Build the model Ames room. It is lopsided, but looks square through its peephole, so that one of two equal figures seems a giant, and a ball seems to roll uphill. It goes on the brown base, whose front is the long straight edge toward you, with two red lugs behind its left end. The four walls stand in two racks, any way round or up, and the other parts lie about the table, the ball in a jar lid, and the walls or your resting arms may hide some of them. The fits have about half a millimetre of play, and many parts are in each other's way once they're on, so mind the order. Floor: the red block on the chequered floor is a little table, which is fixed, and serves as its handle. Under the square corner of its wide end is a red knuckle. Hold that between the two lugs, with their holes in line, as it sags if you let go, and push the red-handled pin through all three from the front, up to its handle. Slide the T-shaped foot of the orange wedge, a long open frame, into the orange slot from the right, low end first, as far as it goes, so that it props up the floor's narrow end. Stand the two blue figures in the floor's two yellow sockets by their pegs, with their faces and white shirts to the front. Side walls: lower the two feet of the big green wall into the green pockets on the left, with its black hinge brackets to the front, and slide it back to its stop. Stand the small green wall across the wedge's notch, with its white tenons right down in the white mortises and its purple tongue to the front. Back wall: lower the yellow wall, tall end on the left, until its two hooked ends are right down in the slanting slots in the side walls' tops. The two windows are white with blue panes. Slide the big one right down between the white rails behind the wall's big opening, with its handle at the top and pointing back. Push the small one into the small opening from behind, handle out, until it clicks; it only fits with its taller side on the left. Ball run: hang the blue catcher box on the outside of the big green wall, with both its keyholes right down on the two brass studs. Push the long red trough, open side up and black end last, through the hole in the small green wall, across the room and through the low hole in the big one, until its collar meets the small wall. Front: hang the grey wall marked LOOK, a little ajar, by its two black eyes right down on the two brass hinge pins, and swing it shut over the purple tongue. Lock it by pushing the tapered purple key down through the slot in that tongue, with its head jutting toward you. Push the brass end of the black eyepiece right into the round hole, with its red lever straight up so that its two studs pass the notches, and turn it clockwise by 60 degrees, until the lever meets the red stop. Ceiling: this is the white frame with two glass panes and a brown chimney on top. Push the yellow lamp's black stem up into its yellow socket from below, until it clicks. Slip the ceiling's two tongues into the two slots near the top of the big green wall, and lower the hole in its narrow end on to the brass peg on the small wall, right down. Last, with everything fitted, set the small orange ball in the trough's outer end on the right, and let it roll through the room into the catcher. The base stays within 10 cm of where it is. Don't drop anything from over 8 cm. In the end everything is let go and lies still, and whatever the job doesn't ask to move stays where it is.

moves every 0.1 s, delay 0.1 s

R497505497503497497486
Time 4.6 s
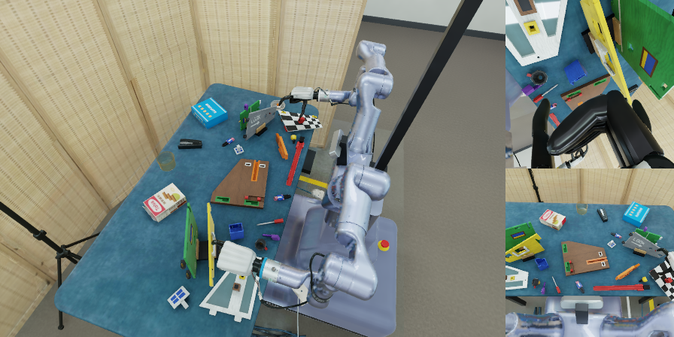C551 R548728528450570450414463535106e624650527 L483721343482574565411459522105e548647302

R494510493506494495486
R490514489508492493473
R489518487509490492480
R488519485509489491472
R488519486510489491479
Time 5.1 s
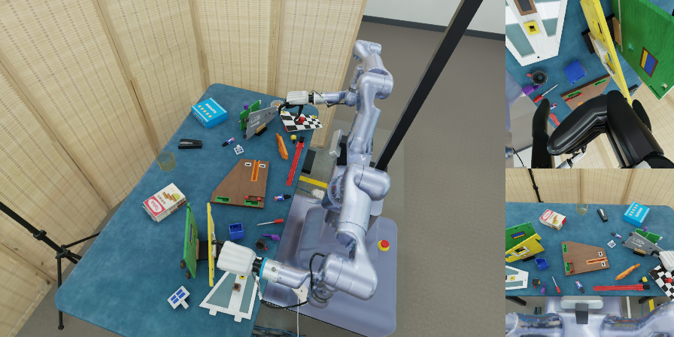C551 R543737523469584457405472514054e618650528 L483721343482574565411459522105e548647302

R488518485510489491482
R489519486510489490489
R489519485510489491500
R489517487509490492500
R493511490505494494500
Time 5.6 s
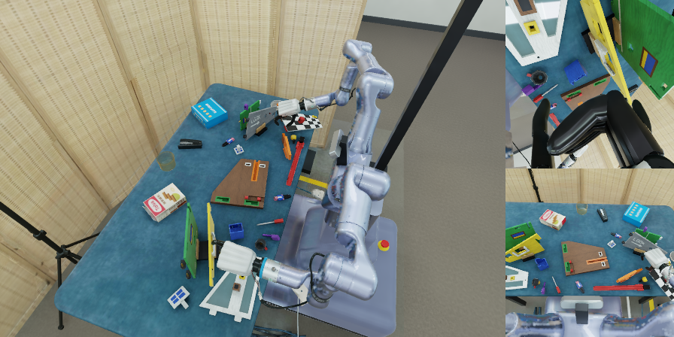C551 R538745518488594468401486494038e610649528 L483721343482574565411459522105e548647302

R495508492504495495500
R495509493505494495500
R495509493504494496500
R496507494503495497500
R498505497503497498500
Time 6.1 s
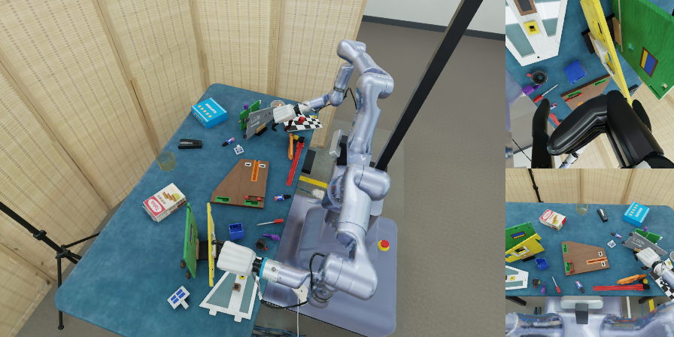C551 R536749515498597475402494484038e604649528 L483721343482574565411459522105e548647302

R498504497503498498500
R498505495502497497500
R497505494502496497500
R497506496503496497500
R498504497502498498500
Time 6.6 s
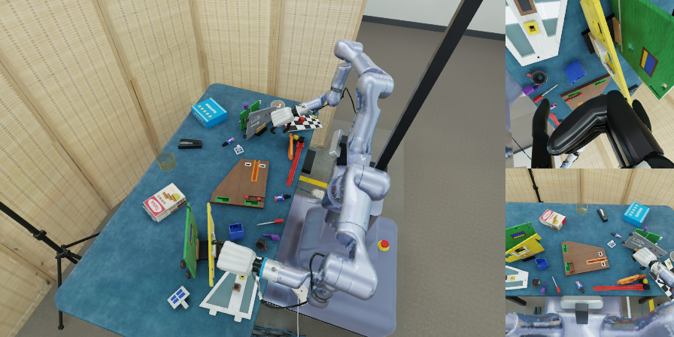C551 R535751513503598480402499478038e601649528 L483721343482574565411459522105e548647302

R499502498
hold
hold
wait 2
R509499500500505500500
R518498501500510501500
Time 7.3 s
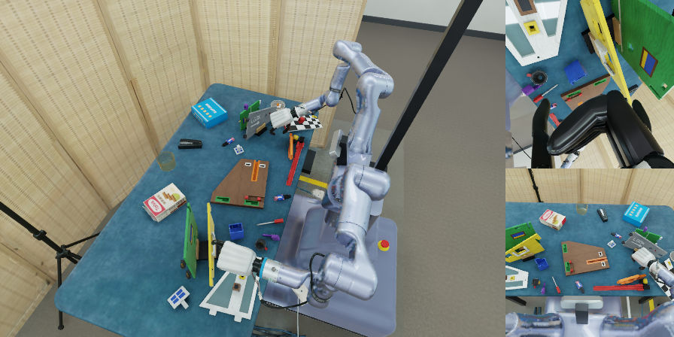C551 R537751512503598481402500481038e602650528 L483721343482574565411459522105e548647302

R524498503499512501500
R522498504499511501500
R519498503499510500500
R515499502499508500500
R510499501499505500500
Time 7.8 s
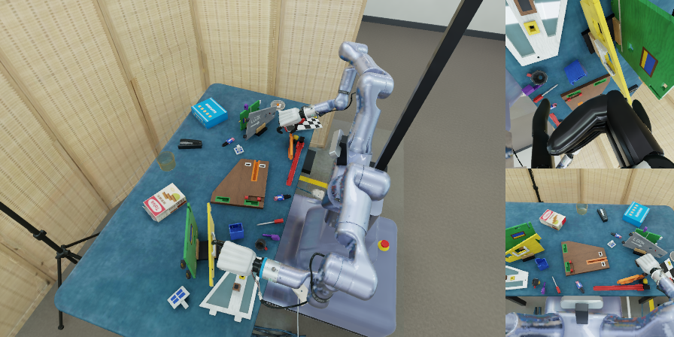C551 R545750513499598480400499496038e608651528 L483721343482574565411459522105e548647302

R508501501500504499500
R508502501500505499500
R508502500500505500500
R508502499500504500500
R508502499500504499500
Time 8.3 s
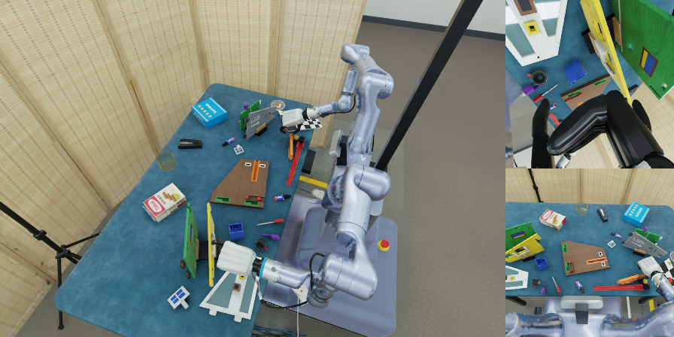C551 R549751513499598480400499503038e610653528 L483721343482574565411459522105e548647302

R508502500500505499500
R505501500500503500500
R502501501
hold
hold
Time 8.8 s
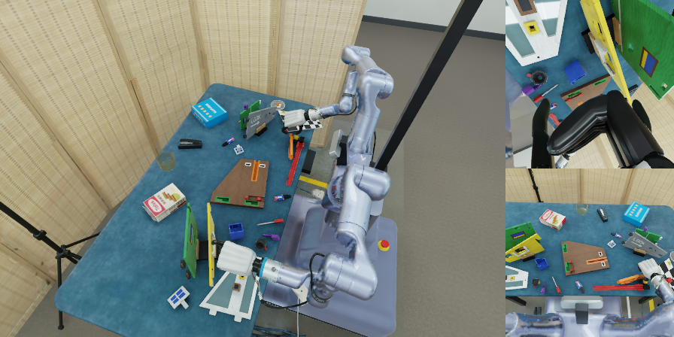C551 R550752513499598481400500506038e611656528 L483721343482574565411459522105e548647302

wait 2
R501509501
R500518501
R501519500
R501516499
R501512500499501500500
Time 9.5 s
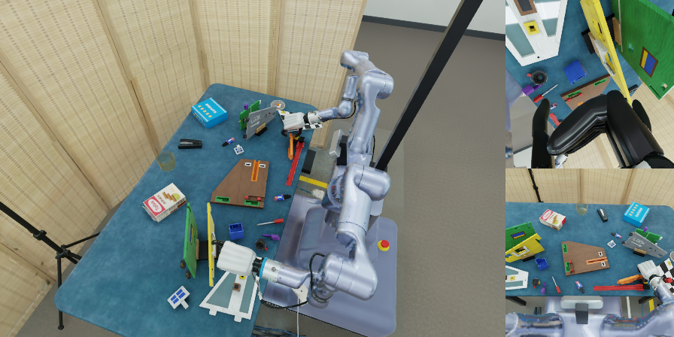C551 R551758514499598481400500507038e611660527 L483721343482574565411459522105e548647302

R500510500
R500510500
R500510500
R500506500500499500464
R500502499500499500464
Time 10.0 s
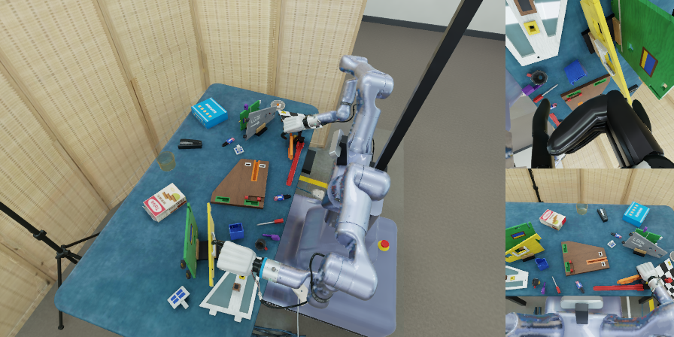C551 R551763514498598480400500507010e611664526 L483721343482574565411459522105e548647302

R500500499500500500495
R501500500500500500494
R501500500500500500494
R500494500
R500488500
R499484501
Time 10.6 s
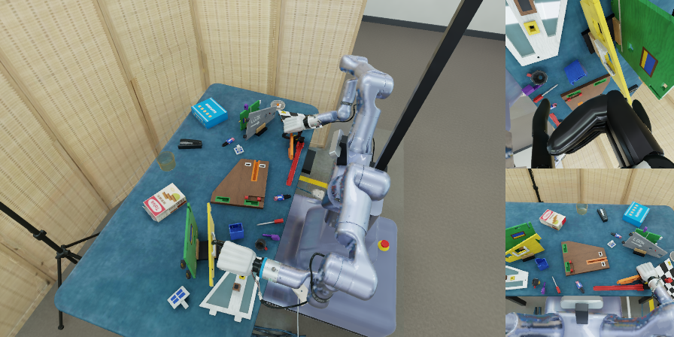C551 R551761513499598480400500507011e611663526 L483721343482574565411459522105e548647302

R498483502
R498489503
R498495503
R498498501
R498498501
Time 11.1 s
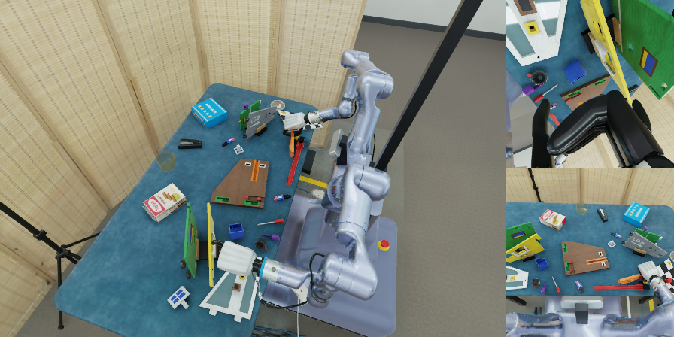C551 R551757514499598480400500507011e611659527 L483721343482574565411459522105e548647302

R498498501
R498498501
R498498501
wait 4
R485500501501501500494
R471500501503501500494
R462499498504501500494
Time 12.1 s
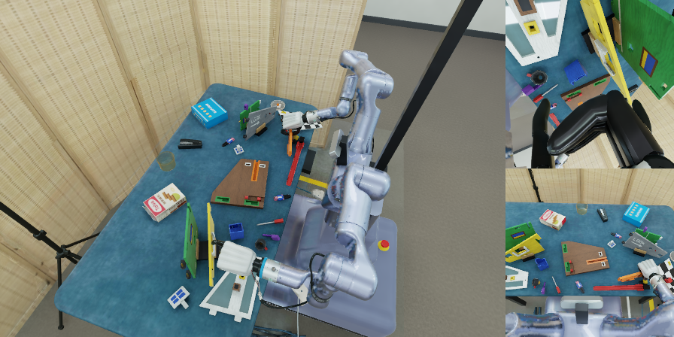C551 R545756515498599483400499508011e607660527 L483721343482574565411459522105e548647302

R463500498504501499494
R463500498503501500494
R464499497504502500494
R465498495504502499494
R464497493504502499494
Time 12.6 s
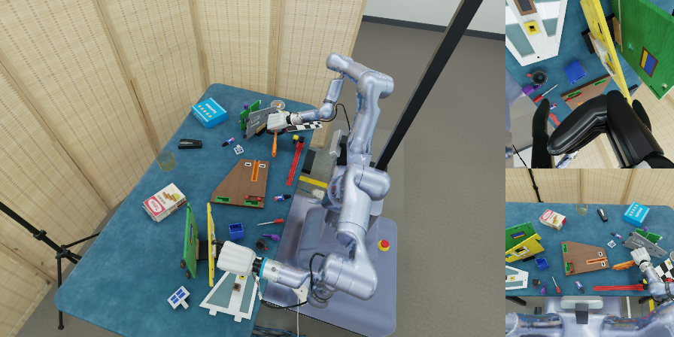C551 R527756514499600492401500511011e593663524 L483721343482574565411459522105e548647302

R467499501503502499494
R472502506502501499494
R478502509502501499494
R486502503
R490505496501500499494
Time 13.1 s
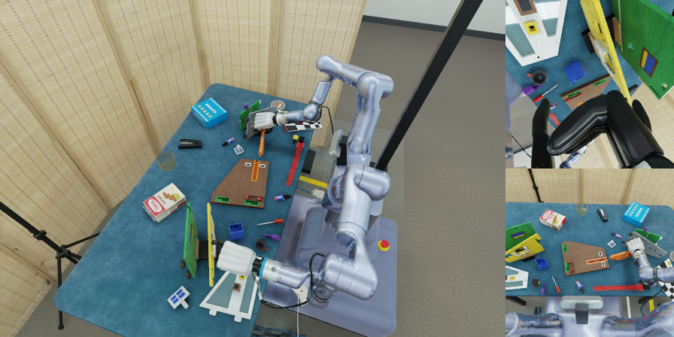C551 R513755517501600497401501513011e582664519 L483721343482574565411459522105e548647302

R492508492
R493508490
R496504495
R498503496
R499504495
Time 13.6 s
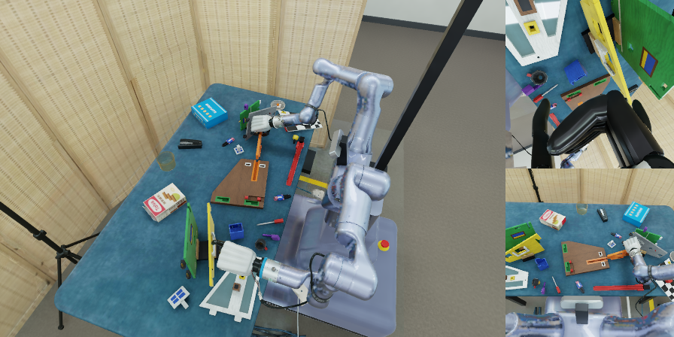C551 R511758515501600497401502513011e579666517 L483721343482574565411459522105e548647302

R499505493
R499505493
R499504494
R500503495
R500502498
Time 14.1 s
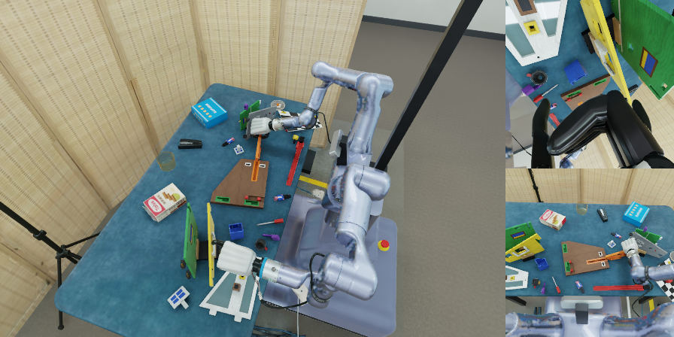C551 R511760512501600497401502513011e578668516 L483721343482574565411459522105e548647302

hold
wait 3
R500501498
R500501496
R501500496501499500494
R501500496
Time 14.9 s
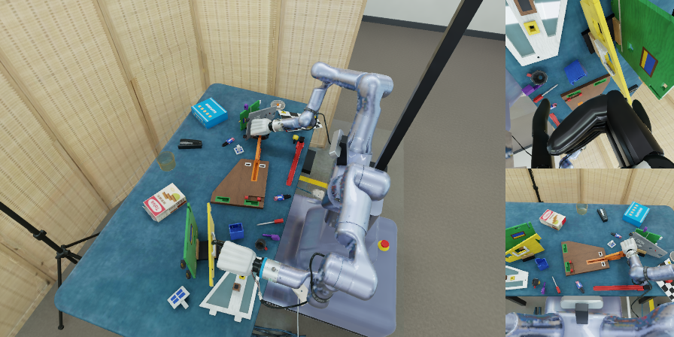C551 R511760511501600498401501513011e578668515 L483721343482574565411459522105e548647302

R500500496
R499500496
R500500495
R500500494
R499500494
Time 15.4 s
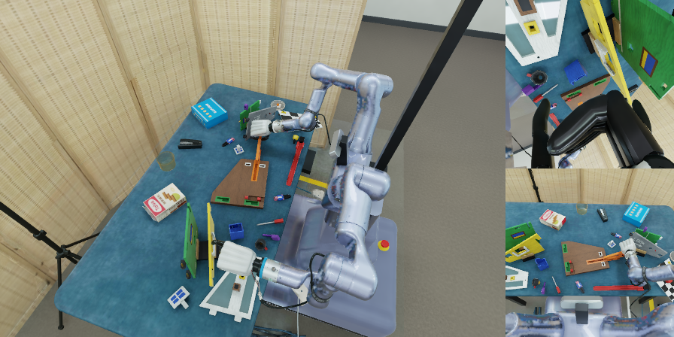C551 R511760509501600498401501512011e577669514 L483721343482574565411459522105e548647302

R499500494
R500500496
R500500498
hold
hold
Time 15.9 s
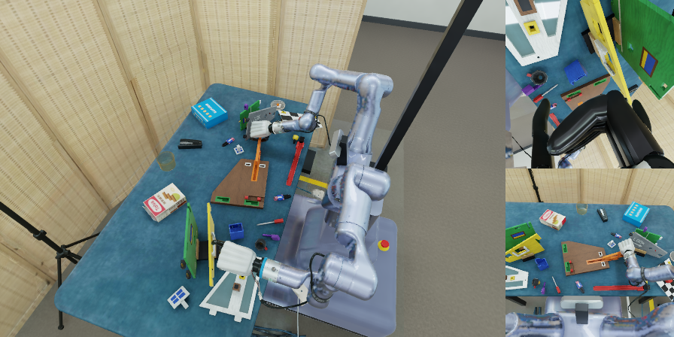C551 R510760508501600498401501512011e576670513 L483721343482574565411459522105e548647302

R499500492
R499501486
R498501481
R498501482
R498501482
R499501483499500500494
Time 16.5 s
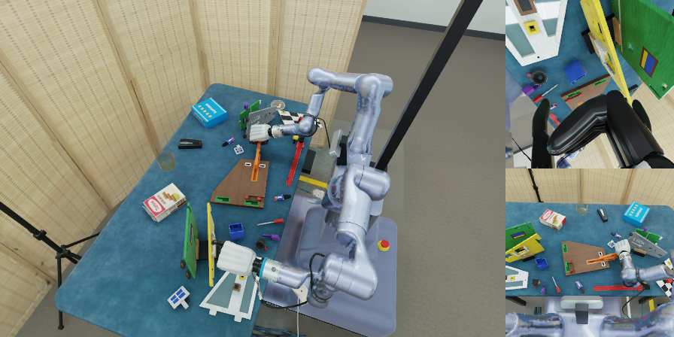C551 R509760499501600498401501512011e573673510 L483721343482574565411459522105e548647302

R499500482
R498500482
R498500482
R498500483
R498500482
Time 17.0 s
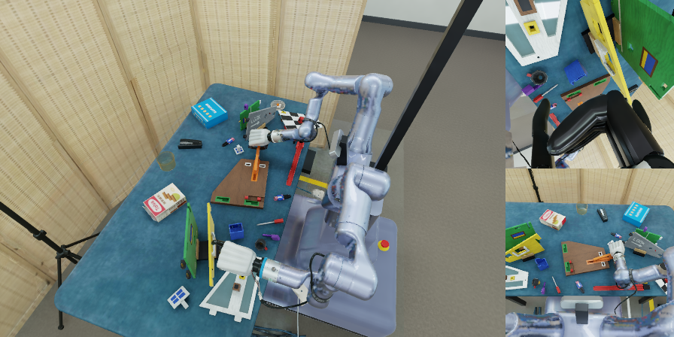C551 R508760492501600498401501512011e570675506 L483721343482574565411459522105e548647302

R498501482
R498501483
R498501483
R499501486
R499500489
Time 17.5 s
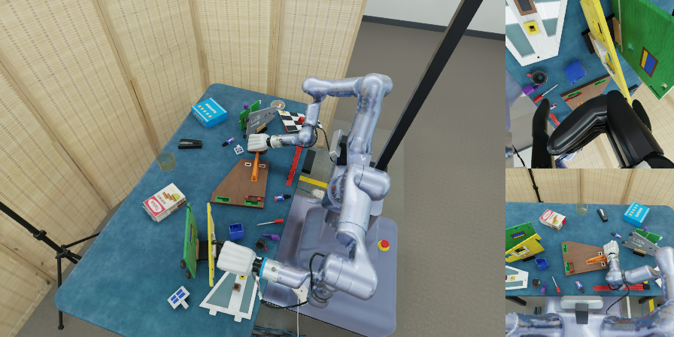C551 R507760485501600498401501512011e567678501 L483721343482574565411459522105e548647302

R499500489
R499501490
R500501493
R500500493
R500501493
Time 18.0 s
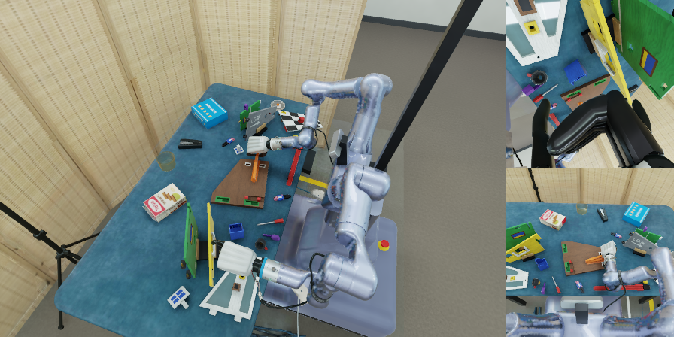C551 R507760481501600498401501512011e566679498 L483721343482574565411459522105e548647302

R500501495
R500501496
R500501494
R500501493
R500501495
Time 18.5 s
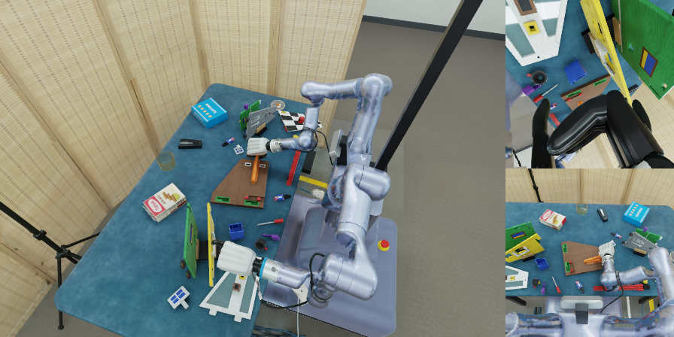C551 R507760479501600498401501512011e565679497 L483721343482574565411459522105e548647302

R500501498
R500501498
R500501498
R500501498
R500501498
R500500498
R500500498
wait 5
R500500499499500500526
R500500499499500500526
R500500499499500500516
R500499506501501500506
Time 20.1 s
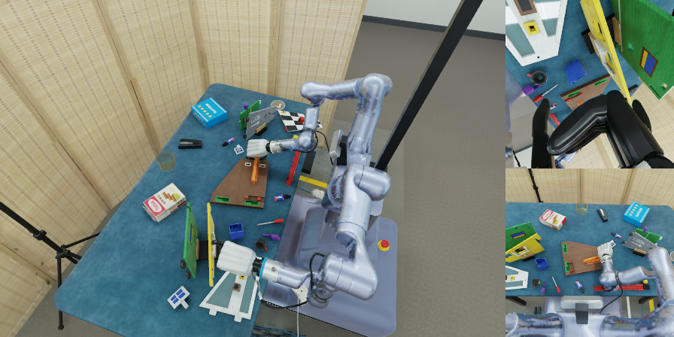C551 R507760477502600496401502511023e565680496 L483721343482574565411459522105e548647302

R500499505
R500500504
R501500503
R500494501
R500489499
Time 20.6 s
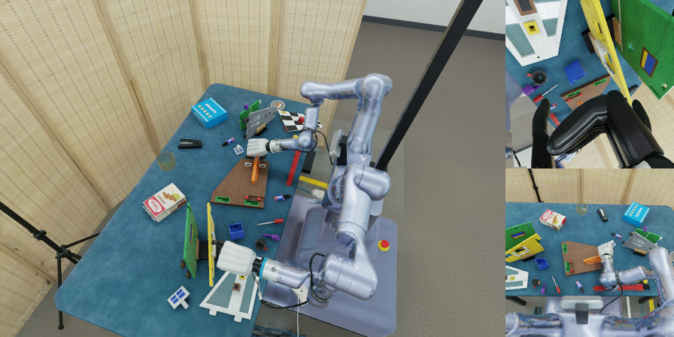C551 R507759478502600497401502512023e565678497 L483721343482574565411459522105e548647302

R498484496
R499483495
R498480495
R498478495
R498486497
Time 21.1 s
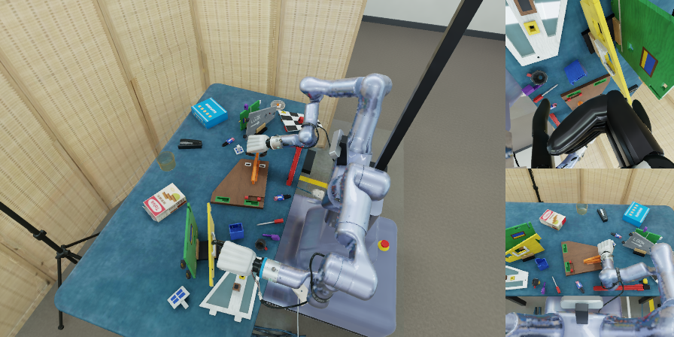C551 R506750476502600497401502512023e563675498 L483721343482574565411459522105e548647302

R499495499
hold
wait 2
R504497508498504503506
R508495518495507505506
R515498529493510505508
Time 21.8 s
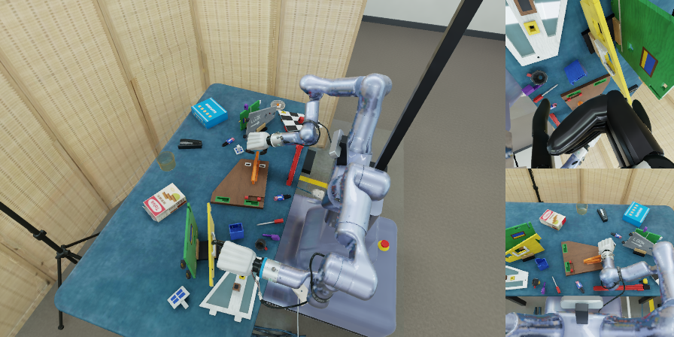C551 R508748478498600493401499517025e565674500 L483721343482574565411459522105e548647302

R518500533492511506507
R515501524494508504505
R515502524495508504507
R518503526492510506508
R518504526494509504506
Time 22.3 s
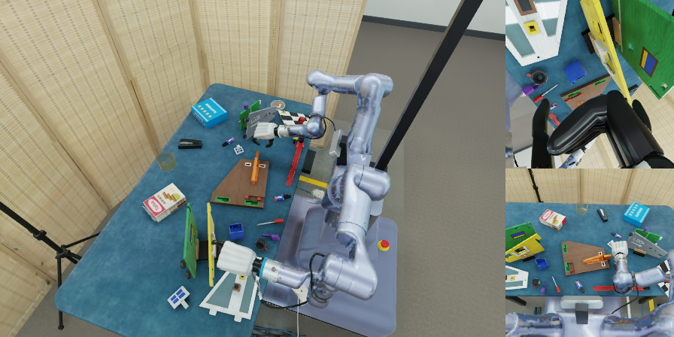C551 R517749493485597480407493536031e577675511 L483721343482574565411459522105e548647302

R518503525494508504508
R519503526492509506507
R519504525494509504506
R519503523495508504508
R521503525493509506508
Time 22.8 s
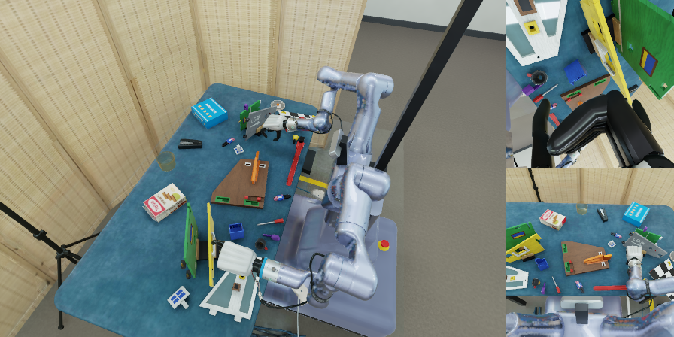C551 R524750503474592473413490549036e589675518 L483721343482574565411459522105e548647302

R521504524494509505506
R521503523494509505507
R522502524493509506507
R521503523495508504506
R521503522495508504505
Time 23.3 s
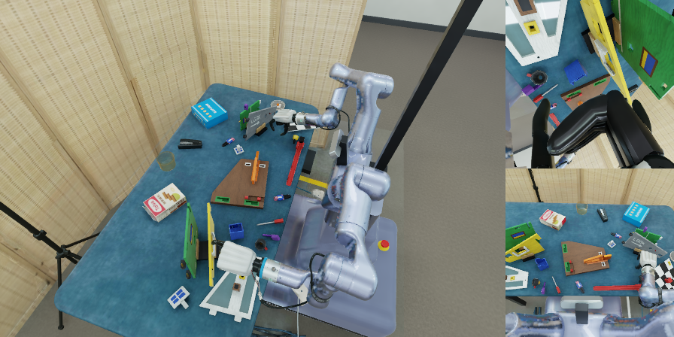C551 R535751516459586468424488564040e603674522 L483721343482574565411459522105e548647302

R523502524493510506505
R523502523495509505500
R523502522495508505500
R525501522494509506500
R525502522495509504500
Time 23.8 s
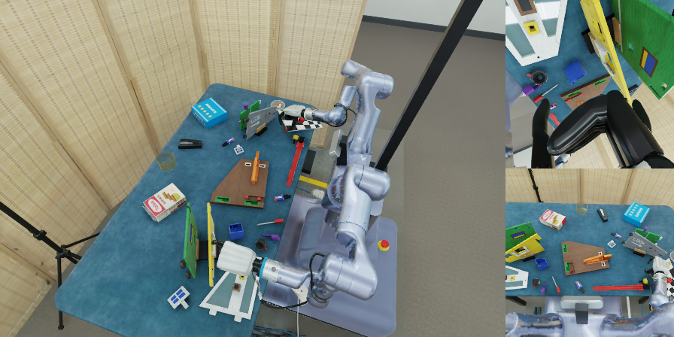C551 R547751528443576467439488579041e617670523 L483721343482574565411459522105e548647302

R524501521494509505500
R526500523494509506500
R524500522496508505500
R524500520495508505500
R526500521493510506500
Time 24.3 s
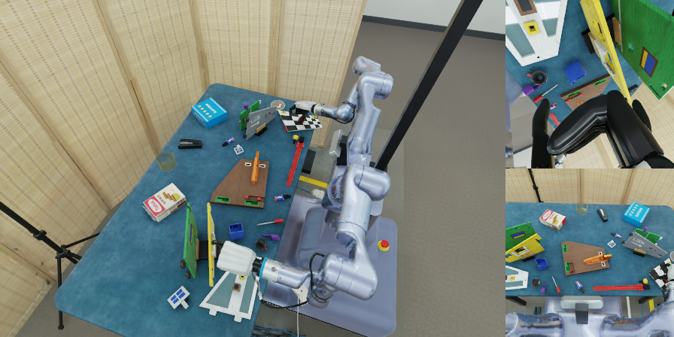C551 R557751537431566469452491587041e627667523 L483721343482574565411459522105e548647302

R524500520495509504500
R522502517495507504500
R521502515495507505500
R522503514496507503500
R516502510497505503500
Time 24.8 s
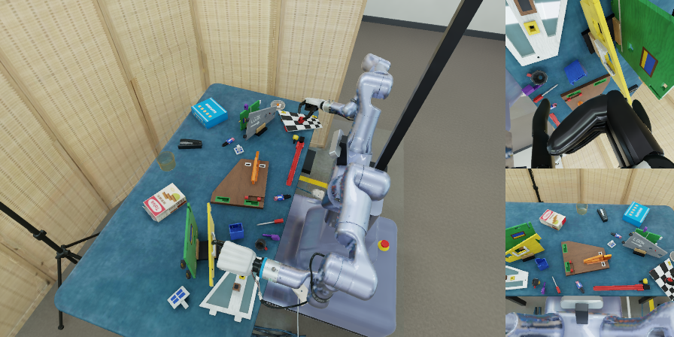C551 R569751546422557475467496594041e634664521 L483721343482574565411459522105e548647302

R509501506498502501500
R507502504498502500500
R508503504498503501500
R510504505498503501500
R508503503498502501500
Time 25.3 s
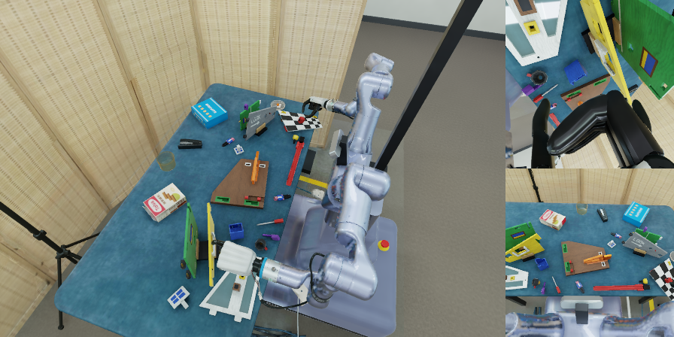C551 R573752550419554477472498596041e636663521 L483721343482574565411459522105e548647302

R506503502498502501500
R506503503
R507503503498502501500
R506502502
R504502501
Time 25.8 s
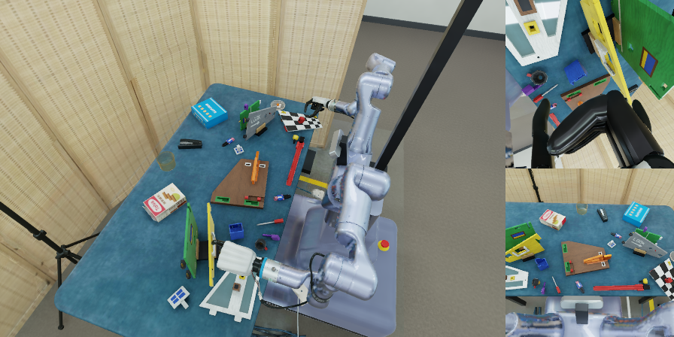C551 R576753551418552478474500597041e637663520 L483721343482574565411459522105e548647302

hold
hold
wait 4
R494507498
R487513496
R485513495
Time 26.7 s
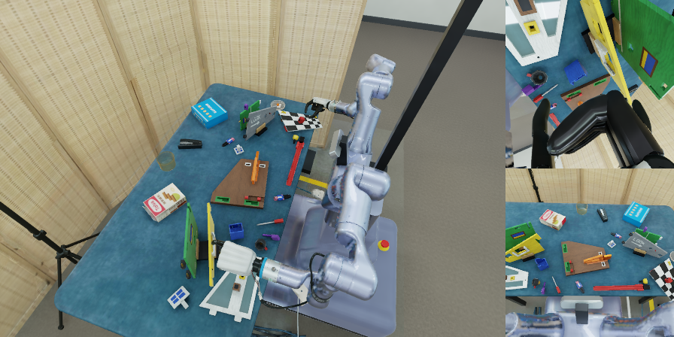C551 R575756550418553478474501597041e637665520 L483721343482574565411459522105e548647302

R487510497
R491507499
R491506499
R492506499
R492506499500501501500
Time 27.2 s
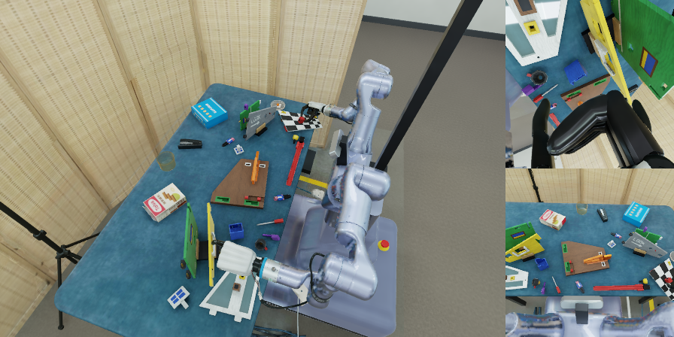C551 R570760549418552478474501597042e634670519 L483721343482574565411459522105e548647302

R495503499500501501460
R497500500500500500460
R498499501501500500478
R499499501501500500481
R499499501500500500481
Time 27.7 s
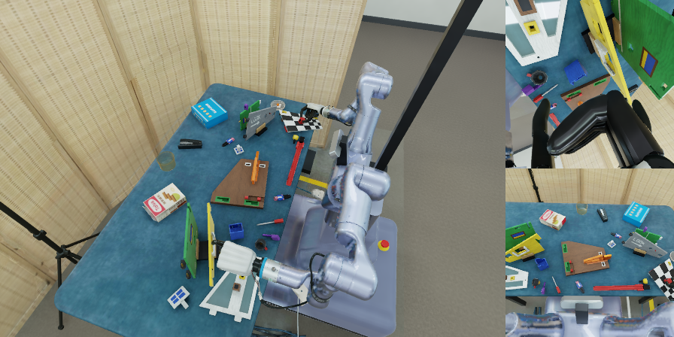C551 R569761549417552478475501597025e633672519 L483721343482574565411459522105e548647302

R499499501500500500481
R499493501
R499487501
R500483502
R501483503
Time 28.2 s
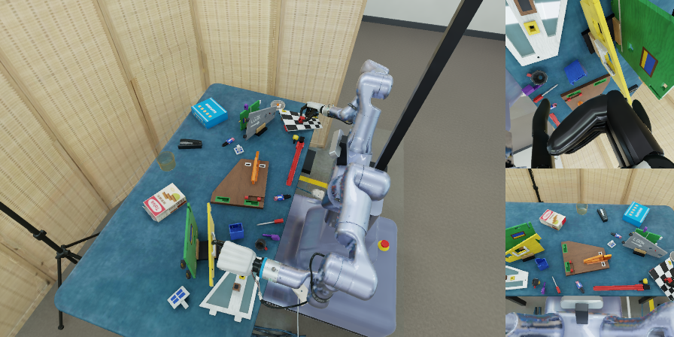C551 R568757548417552478475501597025e633669520 L483721343482574565411459522105e548647302

R502490502
R502496502
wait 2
R501499502
R501499502
hold
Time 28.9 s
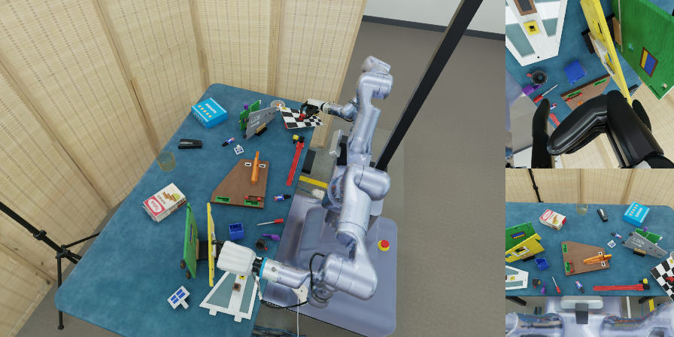C551 R569755549417552478475501597025e634666520 L483721343482574565411459522105e548647302

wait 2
R502497488500498500490
R503494476500496500490
R499493468499493500490
R493492467499491500490
R492494471499492500490
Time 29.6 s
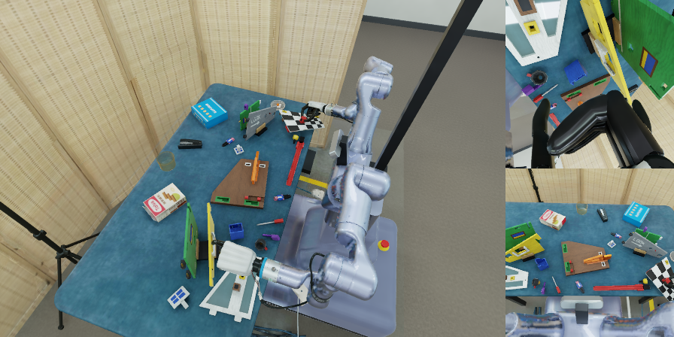C551 R567752536420551470466502594025e635666520 L483721343482574565411459522105e548647302

R486495474500492499490
R480496474500491498490
R474495471499490499490
R475495473500490499490
R473493474500490500490
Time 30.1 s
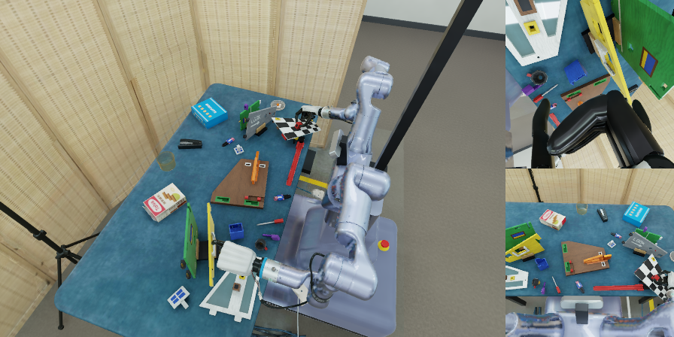C551 R559750525427554459452502588025e631666522 L483721343482574565411459522105e548647302

R473492475500491500490
R473492474501491500490
R472492474501491500490
R473492473500490500490
R474491473500490500490
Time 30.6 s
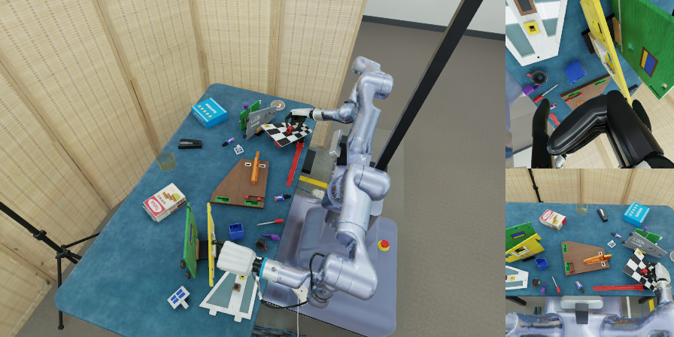C551 R546746512435556449439501579025e622668524 L483721343482574565411459522105e548647302

R474491472500490499490
R474491471500491500490
R475491472501491500490
R476490471501490500490
R475488472500491501490
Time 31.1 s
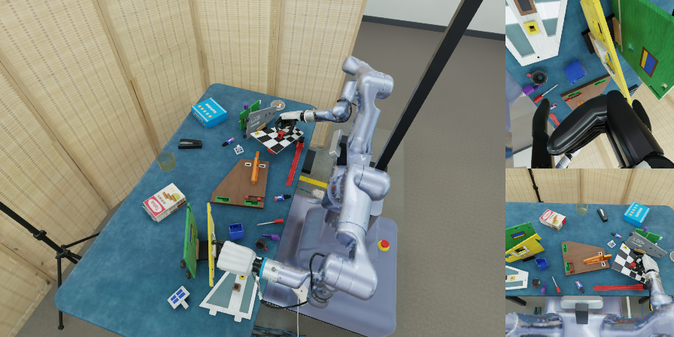C551 R534741499445558440426501568025e611668525 L483721343482574565411459522105e548647302

R476489471500491500490
R477490470501490500490
R477490470501490500490
R477494469502490499490
R477497467502489499490
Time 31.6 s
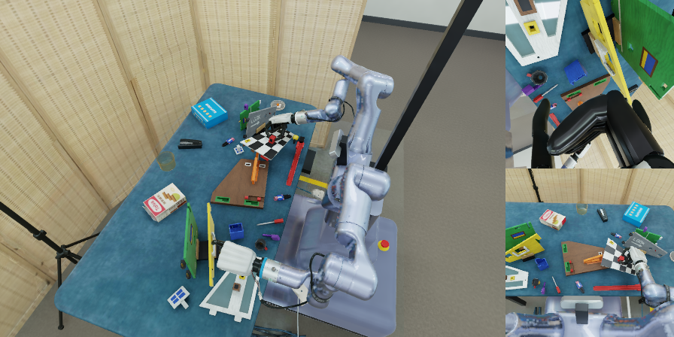C551 R521737484458561433415500553025e596668523 L483721343482574565411459522105e548647302

R478498467502490499490
R480500467503490498490
R480502465503489497490
R480503466504489497490
R481502465504490497490
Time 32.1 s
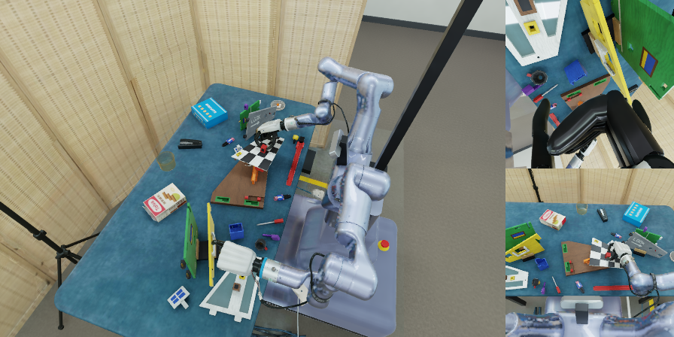C551 R511738469473568432408501538025e581667517 L483721343482574565411459522105e548647302

R482501464504490498490
R482501464503489498490
R484501465503490498490
R486501468504491498490
R489501472503492498490
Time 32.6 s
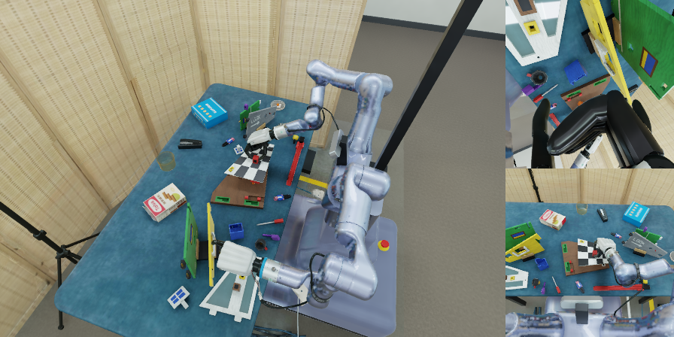C551 R503738455485573434403502524025e569666509 L483721343482574565411459522105e548647302

R491500478502494498490
R495500486501496499490
R496500487501497500490
R496501488501497499490
R496500487501497499490
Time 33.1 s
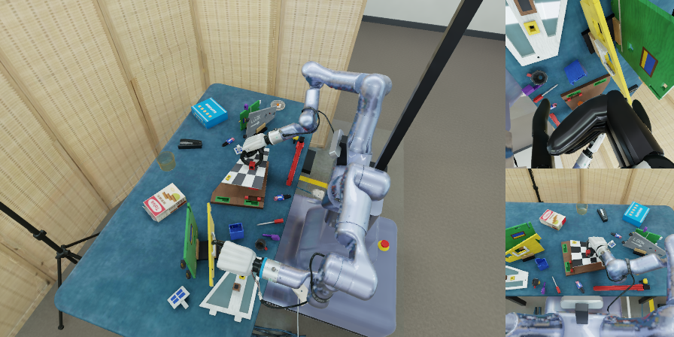C551 R500739449491575435402504518025e563664504 L483721343482574565411459522105e548647302

R496500490
R497500490501497500490
R497500491501497500490
R497500490
R497500491500498499490
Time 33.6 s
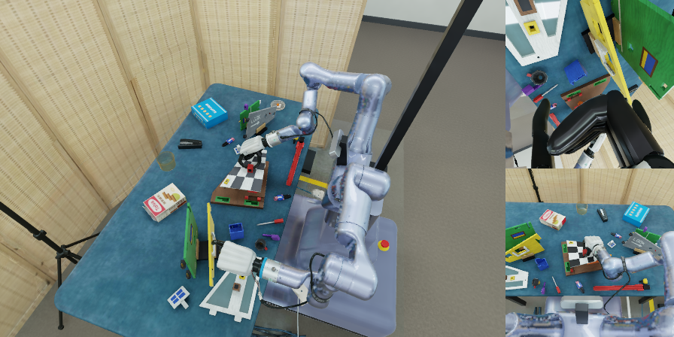C551 R498739445493577436401504515025e560663501 L483721343482574565411459522105e548647302

R499500493
R500500496
hold
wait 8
R500505500
R500509500
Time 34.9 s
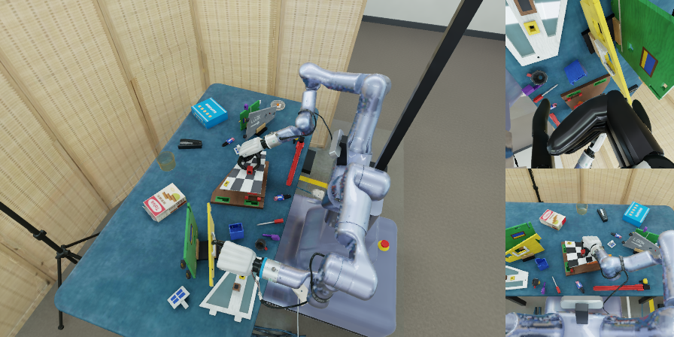C551 R498740443495577436401504513025e560664500 L483721343482574565411459522105e548647302

R501508500
R501507501
R500507501
R501507501
R501506500
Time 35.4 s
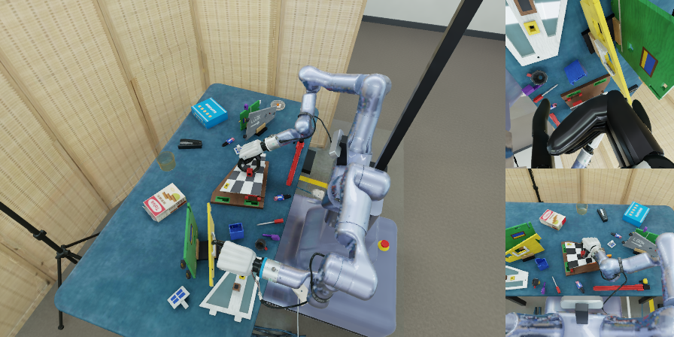C551 R498743443495577436401504513025e560666499 L483721343482574565411459522105e548647302

R500507500
R500507501
R501504501
R501502501
hold
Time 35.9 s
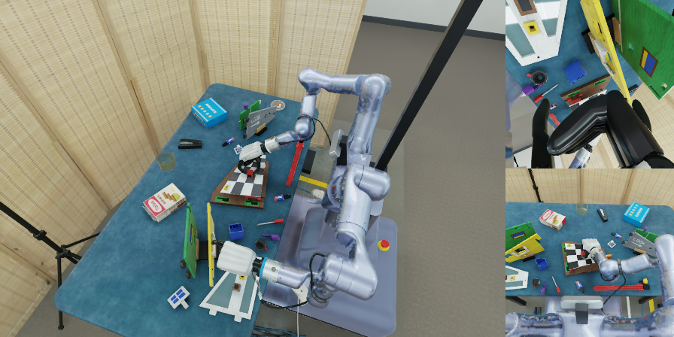C551 R498745443495577436401504513025e560668499 L483721343482574565411459522105e548647302

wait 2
R500502502
R500503502
R501503501500499499490
R501503500
R500503502
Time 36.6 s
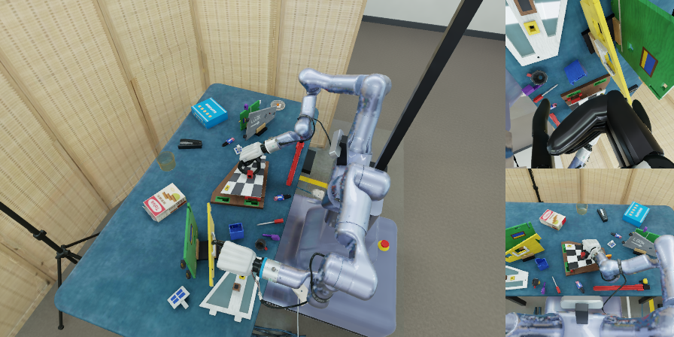C551 R498746443496576436401505512025e560668499 L483721343482574565411459522105e548647302

R499504502
R500504500
R500505499
R500505500
R500504501
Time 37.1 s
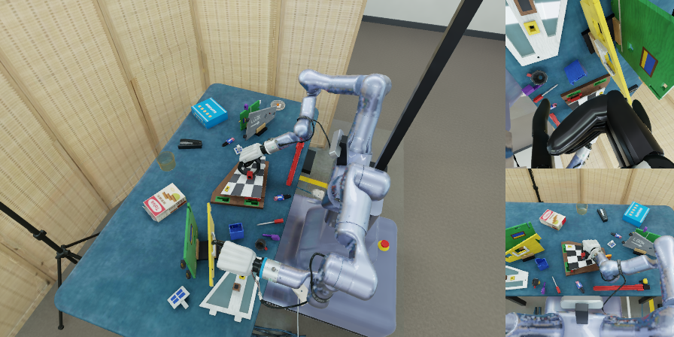C551 R498748444496577436401505513025e561669499 L483721343482574565411459522105e548647302

R500503500
hold
hold
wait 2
R501502500
R501503500
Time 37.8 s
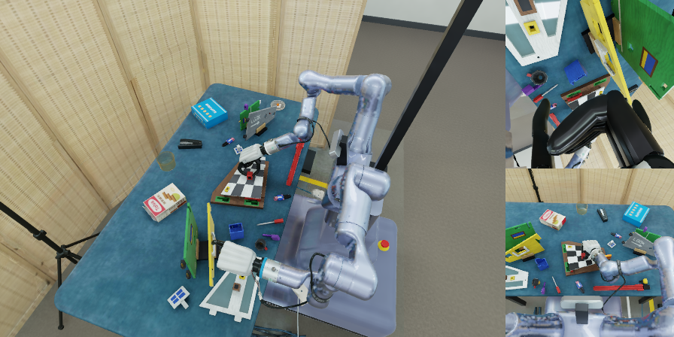C551 R498749444496577436401505513025e561670499 L483721343482574565411459522105e548647302

R501503500
hold
hold
hold
L507505508498504499492
L514510516496508498492
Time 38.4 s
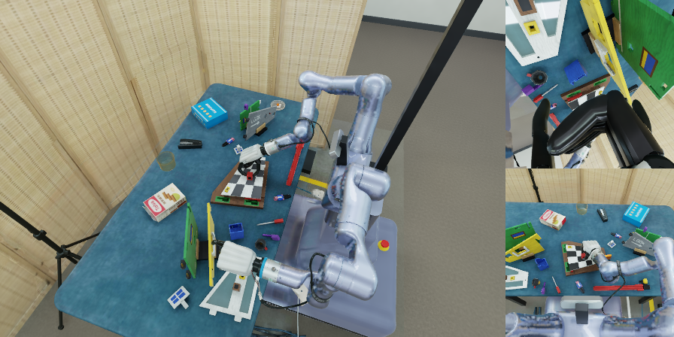C551 R498750444496577436401505513025e561670499 L484721344483575564412459524103e547647302

L520515523495512498482
L522516525494513498486
L517513519495510498495
L517512519496510497485
L520515522495512497484
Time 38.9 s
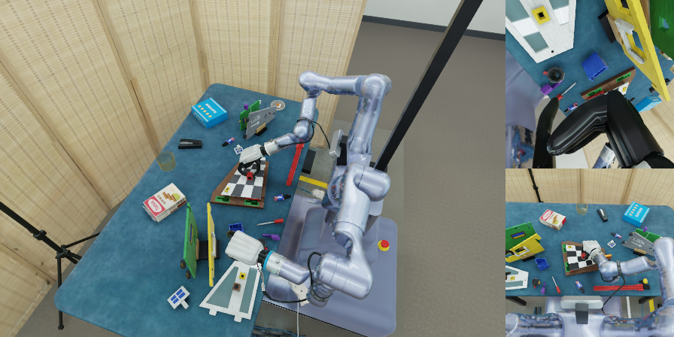C551 R498750444496577436401505513025e561670499 L494729355499582558418466546069e545648303

L519513521495511498495
L519513520495511498486
L522515522495512498485
L519513520496511498495
L520513520496511497485
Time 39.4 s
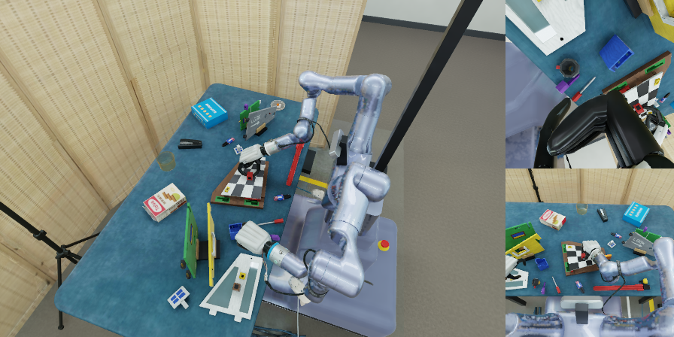C551 R498750444496577436401505513025e561670499 L503735364511586550427473562050e542649304

L522514521495512498484
L520513519496511498500
L520513519496511498500
L523514521495513498500
L521512519496511498500
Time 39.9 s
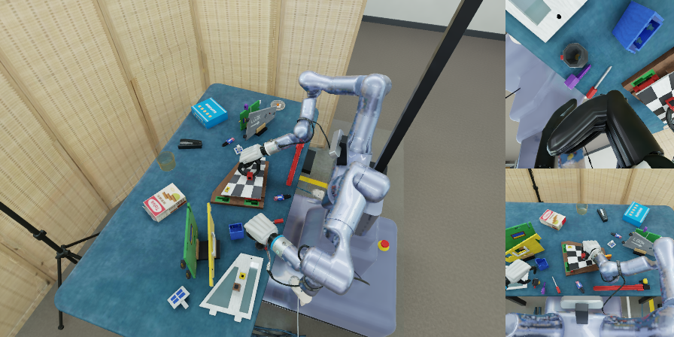C551 R498750444496577436401505513025e561670499 L513742374522590538441481578032e537651307

L520512518496511498500
L524514520495513498500
L521511517496511498500
L521511517496511498500
L524514519495513498500
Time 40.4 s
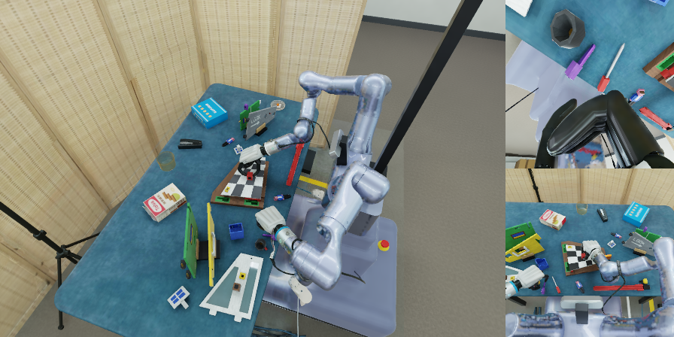C551 R498750444496577436401505513025e561670499 L523748382530592526457489590032e532653311

L521511517497511497500
L518509514497509498500
L516509512496509499500
L517508512497508498500
L513506510498507499500
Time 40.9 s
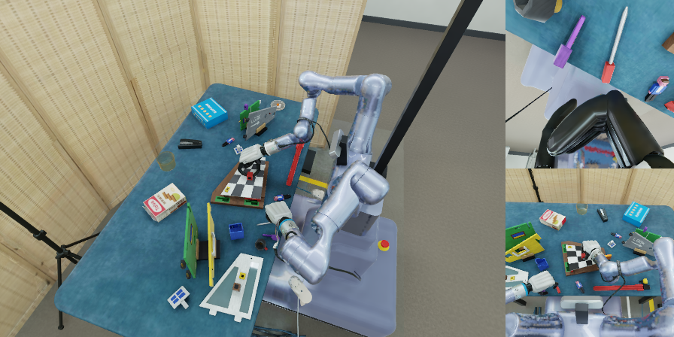C551 R498750444496577436401505513025e561670499 L532753389536592514473496596032e528656315

L508504507499504499500
L506503505499503499500
L506503505499503500500
L507503506499504500500
L506502506499503499500
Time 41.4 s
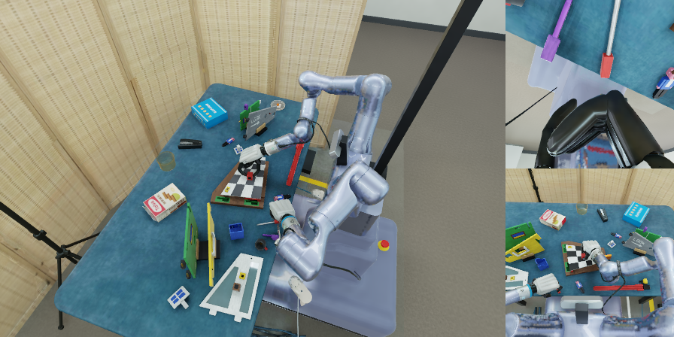C551 R498750444496577436401505513025e561670499 L536755391538592509480499598032e526657317

L506502505499503499500
L506502505499503499500
L505502504499503500500
L503501503
L501500502
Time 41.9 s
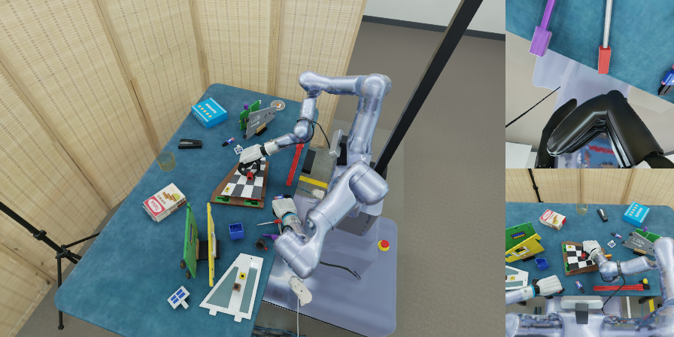C551 R498750444496577436401505513025e561670499 L538756393539592506484501599032e524657319

hold
hold
L489500505
L478501509
L477509508
L486517505
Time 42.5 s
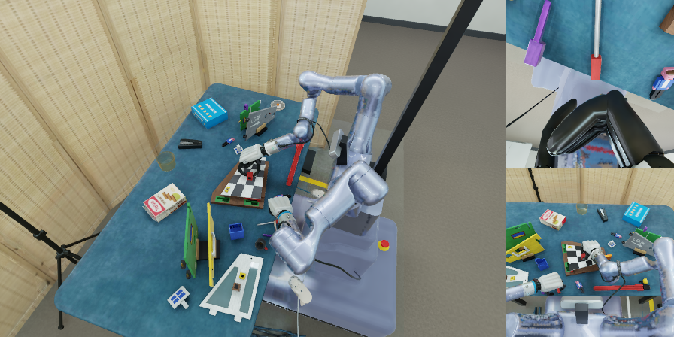C551 R498750444496577436401505513025e561670499 L532757396539592506484500599032e523658322

L495518503
L499515502
L501512501
L502511499
L502510499
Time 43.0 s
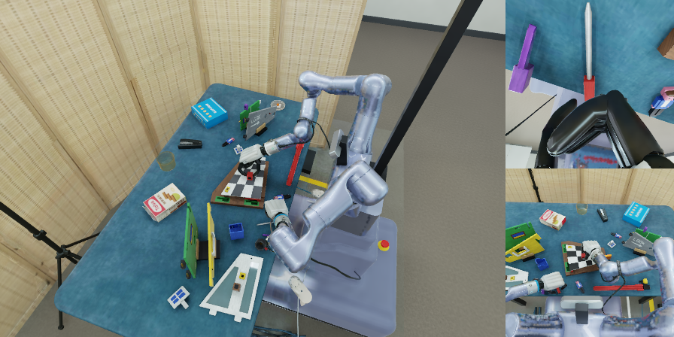C551 R498750444496577436401505513025e561670499 L531765397539592506484500599032e522664325

L502510500
L502506500501500499470
L501502499501500499470
L500501498500500500495
L500501499500500500494
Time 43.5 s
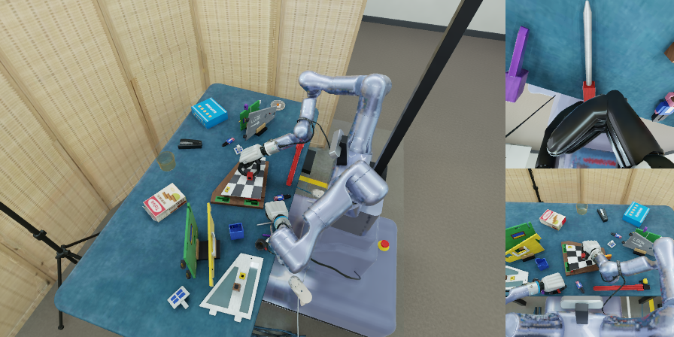C551 R498750444496577436401505513025e561670499 L532767397540592507484500599012e522666325

L500501499500500500494
L500495499
L500488499
L500484500
L499484501
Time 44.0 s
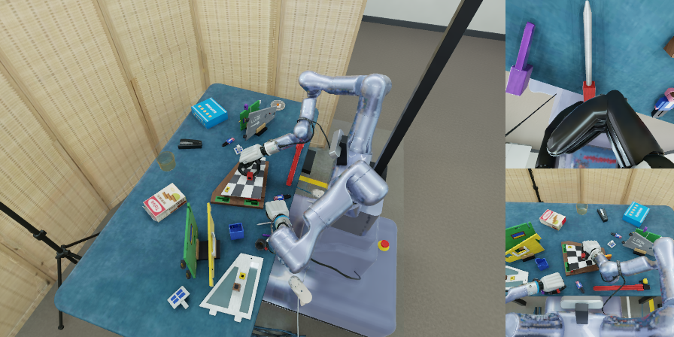C551 R498750444496577436401505513025e561670498 L532763396540592507484500599012e522664324

L499490501
L499496501
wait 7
R499500500500501500490
hold
hold
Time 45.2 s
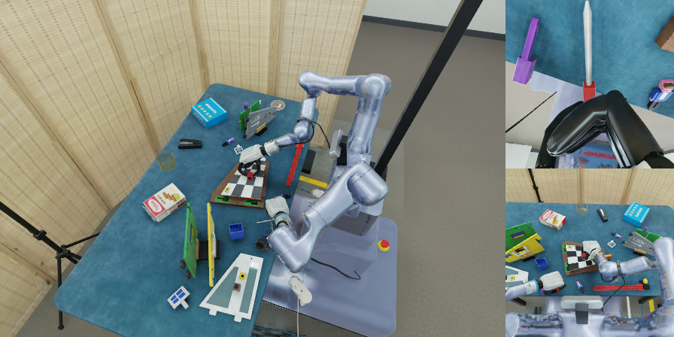C551 R498750444496577436401505513025e561670498 L532761397540592507484500599012e521661325

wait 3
L506498511499504502494
L512496522499509503494
L518494531500512501494
L519496532500513502494
L516496526501510501494
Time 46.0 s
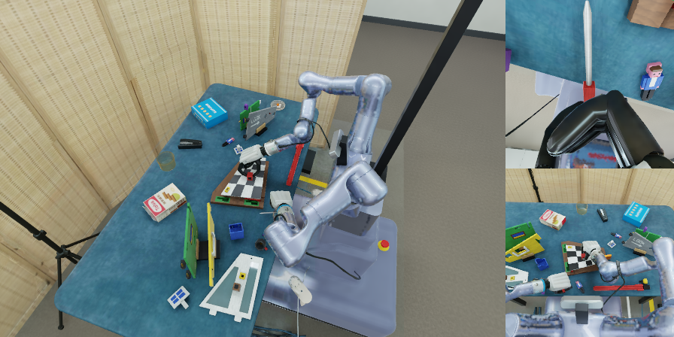C551 R498750444496577436401505513025e561670498 L537759407535594500499501600012e519662329

L514498523501508501494
L512500521500508502494
L513500520500508501494
L507500511500505500494
L498504506
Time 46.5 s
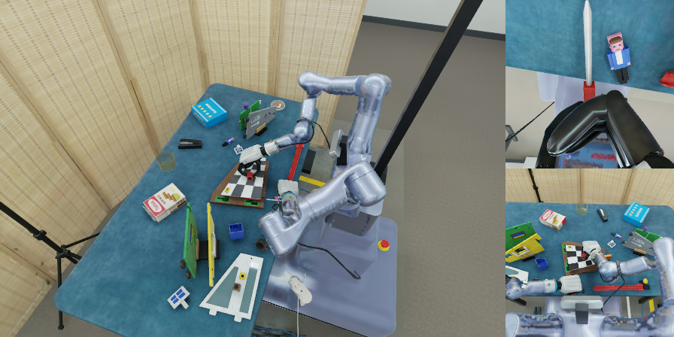C551 R498750444496577436401505513025e561670498 L543759417534594496512500599012e515664337

L492508503
L492508503500501501494
L496506502
L497505501
L496506500
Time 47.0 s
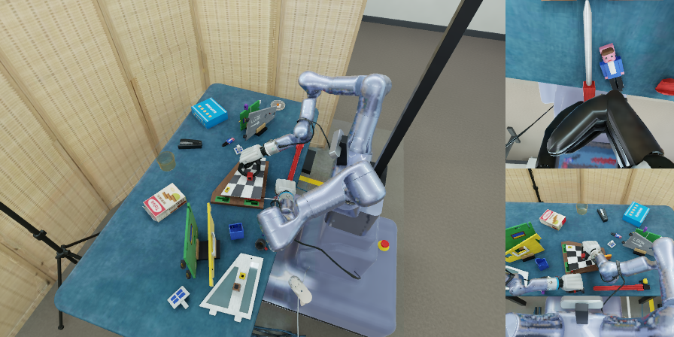C551 R498750444496577436401505513025e561670498 L540761418533594496513500599012e514665340

L495506500
L495506500
L496505500
L498503500
hold
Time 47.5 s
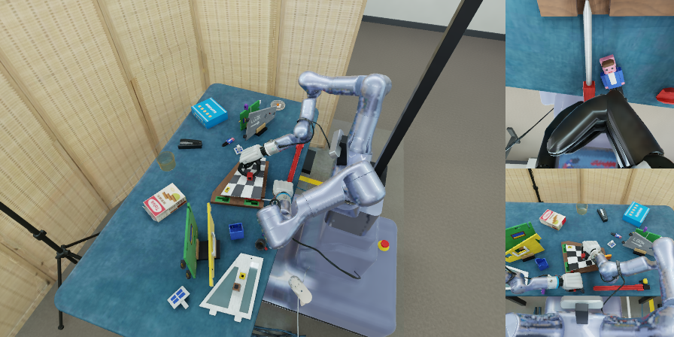C551 R498750444496577436401505513025e561670498 L538764418533594496513500599012e514666341

hold
hold
L499502500
L497502499
L496501500
L496501500
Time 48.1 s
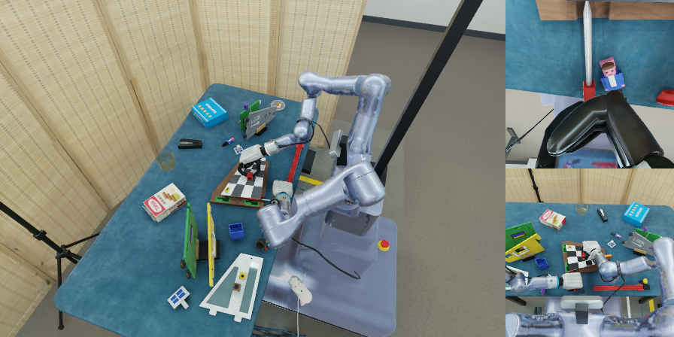C551 R498750444495577436401505513025e561670498 L537764418533594496513500599012e514666342

L496501500
L496500500
L496500500
L495500500
L495501499
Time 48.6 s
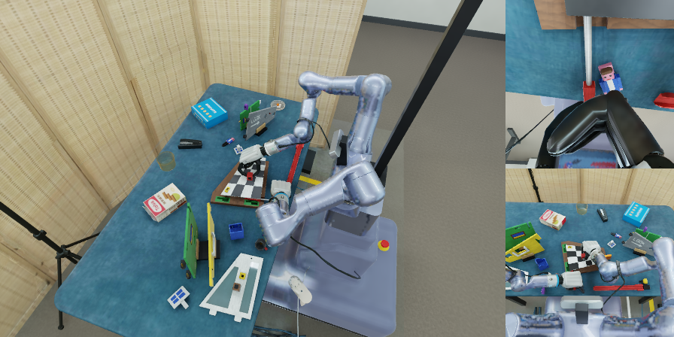C551 R498750444495577436401505513025e561670498 L535764418533594496513500599012e513665343

L495500500
L496500500
L497500499
hold
hold
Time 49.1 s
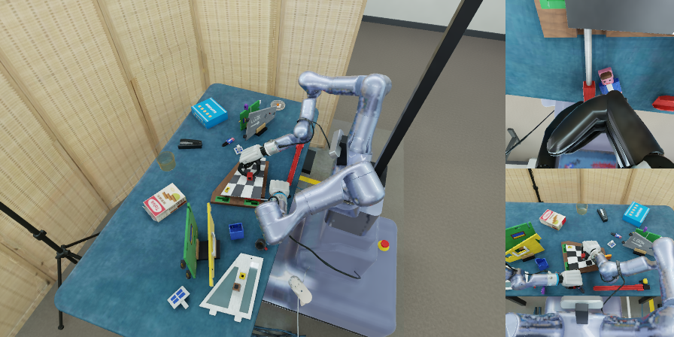C551 R498750444495577436401505513025e561670498 L534764419533594496513500599012e513665344

hold
L499501500
L497501500
L496501501
L496501501
L497501500
L495500500
L494500501
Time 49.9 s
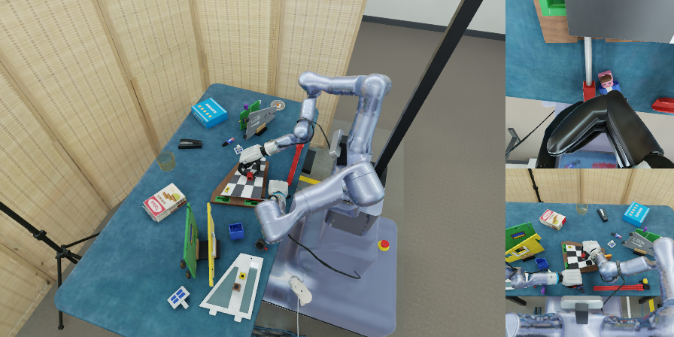C551 R498750444495577436401505513025e561670498 L533764419534594495514500599012e513664345

L492500501
L490500501
L489500501
L489500501
L488500502
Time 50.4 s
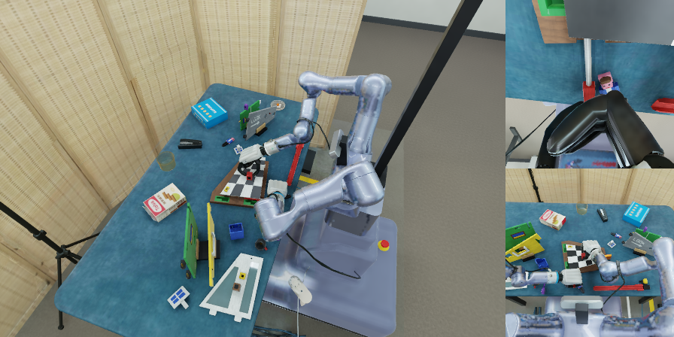C551 R498750444495577436401505514025e561670498 L532764419535594495514500599012e512664346

R502501499 L487500502
R502501499 L486500502
R502501499 L487500501
R502501498 L488500501
R503502498 L489500501
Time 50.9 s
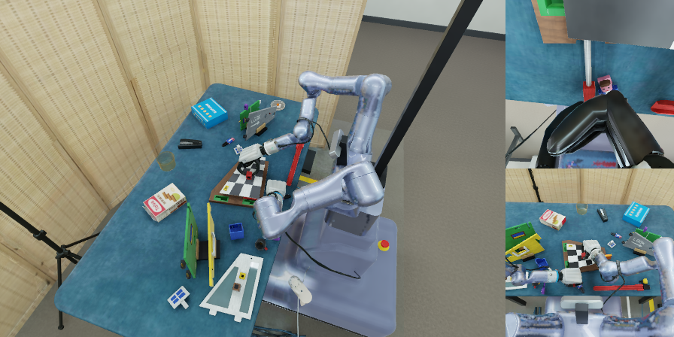C551 R497749444494577436401504514025e561670498 L531764419535594495515500599012e512664347

R503502498 L490500501
R503502498 L490500501
R502502498 L490500501
R502502498 L490500501
R502502498 L490500501
R502501499 L490500501
R502501499 L490499501
R502501499 L490499501
R502501499 L490500501
R502501499 L490499501
R502502499 L490499501
R500502500499502499490 L492499501501500502494
R497501501499503499490 L494499500
R497501501 L496500500
R498499500 L499499500500500502494
R498499499 L501499500
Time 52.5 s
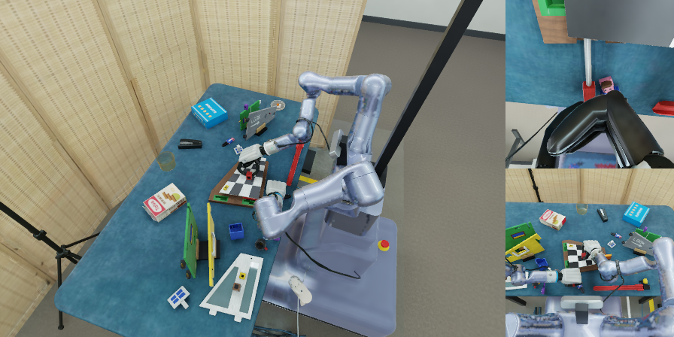C551 R498750445494576436402506516025e561670498 L531765418533594494516500599012e512664347

R498499500 L503499500500500500494
R498498500 L502499500
R497497500
R497497499 L500499501
R497498498 L500499501
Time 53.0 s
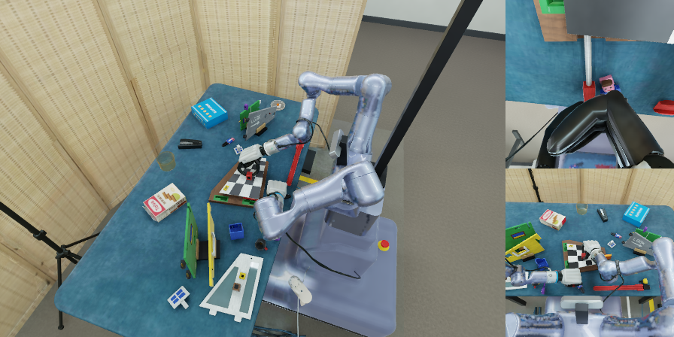C551 R498750444494576436402506516025e561670498 L531764418532594494516500599013e512663346

R497499499 L499499501
R498500500
R498500502
R498500504
R498500505
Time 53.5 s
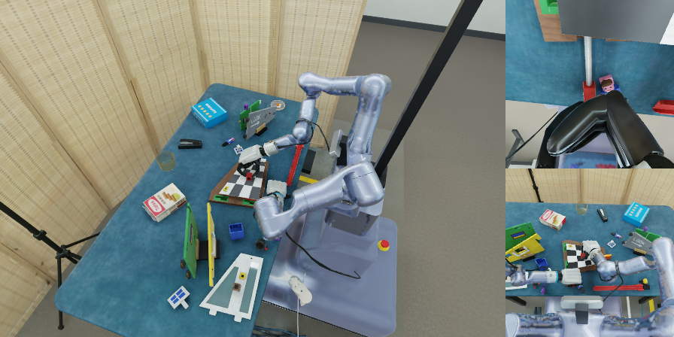C551 R497750444494576435401506516025e561671497 L531764418533594494516500599013e512663346

R498499506 L499500501
R498498505 L498500500
R498497505
R498497504
R498497503
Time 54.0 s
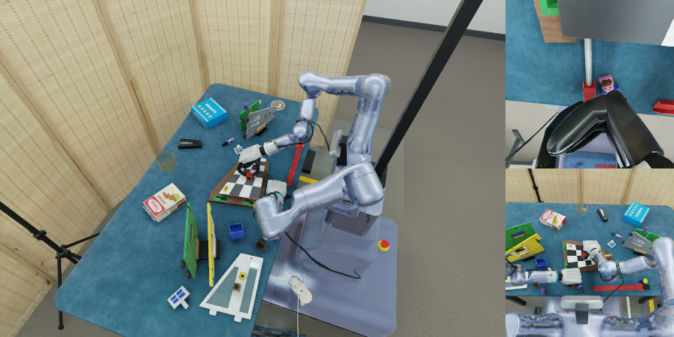C551 R498750444495576435401506516025e561670498 L531764418533594494516500599013e512663346

R497498501 L498500500
R497499500
R497501501
R498501502
R498500504 L500500500
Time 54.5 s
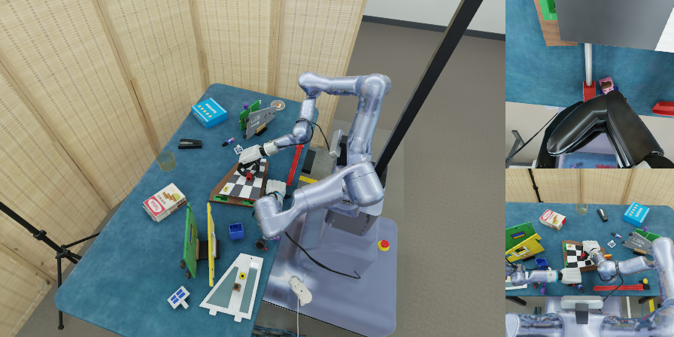C551 R498750443495576435401506516025e560671497 L530764419532594495516500599013e512663346

R498500505
R498500506
R498499507 L500500500
R498498506
R498497505 L499500500
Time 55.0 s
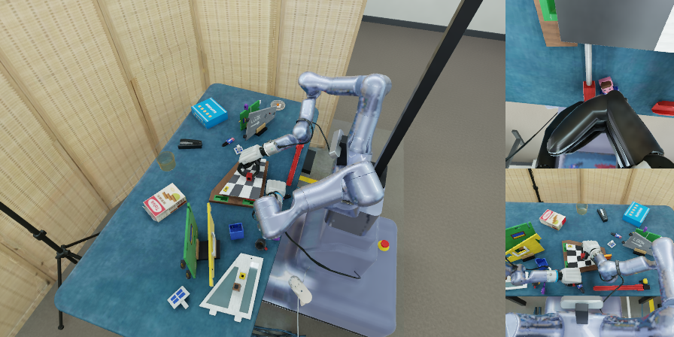C551 R498750443495576435401506515025e561671498 L530764419533594495516500599013e512663347

R497498505
R497498504
R497499504 L497500500
R497499504 L496500501
R497499504 L495500501
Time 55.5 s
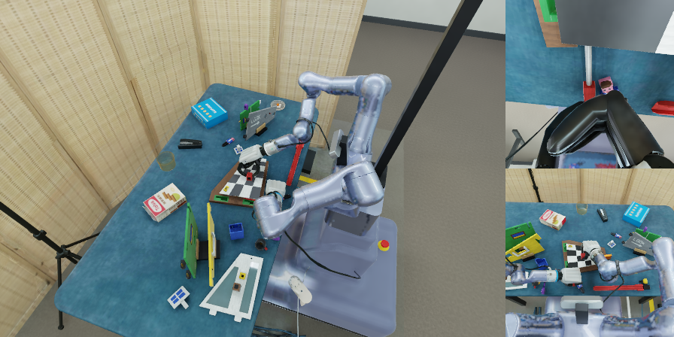C551 R498750443495576435401506516025e561670498 L530764419533594494516500599013e512663347

R497499504 L494500501
R497499504 L494500501
R498499503 L493500501
R498499503 L493500501
R498500503 L493500501
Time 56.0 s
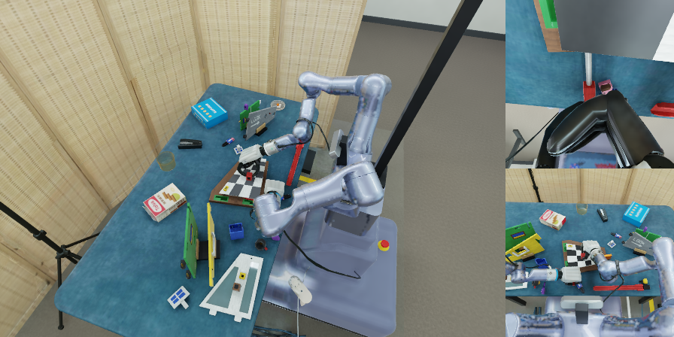C551 R498750444494576435401506516025e561670498 L528764419533594494516500599013e511662348

R498500502 L495500501
R498499502 L495500501
L496500501
L497500500
L497500500
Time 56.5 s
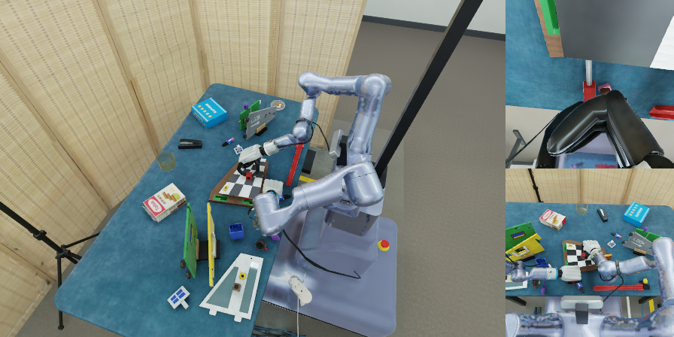C551 R497750444494576435401506516025e561670498 L527764419533594494516500599013e511662349

L498500500
L498500500
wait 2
L500500500
hold
L501500500500500500524
L501500500500500500524
L501500500500500499511
L503500500500501499505
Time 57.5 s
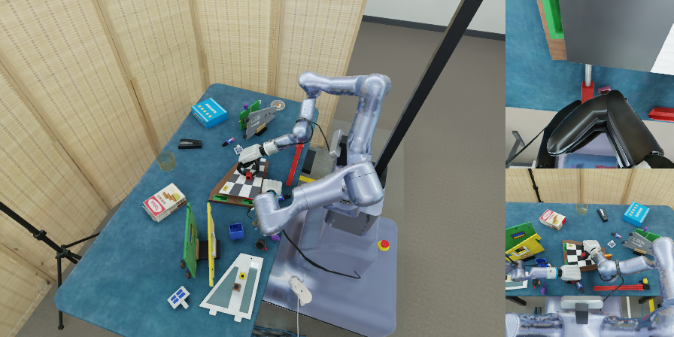C551 R497750444494576436401506516025e561670498 L526764419533594495515500599023e511662349

L502501500
L502500501
hold
L501496500
L500491500
L499487500
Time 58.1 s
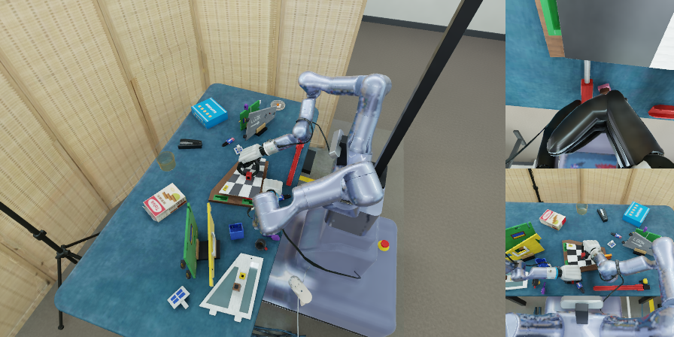C551 R497750444494576436401506516025e561670498 L527762419533594494517500599024e511660349

L498484501
L499490501
L499496501
hold
hold
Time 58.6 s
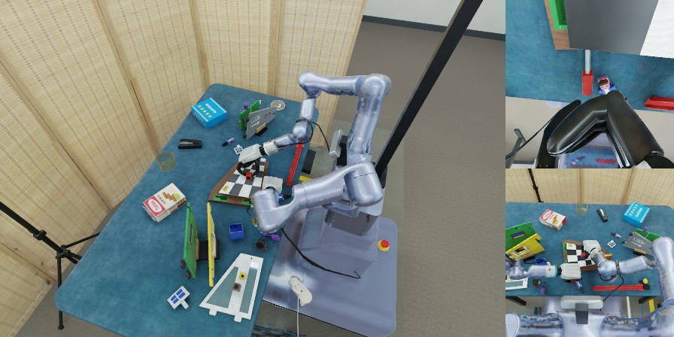C551 R497750444494576436401506516025e561670498 L526759419533594494517500599024e510657348

hold
R500500500500500500529
R500500500500500500529
R500500500500500500517
R504502494499498499506
R504502494499498499505
R503501496
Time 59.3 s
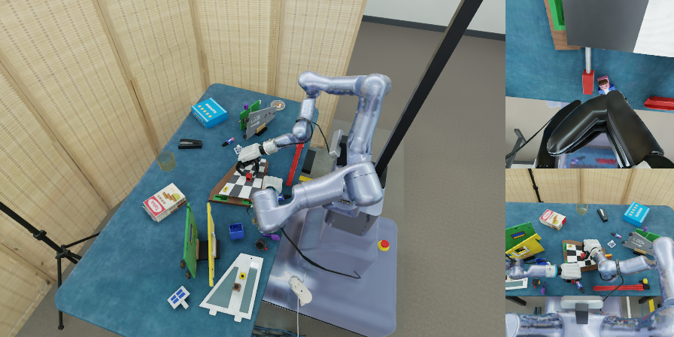C551 R497749445493577436402505516040e561670498 L526758419533594494517500599024e510657348

R502501498
R501496501
R501491504
R500485508
R499483509
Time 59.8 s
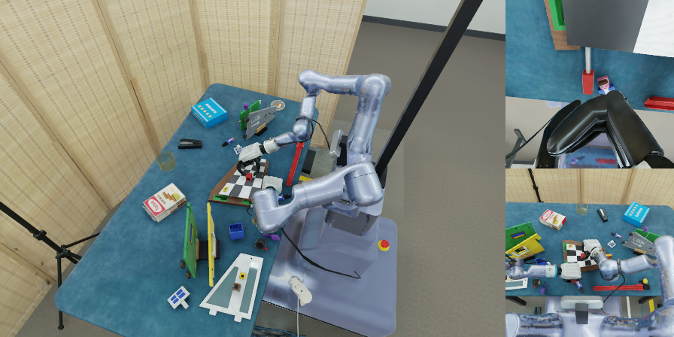C551 R498747445495576435401506515040e561667500 L526758419533594494517500599024e510657348

R499481511
R499479512
R498487508
R498495504
hold
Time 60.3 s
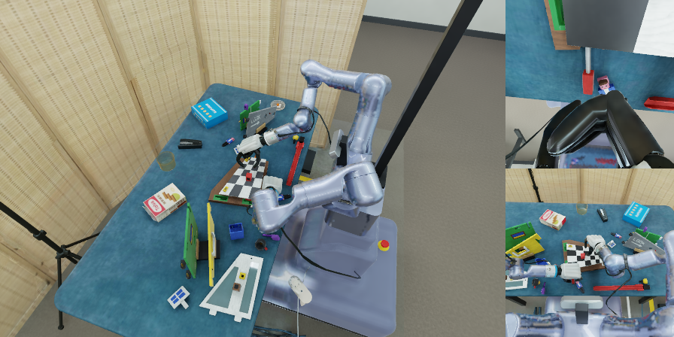C551 R497740449494576436401506516040e561662503 L526758419533594494517500599024e510657347

hold
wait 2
L502497496503502504500
L505494492506505508500
L510495489508507510492
L512497489509508512492
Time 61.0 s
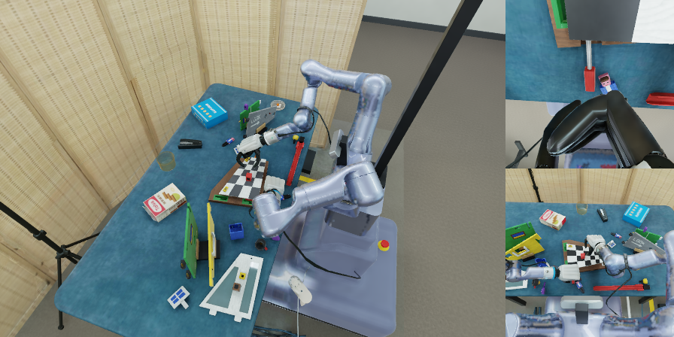C551 R497740449494576436401506516041e561661503 L527757417522598500524495597024e512659343

L513502490509508513489
L514505493508508514492
L511508494507508514494
L509508494506508514500
L507508495505509516495
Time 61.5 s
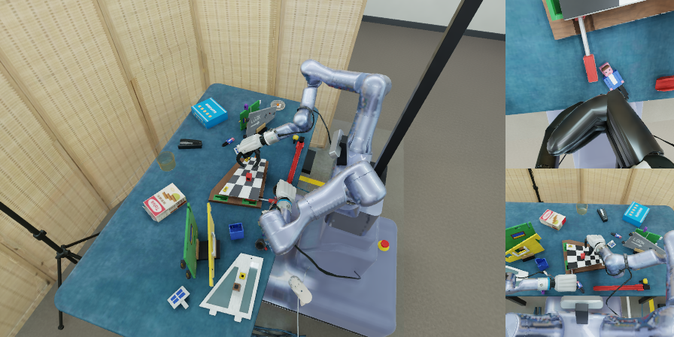C551 R497740449494576436401506516041e561661503 L532758414496599512541490591006e516666336

L508508497505509516500
L507508498505508515500
L507508498505508516500
L505507500505508516500
L505506502506507515500
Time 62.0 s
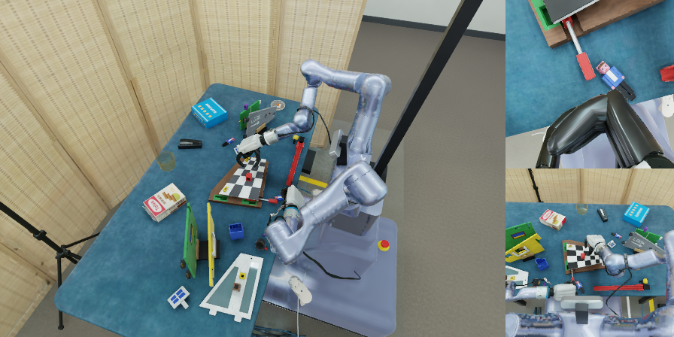C551 R497740449494576436401506516041e561661503 L535762413469592524557497582000e521674333

L502508505504505513500
L501510506502503510500
L500509506502503508500
L501506503501502504500
L497503502
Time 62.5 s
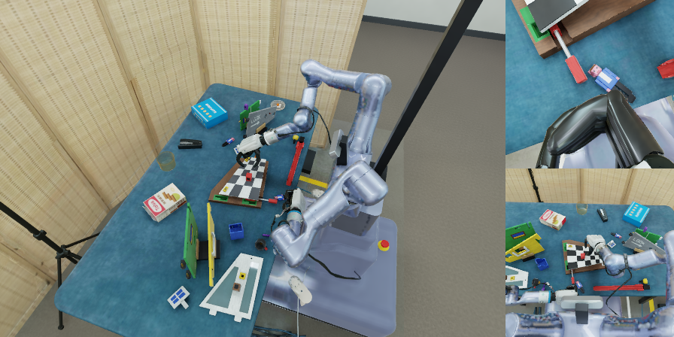C551 R497740449494576436401506516041e561661503 L535765416456584531562503578000e524679334

L494501502
L493501502
L494501503500500502500
L494501502
L497501501
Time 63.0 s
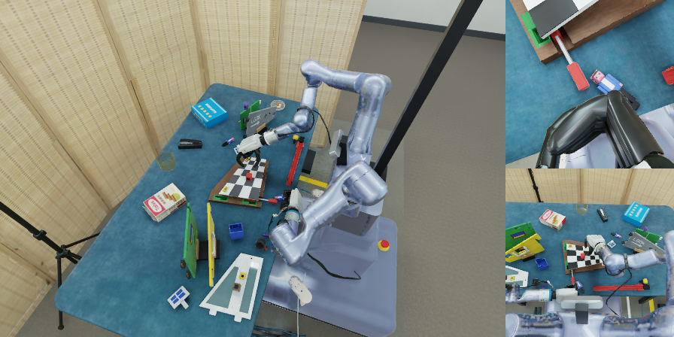C551 R497740449494576436401506516041e561661503 L532766417455584531562505578000e524680335

hold
hold
hold
L498500501
L496500501
L496499501
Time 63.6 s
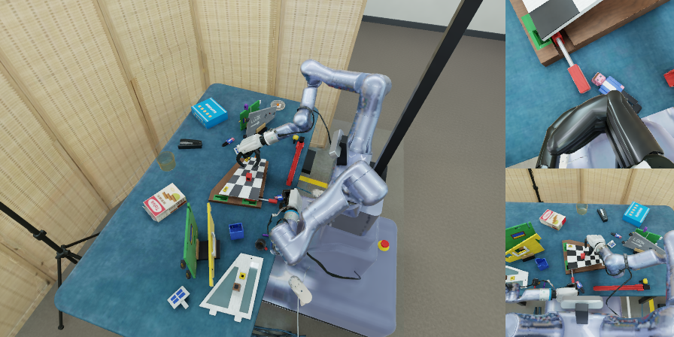C551 R497740449494576436401506516041e561661503 L531766417455584531562505578000e523680336

L496499501501501500500
L496500502
L497501503
L499501501
L498502499
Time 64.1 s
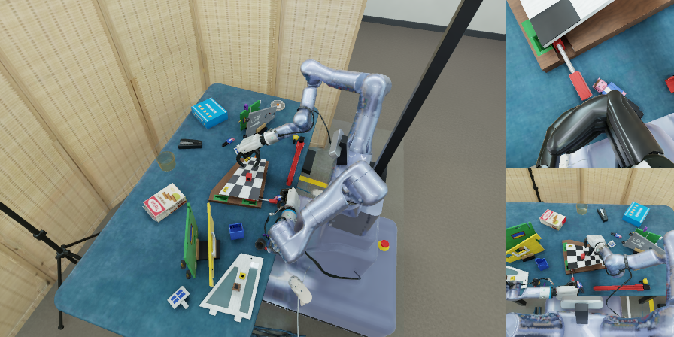C551 R497740449494576436401506516041e561661503 L530766418455583532562504578000e523680337

L498501498
L499499497
L499498499
L499498501
L500499502
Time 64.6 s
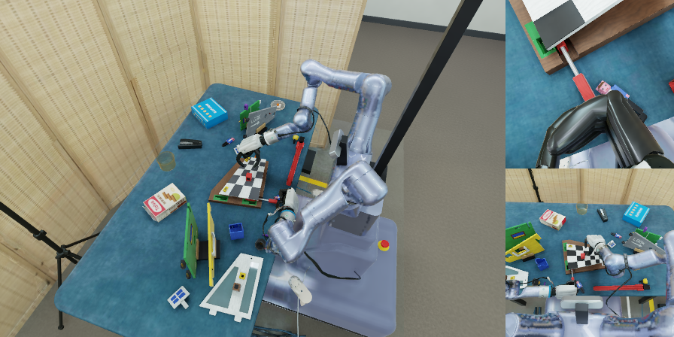C551 R497740449494576436401506516041e561661503 L529766418455583532563504578000e523680337

L499501502
L498503500
L498503499
L497502497
L496500496
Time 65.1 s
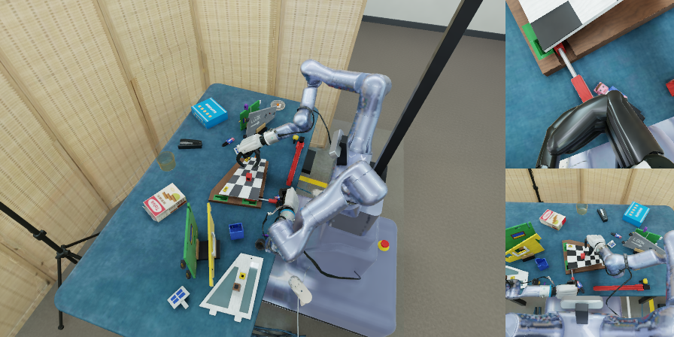C551 R497740449494576436401506516041e561661503 L528766418455583533563503578000e522680338

L496499498
L496499500
L496501502
L496502502
L496503500
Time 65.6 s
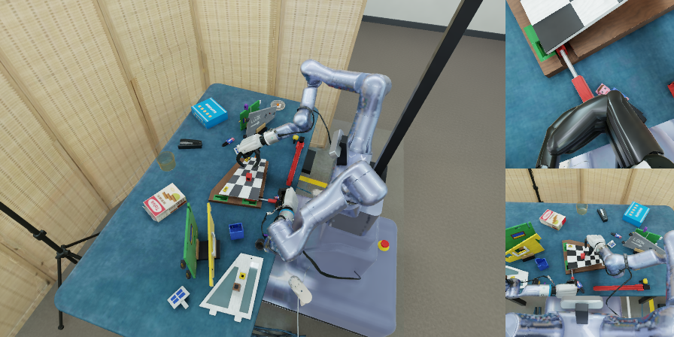C551 R497740449494576436401506516041e561661503 L528766418455583533563503578000e522679338

L496503498
L495502498
L494501498
L495501498
L495501498
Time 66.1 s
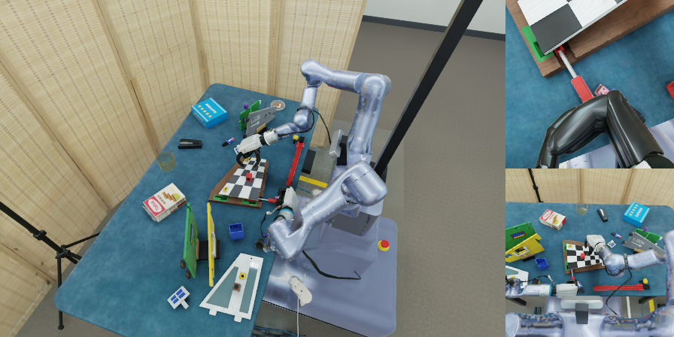C551 R497740449494576436401506516041e561661503 L528766419456583533563503577000e522680338

L495501498
L495501498
L495501498
L496501499
L497501499
L498501499
L498501500
L498501500
L498501500
L498501500
L498501500
L498501499
L498501499
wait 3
L498500499
L497500498
L497501500
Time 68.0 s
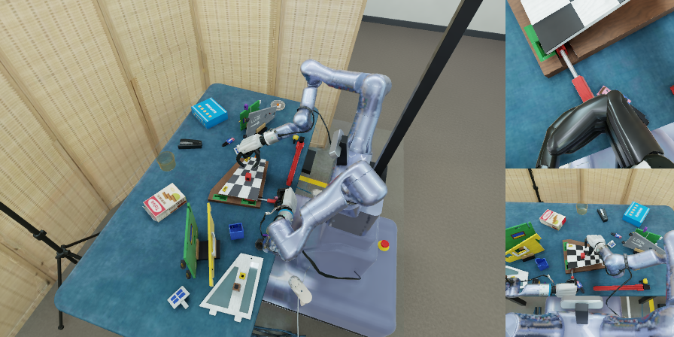C551 R497740449494576436401506516041e561661503 L526766418455583532563503578000e522679338

L497503501
L498501502
L498500502
L498499501
L497498500
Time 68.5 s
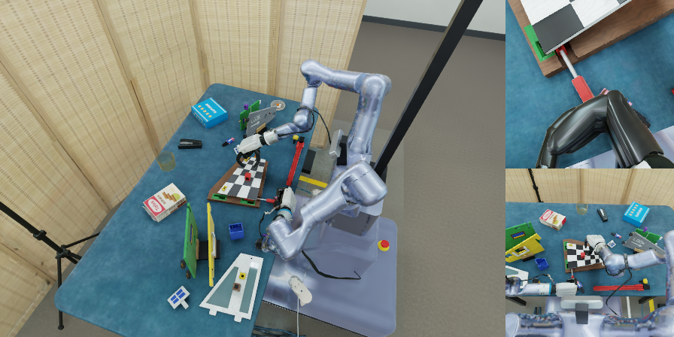C551 R497740449494576436401506516041e561661503 L526766419455583532563504578000e522679339

L497499499
L497501498
L497502500
L499503501
L500501502
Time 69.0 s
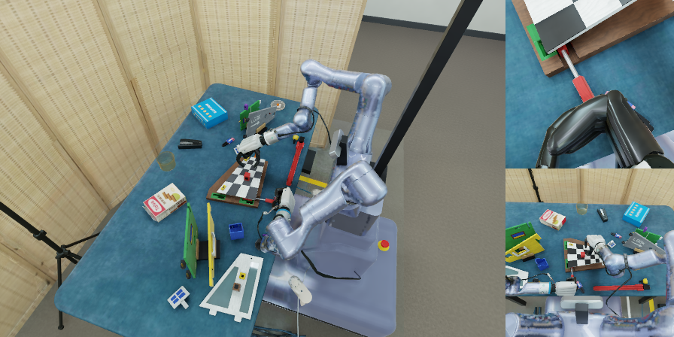C551 R497740449494576436401506516041e561661503 L524766418455583532562503578000e521679339

L500500502
L499499501
L498498500
L497500499
L497501498
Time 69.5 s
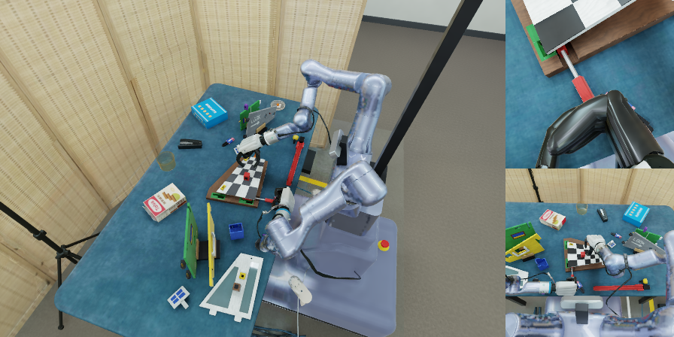C551 R497740449494576436401506516041e561661503 L524766419455583532563504578000e521679339

L498501500
L499501502
hold
hold
hold
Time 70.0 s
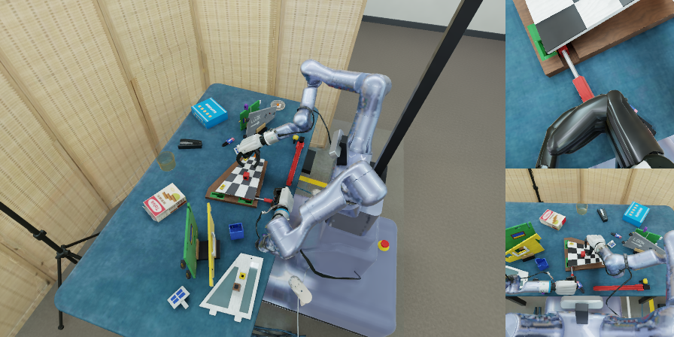C551 R497740449494576436401506516041e561661503 L523766419455583532563504578000e521679340

hold
L502501500500502500500
L503501499500503500500
L504501498500504500500
L506501497500504500500
L504501500
L503501502
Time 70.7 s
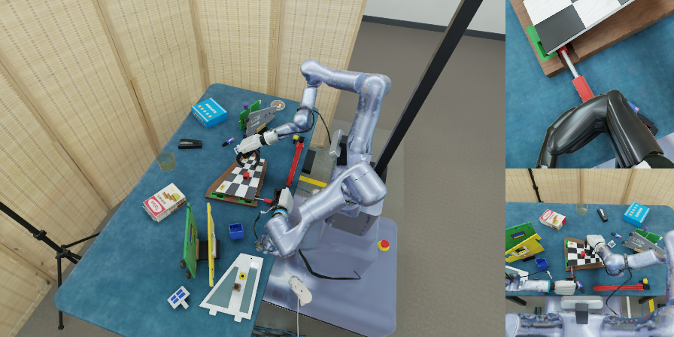C551 R497740449494576436401506516041e561661503 L523766418456583534566504575000e520679341

L503502501
L502503498
L501502497
L500500496
L500499498
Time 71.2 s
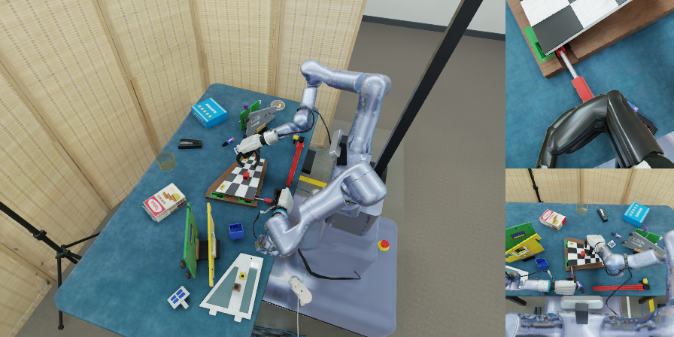C551 R497740449494576436401506516041e561661503 L523766418456583535566503575000e520679341

L500498500
L501500503
L501501504
L500502502
L499503499
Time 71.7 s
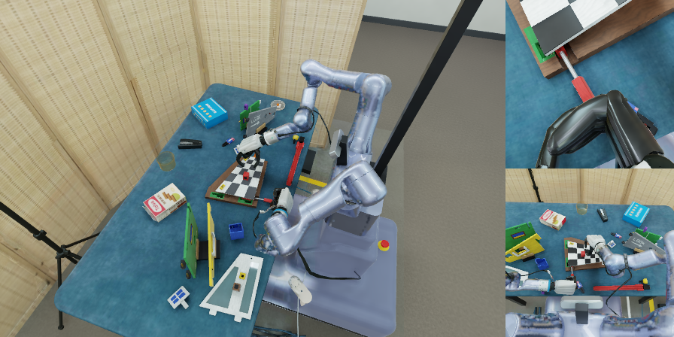C551 R497740449494576436401506516042e561661503 L522766419457583535567503575000e520679342

L498502498
L498500496
L499499498
L499498500
L501500503
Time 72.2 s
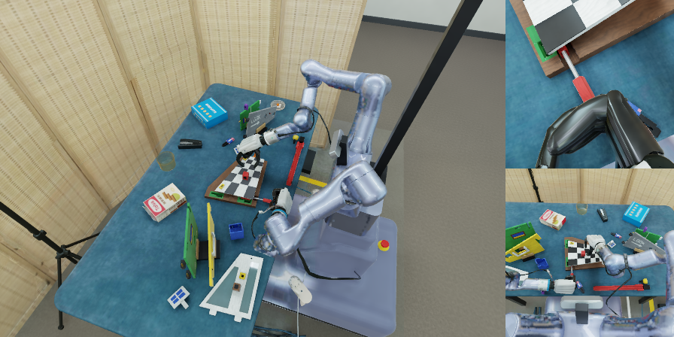C551 R497740449494576436401506516042e561661503 L522766418456583534566504575000e520679342

L500501504
L500503502
L499503499
L498502497
L498501496
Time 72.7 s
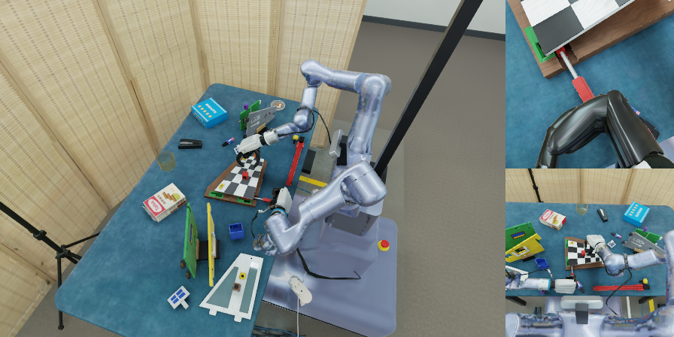C551 R497740449494576436401506516042e561661503 L521766419457583535567503574000e520679342

L499499498
L499498500
L500500501
L499501502
L499501501
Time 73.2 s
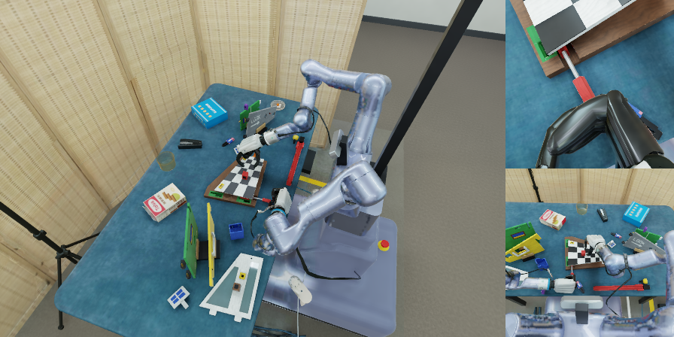C551 R497740449494576436401506516042e561661503 L521766419457583535566504575000e520679342

hold
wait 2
L502501500
L503501499499501500500
L504501499
L506501498500502499500
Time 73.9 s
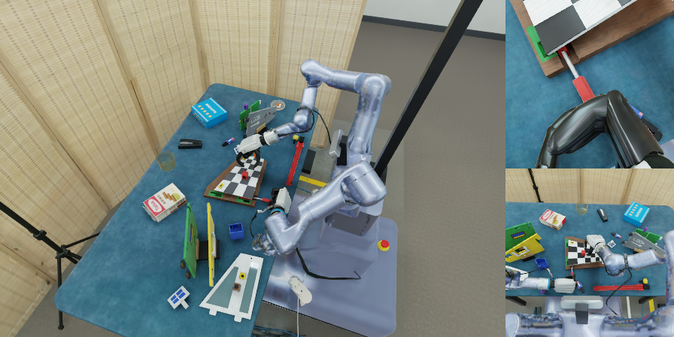C551 R497740449494576436401506516042e561661503 L521766419456583534567504574000e520679342

L504501497
L502501497
L502502500
L503504502
L502502503
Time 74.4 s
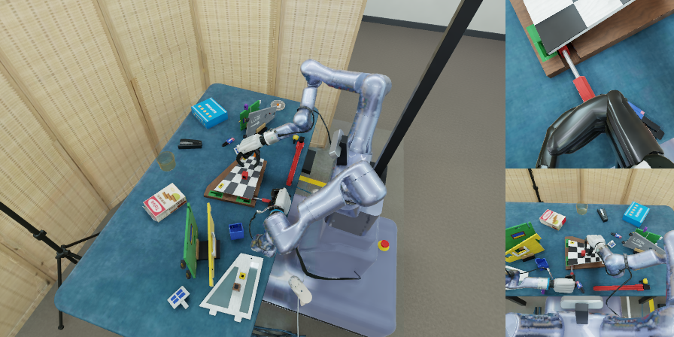C551 R497740449494576436401506516042e561661503 L520766419457583536567503574000e520679343

L502500503
L501498501
L500497499
L499499498
L499502497
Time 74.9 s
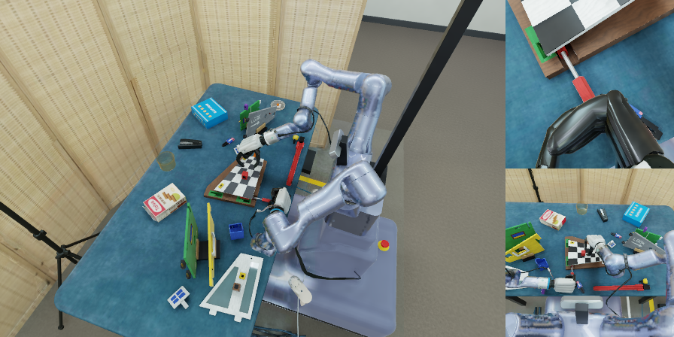C551 R497740449494576436401506516042e561661503 L520766418457583535568504574000e519679343

L501503500
L502504502
L501502503
L501500503
L500499501
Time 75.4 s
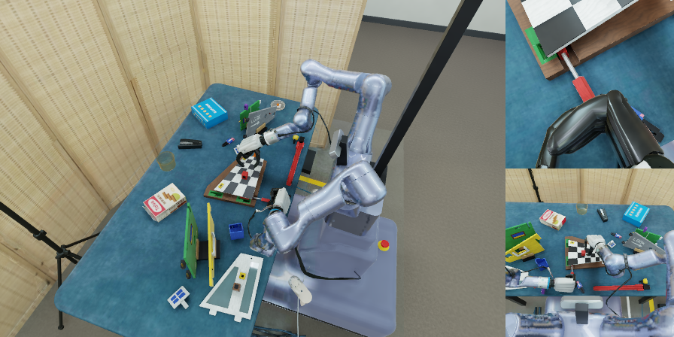C551 R497740449494576436401506516042e561661503 L520766419458583536568503573000e520679344

L500498499
L499500497
L498502497
L499503499
L501505501
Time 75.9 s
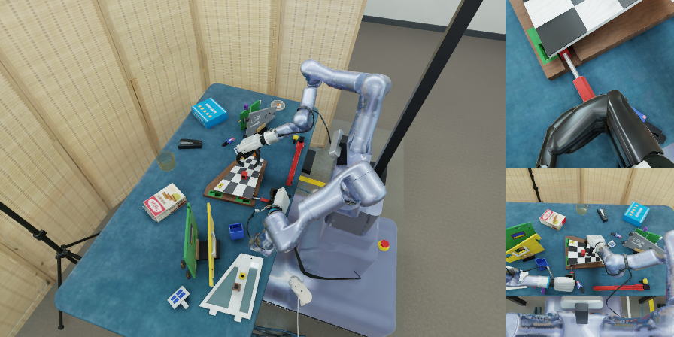C551 R497740449494576436401506516042e561661503 L519766419457583536568503573000e519679344

L501503502
L501500503
L501499501
L500498499
L499500499
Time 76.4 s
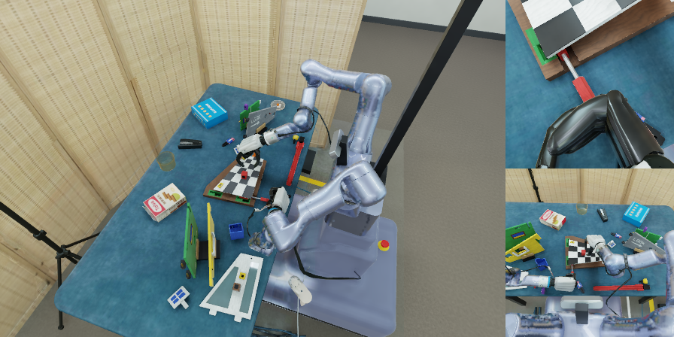C551 R497740449494576436401506516042e561661503 L519766419458583535568503574000e519679344

L499502500
hold
hold
L501502499
L501502499
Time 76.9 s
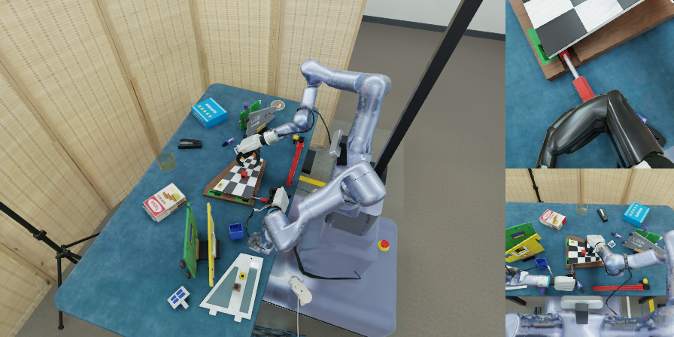C551 R497740449494576436401506516042e561661503 L518766419458583536568503573000e519679344

L501502499
L501502499
L501502499
L501502499
L501502499
L501502499
L501502499
L501502499
L501502499
L503502499
L504502499
L506502499499501500500
L507501498
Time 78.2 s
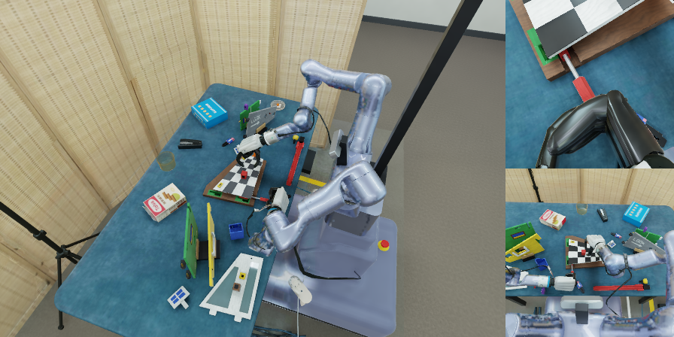C551 R497740449494576436401506516042e561661503 L518766419457583536568504574000e519679344

L506501500
L504501503
L503503502
L502504499
L502502497
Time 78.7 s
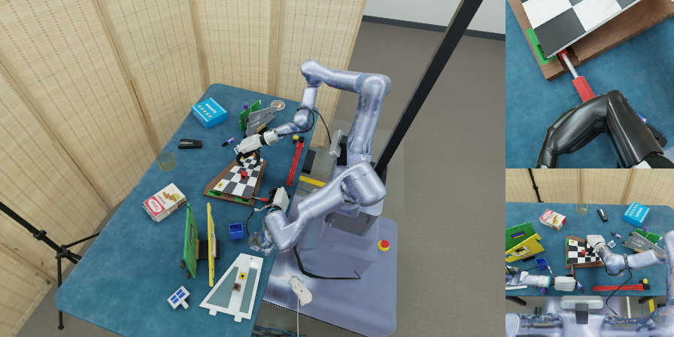C551 R497740449494576436401506516042e561661503 L518766420457583536568504573000e519679344

L501500495
L501498497
L502497501
L503499504
L503502506
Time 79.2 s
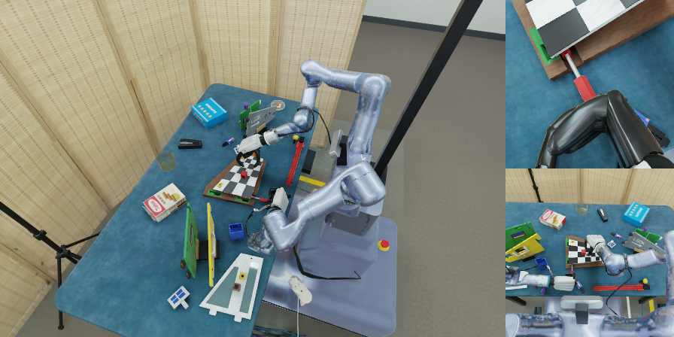C551 R497740449494576436401506516042e561661503 L517765419457583535568505574000e519678344

L504504502
L503505499
L502503496
L501501495
L501499497
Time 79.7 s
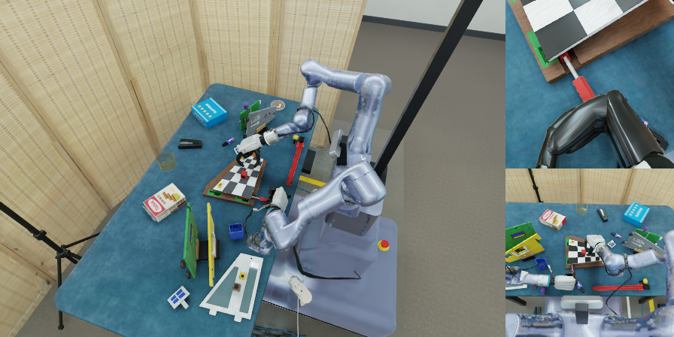C551 R497740449494576436401506516042e561661503 L517766419457583536568504573000e519679345

L502497501
L502500504
L502502505
L505504502
L504505499
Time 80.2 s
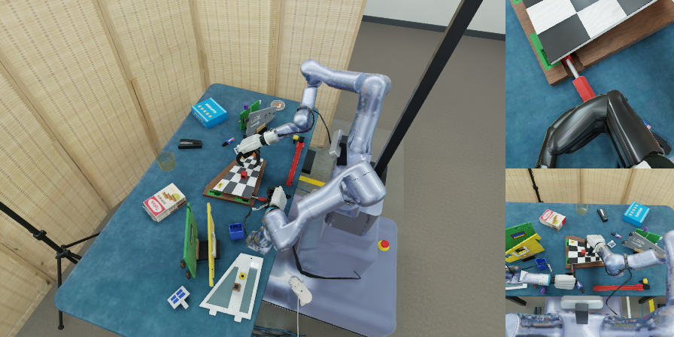C551 R497740449494576436401506516042e561661503 L516766420457583535568504573000e519679345

L503502496
L502500495
L503501498
L503501501
L503501502
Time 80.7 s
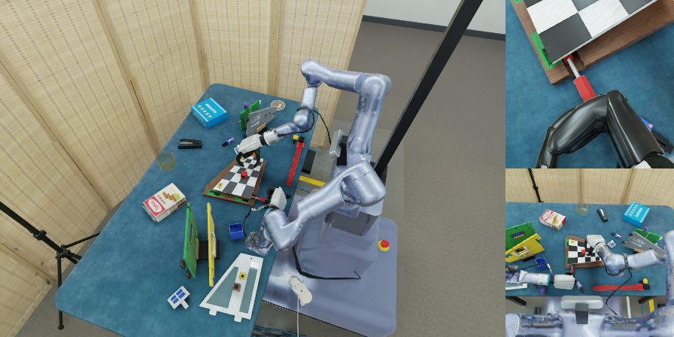C551 R497740449494576436401506516042e561661503 L516766420457583535568504573000e519679345

L503501501
L503501501
L503501500
L503501500
L503501500
L503501500
L503501500
L502500500
L502500500
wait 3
L500500498
L498500496
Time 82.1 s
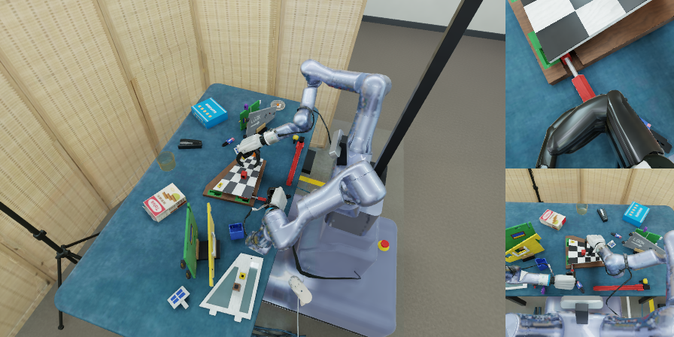C551 R497740449494576436401506516042e561661503 L516766420457583535568504573000e519679346

L498501499
L499503502
L499500504
L498498504
L497496502
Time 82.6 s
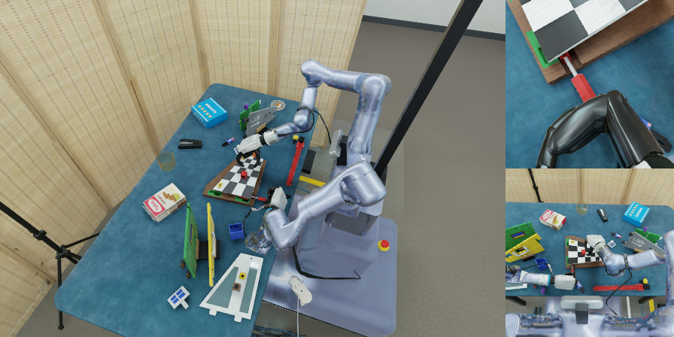C551 R497740449494576436401506516042e561661503 L516766420458584535569504572000e519680346

L496495499
L495497498
L495500497
L498503500
L499504502
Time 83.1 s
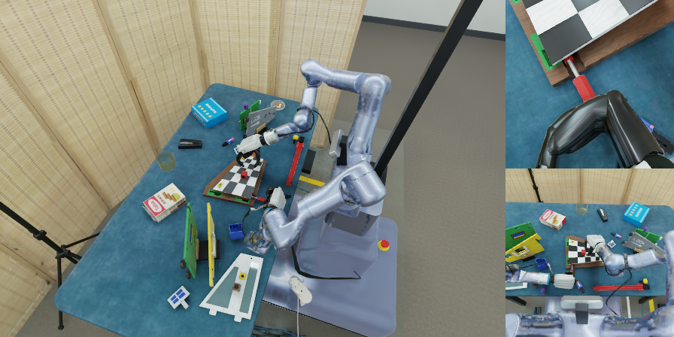C551 R497740449494576436401506516042e561661503 L515766420458583536569504573000e519679346

L499501503
L498499504
L497498502
L496496499
L495498497
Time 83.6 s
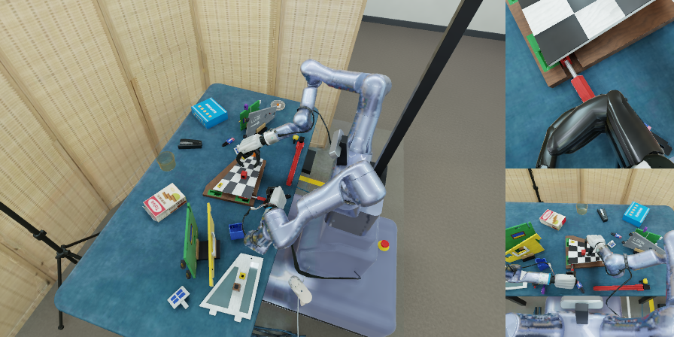C551 R497740449494576436401506516042e561661503 L515766420458584535569504572000e519679347

L494501497
L497501500
L498500502
L498500502
L498500501
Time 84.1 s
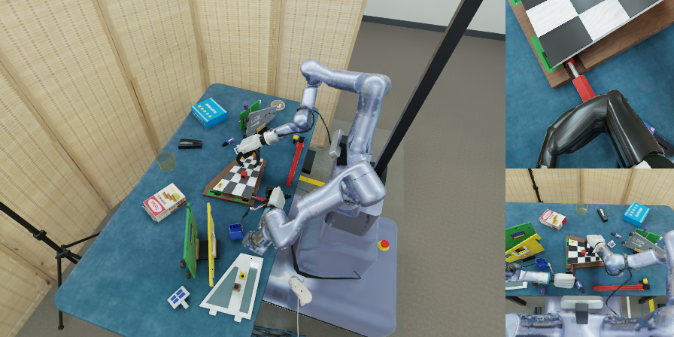C551 R497740449494576436401506516043e561661503 L515766420458583536569504572000e519680347

L498500501
L498500501
L498500501
L498500500
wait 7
L498500502
L498500504
L497502502
L496504500
L496501497
L496500495
L496498497
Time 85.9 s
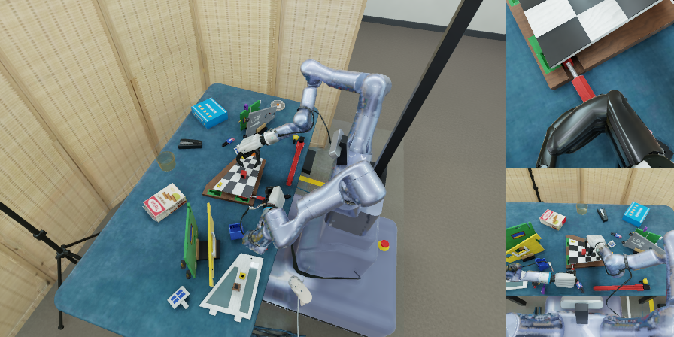C551 R497740449494576436401506516043e561661503 L514766421458583536569503572000e519680348

L496496500
L497498503
L497501505
L500503502
L498504498
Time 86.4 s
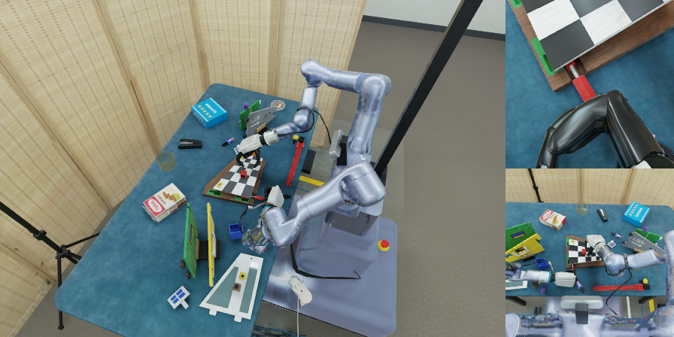C551 R497740449494576436401506516043e561661503 L513766422458583536569503573000e519680348

L498502496
L497500495
L497498497
L497496500
L500498503
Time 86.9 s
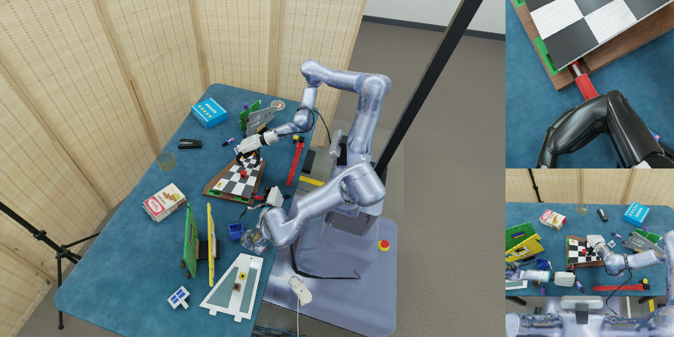C551 R497740449494576436401506516043e561661503 L512766421457584534568505573000e519680348

L502501505
L501501502
L500499499
L500498499
hold
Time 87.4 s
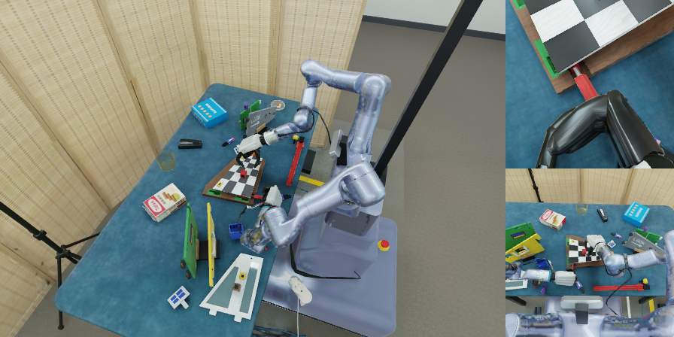C551 R497740449494576436401506516043e561661503 L511766421457583535568505573000e519680348

L502499500
L502499500
L502499500
L502499499
hold
hold
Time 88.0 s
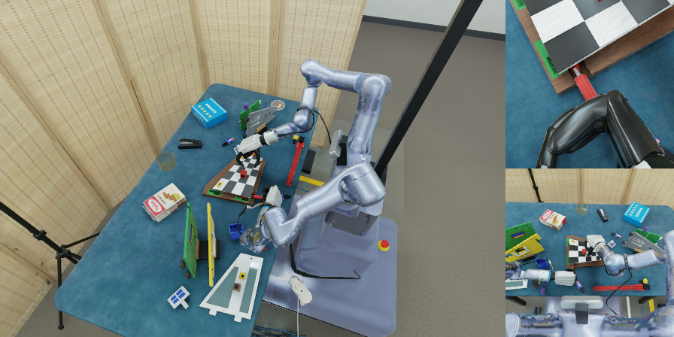C551 R497740449494576436401506516043e561661503 L511766421457583535568504573000e519681349

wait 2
L500500501
hold
L500502503
L500504505
L499501506
L499497506
L498495503
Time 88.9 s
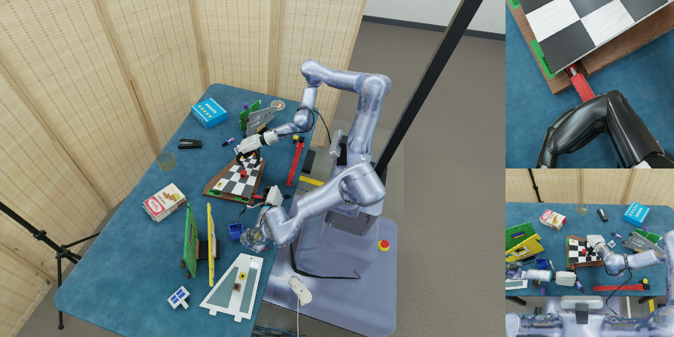C551 R497740449494576436401506516043e561661503 L512767422458584535569504573000e519681349

L496493501
L495496499
L496501498
L498504500
L500505503
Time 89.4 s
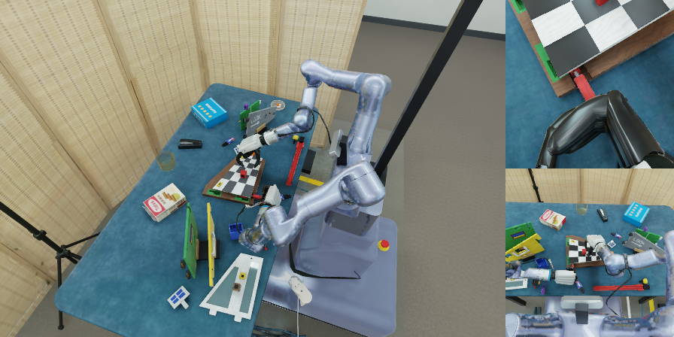C551 R497740449494576436401506516043e561661503 L510766422457583535568504573000e519680349

L500501503
L499498502
L498497502
L498498502
L498499502
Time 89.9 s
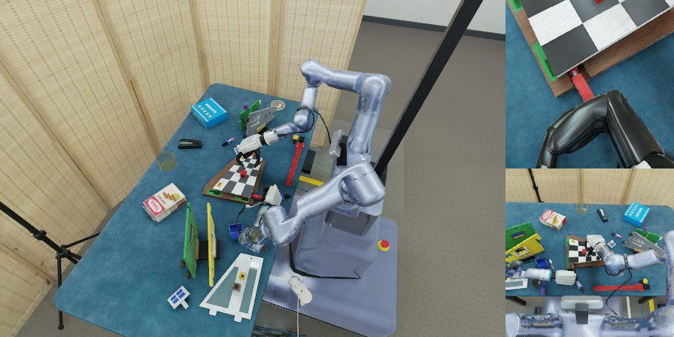C551 R497740449494576436401506516043e561661503 L511766423458584535569504573000e519681350

L498499501
L498499501
L498499501
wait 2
L499500503
L499500504
L498502502
L497503500
L497501498
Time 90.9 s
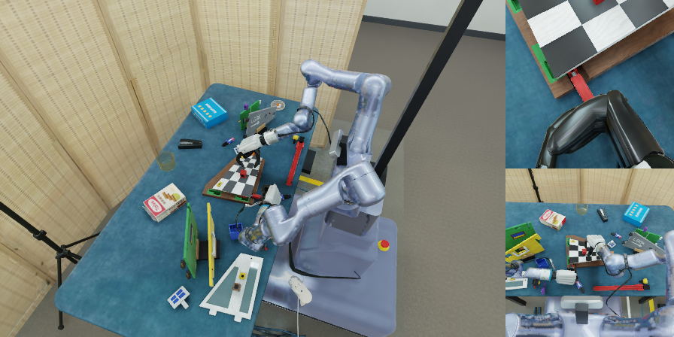C551 R497740449494576436401506516043e561661503 L510766423458583536569504573000e519681350

L497499496
L499497498
L501496501
L501499504
L501503505
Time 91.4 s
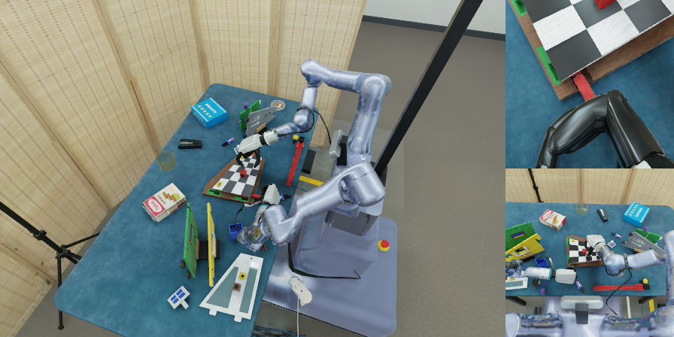C551 R497740449494576436401506516043e561661503 L509765423457583535568504573000e519680350

L500505501
L499506498
L498503498
L498500499
hold
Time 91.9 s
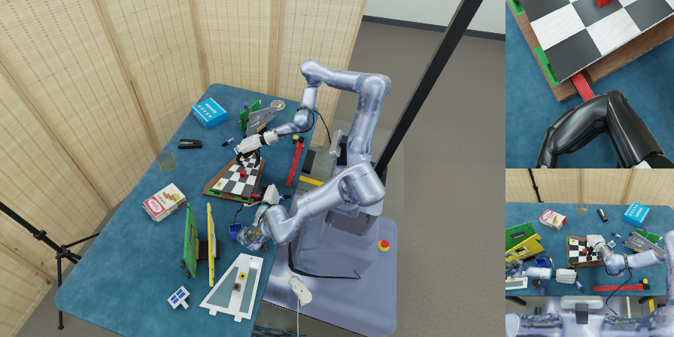C551 R497740449494576436401506516043e561661503 L509766423457583535568504573000e519682351

hold
hold
hold
L505500498
L508500497
L509500497
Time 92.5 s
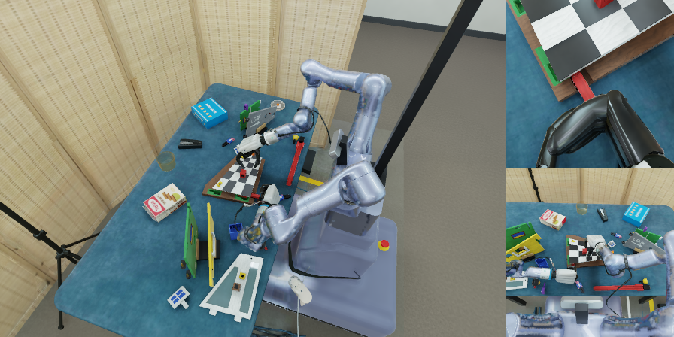C551 R497740449494576436401506516043e561661503 L510766423457583536569504573000e519681350

L505501498
L505501498
L506501497
L508500497
L507501497
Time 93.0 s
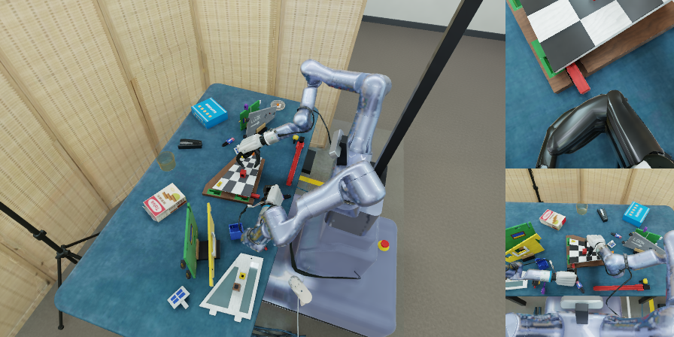C551 R497740449494576436401506516043e561661503 L513766422457583536569504573000e519680349

L504501498
L502501498
hold
hold
hold
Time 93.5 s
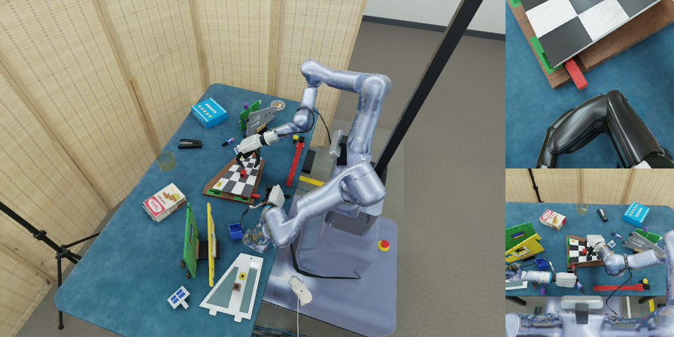C551 R497739449494577436401505515043e562662504 L514766422457583535568504573000e519680348

hold
R499501499502496503500
R498503498504492505500
R498504498506487506500
R497504498507485507500
R497503500507484508500
R497503501507483508500
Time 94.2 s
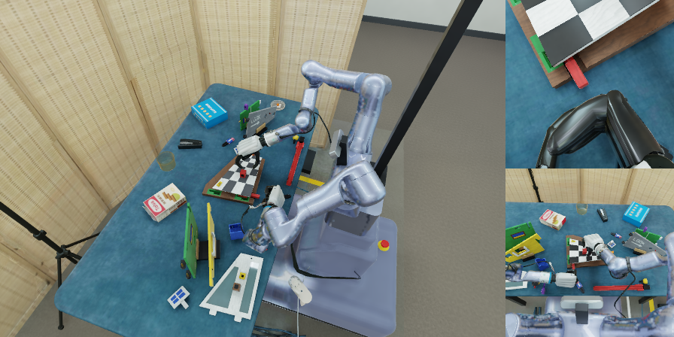C551 R496741448498582443400493494043e564662506 L514766422457583535568504573000e518679347

R497503501507483507500 L501492496500496497514
R497502501508483507500 L502484491500492494508
R498502500508483507500 L498481495500488491513
R499502501508483507500 L495483500498487490512
R500502501508483507500 L494485504497487490517
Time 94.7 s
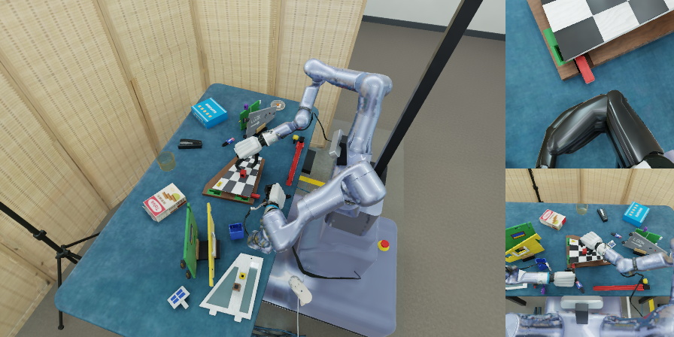C551 R494741448503589454409484463043e567662510 L514760420463588528557498582011e517673342

R499502501509483506500 L493487505497486489514
R499501501509482506500 L494492507497486489508
R499500501509482506500 L494496508496486490500
R500502503510482506500 L495498508495487490500
R499501502509484506500 L495497508495489490500
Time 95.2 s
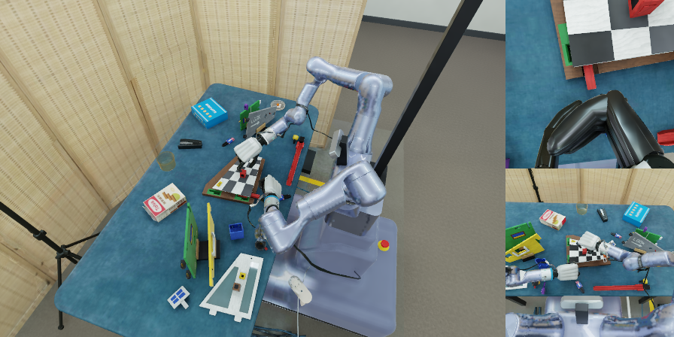C551 R494742448506595469428483433043e569661511 L511757423476596512533497594021e516667338

R499501502508489505500 L496498506497493494500
R499500500507488505500 L498501504497494496500
R499500500507485505500 L499505503496493495500
R499499500507488505500 L500503503497495495500
R499499498507488504500 L500500502499498498500
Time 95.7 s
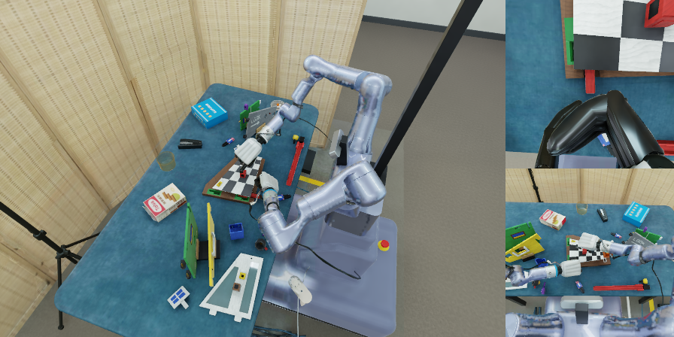C551 R494742448504598480443486419043e565656508 L510758424483598504524500597021e515666338

R499500499508485504500
R497499499509482506500 L499499502
R498499497509482505500
R500499496508484504500
R501499496507487504500
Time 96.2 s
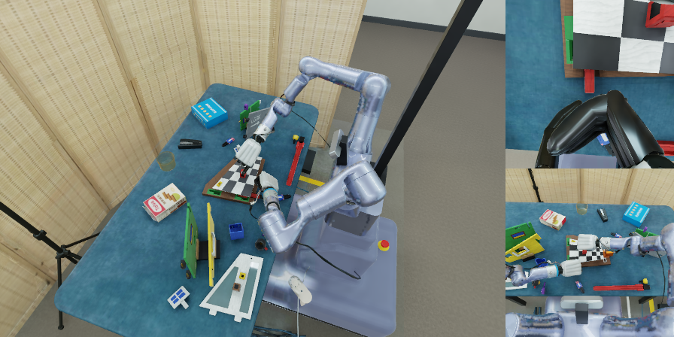C551 R493742448501600495467495406043e559652502 L510758424483598504524500597021e515666338

R501500498504493502500
R501501498
hold
hold
hold
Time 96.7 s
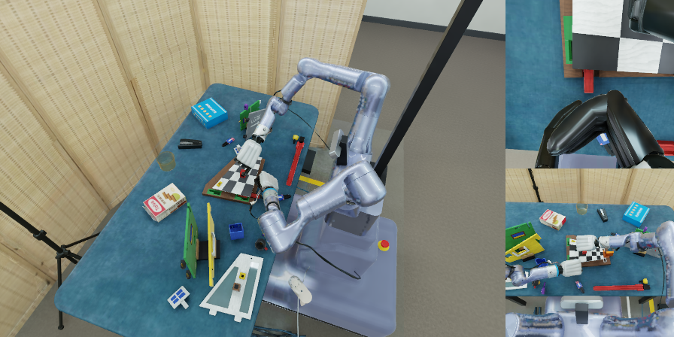C551 R493742447499600498473498404043e557652499 L510758424483598504523500597021e515666338

hold
R499507500
R497512500
R499513500
R499511500
R499509501
R500508501
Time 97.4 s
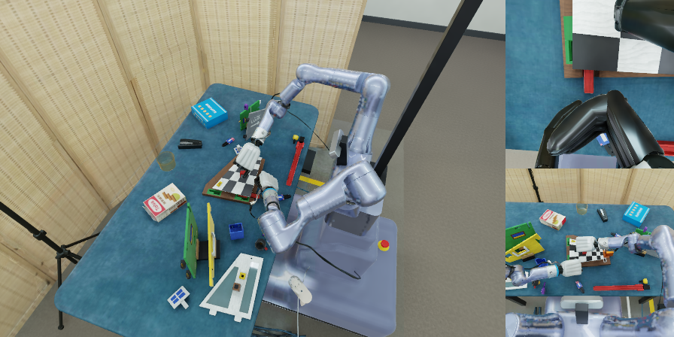C551 R491747447499600499473498404043e556656498 L510758424483598504523500597021e515666338

R501505501
R500505500
R499506501
R499508501
R500506501
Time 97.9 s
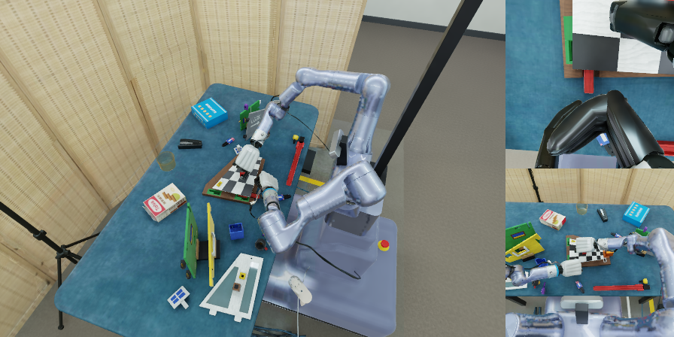C551 R490750447499600499473498404043e556659497 L510758424483598504523500597021e515666338

R501503500499500500460
R501501501499500500460
R501501501500500499479
R501501501500500499482
R500501501500500500482
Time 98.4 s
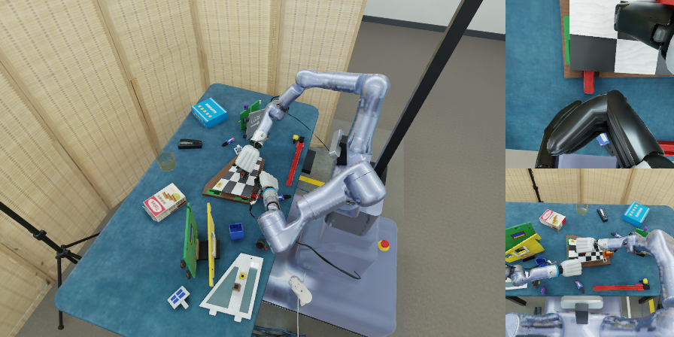C551 R491750447500600498474498404023e556660496 L510758424483598504523500597021e515666338

R500501501500500500482
hold
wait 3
L497505500
L495509500
L497509500
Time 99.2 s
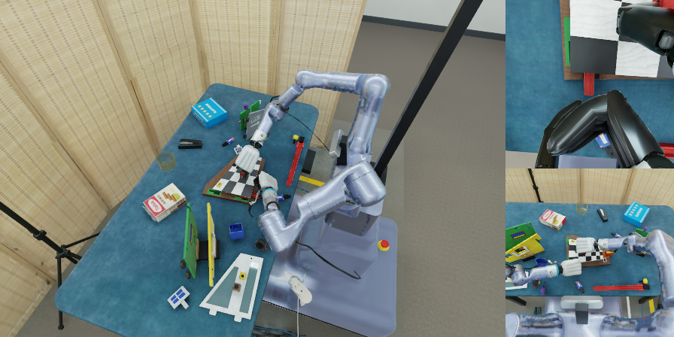C551 R491750447499600497474497404023e556661496 L509759424483599504523500597021e515667339

L499507501
L498506501
L498506500
L498506500
L499506500
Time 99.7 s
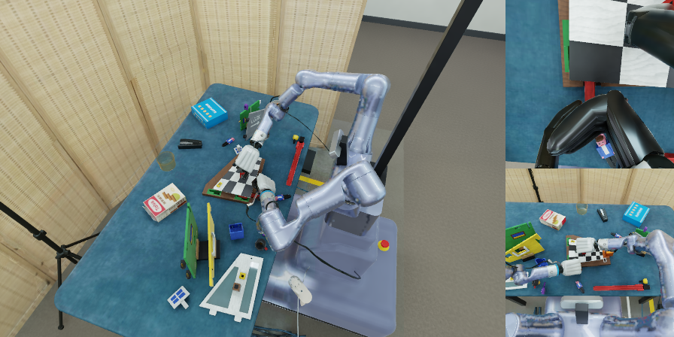C551 R491750447500600497474497404023e556661496 L508763425483598504523500597021e515669341

L498505500
L500503500500500500475
L501501500500500500475
L501500500500500500494
L501500500500500500494
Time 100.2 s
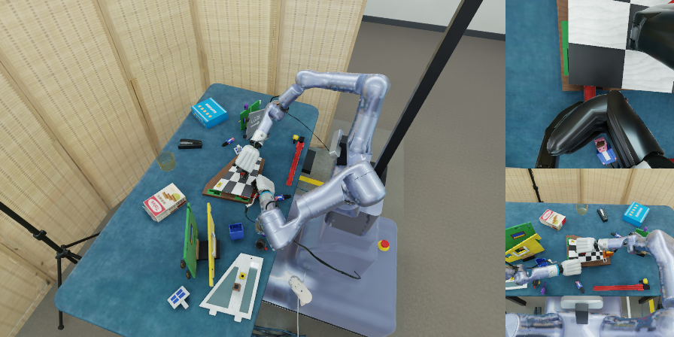C551 R491750447500600497474497404023e556661496 L507764425483598504523500597013e516670342

L501500500500500499494
hold
hold
hold
hold
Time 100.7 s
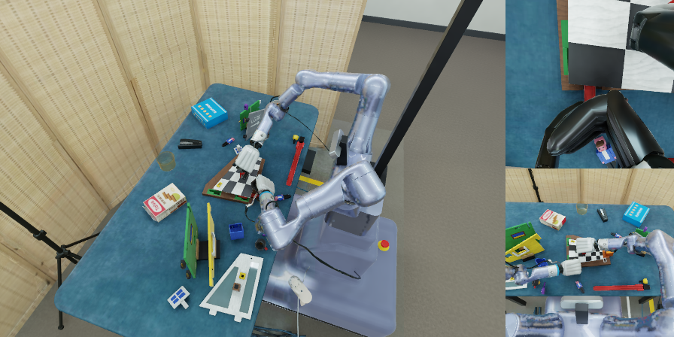C551 R491750447500600497474497404023e556661496 L507764425483599504523500597013e516670342

L504500499
L507500498
L509500498
L508500498
L505500499
L504500499
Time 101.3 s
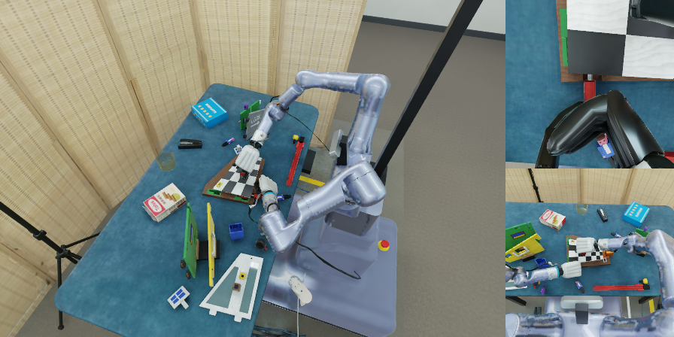C551 R491750447500600497474497404023e556661496 L511764424483598504524500597013e516671340

L504500499
L505500499
L505500499
L503500499
hold
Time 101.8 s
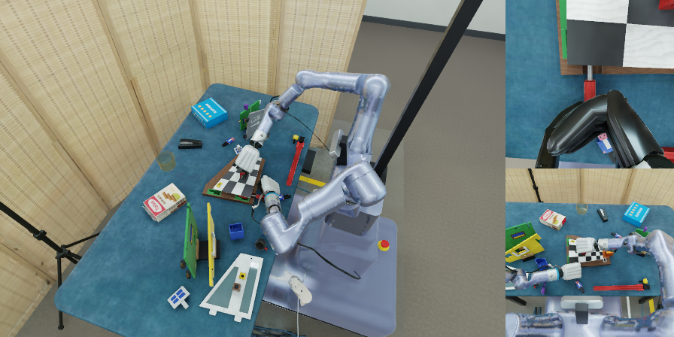C551 R491750447500600497474497404023e556661496 L513764423483598504524500597013e517671339

hold
hold
L505500499
L510500498
L513500497
L513500498
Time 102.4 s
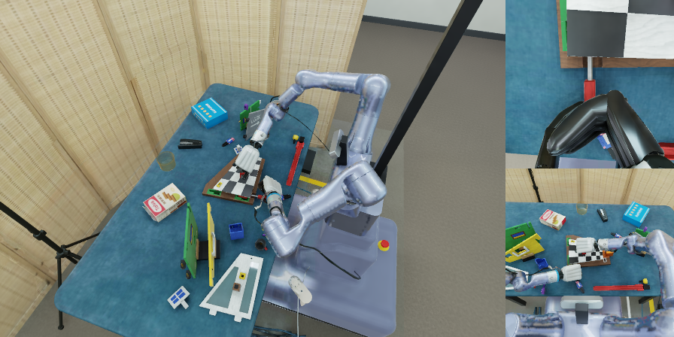C551 R491750447500600498474497404023e556661496 L516764423483598504523500597013e518672337

L512500498
L511500498
L507500499
L506500499
L507500499
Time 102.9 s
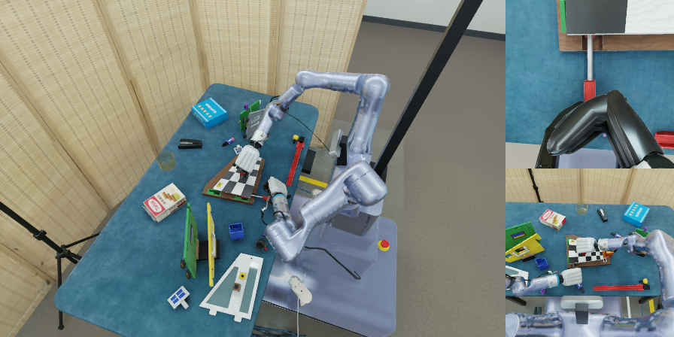C551 R491750447500600498474497404023e556661496 L520764422483598504523500597013e520674334

L507500499
L506500499
L505500499
L506500499
L504500500
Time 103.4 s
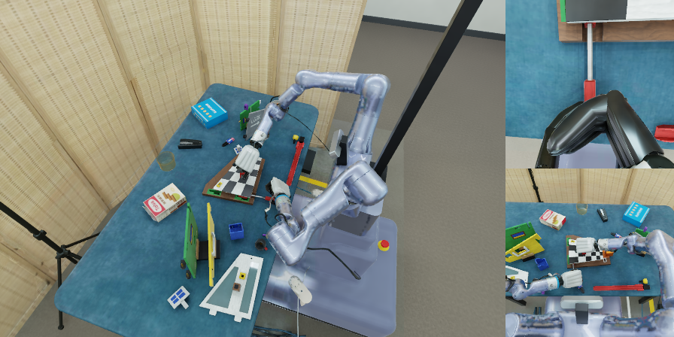C551 R491750447500600498474498404023e556661496 L523764421483598504523500597013e522675333

hold
hold
hold
R499499500500499500490
R498499500500498500490
R498499500500497500490
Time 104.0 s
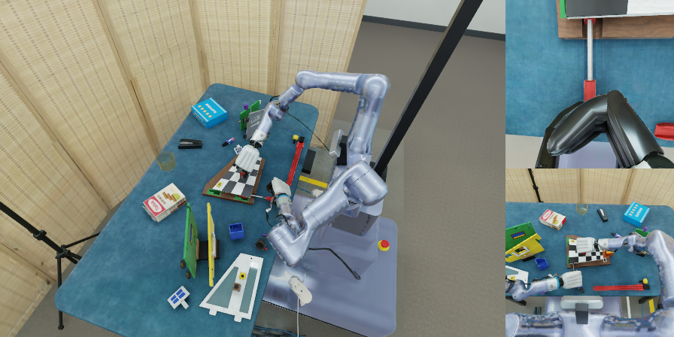C551 R490750448500600498474498403023e556661496 L524764421483599504523500597013e522675333

R497499499500496501490
R498499499
R499499500
hold
R501499500
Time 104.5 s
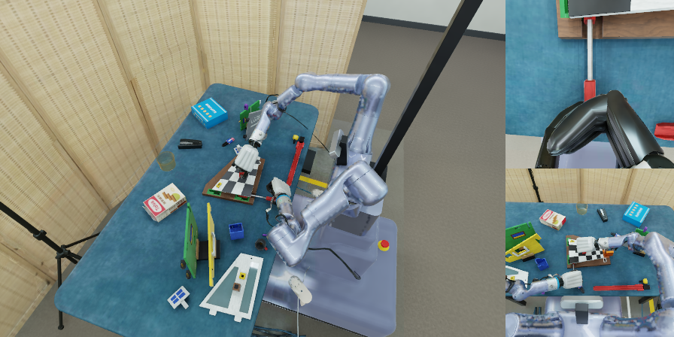C551 R490750448499600498477498403023e556663494 L524764421484599504523500597013e522675333

hold
R501499501
hold
R500499501
hold
R499499502
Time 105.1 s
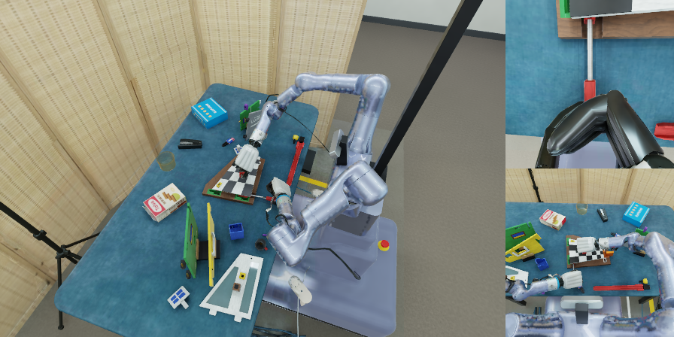C551 R490750448499600498478498403023e556663494 L524764421484599504523500597013e522675333

R500499501
R501499501
R501499502500500499490
R501499502
R501499502
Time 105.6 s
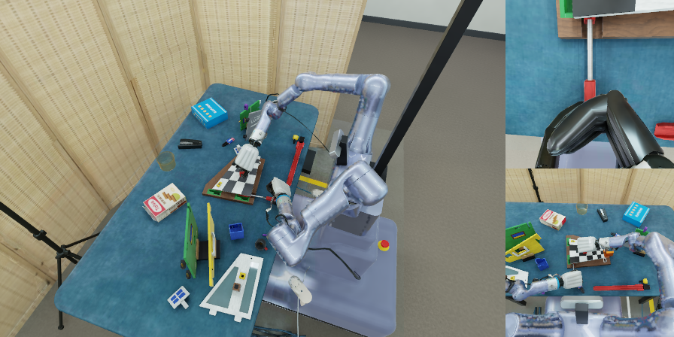C551 R490750449500600498477498403023e556662495 L524764421484599504523500597013e522675333

R501499503
R501499503
R501499503501500500490
R501499502
hold
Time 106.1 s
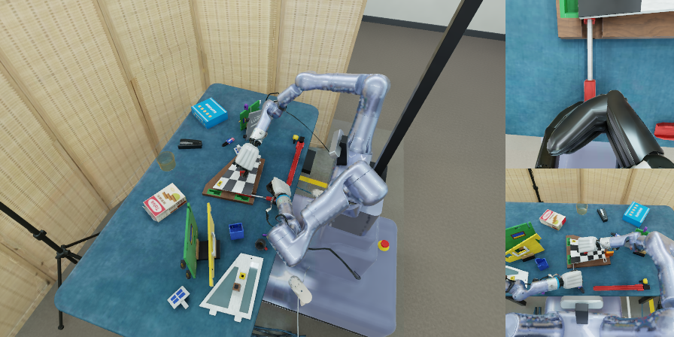C551 R491750450500600499477499403023e556662495 L524764421484599504523500597013e522675333

hold
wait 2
R499498500
R499498500
R499498500
R499498500
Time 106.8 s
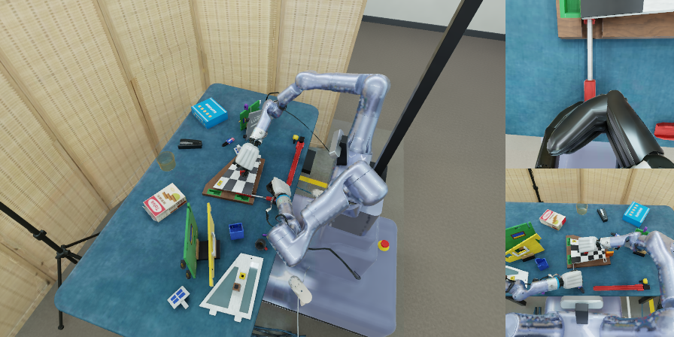C551 R491750451500600499478499403023e556661495 L524764421484599504523500597013e522675333

R499498499
R499498499
R499498499
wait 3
L498500500
L497500500
L496500501
L495500501
L495500501
L495500501
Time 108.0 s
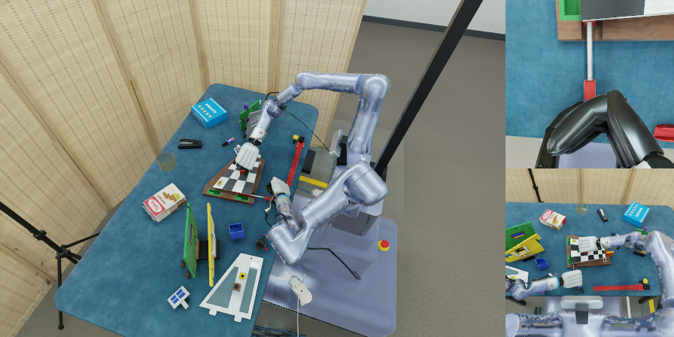C551 R490750451500600499478499403023e556661495 L522764421484599504523500597013e521674333

L495500501
L496500501
L496499501
L495499501
L496499501
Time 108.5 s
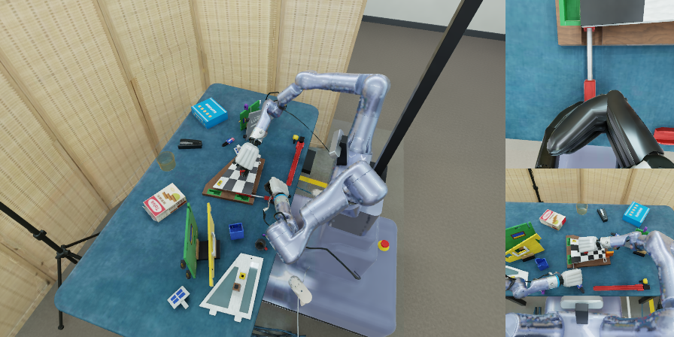C551 R490750451500600499478499403023e556661495 L521764422484599504523500597013e521674334

L497500500
hold
hold
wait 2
L497500501
L495499501
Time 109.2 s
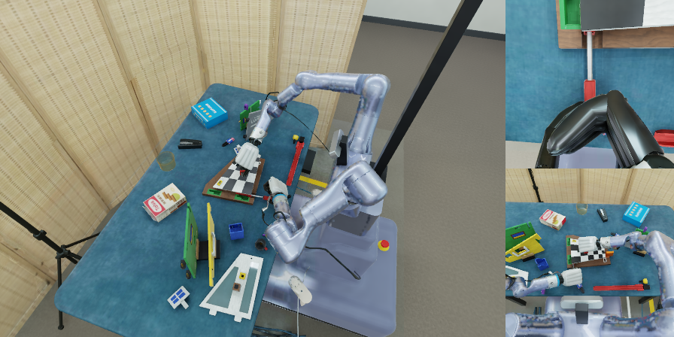C551 R490750451500600499478499403023e556661495 L520764422484599504523500597013e520674335

L494499501
L492500501
L491500502
L492499501
L495499501
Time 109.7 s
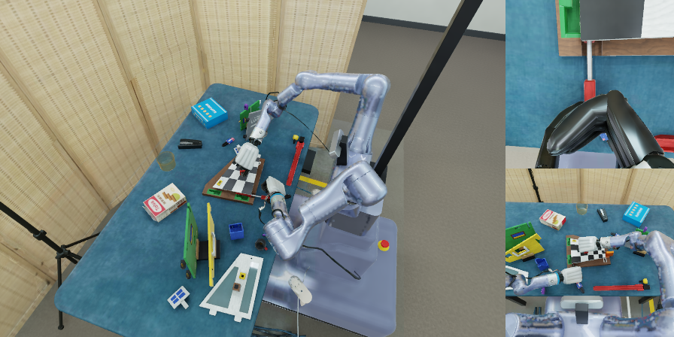C551 R490750451500600499477499403023e556661495 L518764423484599504523500597013e519673336

L496500500
L497500500
hold
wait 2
R500501500500500500530
R500501500500500500530
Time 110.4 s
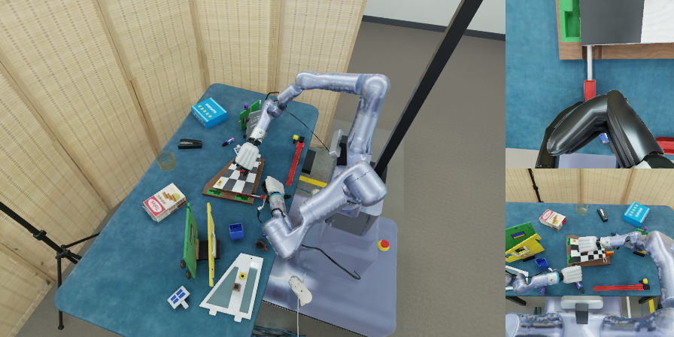C551 R490750451500600499477499403024e556661495 L517764423484599504523500597013e519673337

R500501500500500500519
R502502500500499499506
R502502500500499499505
R501502500501500500505
hold
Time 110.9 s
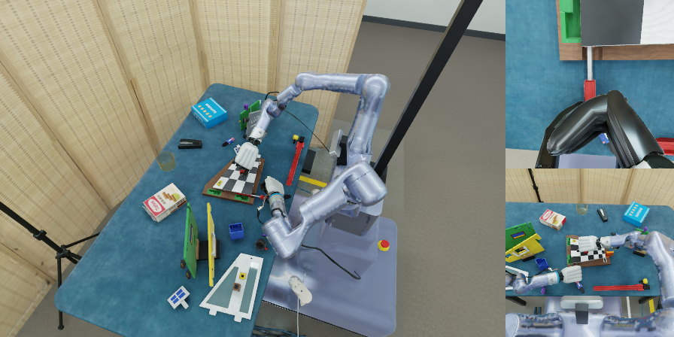C551 R491750450500600499478499402039e556660495 L517764423484599504523500597013e519673337

R500494501
R502488501
R503484500
R503482500
R503479500
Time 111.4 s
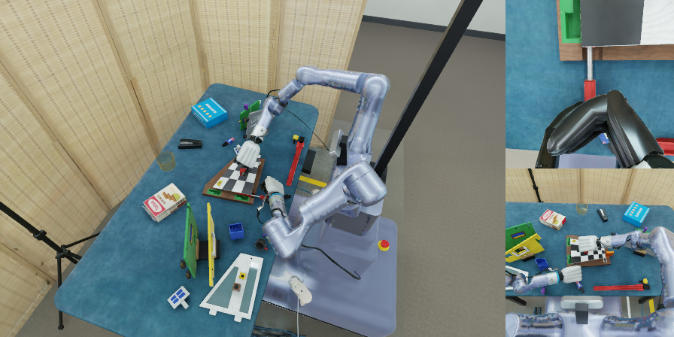C551 R492745450500600499478499403039e556655497 L517764423484599504523500597013e519673337

R504478500
R501486501
R499495501
hold
hold
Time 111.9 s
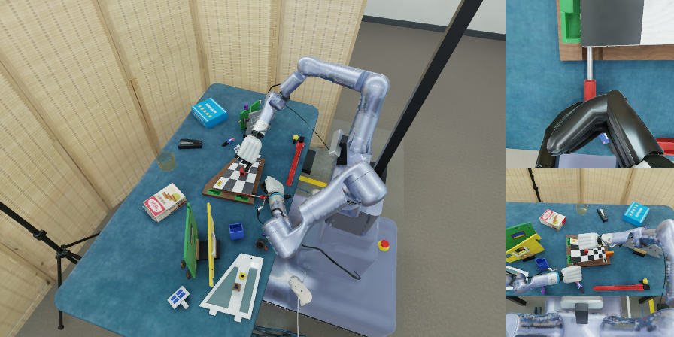C551 R493739450500600499478499403039e557649499 L517764423484599504523500597013e519672337

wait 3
L498500501
L496500501
L494500501
L494500501
L495500501
L495500501
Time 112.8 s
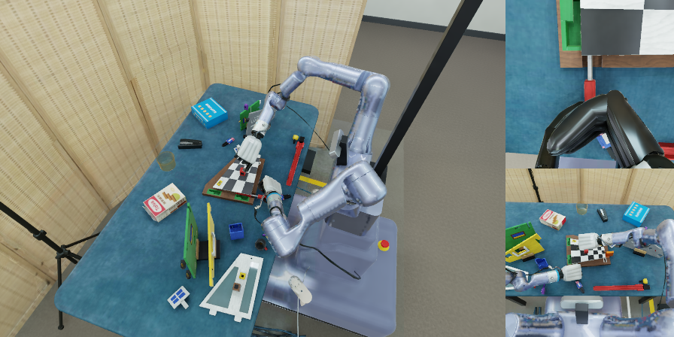C551 R493739450500600499477499403039e557648499 L514764423484599504523500597013e518672338

L497500500
hold
hold
hold
L499500501
L496500501
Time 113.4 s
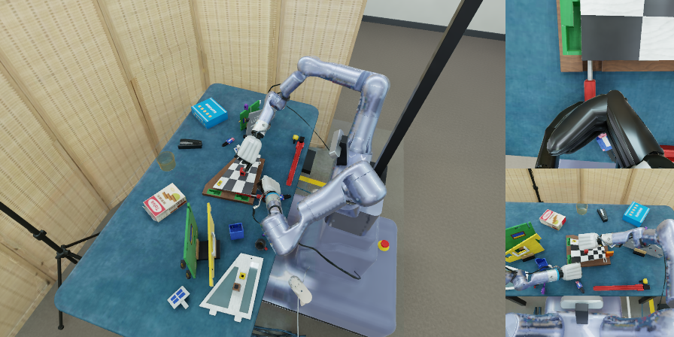C551 R493739450500600499477499403039e557648499 L513764423484599504523500597013e517671339

L495500501
L495500501
L495500501
L495500501
L497500501
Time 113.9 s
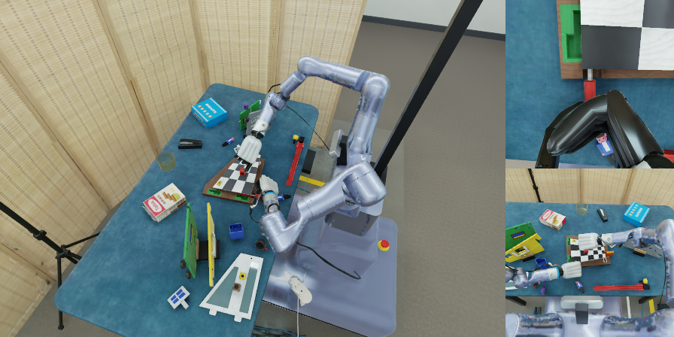C551 R493739450500600499477499403040e557648499 L510764424484599504523500597013e516671340

hold
hold
hold
L498500500
L497500501
L496500501
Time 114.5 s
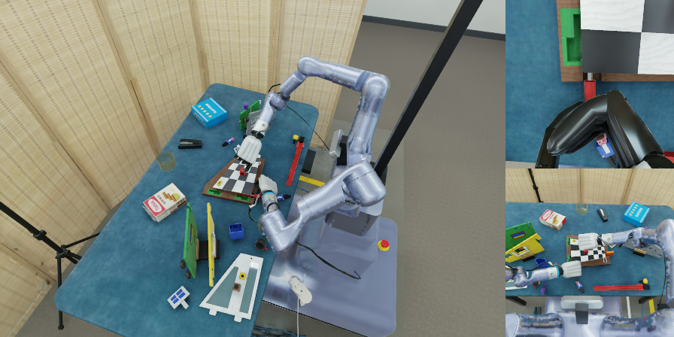C551 R493739450500600499477499403040e557648499 L509764424484599504523500597013e516670341

L496500501
L496500501
L496500501
L496500501
L496500501
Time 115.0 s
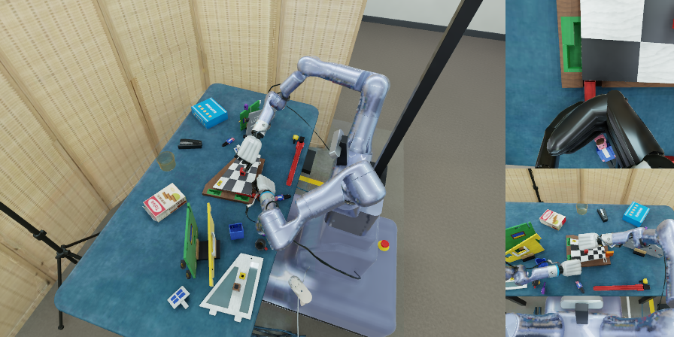C551 R493739450500600499477499403040e557648499 L508764425484599504523500597013e515670342

L496500501
L496500501
L497500501
L498500501
L498500501
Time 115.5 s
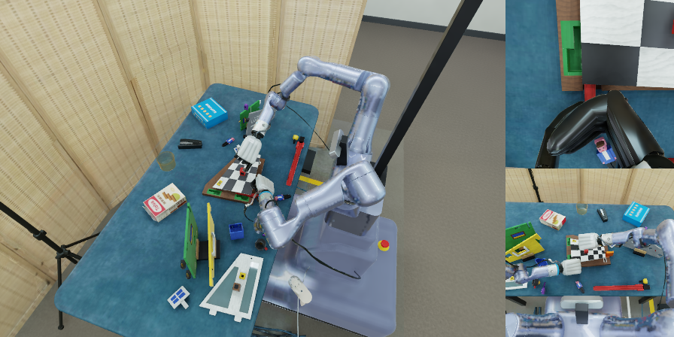C551 R493739450500600499477499403040e557648499 L507764425484599504523500597013e515670343

L498500501
L498500501
L498500500
L498500500
L498499500
L498499500
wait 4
L497500501
L496500501
L497500501
hold
hold
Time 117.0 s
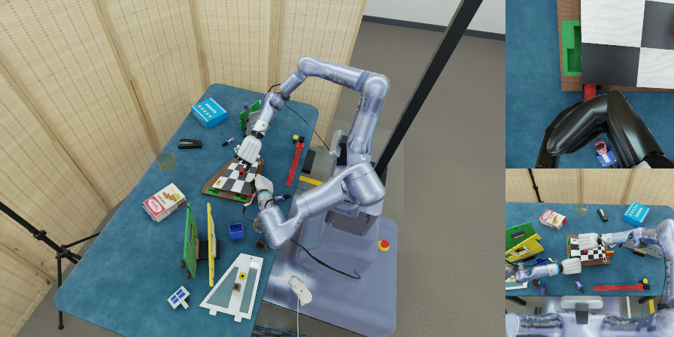C551 R493739450500600499477499403040e557648499 L506764425484599504523500597013e515670343

hold
L500500500500500500522
L500500500500500500522
L500500500500500500512
L503501500
L504501500
L503501500
L503501500
L504496499
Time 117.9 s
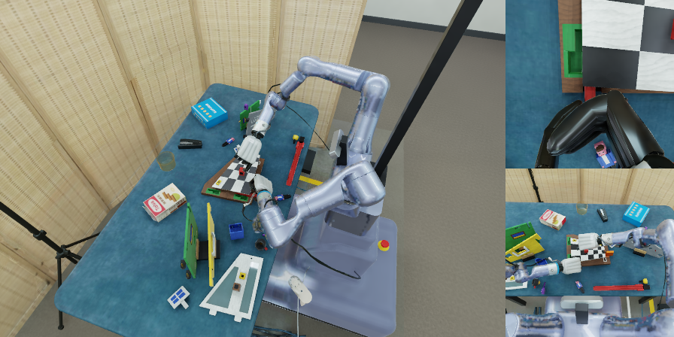C551 R493739450500600499477499403040e557648499 L505764425483598504523500597021e515669343

L506491499
L505487498
L505486498
L506484498
L507482497
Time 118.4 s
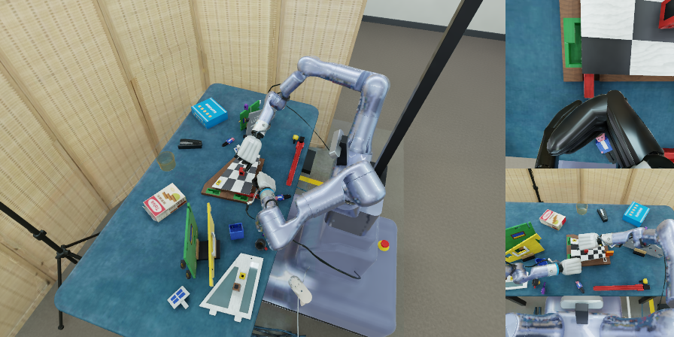C551 R493739450500600499477499403040e557648499 L509758425483598504524500597021e515666340

L504489498
L500496499
L498499499
hold
hold
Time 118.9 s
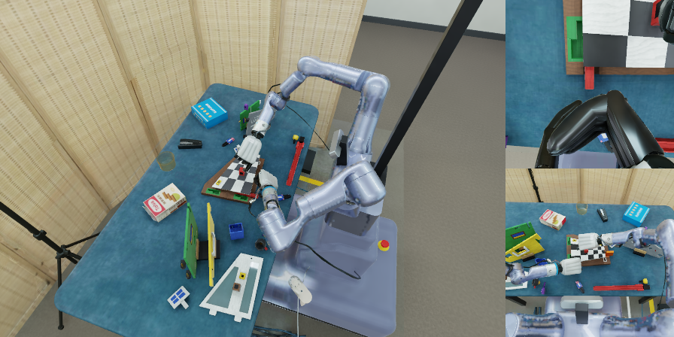C551 R493739450500600499477499403040e557648499 L510755424483599504523500597021e515664337

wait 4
L506501500501497496505
L513502500501495492505
L520503501500494488508
L523503501500493486507
L524503501501492485509
L525503501501492484507
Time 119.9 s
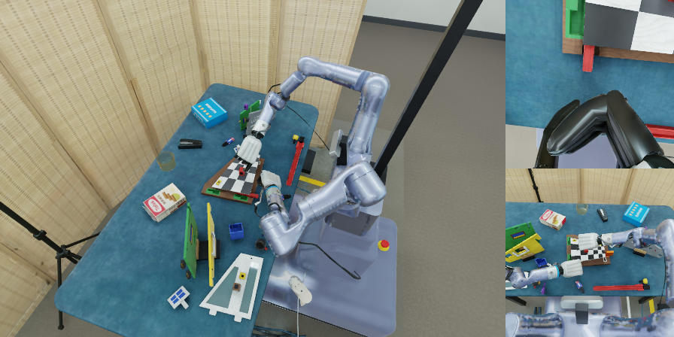C551 R493739450500600499477499403040e557648499 L519756424504600504511496599029e517666335

L525502501501492484509
L525501501500492484508
L525501501500492484506
L525501501500492484500
L526501501500492484500
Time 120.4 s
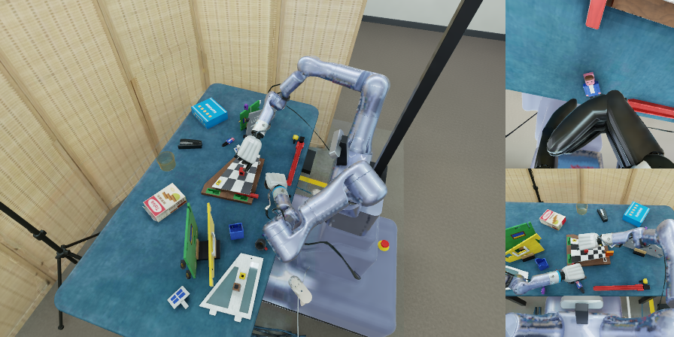C551 R493739450500600499477499403040e557648499 L532757424534594507493495600035e519669332

L524501501500492485500
L515500501500495491500
L512500501500496493500
L513500501500496492500
L513500501500497492500
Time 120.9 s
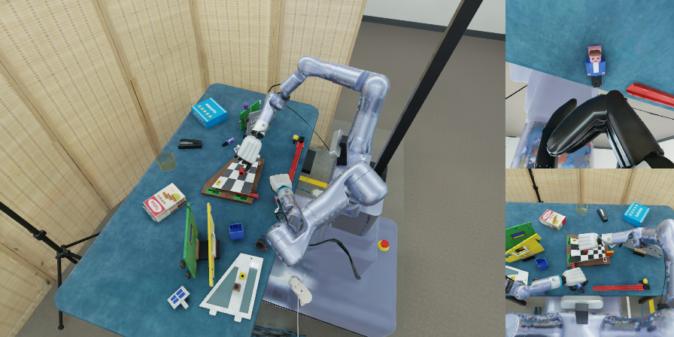C551 R493739450500600499477499403040e557648499 L539757425547587510484497599035e521672331

L511501500500497494500
L507501500500498497500
L506500500500499496500
L506500501500498496500
L507501500500498496500
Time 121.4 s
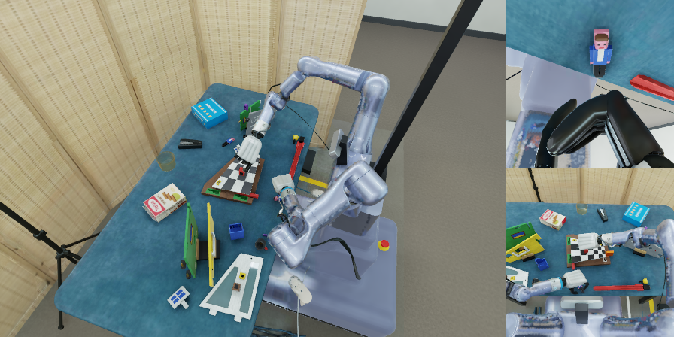C551 R493739450500600499477499403040e557648499 L543757424554583512480499598035e522673331

L509500501500497495500
L506500500500499497500
L504500500
hold
hold
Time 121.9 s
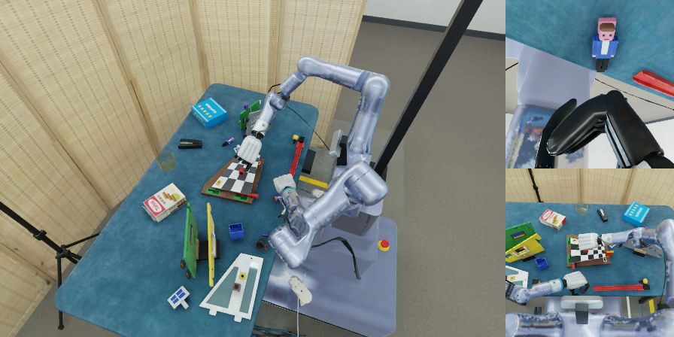C551 R493739450500600499477499403040e557648499 L545757425558580514478500597035e522673331

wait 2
L487501499
L474501499
L463501499
L464501499
L470508499499500503500
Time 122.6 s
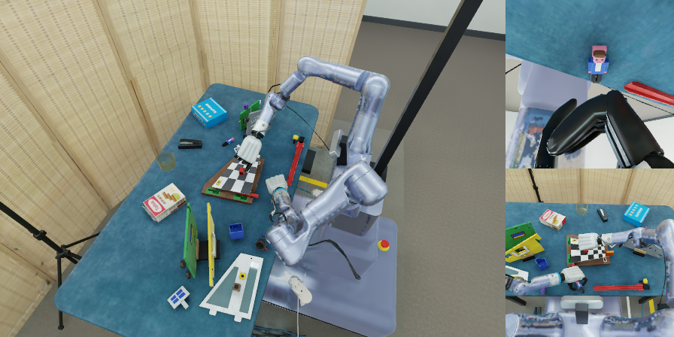C551 R493739450500600499477499403040e557648499 L532758424559580514476500597035e520671333

L476514501499500503500
L492516501
L500515502
L506513502
L504511502
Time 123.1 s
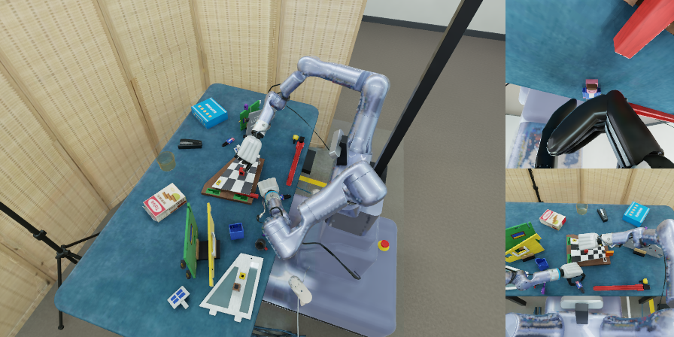C551 R493739450500600499477499403040e557648499 L529765425557581513477501597036e519673337

L504509501
L504509501
L503506501500500500461
L501502500500500500461
L499500500501500500482
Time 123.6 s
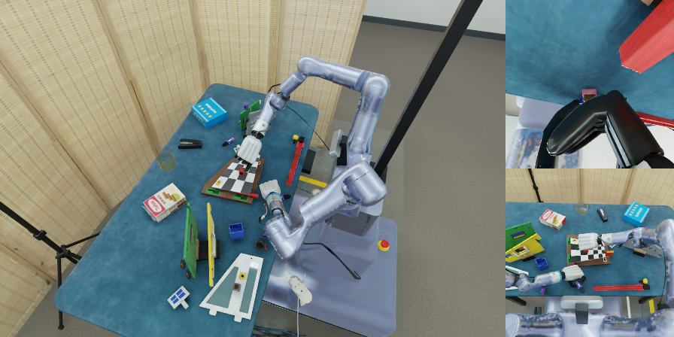C551 R493739450500600499477499403040e557648499 L531768425558581513477501597025e520675338

L499500500501500500482
L500500500500500501482
L501493501
L501487500
L499483501
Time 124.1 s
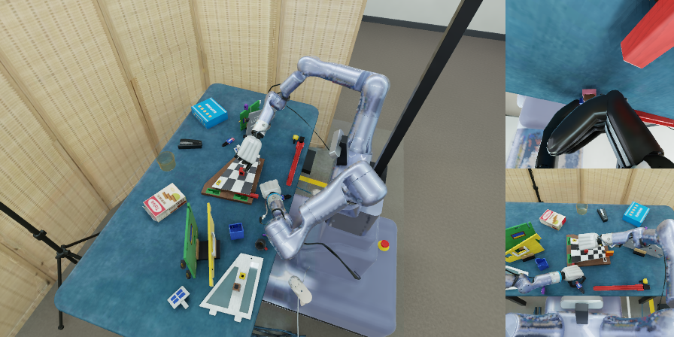C551 R493739450500600499477499403040e557648499 L531765425557581513477500597025e520675337

L499484500
L499490500
L499496500
hold
hold
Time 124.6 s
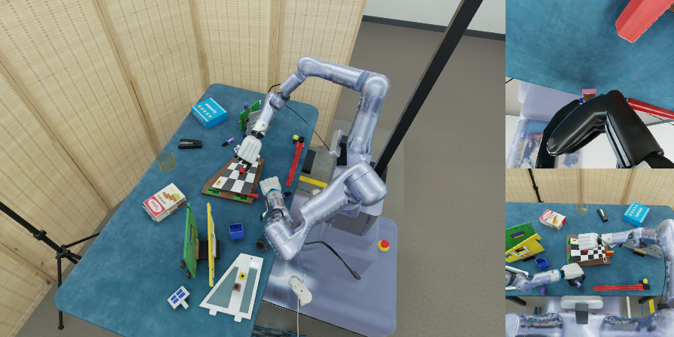C551 R493739450500600499477499403041e557648499 L531761425557581514476500597025e519672334

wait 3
L499497501501503504490
L499496501503505509490
L500494500504508513490
L502494499504509514490
L501492499504509515490
L501492499504509516490
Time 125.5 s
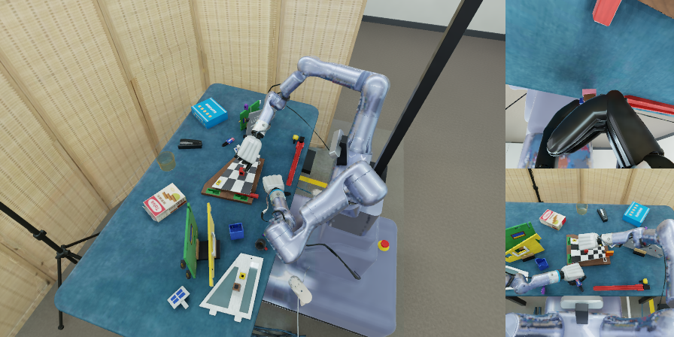C551 R493739450500600499477499403041e557648499 L530758425536592513493489599025e520672332

L502492499505509516490
L503492499505509516490
L502492498504509516490
L502491499504509516490
R499504499501500505505 L502491499504509516490
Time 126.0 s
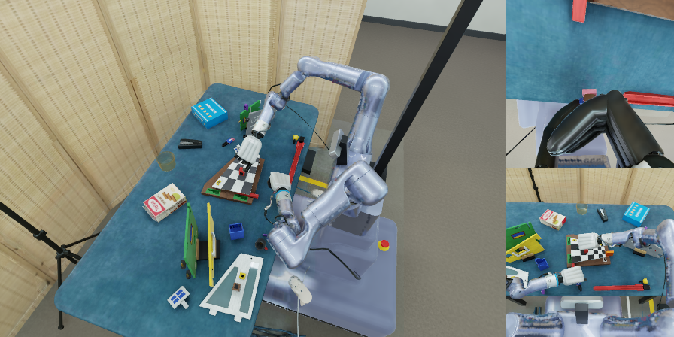C551 R493739450500600499477499403041e557649500 L530754425512598516512483598025e522672330

R498508499502500511505 L503491498504509516490
R501513499502502510500 L503491498504509516490
R502514500502503509500 L503491498505509516490
R501509500501502505500 L502491498505508516490
R501504500 L502492497504508517490
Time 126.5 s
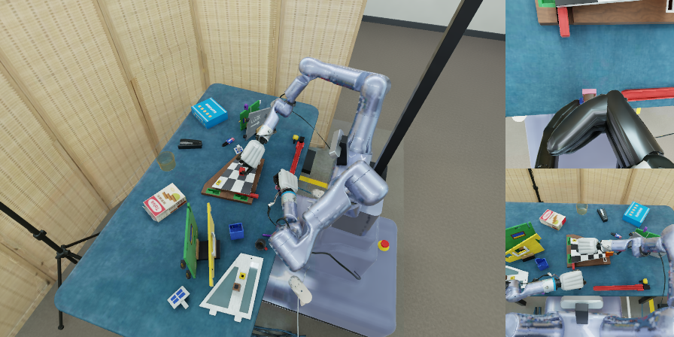C551 R493744450483598504477500403041e560654504 L531749424485596525533481593025e523672328

L502491498504508517490
L502491498504509516490
L502492497504509516490
L503492497504508517490
L503491497504508517490
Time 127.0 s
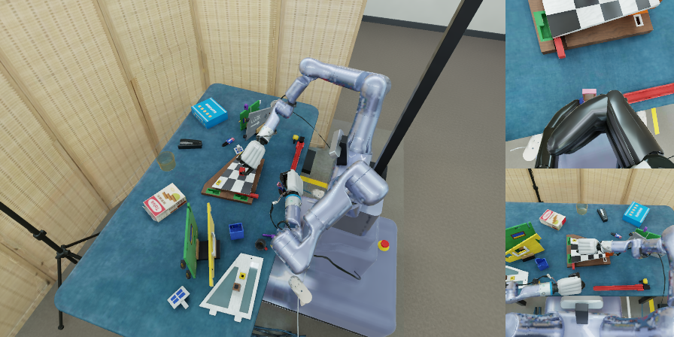C551 R492743450483598504477500403041e560654504 L532743424459583538553488584025e524671326

L503492497503508516490
L501496498502505510490
L502497498502504508490
L502495498502505510490
L503495498502505510490
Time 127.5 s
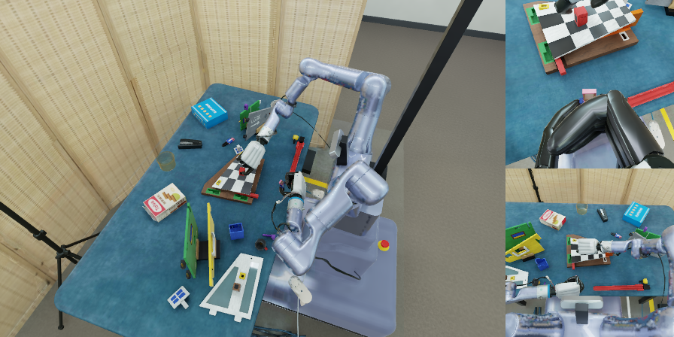C551 R492743450483598504477500403041e560655504 L533740423448573545562495579025e525671325

L501498498501503506490
L501498498501503506490
L501495498502505509490
L501497499502503506490
hold
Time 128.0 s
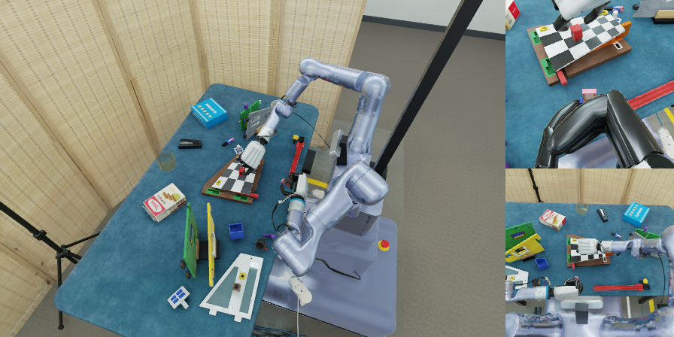C551 R492743450483598504477500403041e560655504 L533738422442564551567501575025e525671324

hold
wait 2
R498506501
R496510501
R499510500
R499508499
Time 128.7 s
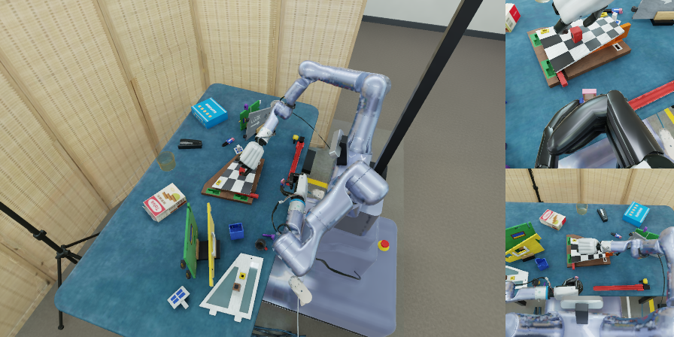C551 R491746450482598504476500403041e560657503 L533738423442564551567501575025e525671324

R499507500
R499506500
R500506500
R499507500
R500507499
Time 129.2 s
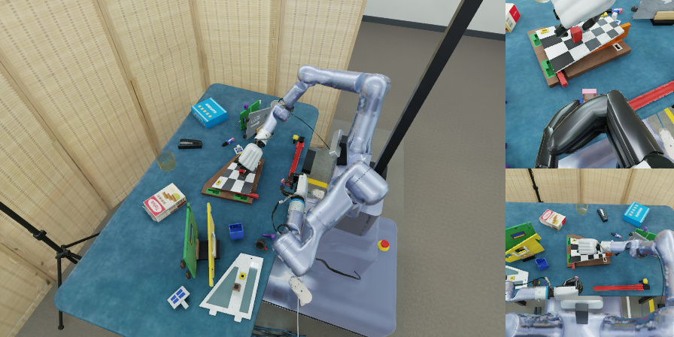C551 R489750451482598504476500403041e559661501 L533738423442564551567501575025e525671324

R501504499499500500460
R502502499499500499460
R501500500500500500480
R501500499500499500482
R500500499500499500482
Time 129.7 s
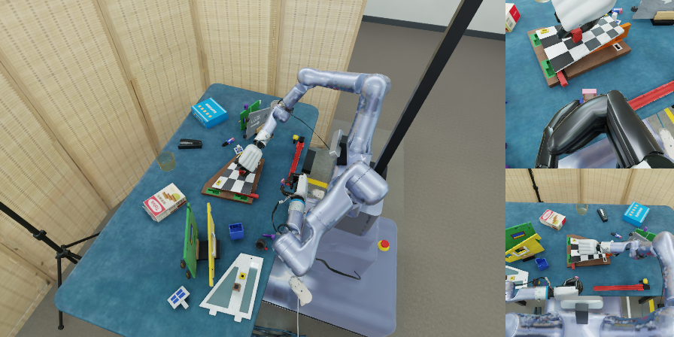C551 R489750451483598503476499403023e559662500 L533738423442564551567501575025e525671324

R501500499500500500482
hold
hold
hold
hold
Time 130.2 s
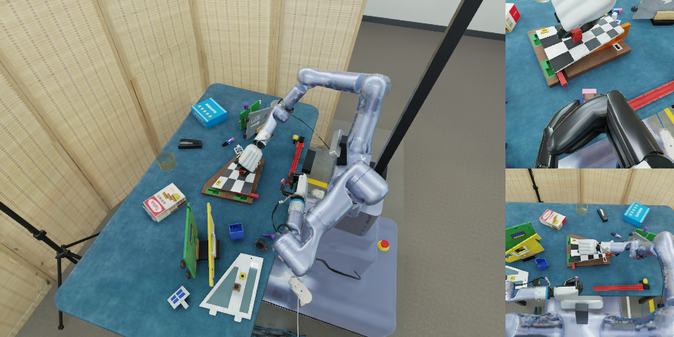C551 R490750451482598504476499403023e560662501 L533738423442564551567501575025e525671324

R504500496
R508500493500501500490
R511501491499502499490
R514501489499502498490
R515501488499502498490
R514501489
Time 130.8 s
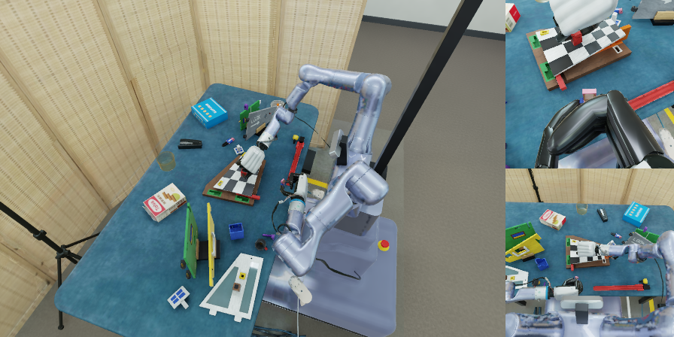C551 R493750448482598505472500404023e562661504 L533738423442564551567501575025e525671324

R513501491499502499490
R513501491499503499490
R513501490499503499490
R513501490499502499490
R513501490499502498490
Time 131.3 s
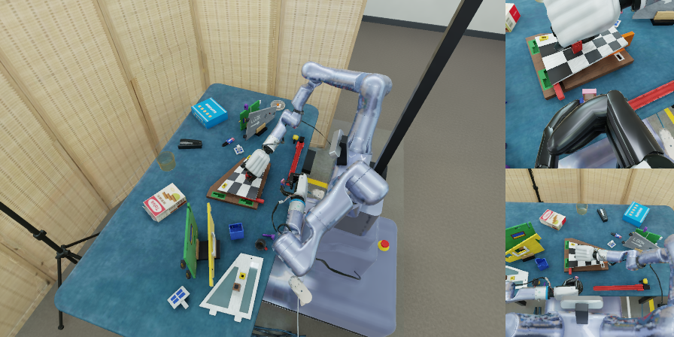C551 R498750444482598506469500405023e565663507 L533738423442564551567501575025e525671324

R513501491499502498490
R510501493
R508501493498502499490
R508500493
R508501493
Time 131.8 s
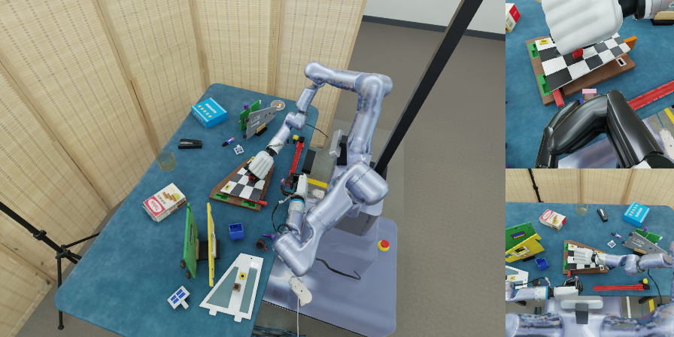C551 R501750442482598506466500406023e569666510 L533738423442564551567501575025e525671324

R507501494
R507500494499501499490
R508500493
R509501492499501498490
R506501494
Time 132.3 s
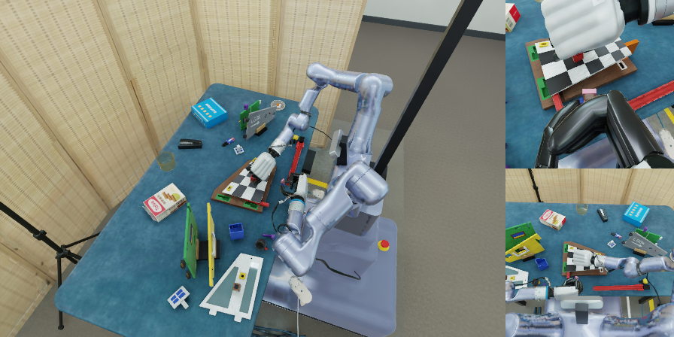C551 R503750440482598507465500406023e572668511 L533738422442564551567501575025e525671324

R505501495
R504501496
R504501496
R504501496
R504501496
R504501497
R503501497
R503501497
R503501498
R503501498
R502501498
R502501499
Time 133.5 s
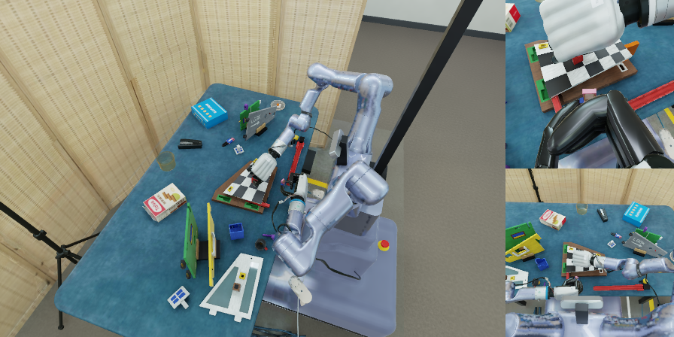C551 R504750440483598506464499407023e574670511 L533738422442564551567501575025e525671324

R502501499
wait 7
R502501498500501499490
R503501497500503499490
R505501497499504499490
R505501498498504499490
R504501499499504499490
R503501500500504499490
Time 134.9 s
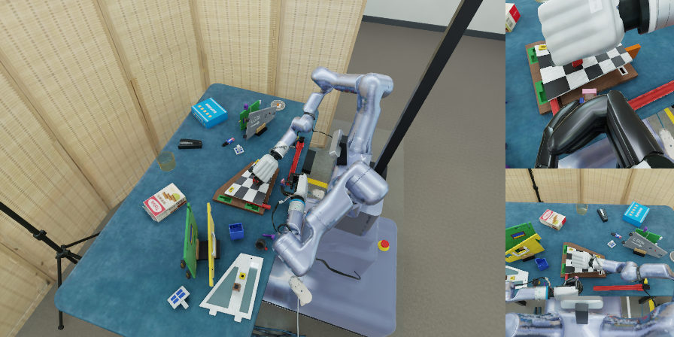C551 R505750438482598508461500408023e579676512 L533738422442564551567501575025e525671324

R502501500498504498490
R501501500498503497490
R500501501
hold
hold
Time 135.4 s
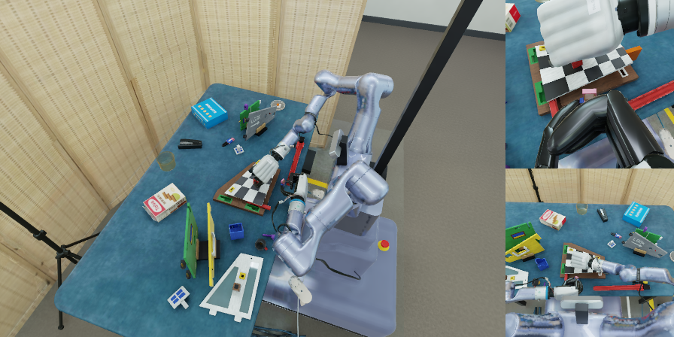C551 R506750438484599506458499409023e582679512 L533738422442564551567501575025e525671324

hold
hold
hold
hold
R500501501500500500532
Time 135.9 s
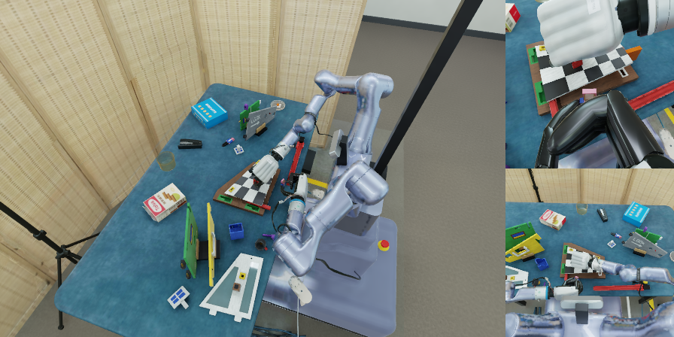C551 R506750438484599506458499409023e582679512 L533738422442564551567501575025e525671324

R500501501500500501532
R500500501501500501521
R498499502501500501506
R498498500
R498499501
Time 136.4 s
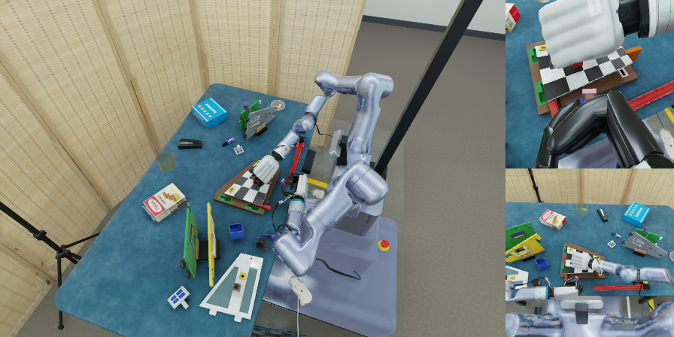C551 R506750438484599506458499409041e582679512 L533738422442564551567501575025e525671324

hold
R502495499
R505490498
R506485497
R506484498
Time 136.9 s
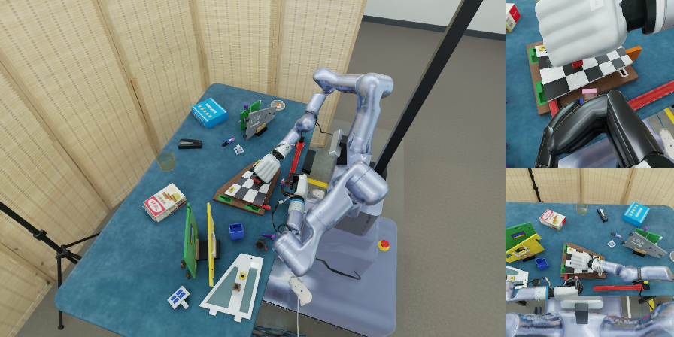C551 R508747437484598507458499409041e579674513 L533738422442564551567501575025e525671324

R507482498
R508480498
R504488499
R500496500
hold
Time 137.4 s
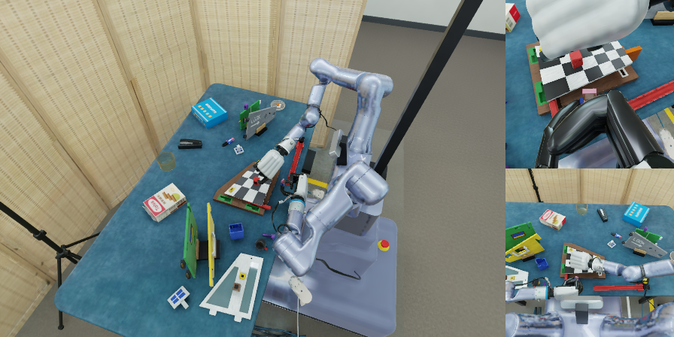C551 R510740436484599507458499409041e574665514 L533738422442564551567501575025e525671324

hold
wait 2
R490500511500505499507
R481501522499509497507
R475501529499512497510 L495498507
R476501528500511497509 L490496514
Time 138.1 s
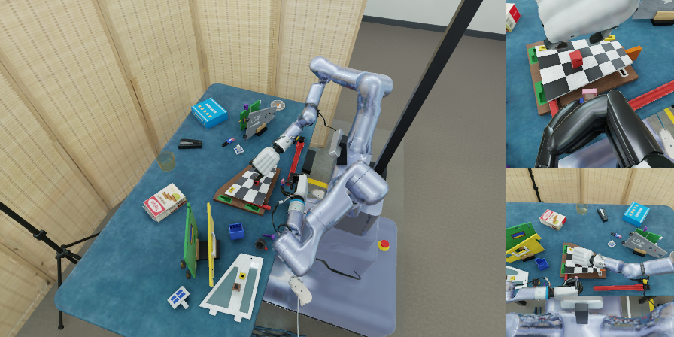C551 R504741443488599508449500414046e573663514 L533738423443564551567501574025e524671326

R477502527500511497506 L487494518500501500490
R478503528500512497509 L485493521
R479505528499512497509 L481493525
R479506529499512496507 L481492527
R487504518500508498505 L488495517
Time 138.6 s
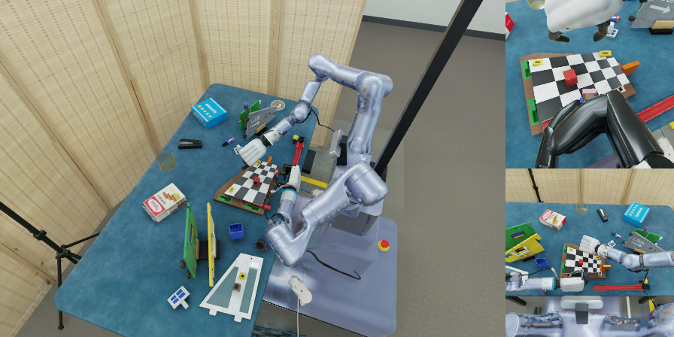C551 R493743458496600509432503427053e571660513 L525735434443565551567501574025e519669332

R489505517500508498509 L488495518
R486509524499510497509 L484495525
R482509530499513496507 L480491531500501501490
R484509528499512496508 L481492530
R484509527499512497508 L481492530
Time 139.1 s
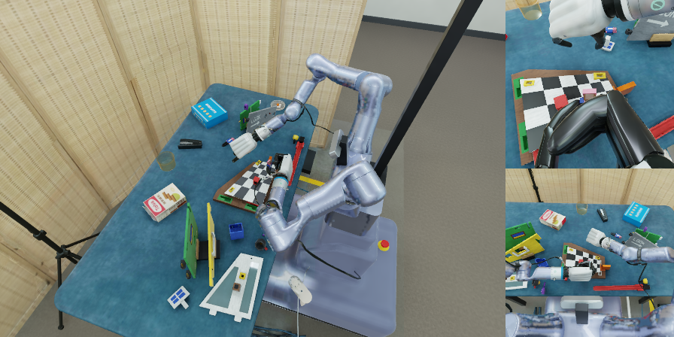C551 R486746471502600508419507441059e568659511 L517732446444565551568501573025e515668342

R485509529500513497506 L483492530499500501490
R486509528499513497505 L485491526
R485508530499513497500 L486489523
R487508529499512497500 L487490521499499501490
R489508527498512498500 L491499514
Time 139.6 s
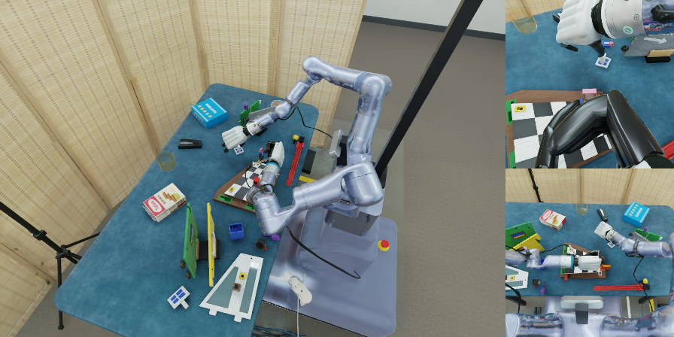C551 R477750490509599506407510464061e563659506 L510727459443565550567503574025e512666352

R490508529498513498500 L496508507
R491508528499513498500 L498512503
R492508525499512498500 L500511502
R495509521498511499500 L500510501
R496508518498509499500 L501509501
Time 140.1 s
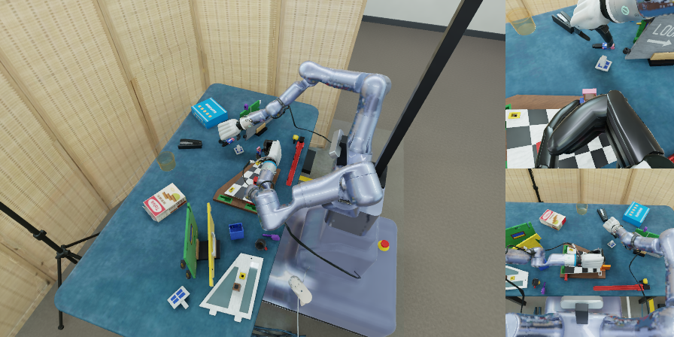C551 R473753503511599503402512483061e560660502 L509732461442565550567503574025e512668355

R497507514499507499500 L501508500
R499505506499504499500 L501505500
R500505504499503499500 L500502500
R500505506499504500500
R500504506499504500500
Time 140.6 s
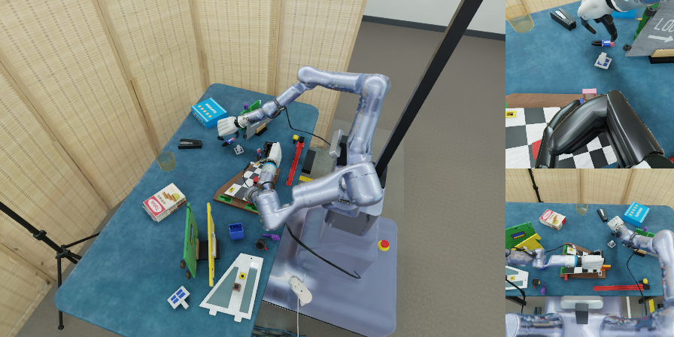C551 R472756509512599500401512493061e558662499 L509734461442565550567503574025e512670356

R501504505499503500500
R501504505500503500500
R501504505499503499500
R500504505499503499500
R500502503
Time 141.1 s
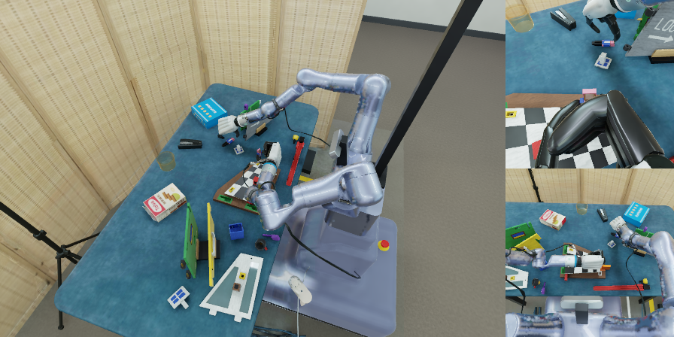C551 R472757513512599499401512498061e558664497 L509734461442565550567503574025e512670356

R501503499
R501502499
R501502499
R501502499
R501502499
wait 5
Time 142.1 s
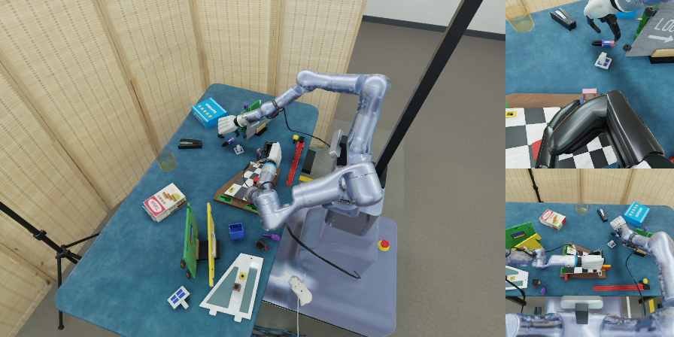C551 R472757513513599499401513498061e558664497 L509734461442565550567503574025e512670356

L499501499
L499502499500500501490
L499503499
L500504500
L499505499
L500505499
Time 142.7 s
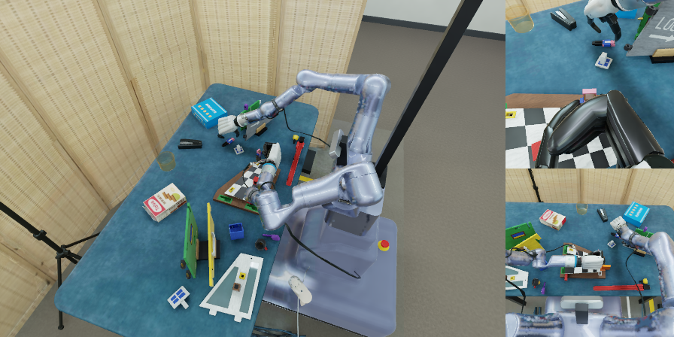C551 R472757513513599499401513498061e558664497 L509735461442564550567504574025e513671357

L500505499
L500505499
L501505499
L501503499
L501503499
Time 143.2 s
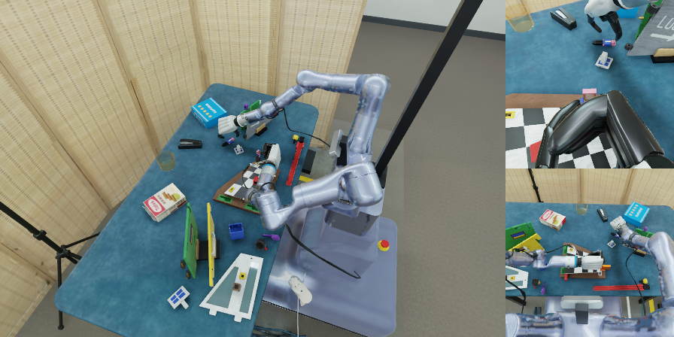C551 R472757513513599499401513498061e558664497 L508736461442564550567503574025e513672357

L502503499
L502503499
L501503499
L501502499
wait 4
L500501500
L500502500501501501490
L501503500
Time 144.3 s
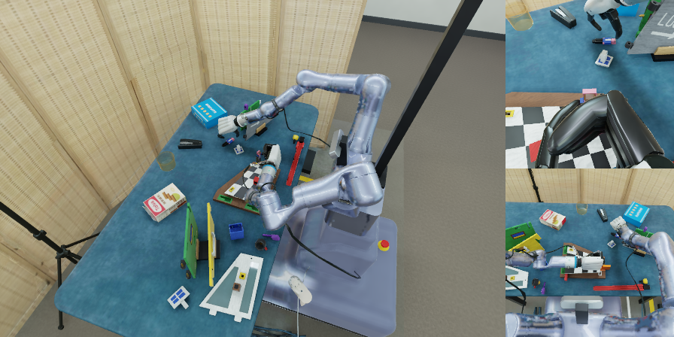C551 R472757513513599499401513498061e558664497 L509737461442564550568504574025e513672357

L501503500
L501502500
hold
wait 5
L500501500500500500524
L500501500500500500524
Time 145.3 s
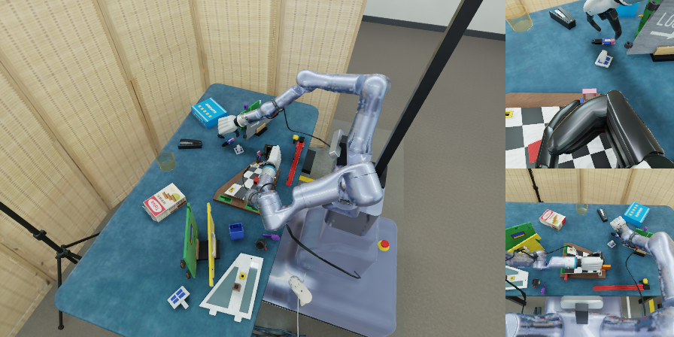C551 R472757513513599499401513498062e558664497 L509738461442563551568504573025e514673358

L501501500499500500518
L498499500500500500505
L498497501
L498498501
hold
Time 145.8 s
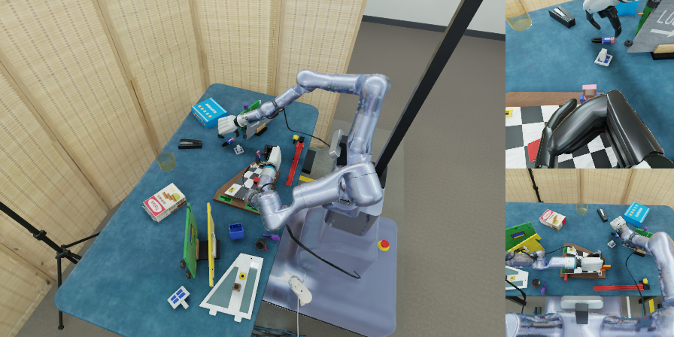C551 R472757513513599499401513498062e558664497 L509738460442564551568504573035e514673357

L504497497
L507495493
L510494490
L508494491
L507495493
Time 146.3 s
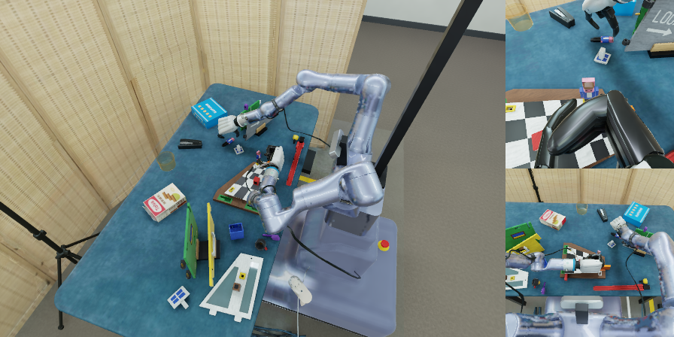C551 R472757513513599499401513498062e558664497 L513736457442563551569504573035e513672354

L505496494
L504497494
L504497495
L504497495
L504497495
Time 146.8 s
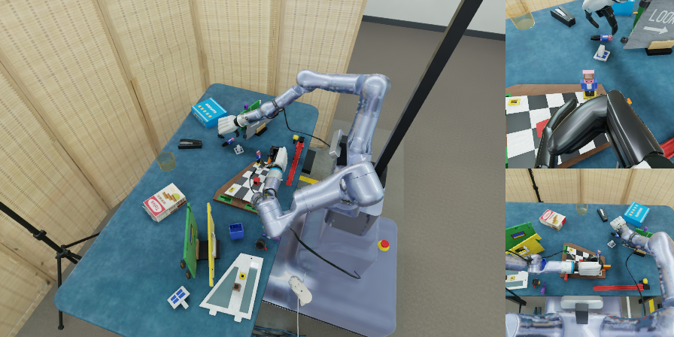C551 R472757513513599499401513498062e558664497 L516734455442563551568504573035e514670350

L504497495
L502498497
hold
hold
hold
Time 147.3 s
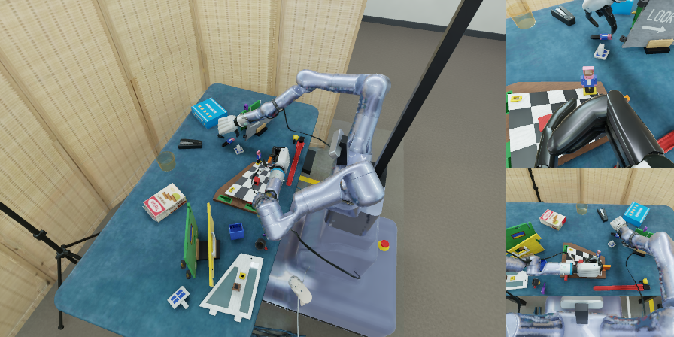C551 R472758513513599499401513498062e558666496 L517733454442564551568504573035e514670348

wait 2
R500506500
R500512500500501500500
R502514499
R501512498
R501510499
R501509499
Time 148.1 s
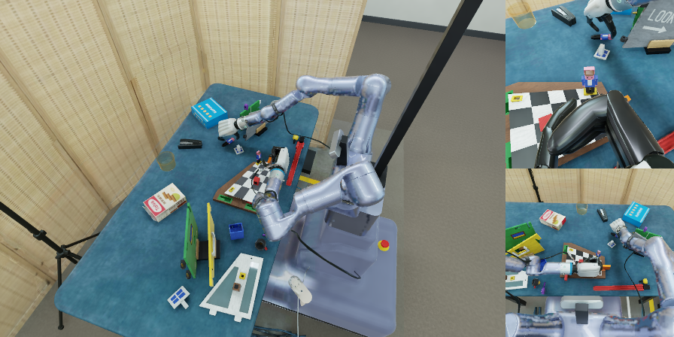C551 R472763513513599499401513499062e558670494 L517733454442564551568504573036e514670348

R501508499
R500507500
R503504497
R505502494
R505499495
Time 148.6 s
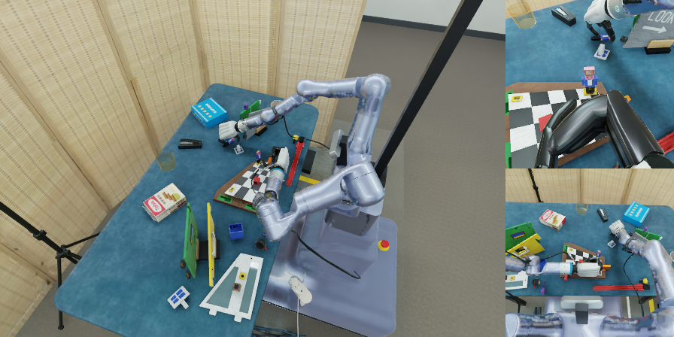C551 R474766510513599498401513498062e559673493 L517733454442564551568504573036e514670348

R504498497
R505498496
R505499496
R505498497
R505499497
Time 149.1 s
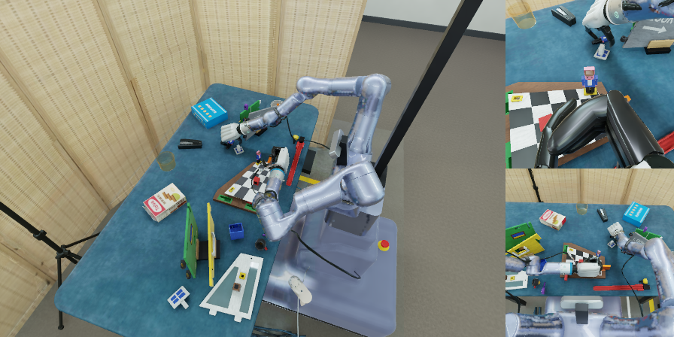C551 R476766507513599498401513498062e559670495 L517733454442564551568504573036e514670348

R506499498
R507499498
R507499499
R508499499
R503496502
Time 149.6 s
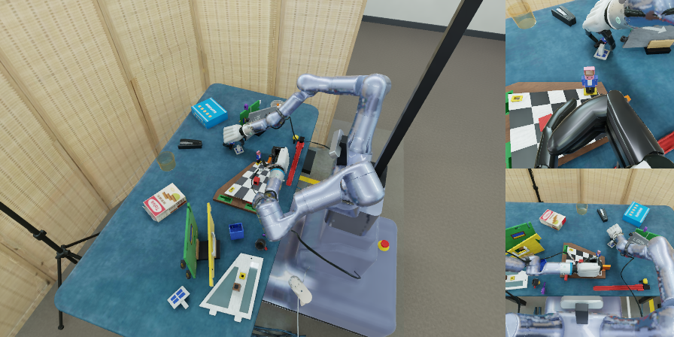C551 R480766505513599498401513499062e559668497 L516733454442564551568504573036e514670348

R497492505
R493486506
R492482504
R492480503
R493480503
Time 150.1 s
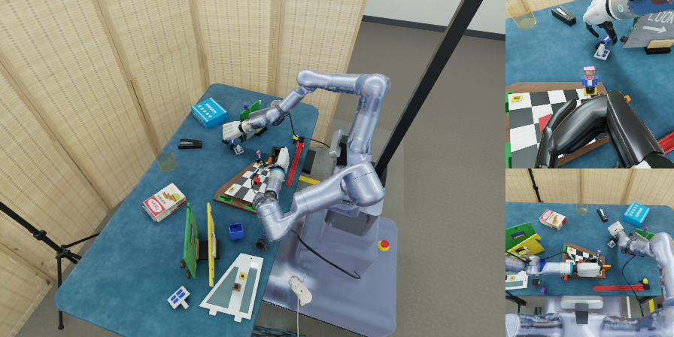C551 R477760507513599498401513499062e558664498 L516733454442564551568504573036e514670348

R496488502
R498495501
hold
hold
hold
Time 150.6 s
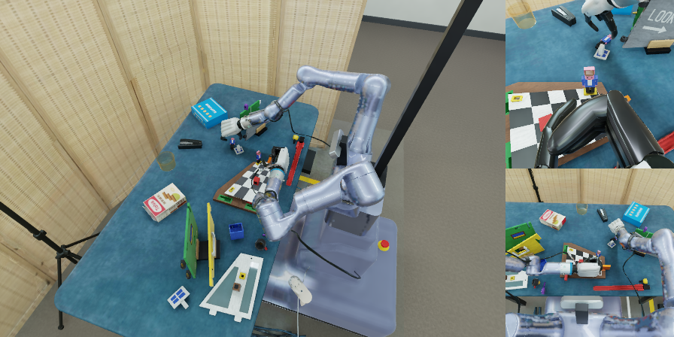C551 R476757507513599498401513499062e558661498 L516733454442564551568504573036e514670348

hold
R496499498502500503477
R494498496503500505477
R494500495502500505489
R496500497502500504500
R499501502503501505500
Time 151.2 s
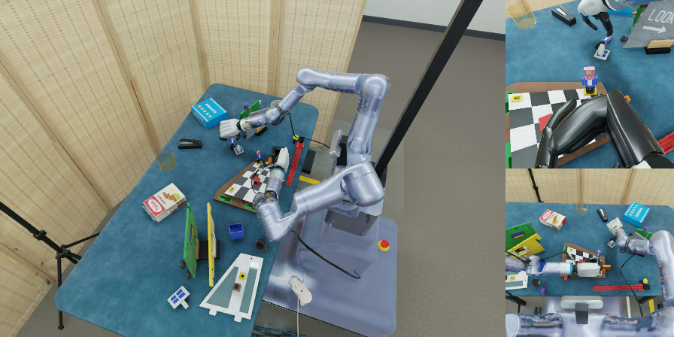C551 R474756506506600503400507499045e558664497 L516733454442564551568504573036e514670348

R501503505503501505500
R503504507504501505500
R501502505503500504500
R501501502
hold
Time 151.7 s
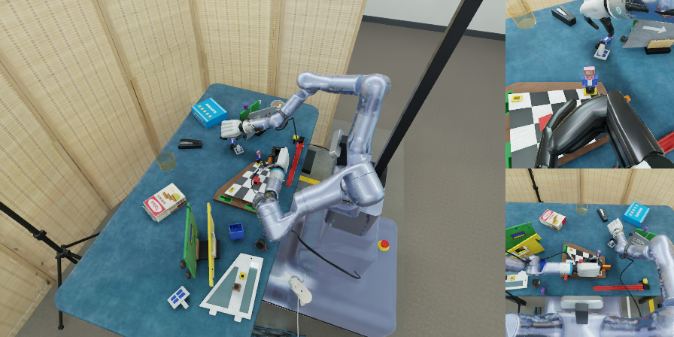C551 R474757508500600507400500499045e559667498 L516733454442564551568504573036e514670348

hold
hold
hold
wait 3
R500509503
R500518506
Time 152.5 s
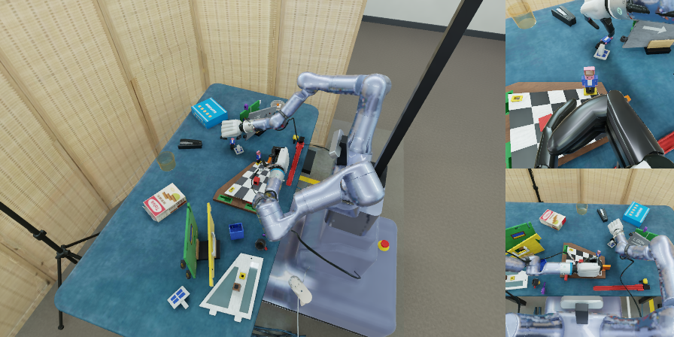C551 R474757509499600507400499500045e560669497 L516733454442564551568504573036e514670348

R502520506
R502517504499500499500
R501513504
R500511503
R500510502
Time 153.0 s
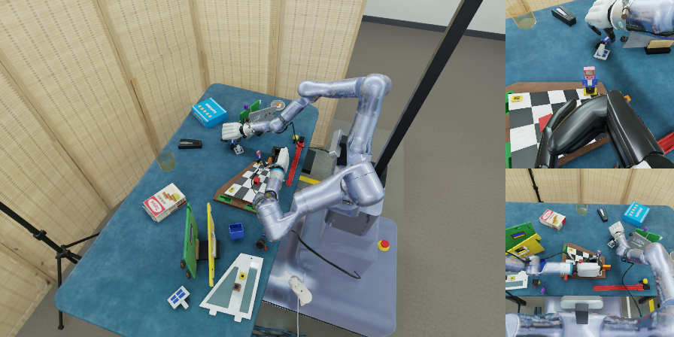C551 R474765511499600506400499500045e561676494 L516733454442564551568504573036e514670348

R501510502
R501506501500499499460
R501503500500499499460
R500500501501500500481
R500500501501500500481
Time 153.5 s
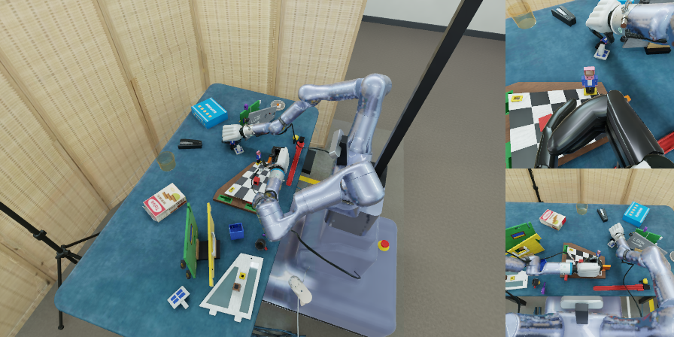C551 R474768512500600506400500500024e562678493 L516733454442564551568504573036e514670348

R500500501500500500481
R500494500
R500487500
R499482503
R497481503
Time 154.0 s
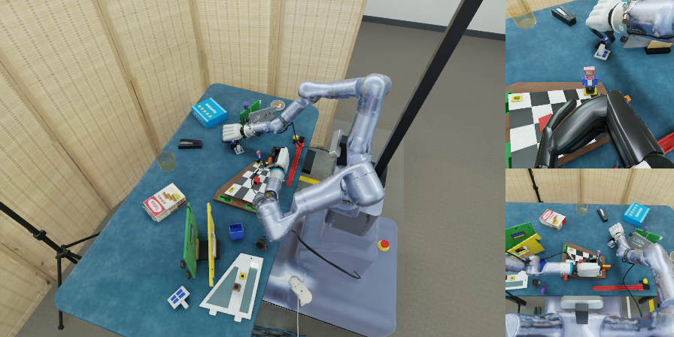C551 R475764511500600506400500499024e562675495 L516733454442564551568504573036e514670348

R498488502
R498494501
R499498500
R498498500
R498498500
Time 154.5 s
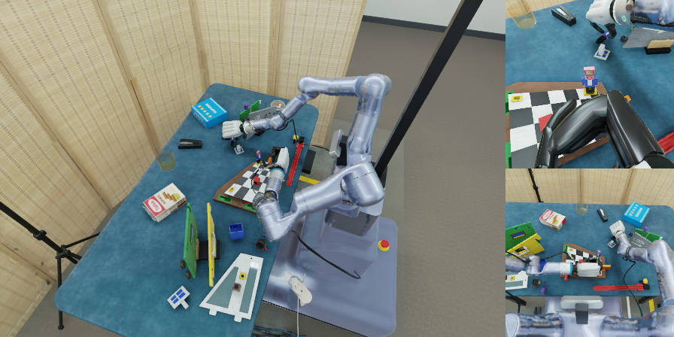C551 R475762512500600506400500500024e561672497 L516733454442564551568504573036e514670348

R498499500
R499499500
hold
hold
hold
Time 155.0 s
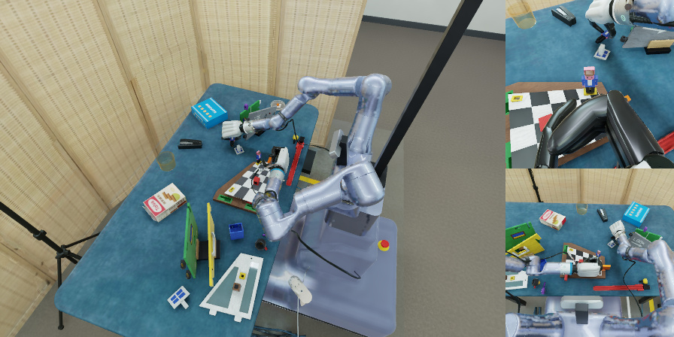C551 R474761511500600506400500500024e561672497 L516733454442564551568504573036e514670347

hold
R496495496504497501490 L495501491499496497500
R492489491507493502490 L490503482498493494500
R491486483509490504490 L485506474499490492500
R493485481510489504490 L483508470501488490500
R495490486507492503490 L489507478501492493500
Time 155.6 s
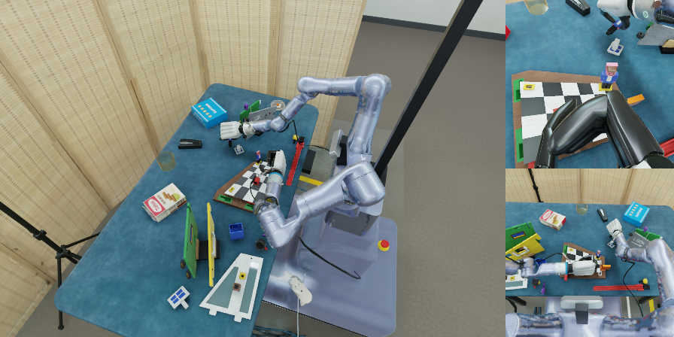C551 R472756506494598518401496487024e560671496 L511735444443570543558497581036e516670341

R496490486507492503490 L488506479502492493500
R496488484508490504490 L484507474503490491500
R497489483507491503490 L485508475502491493500
R497488486508491504490 L486508475501490494500
R497486482509490505490 L485509471500489492500
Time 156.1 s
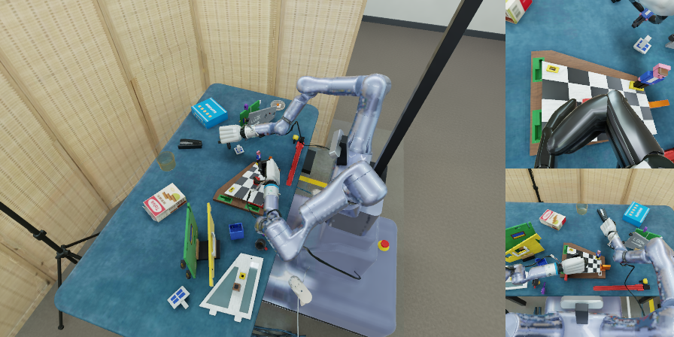C551 R470751499485595529404493472024e559669496 L504738433446576537544488589036e520672333

R498489484507491504490 L487508475500490493500
R499487483507491504490 L486507476499489493500
R500485480510489505490 L484509472497487491500
R499489484507491504490 L487506480498491494500
R500488484507491504490 L487506483498490494500
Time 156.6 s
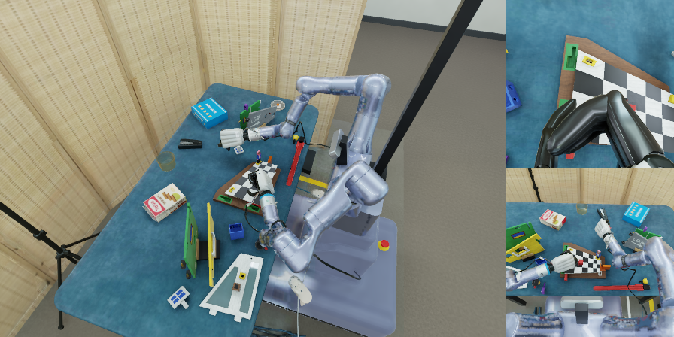C551 R469745490472588539411492455024e558668495 L497743420451584524524486596036e525672326

R501483479510488506490 L483507480497486492500
R501480473511486507490 L479509480496484491496
R502480474511486507490 L478508485496484491500
R503481474510486507490 L477507492497483490500
R504483473511487507490 L476507497498483490500
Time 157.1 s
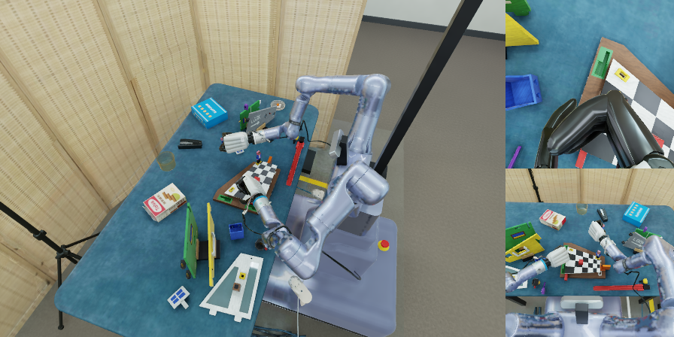C551 R470735478453576546424493435024e557666495 L486747412460591506495491599036e528672322

R506485472511487508490 L478507502498484489500
R507486470510486508490 L478507505499485488500
R509487469511486507490 L479504508500485486500
R509487469511487507490 L478503508500485486500
R509487470511488507490 L480498512502485485500
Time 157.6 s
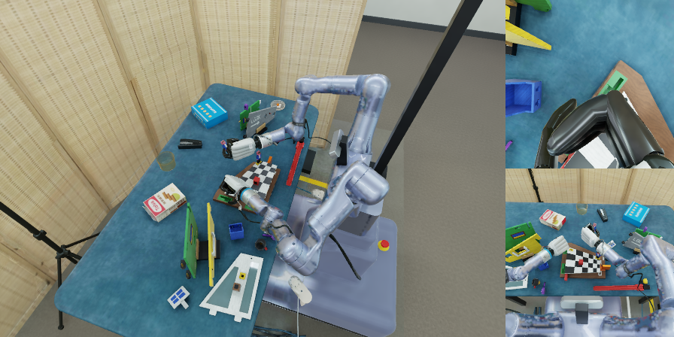C551 R473728464433558547442500418024e556665493 L474749414479598494467498594036e526674327

R509487470511488508490 L478494511501486487500
R510487469511487508490 L479488514502487488500
R510488469511487507490 L481484517503487488500
R509490473509490506490 L487480520504487488500
R508490477507492506490 L491477522504486489500
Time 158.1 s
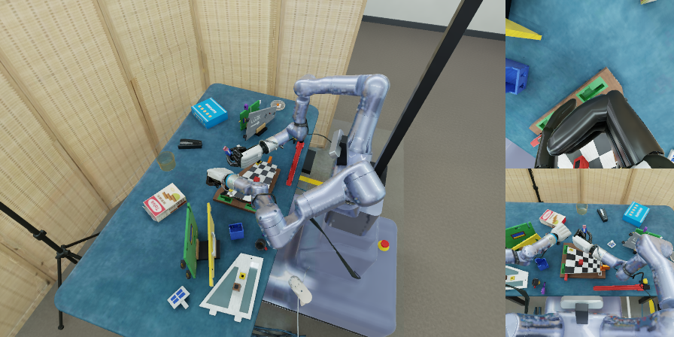C551 R477721450418538542459511409024e554663490 L465743422505600498445505584036e513660343

R505496487504495503490 L496475522504486489500
R503500494 L499473520503486489500
L500472519503486489500
L502470519503486489500
L503468518503486489500
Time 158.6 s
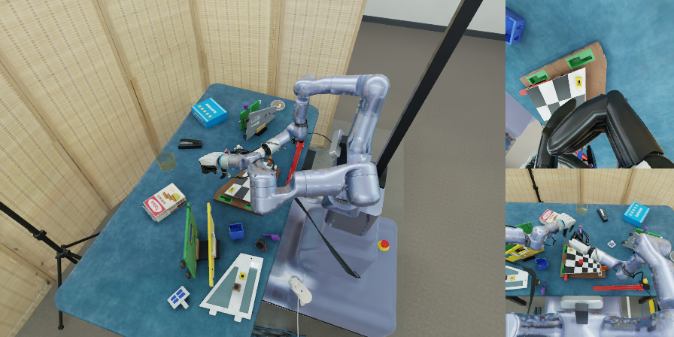C551 R478720447415535539463513408024e553662488 L466730432525596508428514568036e509643358

L503467517503487489500
L501477511502492494500
L501477510502491493500
L503475509502489490500
L500476509503491493500
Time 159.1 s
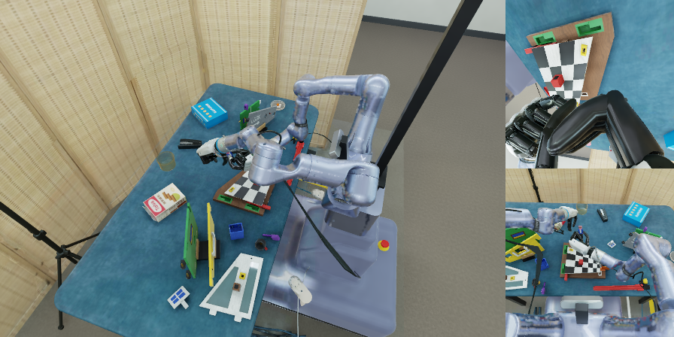C551 R479720447415535539463513408024e553662488 L468717439539591517419524554036e511629367

L502483508502492494500
L505486507501492493500
L505484510502492494500
L503490506501494496500
L503493506501496497500
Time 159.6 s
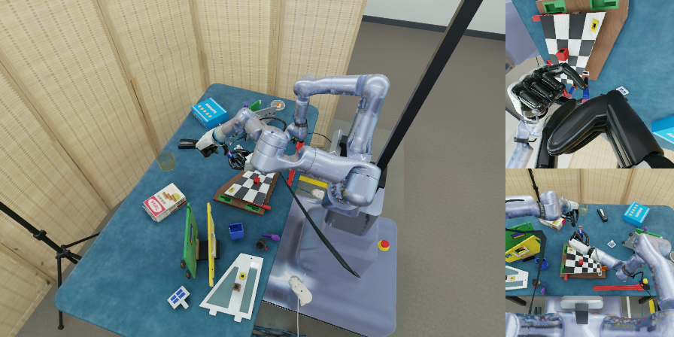C551 R479720447415535539463513408024e553662488 L470709442545585525416532544036e513624371

L504496506501497498500
L504497507501498498500
L504497506500498498500
L504496506500497498500
L504496506501497498500
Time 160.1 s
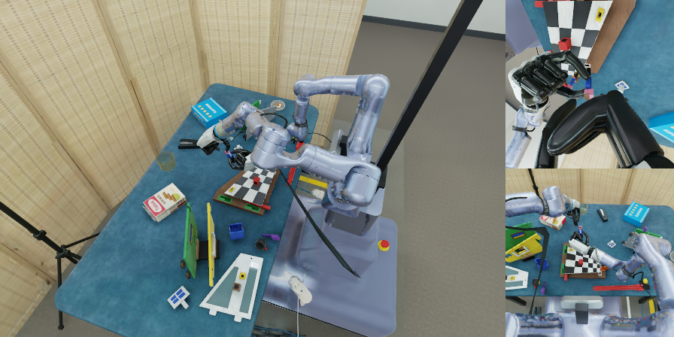C551 R479720447415535539463513408024e553662488 L471708445547584528415534540036e513624373

L504497505
L502499502
hold
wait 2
L503506502
L505511502
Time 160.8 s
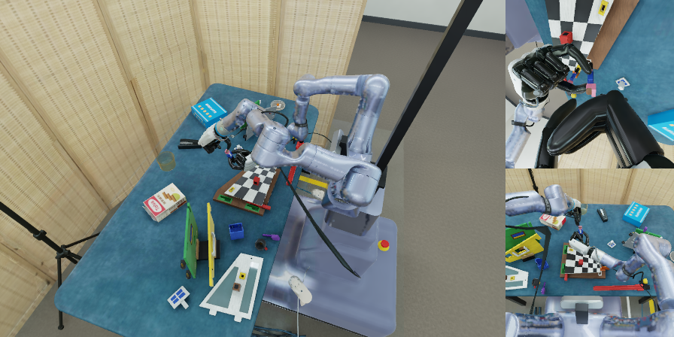C551 R479720447415535539463513408024e553662488 L473708446548583530415535539036e514624374

L506512501
L504510500
L502509500
L502508499
L502508499
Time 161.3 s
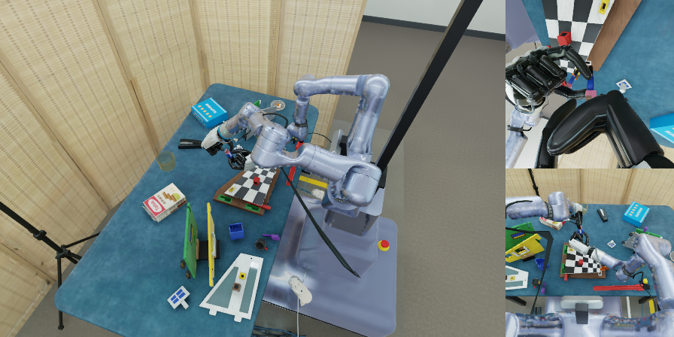C551 R479720447415535539463513408024e553662488 L474712447548583530415535539036e513625375

L503508499
L503508499
L501505499500500500465
L500503499500499500465
L500501499500499500493
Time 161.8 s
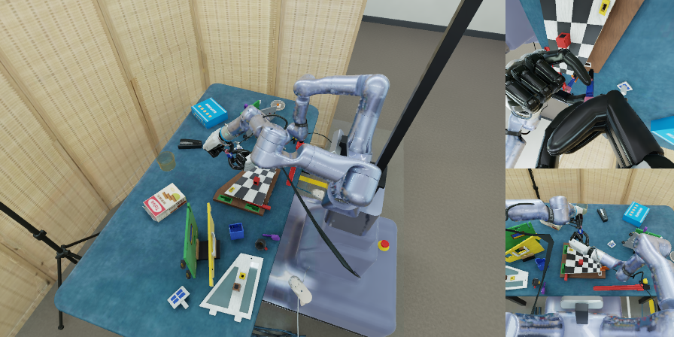C551 R479720446415535539463513408024e553662488 L475715447547583530415535539014e513626376

L500501499500500500493
L500501499500500500493
hold
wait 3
R499500500499500500523
R499500500500500500523
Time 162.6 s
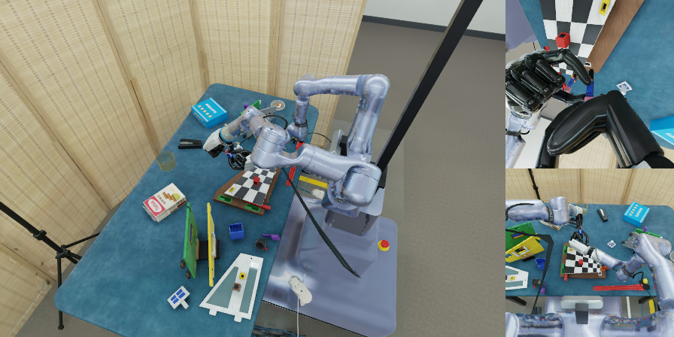C551 R479720446415535539463513408028e553662488 L475715447547583530415535539014e513627376

R500499501500500500518
R500500500500500500506
hold
hold
hold
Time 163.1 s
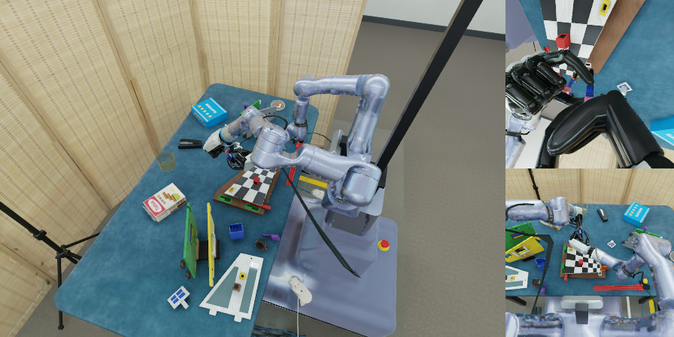C551 R478720447415535539463513408033e553662488 L476715446547583530415535539014e513627376

R508500496
R516499493
R518498494
R513498497
R510498498
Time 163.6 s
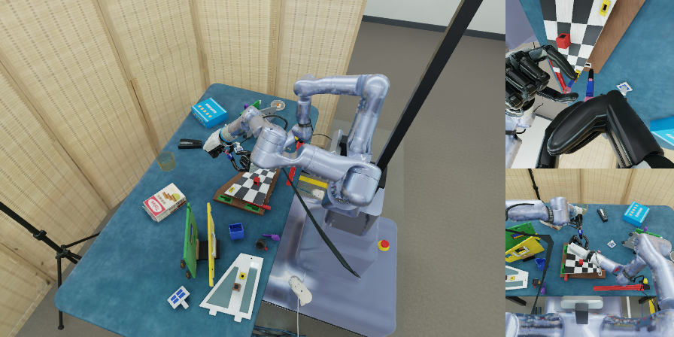C551 R485719443415535539464513408033e553662489 L476715446547583530415535539014e513627376

R506499500
R505499500
R505499500
R506499499
R506499500
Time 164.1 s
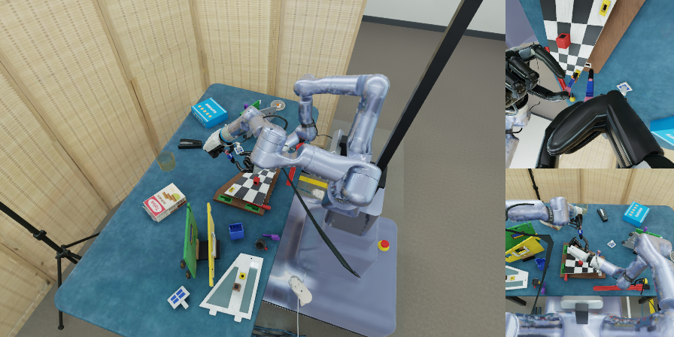C551 R488719442415535539463513408033e553663489 L476715446547583530415535539014e513627376

R506500499
R505500499
R503500500
hold
hold
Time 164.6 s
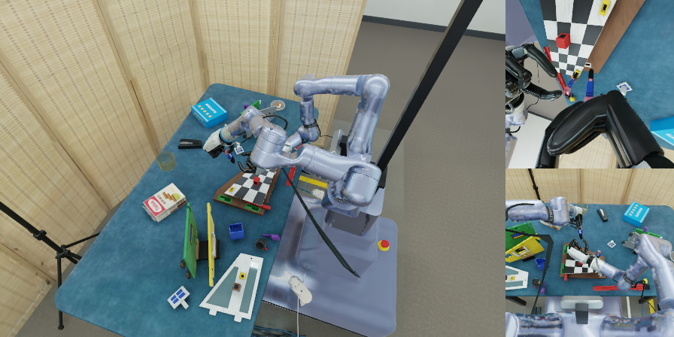C551 R490718441415535539463513408033e553663490 L476715446547583530415535539014e513627376

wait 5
R500499506498504498500
R500497512495508496500
R501495519493511494500
R501495523492513493500
R501494524491514493500
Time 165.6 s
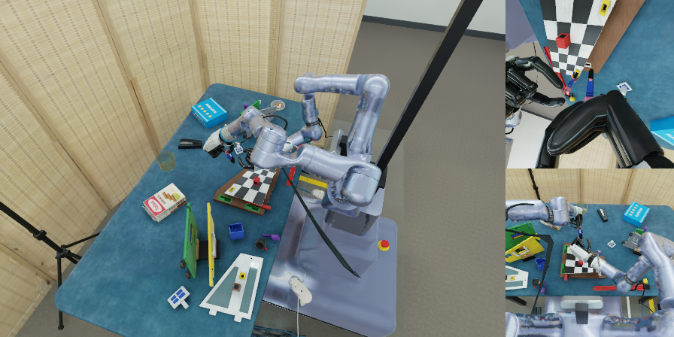C551 R491717449426547548449507414033e554660493 L476715446547583530415535539014e513627376

R502494524490515493500
R502494525490515492500
R502495525491515492500
R503494525491515493500
R504495525491515493500
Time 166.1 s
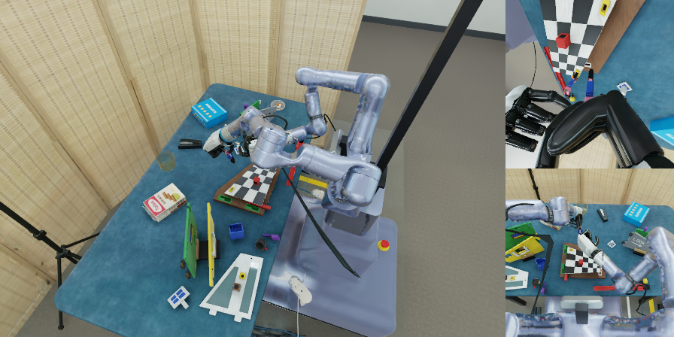C551 R493714462448565555429502430033e556656497 L476715446547583530415535539014e513627376

R505494525491515493500
R505494525490515493500
R506495524490516493500
R507494525490516493500
R509494523490515493500
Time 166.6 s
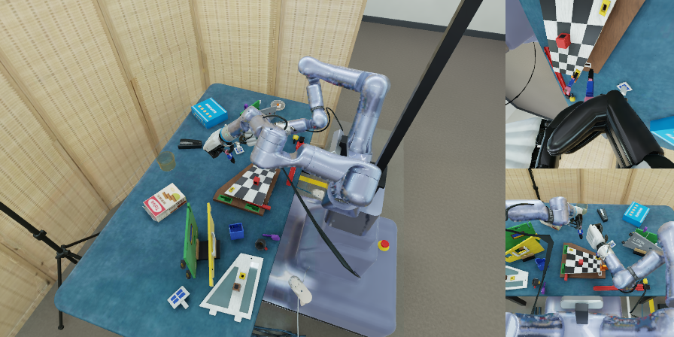C551 R496711474472580554412502452033e558650501 L476715446547583530415535539014e513627376

R509494524491516494500
R510495524491516494500
R510495523491516494500
R512494523491516495500
R513494522490516495500
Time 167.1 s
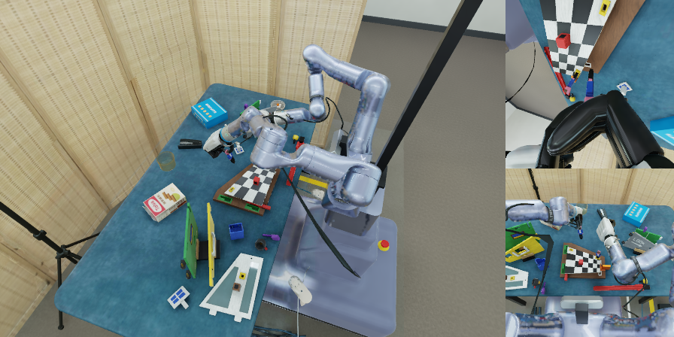C551 R501709485493589546403505475033e561644505 L476715446547583530415535539014e513627376

R514494522490516495500
R515494521491516495500
R518494520491516495500
R519493520491517495500
R521492520491517496500
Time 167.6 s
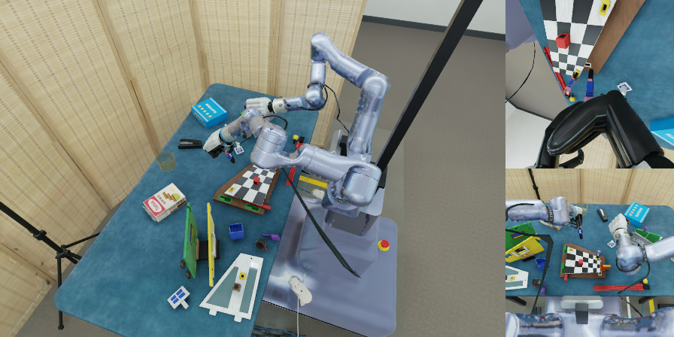C551 R509706495512595530401512502033e566637509 L476715446547583530415535539014e513627376

R523491520491517496500
R525492520491517496500
R525492519491517497500
R527491519491517497500
R527491519491517497500
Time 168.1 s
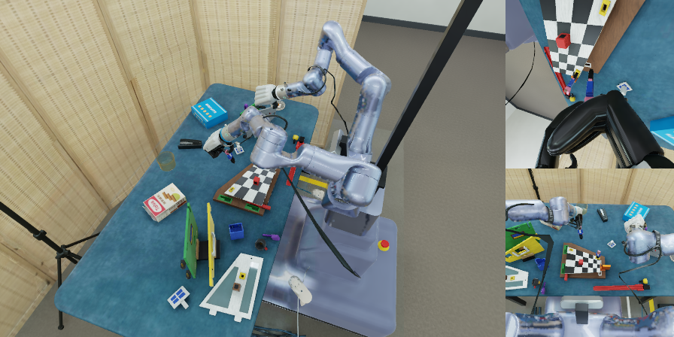C551 R522701505524597508406521529034e574630513 L476715446547583530415535539014e513627376

R528491518491518497500
R526492515492517498500
R516495510495510499500
R513496508496508499500
R514496507496509499500
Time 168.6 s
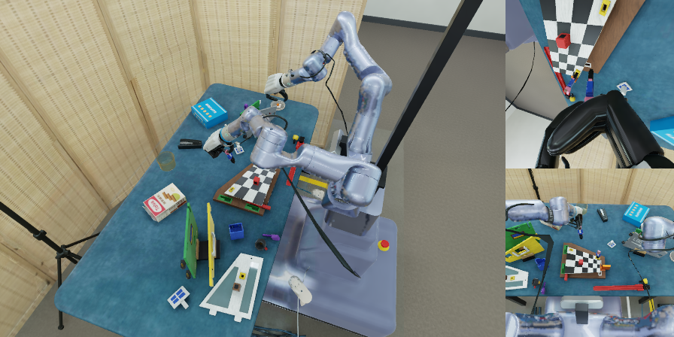C551 R533698511528596491416529547034e583624517 L476715446547583530415535539014e513627376

R514496508496509499500
R511497507497507499500
R506498503498504500500
R504498502498503500500
R505498502498503500500
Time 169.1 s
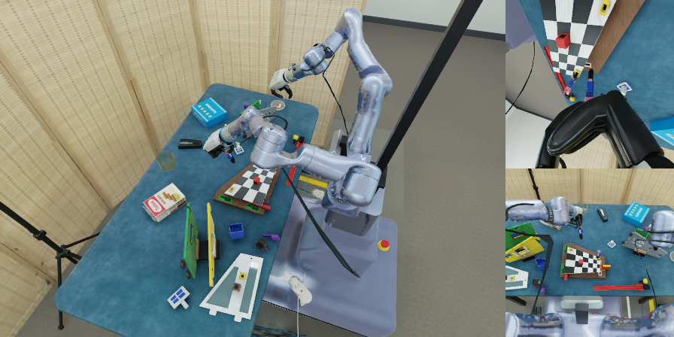C551 R539697514528595484422532554034e587621518 L476715446547583530415535539014e513627376

R505498503498503500500
R505499503498503500500
R505499503498504500500
R505498502498504499500
R503498501
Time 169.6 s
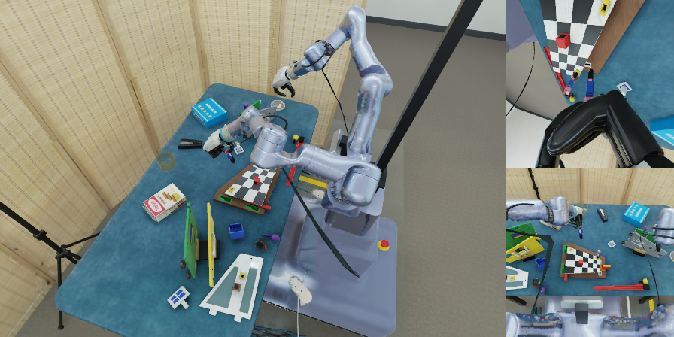C551 R542696516527594479426535558034e590620519 L476715447547583530415535539014e513627375

hold
hold
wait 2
L499508495500504503493
L499516490501508507493
L501524481501511510493
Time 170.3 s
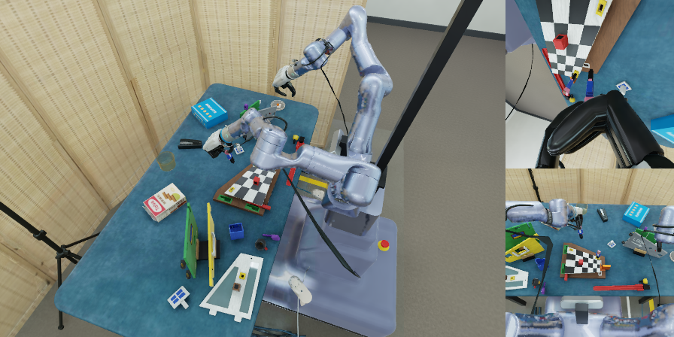C551 R542695516527594479426535558034e590620519 L475717445545584530415530543014e512629372

L502527477501514512493
L504528474501515513493
L507527475501514513493
L506516485500508508493
L506511488501507507493
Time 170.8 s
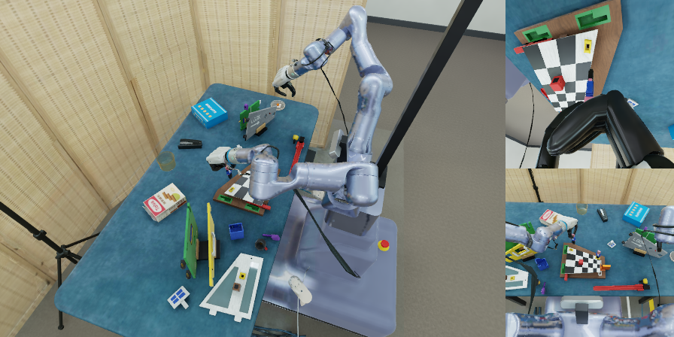C551 R542695516527594478426535558034e590620519 L476729435533591524422512561014e509639358

L505510486502508508493
L506510487501505505493
L504511493501502502493
L503513497501502501493
L502514497
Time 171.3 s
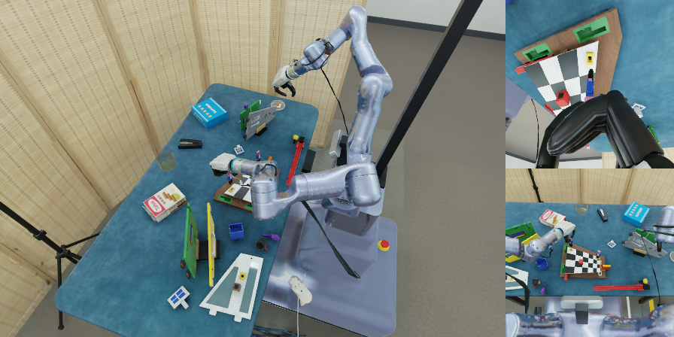C551 R542695516527594478426535558034e590620519 L478734431527593524426504567014e509647351

L501510498
L501508499
L501508499
L501509498
L501509499
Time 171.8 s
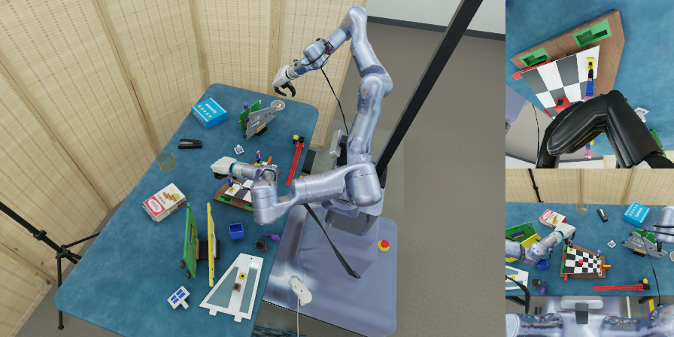C551 R542695516527594478426535558034e590620519 L478737431526593524426503567014e509651350

L501509499
L501506499
L501504498
L501502499
L501502499
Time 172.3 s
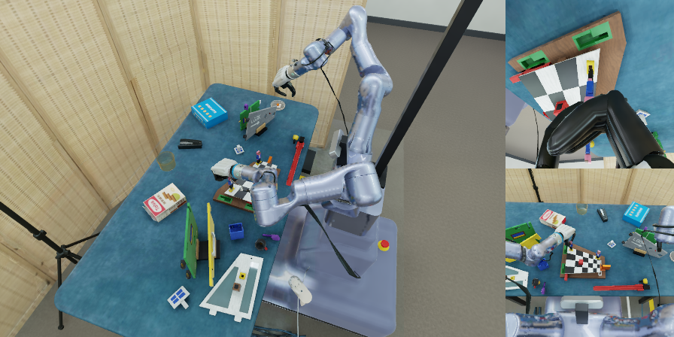C551 R542695516527594478426535558034e590620519 L478739431527593524426503567014e509653350

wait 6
L500501500
L500502499501500500493
L500503499
L500504500
L500504501
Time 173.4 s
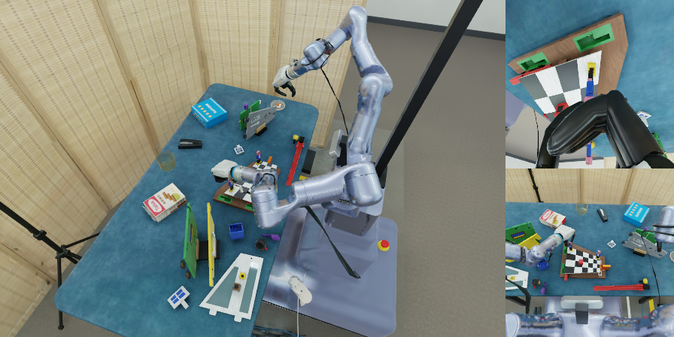C551 R542695516527594478426535558034e590620519 L478741430527593525426503568014e509654350

L500504500
L500504500
L500504500
L501503500
hold
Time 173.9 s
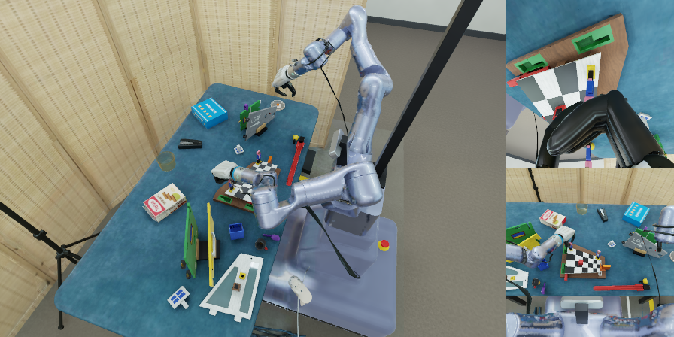C551 R542695516527594478426535558034e590620519 L478743430527593525426503568014e510656350

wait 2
L500501500
L500502500
L500503500
L500503500
L500503499
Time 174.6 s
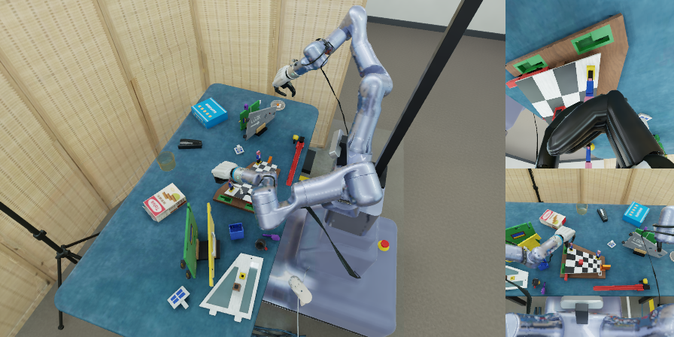C551 R542695516527594478426535558034e590620519 L478743431526593525426503568014e510657350

L500502499
L500502499
L501502498
L501502498
L500502498
L500502498
L501502499
L501502499
L500502498
L500502498
L501502499
L501502499
L500502498499500499523
L500502498499500499523
L501502498499500499513
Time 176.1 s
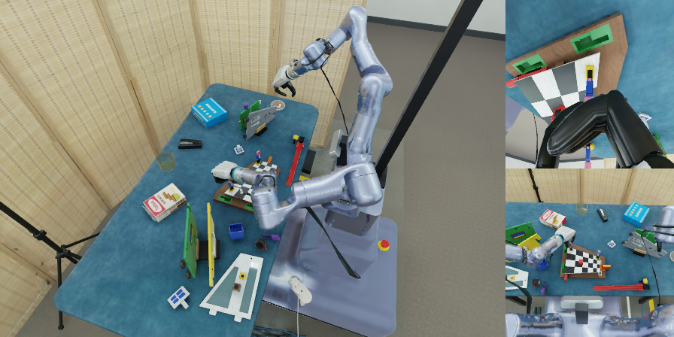C551 R542695516527594478426535558034e590620519 L478744430528593525426504567022e510657350

L499499501500500500505
L499498501
hold
hold
L500494501
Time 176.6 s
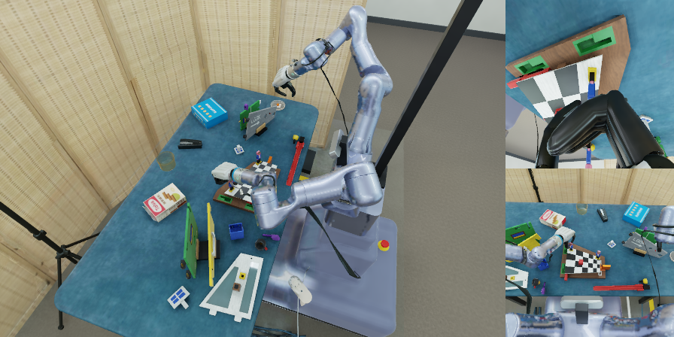C551 R542695516527594478426535558034e590620519 L478744430528593524426504567024e509655350

L499488500
L498484500
L498482499
L499480500
L499478499
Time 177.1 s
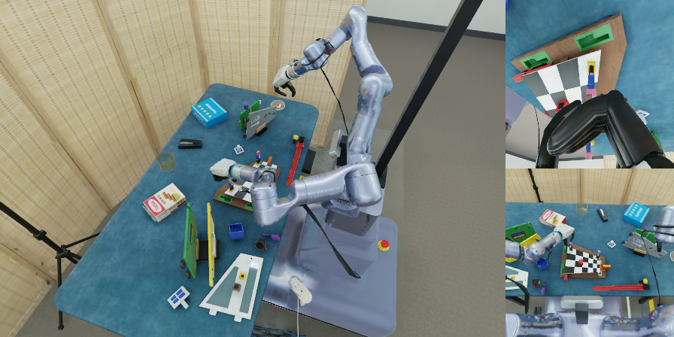C551 R542695516527594478426535558034e590620519 L477736429528593525426504567024e509650350

L500486500
L500495500
hold
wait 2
L493496491504497500500
L486491481509494499500
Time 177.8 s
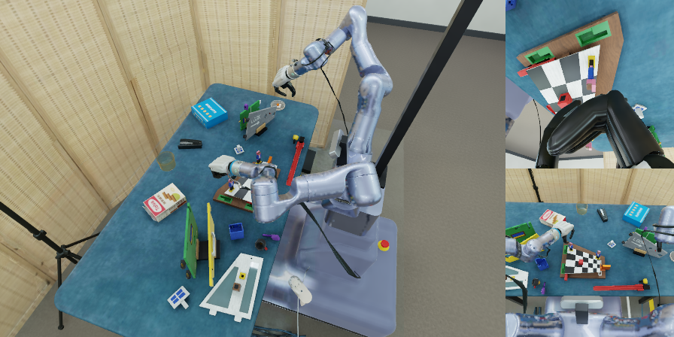C551 R542695516527594478426535558034e590620519 L475731428527592529425501566024e511646344

L480488471510491499500
L481486470511492499500
L485488476509493499500
L486489474508493498500
L486486472509493498500
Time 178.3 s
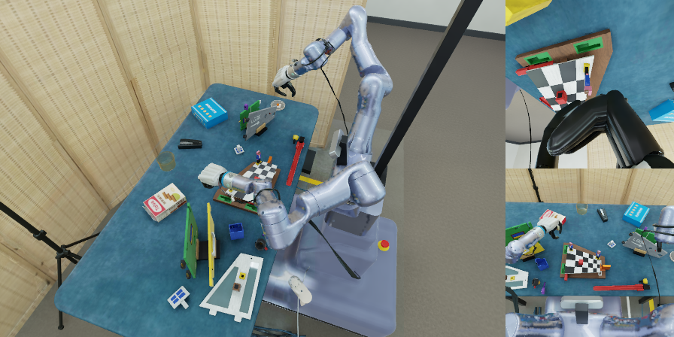C551 R542695516527594478426535558034e590620519 L468725416526584547417494556024e516648330

L484486467509492499500
L490492479505495499500
L491491479504495499500
L490486475507494499500
L486485467508493499500
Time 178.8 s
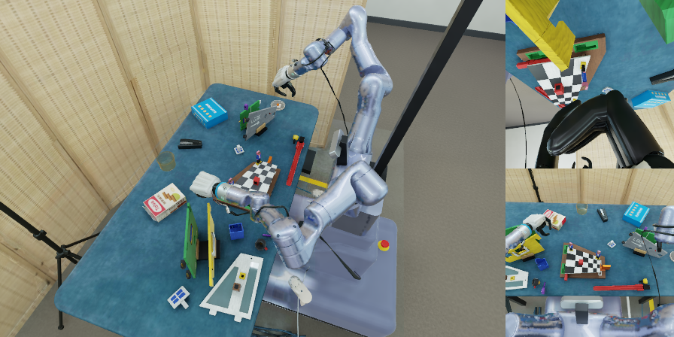C551 R542695516527594478426535558034e590620519 L462719404521577560411490545024e524649319

L491491479505496499500
L491492477505495500500
L490489473508494499500
L486489464508492499500
L492494478504496500500
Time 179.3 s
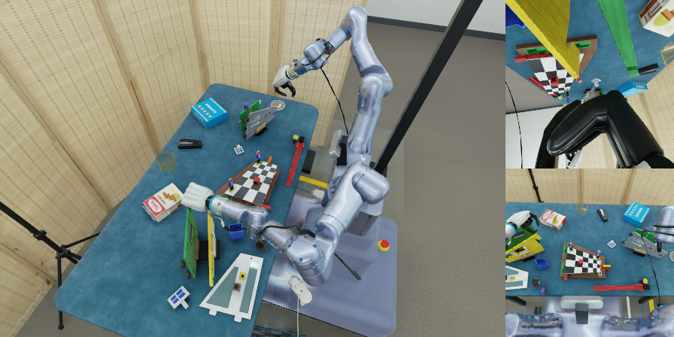C551 R542695516527594478426535558034e590620519 L457713391516568572407486534024e534653310

L493496477505496499500
L491494472509494498500
L486494461509492498500
L493497477506495499500
L494498477506495499500
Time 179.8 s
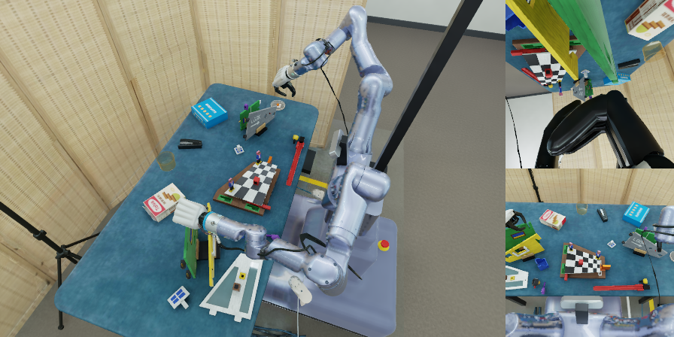C551 R542695516527594478426535558035e590620519 L452710378511559580404485524024e545662305

L493497471508495498500
L489497461509493497500
L494499476506496498500
L496500477506496498500
L496499470508496497500
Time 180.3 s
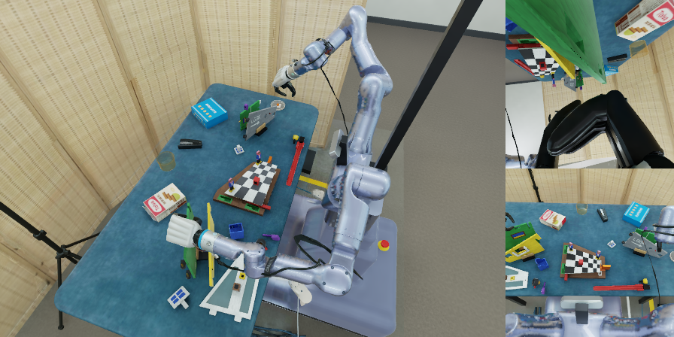C551 R542695516527594478426535558035e590620519 L449708364507547588402486515024e552672305

L493498460509494497500
L496499476506496498500
L499501477506496498500
L501501470508496497500
L499502459509494496500
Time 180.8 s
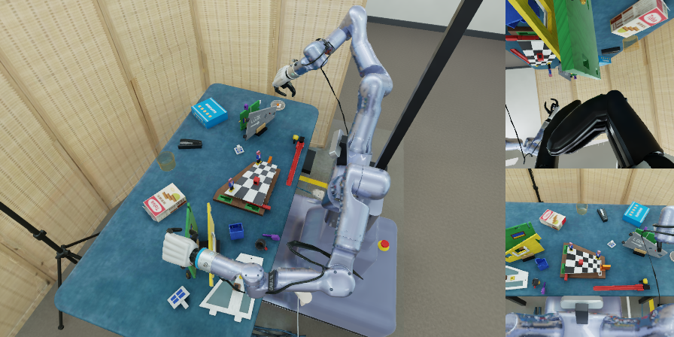C551 R542695516527594478426535558035e590620519 L447708351502536593401488507024e555676307

L500501475505497497500
L502505479505497497500
L503506478507496497500
L502509474507495497500
L503507480506496497500
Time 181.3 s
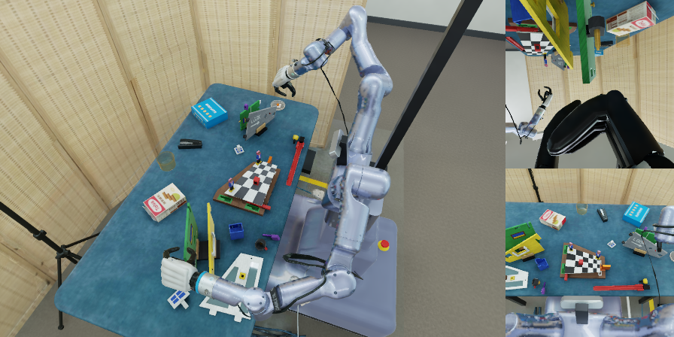C551 R542695516527594478426535558035e590620519 L448711337497525597400494498024e555678308

L502504487504497498500
L501506492503498498500
L501508492503498498500
L500509494503497498500
L500507495503498499500
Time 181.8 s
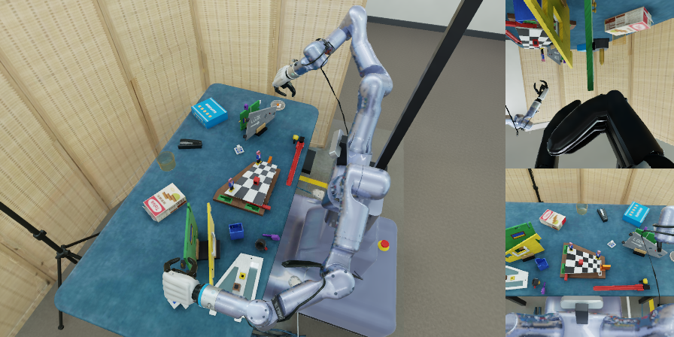C551 R542695516527594478426535558035e590620519 L448713333494521598400497495024e555679308

L500507495502498499500
L500506495502498498500
L500506496503498498500
L500506496
L500503499
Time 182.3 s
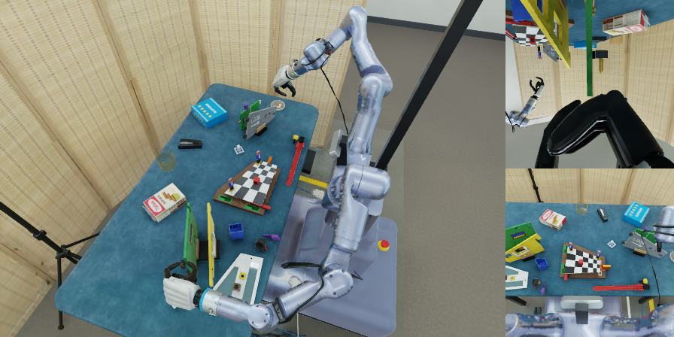C551 R542695516527594478426535558035e590620519 L448716331492518598400499492024e554680309

hold
hold
hold
L499504509
L498508517
L500510518
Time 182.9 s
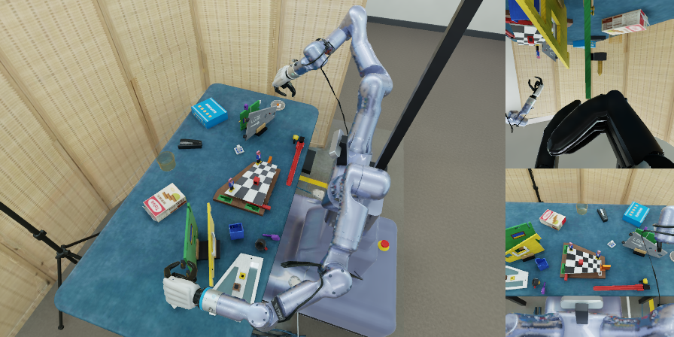C551 R542695516527594478426535558035e590620519 L447717334492517598400499492024e554681310

L500509513
L500507509
L500507508500499499500
L500506507
L501506508
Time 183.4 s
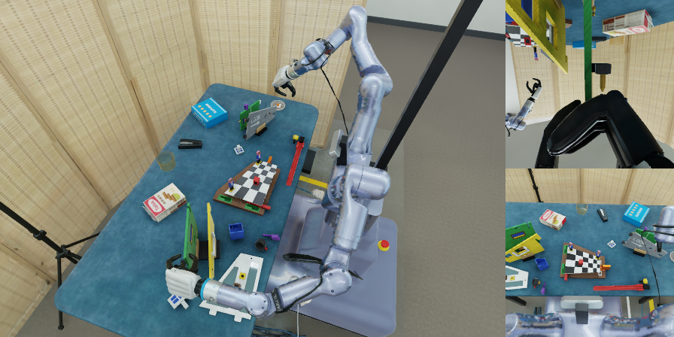C551 R542695516527594478426535558035e590620519 L447720340491517598400499491024e555684311

L501505505499500500472
L501503501499500500472
L501502499500499499494
hold
hold
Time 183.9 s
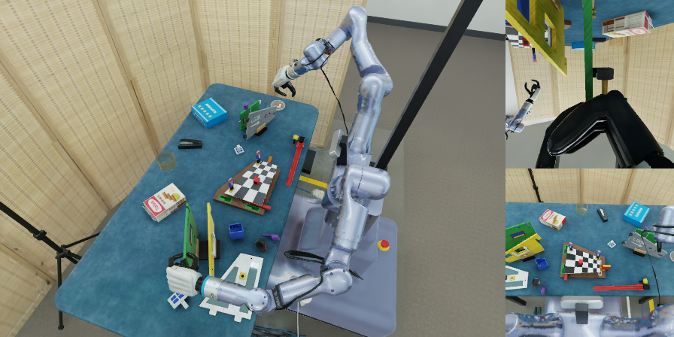C551 R542695516527594478426535558035e590620519 L447721341490517598400500490007e556684311

hold
L501494500
L501487500
L500482500
L499481500
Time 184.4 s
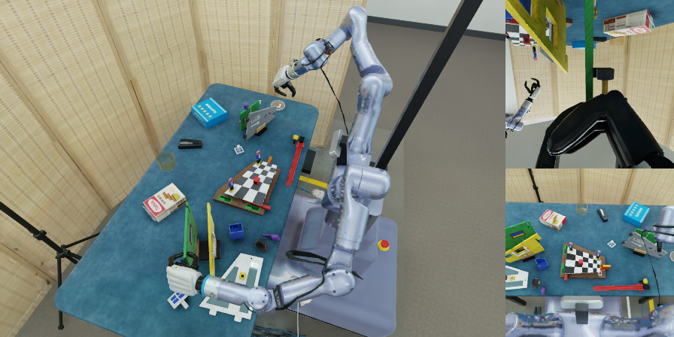C551 R542695516527594478426535558035e590620519 L448716341491518598400501491008e557681309

L499481500
L499480500
L498487499
L498494498
L498498499
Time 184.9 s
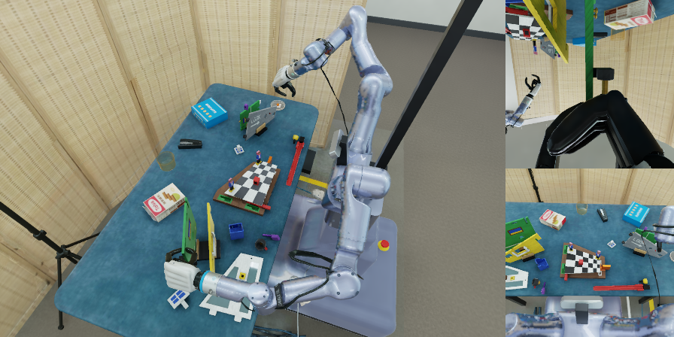C551 R542695516527594478426535558035e590620519 L448711341491518598400500491008e558677307

L498497499
L499497500
L499497500
L499498500
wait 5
L496491510499501502499
L493483521499502503499
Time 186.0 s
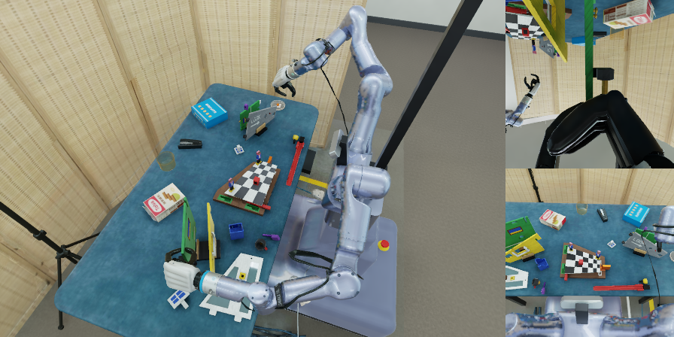C551 R542695516527594478426535558035e590620518 L447710342490517598400499490008e557676306

R491496496500498502500 L493483532498503502499
R483492493501495503500 L494488536498502502499
R479490490501494503500 L495491534498502502499
R476488488501493503500 L496492534
R472485486501492504500 L496491534498501501499
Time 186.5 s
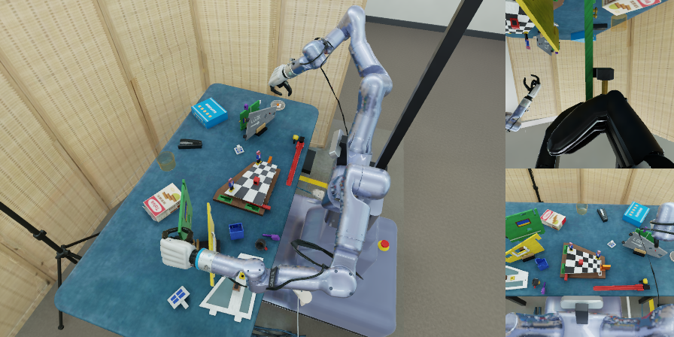C551 R535692513526595482421531553035e587619517 L443702358492518598400496493008e553671305

R470484484501491505500 L497490537497502501499
R482490490501494503500 L499494523
R481490490501495503496 L499494522
R475486487501493503500 L498492526
R470483483502491505500 L500488537498501501499
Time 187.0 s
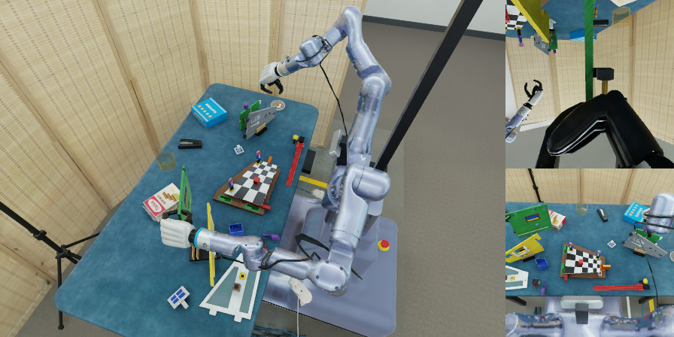C551 R523685507522597487414525544035e583619514 L442698372493520598400496494008e545661305

R481490488501494503500 L500494523
R481490489501494503500 L500493522
R476486487501493504500 L499490526498500500499
R470483482502491505500 L501486536497501500499
R481489488501495503500 L501492522
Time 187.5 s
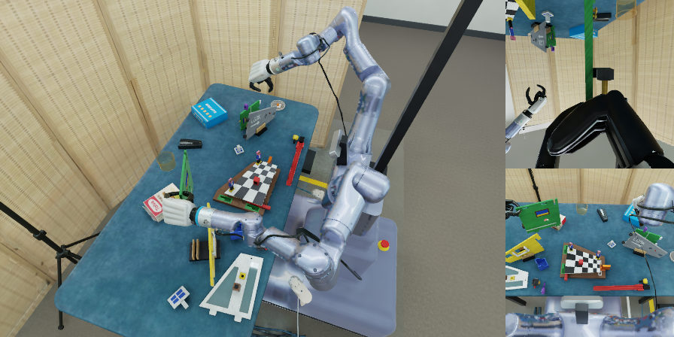C551 R510678501516598492407518533035e578618511 L442693386493522597400496494008e535650309

R482490488501495503494 L501491521498500501499
R477487486502493503494 L501489526497499501499
R471483482502491504500 L503484536497500501499
R481489488501494503500 L502490523
R482490488501495503500 L502490520498500500499
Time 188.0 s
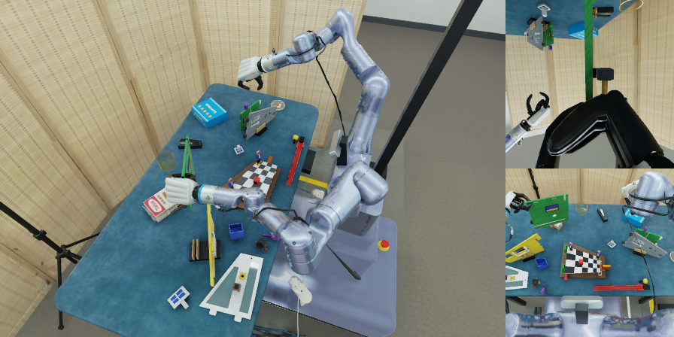C551 R500671495511599496404512524032e573618507 L443687399493525597400495494008e526641317

R477486485502493504500 L502488525496499500499
R471482481503491505500 L505482535497500501499
R482490488502495503500 L504488522
R482490487501495503500 L504489519498499501499
R477487485502493504500 L504486524496498501499
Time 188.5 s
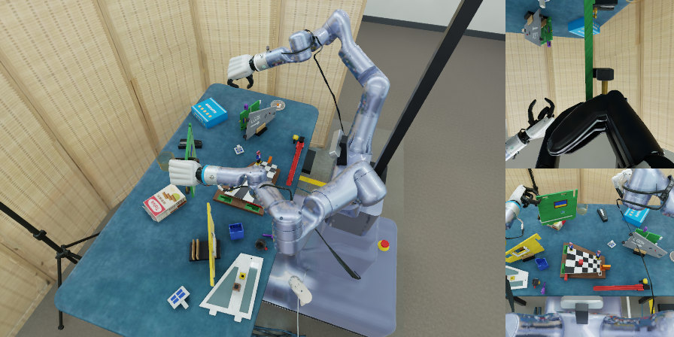C551 R490665489506600500401506514032e569618503 L445682410490529595401496491008e520635326

R472482480502491505500 L508480534497500501499
R483490487502495503500 L505487521
R483489487502495503500 L505488519498499502499
R478486485502493504500 L507485524497498502499
R473482480502492505500 L512481533497500501499
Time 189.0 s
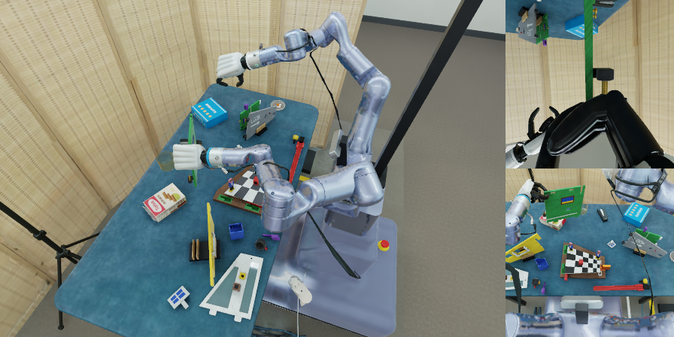C551 R478658482499600505400499502032e566618499 L448675423488533594401494489008e515630337

R483489486502495503500 L507487521
R483491485502494503500 L506485520499499502499
R478491483502493504500 L508483523498497502499
R473488478502492505500 L514479532498499502499
R484493486502495503500 L508485519
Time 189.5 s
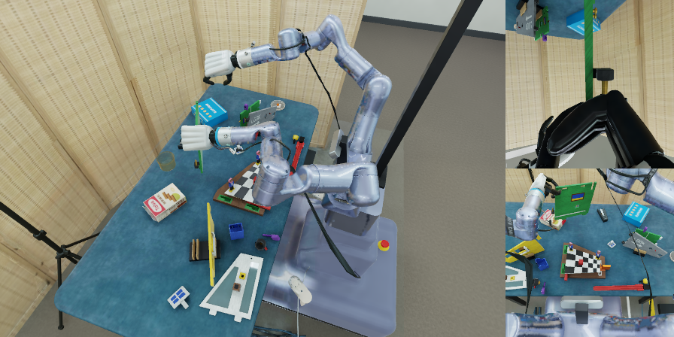C551 R467652474491599508401492491032e562619495 L454668435486536592401494488008e513625350

R488500488501496502500 L507486517499499502499
R488505488501496501500 L508486518497497502499
R488505486502495501500 L511483523
R491504488502496501500 L509486518
R495502493 L504491509
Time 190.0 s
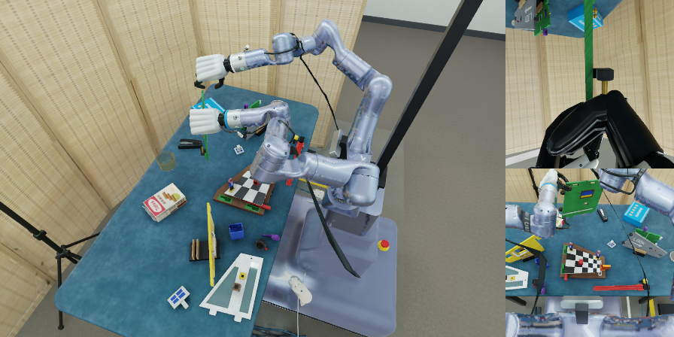C551 R461653469488599509402490484032e559621492 L459662444484538591401492486008e513622361

R498501497 L503492508499499502499
L503492507
L504491509
L502493506
L502493506499499501499
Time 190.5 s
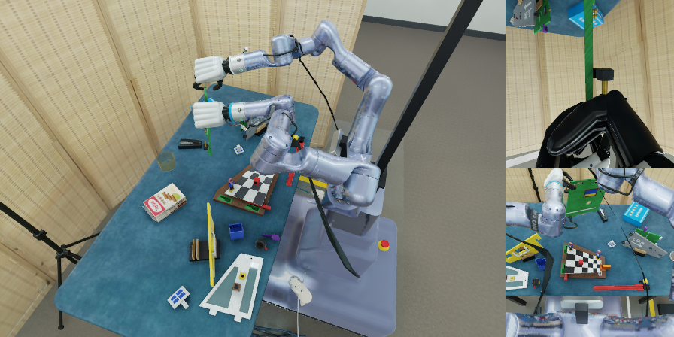C551 R461653468488599510402490483032e558621491 L462660448483540590402492485008e514621367

L502494506
L502493506
L502493505
L501495504
L500496503
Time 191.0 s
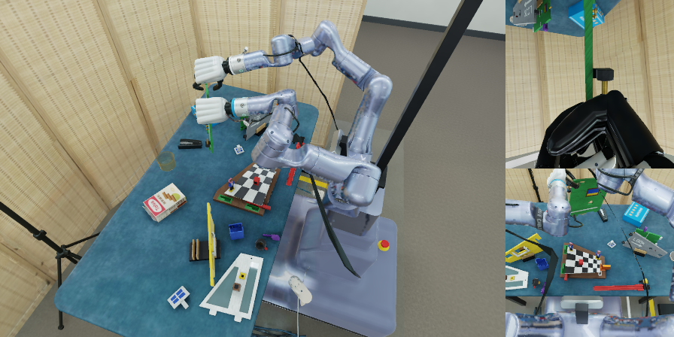C551 R461653468488599510402490483032e558621491 L463658450482540590402492484008e514620369

L498497501
L498497500
L499497500
L499497500
L499497500
L499498501
hold
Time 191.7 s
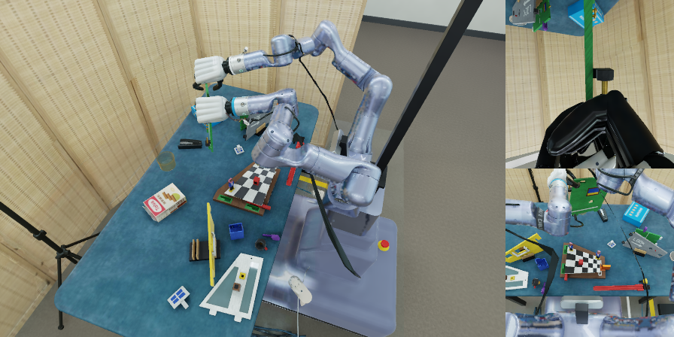C551 R461653468488599510402490483032e558622491 L463658450482540590402491484008e514620369

hold
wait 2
R499507500
R498513501
R499512502500500499500
R499510503
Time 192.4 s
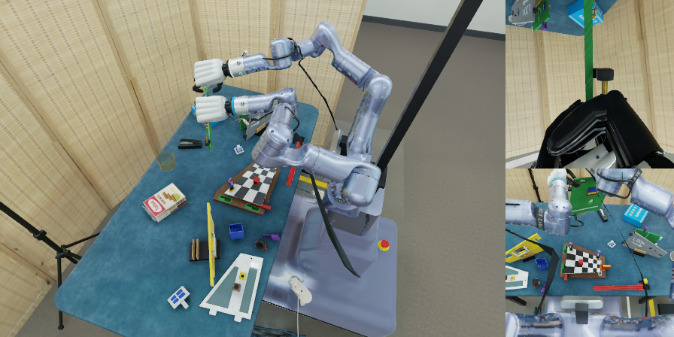C551 R460656468488599510402490483032e558623492 L463657450482540590402491484008e514620369

R499509502
R500508502500500499500
R500506501
R499507501
R499507502
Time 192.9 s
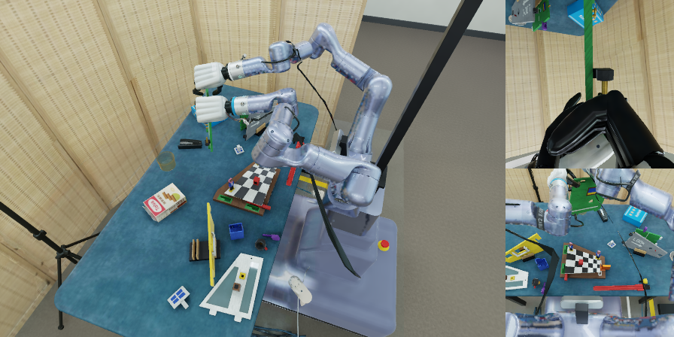C551 R460659468488599510402490482032e557624492 L463657450482540590402491484008e514620369

R500507502
R500507502500500499500
R500507502
R500504501500500499471
R500502501500501499471
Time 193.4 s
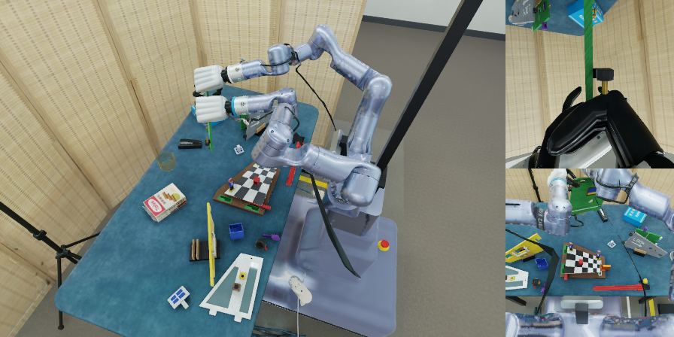C551 R460662468489599511402491482007e557625492 L463657450482540590402491484008e514620369

hold
hold
hold
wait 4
L500500499500500501527
L500500499500500501527
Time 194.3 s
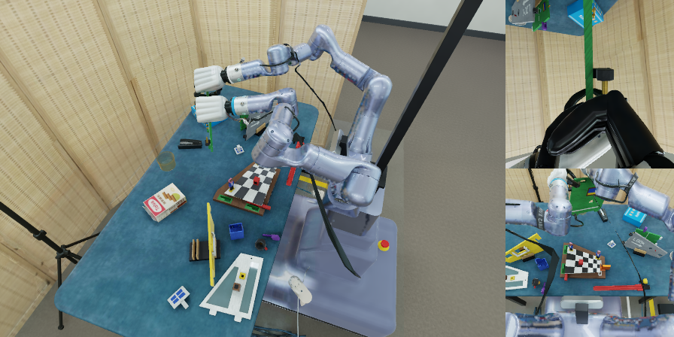C551 R460662468490599511402492483007e557625492 L463657450482540590402490484010e514620369

L500500499500500500515
R499498500 L500503499
R499498500
hold
hold
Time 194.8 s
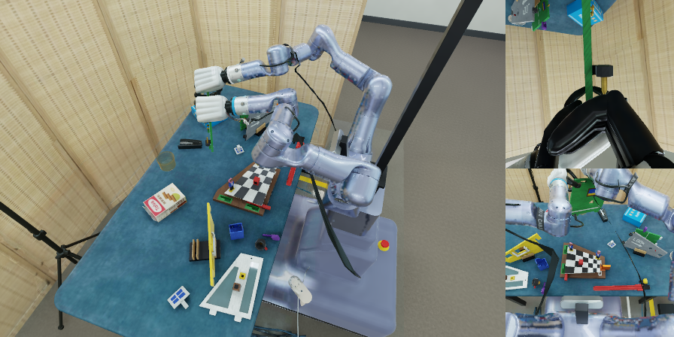C551 R460662468491599511402492483007e557625492 L463657450482539590402490484022e514619369

L501493497
L503485494
L503479493
L503480493
L503480493
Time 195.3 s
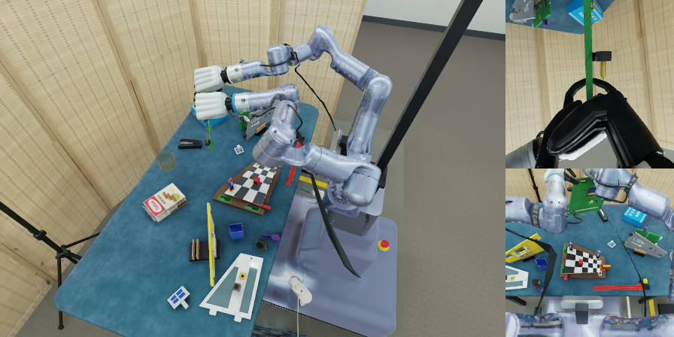C551 R460662469490599511402492483007e557625492 L464650447482540590402490484022e516616366

L504480493
L503488496
L502496499
hold
hold
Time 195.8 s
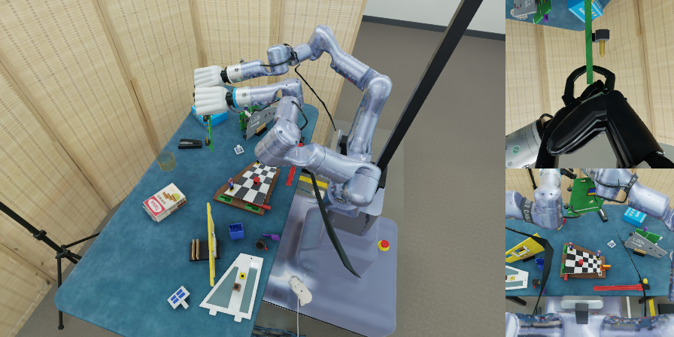C551 R460662469490599511402492483007e557626493 L464646446482540590402490484022e517613364

hold
R500504501499495499497
R500507503498490498497
R501513502497486497497
R500517498497484497497
R503522493496483497497
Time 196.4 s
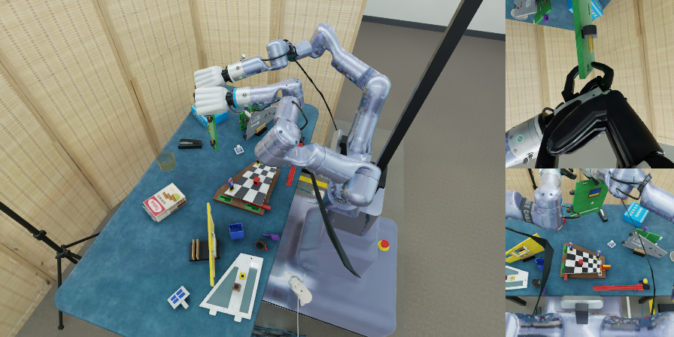C551 R459666469491599508407495464007e561628500 L465646446482540590402490484022e517613364

R507524490496482498497
R511524485497482499497
R514524481497482499497
R514523475497482501497
R514523470496484502497
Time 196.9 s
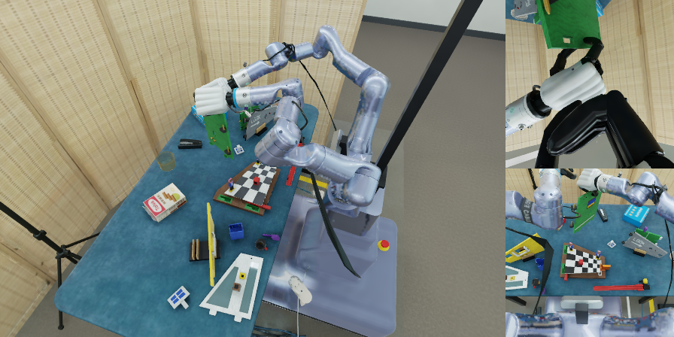C551 R464677463489599505423495436007e566635509 L465646446482540590402490484022e517613364

R510516476497489501497
R509513475498491501497
R509514470499490503497
R510516465500489504497
R510514467501490504497
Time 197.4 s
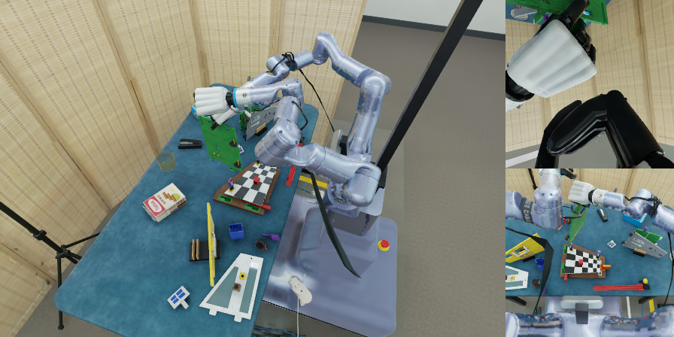C551 R468685449483599502437491423007e566643510 L465646446482540590402490484022e517613364

R510512465502490504497
R511512464502491504497
R513512464502492504497
R514513465503492504497
R514514468503493504497
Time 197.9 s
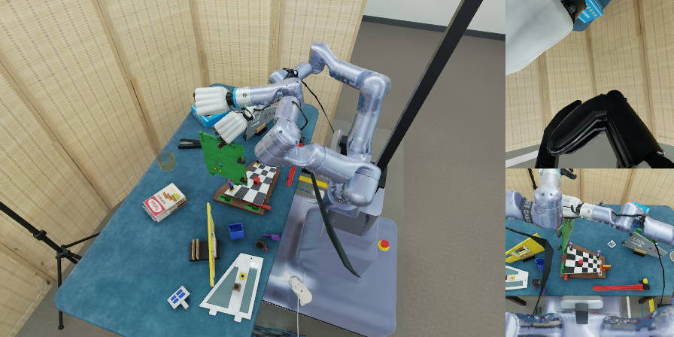C551 R473691433475597503450490414007e564652508 L465646446482540590402490484022e517613364

R518517471503493503497
R521519474503493502497
R522521476503494502497
R524521480504495502497
R524519485504496501497
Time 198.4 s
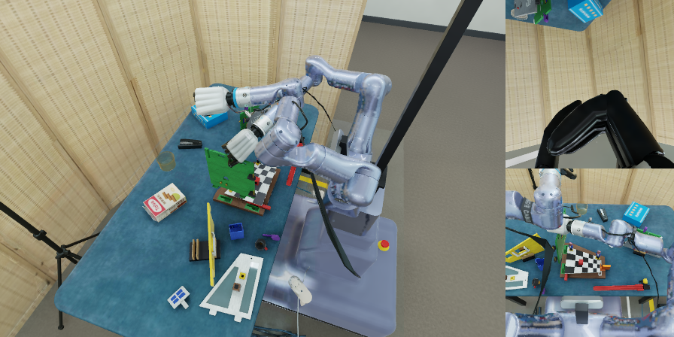C551 R483699420469595507461494408007e563663505 L465646446482540590402490484022e517613364

R520517490503497500497
R516514491502497500497
R511509494
R510507495501499500497
R509508496
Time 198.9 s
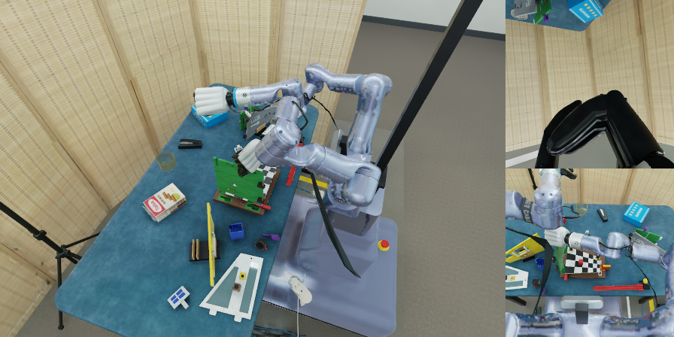C551 R490705417467594510464497407007e565670504 L465646446482540590402490484022e517613364

R510508495501498500497
R508507496
R508506496
R508505496500499500497
R508506496501499499497
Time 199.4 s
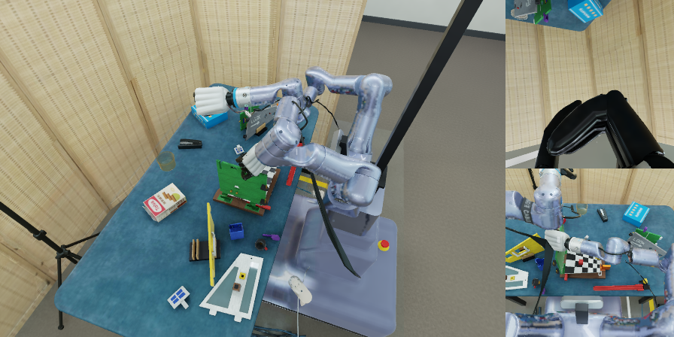C551 R493707416466594511465498406007e566673503 L465646446482540590402490484022e517613364

R507505497
R505503497
R504502497
R503502498
R503501497
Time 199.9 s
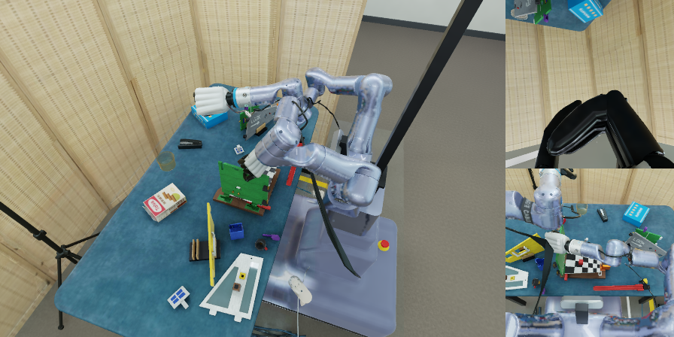C551 R494709416467594512466499406007e567674503 L465646446482540590402490484022e517613364

R503501497
R502501497
R502501498
R501500498
hold
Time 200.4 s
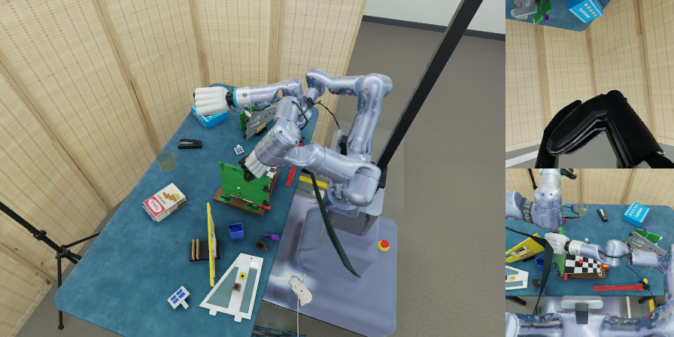C551 R494709416467594511466499406007e567674503 L465646446482540590402490484022e517613364

hold
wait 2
R500506500500499500497
R500510501
R500510502
R499508501
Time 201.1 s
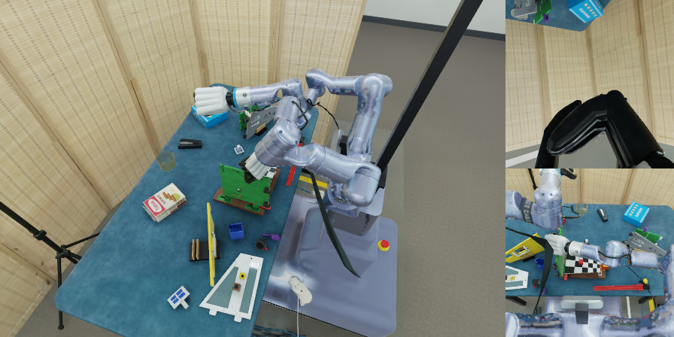C551 R495712415468594511467499406007e567675503 L465646446482540590402490484022e517613364

R499507501
R500506501
R500506501
R499507501
R499507502
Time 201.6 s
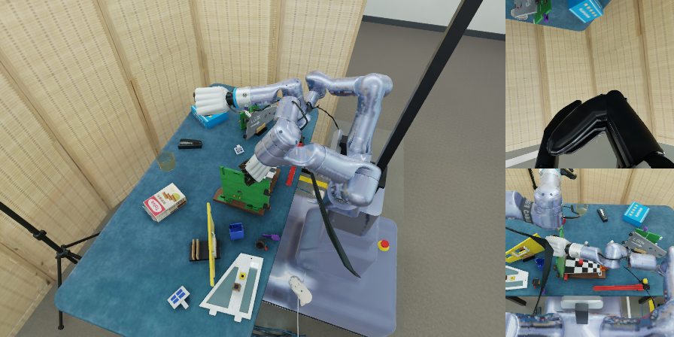C551 R494715415467594511467499406007e568677503 L465646446482540590402490484022e517613364

R500504502
R500502501
hold
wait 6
R500501500501499500497
R499503500
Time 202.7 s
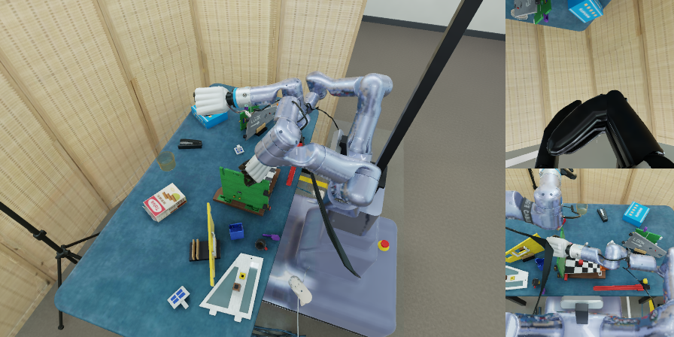C551 R494716416467594511467500406007e569677503 L465646446482540590402490484022e517613364

R499503500
R500503500
R500503499
R500504500
R500503500
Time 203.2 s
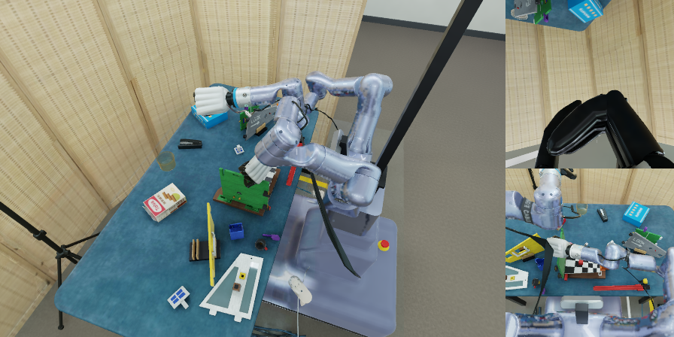C551 R494718416467594511468500405007e569677503 L465646446482540590402490484022e517613364

R501503500
R501502500
R501502500
R501502500
R501502500
hold
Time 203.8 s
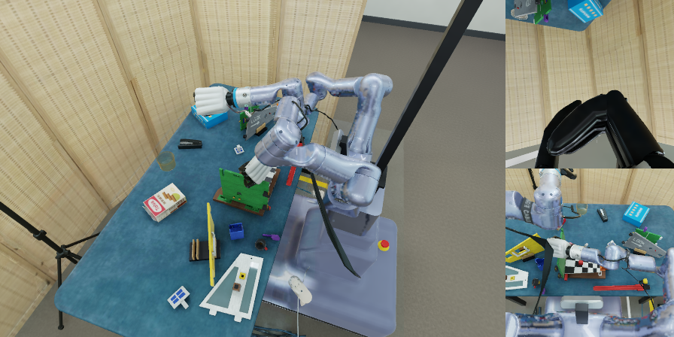C551 R494718416467594511468500405007e569678503 L465646446482540590402490484022e517613364

hold
hold
R500502500
R500504500
R500504500
R500504500
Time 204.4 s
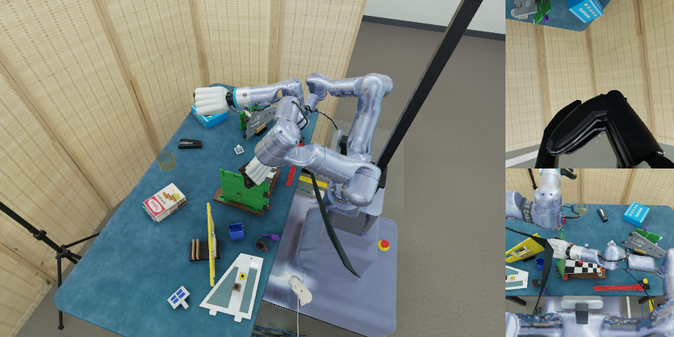C551 R494720416467594511468500405007e569678502 L465646446482540590402490484022e517613364

R500502499
hold
hold
hold
L498513496496502503500
L497525491493504506500
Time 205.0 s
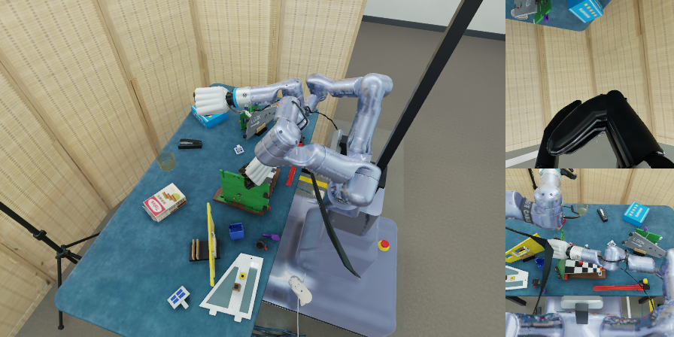C551 R494720416467594511468500405007e569679502 L464648445482541589402486486022e516615363

L497536487490506507496
L498536486490507508500
L499532488492506507500
L500532486492506507500
L501533485491507507500
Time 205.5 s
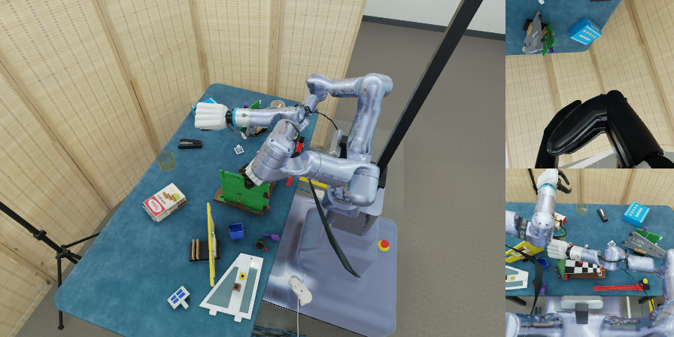C551 R494720416467594511468500405007e569679502 L463662439485551585404473499022e514621358

L502535483491507507500
L503533482491507507493
L504534480491507506493
L504533479492507506500
L503523486495504503500
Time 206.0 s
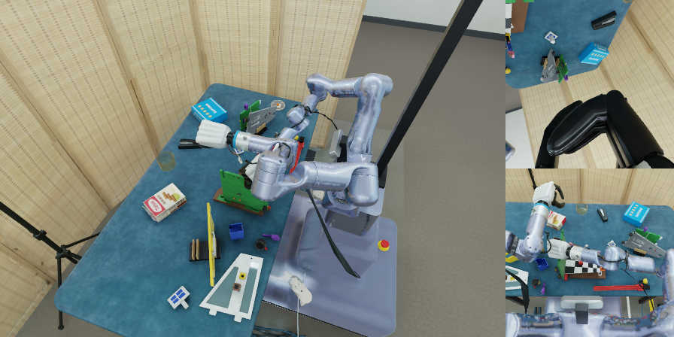C551 R494720416467594511468500405008e569679502 L465678430488561578409462516017e511628351

L505522486494504504500
L506525483493507506500
L507534477491507506500
L505522485494504504500
L506520486495504504495
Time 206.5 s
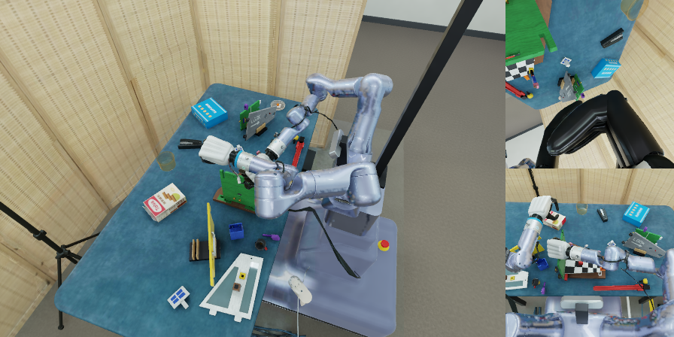C551 R494720416467594511468500405008e569679502 L467690422489569572414457528017e511635344

L507523481493507506495
L507531476491507506500
L508529477491507507500
L510529477491507507500
L509528475491507507500
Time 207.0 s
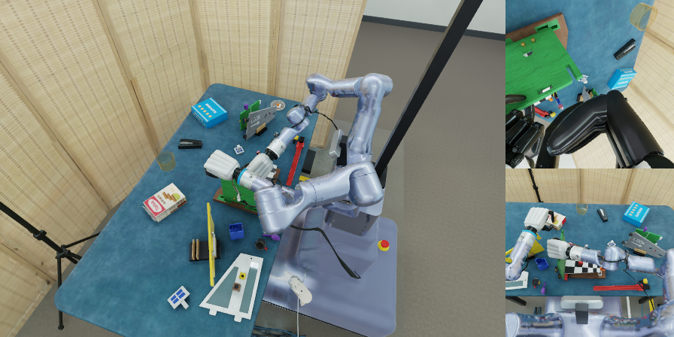C551 R494720416467594511468500405008e569679502 L471702412489576564425451545010e512642338

L510527475492507507493
L512527475492507506493
L513527475491507506500
L508517483494504504500
L510517485494504504500
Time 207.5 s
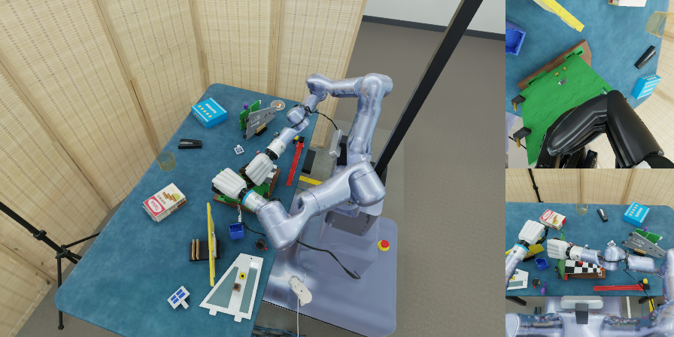C551 R494720416467594511468500405008e569679502 L476714401487583554436451559000e515649332

L515521483493507506500
L518528478491508506500
L519527481491508507500
L521527483491508507500
L520524487492507506500
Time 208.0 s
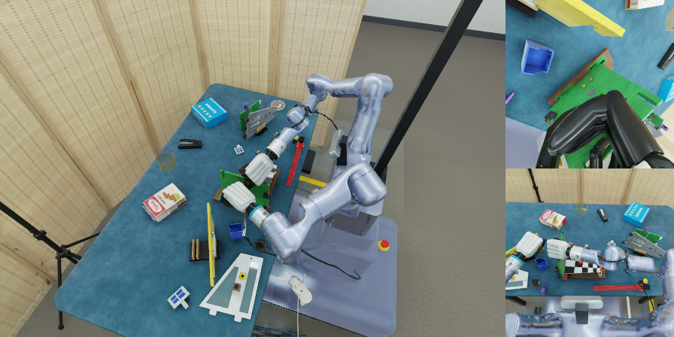C551 R494720416467594511468500405008e569679502 L485725393483588544451454574000e518655328

L521523488491507506500
L524523489490509507500
L522520491492507506500
L524518492493507506500
L528519491492509507500
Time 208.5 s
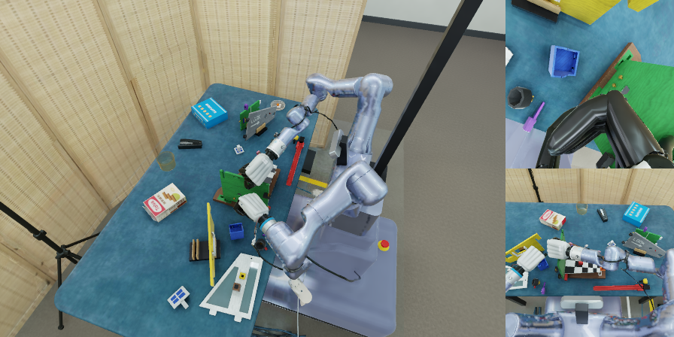C551 R494720416467594511468500405008e569679502 L497736387476592532469462587000e521664326

L527518492492508506500
L528517494493508505500
L531518496492509506500
L528516497493508506500
L527517503493509506500
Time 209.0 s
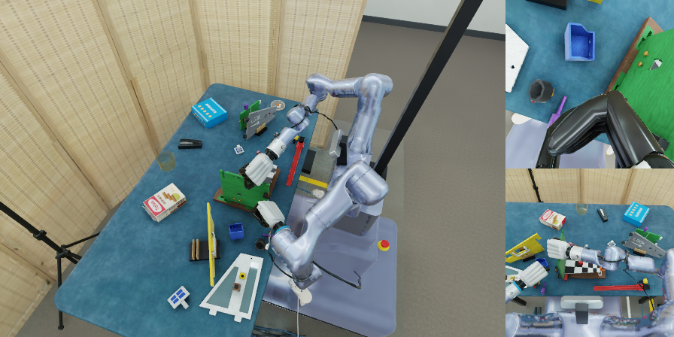C551 R494720416467594511468500405008e569679502 L509743385469592524485470594000e524670325

L528520508491510508500
L524516508493508505500
L519516514494507506500
L516517519493507509500
L516516519494507506500
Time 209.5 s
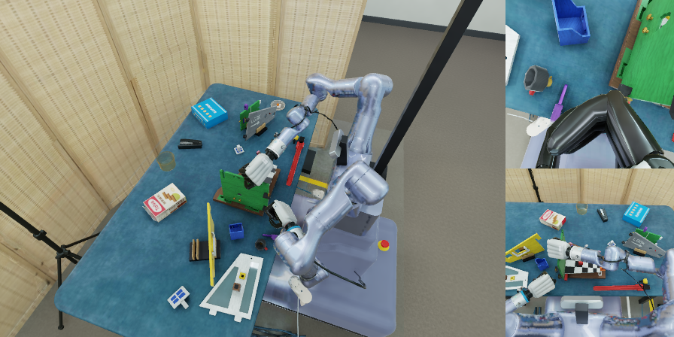C551 R494720416467594511468500405008e569679502 L520751391458589517503483598000e526676327

L509512517496505505500
L505509516497504505500
L504508515497504504500
L503506512497503503500
L502505510498503503500
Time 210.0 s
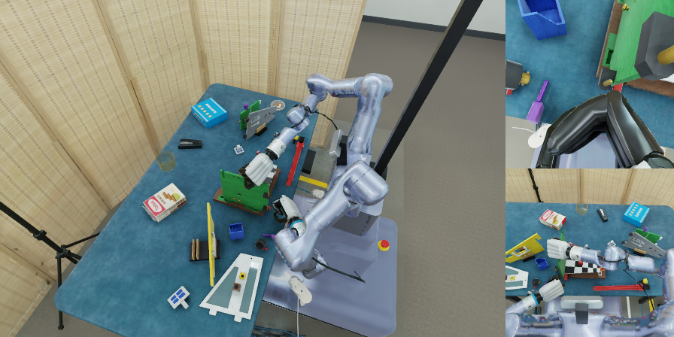C551 R494720416467594511468500405008e569679502 L523756398452587515512490599000e526680331

L502503506
L498502504
L496501504
L494502505499500501500
L494502505
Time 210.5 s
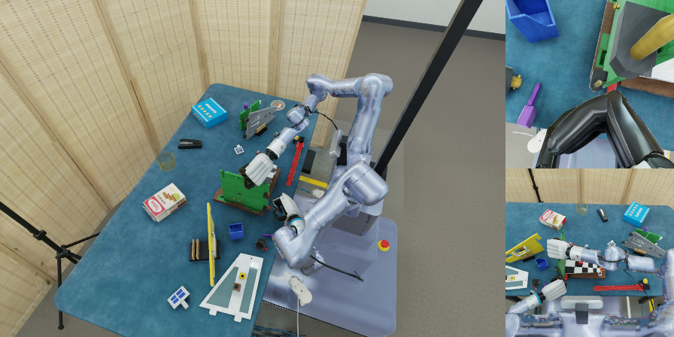C551 R494720416467594511468500405008e569679502 L521757401451586514513491599000e525681333

L496501505499501501500
L498501503
hold
hold
hold
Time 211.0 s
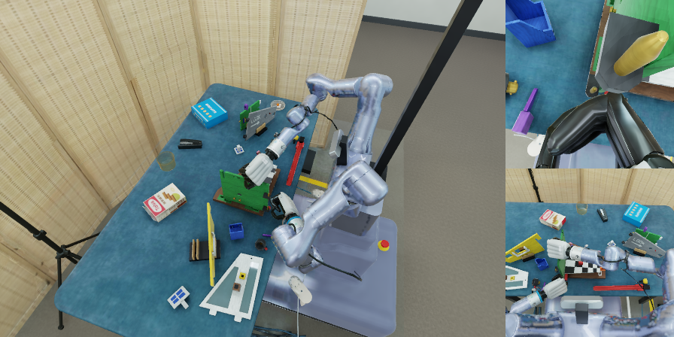C551 R494720416467594511468500405008e569679502 L521757402450586514514492599000e524680334

L497501501
L494500503501501499500
R498500501 L492500503
R496500502 L492499503
R493500503 L491500503
R491500503 L491500503
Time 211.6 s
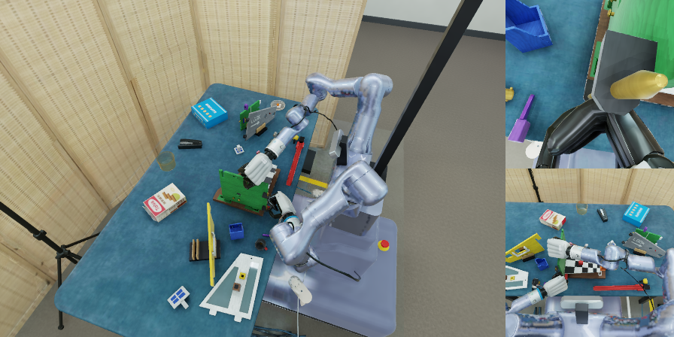C551 R493720416467594511468500405008e569678502 L517757403452586516515490598000e523679335

R494500502 L493500501
R496500501 L495500501
R495500502 L494500501
R494500502 L493500502
R494500502 L493500502
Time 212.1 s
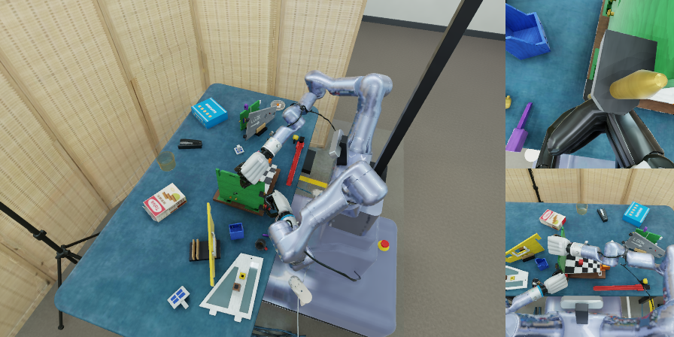C551 R490720417467594511468500405008e567675502 L514757404452586516515490598000e522679337

R494500502 L493500502
R495500502 L495500501
R498500501 L497500500
hold
hold
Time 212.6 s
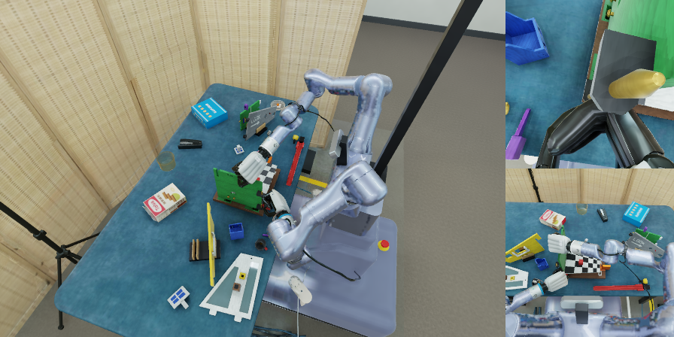C551 R488720418467594511468500405008e566674502 L513757405451586516515491598000e521678337

hold
R500500500500500500525
R500500500500500500525
R500500500500500500515
R500501501500500500506
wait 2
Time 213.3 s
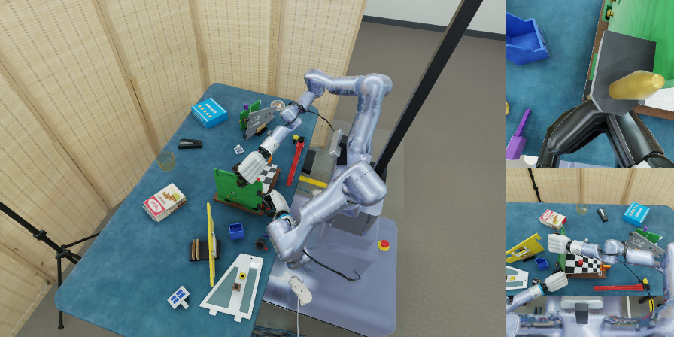C551 R488720417467594511468500405019e566673503 L513757405451586516515491598000e521678337

hold
R502496501
R504490500
R505484498
R505482498
R506480497
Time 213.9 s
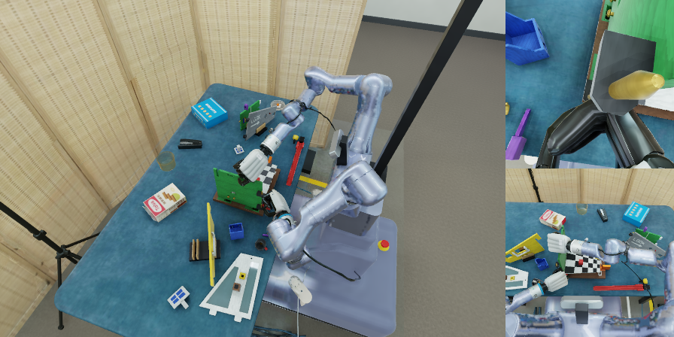C551 R490715417467594511468500405019e566671504 L513757405451586516515491598000e521678337

R507479497
R504487498
R501496499
hold
hold
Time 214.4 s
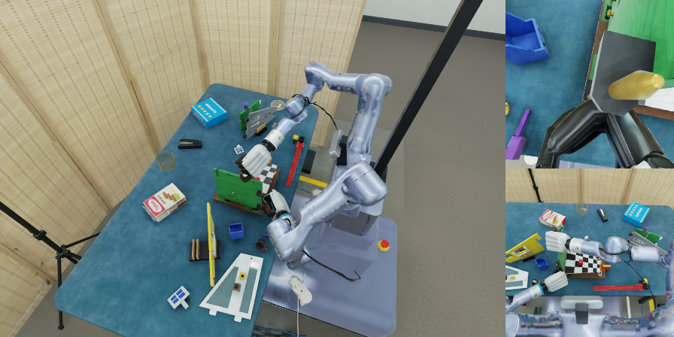C551 R492710417467594511468500405019e565668504 L513757405451586516515491598000e521678337

hold
L499500500
L498500500
L497500501
L497500501
L503500499
L507500497
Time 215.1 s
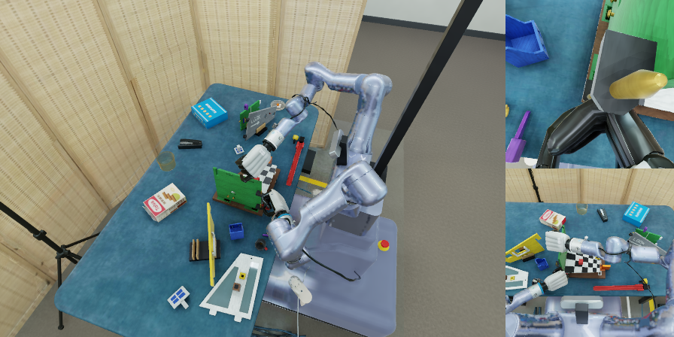C551 R492710417467594511468500405019e565668504 L512757405451586515515491598000e521678337

L510500497
L510501499
L511501499
L512501499
L514501499
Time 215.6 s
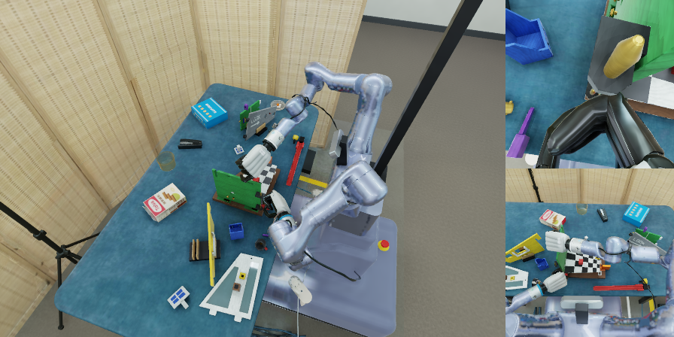C551 R492710417467594511468500405019e565668504 L514757403450585515514491599000e522678336

L514500499
L511500500
L508500501
L506500501
L506500501
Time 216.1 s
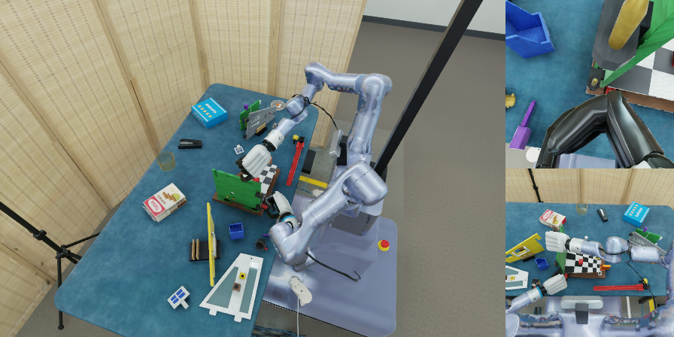C551 R492710417467594511468500405019e565668504 L515757403450586515514491599000e523679335

L506500501
L506501501
L504501501
L502500501
hold
hold
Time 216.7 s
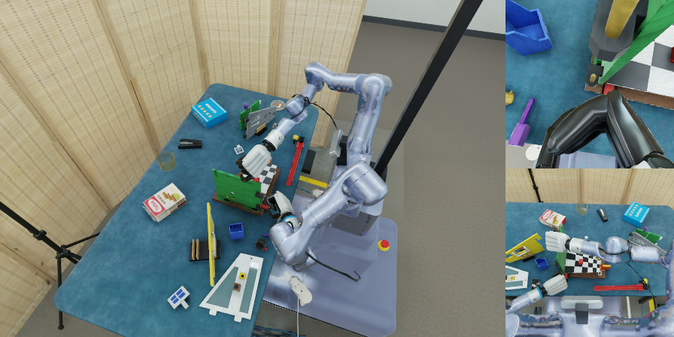C551 R492710417467594511468500405020e565668505 L517757403451586515515491598000e523679335

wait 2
R500500502e501500501
R499500505499502499500e502500502
R498501511497505498500e504500505
R497501517497508498500e506499507
R497502522497509498500e508498509
R497501524496509498500e509497511
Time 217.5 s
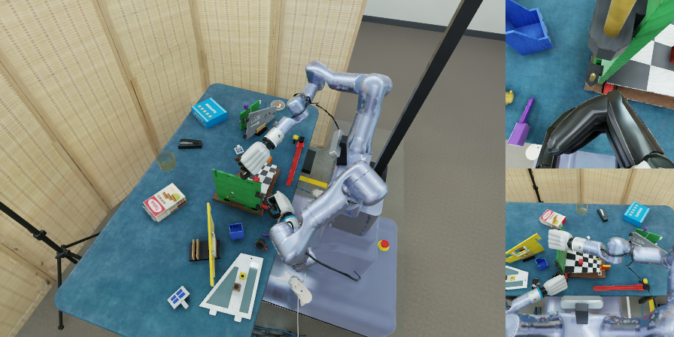C551 R492710421472596508459495409020e567667507 L517757403451586515515491598000e523679335

R496501525495510497500e510497512
R497500525494510497500e511498511
R498499524493510498500e512498512
R499498523493509498500e512497511
R499497521494508499500e511497510
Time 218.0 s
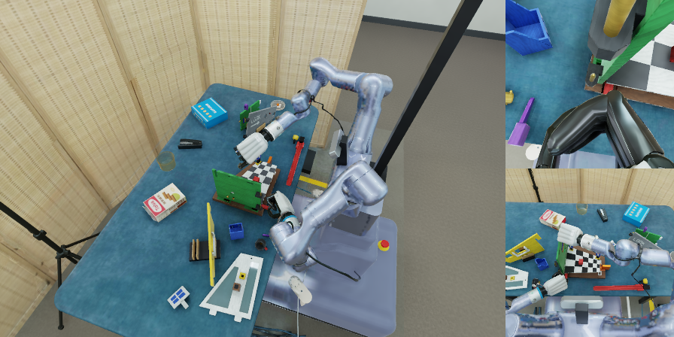C551 R491709431479598498444486419020e572666512 L517757403451586515515491598000e523679335

R499497518494508499500e509497508
R500498515496506500500e508498507
R500499512497504500500e506498505
R500500508498503500500e504499503
R499500505e502500501
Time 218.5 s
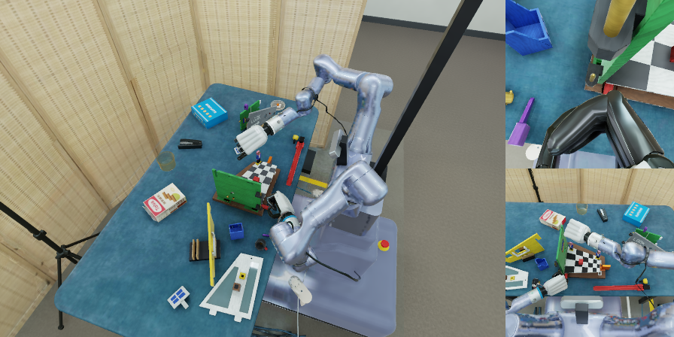C551 R491708437480598491436480426020e575665515 L517757403451586515515491598000e523679335

R500500502
R500501502
R500501502
R500501502
hold
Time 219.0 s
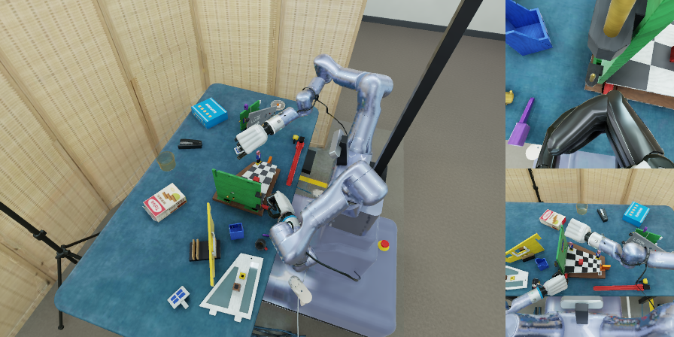C551 R491708437480598491435480426020e575665515 L517757403451586515515491598000e523679335

hold
R500501501e500498500
R499503504500501499500e501499501
R499507508499503498500e502500501
R500511512497505496500e503501502
R499514517497507496500e505501503
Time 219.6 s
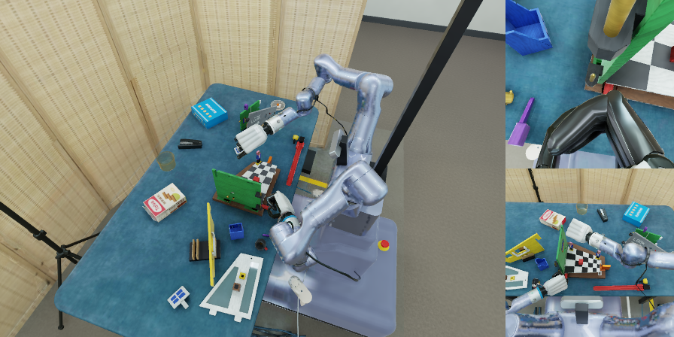C551 R492711440483598490432480429020e576665515 L517757403451586515515491598000e523679335

R499517521496509495500e506502503
R500519523496510495500e507502504
R500521525495511494500e508502504
R501522528494512494500e509502504
R502523530493513494500e510503505
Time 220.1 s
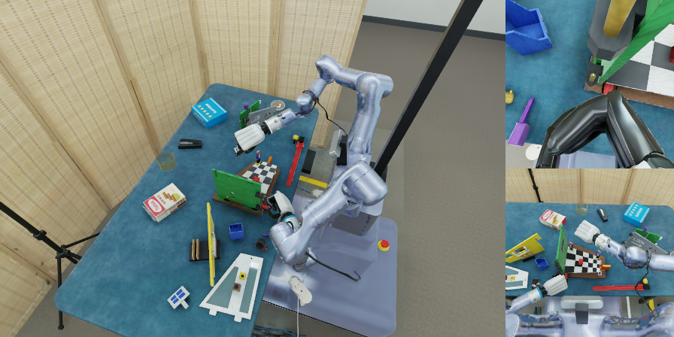C551 R492720451490598481419481445020e580667517 L517757403451586515515491598000e523679335

R504524531493513495500e511503505
R505524531493513495500e511503505
R506523532493513496500e512503505
R507523531491514496500e512503505
R509522531492513497500e513503505
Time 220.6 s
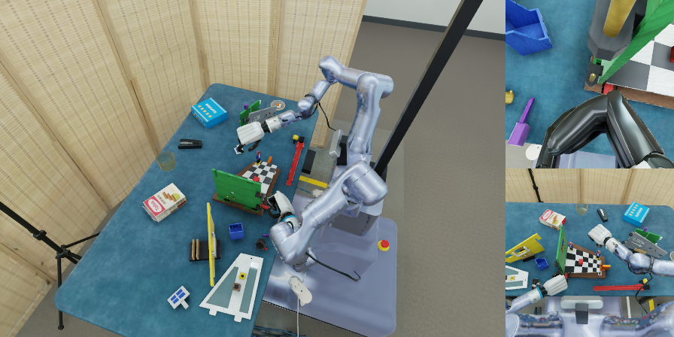C551 R495732465493594467407482469020e585668519 L517757403451586515515491598000e523679335

R510521530492513498500e513503504
R511520529491513498500e513503504
R512519527490512498500e514503504
R514518525490511499500e514503504
R515516523491510500500e513502503
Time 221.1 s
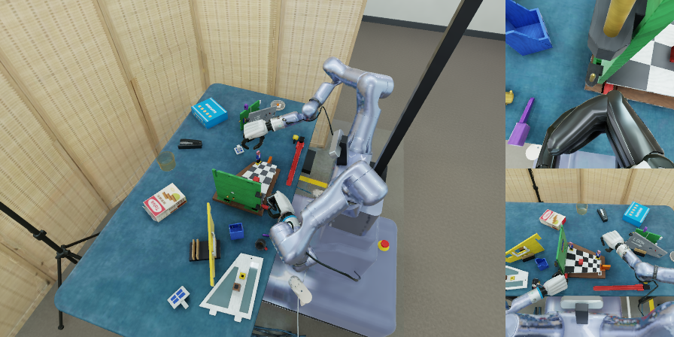C551 R501742478487587452402482494020e592670521 L517757403451586515515491598000e523679335

R515514520491509500500e513502503
R515513518491508500500e513502503
R516512516491508500500e512502502
R516510514491507501500e512502502
R515509511491506501500e511502502
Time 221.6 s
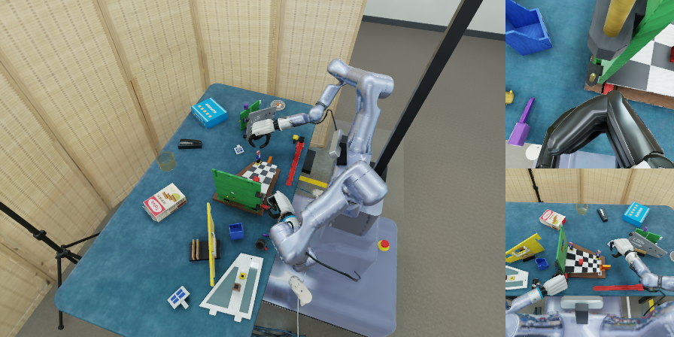C551 R509749486479576439402483513020e598671522 L517757403451586515515491598000e523679335

R515508509492505500500e511501501
R515506507493504500500e510501501
R514505506493503501500e509501501
R512505505494503501500e507501501
R511504503495502500500e506501501
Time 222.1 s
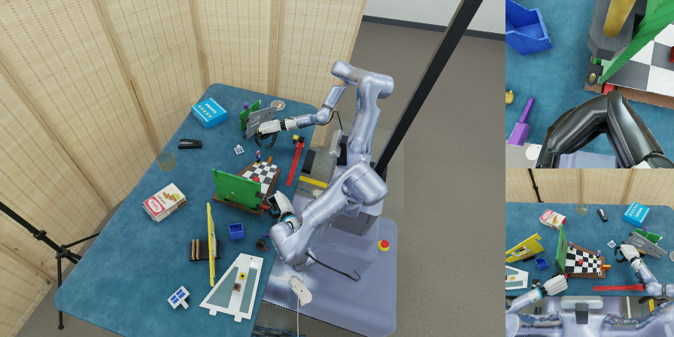C551 R516752489473567430404484522020e603672523 L517757403451586515515491598000e523679335

R508502501495502500500e505500501
R506502502497501500500e504500500
R504501502e502500500
R502500501e501500500
hold
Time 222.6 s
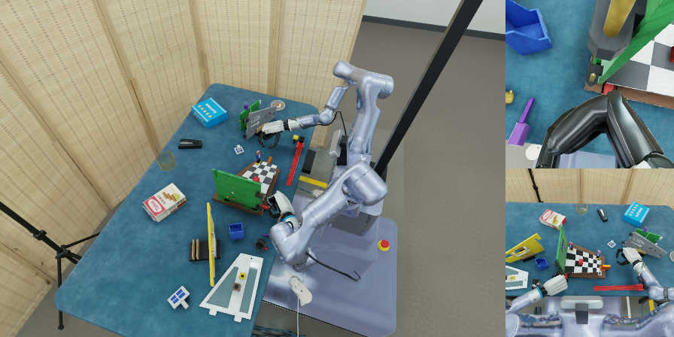C551 R518753489472563428404486524020e604674522 L517757403451586515515491598000e523679335

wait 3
R502504498497501500500e501504498
R507513493492503500500e501512495
R514524485488505499500e501520490
R517528479486505498500e500524488
R516524478486504499500e500522488
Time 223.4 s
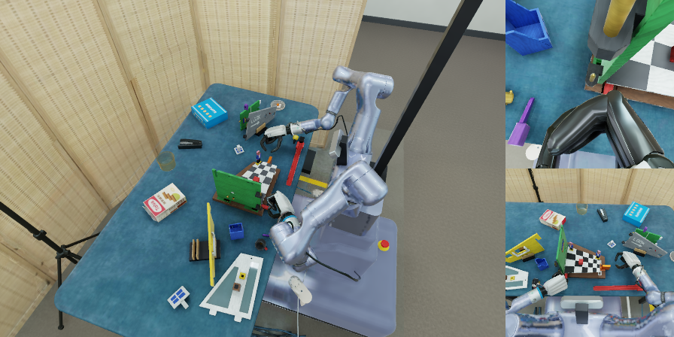C551 R523761484467549419406492533020e605678520 L517757403451586515515491598000e523679335

R511515484491502499500e501515491
R505507492497500500500e501506496
R501502498
hold
hold
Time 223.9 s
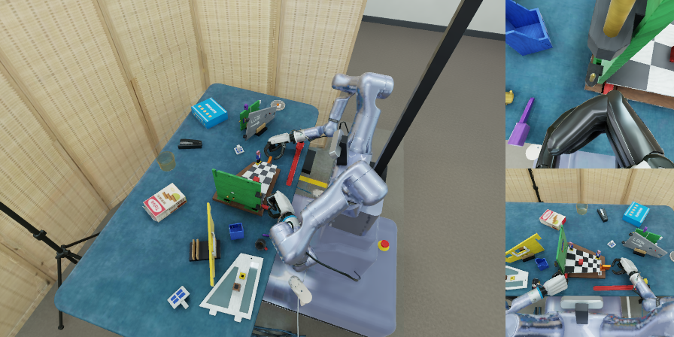C551 R525764481466545417406494535020e605683517 L517757403451586515515491598000e523679335

hold
R500500499500500500475
R500500499500500500475
R500500500500500500493
hold
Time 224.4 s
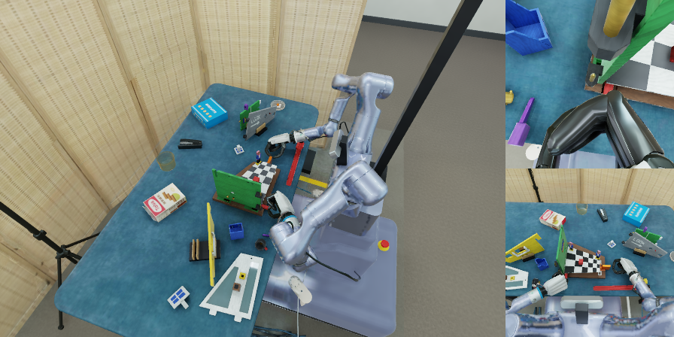C551 R525764480466545417406494535000e605683517 L517757403451586515515491598000e523679335

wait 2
R499500497
R498500495
R498499495
R498499498
R498499499
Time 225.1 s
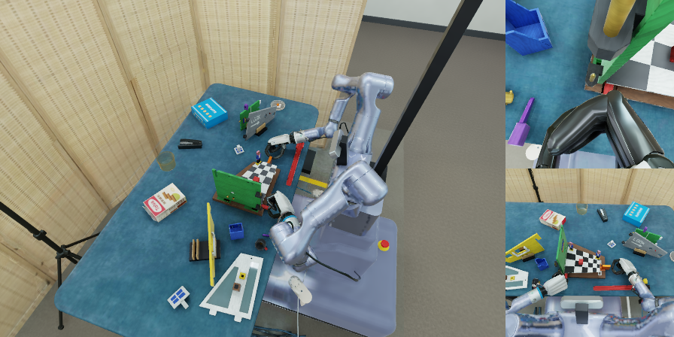C551 R525764479467545417406494535000e605683517 L517757403451586515515491598000e523679335

R498499499
R498499500
R498499500
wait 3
R499500498
R498500495
R498500494
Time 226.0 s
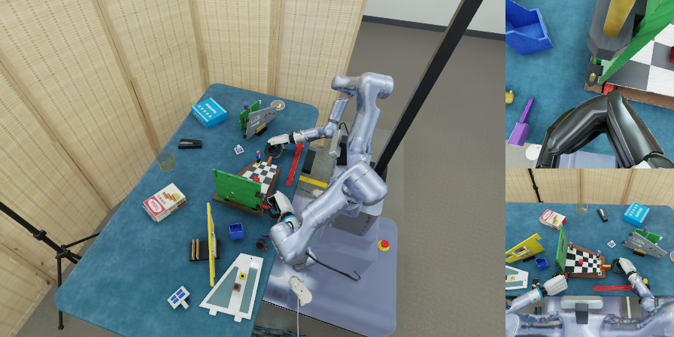C551 R524764479466545417406494535000e604684517 L517757403451586515515491598000e523679335

R498499494
R498500494
R498500493
R498500493
R498499492
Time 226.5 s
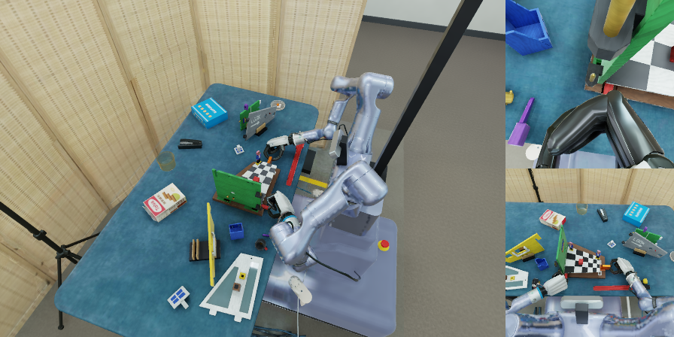C551 R523764476466545417407494535000e604685516 L517757403451586515515491598000e523679335

R499499495
R499499496
R500499496
R500499496
R500499496
R500499496
R500499496
R500499496
R500499497
R500499497
R500499497
R500499497
R500499497
R501499501
R502499504
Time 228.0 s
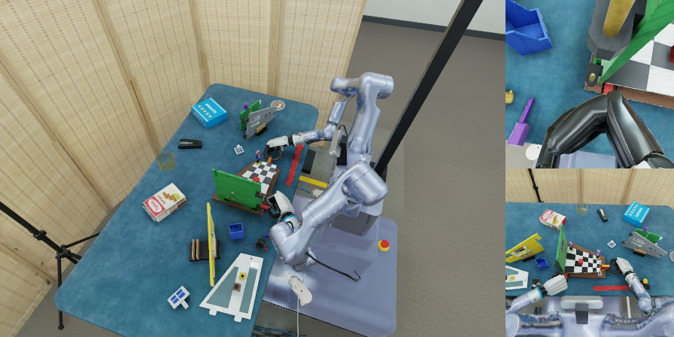C551 R523764476466544417407494535000e604685516 L517757403451586515515491598000e523679335

R503500506
R503501506
R504502509
R504502511
R504503512
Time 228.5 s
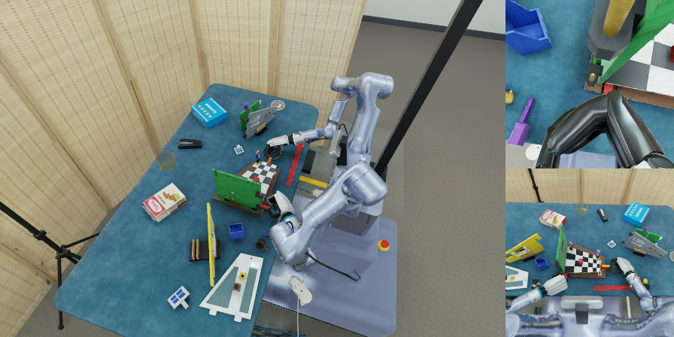C551 R524763477467544417406494534000e604684516 L517757403451586515515491598000e523679335

R504503511
R504503509
R503502507
R503502505
R503502505
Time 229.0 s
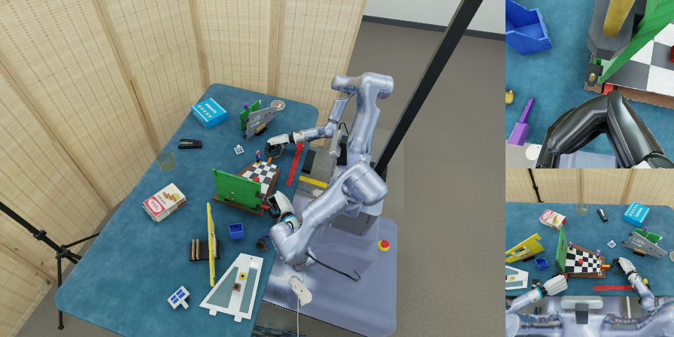C551 R524763479467544417406494534000e604683517 L517757403451586515515491598000e523679335

R502502505
R502502505
R501501504
R501501502
hold
hold
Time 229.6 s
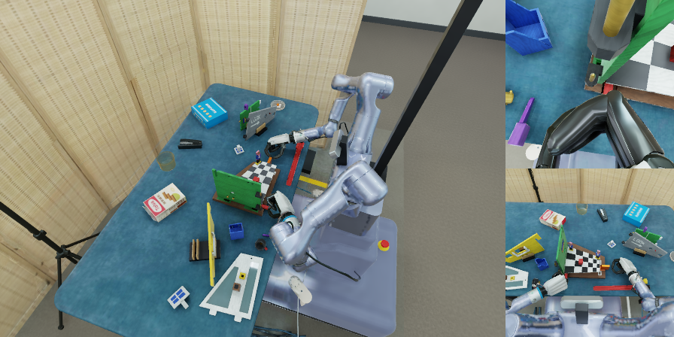C551 R525764480466545417406494535000e605682518 L517757403451586515515491598000e523679335

hold
R501496513501502500514
R503493525502503500507
R504489534502504501500
R504486534502503502506
R504486529502502503506
R504487529502502502509
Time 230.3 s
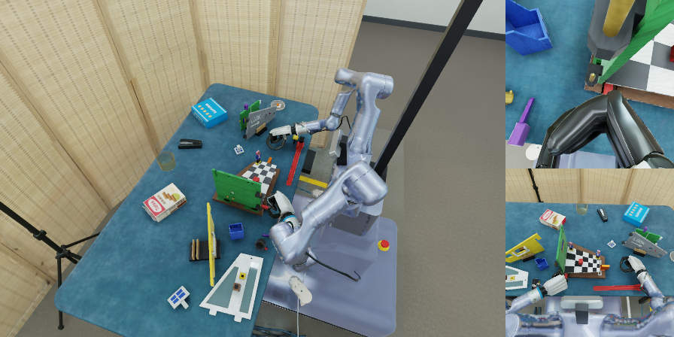C551 R527759494461546420409491539003e608676521 L517757403451586515515491598000e523679335

R505487532503503501508
R504486533503503501506
R503486532502503502510
R502486533503503501509
R502486533503503501506
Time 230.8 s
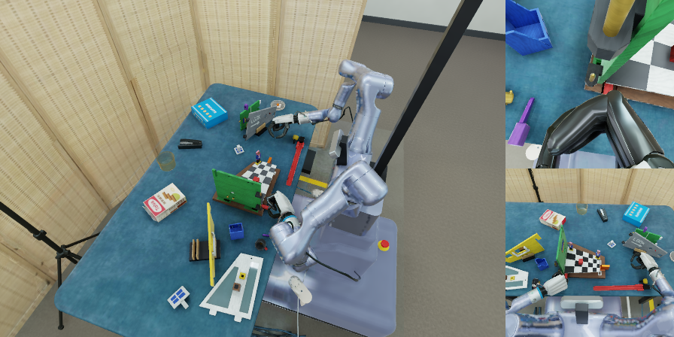C551 R529753510456549424411488544012e611669525 L517757403451586515515491598000e523679335

R503485532502503501510
R505485532503503500510
R505484531503503500507
R506484530502503500506
R506484531502503500506
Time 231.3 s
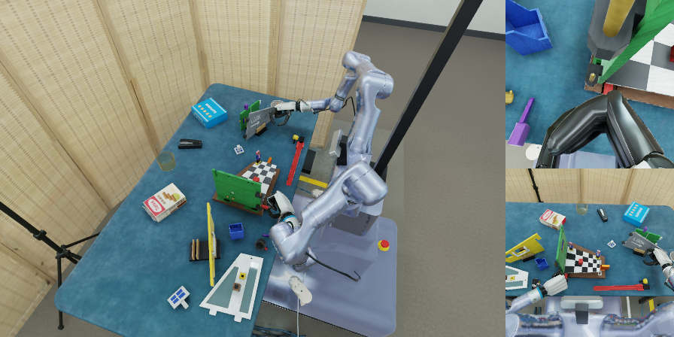C551 R532745526452550428414486549018e613660527 L517757403451586515515491598000e523679335

R506484531502502500505
R502486531502503500505
R499487533503503499505
R496487531502503499500
R490489531502503498500
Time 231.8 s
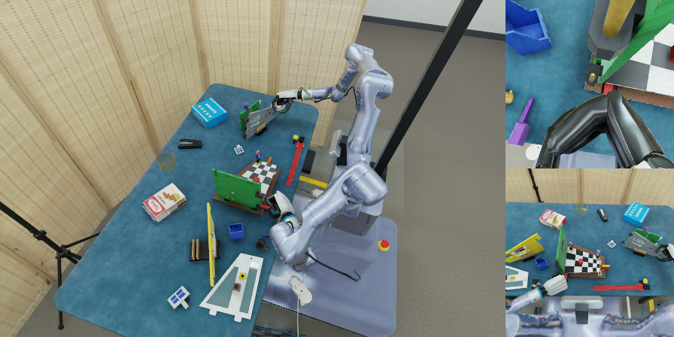C551 R533738542448553433417486554019e613654528 L517757403451586515515491598000e523679335

R486494532502504497500
R485494531502504497500
R482499528502504496500
R479503528502505495500
R478505525501505495500
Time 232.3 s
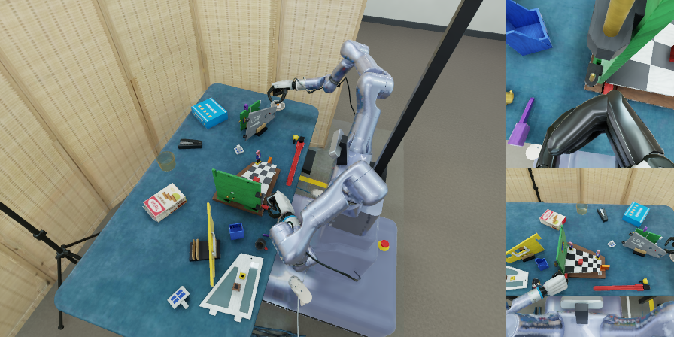C551 R526737559447559440421490560019e607652528 L517757403451586515515491598000e523679335

R478509519501504495500
R478511513501503496500
R480512508501503497500
R484509507501503497500
R490505502
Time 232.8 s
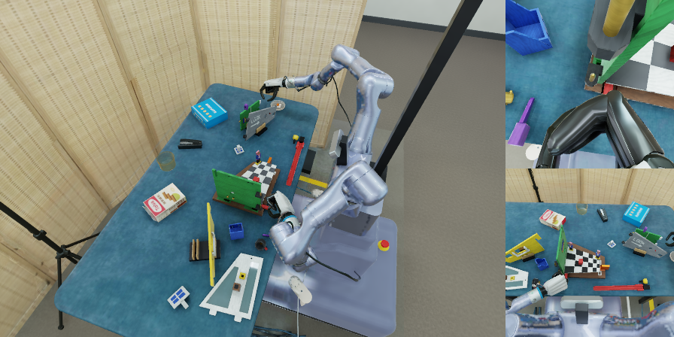C551 R518742567447564445425494565019e599656527 L517757403451586515515491598000e523679335

R491504498
R492507496499500499500
R492507495
R493505495500500499500
R494505496
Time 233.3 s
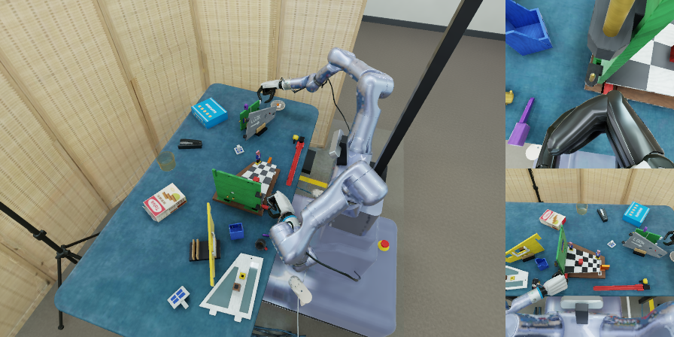C551 R515745567448566445425495566019e596658526 L517757403451586515515491598000e523679335

R493504495499500499500
R494505496
R494504497
R496502497
R497501497
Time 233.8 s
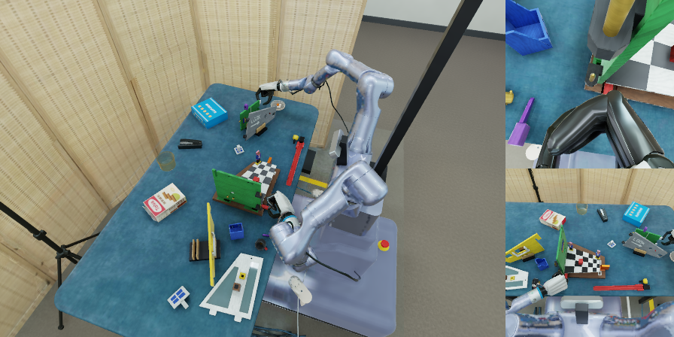C551 R513747566448566445425497566019e594660525 L517757403451586515515491598000e523679335

R498500498
R498500498
R498499498
R498499498
R498499499
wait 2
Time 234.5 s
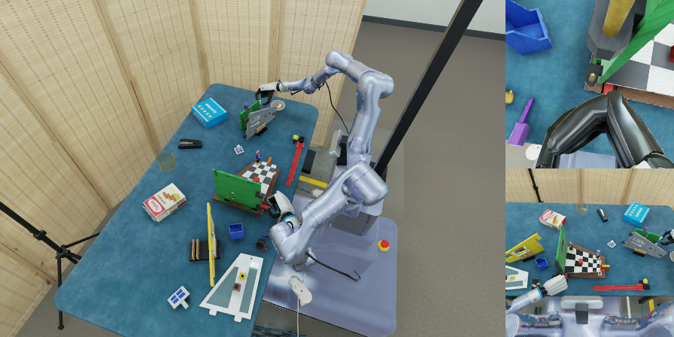C551 R513747565449566445425496566020e593661524 L517757403451586515515491598000e523679335

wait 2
R495506495
R491512490
R490514487498500499500
R492511490
R494507493
R495507493
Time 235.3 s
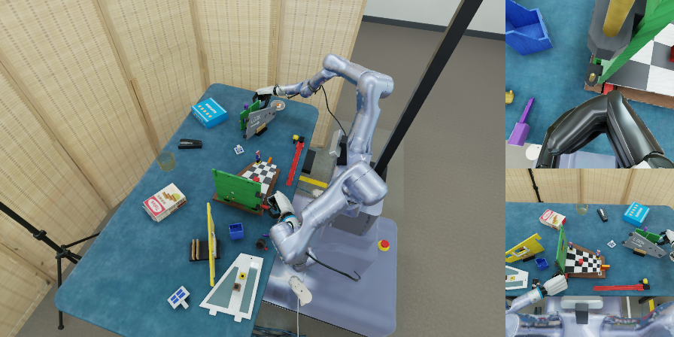C551 R509752561449566444425498566020e591664523 L517757403451586515515491598000e523679335

R495507494
R495507493
R497505495500500500476
R499502498500500500476
R500500500500500500493
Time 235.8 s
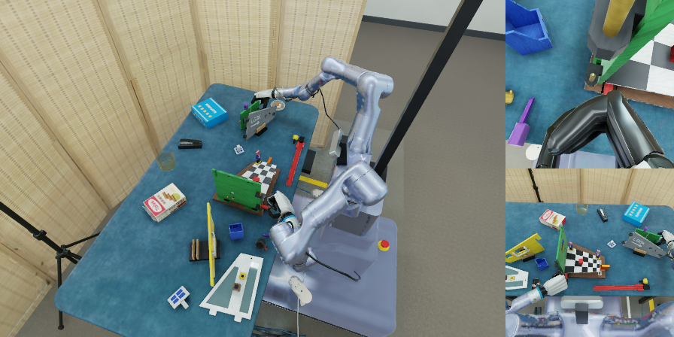C551 R507754559449566444425498566007e590665522 L517757403451586515515491598000e523679335

hold
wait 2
R500493500
R500486500
R499481501
R499481502
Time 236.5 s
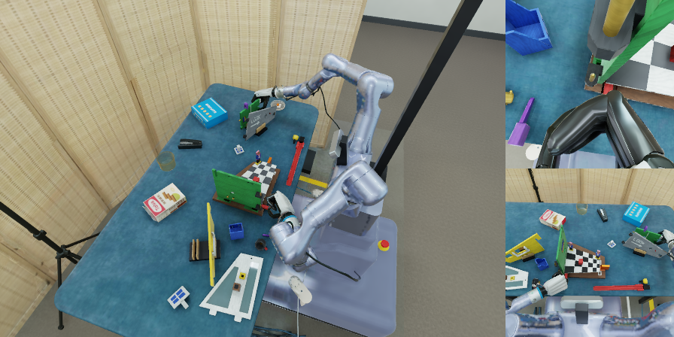C551 R507750558450566444424498565007e590661523 L517757403451586515515491598000e523679335

R499481502
R499482501
R499488501
R499495501
hold
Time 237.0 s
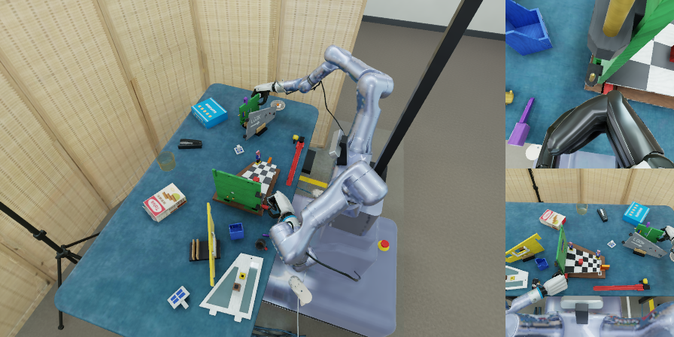C551 R507744559450566444425498566007e591655525 L517757403451586515515491598000e523678334

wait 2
R493492491499498504498 L506490494503499497514
R486484482498497508498 L511480488507499494506
R481477473497495511498 L508469484511498490500
R480474469496495512498 L501463484512497487505
R479472464496494514498 L494460485513497487508
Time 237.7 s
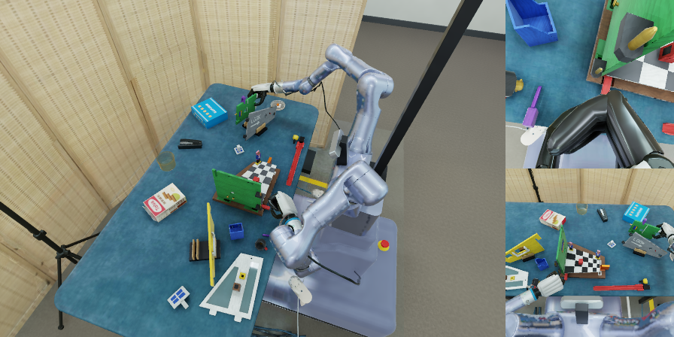C551 R498734546444554437421489560007e592655525 L520744397466590528508473596004e523672330

R480472462495494515498 L491460486513497487505
R485477465495495512498 L490465489511497489507
R489482469496496510498 L491470493509498491507
R490483472497496510498 L492474495508499491505
R492484470497496509498 L488475498508498491508
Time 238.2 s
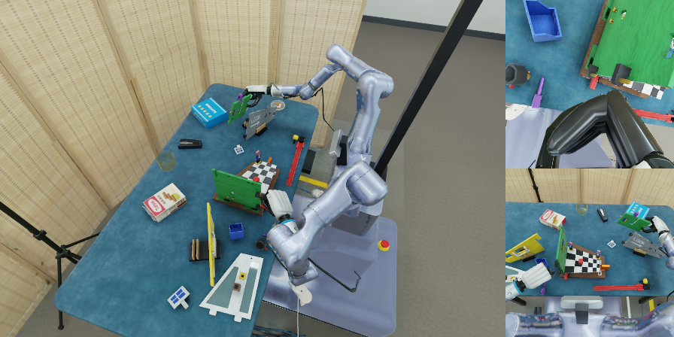C551 R491724531441539429419478555007e593656525 L516729393482589542498456590008e521663326

R494485468496496509498 L485476502508498491507
R495486469496496509498 L483477504508498491505
R496487469497496509498 L482477508508498491508
R497486468497496509498 L481478513508498491507
R497487467497496509498 L481478515509499491505
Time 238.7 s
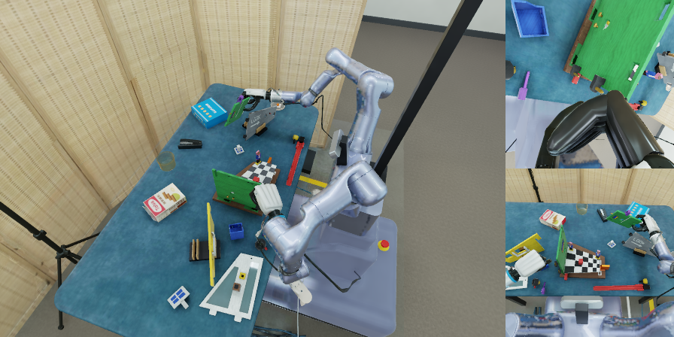C551 R488717514442525423420468550007e593661524 L508718396497584554485446583016e518655328

R497486467497496509498 L484480518508499491508
R497485467496496508498 L485481520508499492507
R497485468496496508498 L487483521508499491505
R497484468497496508498 L488484523508498490500
R497484466497495508498 L489484526508498489500
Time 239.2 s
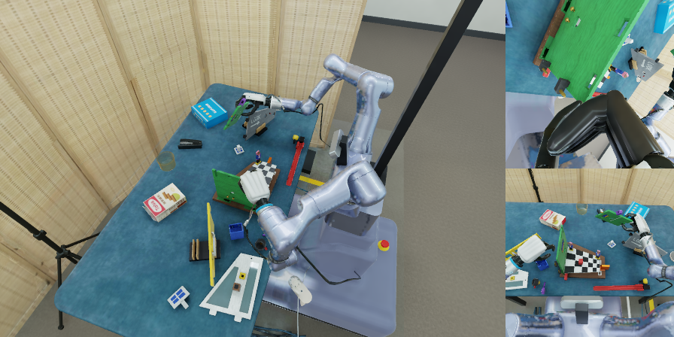C551 R486709496445512417421459546007e591667522 L500708407512573568471438572021e514651333

R497484469496496507498 L491486525507499490500
R498486472497496506498 L489486526507499489500
R498486474497497506498 L487485529508499487500
R499489481498498505498 L489487524506499490500
R500494490499499503498 L488488523506499490500
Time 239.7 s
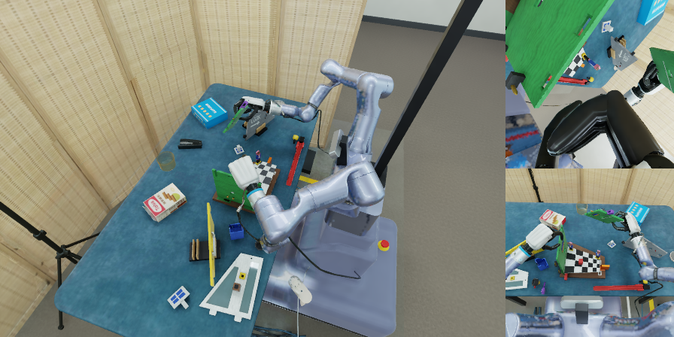C551 R485703484449503414423454544007e589670520 L495702419523561575458436565021e512648338

R500498498 L486486526508499488500
L487488523506499491500
L488488523506499490500
L486486527508499487500
L489488523506499490500
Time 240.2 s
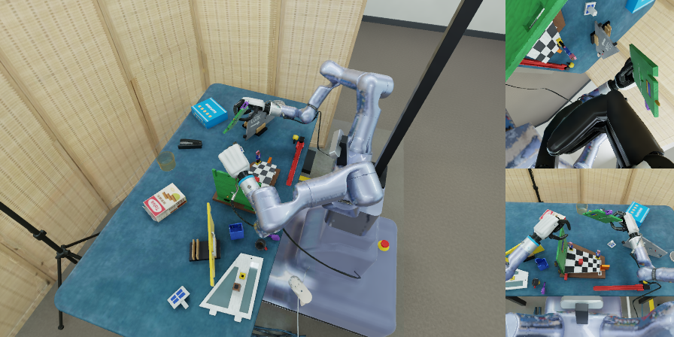C551 R485703484449503414423453544007e588671519 L489695431533545583443439555021e510647344

L489487522506500490500
L487484525508500487500
L488487520506500491500
L491490517505500492500
L490491517505499491500
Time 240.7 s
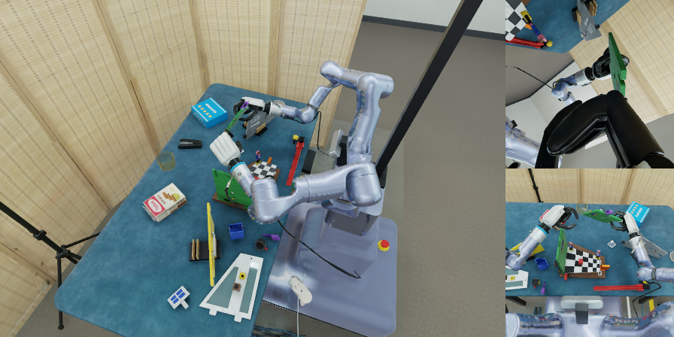C551 R485703484449503414424453544007e588671519 L483688442540527588431446548021e509645349

L491490516505500492500
L493492513504500493500
L495494511503500495500
L497496510502500496500
L497497508502500497500
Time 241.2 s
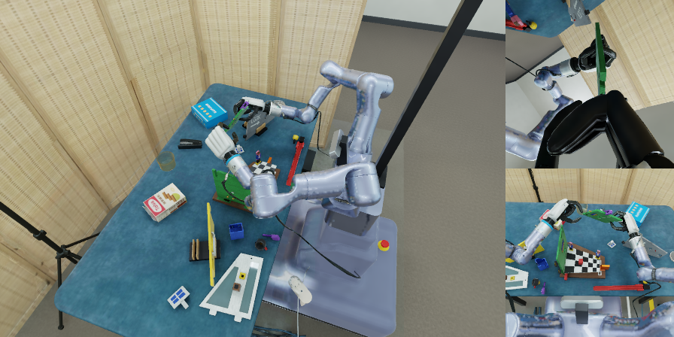C551 R485703484449503414424453544007e588671519 L480685448542518589426451545021e509645352

L497497507502500497500
L498497507501500497500
L498497507501500497500
L498497506502500497500
L498498504
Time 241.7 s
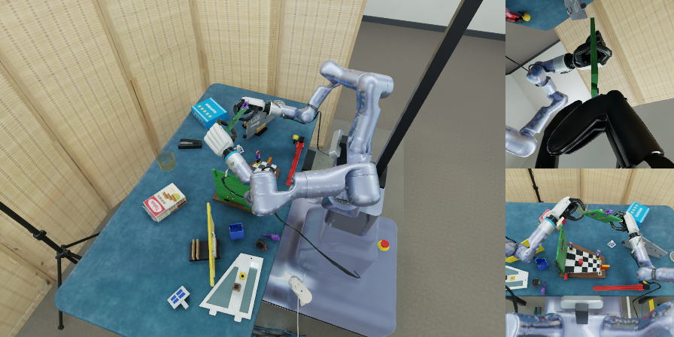C551 R485703484449503414424453544007e588671519 L479684451543513589423454544021e508645354

L499499502
hold
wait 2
L501501507
L502503512500501499500
L503503510
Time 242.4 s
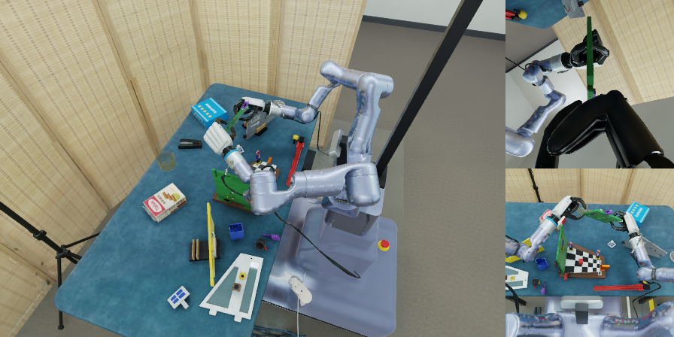C551 R485703484449503414424453544007e588671519 L479684453544512589423454544021e508645355

L501503508
L502503508
L503502506
L502502505
L501502506
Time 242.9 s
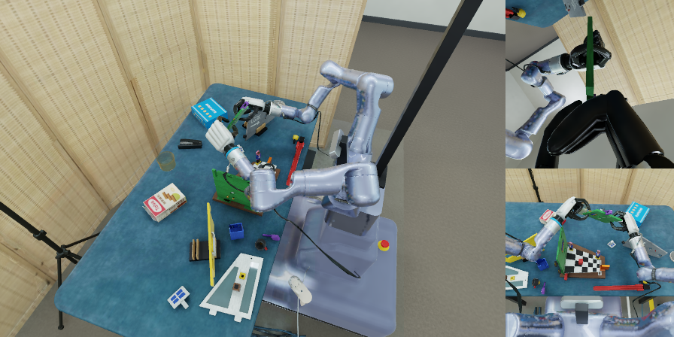C551 R485703484449503414424453544007e588671519 L480685456544512589423454544021e508647358

L502502505
L502502505
L502503506
L502502505
L501501502500500500476
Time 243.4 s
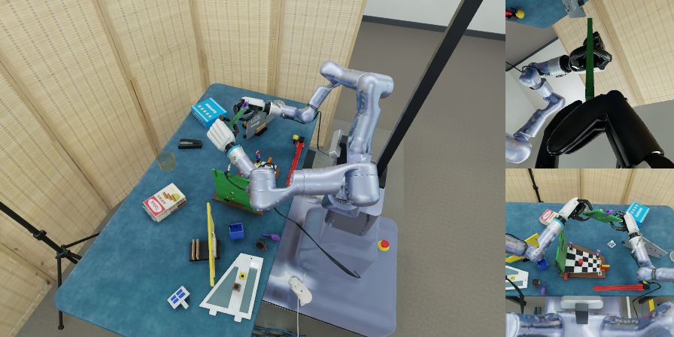C551 R485703484449503414424453544007e588671519 L481686459544512589423455545021e508648359

L500500500500499500476
L500499500500500500494
hold
hold
hold
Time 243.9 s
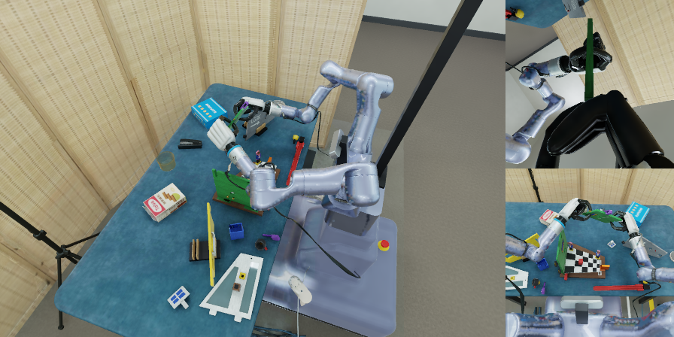C551 R485703484449503414424453544007e588671519 L481686459544512589423455544007e508649360

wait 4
R500500500500500500526
R500500500500500500526
R500500500500500500515
R500500500500500500505
hold
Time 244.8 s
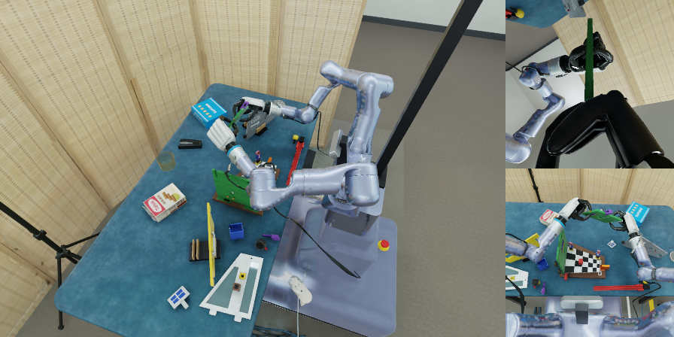C551 R485703484449503414424453544019e589671520 L481686459544512589423455545007e508648360

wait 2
R504500507
R508500515
R510501519
R509501515
R508501511
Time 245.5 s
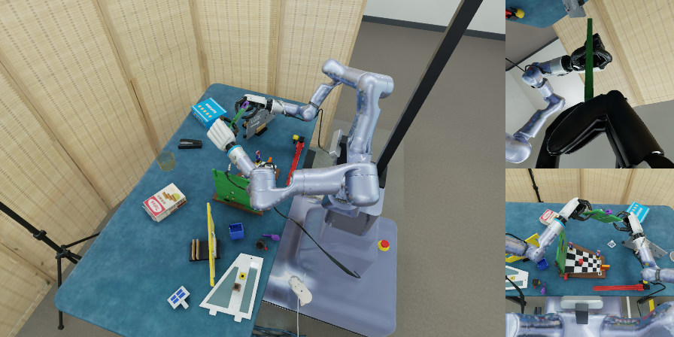C551 R489702490449502414424453544019e591670521 L481686459544512589423455544007e508648360

R505501507
R504501506
R504500506
R504500508
R504501508
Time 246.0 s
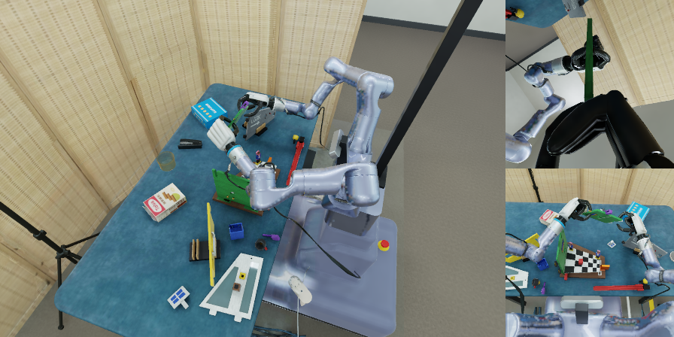C551 R490702492449502414424453544019e593668522 L481686459544512589423455544007e508648360

R504501507
R504501506
R503500504
R502501502
hold
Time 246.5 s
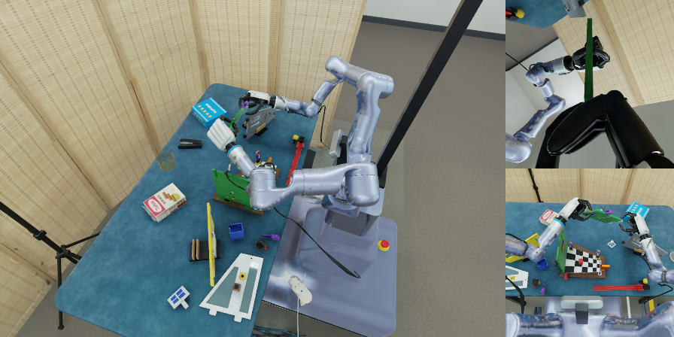C551 R491702495449502414424453544019e594668523 L481686459544512589423455544007e508648359

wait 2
L502497495499504503500
L504495491497508505500
L505501490494511508500
L508509492491513509499
R501498498504498501500 L509515500489513510499
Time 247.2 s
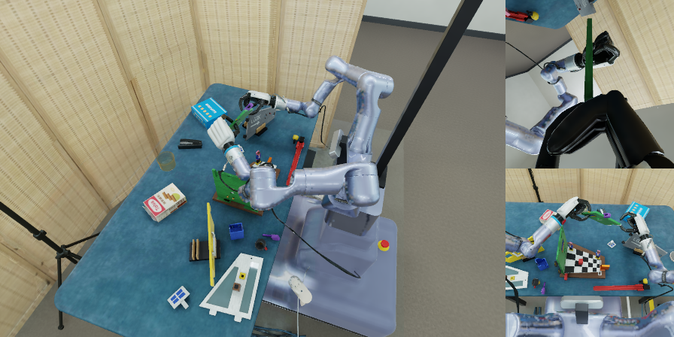C551 R492702495449503414424453544020e594667523 L484686456556522580435452559007e508644359

R502496495508496502500 L509516507489512511499
R503493493513495504500 L510517510489512511499
R504492490516493505500 L510518511488512511499
R505492490517493505500 L510518511488512511499
R505492490518493505500 L510518511488512511499
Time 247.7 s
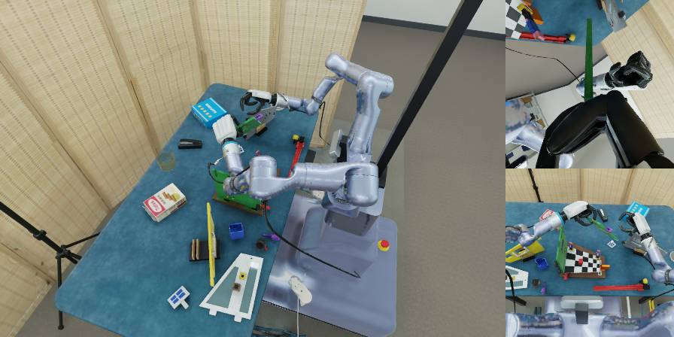C551 R494700491456519412424441525020e593664524 L490694461564548560459455579007e508640364

R504492489517492506500 L509518510489512510499
R504492489517492506500 L509517510489512510499
R504493489518493506500 L507515508490510510499
R505492490518493506500 L507513507492508508499
R505493490517492506500 L503508503495504504499
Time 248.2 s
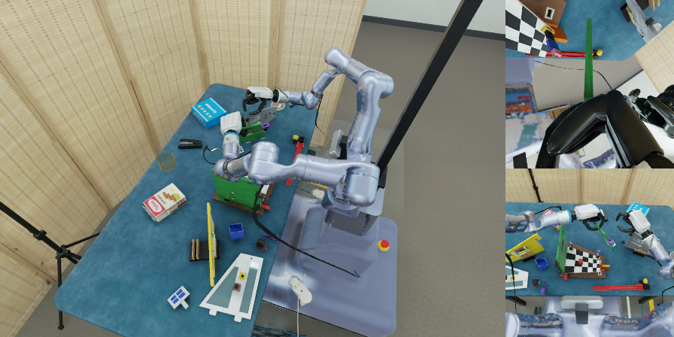C551 R496696486464543417429430495020e592657525 L494701465564567538482465592007e510638372

R505493490517492507500 L500503501
R504493490517492507500 L498501500
R505493490517492506500 L498500499
R505493491517492507500 L498501499
R505494490517492507500 L498501499
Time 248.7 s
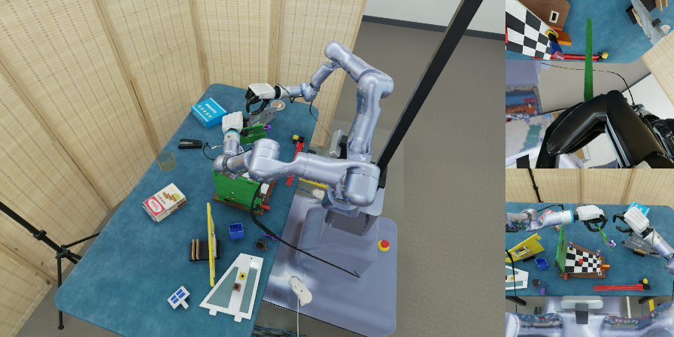C551 R500693482469564430441429461020e590649525 L495702465564568536484466593007e510637374

R504495490517492507500
R504494490516492506500
R503495490516492507500
R502496490517492507500
R503496490517492507500
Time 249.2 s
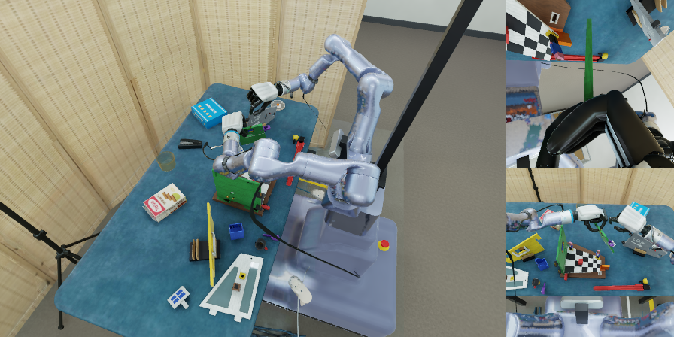C551 R501691478469578445454437437020e588643524 L494702465564568536484467593007e510637374

R502496490516492507500
R502497490516492507500
R502497490517492507500
R502497490517491507500
R502497491516491507500
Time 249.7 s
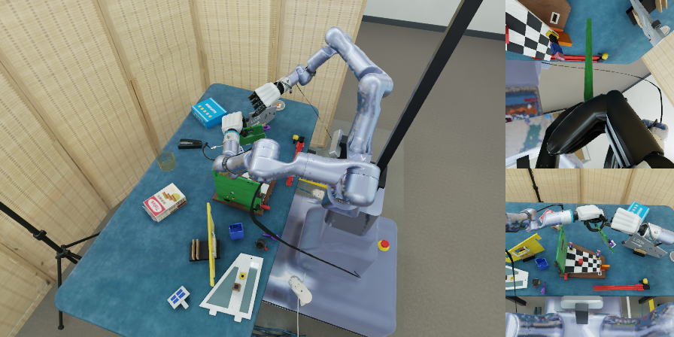C551 R503689473465587465472455415020e586634522 L494702465564568536484467593007e510637374

R502498492516492507500
R502498492516492507500
R502499491516491507500
R501499492516491507500
R501499492517491507500
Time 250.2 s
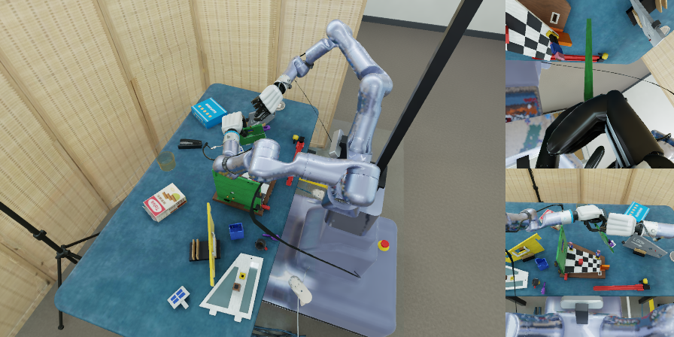C551 R504689469458590484490478403020e584626519 L494702465564568536484467593007e510637374

R501499492517491508500
R501500493516491508500
R501501494516491507500
R500501494516491507500
R500500493516491508500
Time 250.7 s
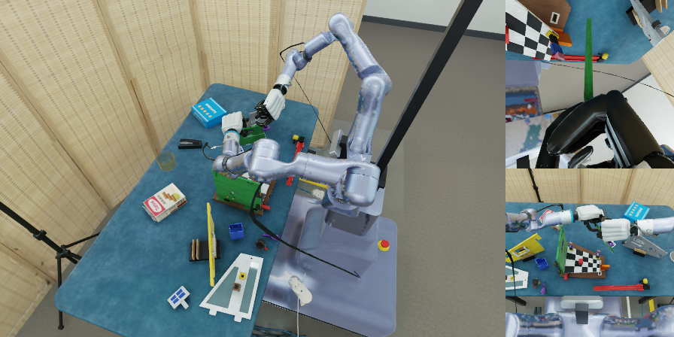C551 R505689466448585502507507400020e583619515 L494702465564568536484467593007e510637374

R500502494516492508500
R501503495515492507500
R501504498513493506500
R501504499511494505500
R500502499506496503500
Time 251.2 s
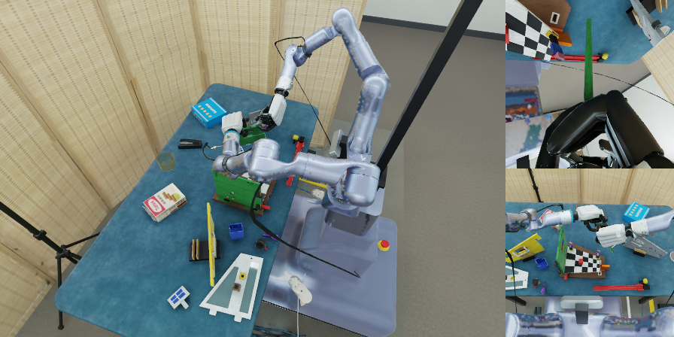C551 R506691464438577515518532407020e583614511 L494702465564568536484467593007e510637374

hold
hold
hold
hold
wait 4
R498507502
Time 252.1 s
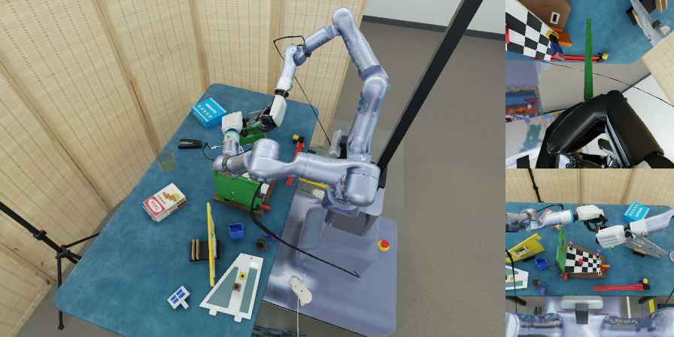C551 R505691464437576515518533408020e582614511 L494702465564568536484467593007e510637374

R498512504
R499513505
R499511504
R499509503
R499509504
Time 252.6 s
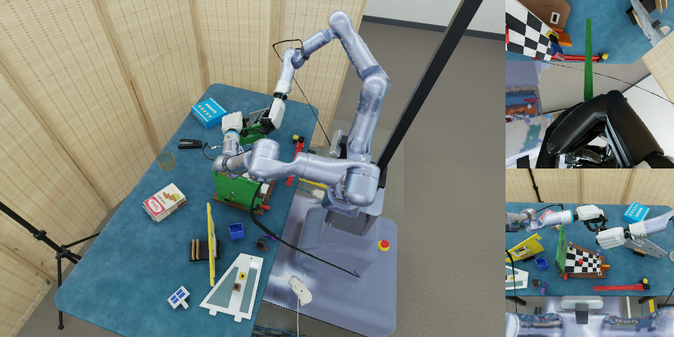C551 R505695465436576514519533408020e580617512 L494702465564568536484467593007e510637374

R499505504
R499505503
R499506503500502500500
R500508503
R500505503
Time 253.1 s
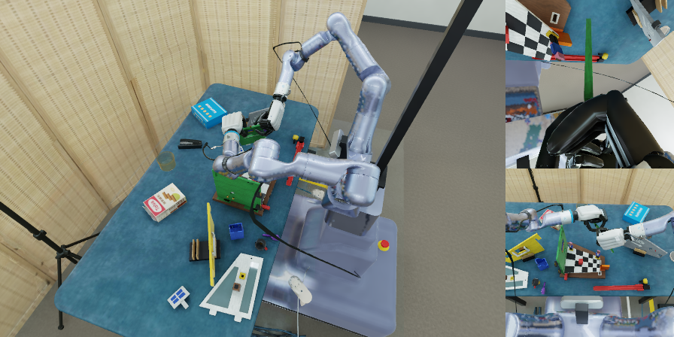C551 R504699466437576515518534408020e580618512 L494702465564568536484467593007e510637374

R499502502499500500476
R499501501500500500476
R501501500500501499495
hold
hold
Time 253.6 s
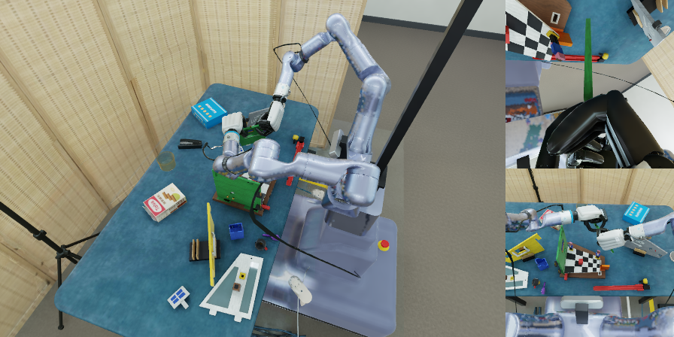C551 R504699466437576516518534407007e579619513 L495702465564568535484467593007e510637374

hold
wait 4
L500500501500500500527
L500500501500500500527
L500500500500500500513
L501501500500501500505
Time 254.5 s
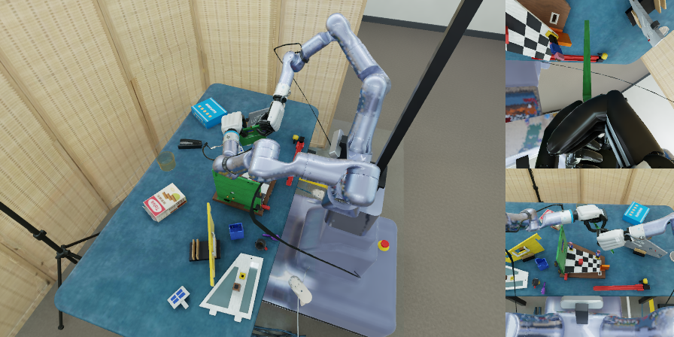C551 R504699466438577516517533407007e580619513 L494702465564568536483466593021e510638374

hold
hold
hold
L498493496
L494487493
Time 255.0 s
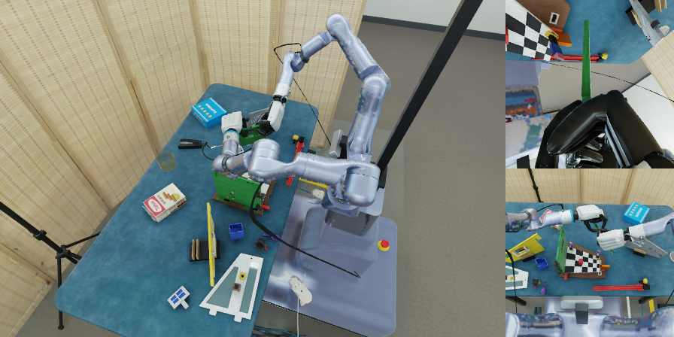C551 R504699466437576516517533407007e580619513 L494701465565568535484467593021e510637374

L490482492
L491482493
L490482493
L490483493
L494490495
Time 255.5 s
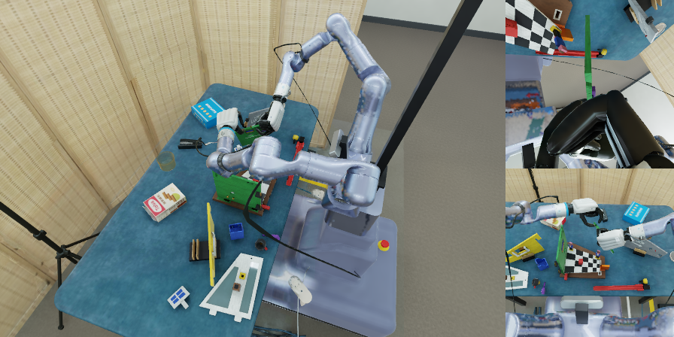C551 R504699466437576516517533407007e580619513 L490693461565567536484467593021e510633371

L498496499
hold
hold
L497503486499499501500
L494506473498498502500
L492508465497496502500
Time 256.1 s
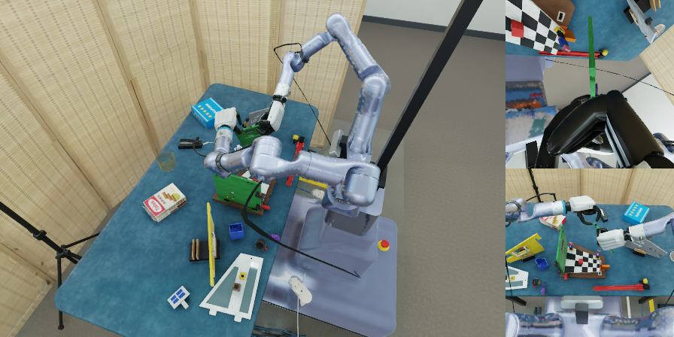C551 R504699466437576516517533407007e580619513 L488693456563569536483467593022e511630368

L493508464497496502500
L493507465497497501500
L493508465497496501500
L494508464497496502500
L495508463496496502500
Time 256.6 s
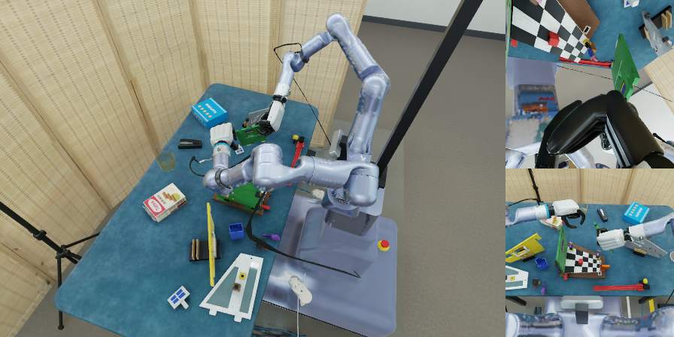C551 R504699466437576516517533407007e580619513 L485697438558574536479472593022e511627359

L496504477498497501500
L497504477498497501500
L497505470497497502500
L495507463496495502500
L497504476498497501500
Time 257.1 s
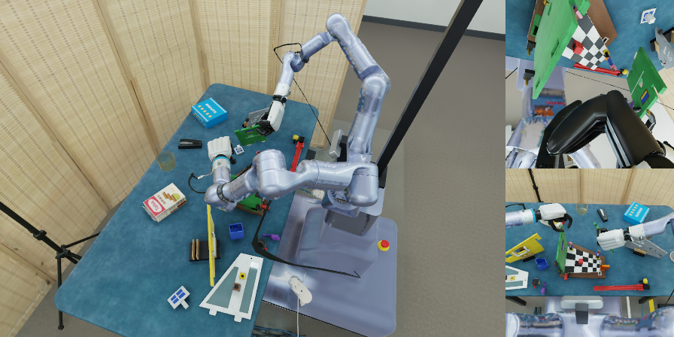C551 R504699466437576516517533407007e580619513 L482700423552578535474476593022e513624351

R502503501498501502498 L498504476498497501500
R505506502496503503498 L498505470497496503500
R508511503494505502498 L497507462496494503500
R505507502496504501498 L499504476498497501500
R507508502496505501498 L498504476498497501500
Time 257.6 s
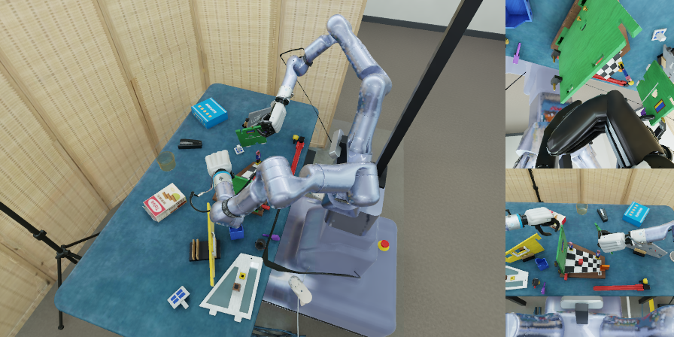C551 R506702467434574515512530405007e583623516 L481702410548581534469479593022e515621344

R509509501494506504498 L498505470497496503500
R512513503492508503498 L497507462496494503500
R508509502495506501498 L500503476498496501500
R508508501495506502498 L500503476498496501500
R510509500494508504498 L500504470497495503500
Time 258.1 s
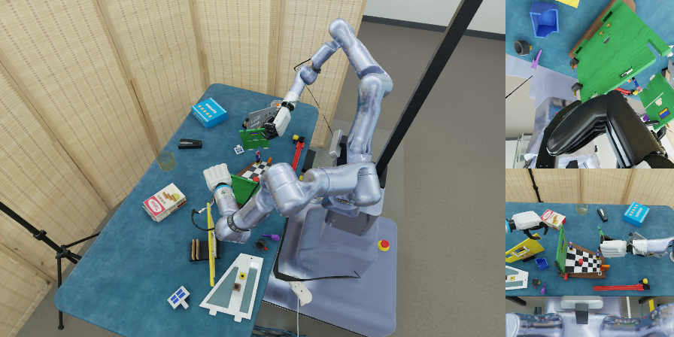C551 R509705468430569515501523403007e589629522 L481704397542585534464481591022e518620338

R514513501493509502498 L499506462495494503500
R509508501495506501498 L500503476497496501500
R509507500495507501498 L500503476497496502500
R511507498494509503498 L501504470497495503500
R514510498493510503498 L501505462496493503500
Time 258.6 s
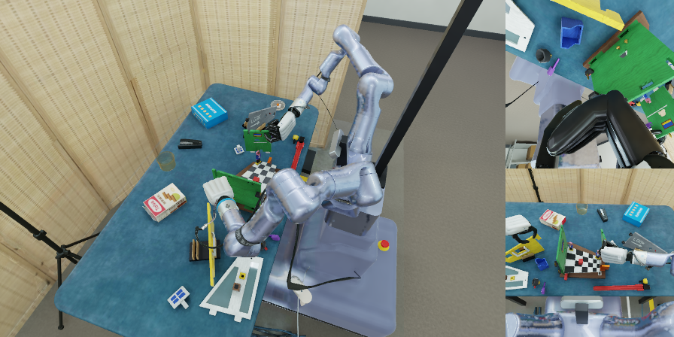C551 R515709468428566519487514402007e597639526 L480707381534589531457485589022e522618333

R508506500495507501498 L501503476497496502500
R508505498496507500498 L501502476497496502500
R510503497496508503498 L501503470496494503500
R514507496494509502498 L501504462495492503500
R508505498495507501498 L501502476497495502500
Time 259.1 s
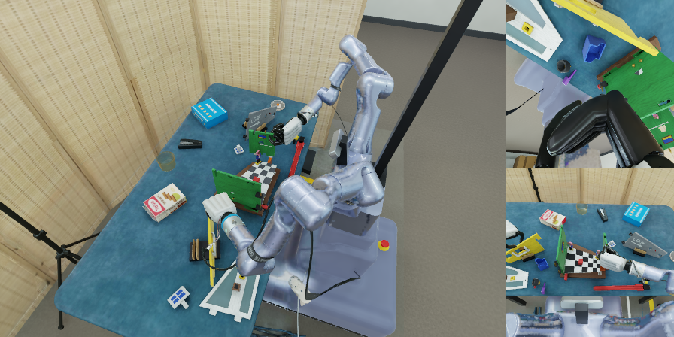C551 R520712467427563525474507404007e607651528 L480709366526593527450489586022e526617328

R506503496496506500498 L501502476497495502500
R506503495496506501498 L502502470496494503500
R508505494495507501498 L502503461494493503500
R505503496497504500498 L502502476497495502500
R503501498 L502501476497495503500
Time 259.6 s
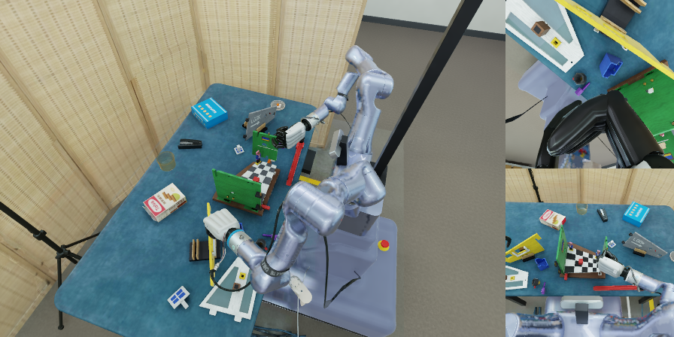C551 R523713465428564529465502406007e615660527 L481710352520595523443493581022e529616324

R500499499 L503501469495494503500
L503502462494492503500
L502501476496495502500
L503501476496495502500
L503501469495493504500
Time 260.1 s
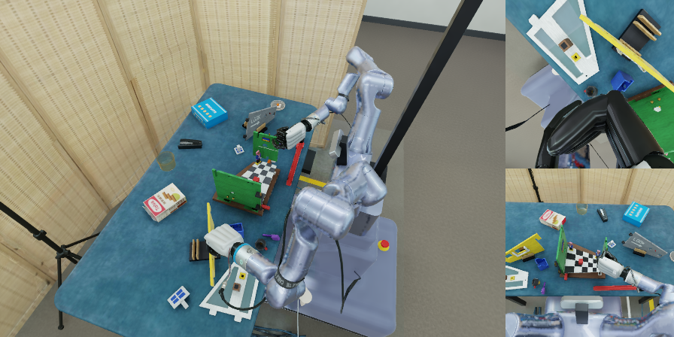C551 R522713465429564528465502406007e616661527 L482710339512598516436496577022e533615321

L504501462494491504500
L503500477497495502500
L503500477496495502500
L503500473495494503500
L504501471495493503500
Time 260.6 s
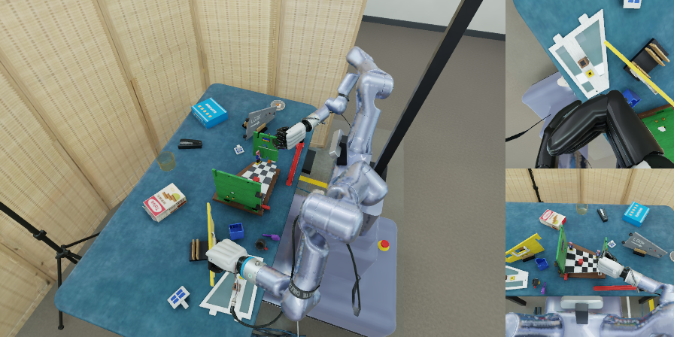C551 R523713465429564528465502406007e616661527 L483711324505600508428498569022e536616318

L503500477496495502500
L502500487498497501500
L501499489498498501500
L501499488498497501500
L501499487498497502500
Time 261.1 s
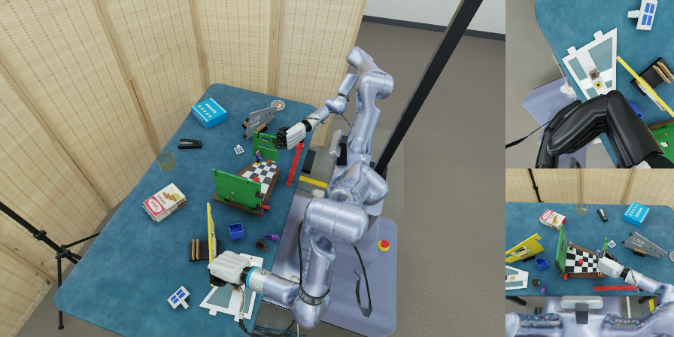C551 R523713465429564528465502406007e616661527 L484711316502600504424499565022e537616317

L501500489498498501500
L501500492499498501500
L501500492
L501500492499498501500
L501500492498498501500
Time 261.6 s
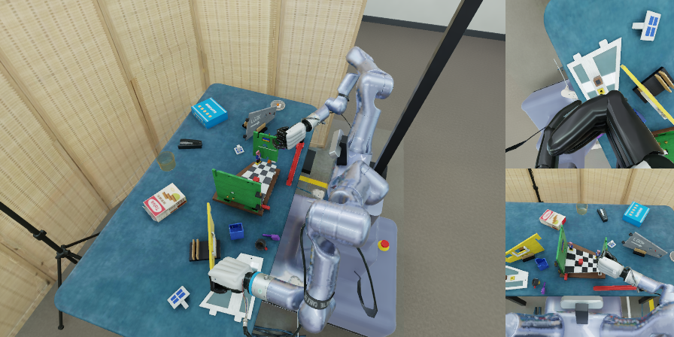C551 R523713465429564528465502406007e616661527 L485711312500600501422499563022e538616316

L501500495
L501500497
hold
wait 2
R500508498
R499515497500501500498
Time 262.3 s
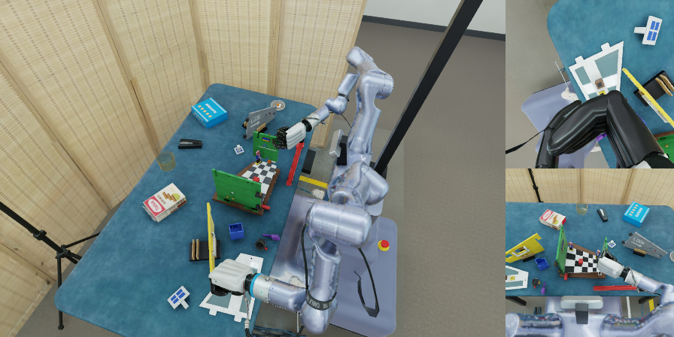C551 R522714464428564528464501407007e616662526 L485711311500600500421499562022e538616315

R500514497
R501511497
R500511497
R500509498
R500506498501500500498
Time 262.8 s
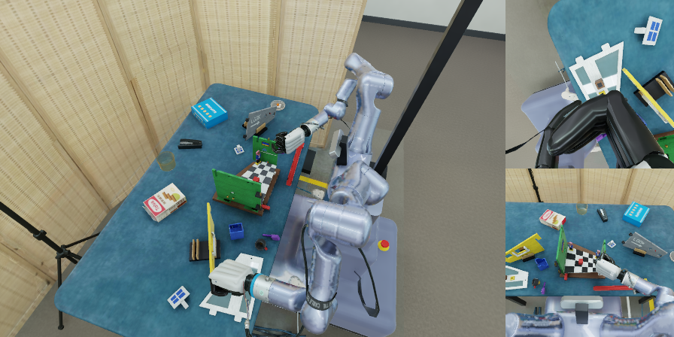C551 R522720463429565529463501407007e615667525 L485711311500600500421499562022e538616315

R500506498
R500508499
R500508499
R500507498
R500506498501500500498
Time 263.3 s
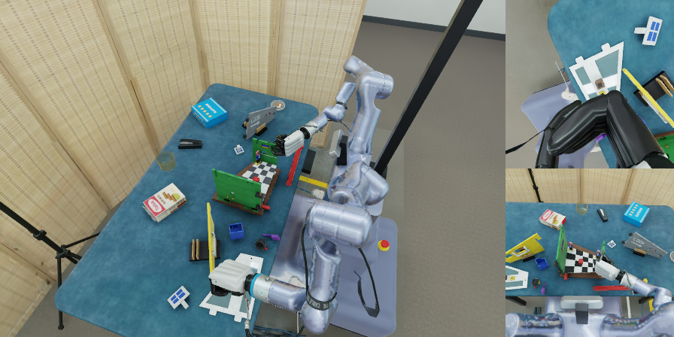C551 R522723463429565529463501407007e615670524 L485711311500600500421500562022e538616315

R500503498
R501502499
hold
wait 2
R500503499
R500504499501499499498
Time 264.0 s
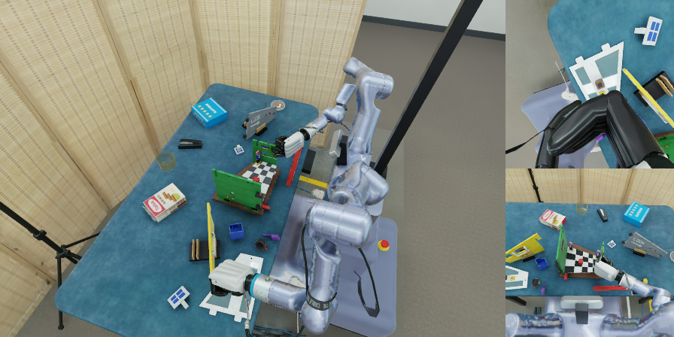C551 R522723462429564530463502407007e615671524 L485711311500600500421500562022e538616315

R499504499
R499504498
R500506499
R500507499
R500506499
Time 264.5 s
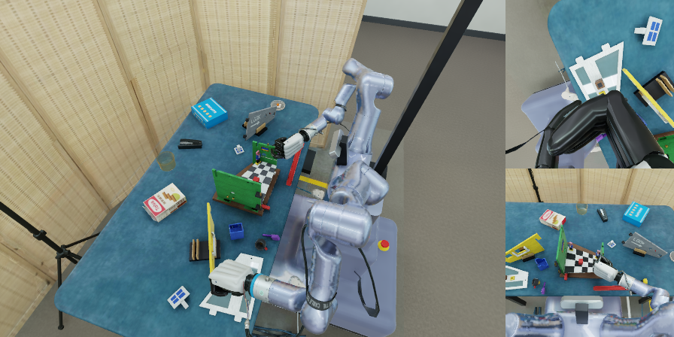C551 R522726462430565530463503407007e614672523 L485711311500600500421500562022e538616315

R500505499
R500503499
R500501498
hold
hold
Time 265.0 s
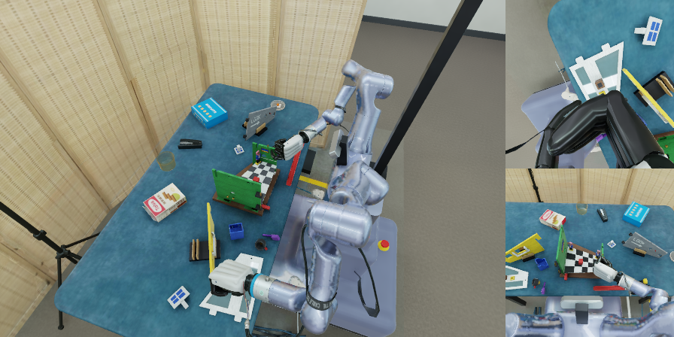C551 R521727462430565530463503407007e614673523 L485711311500600500421500562022e538616315

hold
R500502499
R500503499501500501498
R500503499
R501502500
R501504500
R501505500
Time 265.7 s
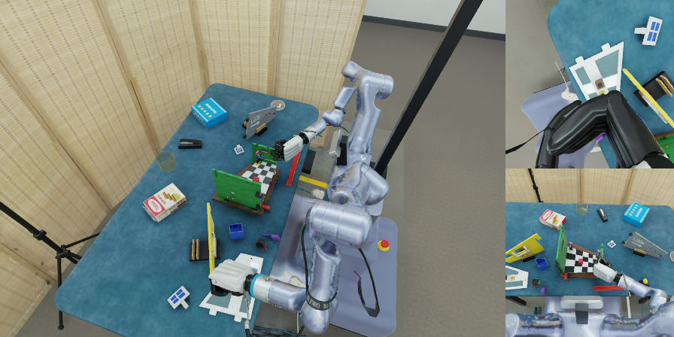C551 R521728462429563530463503407007e614674522 L485711311500600500421500562022e538616315

R501506500
R501507500
R502508500
R502509500
R502509500
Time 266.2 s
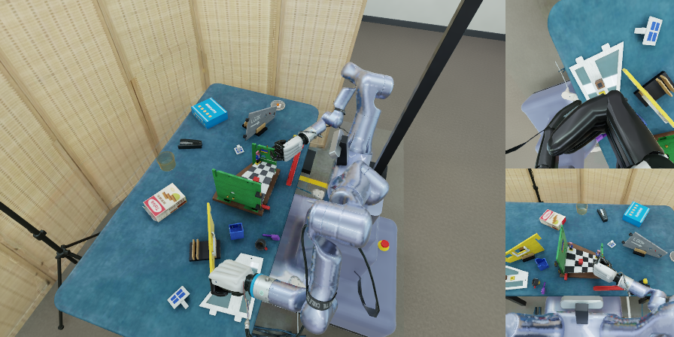C551 R521728462428562530463502407007e613675522 L485711311500600500421500562022e538616315

R503509500501499497498
R503509500501499497498
R503509500501500497498
R504509500501500497498
R504509500501500497498
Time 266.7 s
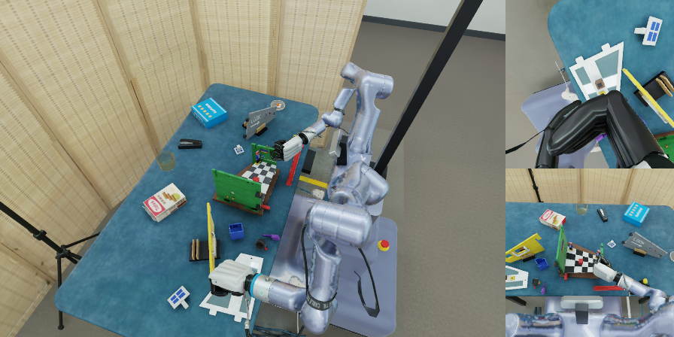C551 R521728462428562530463502407007e613675522 L485711311500600500421500562022e538616315

R503509500501499497498
R503509500501499497498
R503509500501500497498
R504509500501500497498
R504509500501500497498
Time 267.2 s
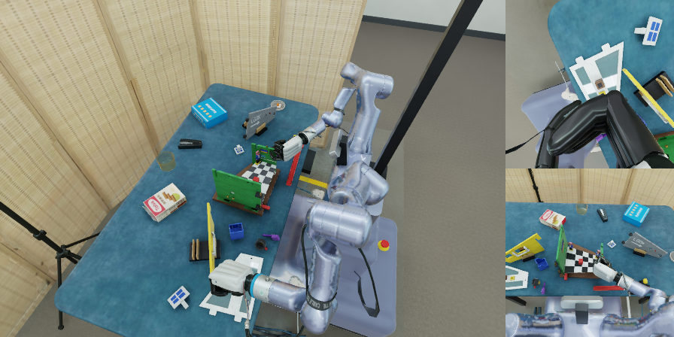C551 R520728462428562530463502407007e613675522 L485711311500600500421500562022e538616315

R504509500501499497498
R504509500501499497498
R503507500501500498498
R503505500
R503504499501500500498
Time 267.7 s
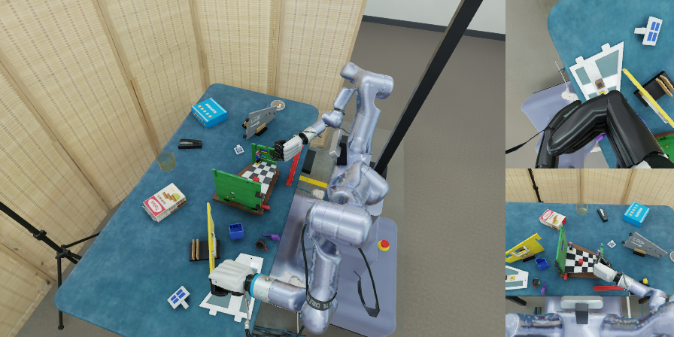C551 R521728462428562530463502407007e613675522 L485711311500600500421500562022e538616315

R503502500
R503500500500499501498
R502499500
R501500499
R500500499
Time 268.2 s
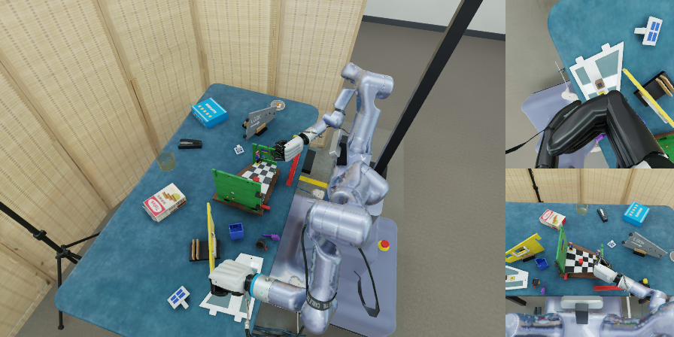C551 R521728461427561530464502407007e613675522 L485711311500600500421500562022e538616315

R499500499
R499501499
R499501501
R500500502
R501500502
R502500502
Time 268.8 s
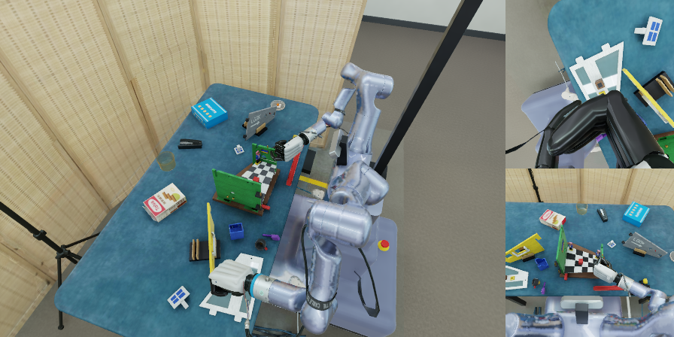C551 R521728462427561530464502407007e613675522 L485711311500600500421500562023e538616315

R502501500
R502501500
R501501499
R500502497
R500502497
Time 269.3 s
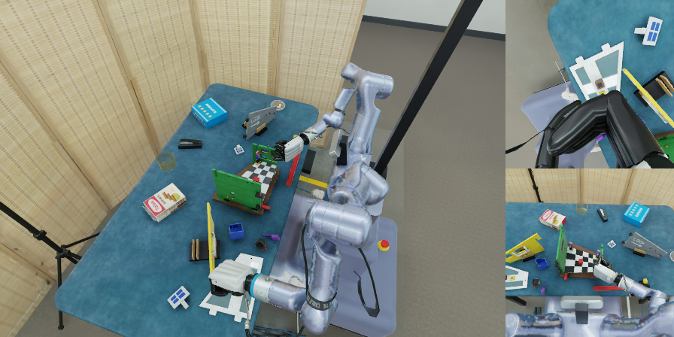C551 R522728461426561530464502407007e613675522 L485711311500600500421500562023e538616315

R499501498
R499501500
hold
R500501501
R501501502
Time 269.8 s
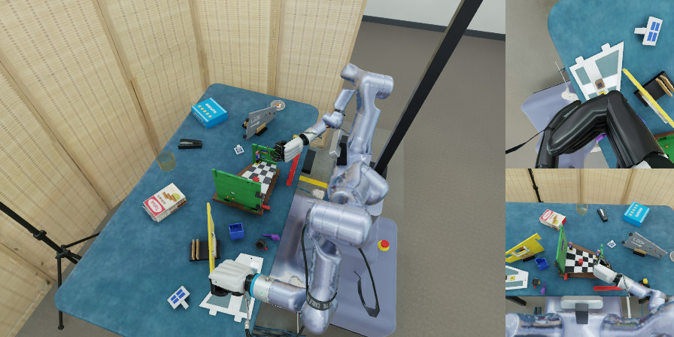C551 R521729461427561530464502407007e613676522 L485711311500600500421500562023e538616315

R501501502
R502501502
R502501501
R502501500
R501501499
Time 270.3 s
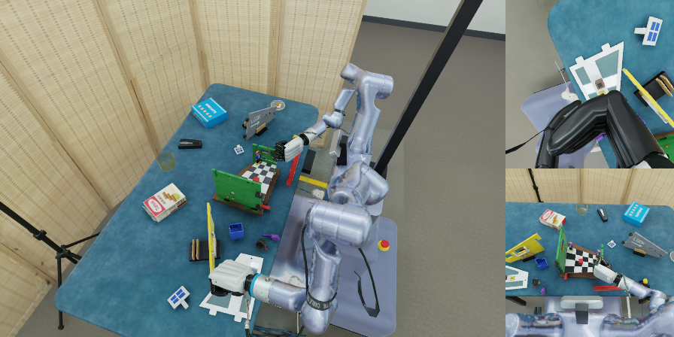C551 R522729462427561530464502407007e613676522 L485711311500600500421500562023e538616315

R500502499
R500502499
R499502500
R500502500
R500503500
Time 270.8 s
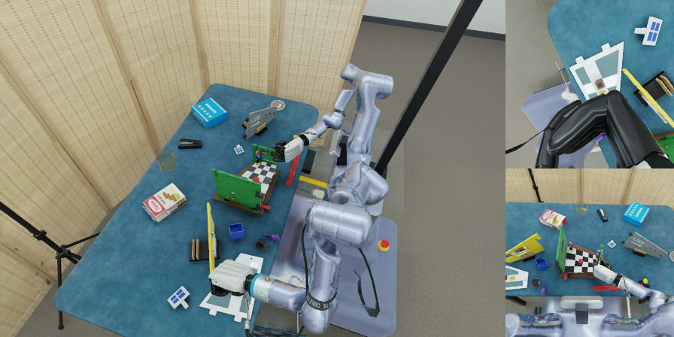C551 R522729461427561530464502407007e613676521 L485711311500600500421500562023e538616315

R500504501
R500504501
R500503500
hold
hold
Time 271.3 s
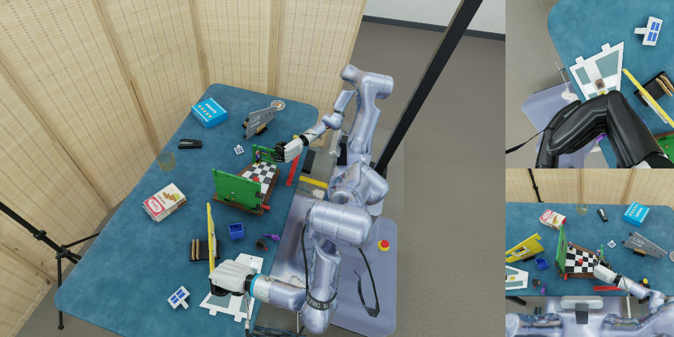C551 R521730462426561530464502407007e613677521 L485711311500600500421500562023e538616315

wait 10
R501503500501500500498
R501505500
R501506500502500500498
R502508501
R502508501
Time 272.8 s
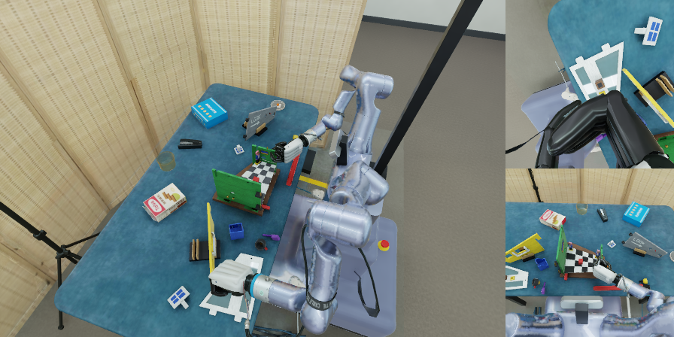C551 R521730461425558530464502407007e613678521 L485711311500600500421500562023e538616315

R502508501
R502508501
R503508501
R503508501
R502508501
R502508501
R503508501
R503508501
R502508501
R503508501
R503508501
R502508501
R502505500501500499498
R501502500
R501503500500500499526
R501503500500500499526
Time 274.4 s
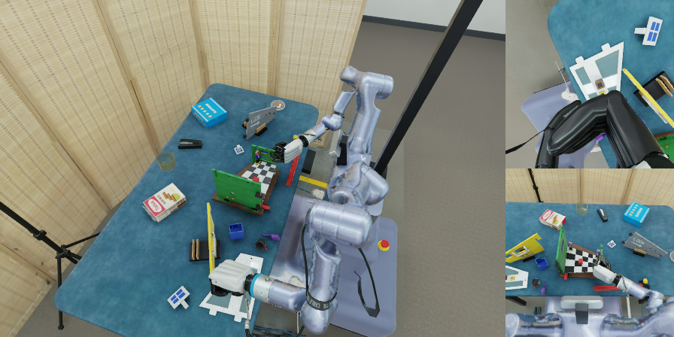C551 R521730461425558531464502407009e613678520 L485711311500600500421500562023e538616315

R501502500500500499515
R500498501500500500505
hold
hold
hold
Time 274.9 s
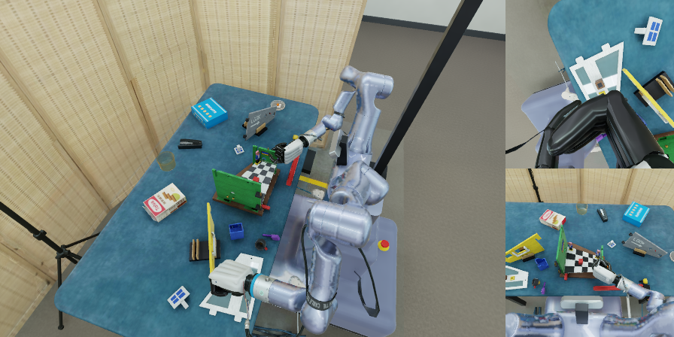C551 R521731461425559531464503407019e613677521 L485711311500600500421500562023e538616315

R503495499
R506491498
R509488498
R510487498
R512486497
R513485497
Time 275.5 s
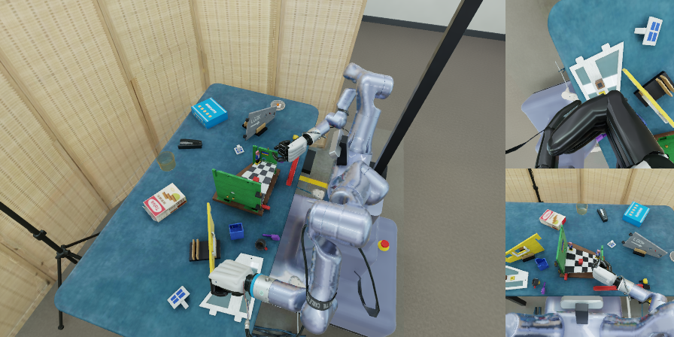C551 R526724459425559530464502407019e617675522 L485711311500600500421500562023e538616315

R508492499
R503499501
R501501502
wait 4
L492508509499496501500
L484516517498492503500
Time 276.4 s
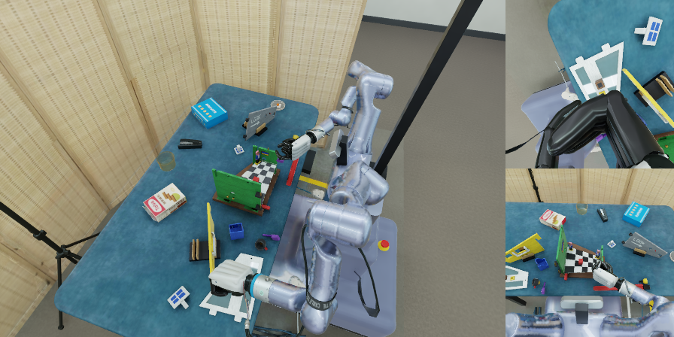C551 R528722459425559531464503407019e620673522 L484712311498600498420500560023e537617316

L481520527499490503500
L481520528499489502500
L482517528500489502500
L483515530499489502500
L483515531498488501500
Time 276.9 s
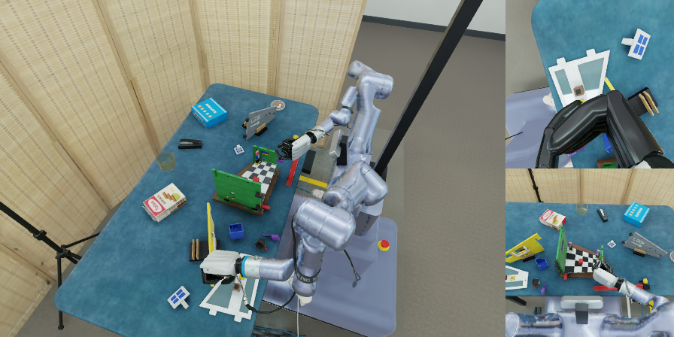C551 R528722459425559531464503407019e620673522 L474720322493599491410498544023e530621320

L485514532499488500500
L486511533498488500500
L485509535497487501500
L488508533498489501500
L491506533497489500500
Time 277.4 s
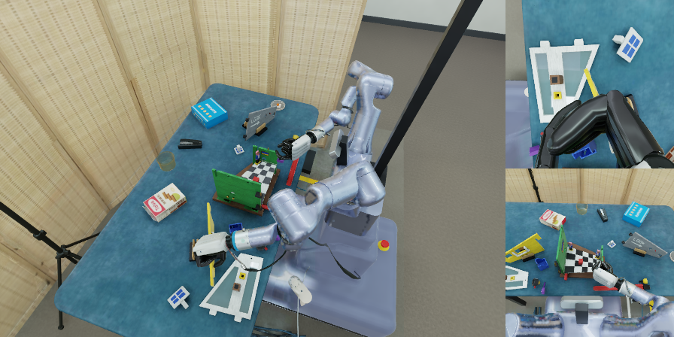C551 R528722459425559531464503407019e620673522 L466726338495598482402499521023e517630333

L491504535495487500500
L491501532497490500500
L495500527498491500500
L496499523497490500500
L497499526497492500500
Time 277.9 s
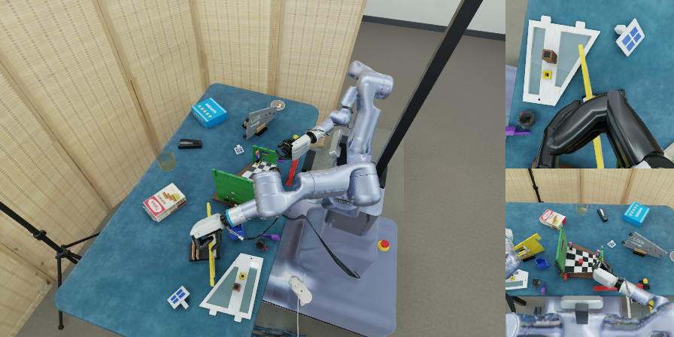C551 R528722459425559531464503407020e620673522 L463726351500597474400501503023e510636350

L497499520498493501500
L499499516498494501500
L500499512498496500500
L500498511499497500500
L499498509499497500500
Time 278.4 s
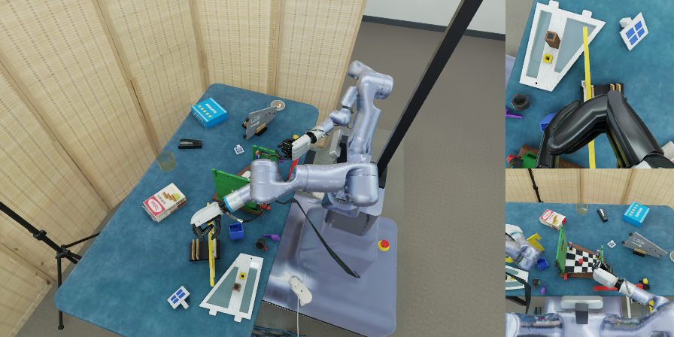C551 R528722459425559531464503407020e620673522 L463726357502596471400500494023e508639360

L499499509499497500500
L500499509499497500500
L500499509499497500500
L500499506
L500499503
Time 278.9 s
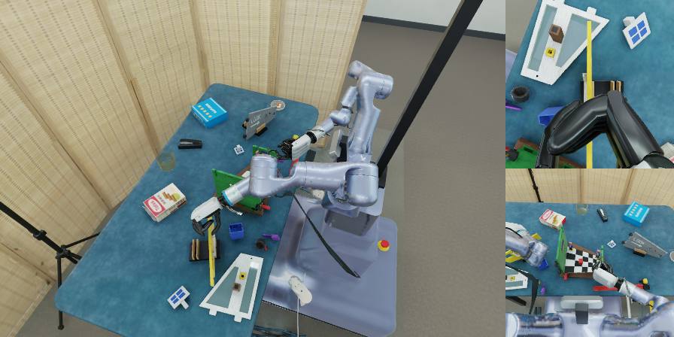C551 R528722459425559531464503407020e620673522 L463725361503595470401500490023e508641364

hold
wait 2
L500509503
L500518505
L501519505
L500516503
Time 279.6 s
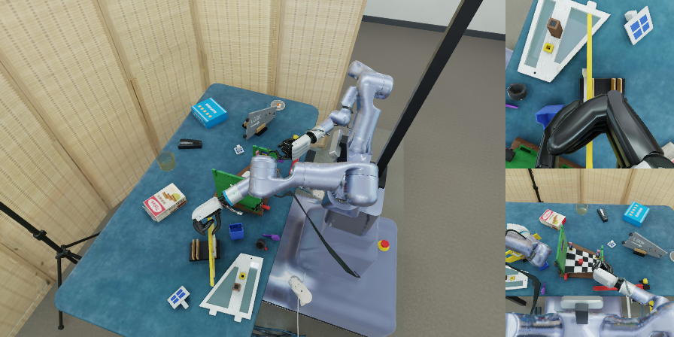C551 R528722459425559531464503407020e620673522 L463731363503595470401500490023e508645366

L499513502
L500511501
L500510501
L500510501
L501507501500500500474
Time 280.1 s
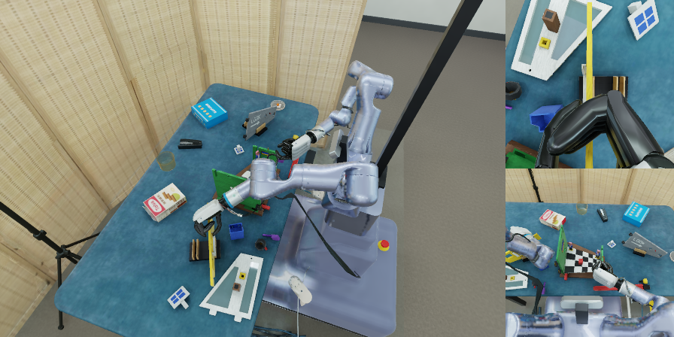C551 R528722459425559531464503407020e620673522 L463735364503595470401500490023e508649368

L501503500500500500474
hold
hold
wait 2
L500493499
L500486499
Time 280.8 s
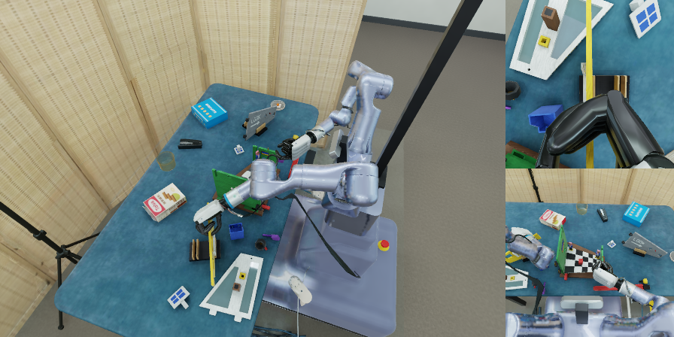C551 R528722459425559531464503407020e620673522 L463735364503595470401500490007e508648368

L500482499
L499481501
L499481501
L499481502
L499488501
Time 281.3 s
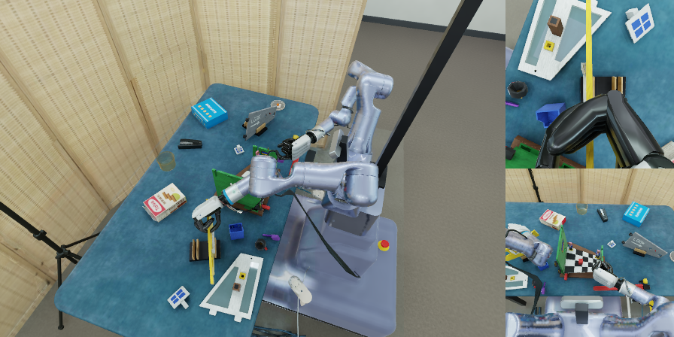C551 R528722459425559531464503407020e620673522 L463727364504595470401500489007e508644366

L499495501
hold
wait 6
L495494510499505502499
L489489520498509504499
L484486527497512506499
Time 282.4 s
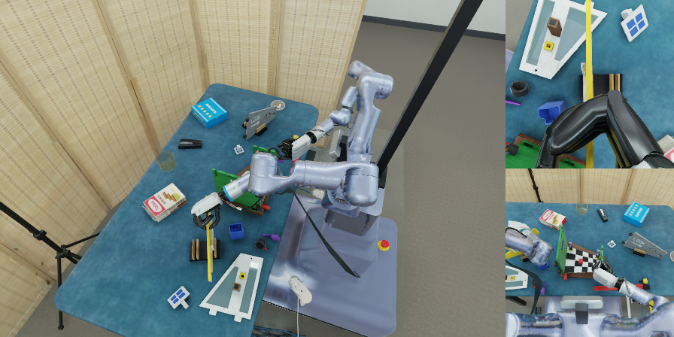C551 R528722459425559531464503407020e620673522 L461723368499595469400497496007e509641367

L484486528496513506499
L487488523497510505499
L487487523497510505499
L486486525497512505499
L486486526498511505499
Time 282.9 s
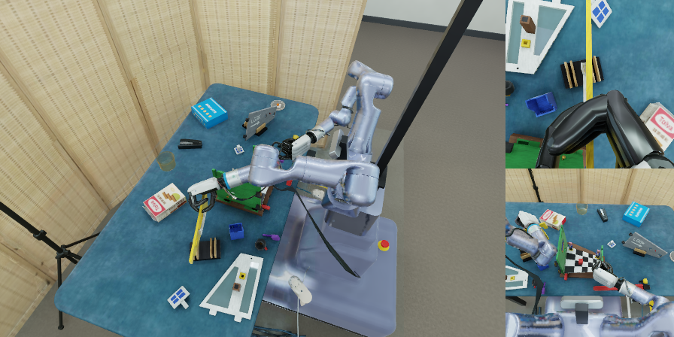C551 R528722459425559531464503407020e620673522 L453716381483592465402488517007e509640373

L487486525497511505499
L485484527496512506499
L487486526497511506499
L489488527497512506499
L490489530495514506499
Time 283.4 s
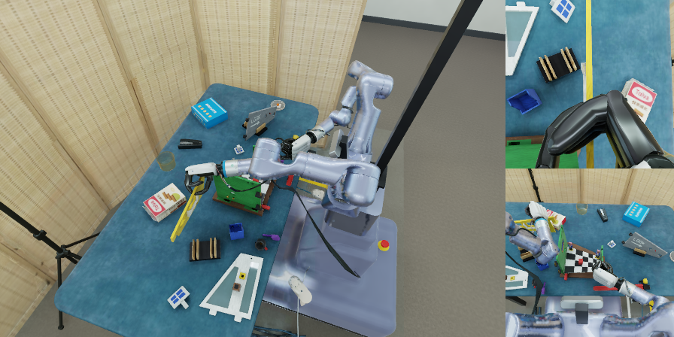C551 R528722459425559531464503407020e620673522 L447708396465587465410479539007e511638377

L493491525496511505499
L496493526496511505499
L497494531494514506499
L499497523496511504499
L503498520496511504499
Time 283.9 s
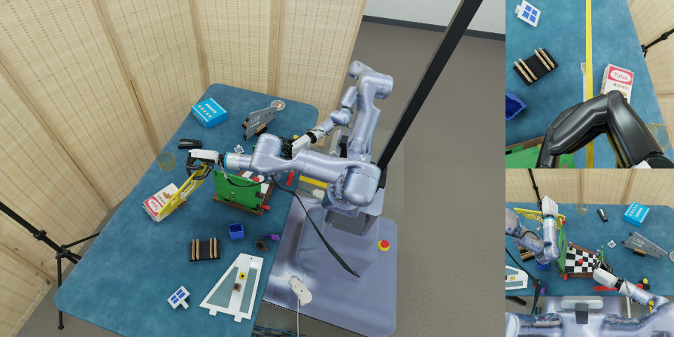C551 R528722459425559531464503407020e619672522 L445705408452582468421476557007e512639381

L505498524494514506499
R490496505497498498500 L510500529493517506499
R480492510493495495500 L513501526492516506499
R472488516492494494500 L514501523492515506499
R469488518493494493500 L513501521493514505499
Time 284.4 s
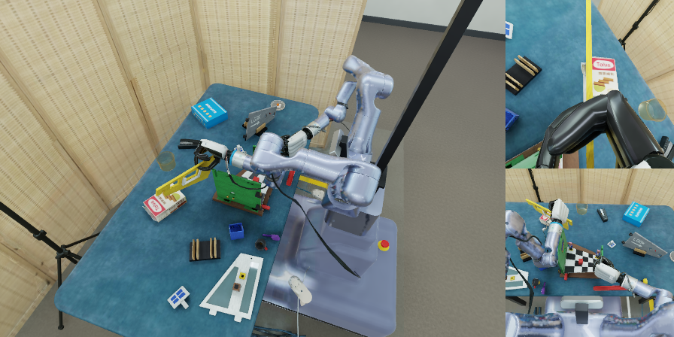C551 R520720464430569519469495405020e609664525 L451704422435571474444477579007e512641384

R475490515495496494500 L510501514495511504499
R476489515495496494500 L510500513495510504499
R474490518494496491500 L512500514494511505499
R474489519496496492500 L512501515495511504499
R475486516497496491500 L512501514495512504499
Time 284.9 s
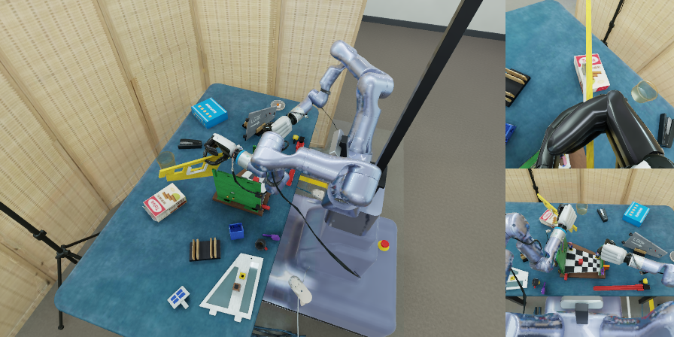C551 R509717472441580508472489405020e594650526 L456704428426565481460481589007e513642386

R473485516497496489500 L513500515494513505499
R476484513497497492500 L512501513495510504499
R476482507498497492500 L513501514495510504499
R474480504497497489500 L514501515494512505499
R475479503498497492500 L513501513495511505499
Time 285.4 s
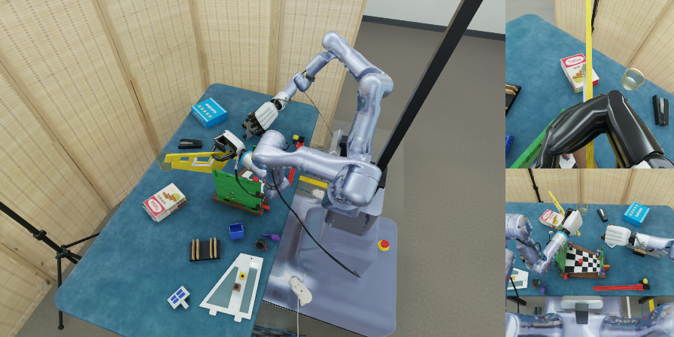C551 R496709479459591499473487405020e582639521 L463704436418557491480487597007e514643388

R478480494498497491500 L512501513495511505499
R478479488498497488500 L513500515494512506499
R478478487499497491500 L512500514495511505499
R481480482500497490500 L513501513495510504499
R483482475499497487500 L515501514494511505499
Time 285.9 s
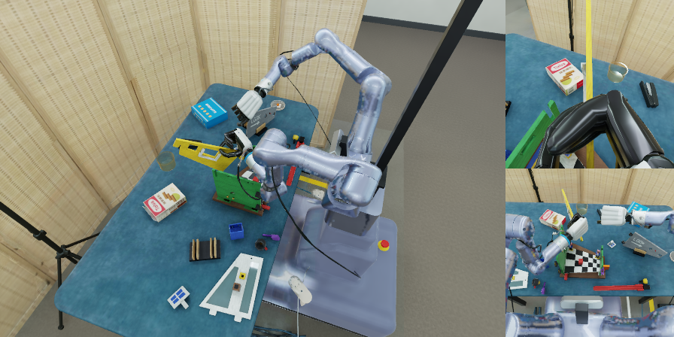C551 R485700476479598494472488405020e571632512 L469704442413549502499495600007e515643390

R484481475499497491500 L514501513495511505499
R489489473500497492500 L513502512496510505499
R492495473501498492500 L511501510496509505499
R493496474501497494500 L511501510496508504499
R494497480501498495500 L508500508497506503499
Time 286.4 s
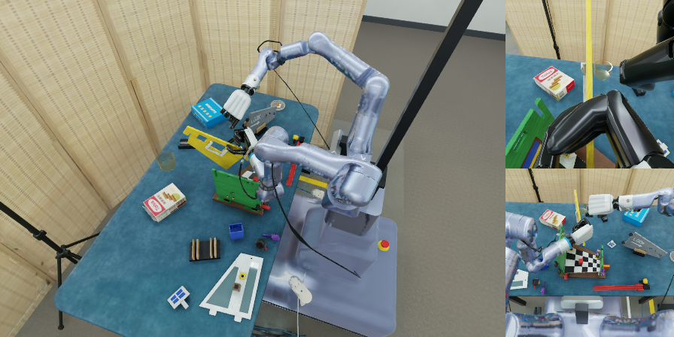C551 R479693463495600492473491404020e562629502 L476705448411543514516503599007e516643392

R498499487500499497500 L505501505498504502499
R498500489500499498500 L503501503498503502499
R497502490500500497500 L503501503498504502499
R497501489 L504501504498504502499
R498502491501499498500 L503501503499502501499
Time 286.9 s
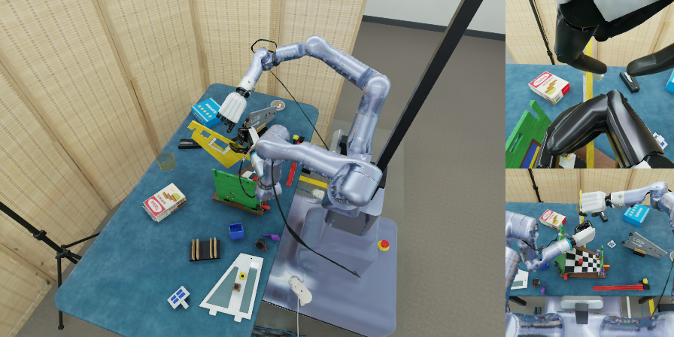C551 R477693457499600492474492404020e559629498 L478705450411541518523506597007e517642393

R498502492 L503501503499502501499
R499502492501499499500 L503501503499503501499
R499502492501500498500 L503501503499503502499
R499501493 L502501502
R499501496
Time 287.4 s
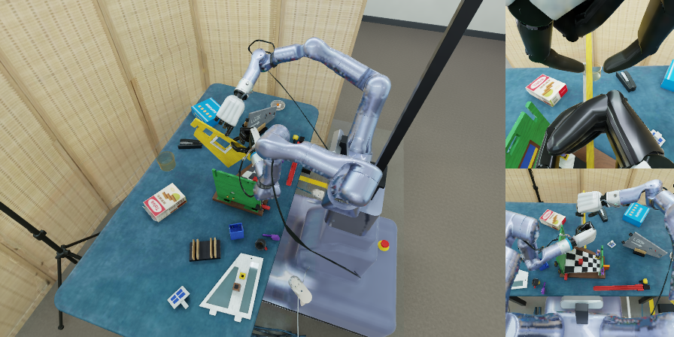C551 R476693454502600493473494404020e557630495 L480705451411539521526508596007e517642394

R500501498
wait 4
R497507500500500499500
R494512501
R497511500
R498509500500499498500
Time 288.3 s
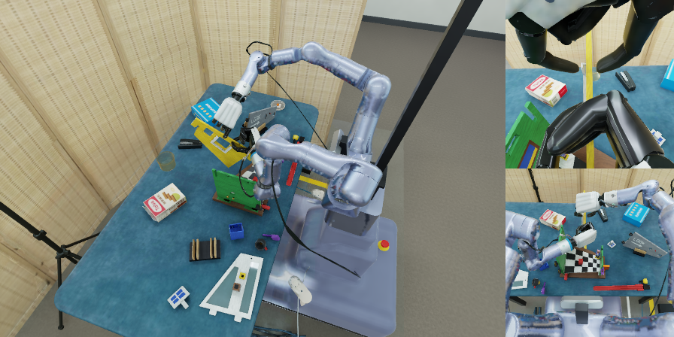C551 R474696454503600493473494404020e555634493 L480705451410539521526508596007e517643394

R496508501
R498508500
R500507500
R498506501
R499506501
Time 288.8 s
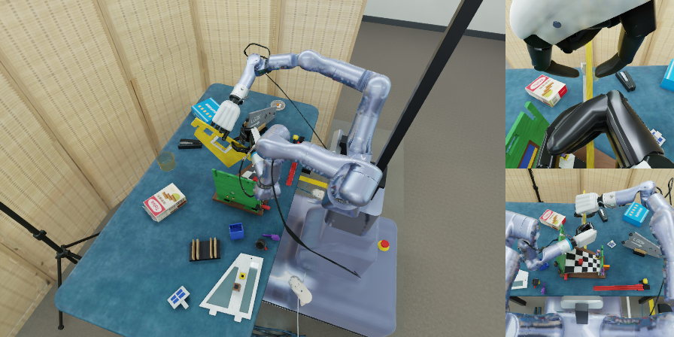C551 R472698454503600493474494404020e553639491 L480705451410539521526508596007e517643394

R499507501500500498500
R498506501
R499507500
R501505500500500499476
R501502501500500500476
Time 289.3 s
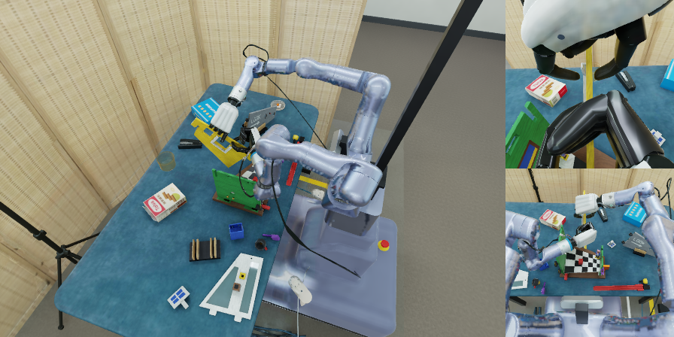C551 R471701454505600494473495404010e551644489 L480705451410539521526508596008e517643394

R501500501499500500495
hold
hold
hold
hold
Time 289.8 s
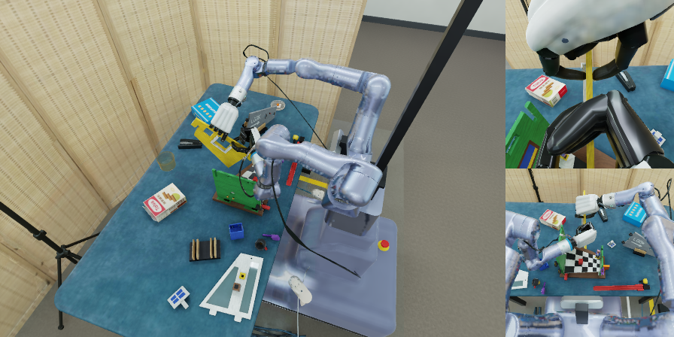C551 R472701455505600493473495404007e551645489 L480705452410539521527508596008e517643394

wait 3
L500500500499500500527
L500500500499500500527
L500501500500500500515
R499501501 L501502499499500499505
R499501501
hold
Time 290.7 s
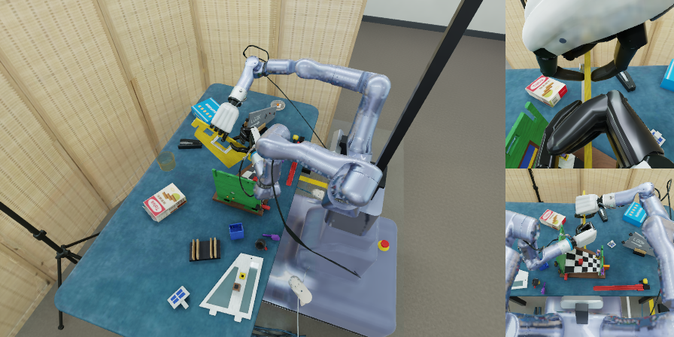C551 R472701454505600492474494404007e551645489 L480705452411539521526508596021e518642394

hold
L507496499
L513490498
L515486497
L515486497
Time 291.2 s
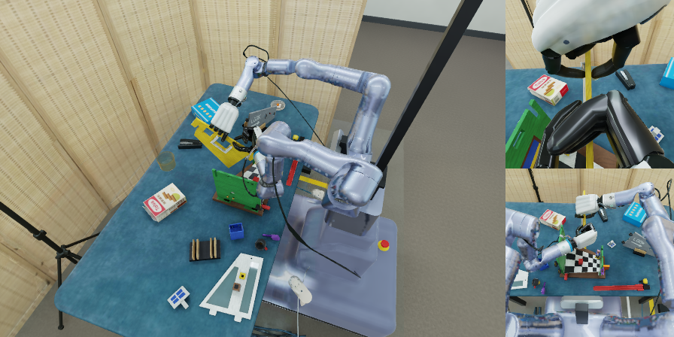C551 R472701454505600492473494404007e551645489 L484702451411539521527509596022e518639395

L516486497
L516486498
L509491499
L503497500
hold
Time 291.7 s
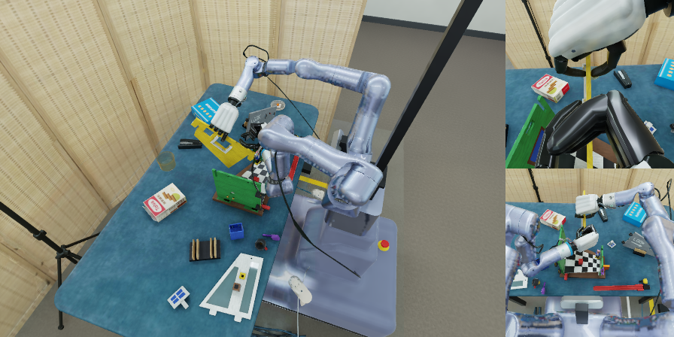C551 R472701454505600493473494404007e552645490 L489698449411540521527509596022e519635395

hold
R498501502497504500498 L497500486502498497500
R495501504493507500498 L494500472503495493500
R493498507491510500498 L491503464503493491500
R494498507491511500498 L491503464503493490500
R495498506491510499498 L491504464502493490500
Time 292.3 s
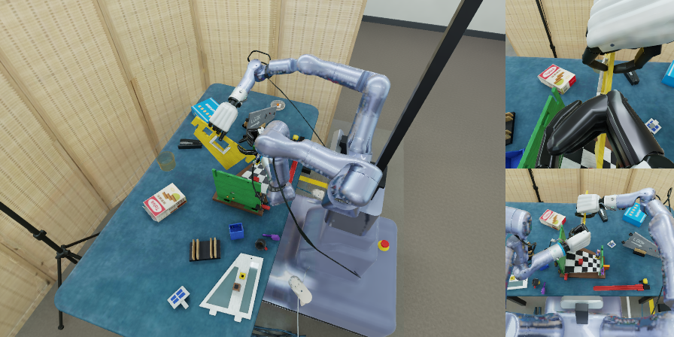C551 R470702455504598480461483409007e554643495 L487699436415551516519501598022e515636387

R494498507491510500498 L492504464502493491500
R495499505491510500498 L493505463503493491500
R496499506491511499498 L493505463503493491500
R496497505494507500498 L495503476502495494500
R496498505494507500498 L495502476501495495500e495497474
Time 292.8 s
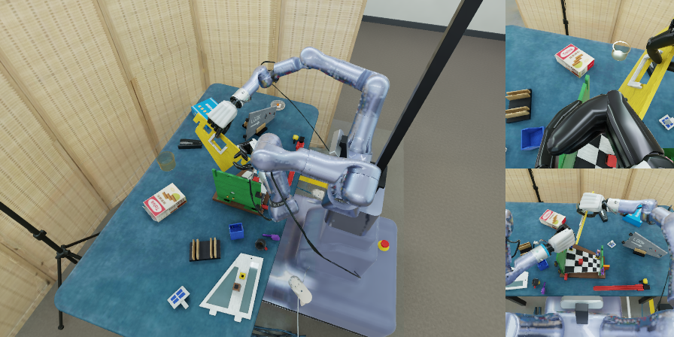C551 R468702457501595468449474418007e558641500 L483700421421561510509496600022e511636376

R496498504493510501498 L495503469502494492500e494496467
R496499505492512500498 L493505462503492491500
R497498505494508499498 L497504475501495494500
R498498505495507499498 L497503475501495494500
R498498504494509500498 L497503469503494492500
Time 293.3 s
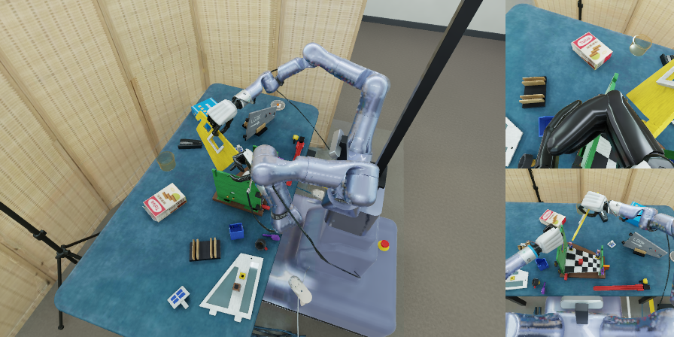C551 R466702459496591460438466430007e561642505 L482702408430571505499491600022e509635365

R498498504492511500498 L495504461503492492500e501495466
R499498504494508499498 L497502476501495495500e502495473
R500498504494508499498 L497503476501495495500
R499496503494510500498 L499504470503493493500
R500498503492512498498 L497504461502491492500
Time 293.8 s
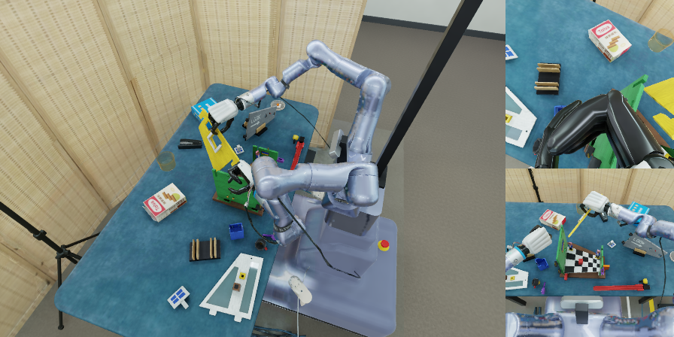C551 R466702460489587452428460444007e565644510 L480704392439579501486488598022e510633353

R500497503494508499498 L498502476501495495500
R501498502494508499498 L497501475501495496500e505495480
R500498501495510499498 L499503469503493493500e507494475
R501498500492512498498 L498504461502491493500
R501498500493508498498 L499503475501495496500
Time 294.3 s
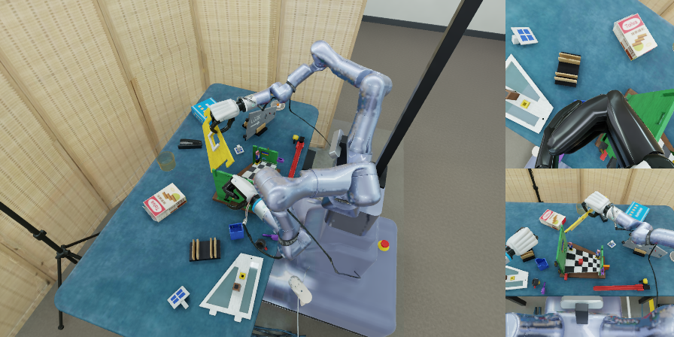C551 R465701461480584450419457460007e569649513 L480706377450586498473486595022e512630344

R501499499493508497498 L499502475501495496500
R500498501496511499498 L501502469503493493500
R500497498493513498498 L500503461502491493500
R499497500495508499498 L499502475500495496500
R500497500496508499498 L500502475501495496500
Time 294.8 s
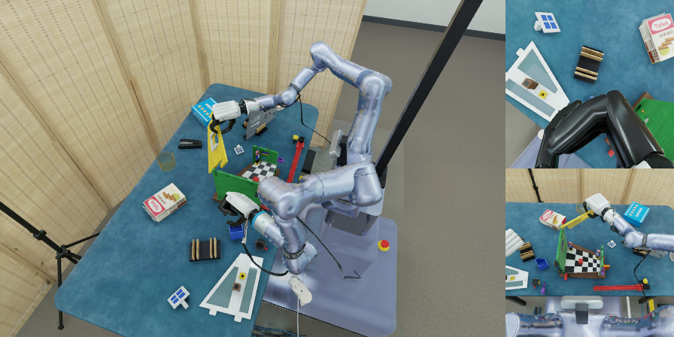C551 R466701460475580446413457477007e568649512 L480707364459591496461487591022e515628337

R501498500497511499498 L502503468502493493500e510493484
R501498498496513498498 L501503460501491493500e512491483
R500498499497508499498 L500501475501495496500
R502498498496508498498 L502501475501495496500
R503498498496511497498 L504502468502493493500
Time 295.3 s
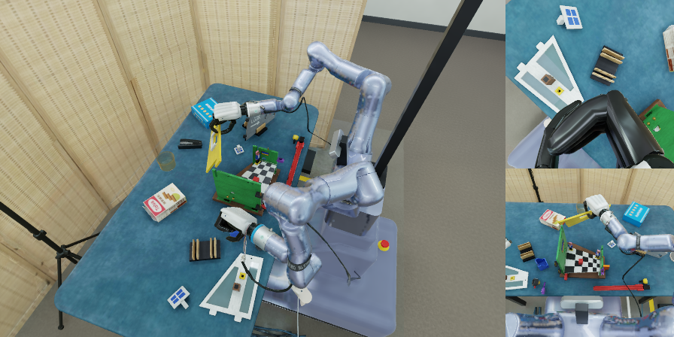C551 R467701460469579447409459494007e564647508 L481708351470595497450487586022e519626332

R503497496496512497498 L503502460501491493500
R501497497497507499498 L501502474500494496500
R502497497497507499498 L502502475500494496500
R505497498496510497498 L504502468502492493500
R506495495496512497498 L504502460501491492500
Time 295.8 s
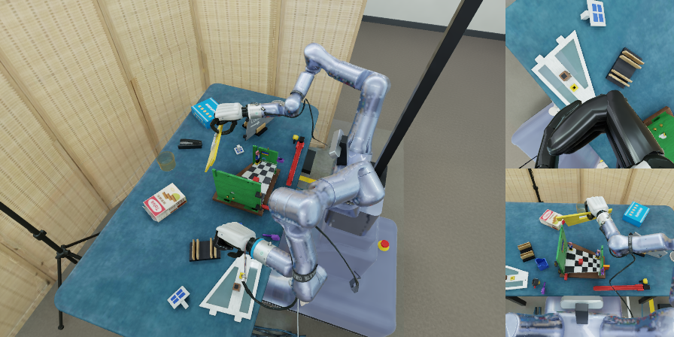C551 R468700459464577448407464512007e559646503 L482709335482598498438490578022e522624328

R503496497498508498498 L502501473500494496500
R504496496497507498498 L502500474500494496500
R507495497496510497498 L504501468502492493500
R508493495496512496498 L504501461500491493500
R511491493495514494498 L505501462500491493500
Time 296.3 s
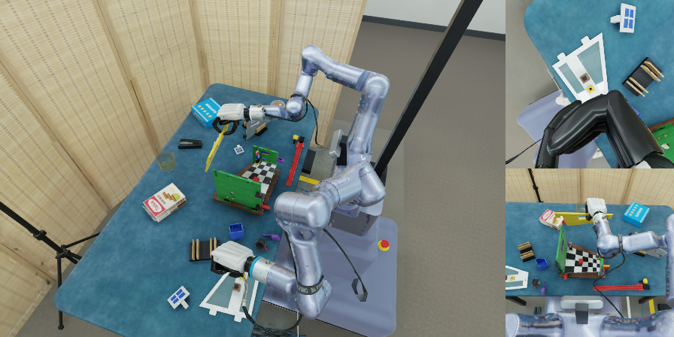C551 R471699457459576450409471530007e555644496 L483710320494600499427496568022e524623325

R514489493494516494498 L506500463501491493500
R509493495496510496498 L504499476500494496500
R511494497496510495498 L501499490
R515491498495515493498
R517490494494514493498
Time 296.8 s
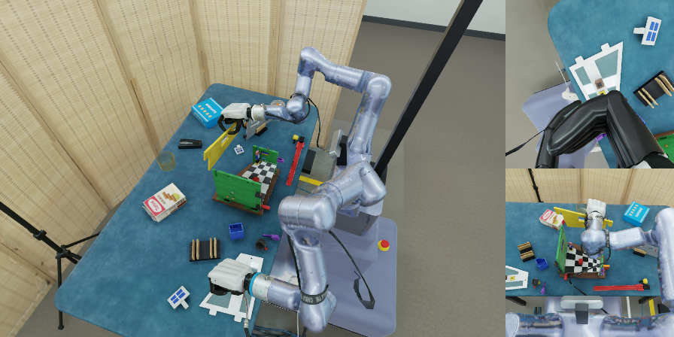C551 R478695455455576453417484554007e550642486 L485710311500600500422500562022e526623323

R515493493495511494498
R513496495496509494498
R508497496497505496498
R506497497498504498498
R506497497498504498498
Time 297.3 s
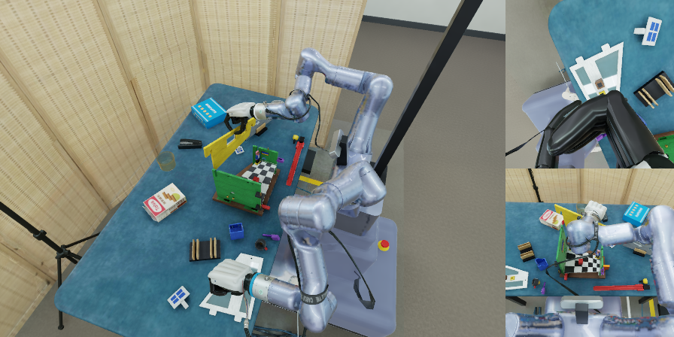C551 R483693452455577454425495566007e548639479 L485710311500600500421500562022e526623323

R506498495498503498498
R505498496498503498498
R505498496498503498498
R505497497499503498498
R503498498e500493496
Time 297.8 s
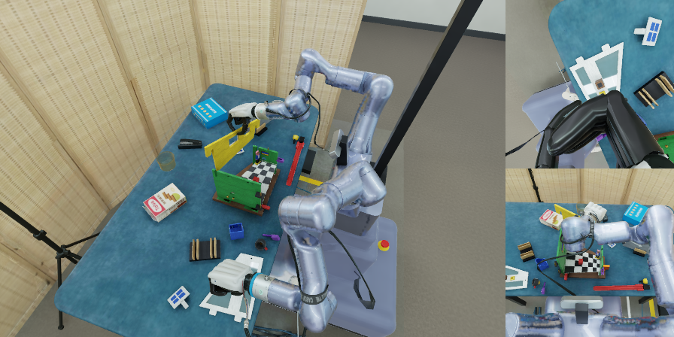C551 R486692450456577454428500570007e548638476 L485710311500600500421500562022e526623323

Re501493498
hold
hold
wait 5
R501512500
R502524499
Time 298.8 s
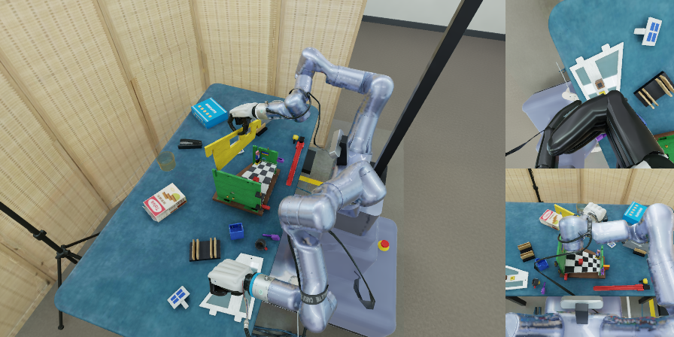C551 R486692450455577454429500570007e548638475 L485710311500600500421500562022e526623323

R504531499
R503526500
R502518500499499500498
R502515500
R501515501
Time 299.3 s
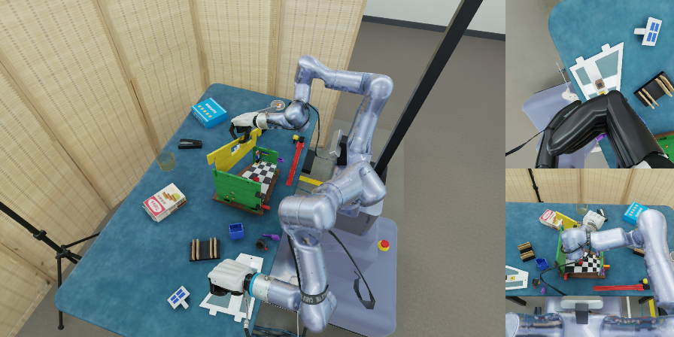C551 R487704449455576453428501570007e547644475 L485710311500600500421500562022e526623323

R502513500
R502510500e500500498
R501508501e500499498
R501507500
R501507499
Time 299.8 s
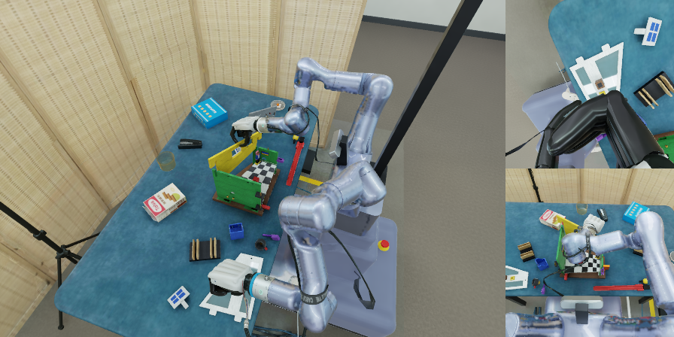C551 R487708449456576453428501570007e547646475 L485710311500600500421500562022e526623323

R501508499
R501509500
R501506501
R501503501
hold
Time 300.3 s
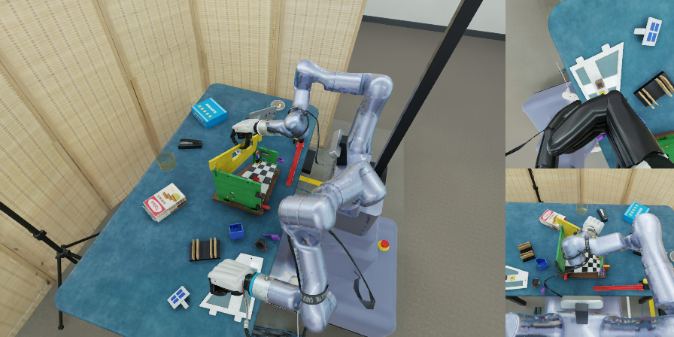C551 R487710449456576453428501569007e547647474 L485710311500600500421500562022e526623323

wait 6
R500501498
R499503497
R499503495500500499498
R499502494
R500504496
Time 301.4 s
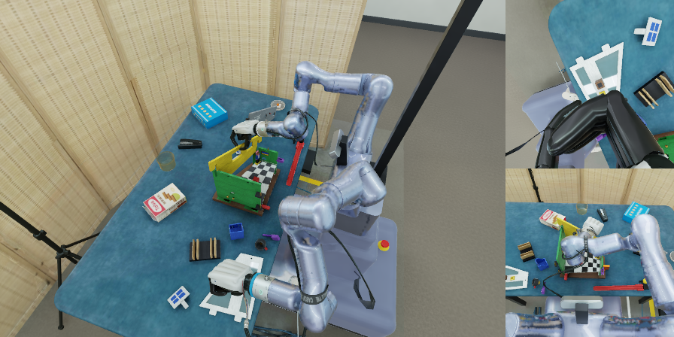C551 R487712448456577454429501570007e547648473 L485710311500600500421500562022e526623323

R500505498
R500506499
R500506500
R500506500
R499506500
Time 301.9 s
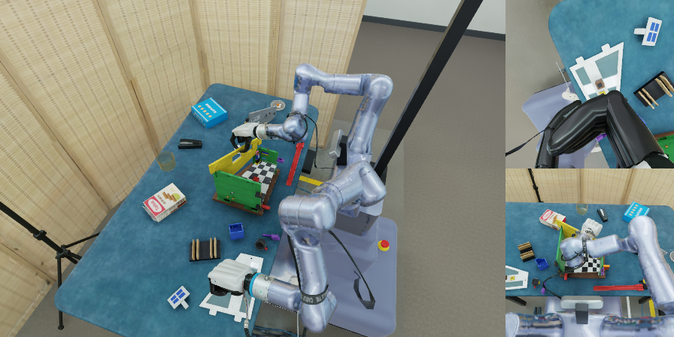C551 R487714448456577453428501570007e547649472 L485710311500600500421500562022e526623323

R500504500
R501503500
R501503499
R501502499
R501502499
R501502499
R501502499
R501502499
R501502499
R501502499
R501502498
R501502498
R501502498
R501501498
R501500498
R501501499
R502503499
R502504500
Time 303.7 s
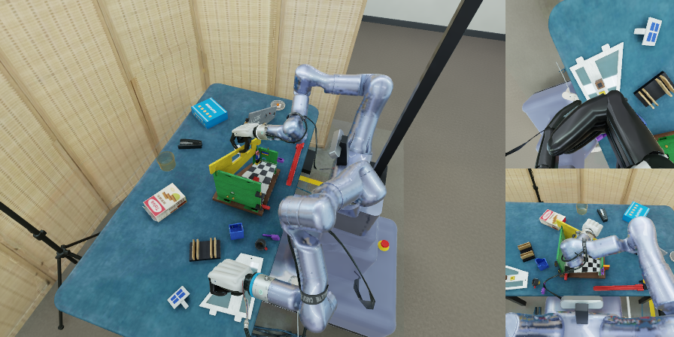C551 R487715448456577454429501570007e547650472 L485710311500600500421500562023e526623323

R503504500
R503505500
R504505500
R504505501
R504506500
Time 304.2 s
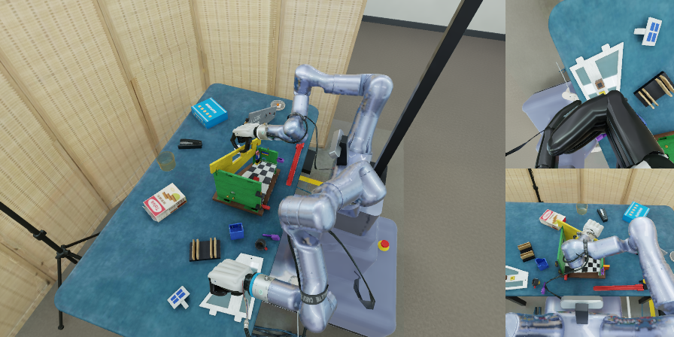C551 R488716449455576454429501570007e547651473 L485710311500600500421500562023e526623323

R504505499
R503503498
R503503498
R502503498
R502503498
R502503498
R502503498
R502502498
R502502498
R502502498
R502502498
R502502498
R502502498
R502501497500499498498
R502499497500499497498
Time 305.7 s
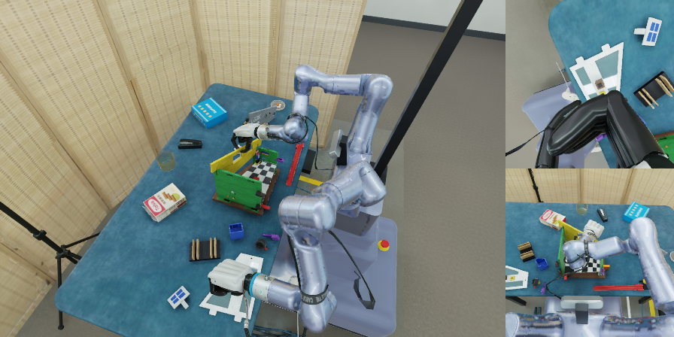C551 R488717450456577454429501570007e547651473 L485710311500600500421500562023e526623323

R501497496500500497498
R499495496501500497498
R498494497
R498494498501500498498
R498495499
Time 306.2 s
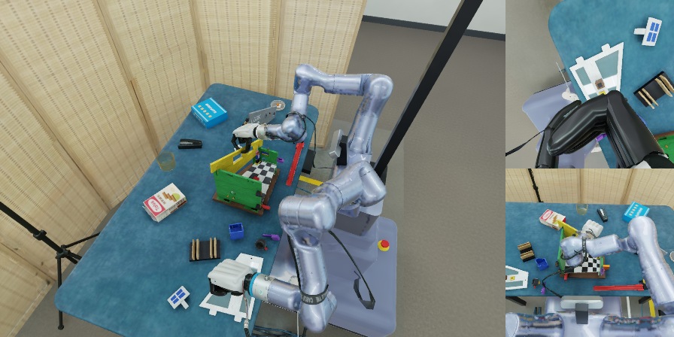C551 R489716448461580455428504570007e547649472 L485710311500600500421500562023e526623323

R498496499
R498497499
R499497499
R500498500
R500498501
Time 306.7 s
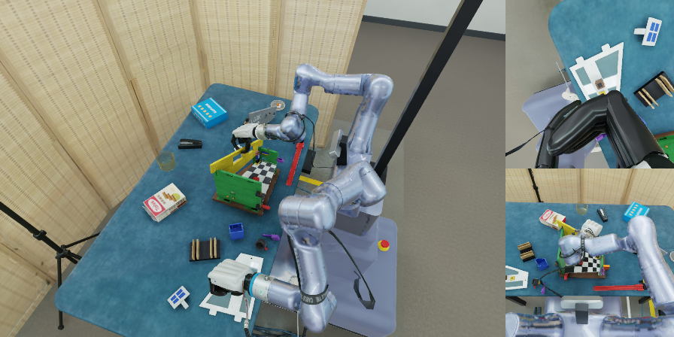C551 R489716448461580455428505570007e547649472 L485710311500600500421500562023e526623323

R500498502
R499499504
R498499504
R497499503
R497499502
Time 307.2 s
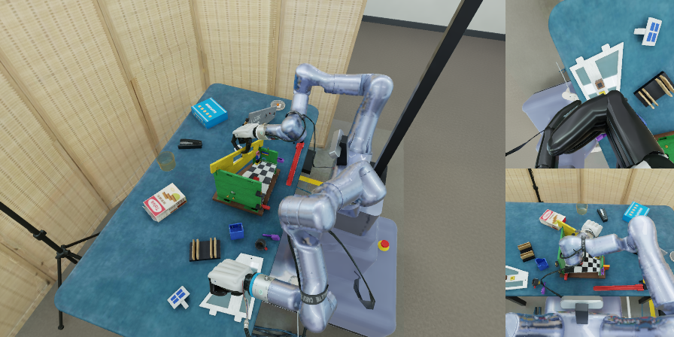C551 R489716448461580454428505569007e547649472 L485710311500600500421500562023e526623323

R496499501
R497499500
R498498499
R499499499
R500499499
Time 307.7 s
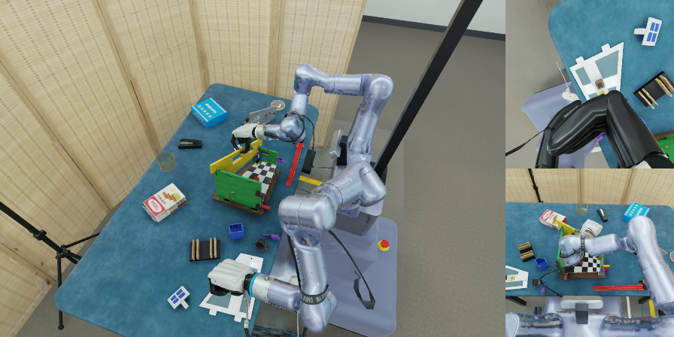C551 R488716448461580455429504570007e547649471 L485710311500600500421500562023e526623323

R501499500
R501499501
R500500502
R500500503
R499500503
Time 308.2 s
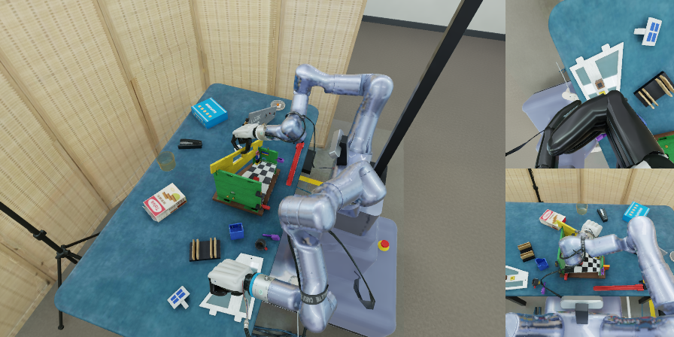C551 R489716448461580455428504570007e547649471 L485710311500600500421500562023e526623323

R498500503
R498500502
R498500501
hold
R499500500
R500501500
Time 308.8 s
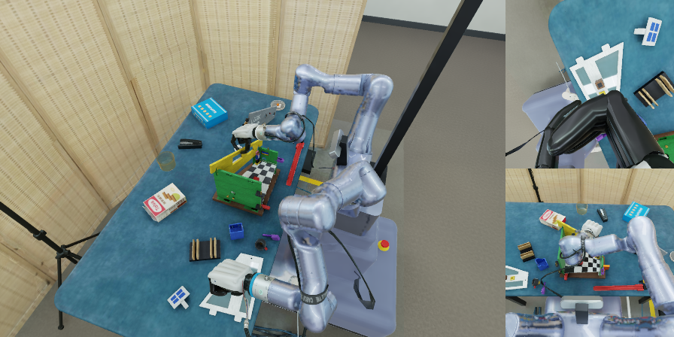C551 R488716448461580455429504570007e547649471 L485710311500600500421500562023e526623323

R500503500
R500503500
R500504500
R500503500
R500503500
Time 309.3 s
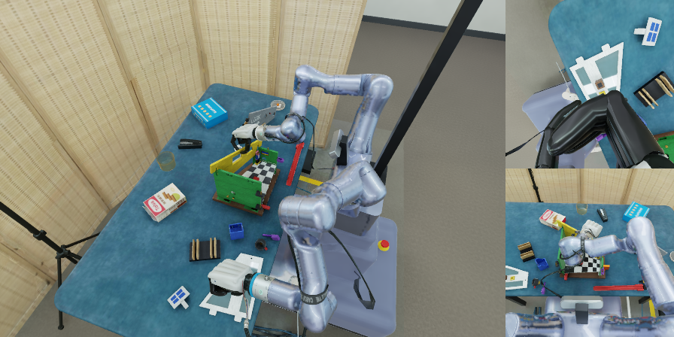C551 R488717448460580455429503570007e547650471 L485710311500600500421500562023e526623323

R500503499
R500502499
R500502499
R500502499
R500502499
R500502499
R500502499
R500502498
R500502498
R500502498
R500502498
R500499499
R500496499
R500494499
R500492500
R499490501
R498489502
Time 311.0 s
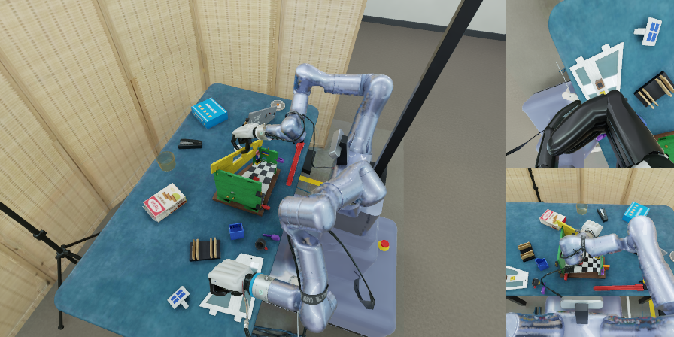C551 R489715448461580454428505569007e547648472 L485710311500600500421500562023e526622323

R498489503
R499489503
R499492502
R499495502
R499497502
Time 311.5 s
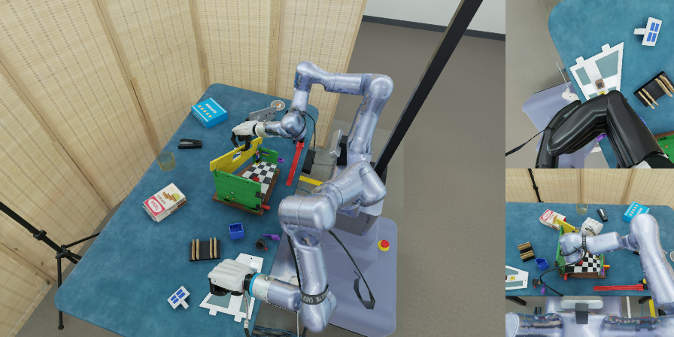C551 R489713448461580454428505569007e547647472 L485710311500600500421500562023e526622323

R499497502
R499497502
R499497502
R498498502
R499498501
hold
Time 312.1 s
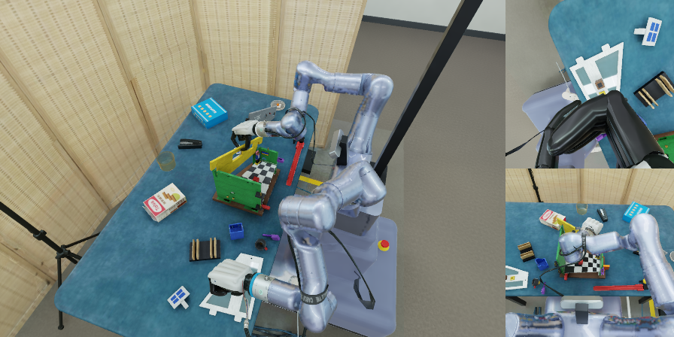C551 R488712448461580455429504570007e547647472 L485710311500600500421500562023e526622323

hold
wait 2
R499499499500500499498
R499499499499499497498
R499499499499499497498
R499499499499500497498
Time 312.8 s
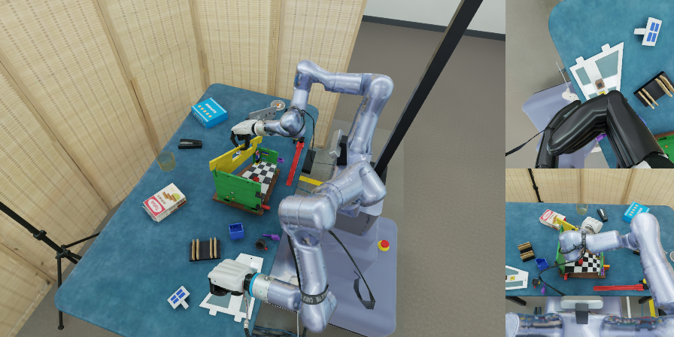C551 R488711448463581454428506569007e547646472 L485710311500600500421500562023e526622323

R499500499499499496498
R499499498498499496498
R499499498498499496498
R499499499498499496498
R499500499499500497498
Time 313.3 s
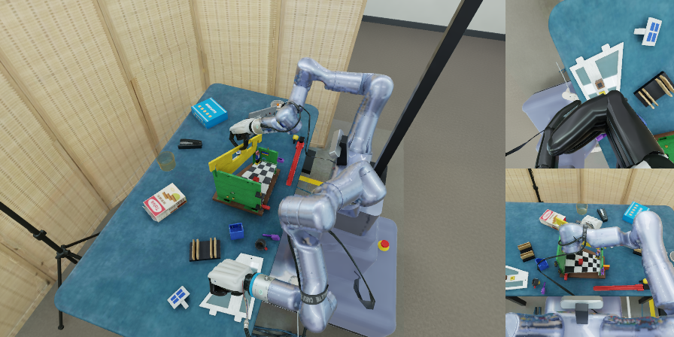C551 R487711447469582452427512567007e547644473 L485710311500600500421500562023e526622323

R499500500501500498498
R500500498
R500501497502500498498
R501502499
R501501499
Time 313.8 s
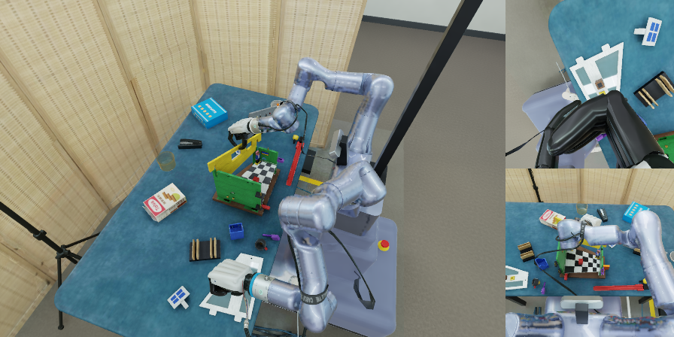C551 R487710447471584454428512568007e547644471 L485710311500600500421500562023e526622323

R501502500
R501502500
hold
hold
hold
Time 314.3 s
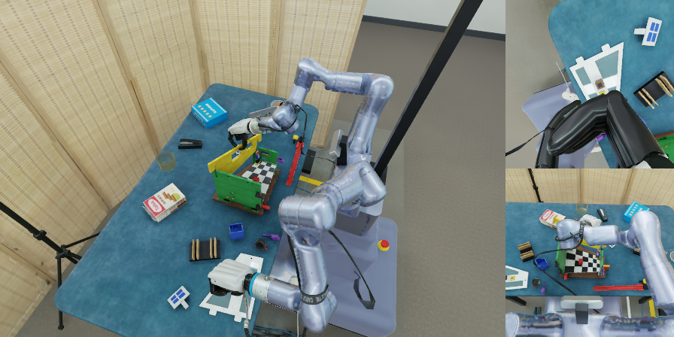C551 R487711447471584454428513568007e547644471 L485710311500600500421500562023e526622323

hold
R500502500
R500504500500500499498
R500505500
R500506500
R499506500
R499506501
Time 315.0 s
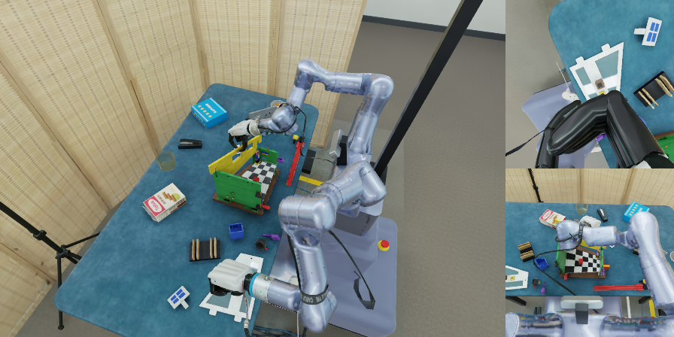C551 R487713447473584454428513568007e546645470 L485710311500600500421500562023e526622323

R499506501
R500506501
R499506501
R499506501
R499504500
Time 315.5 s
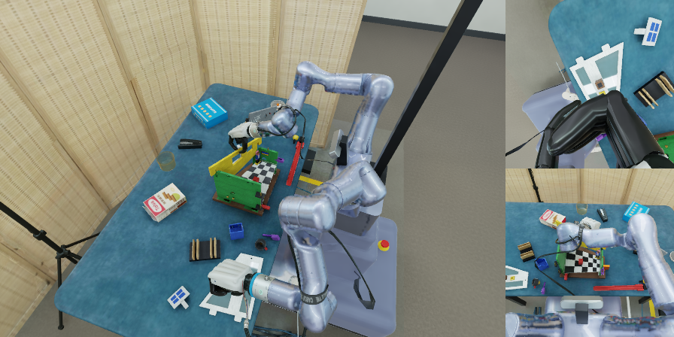C551 R487716447472584454428513568007e546646470 L485710311500600500421500562023e526622323

hold
hold
hold
R500500501
R501501502
R502501503
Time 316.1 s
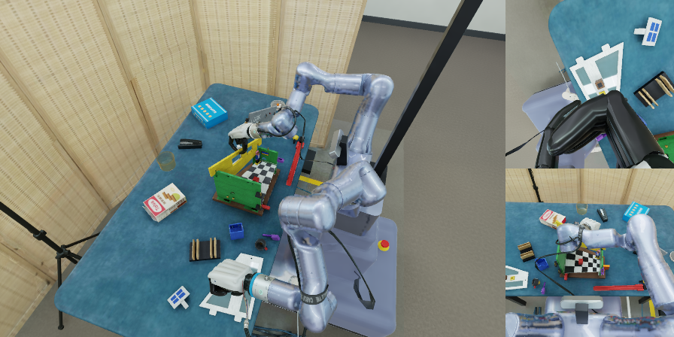C551 R487716447472584454428513568007e546647470 L485710311500600500421500562023e526622323

R502500503
R502499504499500501498
R502500504
R501500505
R501500504
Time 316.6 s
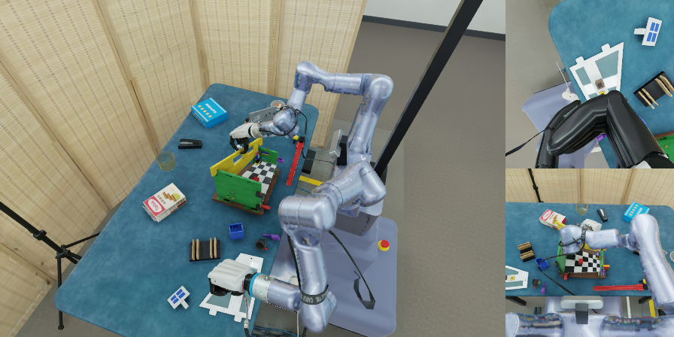C551 R488717448472584453427514567007e547647472 L485710311500600500421500562023e526622323

R501499503
R500499502
hold
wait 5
R501502501499500501498
R501504501498499502498
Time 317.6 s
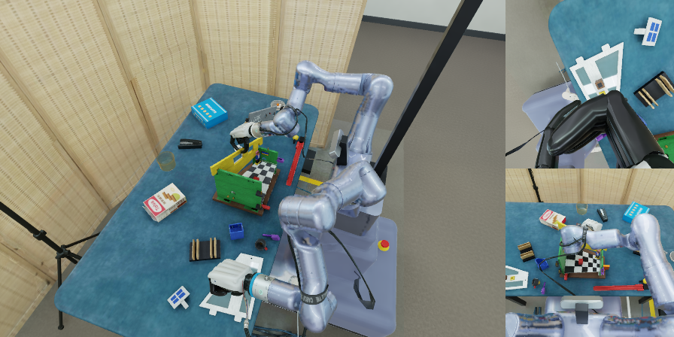C551 R489717449471583452427513567007e547647473 L485710311500600500421500562023e526622323

R500504501
R499503500
R500501498
R501501498
R502502498
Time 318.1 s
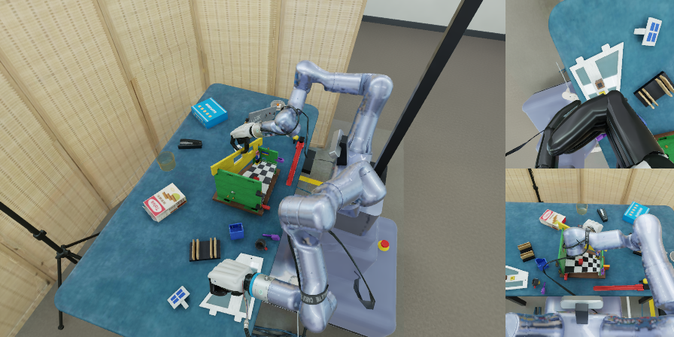C551 R489718449470582451427513567007e547648475 L485710311500600500421500562023e526622323

R501502498
hold
R499501500
R499501500
R499502501
R499502501
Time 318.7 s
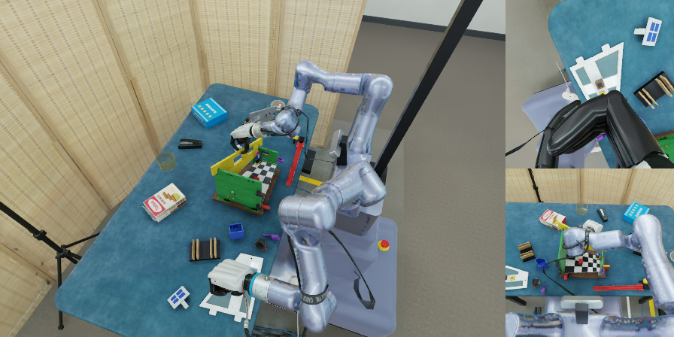C551 R488718449470582451427513567007e547648475 L485710311500600500421500562024e526622323

hold
R500501499
R501501498
R502501498
R502501497
R502501498
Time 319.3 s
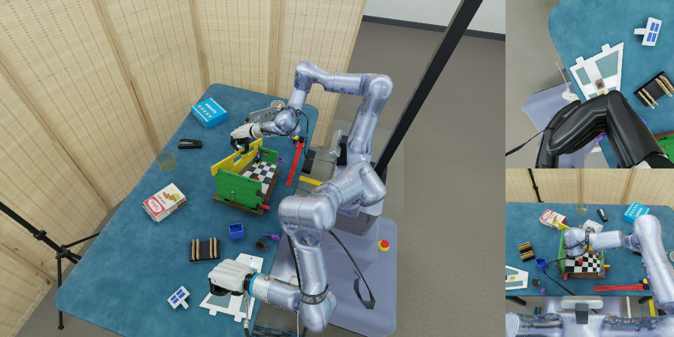C551 R489719449471582451427513567007e547649475 L485710311500600500421500562024e526622323

R501501498
R500501500
R499501500
R498501501
R498501501
hold
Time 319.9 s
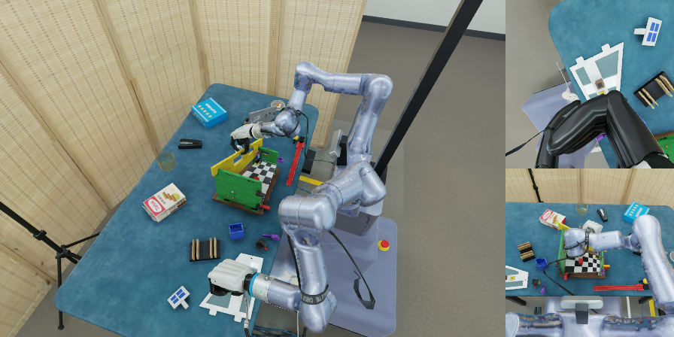C551 R488719449471582451427513567007e547649475 L485710311500600500421500562024e526622323

hold
R501501500
hold
R501502499
R501502500
R500503500
R500503500
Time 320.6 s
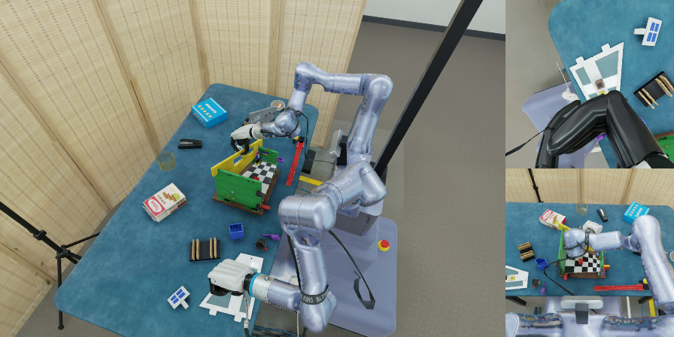C551 R489720449471582451427513567007e547649475 L485710311500600500421500562024e526622323

R500502499
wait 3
R500502500
R501503500
R501504500
R501504500
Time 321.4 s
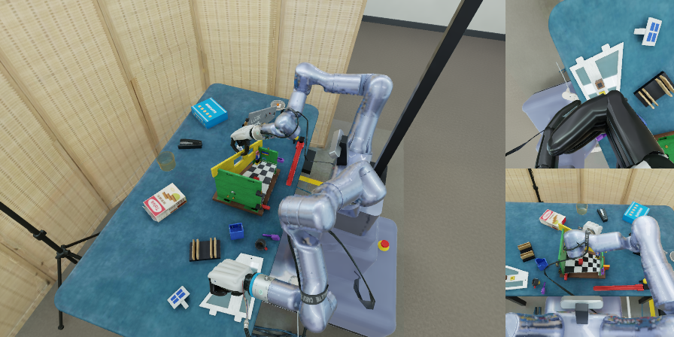C551 R489721449471582451427513567007e547650475 L485710311500600500421500562024e526622323

R501503500
R500502501
R501502500
R501501499500501501498
hold
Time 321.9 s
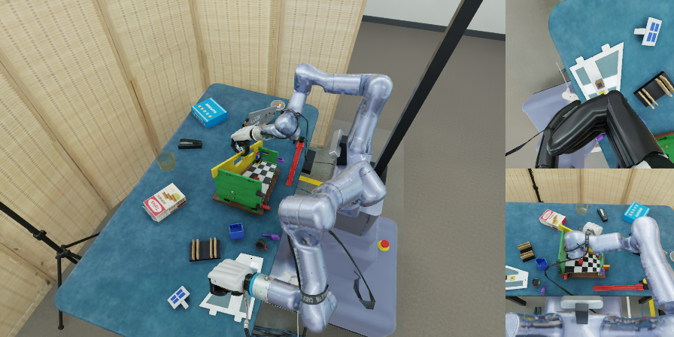C551 R489722449470582451427513567007e547651475 L485710311500600500421500562024e526622323

R501500500
R500500500
R499500500500499500498
R499501501
R499501501500498500498
hold
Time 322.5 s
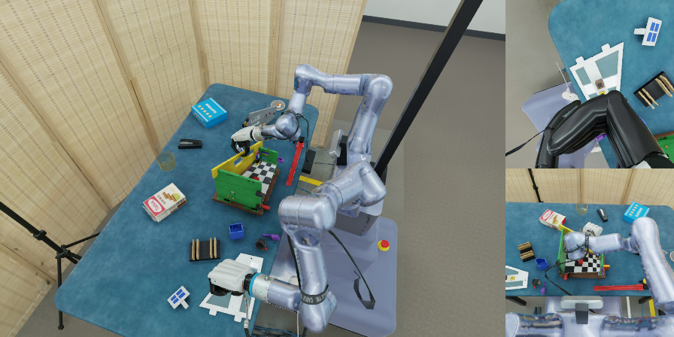C551 R489723449470582451426513566007e547651475 L485710311500600500421500562024e526622323

hold
hold
R501501500500501500498
hold
R501501499
hold
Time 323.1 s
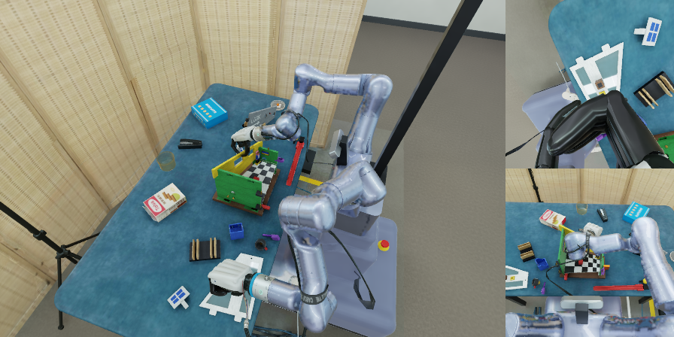C551 R489723449470582451426513566007e547651475 L485710311500600500421500562024e526622323

hold
R500501500
hold
R499501500
R499501501500499500498
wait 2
R500501500
R500501500500501500498
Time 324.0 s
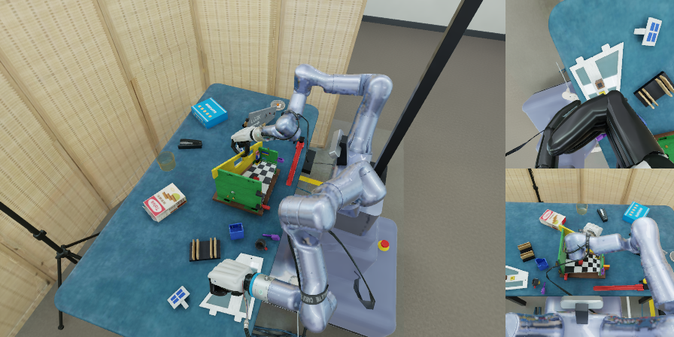C551 R489723449470582451426513566007e547651475 L485710311500600500421500562024e526622323

R500502500
R501503500
R501503500
R500503500
R500504500
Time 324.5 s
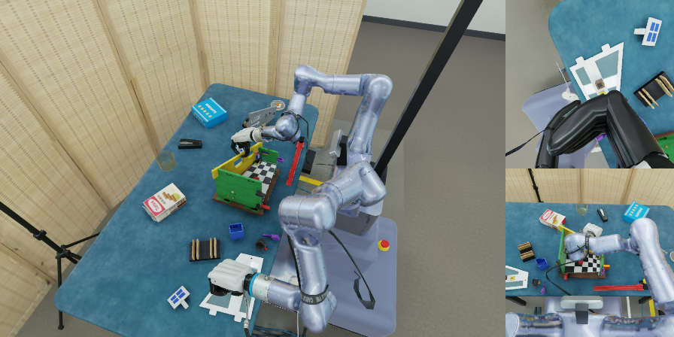C551 R489724449470582451426513566007e547652475 L485710311500600500421500562024e526622323

R500504500
R501504500
R501504500
R500503500
R500502500
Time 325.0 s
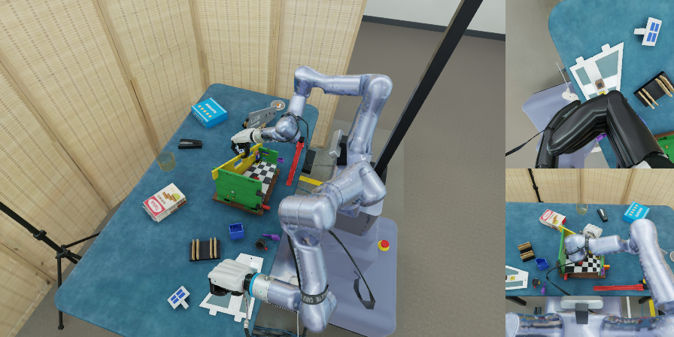C551 R489726449470582451426513566007e547653474 L485710311500600500421500562024e526622323

hold
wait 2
R501503500
R501504500
R501504500
R500504500
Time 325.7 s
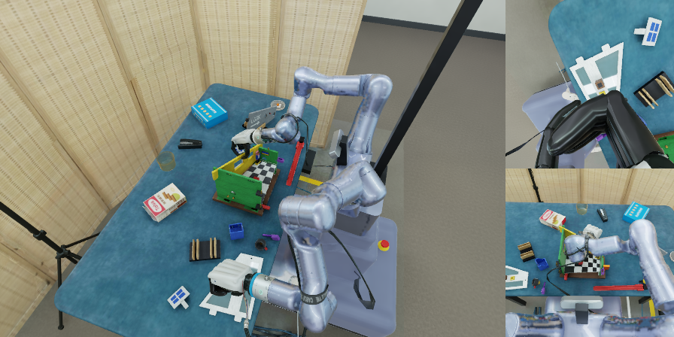C551 R489727449470582451426513567007e547654474 L485710311500600500421500562024e526622323

R500505500
R500505500
R500503500
hold
hold
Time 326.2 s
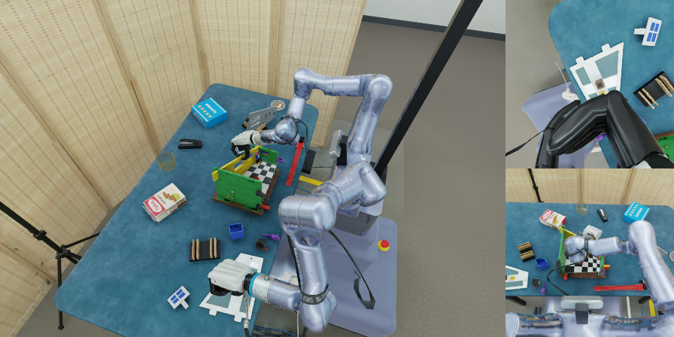C551 R489728449470582451426513567007e547654474 L485710311500600500421500562024e526622323

hold
R501500500500500499526
R501500500500500499526
R500500500500500499515
R500499500500500500506
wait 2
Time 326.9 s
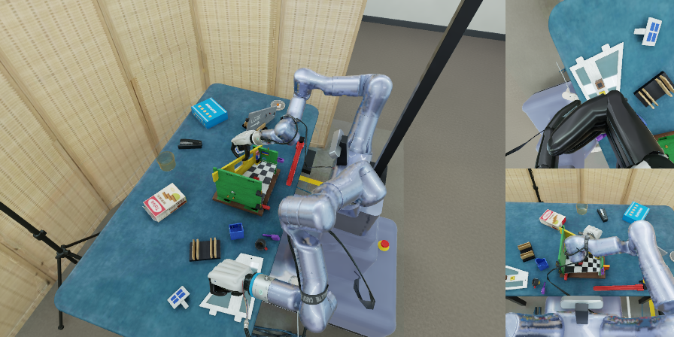C551 R489728449470582451427513567019e547654474 L485710311500600500421500562024e526622323

hold
R501494502
R501489504
R502486505
R503485506
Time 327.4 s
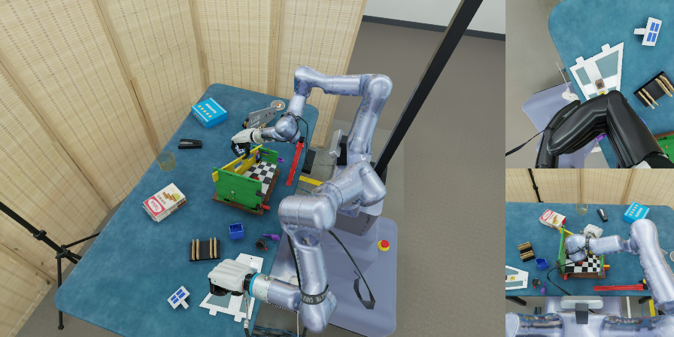C551 R489725450470582451426513567019e547652476 L485710311500600500421500562024e526622323

R503482508
R503479509
R502487506
R501497503
R501502501
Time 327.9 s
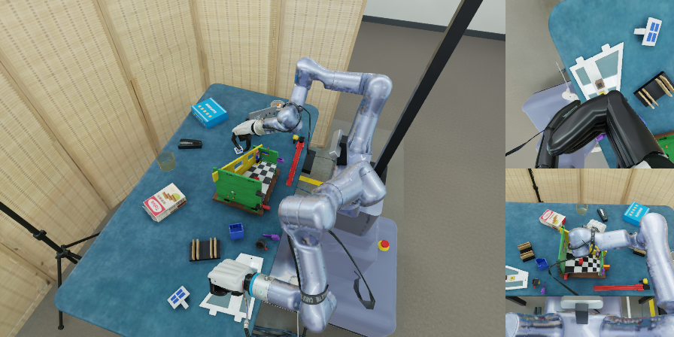C551 R490718453470582451427513567019e548648481 L485710311500600500421500562024e526622323

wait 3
R493503510503496500500
R485504521505492502500
R481509529506490504505
R482515529507487503505
R489512519505491502505
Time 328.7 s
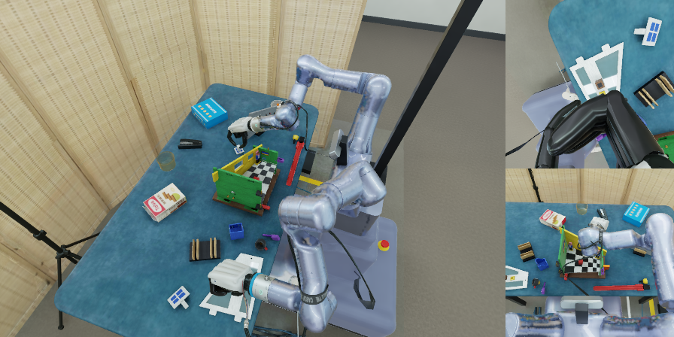C551 R484722462475585454417506556020e550649487 L485710311500600500421500562024e526622323

R493515516505490502505
R494523516507485502505
R495527521508483502506
R496524520507482502505
R498522521507482501505
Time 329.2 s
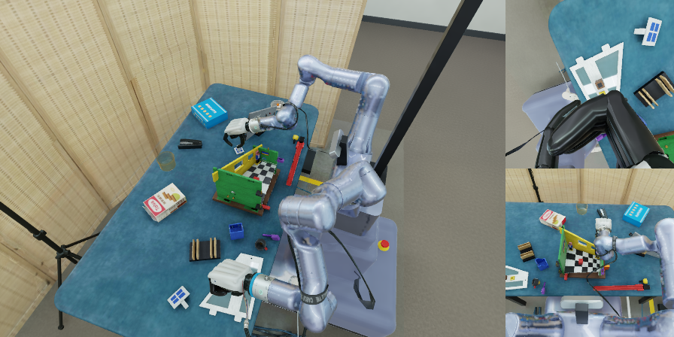C551 R481732471483589459406497534022e556653497 L485710311500600500421500562024e526622323

R499522522507483501505
R500521523507483501505
R501520522507483501505
R502518522507482501505
R503518521507482500500
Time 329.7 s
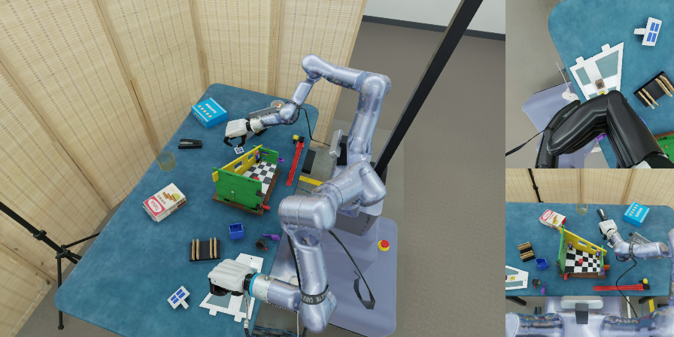C551 R481742482493594466400493502023e564657507 L485710311500600500421500562024e526622323

R504516522507483499500
R505514520507484499500
R504509514505489499500
R503507510504491499500
R502505509504491499500
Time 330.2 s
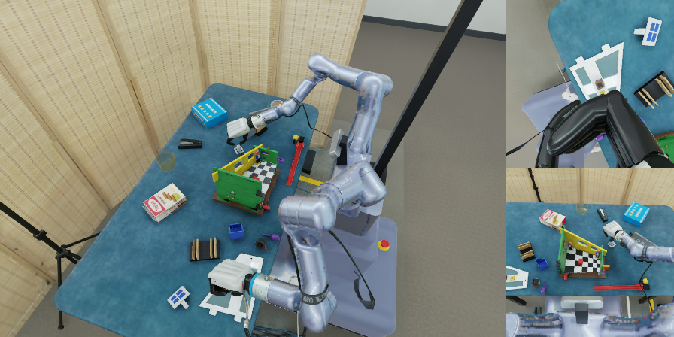C551 R482748490501597475403495478023e572661514 L485710311500600500421500562024e526622323

R503506510504492499500
R503506507503493499500
R502504504502496500500
R502503503502496500500
R501503503502496499500
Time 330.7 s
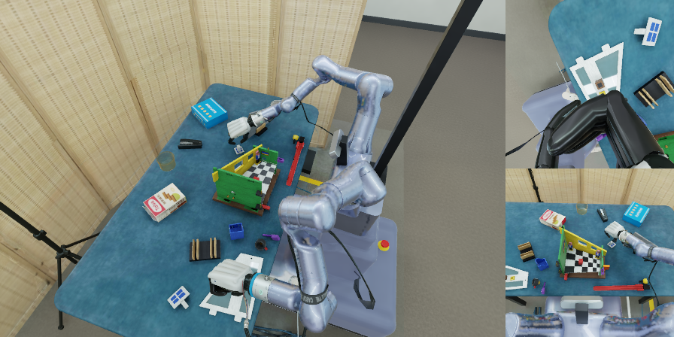C551 R483750494505598480405498467023e578667516 L485710311500600500421500562024e526622323

R502504506503495499500
R502504505503495499500
R503504506503496499500
R501502502
hold
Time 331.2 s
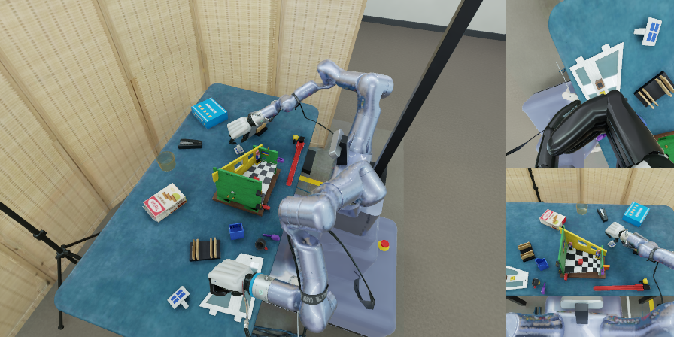C551 R484751496507599485407501463023e582672516 L485710311500600500421500562024e526622323

Re497496500
Re496494501
Re496494501
R500510500500500500500
R499519501
R499519500
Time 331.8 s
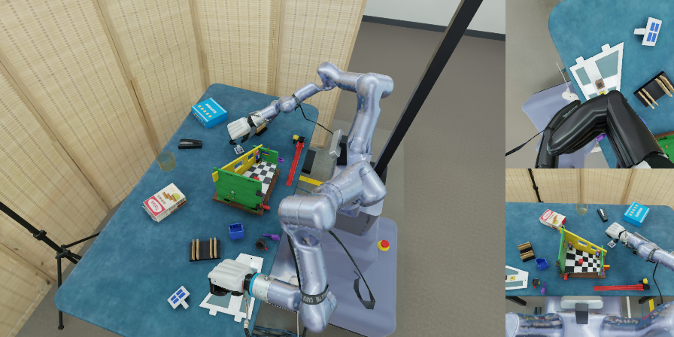C551 R485756497508598483406501465024e581673515 L485710311500600500421500562024e526622323

R497513501501497501500
R496508503503496502500
R498508500
R498508497
R498508498
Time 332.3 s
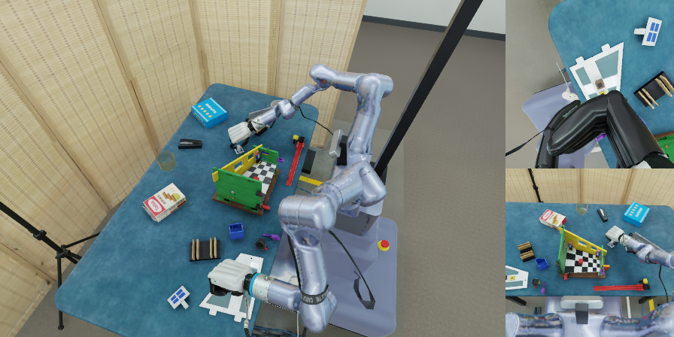C551 R484762498507598484407501463024e575672512 L485710311500600500421500562024e526622323

R499505498500499500472
R499501498501499500472
R498499498501499501491
R499499497499500501492
R500500499499500500492
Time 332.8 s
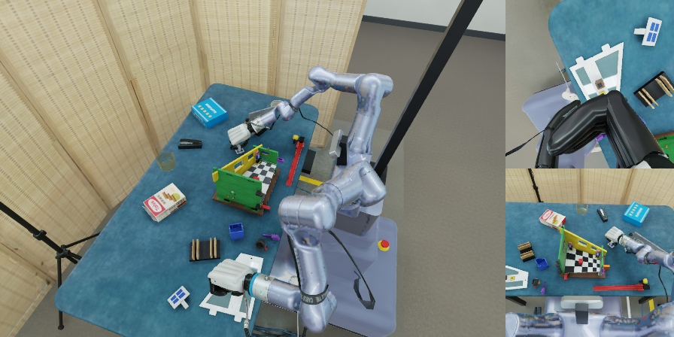C551 R484763497507598484407500463012e574672511 L485710311500600500421500562024e526622323

R500499500500500500492
R499492500
R499487499
R500485502
R501485502
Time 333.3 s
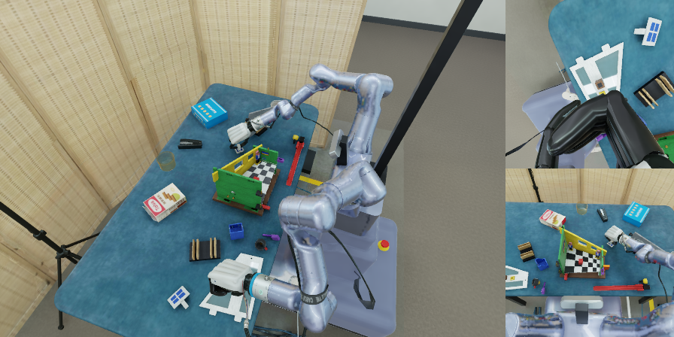C551 R483759496507599484408500462012e575671512 L485710311500600500421500562024e526622323

R501491502
R500497502
hold
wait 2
R513502501500496501492
R525504501500491502492
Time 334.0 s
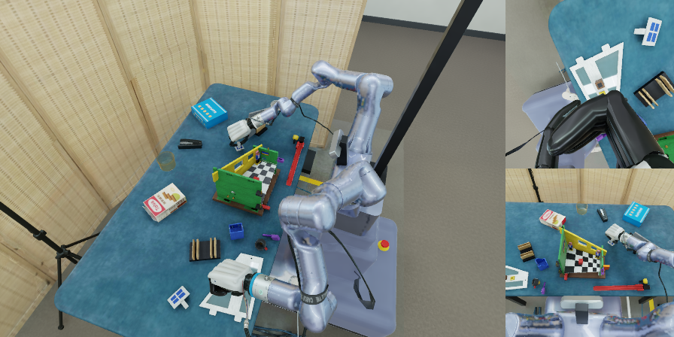C551 R485756496506598483408499461012e577668515 L485710311500600500421500562024e526622323

R533503506501487502492
R534500509501486502492
R530499510502488502492
R530498511502489501492
R532497512500490500492
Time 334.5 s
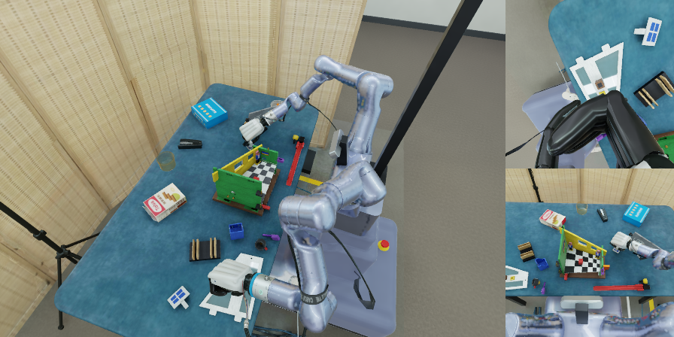C551 R501757500507599485418498443012e582662519 L485710311500600500421500562024e526622323

R532497514501490500492
R530495514501491499492
R525493512500492499492
R520493511501493499492
R514496507501495499492
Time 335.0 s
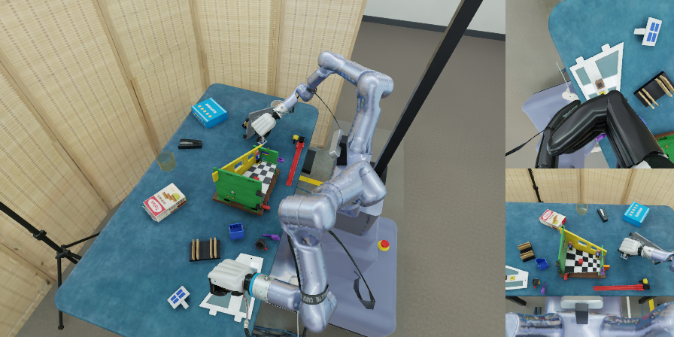C551 R515754506511599488427499431012e585659522 L485710311500600500421500562024e526622323

R511502505500497500492
R510506504500497500492
R510509502
R505505500
R503505499
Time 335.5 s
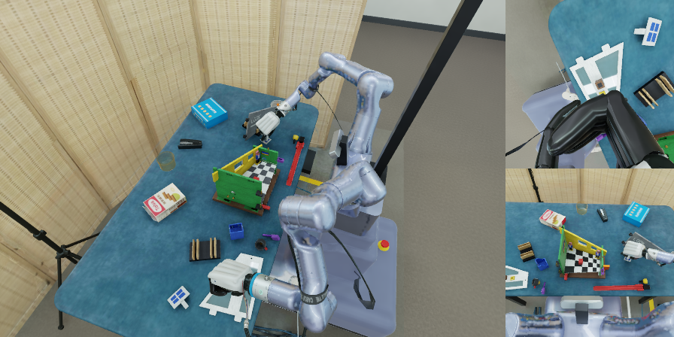C551 R518756509511599489430500428012e586660522 L485710311500600500421500562024e526622323

R501506499
R502508498
R502508498
R502508498
R501505499
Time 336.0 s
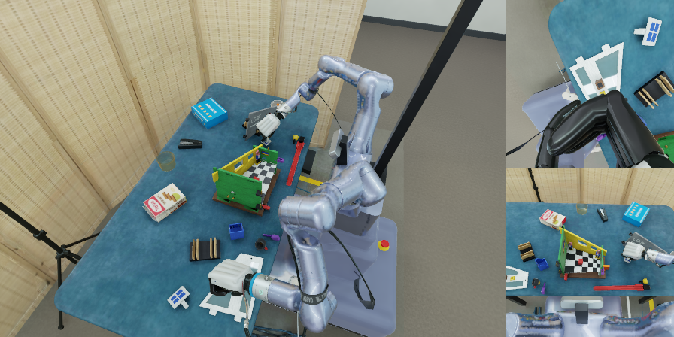C551 R518759509511599489430500429012e586663522 L485710311500600500421500562024e526622323

R502503498
R501501498
R501501498
R501501498
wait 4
R500502500
R500505500
R500506501
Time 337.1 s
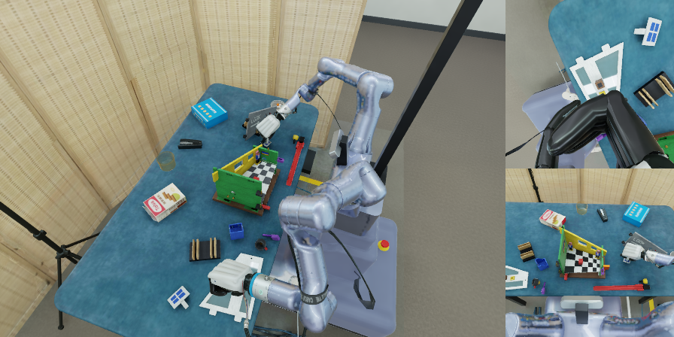C551 R519761508511599489430500428012e586664521 L485710311500600500421500562024e526622323

R500505500
R500504500
R500504500
R500503501500500499524
R500501500500500499524
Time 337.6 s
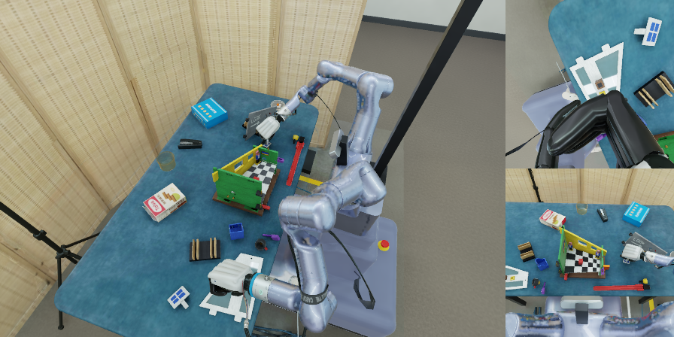C551 R519763508512599488430500428013e586667520 L485710311500600500421500562025e526622323

R499500500501500500513
R499499500501500500506
R498498502500500500505
R497498502
hold
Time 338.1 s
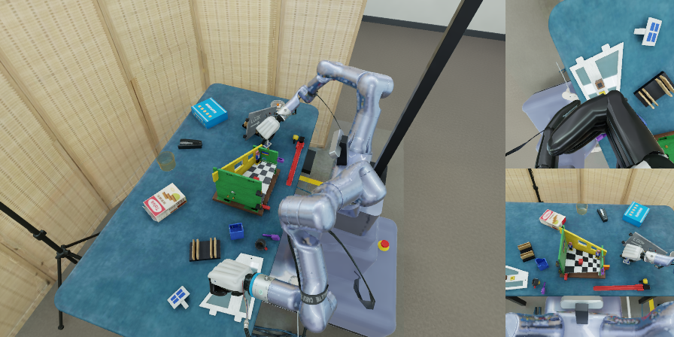C551 R519763509512599489430501428023e586666520 L485710311500600500421500562025e526622323

hold
hold
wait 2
R500499500505500506500
R501499500510500511500
R503498501511502512500
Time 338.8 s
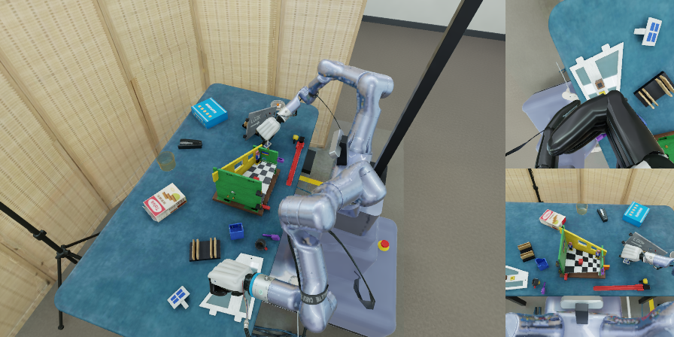C551 R518763507504600497432500426023e589667521 L485710311500600500421500562025e526622323

R502498504511503512500
R502498502510502512500
R503499502510502512500
R503499499510502512500
R503500500510502511500
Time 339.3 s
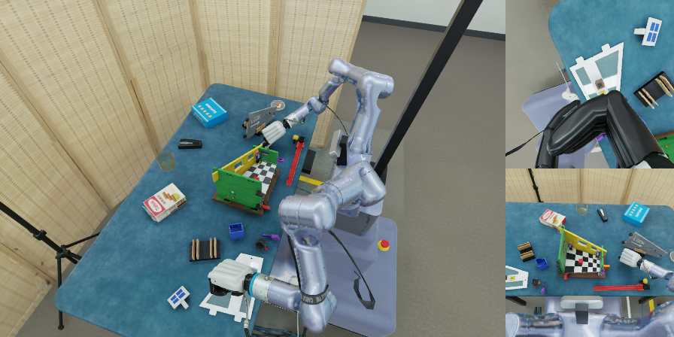C551 R519761508480596520432501427023e601671523 L485710311500600500421500562025e526622323

R502500500509501512500
R502499500510501512500
R502499499510501513500
R502499499510501513500
R502499499511501513500
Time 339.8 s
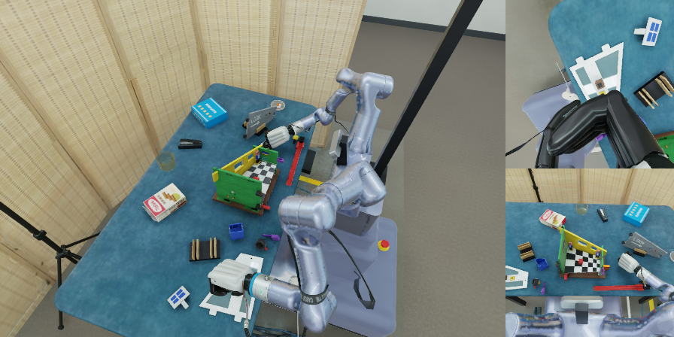C551 R519761508460583539432501427023e609682518 L485710311500600500421500562025e526622323

R502498499510501513500
R502498499510500513500
R501498499511500513500
R501498498506500507500
R501499498
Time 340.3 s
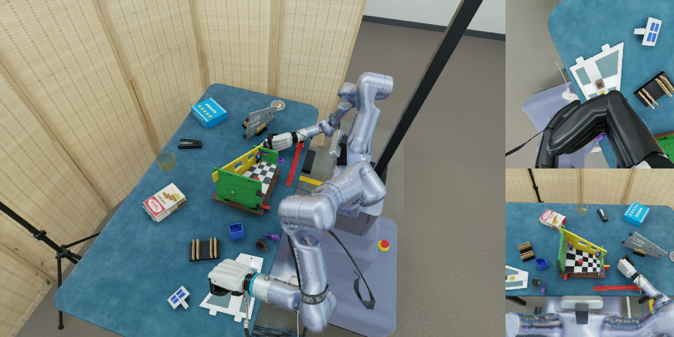C551 R520760507445565552432501427023e612692510 L485710311500600500421500562025e526622323

R500499502
R501500503
R501499502
hold
hold
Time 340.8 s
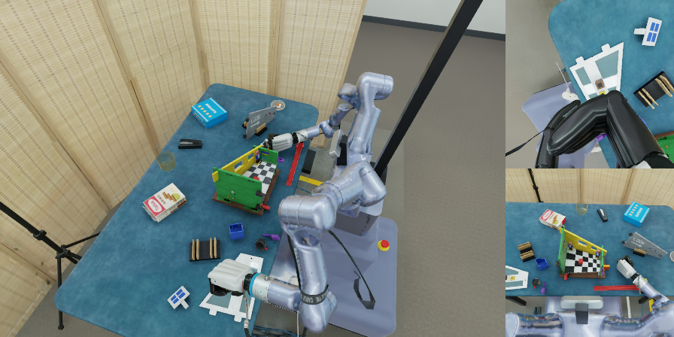C551 R520760507445565552432501427023e612693509 L485710311500600500421500562025e526622323

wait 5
R499501501
R497502502500501501500
R496503502
R496503500
R497501500499500500472
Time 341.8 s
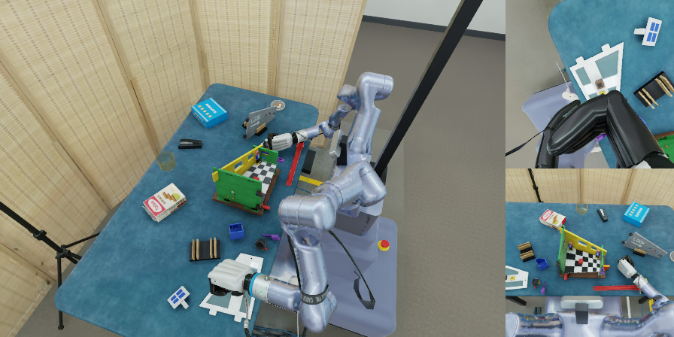C551 R519761509445564553431501428024e611694508 L485710311500600500421500562025e526622323

R498500498499500500472
R498500498499500500491
R499500500500500500493
R499500500500500500492
R499501499500500500492
R499495499
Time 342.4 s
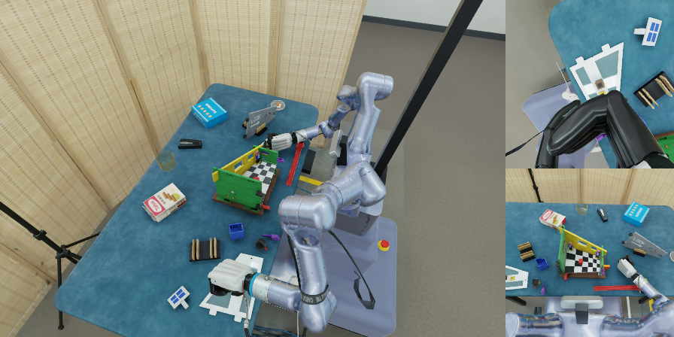C551 R519761509445564553431500428012e611694508 L485710311500600500421500562025e526622323

R499490499
R501488502
R502489504
R502489503
R501489503
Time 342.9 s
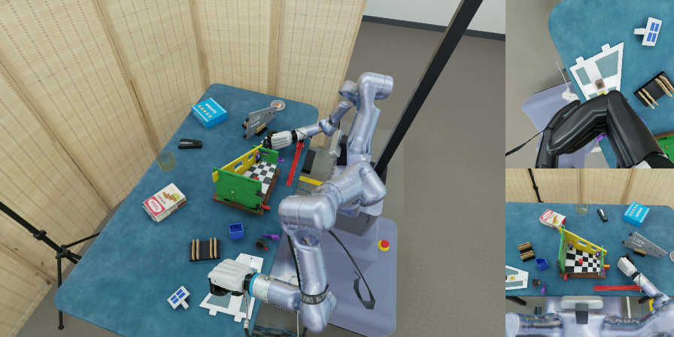C551 R518755508444564553431499428012e613690512 L485710311500600500421500562025e526622323

R501494502
R502498502
R502501502
R501501502
hold
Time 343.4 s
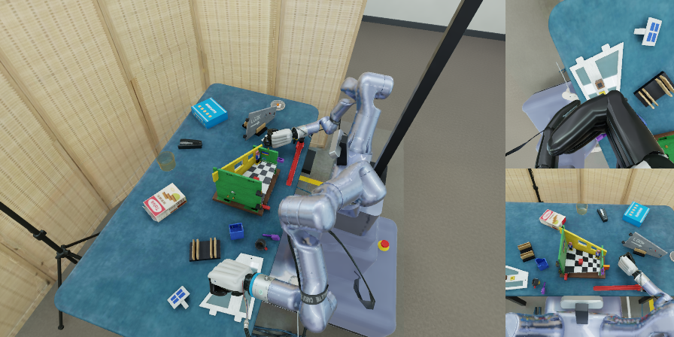C551 R519753508445564553431500428012e614688513 L485710311500600500421500562025e526622323

hold
hold
R495501498496498498492
R489501496491496495492
R483499495489495492492
R480499494488494490492
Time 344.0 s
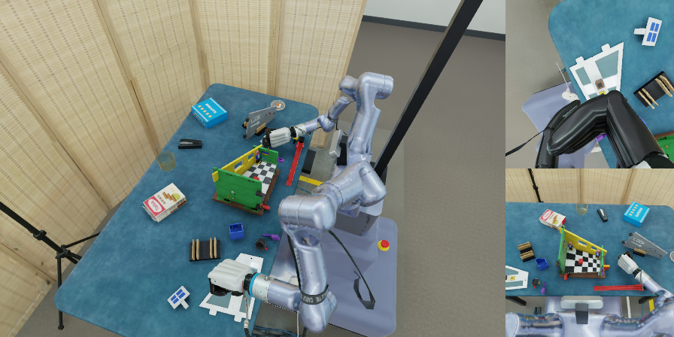C551 R515754507448574542433495426012e609685516 L485710311500600500421500562025e526622323

R479498492487494490492
R479497492488495489492
R480495492488495488492
R479493491488495488492
R480492490488496488492
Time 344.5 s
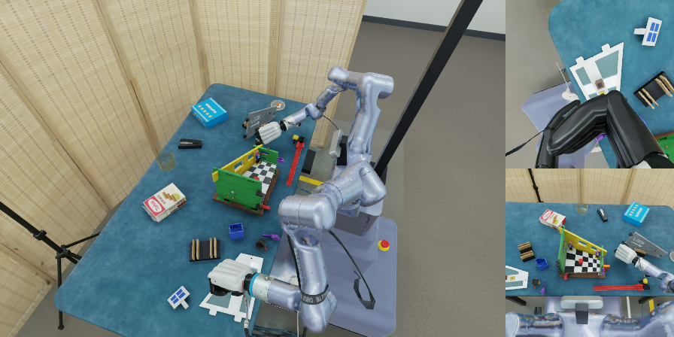C551 R504752501466593512438487422012e594674520 L485710311500600500421500562025e526622323

R480491488489496487492
R481489487489496487492
R481487487490497487492
R483485485490497487492
R483484483490498486492
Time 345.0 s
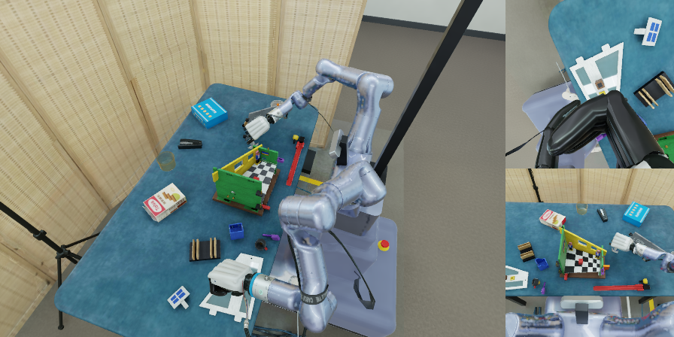C551 R497748495489599490437485423012e581665518 L485710311500600500421500562025e526622323

R484483482491498486492
R485482480491498485492
R486480479492499485492
R487478477492499485492
R488477477492500485492
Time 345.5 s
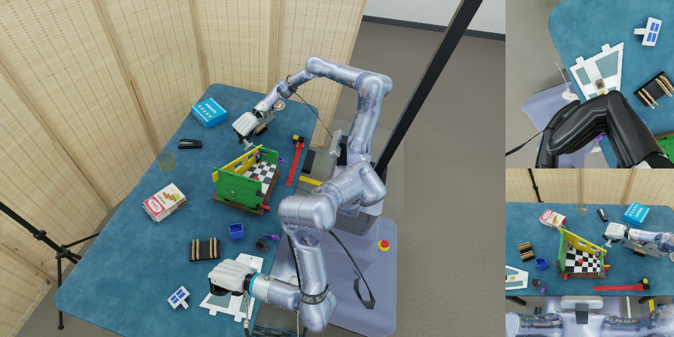C551 R489737483520593468432489427012e567656510 L485710311500600500421500562025e526622323

R489478475493501485492
R493478472493500485492
R495477472494500485492
R499485480496500490492
R501493489499499495492
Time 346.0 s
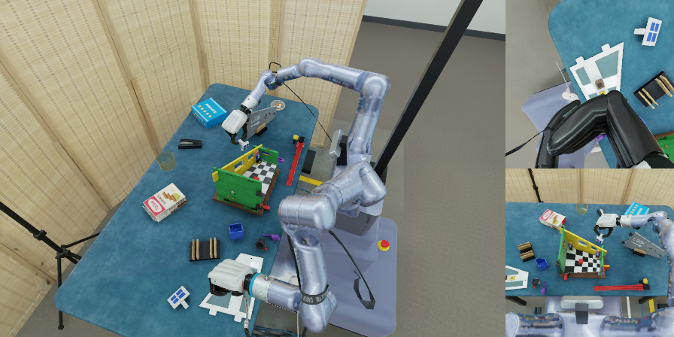C551 R487727472539581457429497430012e559652502 L485710311500600500421500562025e526622323

R504497495499499496492
R502496495499499497492
R503498494499499497492
R503498494499499497492
R502498495
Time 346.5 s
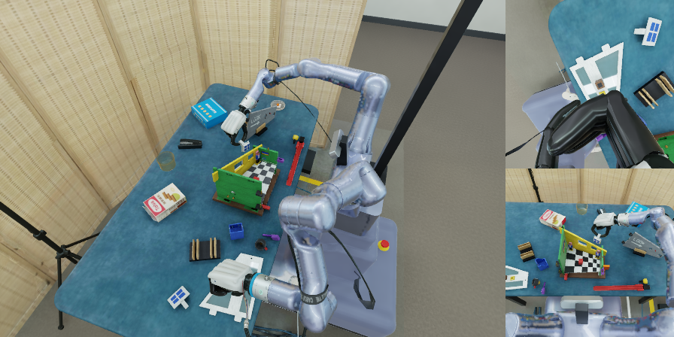C551 R488726469545577454429499429012e558651501 L485710311500600500421500562025e526622323

R501499498
hold
hold
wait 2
R499507500
R499513500501501499492
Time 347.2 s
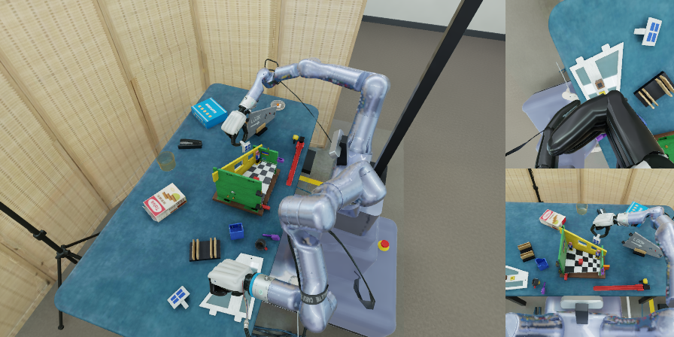C551 R488726469545577455429500429012e557652500 L485710311500600500421500562025e526622323

R501518499
R501517500
R502511499
R503509498
R502508499
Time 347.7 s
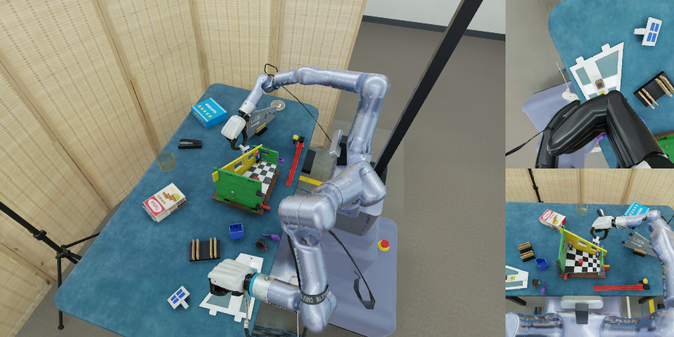C551 R488733468545577455429501430012e557658498 L485710311500600500421500562025e526622323

R502508499500500499492
R502506498
R504506497
R505503496
R504500496
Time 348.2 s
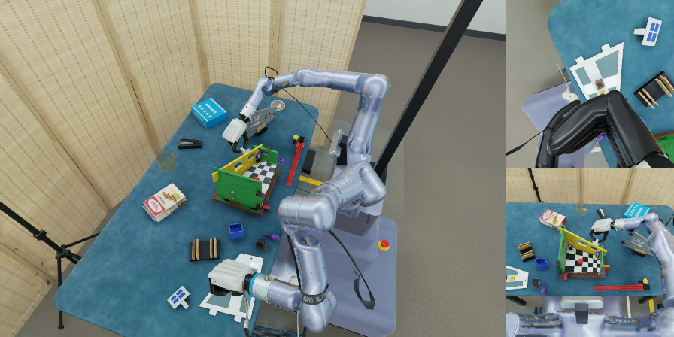C551 R490736467547577456430502429012e557659498 L485710311500600500421500562025e526622323

R501498498
R498498499
R498498500
hold
hold
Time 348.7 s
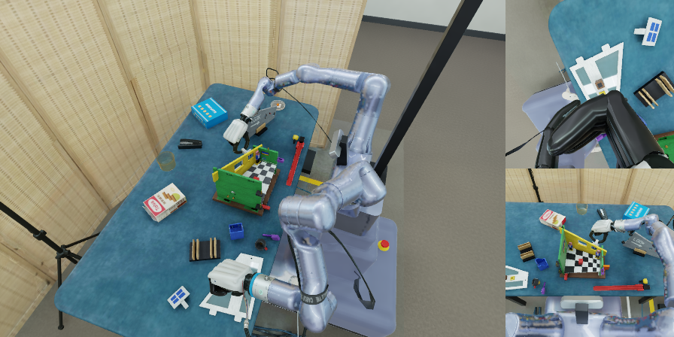C551 R490735467546577455429502430012e557656499 L485710311500600500421500562025e526622323

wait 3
R501500498
R502500497
R502500498
R501499499
R502500498
R503500497
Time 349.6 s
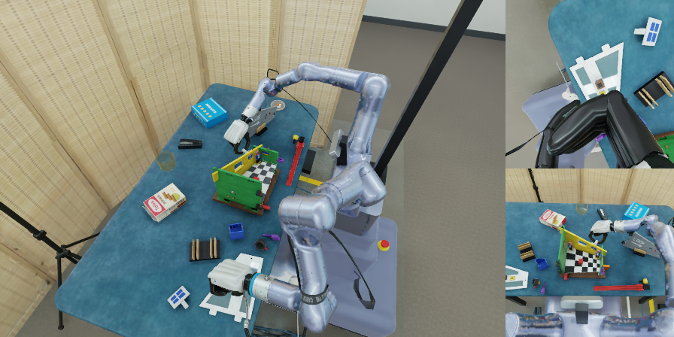C551 R491735465546577455429502430012e558654500 L485710311500600500421500562025e526622323

R504500496
R504499496
R502499496
R501499497
R501499497
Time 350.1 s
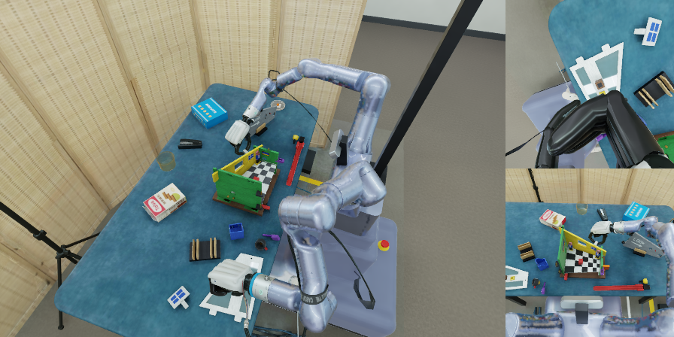C551 R492735465546577456429502430012e558652501 L485710311500600500421500562025e526622323

R501499497
R501499497
R500499497
R500499498
R501499498
R501499498
R501500498
hold
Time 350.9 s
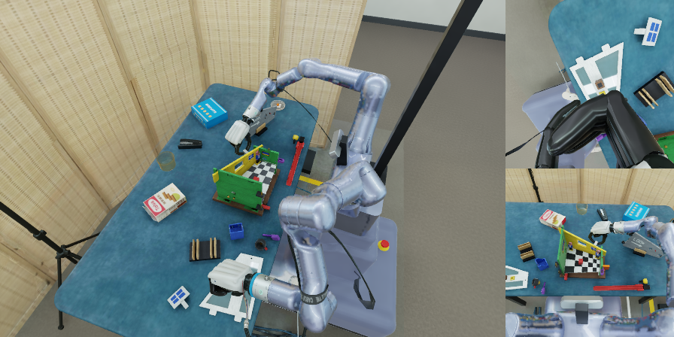C551 R492735465546577456429502430013e558652501 L485710311500600500421500562025e526622323

hold
R498499500
R497499501
R496499503
R495499504
R496499503
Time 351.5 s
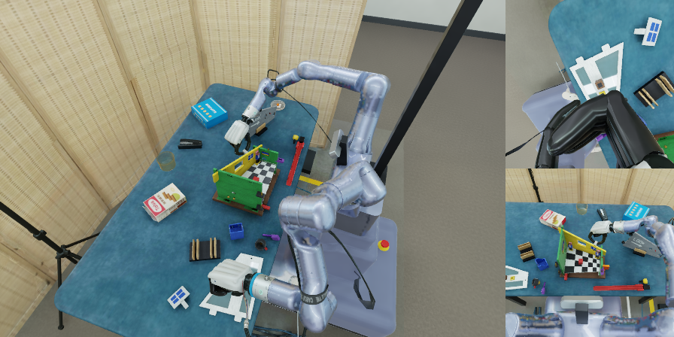C551 R492735465547576455430502429013e558653500 L485710311500600500421500562025e526622323

R498499502
R497499502
R496499501
R497500501
R497501501
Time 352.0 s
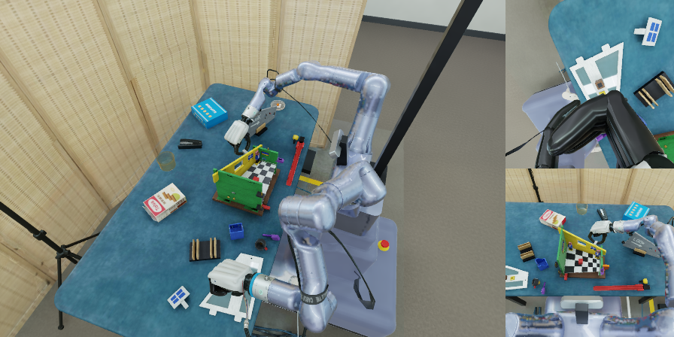C551 R492735465547576456430502429013e557654500 L485710311500600500421500562025e526622323

R498502502
R499502503
R500501503
R501500504
R500499504
R499498504
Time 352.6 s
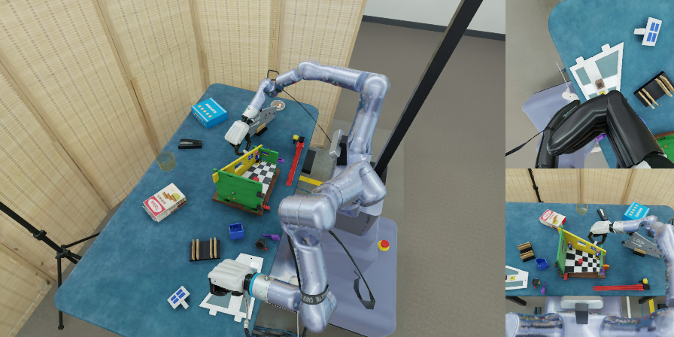C551 R492735464547576455430502429013e558653500 L485710311500600500421500562025e526622323

R498498503
R497498502
R496499502
R495500501
R496501501
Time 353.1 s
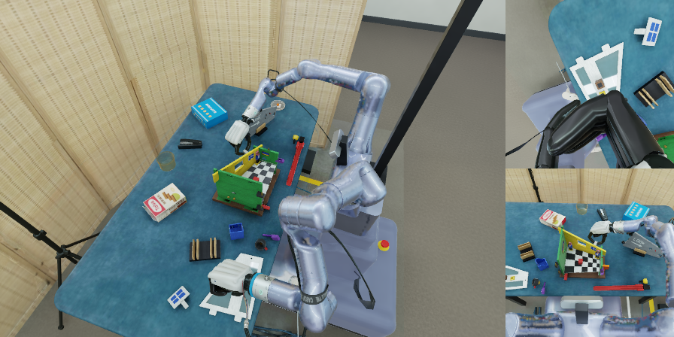C551 R492735464547576455429502429013e558652500 L485710311500600500421500562025e526622323

R498502501
R499502502
R500503502
R501502503
R502501503
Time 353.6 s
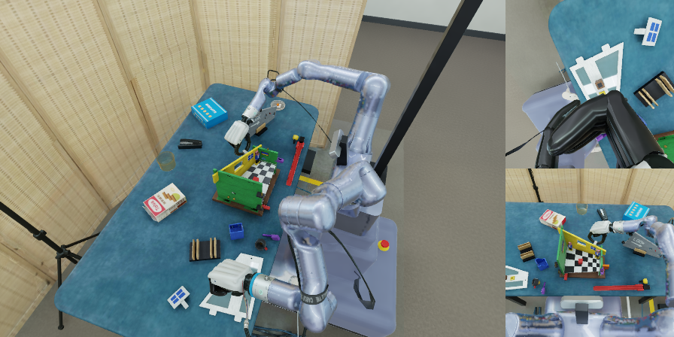C551 R492735464546577455429501429013e558653500 L485710311500600500421500562025e526622323

R501499503
R500499503
R499499502
R498499502
R498500501
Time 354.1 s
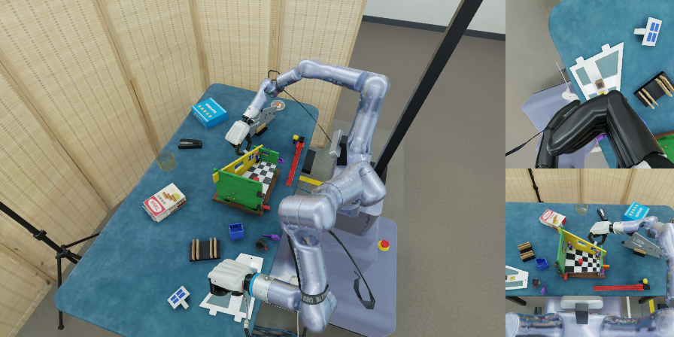C551 R493735464547576455429502429013e558652501 L485710311500600500421500562025e526622323

R499500501
R499500500
R500500500
hold
hold
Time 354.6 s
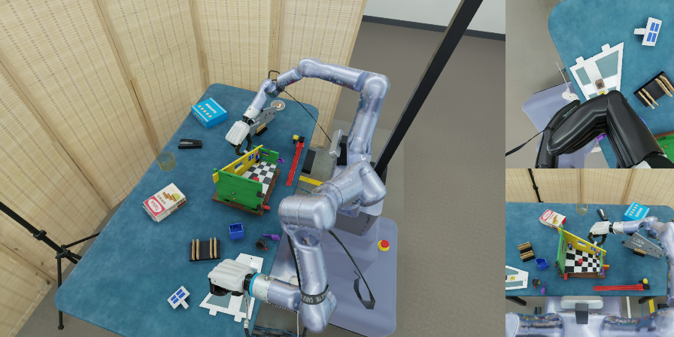C551 R493735464546577456429502429013e558651501 L485710311500600500421500562025e526622323

hold
hold
R500500499
R501500498
R502500497
R502500497501499500492
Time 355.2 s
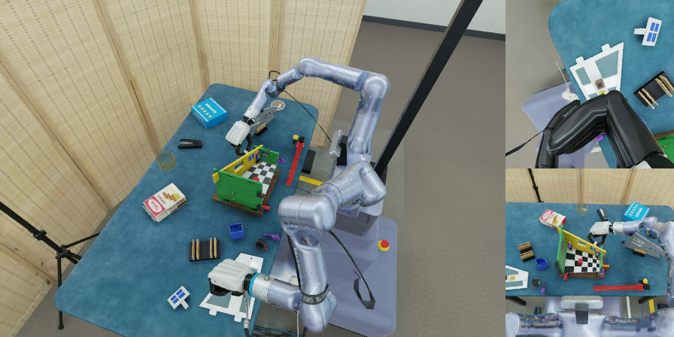C551 R493735463546577456429502430013e558650501 L485710311500600500421500562025e526622323

R502500498
hold
hold
hold
R501501500500500500522
R501501500500500500522
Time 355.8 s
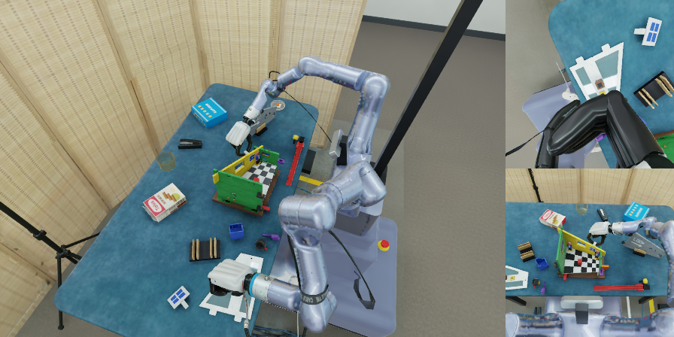C551 R494735462546577456430501429016e558649501 L485710311500600500421500562025e526622323

R501501500500500500513
R498502506502501500506
R498502506502501500505
R499502504
R499501503
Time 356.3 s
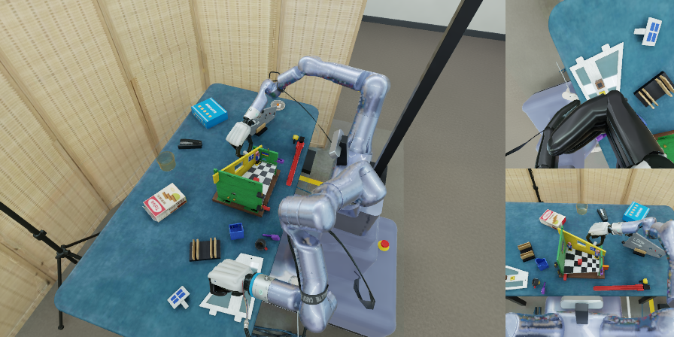C551 R494735462546577456430502429021e558649501 L485710311500600500421500562025e526622323

R499495503
R499489502
R498484501
R498482501
R497480502
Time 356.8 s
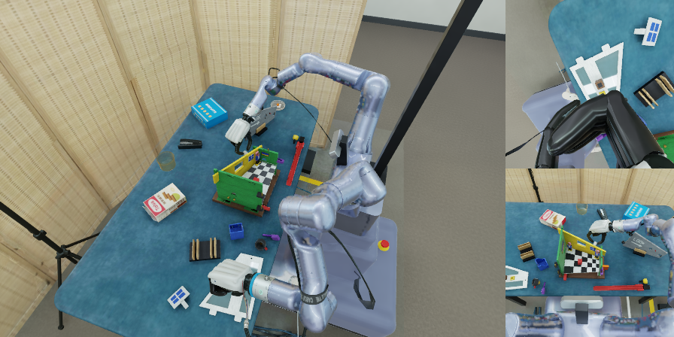C551 R493728463546577456429502429021e558645502 L485710311500600500421500562025e526622323

R497478502
R499486501
R500495500
hold
hold
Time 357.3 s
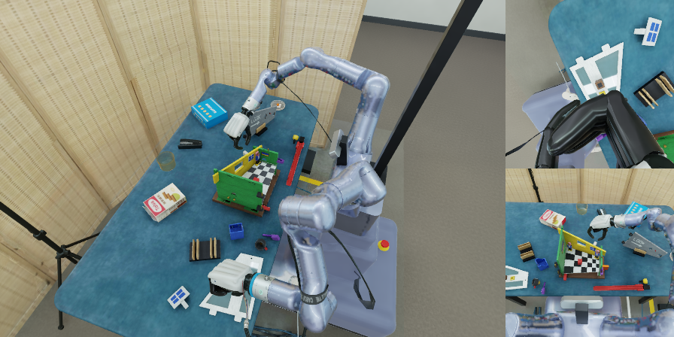C551 R492724464546577456429502429021e559641502 L485710311499600498422500563025e525624323

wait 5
L502506509498505502500
L504511518497509504500
L508516528497512504495
L509517531496514505495
L507513523498509503500
L507513523498509503496
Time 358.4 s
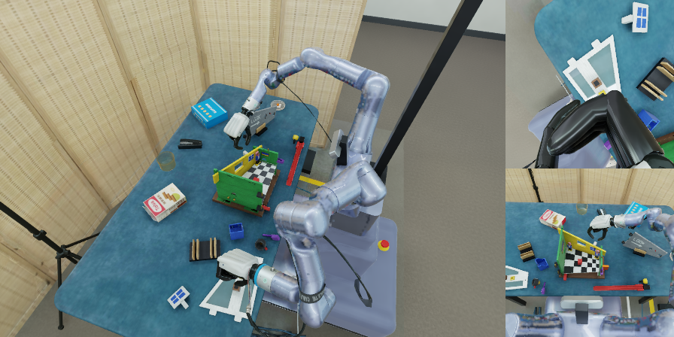C551 R492724464546577456429502429021e559641501 L488716322491599493435500576025e523629323

L508514527496512505500
L508513525499510503500
L508513524498509504496
L509515528495512506500
L510513526498510503500
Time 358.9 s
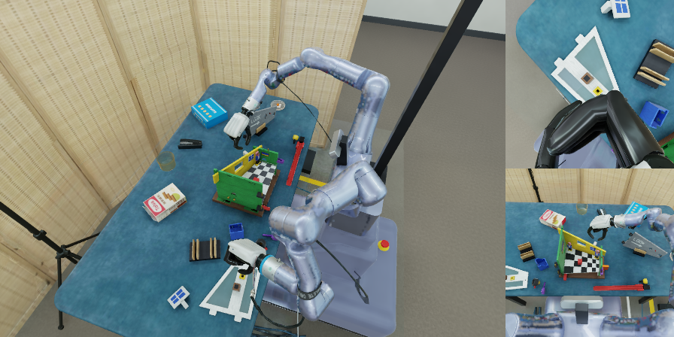C551 R492724464546577456429502429022e559641501 L492724335478597487453502588015e520637324

L508512525498510503500
L508514529496513506500
L509512525498510504500
L509512524498510504495e498511501
L510514528496512506495
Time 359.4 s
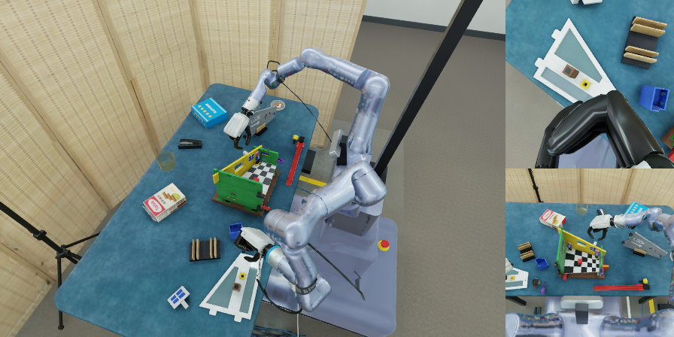C551 R492724464546577456429502429022e559641501 L495729347465593486472504596008e518644326

L511513524497509503500
L511513524497509503496
L511513529496513506500
L511512525498510504500
L510512525497510504500
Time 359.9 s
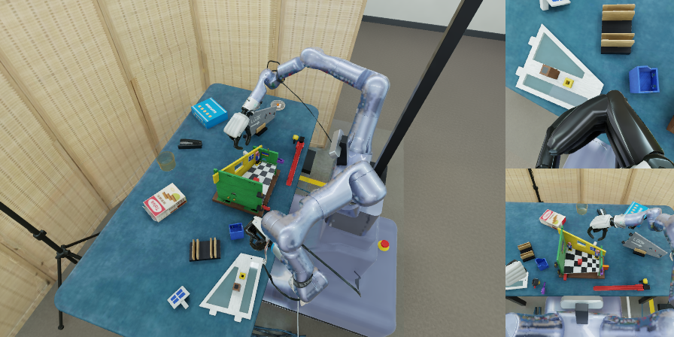C551 R492724464546577456429502429022e559641501 L500735358456589487488508599000e517650329

L511514528496512506500
L511512524497510504500
L511512524497510505500
L512514528496512507500
L511512524497510504500
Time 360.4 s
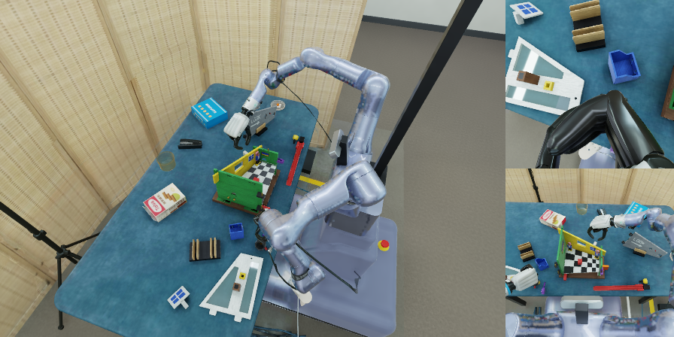C551 R492724464546577456429502429022e559641501 L506742372443582491508516598000e515658335

L511512523497510505500
L512513527496512507500
L513512524497510504500
L511511523497510505500e499509508
L513514527496512507500e500511511
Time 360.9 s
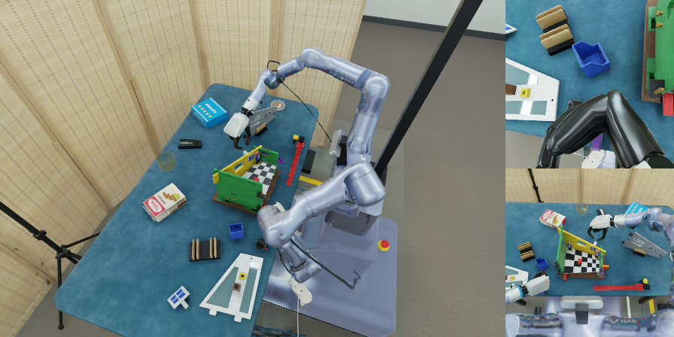C551 R492724464546577456429502429022e559641501 L511747382434575497522524595000e514664340

L512512523497510505500
L510512523497510506500
L509512525496510508500
L510511524497509506500
L506509519498507504500
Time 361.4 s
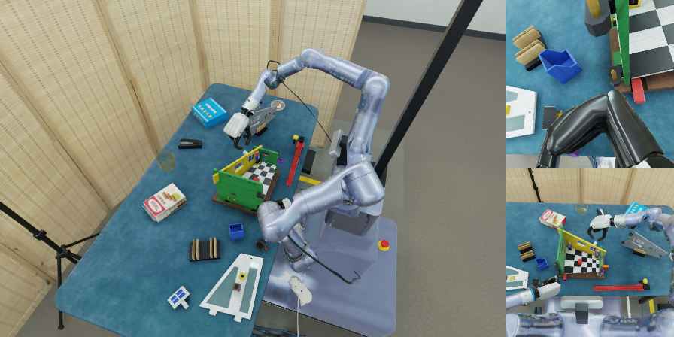C551 R492724464546577456429502429022e559641501 L517753394425566505536533588000e514669346

L503508516498506504500
L502506514498505504500
L502505512499504503500
L501503509499503502500
L498502506
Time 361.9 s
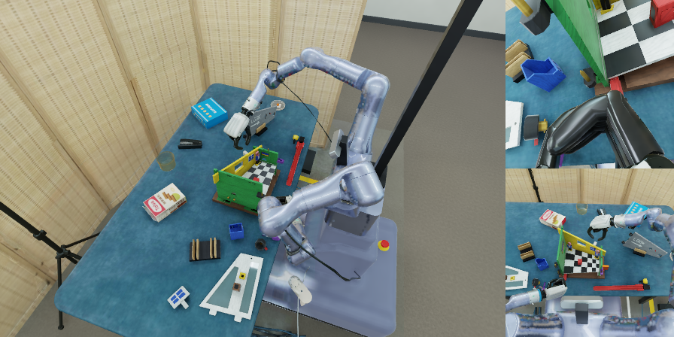C551 R492724464546577456429502429022e559641501 L518756401422562510541537583000e513671351

L495501505500502500500
L494501505
L493500505500501502500
L495500505
L497501503
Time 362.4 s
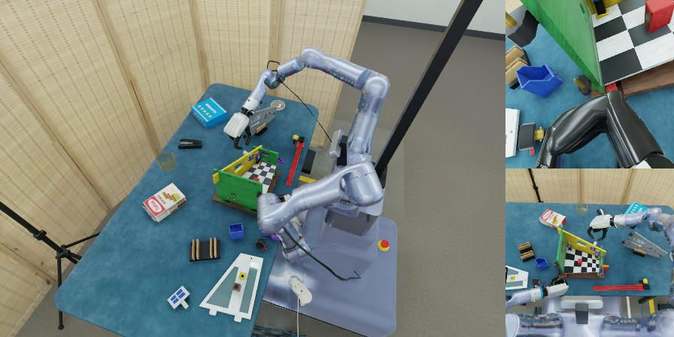C551 R492724464546577456429502429022e559641501 L515756403422561511541538583000e513670353

hold
hold
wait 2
L497500502
L495500502
L493499502499501500500
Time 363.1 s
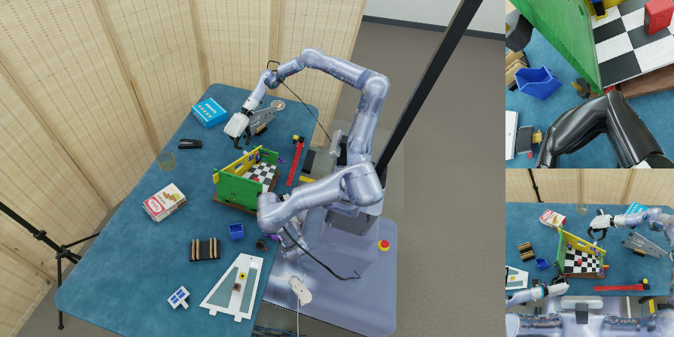C551 R492724464546577456429502429022e559641501 L514757404422562511542538583000e512669354

L492499502
L492499503
L493500502
L495500501
L496499500
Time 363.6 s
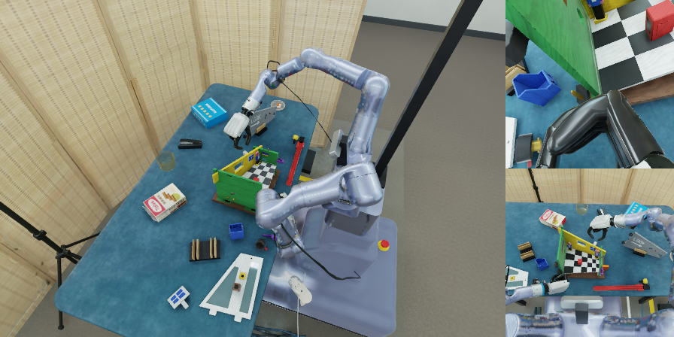C551 R492724464546577456429502429022e559641501 L512757405422562511543538582000e512668355

L498499500
L498499500
L498499500
L498499500
L498499500
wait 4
L503500498
L506500497
L509500496
L509502498
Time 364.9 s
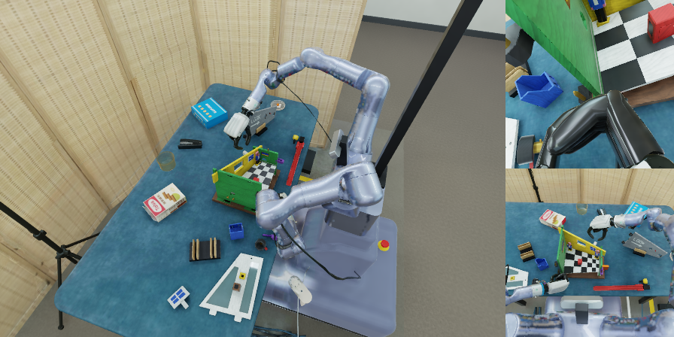C551 R492724464546577456430502429022e559641501 L512756404421560511541539582000e512668355

L511503497
L512503497
L513503496
L513503497
L510502498
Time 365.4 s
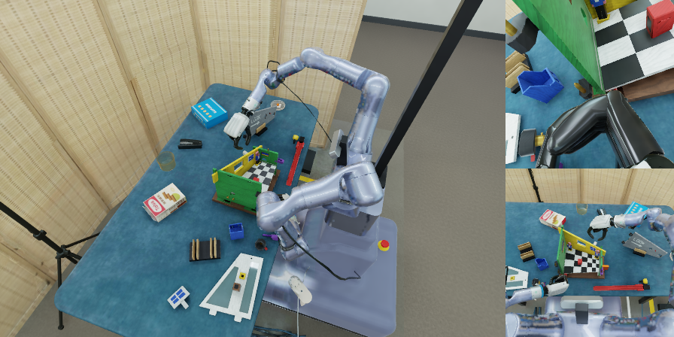C551 R492724464546577456430502429022e559641501 L514756403421560511541539582000e512669354

L508502499
L506502500
L506502499
L506502499
L506502499
L504502500
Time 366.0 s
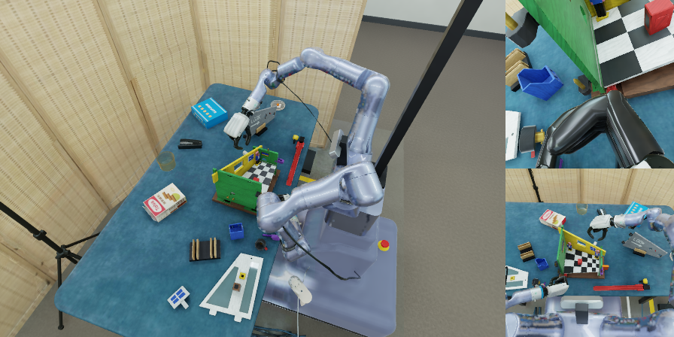C551 R492724464546577456430502429022e559641501 L516756403422561511542539582000e513670354

L503502500
L502501500
hold
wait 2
L501495491503496498514
L501491482505492496507
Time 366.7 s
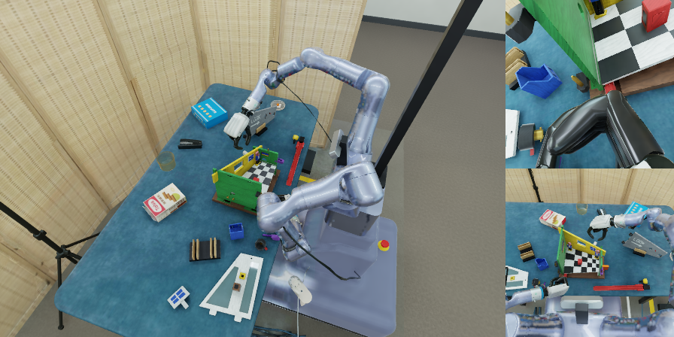C551 R492724464546577456430502429022e559641501 L517756402423562511541537583001e514670351

L498489472506487495506
L497489467507485494508
L494492466508483494513
L491494467508482494512
L486496473507482495515
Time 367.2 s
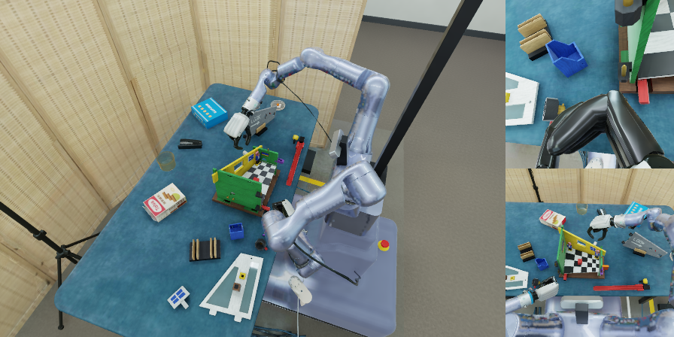C551 R492724464546577456430502429022e559641501 L515752386429571499520521596014e518673339

L482496479507483497512
L477495484509482498515
L475495487509482498511
L473495489509483498514
L473495491509483498511
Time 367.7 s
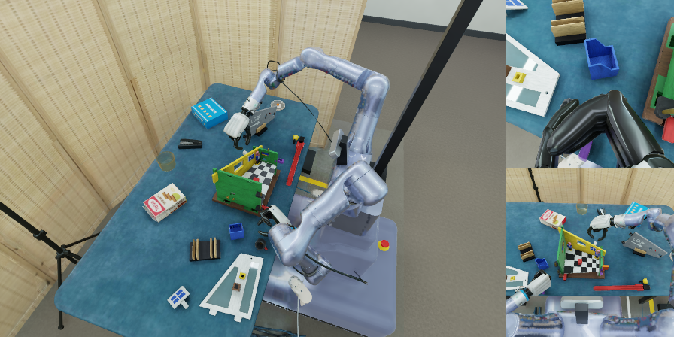C551 R492724464546577456430502429022e559641501 L505750378437577489491506599034e523675331

L472495490509482499514
L472496490510482498511
L473497488511483498515
L473497487510483498512
L473498485510483498516
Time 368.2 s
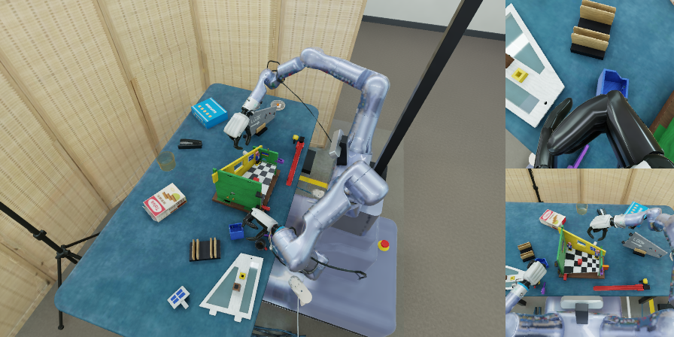C551 R492724464546577456430502429022e559641501 L492749373446583485461491592051e525676329

L473498485511484498512
L474498484510484498515
L474498484510483498512
L475498484510483498515
L475498484510483498511
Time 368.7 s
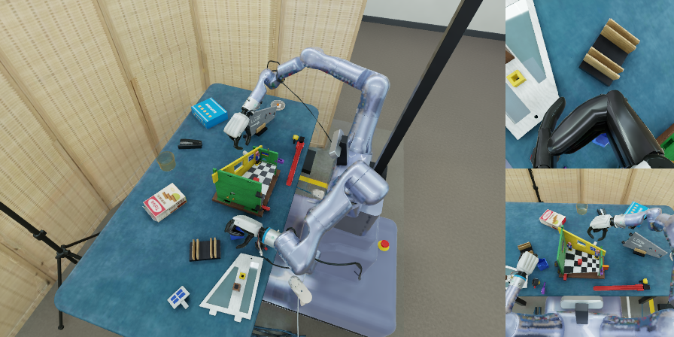C551 R492724464546577456430502429022e559641501 L480749366454588487435477573072e527677327

L476499485510483497511
L476499485510483498509
L477498485511483498506
L477499485511483498500
L477499484511483498500
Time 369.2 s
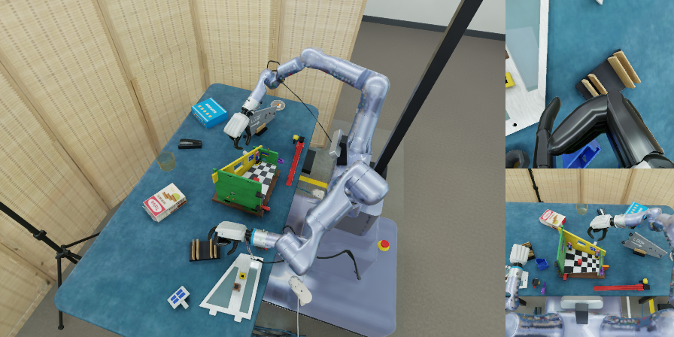C551 R492724464546577456430502429022e559641501 L468749358463592493416470545081e527677327

L477499484511484498500
L478499484511484498500
L477499484510483498500
L477499484510483498500
L477498485511484498500
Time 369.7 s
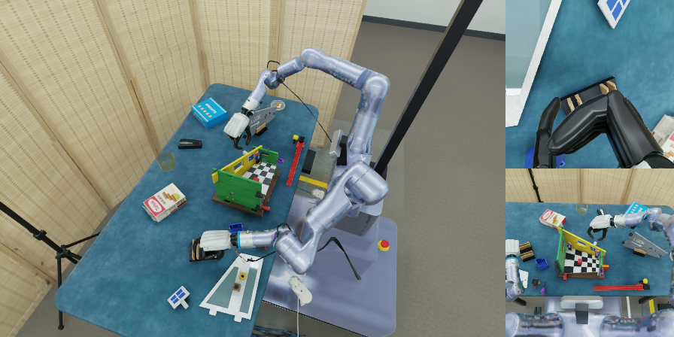C551 R492724464546577456430502429023e559641501 L458749350468595500406468512081e526677328

L478498484512484498500
L477498483512484498500
L478498482511484498500
L478497483511484498500
L479497484512483499500
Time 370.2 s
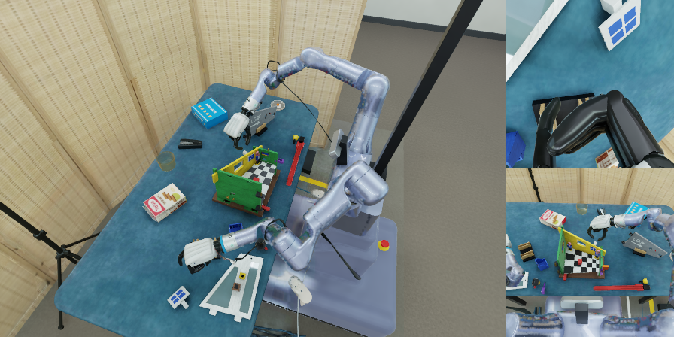C551 R492724464546577456430502429023e559641501 L448750342471595511406474479081e524675329

L479497484512484499500
L481497484512484498500
L482496484513484498500
L482495483513484499500
L484495484511486499500
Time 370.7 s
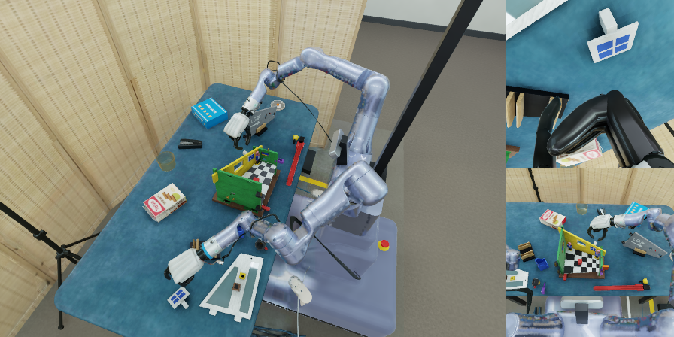C551 R492724464546577456430502429023e558641501 L439749333470592524416486448081e521673331

L489496490507491500500
L491496493507492500500
L493497492507492500500
L492496492506493500500
L493496493505494500500
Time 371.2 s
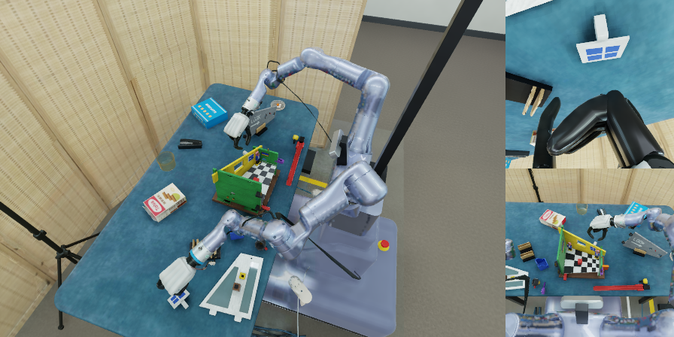C551 R492724464546577456430502429023e558641501 L435748328467590530424494435081e520671333

L495497497503496500500
L496497496503496500500
L495497496504496500500
L494496494505495500500
L495496495504495500500
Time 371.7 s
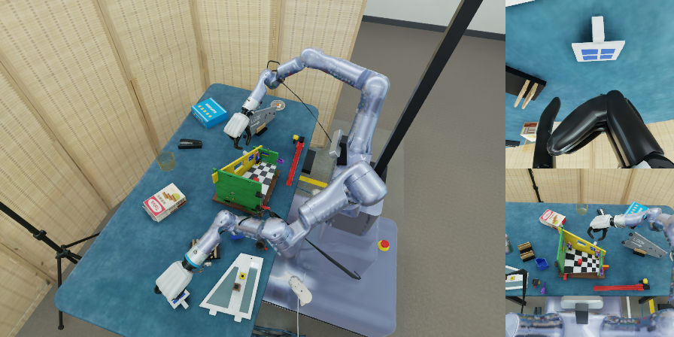C551 R492724464546577456430502429023e558641501 L433747326465587533430499429082e519670334

L497497498502497501500
L498498500
hold
hold
hold
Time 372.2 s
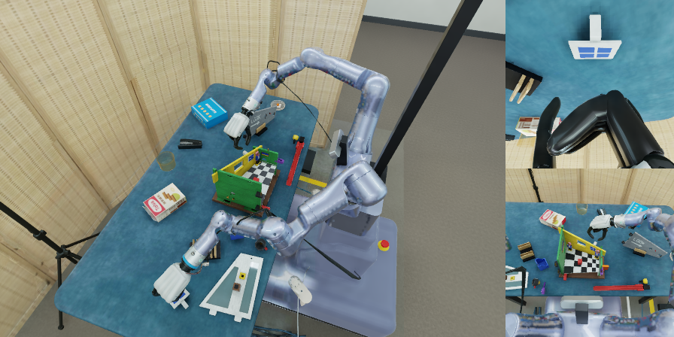C551 R492724464546577456430502429023e558641501 L432746325464587534431500428082e519670333

L507506491
L514513482
L516522478
L512525482
L506525492
L501521497
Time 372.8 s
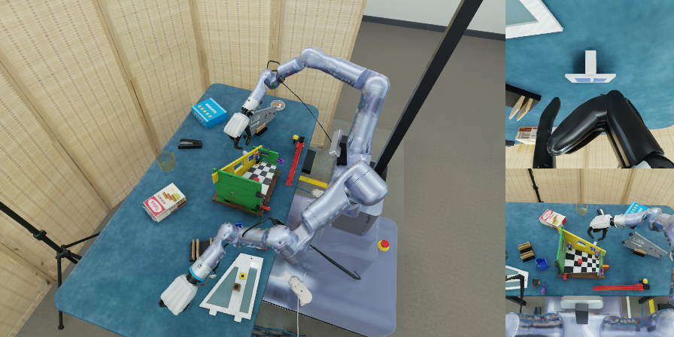C551 R492724464546577456430502429023e558641501 L438756318463587534431500427082e522674331

L498516502
L497512504
L497510503
L497510503
L499506502500500500460
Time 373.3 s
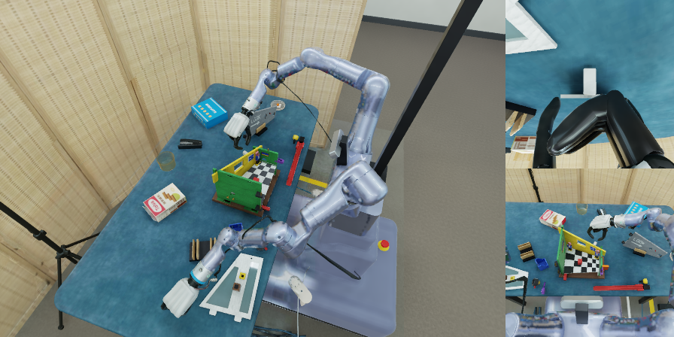C551 R492724464546577456430502429023e558641501 L436763319463587534431500427082e522679336

L499502501500500500460
L499499500500500500460
L499499500500500500460
L499500500500501500460
L500493499
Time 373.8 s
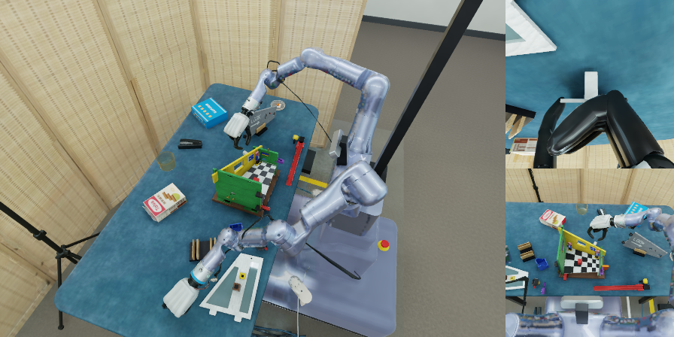C551 R492724464546577456430502429023e558641501 L436764319464587534431500428067e522679337

L500487499
L500484498
L500485499
L500491499
L500497498
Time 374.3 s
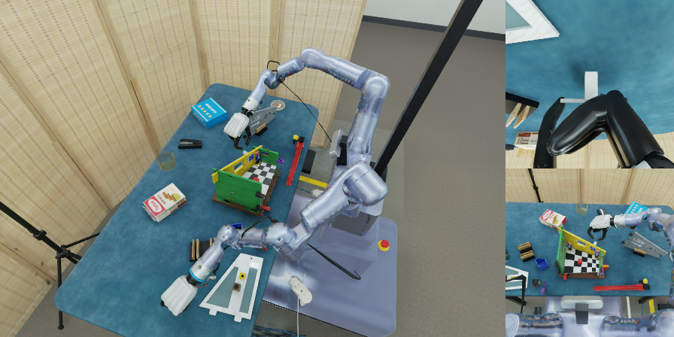C551 R492724464546577456430502429023e558641501 L436757319464587534431499428067e522676333

L501500500
hold
hold
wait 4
L498498500e499499500
L492491501497503502490e498497500
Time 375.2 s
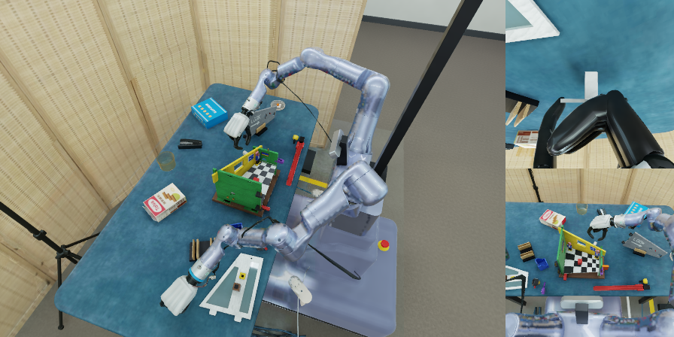C551 R492724464546577456430502429023e558641501 L436757319464587534430499428067e522675333

L483481503494507505490e497495500
L475471507490511507490e495492500
L469463512488514509490e494489501
L465456519487517511490e493487501
L464451526485521512490e493485500
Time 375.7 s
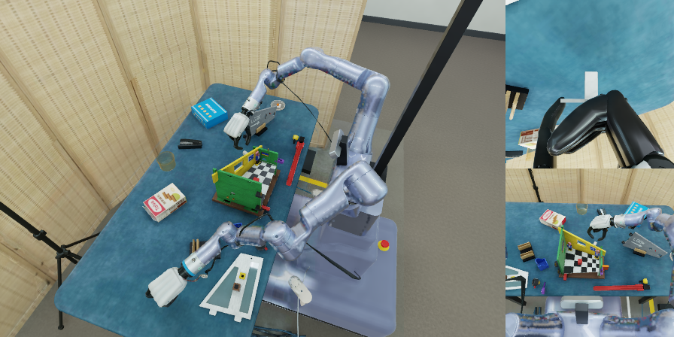C551 R492724464546577456430502429023e558641501 L424742323458586528420479444067e520671333

L466449535483523512490e492483501
L469449544483526512490e492482502
L475451553483528511490e492480502
L483457558482529510490e493479502
L491464564483530509490e493479503
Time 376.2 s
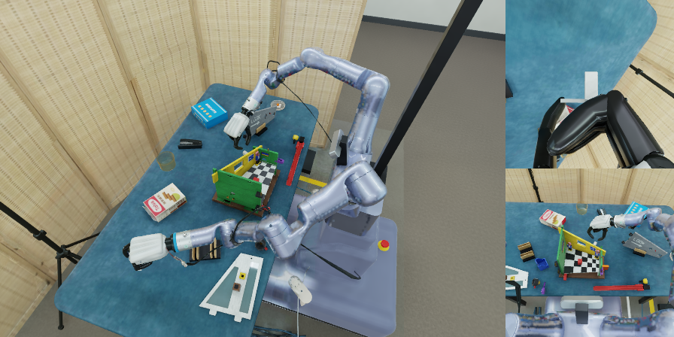C551 R492724464546577456430502429023e558641501 L410716346451584524413451494067e516661333

L501472565482530507490e494479503
L510481562482530505490e495478502
L519491558484530502490e496478503
L525500551484528500490e497478503
L530507542484526499490e497480503
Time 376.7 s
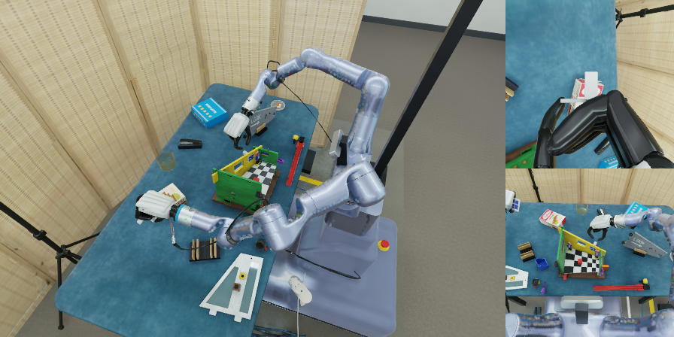C551 R492724464546577456430502429023e558641501 L416708376457587525429451551067e514651334

L533513534484523497490e498482503
L533515525485521497490e499483502
L532516518488518496490e499485503
L529516510489515496490e500487502
L524513506491512496490e500489502
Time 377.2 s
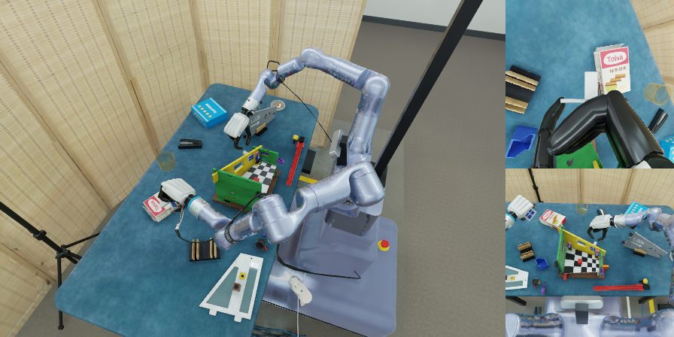C551 R492724464546577456430502429023e558641501 L433716388472595516452472583067e513643335

L518510503493508497490e500492502
L511506502496505498490e500495501
L505503501e500498501
hold
hold
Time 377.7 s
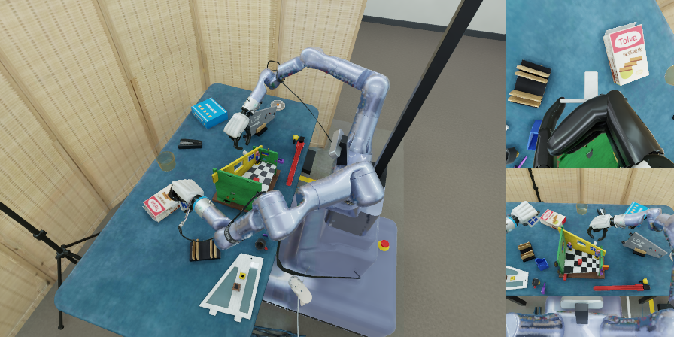C551 R492724464546577456430502429023e558641501 L438718388475596513456477587067e513640336

hold
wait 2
L500499504499501500490e499499502
L503494515499505501490e498496505
L508488528498511503490e497493509
L513483541497516504490e496490513
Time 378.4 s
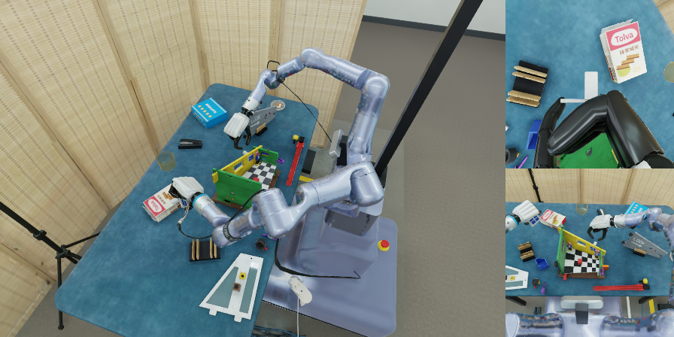C551 R492724464546577456430502429023e558641501 L439716394474596513463478590067e513638338

L518479549496520504490e496487517
L524477554494524505490e496484520
L530478554492527506490e497482522
L535480552490528507490e499480524
L538483546488528507490e501479525
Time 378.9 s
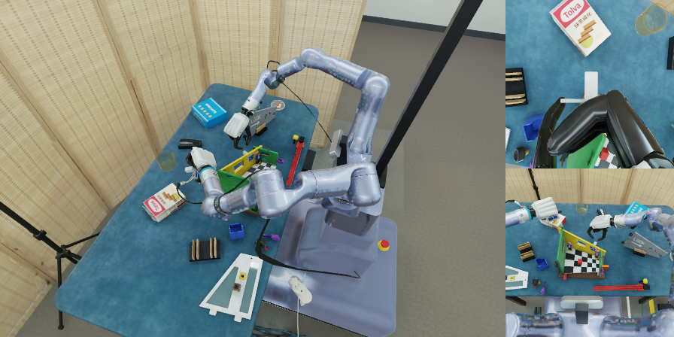C551 R492724464546577456430502429023e558641501 L455705423472595513511490599067e512629349

L539485539486527507490e503478525
L536488530485526509490e505477525
L532490522484524510490e506478524
L527492514483521510490e508479522
L520492509484519510490e509481520
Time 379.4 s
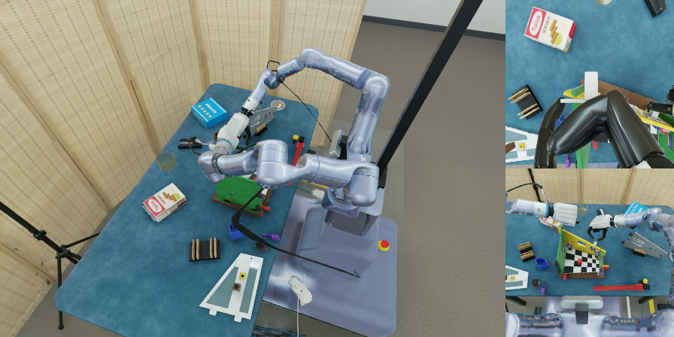C551 R492724464546577456430502429023e558641501 L471700434463593502548517586067e514620360

L514492504485516510490e509484518
L509493501487513509490e509485515
L505493500489509508490e508488512
L502495499492506506490e506491508
L500496499496504504490e504495504
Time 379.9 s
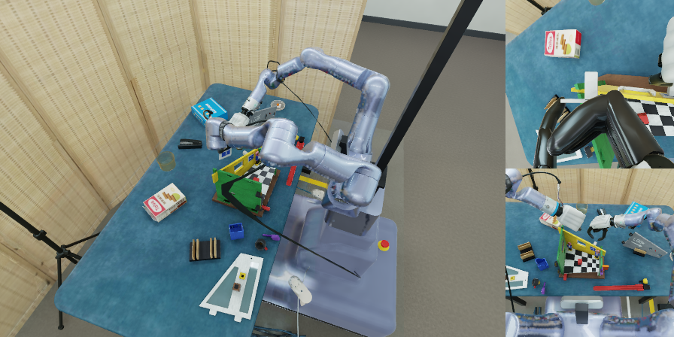C551 R492724464546577456430502429023e558641501 L476697435450586491560542568067e518613367

L500498499498502502490e501498502
hold
hold
hold
hold
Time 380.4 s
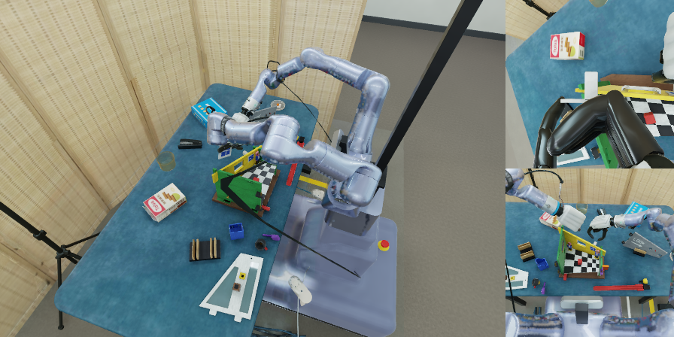C551 R492724464546577456430502429023e558641501 L476697435448585490560544567067e519611369

L514502508496506501490e503498508
L538506517488518503490e508493523
L545507518486521504490e510493527
L526505509492512503490e506496515
L505502501498503501490
hold
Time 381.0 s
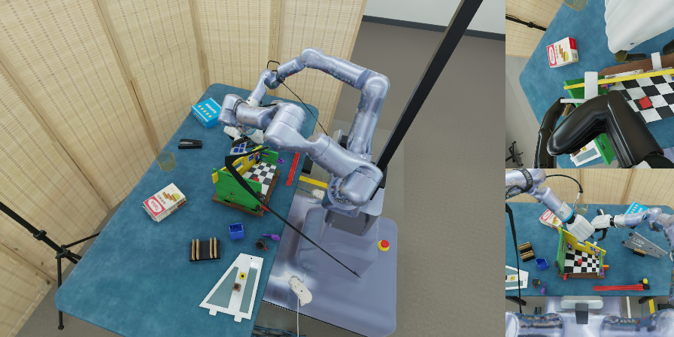C551 R492724464546577456430502429023e559641502 L489698440442581490569555546067e522610375

hold
hold
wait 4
R498494499497501503500
R496487498494503506500
R492478498490505508505
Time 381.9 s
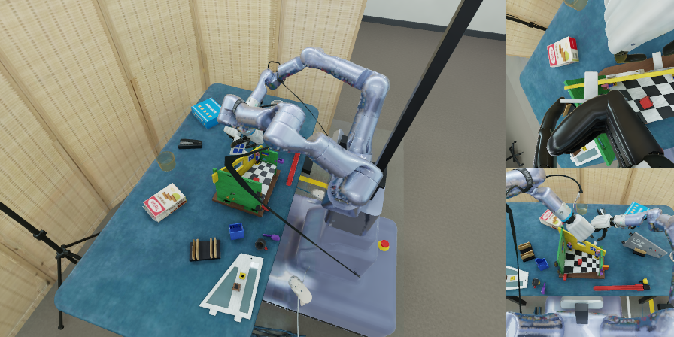C551 R492722462543577453429496430023e560641504 L488699440443581490569555546067e521610375

R490472498488505510505
R490467497487505510506
R490465496486506510506
R490463497487506511505
R491462498486506510500
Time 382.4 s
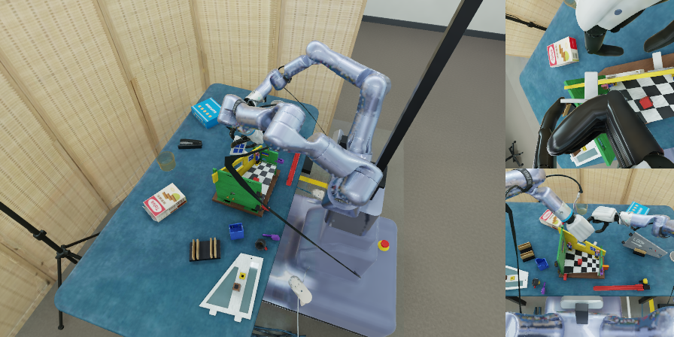C551 R487706460524571434427469440025e566642511 L488699440443581490569555546067e521610375

R493462496486505509500
R495463494487505509500
R499476493491503507500
R502489495495502504500
R503496495497501502500
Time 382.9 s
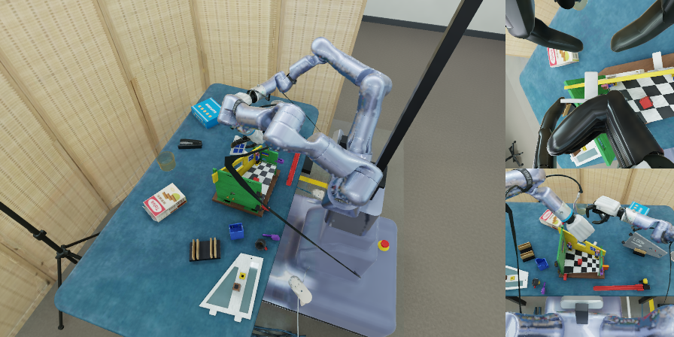C551 R485692457510561421429449452025e571643515 L488699440443581490569555546067e521610375

R502496495
R501497496498501501500
R502497496497500502500
R502497496497500502500
R501498497
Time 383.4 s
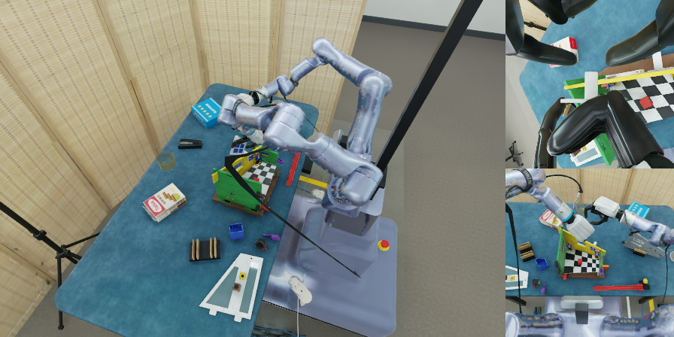C551 R486690454508558419431445454025e573644516 L488699440443581490569555546067e521610375

hold
hold
hold
R500504495500501500500
R500508491501501500500
R500509491
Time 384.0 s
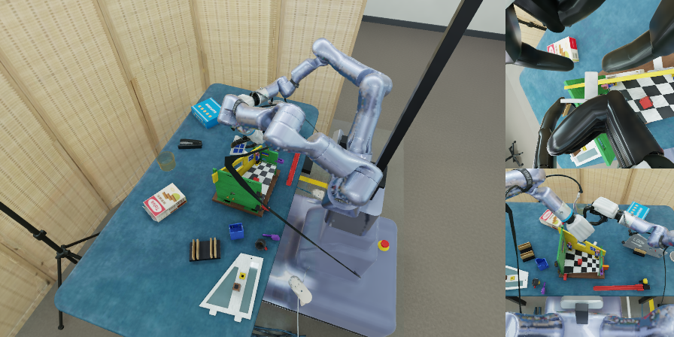C551 R486691452507558419431445454025e572646516 L488699440443581490569555546067e521610375

R499507493501501499500
R499506494
R500505494
R499505495
R500505494501500500500
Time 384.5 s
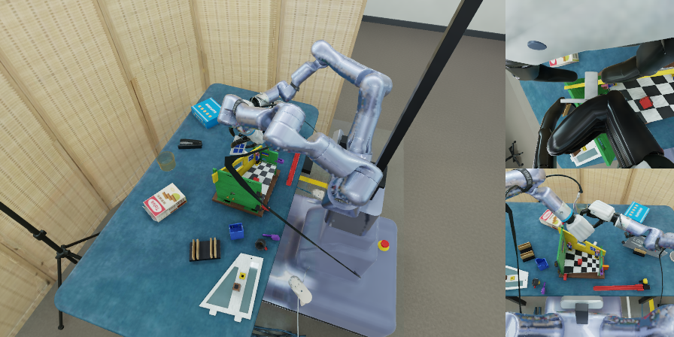C551 R486694449507559419430445454025e572647515 L488699440443581490569555546067e521610375

R499505495
R500503496
R499502498500500500470
R499500499500500500470
R499499499500500500492
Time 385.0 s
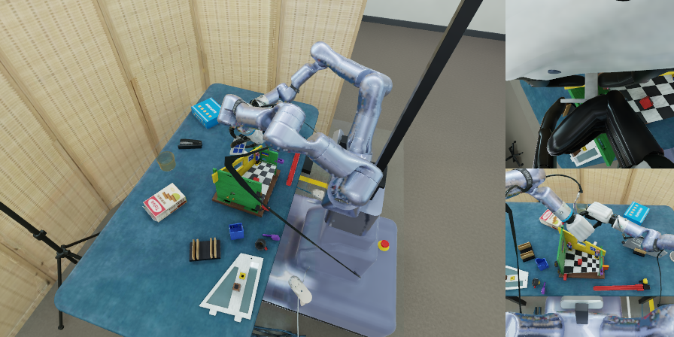C551 R486696448507559420430446454013e571648515 L488699440443581490569555546067e521610375

R499499500500500500492
R499499500500500500492
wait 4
L501500500500501500528
L501500500500501500528
L501500500499500500521
L499500500500500501506
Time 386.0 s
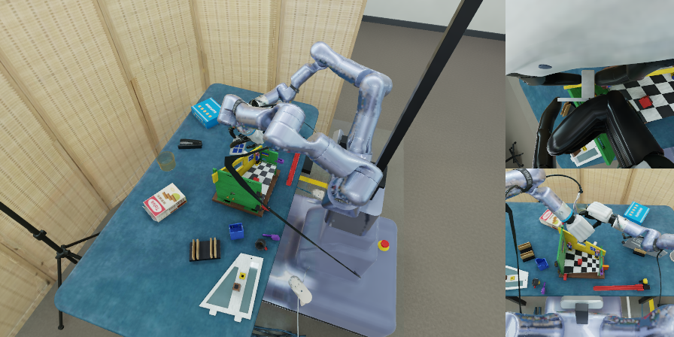C551 R486696448507559420430446454013e571648515 L489699440443582490570555546081e521610375

L498500500
hold
hold
L504493499
L510487498
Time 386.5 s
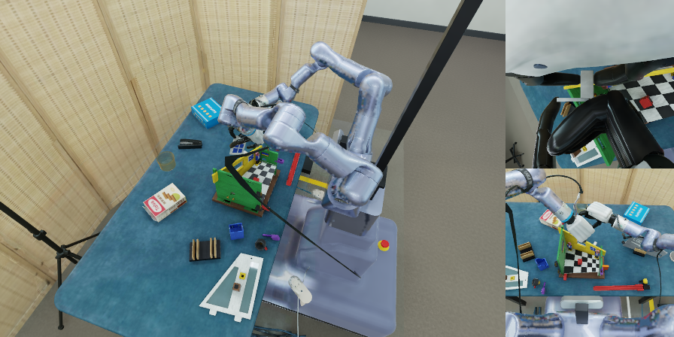C551 R486696448507559420430446454012e571648515 L490697439442581490569555546081e523607374

L514484499
L514485498e515483501
L514485498e516483501
L515485497
L509491499
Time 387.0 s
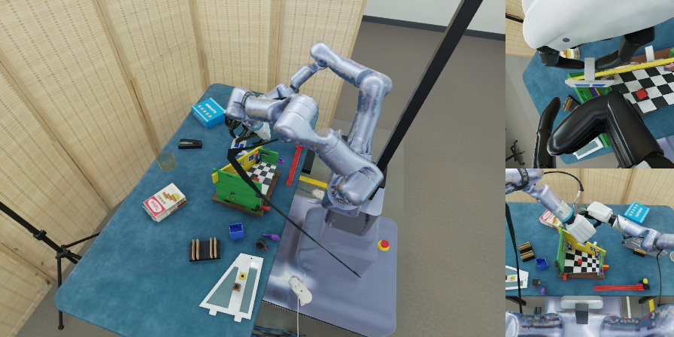C551 R486696448507559420430446454012e571648515 L496690438442581490569555546081e528602373

L503498500
hold
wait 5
L496502488501495497500
L491505476503491495500
L486508466504488494500
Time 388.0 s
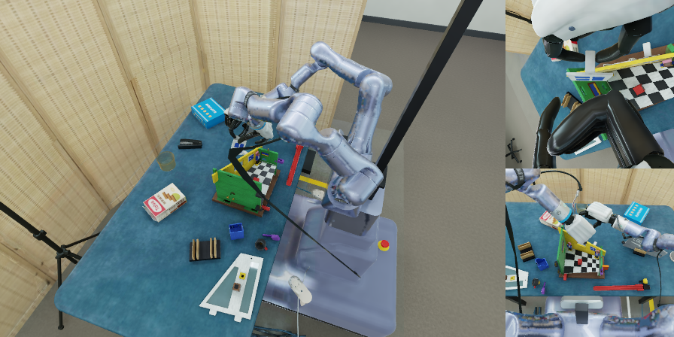C551 R486696448507559420430446454012e571648515 L495690434445583489569552551082e528600369

L488508465504487494500
L490507469503488495500
L490507469504488495500
L490507466505487495500
L491507467504488495500
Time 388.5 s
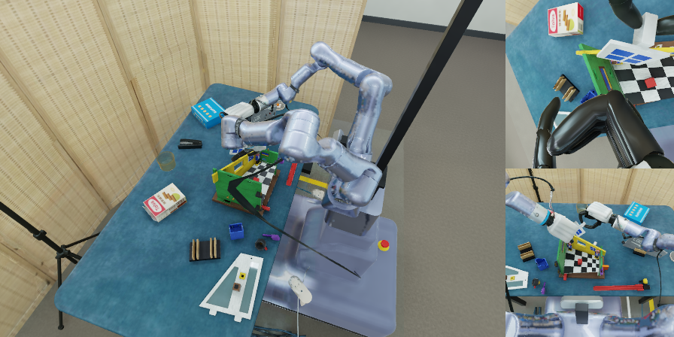C551 R486696448507559420430446454012e571648515 L490694418456589485560542568082e527601357

L492507468504488495500
L493508466504487495500
L494507467504487496500
R498502501503499498492 L495507468504487496500
R496504502506498497492 L494507465504486496500
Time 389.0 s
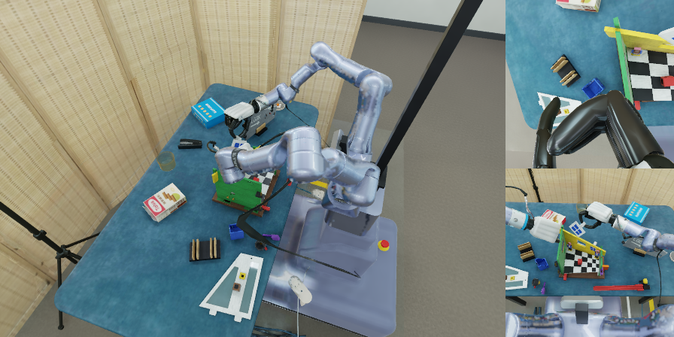C551 R486696448508560420429447453012e570647514 L486697402466593483547532582082e528603346

R495504501507498497492 L495506468504487496500
R494505501508497496492 L497506469504487496500
R493507502510497495492 L497506466505486497500
R493505502510497497492 L497506469503488497500
R494505502511497496492 L498506469503487497500
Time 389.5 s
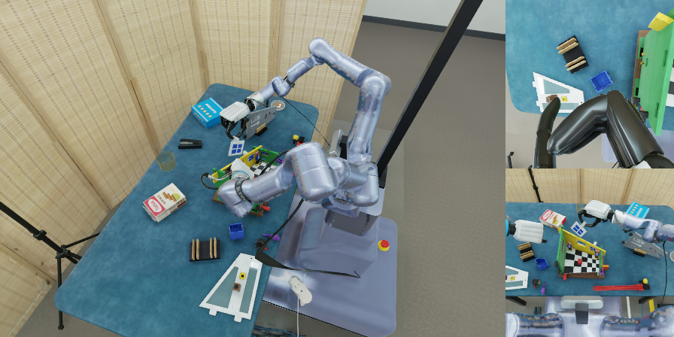C551 R483699450516570430428460443012e567640510 L484701386475595482528524593082e530604337

R493506503512497495492 L498505467505485497500
R494505502510497496492 L499505469504487497500
R495505502511497496492 L499505470503487498500
R495506503513497495492 L499505468504485498500
R494503502511498497492 L500505471503487498500
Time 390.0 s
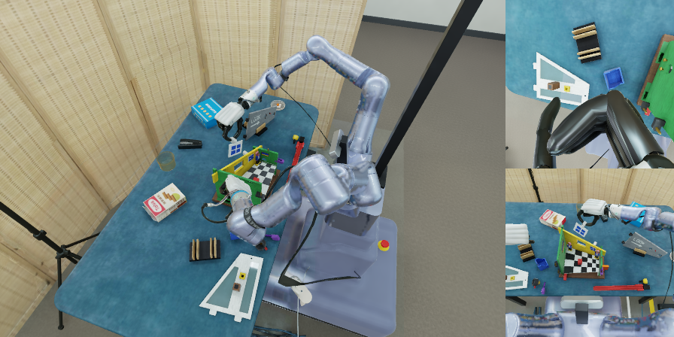C551 R480702452527579445428479434012e562633503 L482703370483597484506517598082e533606331

R495503502511498497492 L501504471503488498500
R496504502512498495492 L501504468504486498500
R496502501510498497492 L500504471503487498500
R498508499508498498492 L500503472503487498500
R499515499508499497492 L501503469504485498500
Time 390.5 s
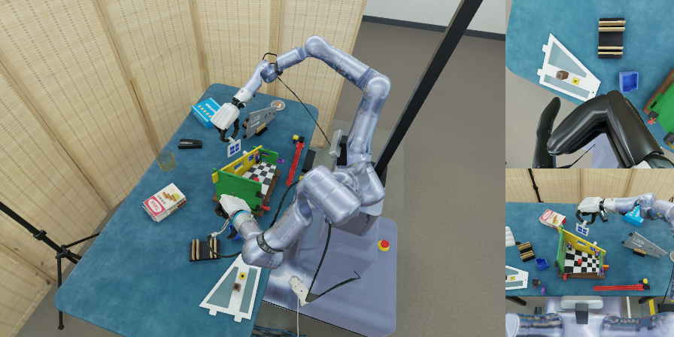C551 R479705453534586461429496430012e558628495 L482705354490599487482511598082e535608325

R500513497506499497492 L501504472503487499500
R500505497503500499492 L502504473503488499500
R499501499 L502504469504485498500
L502504472502488499500
R498499499 L502503473502488499500
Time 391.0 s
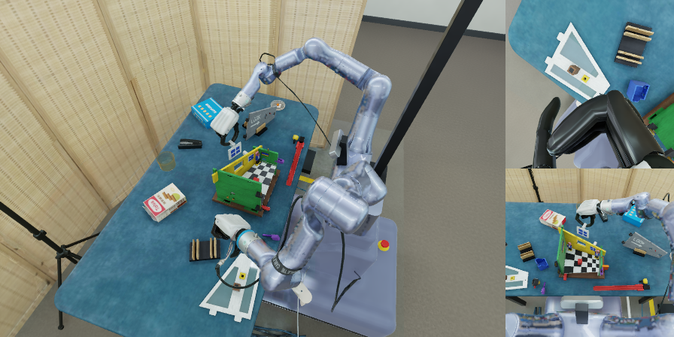C551 R479707453535587465429500430012e557628493 L483707341494599489462508592082e537610322

R499499498 L502503468504485499500
R499499498 L502503472503487499500
L503503473503487499500
L503503470503485499500
L503504473502488499500
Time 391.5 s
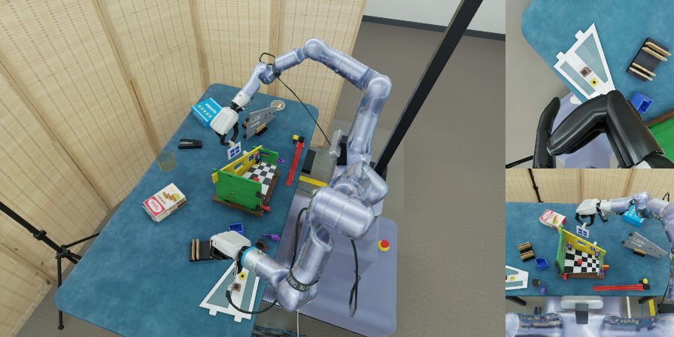C551 R478707452535587465429500430012e556627493 L483708327498600494440504580082e539612318

L503503478502490499500
L503502478503490500500
L502502478502490500500
L502502483502492500500
L501501490501495500500
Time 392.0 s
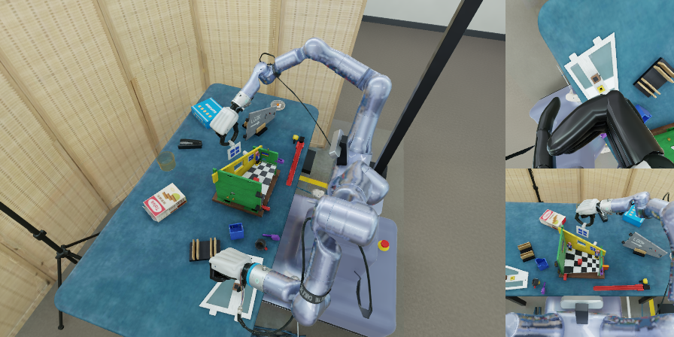C551 R478707452535587465429500430012e556627493 L484710317499600498428501569082e540614316

L502501491501496500500
L501501491501496500500
L501501491501496500500
L501501492500497500500
L501501492500497500500
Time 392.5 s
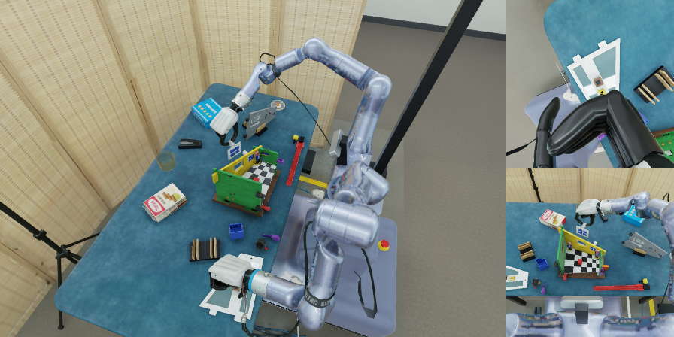C551 R478707452535587465429500430012e556627493 L485710313500600499424500565082e541614315

L501501492501497499500
L501501492501497499500
L501500495
L501500498
hold
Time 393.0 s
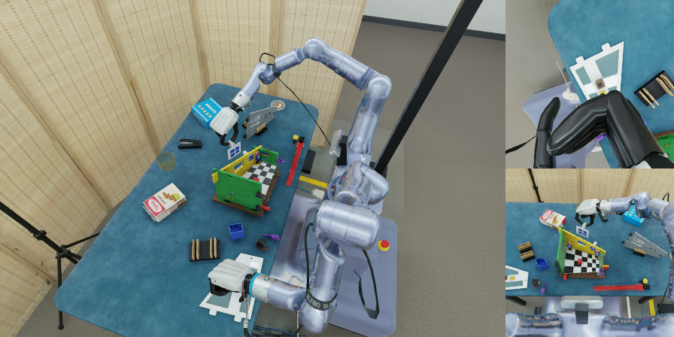C551 R478707452535587465429500430012e556628493 L485710311500600500422500562082e541615314

hold
R501505499
R502509498501499500492
R503508499
R502507500
R502507501
R502506501
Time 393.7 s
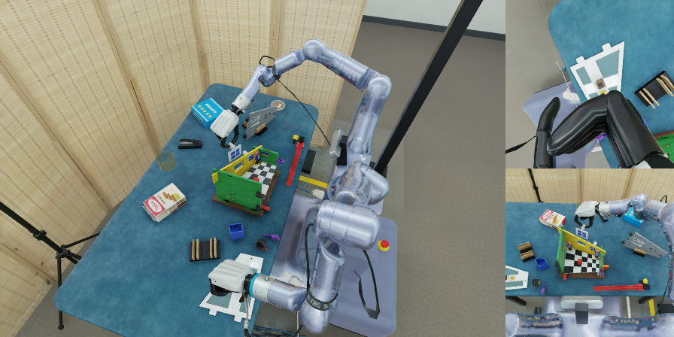C551 R479710451535587466430501429012e556629493 L485710311500600500422500562082e541615314

R501505501
R501506500
R502507500501499500492
R502507500
R501504501
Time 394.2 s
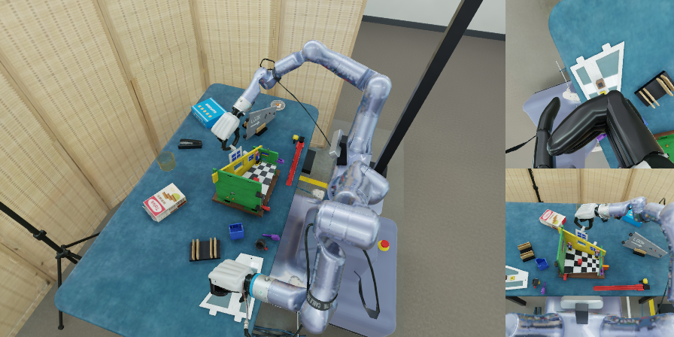C551 R480712450536587467430501428012e556630493 L485710311500600500422500562082e541615314

R501502501
R500501502
R500501502
R501501502
R501501501
hold
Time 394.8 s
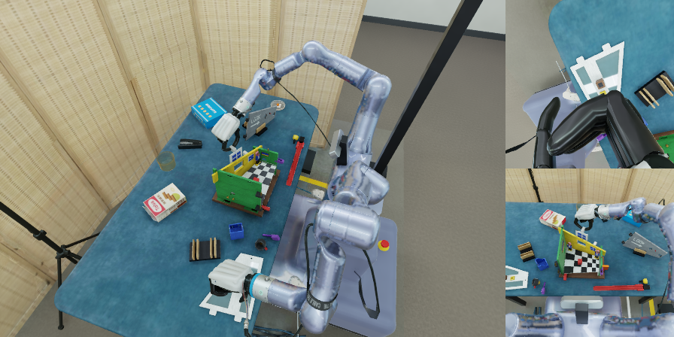C551 R480713450536587467431501428012e556630493 L485710311500600500422500562082e541615314

hold
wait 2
R501500500
R503501498
R504501497
R503501497501501500492
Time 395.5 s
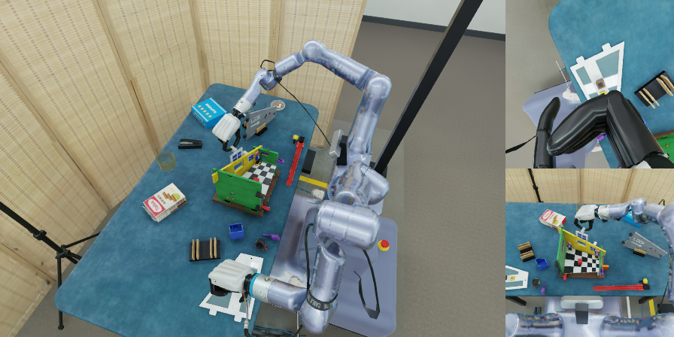C551 R481713450536587467431502428012e556630493 L485710311500600500422500562082e541615314

R501500498
R500499498
R500498498
R500499498
R500499498
R500499498
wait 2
R501502499
R501504499
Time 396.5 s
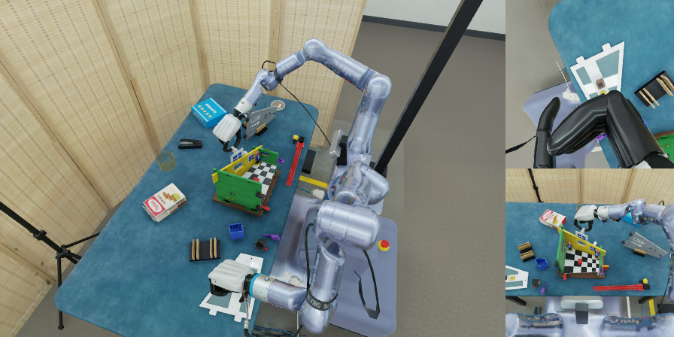C551 R481713450535588468430502429012e556629493 L485710311500600500422500562082e541615314

R501505500
R501506500
R501505500
R501505501
R501506501
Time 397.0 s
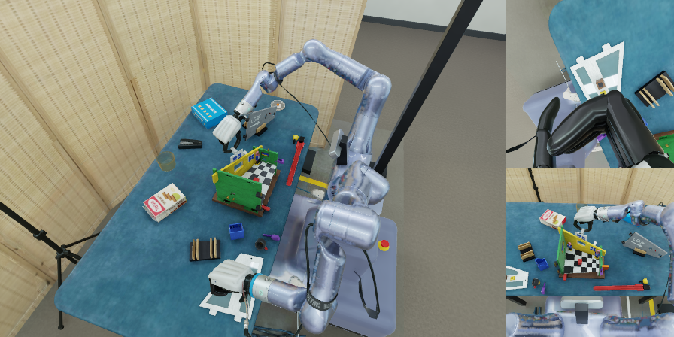C551 R481715450535588468430502429012e556630493 L485710311500600500422500562082e541615314

R501506501
R501504500
R501502500
hold
hold
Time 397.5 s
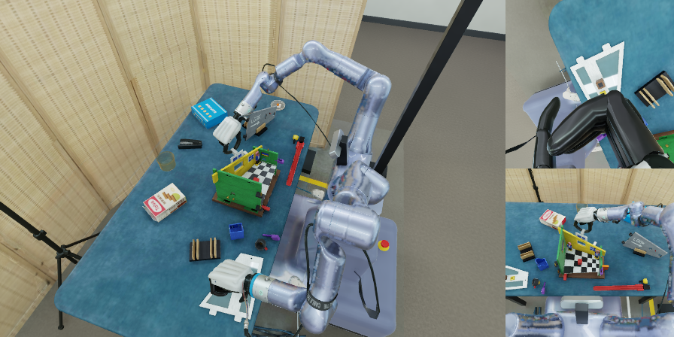C551 R481716450535588468430502429012e556632494 L485710311500600500422500562082e541615314

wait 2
R500505500
R500509500
R500510500
R500509500
R500509500
R500510501
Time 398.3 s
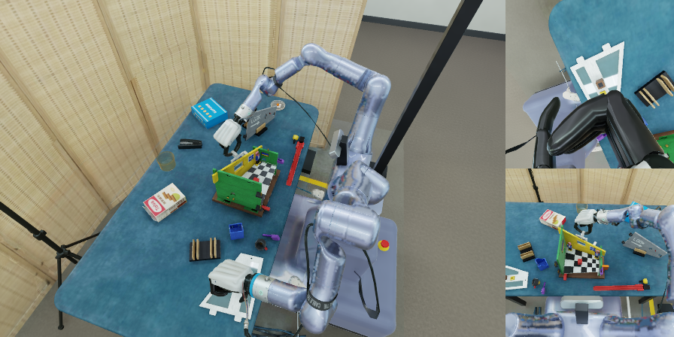C551 R481721450535588468430502429012e555634494 L485710311500600500422500562082e541615314

R500510501
R500509500
R499505500
R499505500
R500506500
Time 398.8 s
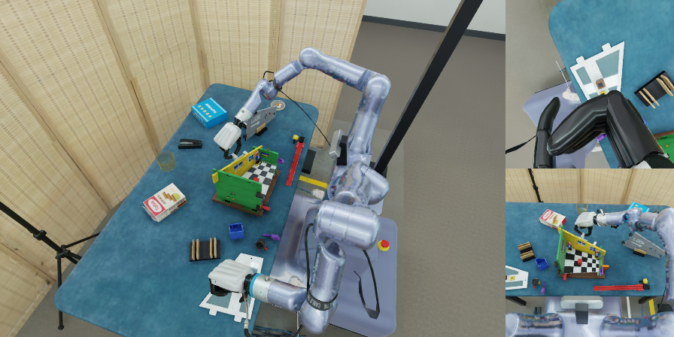C551 R481725450535588468430502429012e554638494 L485710311500600500422500562082e541615314

R500505501
R500504501
R500504500
R499504500
R499505500
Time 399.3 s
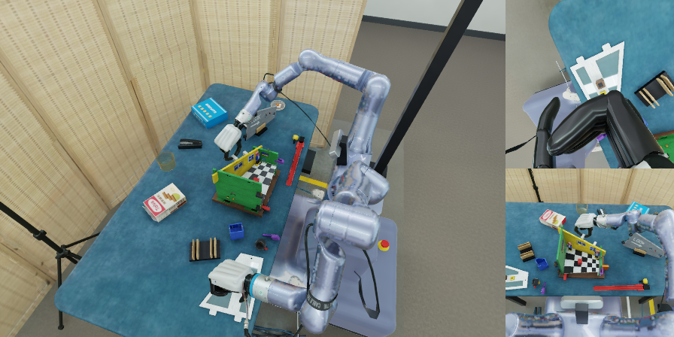C551 R481727450535588468430502429012e554639494 L485710311500600500422500562083e541615314

R500503501
R500502501
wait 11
R500502501500500499524
R500502501500500499524
R501502500501500500513
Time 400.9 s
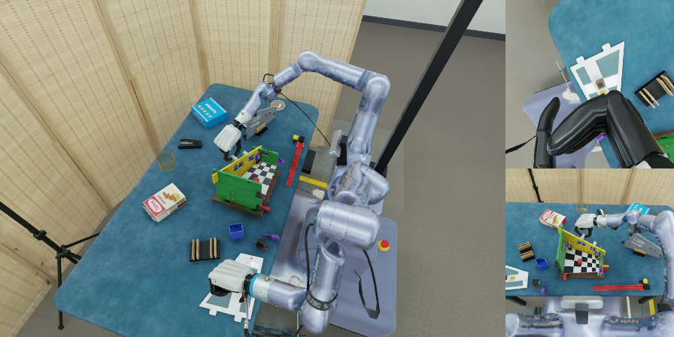C551 R481728450536587467430502429021e554640494 L485710311500600500422500562083e541615314

R500499500501500500506
R498498501500500500505
R498499502
hold
R500495500
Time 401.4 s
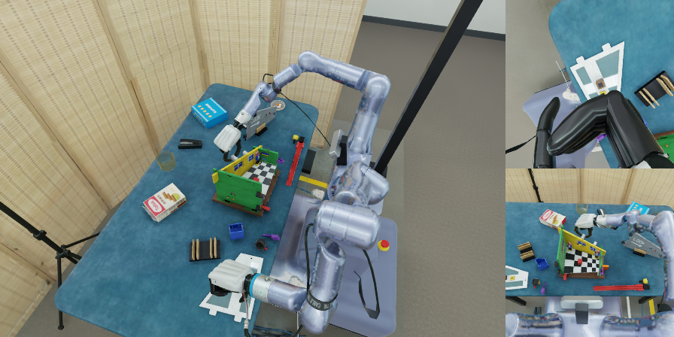C551 R481727450536588468430502429023e554640493 L485710311500600500422500562083e541615314

R498489502
R496483502
R496482503
R496479503
R495478504
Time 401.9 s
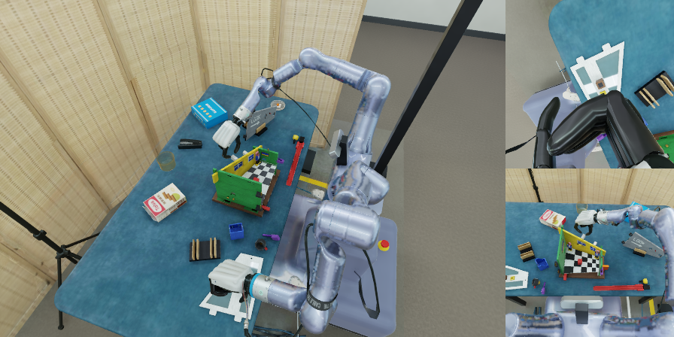C551 R480720451537587467430503429023e554636493 L485710311500600500422500562083e541615314

R496485503
R498495502
hold
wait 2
L500506508504497500500
L499512515509495499500
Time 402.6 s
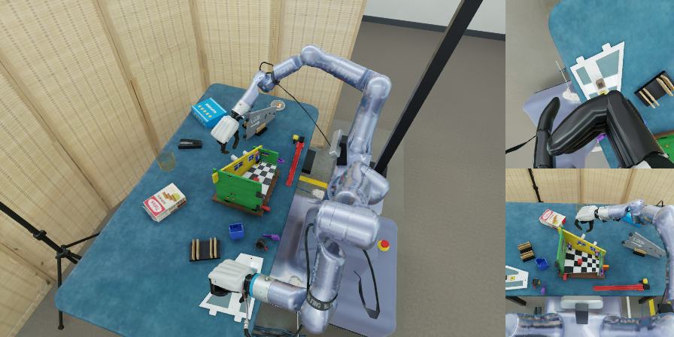C551 R479717452536588468430503429023e554633492 L485711312500600503420498560083e540617314

L500519525515493497500
L499521529517492497500
L499522532517492497495
L499521532517492497495
L500513521511495498500
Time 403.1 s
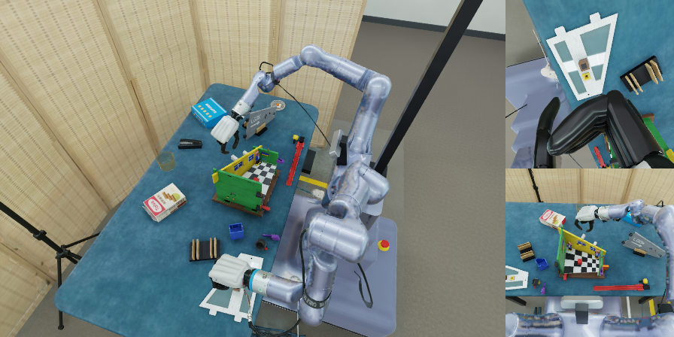C551 R479717452536588468430503429023e554633492 L484721325503596529413488548083e538624311

L500513521511495498500
L499517527515492497500
L501514522511495497500
L501512521511494498495
L499515526514492497495
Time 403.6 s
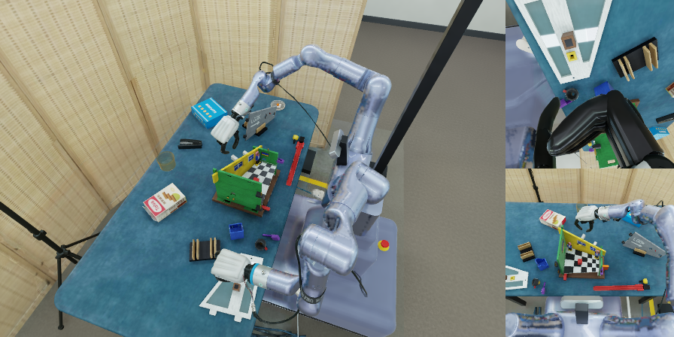C551 R479717452536588468430503429023e554633492 L484728336502587549407483534080e535635310

L502513522511495497500
L500512522511494497500
L500515527514491496500
L501512523511495497500
L501511522511494497500
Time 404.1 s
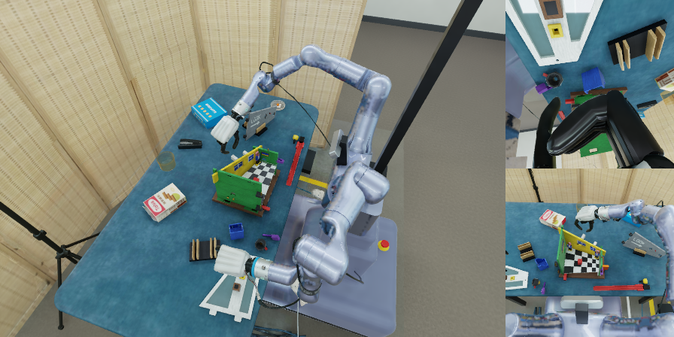C551 R479717452536588468430503429023e554633492 L485734347501576564404483522079e534644309

L499514527513491497500
L502511523510494497500
L501510522511494497500
L500513527514491496500
L501510522510495497500
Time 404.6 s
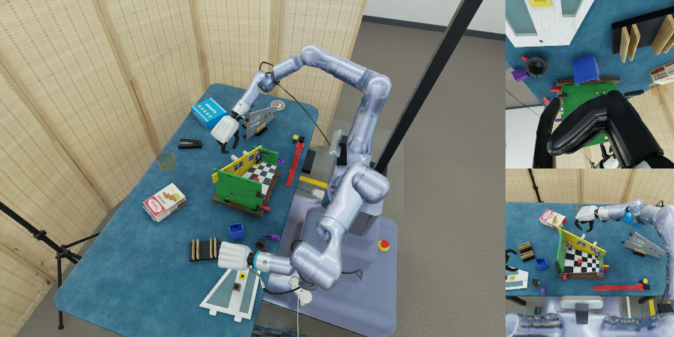C551 R479717452536588468430503429024e554633492 L484740359495562579401486505079e534655310

L501509522510494497500
L500511526512492496500
L502510523510494496500
L501507518509495497500
L500506518509494497500
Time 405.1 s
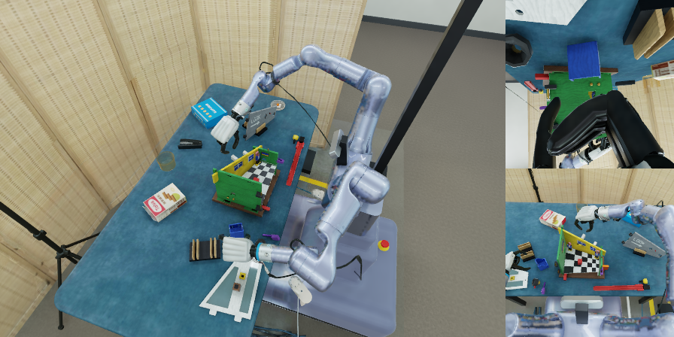C551 R479717452536588468430503429024e554633492 L485744369490548587401492493079e534666313

L501507518508495497500
L501505515507496498500
L500503508504497499500
L500502506503497499500
L499502506503497499500
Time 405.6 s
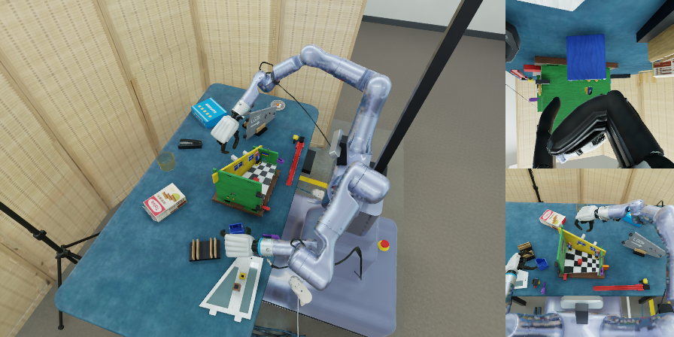C551 R479717452536588468430503429024e554633492 L485746375485540590401496486079e535672316

L500503509503498499500
L500503508503498499500
L500503508503498499500
L499503508504498499500
L499502505503499499500
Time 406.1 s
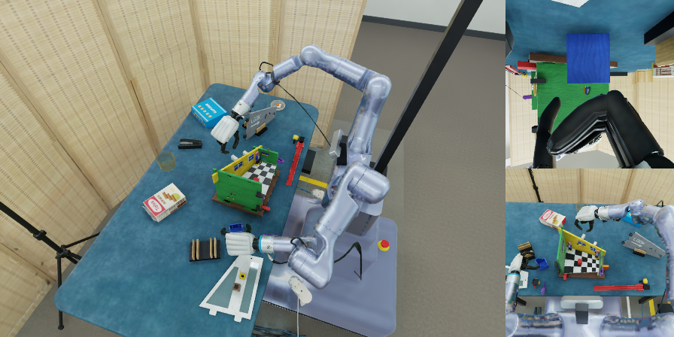C551 R479717452536588468430503429024e554633492 L485748378483535592402499482078e535676317

L500501502
hold
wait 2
L500509503
L499518504
L501519506
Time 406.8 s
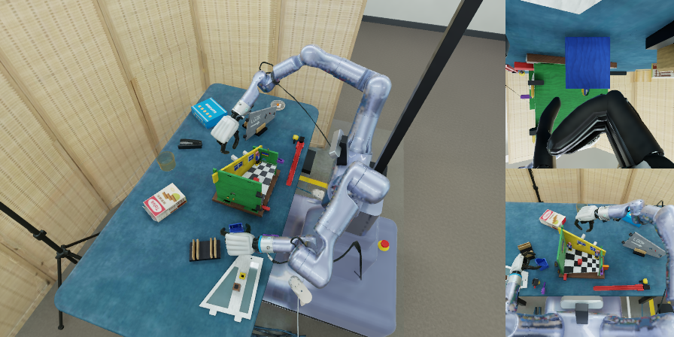C551 R479717452536588468430503429024e554633492 L485753379483534592402500481078e536679319

L501515505
L501512504
L501511503
L501510503
L501510503
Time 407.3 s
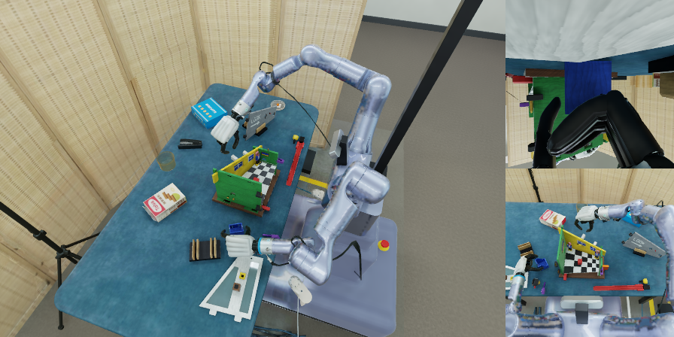C551 R479717452536588468430503429024e554633492 L484758380482534592402500481078e537683322

L501506503500500500460
L501502502500500500460
L501500501500500500460
L500500500500500500460
L500500500500500500460
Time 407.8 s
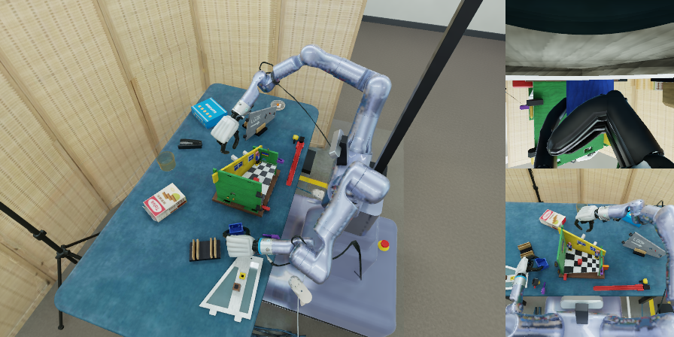C551 R479717452536588468430503429024e554633492 L485759381483534592402500482053e537684322

L500494500
L500488500
L500484500
L499483501
L499489501
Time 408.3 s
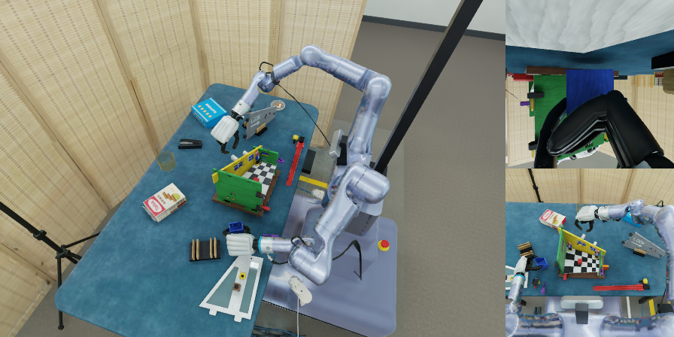C551 R479717452536588468430503429024e554633492 L485754381483534592402500482053e536681321

L499496501
hold
hold
L496498506500505500490
L491497512501510500490
L487495517501514501490
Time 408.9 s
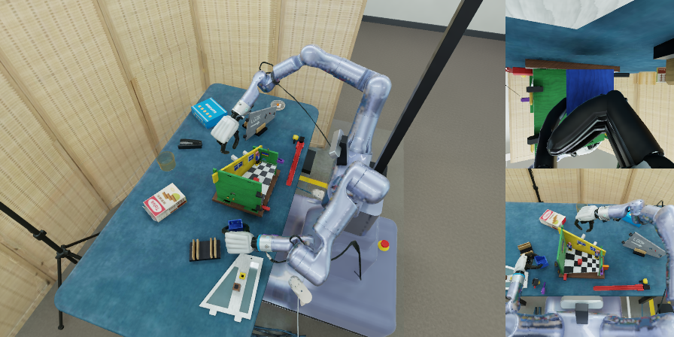C551 R479717452536588468430503429024e554633492 L483752383488533594401500488053e533678321

L485495519500517501490
L484493521499518501490
L483493521499518501490
L485492523499518500490
L485492522498518500490
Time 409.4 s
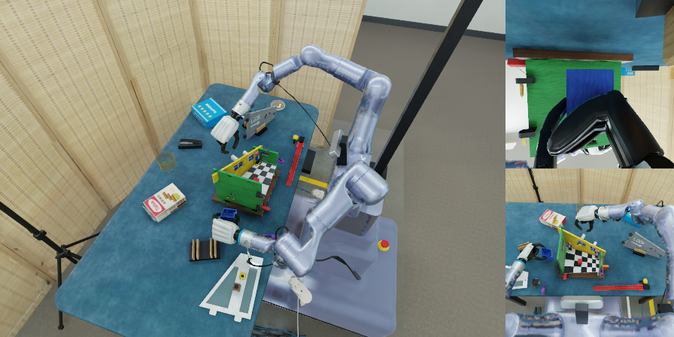C551 R479717452536588468430503429024e554633492 L475748394517531594402500517053e524670325

L491495513498511501490
L493496509498509501490
L494495511499509499490
L493495508498507501490
L499503507498503501490
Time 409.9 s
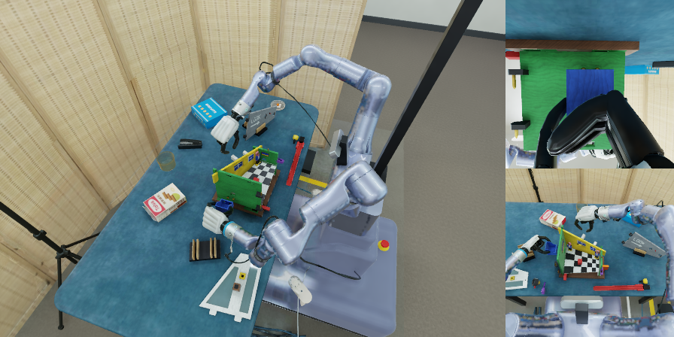C551 R479717452536588468430503429024e554633492 L471745401532532589406500534053e519666331

L504509508
L504508509
L502504506
L501503504
L501503506
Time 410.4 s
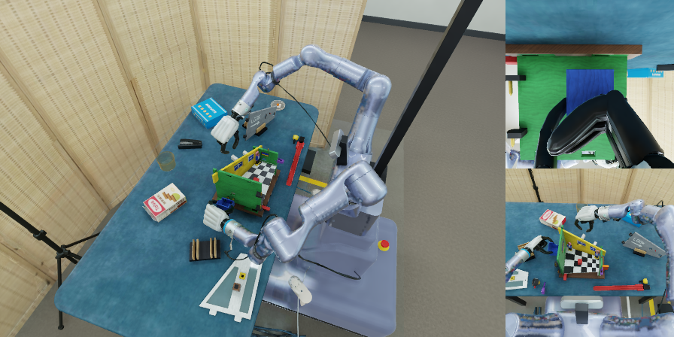C551 R479717452536588468430503429024e554633492 L472748404533533589406500535053e518668333

L501504507
L501504506
L502504505
L501502503
L500501502
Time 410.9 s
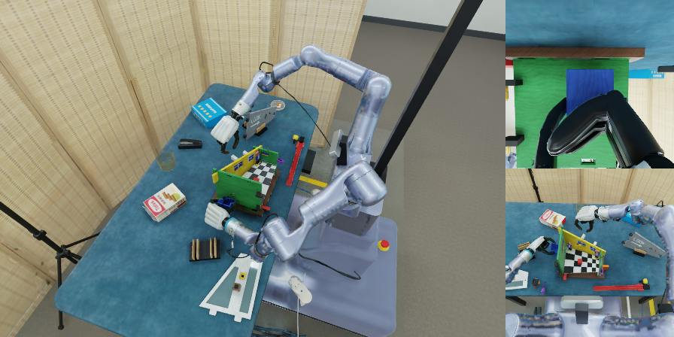C551 R479717452536588468430503429024e554633492 L473750406533533589406500535053e518669334

hold
hold
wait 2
L501500502
L501500503
L502500504
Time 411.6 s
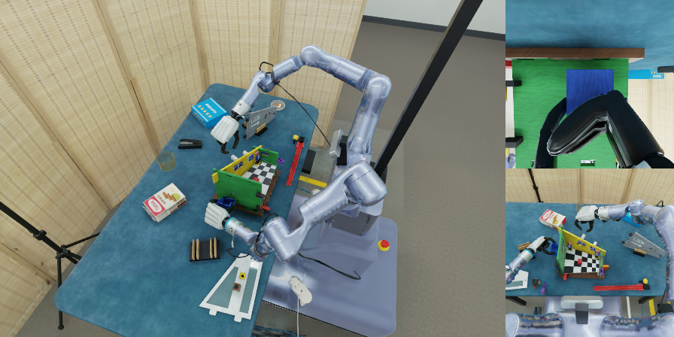C551 R479717452536588468430503429024e554633492 L473750407532533589406500534053e518669334

L503500505499500499490
L503500504
L501498502
L501499500
L502499500
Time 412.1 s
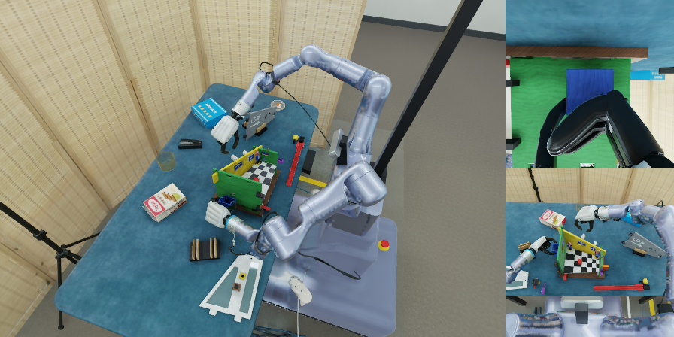C551 R479717452536588468430503429024e554633492 L474750408533534588406501534053e518669334

L502500500
L501501500
L500502500
L499502501
L498501501
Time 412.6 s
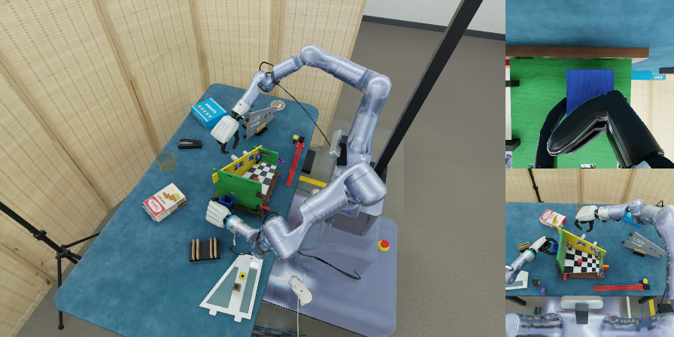C551 R479717452536588468430503429024e554633492 L474750408533534588406501534053e518669335

L498500501
L499498501
L500497501
L501497501
L502498500
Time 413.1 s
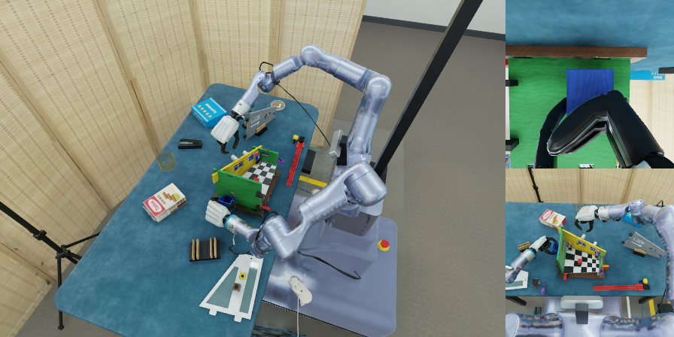C551 R479717452536588468430503429024e554633492 L474750409533534588406501534053e518669335

L503499500
L502500499
L502501500
L502502500
L501502500
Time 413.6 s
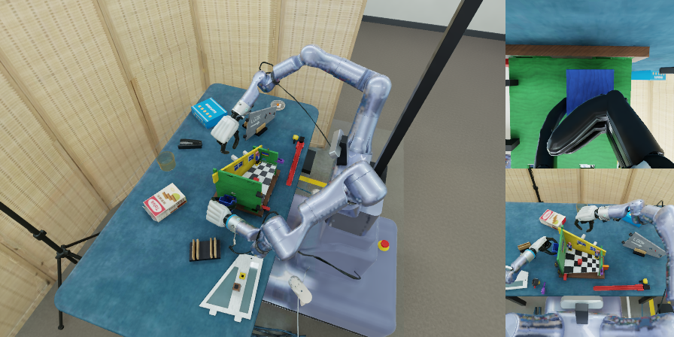C551 R479717452536588468430503429024e554633492 L474750409533534588406501534053e518669335

L499502500
L498501501
hold
L500500501
L500499500
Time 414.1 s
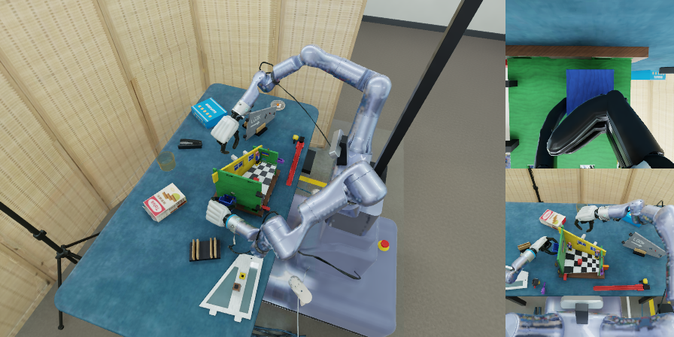C551 R479717452536588468430503429024e554633492 L474750409533534588406501534053e518669335

L501499500
hold
L502500501
L501500502
L502500503
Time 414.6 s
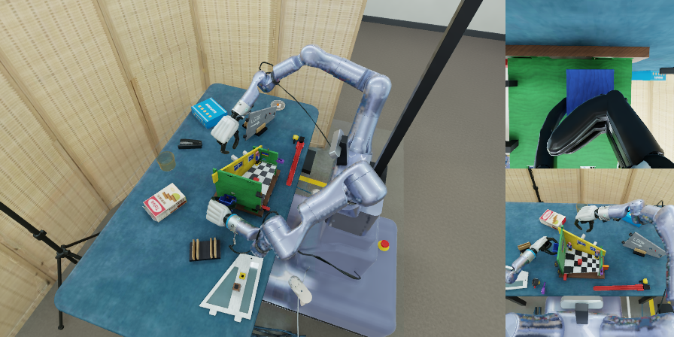C551 R479717452536588468430503429024e554633492 L474750410533534588406501534053e518669335

L502500504
L502500503
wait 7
L501500502
L501500503501500499490
L501501503
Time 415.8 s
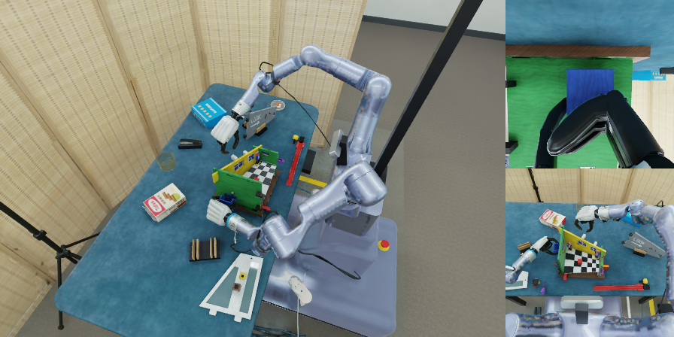C551 R479717452536588468430503429025e554633492 L474750410532534588406501534053e518669335

L501501503
L502501502
L503501502
L503501502
L503501501
L502502502
L501502502
L500502502
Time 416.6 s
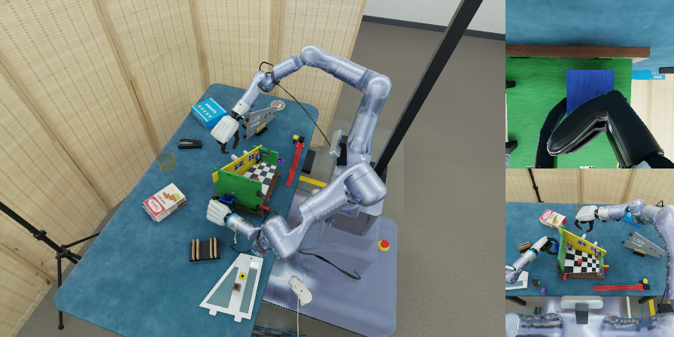C551 R479717452536588468430503429025e554633492 L474750410532533589406501534053e518670335

L499502502
L500502502
L500502501
L501502501
L503502500
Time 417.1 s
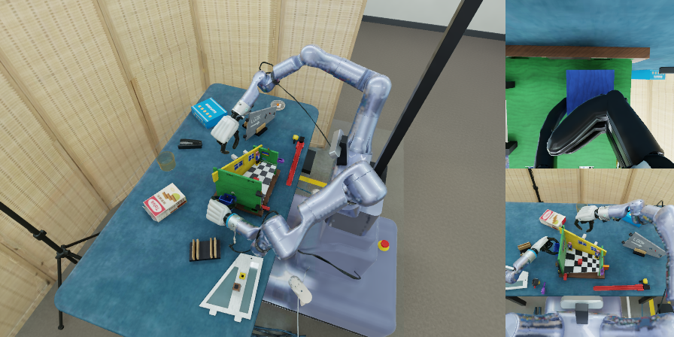C551 R479717452536588468430503429025e554633492 L474750411532533589406501534053e518670336

L503503500
L504503499
L504503499
L504503499
L502503500
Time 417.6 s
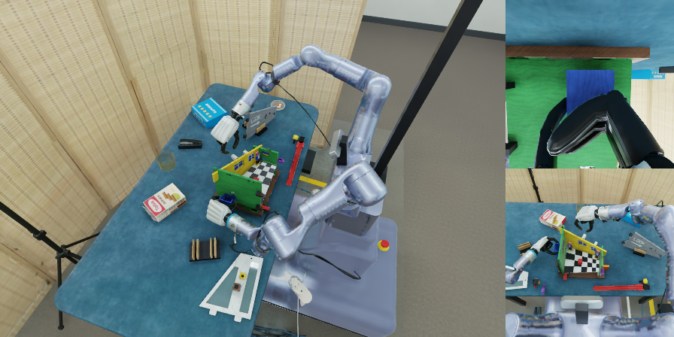C551 R479717452536588468430503429025e554633492 L474750411532533589406501534053e518671336

L501504500
L501504500
L501504500
L501504500499501502490
L502504500499501504490
L502505499499500500490
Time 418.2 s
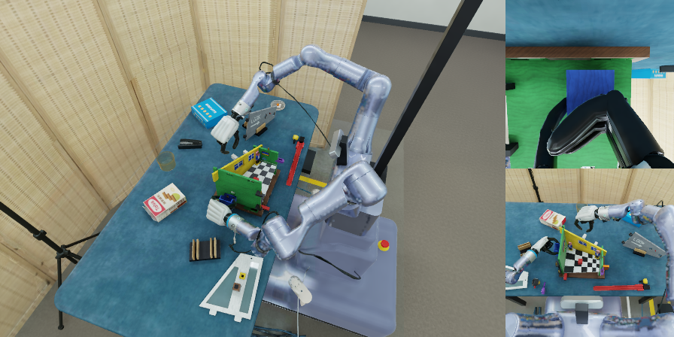C551 R479717452536588468430503429025e554633492 L474750411532533589406497535053e518671336

L501506498499500495490
L501507499499500493490
L501507499499501493490
L502507499499501498490
L503507498497501503490
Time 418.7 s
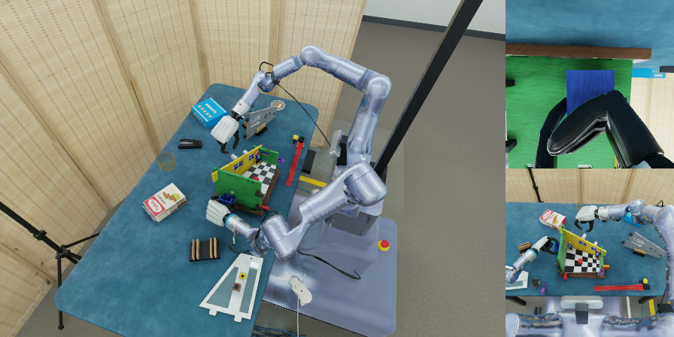C551 R479717452536588468430503429025e554633492 L474751411534530589406502535053e518671336

L503507498497500504490
L501503498499499505490
L500502498500499501490
L499503498500500496490
L498504498500500494490
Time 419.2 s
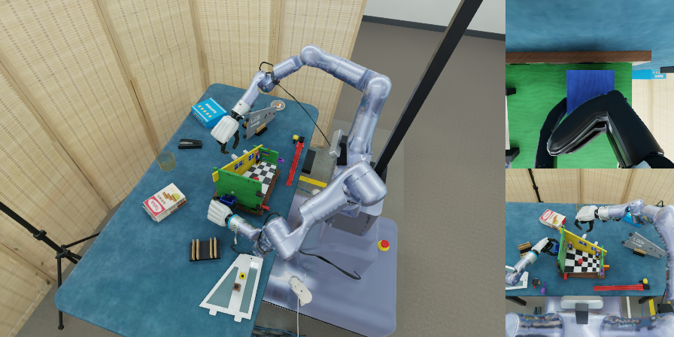C551 R479717452536588468430503429025e554633492 L475752411532532589406500534053e519673336

L498504498499500494490
L499504499499500499490
L500504499498500503490
L501504498498500503490
L501504498
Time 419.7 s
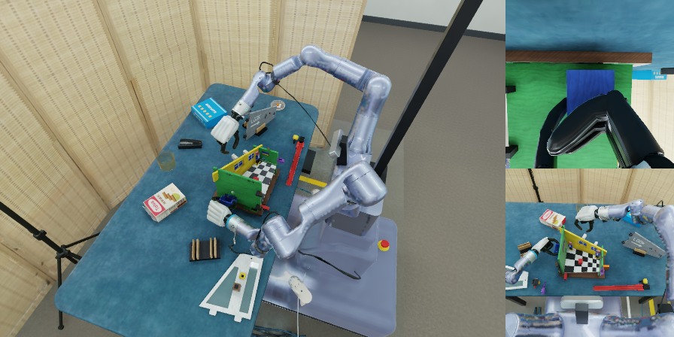C551 R479717452536588468430503429025e554633492 L474752411533532589406500535053e519672337

L500503498
L500503498
L500504498
L500504498
L500503498
L500503498
L500504498
L500504498
L500503498
L500503498
L500504498
L500503499
L500502499
L500502499500500499527
L500502499500500499527
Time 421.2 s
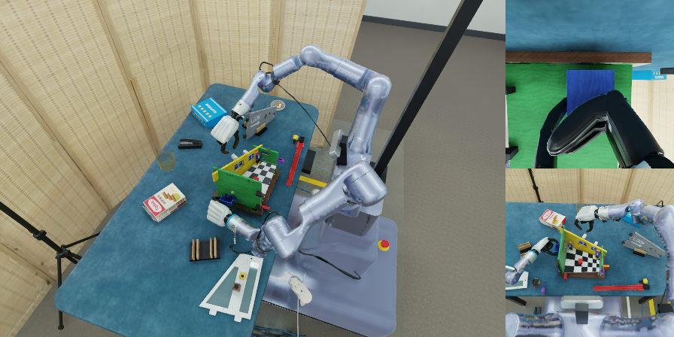C551 R479717452536588468430503429025e554633492 L474752411533532589406501534053e519673337

L500502499499500500520
L497500497499499501506
L495499497
L496499498
L497499498
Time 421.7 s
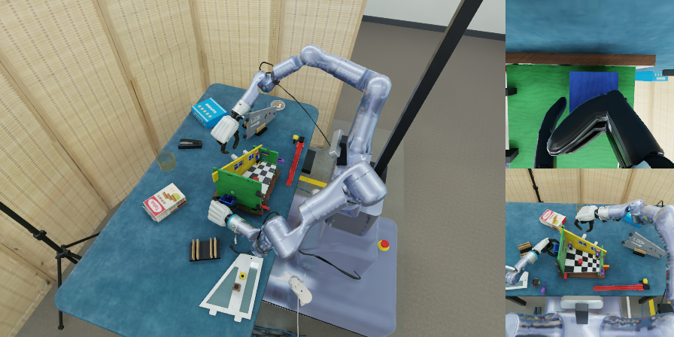C551 R479717452536588468430503429025e554633492 L475753411533532589406501535065e519672336

L496496494
L495493490
L495491487
L497492486
L496491484
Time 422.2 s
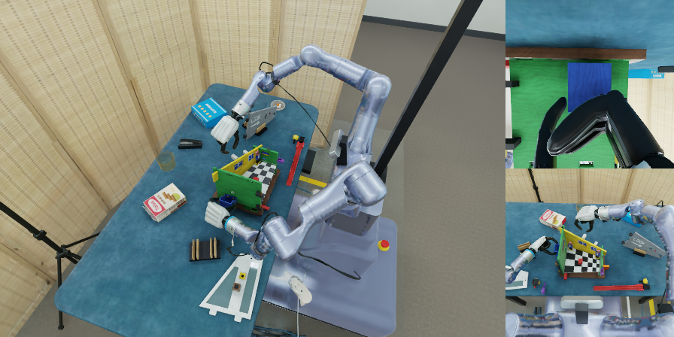C551 R479717452536588468430503429025e554633492 L472749406533532589406501534065e518668334

L496490483
L495489482
L495489481
L494488480
L494487478
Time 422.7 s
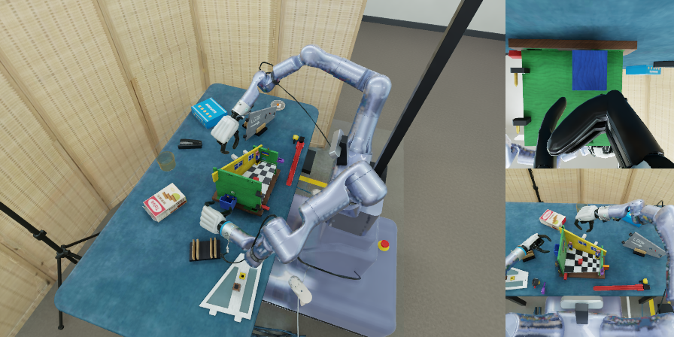C551 R479717452536588468430503429025e554633492 L469742397533532589406501534065e518663330

L497492487
L500499495
L502501500
L502501500
L502502500
L502502500
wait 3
L504501499498503503500
L508501498496505507500
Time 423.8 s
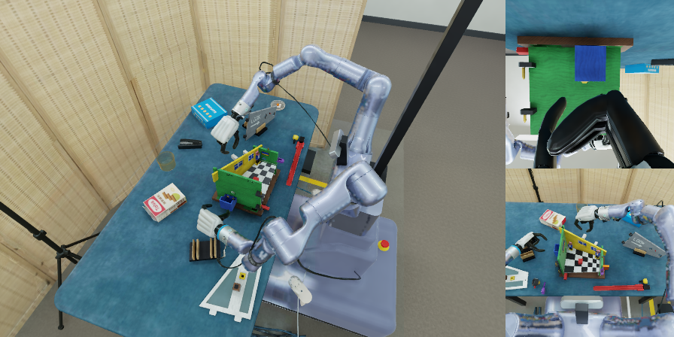C551 R479717452536588468430503429025e554633492 L469741395534534588407500536065e519660328

L512501497494507510493
L514502497493509512493
L515502497492509513491
L515502497492509514493
L516502498492509513491
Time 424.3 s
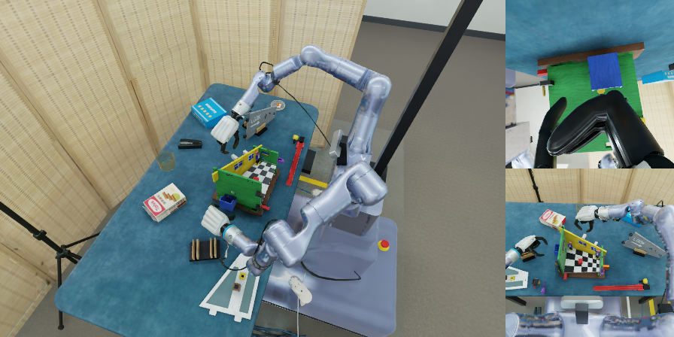C551 R479717452536588468430503429025e554633492 L476743393536554576415485551058e520661326

L515502497492509514494
L516501497492509514492
L516501497492509513494
L516501498492509513492
L515502497492509514495
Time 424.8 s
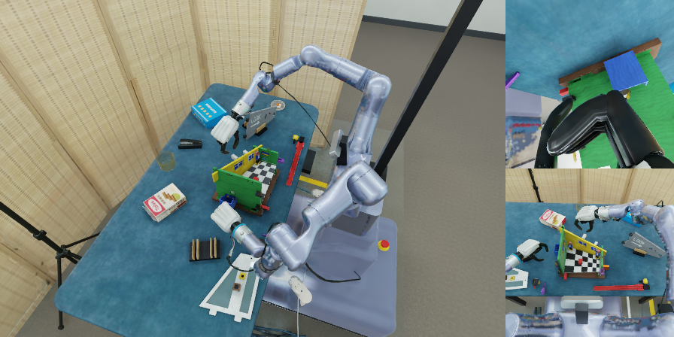C551 R479717452536588468430503429025e554633492 L484744391531574560431474568039e521661324

L516502497492510513492
L516502497492510513494
L516502496492509514491
L516503496492509514494
L516503496493509513491
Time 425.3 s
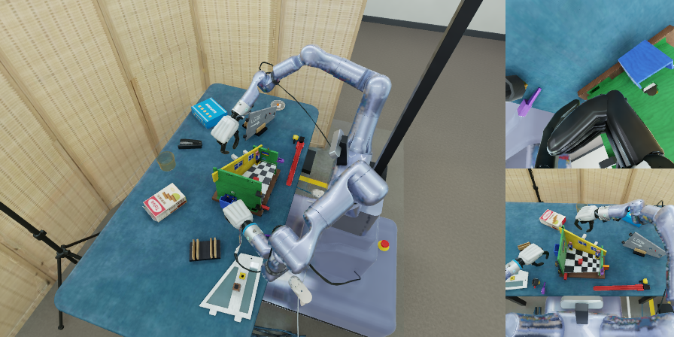C551 R479717452536588468430503429025e554633492 L492746390518589542452471583022e523660323

L516502496493510513494
L516502495492510513494
L516502494492510514500
L516502494493509514494
L517502494493509513500
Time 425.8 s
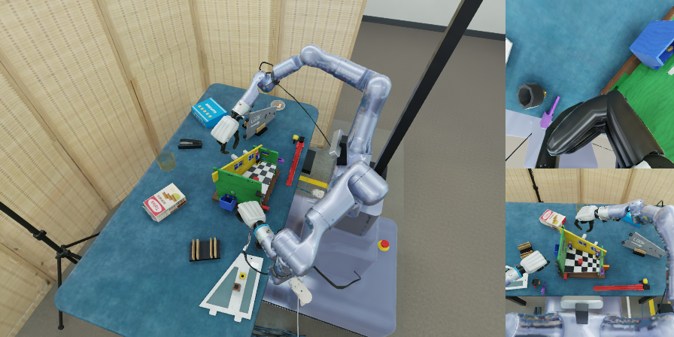C551 R479717452536588468430503429025e554633492 L500747387500596527475474593000e524660321

L517502496493510513500
L516503496492510513500
L517503498492510513500
L517503499492510513500
L516503502493510513500
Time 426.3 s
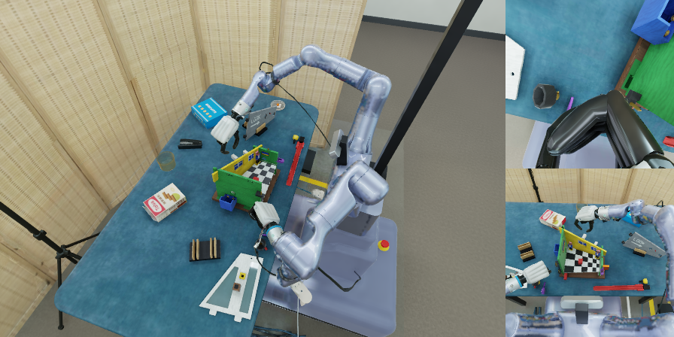C551 R479717452536588468430503429025e554633492 L508748386478596516499484599000e526661319

L516503504493510513500
L516503508493510513500
L515503510493510513500
L512503513494510513500
L510503515494511513500
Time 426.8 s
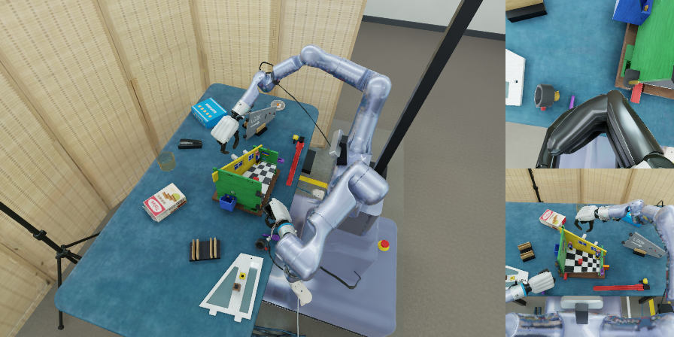C551 R479717452536588468430503429025e554633492 L515750389456589510520499598000e526662319

L507504517493510514500
L505505517493510514500
L503507516493509513500
L502508515492509514500
L501509515492509513500
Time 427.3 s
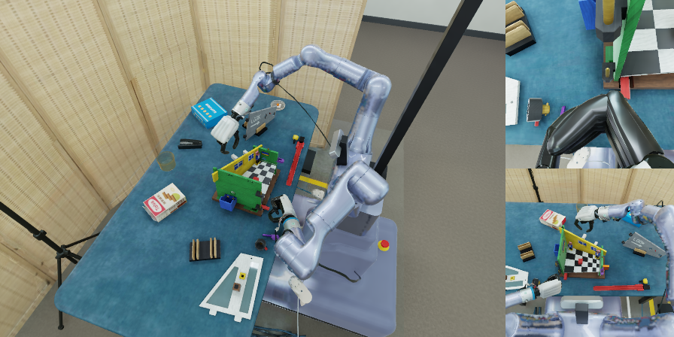C551 R479717452536588468430503429025e554633492 L517753397434575509535520592000e526665321

L501509514492509512500
L500505509495505507500
L499504508497504505500
L496504508496505507500
L496504507496505506500
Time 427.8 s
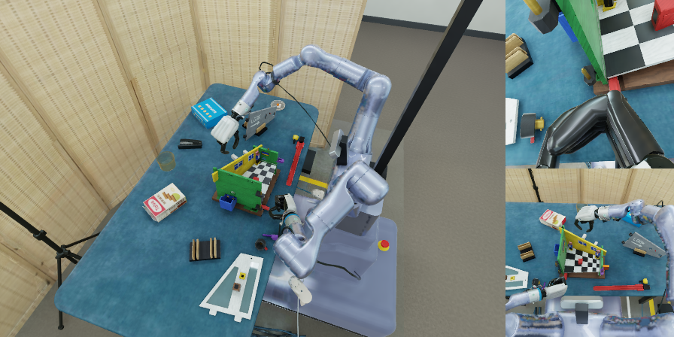C551 R479717452536588468430503429026e554633492 L518756402424564510541534585000e525668322

L495503505498502503500
L493501505
L492501504499501502500
L491500504
L493500503
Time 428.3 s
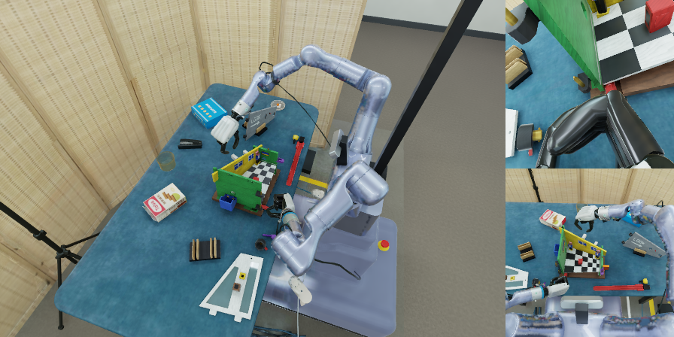C551 R479717452536588468430503429026e554633492 L515756404422562511542538583000e524668324

L496500502
L498500501
hold
L498500500
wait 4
L497500501
L495500502
L493500503
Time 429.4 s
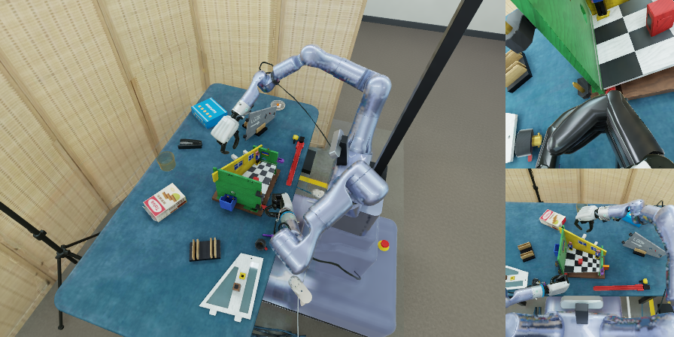C551 R479717452536588468430503429026e554633492 L513757404422562511542538583000e523668325

L493500502
L494499503
L494499503
L496500501
L497500500
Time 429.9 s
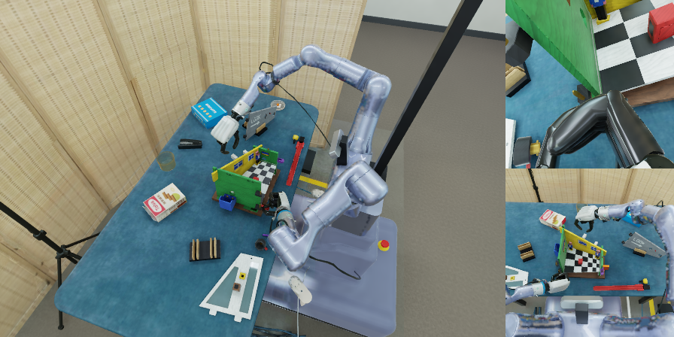C551 R479717452536588468430503429026e554633492 L511756406422562511542538583000e522667327

L497500500
L497500499
L497500499
L497500500
L497500500
L497500499
L497500499
L497500499
L497500499
L497500499
L497500499
L502500498
L505500497
L507500496
L505500497
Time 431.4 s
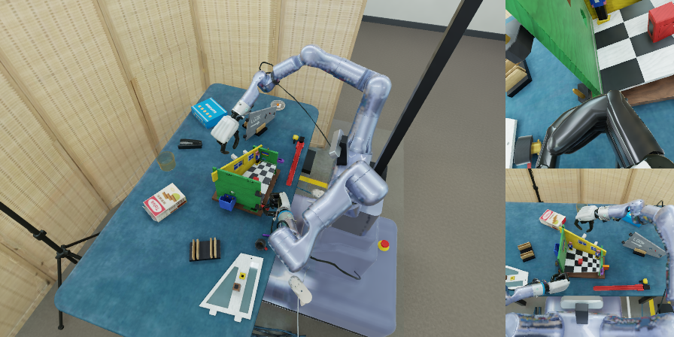C551 R479717452536588468430503429026e554633492 L512756405422561511541538583000e523667326

L506501497
L507501497
L509501497
L509501497
L506501498
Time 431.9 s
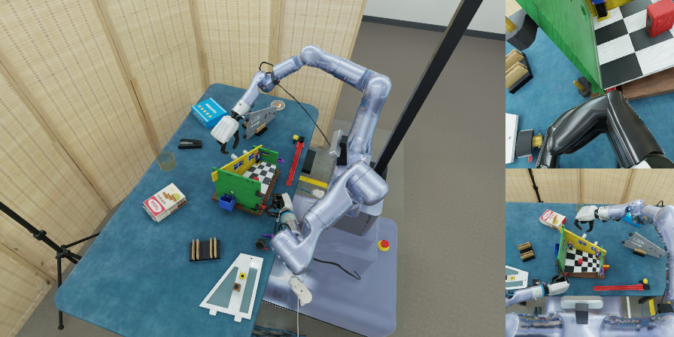C551 R479717452536588468430503429026e554633492 L514756404422561511541538583000e524668324

L504501499
L502500500
L502500499
L502501499
L502501499
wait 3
R505500512
R509501525500499502500
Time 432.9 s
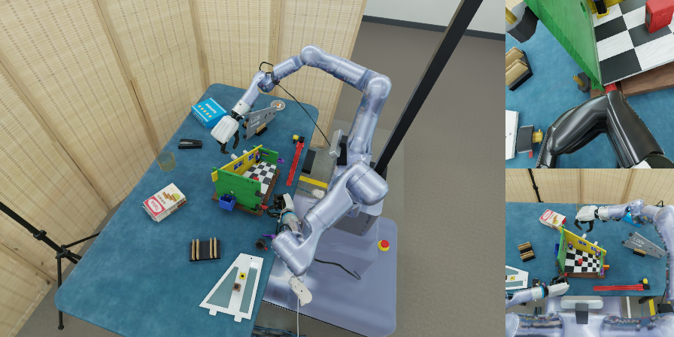C551 R480717454536588468431502428026e556634495 L515757403422562511541538583000e524668324

R514506532500499502495
R518511530500499501495
R519511526500499501500
R519512526501500502494
R521513526501499502494
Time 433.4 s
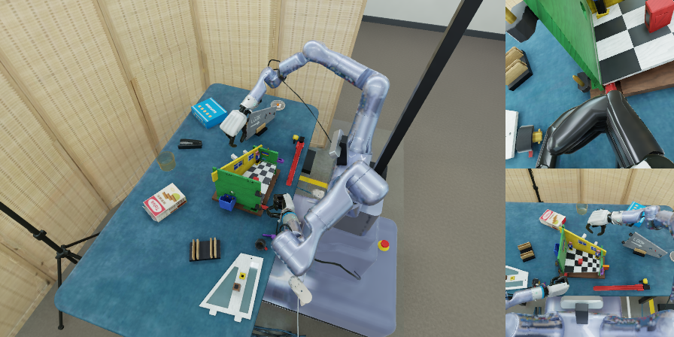C551 R488722467533590471432501426024e561635503 L515757403422562511541538583000e524668324

R521514526500500501500
R522514526500499502495
R523515525501499502495
R524515525501500502500
R524514524501500502496
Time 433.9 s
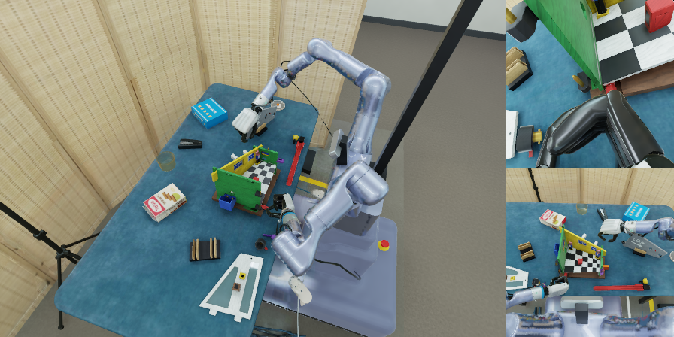C551 R499729480530591473434500425015e568639512 L515757403422562511541538583000e524668324

R524515524501501502495
R524515523502501502500
R525514523502501502500
R525514523502500503500
R526514523502501503500
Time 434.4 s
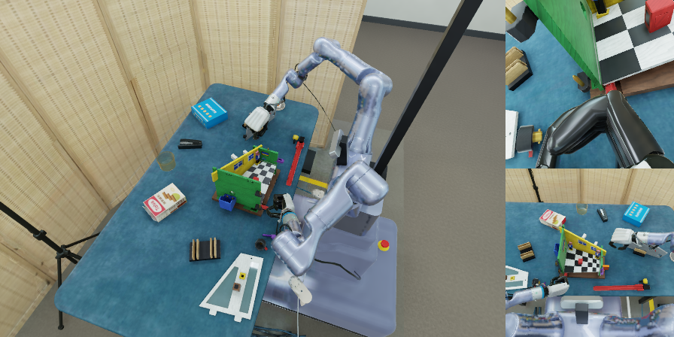C551 R513738493525594477434500425009e578643519 L515757403422562511542538583000e524668324

R527514522502501502494
R527514522502501502494
R527514522503501503500
R528513522503502503500
R528512520503503503500
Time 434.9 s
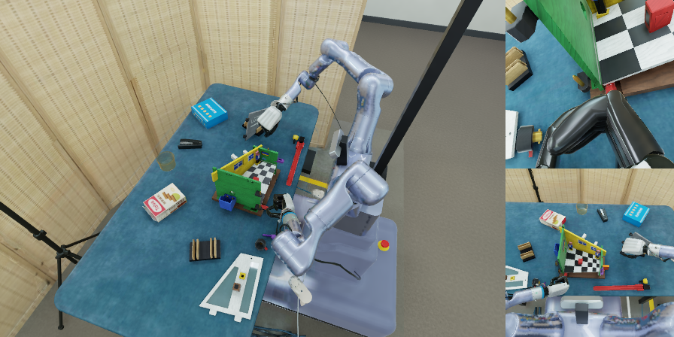C551 R525744503520596482433500426000e588646524 L515757403422562511542538583000e524668324

R528512520503503503500
R529512520503503503500
R529512520504502503500
R530512519504502502500
R530512518504503502500
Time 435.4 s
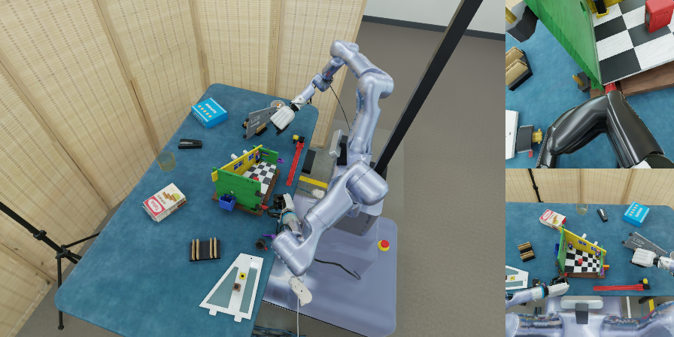C551 R539750513514598488430502429000e599650527 L515757403422562511542538583000e524668324

R531512517505503503500
R531511516505503503500
R530510515504504503500
R527508514504503503500
R523507512504503502500e514504500
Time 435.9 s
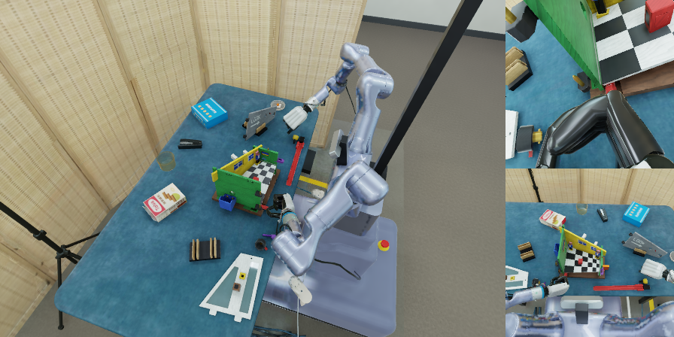C551 R554756521508600497426504432000e610653528 L515757403422562511542538583000e524668324

R518505509503502501500
R512503504
R509504503501502501500
R509505502
R509506502502501500500
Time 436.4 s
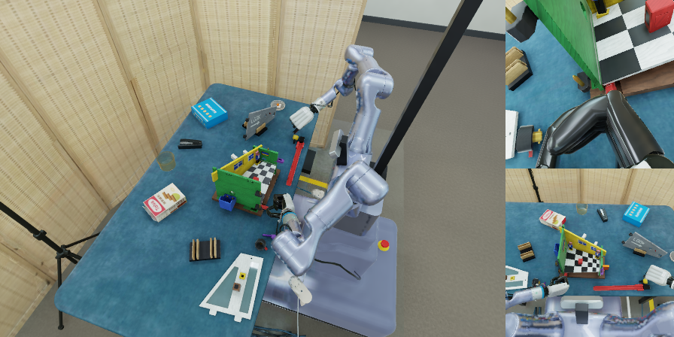C551 R560758524507600501424505435000e615655528 L515757403422562511542538583000e524668324

R506505502
R506505501501501500500
R506504502501501501500
R506504501501501501500
R506503502
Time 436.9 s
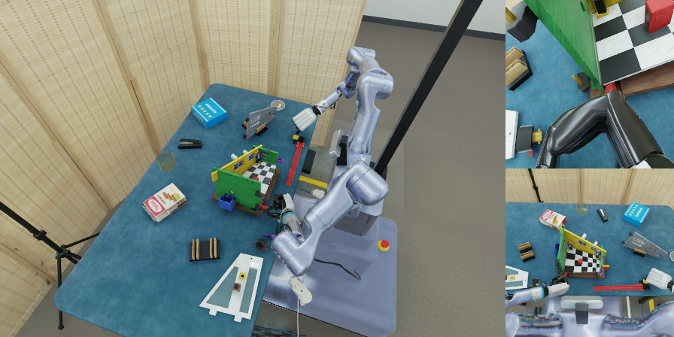C551 R563760525506600504424507435000e617656527 L515757403422562511542538583000e524668324

R503502501
hold
hold
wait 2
R501506500501501500500
R501513500
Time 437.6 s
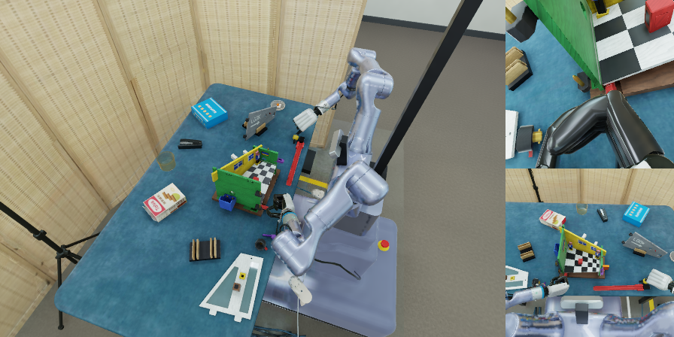C551 R564761525505600504424507436000e618659527 L515757403422562511542538583000e524668324

R500516500
R500516500
R496512495
R493509492
R489504491
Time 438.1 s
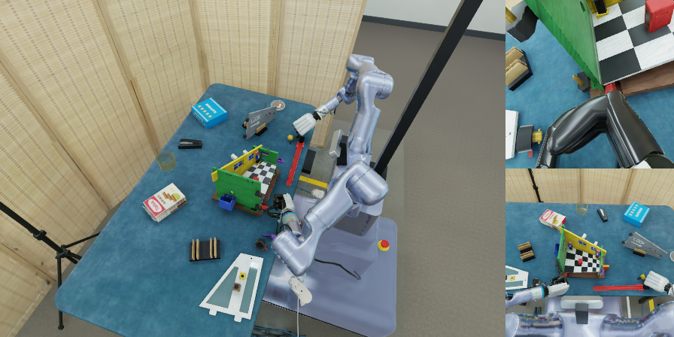C551 R563768523506600504423507436000e617664526 L515757403422562511542538583000e524668324

R487501491
R486499490
R486499492
R486499492
R487499492
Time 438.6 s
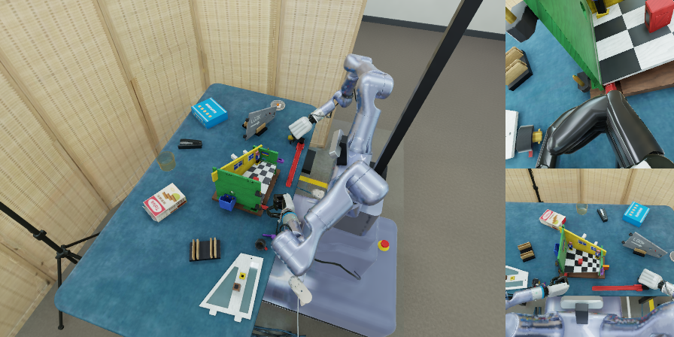C551 R557768518506600504423507436000e615663526 L515757403422562511542538583000e524668324

R487498492
R487497492
R492491496
R498486501
R500484504
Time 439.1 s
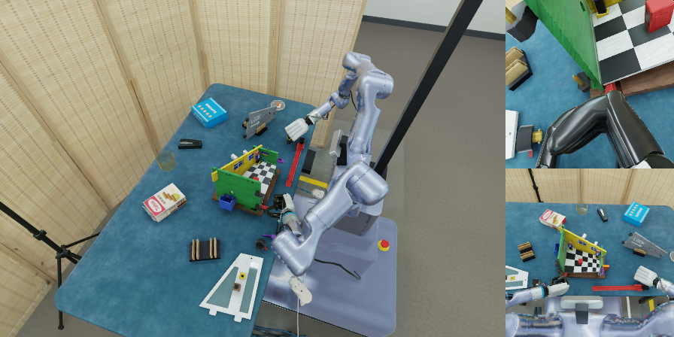C551 R553765515506600504423507436000e614660527 L515757403422562511542538583000e524668324

R500484504
R501484503
R501484504
R500490503
R499497502
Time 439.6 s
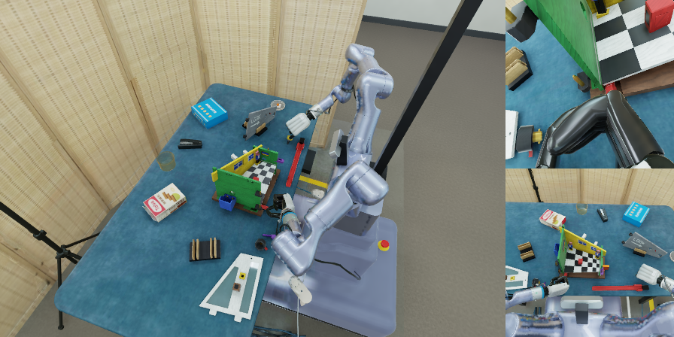C551 R554758516506600505423507436000e615654528 L515757403422562511542538583000e524668324

hold
hold
R500498498497504500514
R501497496494508500508
R504498497492512499513
R506499499490514499513
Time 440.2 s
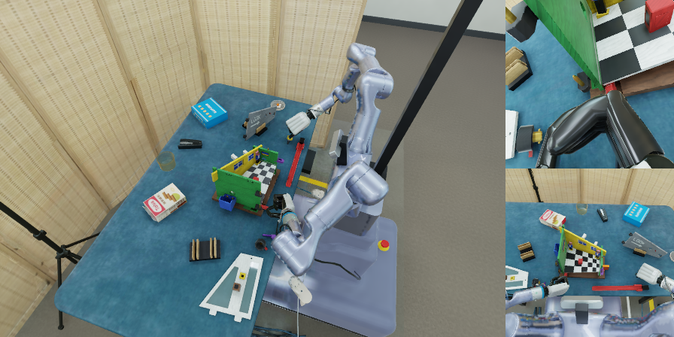C551 R554757514506600497418503444005e617654527 L515757403422562511542538583000e524668324

R507498499489515499520
R506498497489515499516
R505498497489515499522
R506499498489515498517
R507499498489515498521
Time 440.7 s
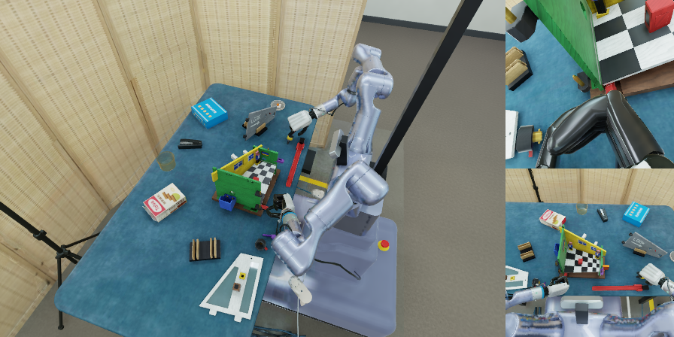C551 R557756513504597476406496467032e623654526 L515757403422562511542538583000e524668324

R507499498489515499517
R507500499489516499511
R507500498489516499506
R507500498489516498505
R507501499489515498500
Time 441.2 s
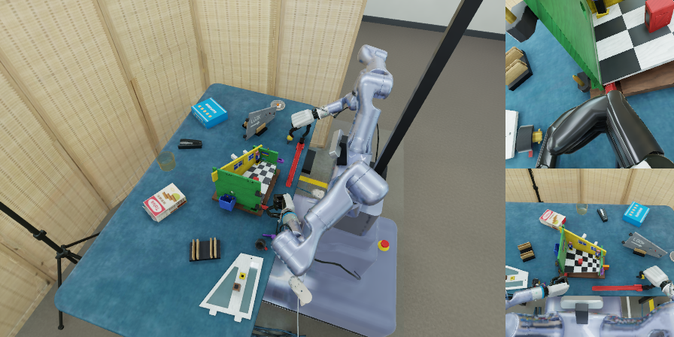C551 R560756512497590457400494495045e629655525 L515757403422562511542538583000e524668324

R507501499489515499500
R507501499489515499500
R507501498489515498500
R506501499489515498500
R506501499490513499500
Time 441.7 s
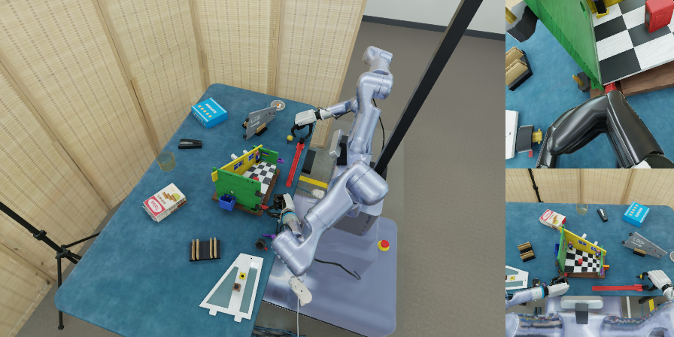C551 R564756511484580442403498524045e634656523 L515757403422562511542538583000e524668324

R505501499492511499500
R503500499496506500500
hold
hold
hold
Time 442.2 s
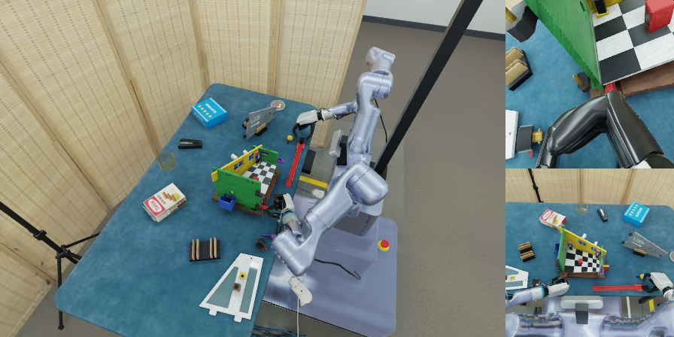C551 R565757511480577439405500531045e635659522 L515757403422562511542538583000e524668324

hold
R499509496
R498517492
R498518490
R498515492
R499511494
R499509495
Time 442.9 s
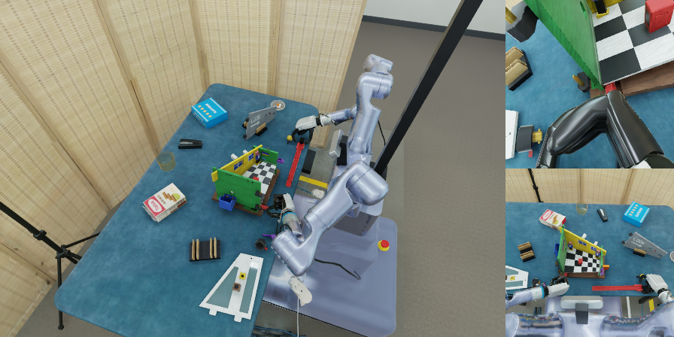C551 R564764507480576439405500531045e635665521 L515757403422562511542538583000e524668324

R499509496
R499509496
R500506497500500499460
R500502499500500499460
R500500499500499500471
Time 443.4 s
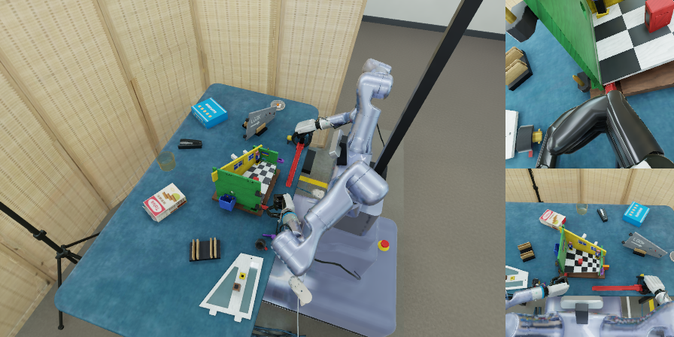C551 R563767506479577439405500532035e635668520 L515757403422562511542538583000e524668324

R500500499500499500471
R500500500500499500471
R500494500
R500488500
R500485500
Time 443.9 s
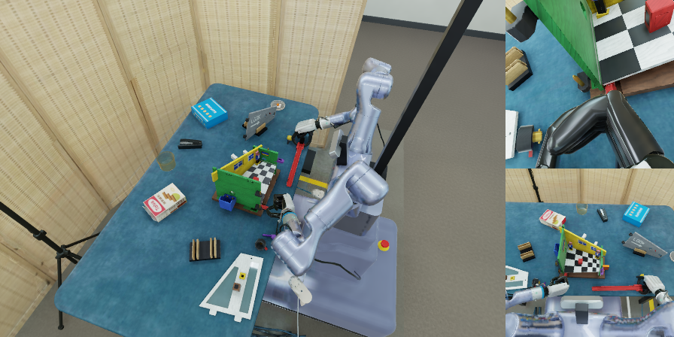C551 R563764506480576439405500531035e635666520 L515757403422562511542538583000e524668324

R500484502
R501491502
R501497502
hold
hold
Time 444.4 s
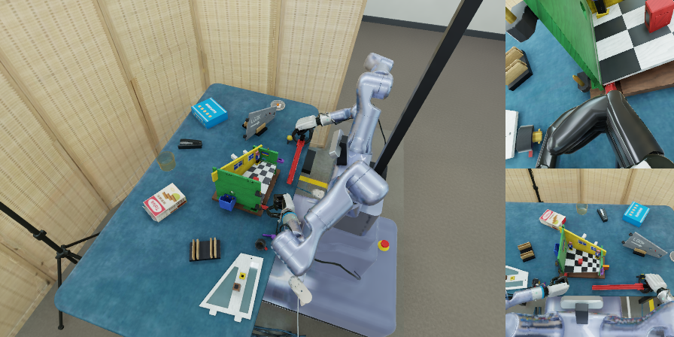C551 R563761506480577439405500531035e634661522 L515757403422562511542538583000e524667324

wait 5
R491494498500495501490 L507490507502502498514
R483488496499490502490 L514480513505504496508
R477484497500487502490 L512473519506505495510
R477484497501486501490 L507472521506504494510
R478485497501487502490 L504473522506504495507
R478485497501487502490 L501473522505504496515
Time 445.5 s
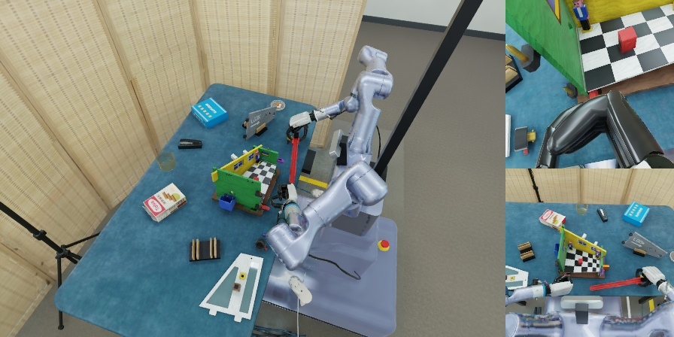C551 R552752504491575434401497510035e624654526 L521744413431568522551524583012e519660328

R478485497501486501490 L498471522505503495514
R476484497501486501490 L497470523506503495508
R472479495501483501490 L494464527507504495515
R467473493501480501490 L492457530507504495514
R463469493503479502490 L489452532507504495512
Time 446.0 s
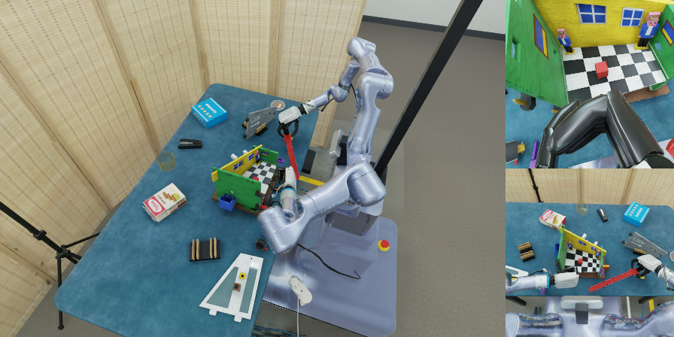C551 R540743502507573432401497486035e610646527 L519728425439573532556511582031e514650334

R462467491504479502490 L490453531507504494508
R461465488504479501490 L490452531507504495505
R459463487505479500490 L491452530507504495500
R460462485506480500490 L496455534506504495500
R461462483506480501490 L500458538505504495500
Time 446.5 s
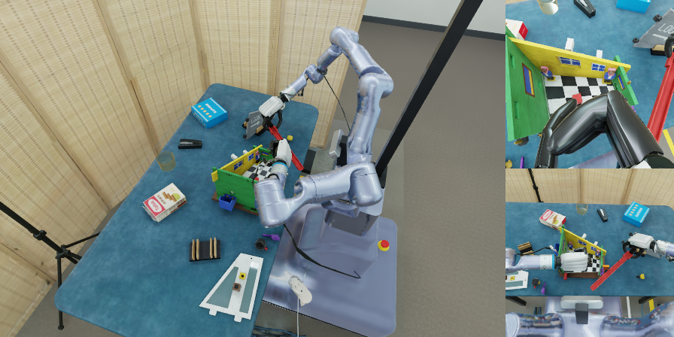C551 R519723496531577444413499452035e588633522 L516704442453577544562492578035e511635345

R468467483506483501490 L504470536503504496500
R474472484506487500490 L505482532501503498500
R478474485505488499490 L507489531500503497500
R485483492504492501490 L505493520
R488485490504493501490 L504499515
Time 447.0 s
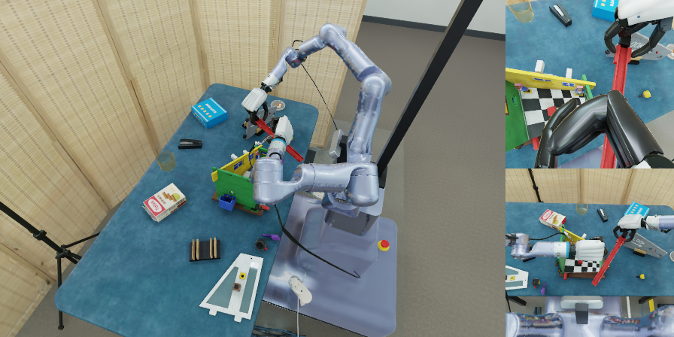C551 R508711490541580456423504436035e576626514 L519696456460578548565487575035e510630354

R487483489504493499490 L504504516499501499500
R483478487504492501490 L505502517
R488484489504493500490 L503501514499501499500
R494491493502496500490 L502501508
R495493494502497500490 L500500503
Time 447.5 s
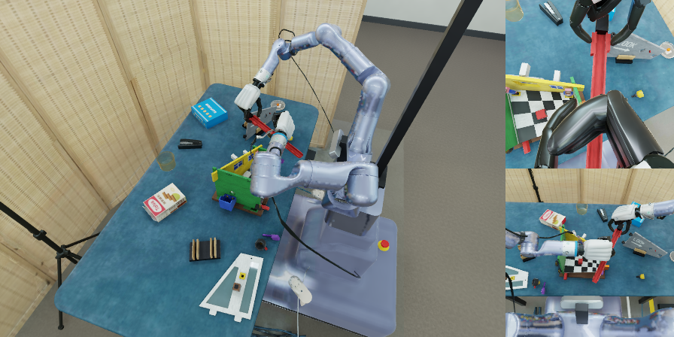C551 R502703486544582464429507430035e571623509 L521697462462579548566487574035e510631358

R495493494502497500490
R493491493502497501490
R495494495
R496495496501498500490
R496495496501497500490
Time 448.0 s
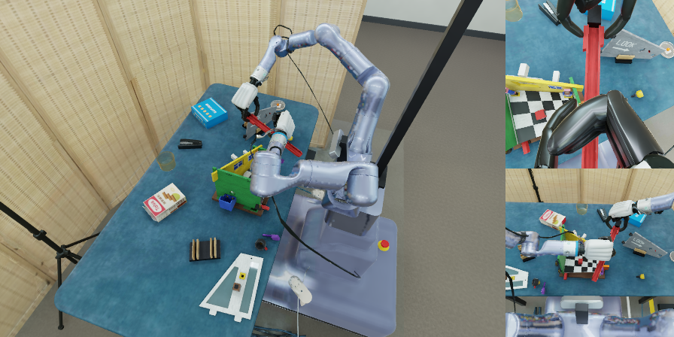C551 R500700484545583468431509428035e569622507 L521697462462579547566487574035e510631359

R497495495501497500490
R497495495
R498497496501499500490
R498498498
hold
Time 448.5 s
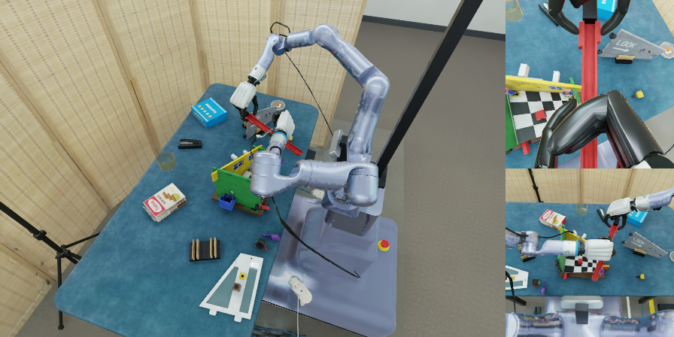C551 R499698482546583470433510426035e568622505 L521697462462579548566487574035e510631359

hold
hold
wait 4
L496504505
L493508508
L495507506
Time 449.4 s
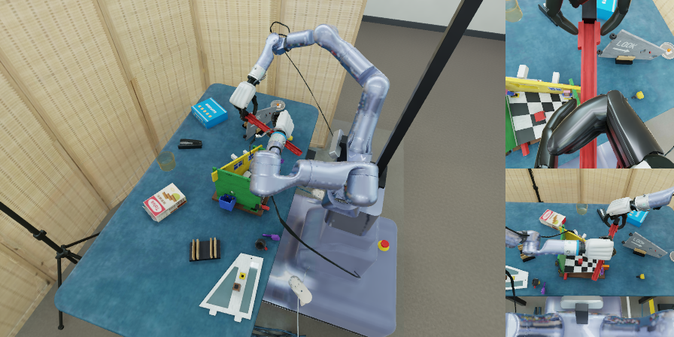C551 R499698482546584470433510426035e568622505 L519698464462579547566487574035e509632360

L496506504
L496506504
L497504503
L498504502
L497504503
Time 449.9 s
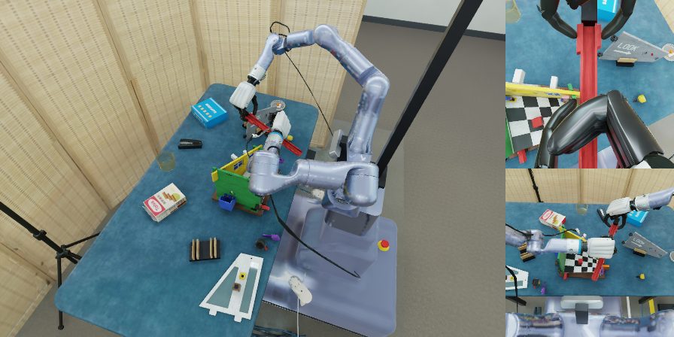C551 R499698482546584470433510426035e568622505 L517701466462579548566487574035e509635363

L497504502
L498504503501501500500
L497505503
L498504502
L499502501500500501461
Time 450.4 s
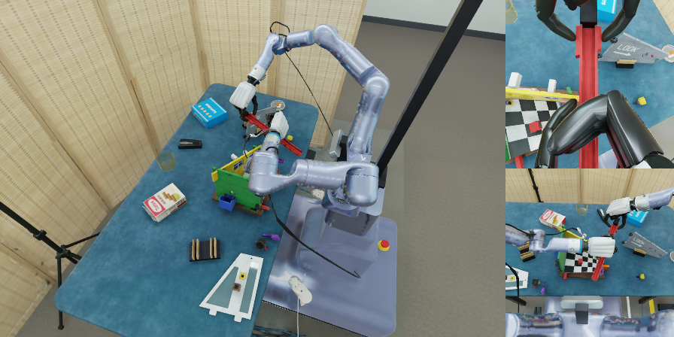C551 R499698482546584470433510426035e568622505 L515703468462579548566486574035e509637364

L501501500500500500461
L501500500500500500484
L501500499500500500484
L501500499500500500484
hold
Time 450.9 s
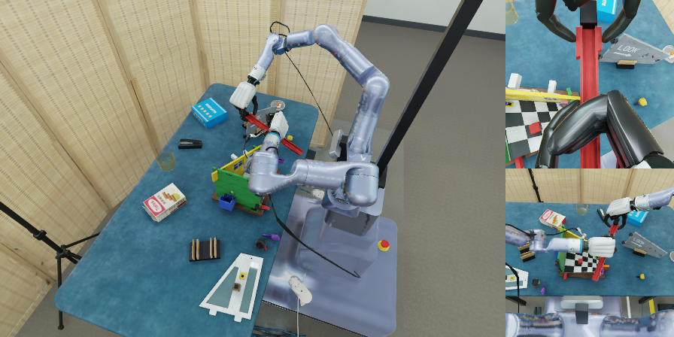C551 R499698482546584470433511426035e568622505 L516703468462579548566487574023e509637364

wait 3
R500500500500500500524
R500500500500500500524
R500500500500500500519
R500501500500500500506
R500501500500500500505
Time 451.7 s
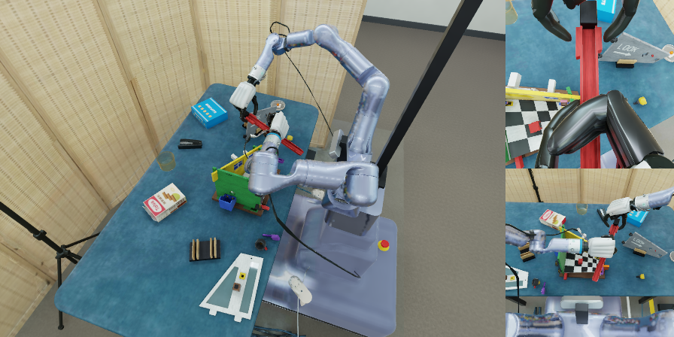C551 R499698482546584470433510426045e568622505 L516703467462579548566487574023e509637364

R501500500500500500505
hold
R498492502
R495484503
R494481502
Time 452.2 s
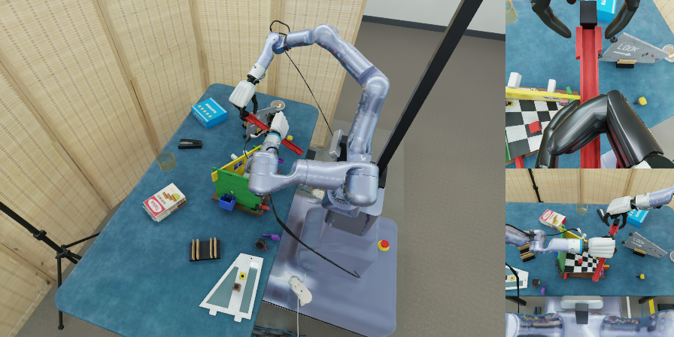C551 R497695483545584469433510427045e568622505 L516703467462579548566487574023e509637364

R496483501
R496483502
R496482502
R498490501
hold
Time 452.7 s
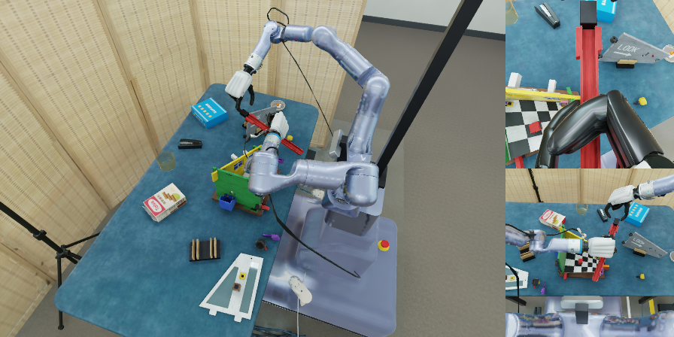C551 R495686484545584470433510426045e566622503 L516703467462579548566487574023e509637364

R502502499
hold
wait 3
L497501501499502505490
L494501501498503510490
L491501501497505515490
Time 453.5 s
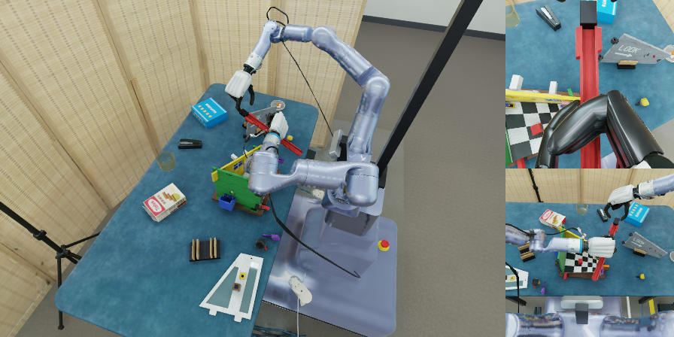C551 R495686484546584470433510426045e566622503 L514703468458577548568492573023e509636365

L490501502497506517490
L489501502497506518490
L490501502497506518490
L489501501497506519490
L488501501496506519490
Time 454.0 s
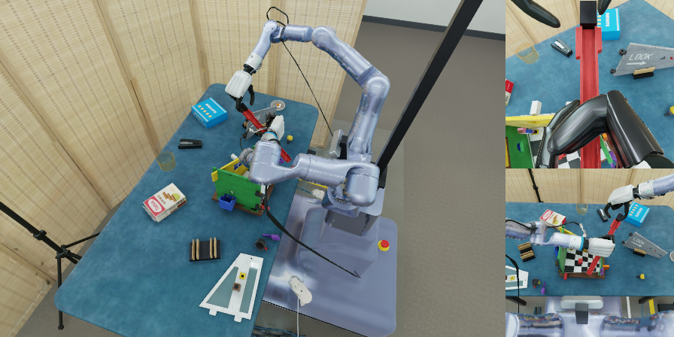C551 R495686484546584470433510426045e566622503 L509703468441563551574518565023e510631368

L488501502496506519490
L489500502497506518490
L494500501498504511490
L497498499498505511490
L499496497499508515490
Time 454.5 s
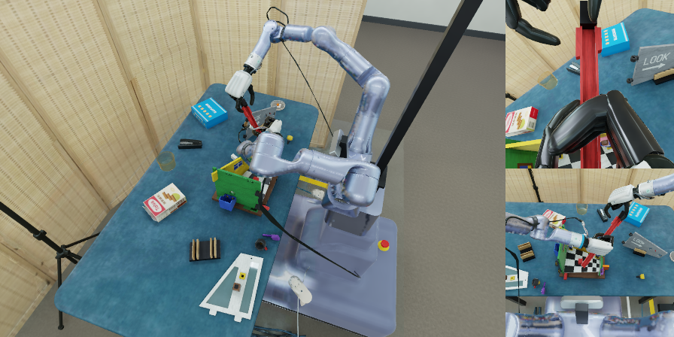C551 R495686484546584470433510426045e566622503 L505703469431548554572540557023e512627370

L502493495499508514490
L506491495500507511490
L505493498501504506490
L503498500
L503499501
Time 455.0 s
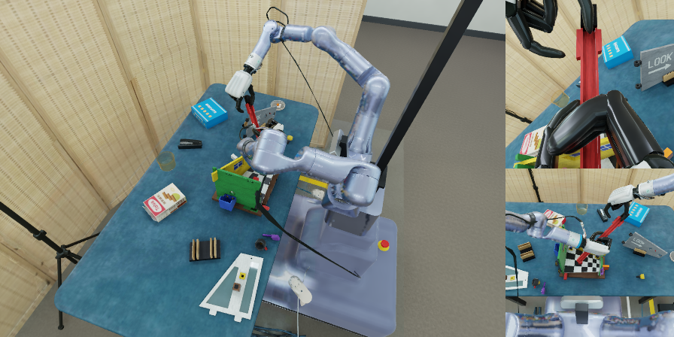C551 R495686484546583470433510426045e566622502 L505700467429536560569551551023e513624369

L502499501
L502499500
L502499500
L502499500
L502500501
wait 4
R501494500499503497500
R502489500497507494500
R502487501495511493500
R504488502494513491500
R503488503494514490496
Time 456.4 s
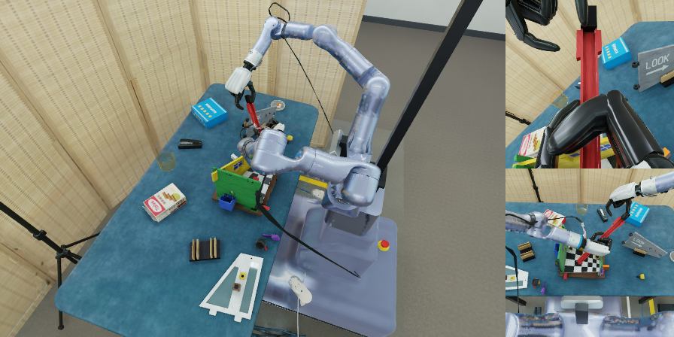C551 R496682485549576457424514437046e566620502 L506700467430536561570551551023e513624369

R503489502495514491500
R502492502495514491500
R500493501494515490500
R498497501495515490500
R497499501496515491500
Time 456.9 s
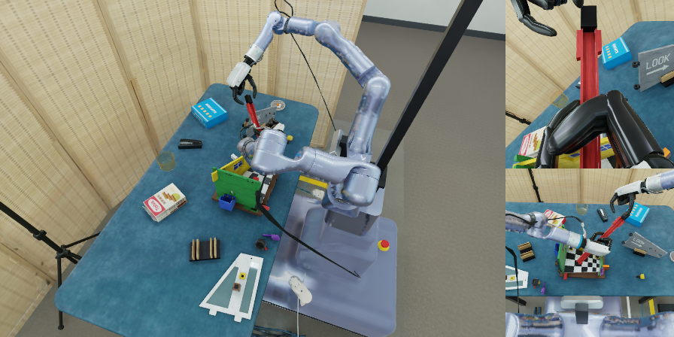C551 R496678486546561436412523458046e568617501 L506700467429536561570551551023e513624369

R497500502496515490494
R498499503496515490494
R498499503496514490500
R499499502496515490500
R498500502496514490500
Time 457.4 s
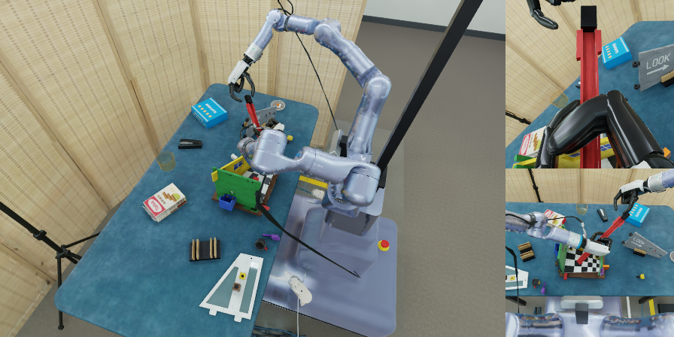C551 R494677488535548419409537482043e567615499 L506700467429536561570551551023e513624369

R498499503496514490500
R498501503496515490500
R499503502496515489500
R498503502496514489500
R498503502496514489500
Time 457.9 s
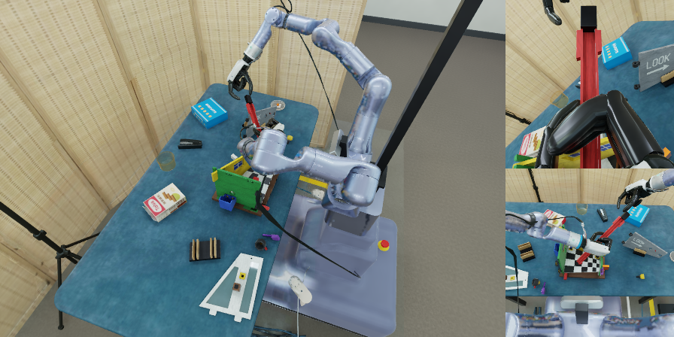C551 R492677490517536408415552505043e565616497 L506700467429536561570551551023e513624369

R501506503497514489500
R504509504497514489500
R511512509498510490500
R516514513499506491500
R516514514499505492500
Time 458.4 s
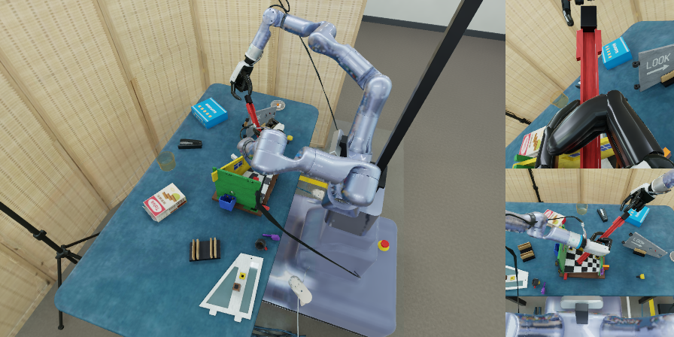C551 R495681494503531405427566519043e563619496 L506700467429536561570551551023e513624369

R513511511499503494500
R508507506499502497500
R508506504499501497500
R508505505
R508505505500501497500
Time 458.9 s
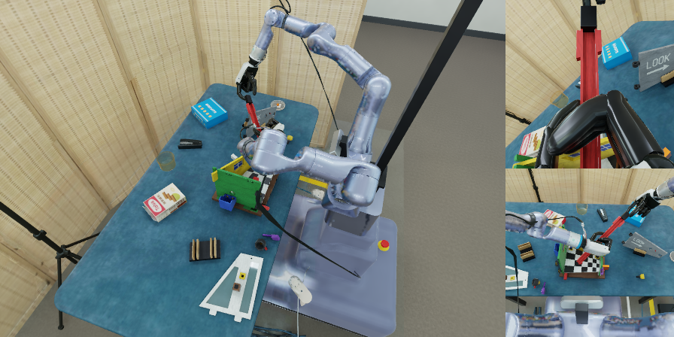C551 R499684498501530405431569521043e563621498 L506700467429536561570551551023e513624369

R507505504499501497500
R506503503
R507505502499501498500e501499501
R506504502
R504501502500501499500
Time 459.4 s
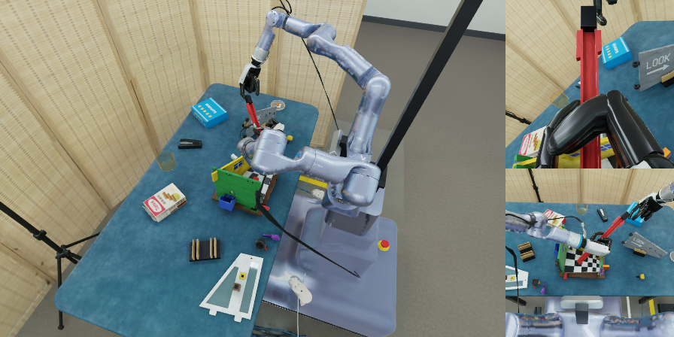C551 R502686501501530405434572522043e564621499 L506700467429536561570551551023e513624369

hold
hold
hold
hold
R496502496497498498500
R493504493496498498500
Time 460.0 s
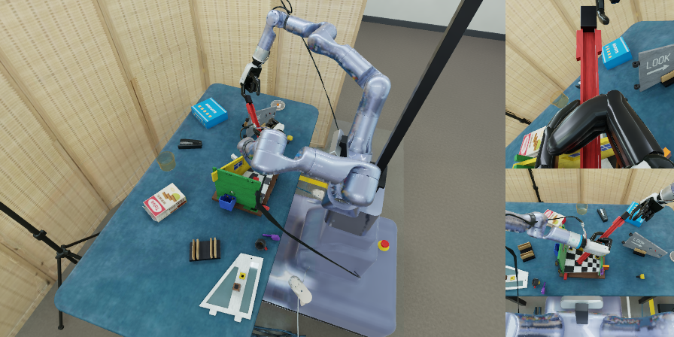C551 R500685501501529404434572521043e563624500 L506700467429536561570551551023e513624369

R501509492496498498500
R502504497e498516504
Re499511503
Re499510502
Re499509502
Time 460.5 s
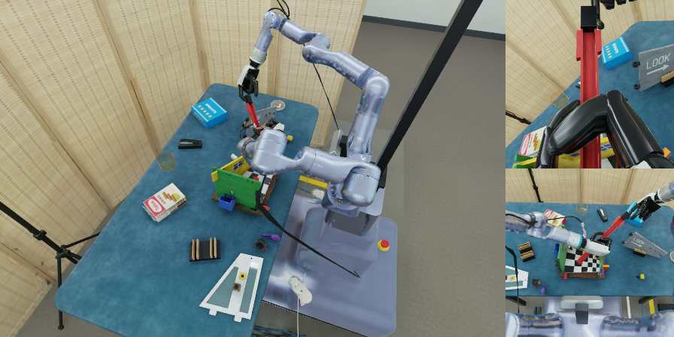C551 R500687499502527404434573519043e561631502 L506700467429536561570551551023e513624369

Re499508502
Re499507501
Re499506501
Re499506501
hold
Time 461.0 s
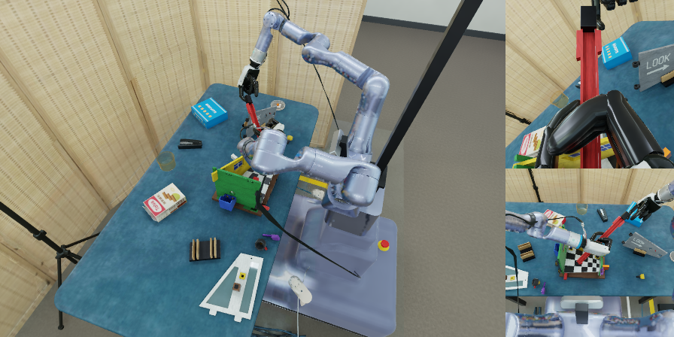C551 R500687499502526404435573518043e561632502 L506700467429536561570551551023e513624369

hold
hold
hold
R505501497500500500460 L505501496
R510503494500500500460 L510502493
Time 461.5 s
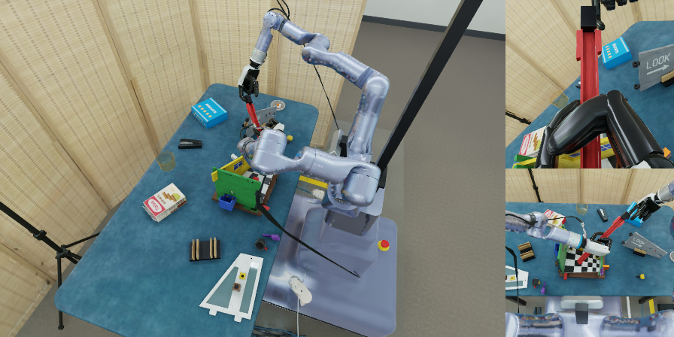C551 R502688499503525403436575517011e562629501 L506700467429535561569551551023e512624369

R508499494501500501491 L512503493
R504497495 L509502494
R505500496 L507502495
R503500498 L505501497
R502499499 L505501497
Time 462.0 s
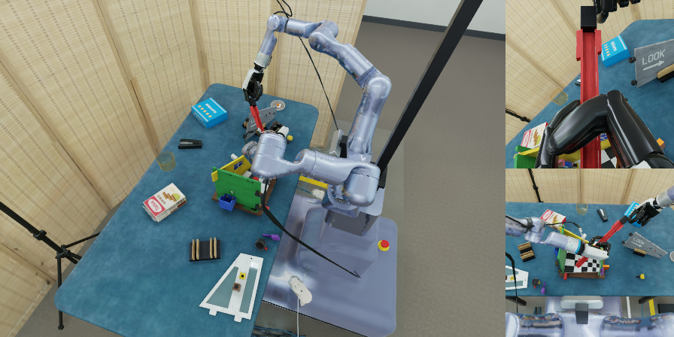C551 R506689496503525403435574518000e565617498 L510701464429536561569551551023e512624366

R503500498 L505501497
R504500498 L506502496
R504500498 L506501496
R503500498 L505500498
R500499500 L503500499
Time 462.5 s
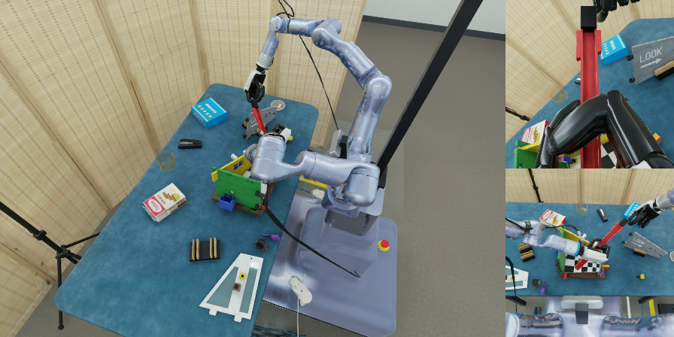C551 R508690494503525403435574518000e566614497 L512702463429536561569551551023e512625364

R499498501
hold
hold
hold
R496498496500500500540
R494497493500499500540
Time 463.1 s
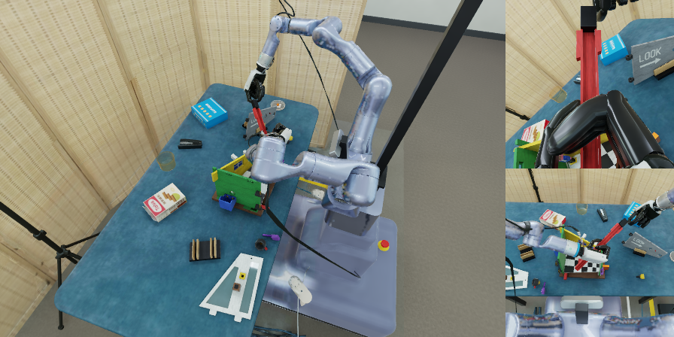C551 R507689494503526403435574518011e566614496 L513702462429536561569551551023e512625364

R495498493500499500525
R496499494500500500507
R496499494499500500505
R496499495
R496498495
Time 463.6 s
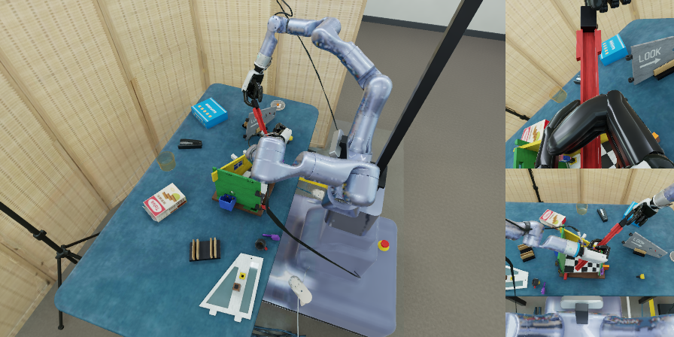C551 R505688492503526403435574517031e565614495 L513702462429536561570551551023e512625364

R496498494499499500500
R496498494
R497499495499499500464
R499500497500500499464
R499500498500500499491
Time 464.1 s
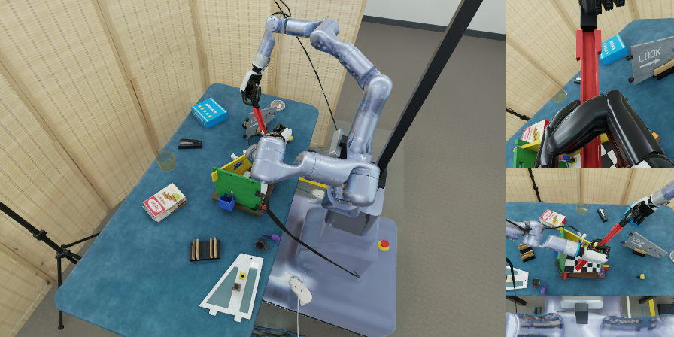C551 R504687490504526403435574517014e564615495 L513702462429536561569551551023e512625364

R500500499500500500490
R500501499499500500490
hold
hold
hold
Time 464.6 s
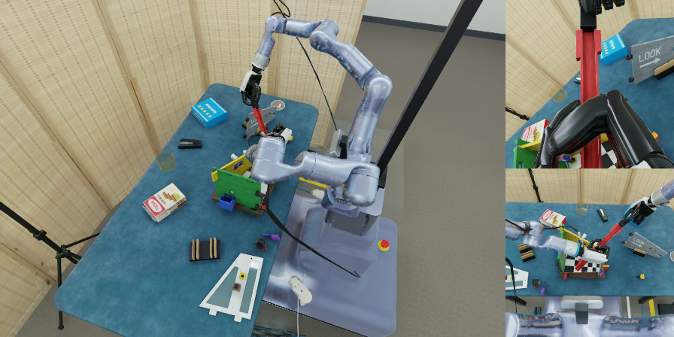C551 R504687490505525403435574516015e564615495 L513702462429536561570551551023e512625364

hold
L500499501500500500525
L500499501500500500525
L499499501500500500519
L498501500499500500505
hold
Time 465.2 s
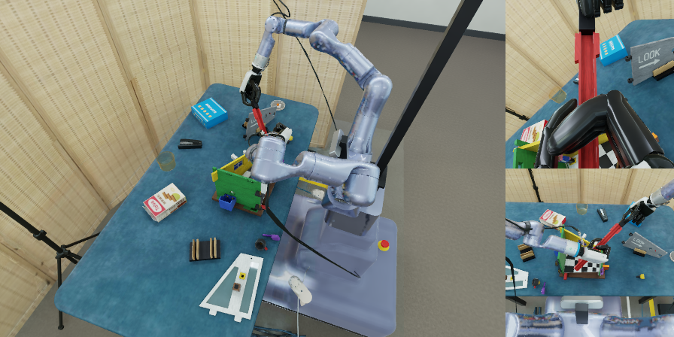C551 R503687490505525403435574516015e564616495 L513702463430536561570551551035e512624364

hold
hold
L506496496
L512491492
L516489491
L514489491
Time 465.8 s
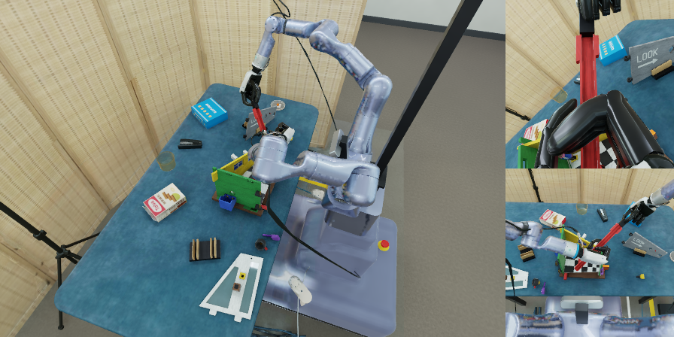C551 R503687490505525403435574516015e564616495 L517698460429536561570551550035e513622361

L515489491
L515489491
L509494495
L502498498
hold
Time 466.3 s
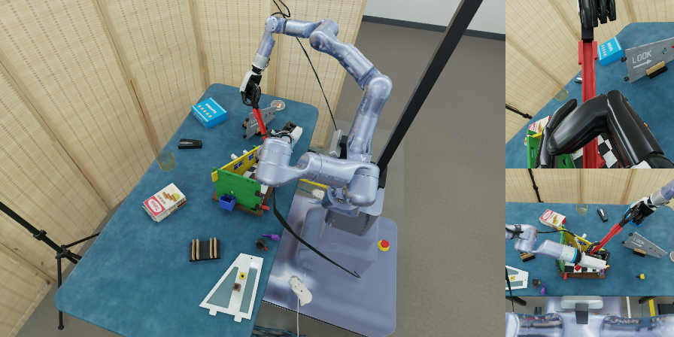C551 R503687490505525403435574516015e564616495 L522695457429536561570551550035e514619356

hold
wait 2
L496502489501497496500
L491503478502493493500
L486505470502490491500
L485504468502489489500
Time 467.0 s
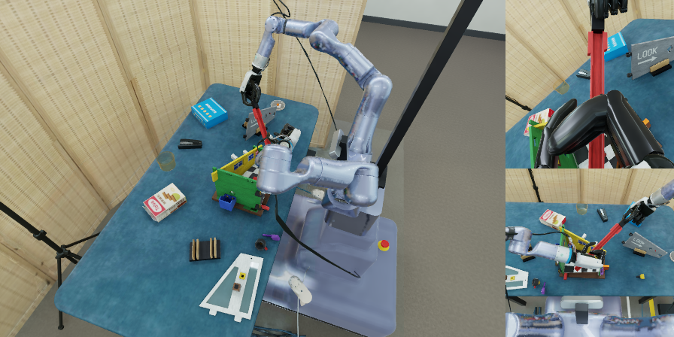C551 R503687490505525403435574516015e564616495 L518696450428541556569544557035e515620351

L488503475501492492500
L489503475502492492500
L488504470503490491500
L489505473501490492500
L490504474501490492500
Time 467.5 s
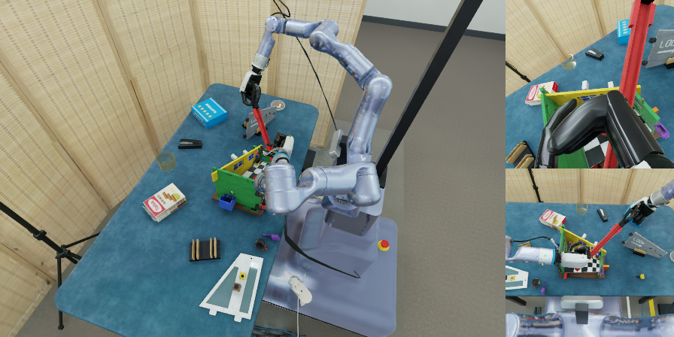C551 R503687490505525403435574516015e564616495 L512698435426551544564531570035e517622339

L489503470502489490500
L490504473502491492500
L491503474502491493500
L489504469502488491500
L491504474502490493500
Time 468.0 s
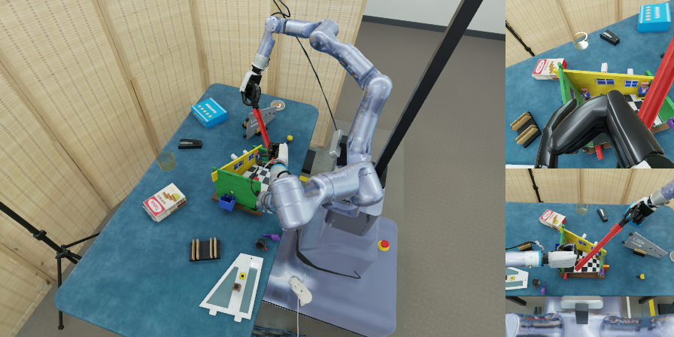C551 R503687490505525403435574516015e564616495 L507699422428560534555520581035e521622331

L491504474502490493500
L490504469502489491500
L491504474501491493500
L491503474502490494500
L490504469503488491500
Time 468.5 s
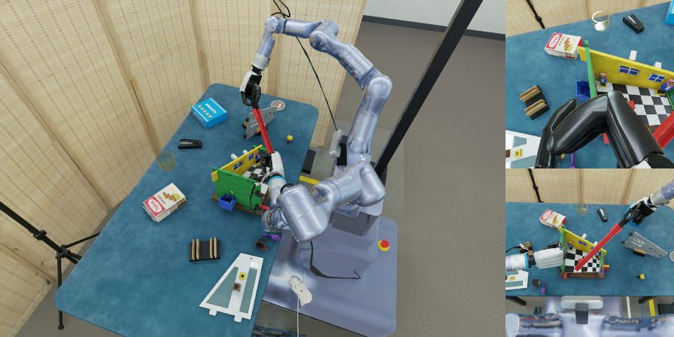C551 R503687490505525403435574516015e564616495 L503701409431569524542511590035e525621325

L491504473501490493500
L491503473501490494500
L491503468502488492500
L492503473502490494500
L492503473502490494500
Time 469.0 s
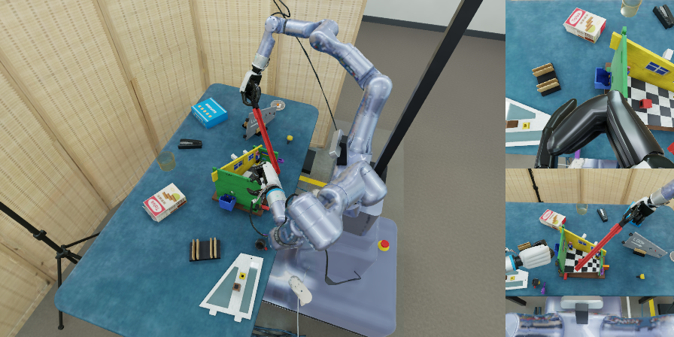C551 R503687490505525403435574516015e564616495 L498703394438577514525503597035e530620320

L492504468502488492500
L492504472501489494500
L492503473502490494500
L492503468503488492500
L493503472501490495500
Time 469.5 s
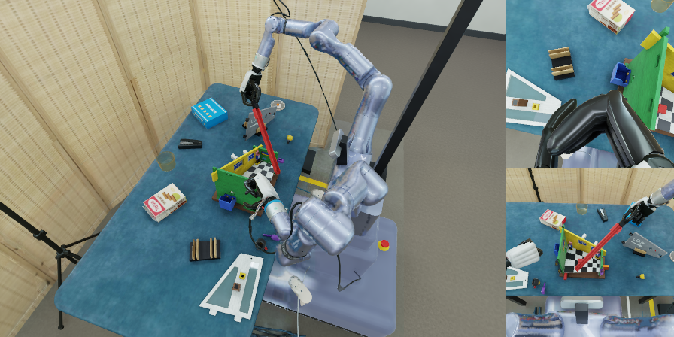C551 R503687490505525403435574516015e564616495 L494705379448585505504497600035e534619317

L494502473501490494500
L493503468502488492500
L492503472501489495500
L494503472501489495500
L494503468503488493500
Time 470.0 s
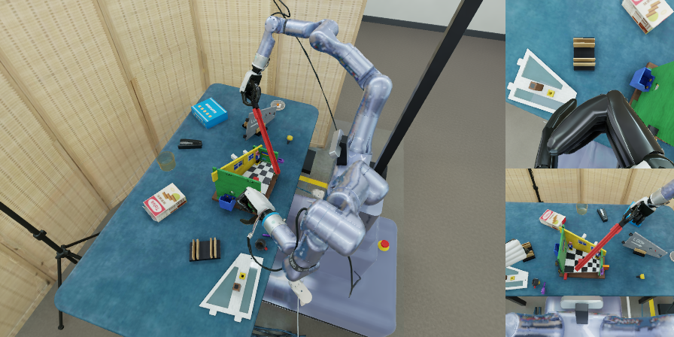C551 R503687490505525403435574516015e564616495 L492706367457590500487494599035e537618315

L494502471502490495500
L494502472501490495500
L494503467502488493500
L494502471501490494500
L495502471501490494500
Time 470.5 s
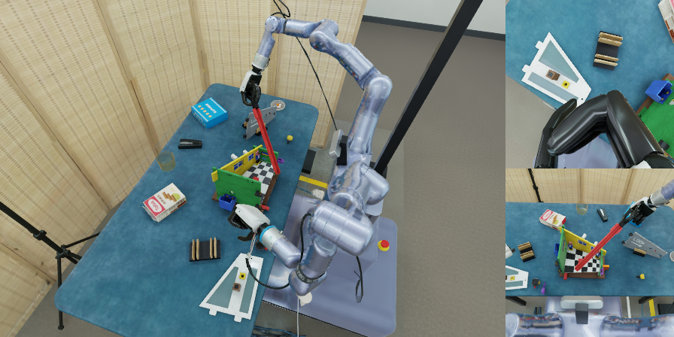C551 R503687490505525403435574516015e564616495 L489708351470595496465493594035e540617314

L495502467502488494500
L496502471501489495500
L496502472502489495500
L496503467503488494500
L496502470501490495500
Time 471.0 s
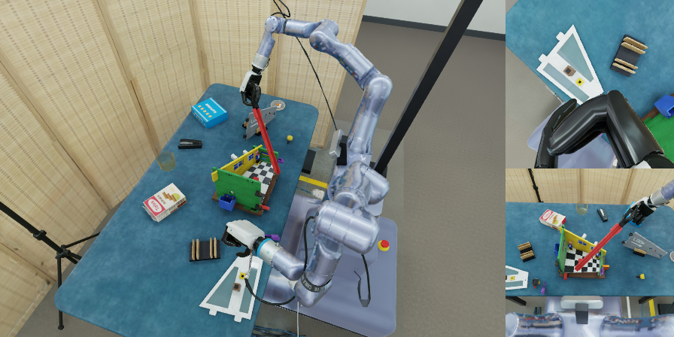C551 R503687490505525403435574516015e564616495 L487709337481598496448493585035e541615314

L496501471501490495500
L496502466502487493500
L497502469501489495500
L498502475500492496500
L499502477501492496500
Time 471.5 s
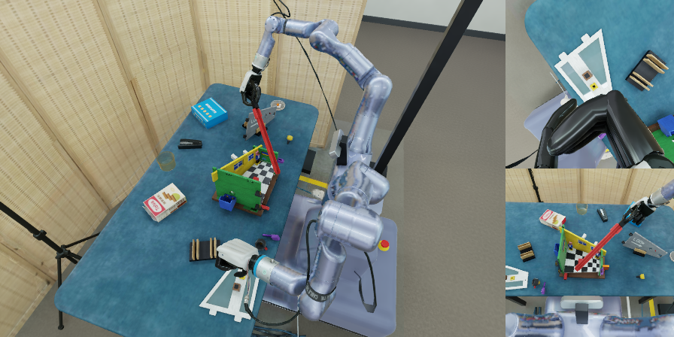C551 R503687490505525403435574516015e564616495 L486709324492600498433496574036e542615314

L498501477501492496500
L499501481501493497500
L498500488499496499500
L499501490500497499500
L499500490501497498500
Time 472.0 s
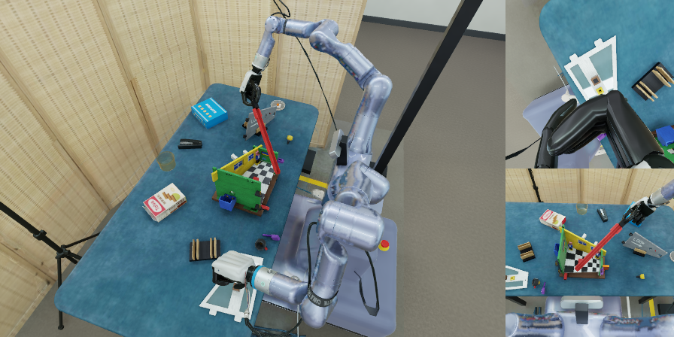C551 R503687490505525403435574516015e564616495 L485710316497600499426498567036e543614314

L500501490500496498500
L500501491500497499500
L499500492500497499500
L499501492500497498500
L499501493500497498500
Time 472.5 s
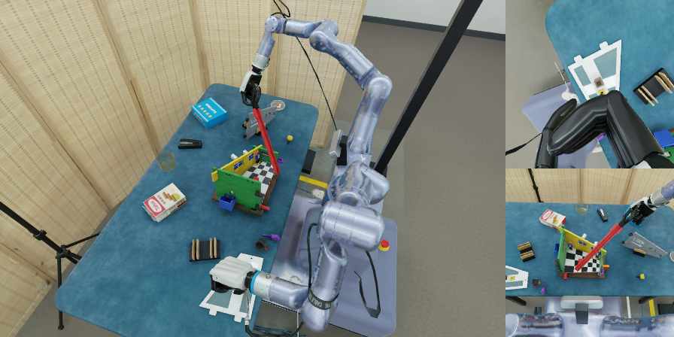C551 R503687490505525403435574516015e564616495 L486710312500600500422500562036e543614314

L499500496
L499499498
hold
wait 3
R507504507498504498490
R515509514496507495490
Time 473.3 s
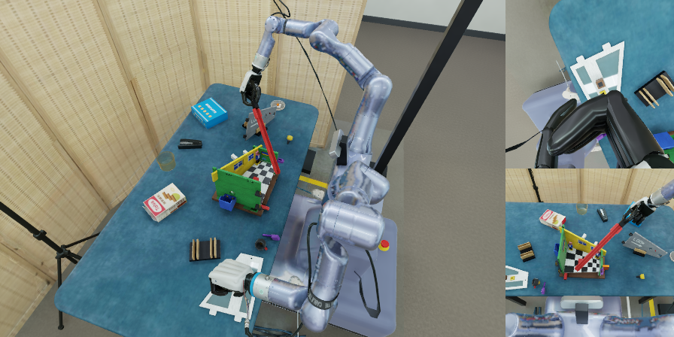C551 R504688490503524403436575516015e564616496 L485710311501600500421501562036e543614314

R521514521494510493490
R524514522493511492490
R518510516495508494490
R518510515495508495490
R520512518494511494490
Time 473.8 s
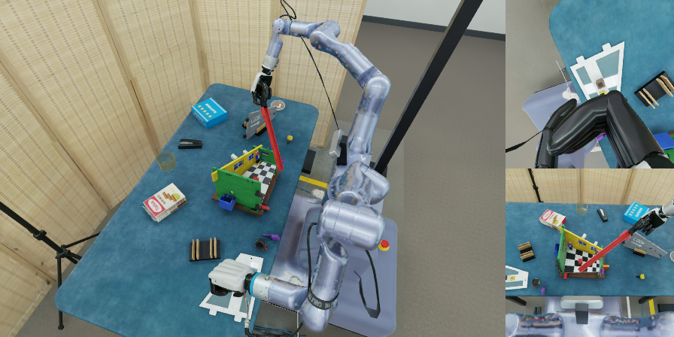C551 R514694500490515402447583518015e567619502 L485710311500600500421501561036e543614314

R520512517495509494490
R521511516495509494490
R523512517494511494490
R522512516495510494490
R521512515495510495490
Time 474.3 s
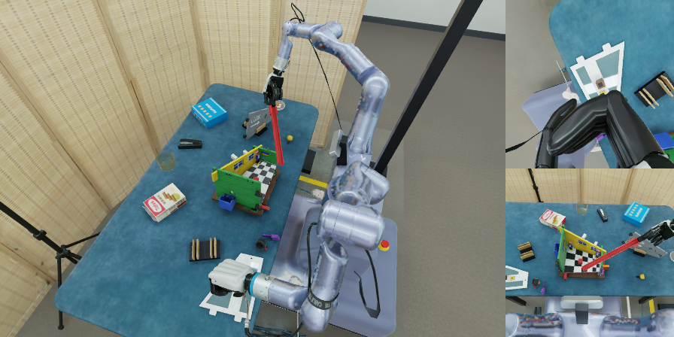C551 R526700509473508404461590519015e572623509 L485710311500600500421501561036e543614314

R524513516494511494490
R523512515495510494490
R522511514495510495490
R524512515495511495490
R523512514496510495490
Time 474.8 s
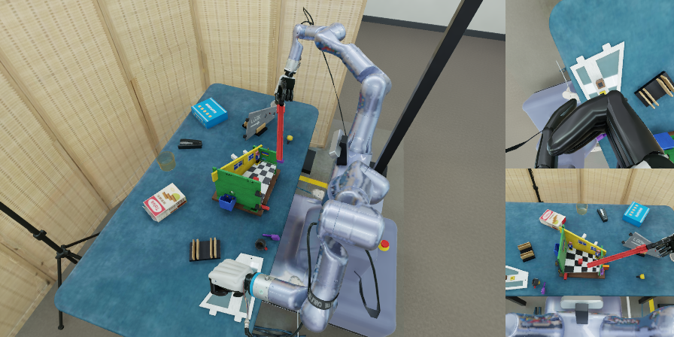C551 R537706517457503410472595517015e577628515 L485710311500600500421501561036e543614314

R523512513495510495490
R526513514495512494490
R524512512496510495490
R523511511496510495490
R526512513496512495490
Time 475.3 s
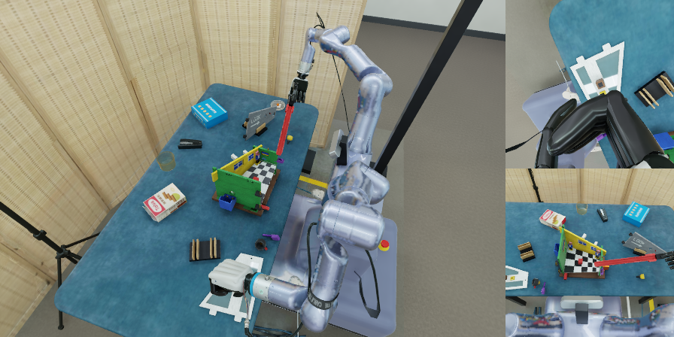C551 R549711523441502419483598514015e583632520 L485710311500600500421501561036e543614314

R525512511496510495490
R524512511496511495490
R525513511496513495490
R523512509497511495490
R517512508498509496490
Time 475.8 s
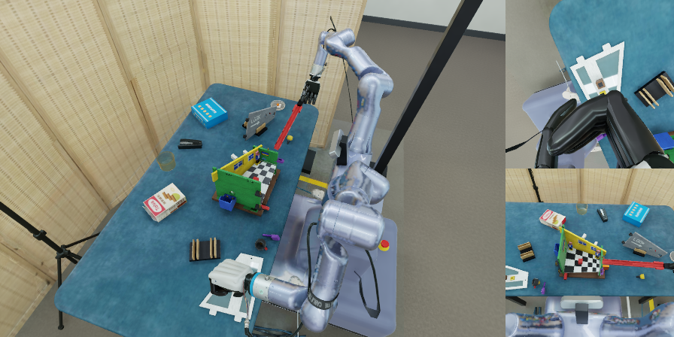C551 R562718529426504433495599510015e590637524 L485710311500600500421501561036e543614314

R513513507498509497490
R514514507499508496490
R511511505499507497490
R505506502499504499490
R505506502499503499490
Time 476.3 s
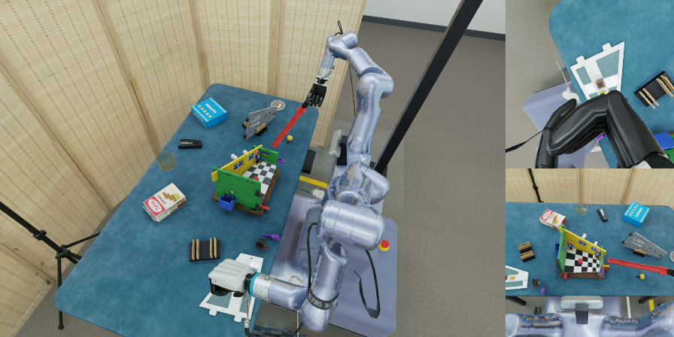C551 R567723532419506442501600508015e594640526 L485710311500600500421501561036e543614314

R504506502499503498490
R505506501499503498490
R505506501499503499490
R505506502500503499490
R505506502500503498490
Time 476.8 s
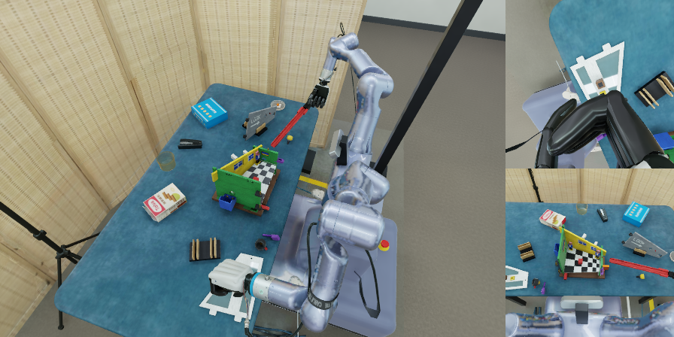C551 R570725533416508446504600508015e595642526 L485710311500600500421501561036e543614314

R503504501499503499490
R502503501
hold
hold
hold
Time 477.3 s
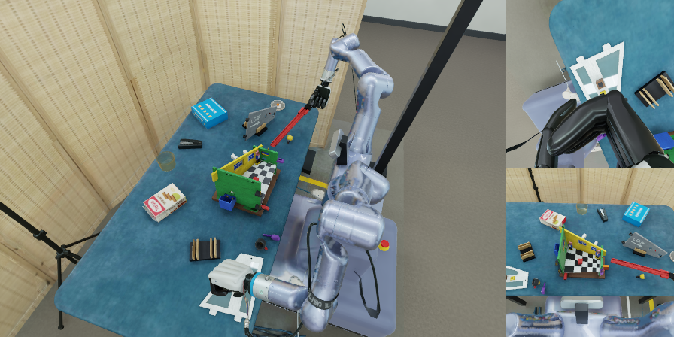C551 R571726534415508448506600507015e595643526 L485710311500600500421501561036e543614314

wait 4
R496508494
R492516489
R489518488499499500490
R490515491
R494510494
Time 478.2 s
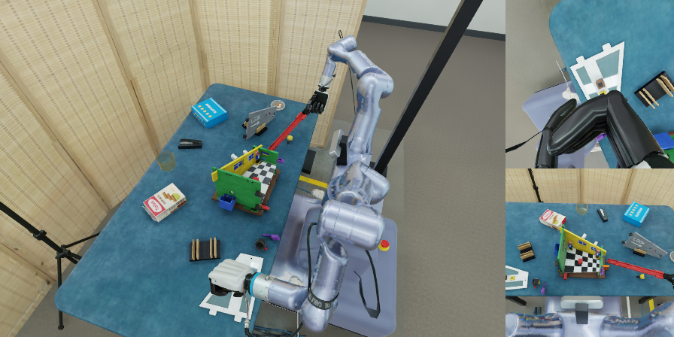C551 R568733530415508448506600505015e593644526 L485710311500600500421501561036e543614314

R495507495
R495507495499499501490
R496505496
R497505497
R498505497
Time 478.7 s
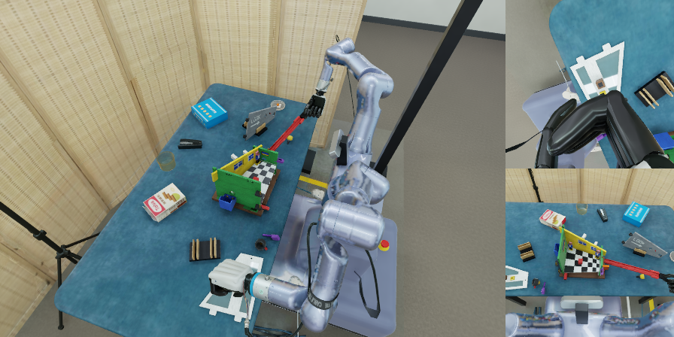C551 R566736528415506448505600504015e592647526 L485710311500600500421501561036e543614314

R497505497
R497505497
R496505497
R497504497
R498502498
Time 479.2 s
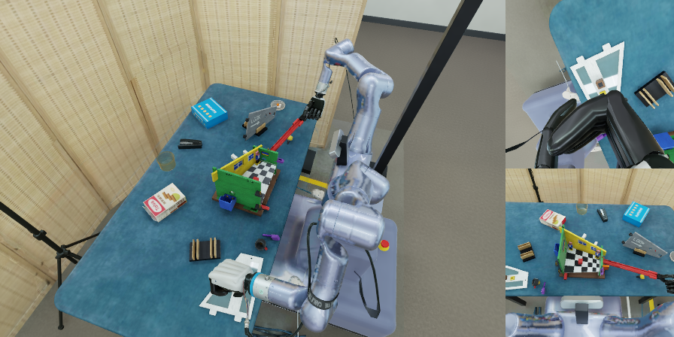C551 R565738526415506448505600504015e591648525 L485710311500600500421501561036e543614314

hold
hold
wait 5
R498501499499500500490
R497501497
R497500496
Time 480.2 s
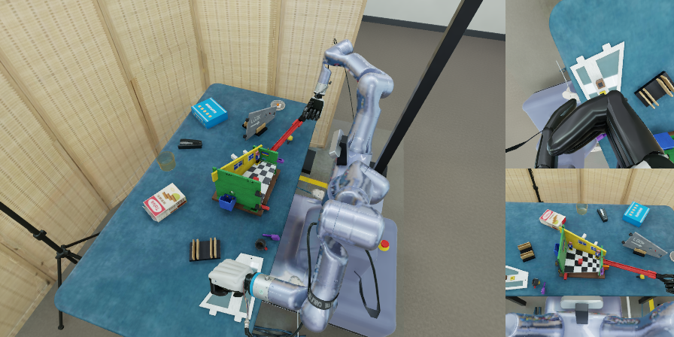C551 R564739526415506448505600504015e591648525 L485710311500600500421501561036e543614314

R497500495
R496499494
R496499495
R496499496
R496499496
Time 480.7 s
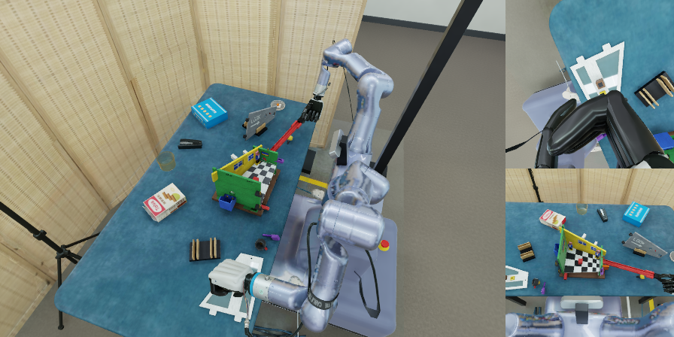C551 R562739523415506448505600503015e589647525 L485710311500600500421501561036e543614314

R496499497
R496499497
R497499498
hold
hold
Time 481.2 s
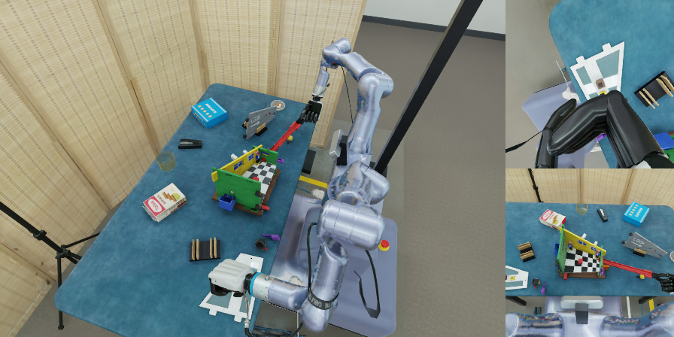C551 R561739522415506448505600503015e588646524 L485710311500600500421501561036e543614314

hold
R498500498
R496500496
R497500497
R497500498
R496500496
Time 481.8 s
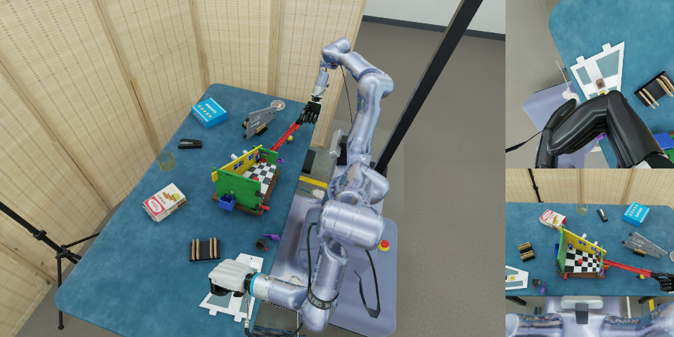C551 R560739520415506448505600503015e587645524 L485710311500600500421501561036e543614314

R497500497
R497500497
R496500496
R496500498
hold
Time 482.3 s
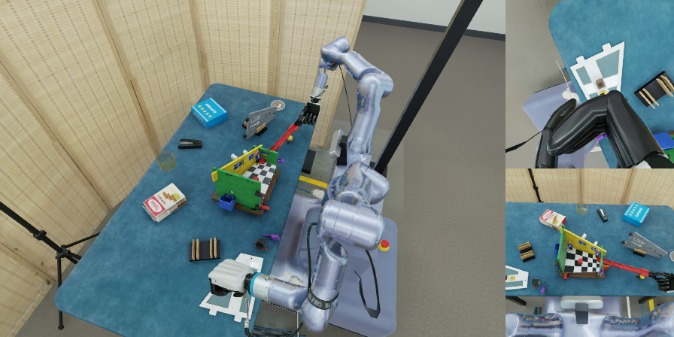C551 R558739519415506448505600503015e585644523 L485710311500600500421501561036e543614314

hold
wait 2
R494501492
R488502484
R485502482
R485501483
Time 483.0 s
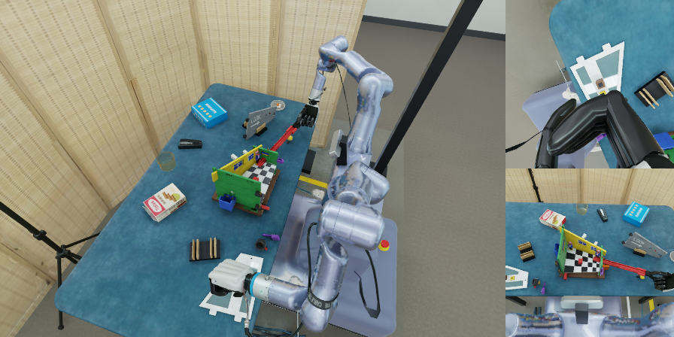C551 R554740513415506448505600503015e583642522 L485710311500600500421501561036e543614314

R486501482
R487501483
R491501490
R493501492
R493502491
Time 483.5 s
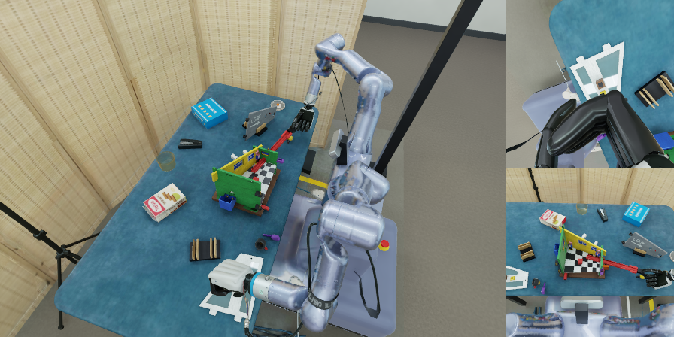C551 R549740507415506448505600503015e578639519 L485710311500600500421501561036e543614314

R494501492
R495501493
R496501494
R496501495
R497501495
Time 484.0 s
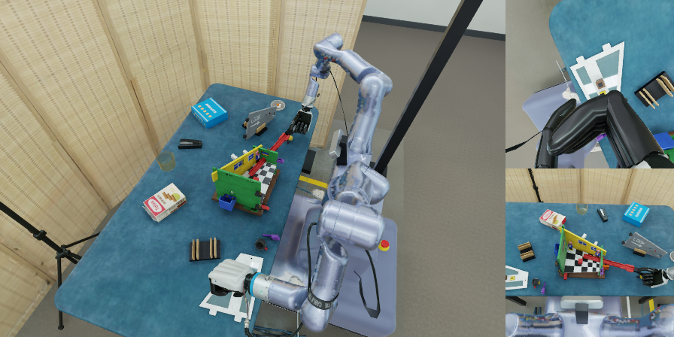C551 R546741503415506448505600503015e577638518 L485710311500600500421501561036e543614314

R497501494
R497501494
R498501497
hold
hold
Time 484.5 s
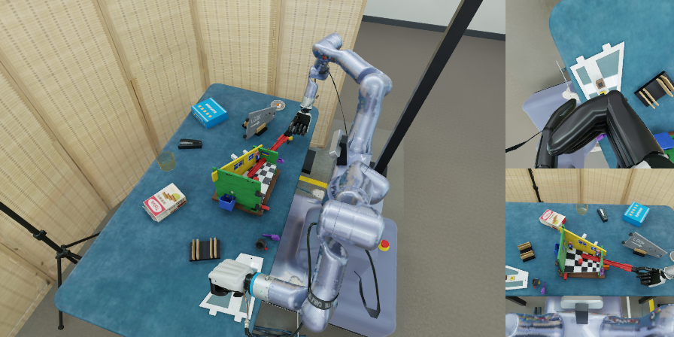C551 R545741502415506448505600503015e575637517 L485710311500600500421501561036e543614314

hold
R495501493
R490502486
R487502483
R487502484
R487502484
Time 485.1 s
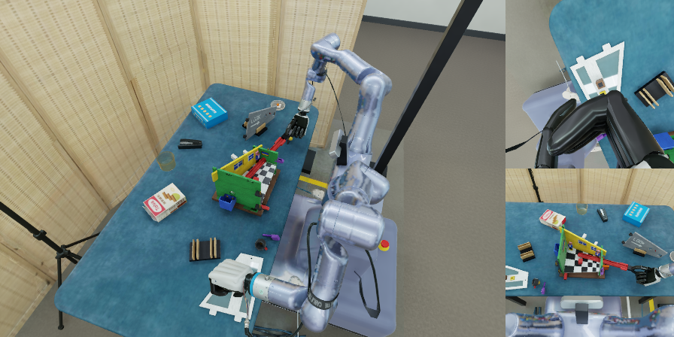C551 R540742496415506448505600503015e572637515 L485710311500600500421501561036e543614314

R487502483499500500490
R487502483
R489501485
R493501490
R494501492
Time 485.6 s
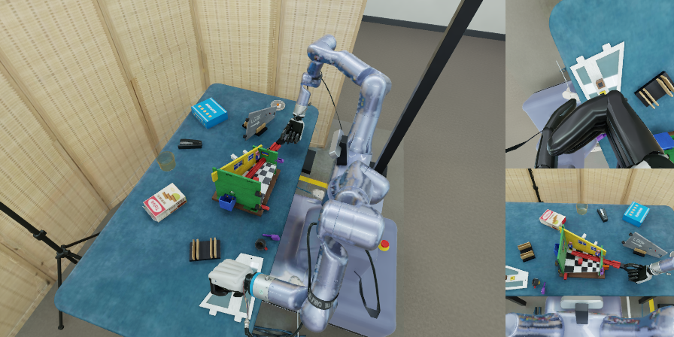C551 R534742489415505448505600503015e569636512 L485710311500600500421501561037e543614314

R494501492
R495500494
R496500495
R496500494
R497500495
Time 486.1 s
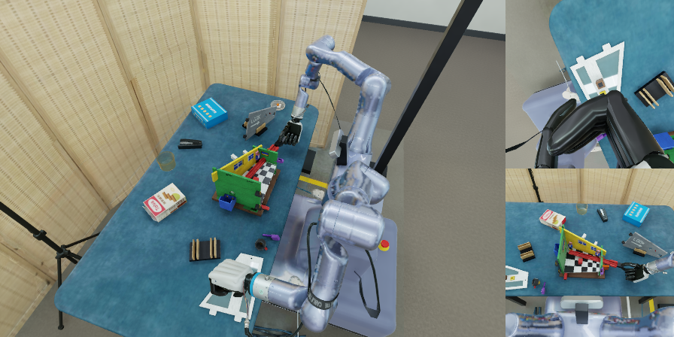C551 R532743486415506448505600503015e567636510 L485710311500600500421501561037e543614314

R497500495
R496501494
R496501495
R498500497
hold
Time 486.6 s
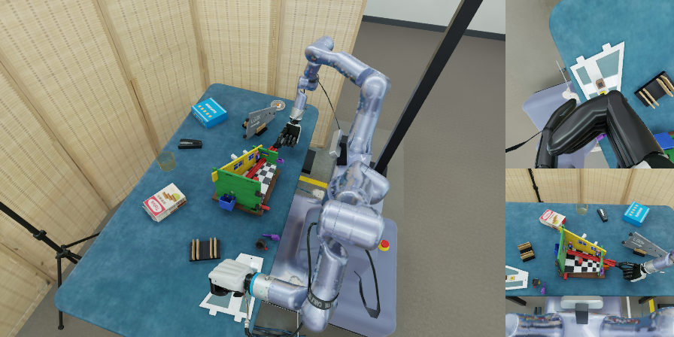C551 R530743484415505448505600502015e566636509 L485710311500600500421501561037e543614314

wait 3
R499500499
R497500498
R496500497
R496500496
R496501496
R496501496
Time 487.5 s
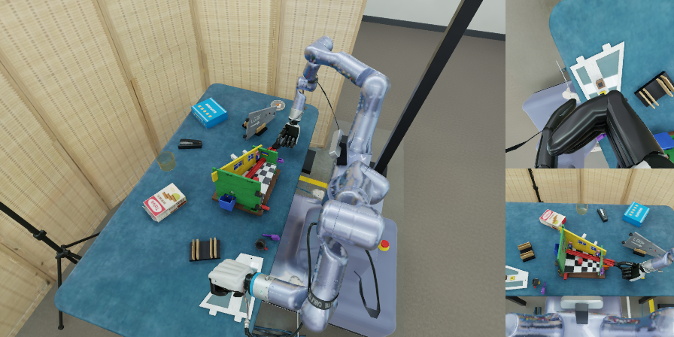C551 R529743482415505448505600502015e565636508 L485710311500600500421501561037e543614314

R497501496
R497501496
R497501496
R496501496
R496501496
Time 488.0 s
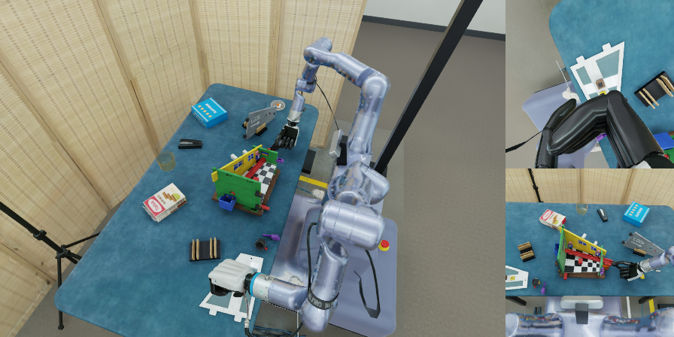C551 R527743480415505448505600502015e564636507 L485710311500600500421501561037e543614314

R497501496
R497501496
R497501496
R498501497
hold
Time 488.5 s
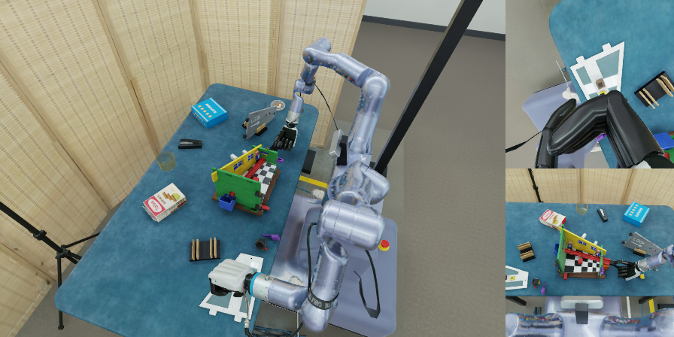C551 R526743478415505448505600502015e563636506 L485710311500600500421501561037e543614314

hold
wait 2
R499500499
R498500498
R498501497
R498501497499499500490
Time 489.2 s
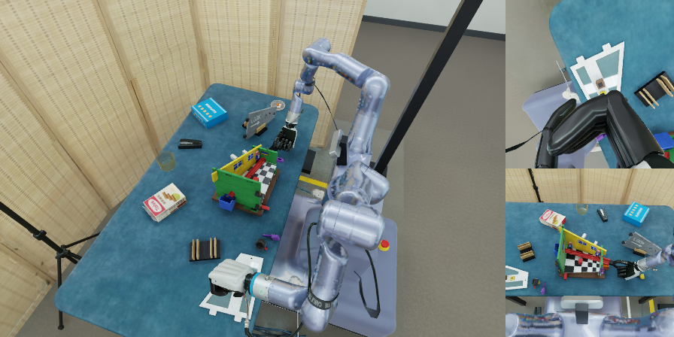C551 R525744477415505448505600502015e563636506 L485710311500600500421501561037e543614314

R498501497
R498500497
R497500497
R497500496
R497500496
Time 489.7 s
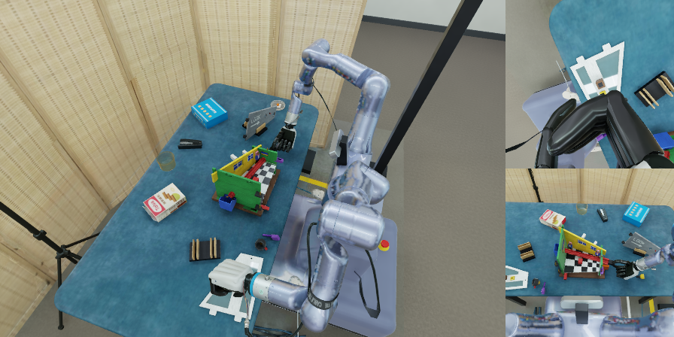C551 R524744477415505447505600502015e562637505 L485710311500600500421501561037e543614314

R498500497
R498500497
R498500497
R499500497
R499500497
R498500497
R498500498
R498500498
R499500498
R499500498
R499500498
R499500498
R499500498500500501526
R499500498500500501526
R499500498499501500516
R501501501500500499506
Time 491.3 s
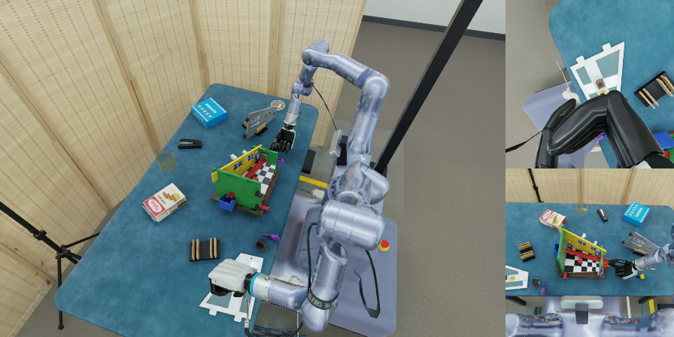C551 R523744475415504447504600501027e562637505 L485710311500600500421501561037e543614314

hold
hold
hold
R504499504
R508499508
R511500512
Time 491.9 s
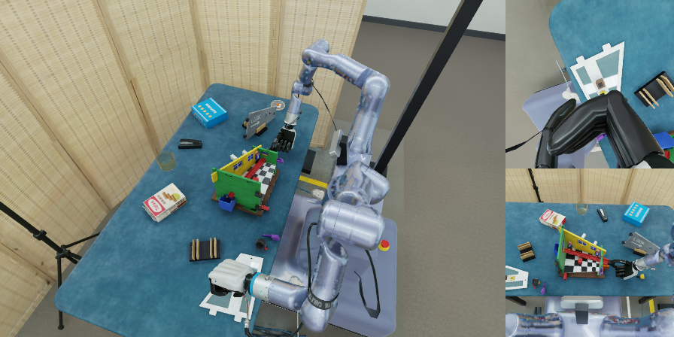C551 R525744477416505447505600502027e562637506 L485710311500600500421501561037e543614314

R511500512
R508499510
R506499508
R505499507
R506500507
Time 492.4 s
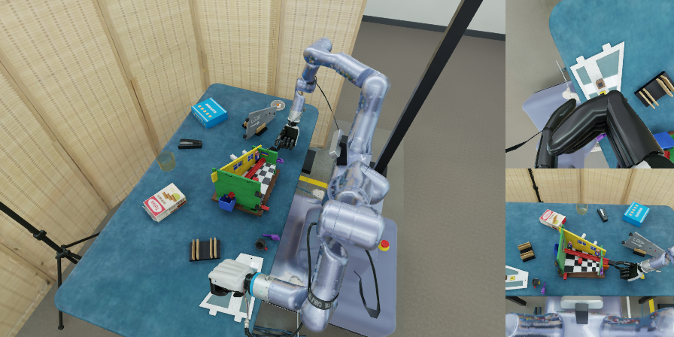C551 R529743481416505447505600502027e565637508 L485710311500600500421501561037e543614314

R505500507
R505500507
R505499507
R504500506
R502500503
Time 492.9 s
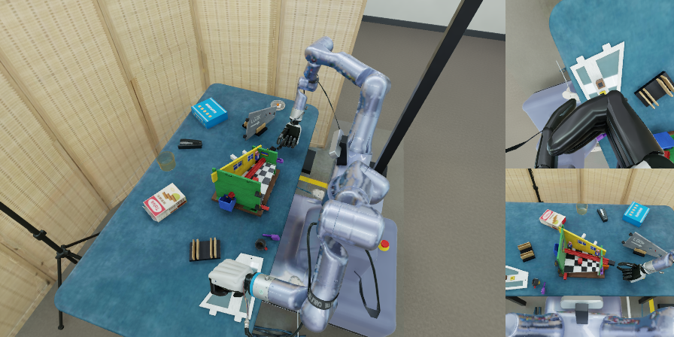C551 R531743484415505447505600502027e566637510 L485710311500600500421501561037e543614314

hold
hold
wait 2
R500500502502499504484
R500501501505498509484
R498501502507499511478
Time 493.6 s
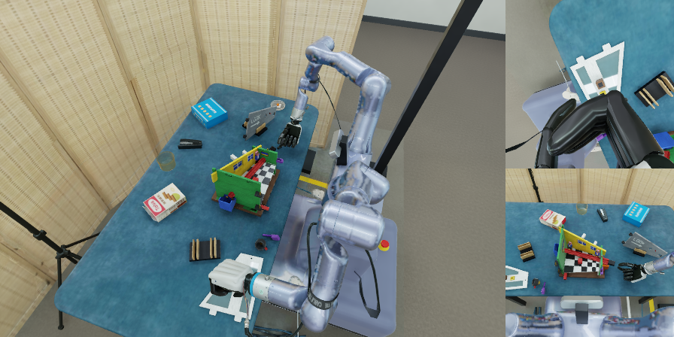C551 R532743483418500443496600507010e570637513 L485710311500600500421501561037e543614314

R497500503507499512484
R495498502506499511500
R494496500505500509500
R494497497503500505500
R494499498
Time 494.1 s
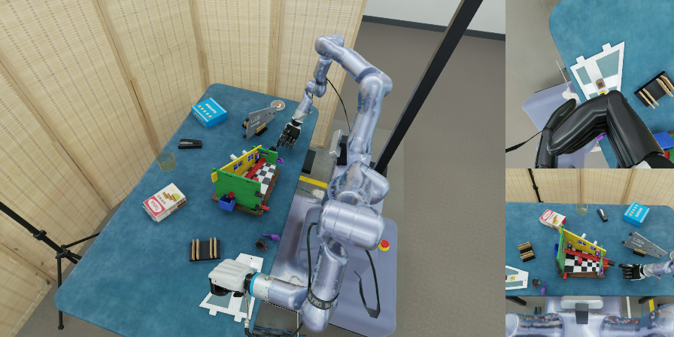C551 R530742483420493440480597515000e578637518 L485710311500600500421501561037e543614314

R495500496
R495500494
R496500493
R497500495
R498500498
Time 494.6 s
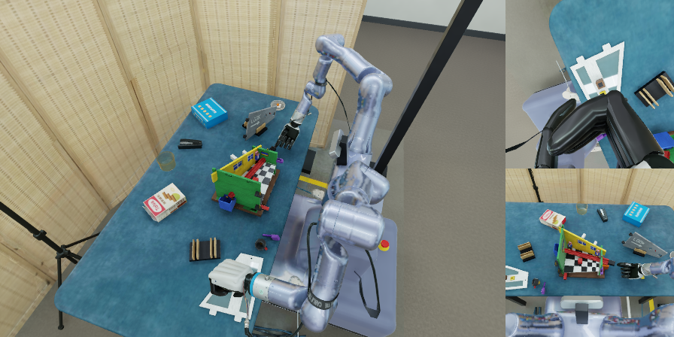C551 R528742481420493441480597515000e578637519 L485710311500600500421501561037e543614314

hold
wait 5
R499500497
R497501495
R496501494
R496500495
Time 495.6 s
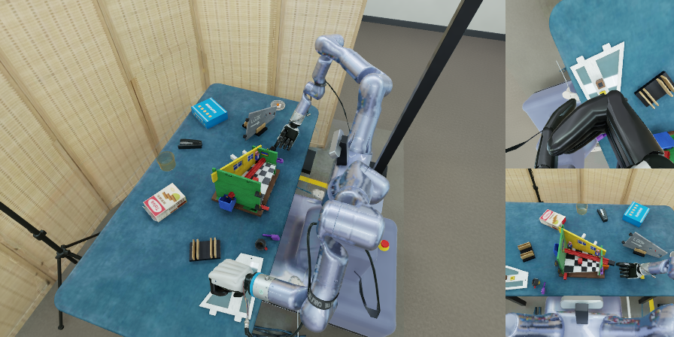C551 R527743479420493441480597515000e578637518 L485710311500600500421501561037e543614314

R496500495
R496500494
R497500495
R498499495
R498499495
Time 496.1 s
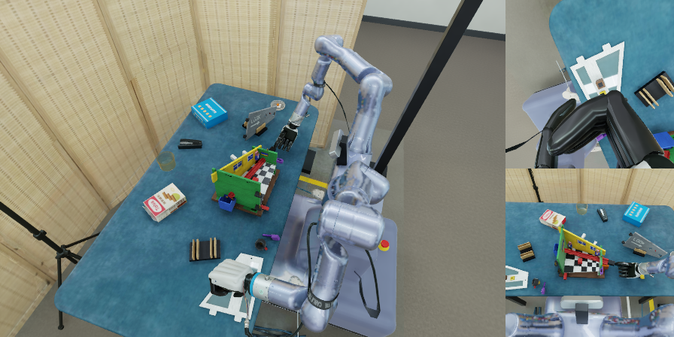C551 R526743479420494441481597516000e577638518 L485710311500600500421501561037e543614314

R498498495
R498498495
R498498495
R498498495
R498498495
R498498495
R498498495
R498498495
R498498495
R498498495
R501498499
R503498502
R504498503
R503498503
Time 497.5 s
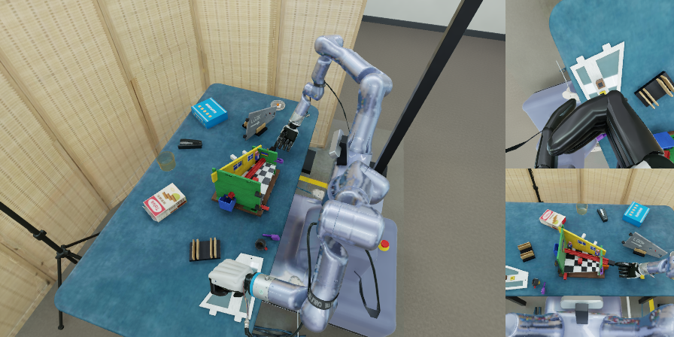C551 R527743479420493440480597515000e577638518 L485710311500600500421501561037e543614314

R503499505
R504499506
R505500507
R505500507
R503500505
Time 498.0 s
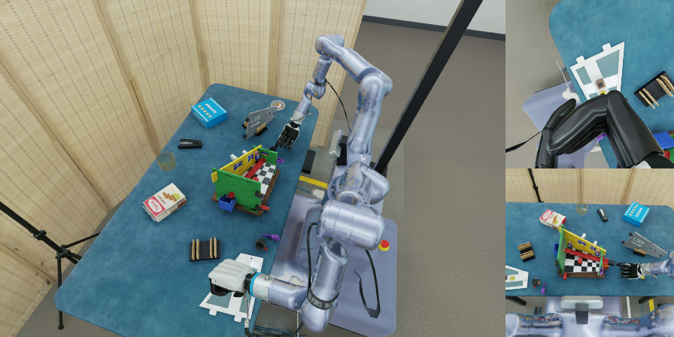C551 R529742481420493440480597515000e578637519 L485710311500600500421501561037e543614314

R501500503
hold
hold
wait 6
R500498508504498502514
R499497516508496504506
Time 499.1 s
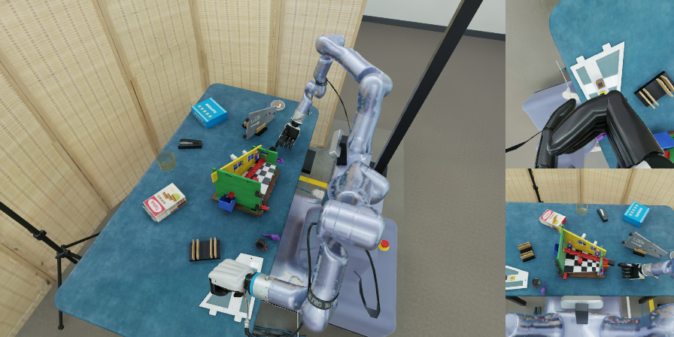C551 R529742482421493439479596517000e580636519 L485710311500600500421501561037e543614314

R498497524512494505500
R498496527514493506506
R498494530515493507511
R498494530515494507507
R498494529515494507511
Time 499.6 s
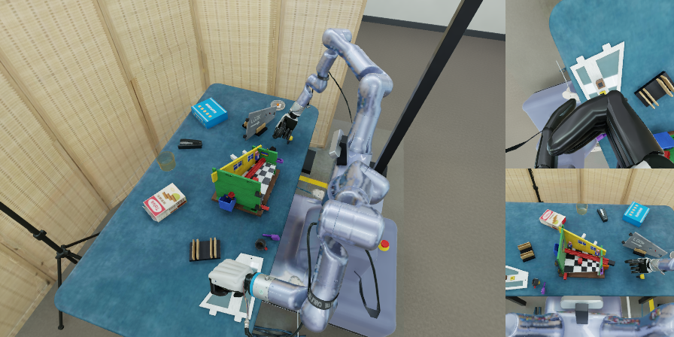C551 R529740495432502427464586536005e589634522 L485710311500600500421501561037e543614314

R498494529515495507509
R499494529515495507511
R499493529515496507509e552520512
R500494528516495506511
R500494527516494506509
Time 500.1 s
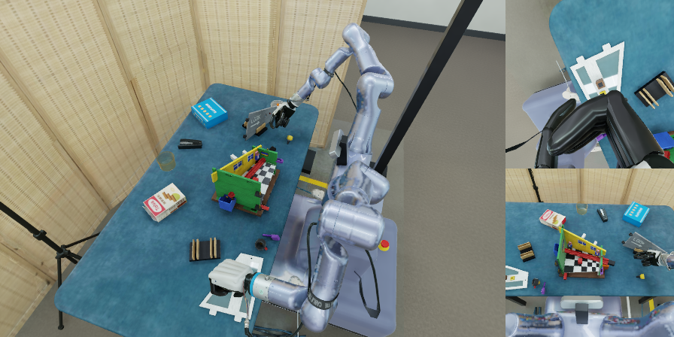C551 R528736509440515422448567553017e608638527 L485710311500600500421501561037e543614314

R500494525516494506507
R500494522517494506505e530520499
R500494522517494506500e528521498
R499493523517495506500
R496492524517495506500
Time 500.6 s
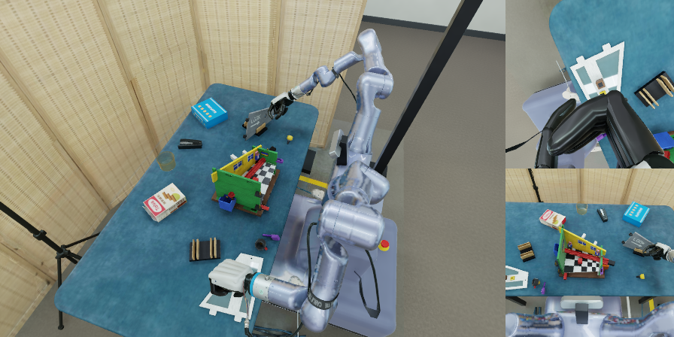C551 R528732521446533423436543563019e622647527 L485710311500600500421501561037e543614314

R493491525517495506500
R488492526518495505500
R486495526517496505500
R490497515510498503500
R491500512508499502500
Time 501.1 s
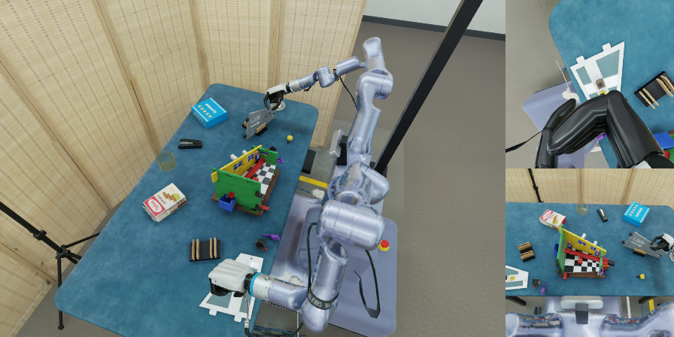C551 R523729533448549430428519567019e626656526 L485710311500600500421501561037e543614314

R488501512509498502500
R487500511509498503500
R489500508507498502500e500523495
R493500505504499501500e501519495
R495501504500501502500
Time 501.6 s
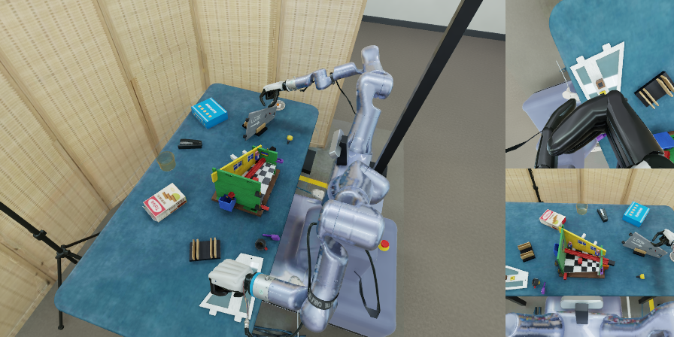C551 R518729538449557436425508566019e625663524 L485710311500600500421501561037e543614314

R495502504503500501500
R495501504504500501500
R494500504503499501500
R494501504503499501500
R493501503504499501500e499519493
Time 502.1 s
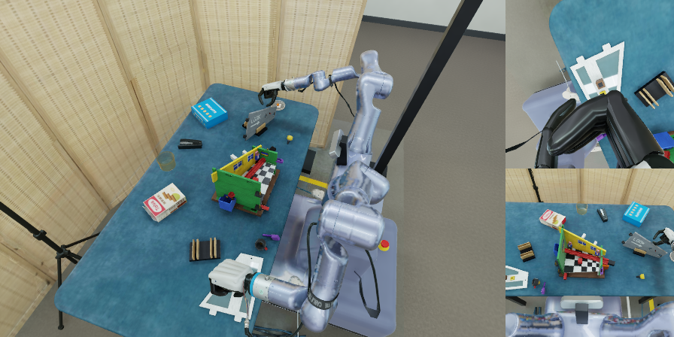C551 R516730541450562439424502565020e625668523 L485710311500600500421501561037e543614314

R495500500e500516494
hold
hold
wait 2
R498509497
R496517495
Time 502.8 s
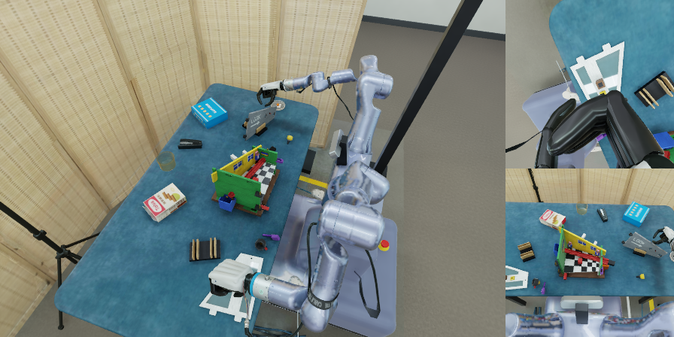C551 R515731541449561440424501565020e624673521 L485710311500600500421501561038e543614314

R495518494
R494513494
R495510494e497521488
R496509495e498522487
R497508495497501501500
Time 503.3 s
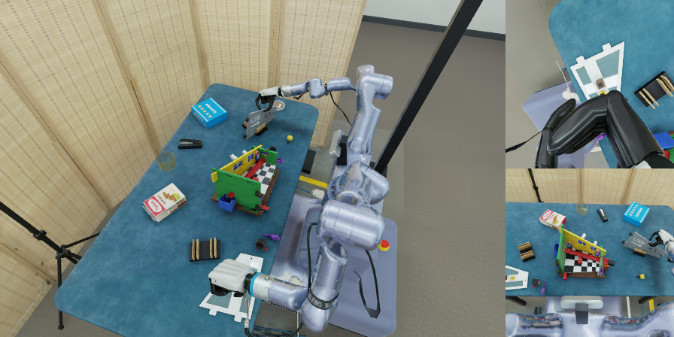C551 R513738539449562440424501565020e623681517 L485710311500600500421501561038e543614314

R498509498
R498505498500500500476
R498501498501499500476e499507495
R498499499501499500493e499505496
hold
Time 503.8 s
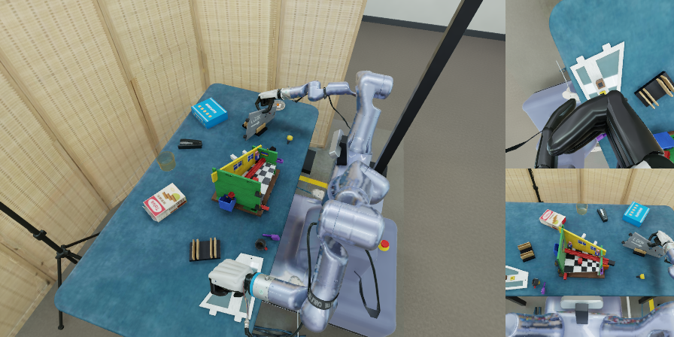C551 R512740538449562440424501565007e622685515 L485710311500600500421501561038e543614314

hold
hold
R499492500
R499485500
R499481500
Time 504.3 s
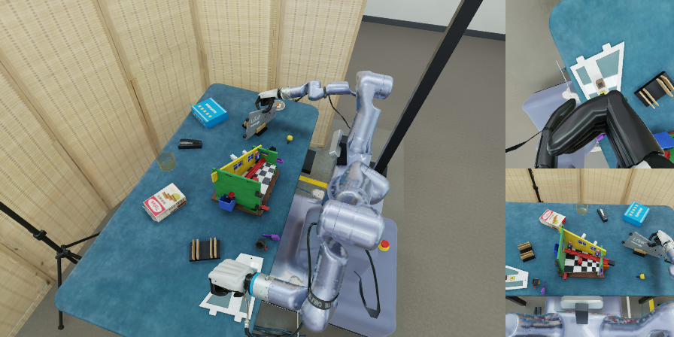C551 R512738538449561440424502565007e622684515 L485710311500600500421501561038e543614314

R499482500
R499482500e502496502
R499482500e501497502
R499488499
R500497500
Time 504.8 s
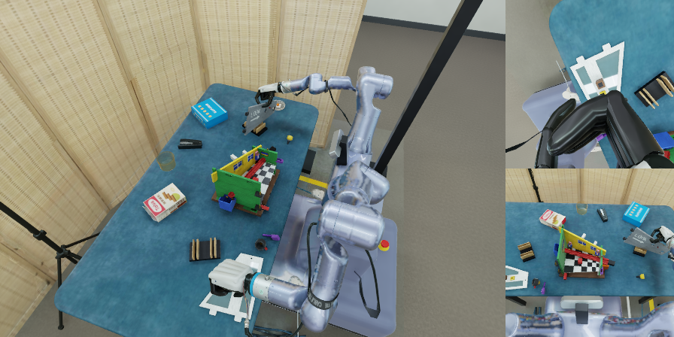C551 R512730538449561440424501565007e623681517 L485710311500600500421501561038e543614314

hold
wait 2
R499499496499499501498e501499500
R494497487496496503498e501496502
R490493475491492506498e501491505
R487486469488490509498e502487507
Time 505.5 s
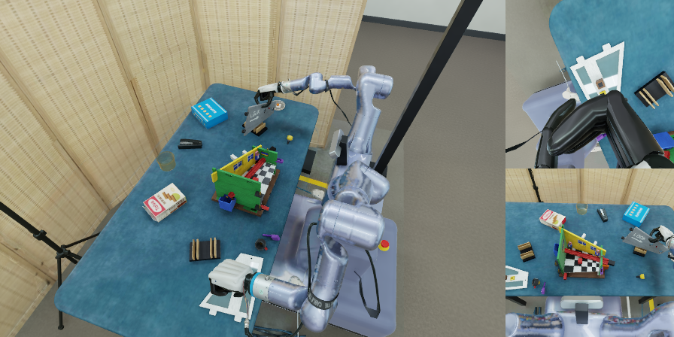C551 R510729533450556433421502561007e623679518 L485710311500600500421501561038e543614314

R486478469487491512498e501484508
R487473475487493514498e501482509
R490470485488495513498e501482508
R492469494490498512498e501484507
R493472500491500511498e501489504
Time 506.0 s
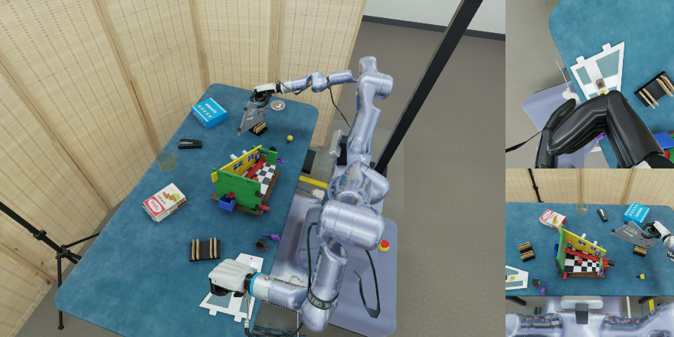C551 R504716523448528419415496553007e624672522 L485710311500600500421501561038e543614314

R497484502496500507498e500492503
R499494502e500495502
R499496499
R499498499
R499498499
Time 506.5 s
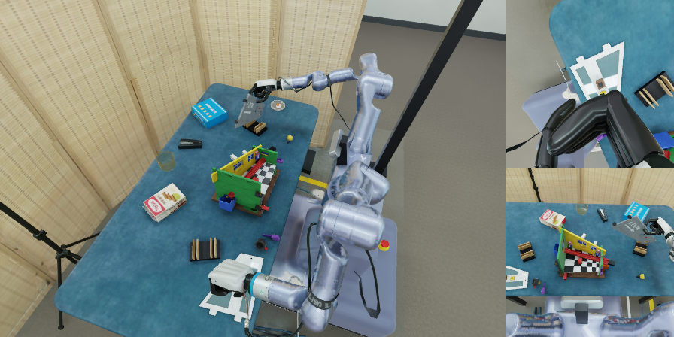C551 R504712524447522418416493553007e624669523 L485710311500600500421501561038e543614314

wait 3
R499498496499499501498e499499501
R495496486497497503498e496499501
R491492472495495506498e492500501
R488487461491493508498e488501502
R486481453486492510498e484501502
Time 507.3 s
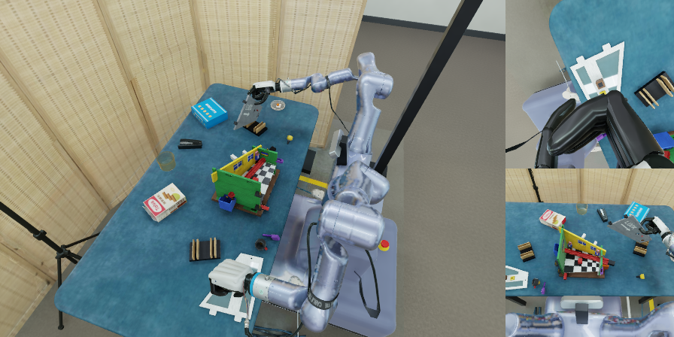C551 R500707512452508413413490547007e620669524 L485710311500600500421501561038e543614314

R487480450488491512498e481501502
R489476451485493512498e479501502
R492476457484495512498e478501501
R494477465484497511498e477500501
R496480473485499510498e476500500
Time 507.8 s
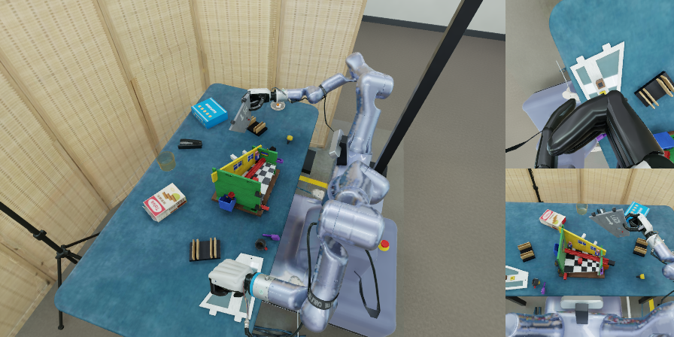C551 R495696491462477411411483543007e610669524 L485710311500600500421501561038e543614314

R498483481486501509498e476499499
R499488489488503507498e477499498
R499492496490505505498e478499498
R500496501492506504498e480499497
R501499504494506503498e483499497
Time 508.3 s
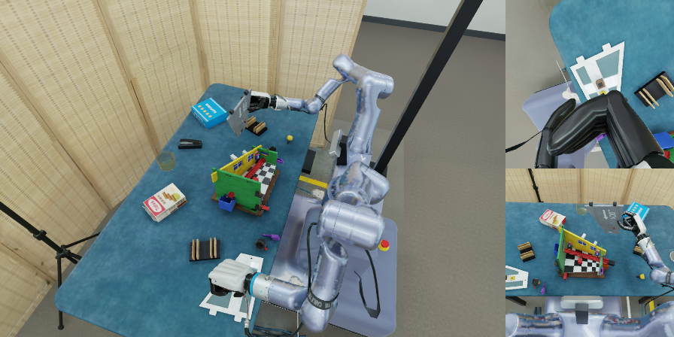C551 R495691488459458419416482551007e600668524 L485710311500600500421501561038e543614314

R501500505496505502498e486499497
R501501504498504502498e489499498
R501501502499503501498e493500498
Re497500499
hold
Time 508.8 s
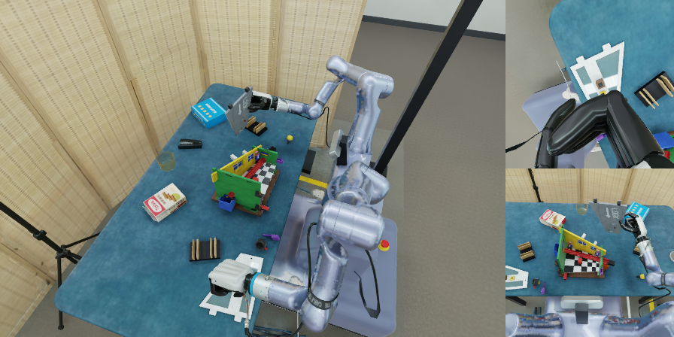C551 R495692490455454423420482558007e595668523 L485710311500600500421501561038e543614314

hold
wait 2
L498501513504501499500
L495502526507502498500
L493502536508503497500
L493502538509502496500
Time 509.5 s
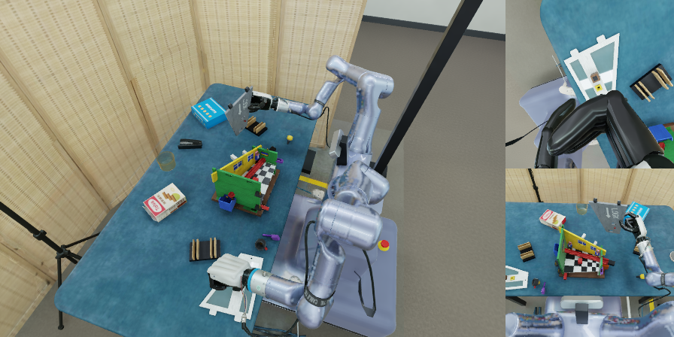C551 R495692490455454423420482558007e595667523 L484711319503600507422498563038e541614315

L494501534508502497500
L494500533508502497496
L494501536509502496500
L493500538508502497500
L494500537508502496500
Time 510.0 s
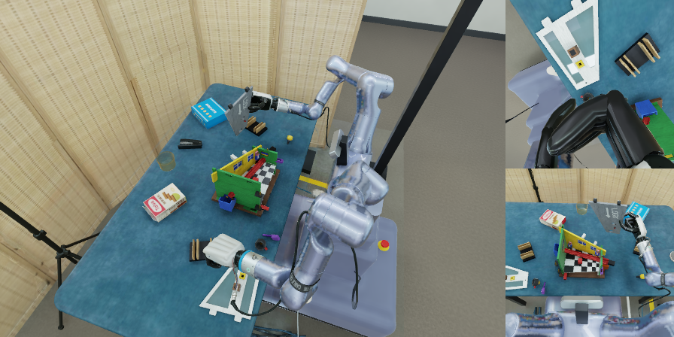C551 R495692489455454423420482557007e595668523 L481711337510597521424494564038e538614317

L495500538509501496500
L495500537508502496500
L496499538508502496500
L495498537508502496500
L496498538508501496500
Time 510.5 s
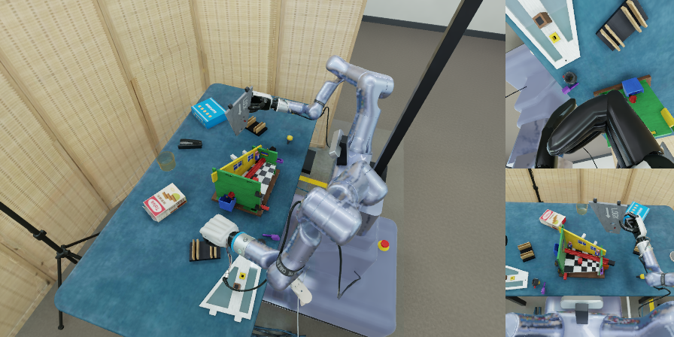C551 R495692489455454423420482557007e595668523 L478710355518592535425490565038e534615320

L495498537507501496496
L496498538508502496500
L496498537508502496500
L497497537508501496500
L497496538507501496500
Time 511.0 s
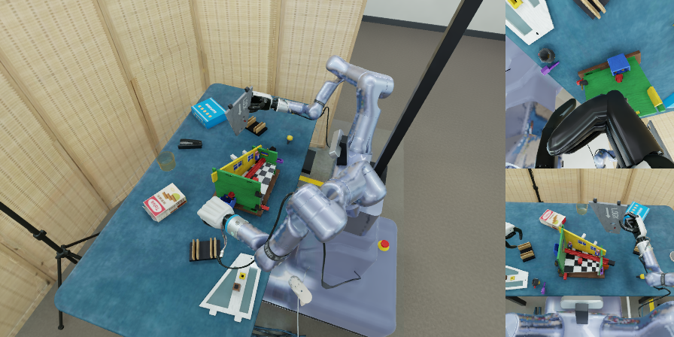C551 R495692489455454423420482557007e595668523 L476709373525585547425486565035e529617324

L498496538507502496500
L498496538507502496500
L498496538507501495500
L498495538507501495500
L499495537507501495500
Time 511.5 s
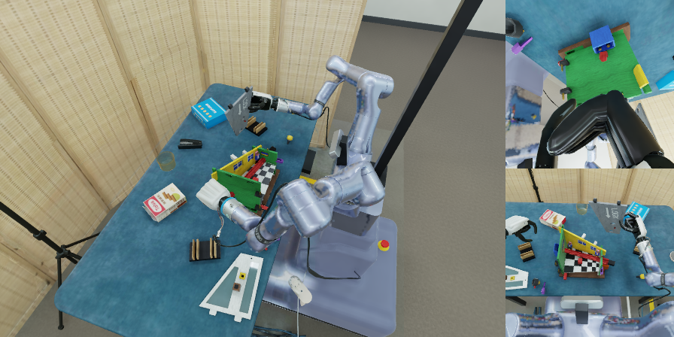C551 R495692489455454423420482557007e595668523 L475707392532576556425484564035e524619328

L499495537507501496500
L499495537507501496500
L499494537507501496500
L499493537507501495500
L499493537507501495500
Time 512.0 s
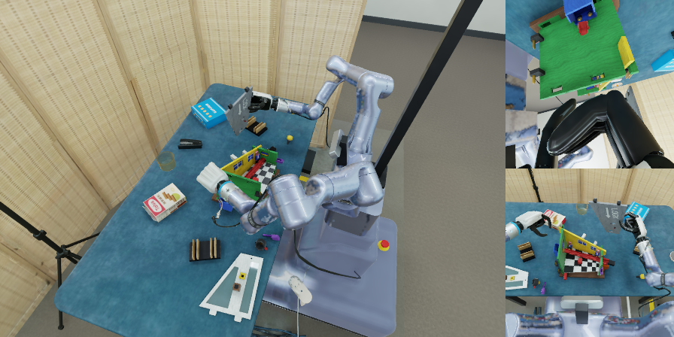C551 R495692489455454423420482557007e595668523 L475704410539566565424483563035e519622334

L499493536506501496500
L500493537506500496500
L500492537507500496500
L500492537507501495500
L500492536506501495500
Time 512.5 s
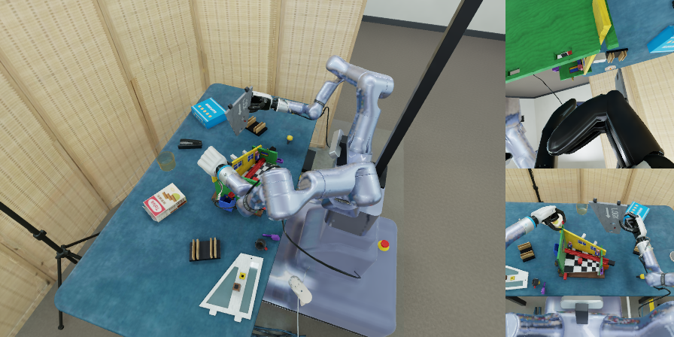C551 R495692489455454423420482557007e595668523 L474700428544554571423482561034e515626342

L501492536506501496500
L501492537506500496500
L501492537506500495500
L502491537507501495500
L502491534506501496500
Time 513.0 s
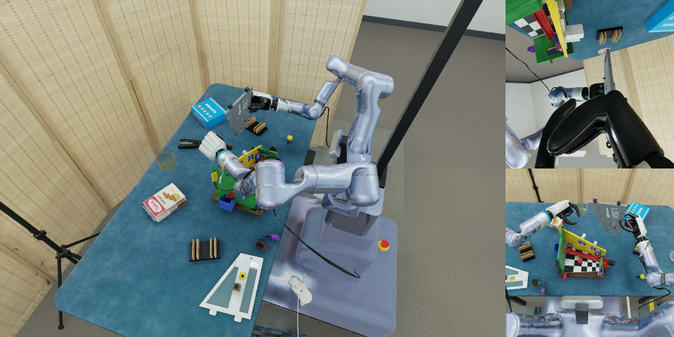C551 R495692489455454423420482557007e595668523 L475696447548542576422481560034e511629350

L502492530505500497500
L502493525504500497500
L502495521503500497500
L501496513
L502497510502500499500
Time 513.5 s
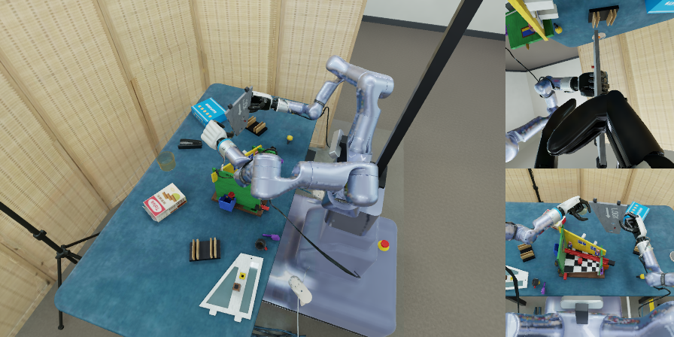C551 R495692489455454423420482557007e595668523 L476693458550535579421482559034e510632358

L502497510
L502496511502501499500
L501495509
L502498507
L502498508501500499500
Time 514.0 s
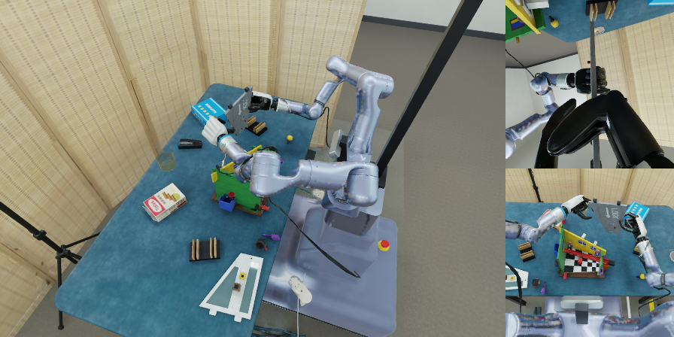C551 R495692489455454423420482557007e595668523 L476692462551533579421481559034e510632360

L502497509
L501498507
L501499504
hold
hold
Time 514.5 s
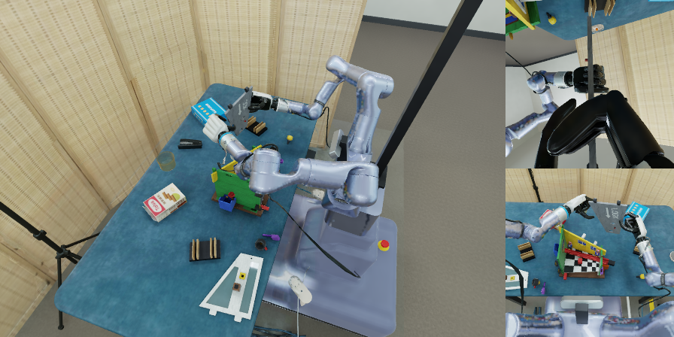C551 R495692489455454423420482557007e595668523 L477691464551532580421481558034e509633362

hold
L503503506501500499500
L505506510
L506506510
L504504508
L503504506500501499500
L503504505
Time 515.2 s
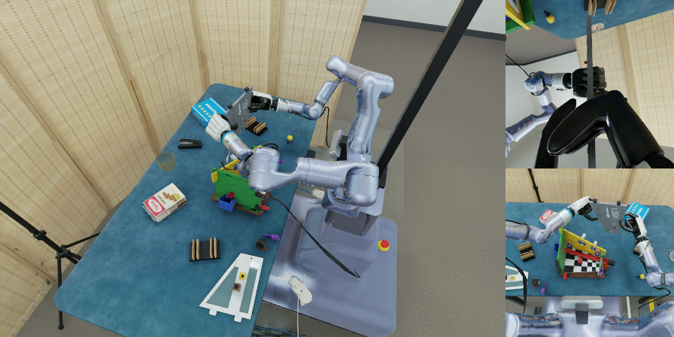C551 R495692489455454423420482557007e595668523 L479694468552530580421482559034e509635365

L503504505
L503504506
L502503506
L501502503500500500469
L501501501500500500469
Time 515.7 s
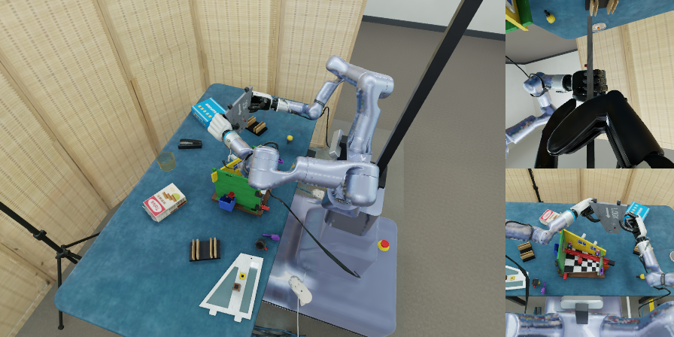C551 R495692489455454423420482557007e595668523 L481695471553530579421483559007e509636367

hold
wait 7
R500500500500500500525
R500500500500500500525
R500500501500500500514
R500501500500500500506
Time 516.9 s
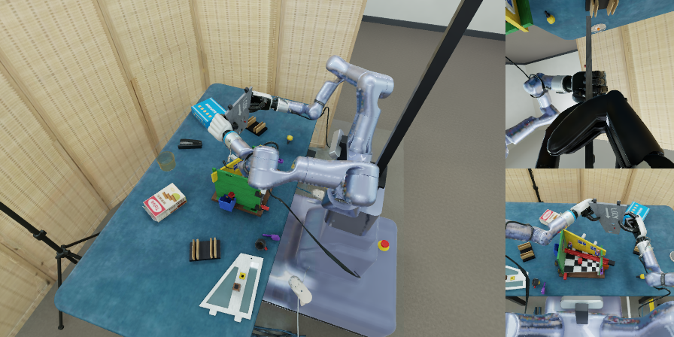C551 R495691489455454423420482557019e595667523 L481696471553531579421483559007e509636367

R500501500500500500505
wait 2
R505502507
R509504514
R510505518
R509504515
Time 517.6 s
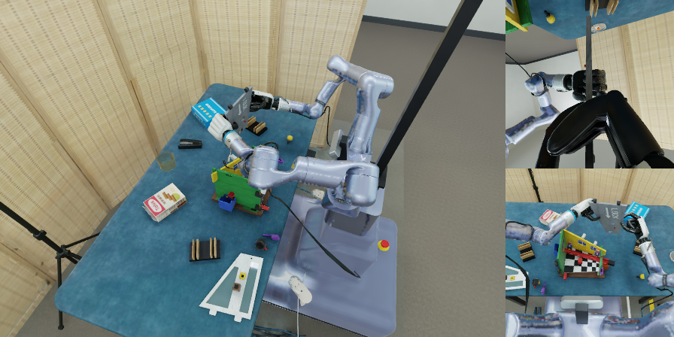C551 R498693493456453424420482557019e597667524 L481696471553530579421483559007e509636367

R507504511
R504503507
R504502506
R505501507
R505502508
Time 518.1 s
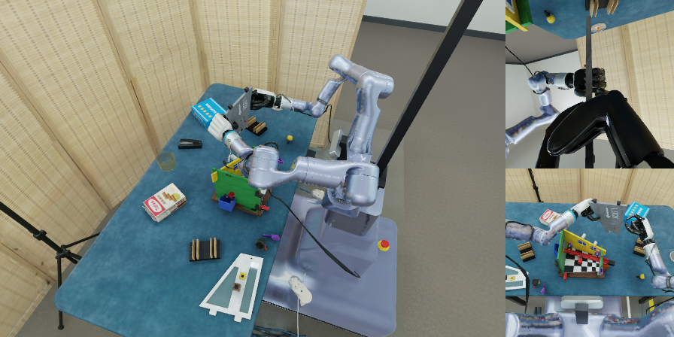C551 R500694497456453423420482557019e599666524 L481696471553530579421483559007e509636367

R504502507
R504502507
R504502506
R503502504
R501501502
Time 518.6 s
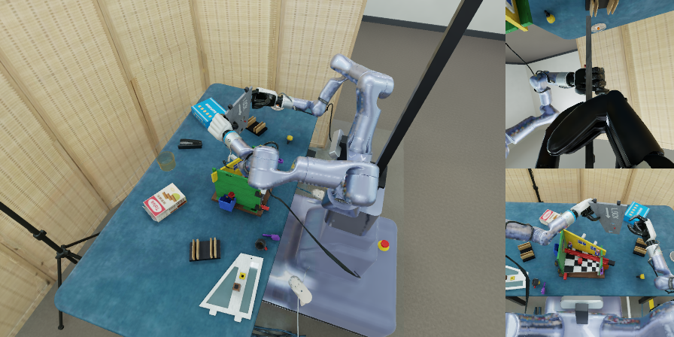C551 R502694499456454423420482557020e600666525 L481696471553530579421483559007e509637366

hold
hold
R502497497504500502500 L505499491504502497499
R504494493508500505500 L510499482507504495499
R506490489511499508500 L513500473508505494499
R506490487512499509500 L516498470509506492499
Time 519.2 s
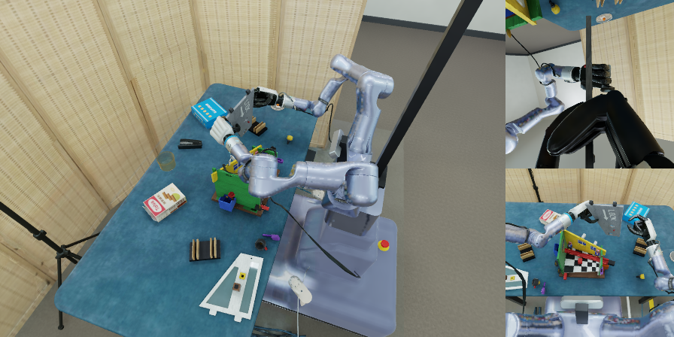C551 R503692497459459419421471554020e600667524 L485695465559519578423484562007e508640360

R504493490509499506500 L511499477506504495499
R504493490508499506500 L510498477506504496499
R505491488511500508500 L515495472509505493499
R504491488510500507500 L513500472506504495499
R504491489509499507500 L513499472506505494499
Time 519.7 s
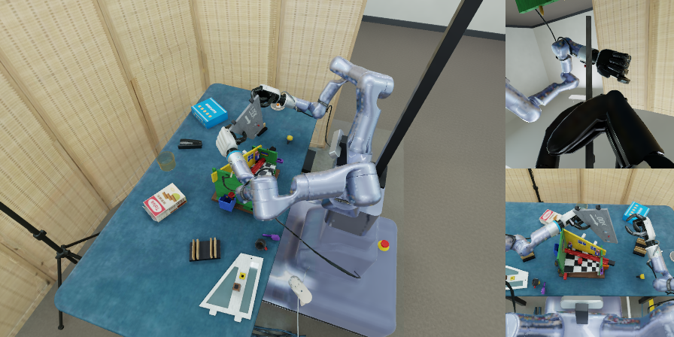C551 R505688492463470412426452547020e599669524 L492694452567501574427484566007e509644348

R504490488510499508500 L515496470507506493499
R504490488510499508500 L513499469505505494499
R505490487510499508500 L513497469505506493499
R505490487511500509500 L514496468506507492499
R504491488509499508500 L511497472505505494499
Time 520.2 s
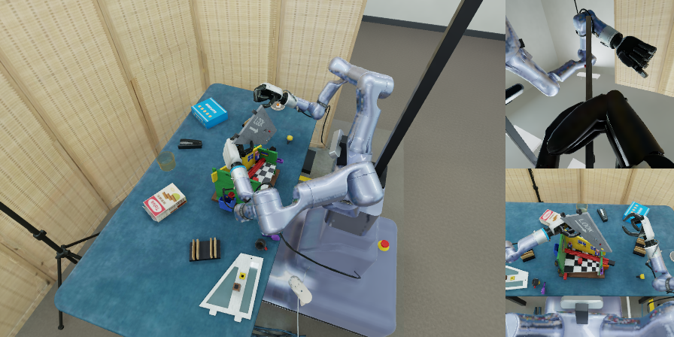C551 R508684486467483407433435535020e598669523 L500691437574481565433487573007e511647340

R504491488509499508500 L512498472504505494499
R505491487511500509500 L513496469505507492499
R505491488509499508500 L511498471504506494499
R505491487511499509500 L511498474503506495499
R506490485514500511500 L513496473503506493499
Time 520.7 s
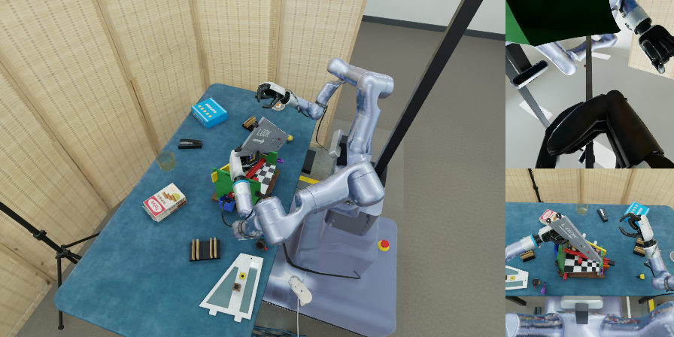C551 R510680480469497405443420521020e597669523 L507689424577466554440490579007e513649336

R508488482514499512500 L508499482502503496499
R508488483515499512500 L502501493
R507489483515499513500
R507489483514499513500
R507490483514499513500
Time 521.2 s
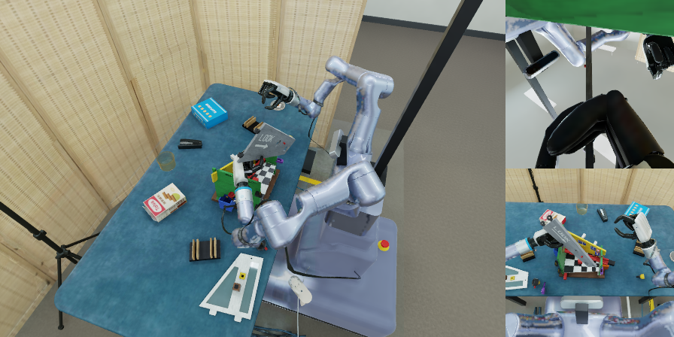C551 R514674470468517407464407495020e594667523 L509688419577463551442491581007e514650334

R507490483514499513500
R507491483514499513500
R507491483514498513500
R507492484514498513500
R507492484514499514500
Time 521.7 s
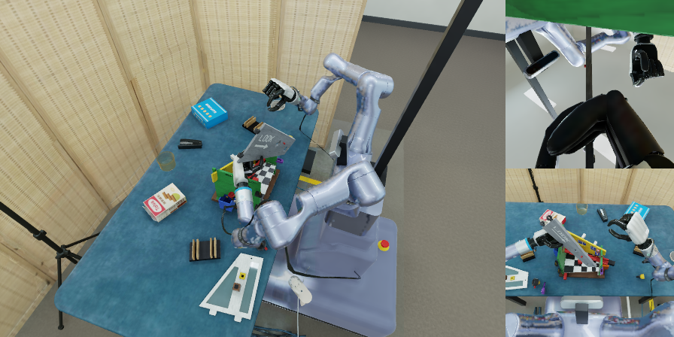C551 R517671463464531412484405473020e591664523 L509688419577463552442491581007e514650334

R507493484514499514500
R507493484513498513500
R507493484513498513500
R507493484513498514500
R506495484513498514500
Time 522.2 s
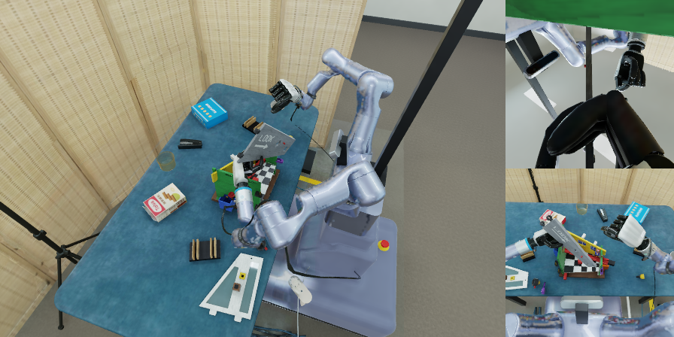C551 R520668454456543421510415448020e587658523 L509688419577463552442491581007e514650334

R506496485513498514500
R506496485513498514500
R506496485513498514500
R505497485513498514500
R505497485513498514500
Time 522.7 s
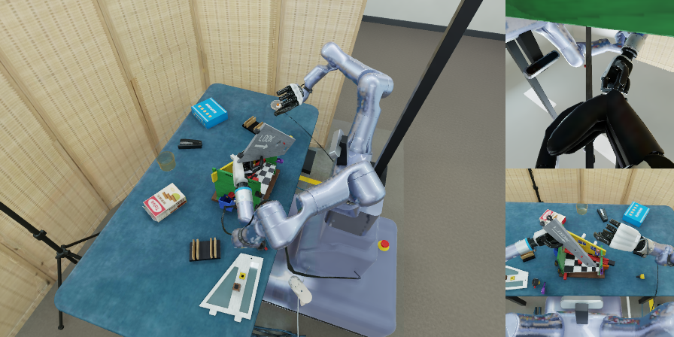C551 R523666448447548430529432432020e585652523 L509688419577463552442491581007e514650334

R505497486513498515500
R505497486513498515500
R504498486513498515500
R504498486512498515500
R504499487512497514500
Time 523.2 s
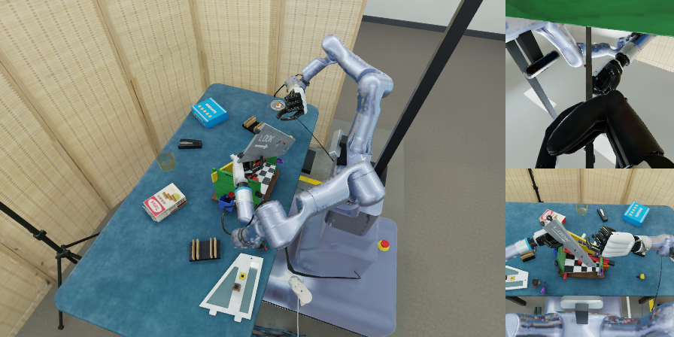C551 R525665441436547439546459421020e583644522 L509688419577463552442491581007e514650334

R505499487512497514500
R504498487512497515500
R503499488511497514500
R502499492508499509500
R502500493506499507500
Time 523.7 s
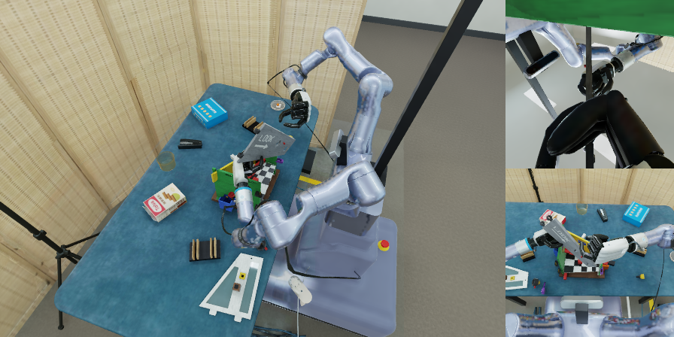C551 R527664435428543445555486418020e582637521 L509688419577463552442491581007e514650334

R501500494506499509500
R501500493507498509500
R501500495505499506500
R501499494505499506500
R501500493506498508500
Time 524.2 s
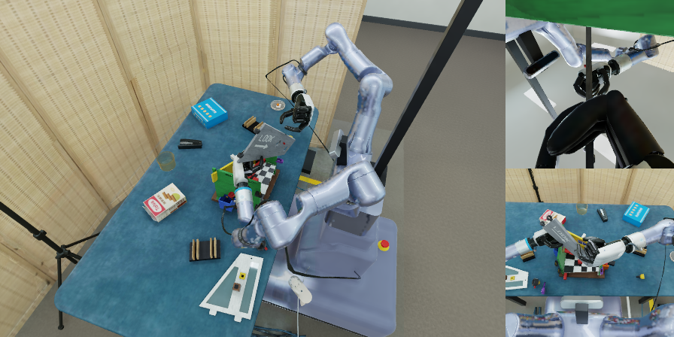C551 R528665432425539447558501418020e582634520 L509688419577463552442491581007e514650334

R500500495504499506500
R500500498
hold
hold
hold
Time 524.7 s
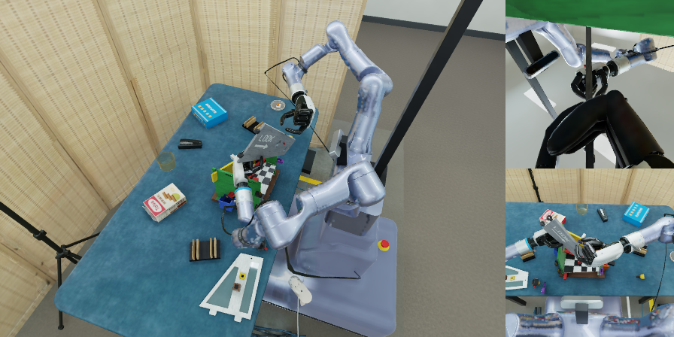C551 R528665431423537448558507419020e581632519 L509688419577463552442491581007e514650334

R495504496
R492507494
R493506495
R495506496
R495506495
R496505496
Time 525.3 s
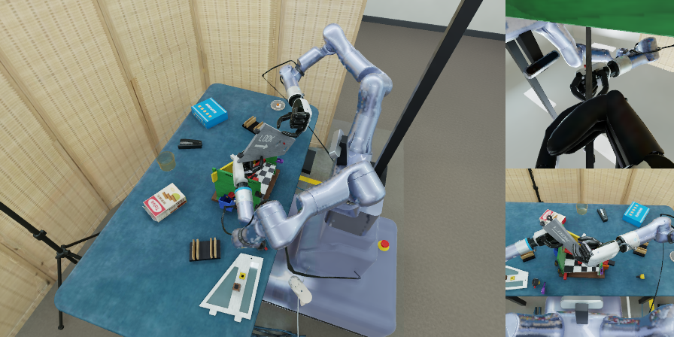C551 R524667429423537448558507419020e578635518 L509688419577463552442491581007e514650334

R497504497
R496504497e493499495
R496504497e493498495
R497503497
R497503497
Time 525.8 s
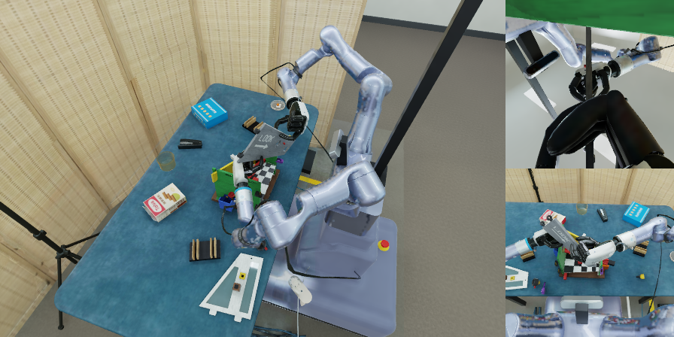C551 R523669428423537448558507419020e576635517 L509688419577463552442491581007e514650334

R497503497
R498502498500500500475
R499501499501500500475
R500500500501500500495
hold
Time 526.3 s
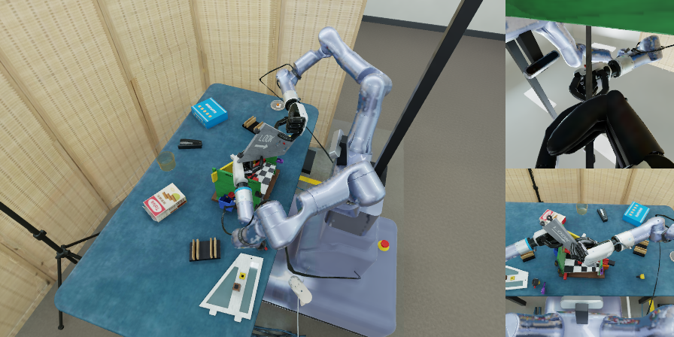C551 R522670427423537448558508419007e575636516 L509688419577463552442491581007e514650334

hold
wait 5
L500500500500500500527
L500500500500500500527
L500500500500500500515
L500500500500500500505
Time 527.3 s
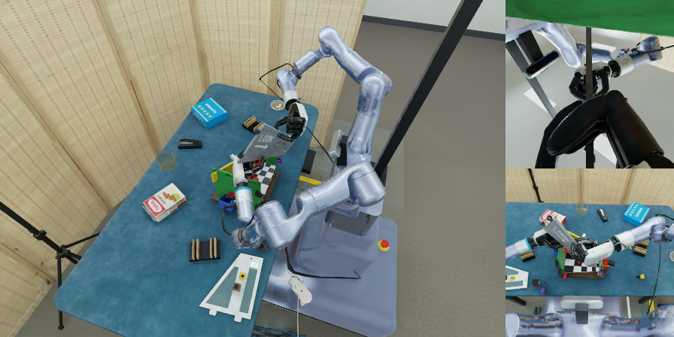C551 R522670427423538448558508419007e575635516 L509688419577463552442491581021e514650334

hold
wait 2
L494505497
L489510493
L488512492
L490511493
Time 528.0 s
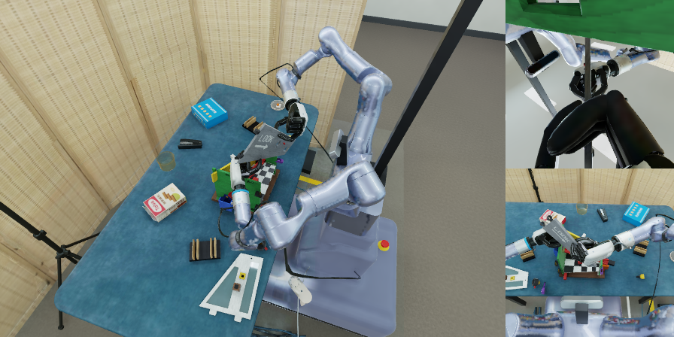C551 R522670427423537448558508419007e575635516 L505691417577462552442491581022e514653335

L492509494
L496506496
L497505497
L497505497
L496506496
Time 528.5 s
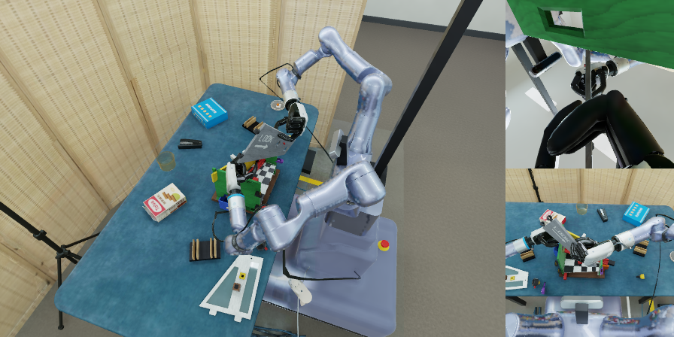C551 R522670427423537448558508419007e575635516 L502694415577463552442491581022e514657336

L496505496
L495506496
L497505497
L499503499
hold
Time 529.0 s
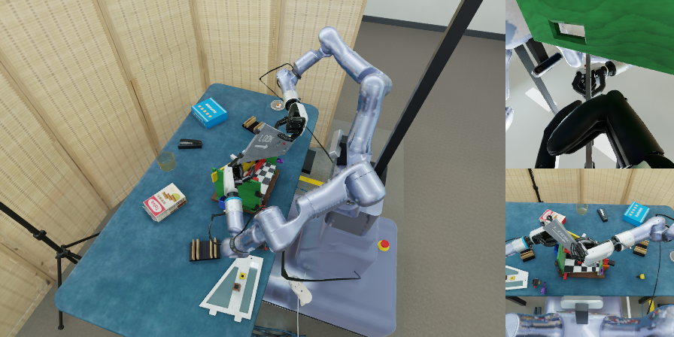C551 R522670427423537448558508419007e575635516 L500696414577463552442491581022e514659335

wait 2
L499504490497500504500
L497506480493499507500
L494508470490497511500
L494508467489496513500
L497505479493498507500
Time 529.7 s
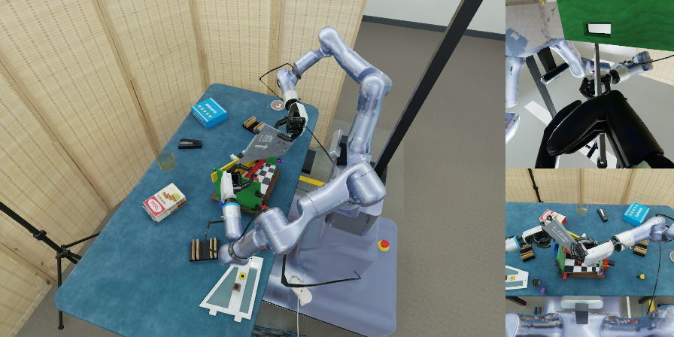C551 R522670427423537448558508419007e575635516 L498699404580481557441491580022e516654331

L497505478492498507500
L496508470489497511500
L495505476492497508500
L497505477492497507500
L497507471489497511500
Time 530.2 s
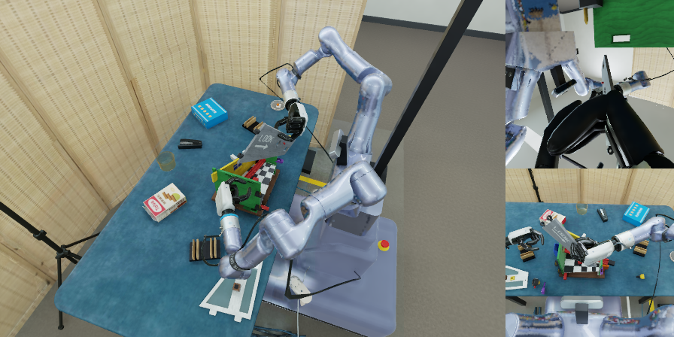C551 R522670427423537448558508419007e574636516 L497701393579501561439493579022e519645326

L496505477492497508500
R502511494501499496498 L497504477493498507500
R505522488502499492498 L496507470489497511500
R503519490502499493498 L496505476492497508500
R505520489503499492498 L498503479493498506500
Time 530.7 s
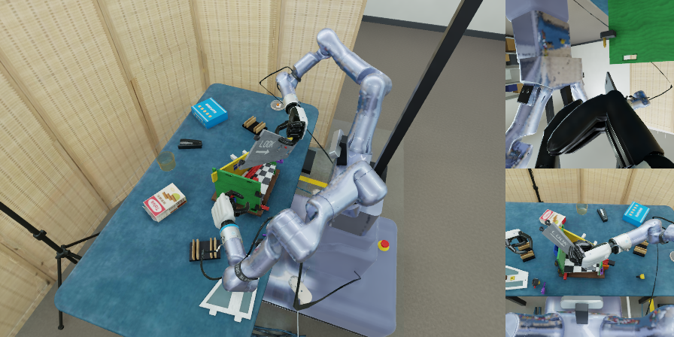C551 R523675424426543448560505420007e572637515 L494704379573524563436495576022e523637321

R507527485504498489498 L497505475491498509500
R507526486504498490498 L496504476491497508500
R506527486505498490498 L497505476491497508500
R507531484506499487498 L497505472490497510500
R506526486504499490498 L497504475492497508500
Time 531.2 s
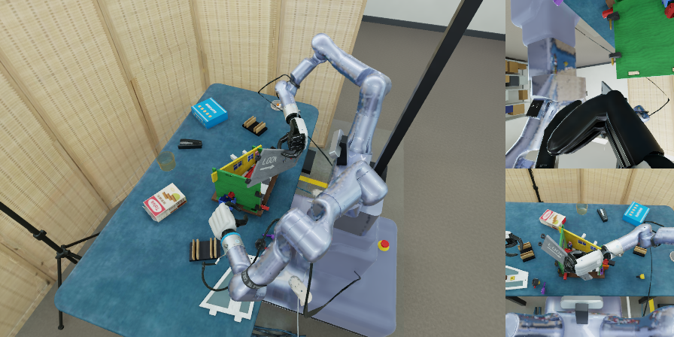C551 R526688417438561450562499422007e567640511 L492707367565547560434496575022e527631318

R506525488504499490498 L498503476492497507500
R505531487506499487498 L497504472489497510500
R504526489505499490498 L497503476491497508500
R505527495506500491498 L498503477492497507500
R506533500509501490498 L497504474490497509500
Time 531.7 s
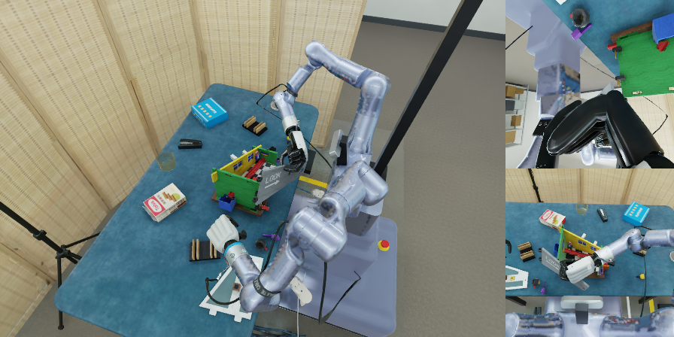C551 R529700412451574454562493422007e562643507 L491708355554565554432496573022e532625316

R505530502508500492498 L497503476492497507500
R509526508507501494498 L497502477492497507500
R515527515508502495498 L497503473490497510500
R514524515507502496498 L498501477491497508500
R506518520507504499498 L498502475490497508500
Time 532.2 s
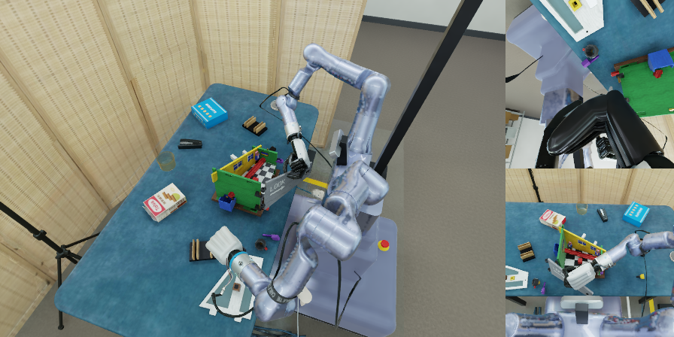C551 R534714416459585466560497420007e562643506 L489710342540580544429497570022e537620314

R502513526507505500498 L496502469488496511500
R500509519505504500498 L496502465486495512500
R499505507 L497501467486496511500
R500502501 L496500468487496511500
R500502502 L497500470488496510500
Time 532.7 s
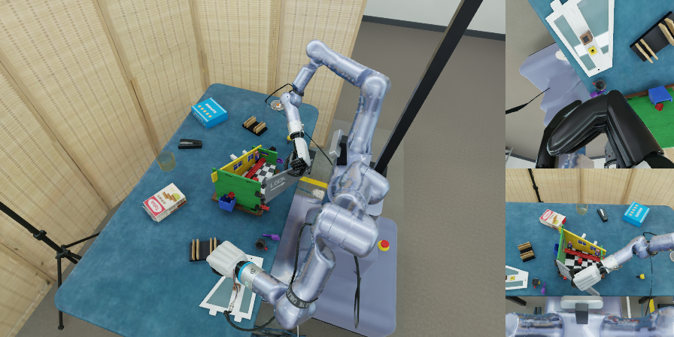C551 R534717422457586473556502417007e565641509 L487711324517596521426499567022e542616313

R500502502 L499500481493496506500
R500502501e497498497 L498499485494497505500
Re497498496 L497499485493498506500
L498499485493498505500
L499500488495498504500
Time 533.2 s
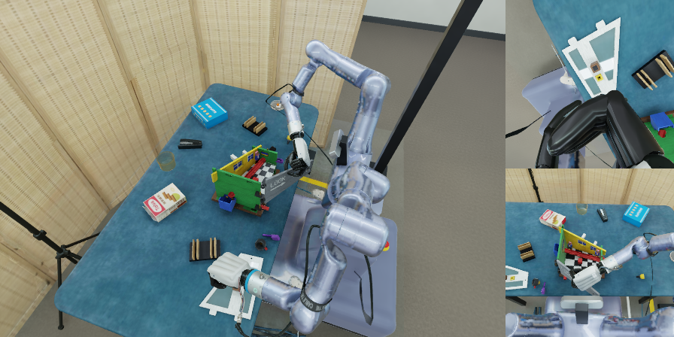C551 R534717422458586473556502417007e564641508 L486711316507599510423499564022e545615312

L499499493497498502500
L500500495497498502500
L499499494496499503500
L500499494497499502500
L499499493497499502500
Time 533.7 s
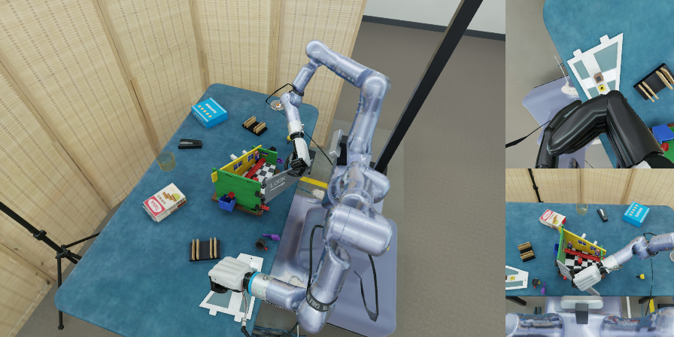C551 R534717422458586473556502417007e564641508 L485711313503600503422500563022e546615312

L499499493497499502500
L499500494498499502500
L500500498
hold
hold
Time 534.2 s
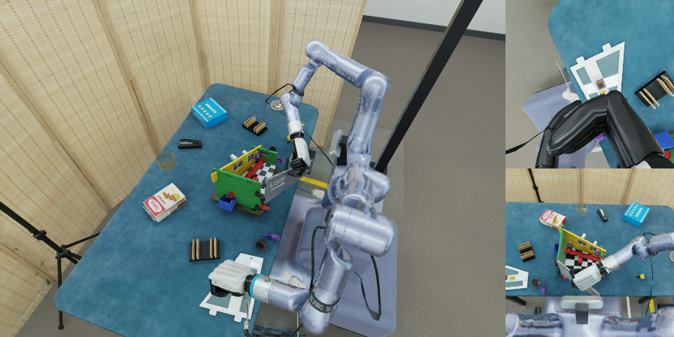C551 R534717422458586473556502417007e564641508 L485711311500600500422500562022e546615311

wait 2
R498501499
R496503498
R497504497
R498504496
R497504496
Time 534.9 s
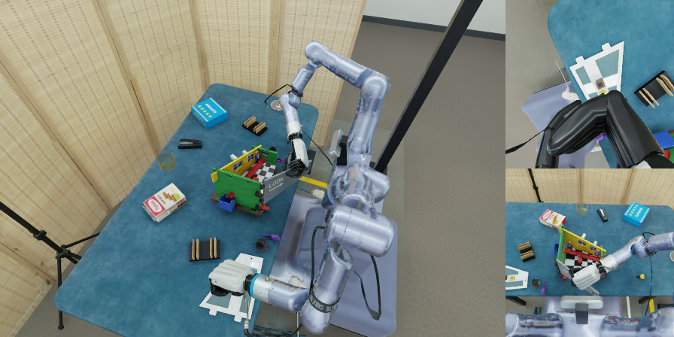C551 R532719421457586473556502417007e563642507 L485711311500600500422500562022e546615311

R497503497
R499502498
R501501498
hold
hold
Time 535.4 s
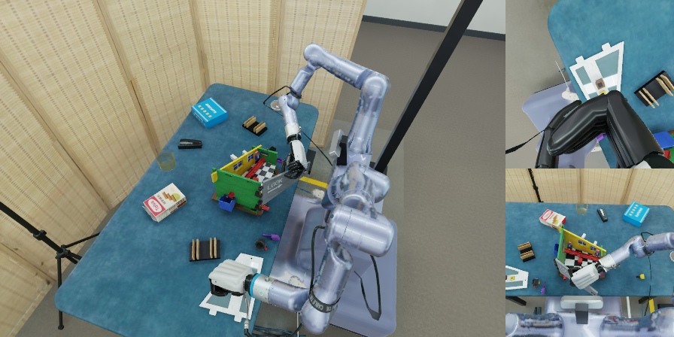C551 R532719421457586473556502417007e562643506 L485711311500600500422500562022e546615311

hold
R502502498
R502504498
R501504499
R499503500
R498502501
R498502501
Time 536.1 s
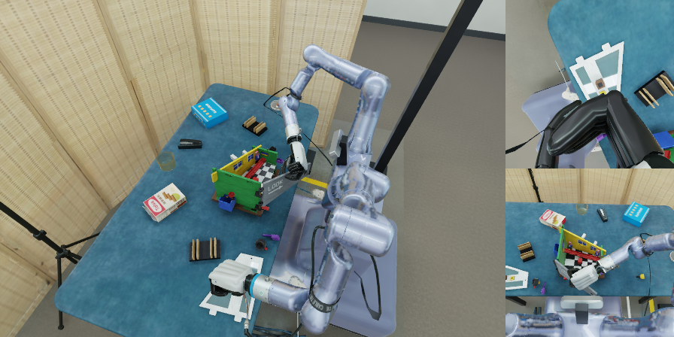C551 R532720420457586473556502417007e562644506 L485711311500600500422500562022e546615311

R499502502
R501501503
R503501502
R504501502
R503502501
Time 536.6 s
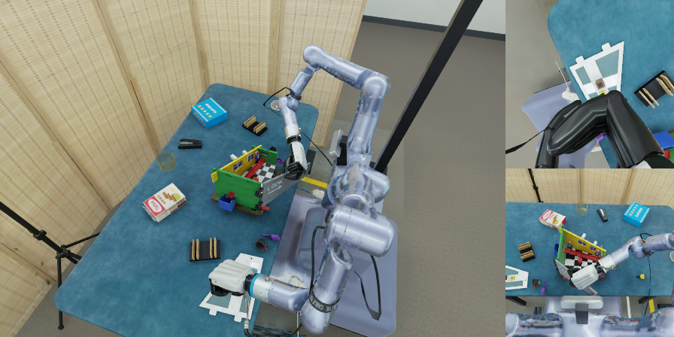C551 R532720420458586473556501417007e562644506 L485711311500600500422500562022e546615311

R502502500
R501502499
R500501498
R497501499
R496501499
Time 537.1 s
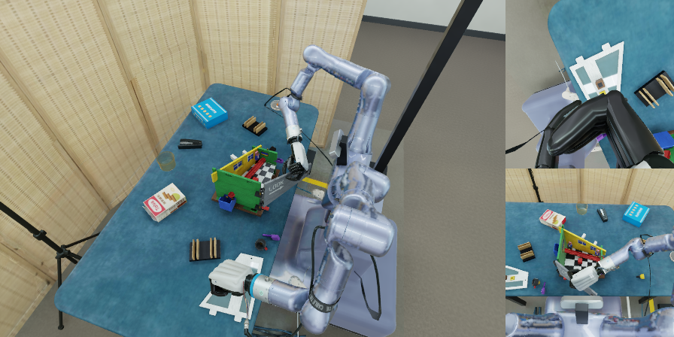C551 R533721420458586473556502417007e562644506 L485711311500600500422500562022e546615311

R497501500
R499500501
R500500502
R501501503
R502501503
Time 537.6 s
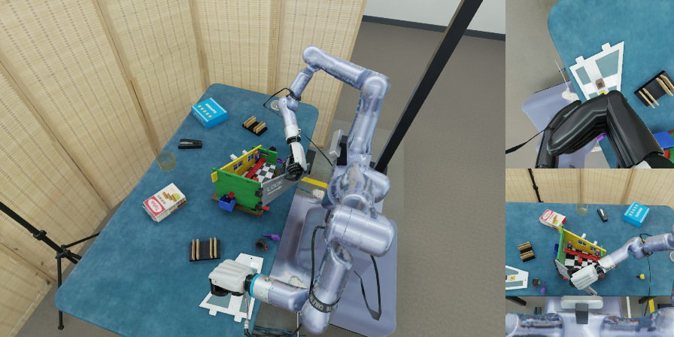C551 R532721420457586473556502417007e562645506 L485711311500600500422500562022e546615311

R503502503
R503501501
R503501499
R500501499
R499501499
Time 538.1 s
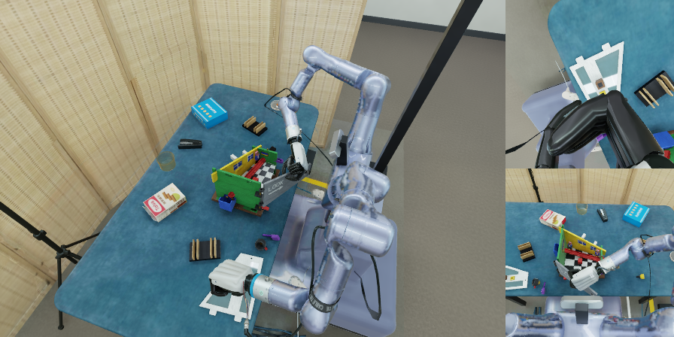C551 R533721420457586473556502417007e562645506 L485711311500600500422500562022e546615311

R499502499
R499501500
R499501500
R500502500
hold
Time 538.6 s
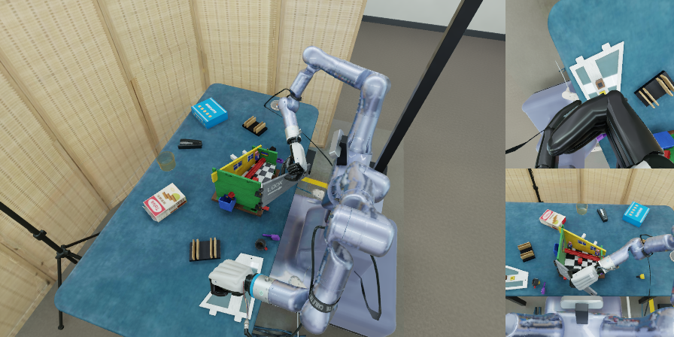C551 R532722420457586473556502417007e562645506 L485711311500600500422500562022e546615311

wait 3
R501500500
R500499499
R500499499500500499497
R499499498501500498497
R500499498
R501499498502500501497
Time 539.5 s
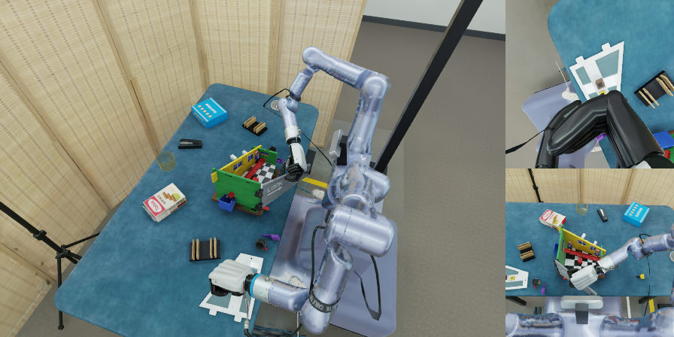C551 R532722420459587474556502417007e561645506 L485711311500600500422500562022e546615311

R502501499501500502497
R502502500499500502497
R501503502498500501497
R500502502497500500497
R499501501
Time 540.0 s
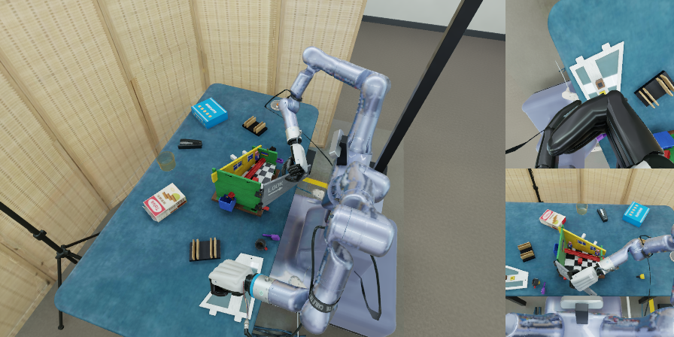C551 R532723420457586473556502417007e562646506 L485711311500600500422500562022e546615311

R498500501498500498497
R498499500500500497497
R498498498
R498497497502500499497
R499498497503500500497
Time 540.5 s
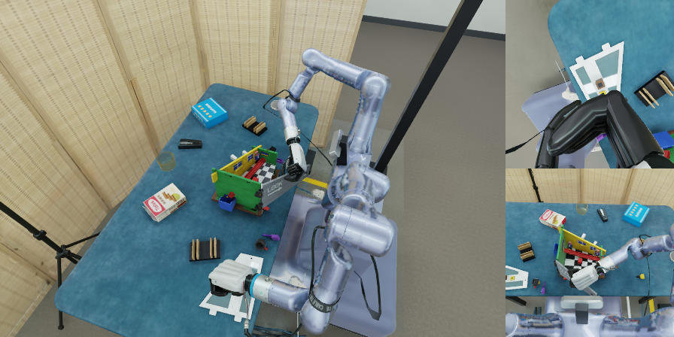C551 R532723420460587473556500417007e561647506 L485711311500600500422500562022e546615311

R500499498
R501500498501500502497
R502502499500500503497
R502502501
R501502502498501501497
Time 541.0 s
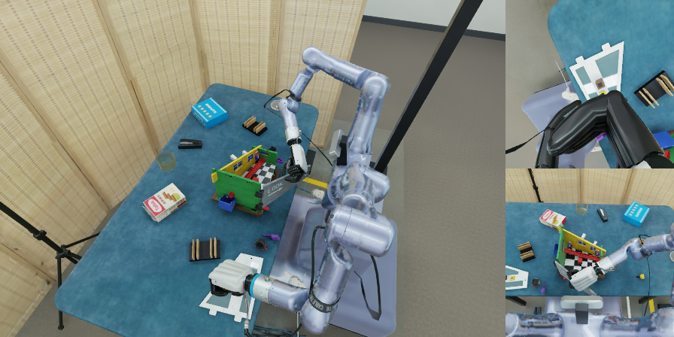C551 R533723420457587474556503417007e561646505 L485711311500600500422500562023e546615311

R500502502497500501497
R498501502498500499497
R498499501498500498497
R498498500500500498497
R498498498
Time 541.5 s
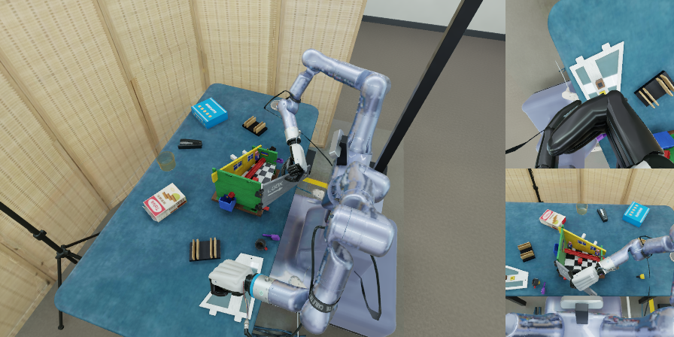C551 R532724420459586472556500417007e562648506 L485711311500600500422500562023e546615311

R499499498502500500497
R500500498
R500501499
R500502500
hold
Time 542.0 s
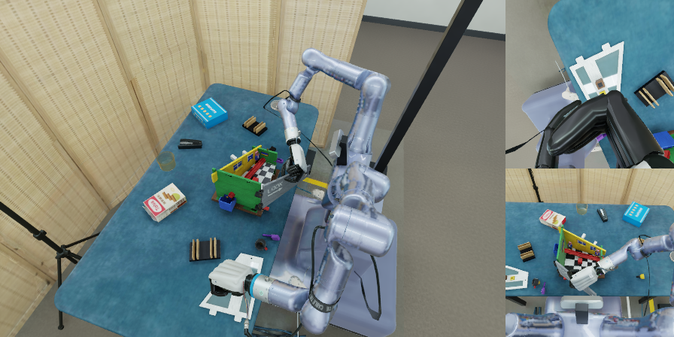C551 R532724420459587473556501417007e561647505 L485711311500600500422500562023e546615311

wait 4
R500499500
R499499500501500499497
R499498499
R499498499501500498497
R499498500
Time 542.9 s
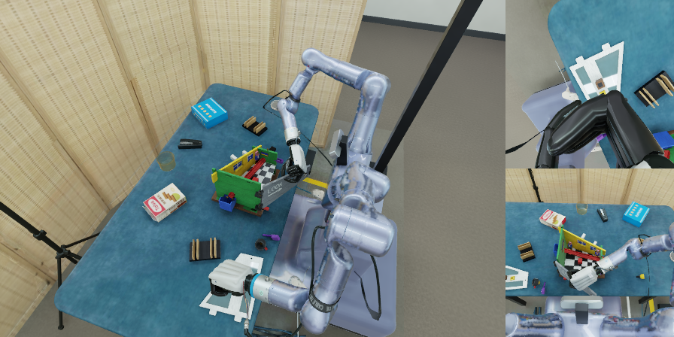C551 R532724420460588474556501417007e561646505 L485711311500600500422500562023e546615311

R499498500
R499498499501500498497
R499500499
R499501499
R499503499
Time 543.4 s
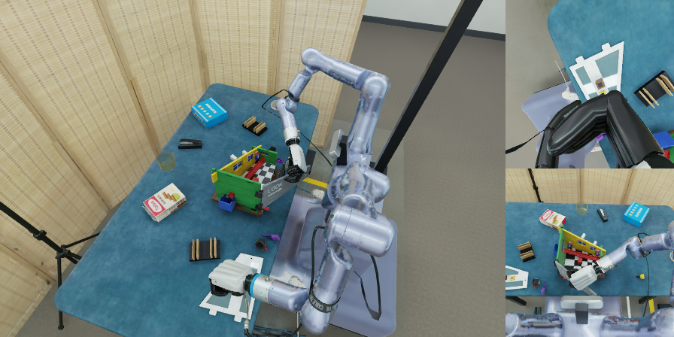C551 R532724420462589475556501417007e560646504 L485711311500600500422500562023e546615311

R499504500
R499505500
R499505500
R499505500
R499505500
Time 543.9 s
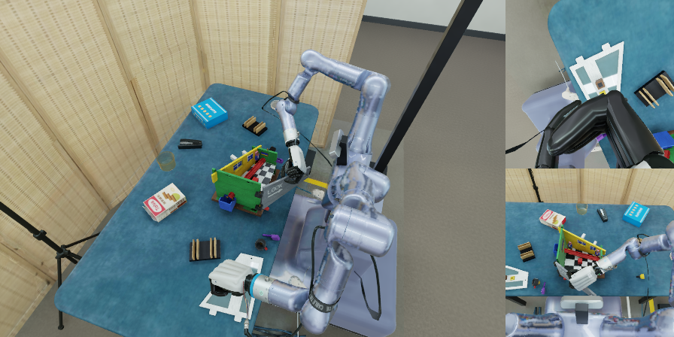C551 R532726419462589475557501418007e560647504 L485711311500600500422500562023e546615311

R499505500
R498505500
R498504500
R499502500
R498502501
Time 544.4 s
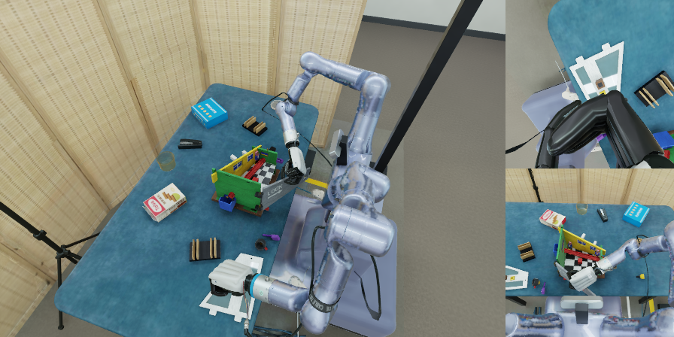C551 R532727419462589474557500418007e559649503 L485711311500600500422500562023e546615311

R498502501
R498502501
R498502500
R498502500
R498502501
R498502501
R498502501
R498502501
R498502501
R498502501
R498501502500498500497
R498500503499496500497
R498499503500496500497
R498499503500495500497
R497499504500494500497
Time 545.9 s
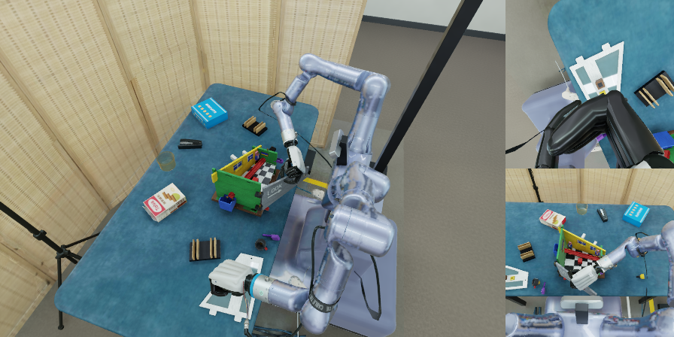C551 R531727421464589472561500421007e558650501 L485711311500600500422500562023e546615311

R497500503500494500497
R497500503500495500497
R498500503500495500497
R498499503500495500497
R497499502500495500497e493502487
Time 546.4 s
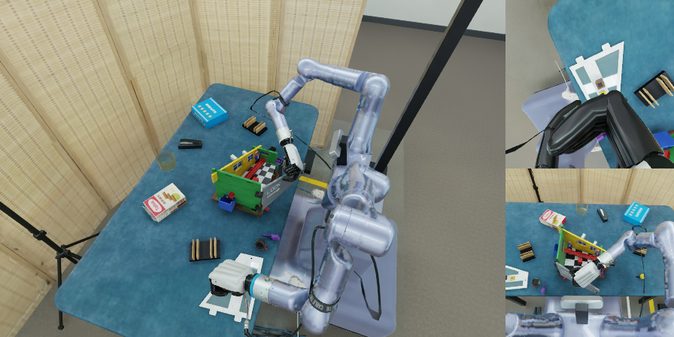C551 R530727423466589468568500427007e556653497 L485711311500600500422500562023e546615311

R498500502500496500497e493502487
R498500502500497500497
R498499501500497500497
R498499501500497500497
R498500501500497500497
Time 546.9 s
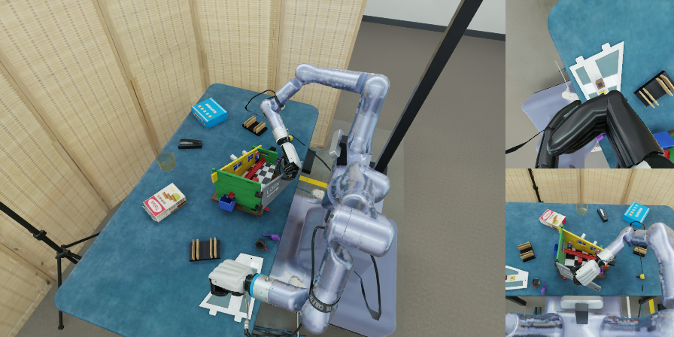C551 R529727424468589466572500430007e554655493 L485711311500600500422500562023e546615311

R498500501500497500497
R498499501500497500497
R498500501500497500497
R498500501500497500497
R498500501500497500497
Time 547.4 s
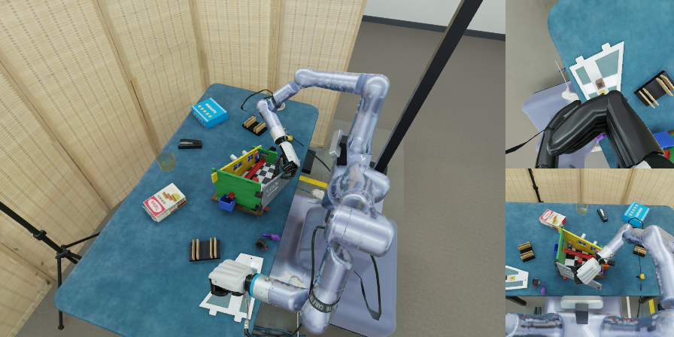C551 R528727425469588465575499434007e553657491 L485711311500600500422500562023e546615311

R498500501500497500497
R498500501500497500497
hold
hold
hold
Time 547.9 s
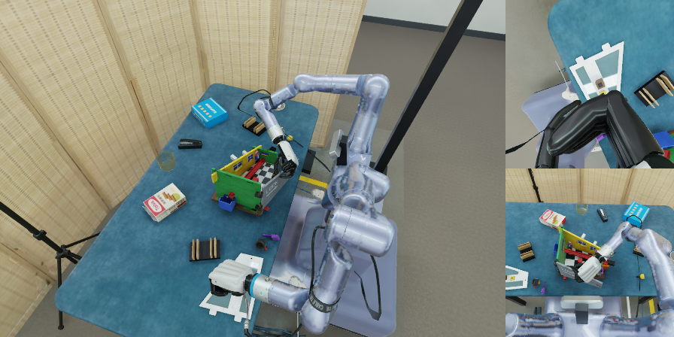C551 R527727425471588464577499436007e552660488 L485711311500600500422500562023e546615311

hold
R500500499501500500525
R500500499501500500525
R500500500500499500515
R501499501500499499506
R502500500
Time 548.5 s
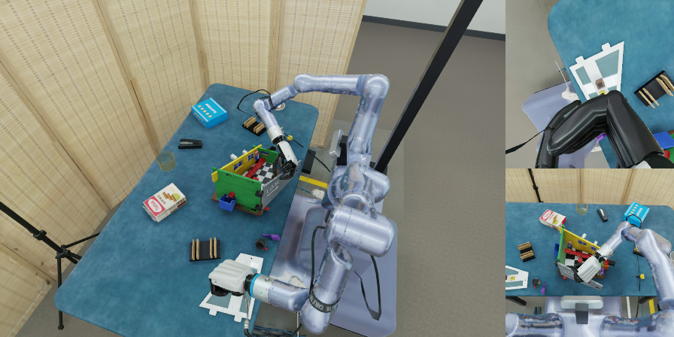C551 R527727425471589464577499436019e552660488 L485711311500600500422500562023e546615311

hold
hold
R502494501
R502489502
R500484504
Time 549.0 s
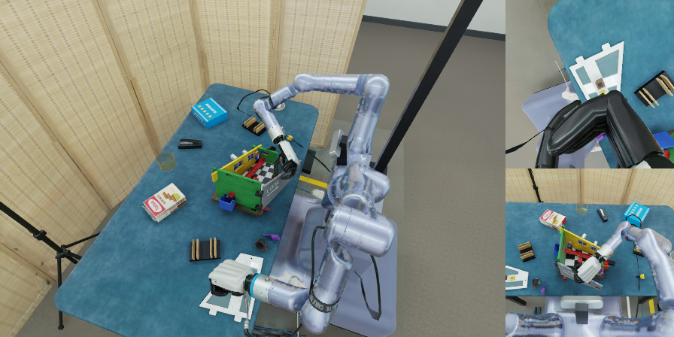C551 R528725425472589464577499437019e552658489 L485711311500600500422500562023e546615311

R500482504
R500479504
R499478504
R498486502
R498495501
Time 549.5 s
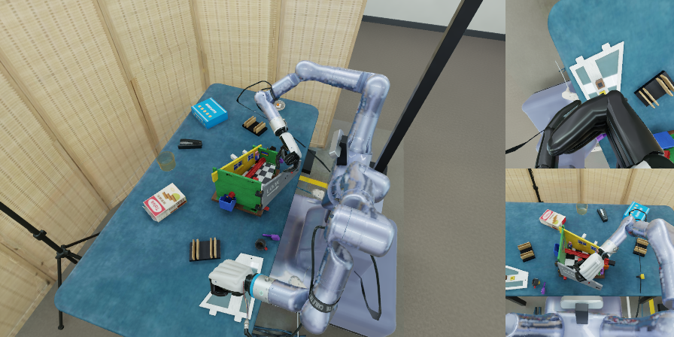C551 R529716427472589464577499437019e553649493 L485711311500600500422500562023e546615311

hold
hold
hold
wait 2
R499500500500500501476
R499500500500500500476
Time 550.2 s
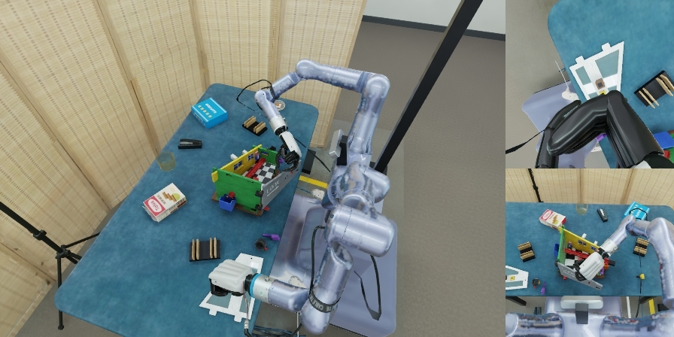C551 R529716427471589464577499437010e553648493 L485711311500600500422500562023e546615311

R500500500500500500493
hold
hold
hold
hold
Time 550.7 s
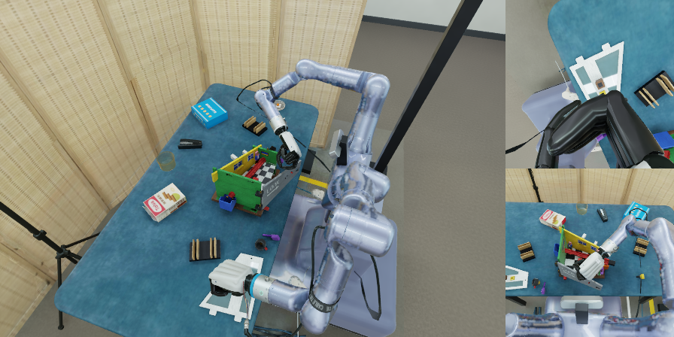C551 R529716427471589464577499437000e553648493 L485711311500600500422500562023e546615311

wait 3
R500500500500500500528
R500500500500500500528
R500500500500500500519
R500500500500500500506
hold
hold
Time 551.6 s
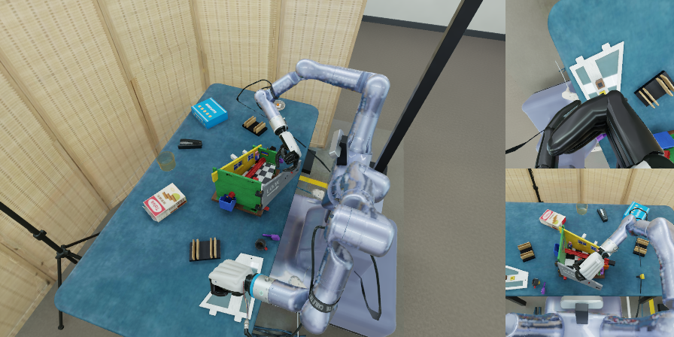C551 R529716427471589464577499437019e553647494 L485711311500600500422500562023e546615311

hold
R503502503501503499500
R505503505503505497500
R506504507504507496500
R505504507504507496500
R506505508504507496500
R506505508503507496500
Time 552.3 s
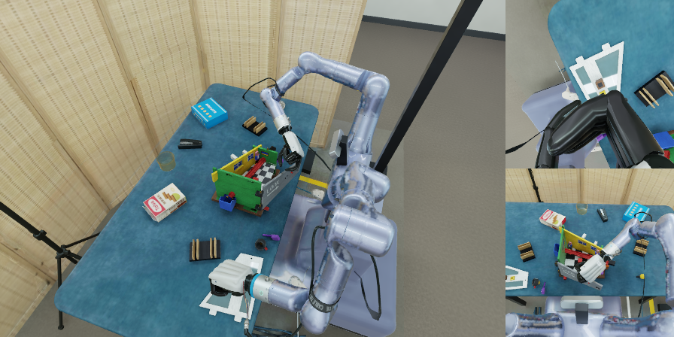C551 R533718430473592472570499428019e556642498 L485711311500600500422500562023e546615311

R506504508503507496500
R506504507504507496500
R506505507504507496500
R506505507503507495500
R505509507503506496500
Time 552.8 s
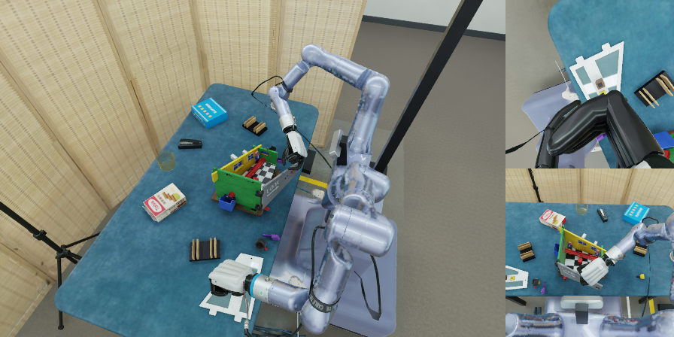C551 R536720432477595480562499422019e559638501 L485711311500600500422500562023e546615311

R504512506503505497500
R503509504502503498500
R501508501
R500509500
R501510500
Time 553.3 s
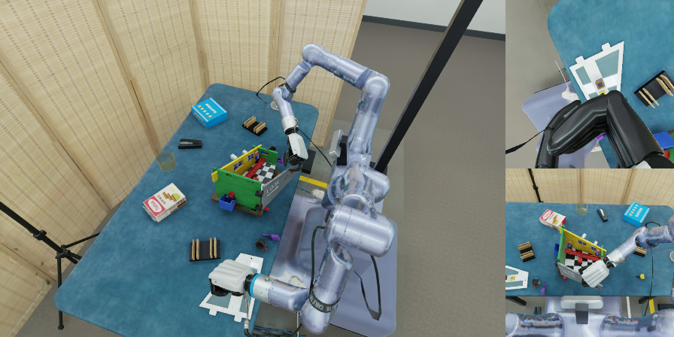C551 R536725434478596483559499419019e559639502 L485711311500600500422500562023e546615311

R501506500
R501506501
R501507501
R502508500
R501507500
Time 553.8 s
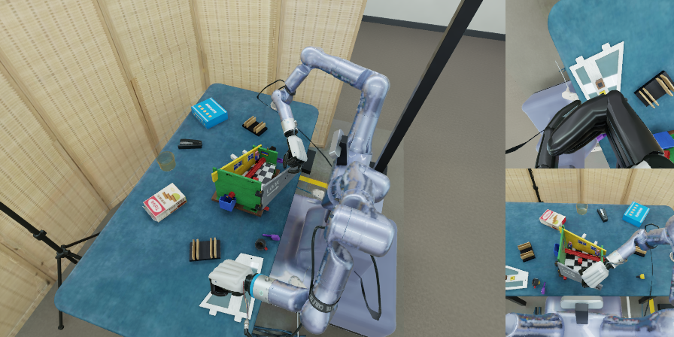C551 R536728434478596483559499419019e559641502 L485711311500600500422500562023e546615311

R501505500
R502502500
R502501500
R502501501
R501501501
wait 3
R496501504
R492501508
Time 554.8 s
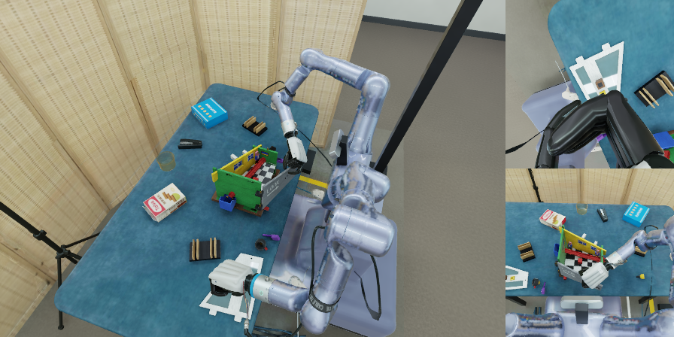C551 R536729435478596484559499419019e559643502 L485711311500600500422500562023e546615311

R490500510
R490500510499501500500
R490500510
R490500509
R492500506
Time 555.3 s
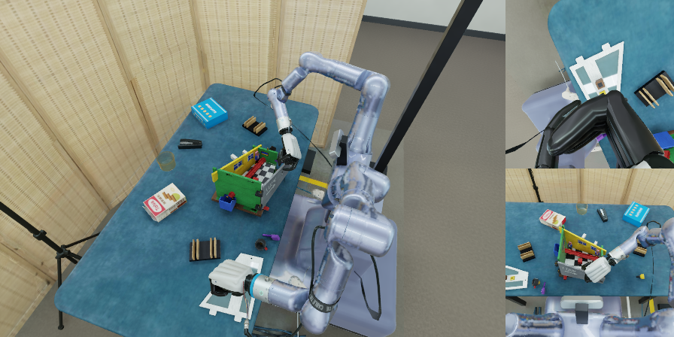C551 R530729440478596483558499418019e558646502 L485711311500600500422500562023e546615311

R494500504500501499500
R495500504
R494500504
R494500503
R495499502
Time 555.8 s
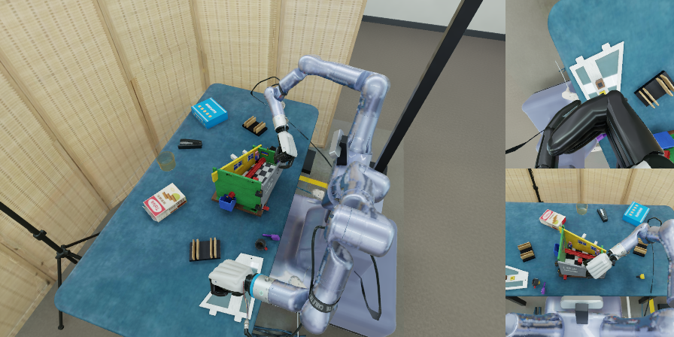C551 R527729442478596484557499418020e558649501 L485711311500600500422500562023e546615311

R495499503
R494500503
R496500501
R497499500
R495499501
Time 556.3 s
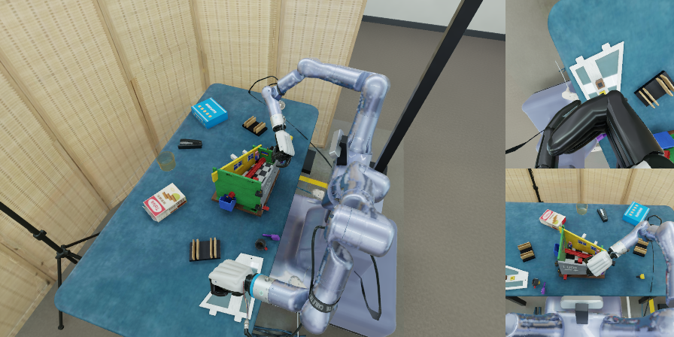C551 R525729444479596484557499418020e557651500 L485711311500600500422500562024e546615311

R496499501
R496499500
R495499501500501500500
R496499500
R497499500
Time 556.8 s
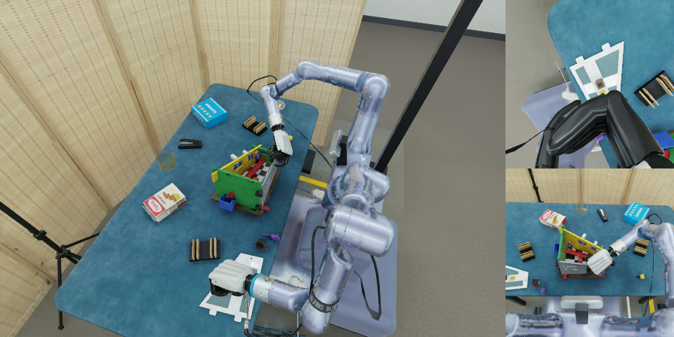C551 R523729445479596484557499418020e557652499 L485711311500600500422500562024e546615311

R498499500
R498499500
R498499500
R497499500
R498499500
R498499500
R498499500
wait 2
R502495498
R506490497
R506486498
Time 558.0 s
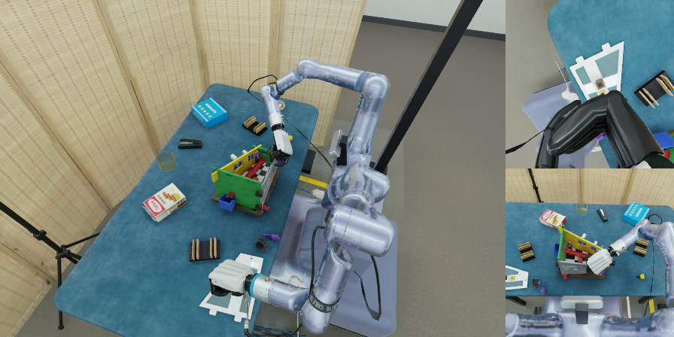C551 R523727444478596484555499417020e557650500 L485711311500600500422500562024e546615311

R505484499
R504485499
R504487499
R504488499
R504487499
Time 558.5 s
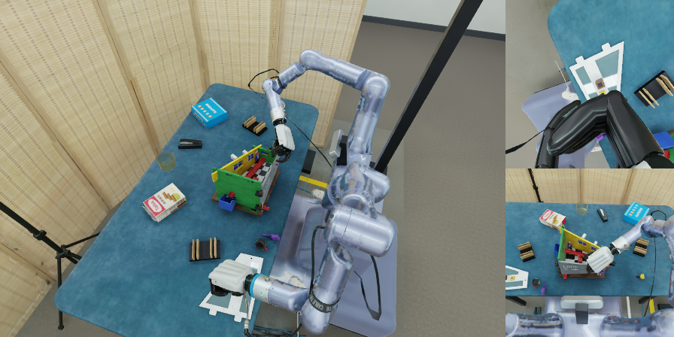C551 R524720444478596484555499417020e558643502 L485711311500600500422500562024e546615311

R503492499
R503498499
R504501499
R504501499
R504501499
R504501499
R503501500
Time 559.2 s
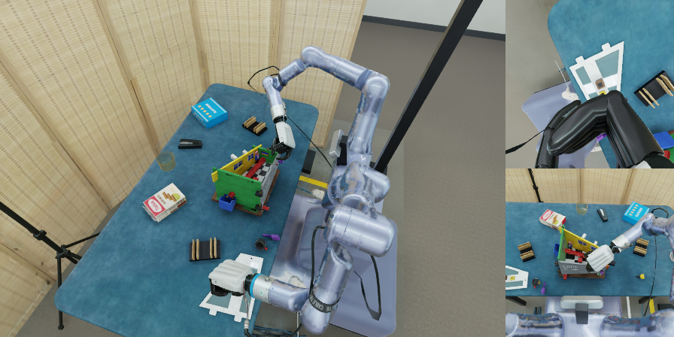C551 R524718444478596484556499417020e559640502 L485711311500600500422500562024e546615311

R502501500
hold
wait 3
L504506507499504502500
L509513514498509504500
L515520522500512505500
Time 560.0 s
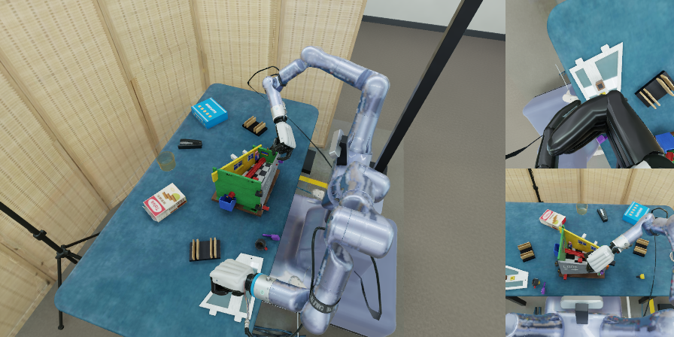C551 R525718444478596484556499417020e559640502 L487713313497600498426499567024e546617310

L517521525500514507500
L512515517500509505500
L512515518500509505500
L514517521498512507500
L515516520499510504500
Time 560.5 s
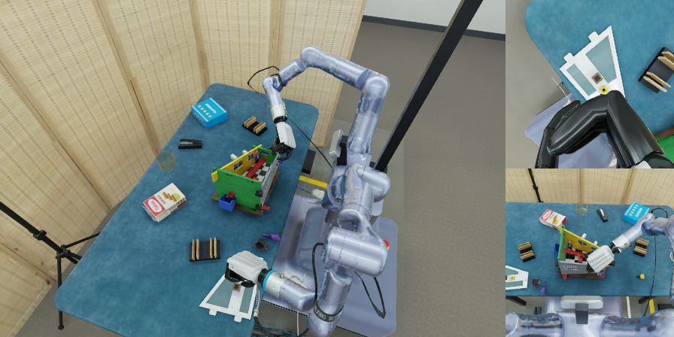C551 R525718444478596484556499417020e559640502 L495723324484599497443493582024e546629305

L514515519499510505500
L516518521499512508500
L515516520500510505500
L515515520499509505500
L516516522498511508500
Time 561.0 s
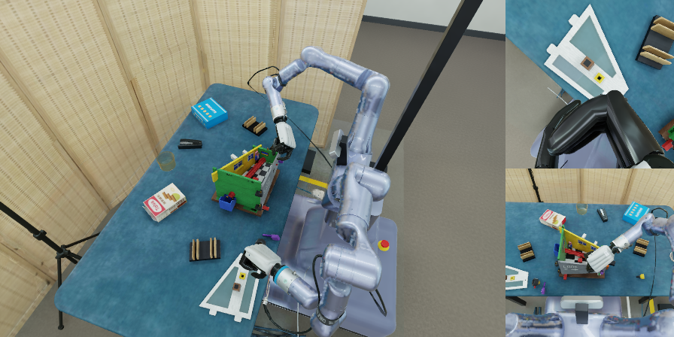C551 R525718444478596484556499417020e559640502 L501729333473596497459491591024e547640302

L516516520500510505500
L515515519499510506500
L517517522498512508500
L518516521500510505500
L516515519499509506500
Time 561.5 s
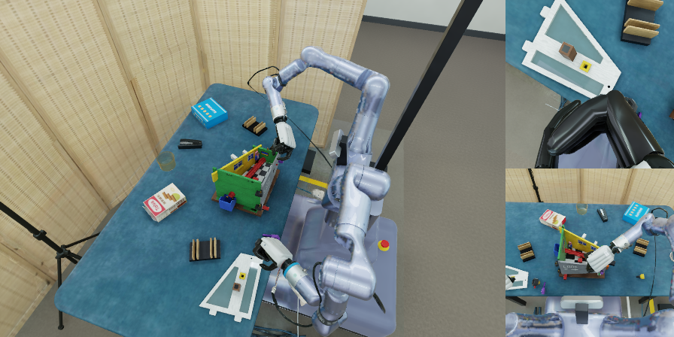C551 R525718444478596484556499417020e559640502 L510738344460592502480489598024e548652302

L518517522498511508500
L518516520499510505500
L518516519499510505500
L519517522498511508500
L519516521499510506500
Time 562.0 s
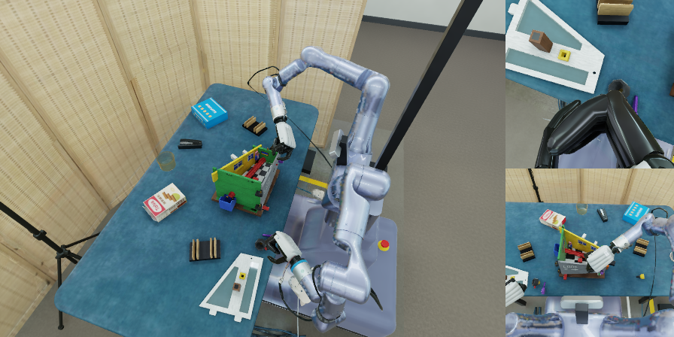C551 R525718444478596484556499417020e559640502 L518745354450586507499491600024e549662303

L519516520498510506500
L519517521498511508500
L519516520499509505500
L517515517498508505500
L516514516498509506500
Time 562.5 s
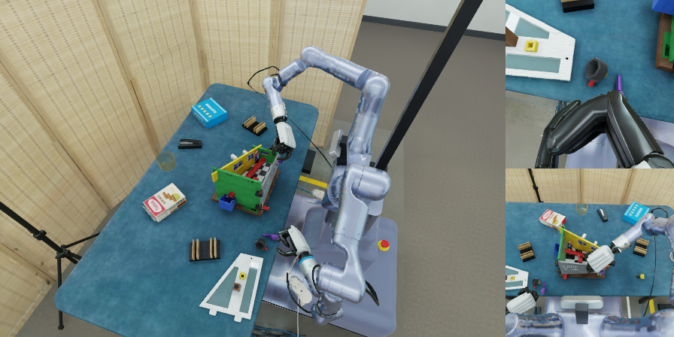C551 R525718444478596484556499417020e559640502 L526753364441580514517495598024e551672306

L515513515499508505500
L512510513499506504500
L507506507499503502500
L506506505499503501500
L506506506499503502500
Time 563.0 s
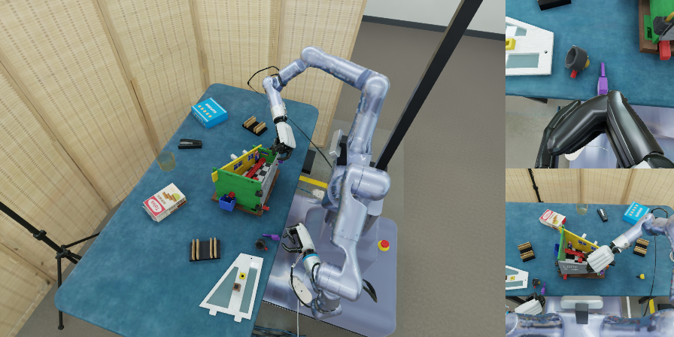C551 R525718444478596484556499417020e559640502 L532757370438576518526498596024e551678309

L506505507500504502500
L505505506500503502500
L505504505499503502500
L506504505
L505504505500503501500
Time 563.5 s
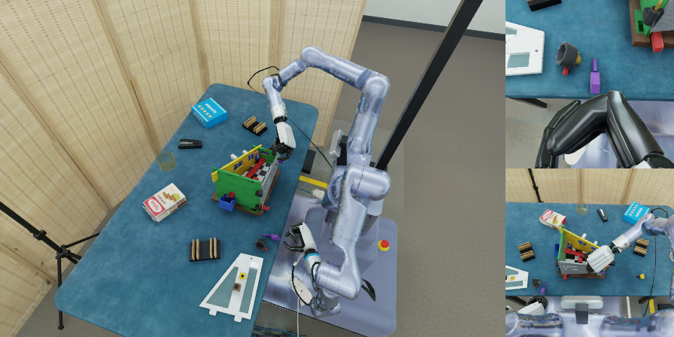C551 R525718444478596484556499417020e559640502 L534759372436574521531500595024e552680310

L504503505
L502501502
hold
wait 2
L493505503
L486510505
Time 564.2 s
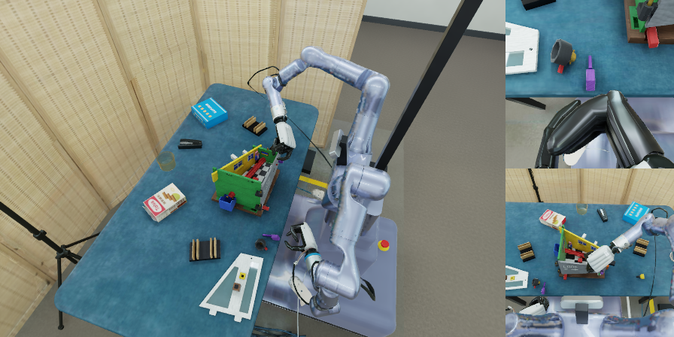C551 R525718444478596484556499417021e559640502 L533761373437574522533500594024e551682312

L484510506
L486507505
L489506504
L490505503
L491505503
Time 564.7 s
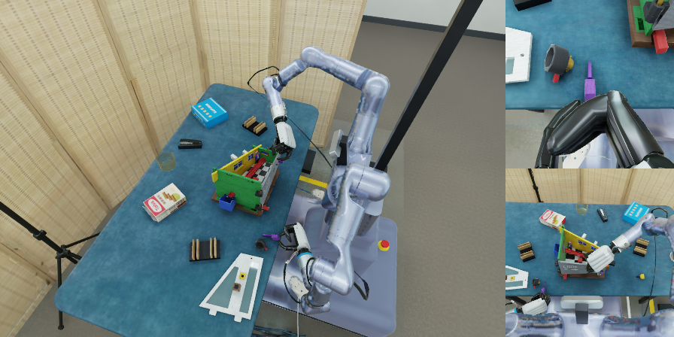C551 R525718444478596484556499417021e559640502 L528765375437574522533500594024e550685315

L491505503
L494503502500499501474
L497500501500499501474
L499500500500500500494
L499500500500500500494
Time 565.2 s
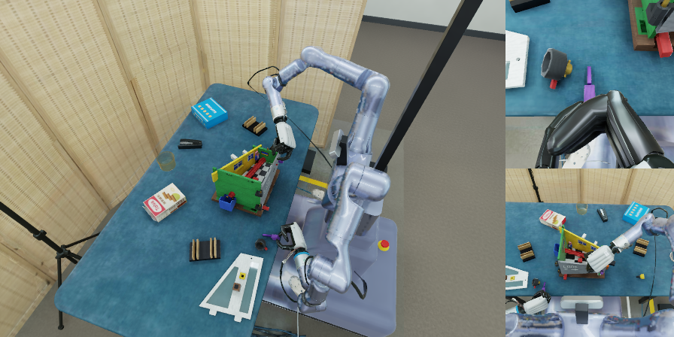C551 R525718444478596484556499417021e559640502 L526766376436574522533500595013e549686316

L499500500500500500494
L499494500
L499487500
L499484500
L500485500
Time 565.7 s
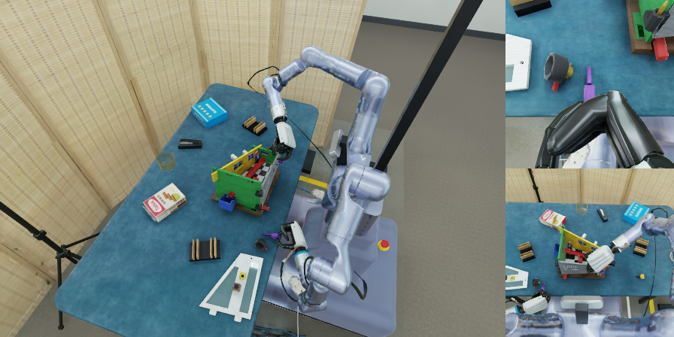C551 R525718444478596484556499417021e559640502 L526762376436574522533500595013e548683314

L500491500
L499497500
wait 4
R499498499499501500500e500500501
R496495496497502501500e501498501
R491490493495505502500e502496503
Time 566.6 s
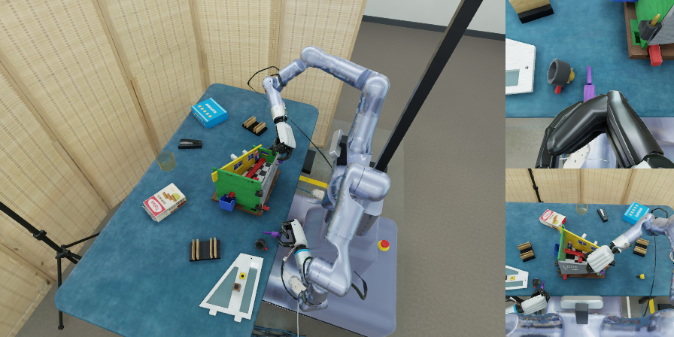C551 R524717443478596483555498417021e559640502 L526760376436574522533500595013e547680312

R487485491493508503500e504494504
R481480491492512504500e506491506
R477477492491515503500e507490506
R472475495490517503500e507490506
R469475499490519503500e508490506
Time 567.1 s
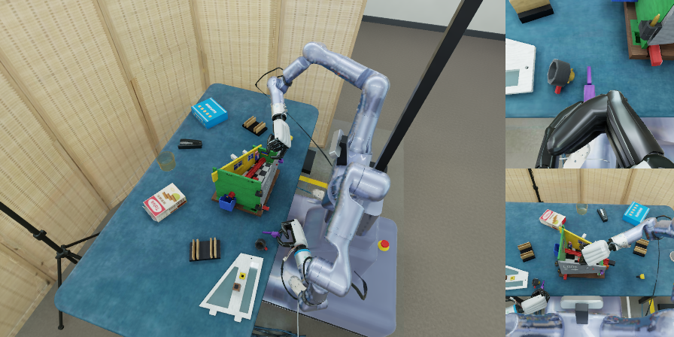C551 R515707437468591474538487408021e561636504 L526760376436574522533500595013e547680312

R468476505491522502500e509488507
R467478511492524500500e510487507
R467483519493526498500e511487507
R470489527495527497500e511487507
R475496533496527494500e512486507
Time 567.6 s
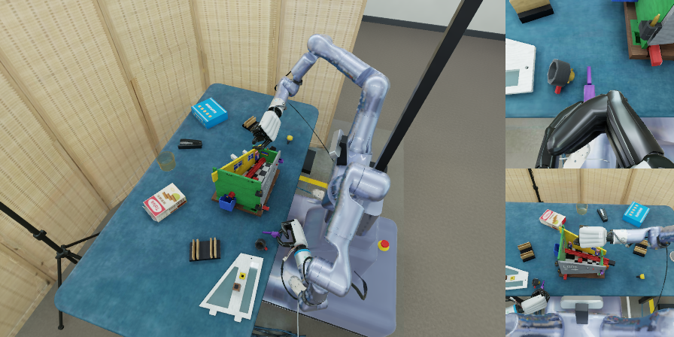C551 R498696445457588479494473404021e566629507 L526760376436574522533500595013e547680312

R481502538497527492500e512486506
R488509541499527490500e513486506
R496515543500526488500e513487505
R504519542501524487500e512488504
R512522539501522486500e512488504
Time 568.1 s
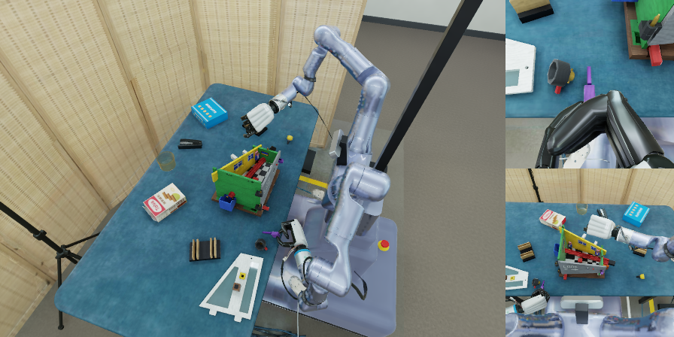C551 R495701462466594494452477415021e572624509 L526760376436574522533500595013e547680312

R519524536501519485500e511490503
R523525532502517485500e510490503
R525523527502515487500e509492502
R525520520501512488500e508494502
R523516516500509490500e507494502
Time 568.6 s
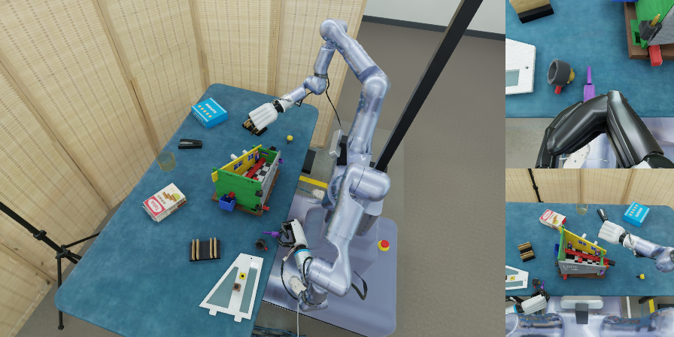C551 R506713476489599502427493432021e576619510 L526760376436574522533500595013e547680312

R518511512500507492500e506495501
R511507508501504495500e504497501
R504503504e502499501
hold
hold
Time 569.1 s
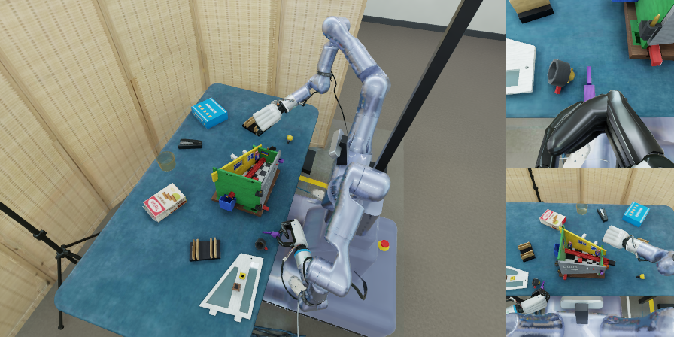C551 R511716478496600503423499436021e578618511 L526760376436574522533500595013e547680312

hold
hold
hold
R500499501e501500500
R497497502500502501500e501500500
R492493504499504502500e501500501
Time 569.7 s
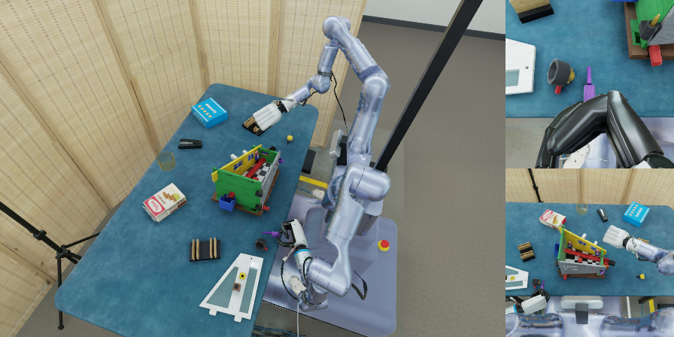C551 R511715479496600504423499437021e578618511 L526760376436574522533500595013e547680312

R488490507498506504500e501500501
R484486511499508505500e502499501
R482484514499510505500e503499501
R481481516498511506500e503498501
R482480520498513506500e504498501
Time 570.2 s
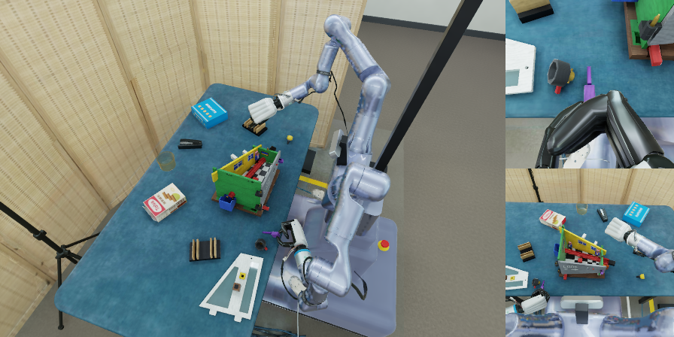C551 R503708485488599502415491449021e579617511 L526760376436574522533500595013e547680312

R482479523499514506500e504498502
R484479525498515505500e505498502
R487479528498516505500e505498502
R490480530498517504500e505498502
R495482530497518503500e505498502
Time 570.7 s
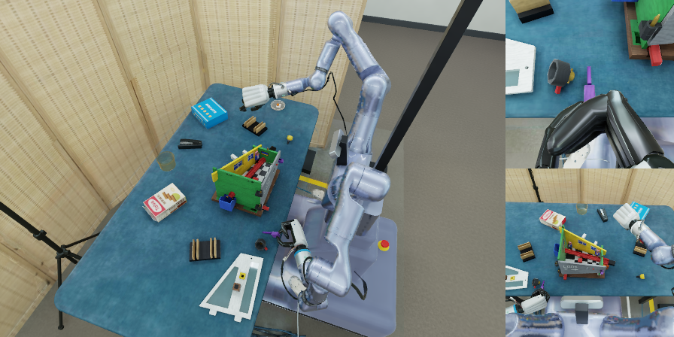C551 R496698498481598505405483473021e581616512 L526760376436574522533500595013e547680312

R499485530497518502500e505498502
R504488530497519500500e505498502
R508491528497518499500e505498501
R512495525496518497500e506497501
R517498523496517496500e506497502
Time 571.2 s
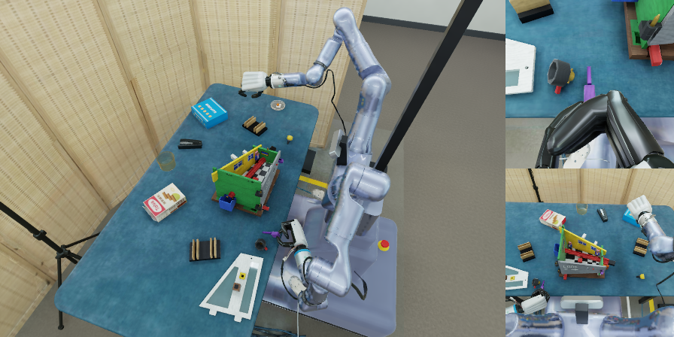C551 R500693514485599507402484508021e584615513 L526760376436574522533500595013e547680312

R520500519495516495500e506497502
R523503515495515493500e506497501
R525505510495514492500e506498501
R527507506495512491500e505498501
R529508502494511491500e506498501
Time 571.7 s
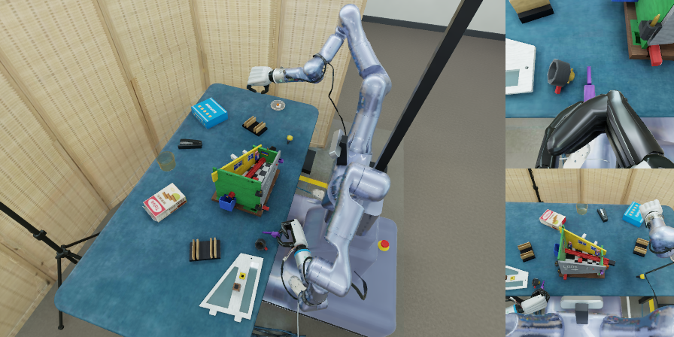C551 R512695519500600501405500532021e587614514 L526760376436574522533500595013e547680312

R529508498494509490500e506498501
R528508495494508490500e505498501
R527507493494507491500e504498500
R526506492495505491500e504498500
R524506491495504491500e503498500
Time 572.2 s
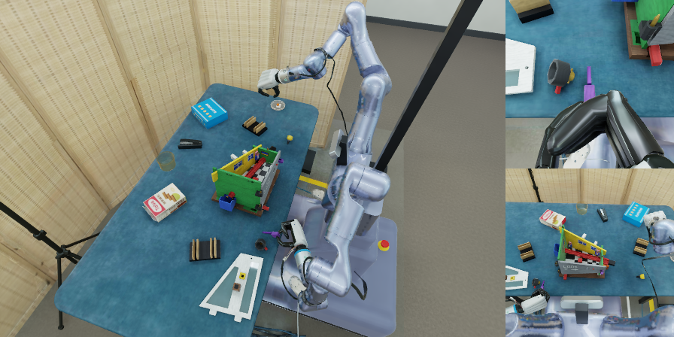C551 R525699516515598491410518541021e589613514 L526760376436574522533500595013e547680312

R521505490496503492500e502499500
R518503491496503493500e502499500
R515502493497502495500e502499500
R511501496498502497500e502499500
R507501498e501500500
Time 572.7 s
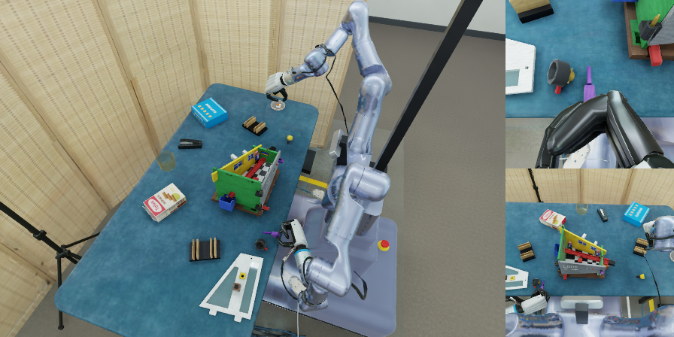C551 R534700512526595484415530542021e590613514 L526760376436574522533500595013e547680312

R502500499e500500500
hold
hold
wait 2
R506494505500506499500e502500500
R521485514500516496500e505500502
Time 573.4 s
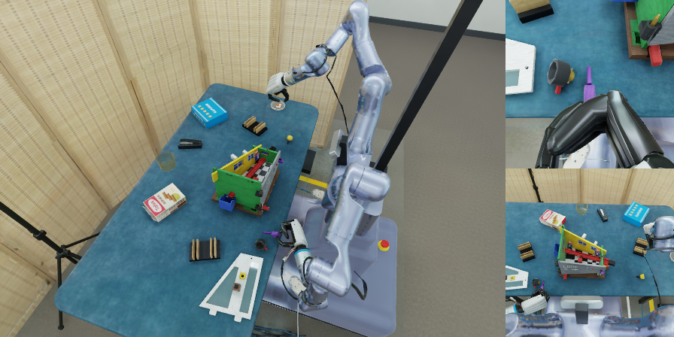C551 R535700512526595483416531545021e590613514 L526760376436574522533500595013e547680312

R527483515500519495500e506500502
R517491508500511497500e504499501
R505498502
hold
hold
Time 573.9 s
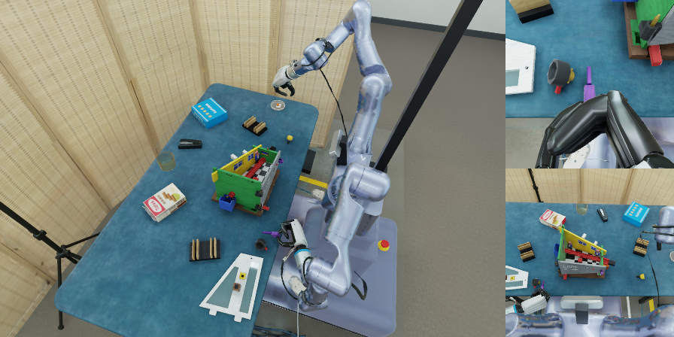C551 R542695516527594479426534558021e592612514 L526759376437574522533500594013e544676312

hold
L496487504501502497494
L492474509502503495494
L487460514503505494494
L486454517504506492494
L485449518504505492494
L486448519503505492494
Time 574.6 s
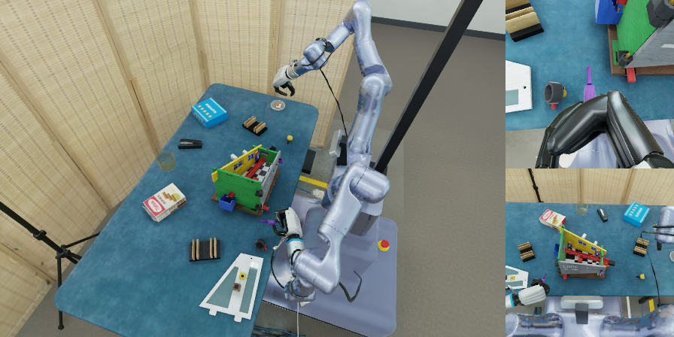C551 R542695516527594479426534558021e592612514 L520738384451581531540489591013e534659313

L488447520502505492494
L488447520502505493494
L491447521501505493494
L492447522501504493494
L497452530500504491494
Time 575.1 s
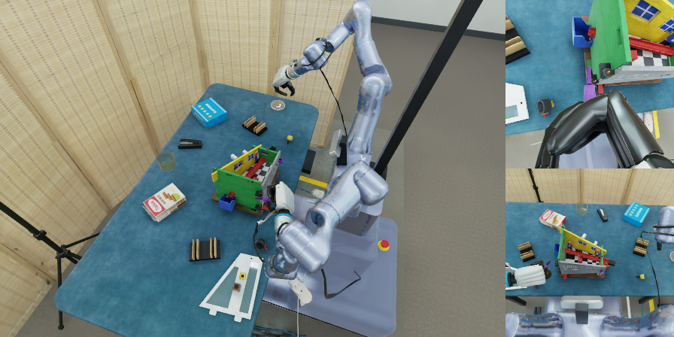C551 R542695516527594479426534558021e592612514 L516714393465586536544481588013e526637318

L502457536499505490494
L507476537497505491494
L510494535495504491494
L512503534493503490494
L513504534493503490494
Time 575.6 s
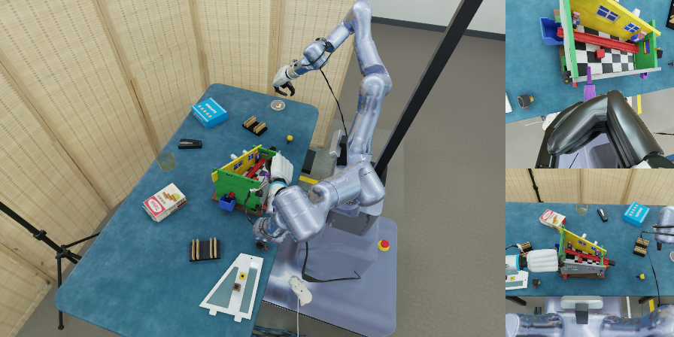C551 R542695516527594479426534558021e592612514 L519704411485594531545478587013e522623329

L515506534493503490494
L514507532493502490494
L516505531492502490494
L517503532492502490494
L518502531493502491494
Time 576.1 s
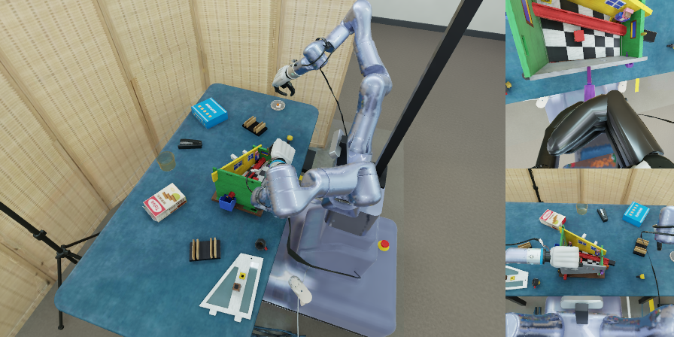C551 R542695516527594479426534558021e592612514 L527706427505598518544482588013e517620342

L519504530492501491494
L521506530491500491494
L521506529491500491494
L518509529490499492494
L512513531489498494494
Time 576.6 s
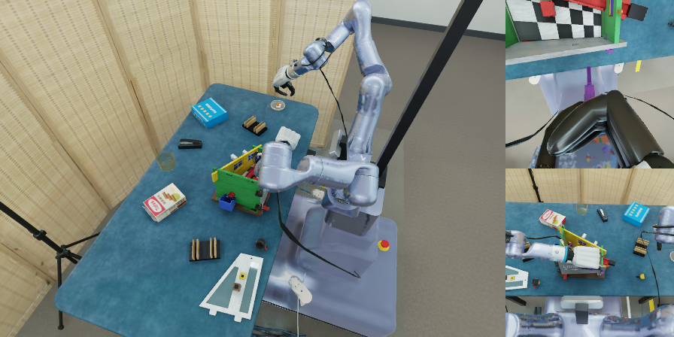C551 R542695516527594479426534558021e592612514 L537710444522598500540491591013e514619359

L510513529489498494494
L507515526491498495494
L503516522493498497494
L502515517494497498494
L497513511496499499494
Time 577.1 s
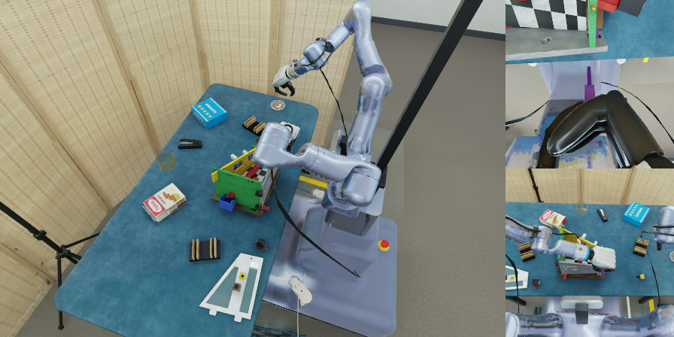C551 R542695516527594479426534558021e592612514 L540717455530595488535501594013e514622373

L494511506
L491511503
L495506502
L496505502
L495506502
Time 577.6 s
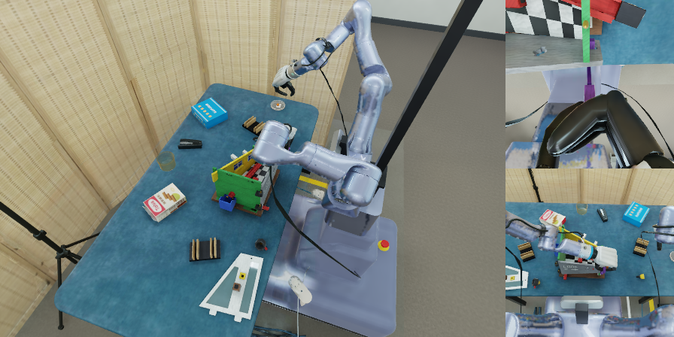C551 R542695516527594479426534558022e592612514 L537720456530594487536502593013e514624377

L495507501
L495506501
L495506501
L496505501
L498503500
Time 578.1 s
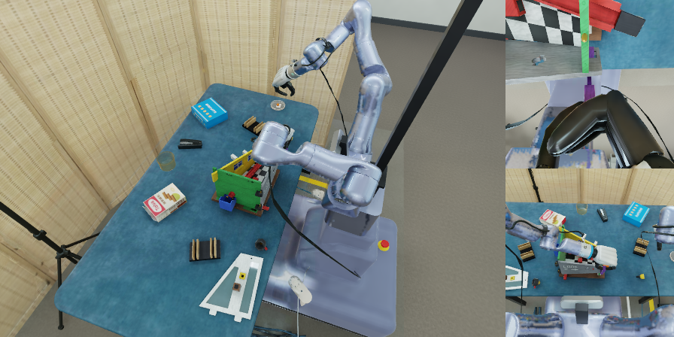C551 R542695516527594479426534558022e592612514 L536723457530594487536502593013e514626378

hold
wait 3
L498501499
L498501499
L499503500
L500505500
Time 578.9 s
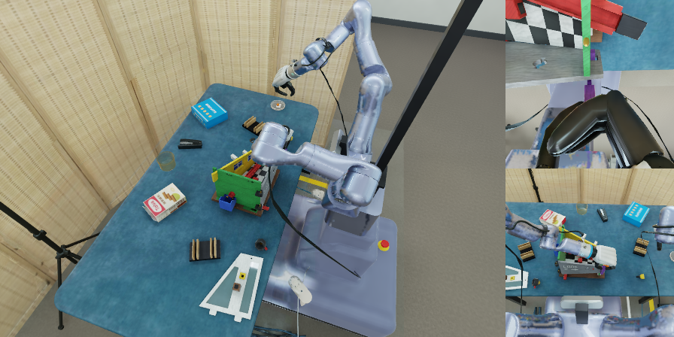C551 R542695516527594479426534558022e592612514 L535724457530594487536502593013e513627378

L499506500
L499506500
L499507499
L499507499
L499504500
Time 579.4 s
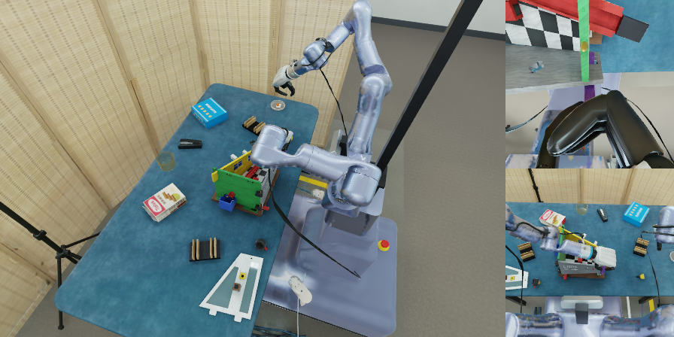C551 R542695516527594479426534558022e592612514 L535727457530594487536502593013e513629378

hold
hold
hold
L499503500
L499506500
L499508500
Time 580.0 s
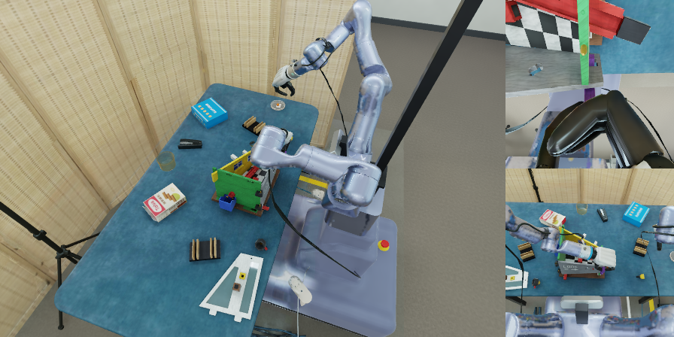C551 R542695516527594479426534558022e592612514 L535728457530595487536502593013e512631379

L498508500
L498508500
L498508500
L498507500
L498507500
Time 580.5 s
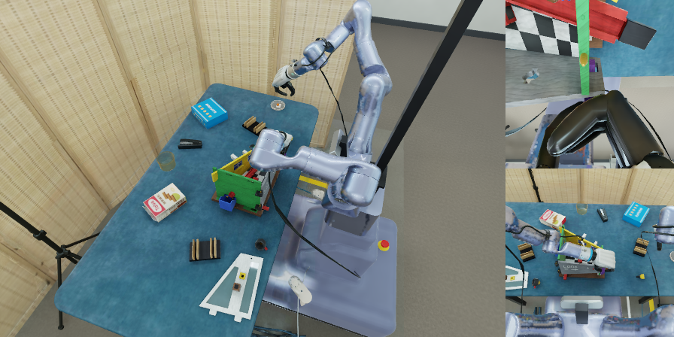C551 R542695516527594479426534558022e592612514 L535732457531594487536502593013e512634379

L498507499
L498509498
L498510498
L498511498
L498510497
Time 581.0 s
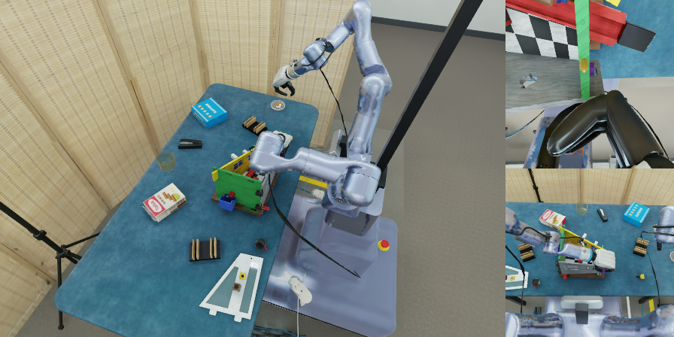C551 R542695516527594479426534558022e592612514 L535733458531594489536499593013e512636379

L498510496
L500500500500500500494
L500500500
L500496499
L500496499
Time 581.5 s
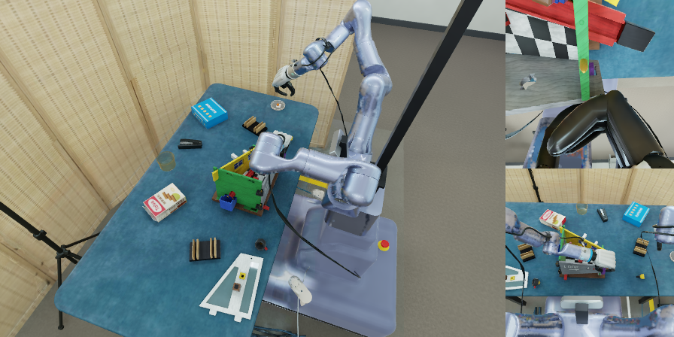C551 R542695516527594479426534558022e592612514 L535733458531594489536499593013e511637379

L500497500
L501498501
L501498501
L501498501500500500523
L501498501500500500523
L501499501500500500513
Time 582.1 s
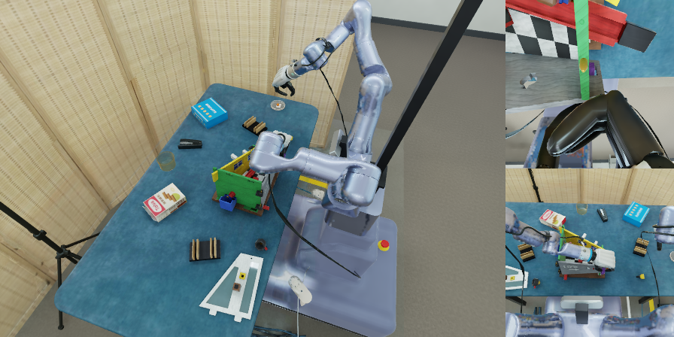C551 R542695516527594479426534558022e592612514 L534732458531594489536499593022e512636379

L501500500500500500505
hold
hold
hold
L500494500
L502489499
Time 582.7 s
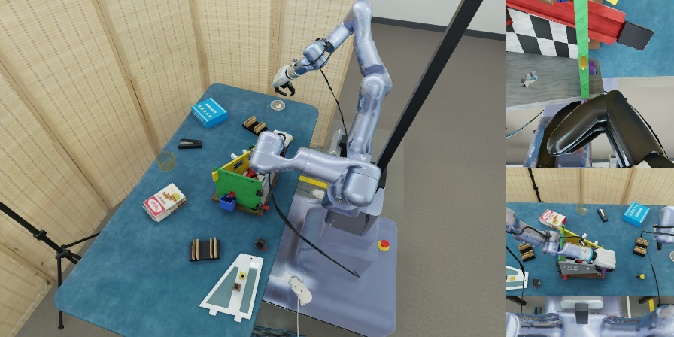C551 R542695516527594479426534558022e592612514 L535731458531594489536500593023e512634379

L503484500
L503483499
L503479499
L504478498
L502486500
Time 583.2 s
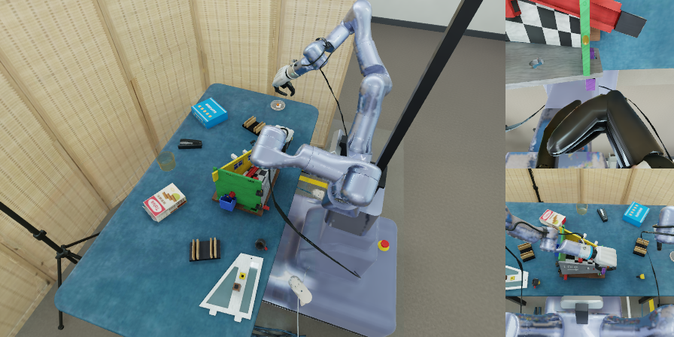C551 R542695516527594479426534558022e592612514 L536722457531594489535499593023e513628377

L500496500
hold
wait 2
L490497491500496500505
L480494482500491500505
L474492477500488500508
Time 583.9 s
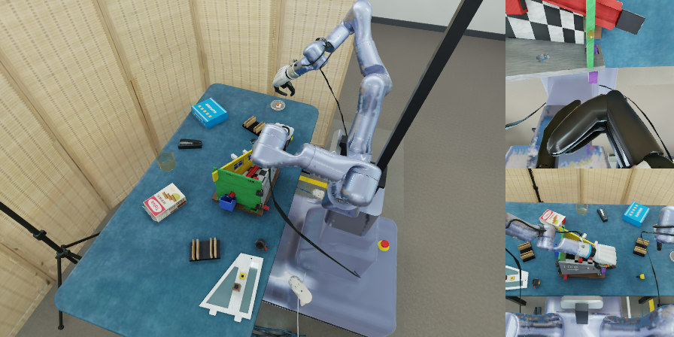C551 R542695516527594479426534558022e592612514 L533720454531595491530499595025e513624372

L475491476500487500507
L477492478500488500505
L478492477500487499508
L476492476500486499507
L478492478500487499505
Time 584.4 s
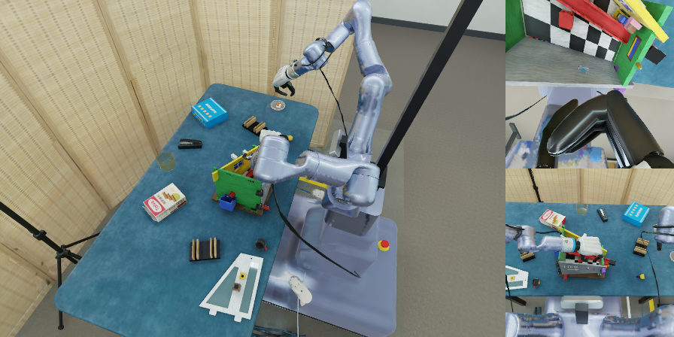C551 R542695516527594479426534558022e592612514 L520716442532595498509499600033e514620359

L478492477500487500507
L477491475501486500507
L479493477501487500505
L480492477501487501508
L479490475501487501508
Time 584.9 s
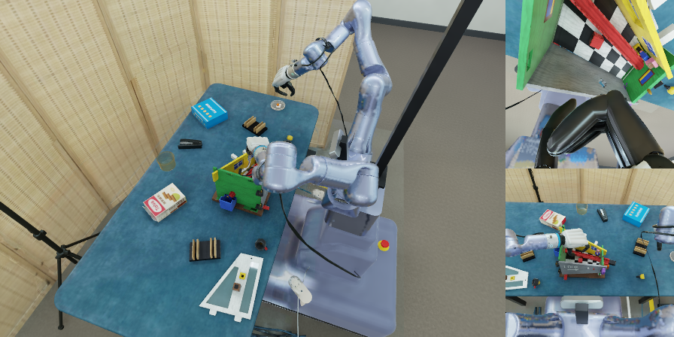C551 R542695516527594479426534558022e592612514 L508711430529595507484498599040e518614349

L479490474501487500505
L479493473501487501507
L478495472501486501507
L480496473501487501506
L481501472500487501507
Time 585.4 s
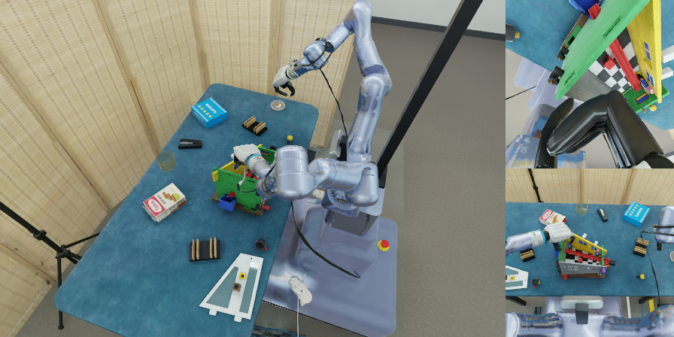C551 R542695516527594479426534558022e592612514 L498708418525596514465496593044e522611343

L481506471499487500507
L482508471498487500505
L484513472498487500500
L487519473498487498500
L490522475497487498500
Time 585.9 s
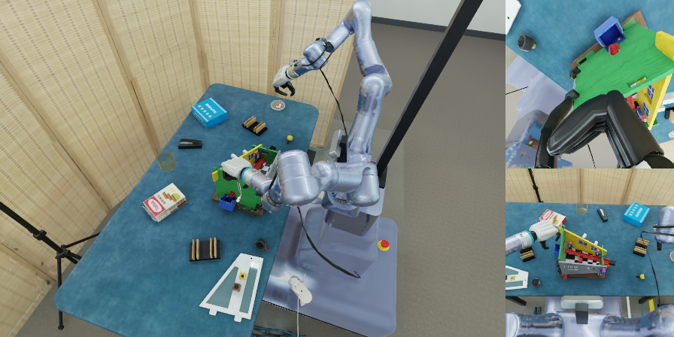C551 R542695516527594479426534558022e592612514 L488714403521596515443499582048e521614341

L492525477496488498500
L496529479496488497500
L497530479496488498500
L498529479496488498500
L500530478495488498500
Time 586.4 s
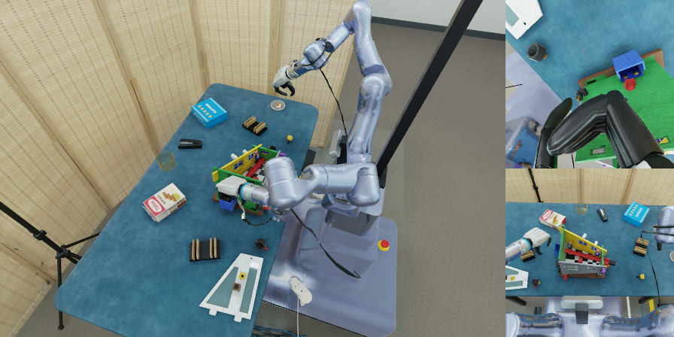C551 R542695516527594479426534558022e592612514 L486727393521597513429506570048e516622344

L500529478495488498500
L500527477495487499500
L500527475495486500500
L501522479496488499500
L501522478495489499500
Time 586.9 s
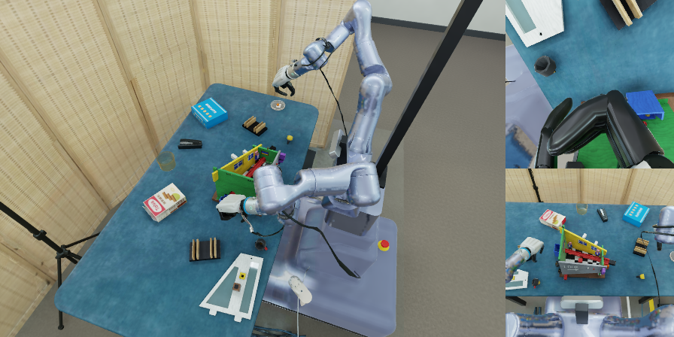C551 R542695516527594479426534558022e592612514 L486740382521597509416513552048e511635348

L501523476495487500500
L503521479496488500500
L503519481496490500500
L502518483496491500500
L503516484497491500500
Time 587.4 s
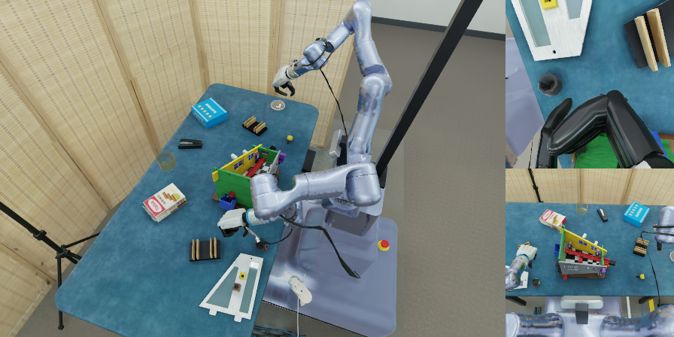C551 R542695516527594479426534558022e592612514 L487750371520598505407517534048e509645350

L502512488498493500500
L502508492499495500500
L501506494499496500500
L501506494499496500500
L501506493499496501500
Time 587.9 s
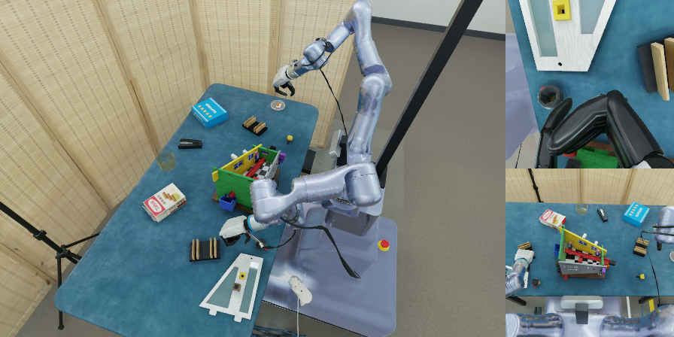C551 R542695516527594479426534558022e592612514 L488755367520598504405518525048e509651351

L502506494499497501500
L502506494499497500500
L501505494499497500500
L501504495499497500500
L501503498
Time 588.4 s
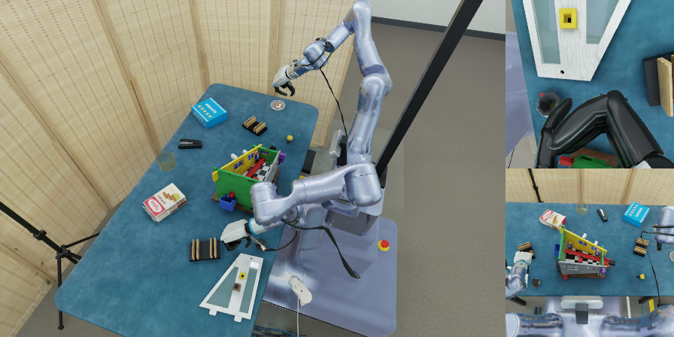C551 R542695516527594479426534558022e592612514 L489757364519598503404518520048e509654351

hold
hold
hold
L512500495
L524500491
L533502490
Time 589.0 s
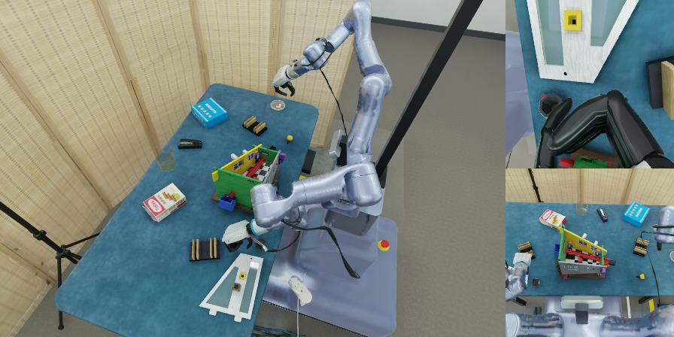C551 R542695516527594479426534558022e592612514 L493757362518598503403517519048e510658351

L533501490500499500500
L530504498
L527507505
L518508511
L510507513
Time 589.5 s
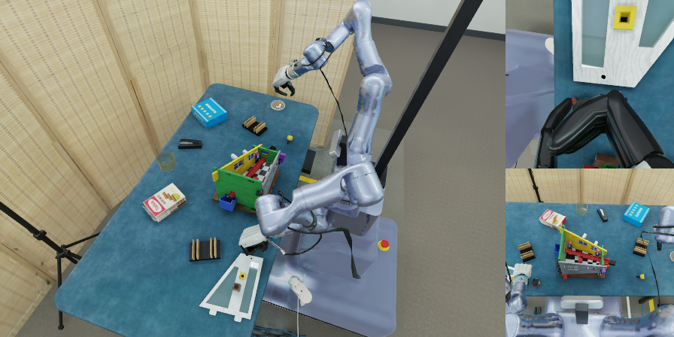C551 R542695516527594479426534558022e592612514 L507760363519598503403518518048e513669351

L503506512
L502505511
L502504510
L502504510
L501502507500500500460
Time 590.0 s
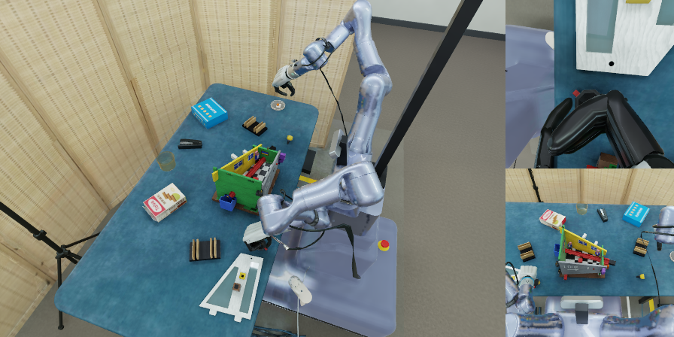C551 R542695516527594479426534558022e592612514 L508762367519598503403518518048e514673354

L500500503500500500460
L499500501500500500468
L499500500500500500468
L499500500500500500468
L497495498
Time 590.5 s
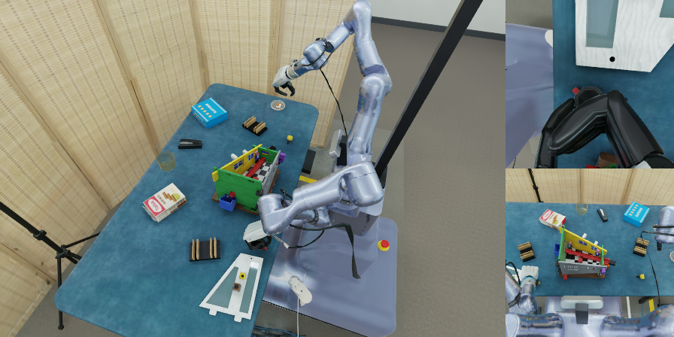C551 R542695516527594479426534558022e592612514 L508763368519598503403518518039e514673355

L494491496
L493489495
L494489495
L494489495
L494490494
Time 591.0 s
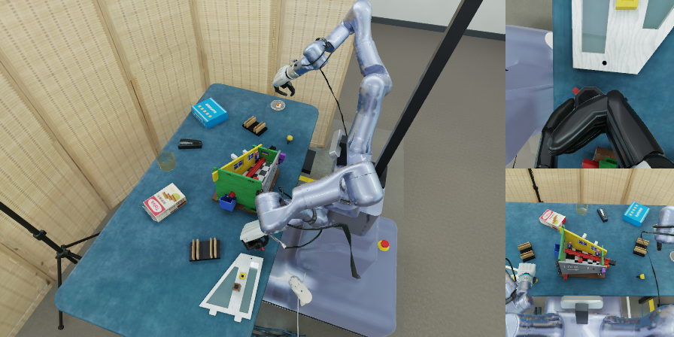C551 R542695516527594479426534558022e592612514 L505757365518598503403518518039e512668353

L496494497
L499498499
hold
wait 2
L501500500500501500490e500500500
L499499501499503501490e500501499
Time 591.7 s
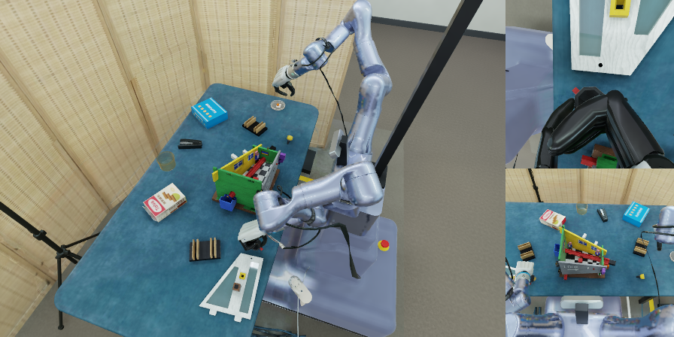C551 R542695516527594479426534558022e592612514 L504756365518598502403517519039e511665352

L495498503497507502490e501501498
L493497505496510503490e501502497
L490495505496512505490e501502495
L488493506495515507490e502503494
L486491507493517509490e502503494
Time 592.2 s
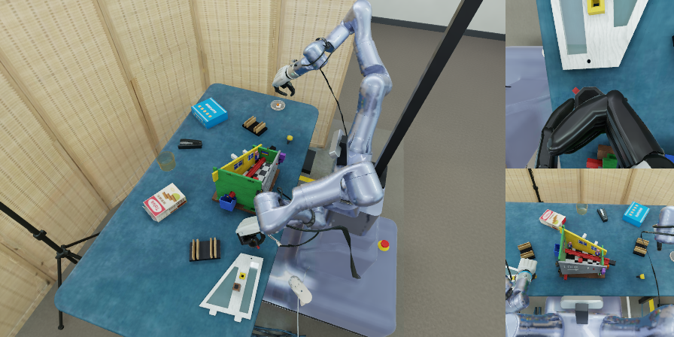C551 R542695516527594479426534558022e592612514 L500754368511599492408513537039e512666350

L486489509493518510490e502503493
L487487512492519511490e503503493
L487484513491520512490e503503492
L488481515492521514490e503503491
L489478515491521516490e503503491
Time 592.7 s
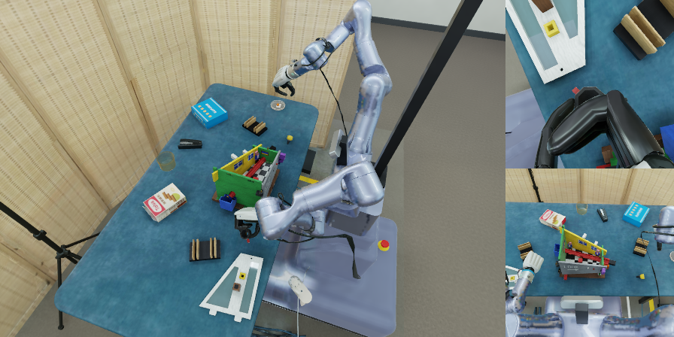C551 R542695516527594479426534558022e592612514 L493746374484596477425503566039e513667347

L491476516491521517490e504503491
L495474518492520518490e504503491
L498471517492520519490e504503491
L501470518493518519490e504503491
L504468517494517519490e504502491
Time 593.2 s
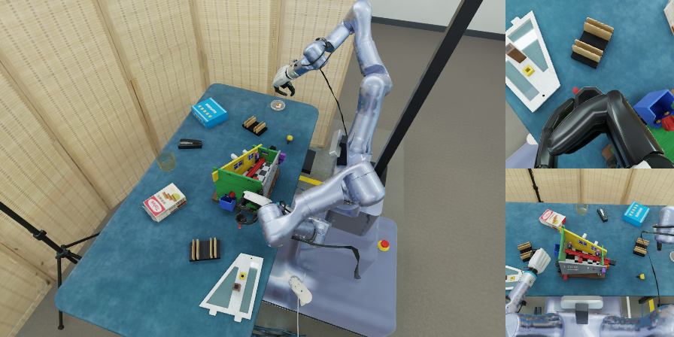C551 R542695516527594479426534558022e592612514 L491731384444579475455496589039e515669343

L507468516495516519490e504502492
L510468513495514519490e504503492
L512468512496513519490e504503492
L514470510498511517490e504503493
L514472508499510516490e504502494
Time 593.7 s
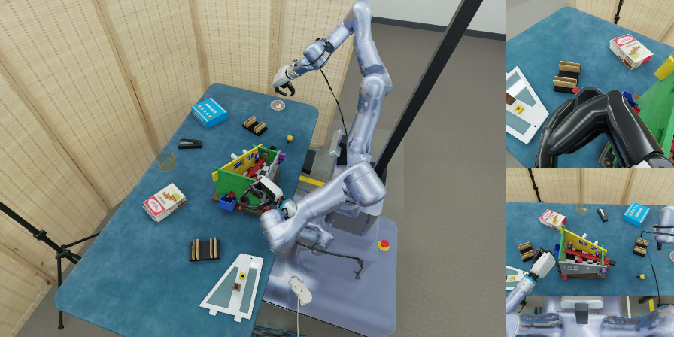C551 R542695516527594479426534558022e592612514 L496714391416553487481493598039e516670339

L514475507499508514490e503502495
L513479505499507511490e503501495
L511483503500505509490e502501496
L508487501500503507490e502502497
L505494500500502503490e501501498
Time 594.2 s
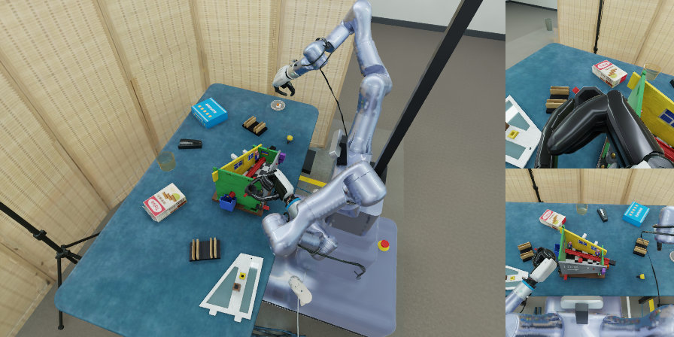C551 R542695516527594479426534558023e592612514 L502704394406535497494492599039e517670337

L503498500e501501499
hold
hold
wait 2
L503500504499502503490e501502500
L510500517495508511490e500503503
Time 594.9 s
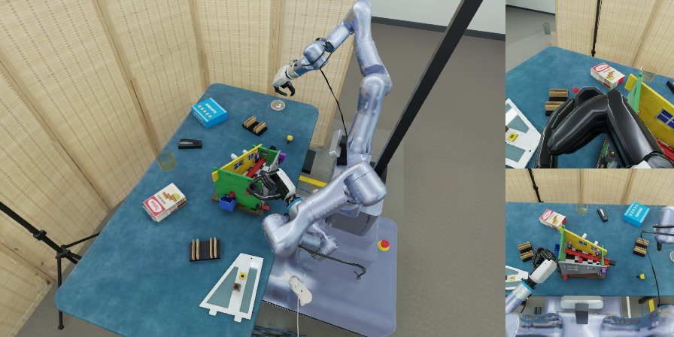C551 R542695516527594479426534558023e592612514 L503703394405533498496493600039e518671337

L521501534490517522490e499505507
L533503546486523531490e498505510
L544508549485526539490e498506512
L550515546485527543490e498507513
L551522539486526543490e498506513
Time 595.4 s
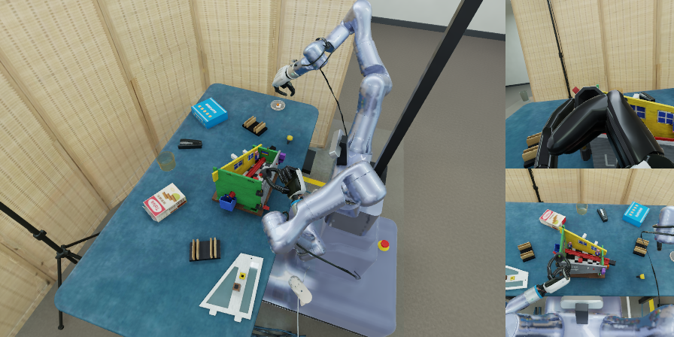C551 R542695516527594479426534558023e592612514 L521706415409478534528525592039e517673341

L546526530488523540490e498505512
L535525519492518532490e499504509
L521518511495511519490e500503506
L508507505498505507490e500501503
L502501502
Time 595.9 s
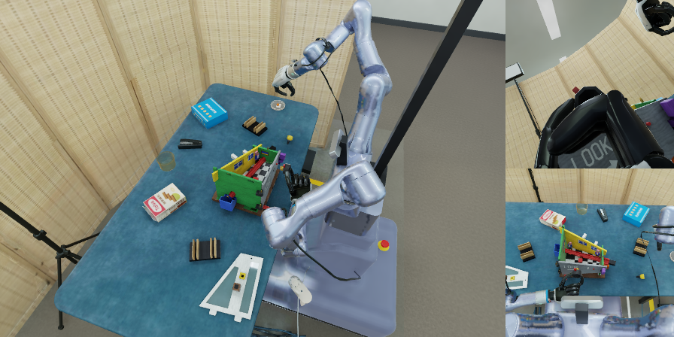C551 R542695516527594479426534558023e592612514 L537716423439448560533552579039e517675345

hold
hold
hold
L500506505499500502490e501502502
L503523514495502507490e502507507
L504542523490504512490e503511513
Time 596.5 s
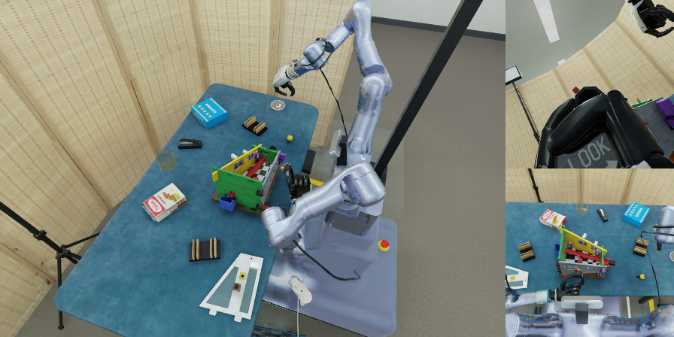C551 R542695516527594479426534558023e592612514 L537719426443447562532555577039e517677347

L503552527487504515490e504513516
L500548525488503513490e504512515
L499532517492501508490e503508510
L499513508496500504490e501503504
L500503502
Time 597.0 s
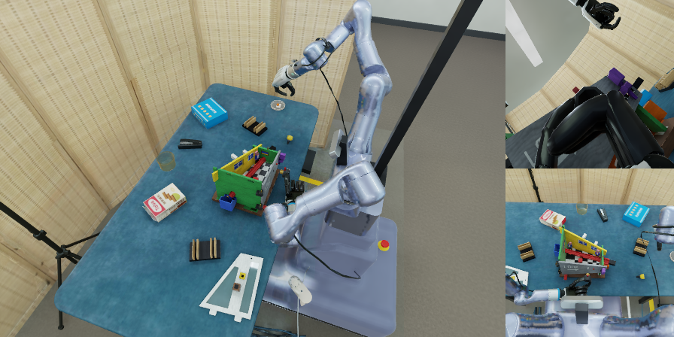C551 R542695516527594479426534558023e592612514 L538738435455449573523572565039e519681352

hold
hold
hold
L496500502
L493500503
L491500503
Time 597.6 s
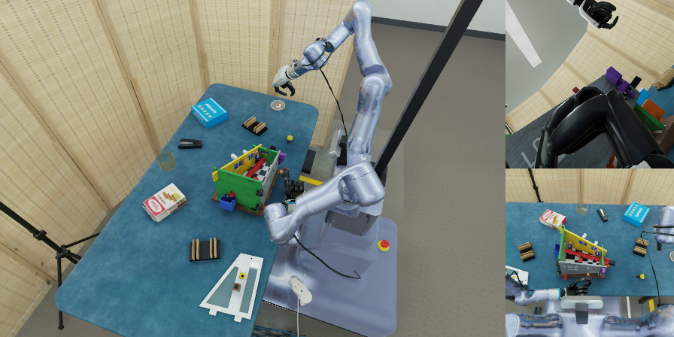C551 R542695516527594479426534558023e592612514 L537738436455449573524572565039e519681352

L492499502
L492499503
L492499503
L494499502
L498499501
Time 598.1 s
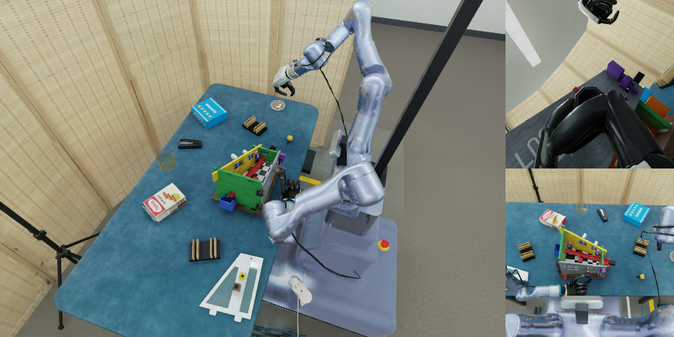C551 R542695516527594479426534558023e592612514 L533738437455449573523572565039e518680354

hold
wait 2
L498499501
L497499502501499499490
L497499502
L498499501502499499490
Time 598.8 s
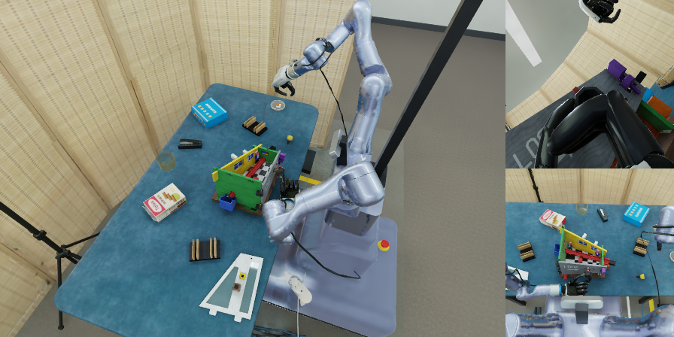C551 R542695516527594479426534558023e592612514 L532738438455449573524572565039e518680354

L497500501
L497500501
L496500501
L496500502
L496500502
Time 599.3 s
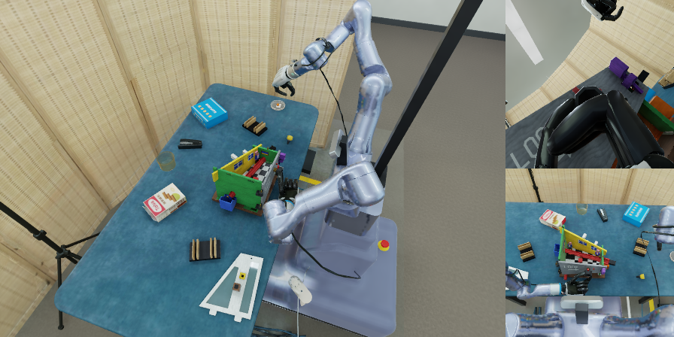C551 R542695516527594479426534558023e592612514 L531738438454448572524571566039e518681355

L495500502
L495500502
L496500501
L496500501
L496500501
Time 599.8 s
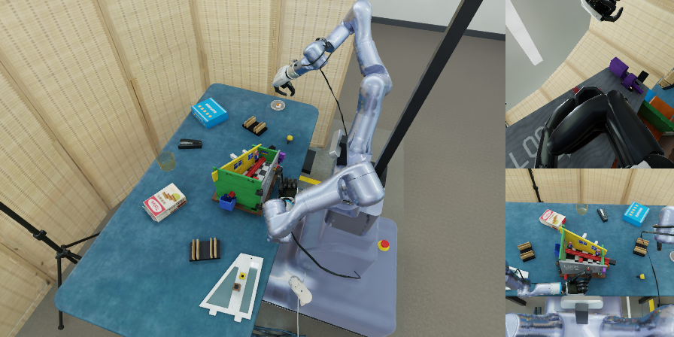C551 R542695516527594479426534558023e592612514 L530738438455448572524571566039e518681355

L496500501
L496500501
L496500501
L496500501
L496500501
L497500500
L497500500
L497500500
L497500500
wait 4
L500499501
L497499502500499499490
L496499502
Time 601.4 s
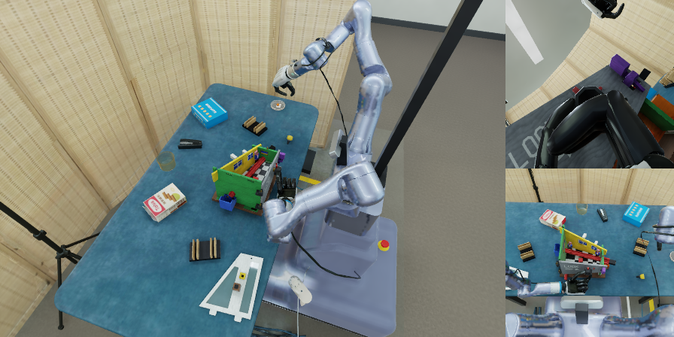C551 R542695516527594479426534558023e592612514 L529738439453448571523571567039e518681355

L495499503
L495499503501499499490
L494499503
L497499502
L498499501
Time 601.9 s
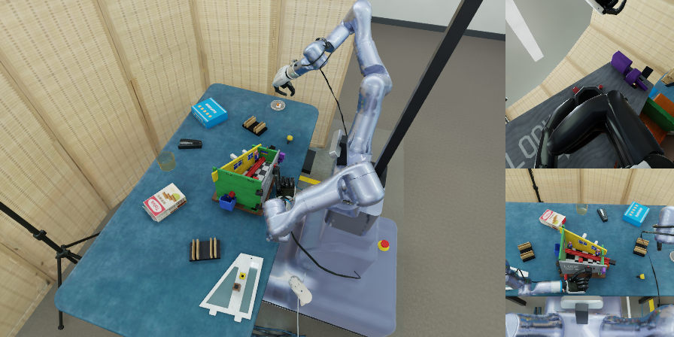C551 R542695516527594479426534558023e592612514 L527738439452448571524570567039e517679355

L498499501
L498499501
L498499501
L498499501
L498499501
L498499501
L498499501
L498499501
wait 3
L499499501494498502490
L499499502489497504490
L499499501487498503490
L499499500486499503490
L500499499486500504490
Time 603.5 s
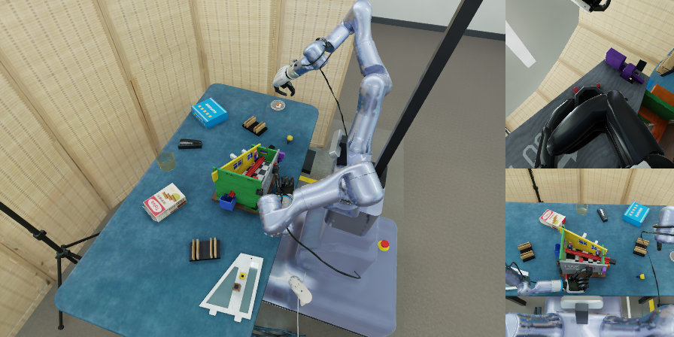C551 R542695516527594479426534558023e592612514 L527738440453458578517582555039e513671355

L500499499486500504490
L500499499486499504490
L500499499486499503490
L499499499487499503490
L499499499487500504490
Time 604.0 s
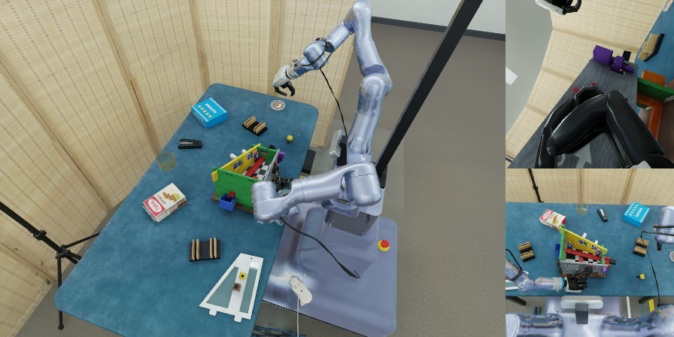C551 R542695516527594479426534558023e592612514 L527738440456474586509594533039e509656360

L500499499486500504490
L499499499486500505490
L499499499486500505490
L499499499486500505490
L499499499487500505490
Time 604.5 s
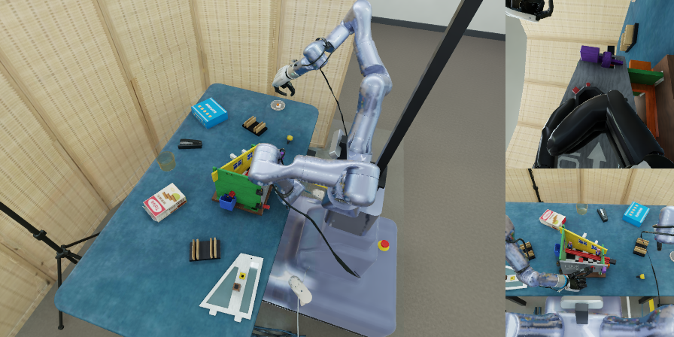C551 R542695516527594479426534558023e592612514 L527737440457493590502600509039e512640379

L499500499487501506490
L499500499486501506490
L499499498486501505490
L499499498486501505490
L499500499486501505490
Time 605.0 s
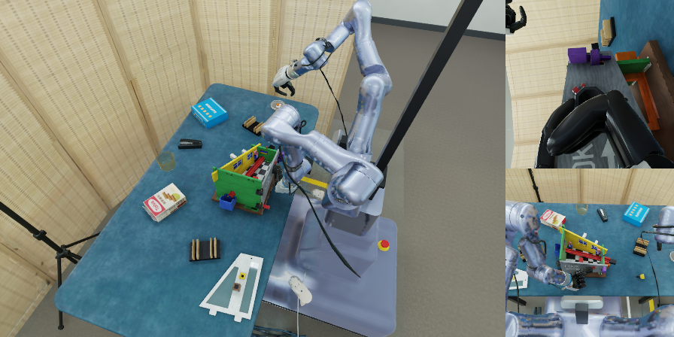C551 R542695516527594479426534558023e592612514 L527737440456512589492598482039e528624400

L499500499486501506490
L499500499485501506490
L499500498491501503490
L499500498497501501490
L498500497
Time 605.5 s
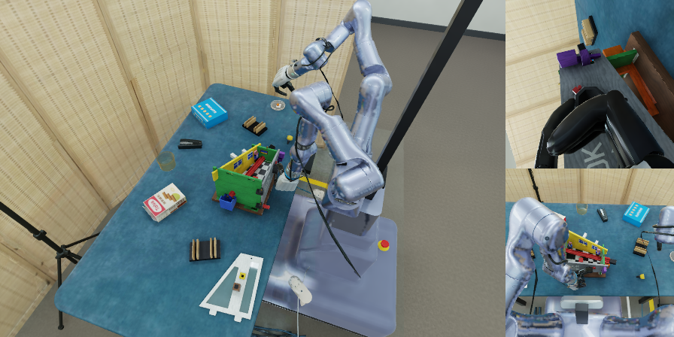C551 R542695516527594479426534558023e592612514 L527737441455523587487594469039e543617410

L498500497
L498500497
L498501497
L498501497
L498500498
L498500498
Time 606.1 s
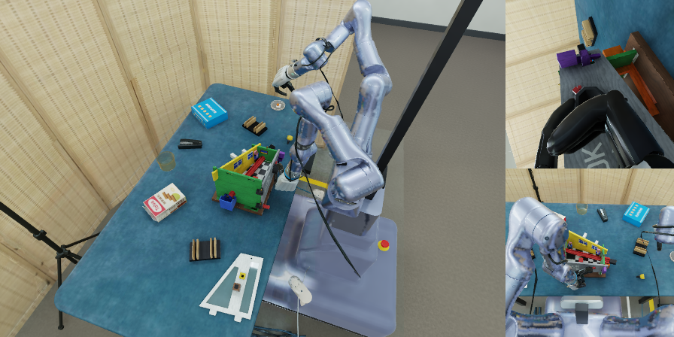C551 R542695516527594479426534558023e592612514 L527737441456523587487594469039e544617410

L498501498
L498501498
L499500498
L499500499
L499501499
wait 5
L499500501499499501490
L499500504497499501490
L499500504494499502507
L499500503492499503500
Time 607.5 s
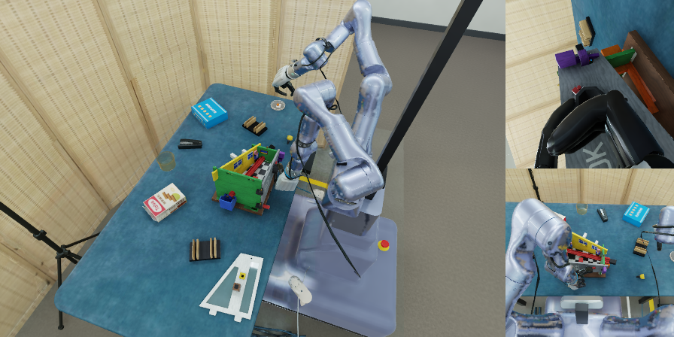C551 R542695516527594479426534558023e592612514 L527737441455527585486592464039e549616412

L499500503492500504514
L500500503492501504500
L500500502491501503500
L503500504491501503496
L504500503495501502500
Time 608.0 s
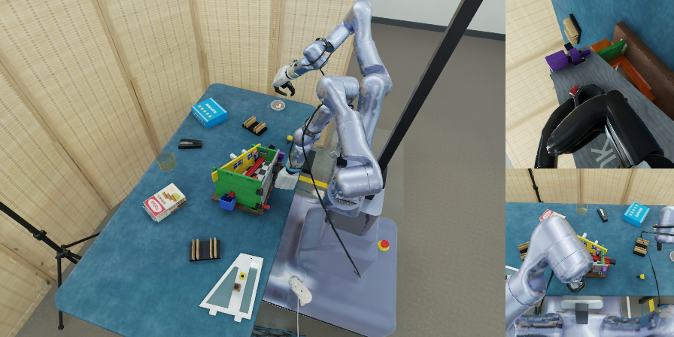C551 R542695516527594479426534558023e592612514 L526737440451537579481584449042e563616417

L504501503
L504501503
L504501503
L504501503
L504501503
L504501503
L503500503
L503500503
L503500502
L503500502
L503500502
L502500502
L502500502
L502500501
L502500501
L502500501
L502500501
L502501501
L502501501
L502500501
hold
L501500501
L501500501500501500515
L501500501500500500515
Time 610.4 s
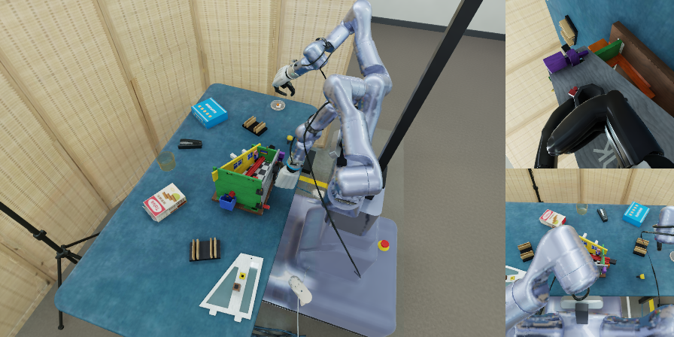C551 R542695516527594479426534558023e592612514 L527737441452537580479583449045e567617417

L500500500500500500507
L498500498
L498500498
L498500498
L497497494
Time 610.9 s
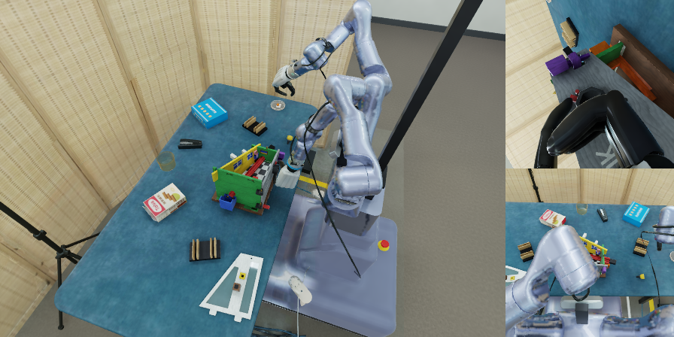C551 R542695516527594479426534558023e592612514 L527736441453537580479583449048e567616417

L496494490
L495491486
L495491484
L495490481
L494489480
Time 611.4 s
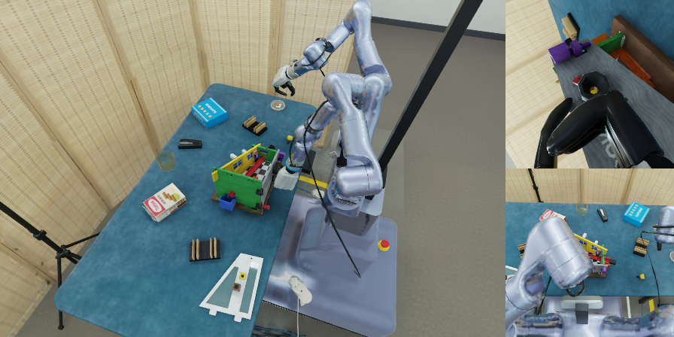C551 R542695516527594479426534558023e592612514 L525732436453537580479583449048e565613415

L496493486
L499498493
L501501497
L501501497
L501501497
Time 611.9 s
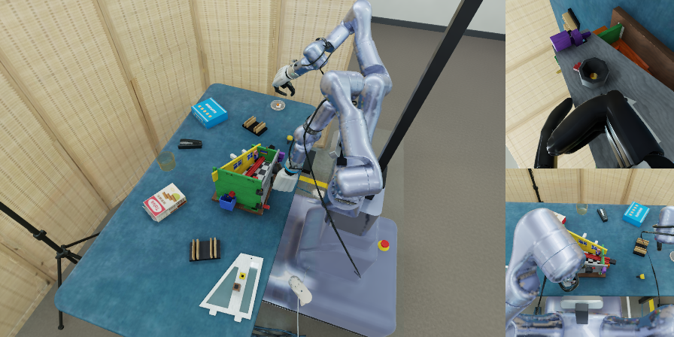C551 R542695516527594479426534558023e592612514 L523730433452537580479583449048e563610413

L501501497
L500501498
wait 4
L500500500500500500460
L500500500500500500460
L500500500500500500473
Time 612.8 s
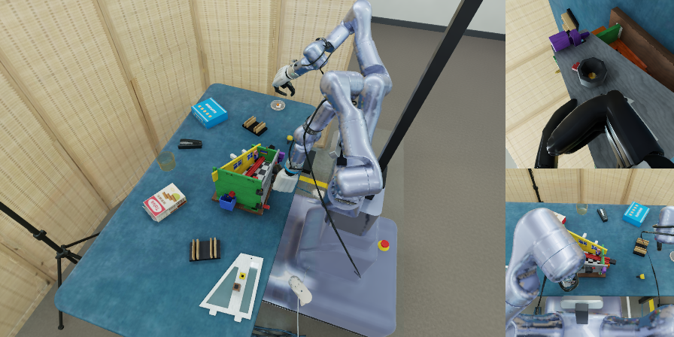C551 R542695516527594479426534558023e592612514 L523730432452537580479583449011e563610413

L500500500500500500492
hold
hold
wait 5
L501500495501499498500e490497496
L503500487502499495500e476493488
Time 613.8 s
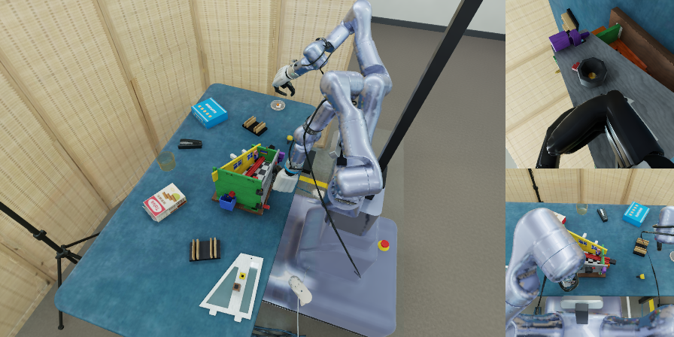C551 R542695516527594479426534558023e592612514 L523730431452537579481584449000e560609411

L505500486502499494500e474492486
L504499494502499496500e486496492
L502499501
hold
hold
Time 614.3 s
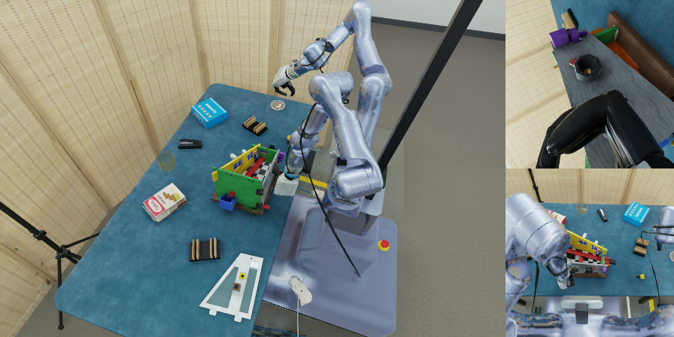C551 R542695516527594479426534558023e592612514 L524730428453538580485585450000e554608408

hold
hold
hold
L500501499e498501500
L498505497501499499500e491504500
L496511494502497498500e480508498
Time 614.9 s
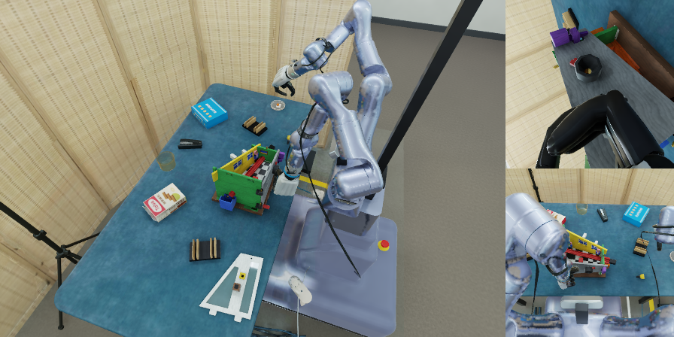C551 R542695516527594479426534558024e592612514 L524731428453538580486586451000e551609408

L496516491504495496500e471513496
L498519490506495494500e462517492
L500521491508493492500e458521487
L504521492510490490500e457525484
L510519495511491489500e459527480
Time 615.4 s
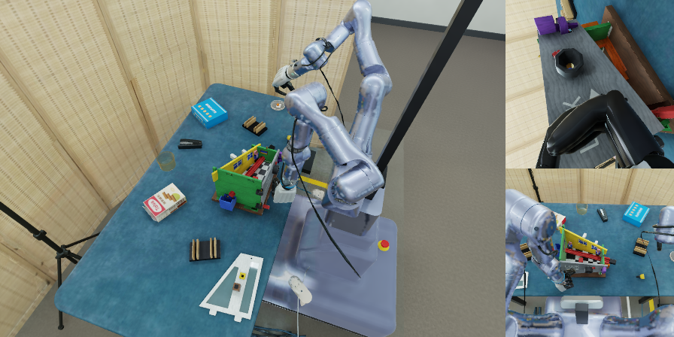C551 R542695516527594479426534558024e592612514 L523741423446533577505593463000e533619401

L514516498513490489500e461529476
L514512502514488488500e464530473
L515507503514487488500e469529472
L513503505514488489500e475526472
L511500505512489490500e481523476
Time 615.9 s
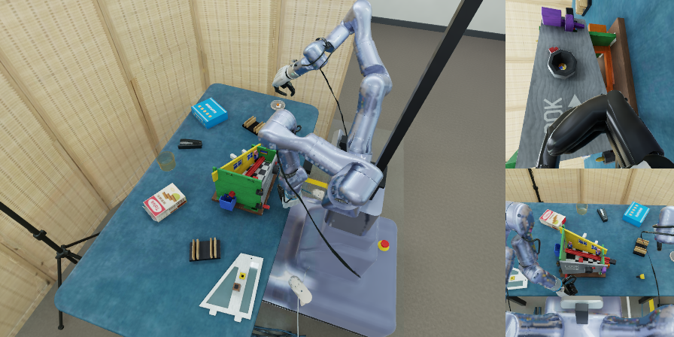C551 R542695516527594479426534558024e592612514 L529745424437527572527595488000e518630391

L508498505509492493500e487517481
L505498504506495496500e493511488
L502500501502498498500e497505496
hold
hold
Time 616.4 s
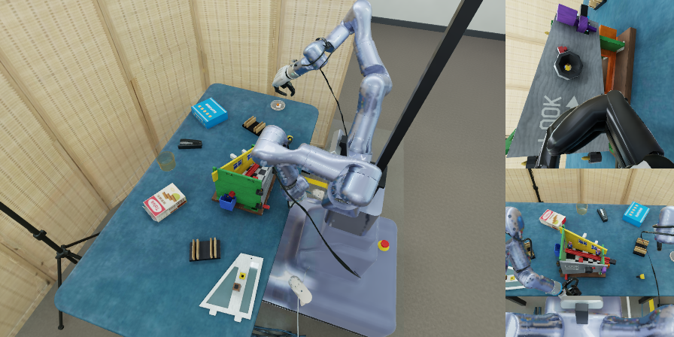C551 R542695516527594479426534558024e592612514 L531745426433526569534594498000e513636384

hold
hold
L499501502502500500500e499504499
L497504505505497499500e495514493
L494509507509492497500e492527486
L492511510513488495500e491539479
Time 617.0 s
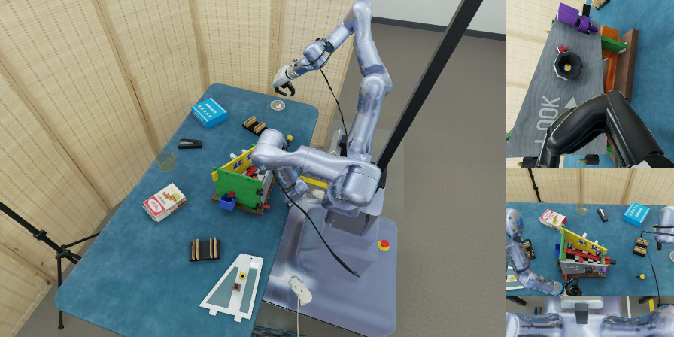C551 R542695516527594479426534558024e592612514 L529747428428522566537592510000e512645379

L492511512517485494500e493548472
L492509511520483493500e497554467
L494505509523481492500e504557464
L495501506524480492500e511557463
L497497502523480492500e517552465
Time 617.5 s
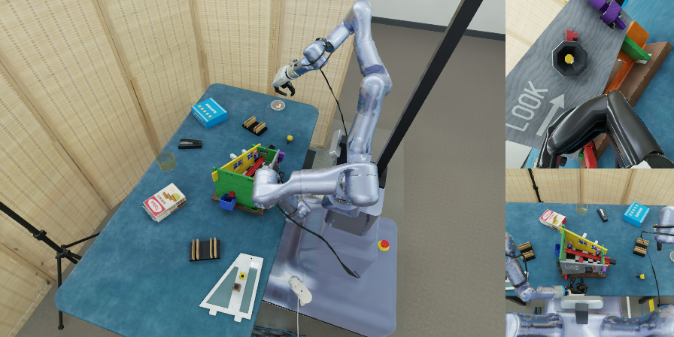C551 R542695516527594479426534558024e592612514 L526750432413512549539577550000e512666366

L497493499521481493500e521545470
L497491498519484494500e522537476
L498492497515487496500e519527482
L499494498509492498500e512516489
L500497499503497499500e505506496
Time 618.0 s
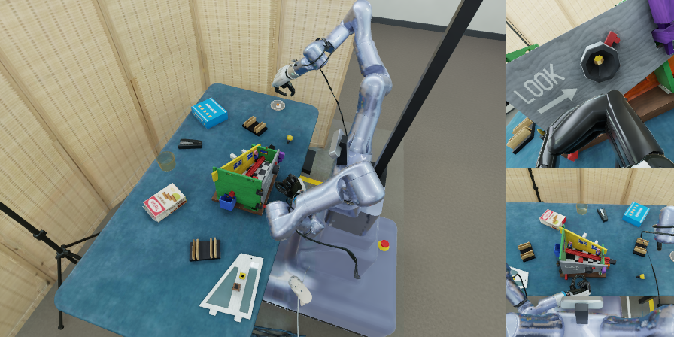C551 R542695516527594479426534558024e592612514 L525746431405509529529556578000e520684355

hold
hold
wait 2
L497500501
L494500502
L492500503
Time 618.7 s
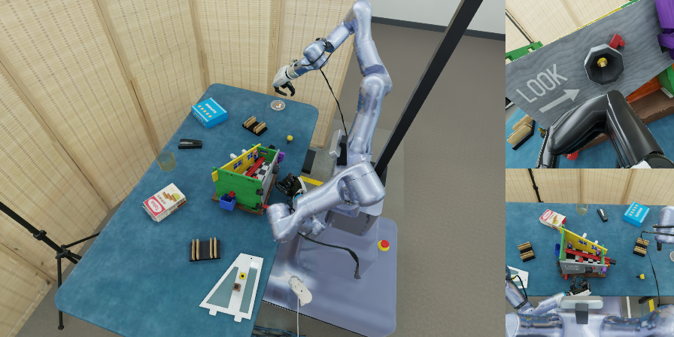C551 R542695516527594479426534558024e592612514 L524746432404509528528555578000e521684354

L494500502
L497501501
hold
hold
hold
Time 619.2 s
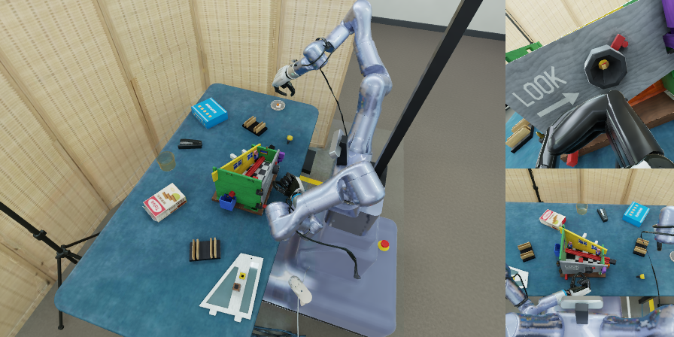C551 R542695516527594479426534558024e592612514 L522746432404509528528555578000e520683355

hold
L499500501
L497500502
L495500502
L494500502
L494500501500500500500
L494500501
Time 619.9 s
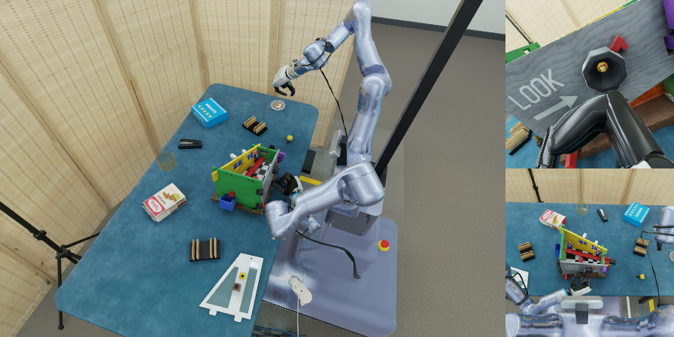C551 R542695516527594479426534558024e592612514 L520746433405510528529555578000e519682356

L492499502
L490499504
L487499504
L483498503
L482498502
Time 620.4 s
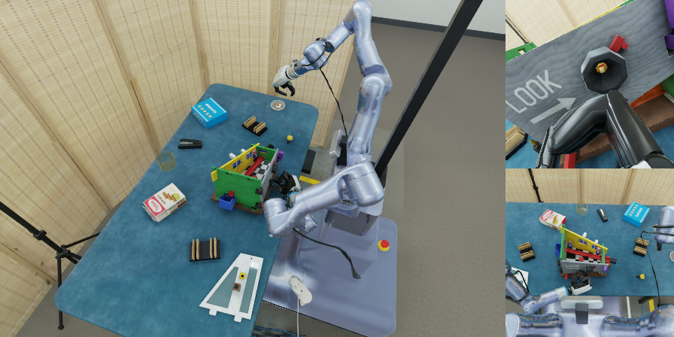C551 R542695516527594479426534558024e592612514 L518747435405511530531555578000e518681357

L480498502
L480498502
L479498501
L483498500
L484498500
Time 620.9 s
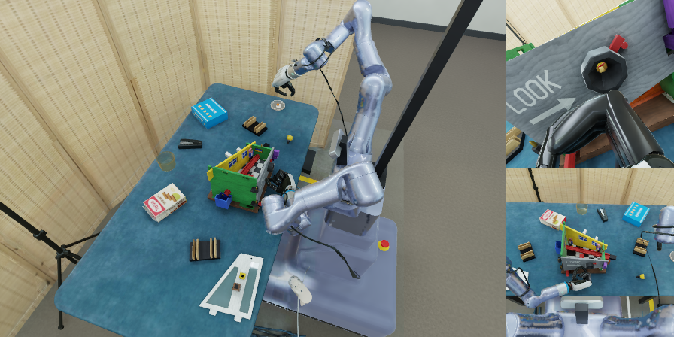C551 R542695516527594479426534558024e592612514 L514747437405511530531555578000e517679358

L484498500
L483498500
L484498499
L485498499
L485498499
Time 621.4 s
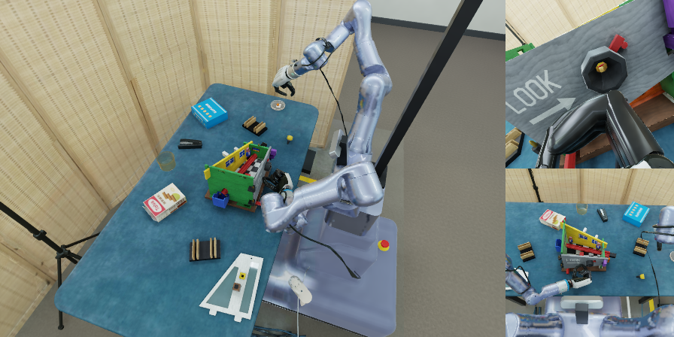C551 R542695516527594479426534558024e592612514 L511747438405511530531555578000e516678359

L485498499
L487498499
L489498498
L490498498
L490498498
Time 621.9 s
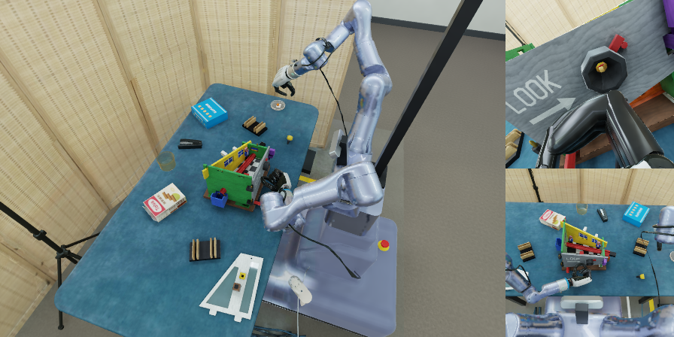C551 R542695516527594479426534558024e592612514 L510747438405511530531555578000e516677359

L490498498
L490498498
L490498498
L490498498
L490498498
L490498498
L490498498
L490498498
L490498498
L495498496
L499498495
L501498494
L502499496
L505501497
L507501497
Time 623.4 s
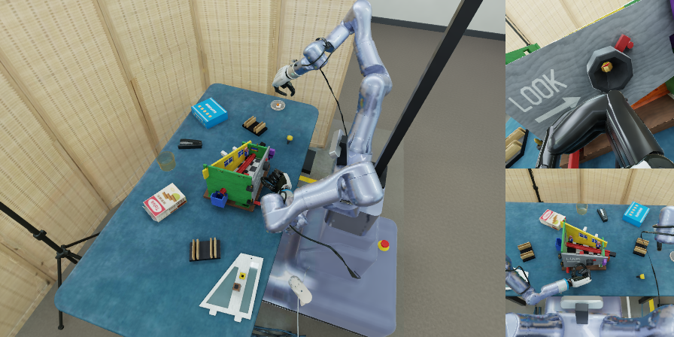C551 R542695516527594479426534558024e592612514 L510746437405509528528555578000e516678358

L508501496
L507501496
L506501497
L503501498
L501501499
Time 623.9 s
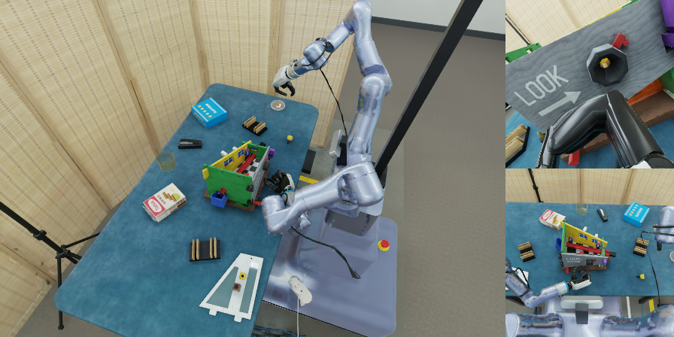C551 R542695516527594479426534558024e592613515 L513746436405509528529555578000e517679357

L501501499
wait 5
R497514502498500503500
R494528505497500506500
R496537506495500506508
R495537507495500507508
R496536507495501507505
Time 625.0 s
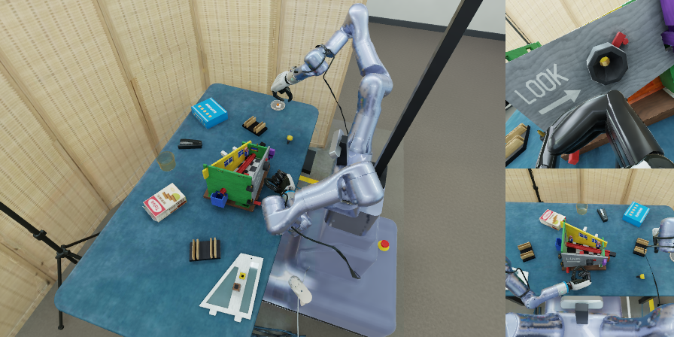C551 R539710519516595472423529557025e595621520 L513746436405509528529555578000e517679357

R498536506495500507509
R499536506494499508509
R500537506494499508506
R500524504496500505500
R503524502495499506509
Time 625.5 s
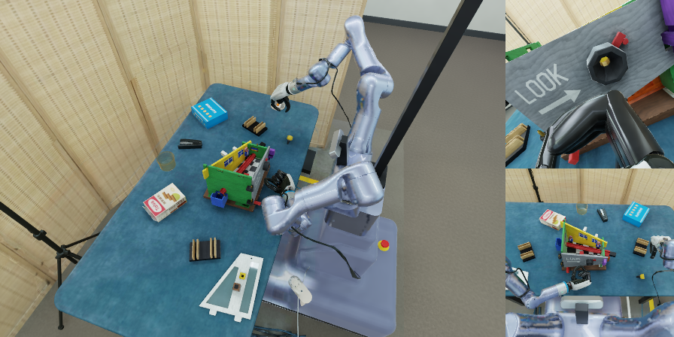C551 R538724521505593465420525555030e603634526 L513746436405509528529555578000e517679357

R504530503494499511509
R509535504493500510507
R511534503492498511505
R512534503491497513505
R513527502493499508505
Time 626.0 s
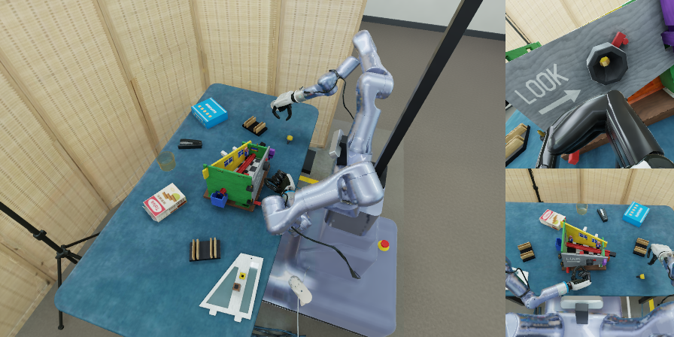C551 R541740523487587453414514550035e621650526 L513746436405509528529555578000e517679357

R513524502492498509500
R512523502491496512500
R516521503493498508500
R512514500493498507500
R510512500493497508500
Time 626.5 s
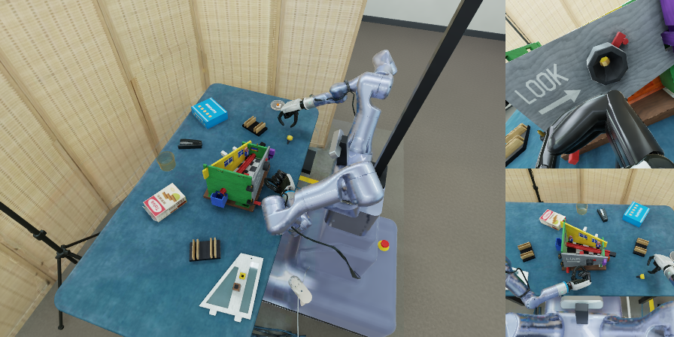C551 R546749524476577441411506545035e642666516 L513746436405509528529555578000e517679357

R513513501494498506500
R509510499494498505500
R505505499497499503500
R505504499497499503500
R505504500497498503500
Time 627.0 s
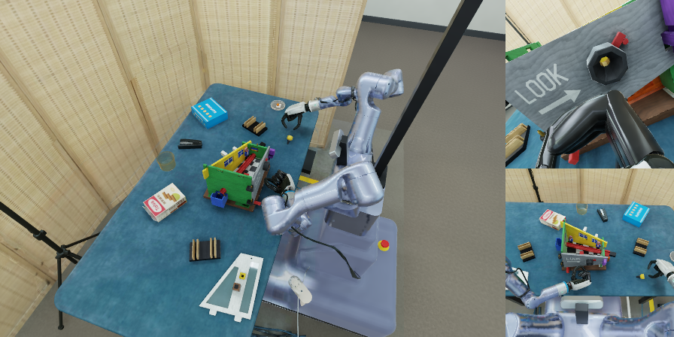C551 R550754524472570435409502542035e650678504 L513746436405509528529555578000e517679357

R506505501496499503500
R505504499496499503500
R505504499496499504500
R504503500497499503500
hold
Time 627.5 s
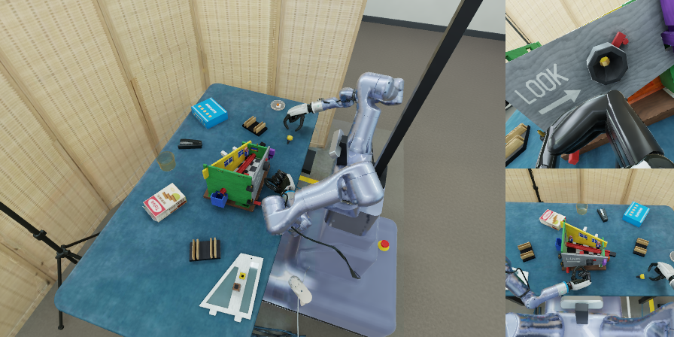C551 R553756525470565430408500540035e650684499 L513746436405509528529555578000e517679357

hold
hold
hold
R497507495
R495515490
R495515489
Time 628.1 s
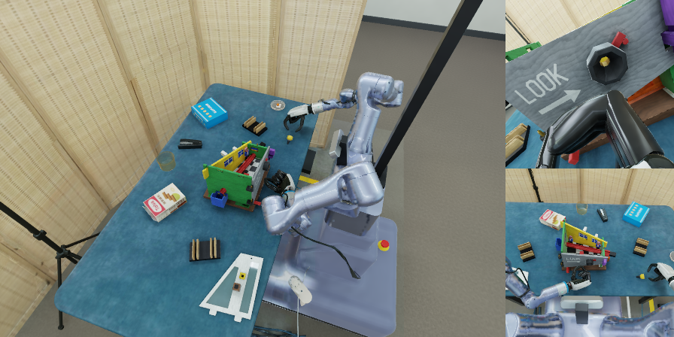C551 R552759523470564430408500540035e649686497 L513746436405509528529555578000e517679357

R496513491
R497510493
R497509493
R497508494
R497509495
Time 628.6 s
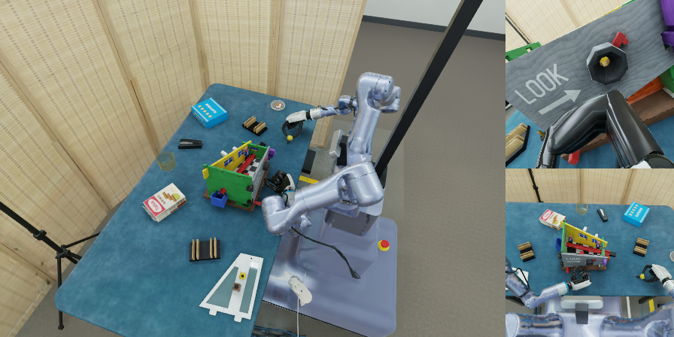C551 R551764519469564430408500540035e647690494 L513746436405509528529555578000e517679357

R498505497500500500460
R499502498500500500460
R500500499501500500479
R500500500501500500479
R501501500500500500479
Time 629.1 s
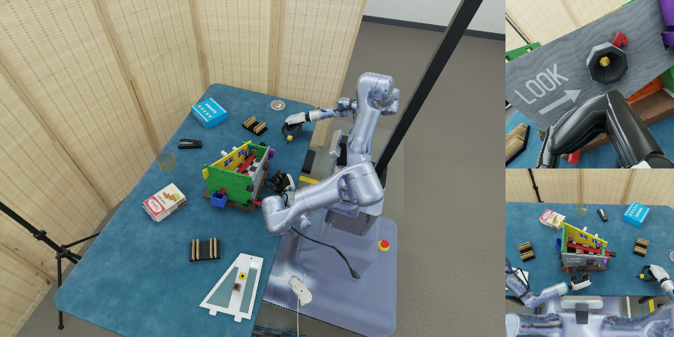C551 R550765519469564430408499540027e647691494 L513746436405509528529555578000e517679357

R501495500
R500488500
R501485501
R502485501
R501491501
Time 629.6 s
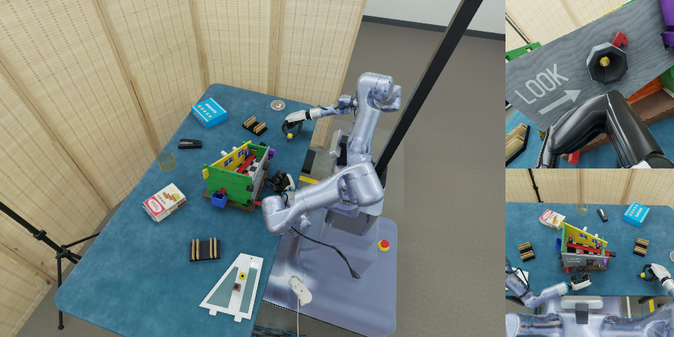C551 R550759518469564430408499540027e648688495 L513746436405509528529555578000e517679357

R501498501
hold
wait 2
L500499493502497496514
L500499486504493493506
L500500479506490490500
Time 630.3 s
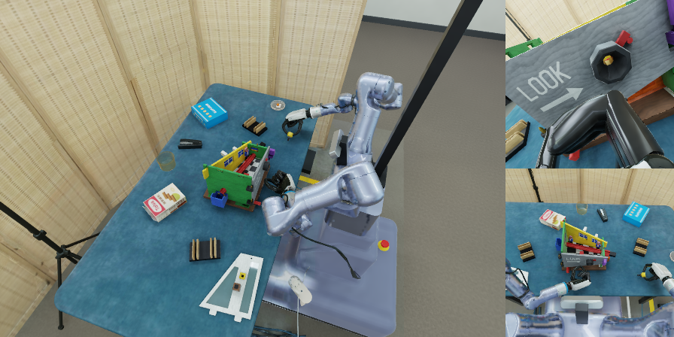C551 R550759518469564430408499540027e649687496 L513746432404515522527550582004e519681354

L500500475507489488500
L500500473508488488507
L499499472508487488508
L498499473507487488507
L497499474507487489506
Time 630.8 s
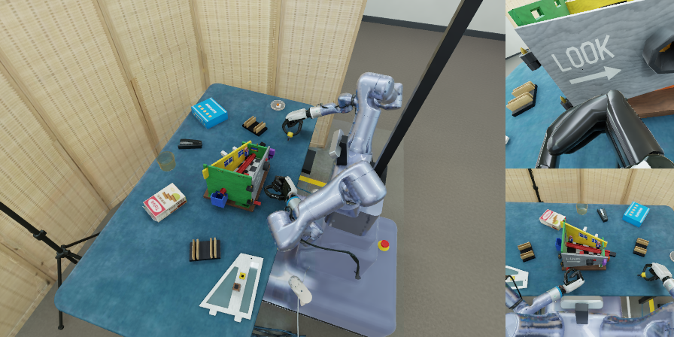C551 R550759519469564430408499540027e649687496 L513746420406534506518535592005e523684345

L495500473508486489509
L494500473508486489507
L493500474508487489508
L492500474509487489507
L492501474508486490509
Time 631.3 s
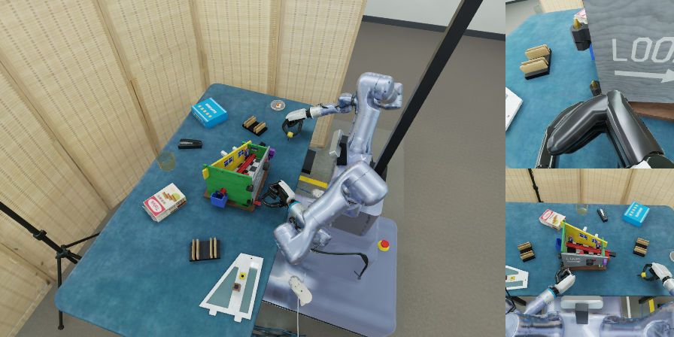C551 R550759519469564430408499540027e649687496 L510747407416553491500518598014e527685336

L491501474508486490507
L490501475509486489509
L489501475509486490507
L490502475509486490509
L489503474508486490507
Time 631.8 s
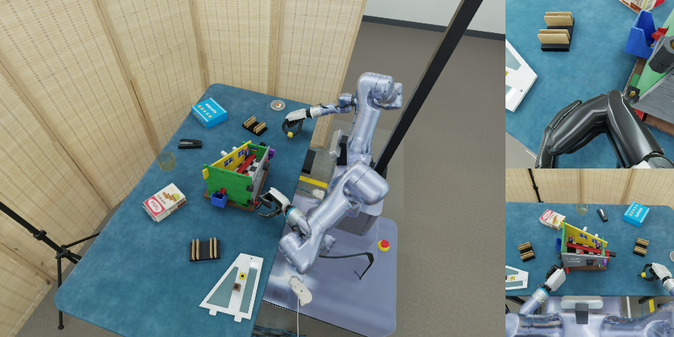C551 R550759519469564430408499540027e649687496 L506748394432571482478504597023e531684329

L489503474508486490507
L489503474509486491505
L490503473509485491500
L490503473509485491500
L491503473509486491500
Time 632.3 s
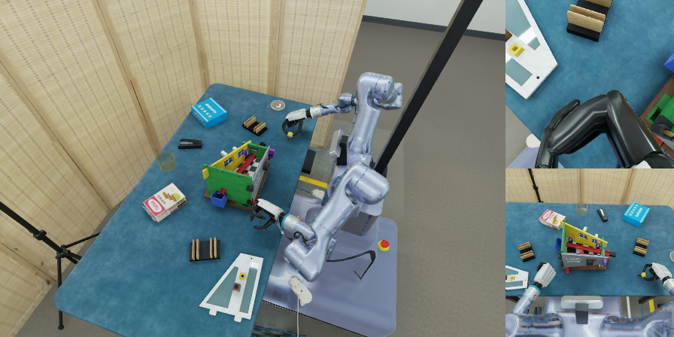C551 R550759519469564430408499540027e649687496 L501750381453586480454495589027e534681323

L491503473509486491500
L491503473509486491500
L491503473509486492500
L493504473509486492500
L493504473509486491500
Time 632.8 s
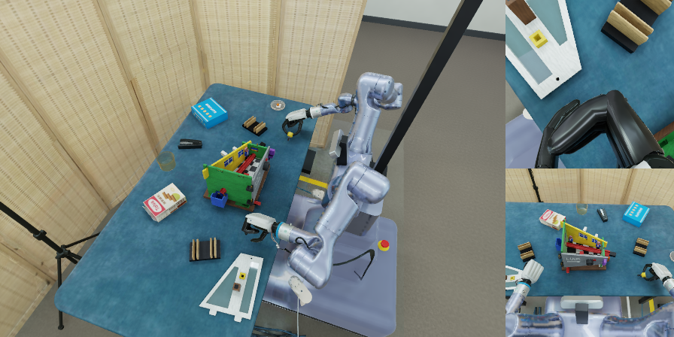C551 R550759519469564430408499540027e649687496 L498753368472595487432490572027e536676317

L493504472509486491500
L493504472509486492500
L494504472509486492500
L494504473509485492500
L495504473509485492500
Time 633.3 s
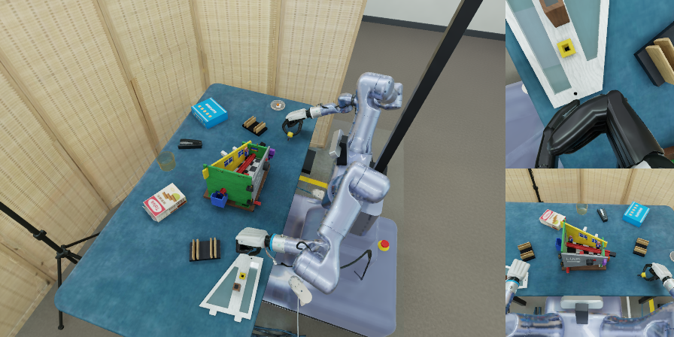C551 R550759519469564430408499540027e649687496 L495755354490600500414492550027e538669312

L496504475509487492500
L496502483505492495500
L496501486504493496500
L498501488505493496500
L498501486504493496500
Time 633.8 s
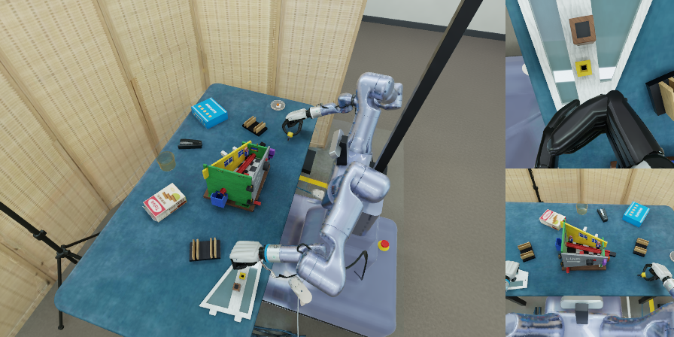C551 R550759519469564430408499540027e649687496 L493757345500599511406496534027e539664309

L498501490503495497500
L498500493502497499500
L498500494502497499500
L498501493502496498500
L498501492502496498500
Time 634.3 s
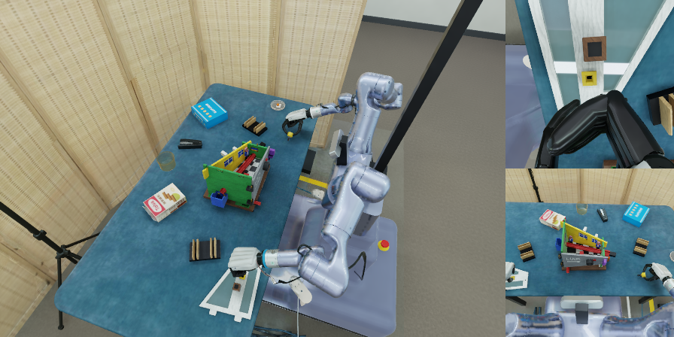C551 R550759519469564430408499540027e649687496 L493757341503599517403499526027e539661308

L498501492502496498500
L498500492502497498500
L498499495
L498499498
hold
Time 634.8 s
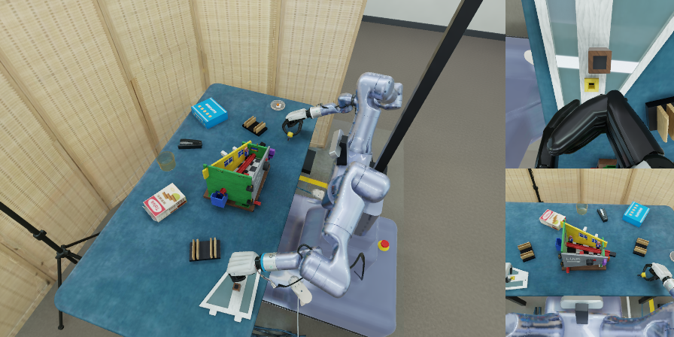C551 R550759519469564430408499540027e649687496 L493757339505598519403501522027e539660307

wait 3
L499507499
L499513498
L500514500
L501512500
L501510500500500501500
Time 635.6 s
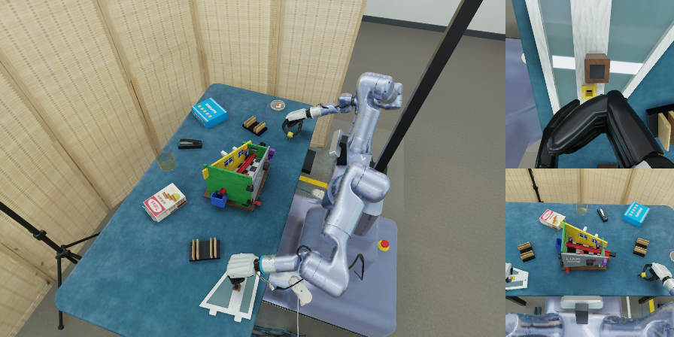C551 R550759519469564430408499540027e649687496 L492762339505598519403500522027e540663308

L501509500
L501509499
L501509499
L502506500499500499469
L503504500499500499469
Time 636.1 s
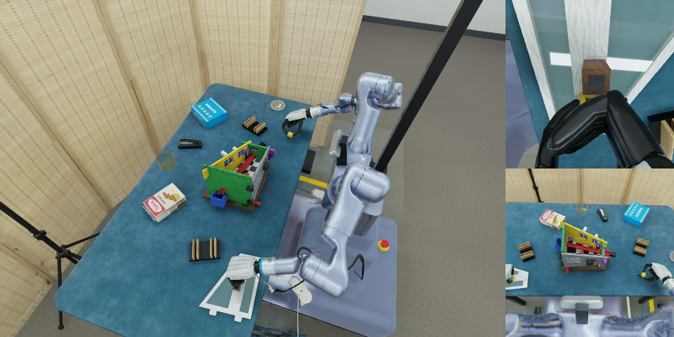C551 R550759519469564430408499540027e649687496 L491765339503598518403499522021e540666309

L502502501500500499486
L502502501500500499486
L502502500500500499486
L502497500
L502492501
L501488501
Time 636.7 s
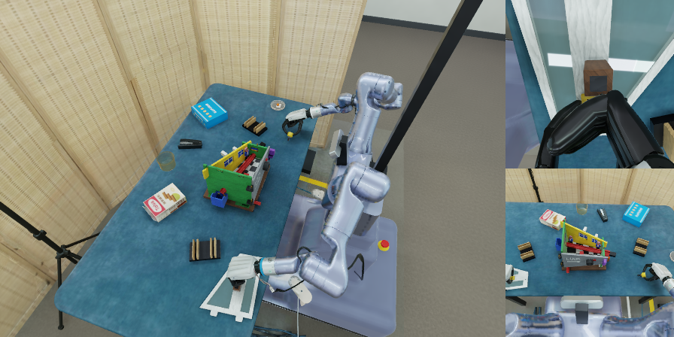C551 R550759519469564430408499540027e649687496 L492764338505598518402501522021e540665309

L499486501
L498486500
L498486501
L499491501
L499496501
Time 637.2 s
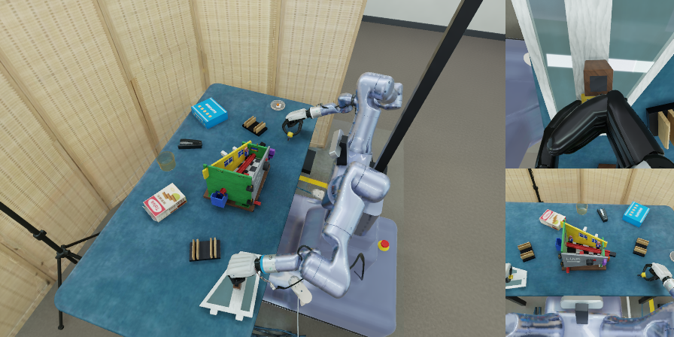C551 R550759519469564430408499540027e649687496 L492759338505598518402501522021e539660307

hold
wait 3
L494493511504499500490
L488488522508499499490
L485484528510499498490
L486483528510499497490
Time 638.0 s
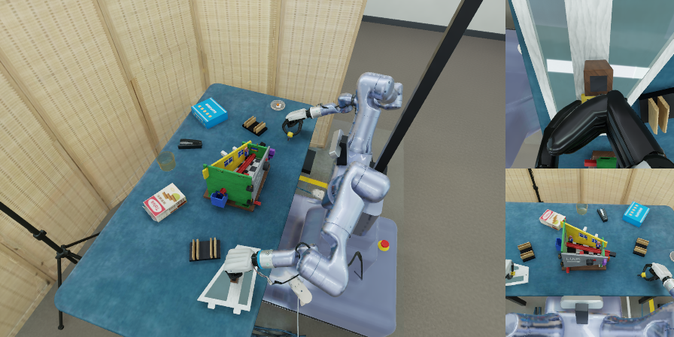C551 R550759519469564430408499540027e649687496 L488754347506596529402500520021e537657308

L487484526510499497490
R494495497501499501490 L487484526510499497490
R488489495501497502490 L486483527510499497490
R484487493501496503490 L486481529510499498490
R476479489502495504490 L484476534512498497490
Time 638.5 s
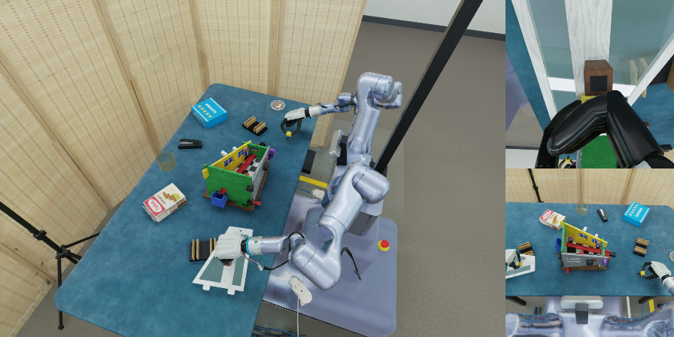C551 R545755516470565430407496536027e648686499 L481745361510588546402502518021e532649311

R468472485503493506490 L482472539515498495490
R463467482504492507490 L480468541516499495490
R463467482505493507490 L482468540515499495490
R464465480505492507490 L483467540515499495490
R465465480504492507490 L484466539516500495490
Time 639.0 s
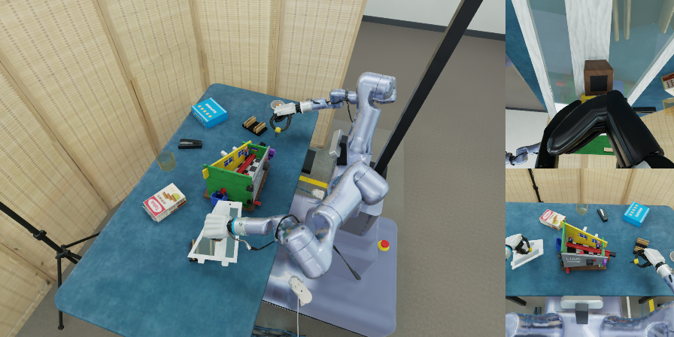C551 R527738508471566431404482523027e642684506 L472728381515571569401506516021e528640315

R466464480504493508490 L484465537516499495490
R466464479504493508490 L483464536516499496490
R467464479505493509490 L484463537517499496490
R467463479505493509490 L485463535517499495490
R468462478505493510490 L486462534517500494490
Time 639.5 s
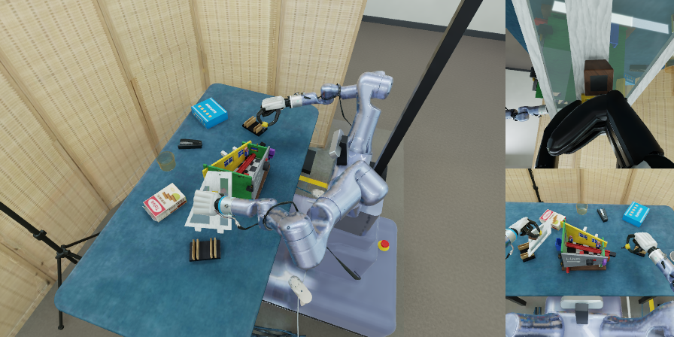C551 R512721498470567432406469511027e633683512 L465712398518548586402510516021e526635318

R468461477505493510490 L486461534517500494490
R469461476505493510490 L486459533517500494490
R470460476505493511490 L486458532517501495490
R471460476505493511490 L485457530517501495490
R471460475505493511490 L485457530518501494490
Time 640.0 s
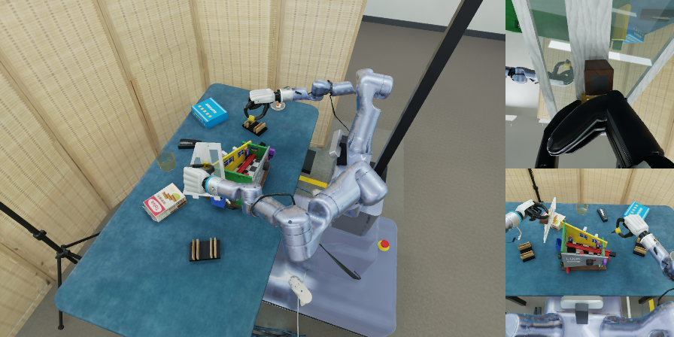C551 R497702487466567434412452496027e620683516 L458691415522517596403515520021e524634321

R471460475506493511490 L489461532518501493490
R472460476505493512490 L492465533517501493490
R477464478504494511490 L499477530514501492490
R481469480504495509490 L502486525512501492490
R483473481504495508490 L504491522510502492490
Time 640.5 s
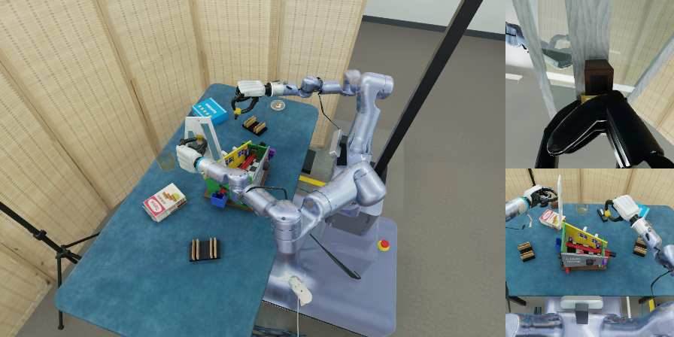C551 R485684476460566436424438483027e606684516 L455676429524488596406521526021e519637325

R483473482504495508490 L507494521510502491490
R484472481504495508490 L511498521509503489490
R486474483503496507490 L512501518508503490490
R486476483503496507490 L515503518509503489490
R487478485503496507490 L517504518510504487490
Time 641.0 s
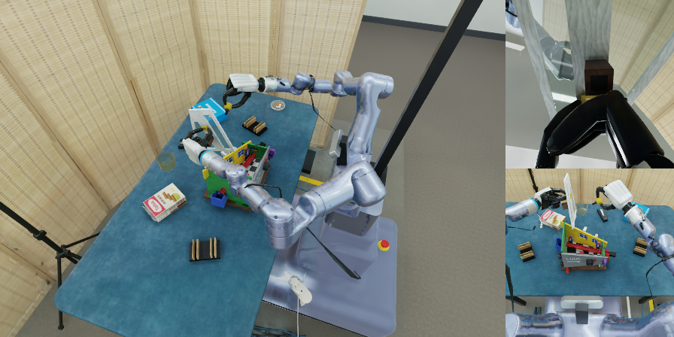C551 R477671468456565438434430474027e596684515 L460675439524470592412532534021e517642329

R492484488502497504490 L513504512507503490490
R497493494 L510502509505502492490
R499498499 L510501510506502492490
L512502511506502492490
L509502509505502493490
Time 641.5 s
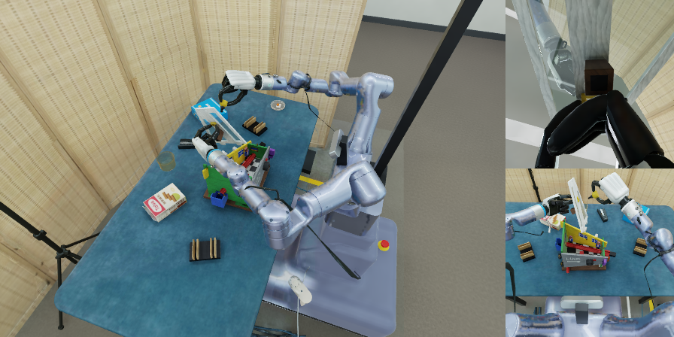C551 R475667466456565438437428471027e591684514 L466676445523456587419541542021e516647331

L504501504502501496490
L503500504502501497490
L504500504502501497490
L505500506503501496490
L505500506503501496490
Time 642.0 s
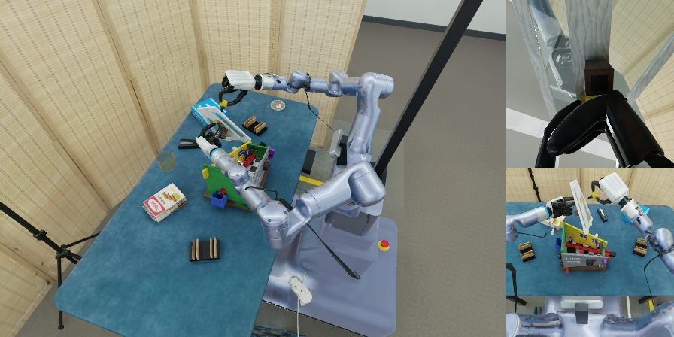C551 R475667465456564438437428471027e591684514 L468677447521452585422544545021e515649332

L506499506503501496490
L504499505502501497490
L503499503
hold
hold
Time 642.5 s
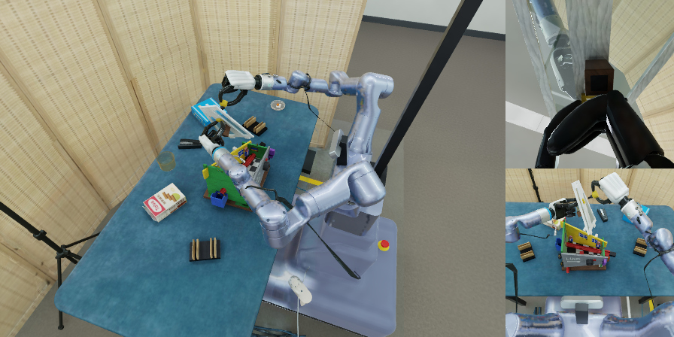C551 R475667465456564438437428471027e591684513 L470676449521449584424546547021e515650332

hold
R500502497
R500503495500501501490
R500503493
R501503494500502500490
R500504495
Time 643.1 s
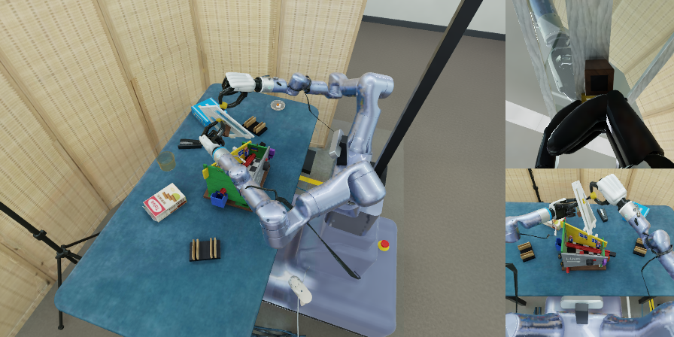C551 R475668463455564438437428472027e591685512 L470677449521449583425546547021e515650332

R500504495
R500503497
R501502497
R499502499500502499490
R498502501499503497490
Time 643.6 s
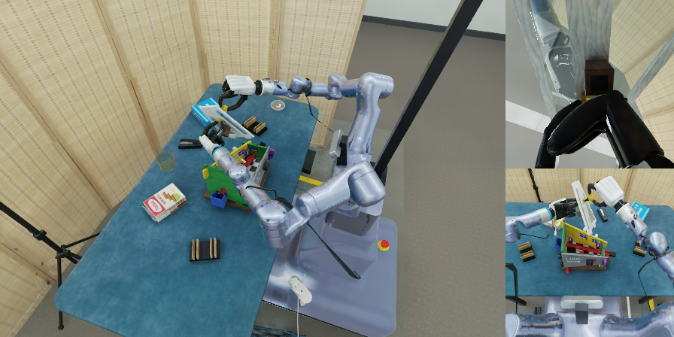C551 R475670461454565439435429473027e590684513 L470677449521449583425546547021e515650332

R498499500499502497490
R498497499499502498490
R499497497500501498490
R500497497500501498490
R502498498
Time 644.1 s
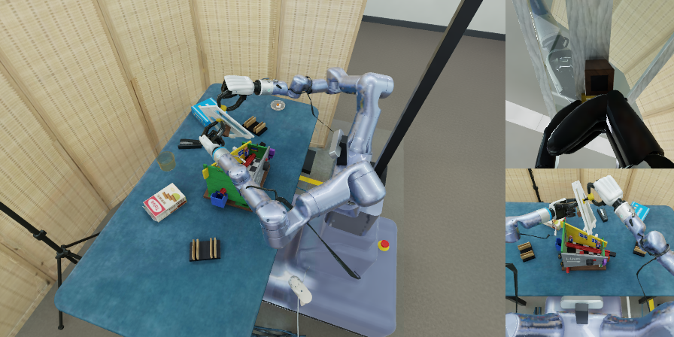C551 R474669461455566439432431476027e589680515 L470677449521449583425546547021e515650332

R503499498
R503501499500499502490
R503503501
R501504502501499503490
R500503503502498504490
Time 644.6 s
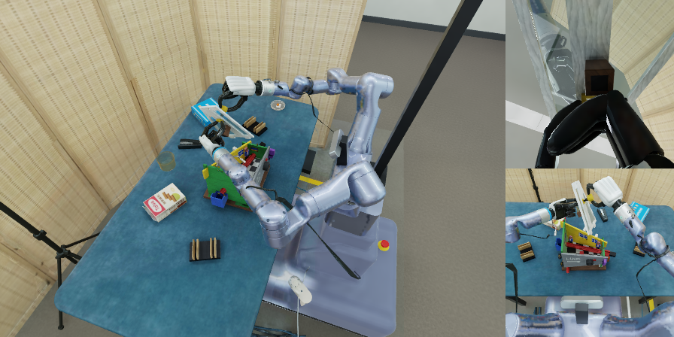C551 R475669460455565439434430474027e590683513 L470677449520449583425546547021e515650332

R498503503501498504490
R497502502501498504490
R497500500501498504490
R498498499501498503490
R499497499501498503490
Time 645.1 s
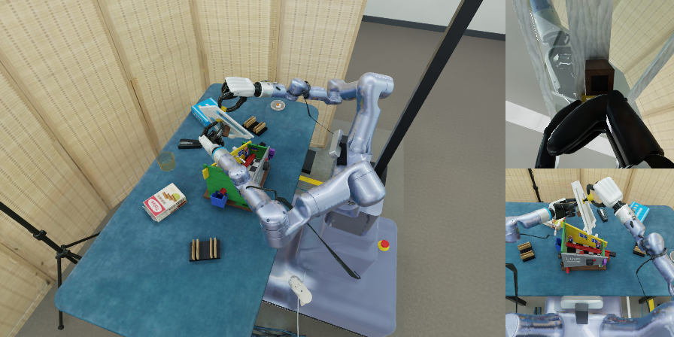C551 R474670461453563438439426471027e590690508 L470677449520449584424546546021e515650332

R500497498501499503490
R502498497
R504499497
R504501498
R503503499500500499490
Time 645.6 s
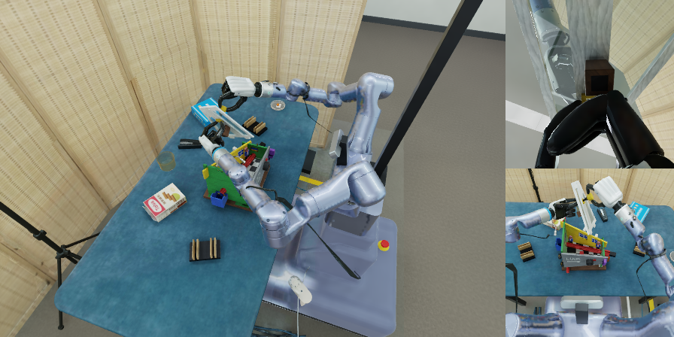C551 R474670460452563438441425470027e590691507 L470677449520449583425546547021e515650332

R501503500500501498490
R500502501499501497490
R499501501499502497490
R498500500499503497490
R498500499
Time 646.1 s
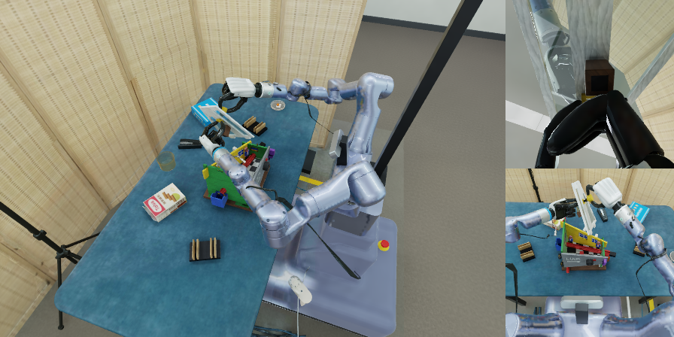C551 R474670460454564438437427473027e591689509 L470677449520449584425546547021e515650332

R499501498
R499501498
R499502497
R499502496
R500502495
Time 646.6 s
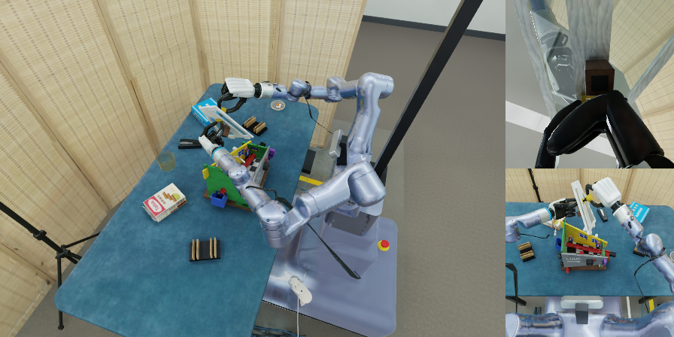C551 R474670459453564439436428474027e590688509 L469677449520449584424546546021e515650332

R500502496
R501502496 L502499501
R501501496 L502499501
R501501497 L502499501
R501501497 L502499501
R501501497 L502499501
R501501497 L502499501
R501501497 L502499501
R501501497 L502499501
R501501497 L502499501
R501501497 L502499501
R501501497 L502499501
R501501497 L502499501
R501502496 L502499501
R502504496 L502499501
R500504495500500498490 L502499501
R499504496500501496490 L501499501
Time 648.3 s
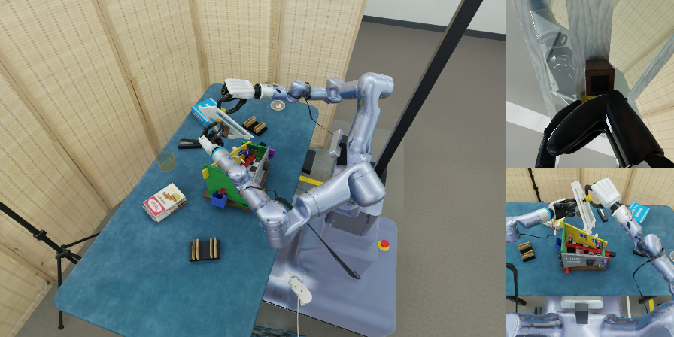C551 R474672457454564438436428473027e589688509 L470677449521449583425546547021e515650332

R497501500500502497490 L498500500
R497500499
R498500498501500502490
R499500497501498504490
R501501496501497505490
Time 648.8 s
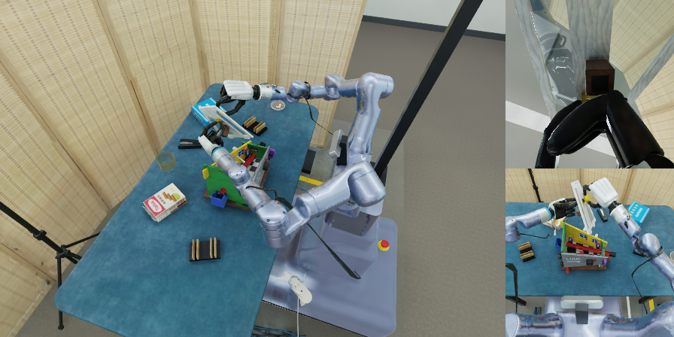C551 R473672457453564439436428473027e588688509 L469677449520449584424546546021e515650332

R503501496502496506490 L502500501
R503502496501497503490 L502500501
R503503496 L502500501
R502503497500500498490
R502503497499501496490
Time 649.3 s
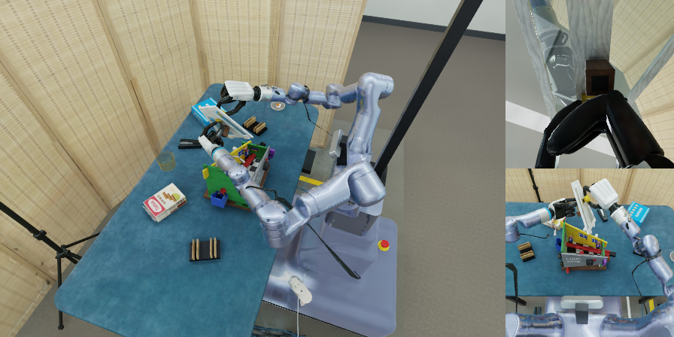C551 R473672457452563439439426472027e589691506 L470677449520449584424546546021e515650332

R500503498499502495490
R499503497499503495490
R498502497500502497490
R498501497
R500501497501498501490 L502499501
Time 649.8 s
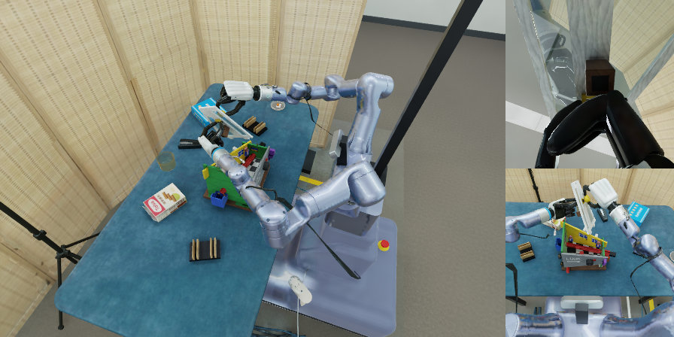C551 R472672457454565439434429475027e588687509 L469677449520449584424546546021e515650332

R501500497501496503490 L503499501
R502501497501497503490 L503500502
R503502497 L503500502
R503502497 L503500501
R502502497 L502500501
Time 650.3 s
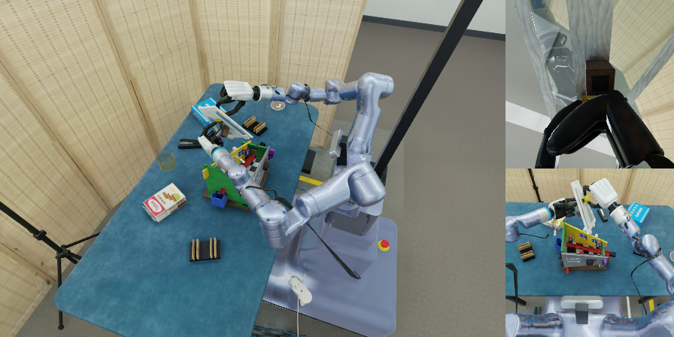C551 R473672457453564439436428473027e589689508 L469677449520449584424546546021e515650332

R501502496
R501502496
R501501496
R501501496
R501502496
R501502496
R501501496
R501501496
R501502497
R501502496
R502501496
R502501498
R502500499
R502500500
R502499500
R502498501
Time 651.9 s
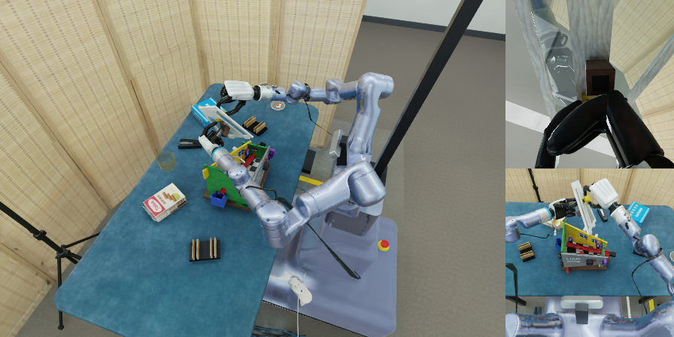C551 R473672457453564439437428473027e589689508 L470677449520449584424546547021e515650332

R502498502
R502499502
R501498503
R501498502 L499501499
R500499502 L498501499
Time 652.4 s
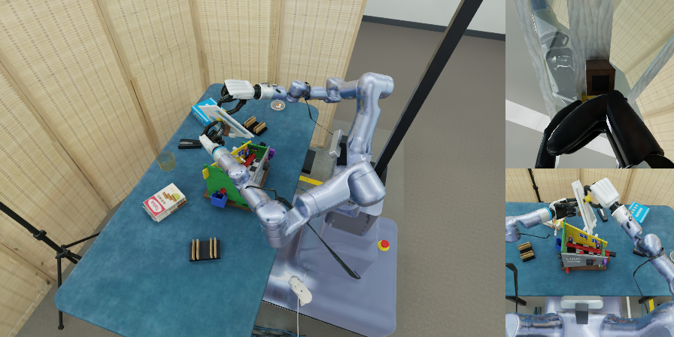C551 R474671458454564439437428472027e589688509 L470676449521448583425546547021e515650333

R500499502 L498502498
R500499502 L498501498
L498501499
R500499502 L498501499
L498501499
L498501499
L498501499
L498501499
L498501499
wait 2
R500499501
R501498502
R501498502
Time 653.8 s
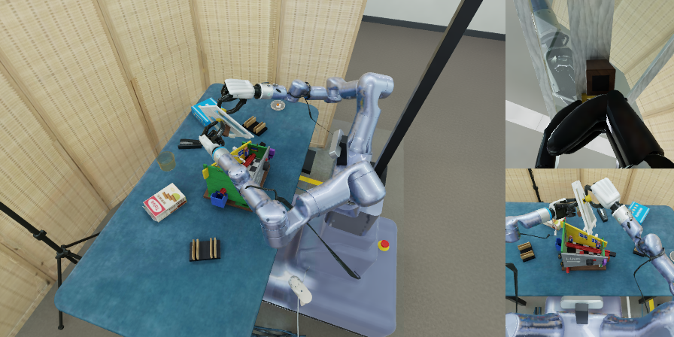C551 R474671459454564439437428472027e590688509 L470677449521449583425546547021e515650333

hold
R501501498
R501501498
R500501498
R500501498
R500501498
R500500498
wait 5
R501502497
R501504496
R500503496500501498490
R499503498499502497490
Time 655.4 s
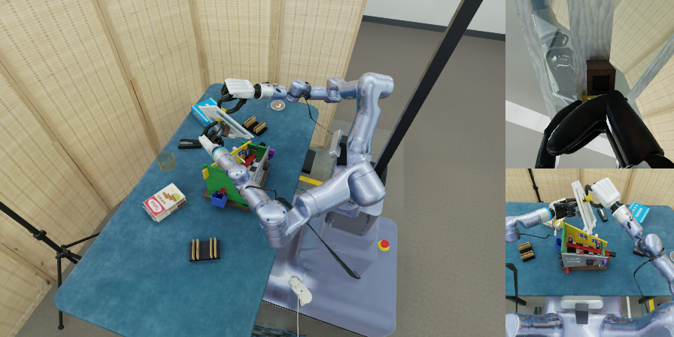C551 R474671458454564439435429474027e589688509 L470677449520449583425546547021e515650333

R498502498
R498501498
R499500497501499501490
R500500497501498503490
R501500497501498504490
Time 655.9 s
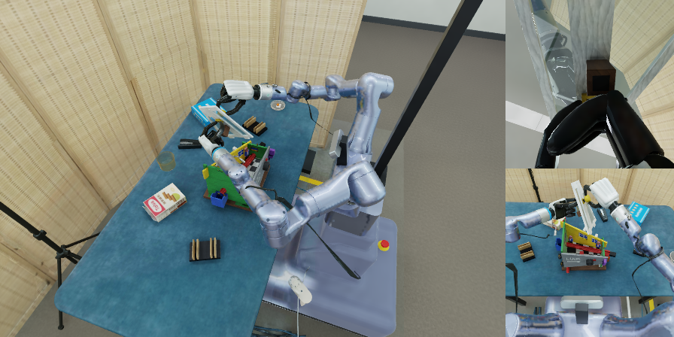C551 R473671457453564439436428473027e589688509 L469676449520449584424546546021e515650332

R502502496501497504490 L502500500
R502502496501498502490 L502500500
R502503496 L502500501
R501503496500500498490 L502500501
R500502497499501497490
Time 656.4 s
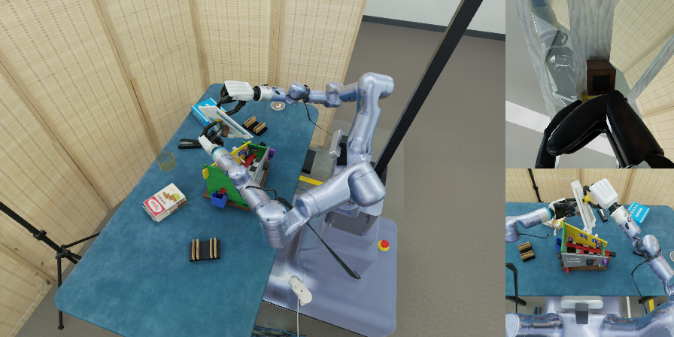C551 R473672457453563439438427472027e589691506 L469677449520449584424546546021e515650332

R500501497 L501499501
R501501497 L502499501
R501501497 L502499501
R501501497 L502499501
R501501497 L502499501
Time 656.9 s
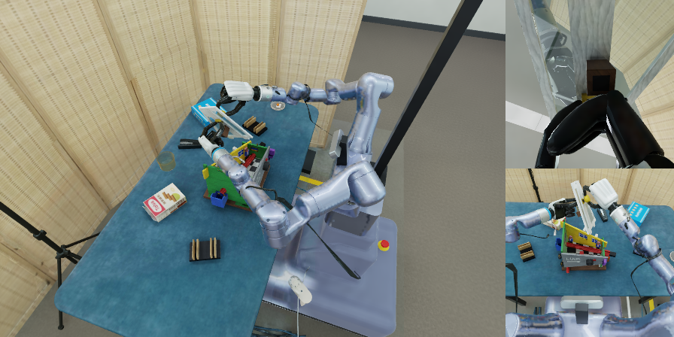C551 R473672457453564439436428474027e589689508 L469677449520449584424546546021e515650332

R501501497 L502499501
R501501497 L502499501
R501501497 L502499501
R501501497 L502499501
R501501497 L502499501
R501502497 L502499501
R501501497 L502499501
R501501497 L502499501
R501501497 L502499501
R501501497 L502499501
R501501499 L502499501
R502500500 L502499501
R502499501 L502499501
R502499502
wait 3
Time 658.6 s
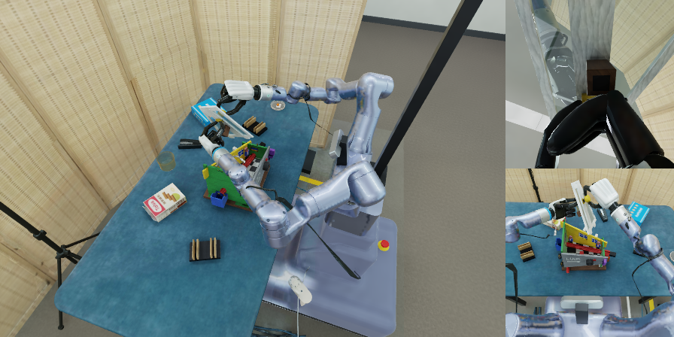C551 R473671457454564439436428473027e589689508 L470677449520449583424546547021e515650332

hold
R500500501500500500523
R500500501500500500523
R500500501500500500517
R499500502501500500505 L495501498
R499500502 L495501498
L495501498
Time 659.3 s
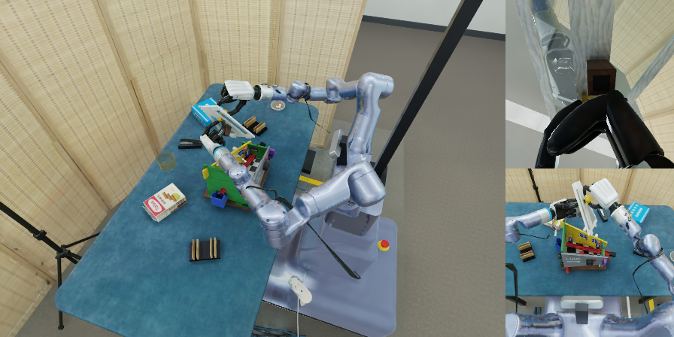C551 R474672457454564439437428472035e589688509 L471676449521449583425546548021e515650332

R503496502 L497501499
R507492505 L498500499
R510490507
R510490509
R511488510
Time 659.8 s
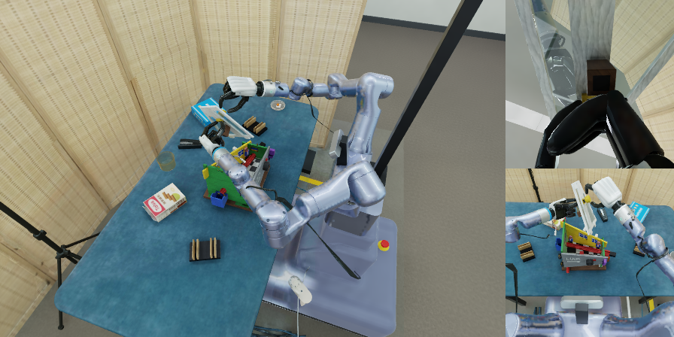C551 R477667459454564438437428472035e591684513 L470677449521449583425546547021e515650332

R513487512
R508493508
R502499504
hold
hold
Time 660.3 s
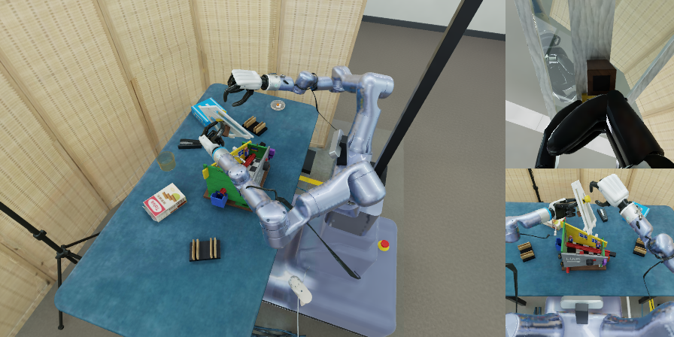C551 R480664462454564439437428472035e595677518 L470677449520449583425546547021e515650332

R502506507500504496500
R504512514501507492500
R506516521502509489500
R508518523503510487500
R510517523503511486500
R512516523503511485500
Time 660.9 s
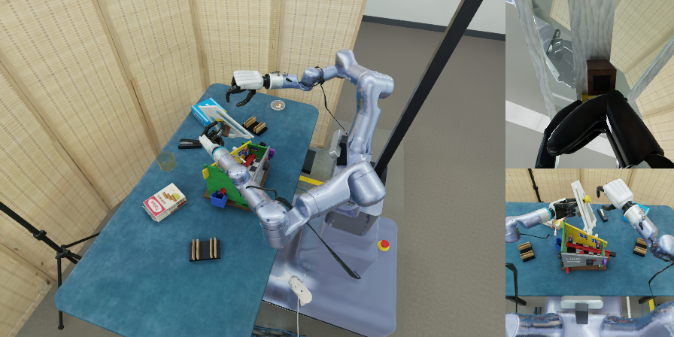C551 R484671471459574447420443482035e596661524 L470677449520449583425546547021e515650332

R513515523504511485500
R514515523504511486500
R516514523504511486500
R517514523504511485500
R518512522504511485500
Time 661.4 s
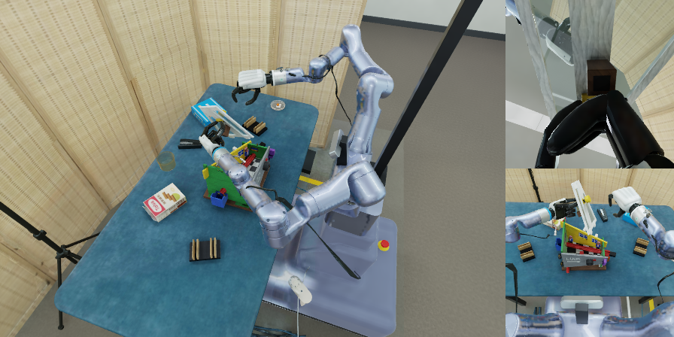C551 R492679483471586458406467497035e596637525 L470677449520449583425546547021e515650332

R520512522504511485500
R522512522504511486500
R524512522504511486500
R526511521504511486500
R527510520504511486500
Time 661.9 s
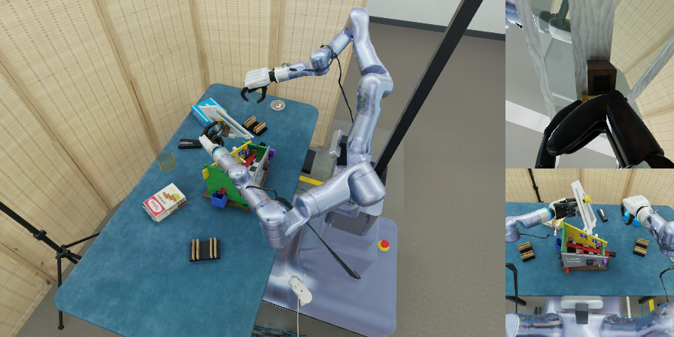C551 R504686494488594468401492515035e595620520 L470677449520449583425546547021e515650332

R516506512502507492500
R517505512502507493500
R524507516503509490500
R520506513503507491500
R519505512503507492500
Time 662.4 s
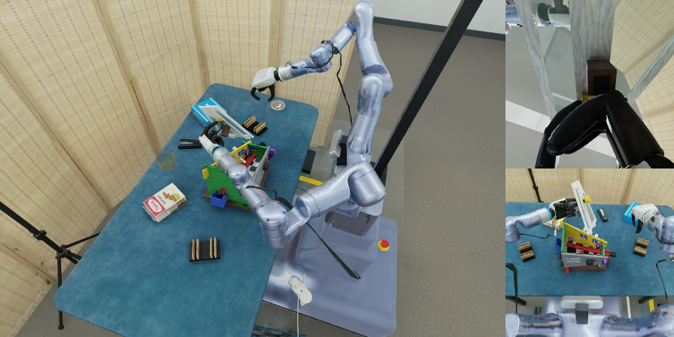C551 R515690501500596473405508529035e595613516 L470677449520449583425546547021e515650332

R525506515503509490500
R521505513502507492500
R521504512502507492500
R526505515504509489500
R521504513503508491500
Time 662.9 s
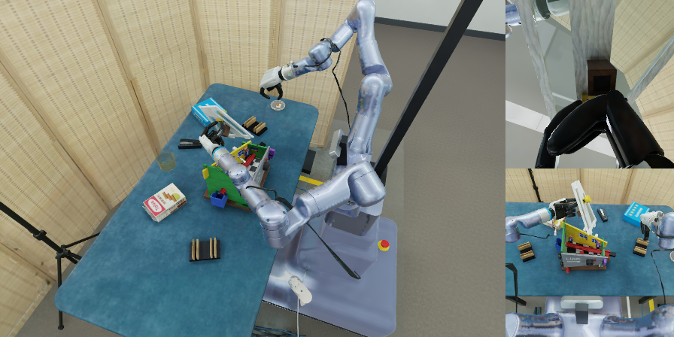C551 R527693508513597477413522543035e594611514 L470677449520449583425546547021e515650332

R517503510502506493500
R518503509502506493500
R518503509502506494500
R514503507502504495500
R508502504501502497500
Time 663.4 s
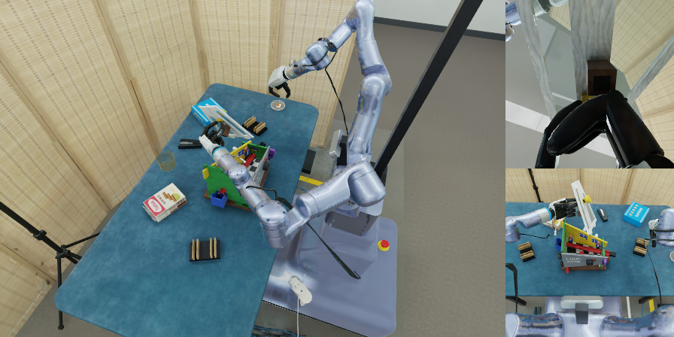C551 R536695513521595479420530553035e593610513 L470677449520449583425546547021e515650332

R506501503501502497500
R506500504501502497500
R506501503501502497500
R506501503
R506501503500502498500
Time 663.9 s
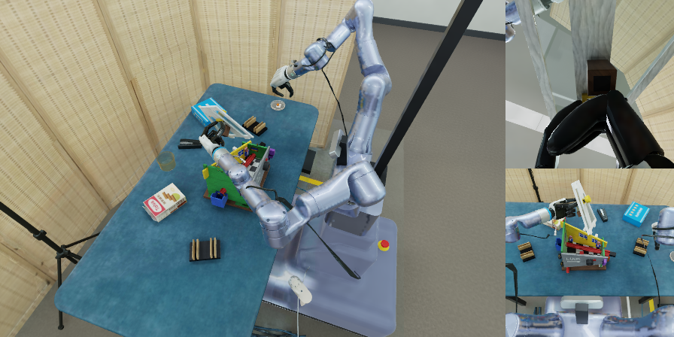C551 R540695515525595479424533556035e592610513 L470677449520449583425546547021e515650332

R506501503500502498500
R506501503501502498500
R503500502
hold
hold
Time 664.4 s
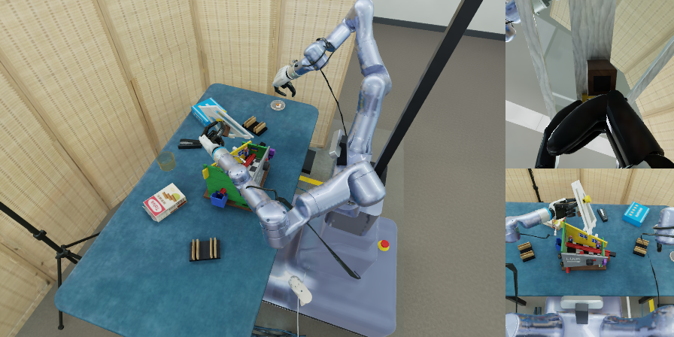C551 R542696516526594479426534558035e592610513 L470677449520449583425546547021e514650333

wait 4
L499500502e500502501
L498500506499499503490e498502504
L496500511497498506490e496502509
L497500517495499510490e494501514
L497499522493499512490e492500519
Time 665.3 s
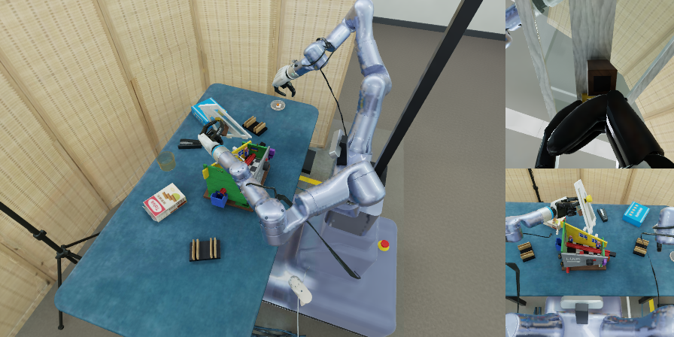C551 R542695516526594479426534558035e592610513 L469677453523455586420542544021e513650337

L496501525491498514490e491500523
L495501528490497514490e491500527
L498504530487498516490e491500530
L500505530486498516490e492499533
L502508528484498516490e494498535
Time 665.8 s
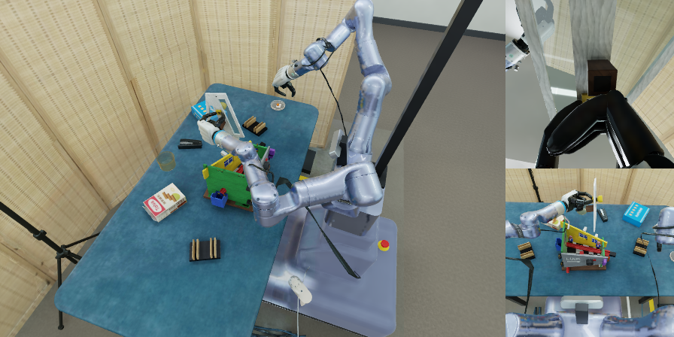C551 R542695516526594479426534558036e592610513 L469680468531487594409523533021e509649352

L505511526481498516490e496497538
L509513523479498516490e498497540
L513515519477499515490e500497540
L516517513476499514490e503496540
L518517507476500514490e506495539
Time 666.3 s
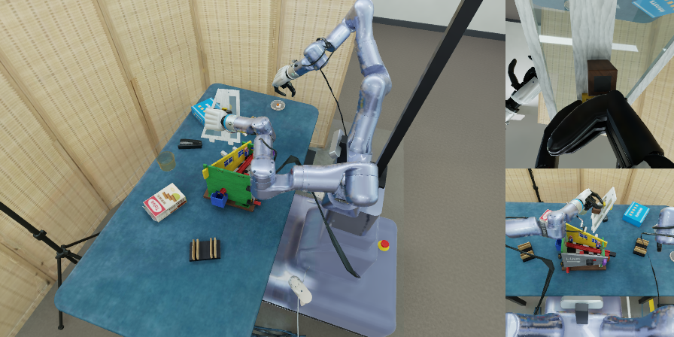C551 R542695516526594479426534558036e592610513 L474688477527530591404509526021e509648369

L520518502474501513490e508495538
L521517496473501512490e510496537
L523514491474501511490e511496534
L522511487476501510490e512496531
L521509485477501509490e513497527
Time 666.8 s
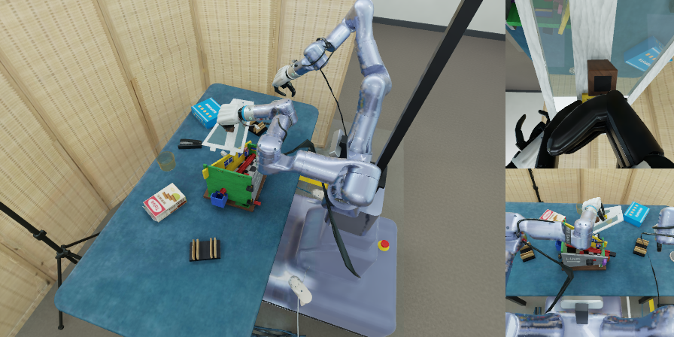C551 R542695516526594479426534558036e592610513 L485696474518574565404500527021e514646387

L519507484479502508490e512497524
L517504484482502506490e511497519
L513502486485501505490e509498515
L510501490490500504490e508499512
L505500494494500503490e505500507
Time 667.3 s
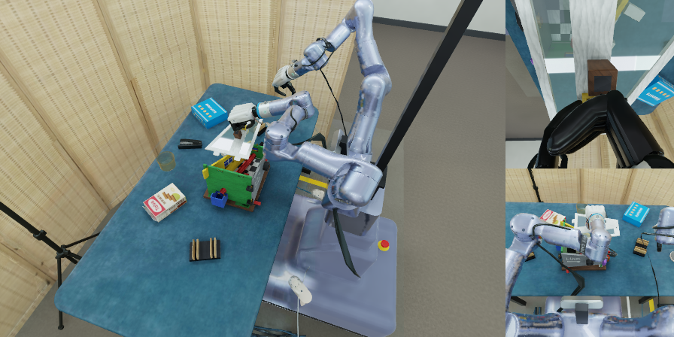C551 R542695516526594479426534558036e592610513 L493698466511591539405498531021e518644396

L501500497497500501490e502500502
hold
hold
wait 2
L502510497495500502490e504506506
L509532488485500506490e515519520
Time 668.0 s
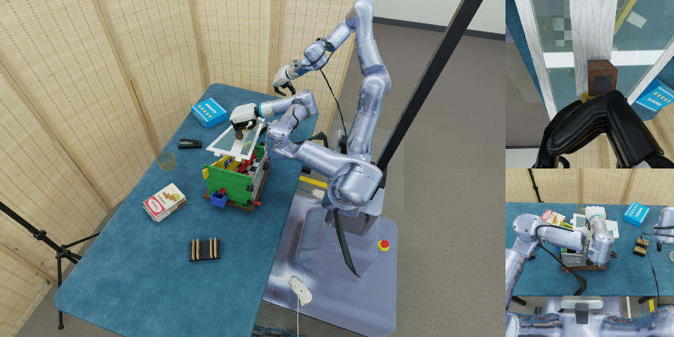C551 R542695516526594479426534558036e592610513 L493699465509593535405498531021e521646399

L515547480477500509490e524529528
L514539481480500508490e523525523
L506517490491500504500e512512511
L500503497
hold
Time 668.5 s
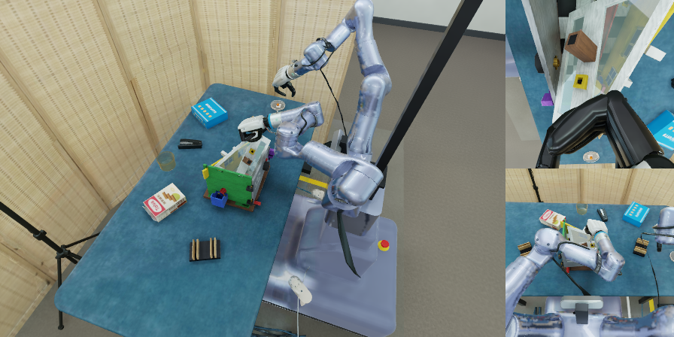C551 R542695516526594479426534558036e592610513 L498713459499599511405496532000e527653406

hold
hold
hold
L500506498
L500510497
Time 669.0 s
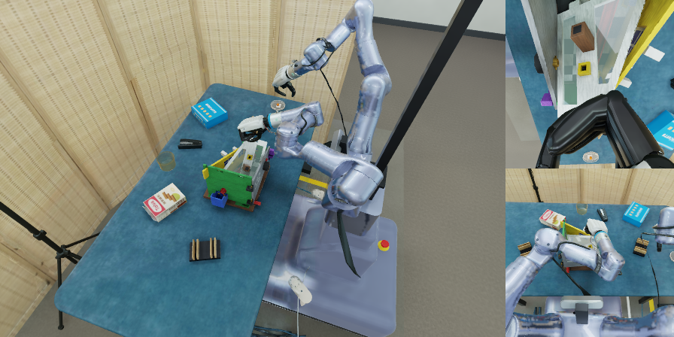C551 R542695516526594479426534558036e592610513 L498713459499599511405495532000e527654406

L500509497
L499507498
L499507499
L500507499
L500507499
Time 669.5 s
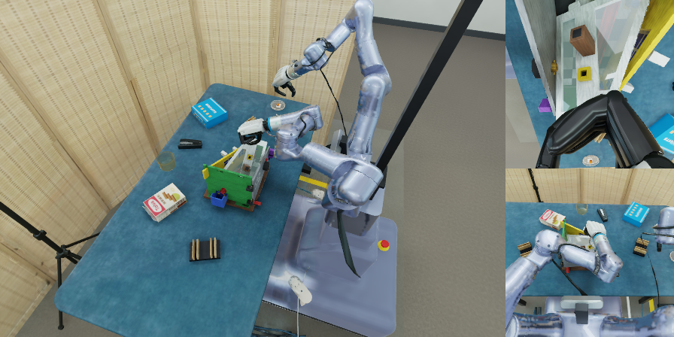C551 R542695516526594479426534558036e592610513 L498717458499599511405496532000e527656406

L500508498
L500508498
L500505499e500496500
L500502499e500495501
hold
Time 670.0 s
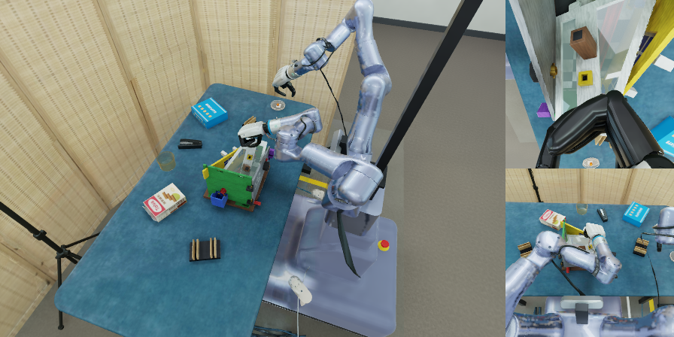C551 R542695516526594479426534558036e592610513 L498720457499599511405496532000e527656406

hold
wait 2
L500493500
L500486500
L500482501
L500483501
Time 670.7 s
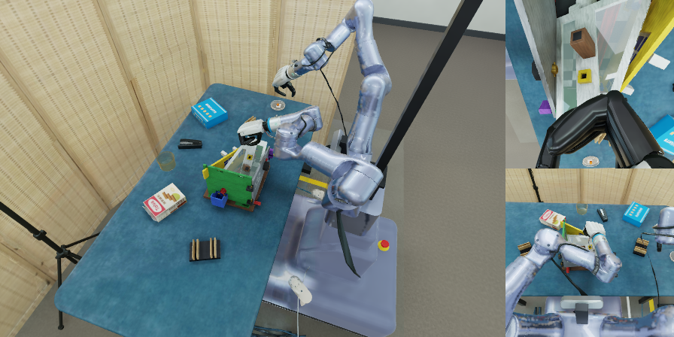C551 R542695516526594479426534558036e592610513 L497715457499599511405496532000e527653405

L500483501
L500482500
R496503494497503501500 L497484495500500500514
R491506489494507503500 L493485490499500501507
R489507486492509505500 L487493479498500502500
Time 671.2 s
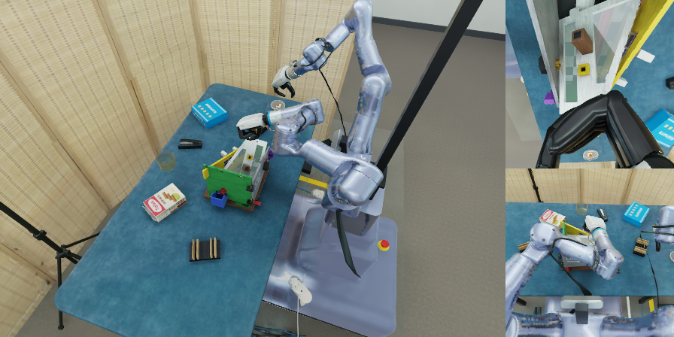C551 R540697514523594474428535560036e591611513 L496707456498599510405495532004e524649403

R489507485492509505500 L483499472499501502505
R490506487494507504500 L484502473499501502505
R490506488494506503496 L484502473498501502508
R489506488493508504500 L484503470498501502508e485493475
R489506486493508504500 L483503466498501502505e485492472
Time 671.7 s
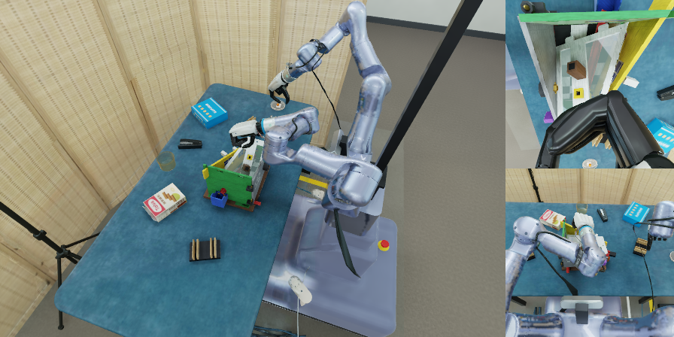C551 R534700507510591459434537566036e586614513 L488707442495600508406492534007e517647393

R493504491496505502500 L490502478
R493504491495505502500 L490501478500501501510
R490505488494507504500 L487500473500502502510
R489506486493508504500 L483501465499502503506
R493504491495505502500 L490501479
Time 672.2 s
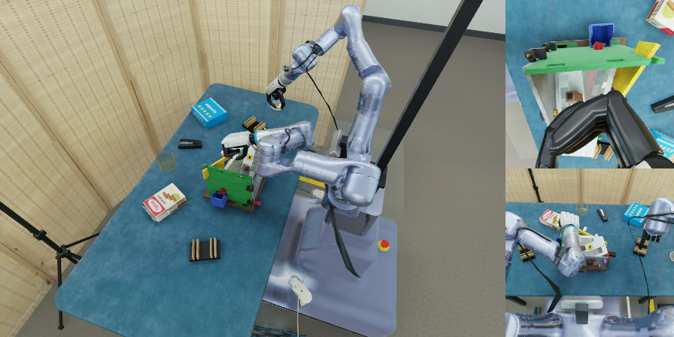C551 R529703501499586449440540569036e583617513 L481708428492599507408490537014e511645380

R492504491495505503493 L491504478499501502509
R489505487494507504493 L489506473500502502509
R488506486493508504500 L486509465499502502506
R492503491496505502500 L491506478
R492503491495505502500 L493508479499501501509
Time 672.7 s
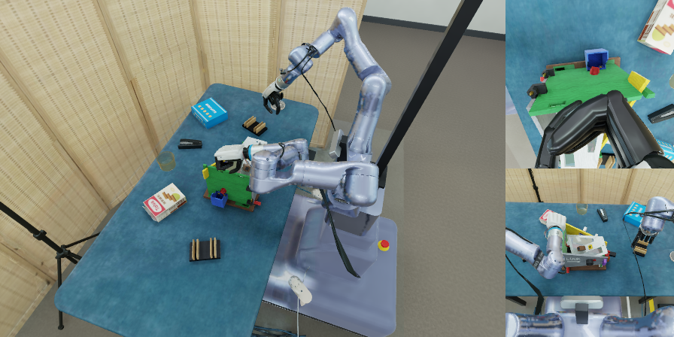C551 R524705496489581442446544571033e580620513 L476710415489599506409487539020e508644367

R489505488493508503500 L493511474500502502509
R488506485493509504500 L491515465499502502506
R493504490496505502500 L495510478
R493504491496504502500 L495509477500501501509
R489505489494507503500 L495510472501503501509
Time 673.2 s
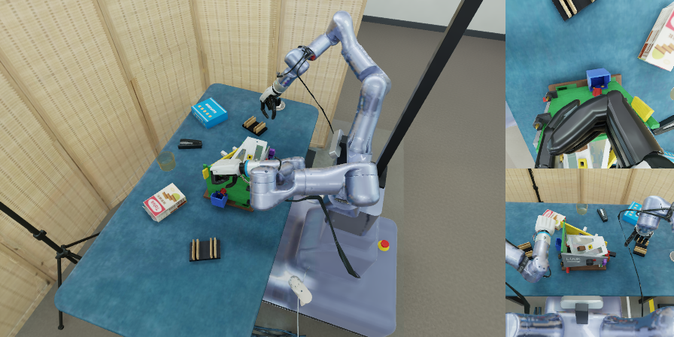C551 R520707491478574437452548573033e577623513 L473715404486599507411484543029e508645355

R487505486492508504500 L494513463499502501506
R491503491495505503500 L496508478
R492504491496505502500 L497506477500502500506
R489505489494508503500 L497506471501503500506
R488505486493508503500 L497508460499502500505
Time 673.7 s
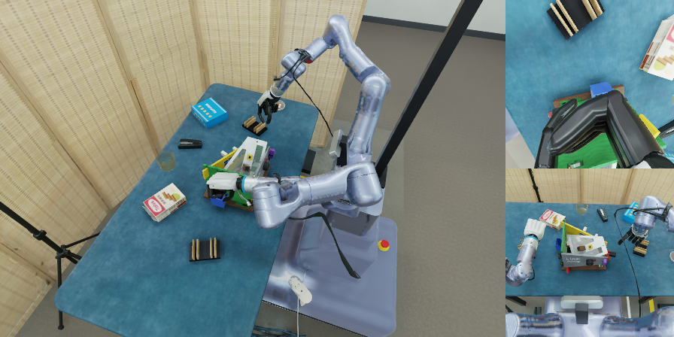C551 R514710485465565433459554573033e574626513 L470719389485598508413483546035e511644342

R492503492496505502500 L499505476
R491503491496505503500 L500503475498502500500
R488504488494507504500 L502502470499503500500
R487505485492508503500 L502504460499502500500
R491503491495505502500 L502503475
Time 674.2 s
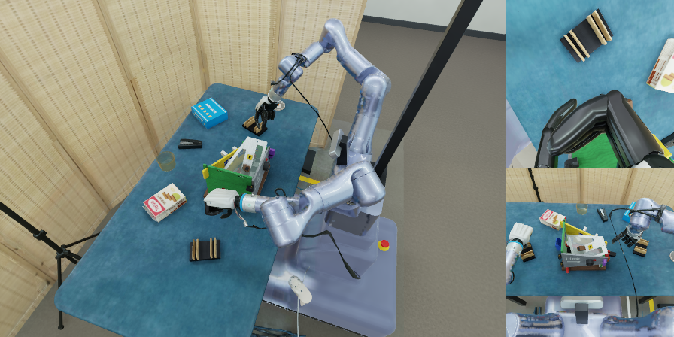C551 R508712479453555431466560572033e571630512 L470721373485599508415483550035e518637328

R492503491496505502500 L503501474498502499500
R489503488494507503500 L505499471499503499500
R487504485493507503500 L505499459497502499500
R491503491496505502500 L504500474
R493502493497504502500 L504499474
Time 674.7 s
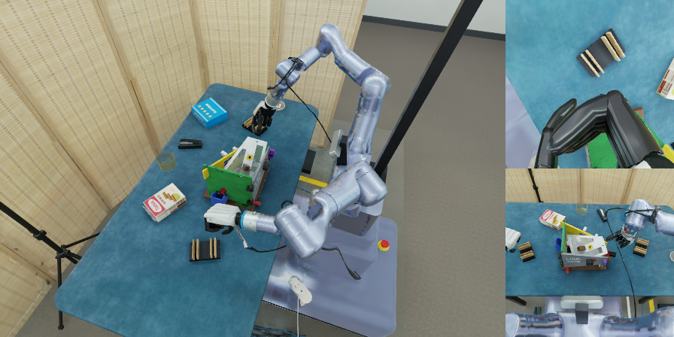C551 R504714474444547432471565570033e569633511 L472720360487599507416485553035e526631320

R492502493496505502500 L506497471500502499500
R491503491495505502500 L507497460498502499500
R494501494497503502500 L504498474497502500500
R498500498 L505498475497501499500
L508496471499502498500
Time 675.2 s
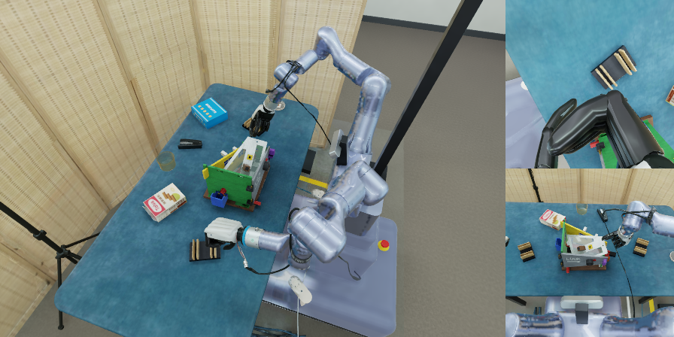C551 R501715471439543433473568568032e568635510 L475719348489599508418487555035e532625316

L508495460497502498500
L505497474497502499500
L505496475497502499500
L509494471499502498500
L510493460497502498500
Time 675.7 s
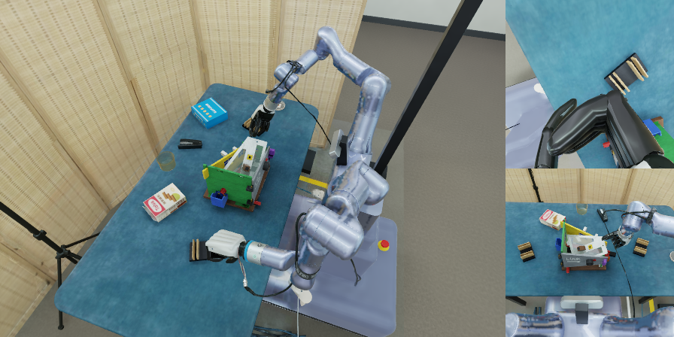C551 R501715471439542433473568568032e568635511 L479717333493600506419491558035e537620314

L506496475497502499500
L506494477497501499500
L508492476498502498500
L507492471497501498500
L506494478498501498500
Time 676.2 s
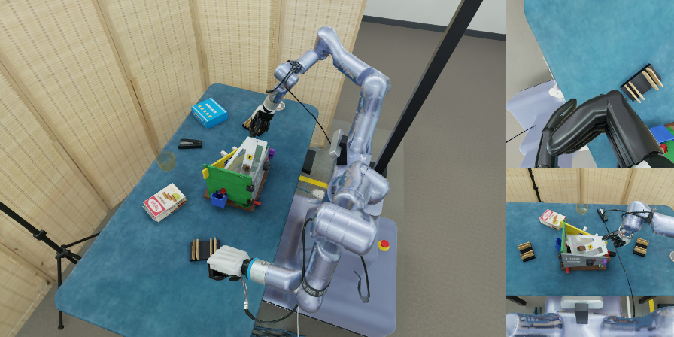C551 R501715471439542433473568568032e568635511 L482713320497600503420496560035e541616314

L503497487
L503497489498501499500
L504496490
L503496488
L503498491499501499500
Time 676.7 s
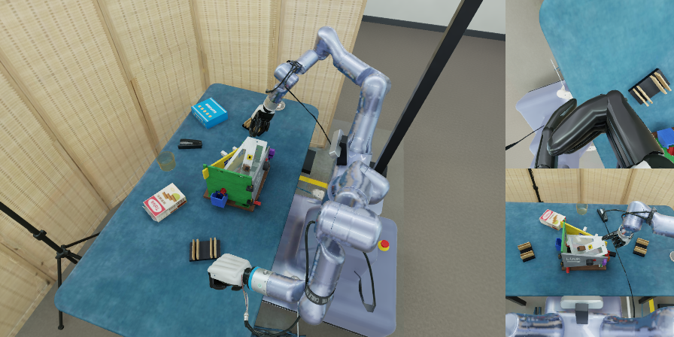C551 R501715471439542433473568568032e568635511 L484711314499600502421498561035e542615314

L503498492
L502497493
L502497493499500500500
L503498492498500499500
L502499494
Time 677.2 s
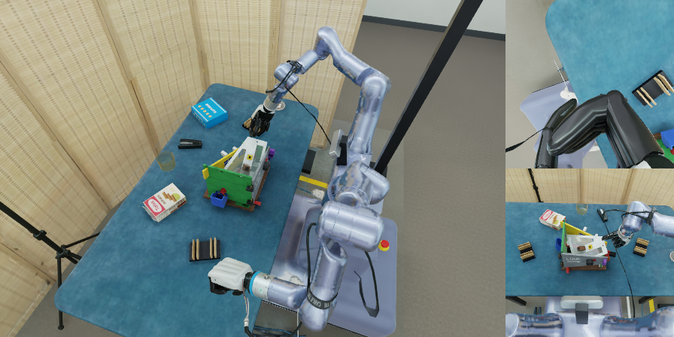C551 R501715471439542433473568568032e568635510 L485710311500600500421500561036e543615314

L501500497
hold
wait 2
R497503495
R495506491
R497505492
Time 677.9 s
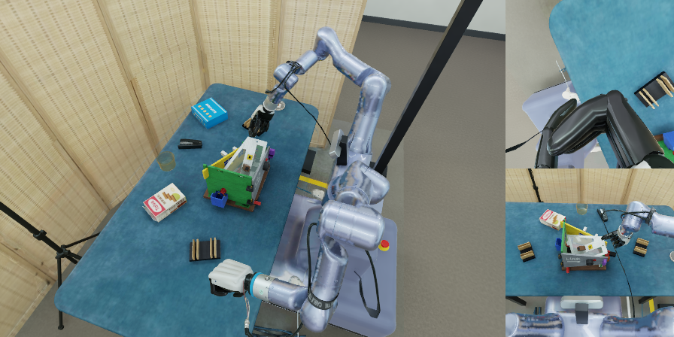C551 R500716470438542433473568568032e567636510 L485710311500600500421501561036e543614314

R498505494
R497506494
R498505494
R498504495
R498504495
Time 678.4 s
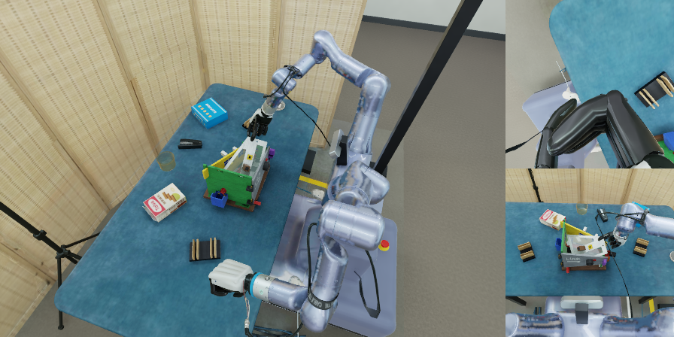C551 R499718467438542433473568568032e564638507 L485710311500600499421501561036e543614314

R499504496
R498504496
R498504496
R499503495
R499502498500500500471
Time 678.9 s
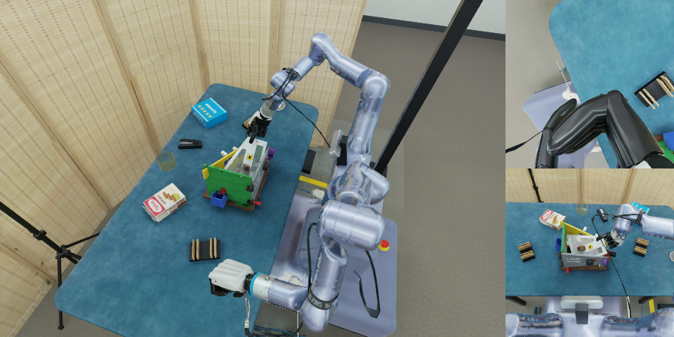C551 R498719465438542433473568568032e563639506 L485710311500600499421501561036e543614314

R500501499501500500471
R500501499500500500495
hold
hold
hold
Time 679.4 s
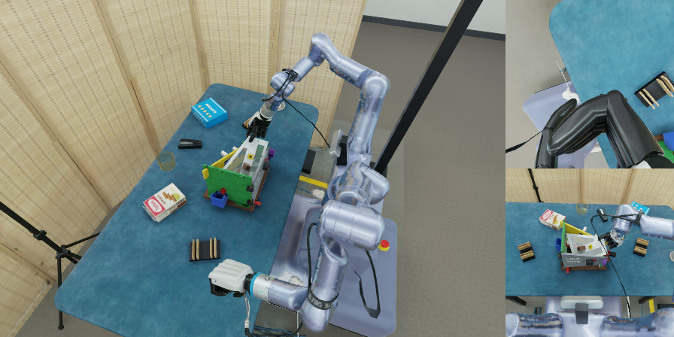C551 R497719465438542434473568568005e562639506 L485710311500600499421501561036e543614314

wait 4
R500497499
R500494499
R499492499501499499500
R499490499503499499500
R498490500503499500500
R498490499503499500500
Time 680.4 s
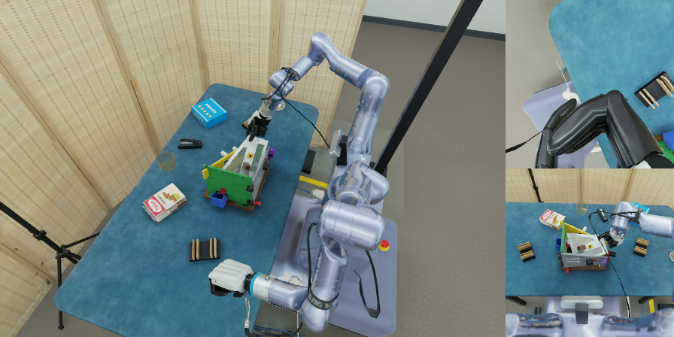C551 R498717465440545433472566569005e561637504 L485710311500600499421501561036e543614314

R498489500504499499500
R499489499504499499500
R499490500504499500500
R499490500504499500500
R499493501
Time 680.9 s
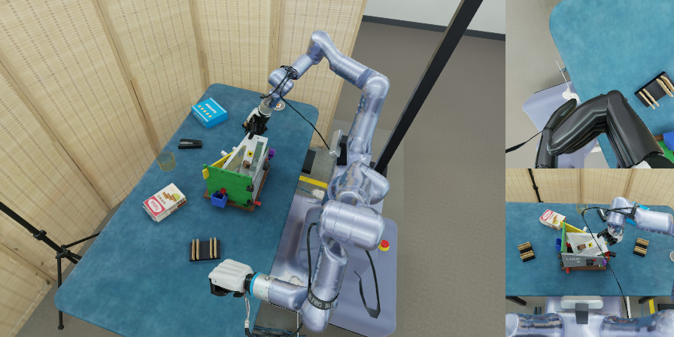C551 R497713464443550435471562573005e560634501 L485710311500600499421501561036e543614314

R499496502
R499498503
R499498502
R499498502
R499498502
R500498502
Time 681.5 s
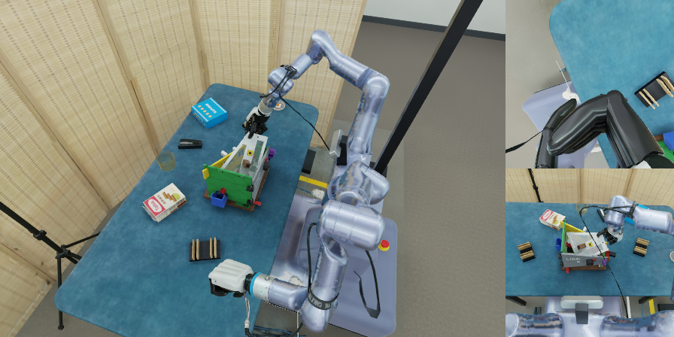C551 R497712464443550435471562573005e559633500 L485710311500600499421501561036e543614314

R500499501
hold
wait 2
R500497499501499499500
R499494498502498498500
R498493498502497498500
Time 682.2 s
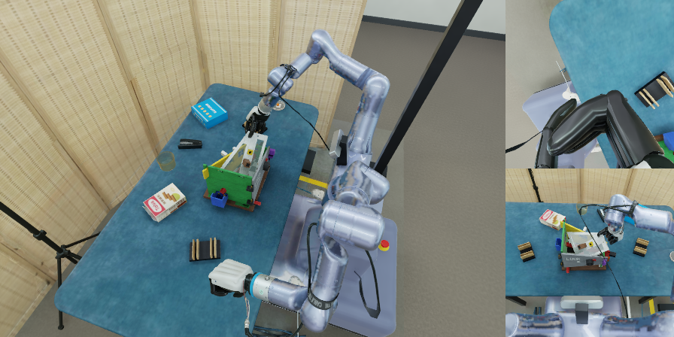C551 R497711464444552435471561574005e559633499 L485710311500600499421501561036e543614314

R499493498502497498500
R499493498503498499500
R499492498503498499500
R500493499503497499500
R500493500503498499500
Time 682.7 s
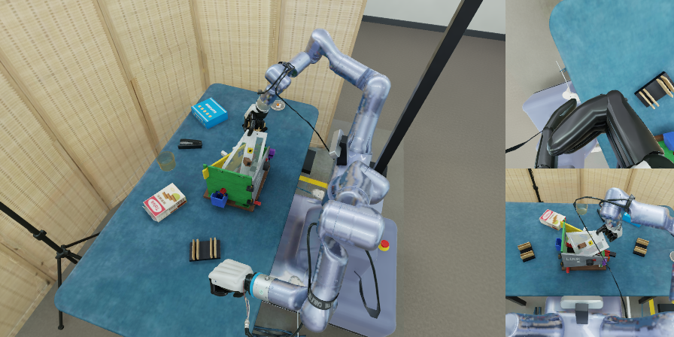C551 R496707463448556435469558575005e557630496 L485710311500600499421501561036e543614314

R500492499504498500500
R500492499504498500500
R499492499505498500500
R499491499505498500500
R500491498505498500500
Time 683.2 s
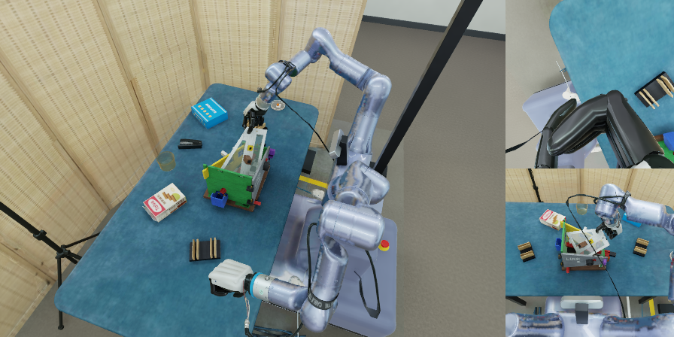C551 R496703462451561438466552578005e556627492 L485710311500600499421501561036e543614314

R500491499505498500500
R499490499505498500500
R499490499506498500500
R500490500504499500500
R500490500
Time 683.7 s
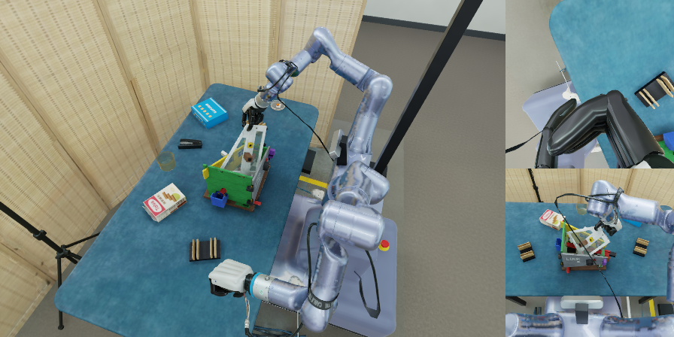C551 R496698461453566441464547581005e555625488 L485710311500600499421501561036e543614314

R500489501
R499488500
R500493500
R500497500
hold
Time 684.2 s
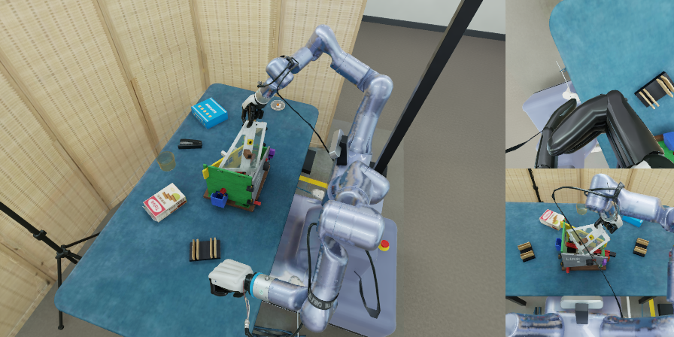C551 R496694461452566442465546581005e556622487 L485710311500600499421501561036e543614314

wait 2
R500491501
R500482501
R499478500499500500500
R499479499
R500479500
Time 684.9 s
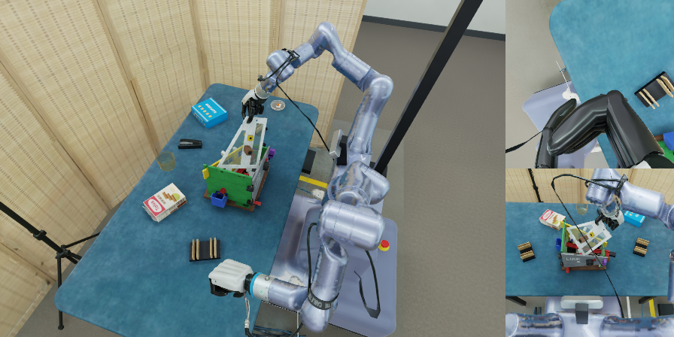C551 R496687461453566441464547581005e557619486 L485710311500600499421501561036e543614314

R500478500
R500479500
R499479500499501500500
R500482500497501500500
R500485500496500501500
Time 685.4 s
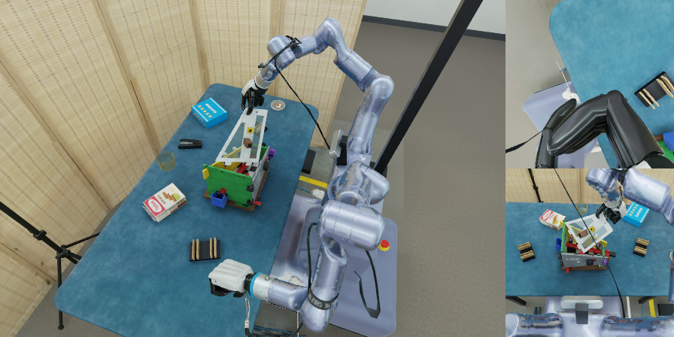C551 R496676461453565440465549580005e559615485 L485710311500600499421501561036e543614314

R500490501496500501500
R499494502496501501500
R499496501496500501500
R500496501497500502500
R500496501497500502500
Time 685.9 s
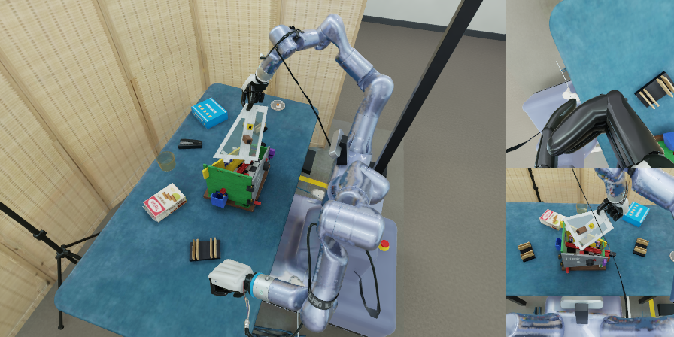C551 R496673461451560436464553577005e561614488 L485710311500600499421501561036e543614314

R500496501496500501500
R499496501496500501500
R499496501497500501500
R499498500
hold
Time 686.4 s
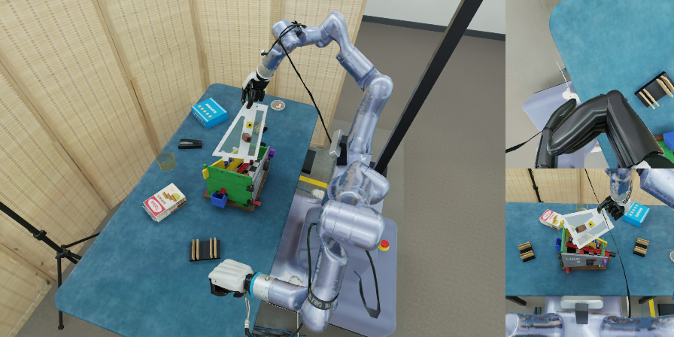C551 R496671462450556433463556574005e563613491 L485710311500600499421501561036e543615313

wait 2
L499499513503503504500
L498498526506506507500
L499499537509508508500
L499498539509508509500
L500498536508507508500
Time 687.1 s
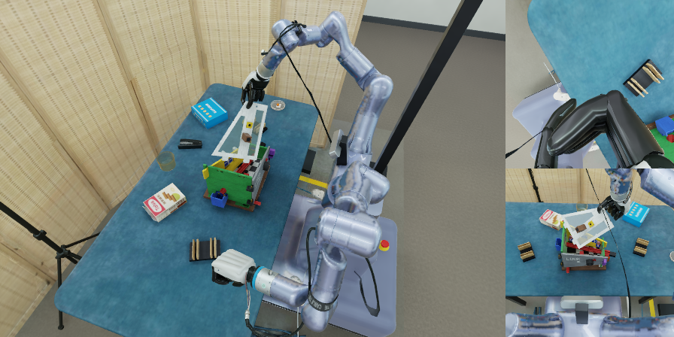C551 R496671462450555433463556574005e563613491 L484709322489599508428487569036e542619311

L501497535508506508500
L501497537508507508500
L501497538508507508500
L501495538508507509500
L502495538509507509500
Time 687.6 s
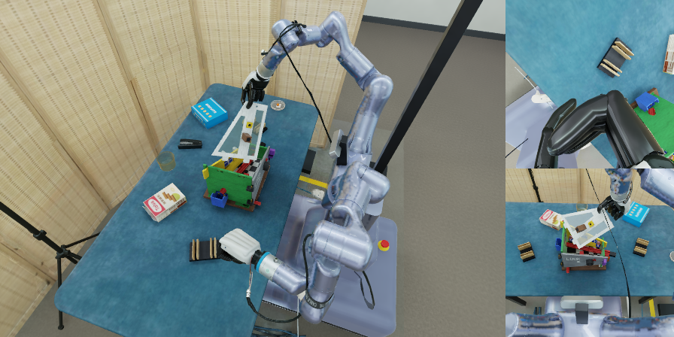C551 R496671462450555433463556574005e563613491 L485708340476595522441468574036e540628309

L502495539509507508500
L503494538508507508500
L503493539508507509500
L503493539508507509500
L502495525506504505500
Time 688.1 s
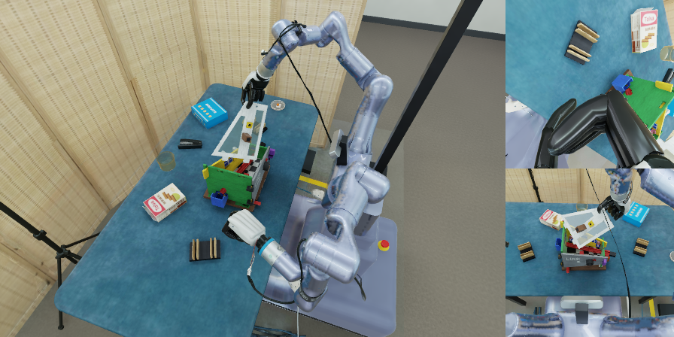C551 R496671462450555433463556574005e563613491 L486705359465586538457450575036e537639308

L502495525505504505505
L502493532506505508505
L504492539508507509500
L503494525506504506500
L503494525505504505500
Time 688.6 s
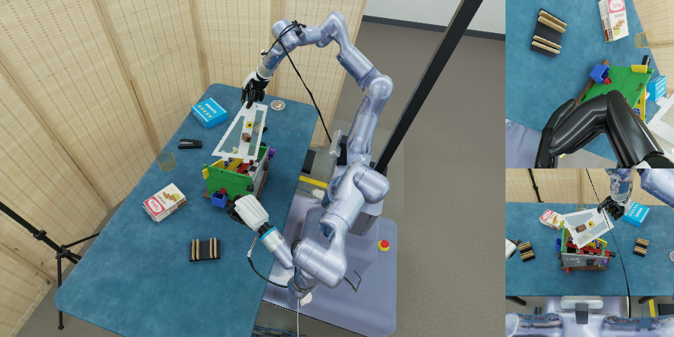C551 R496671462450555433463556574005e563613491 L488703373459578548469439573037e533649310

L503492531506505508500
L505491538508507509500
L504494525505504505500
L504494524505504505500
L505492531506505507500
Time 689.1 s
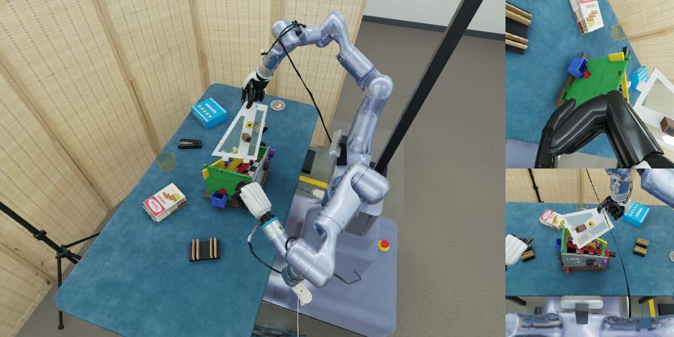C551 R496671462450555433463556574005e563613491 L489700385454569556481431570037e530656313

L506490538507506509500
L504493524505504506500
L504493524505504505500
L505491530506504507500
L508489537507505508500
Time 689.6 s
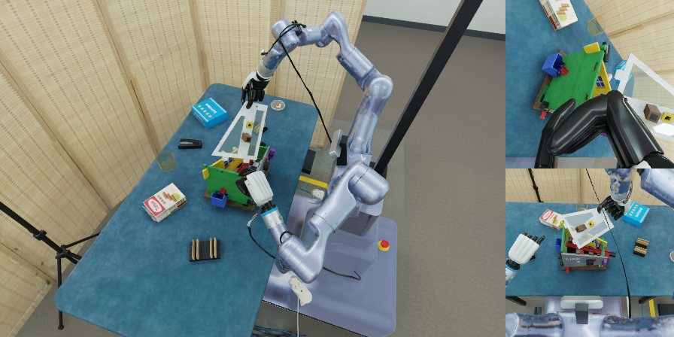C551 R496671462450555433463556574005e563613491 L492696400451557566496423564037e527665320

L505493524505503505500
L505492524504504505500
L506490530505504508500
L509489536507505508500
L506493523505503505500
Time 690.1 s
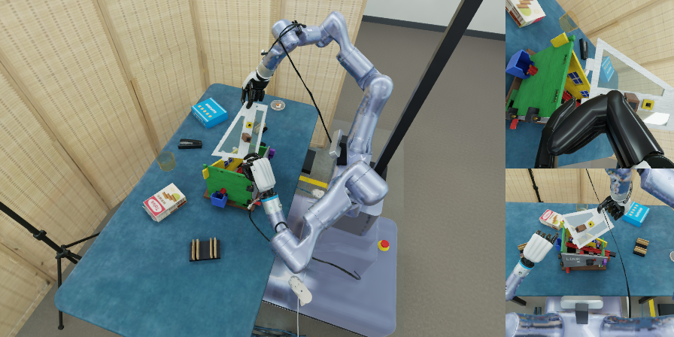C551 R496671462450555433463556574005e563613491 L495693415450545574510418556037e523672329

L506492522504503505500
L507490526504503506500
L508490527505504506500
L506493522504503505500
L503495513502501503500
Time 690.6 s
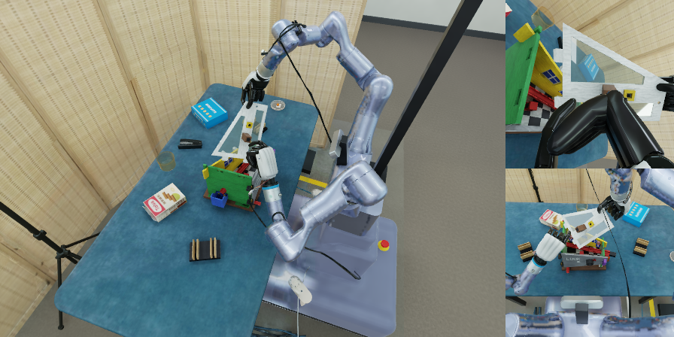C551 R496671462450555433463556574005e563613491 L498689426450535579520416550037e521678337

L503496511502501502500
L503496511
L503496511502501502500
L502497509
L502497508501501501500
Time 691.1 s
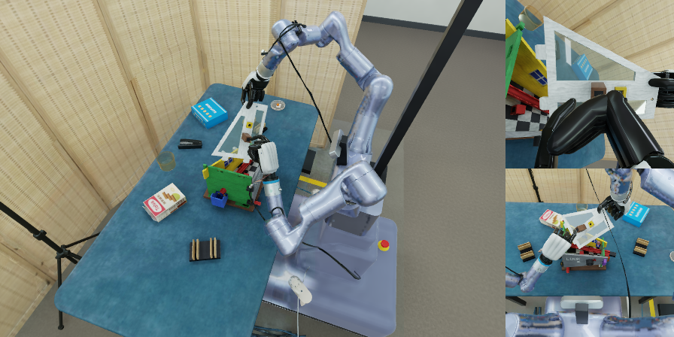C551 R496671462450555433463556574005e563613491 L500688431450532580523416548038e520679342

L501497508501501501500
L501497508501501502500
L502498508
L501498505
L500499502
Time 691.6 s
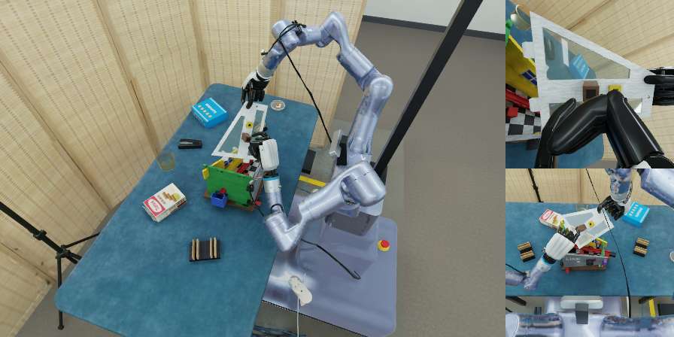C551 R496671462450555433463556574005e563613491 L500687434450530581526416547038e520680345

hold
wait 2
L496501506
L493503511501500500500
L495502509
L497502507
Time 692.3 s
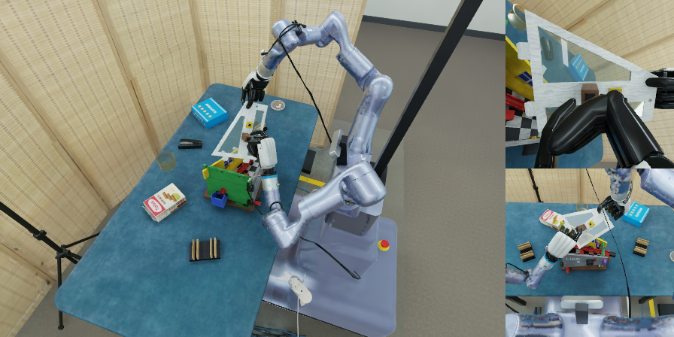C551 R496671462450555433463556574005e563613491 L498687437450530581526415547038e520681347

L496502507
L497502505
L497501505
L497502506
L498501505
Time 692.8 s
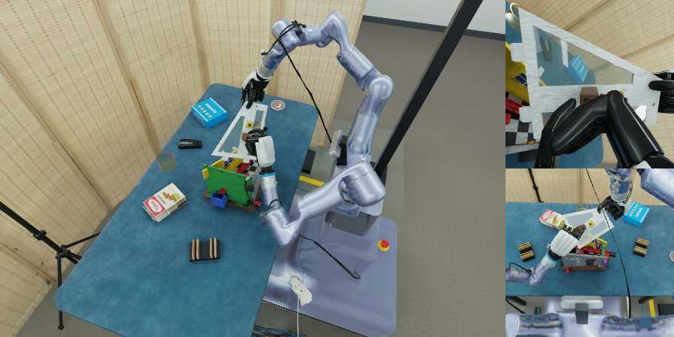C551 R496671462450555433463556574005e563613491 L497688439450530581526415547038e520682350

L498502505
L497502506
L497501505501500500500
L499500502501500500460
L500500500501500500460
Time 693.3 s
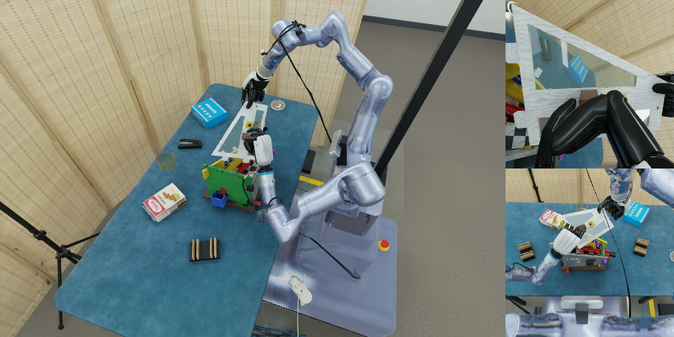C551 R496671462450555433463556574005e563613491 L496689442450529582526415546023e520683352

L500499500500501500484
L500499500500500500483
L500499500500500500483
hold
hold
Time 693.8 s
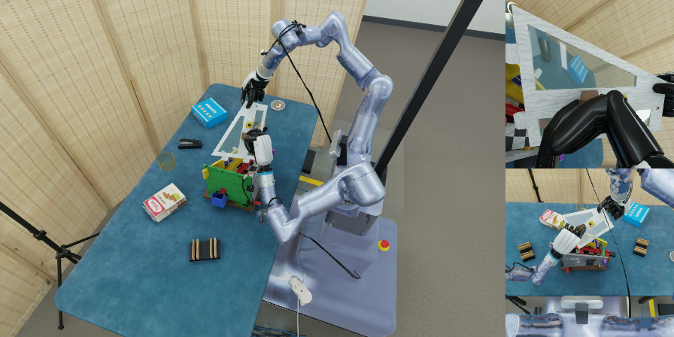C551 R496671462450555433463556574005e563613491 L495689441450529582526415546023e520683352

hold
hold
R501500500500500500528
R501500500500500500528
R500500500499500500516
R499499501500501500505
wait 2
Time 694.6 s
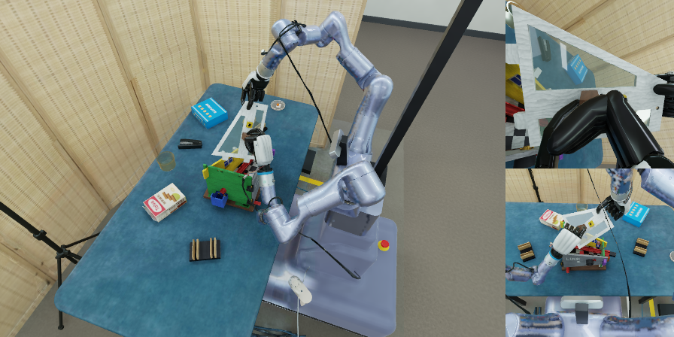C551 R496670461450555433463556574019e563613491 L496689442450529582526415546023e520683352

hold
R502495506
R505489512
R506485515
R505485514
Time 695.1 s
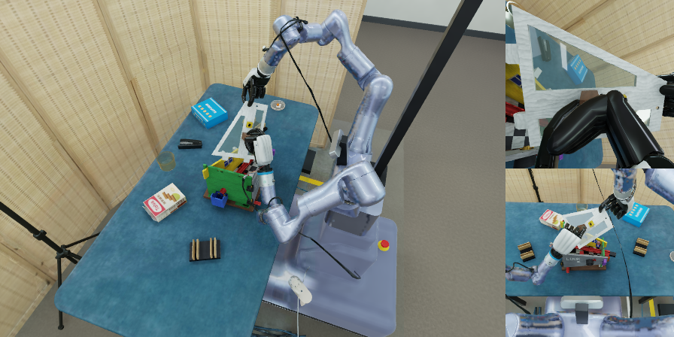C551 R498666466450556433463556574019e566612493 L496689442450529582526415546023e520683352

R505485514
R506485514
R510492517502497499500
R513500519504495497500
R517511521507492495500
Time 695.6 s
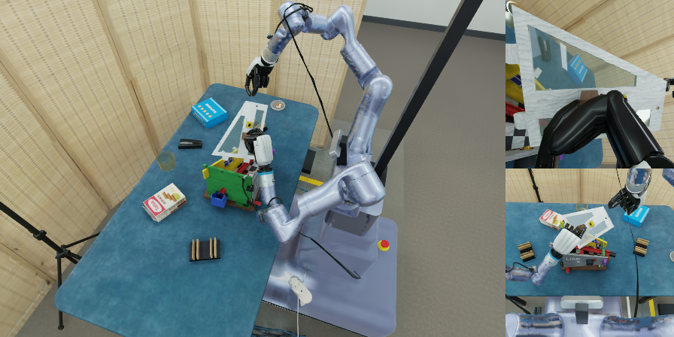C551 R502663473454559433461554574019e570610496 L496689442450529582526415546023e520683352

R519518520509490494500
R512513514506493496500
R513512516506493497500
R517514522509490496500
R515512520507493496500
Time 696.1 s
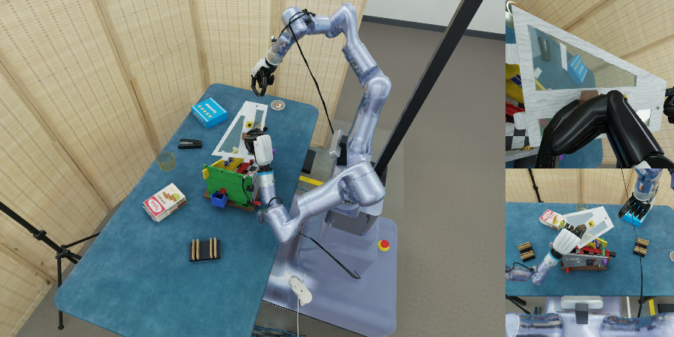C551 R511671482472572436453547574019e574610501 L496689442450529582526415546023e520683352

R514512518507493496500
R518516521509490494500
R514513518507492496500
R514513519507492496500
R518515522509490495500
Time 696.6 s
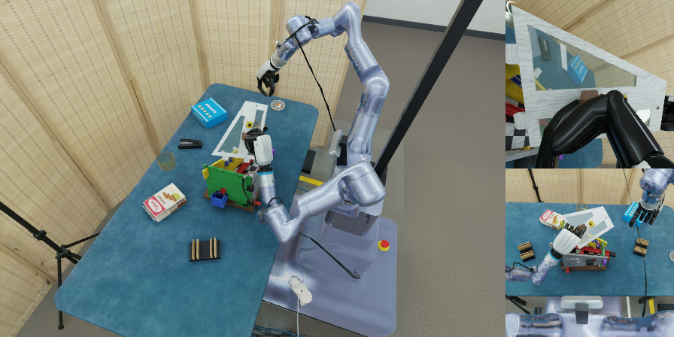C551 R518677491488581443445542572019e578611506 L496689442450529582526415546024e520683352

R515512518507493496500
R515513518507492495500
R518516522509490494500
R516513519507493496500
R515512519507492496500
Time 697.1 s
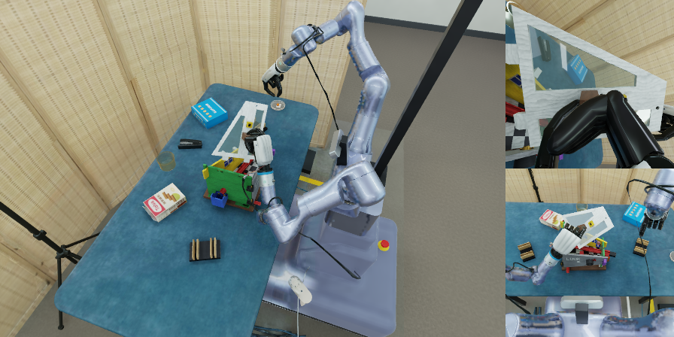C551 R527685500504589455438538569019e583612510 L496689442450529582526415546024e520683352

R518514522509490494500
R516513519507492495500
R514511516506493496500
R513510516506493496500
R513509515505494496500
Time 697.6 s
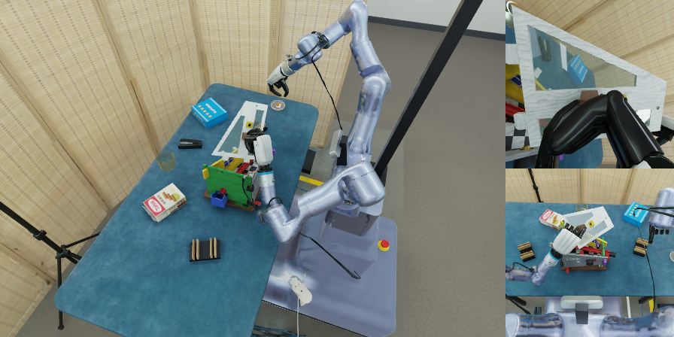C551 R535691509518593468431535563019e587612513 L496689442450529582526415546024e520683352

R510507512504495497500
R505504507503497499500
R504503506502498499500
R505503507502497498500
R506504507502497498500
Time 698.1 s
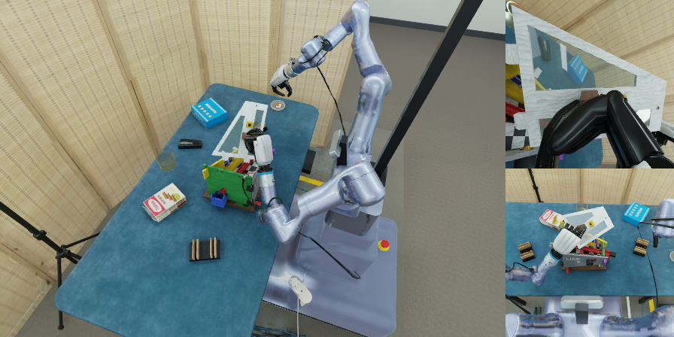C551 R539694513524594474428535560019e590613514 L496689442450529582526415546024e520683352

R504503505502498499500
R504503505502498499500
R504503506502498499500
R505503506502498499500
R503501504
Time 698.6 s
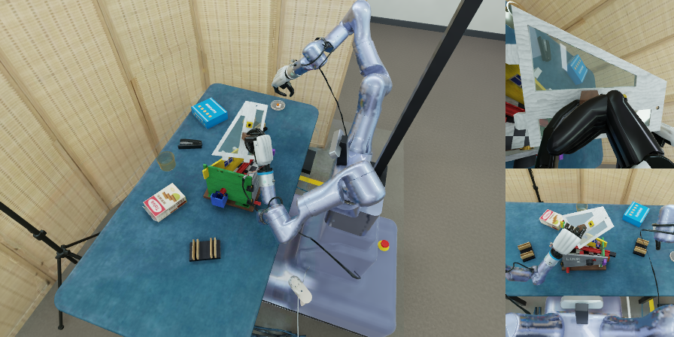C551 R541696515527594478426534558019e591613515 L496689442450529582526415546024e520683352

R501500502
hold
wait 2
L500501500496501499490
L500501500492502498490
L500502501490503497490
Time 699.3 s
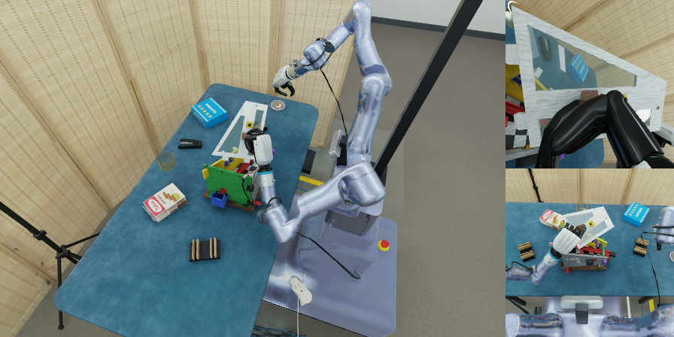C551 R542696516527594478426534558019e592613515 L495689441452534581525417550024e518680350

L501502502489503497490
L501502502489503497490
L501502501489503497490
L501502501489503497490
L501503502489503497490
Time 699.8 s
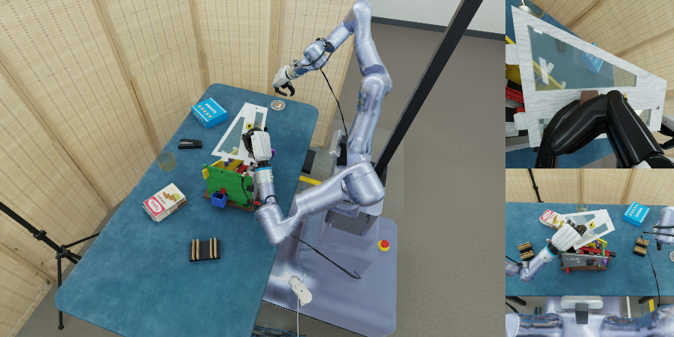C551 R542696516527594478426534558019e592613515 L495690441457551575524427564024e514666345

L501503502489503497490
L501503502489503497490
L501504502489503497490
L501504502489503497490
L501504502489503497490
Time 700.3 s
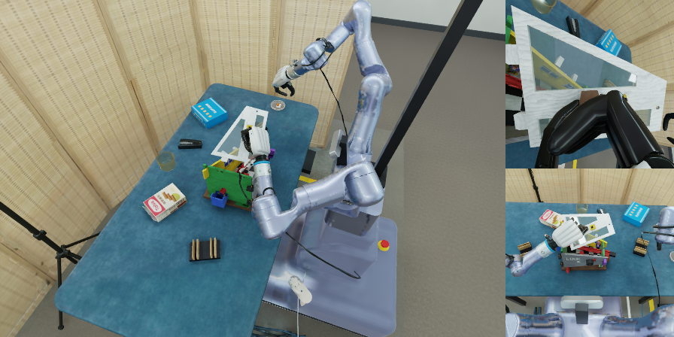C551 R542696516527594478426534558020e592613515 L495691442464566565523439575024e511652343

L501504502489503498490
L500505502489503498490
L500505502489503497490
L500506502488503497490
L500506502488503498490
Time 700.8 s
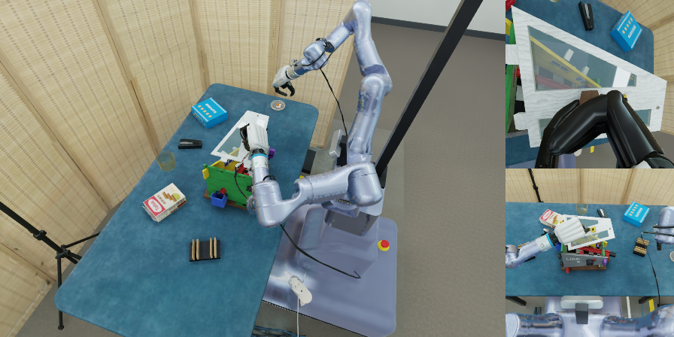C551 R542696516527594478426534558020e592613515 L495693443471580553525453585024e511639345

L500506502489503498490
L500506502489503498490
L499507503489503498490
L499507503489503498490
L498509503489502498490
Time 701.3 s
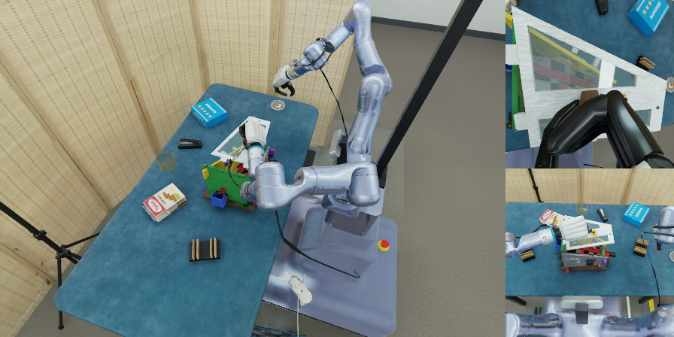C551 R542696516527594478426534558020e592613515 L495696444478590538527468591024e512628349

L498509503489502499490
L497511503489503499490
L497512503490503499490
L496513504491502499490
L497513505493502499490
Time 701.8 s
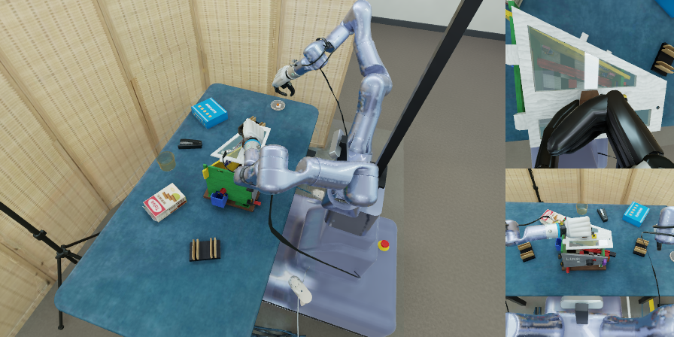C551 R542696516527594478426534558020e592613515 L494702446483596522530484594024e513622356

L498510503495501500490
L499509502497501500490
L499508502497501499490
L499509502
L499505502
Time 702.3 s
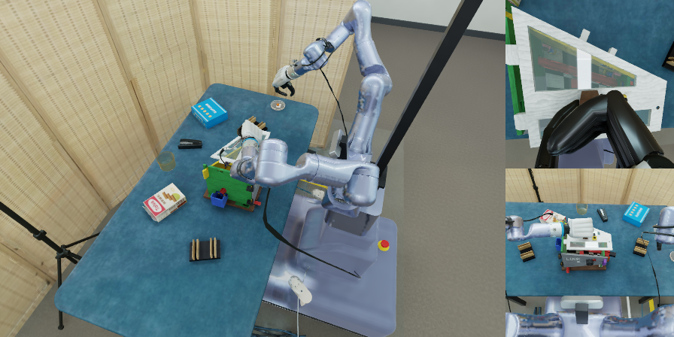C551 R542696516527594478426534558020e592613515 L494706447484597518532488594024e513622359

L499506501498500500490
L498507502
L499508502497500500490
L499506502
L499503501
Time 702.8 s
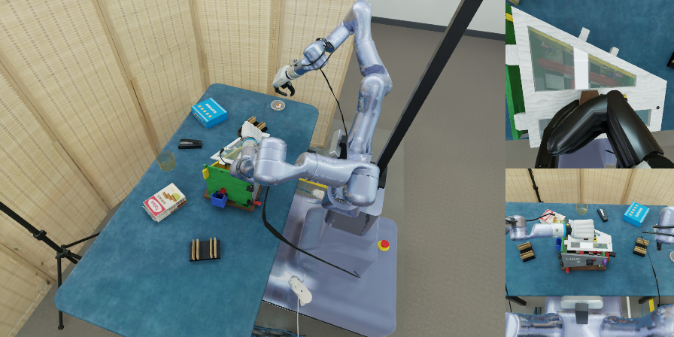C551 R542696516527594478426534558020e592613515 L493708448484598515532491594024e512623361

hold
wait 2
L499507499
L499510498
L499509498
L499507498
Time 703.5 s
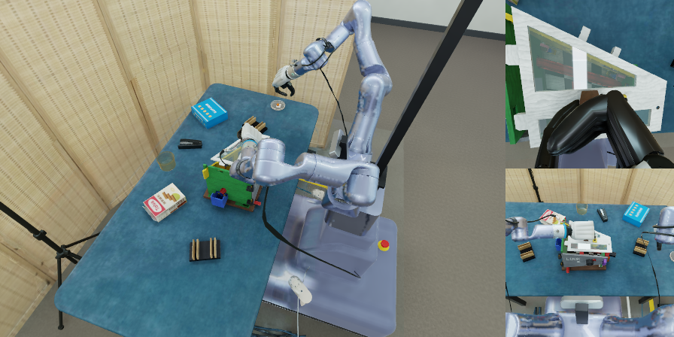C551 R542696516527594478426534558020e592613515 L493712448484598514532491594024e512625362

L499507499
L499507498
L499506499
L499507499
L499507499
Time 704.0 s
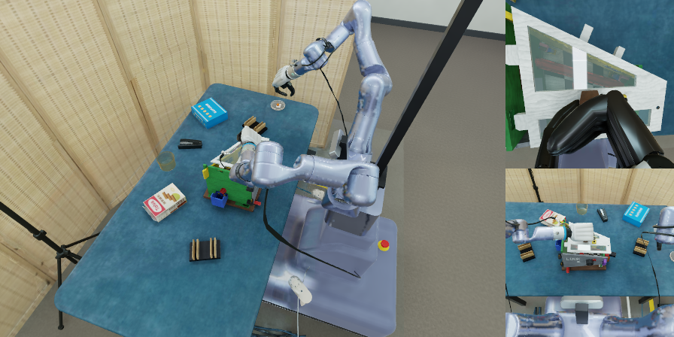C551 R542696516527594478426534558020e592613515 L493715448484598515532491594024e511628362

L499504498
hold
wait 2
L500500498
L499500497
L499499497
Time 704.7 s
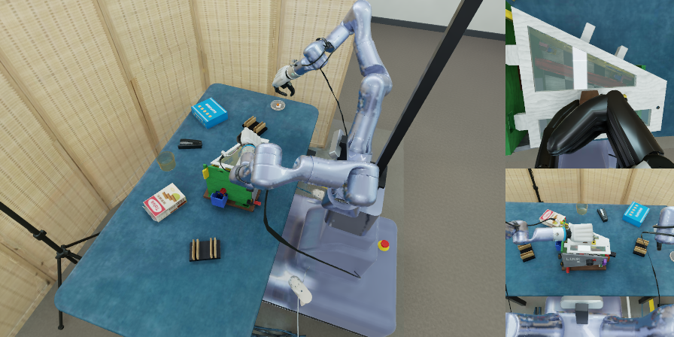C551 R542696516527594478426534558020e592613515 L492716447484598514532491594024e510629362

L500499498
L499500499
L498500499
hold
hold
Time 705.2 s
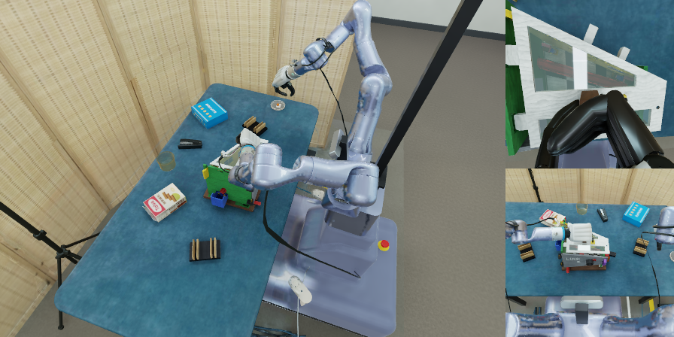C551 R542696516527594478426534558020e592613515 L492716446484598514532491594024e510628362

L502500500
L502500499
L503500498
L503500498
L502500499
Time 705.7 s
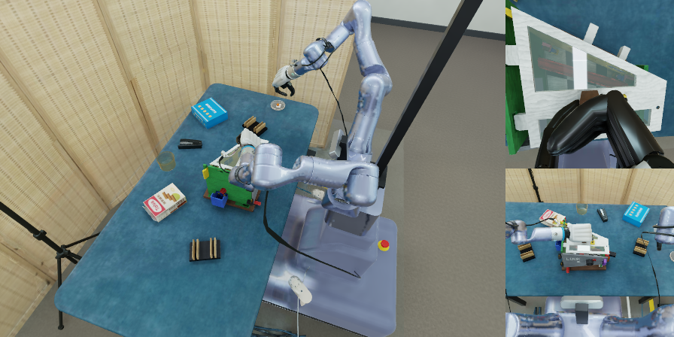C551 R542696516527594478426534558020e592613515 L493716446484598514532491594024e511628361

hold
L499500499
L498500500
L497500500
L497500500
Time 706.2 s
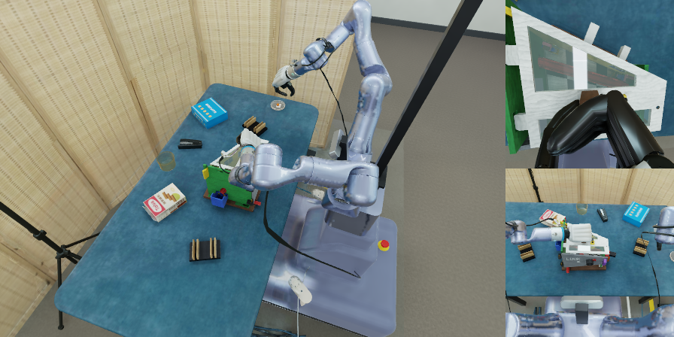C551 R542696516527594478426534558020e592613515 L492716445484598514532491594024e511628361

hold
hold
L501500500
L502500499
L503500499
L503500498
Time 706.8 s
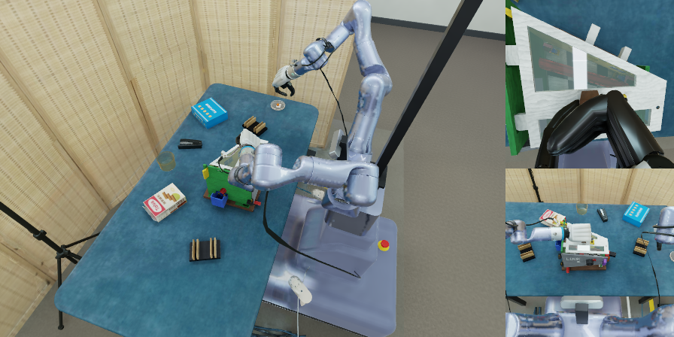C551 R542696516527594478426534558020e592613515 L492716445484598514532491594024e511628361

L501500498
hold
L499500499
L498500499
L498501497
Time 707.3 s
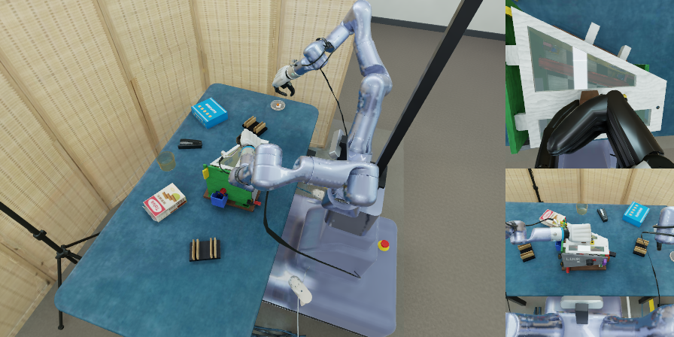C551 R542696516527594478426534558020e592613515 L492716445484598515532491594024e511628361

L499501496
L499500496
L498501495
L498501495
L498502494
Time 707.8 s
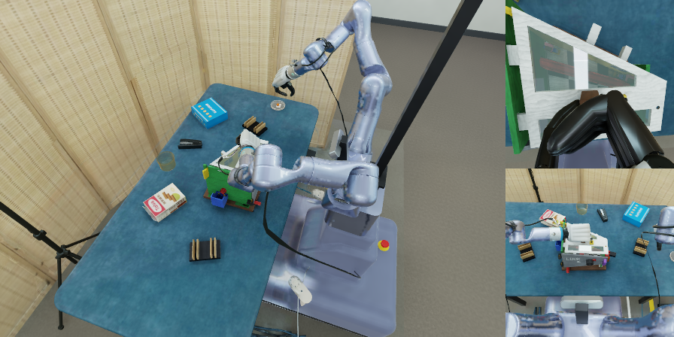C551 R542696516527594478426534558020e592613515 L492715444484598515532490594024e511628360

L498502494
L498502494
L498501495
L499500495
L499500497
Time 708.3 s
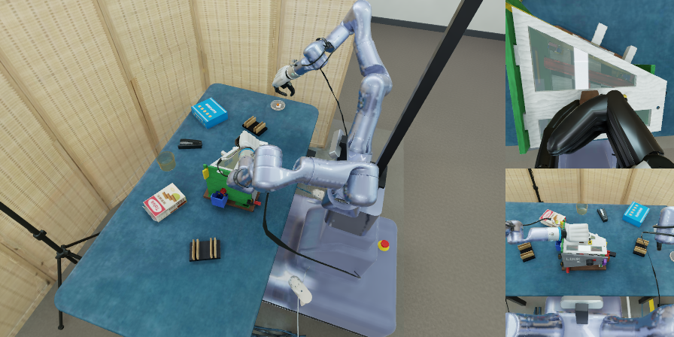C551 R542696516527594478426534558020e592613515 L491716442484598515532491594024e511628360

L499501498
L499501498
L499501498
L499501498
L499501498
L499501498
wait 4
L500501500
L500501501
L500502501
L500503501498500500490
L500503501497500500490
L500504501496500501490
L500503500
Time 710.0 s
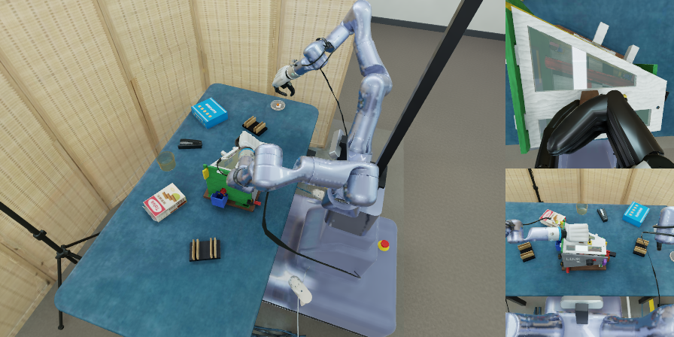C551 R542696516527594478426534558020e592613515 L491716442484598512532494594024e511627360

hold
hold
hold
L500501500499500500519
L500501500499500500519
L500501500500500500512
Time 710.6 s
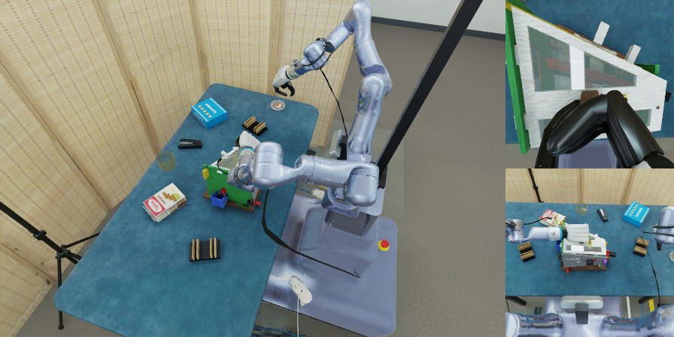C551 R542696516527594478426534558020e592613515 L491717442483598510532495595029e511627361

hold
L501499501
L501499501
L496496503
L491494504
L487492505
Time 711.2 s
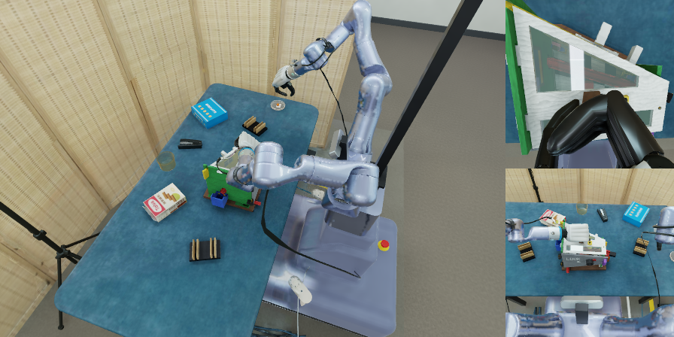C551 R542696516527594478426534558020e592613515 L489716442484598511531495595029e511627362

L487492505
L490493505
L492494504
L495495504
L494495504
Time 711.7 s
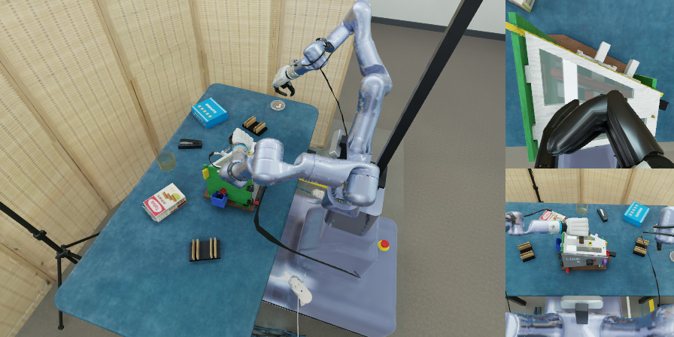C551 R542696516527594478426534558020e592613515 L484714444484598510531495595029e511626364

L495496504
L495495504
L495495504
L498496504
L500498502
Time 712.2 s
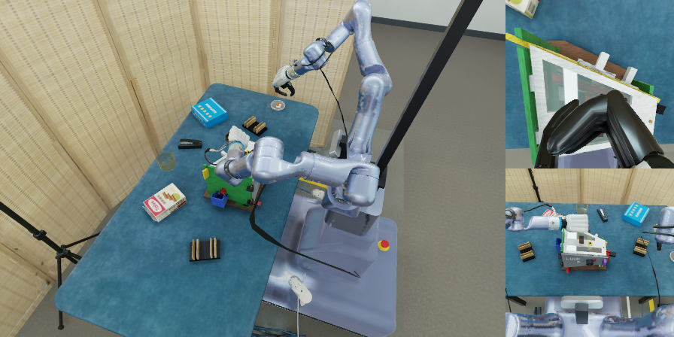C551 R542696516527594478426534558021e592613515 L481712445484598511531495595030e511626365

L502499502
L502499502
L502499502
L501499502
L501499502
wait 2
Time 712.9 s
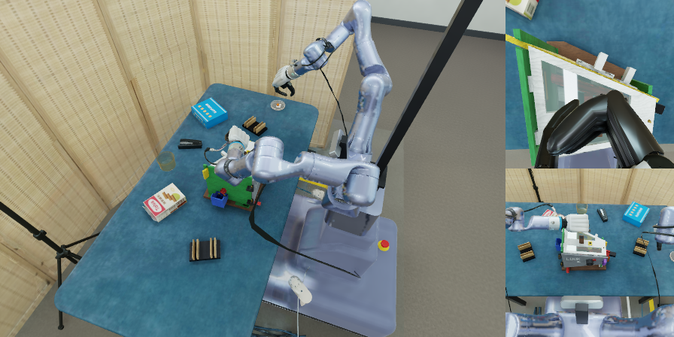C551 R542696516527594478426534558021e592613515 L481712445484598511532495595030e512626363

hold
L497496487500497499500
L494493475501495498500
L491493465501493497500
L493495462501493497500
L495496465501493497500
L496499465500492497500
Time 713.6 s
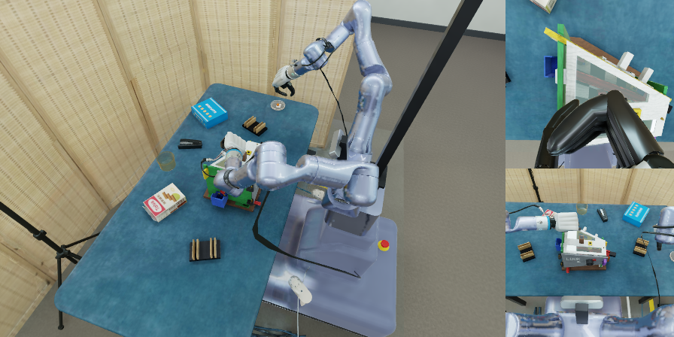C551 R542696516527594478426534558021e592613515 L478709430487599511522492597030e513622356

L497500464500492497500
L497501461501492497500
L497502461501492497500
L498504461500491497500
L498504462500491497500
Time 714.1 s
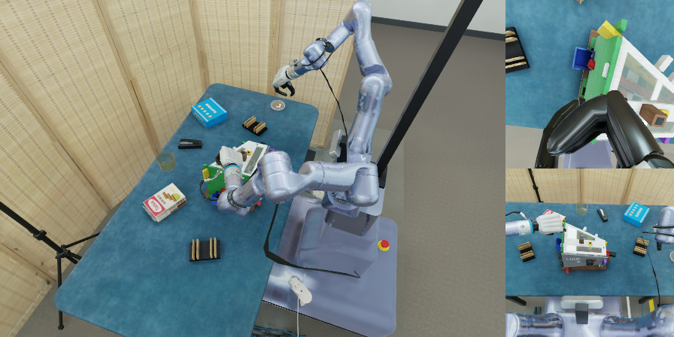C551 R542696516527594478426534558021e592613515 L477709412490599510508490599030e516620346

L499504462500491497500
L499503462500491498500
L500503462500491498500
L501503462500490498500
L501503461500490498500
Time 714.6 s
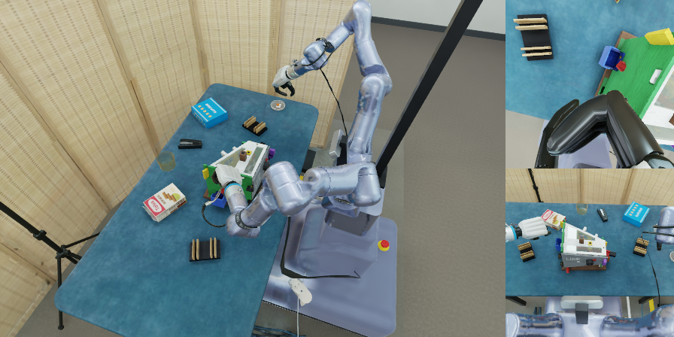C551 R542696516527594478426534558021e592613515 L476711393492599509492490599030e519619338

L501502461500490497500
L501502462499490498500
L502502462499490498500
L503502462500490498500
L503501462500490498500
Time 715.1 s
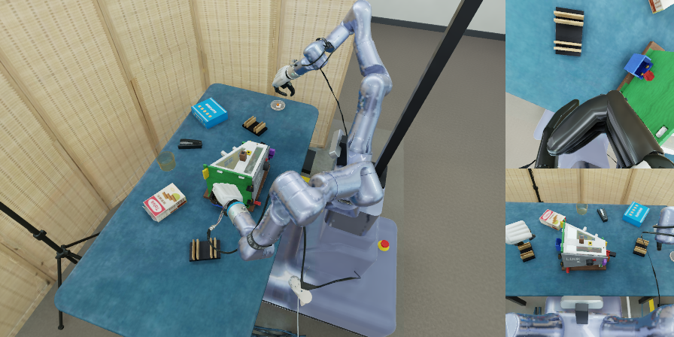C551 R542696516527594478426534558021e592613515 L477712375494600508475491596030e523618331

L504501462499489498500
L504501462499489498500
L504501462500489498500
L504501462500489498500
L503500461499489499500
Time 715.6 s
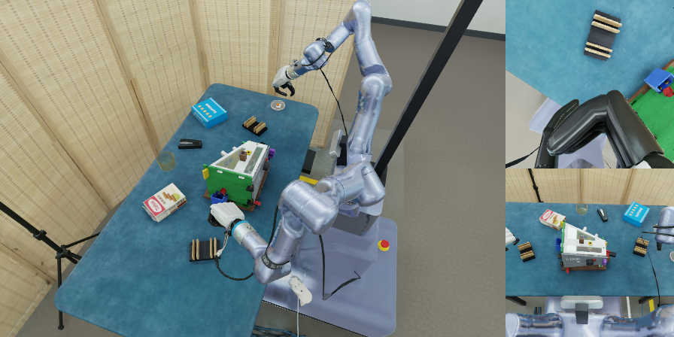C551 R542696516527594478426534558021e592613515 L478712356497600506458493590030e527617325

L504500461498490499500
L505499461498489499500
L505499461499489499500
L506499462499489498500
L506500461498489499500
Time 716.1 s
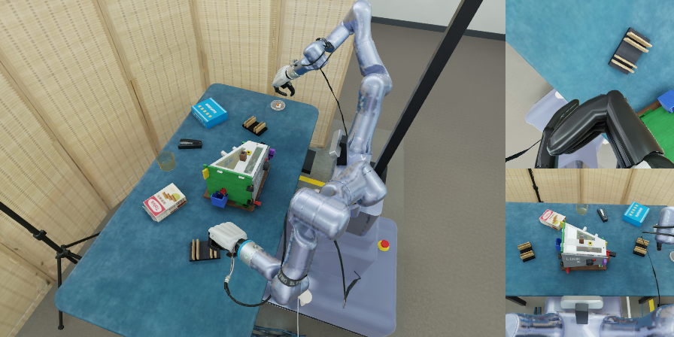C551 R542696516527594478426534558021e592613515 L481712338498600504442496581030e531617321

L506499461498489499500
L506499462499489499500
L505498466499490499500
L505499472499491499500
L504499478499493500500
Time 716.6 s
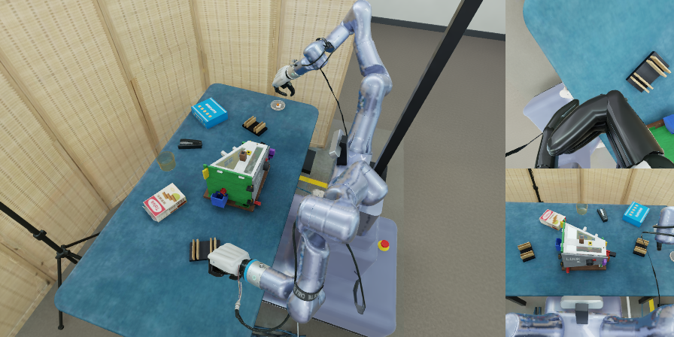C551 R542696516527594478426534558021e592613515 L483711321499600502428498570030e534617318

L503499486499496500500
L503499488499497499500
L503499488499497499500
L503500487499496500500
L503500488499497500500
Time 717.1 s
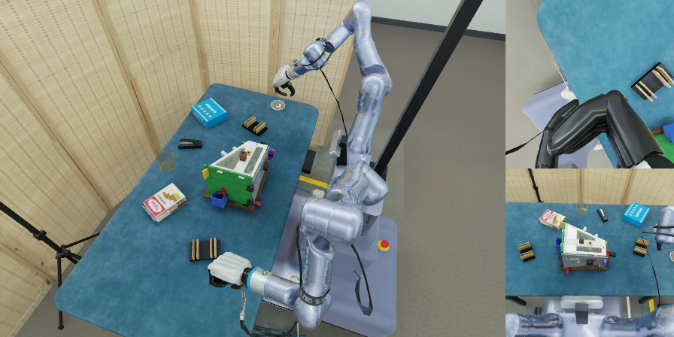C551 R542696516527594478426534558021e592613515 L484711315500600501424499565030e536617317

L502500490499497500500
L502500491
L503500491500497499500
L503500492
L502500494
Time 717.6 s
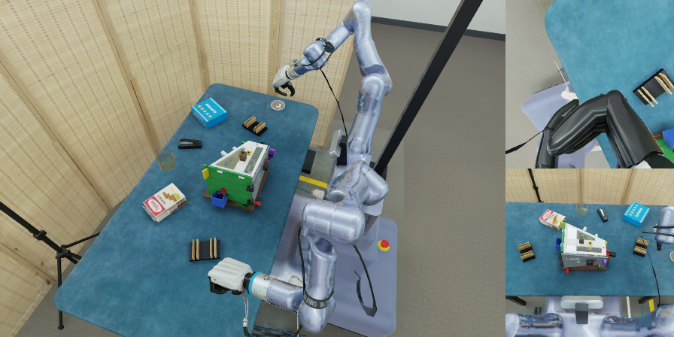C551 R542696516527594478426534558021e592613515 L485711312500600501422500563030e536617317

L501500496
hold
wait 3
R493503495499495499500
R486506490497490500500
R479509483495485501496
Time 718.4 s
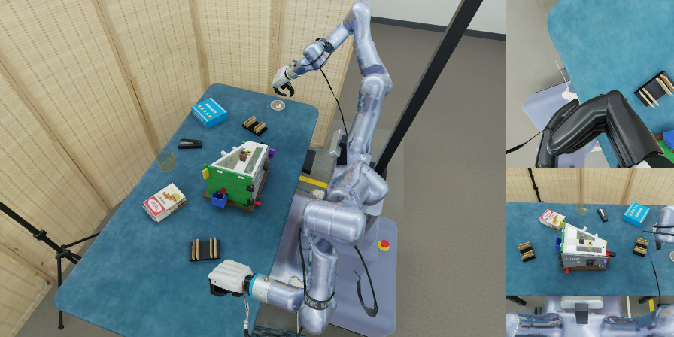C551 R539697514529593479422536552021e592614515 L485711311500600500422500562030e536617317

R477509482495482500500
R475510480494481501494
R475511480494482502495
R477511480494482501494
R477510480494482502495
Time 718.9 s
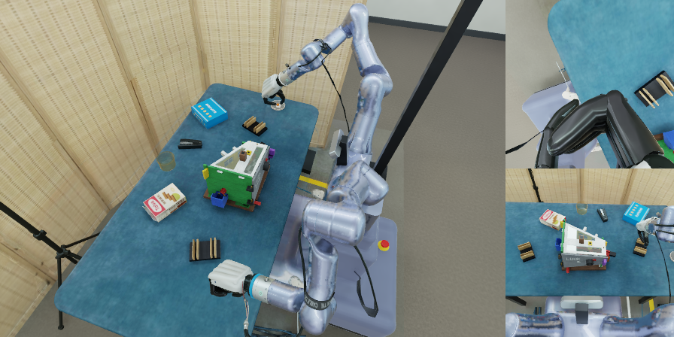C551 R527701505535592482410538520016e592619518 L485711311500600500422500562030e536617317

R478510480494482502495
R480511480494481502500
R481511479494482503500
R482511479493482503500
R483511480493482504495
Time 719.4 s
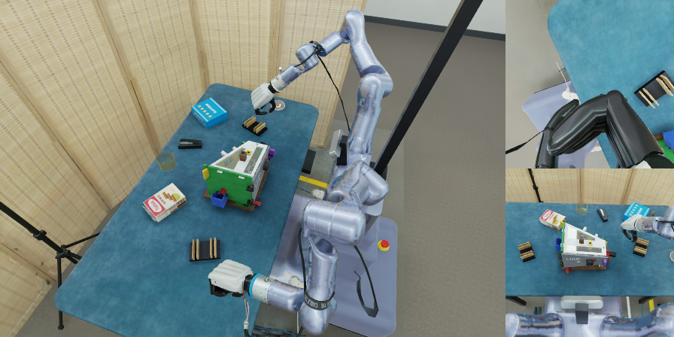C551 R516706495536592487407534484008e592626521 L485711311500600500422500562030e536617317

R483512480493483504494
R485512479494483505500
R486512478493483505500
R488513479493483505500
R488513478492485505500
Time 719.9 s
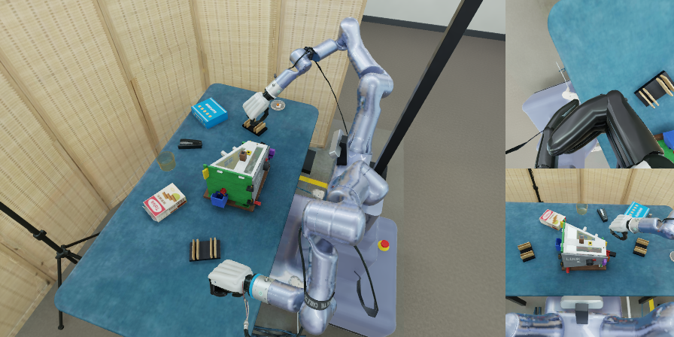C551 R508712486531595492416523451000e592637524 L485711311500600500422500562030e536617317

R489514476493485506500
R489515475492485507500
R492514476492485507500
R496512478492487505500
R498507483494492502500
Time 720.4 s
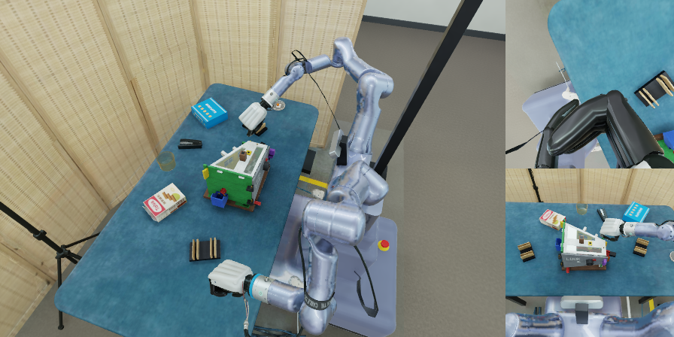C551 R502719475520597491433507426000e592657524 L485711311500600500422500562030e536617317

R499506487496494502500
R497506489497493504500
R499507489496494503500
R500504492497496502500
R501504495
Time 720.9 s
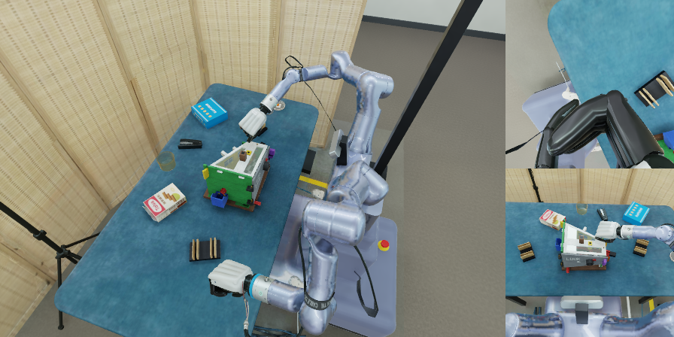C551 R501721471516598489440501420000e591667522 L485711311500600500422500562030e536617317

R500506498
R500508499
R501508499500499500500
R501508499
R501505499
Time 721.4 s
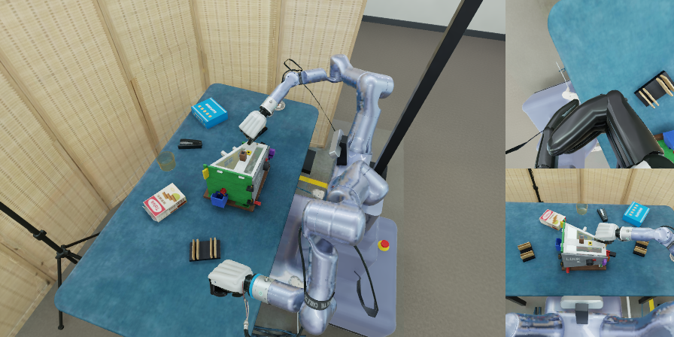C551 R501724471515598489441500419000e591670521 L485711311500600500422500562030e536617317

R500502499
hold
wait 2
R501503499
R501505499500499500500
R501506500
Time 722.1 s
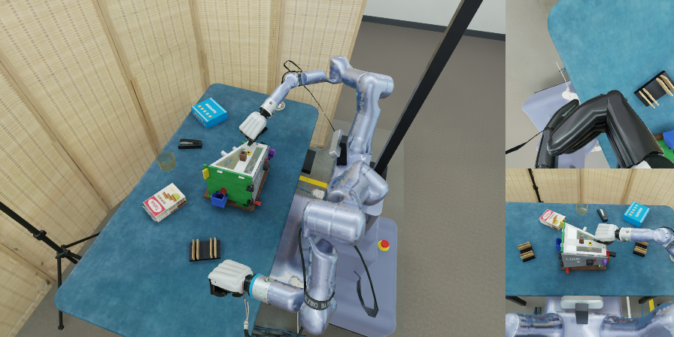C551 R501726470515598489442500419000e591671521 L485711311500600500422500562030e536617317

R501505500
R500504499
R500505500
R500506500
R501507501
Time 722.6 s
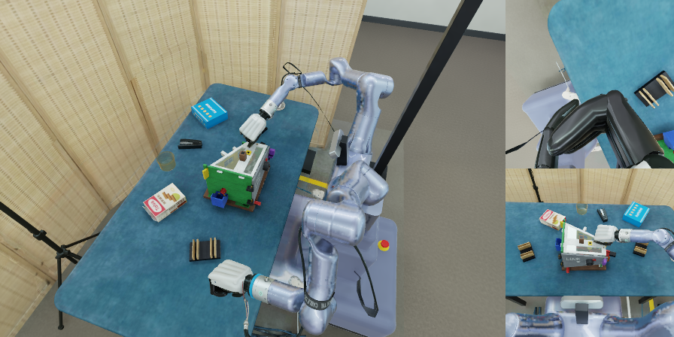C551 R501727470515598488442499419000e591672520 L485711311500600500422500562030e536617317

R501507501
R501507501
R501506501
R502506501
R502507501
R502507501
R502506501
R502506501
R502507501
R502507502
R502506501
R502506501
R502507501
R502501502
R502495502
R501491501
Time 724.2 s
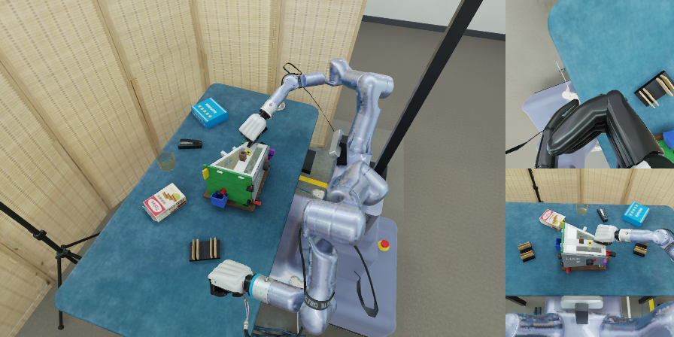C551 R501727470516598488441500419000e591672520 L485711311500600500422500562030e536617317

R500487500
R499491500
R499496500
hold
hold
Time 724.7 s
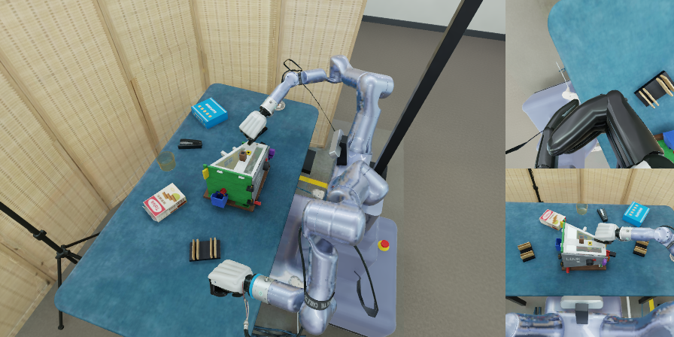C551 R501724470516598489442500419000e592670521 L485711311500600500422500562030e536617317

hold
R500499513499504500514
R499499527498509500506
R500503537497513499500
R500505538497514498505
R501505534498513498506
R502506534498512499506
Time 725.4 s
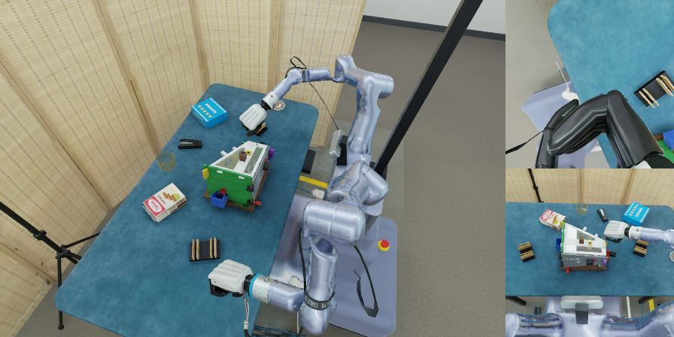C551 R501725485515597482427498431003e598671522 L485711311500600500422500562030e536617317

R503509536498513499506
R503511535498513498500
R504512533498513498508
R505512535498514498508
R506513533499513499505
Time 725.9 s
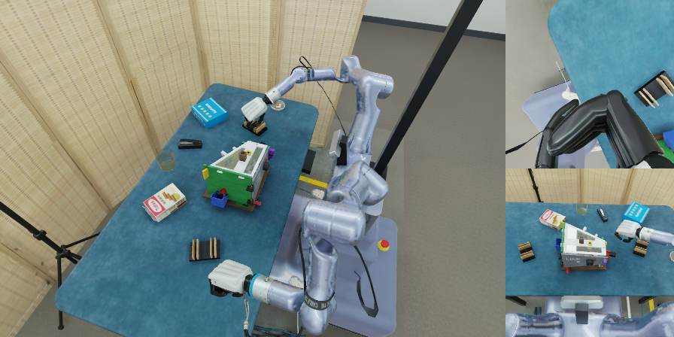C551 R503730502513596475414499449007e605672523 L485711311500600500422500562030e536617317

R506512533499513499508
R507513534498514499508
R507512533498513499506
R508512533498513499508
R508511534498514499508
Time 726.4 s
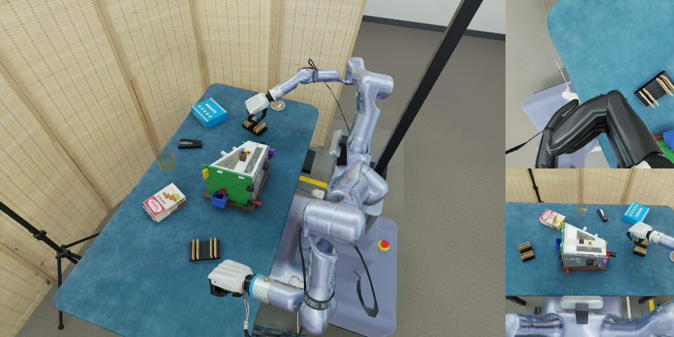C551 R507736520508595469404499472014e610674522 L485711311500600500422500562030e536617317

R508511532499513499506
R509512532499513499509
R510513533499514499509
R511512531499513499506
R511511531499512500500
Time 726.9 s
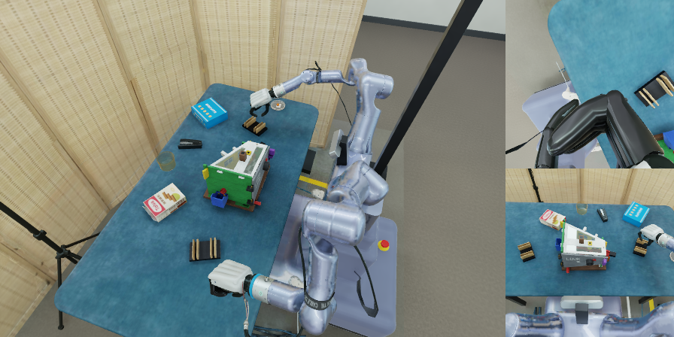C551 R511740534502594466400500493019e613675522 L485711311500600500422500562030e536617317

R512512533499513500500
R511511530499513500500
R511511529499513500500
R513512532499514500500
R513512530499513500500
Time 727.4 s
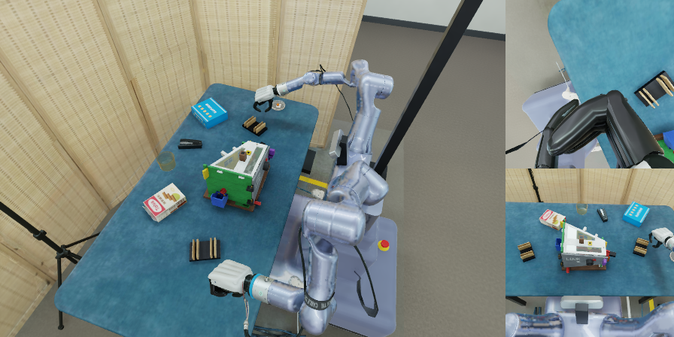C551 R516745550494593464401500517019e615676521 L485711311500600500422500562030e536617317

R513512529499512500500
R514512530499514500500
R513510528499513501500
R514509529501511500500
R515510529499514501500
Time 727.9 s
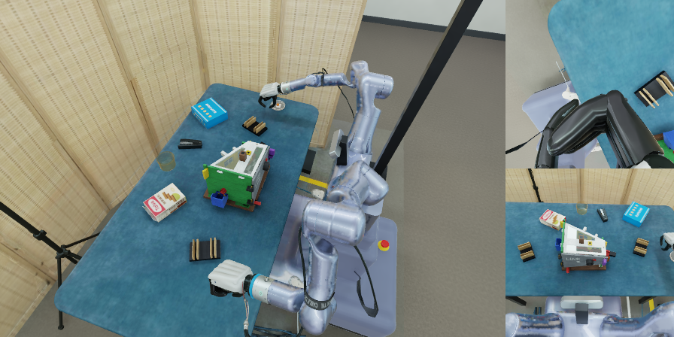C551 R522751564484592463408500538019e615676521 L485711311500600500422500562030e536617317

R515509526501512500500
R514507527502512500500
R516508529500514501500
R515507527500512501500e494499501
R513507522500511501500e495503499
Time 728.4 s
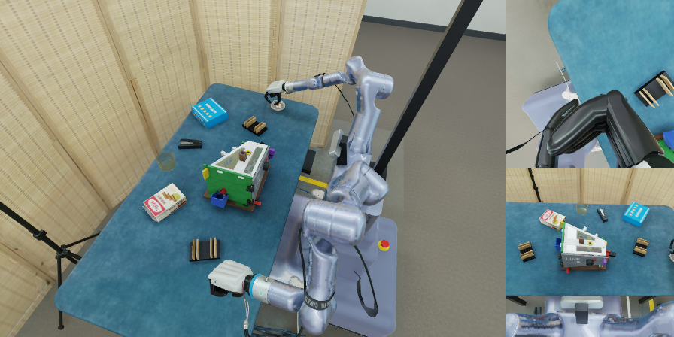C551 R531755578476592468419499559019e612673523 L485711311500600500422500562031e536617317

R511507518500510502500
R510506516500509502500
R509506513500508501500
R505503507500505500500
R504502505500503501500
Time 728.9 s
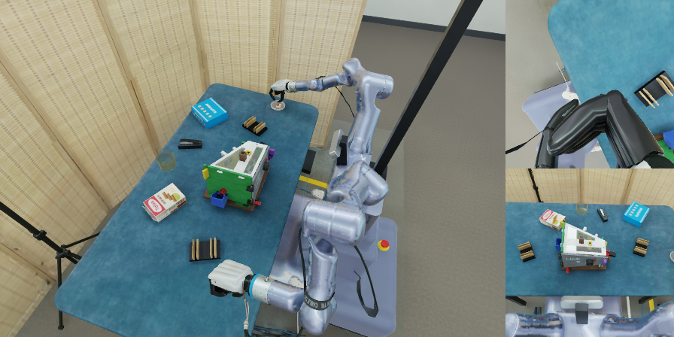C551 R536758585470591472428498570019e610674522 L485711311500600500422500562031e536617317

R505501508500503501500
R508504508500504500500
R506504505500504500500
R504503504500503500500
R504502505500503500500
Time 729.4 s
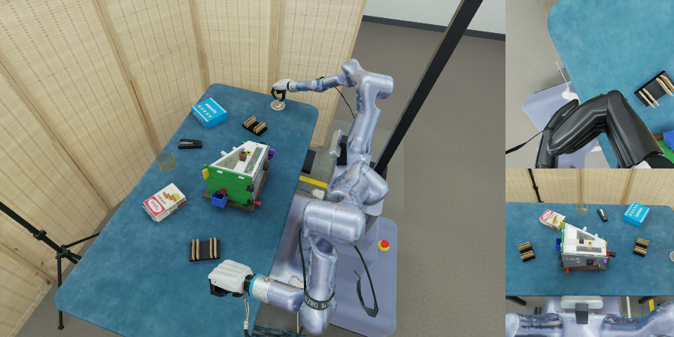C551 R538759589467591474432497574019e609675522 L485711311500600500422500562031e536617317

R505503505500503501500
R503502503
R503502501e498499501
R502502500e498497501
hold
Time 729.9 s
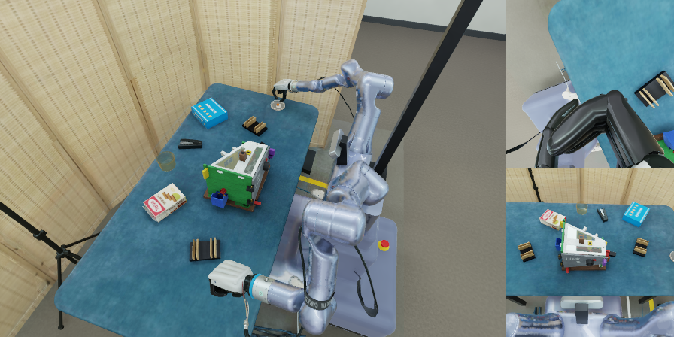C551 R539759589465590474434496575019e609675522 L485711311500600500422500562031e536617317

hold
hold
hold
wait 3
R499507500
R498515499
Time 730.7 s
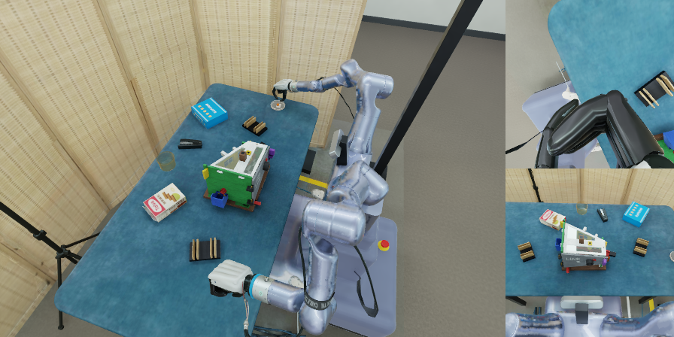C551 R539760591465590475435495576019e608676521 L485711311500600500422500562031e536617317

R498518496
R498515496500499498500
R499512498
R498512497
R499508498501499498476
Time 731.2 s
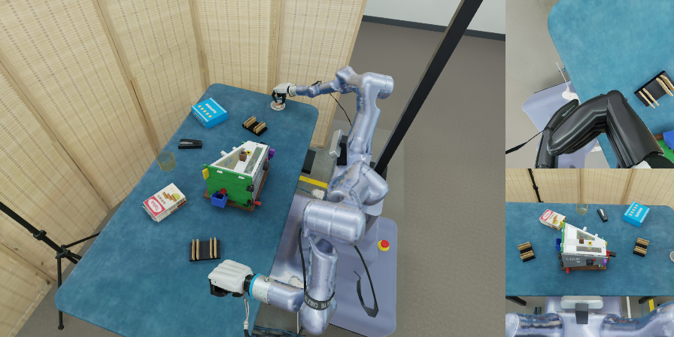C551 R539767590464590474436496577019e604681518 L485711311500600500422500562031e536617317

R499503499502498498476
R498500499500500501492
R499501499500500500492
R499501499500500500492
R499494499
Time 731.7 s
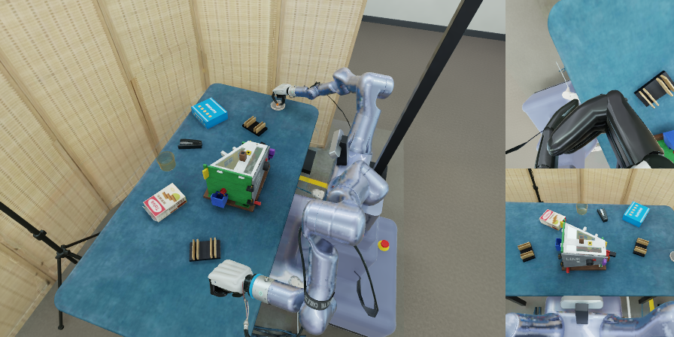C551 R538767590466591476435496576013e603681518 L485711311500600500422500562031e536617317

R500488499
R501484501498502502492
R502484502498503502492
R501490501498502502492
R502497501
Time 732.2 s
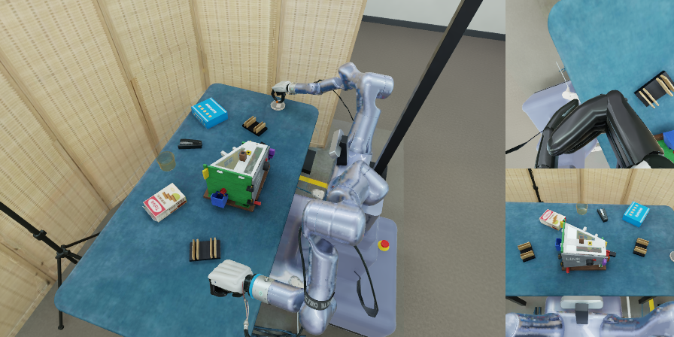C551 R537761589466591475435496576013e607678520 L485711311500600500422500562031e536617317

R503501501
R502501501
hold
hold
hold
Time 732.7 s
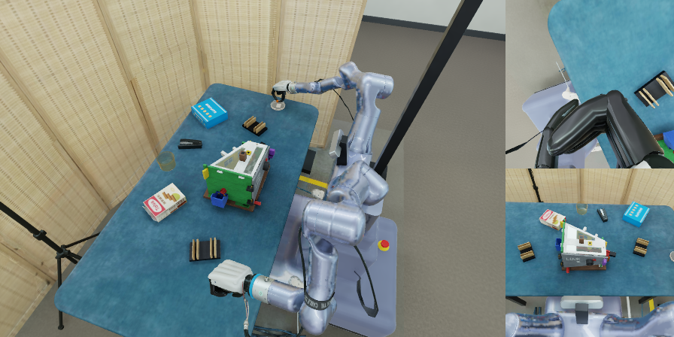C551 R538761590466591475435496576013e608677521 L485711311500600500422500562031e536617317

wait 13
R494498487499498502492
R487496475497496504492
R485495469496496505492
R488494471497497505492
R489495471496497504492
R490495471496497504492
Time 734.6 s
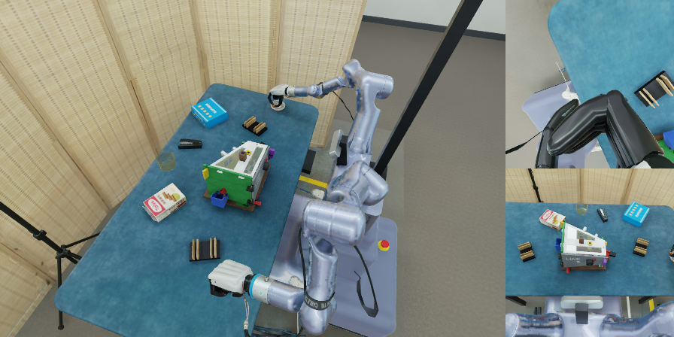C551 R531760574461586466430496571013e612675522 L485711311500600500422500562031e536617317

R490494470497498504492
R490494468497498503492
R494496482498499502492
R495495483498499502492
R493494475498498503492
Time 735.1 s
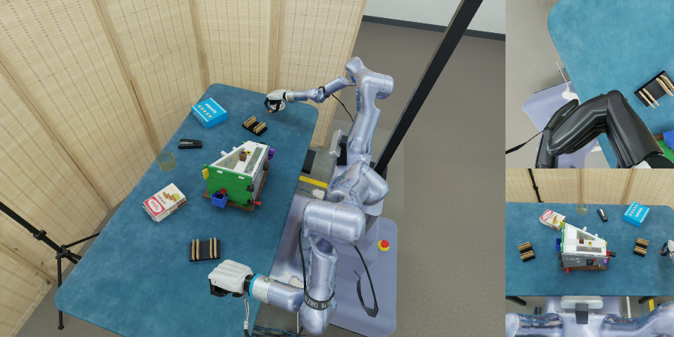C551 R525757559457581460427495568013e614673523 L485711311500600500422500562031e536617317

R490493466497497503492
R496496481e499495502
R496495482498499502492
R493491475498499503492
R490491465496498503492
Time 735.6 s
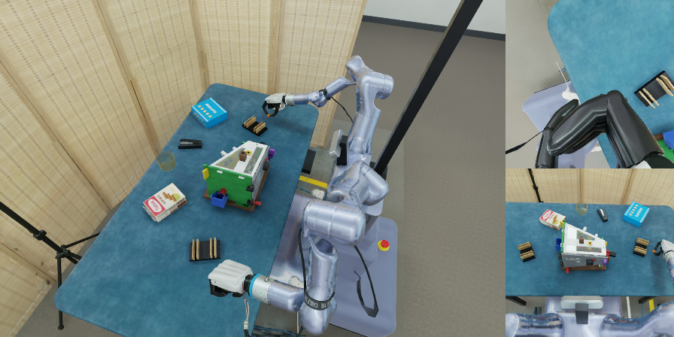C551 R522754546455577455425495566012e615671523 L485711311500600500422500562031e536617317

R496495481
R496494482499499501492
R494491474498498502492
R491490465496497503492
R495494481
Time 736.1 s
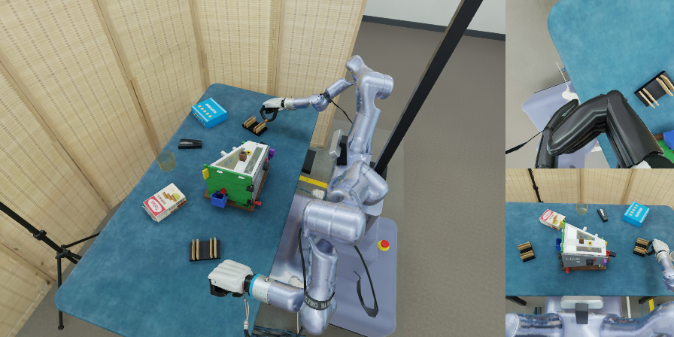C551 R518750533454573450423496564012e615671524 L485711311500600500422500562031e536617317

R496494480498499501492e493496502
R495491472498498501492e492496502
R492488464497497502492
R496493481
R497493480498499501492
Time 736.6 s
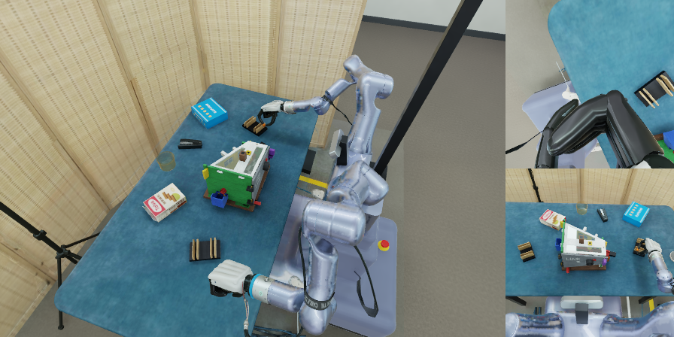C551 R516746520453569445422496562012e613671524 L485711311500600500422500562031e536617317

R496490473497498502492
R493488464496497503492
R497493480
R497493479498498501492
R497490472497498501492
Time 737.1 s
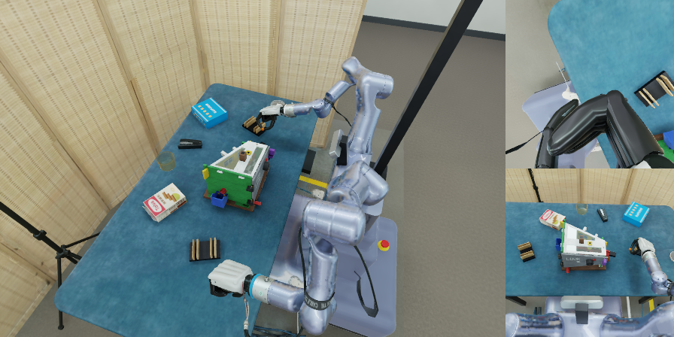C551 R514741507452564440420496560012e610672523 L485711311500600500422500562031e536617317

R495487463496497502492
R498492479498498501492e491499500
R499492481498498501492e491498501
R498490478498498501492
R497489474497498501492
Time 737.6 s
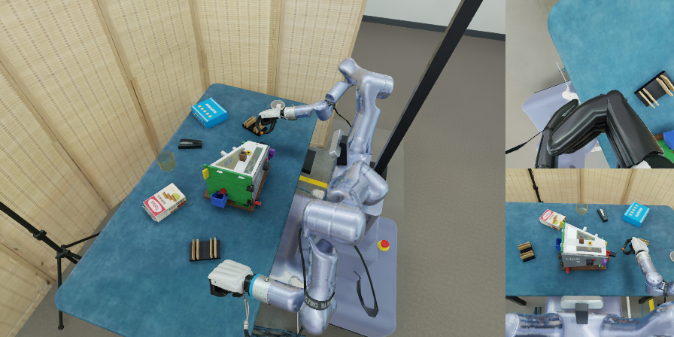C551 R512736495453560436418497557012e607673523 L485711311500600500422500562031e536617317

R498492479497498501492
R499495489
R499496491
R499495490499499501492
R499495488
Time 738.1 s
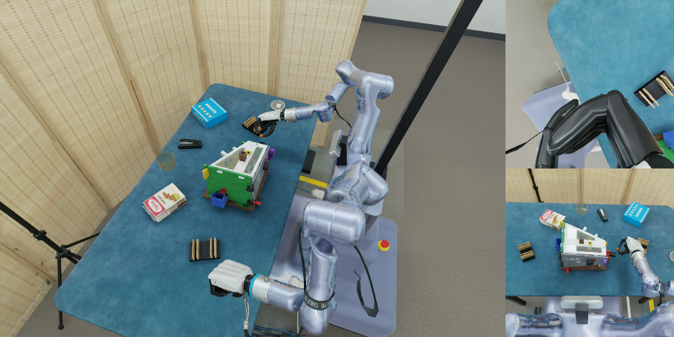C551 R512733488453557433417498556012e605675522 L485711311500600500422500562031e536617317

R499496492
R499496493499499500492
R500497493
R500497493
R499497493500499501492
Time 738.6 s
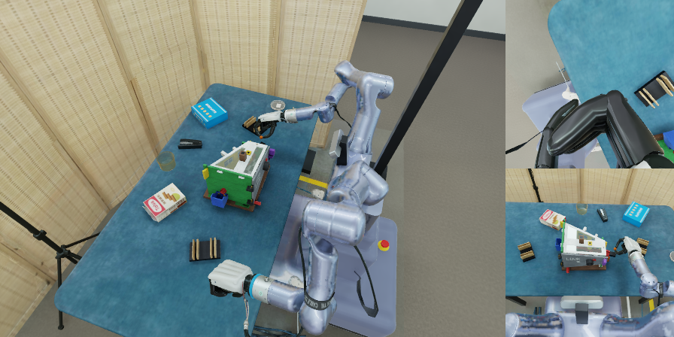C551 R512731485454556431416498555012e604675521 L485711311500600500422500562031e536617317

R500498495
R500499497
hold
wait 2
R498506495
R495512490499499500492
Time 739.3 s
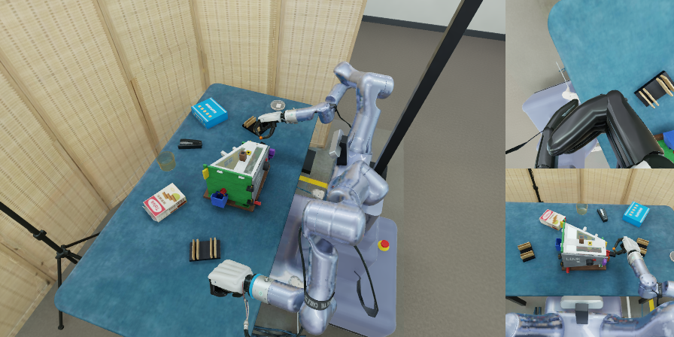C551 R511732483453556431416498555012e603677520 L485711311500600500422500562031e536617317

R496509492
R496507493
R495508492
R496507493
R497506495
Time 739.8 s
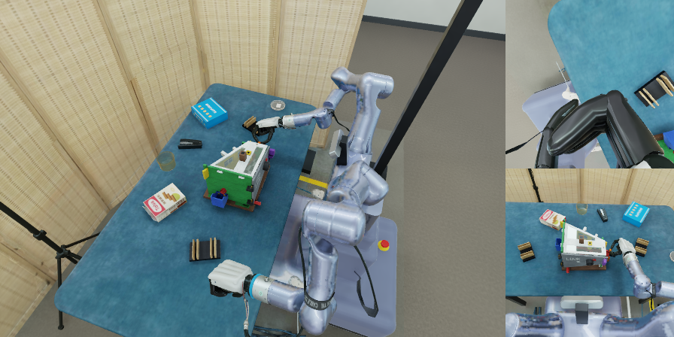C551 R509736479454555430416498554012e601681518 L485711311500600500422500562031e536617317

R497506495
R498504495
R497503497
R497504497
R498503497
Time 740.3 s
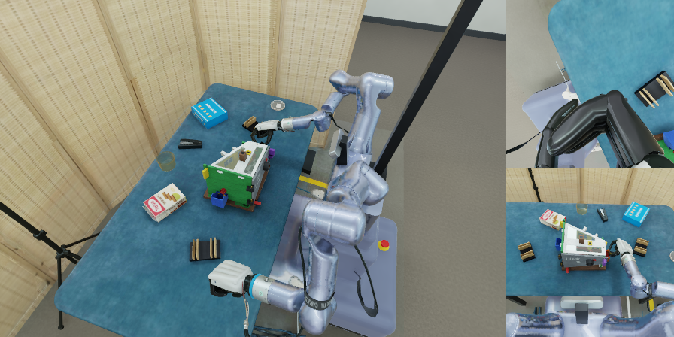C551 R508739477454555430416498554012e600683516 L485711311500600500422500562031e536617317

R498503497
R497504497499500501492
R498503496
R500501498
hold
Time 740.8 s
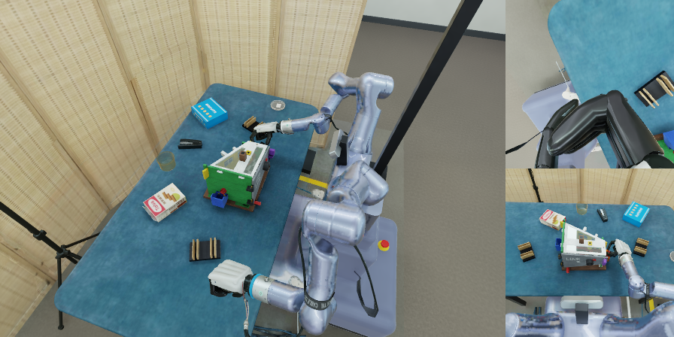C551 R507740476454554430416498554012e599685515 L485711311500600500422500562031e536617317

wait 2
R500500500500499500522
R500500500500499500522
R500500501500500499512
R500500501500500499506
hold
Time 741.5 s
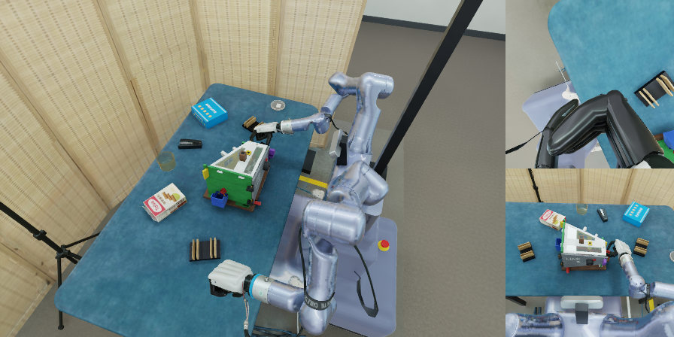C551 R507740476454554429416499554021e599684515 L485711311500600500422500562031e536617317

hold
hold
hold
hold
hold
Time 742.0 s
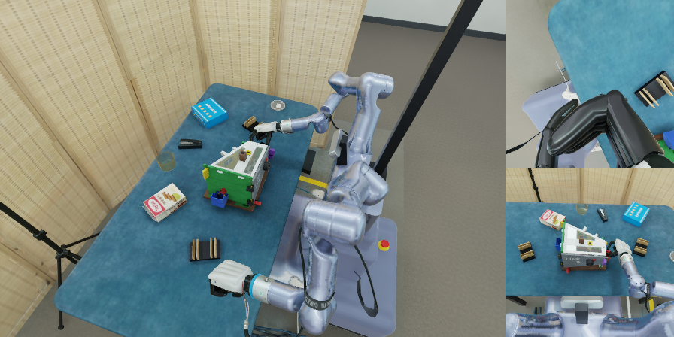C551 R507740477455554429415499553021e599684516 L485711311500600500422500562031e536617317

hold
hold
hold
hold
hold
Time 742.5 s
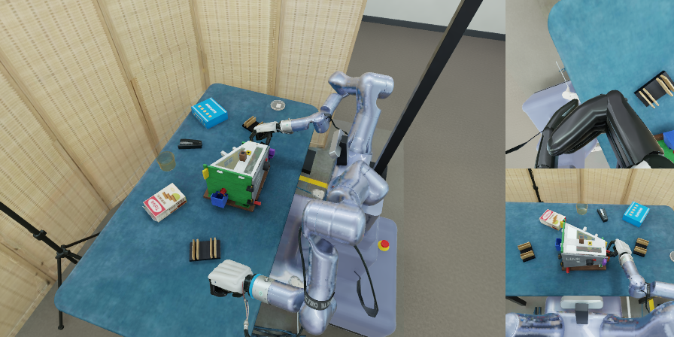C551 R507740476455554429415499553021e599684516 L485711311500600500422500562031e536617317

hold
hold
hold
hold
hold
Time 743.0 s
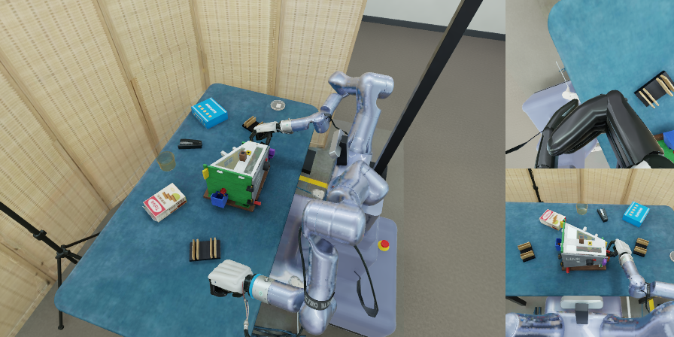C551 R507740476455554429415499553021e600683517 L485711311500600500422500562031e536617317

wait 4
R504493506
R508485511
R510483516
R510484516
R508486515
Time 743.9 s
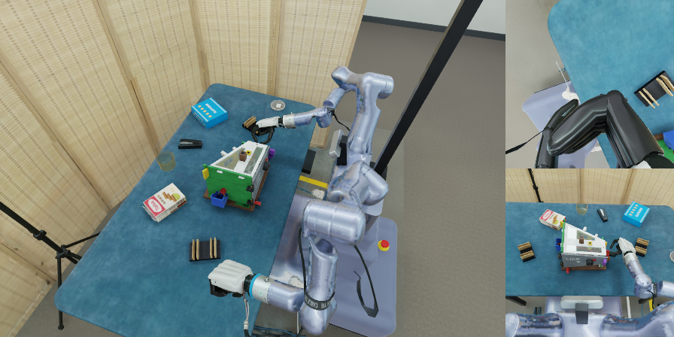C551 R510733481455554429415498553021e603678520 L485711311500600500422500562031e536617317

R507487513
R508487512
R508487512
R505493509
R502499504
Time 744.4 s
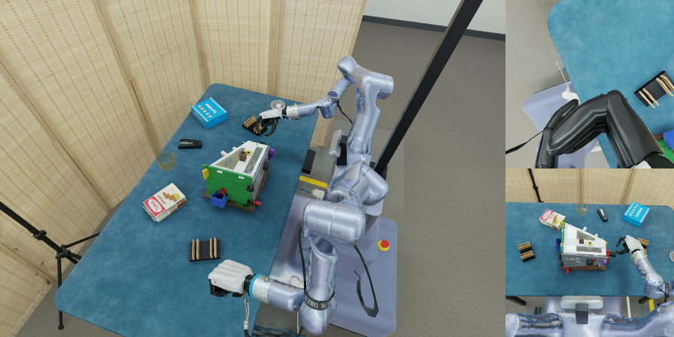C551 R513727486455554429415498553021e607671524 L485711311500600500422500562031e536617317

hold
hold
hold
hold
hold
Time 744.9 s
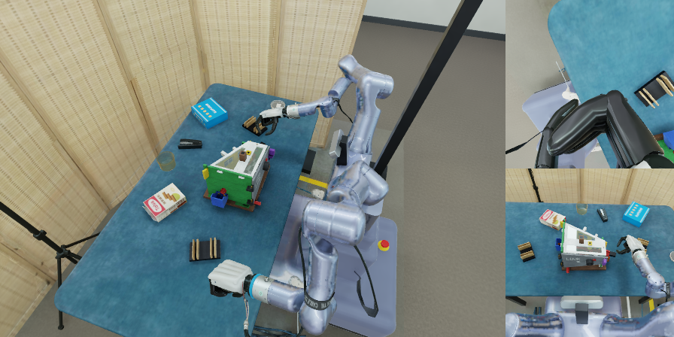C551 R513727486455554429415498553021e607670524 L485711311500600500422500562031e536617317

hold
hold
hold
hold
hold
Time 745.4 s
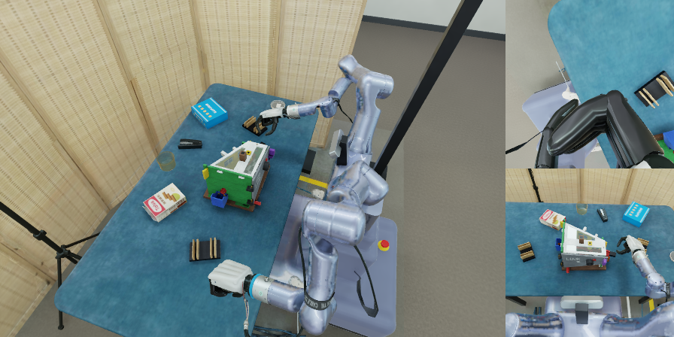C551 R513727486455554429415499553021e607670524 L485711311500600500422500562031e536617317

hold
hold
hold
hold
hold
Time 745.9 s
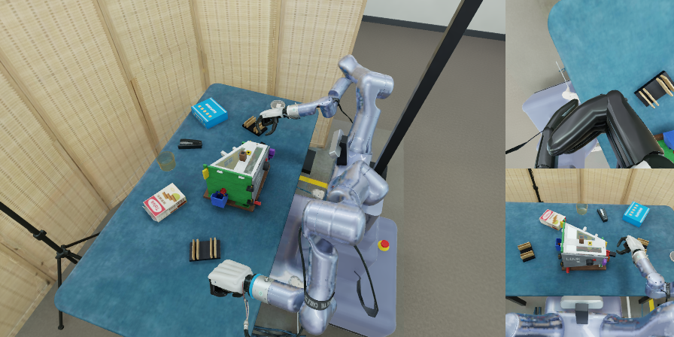C551 R514727486455554429415499553021e607670524 L485711311500600500422500562031e536617317

done
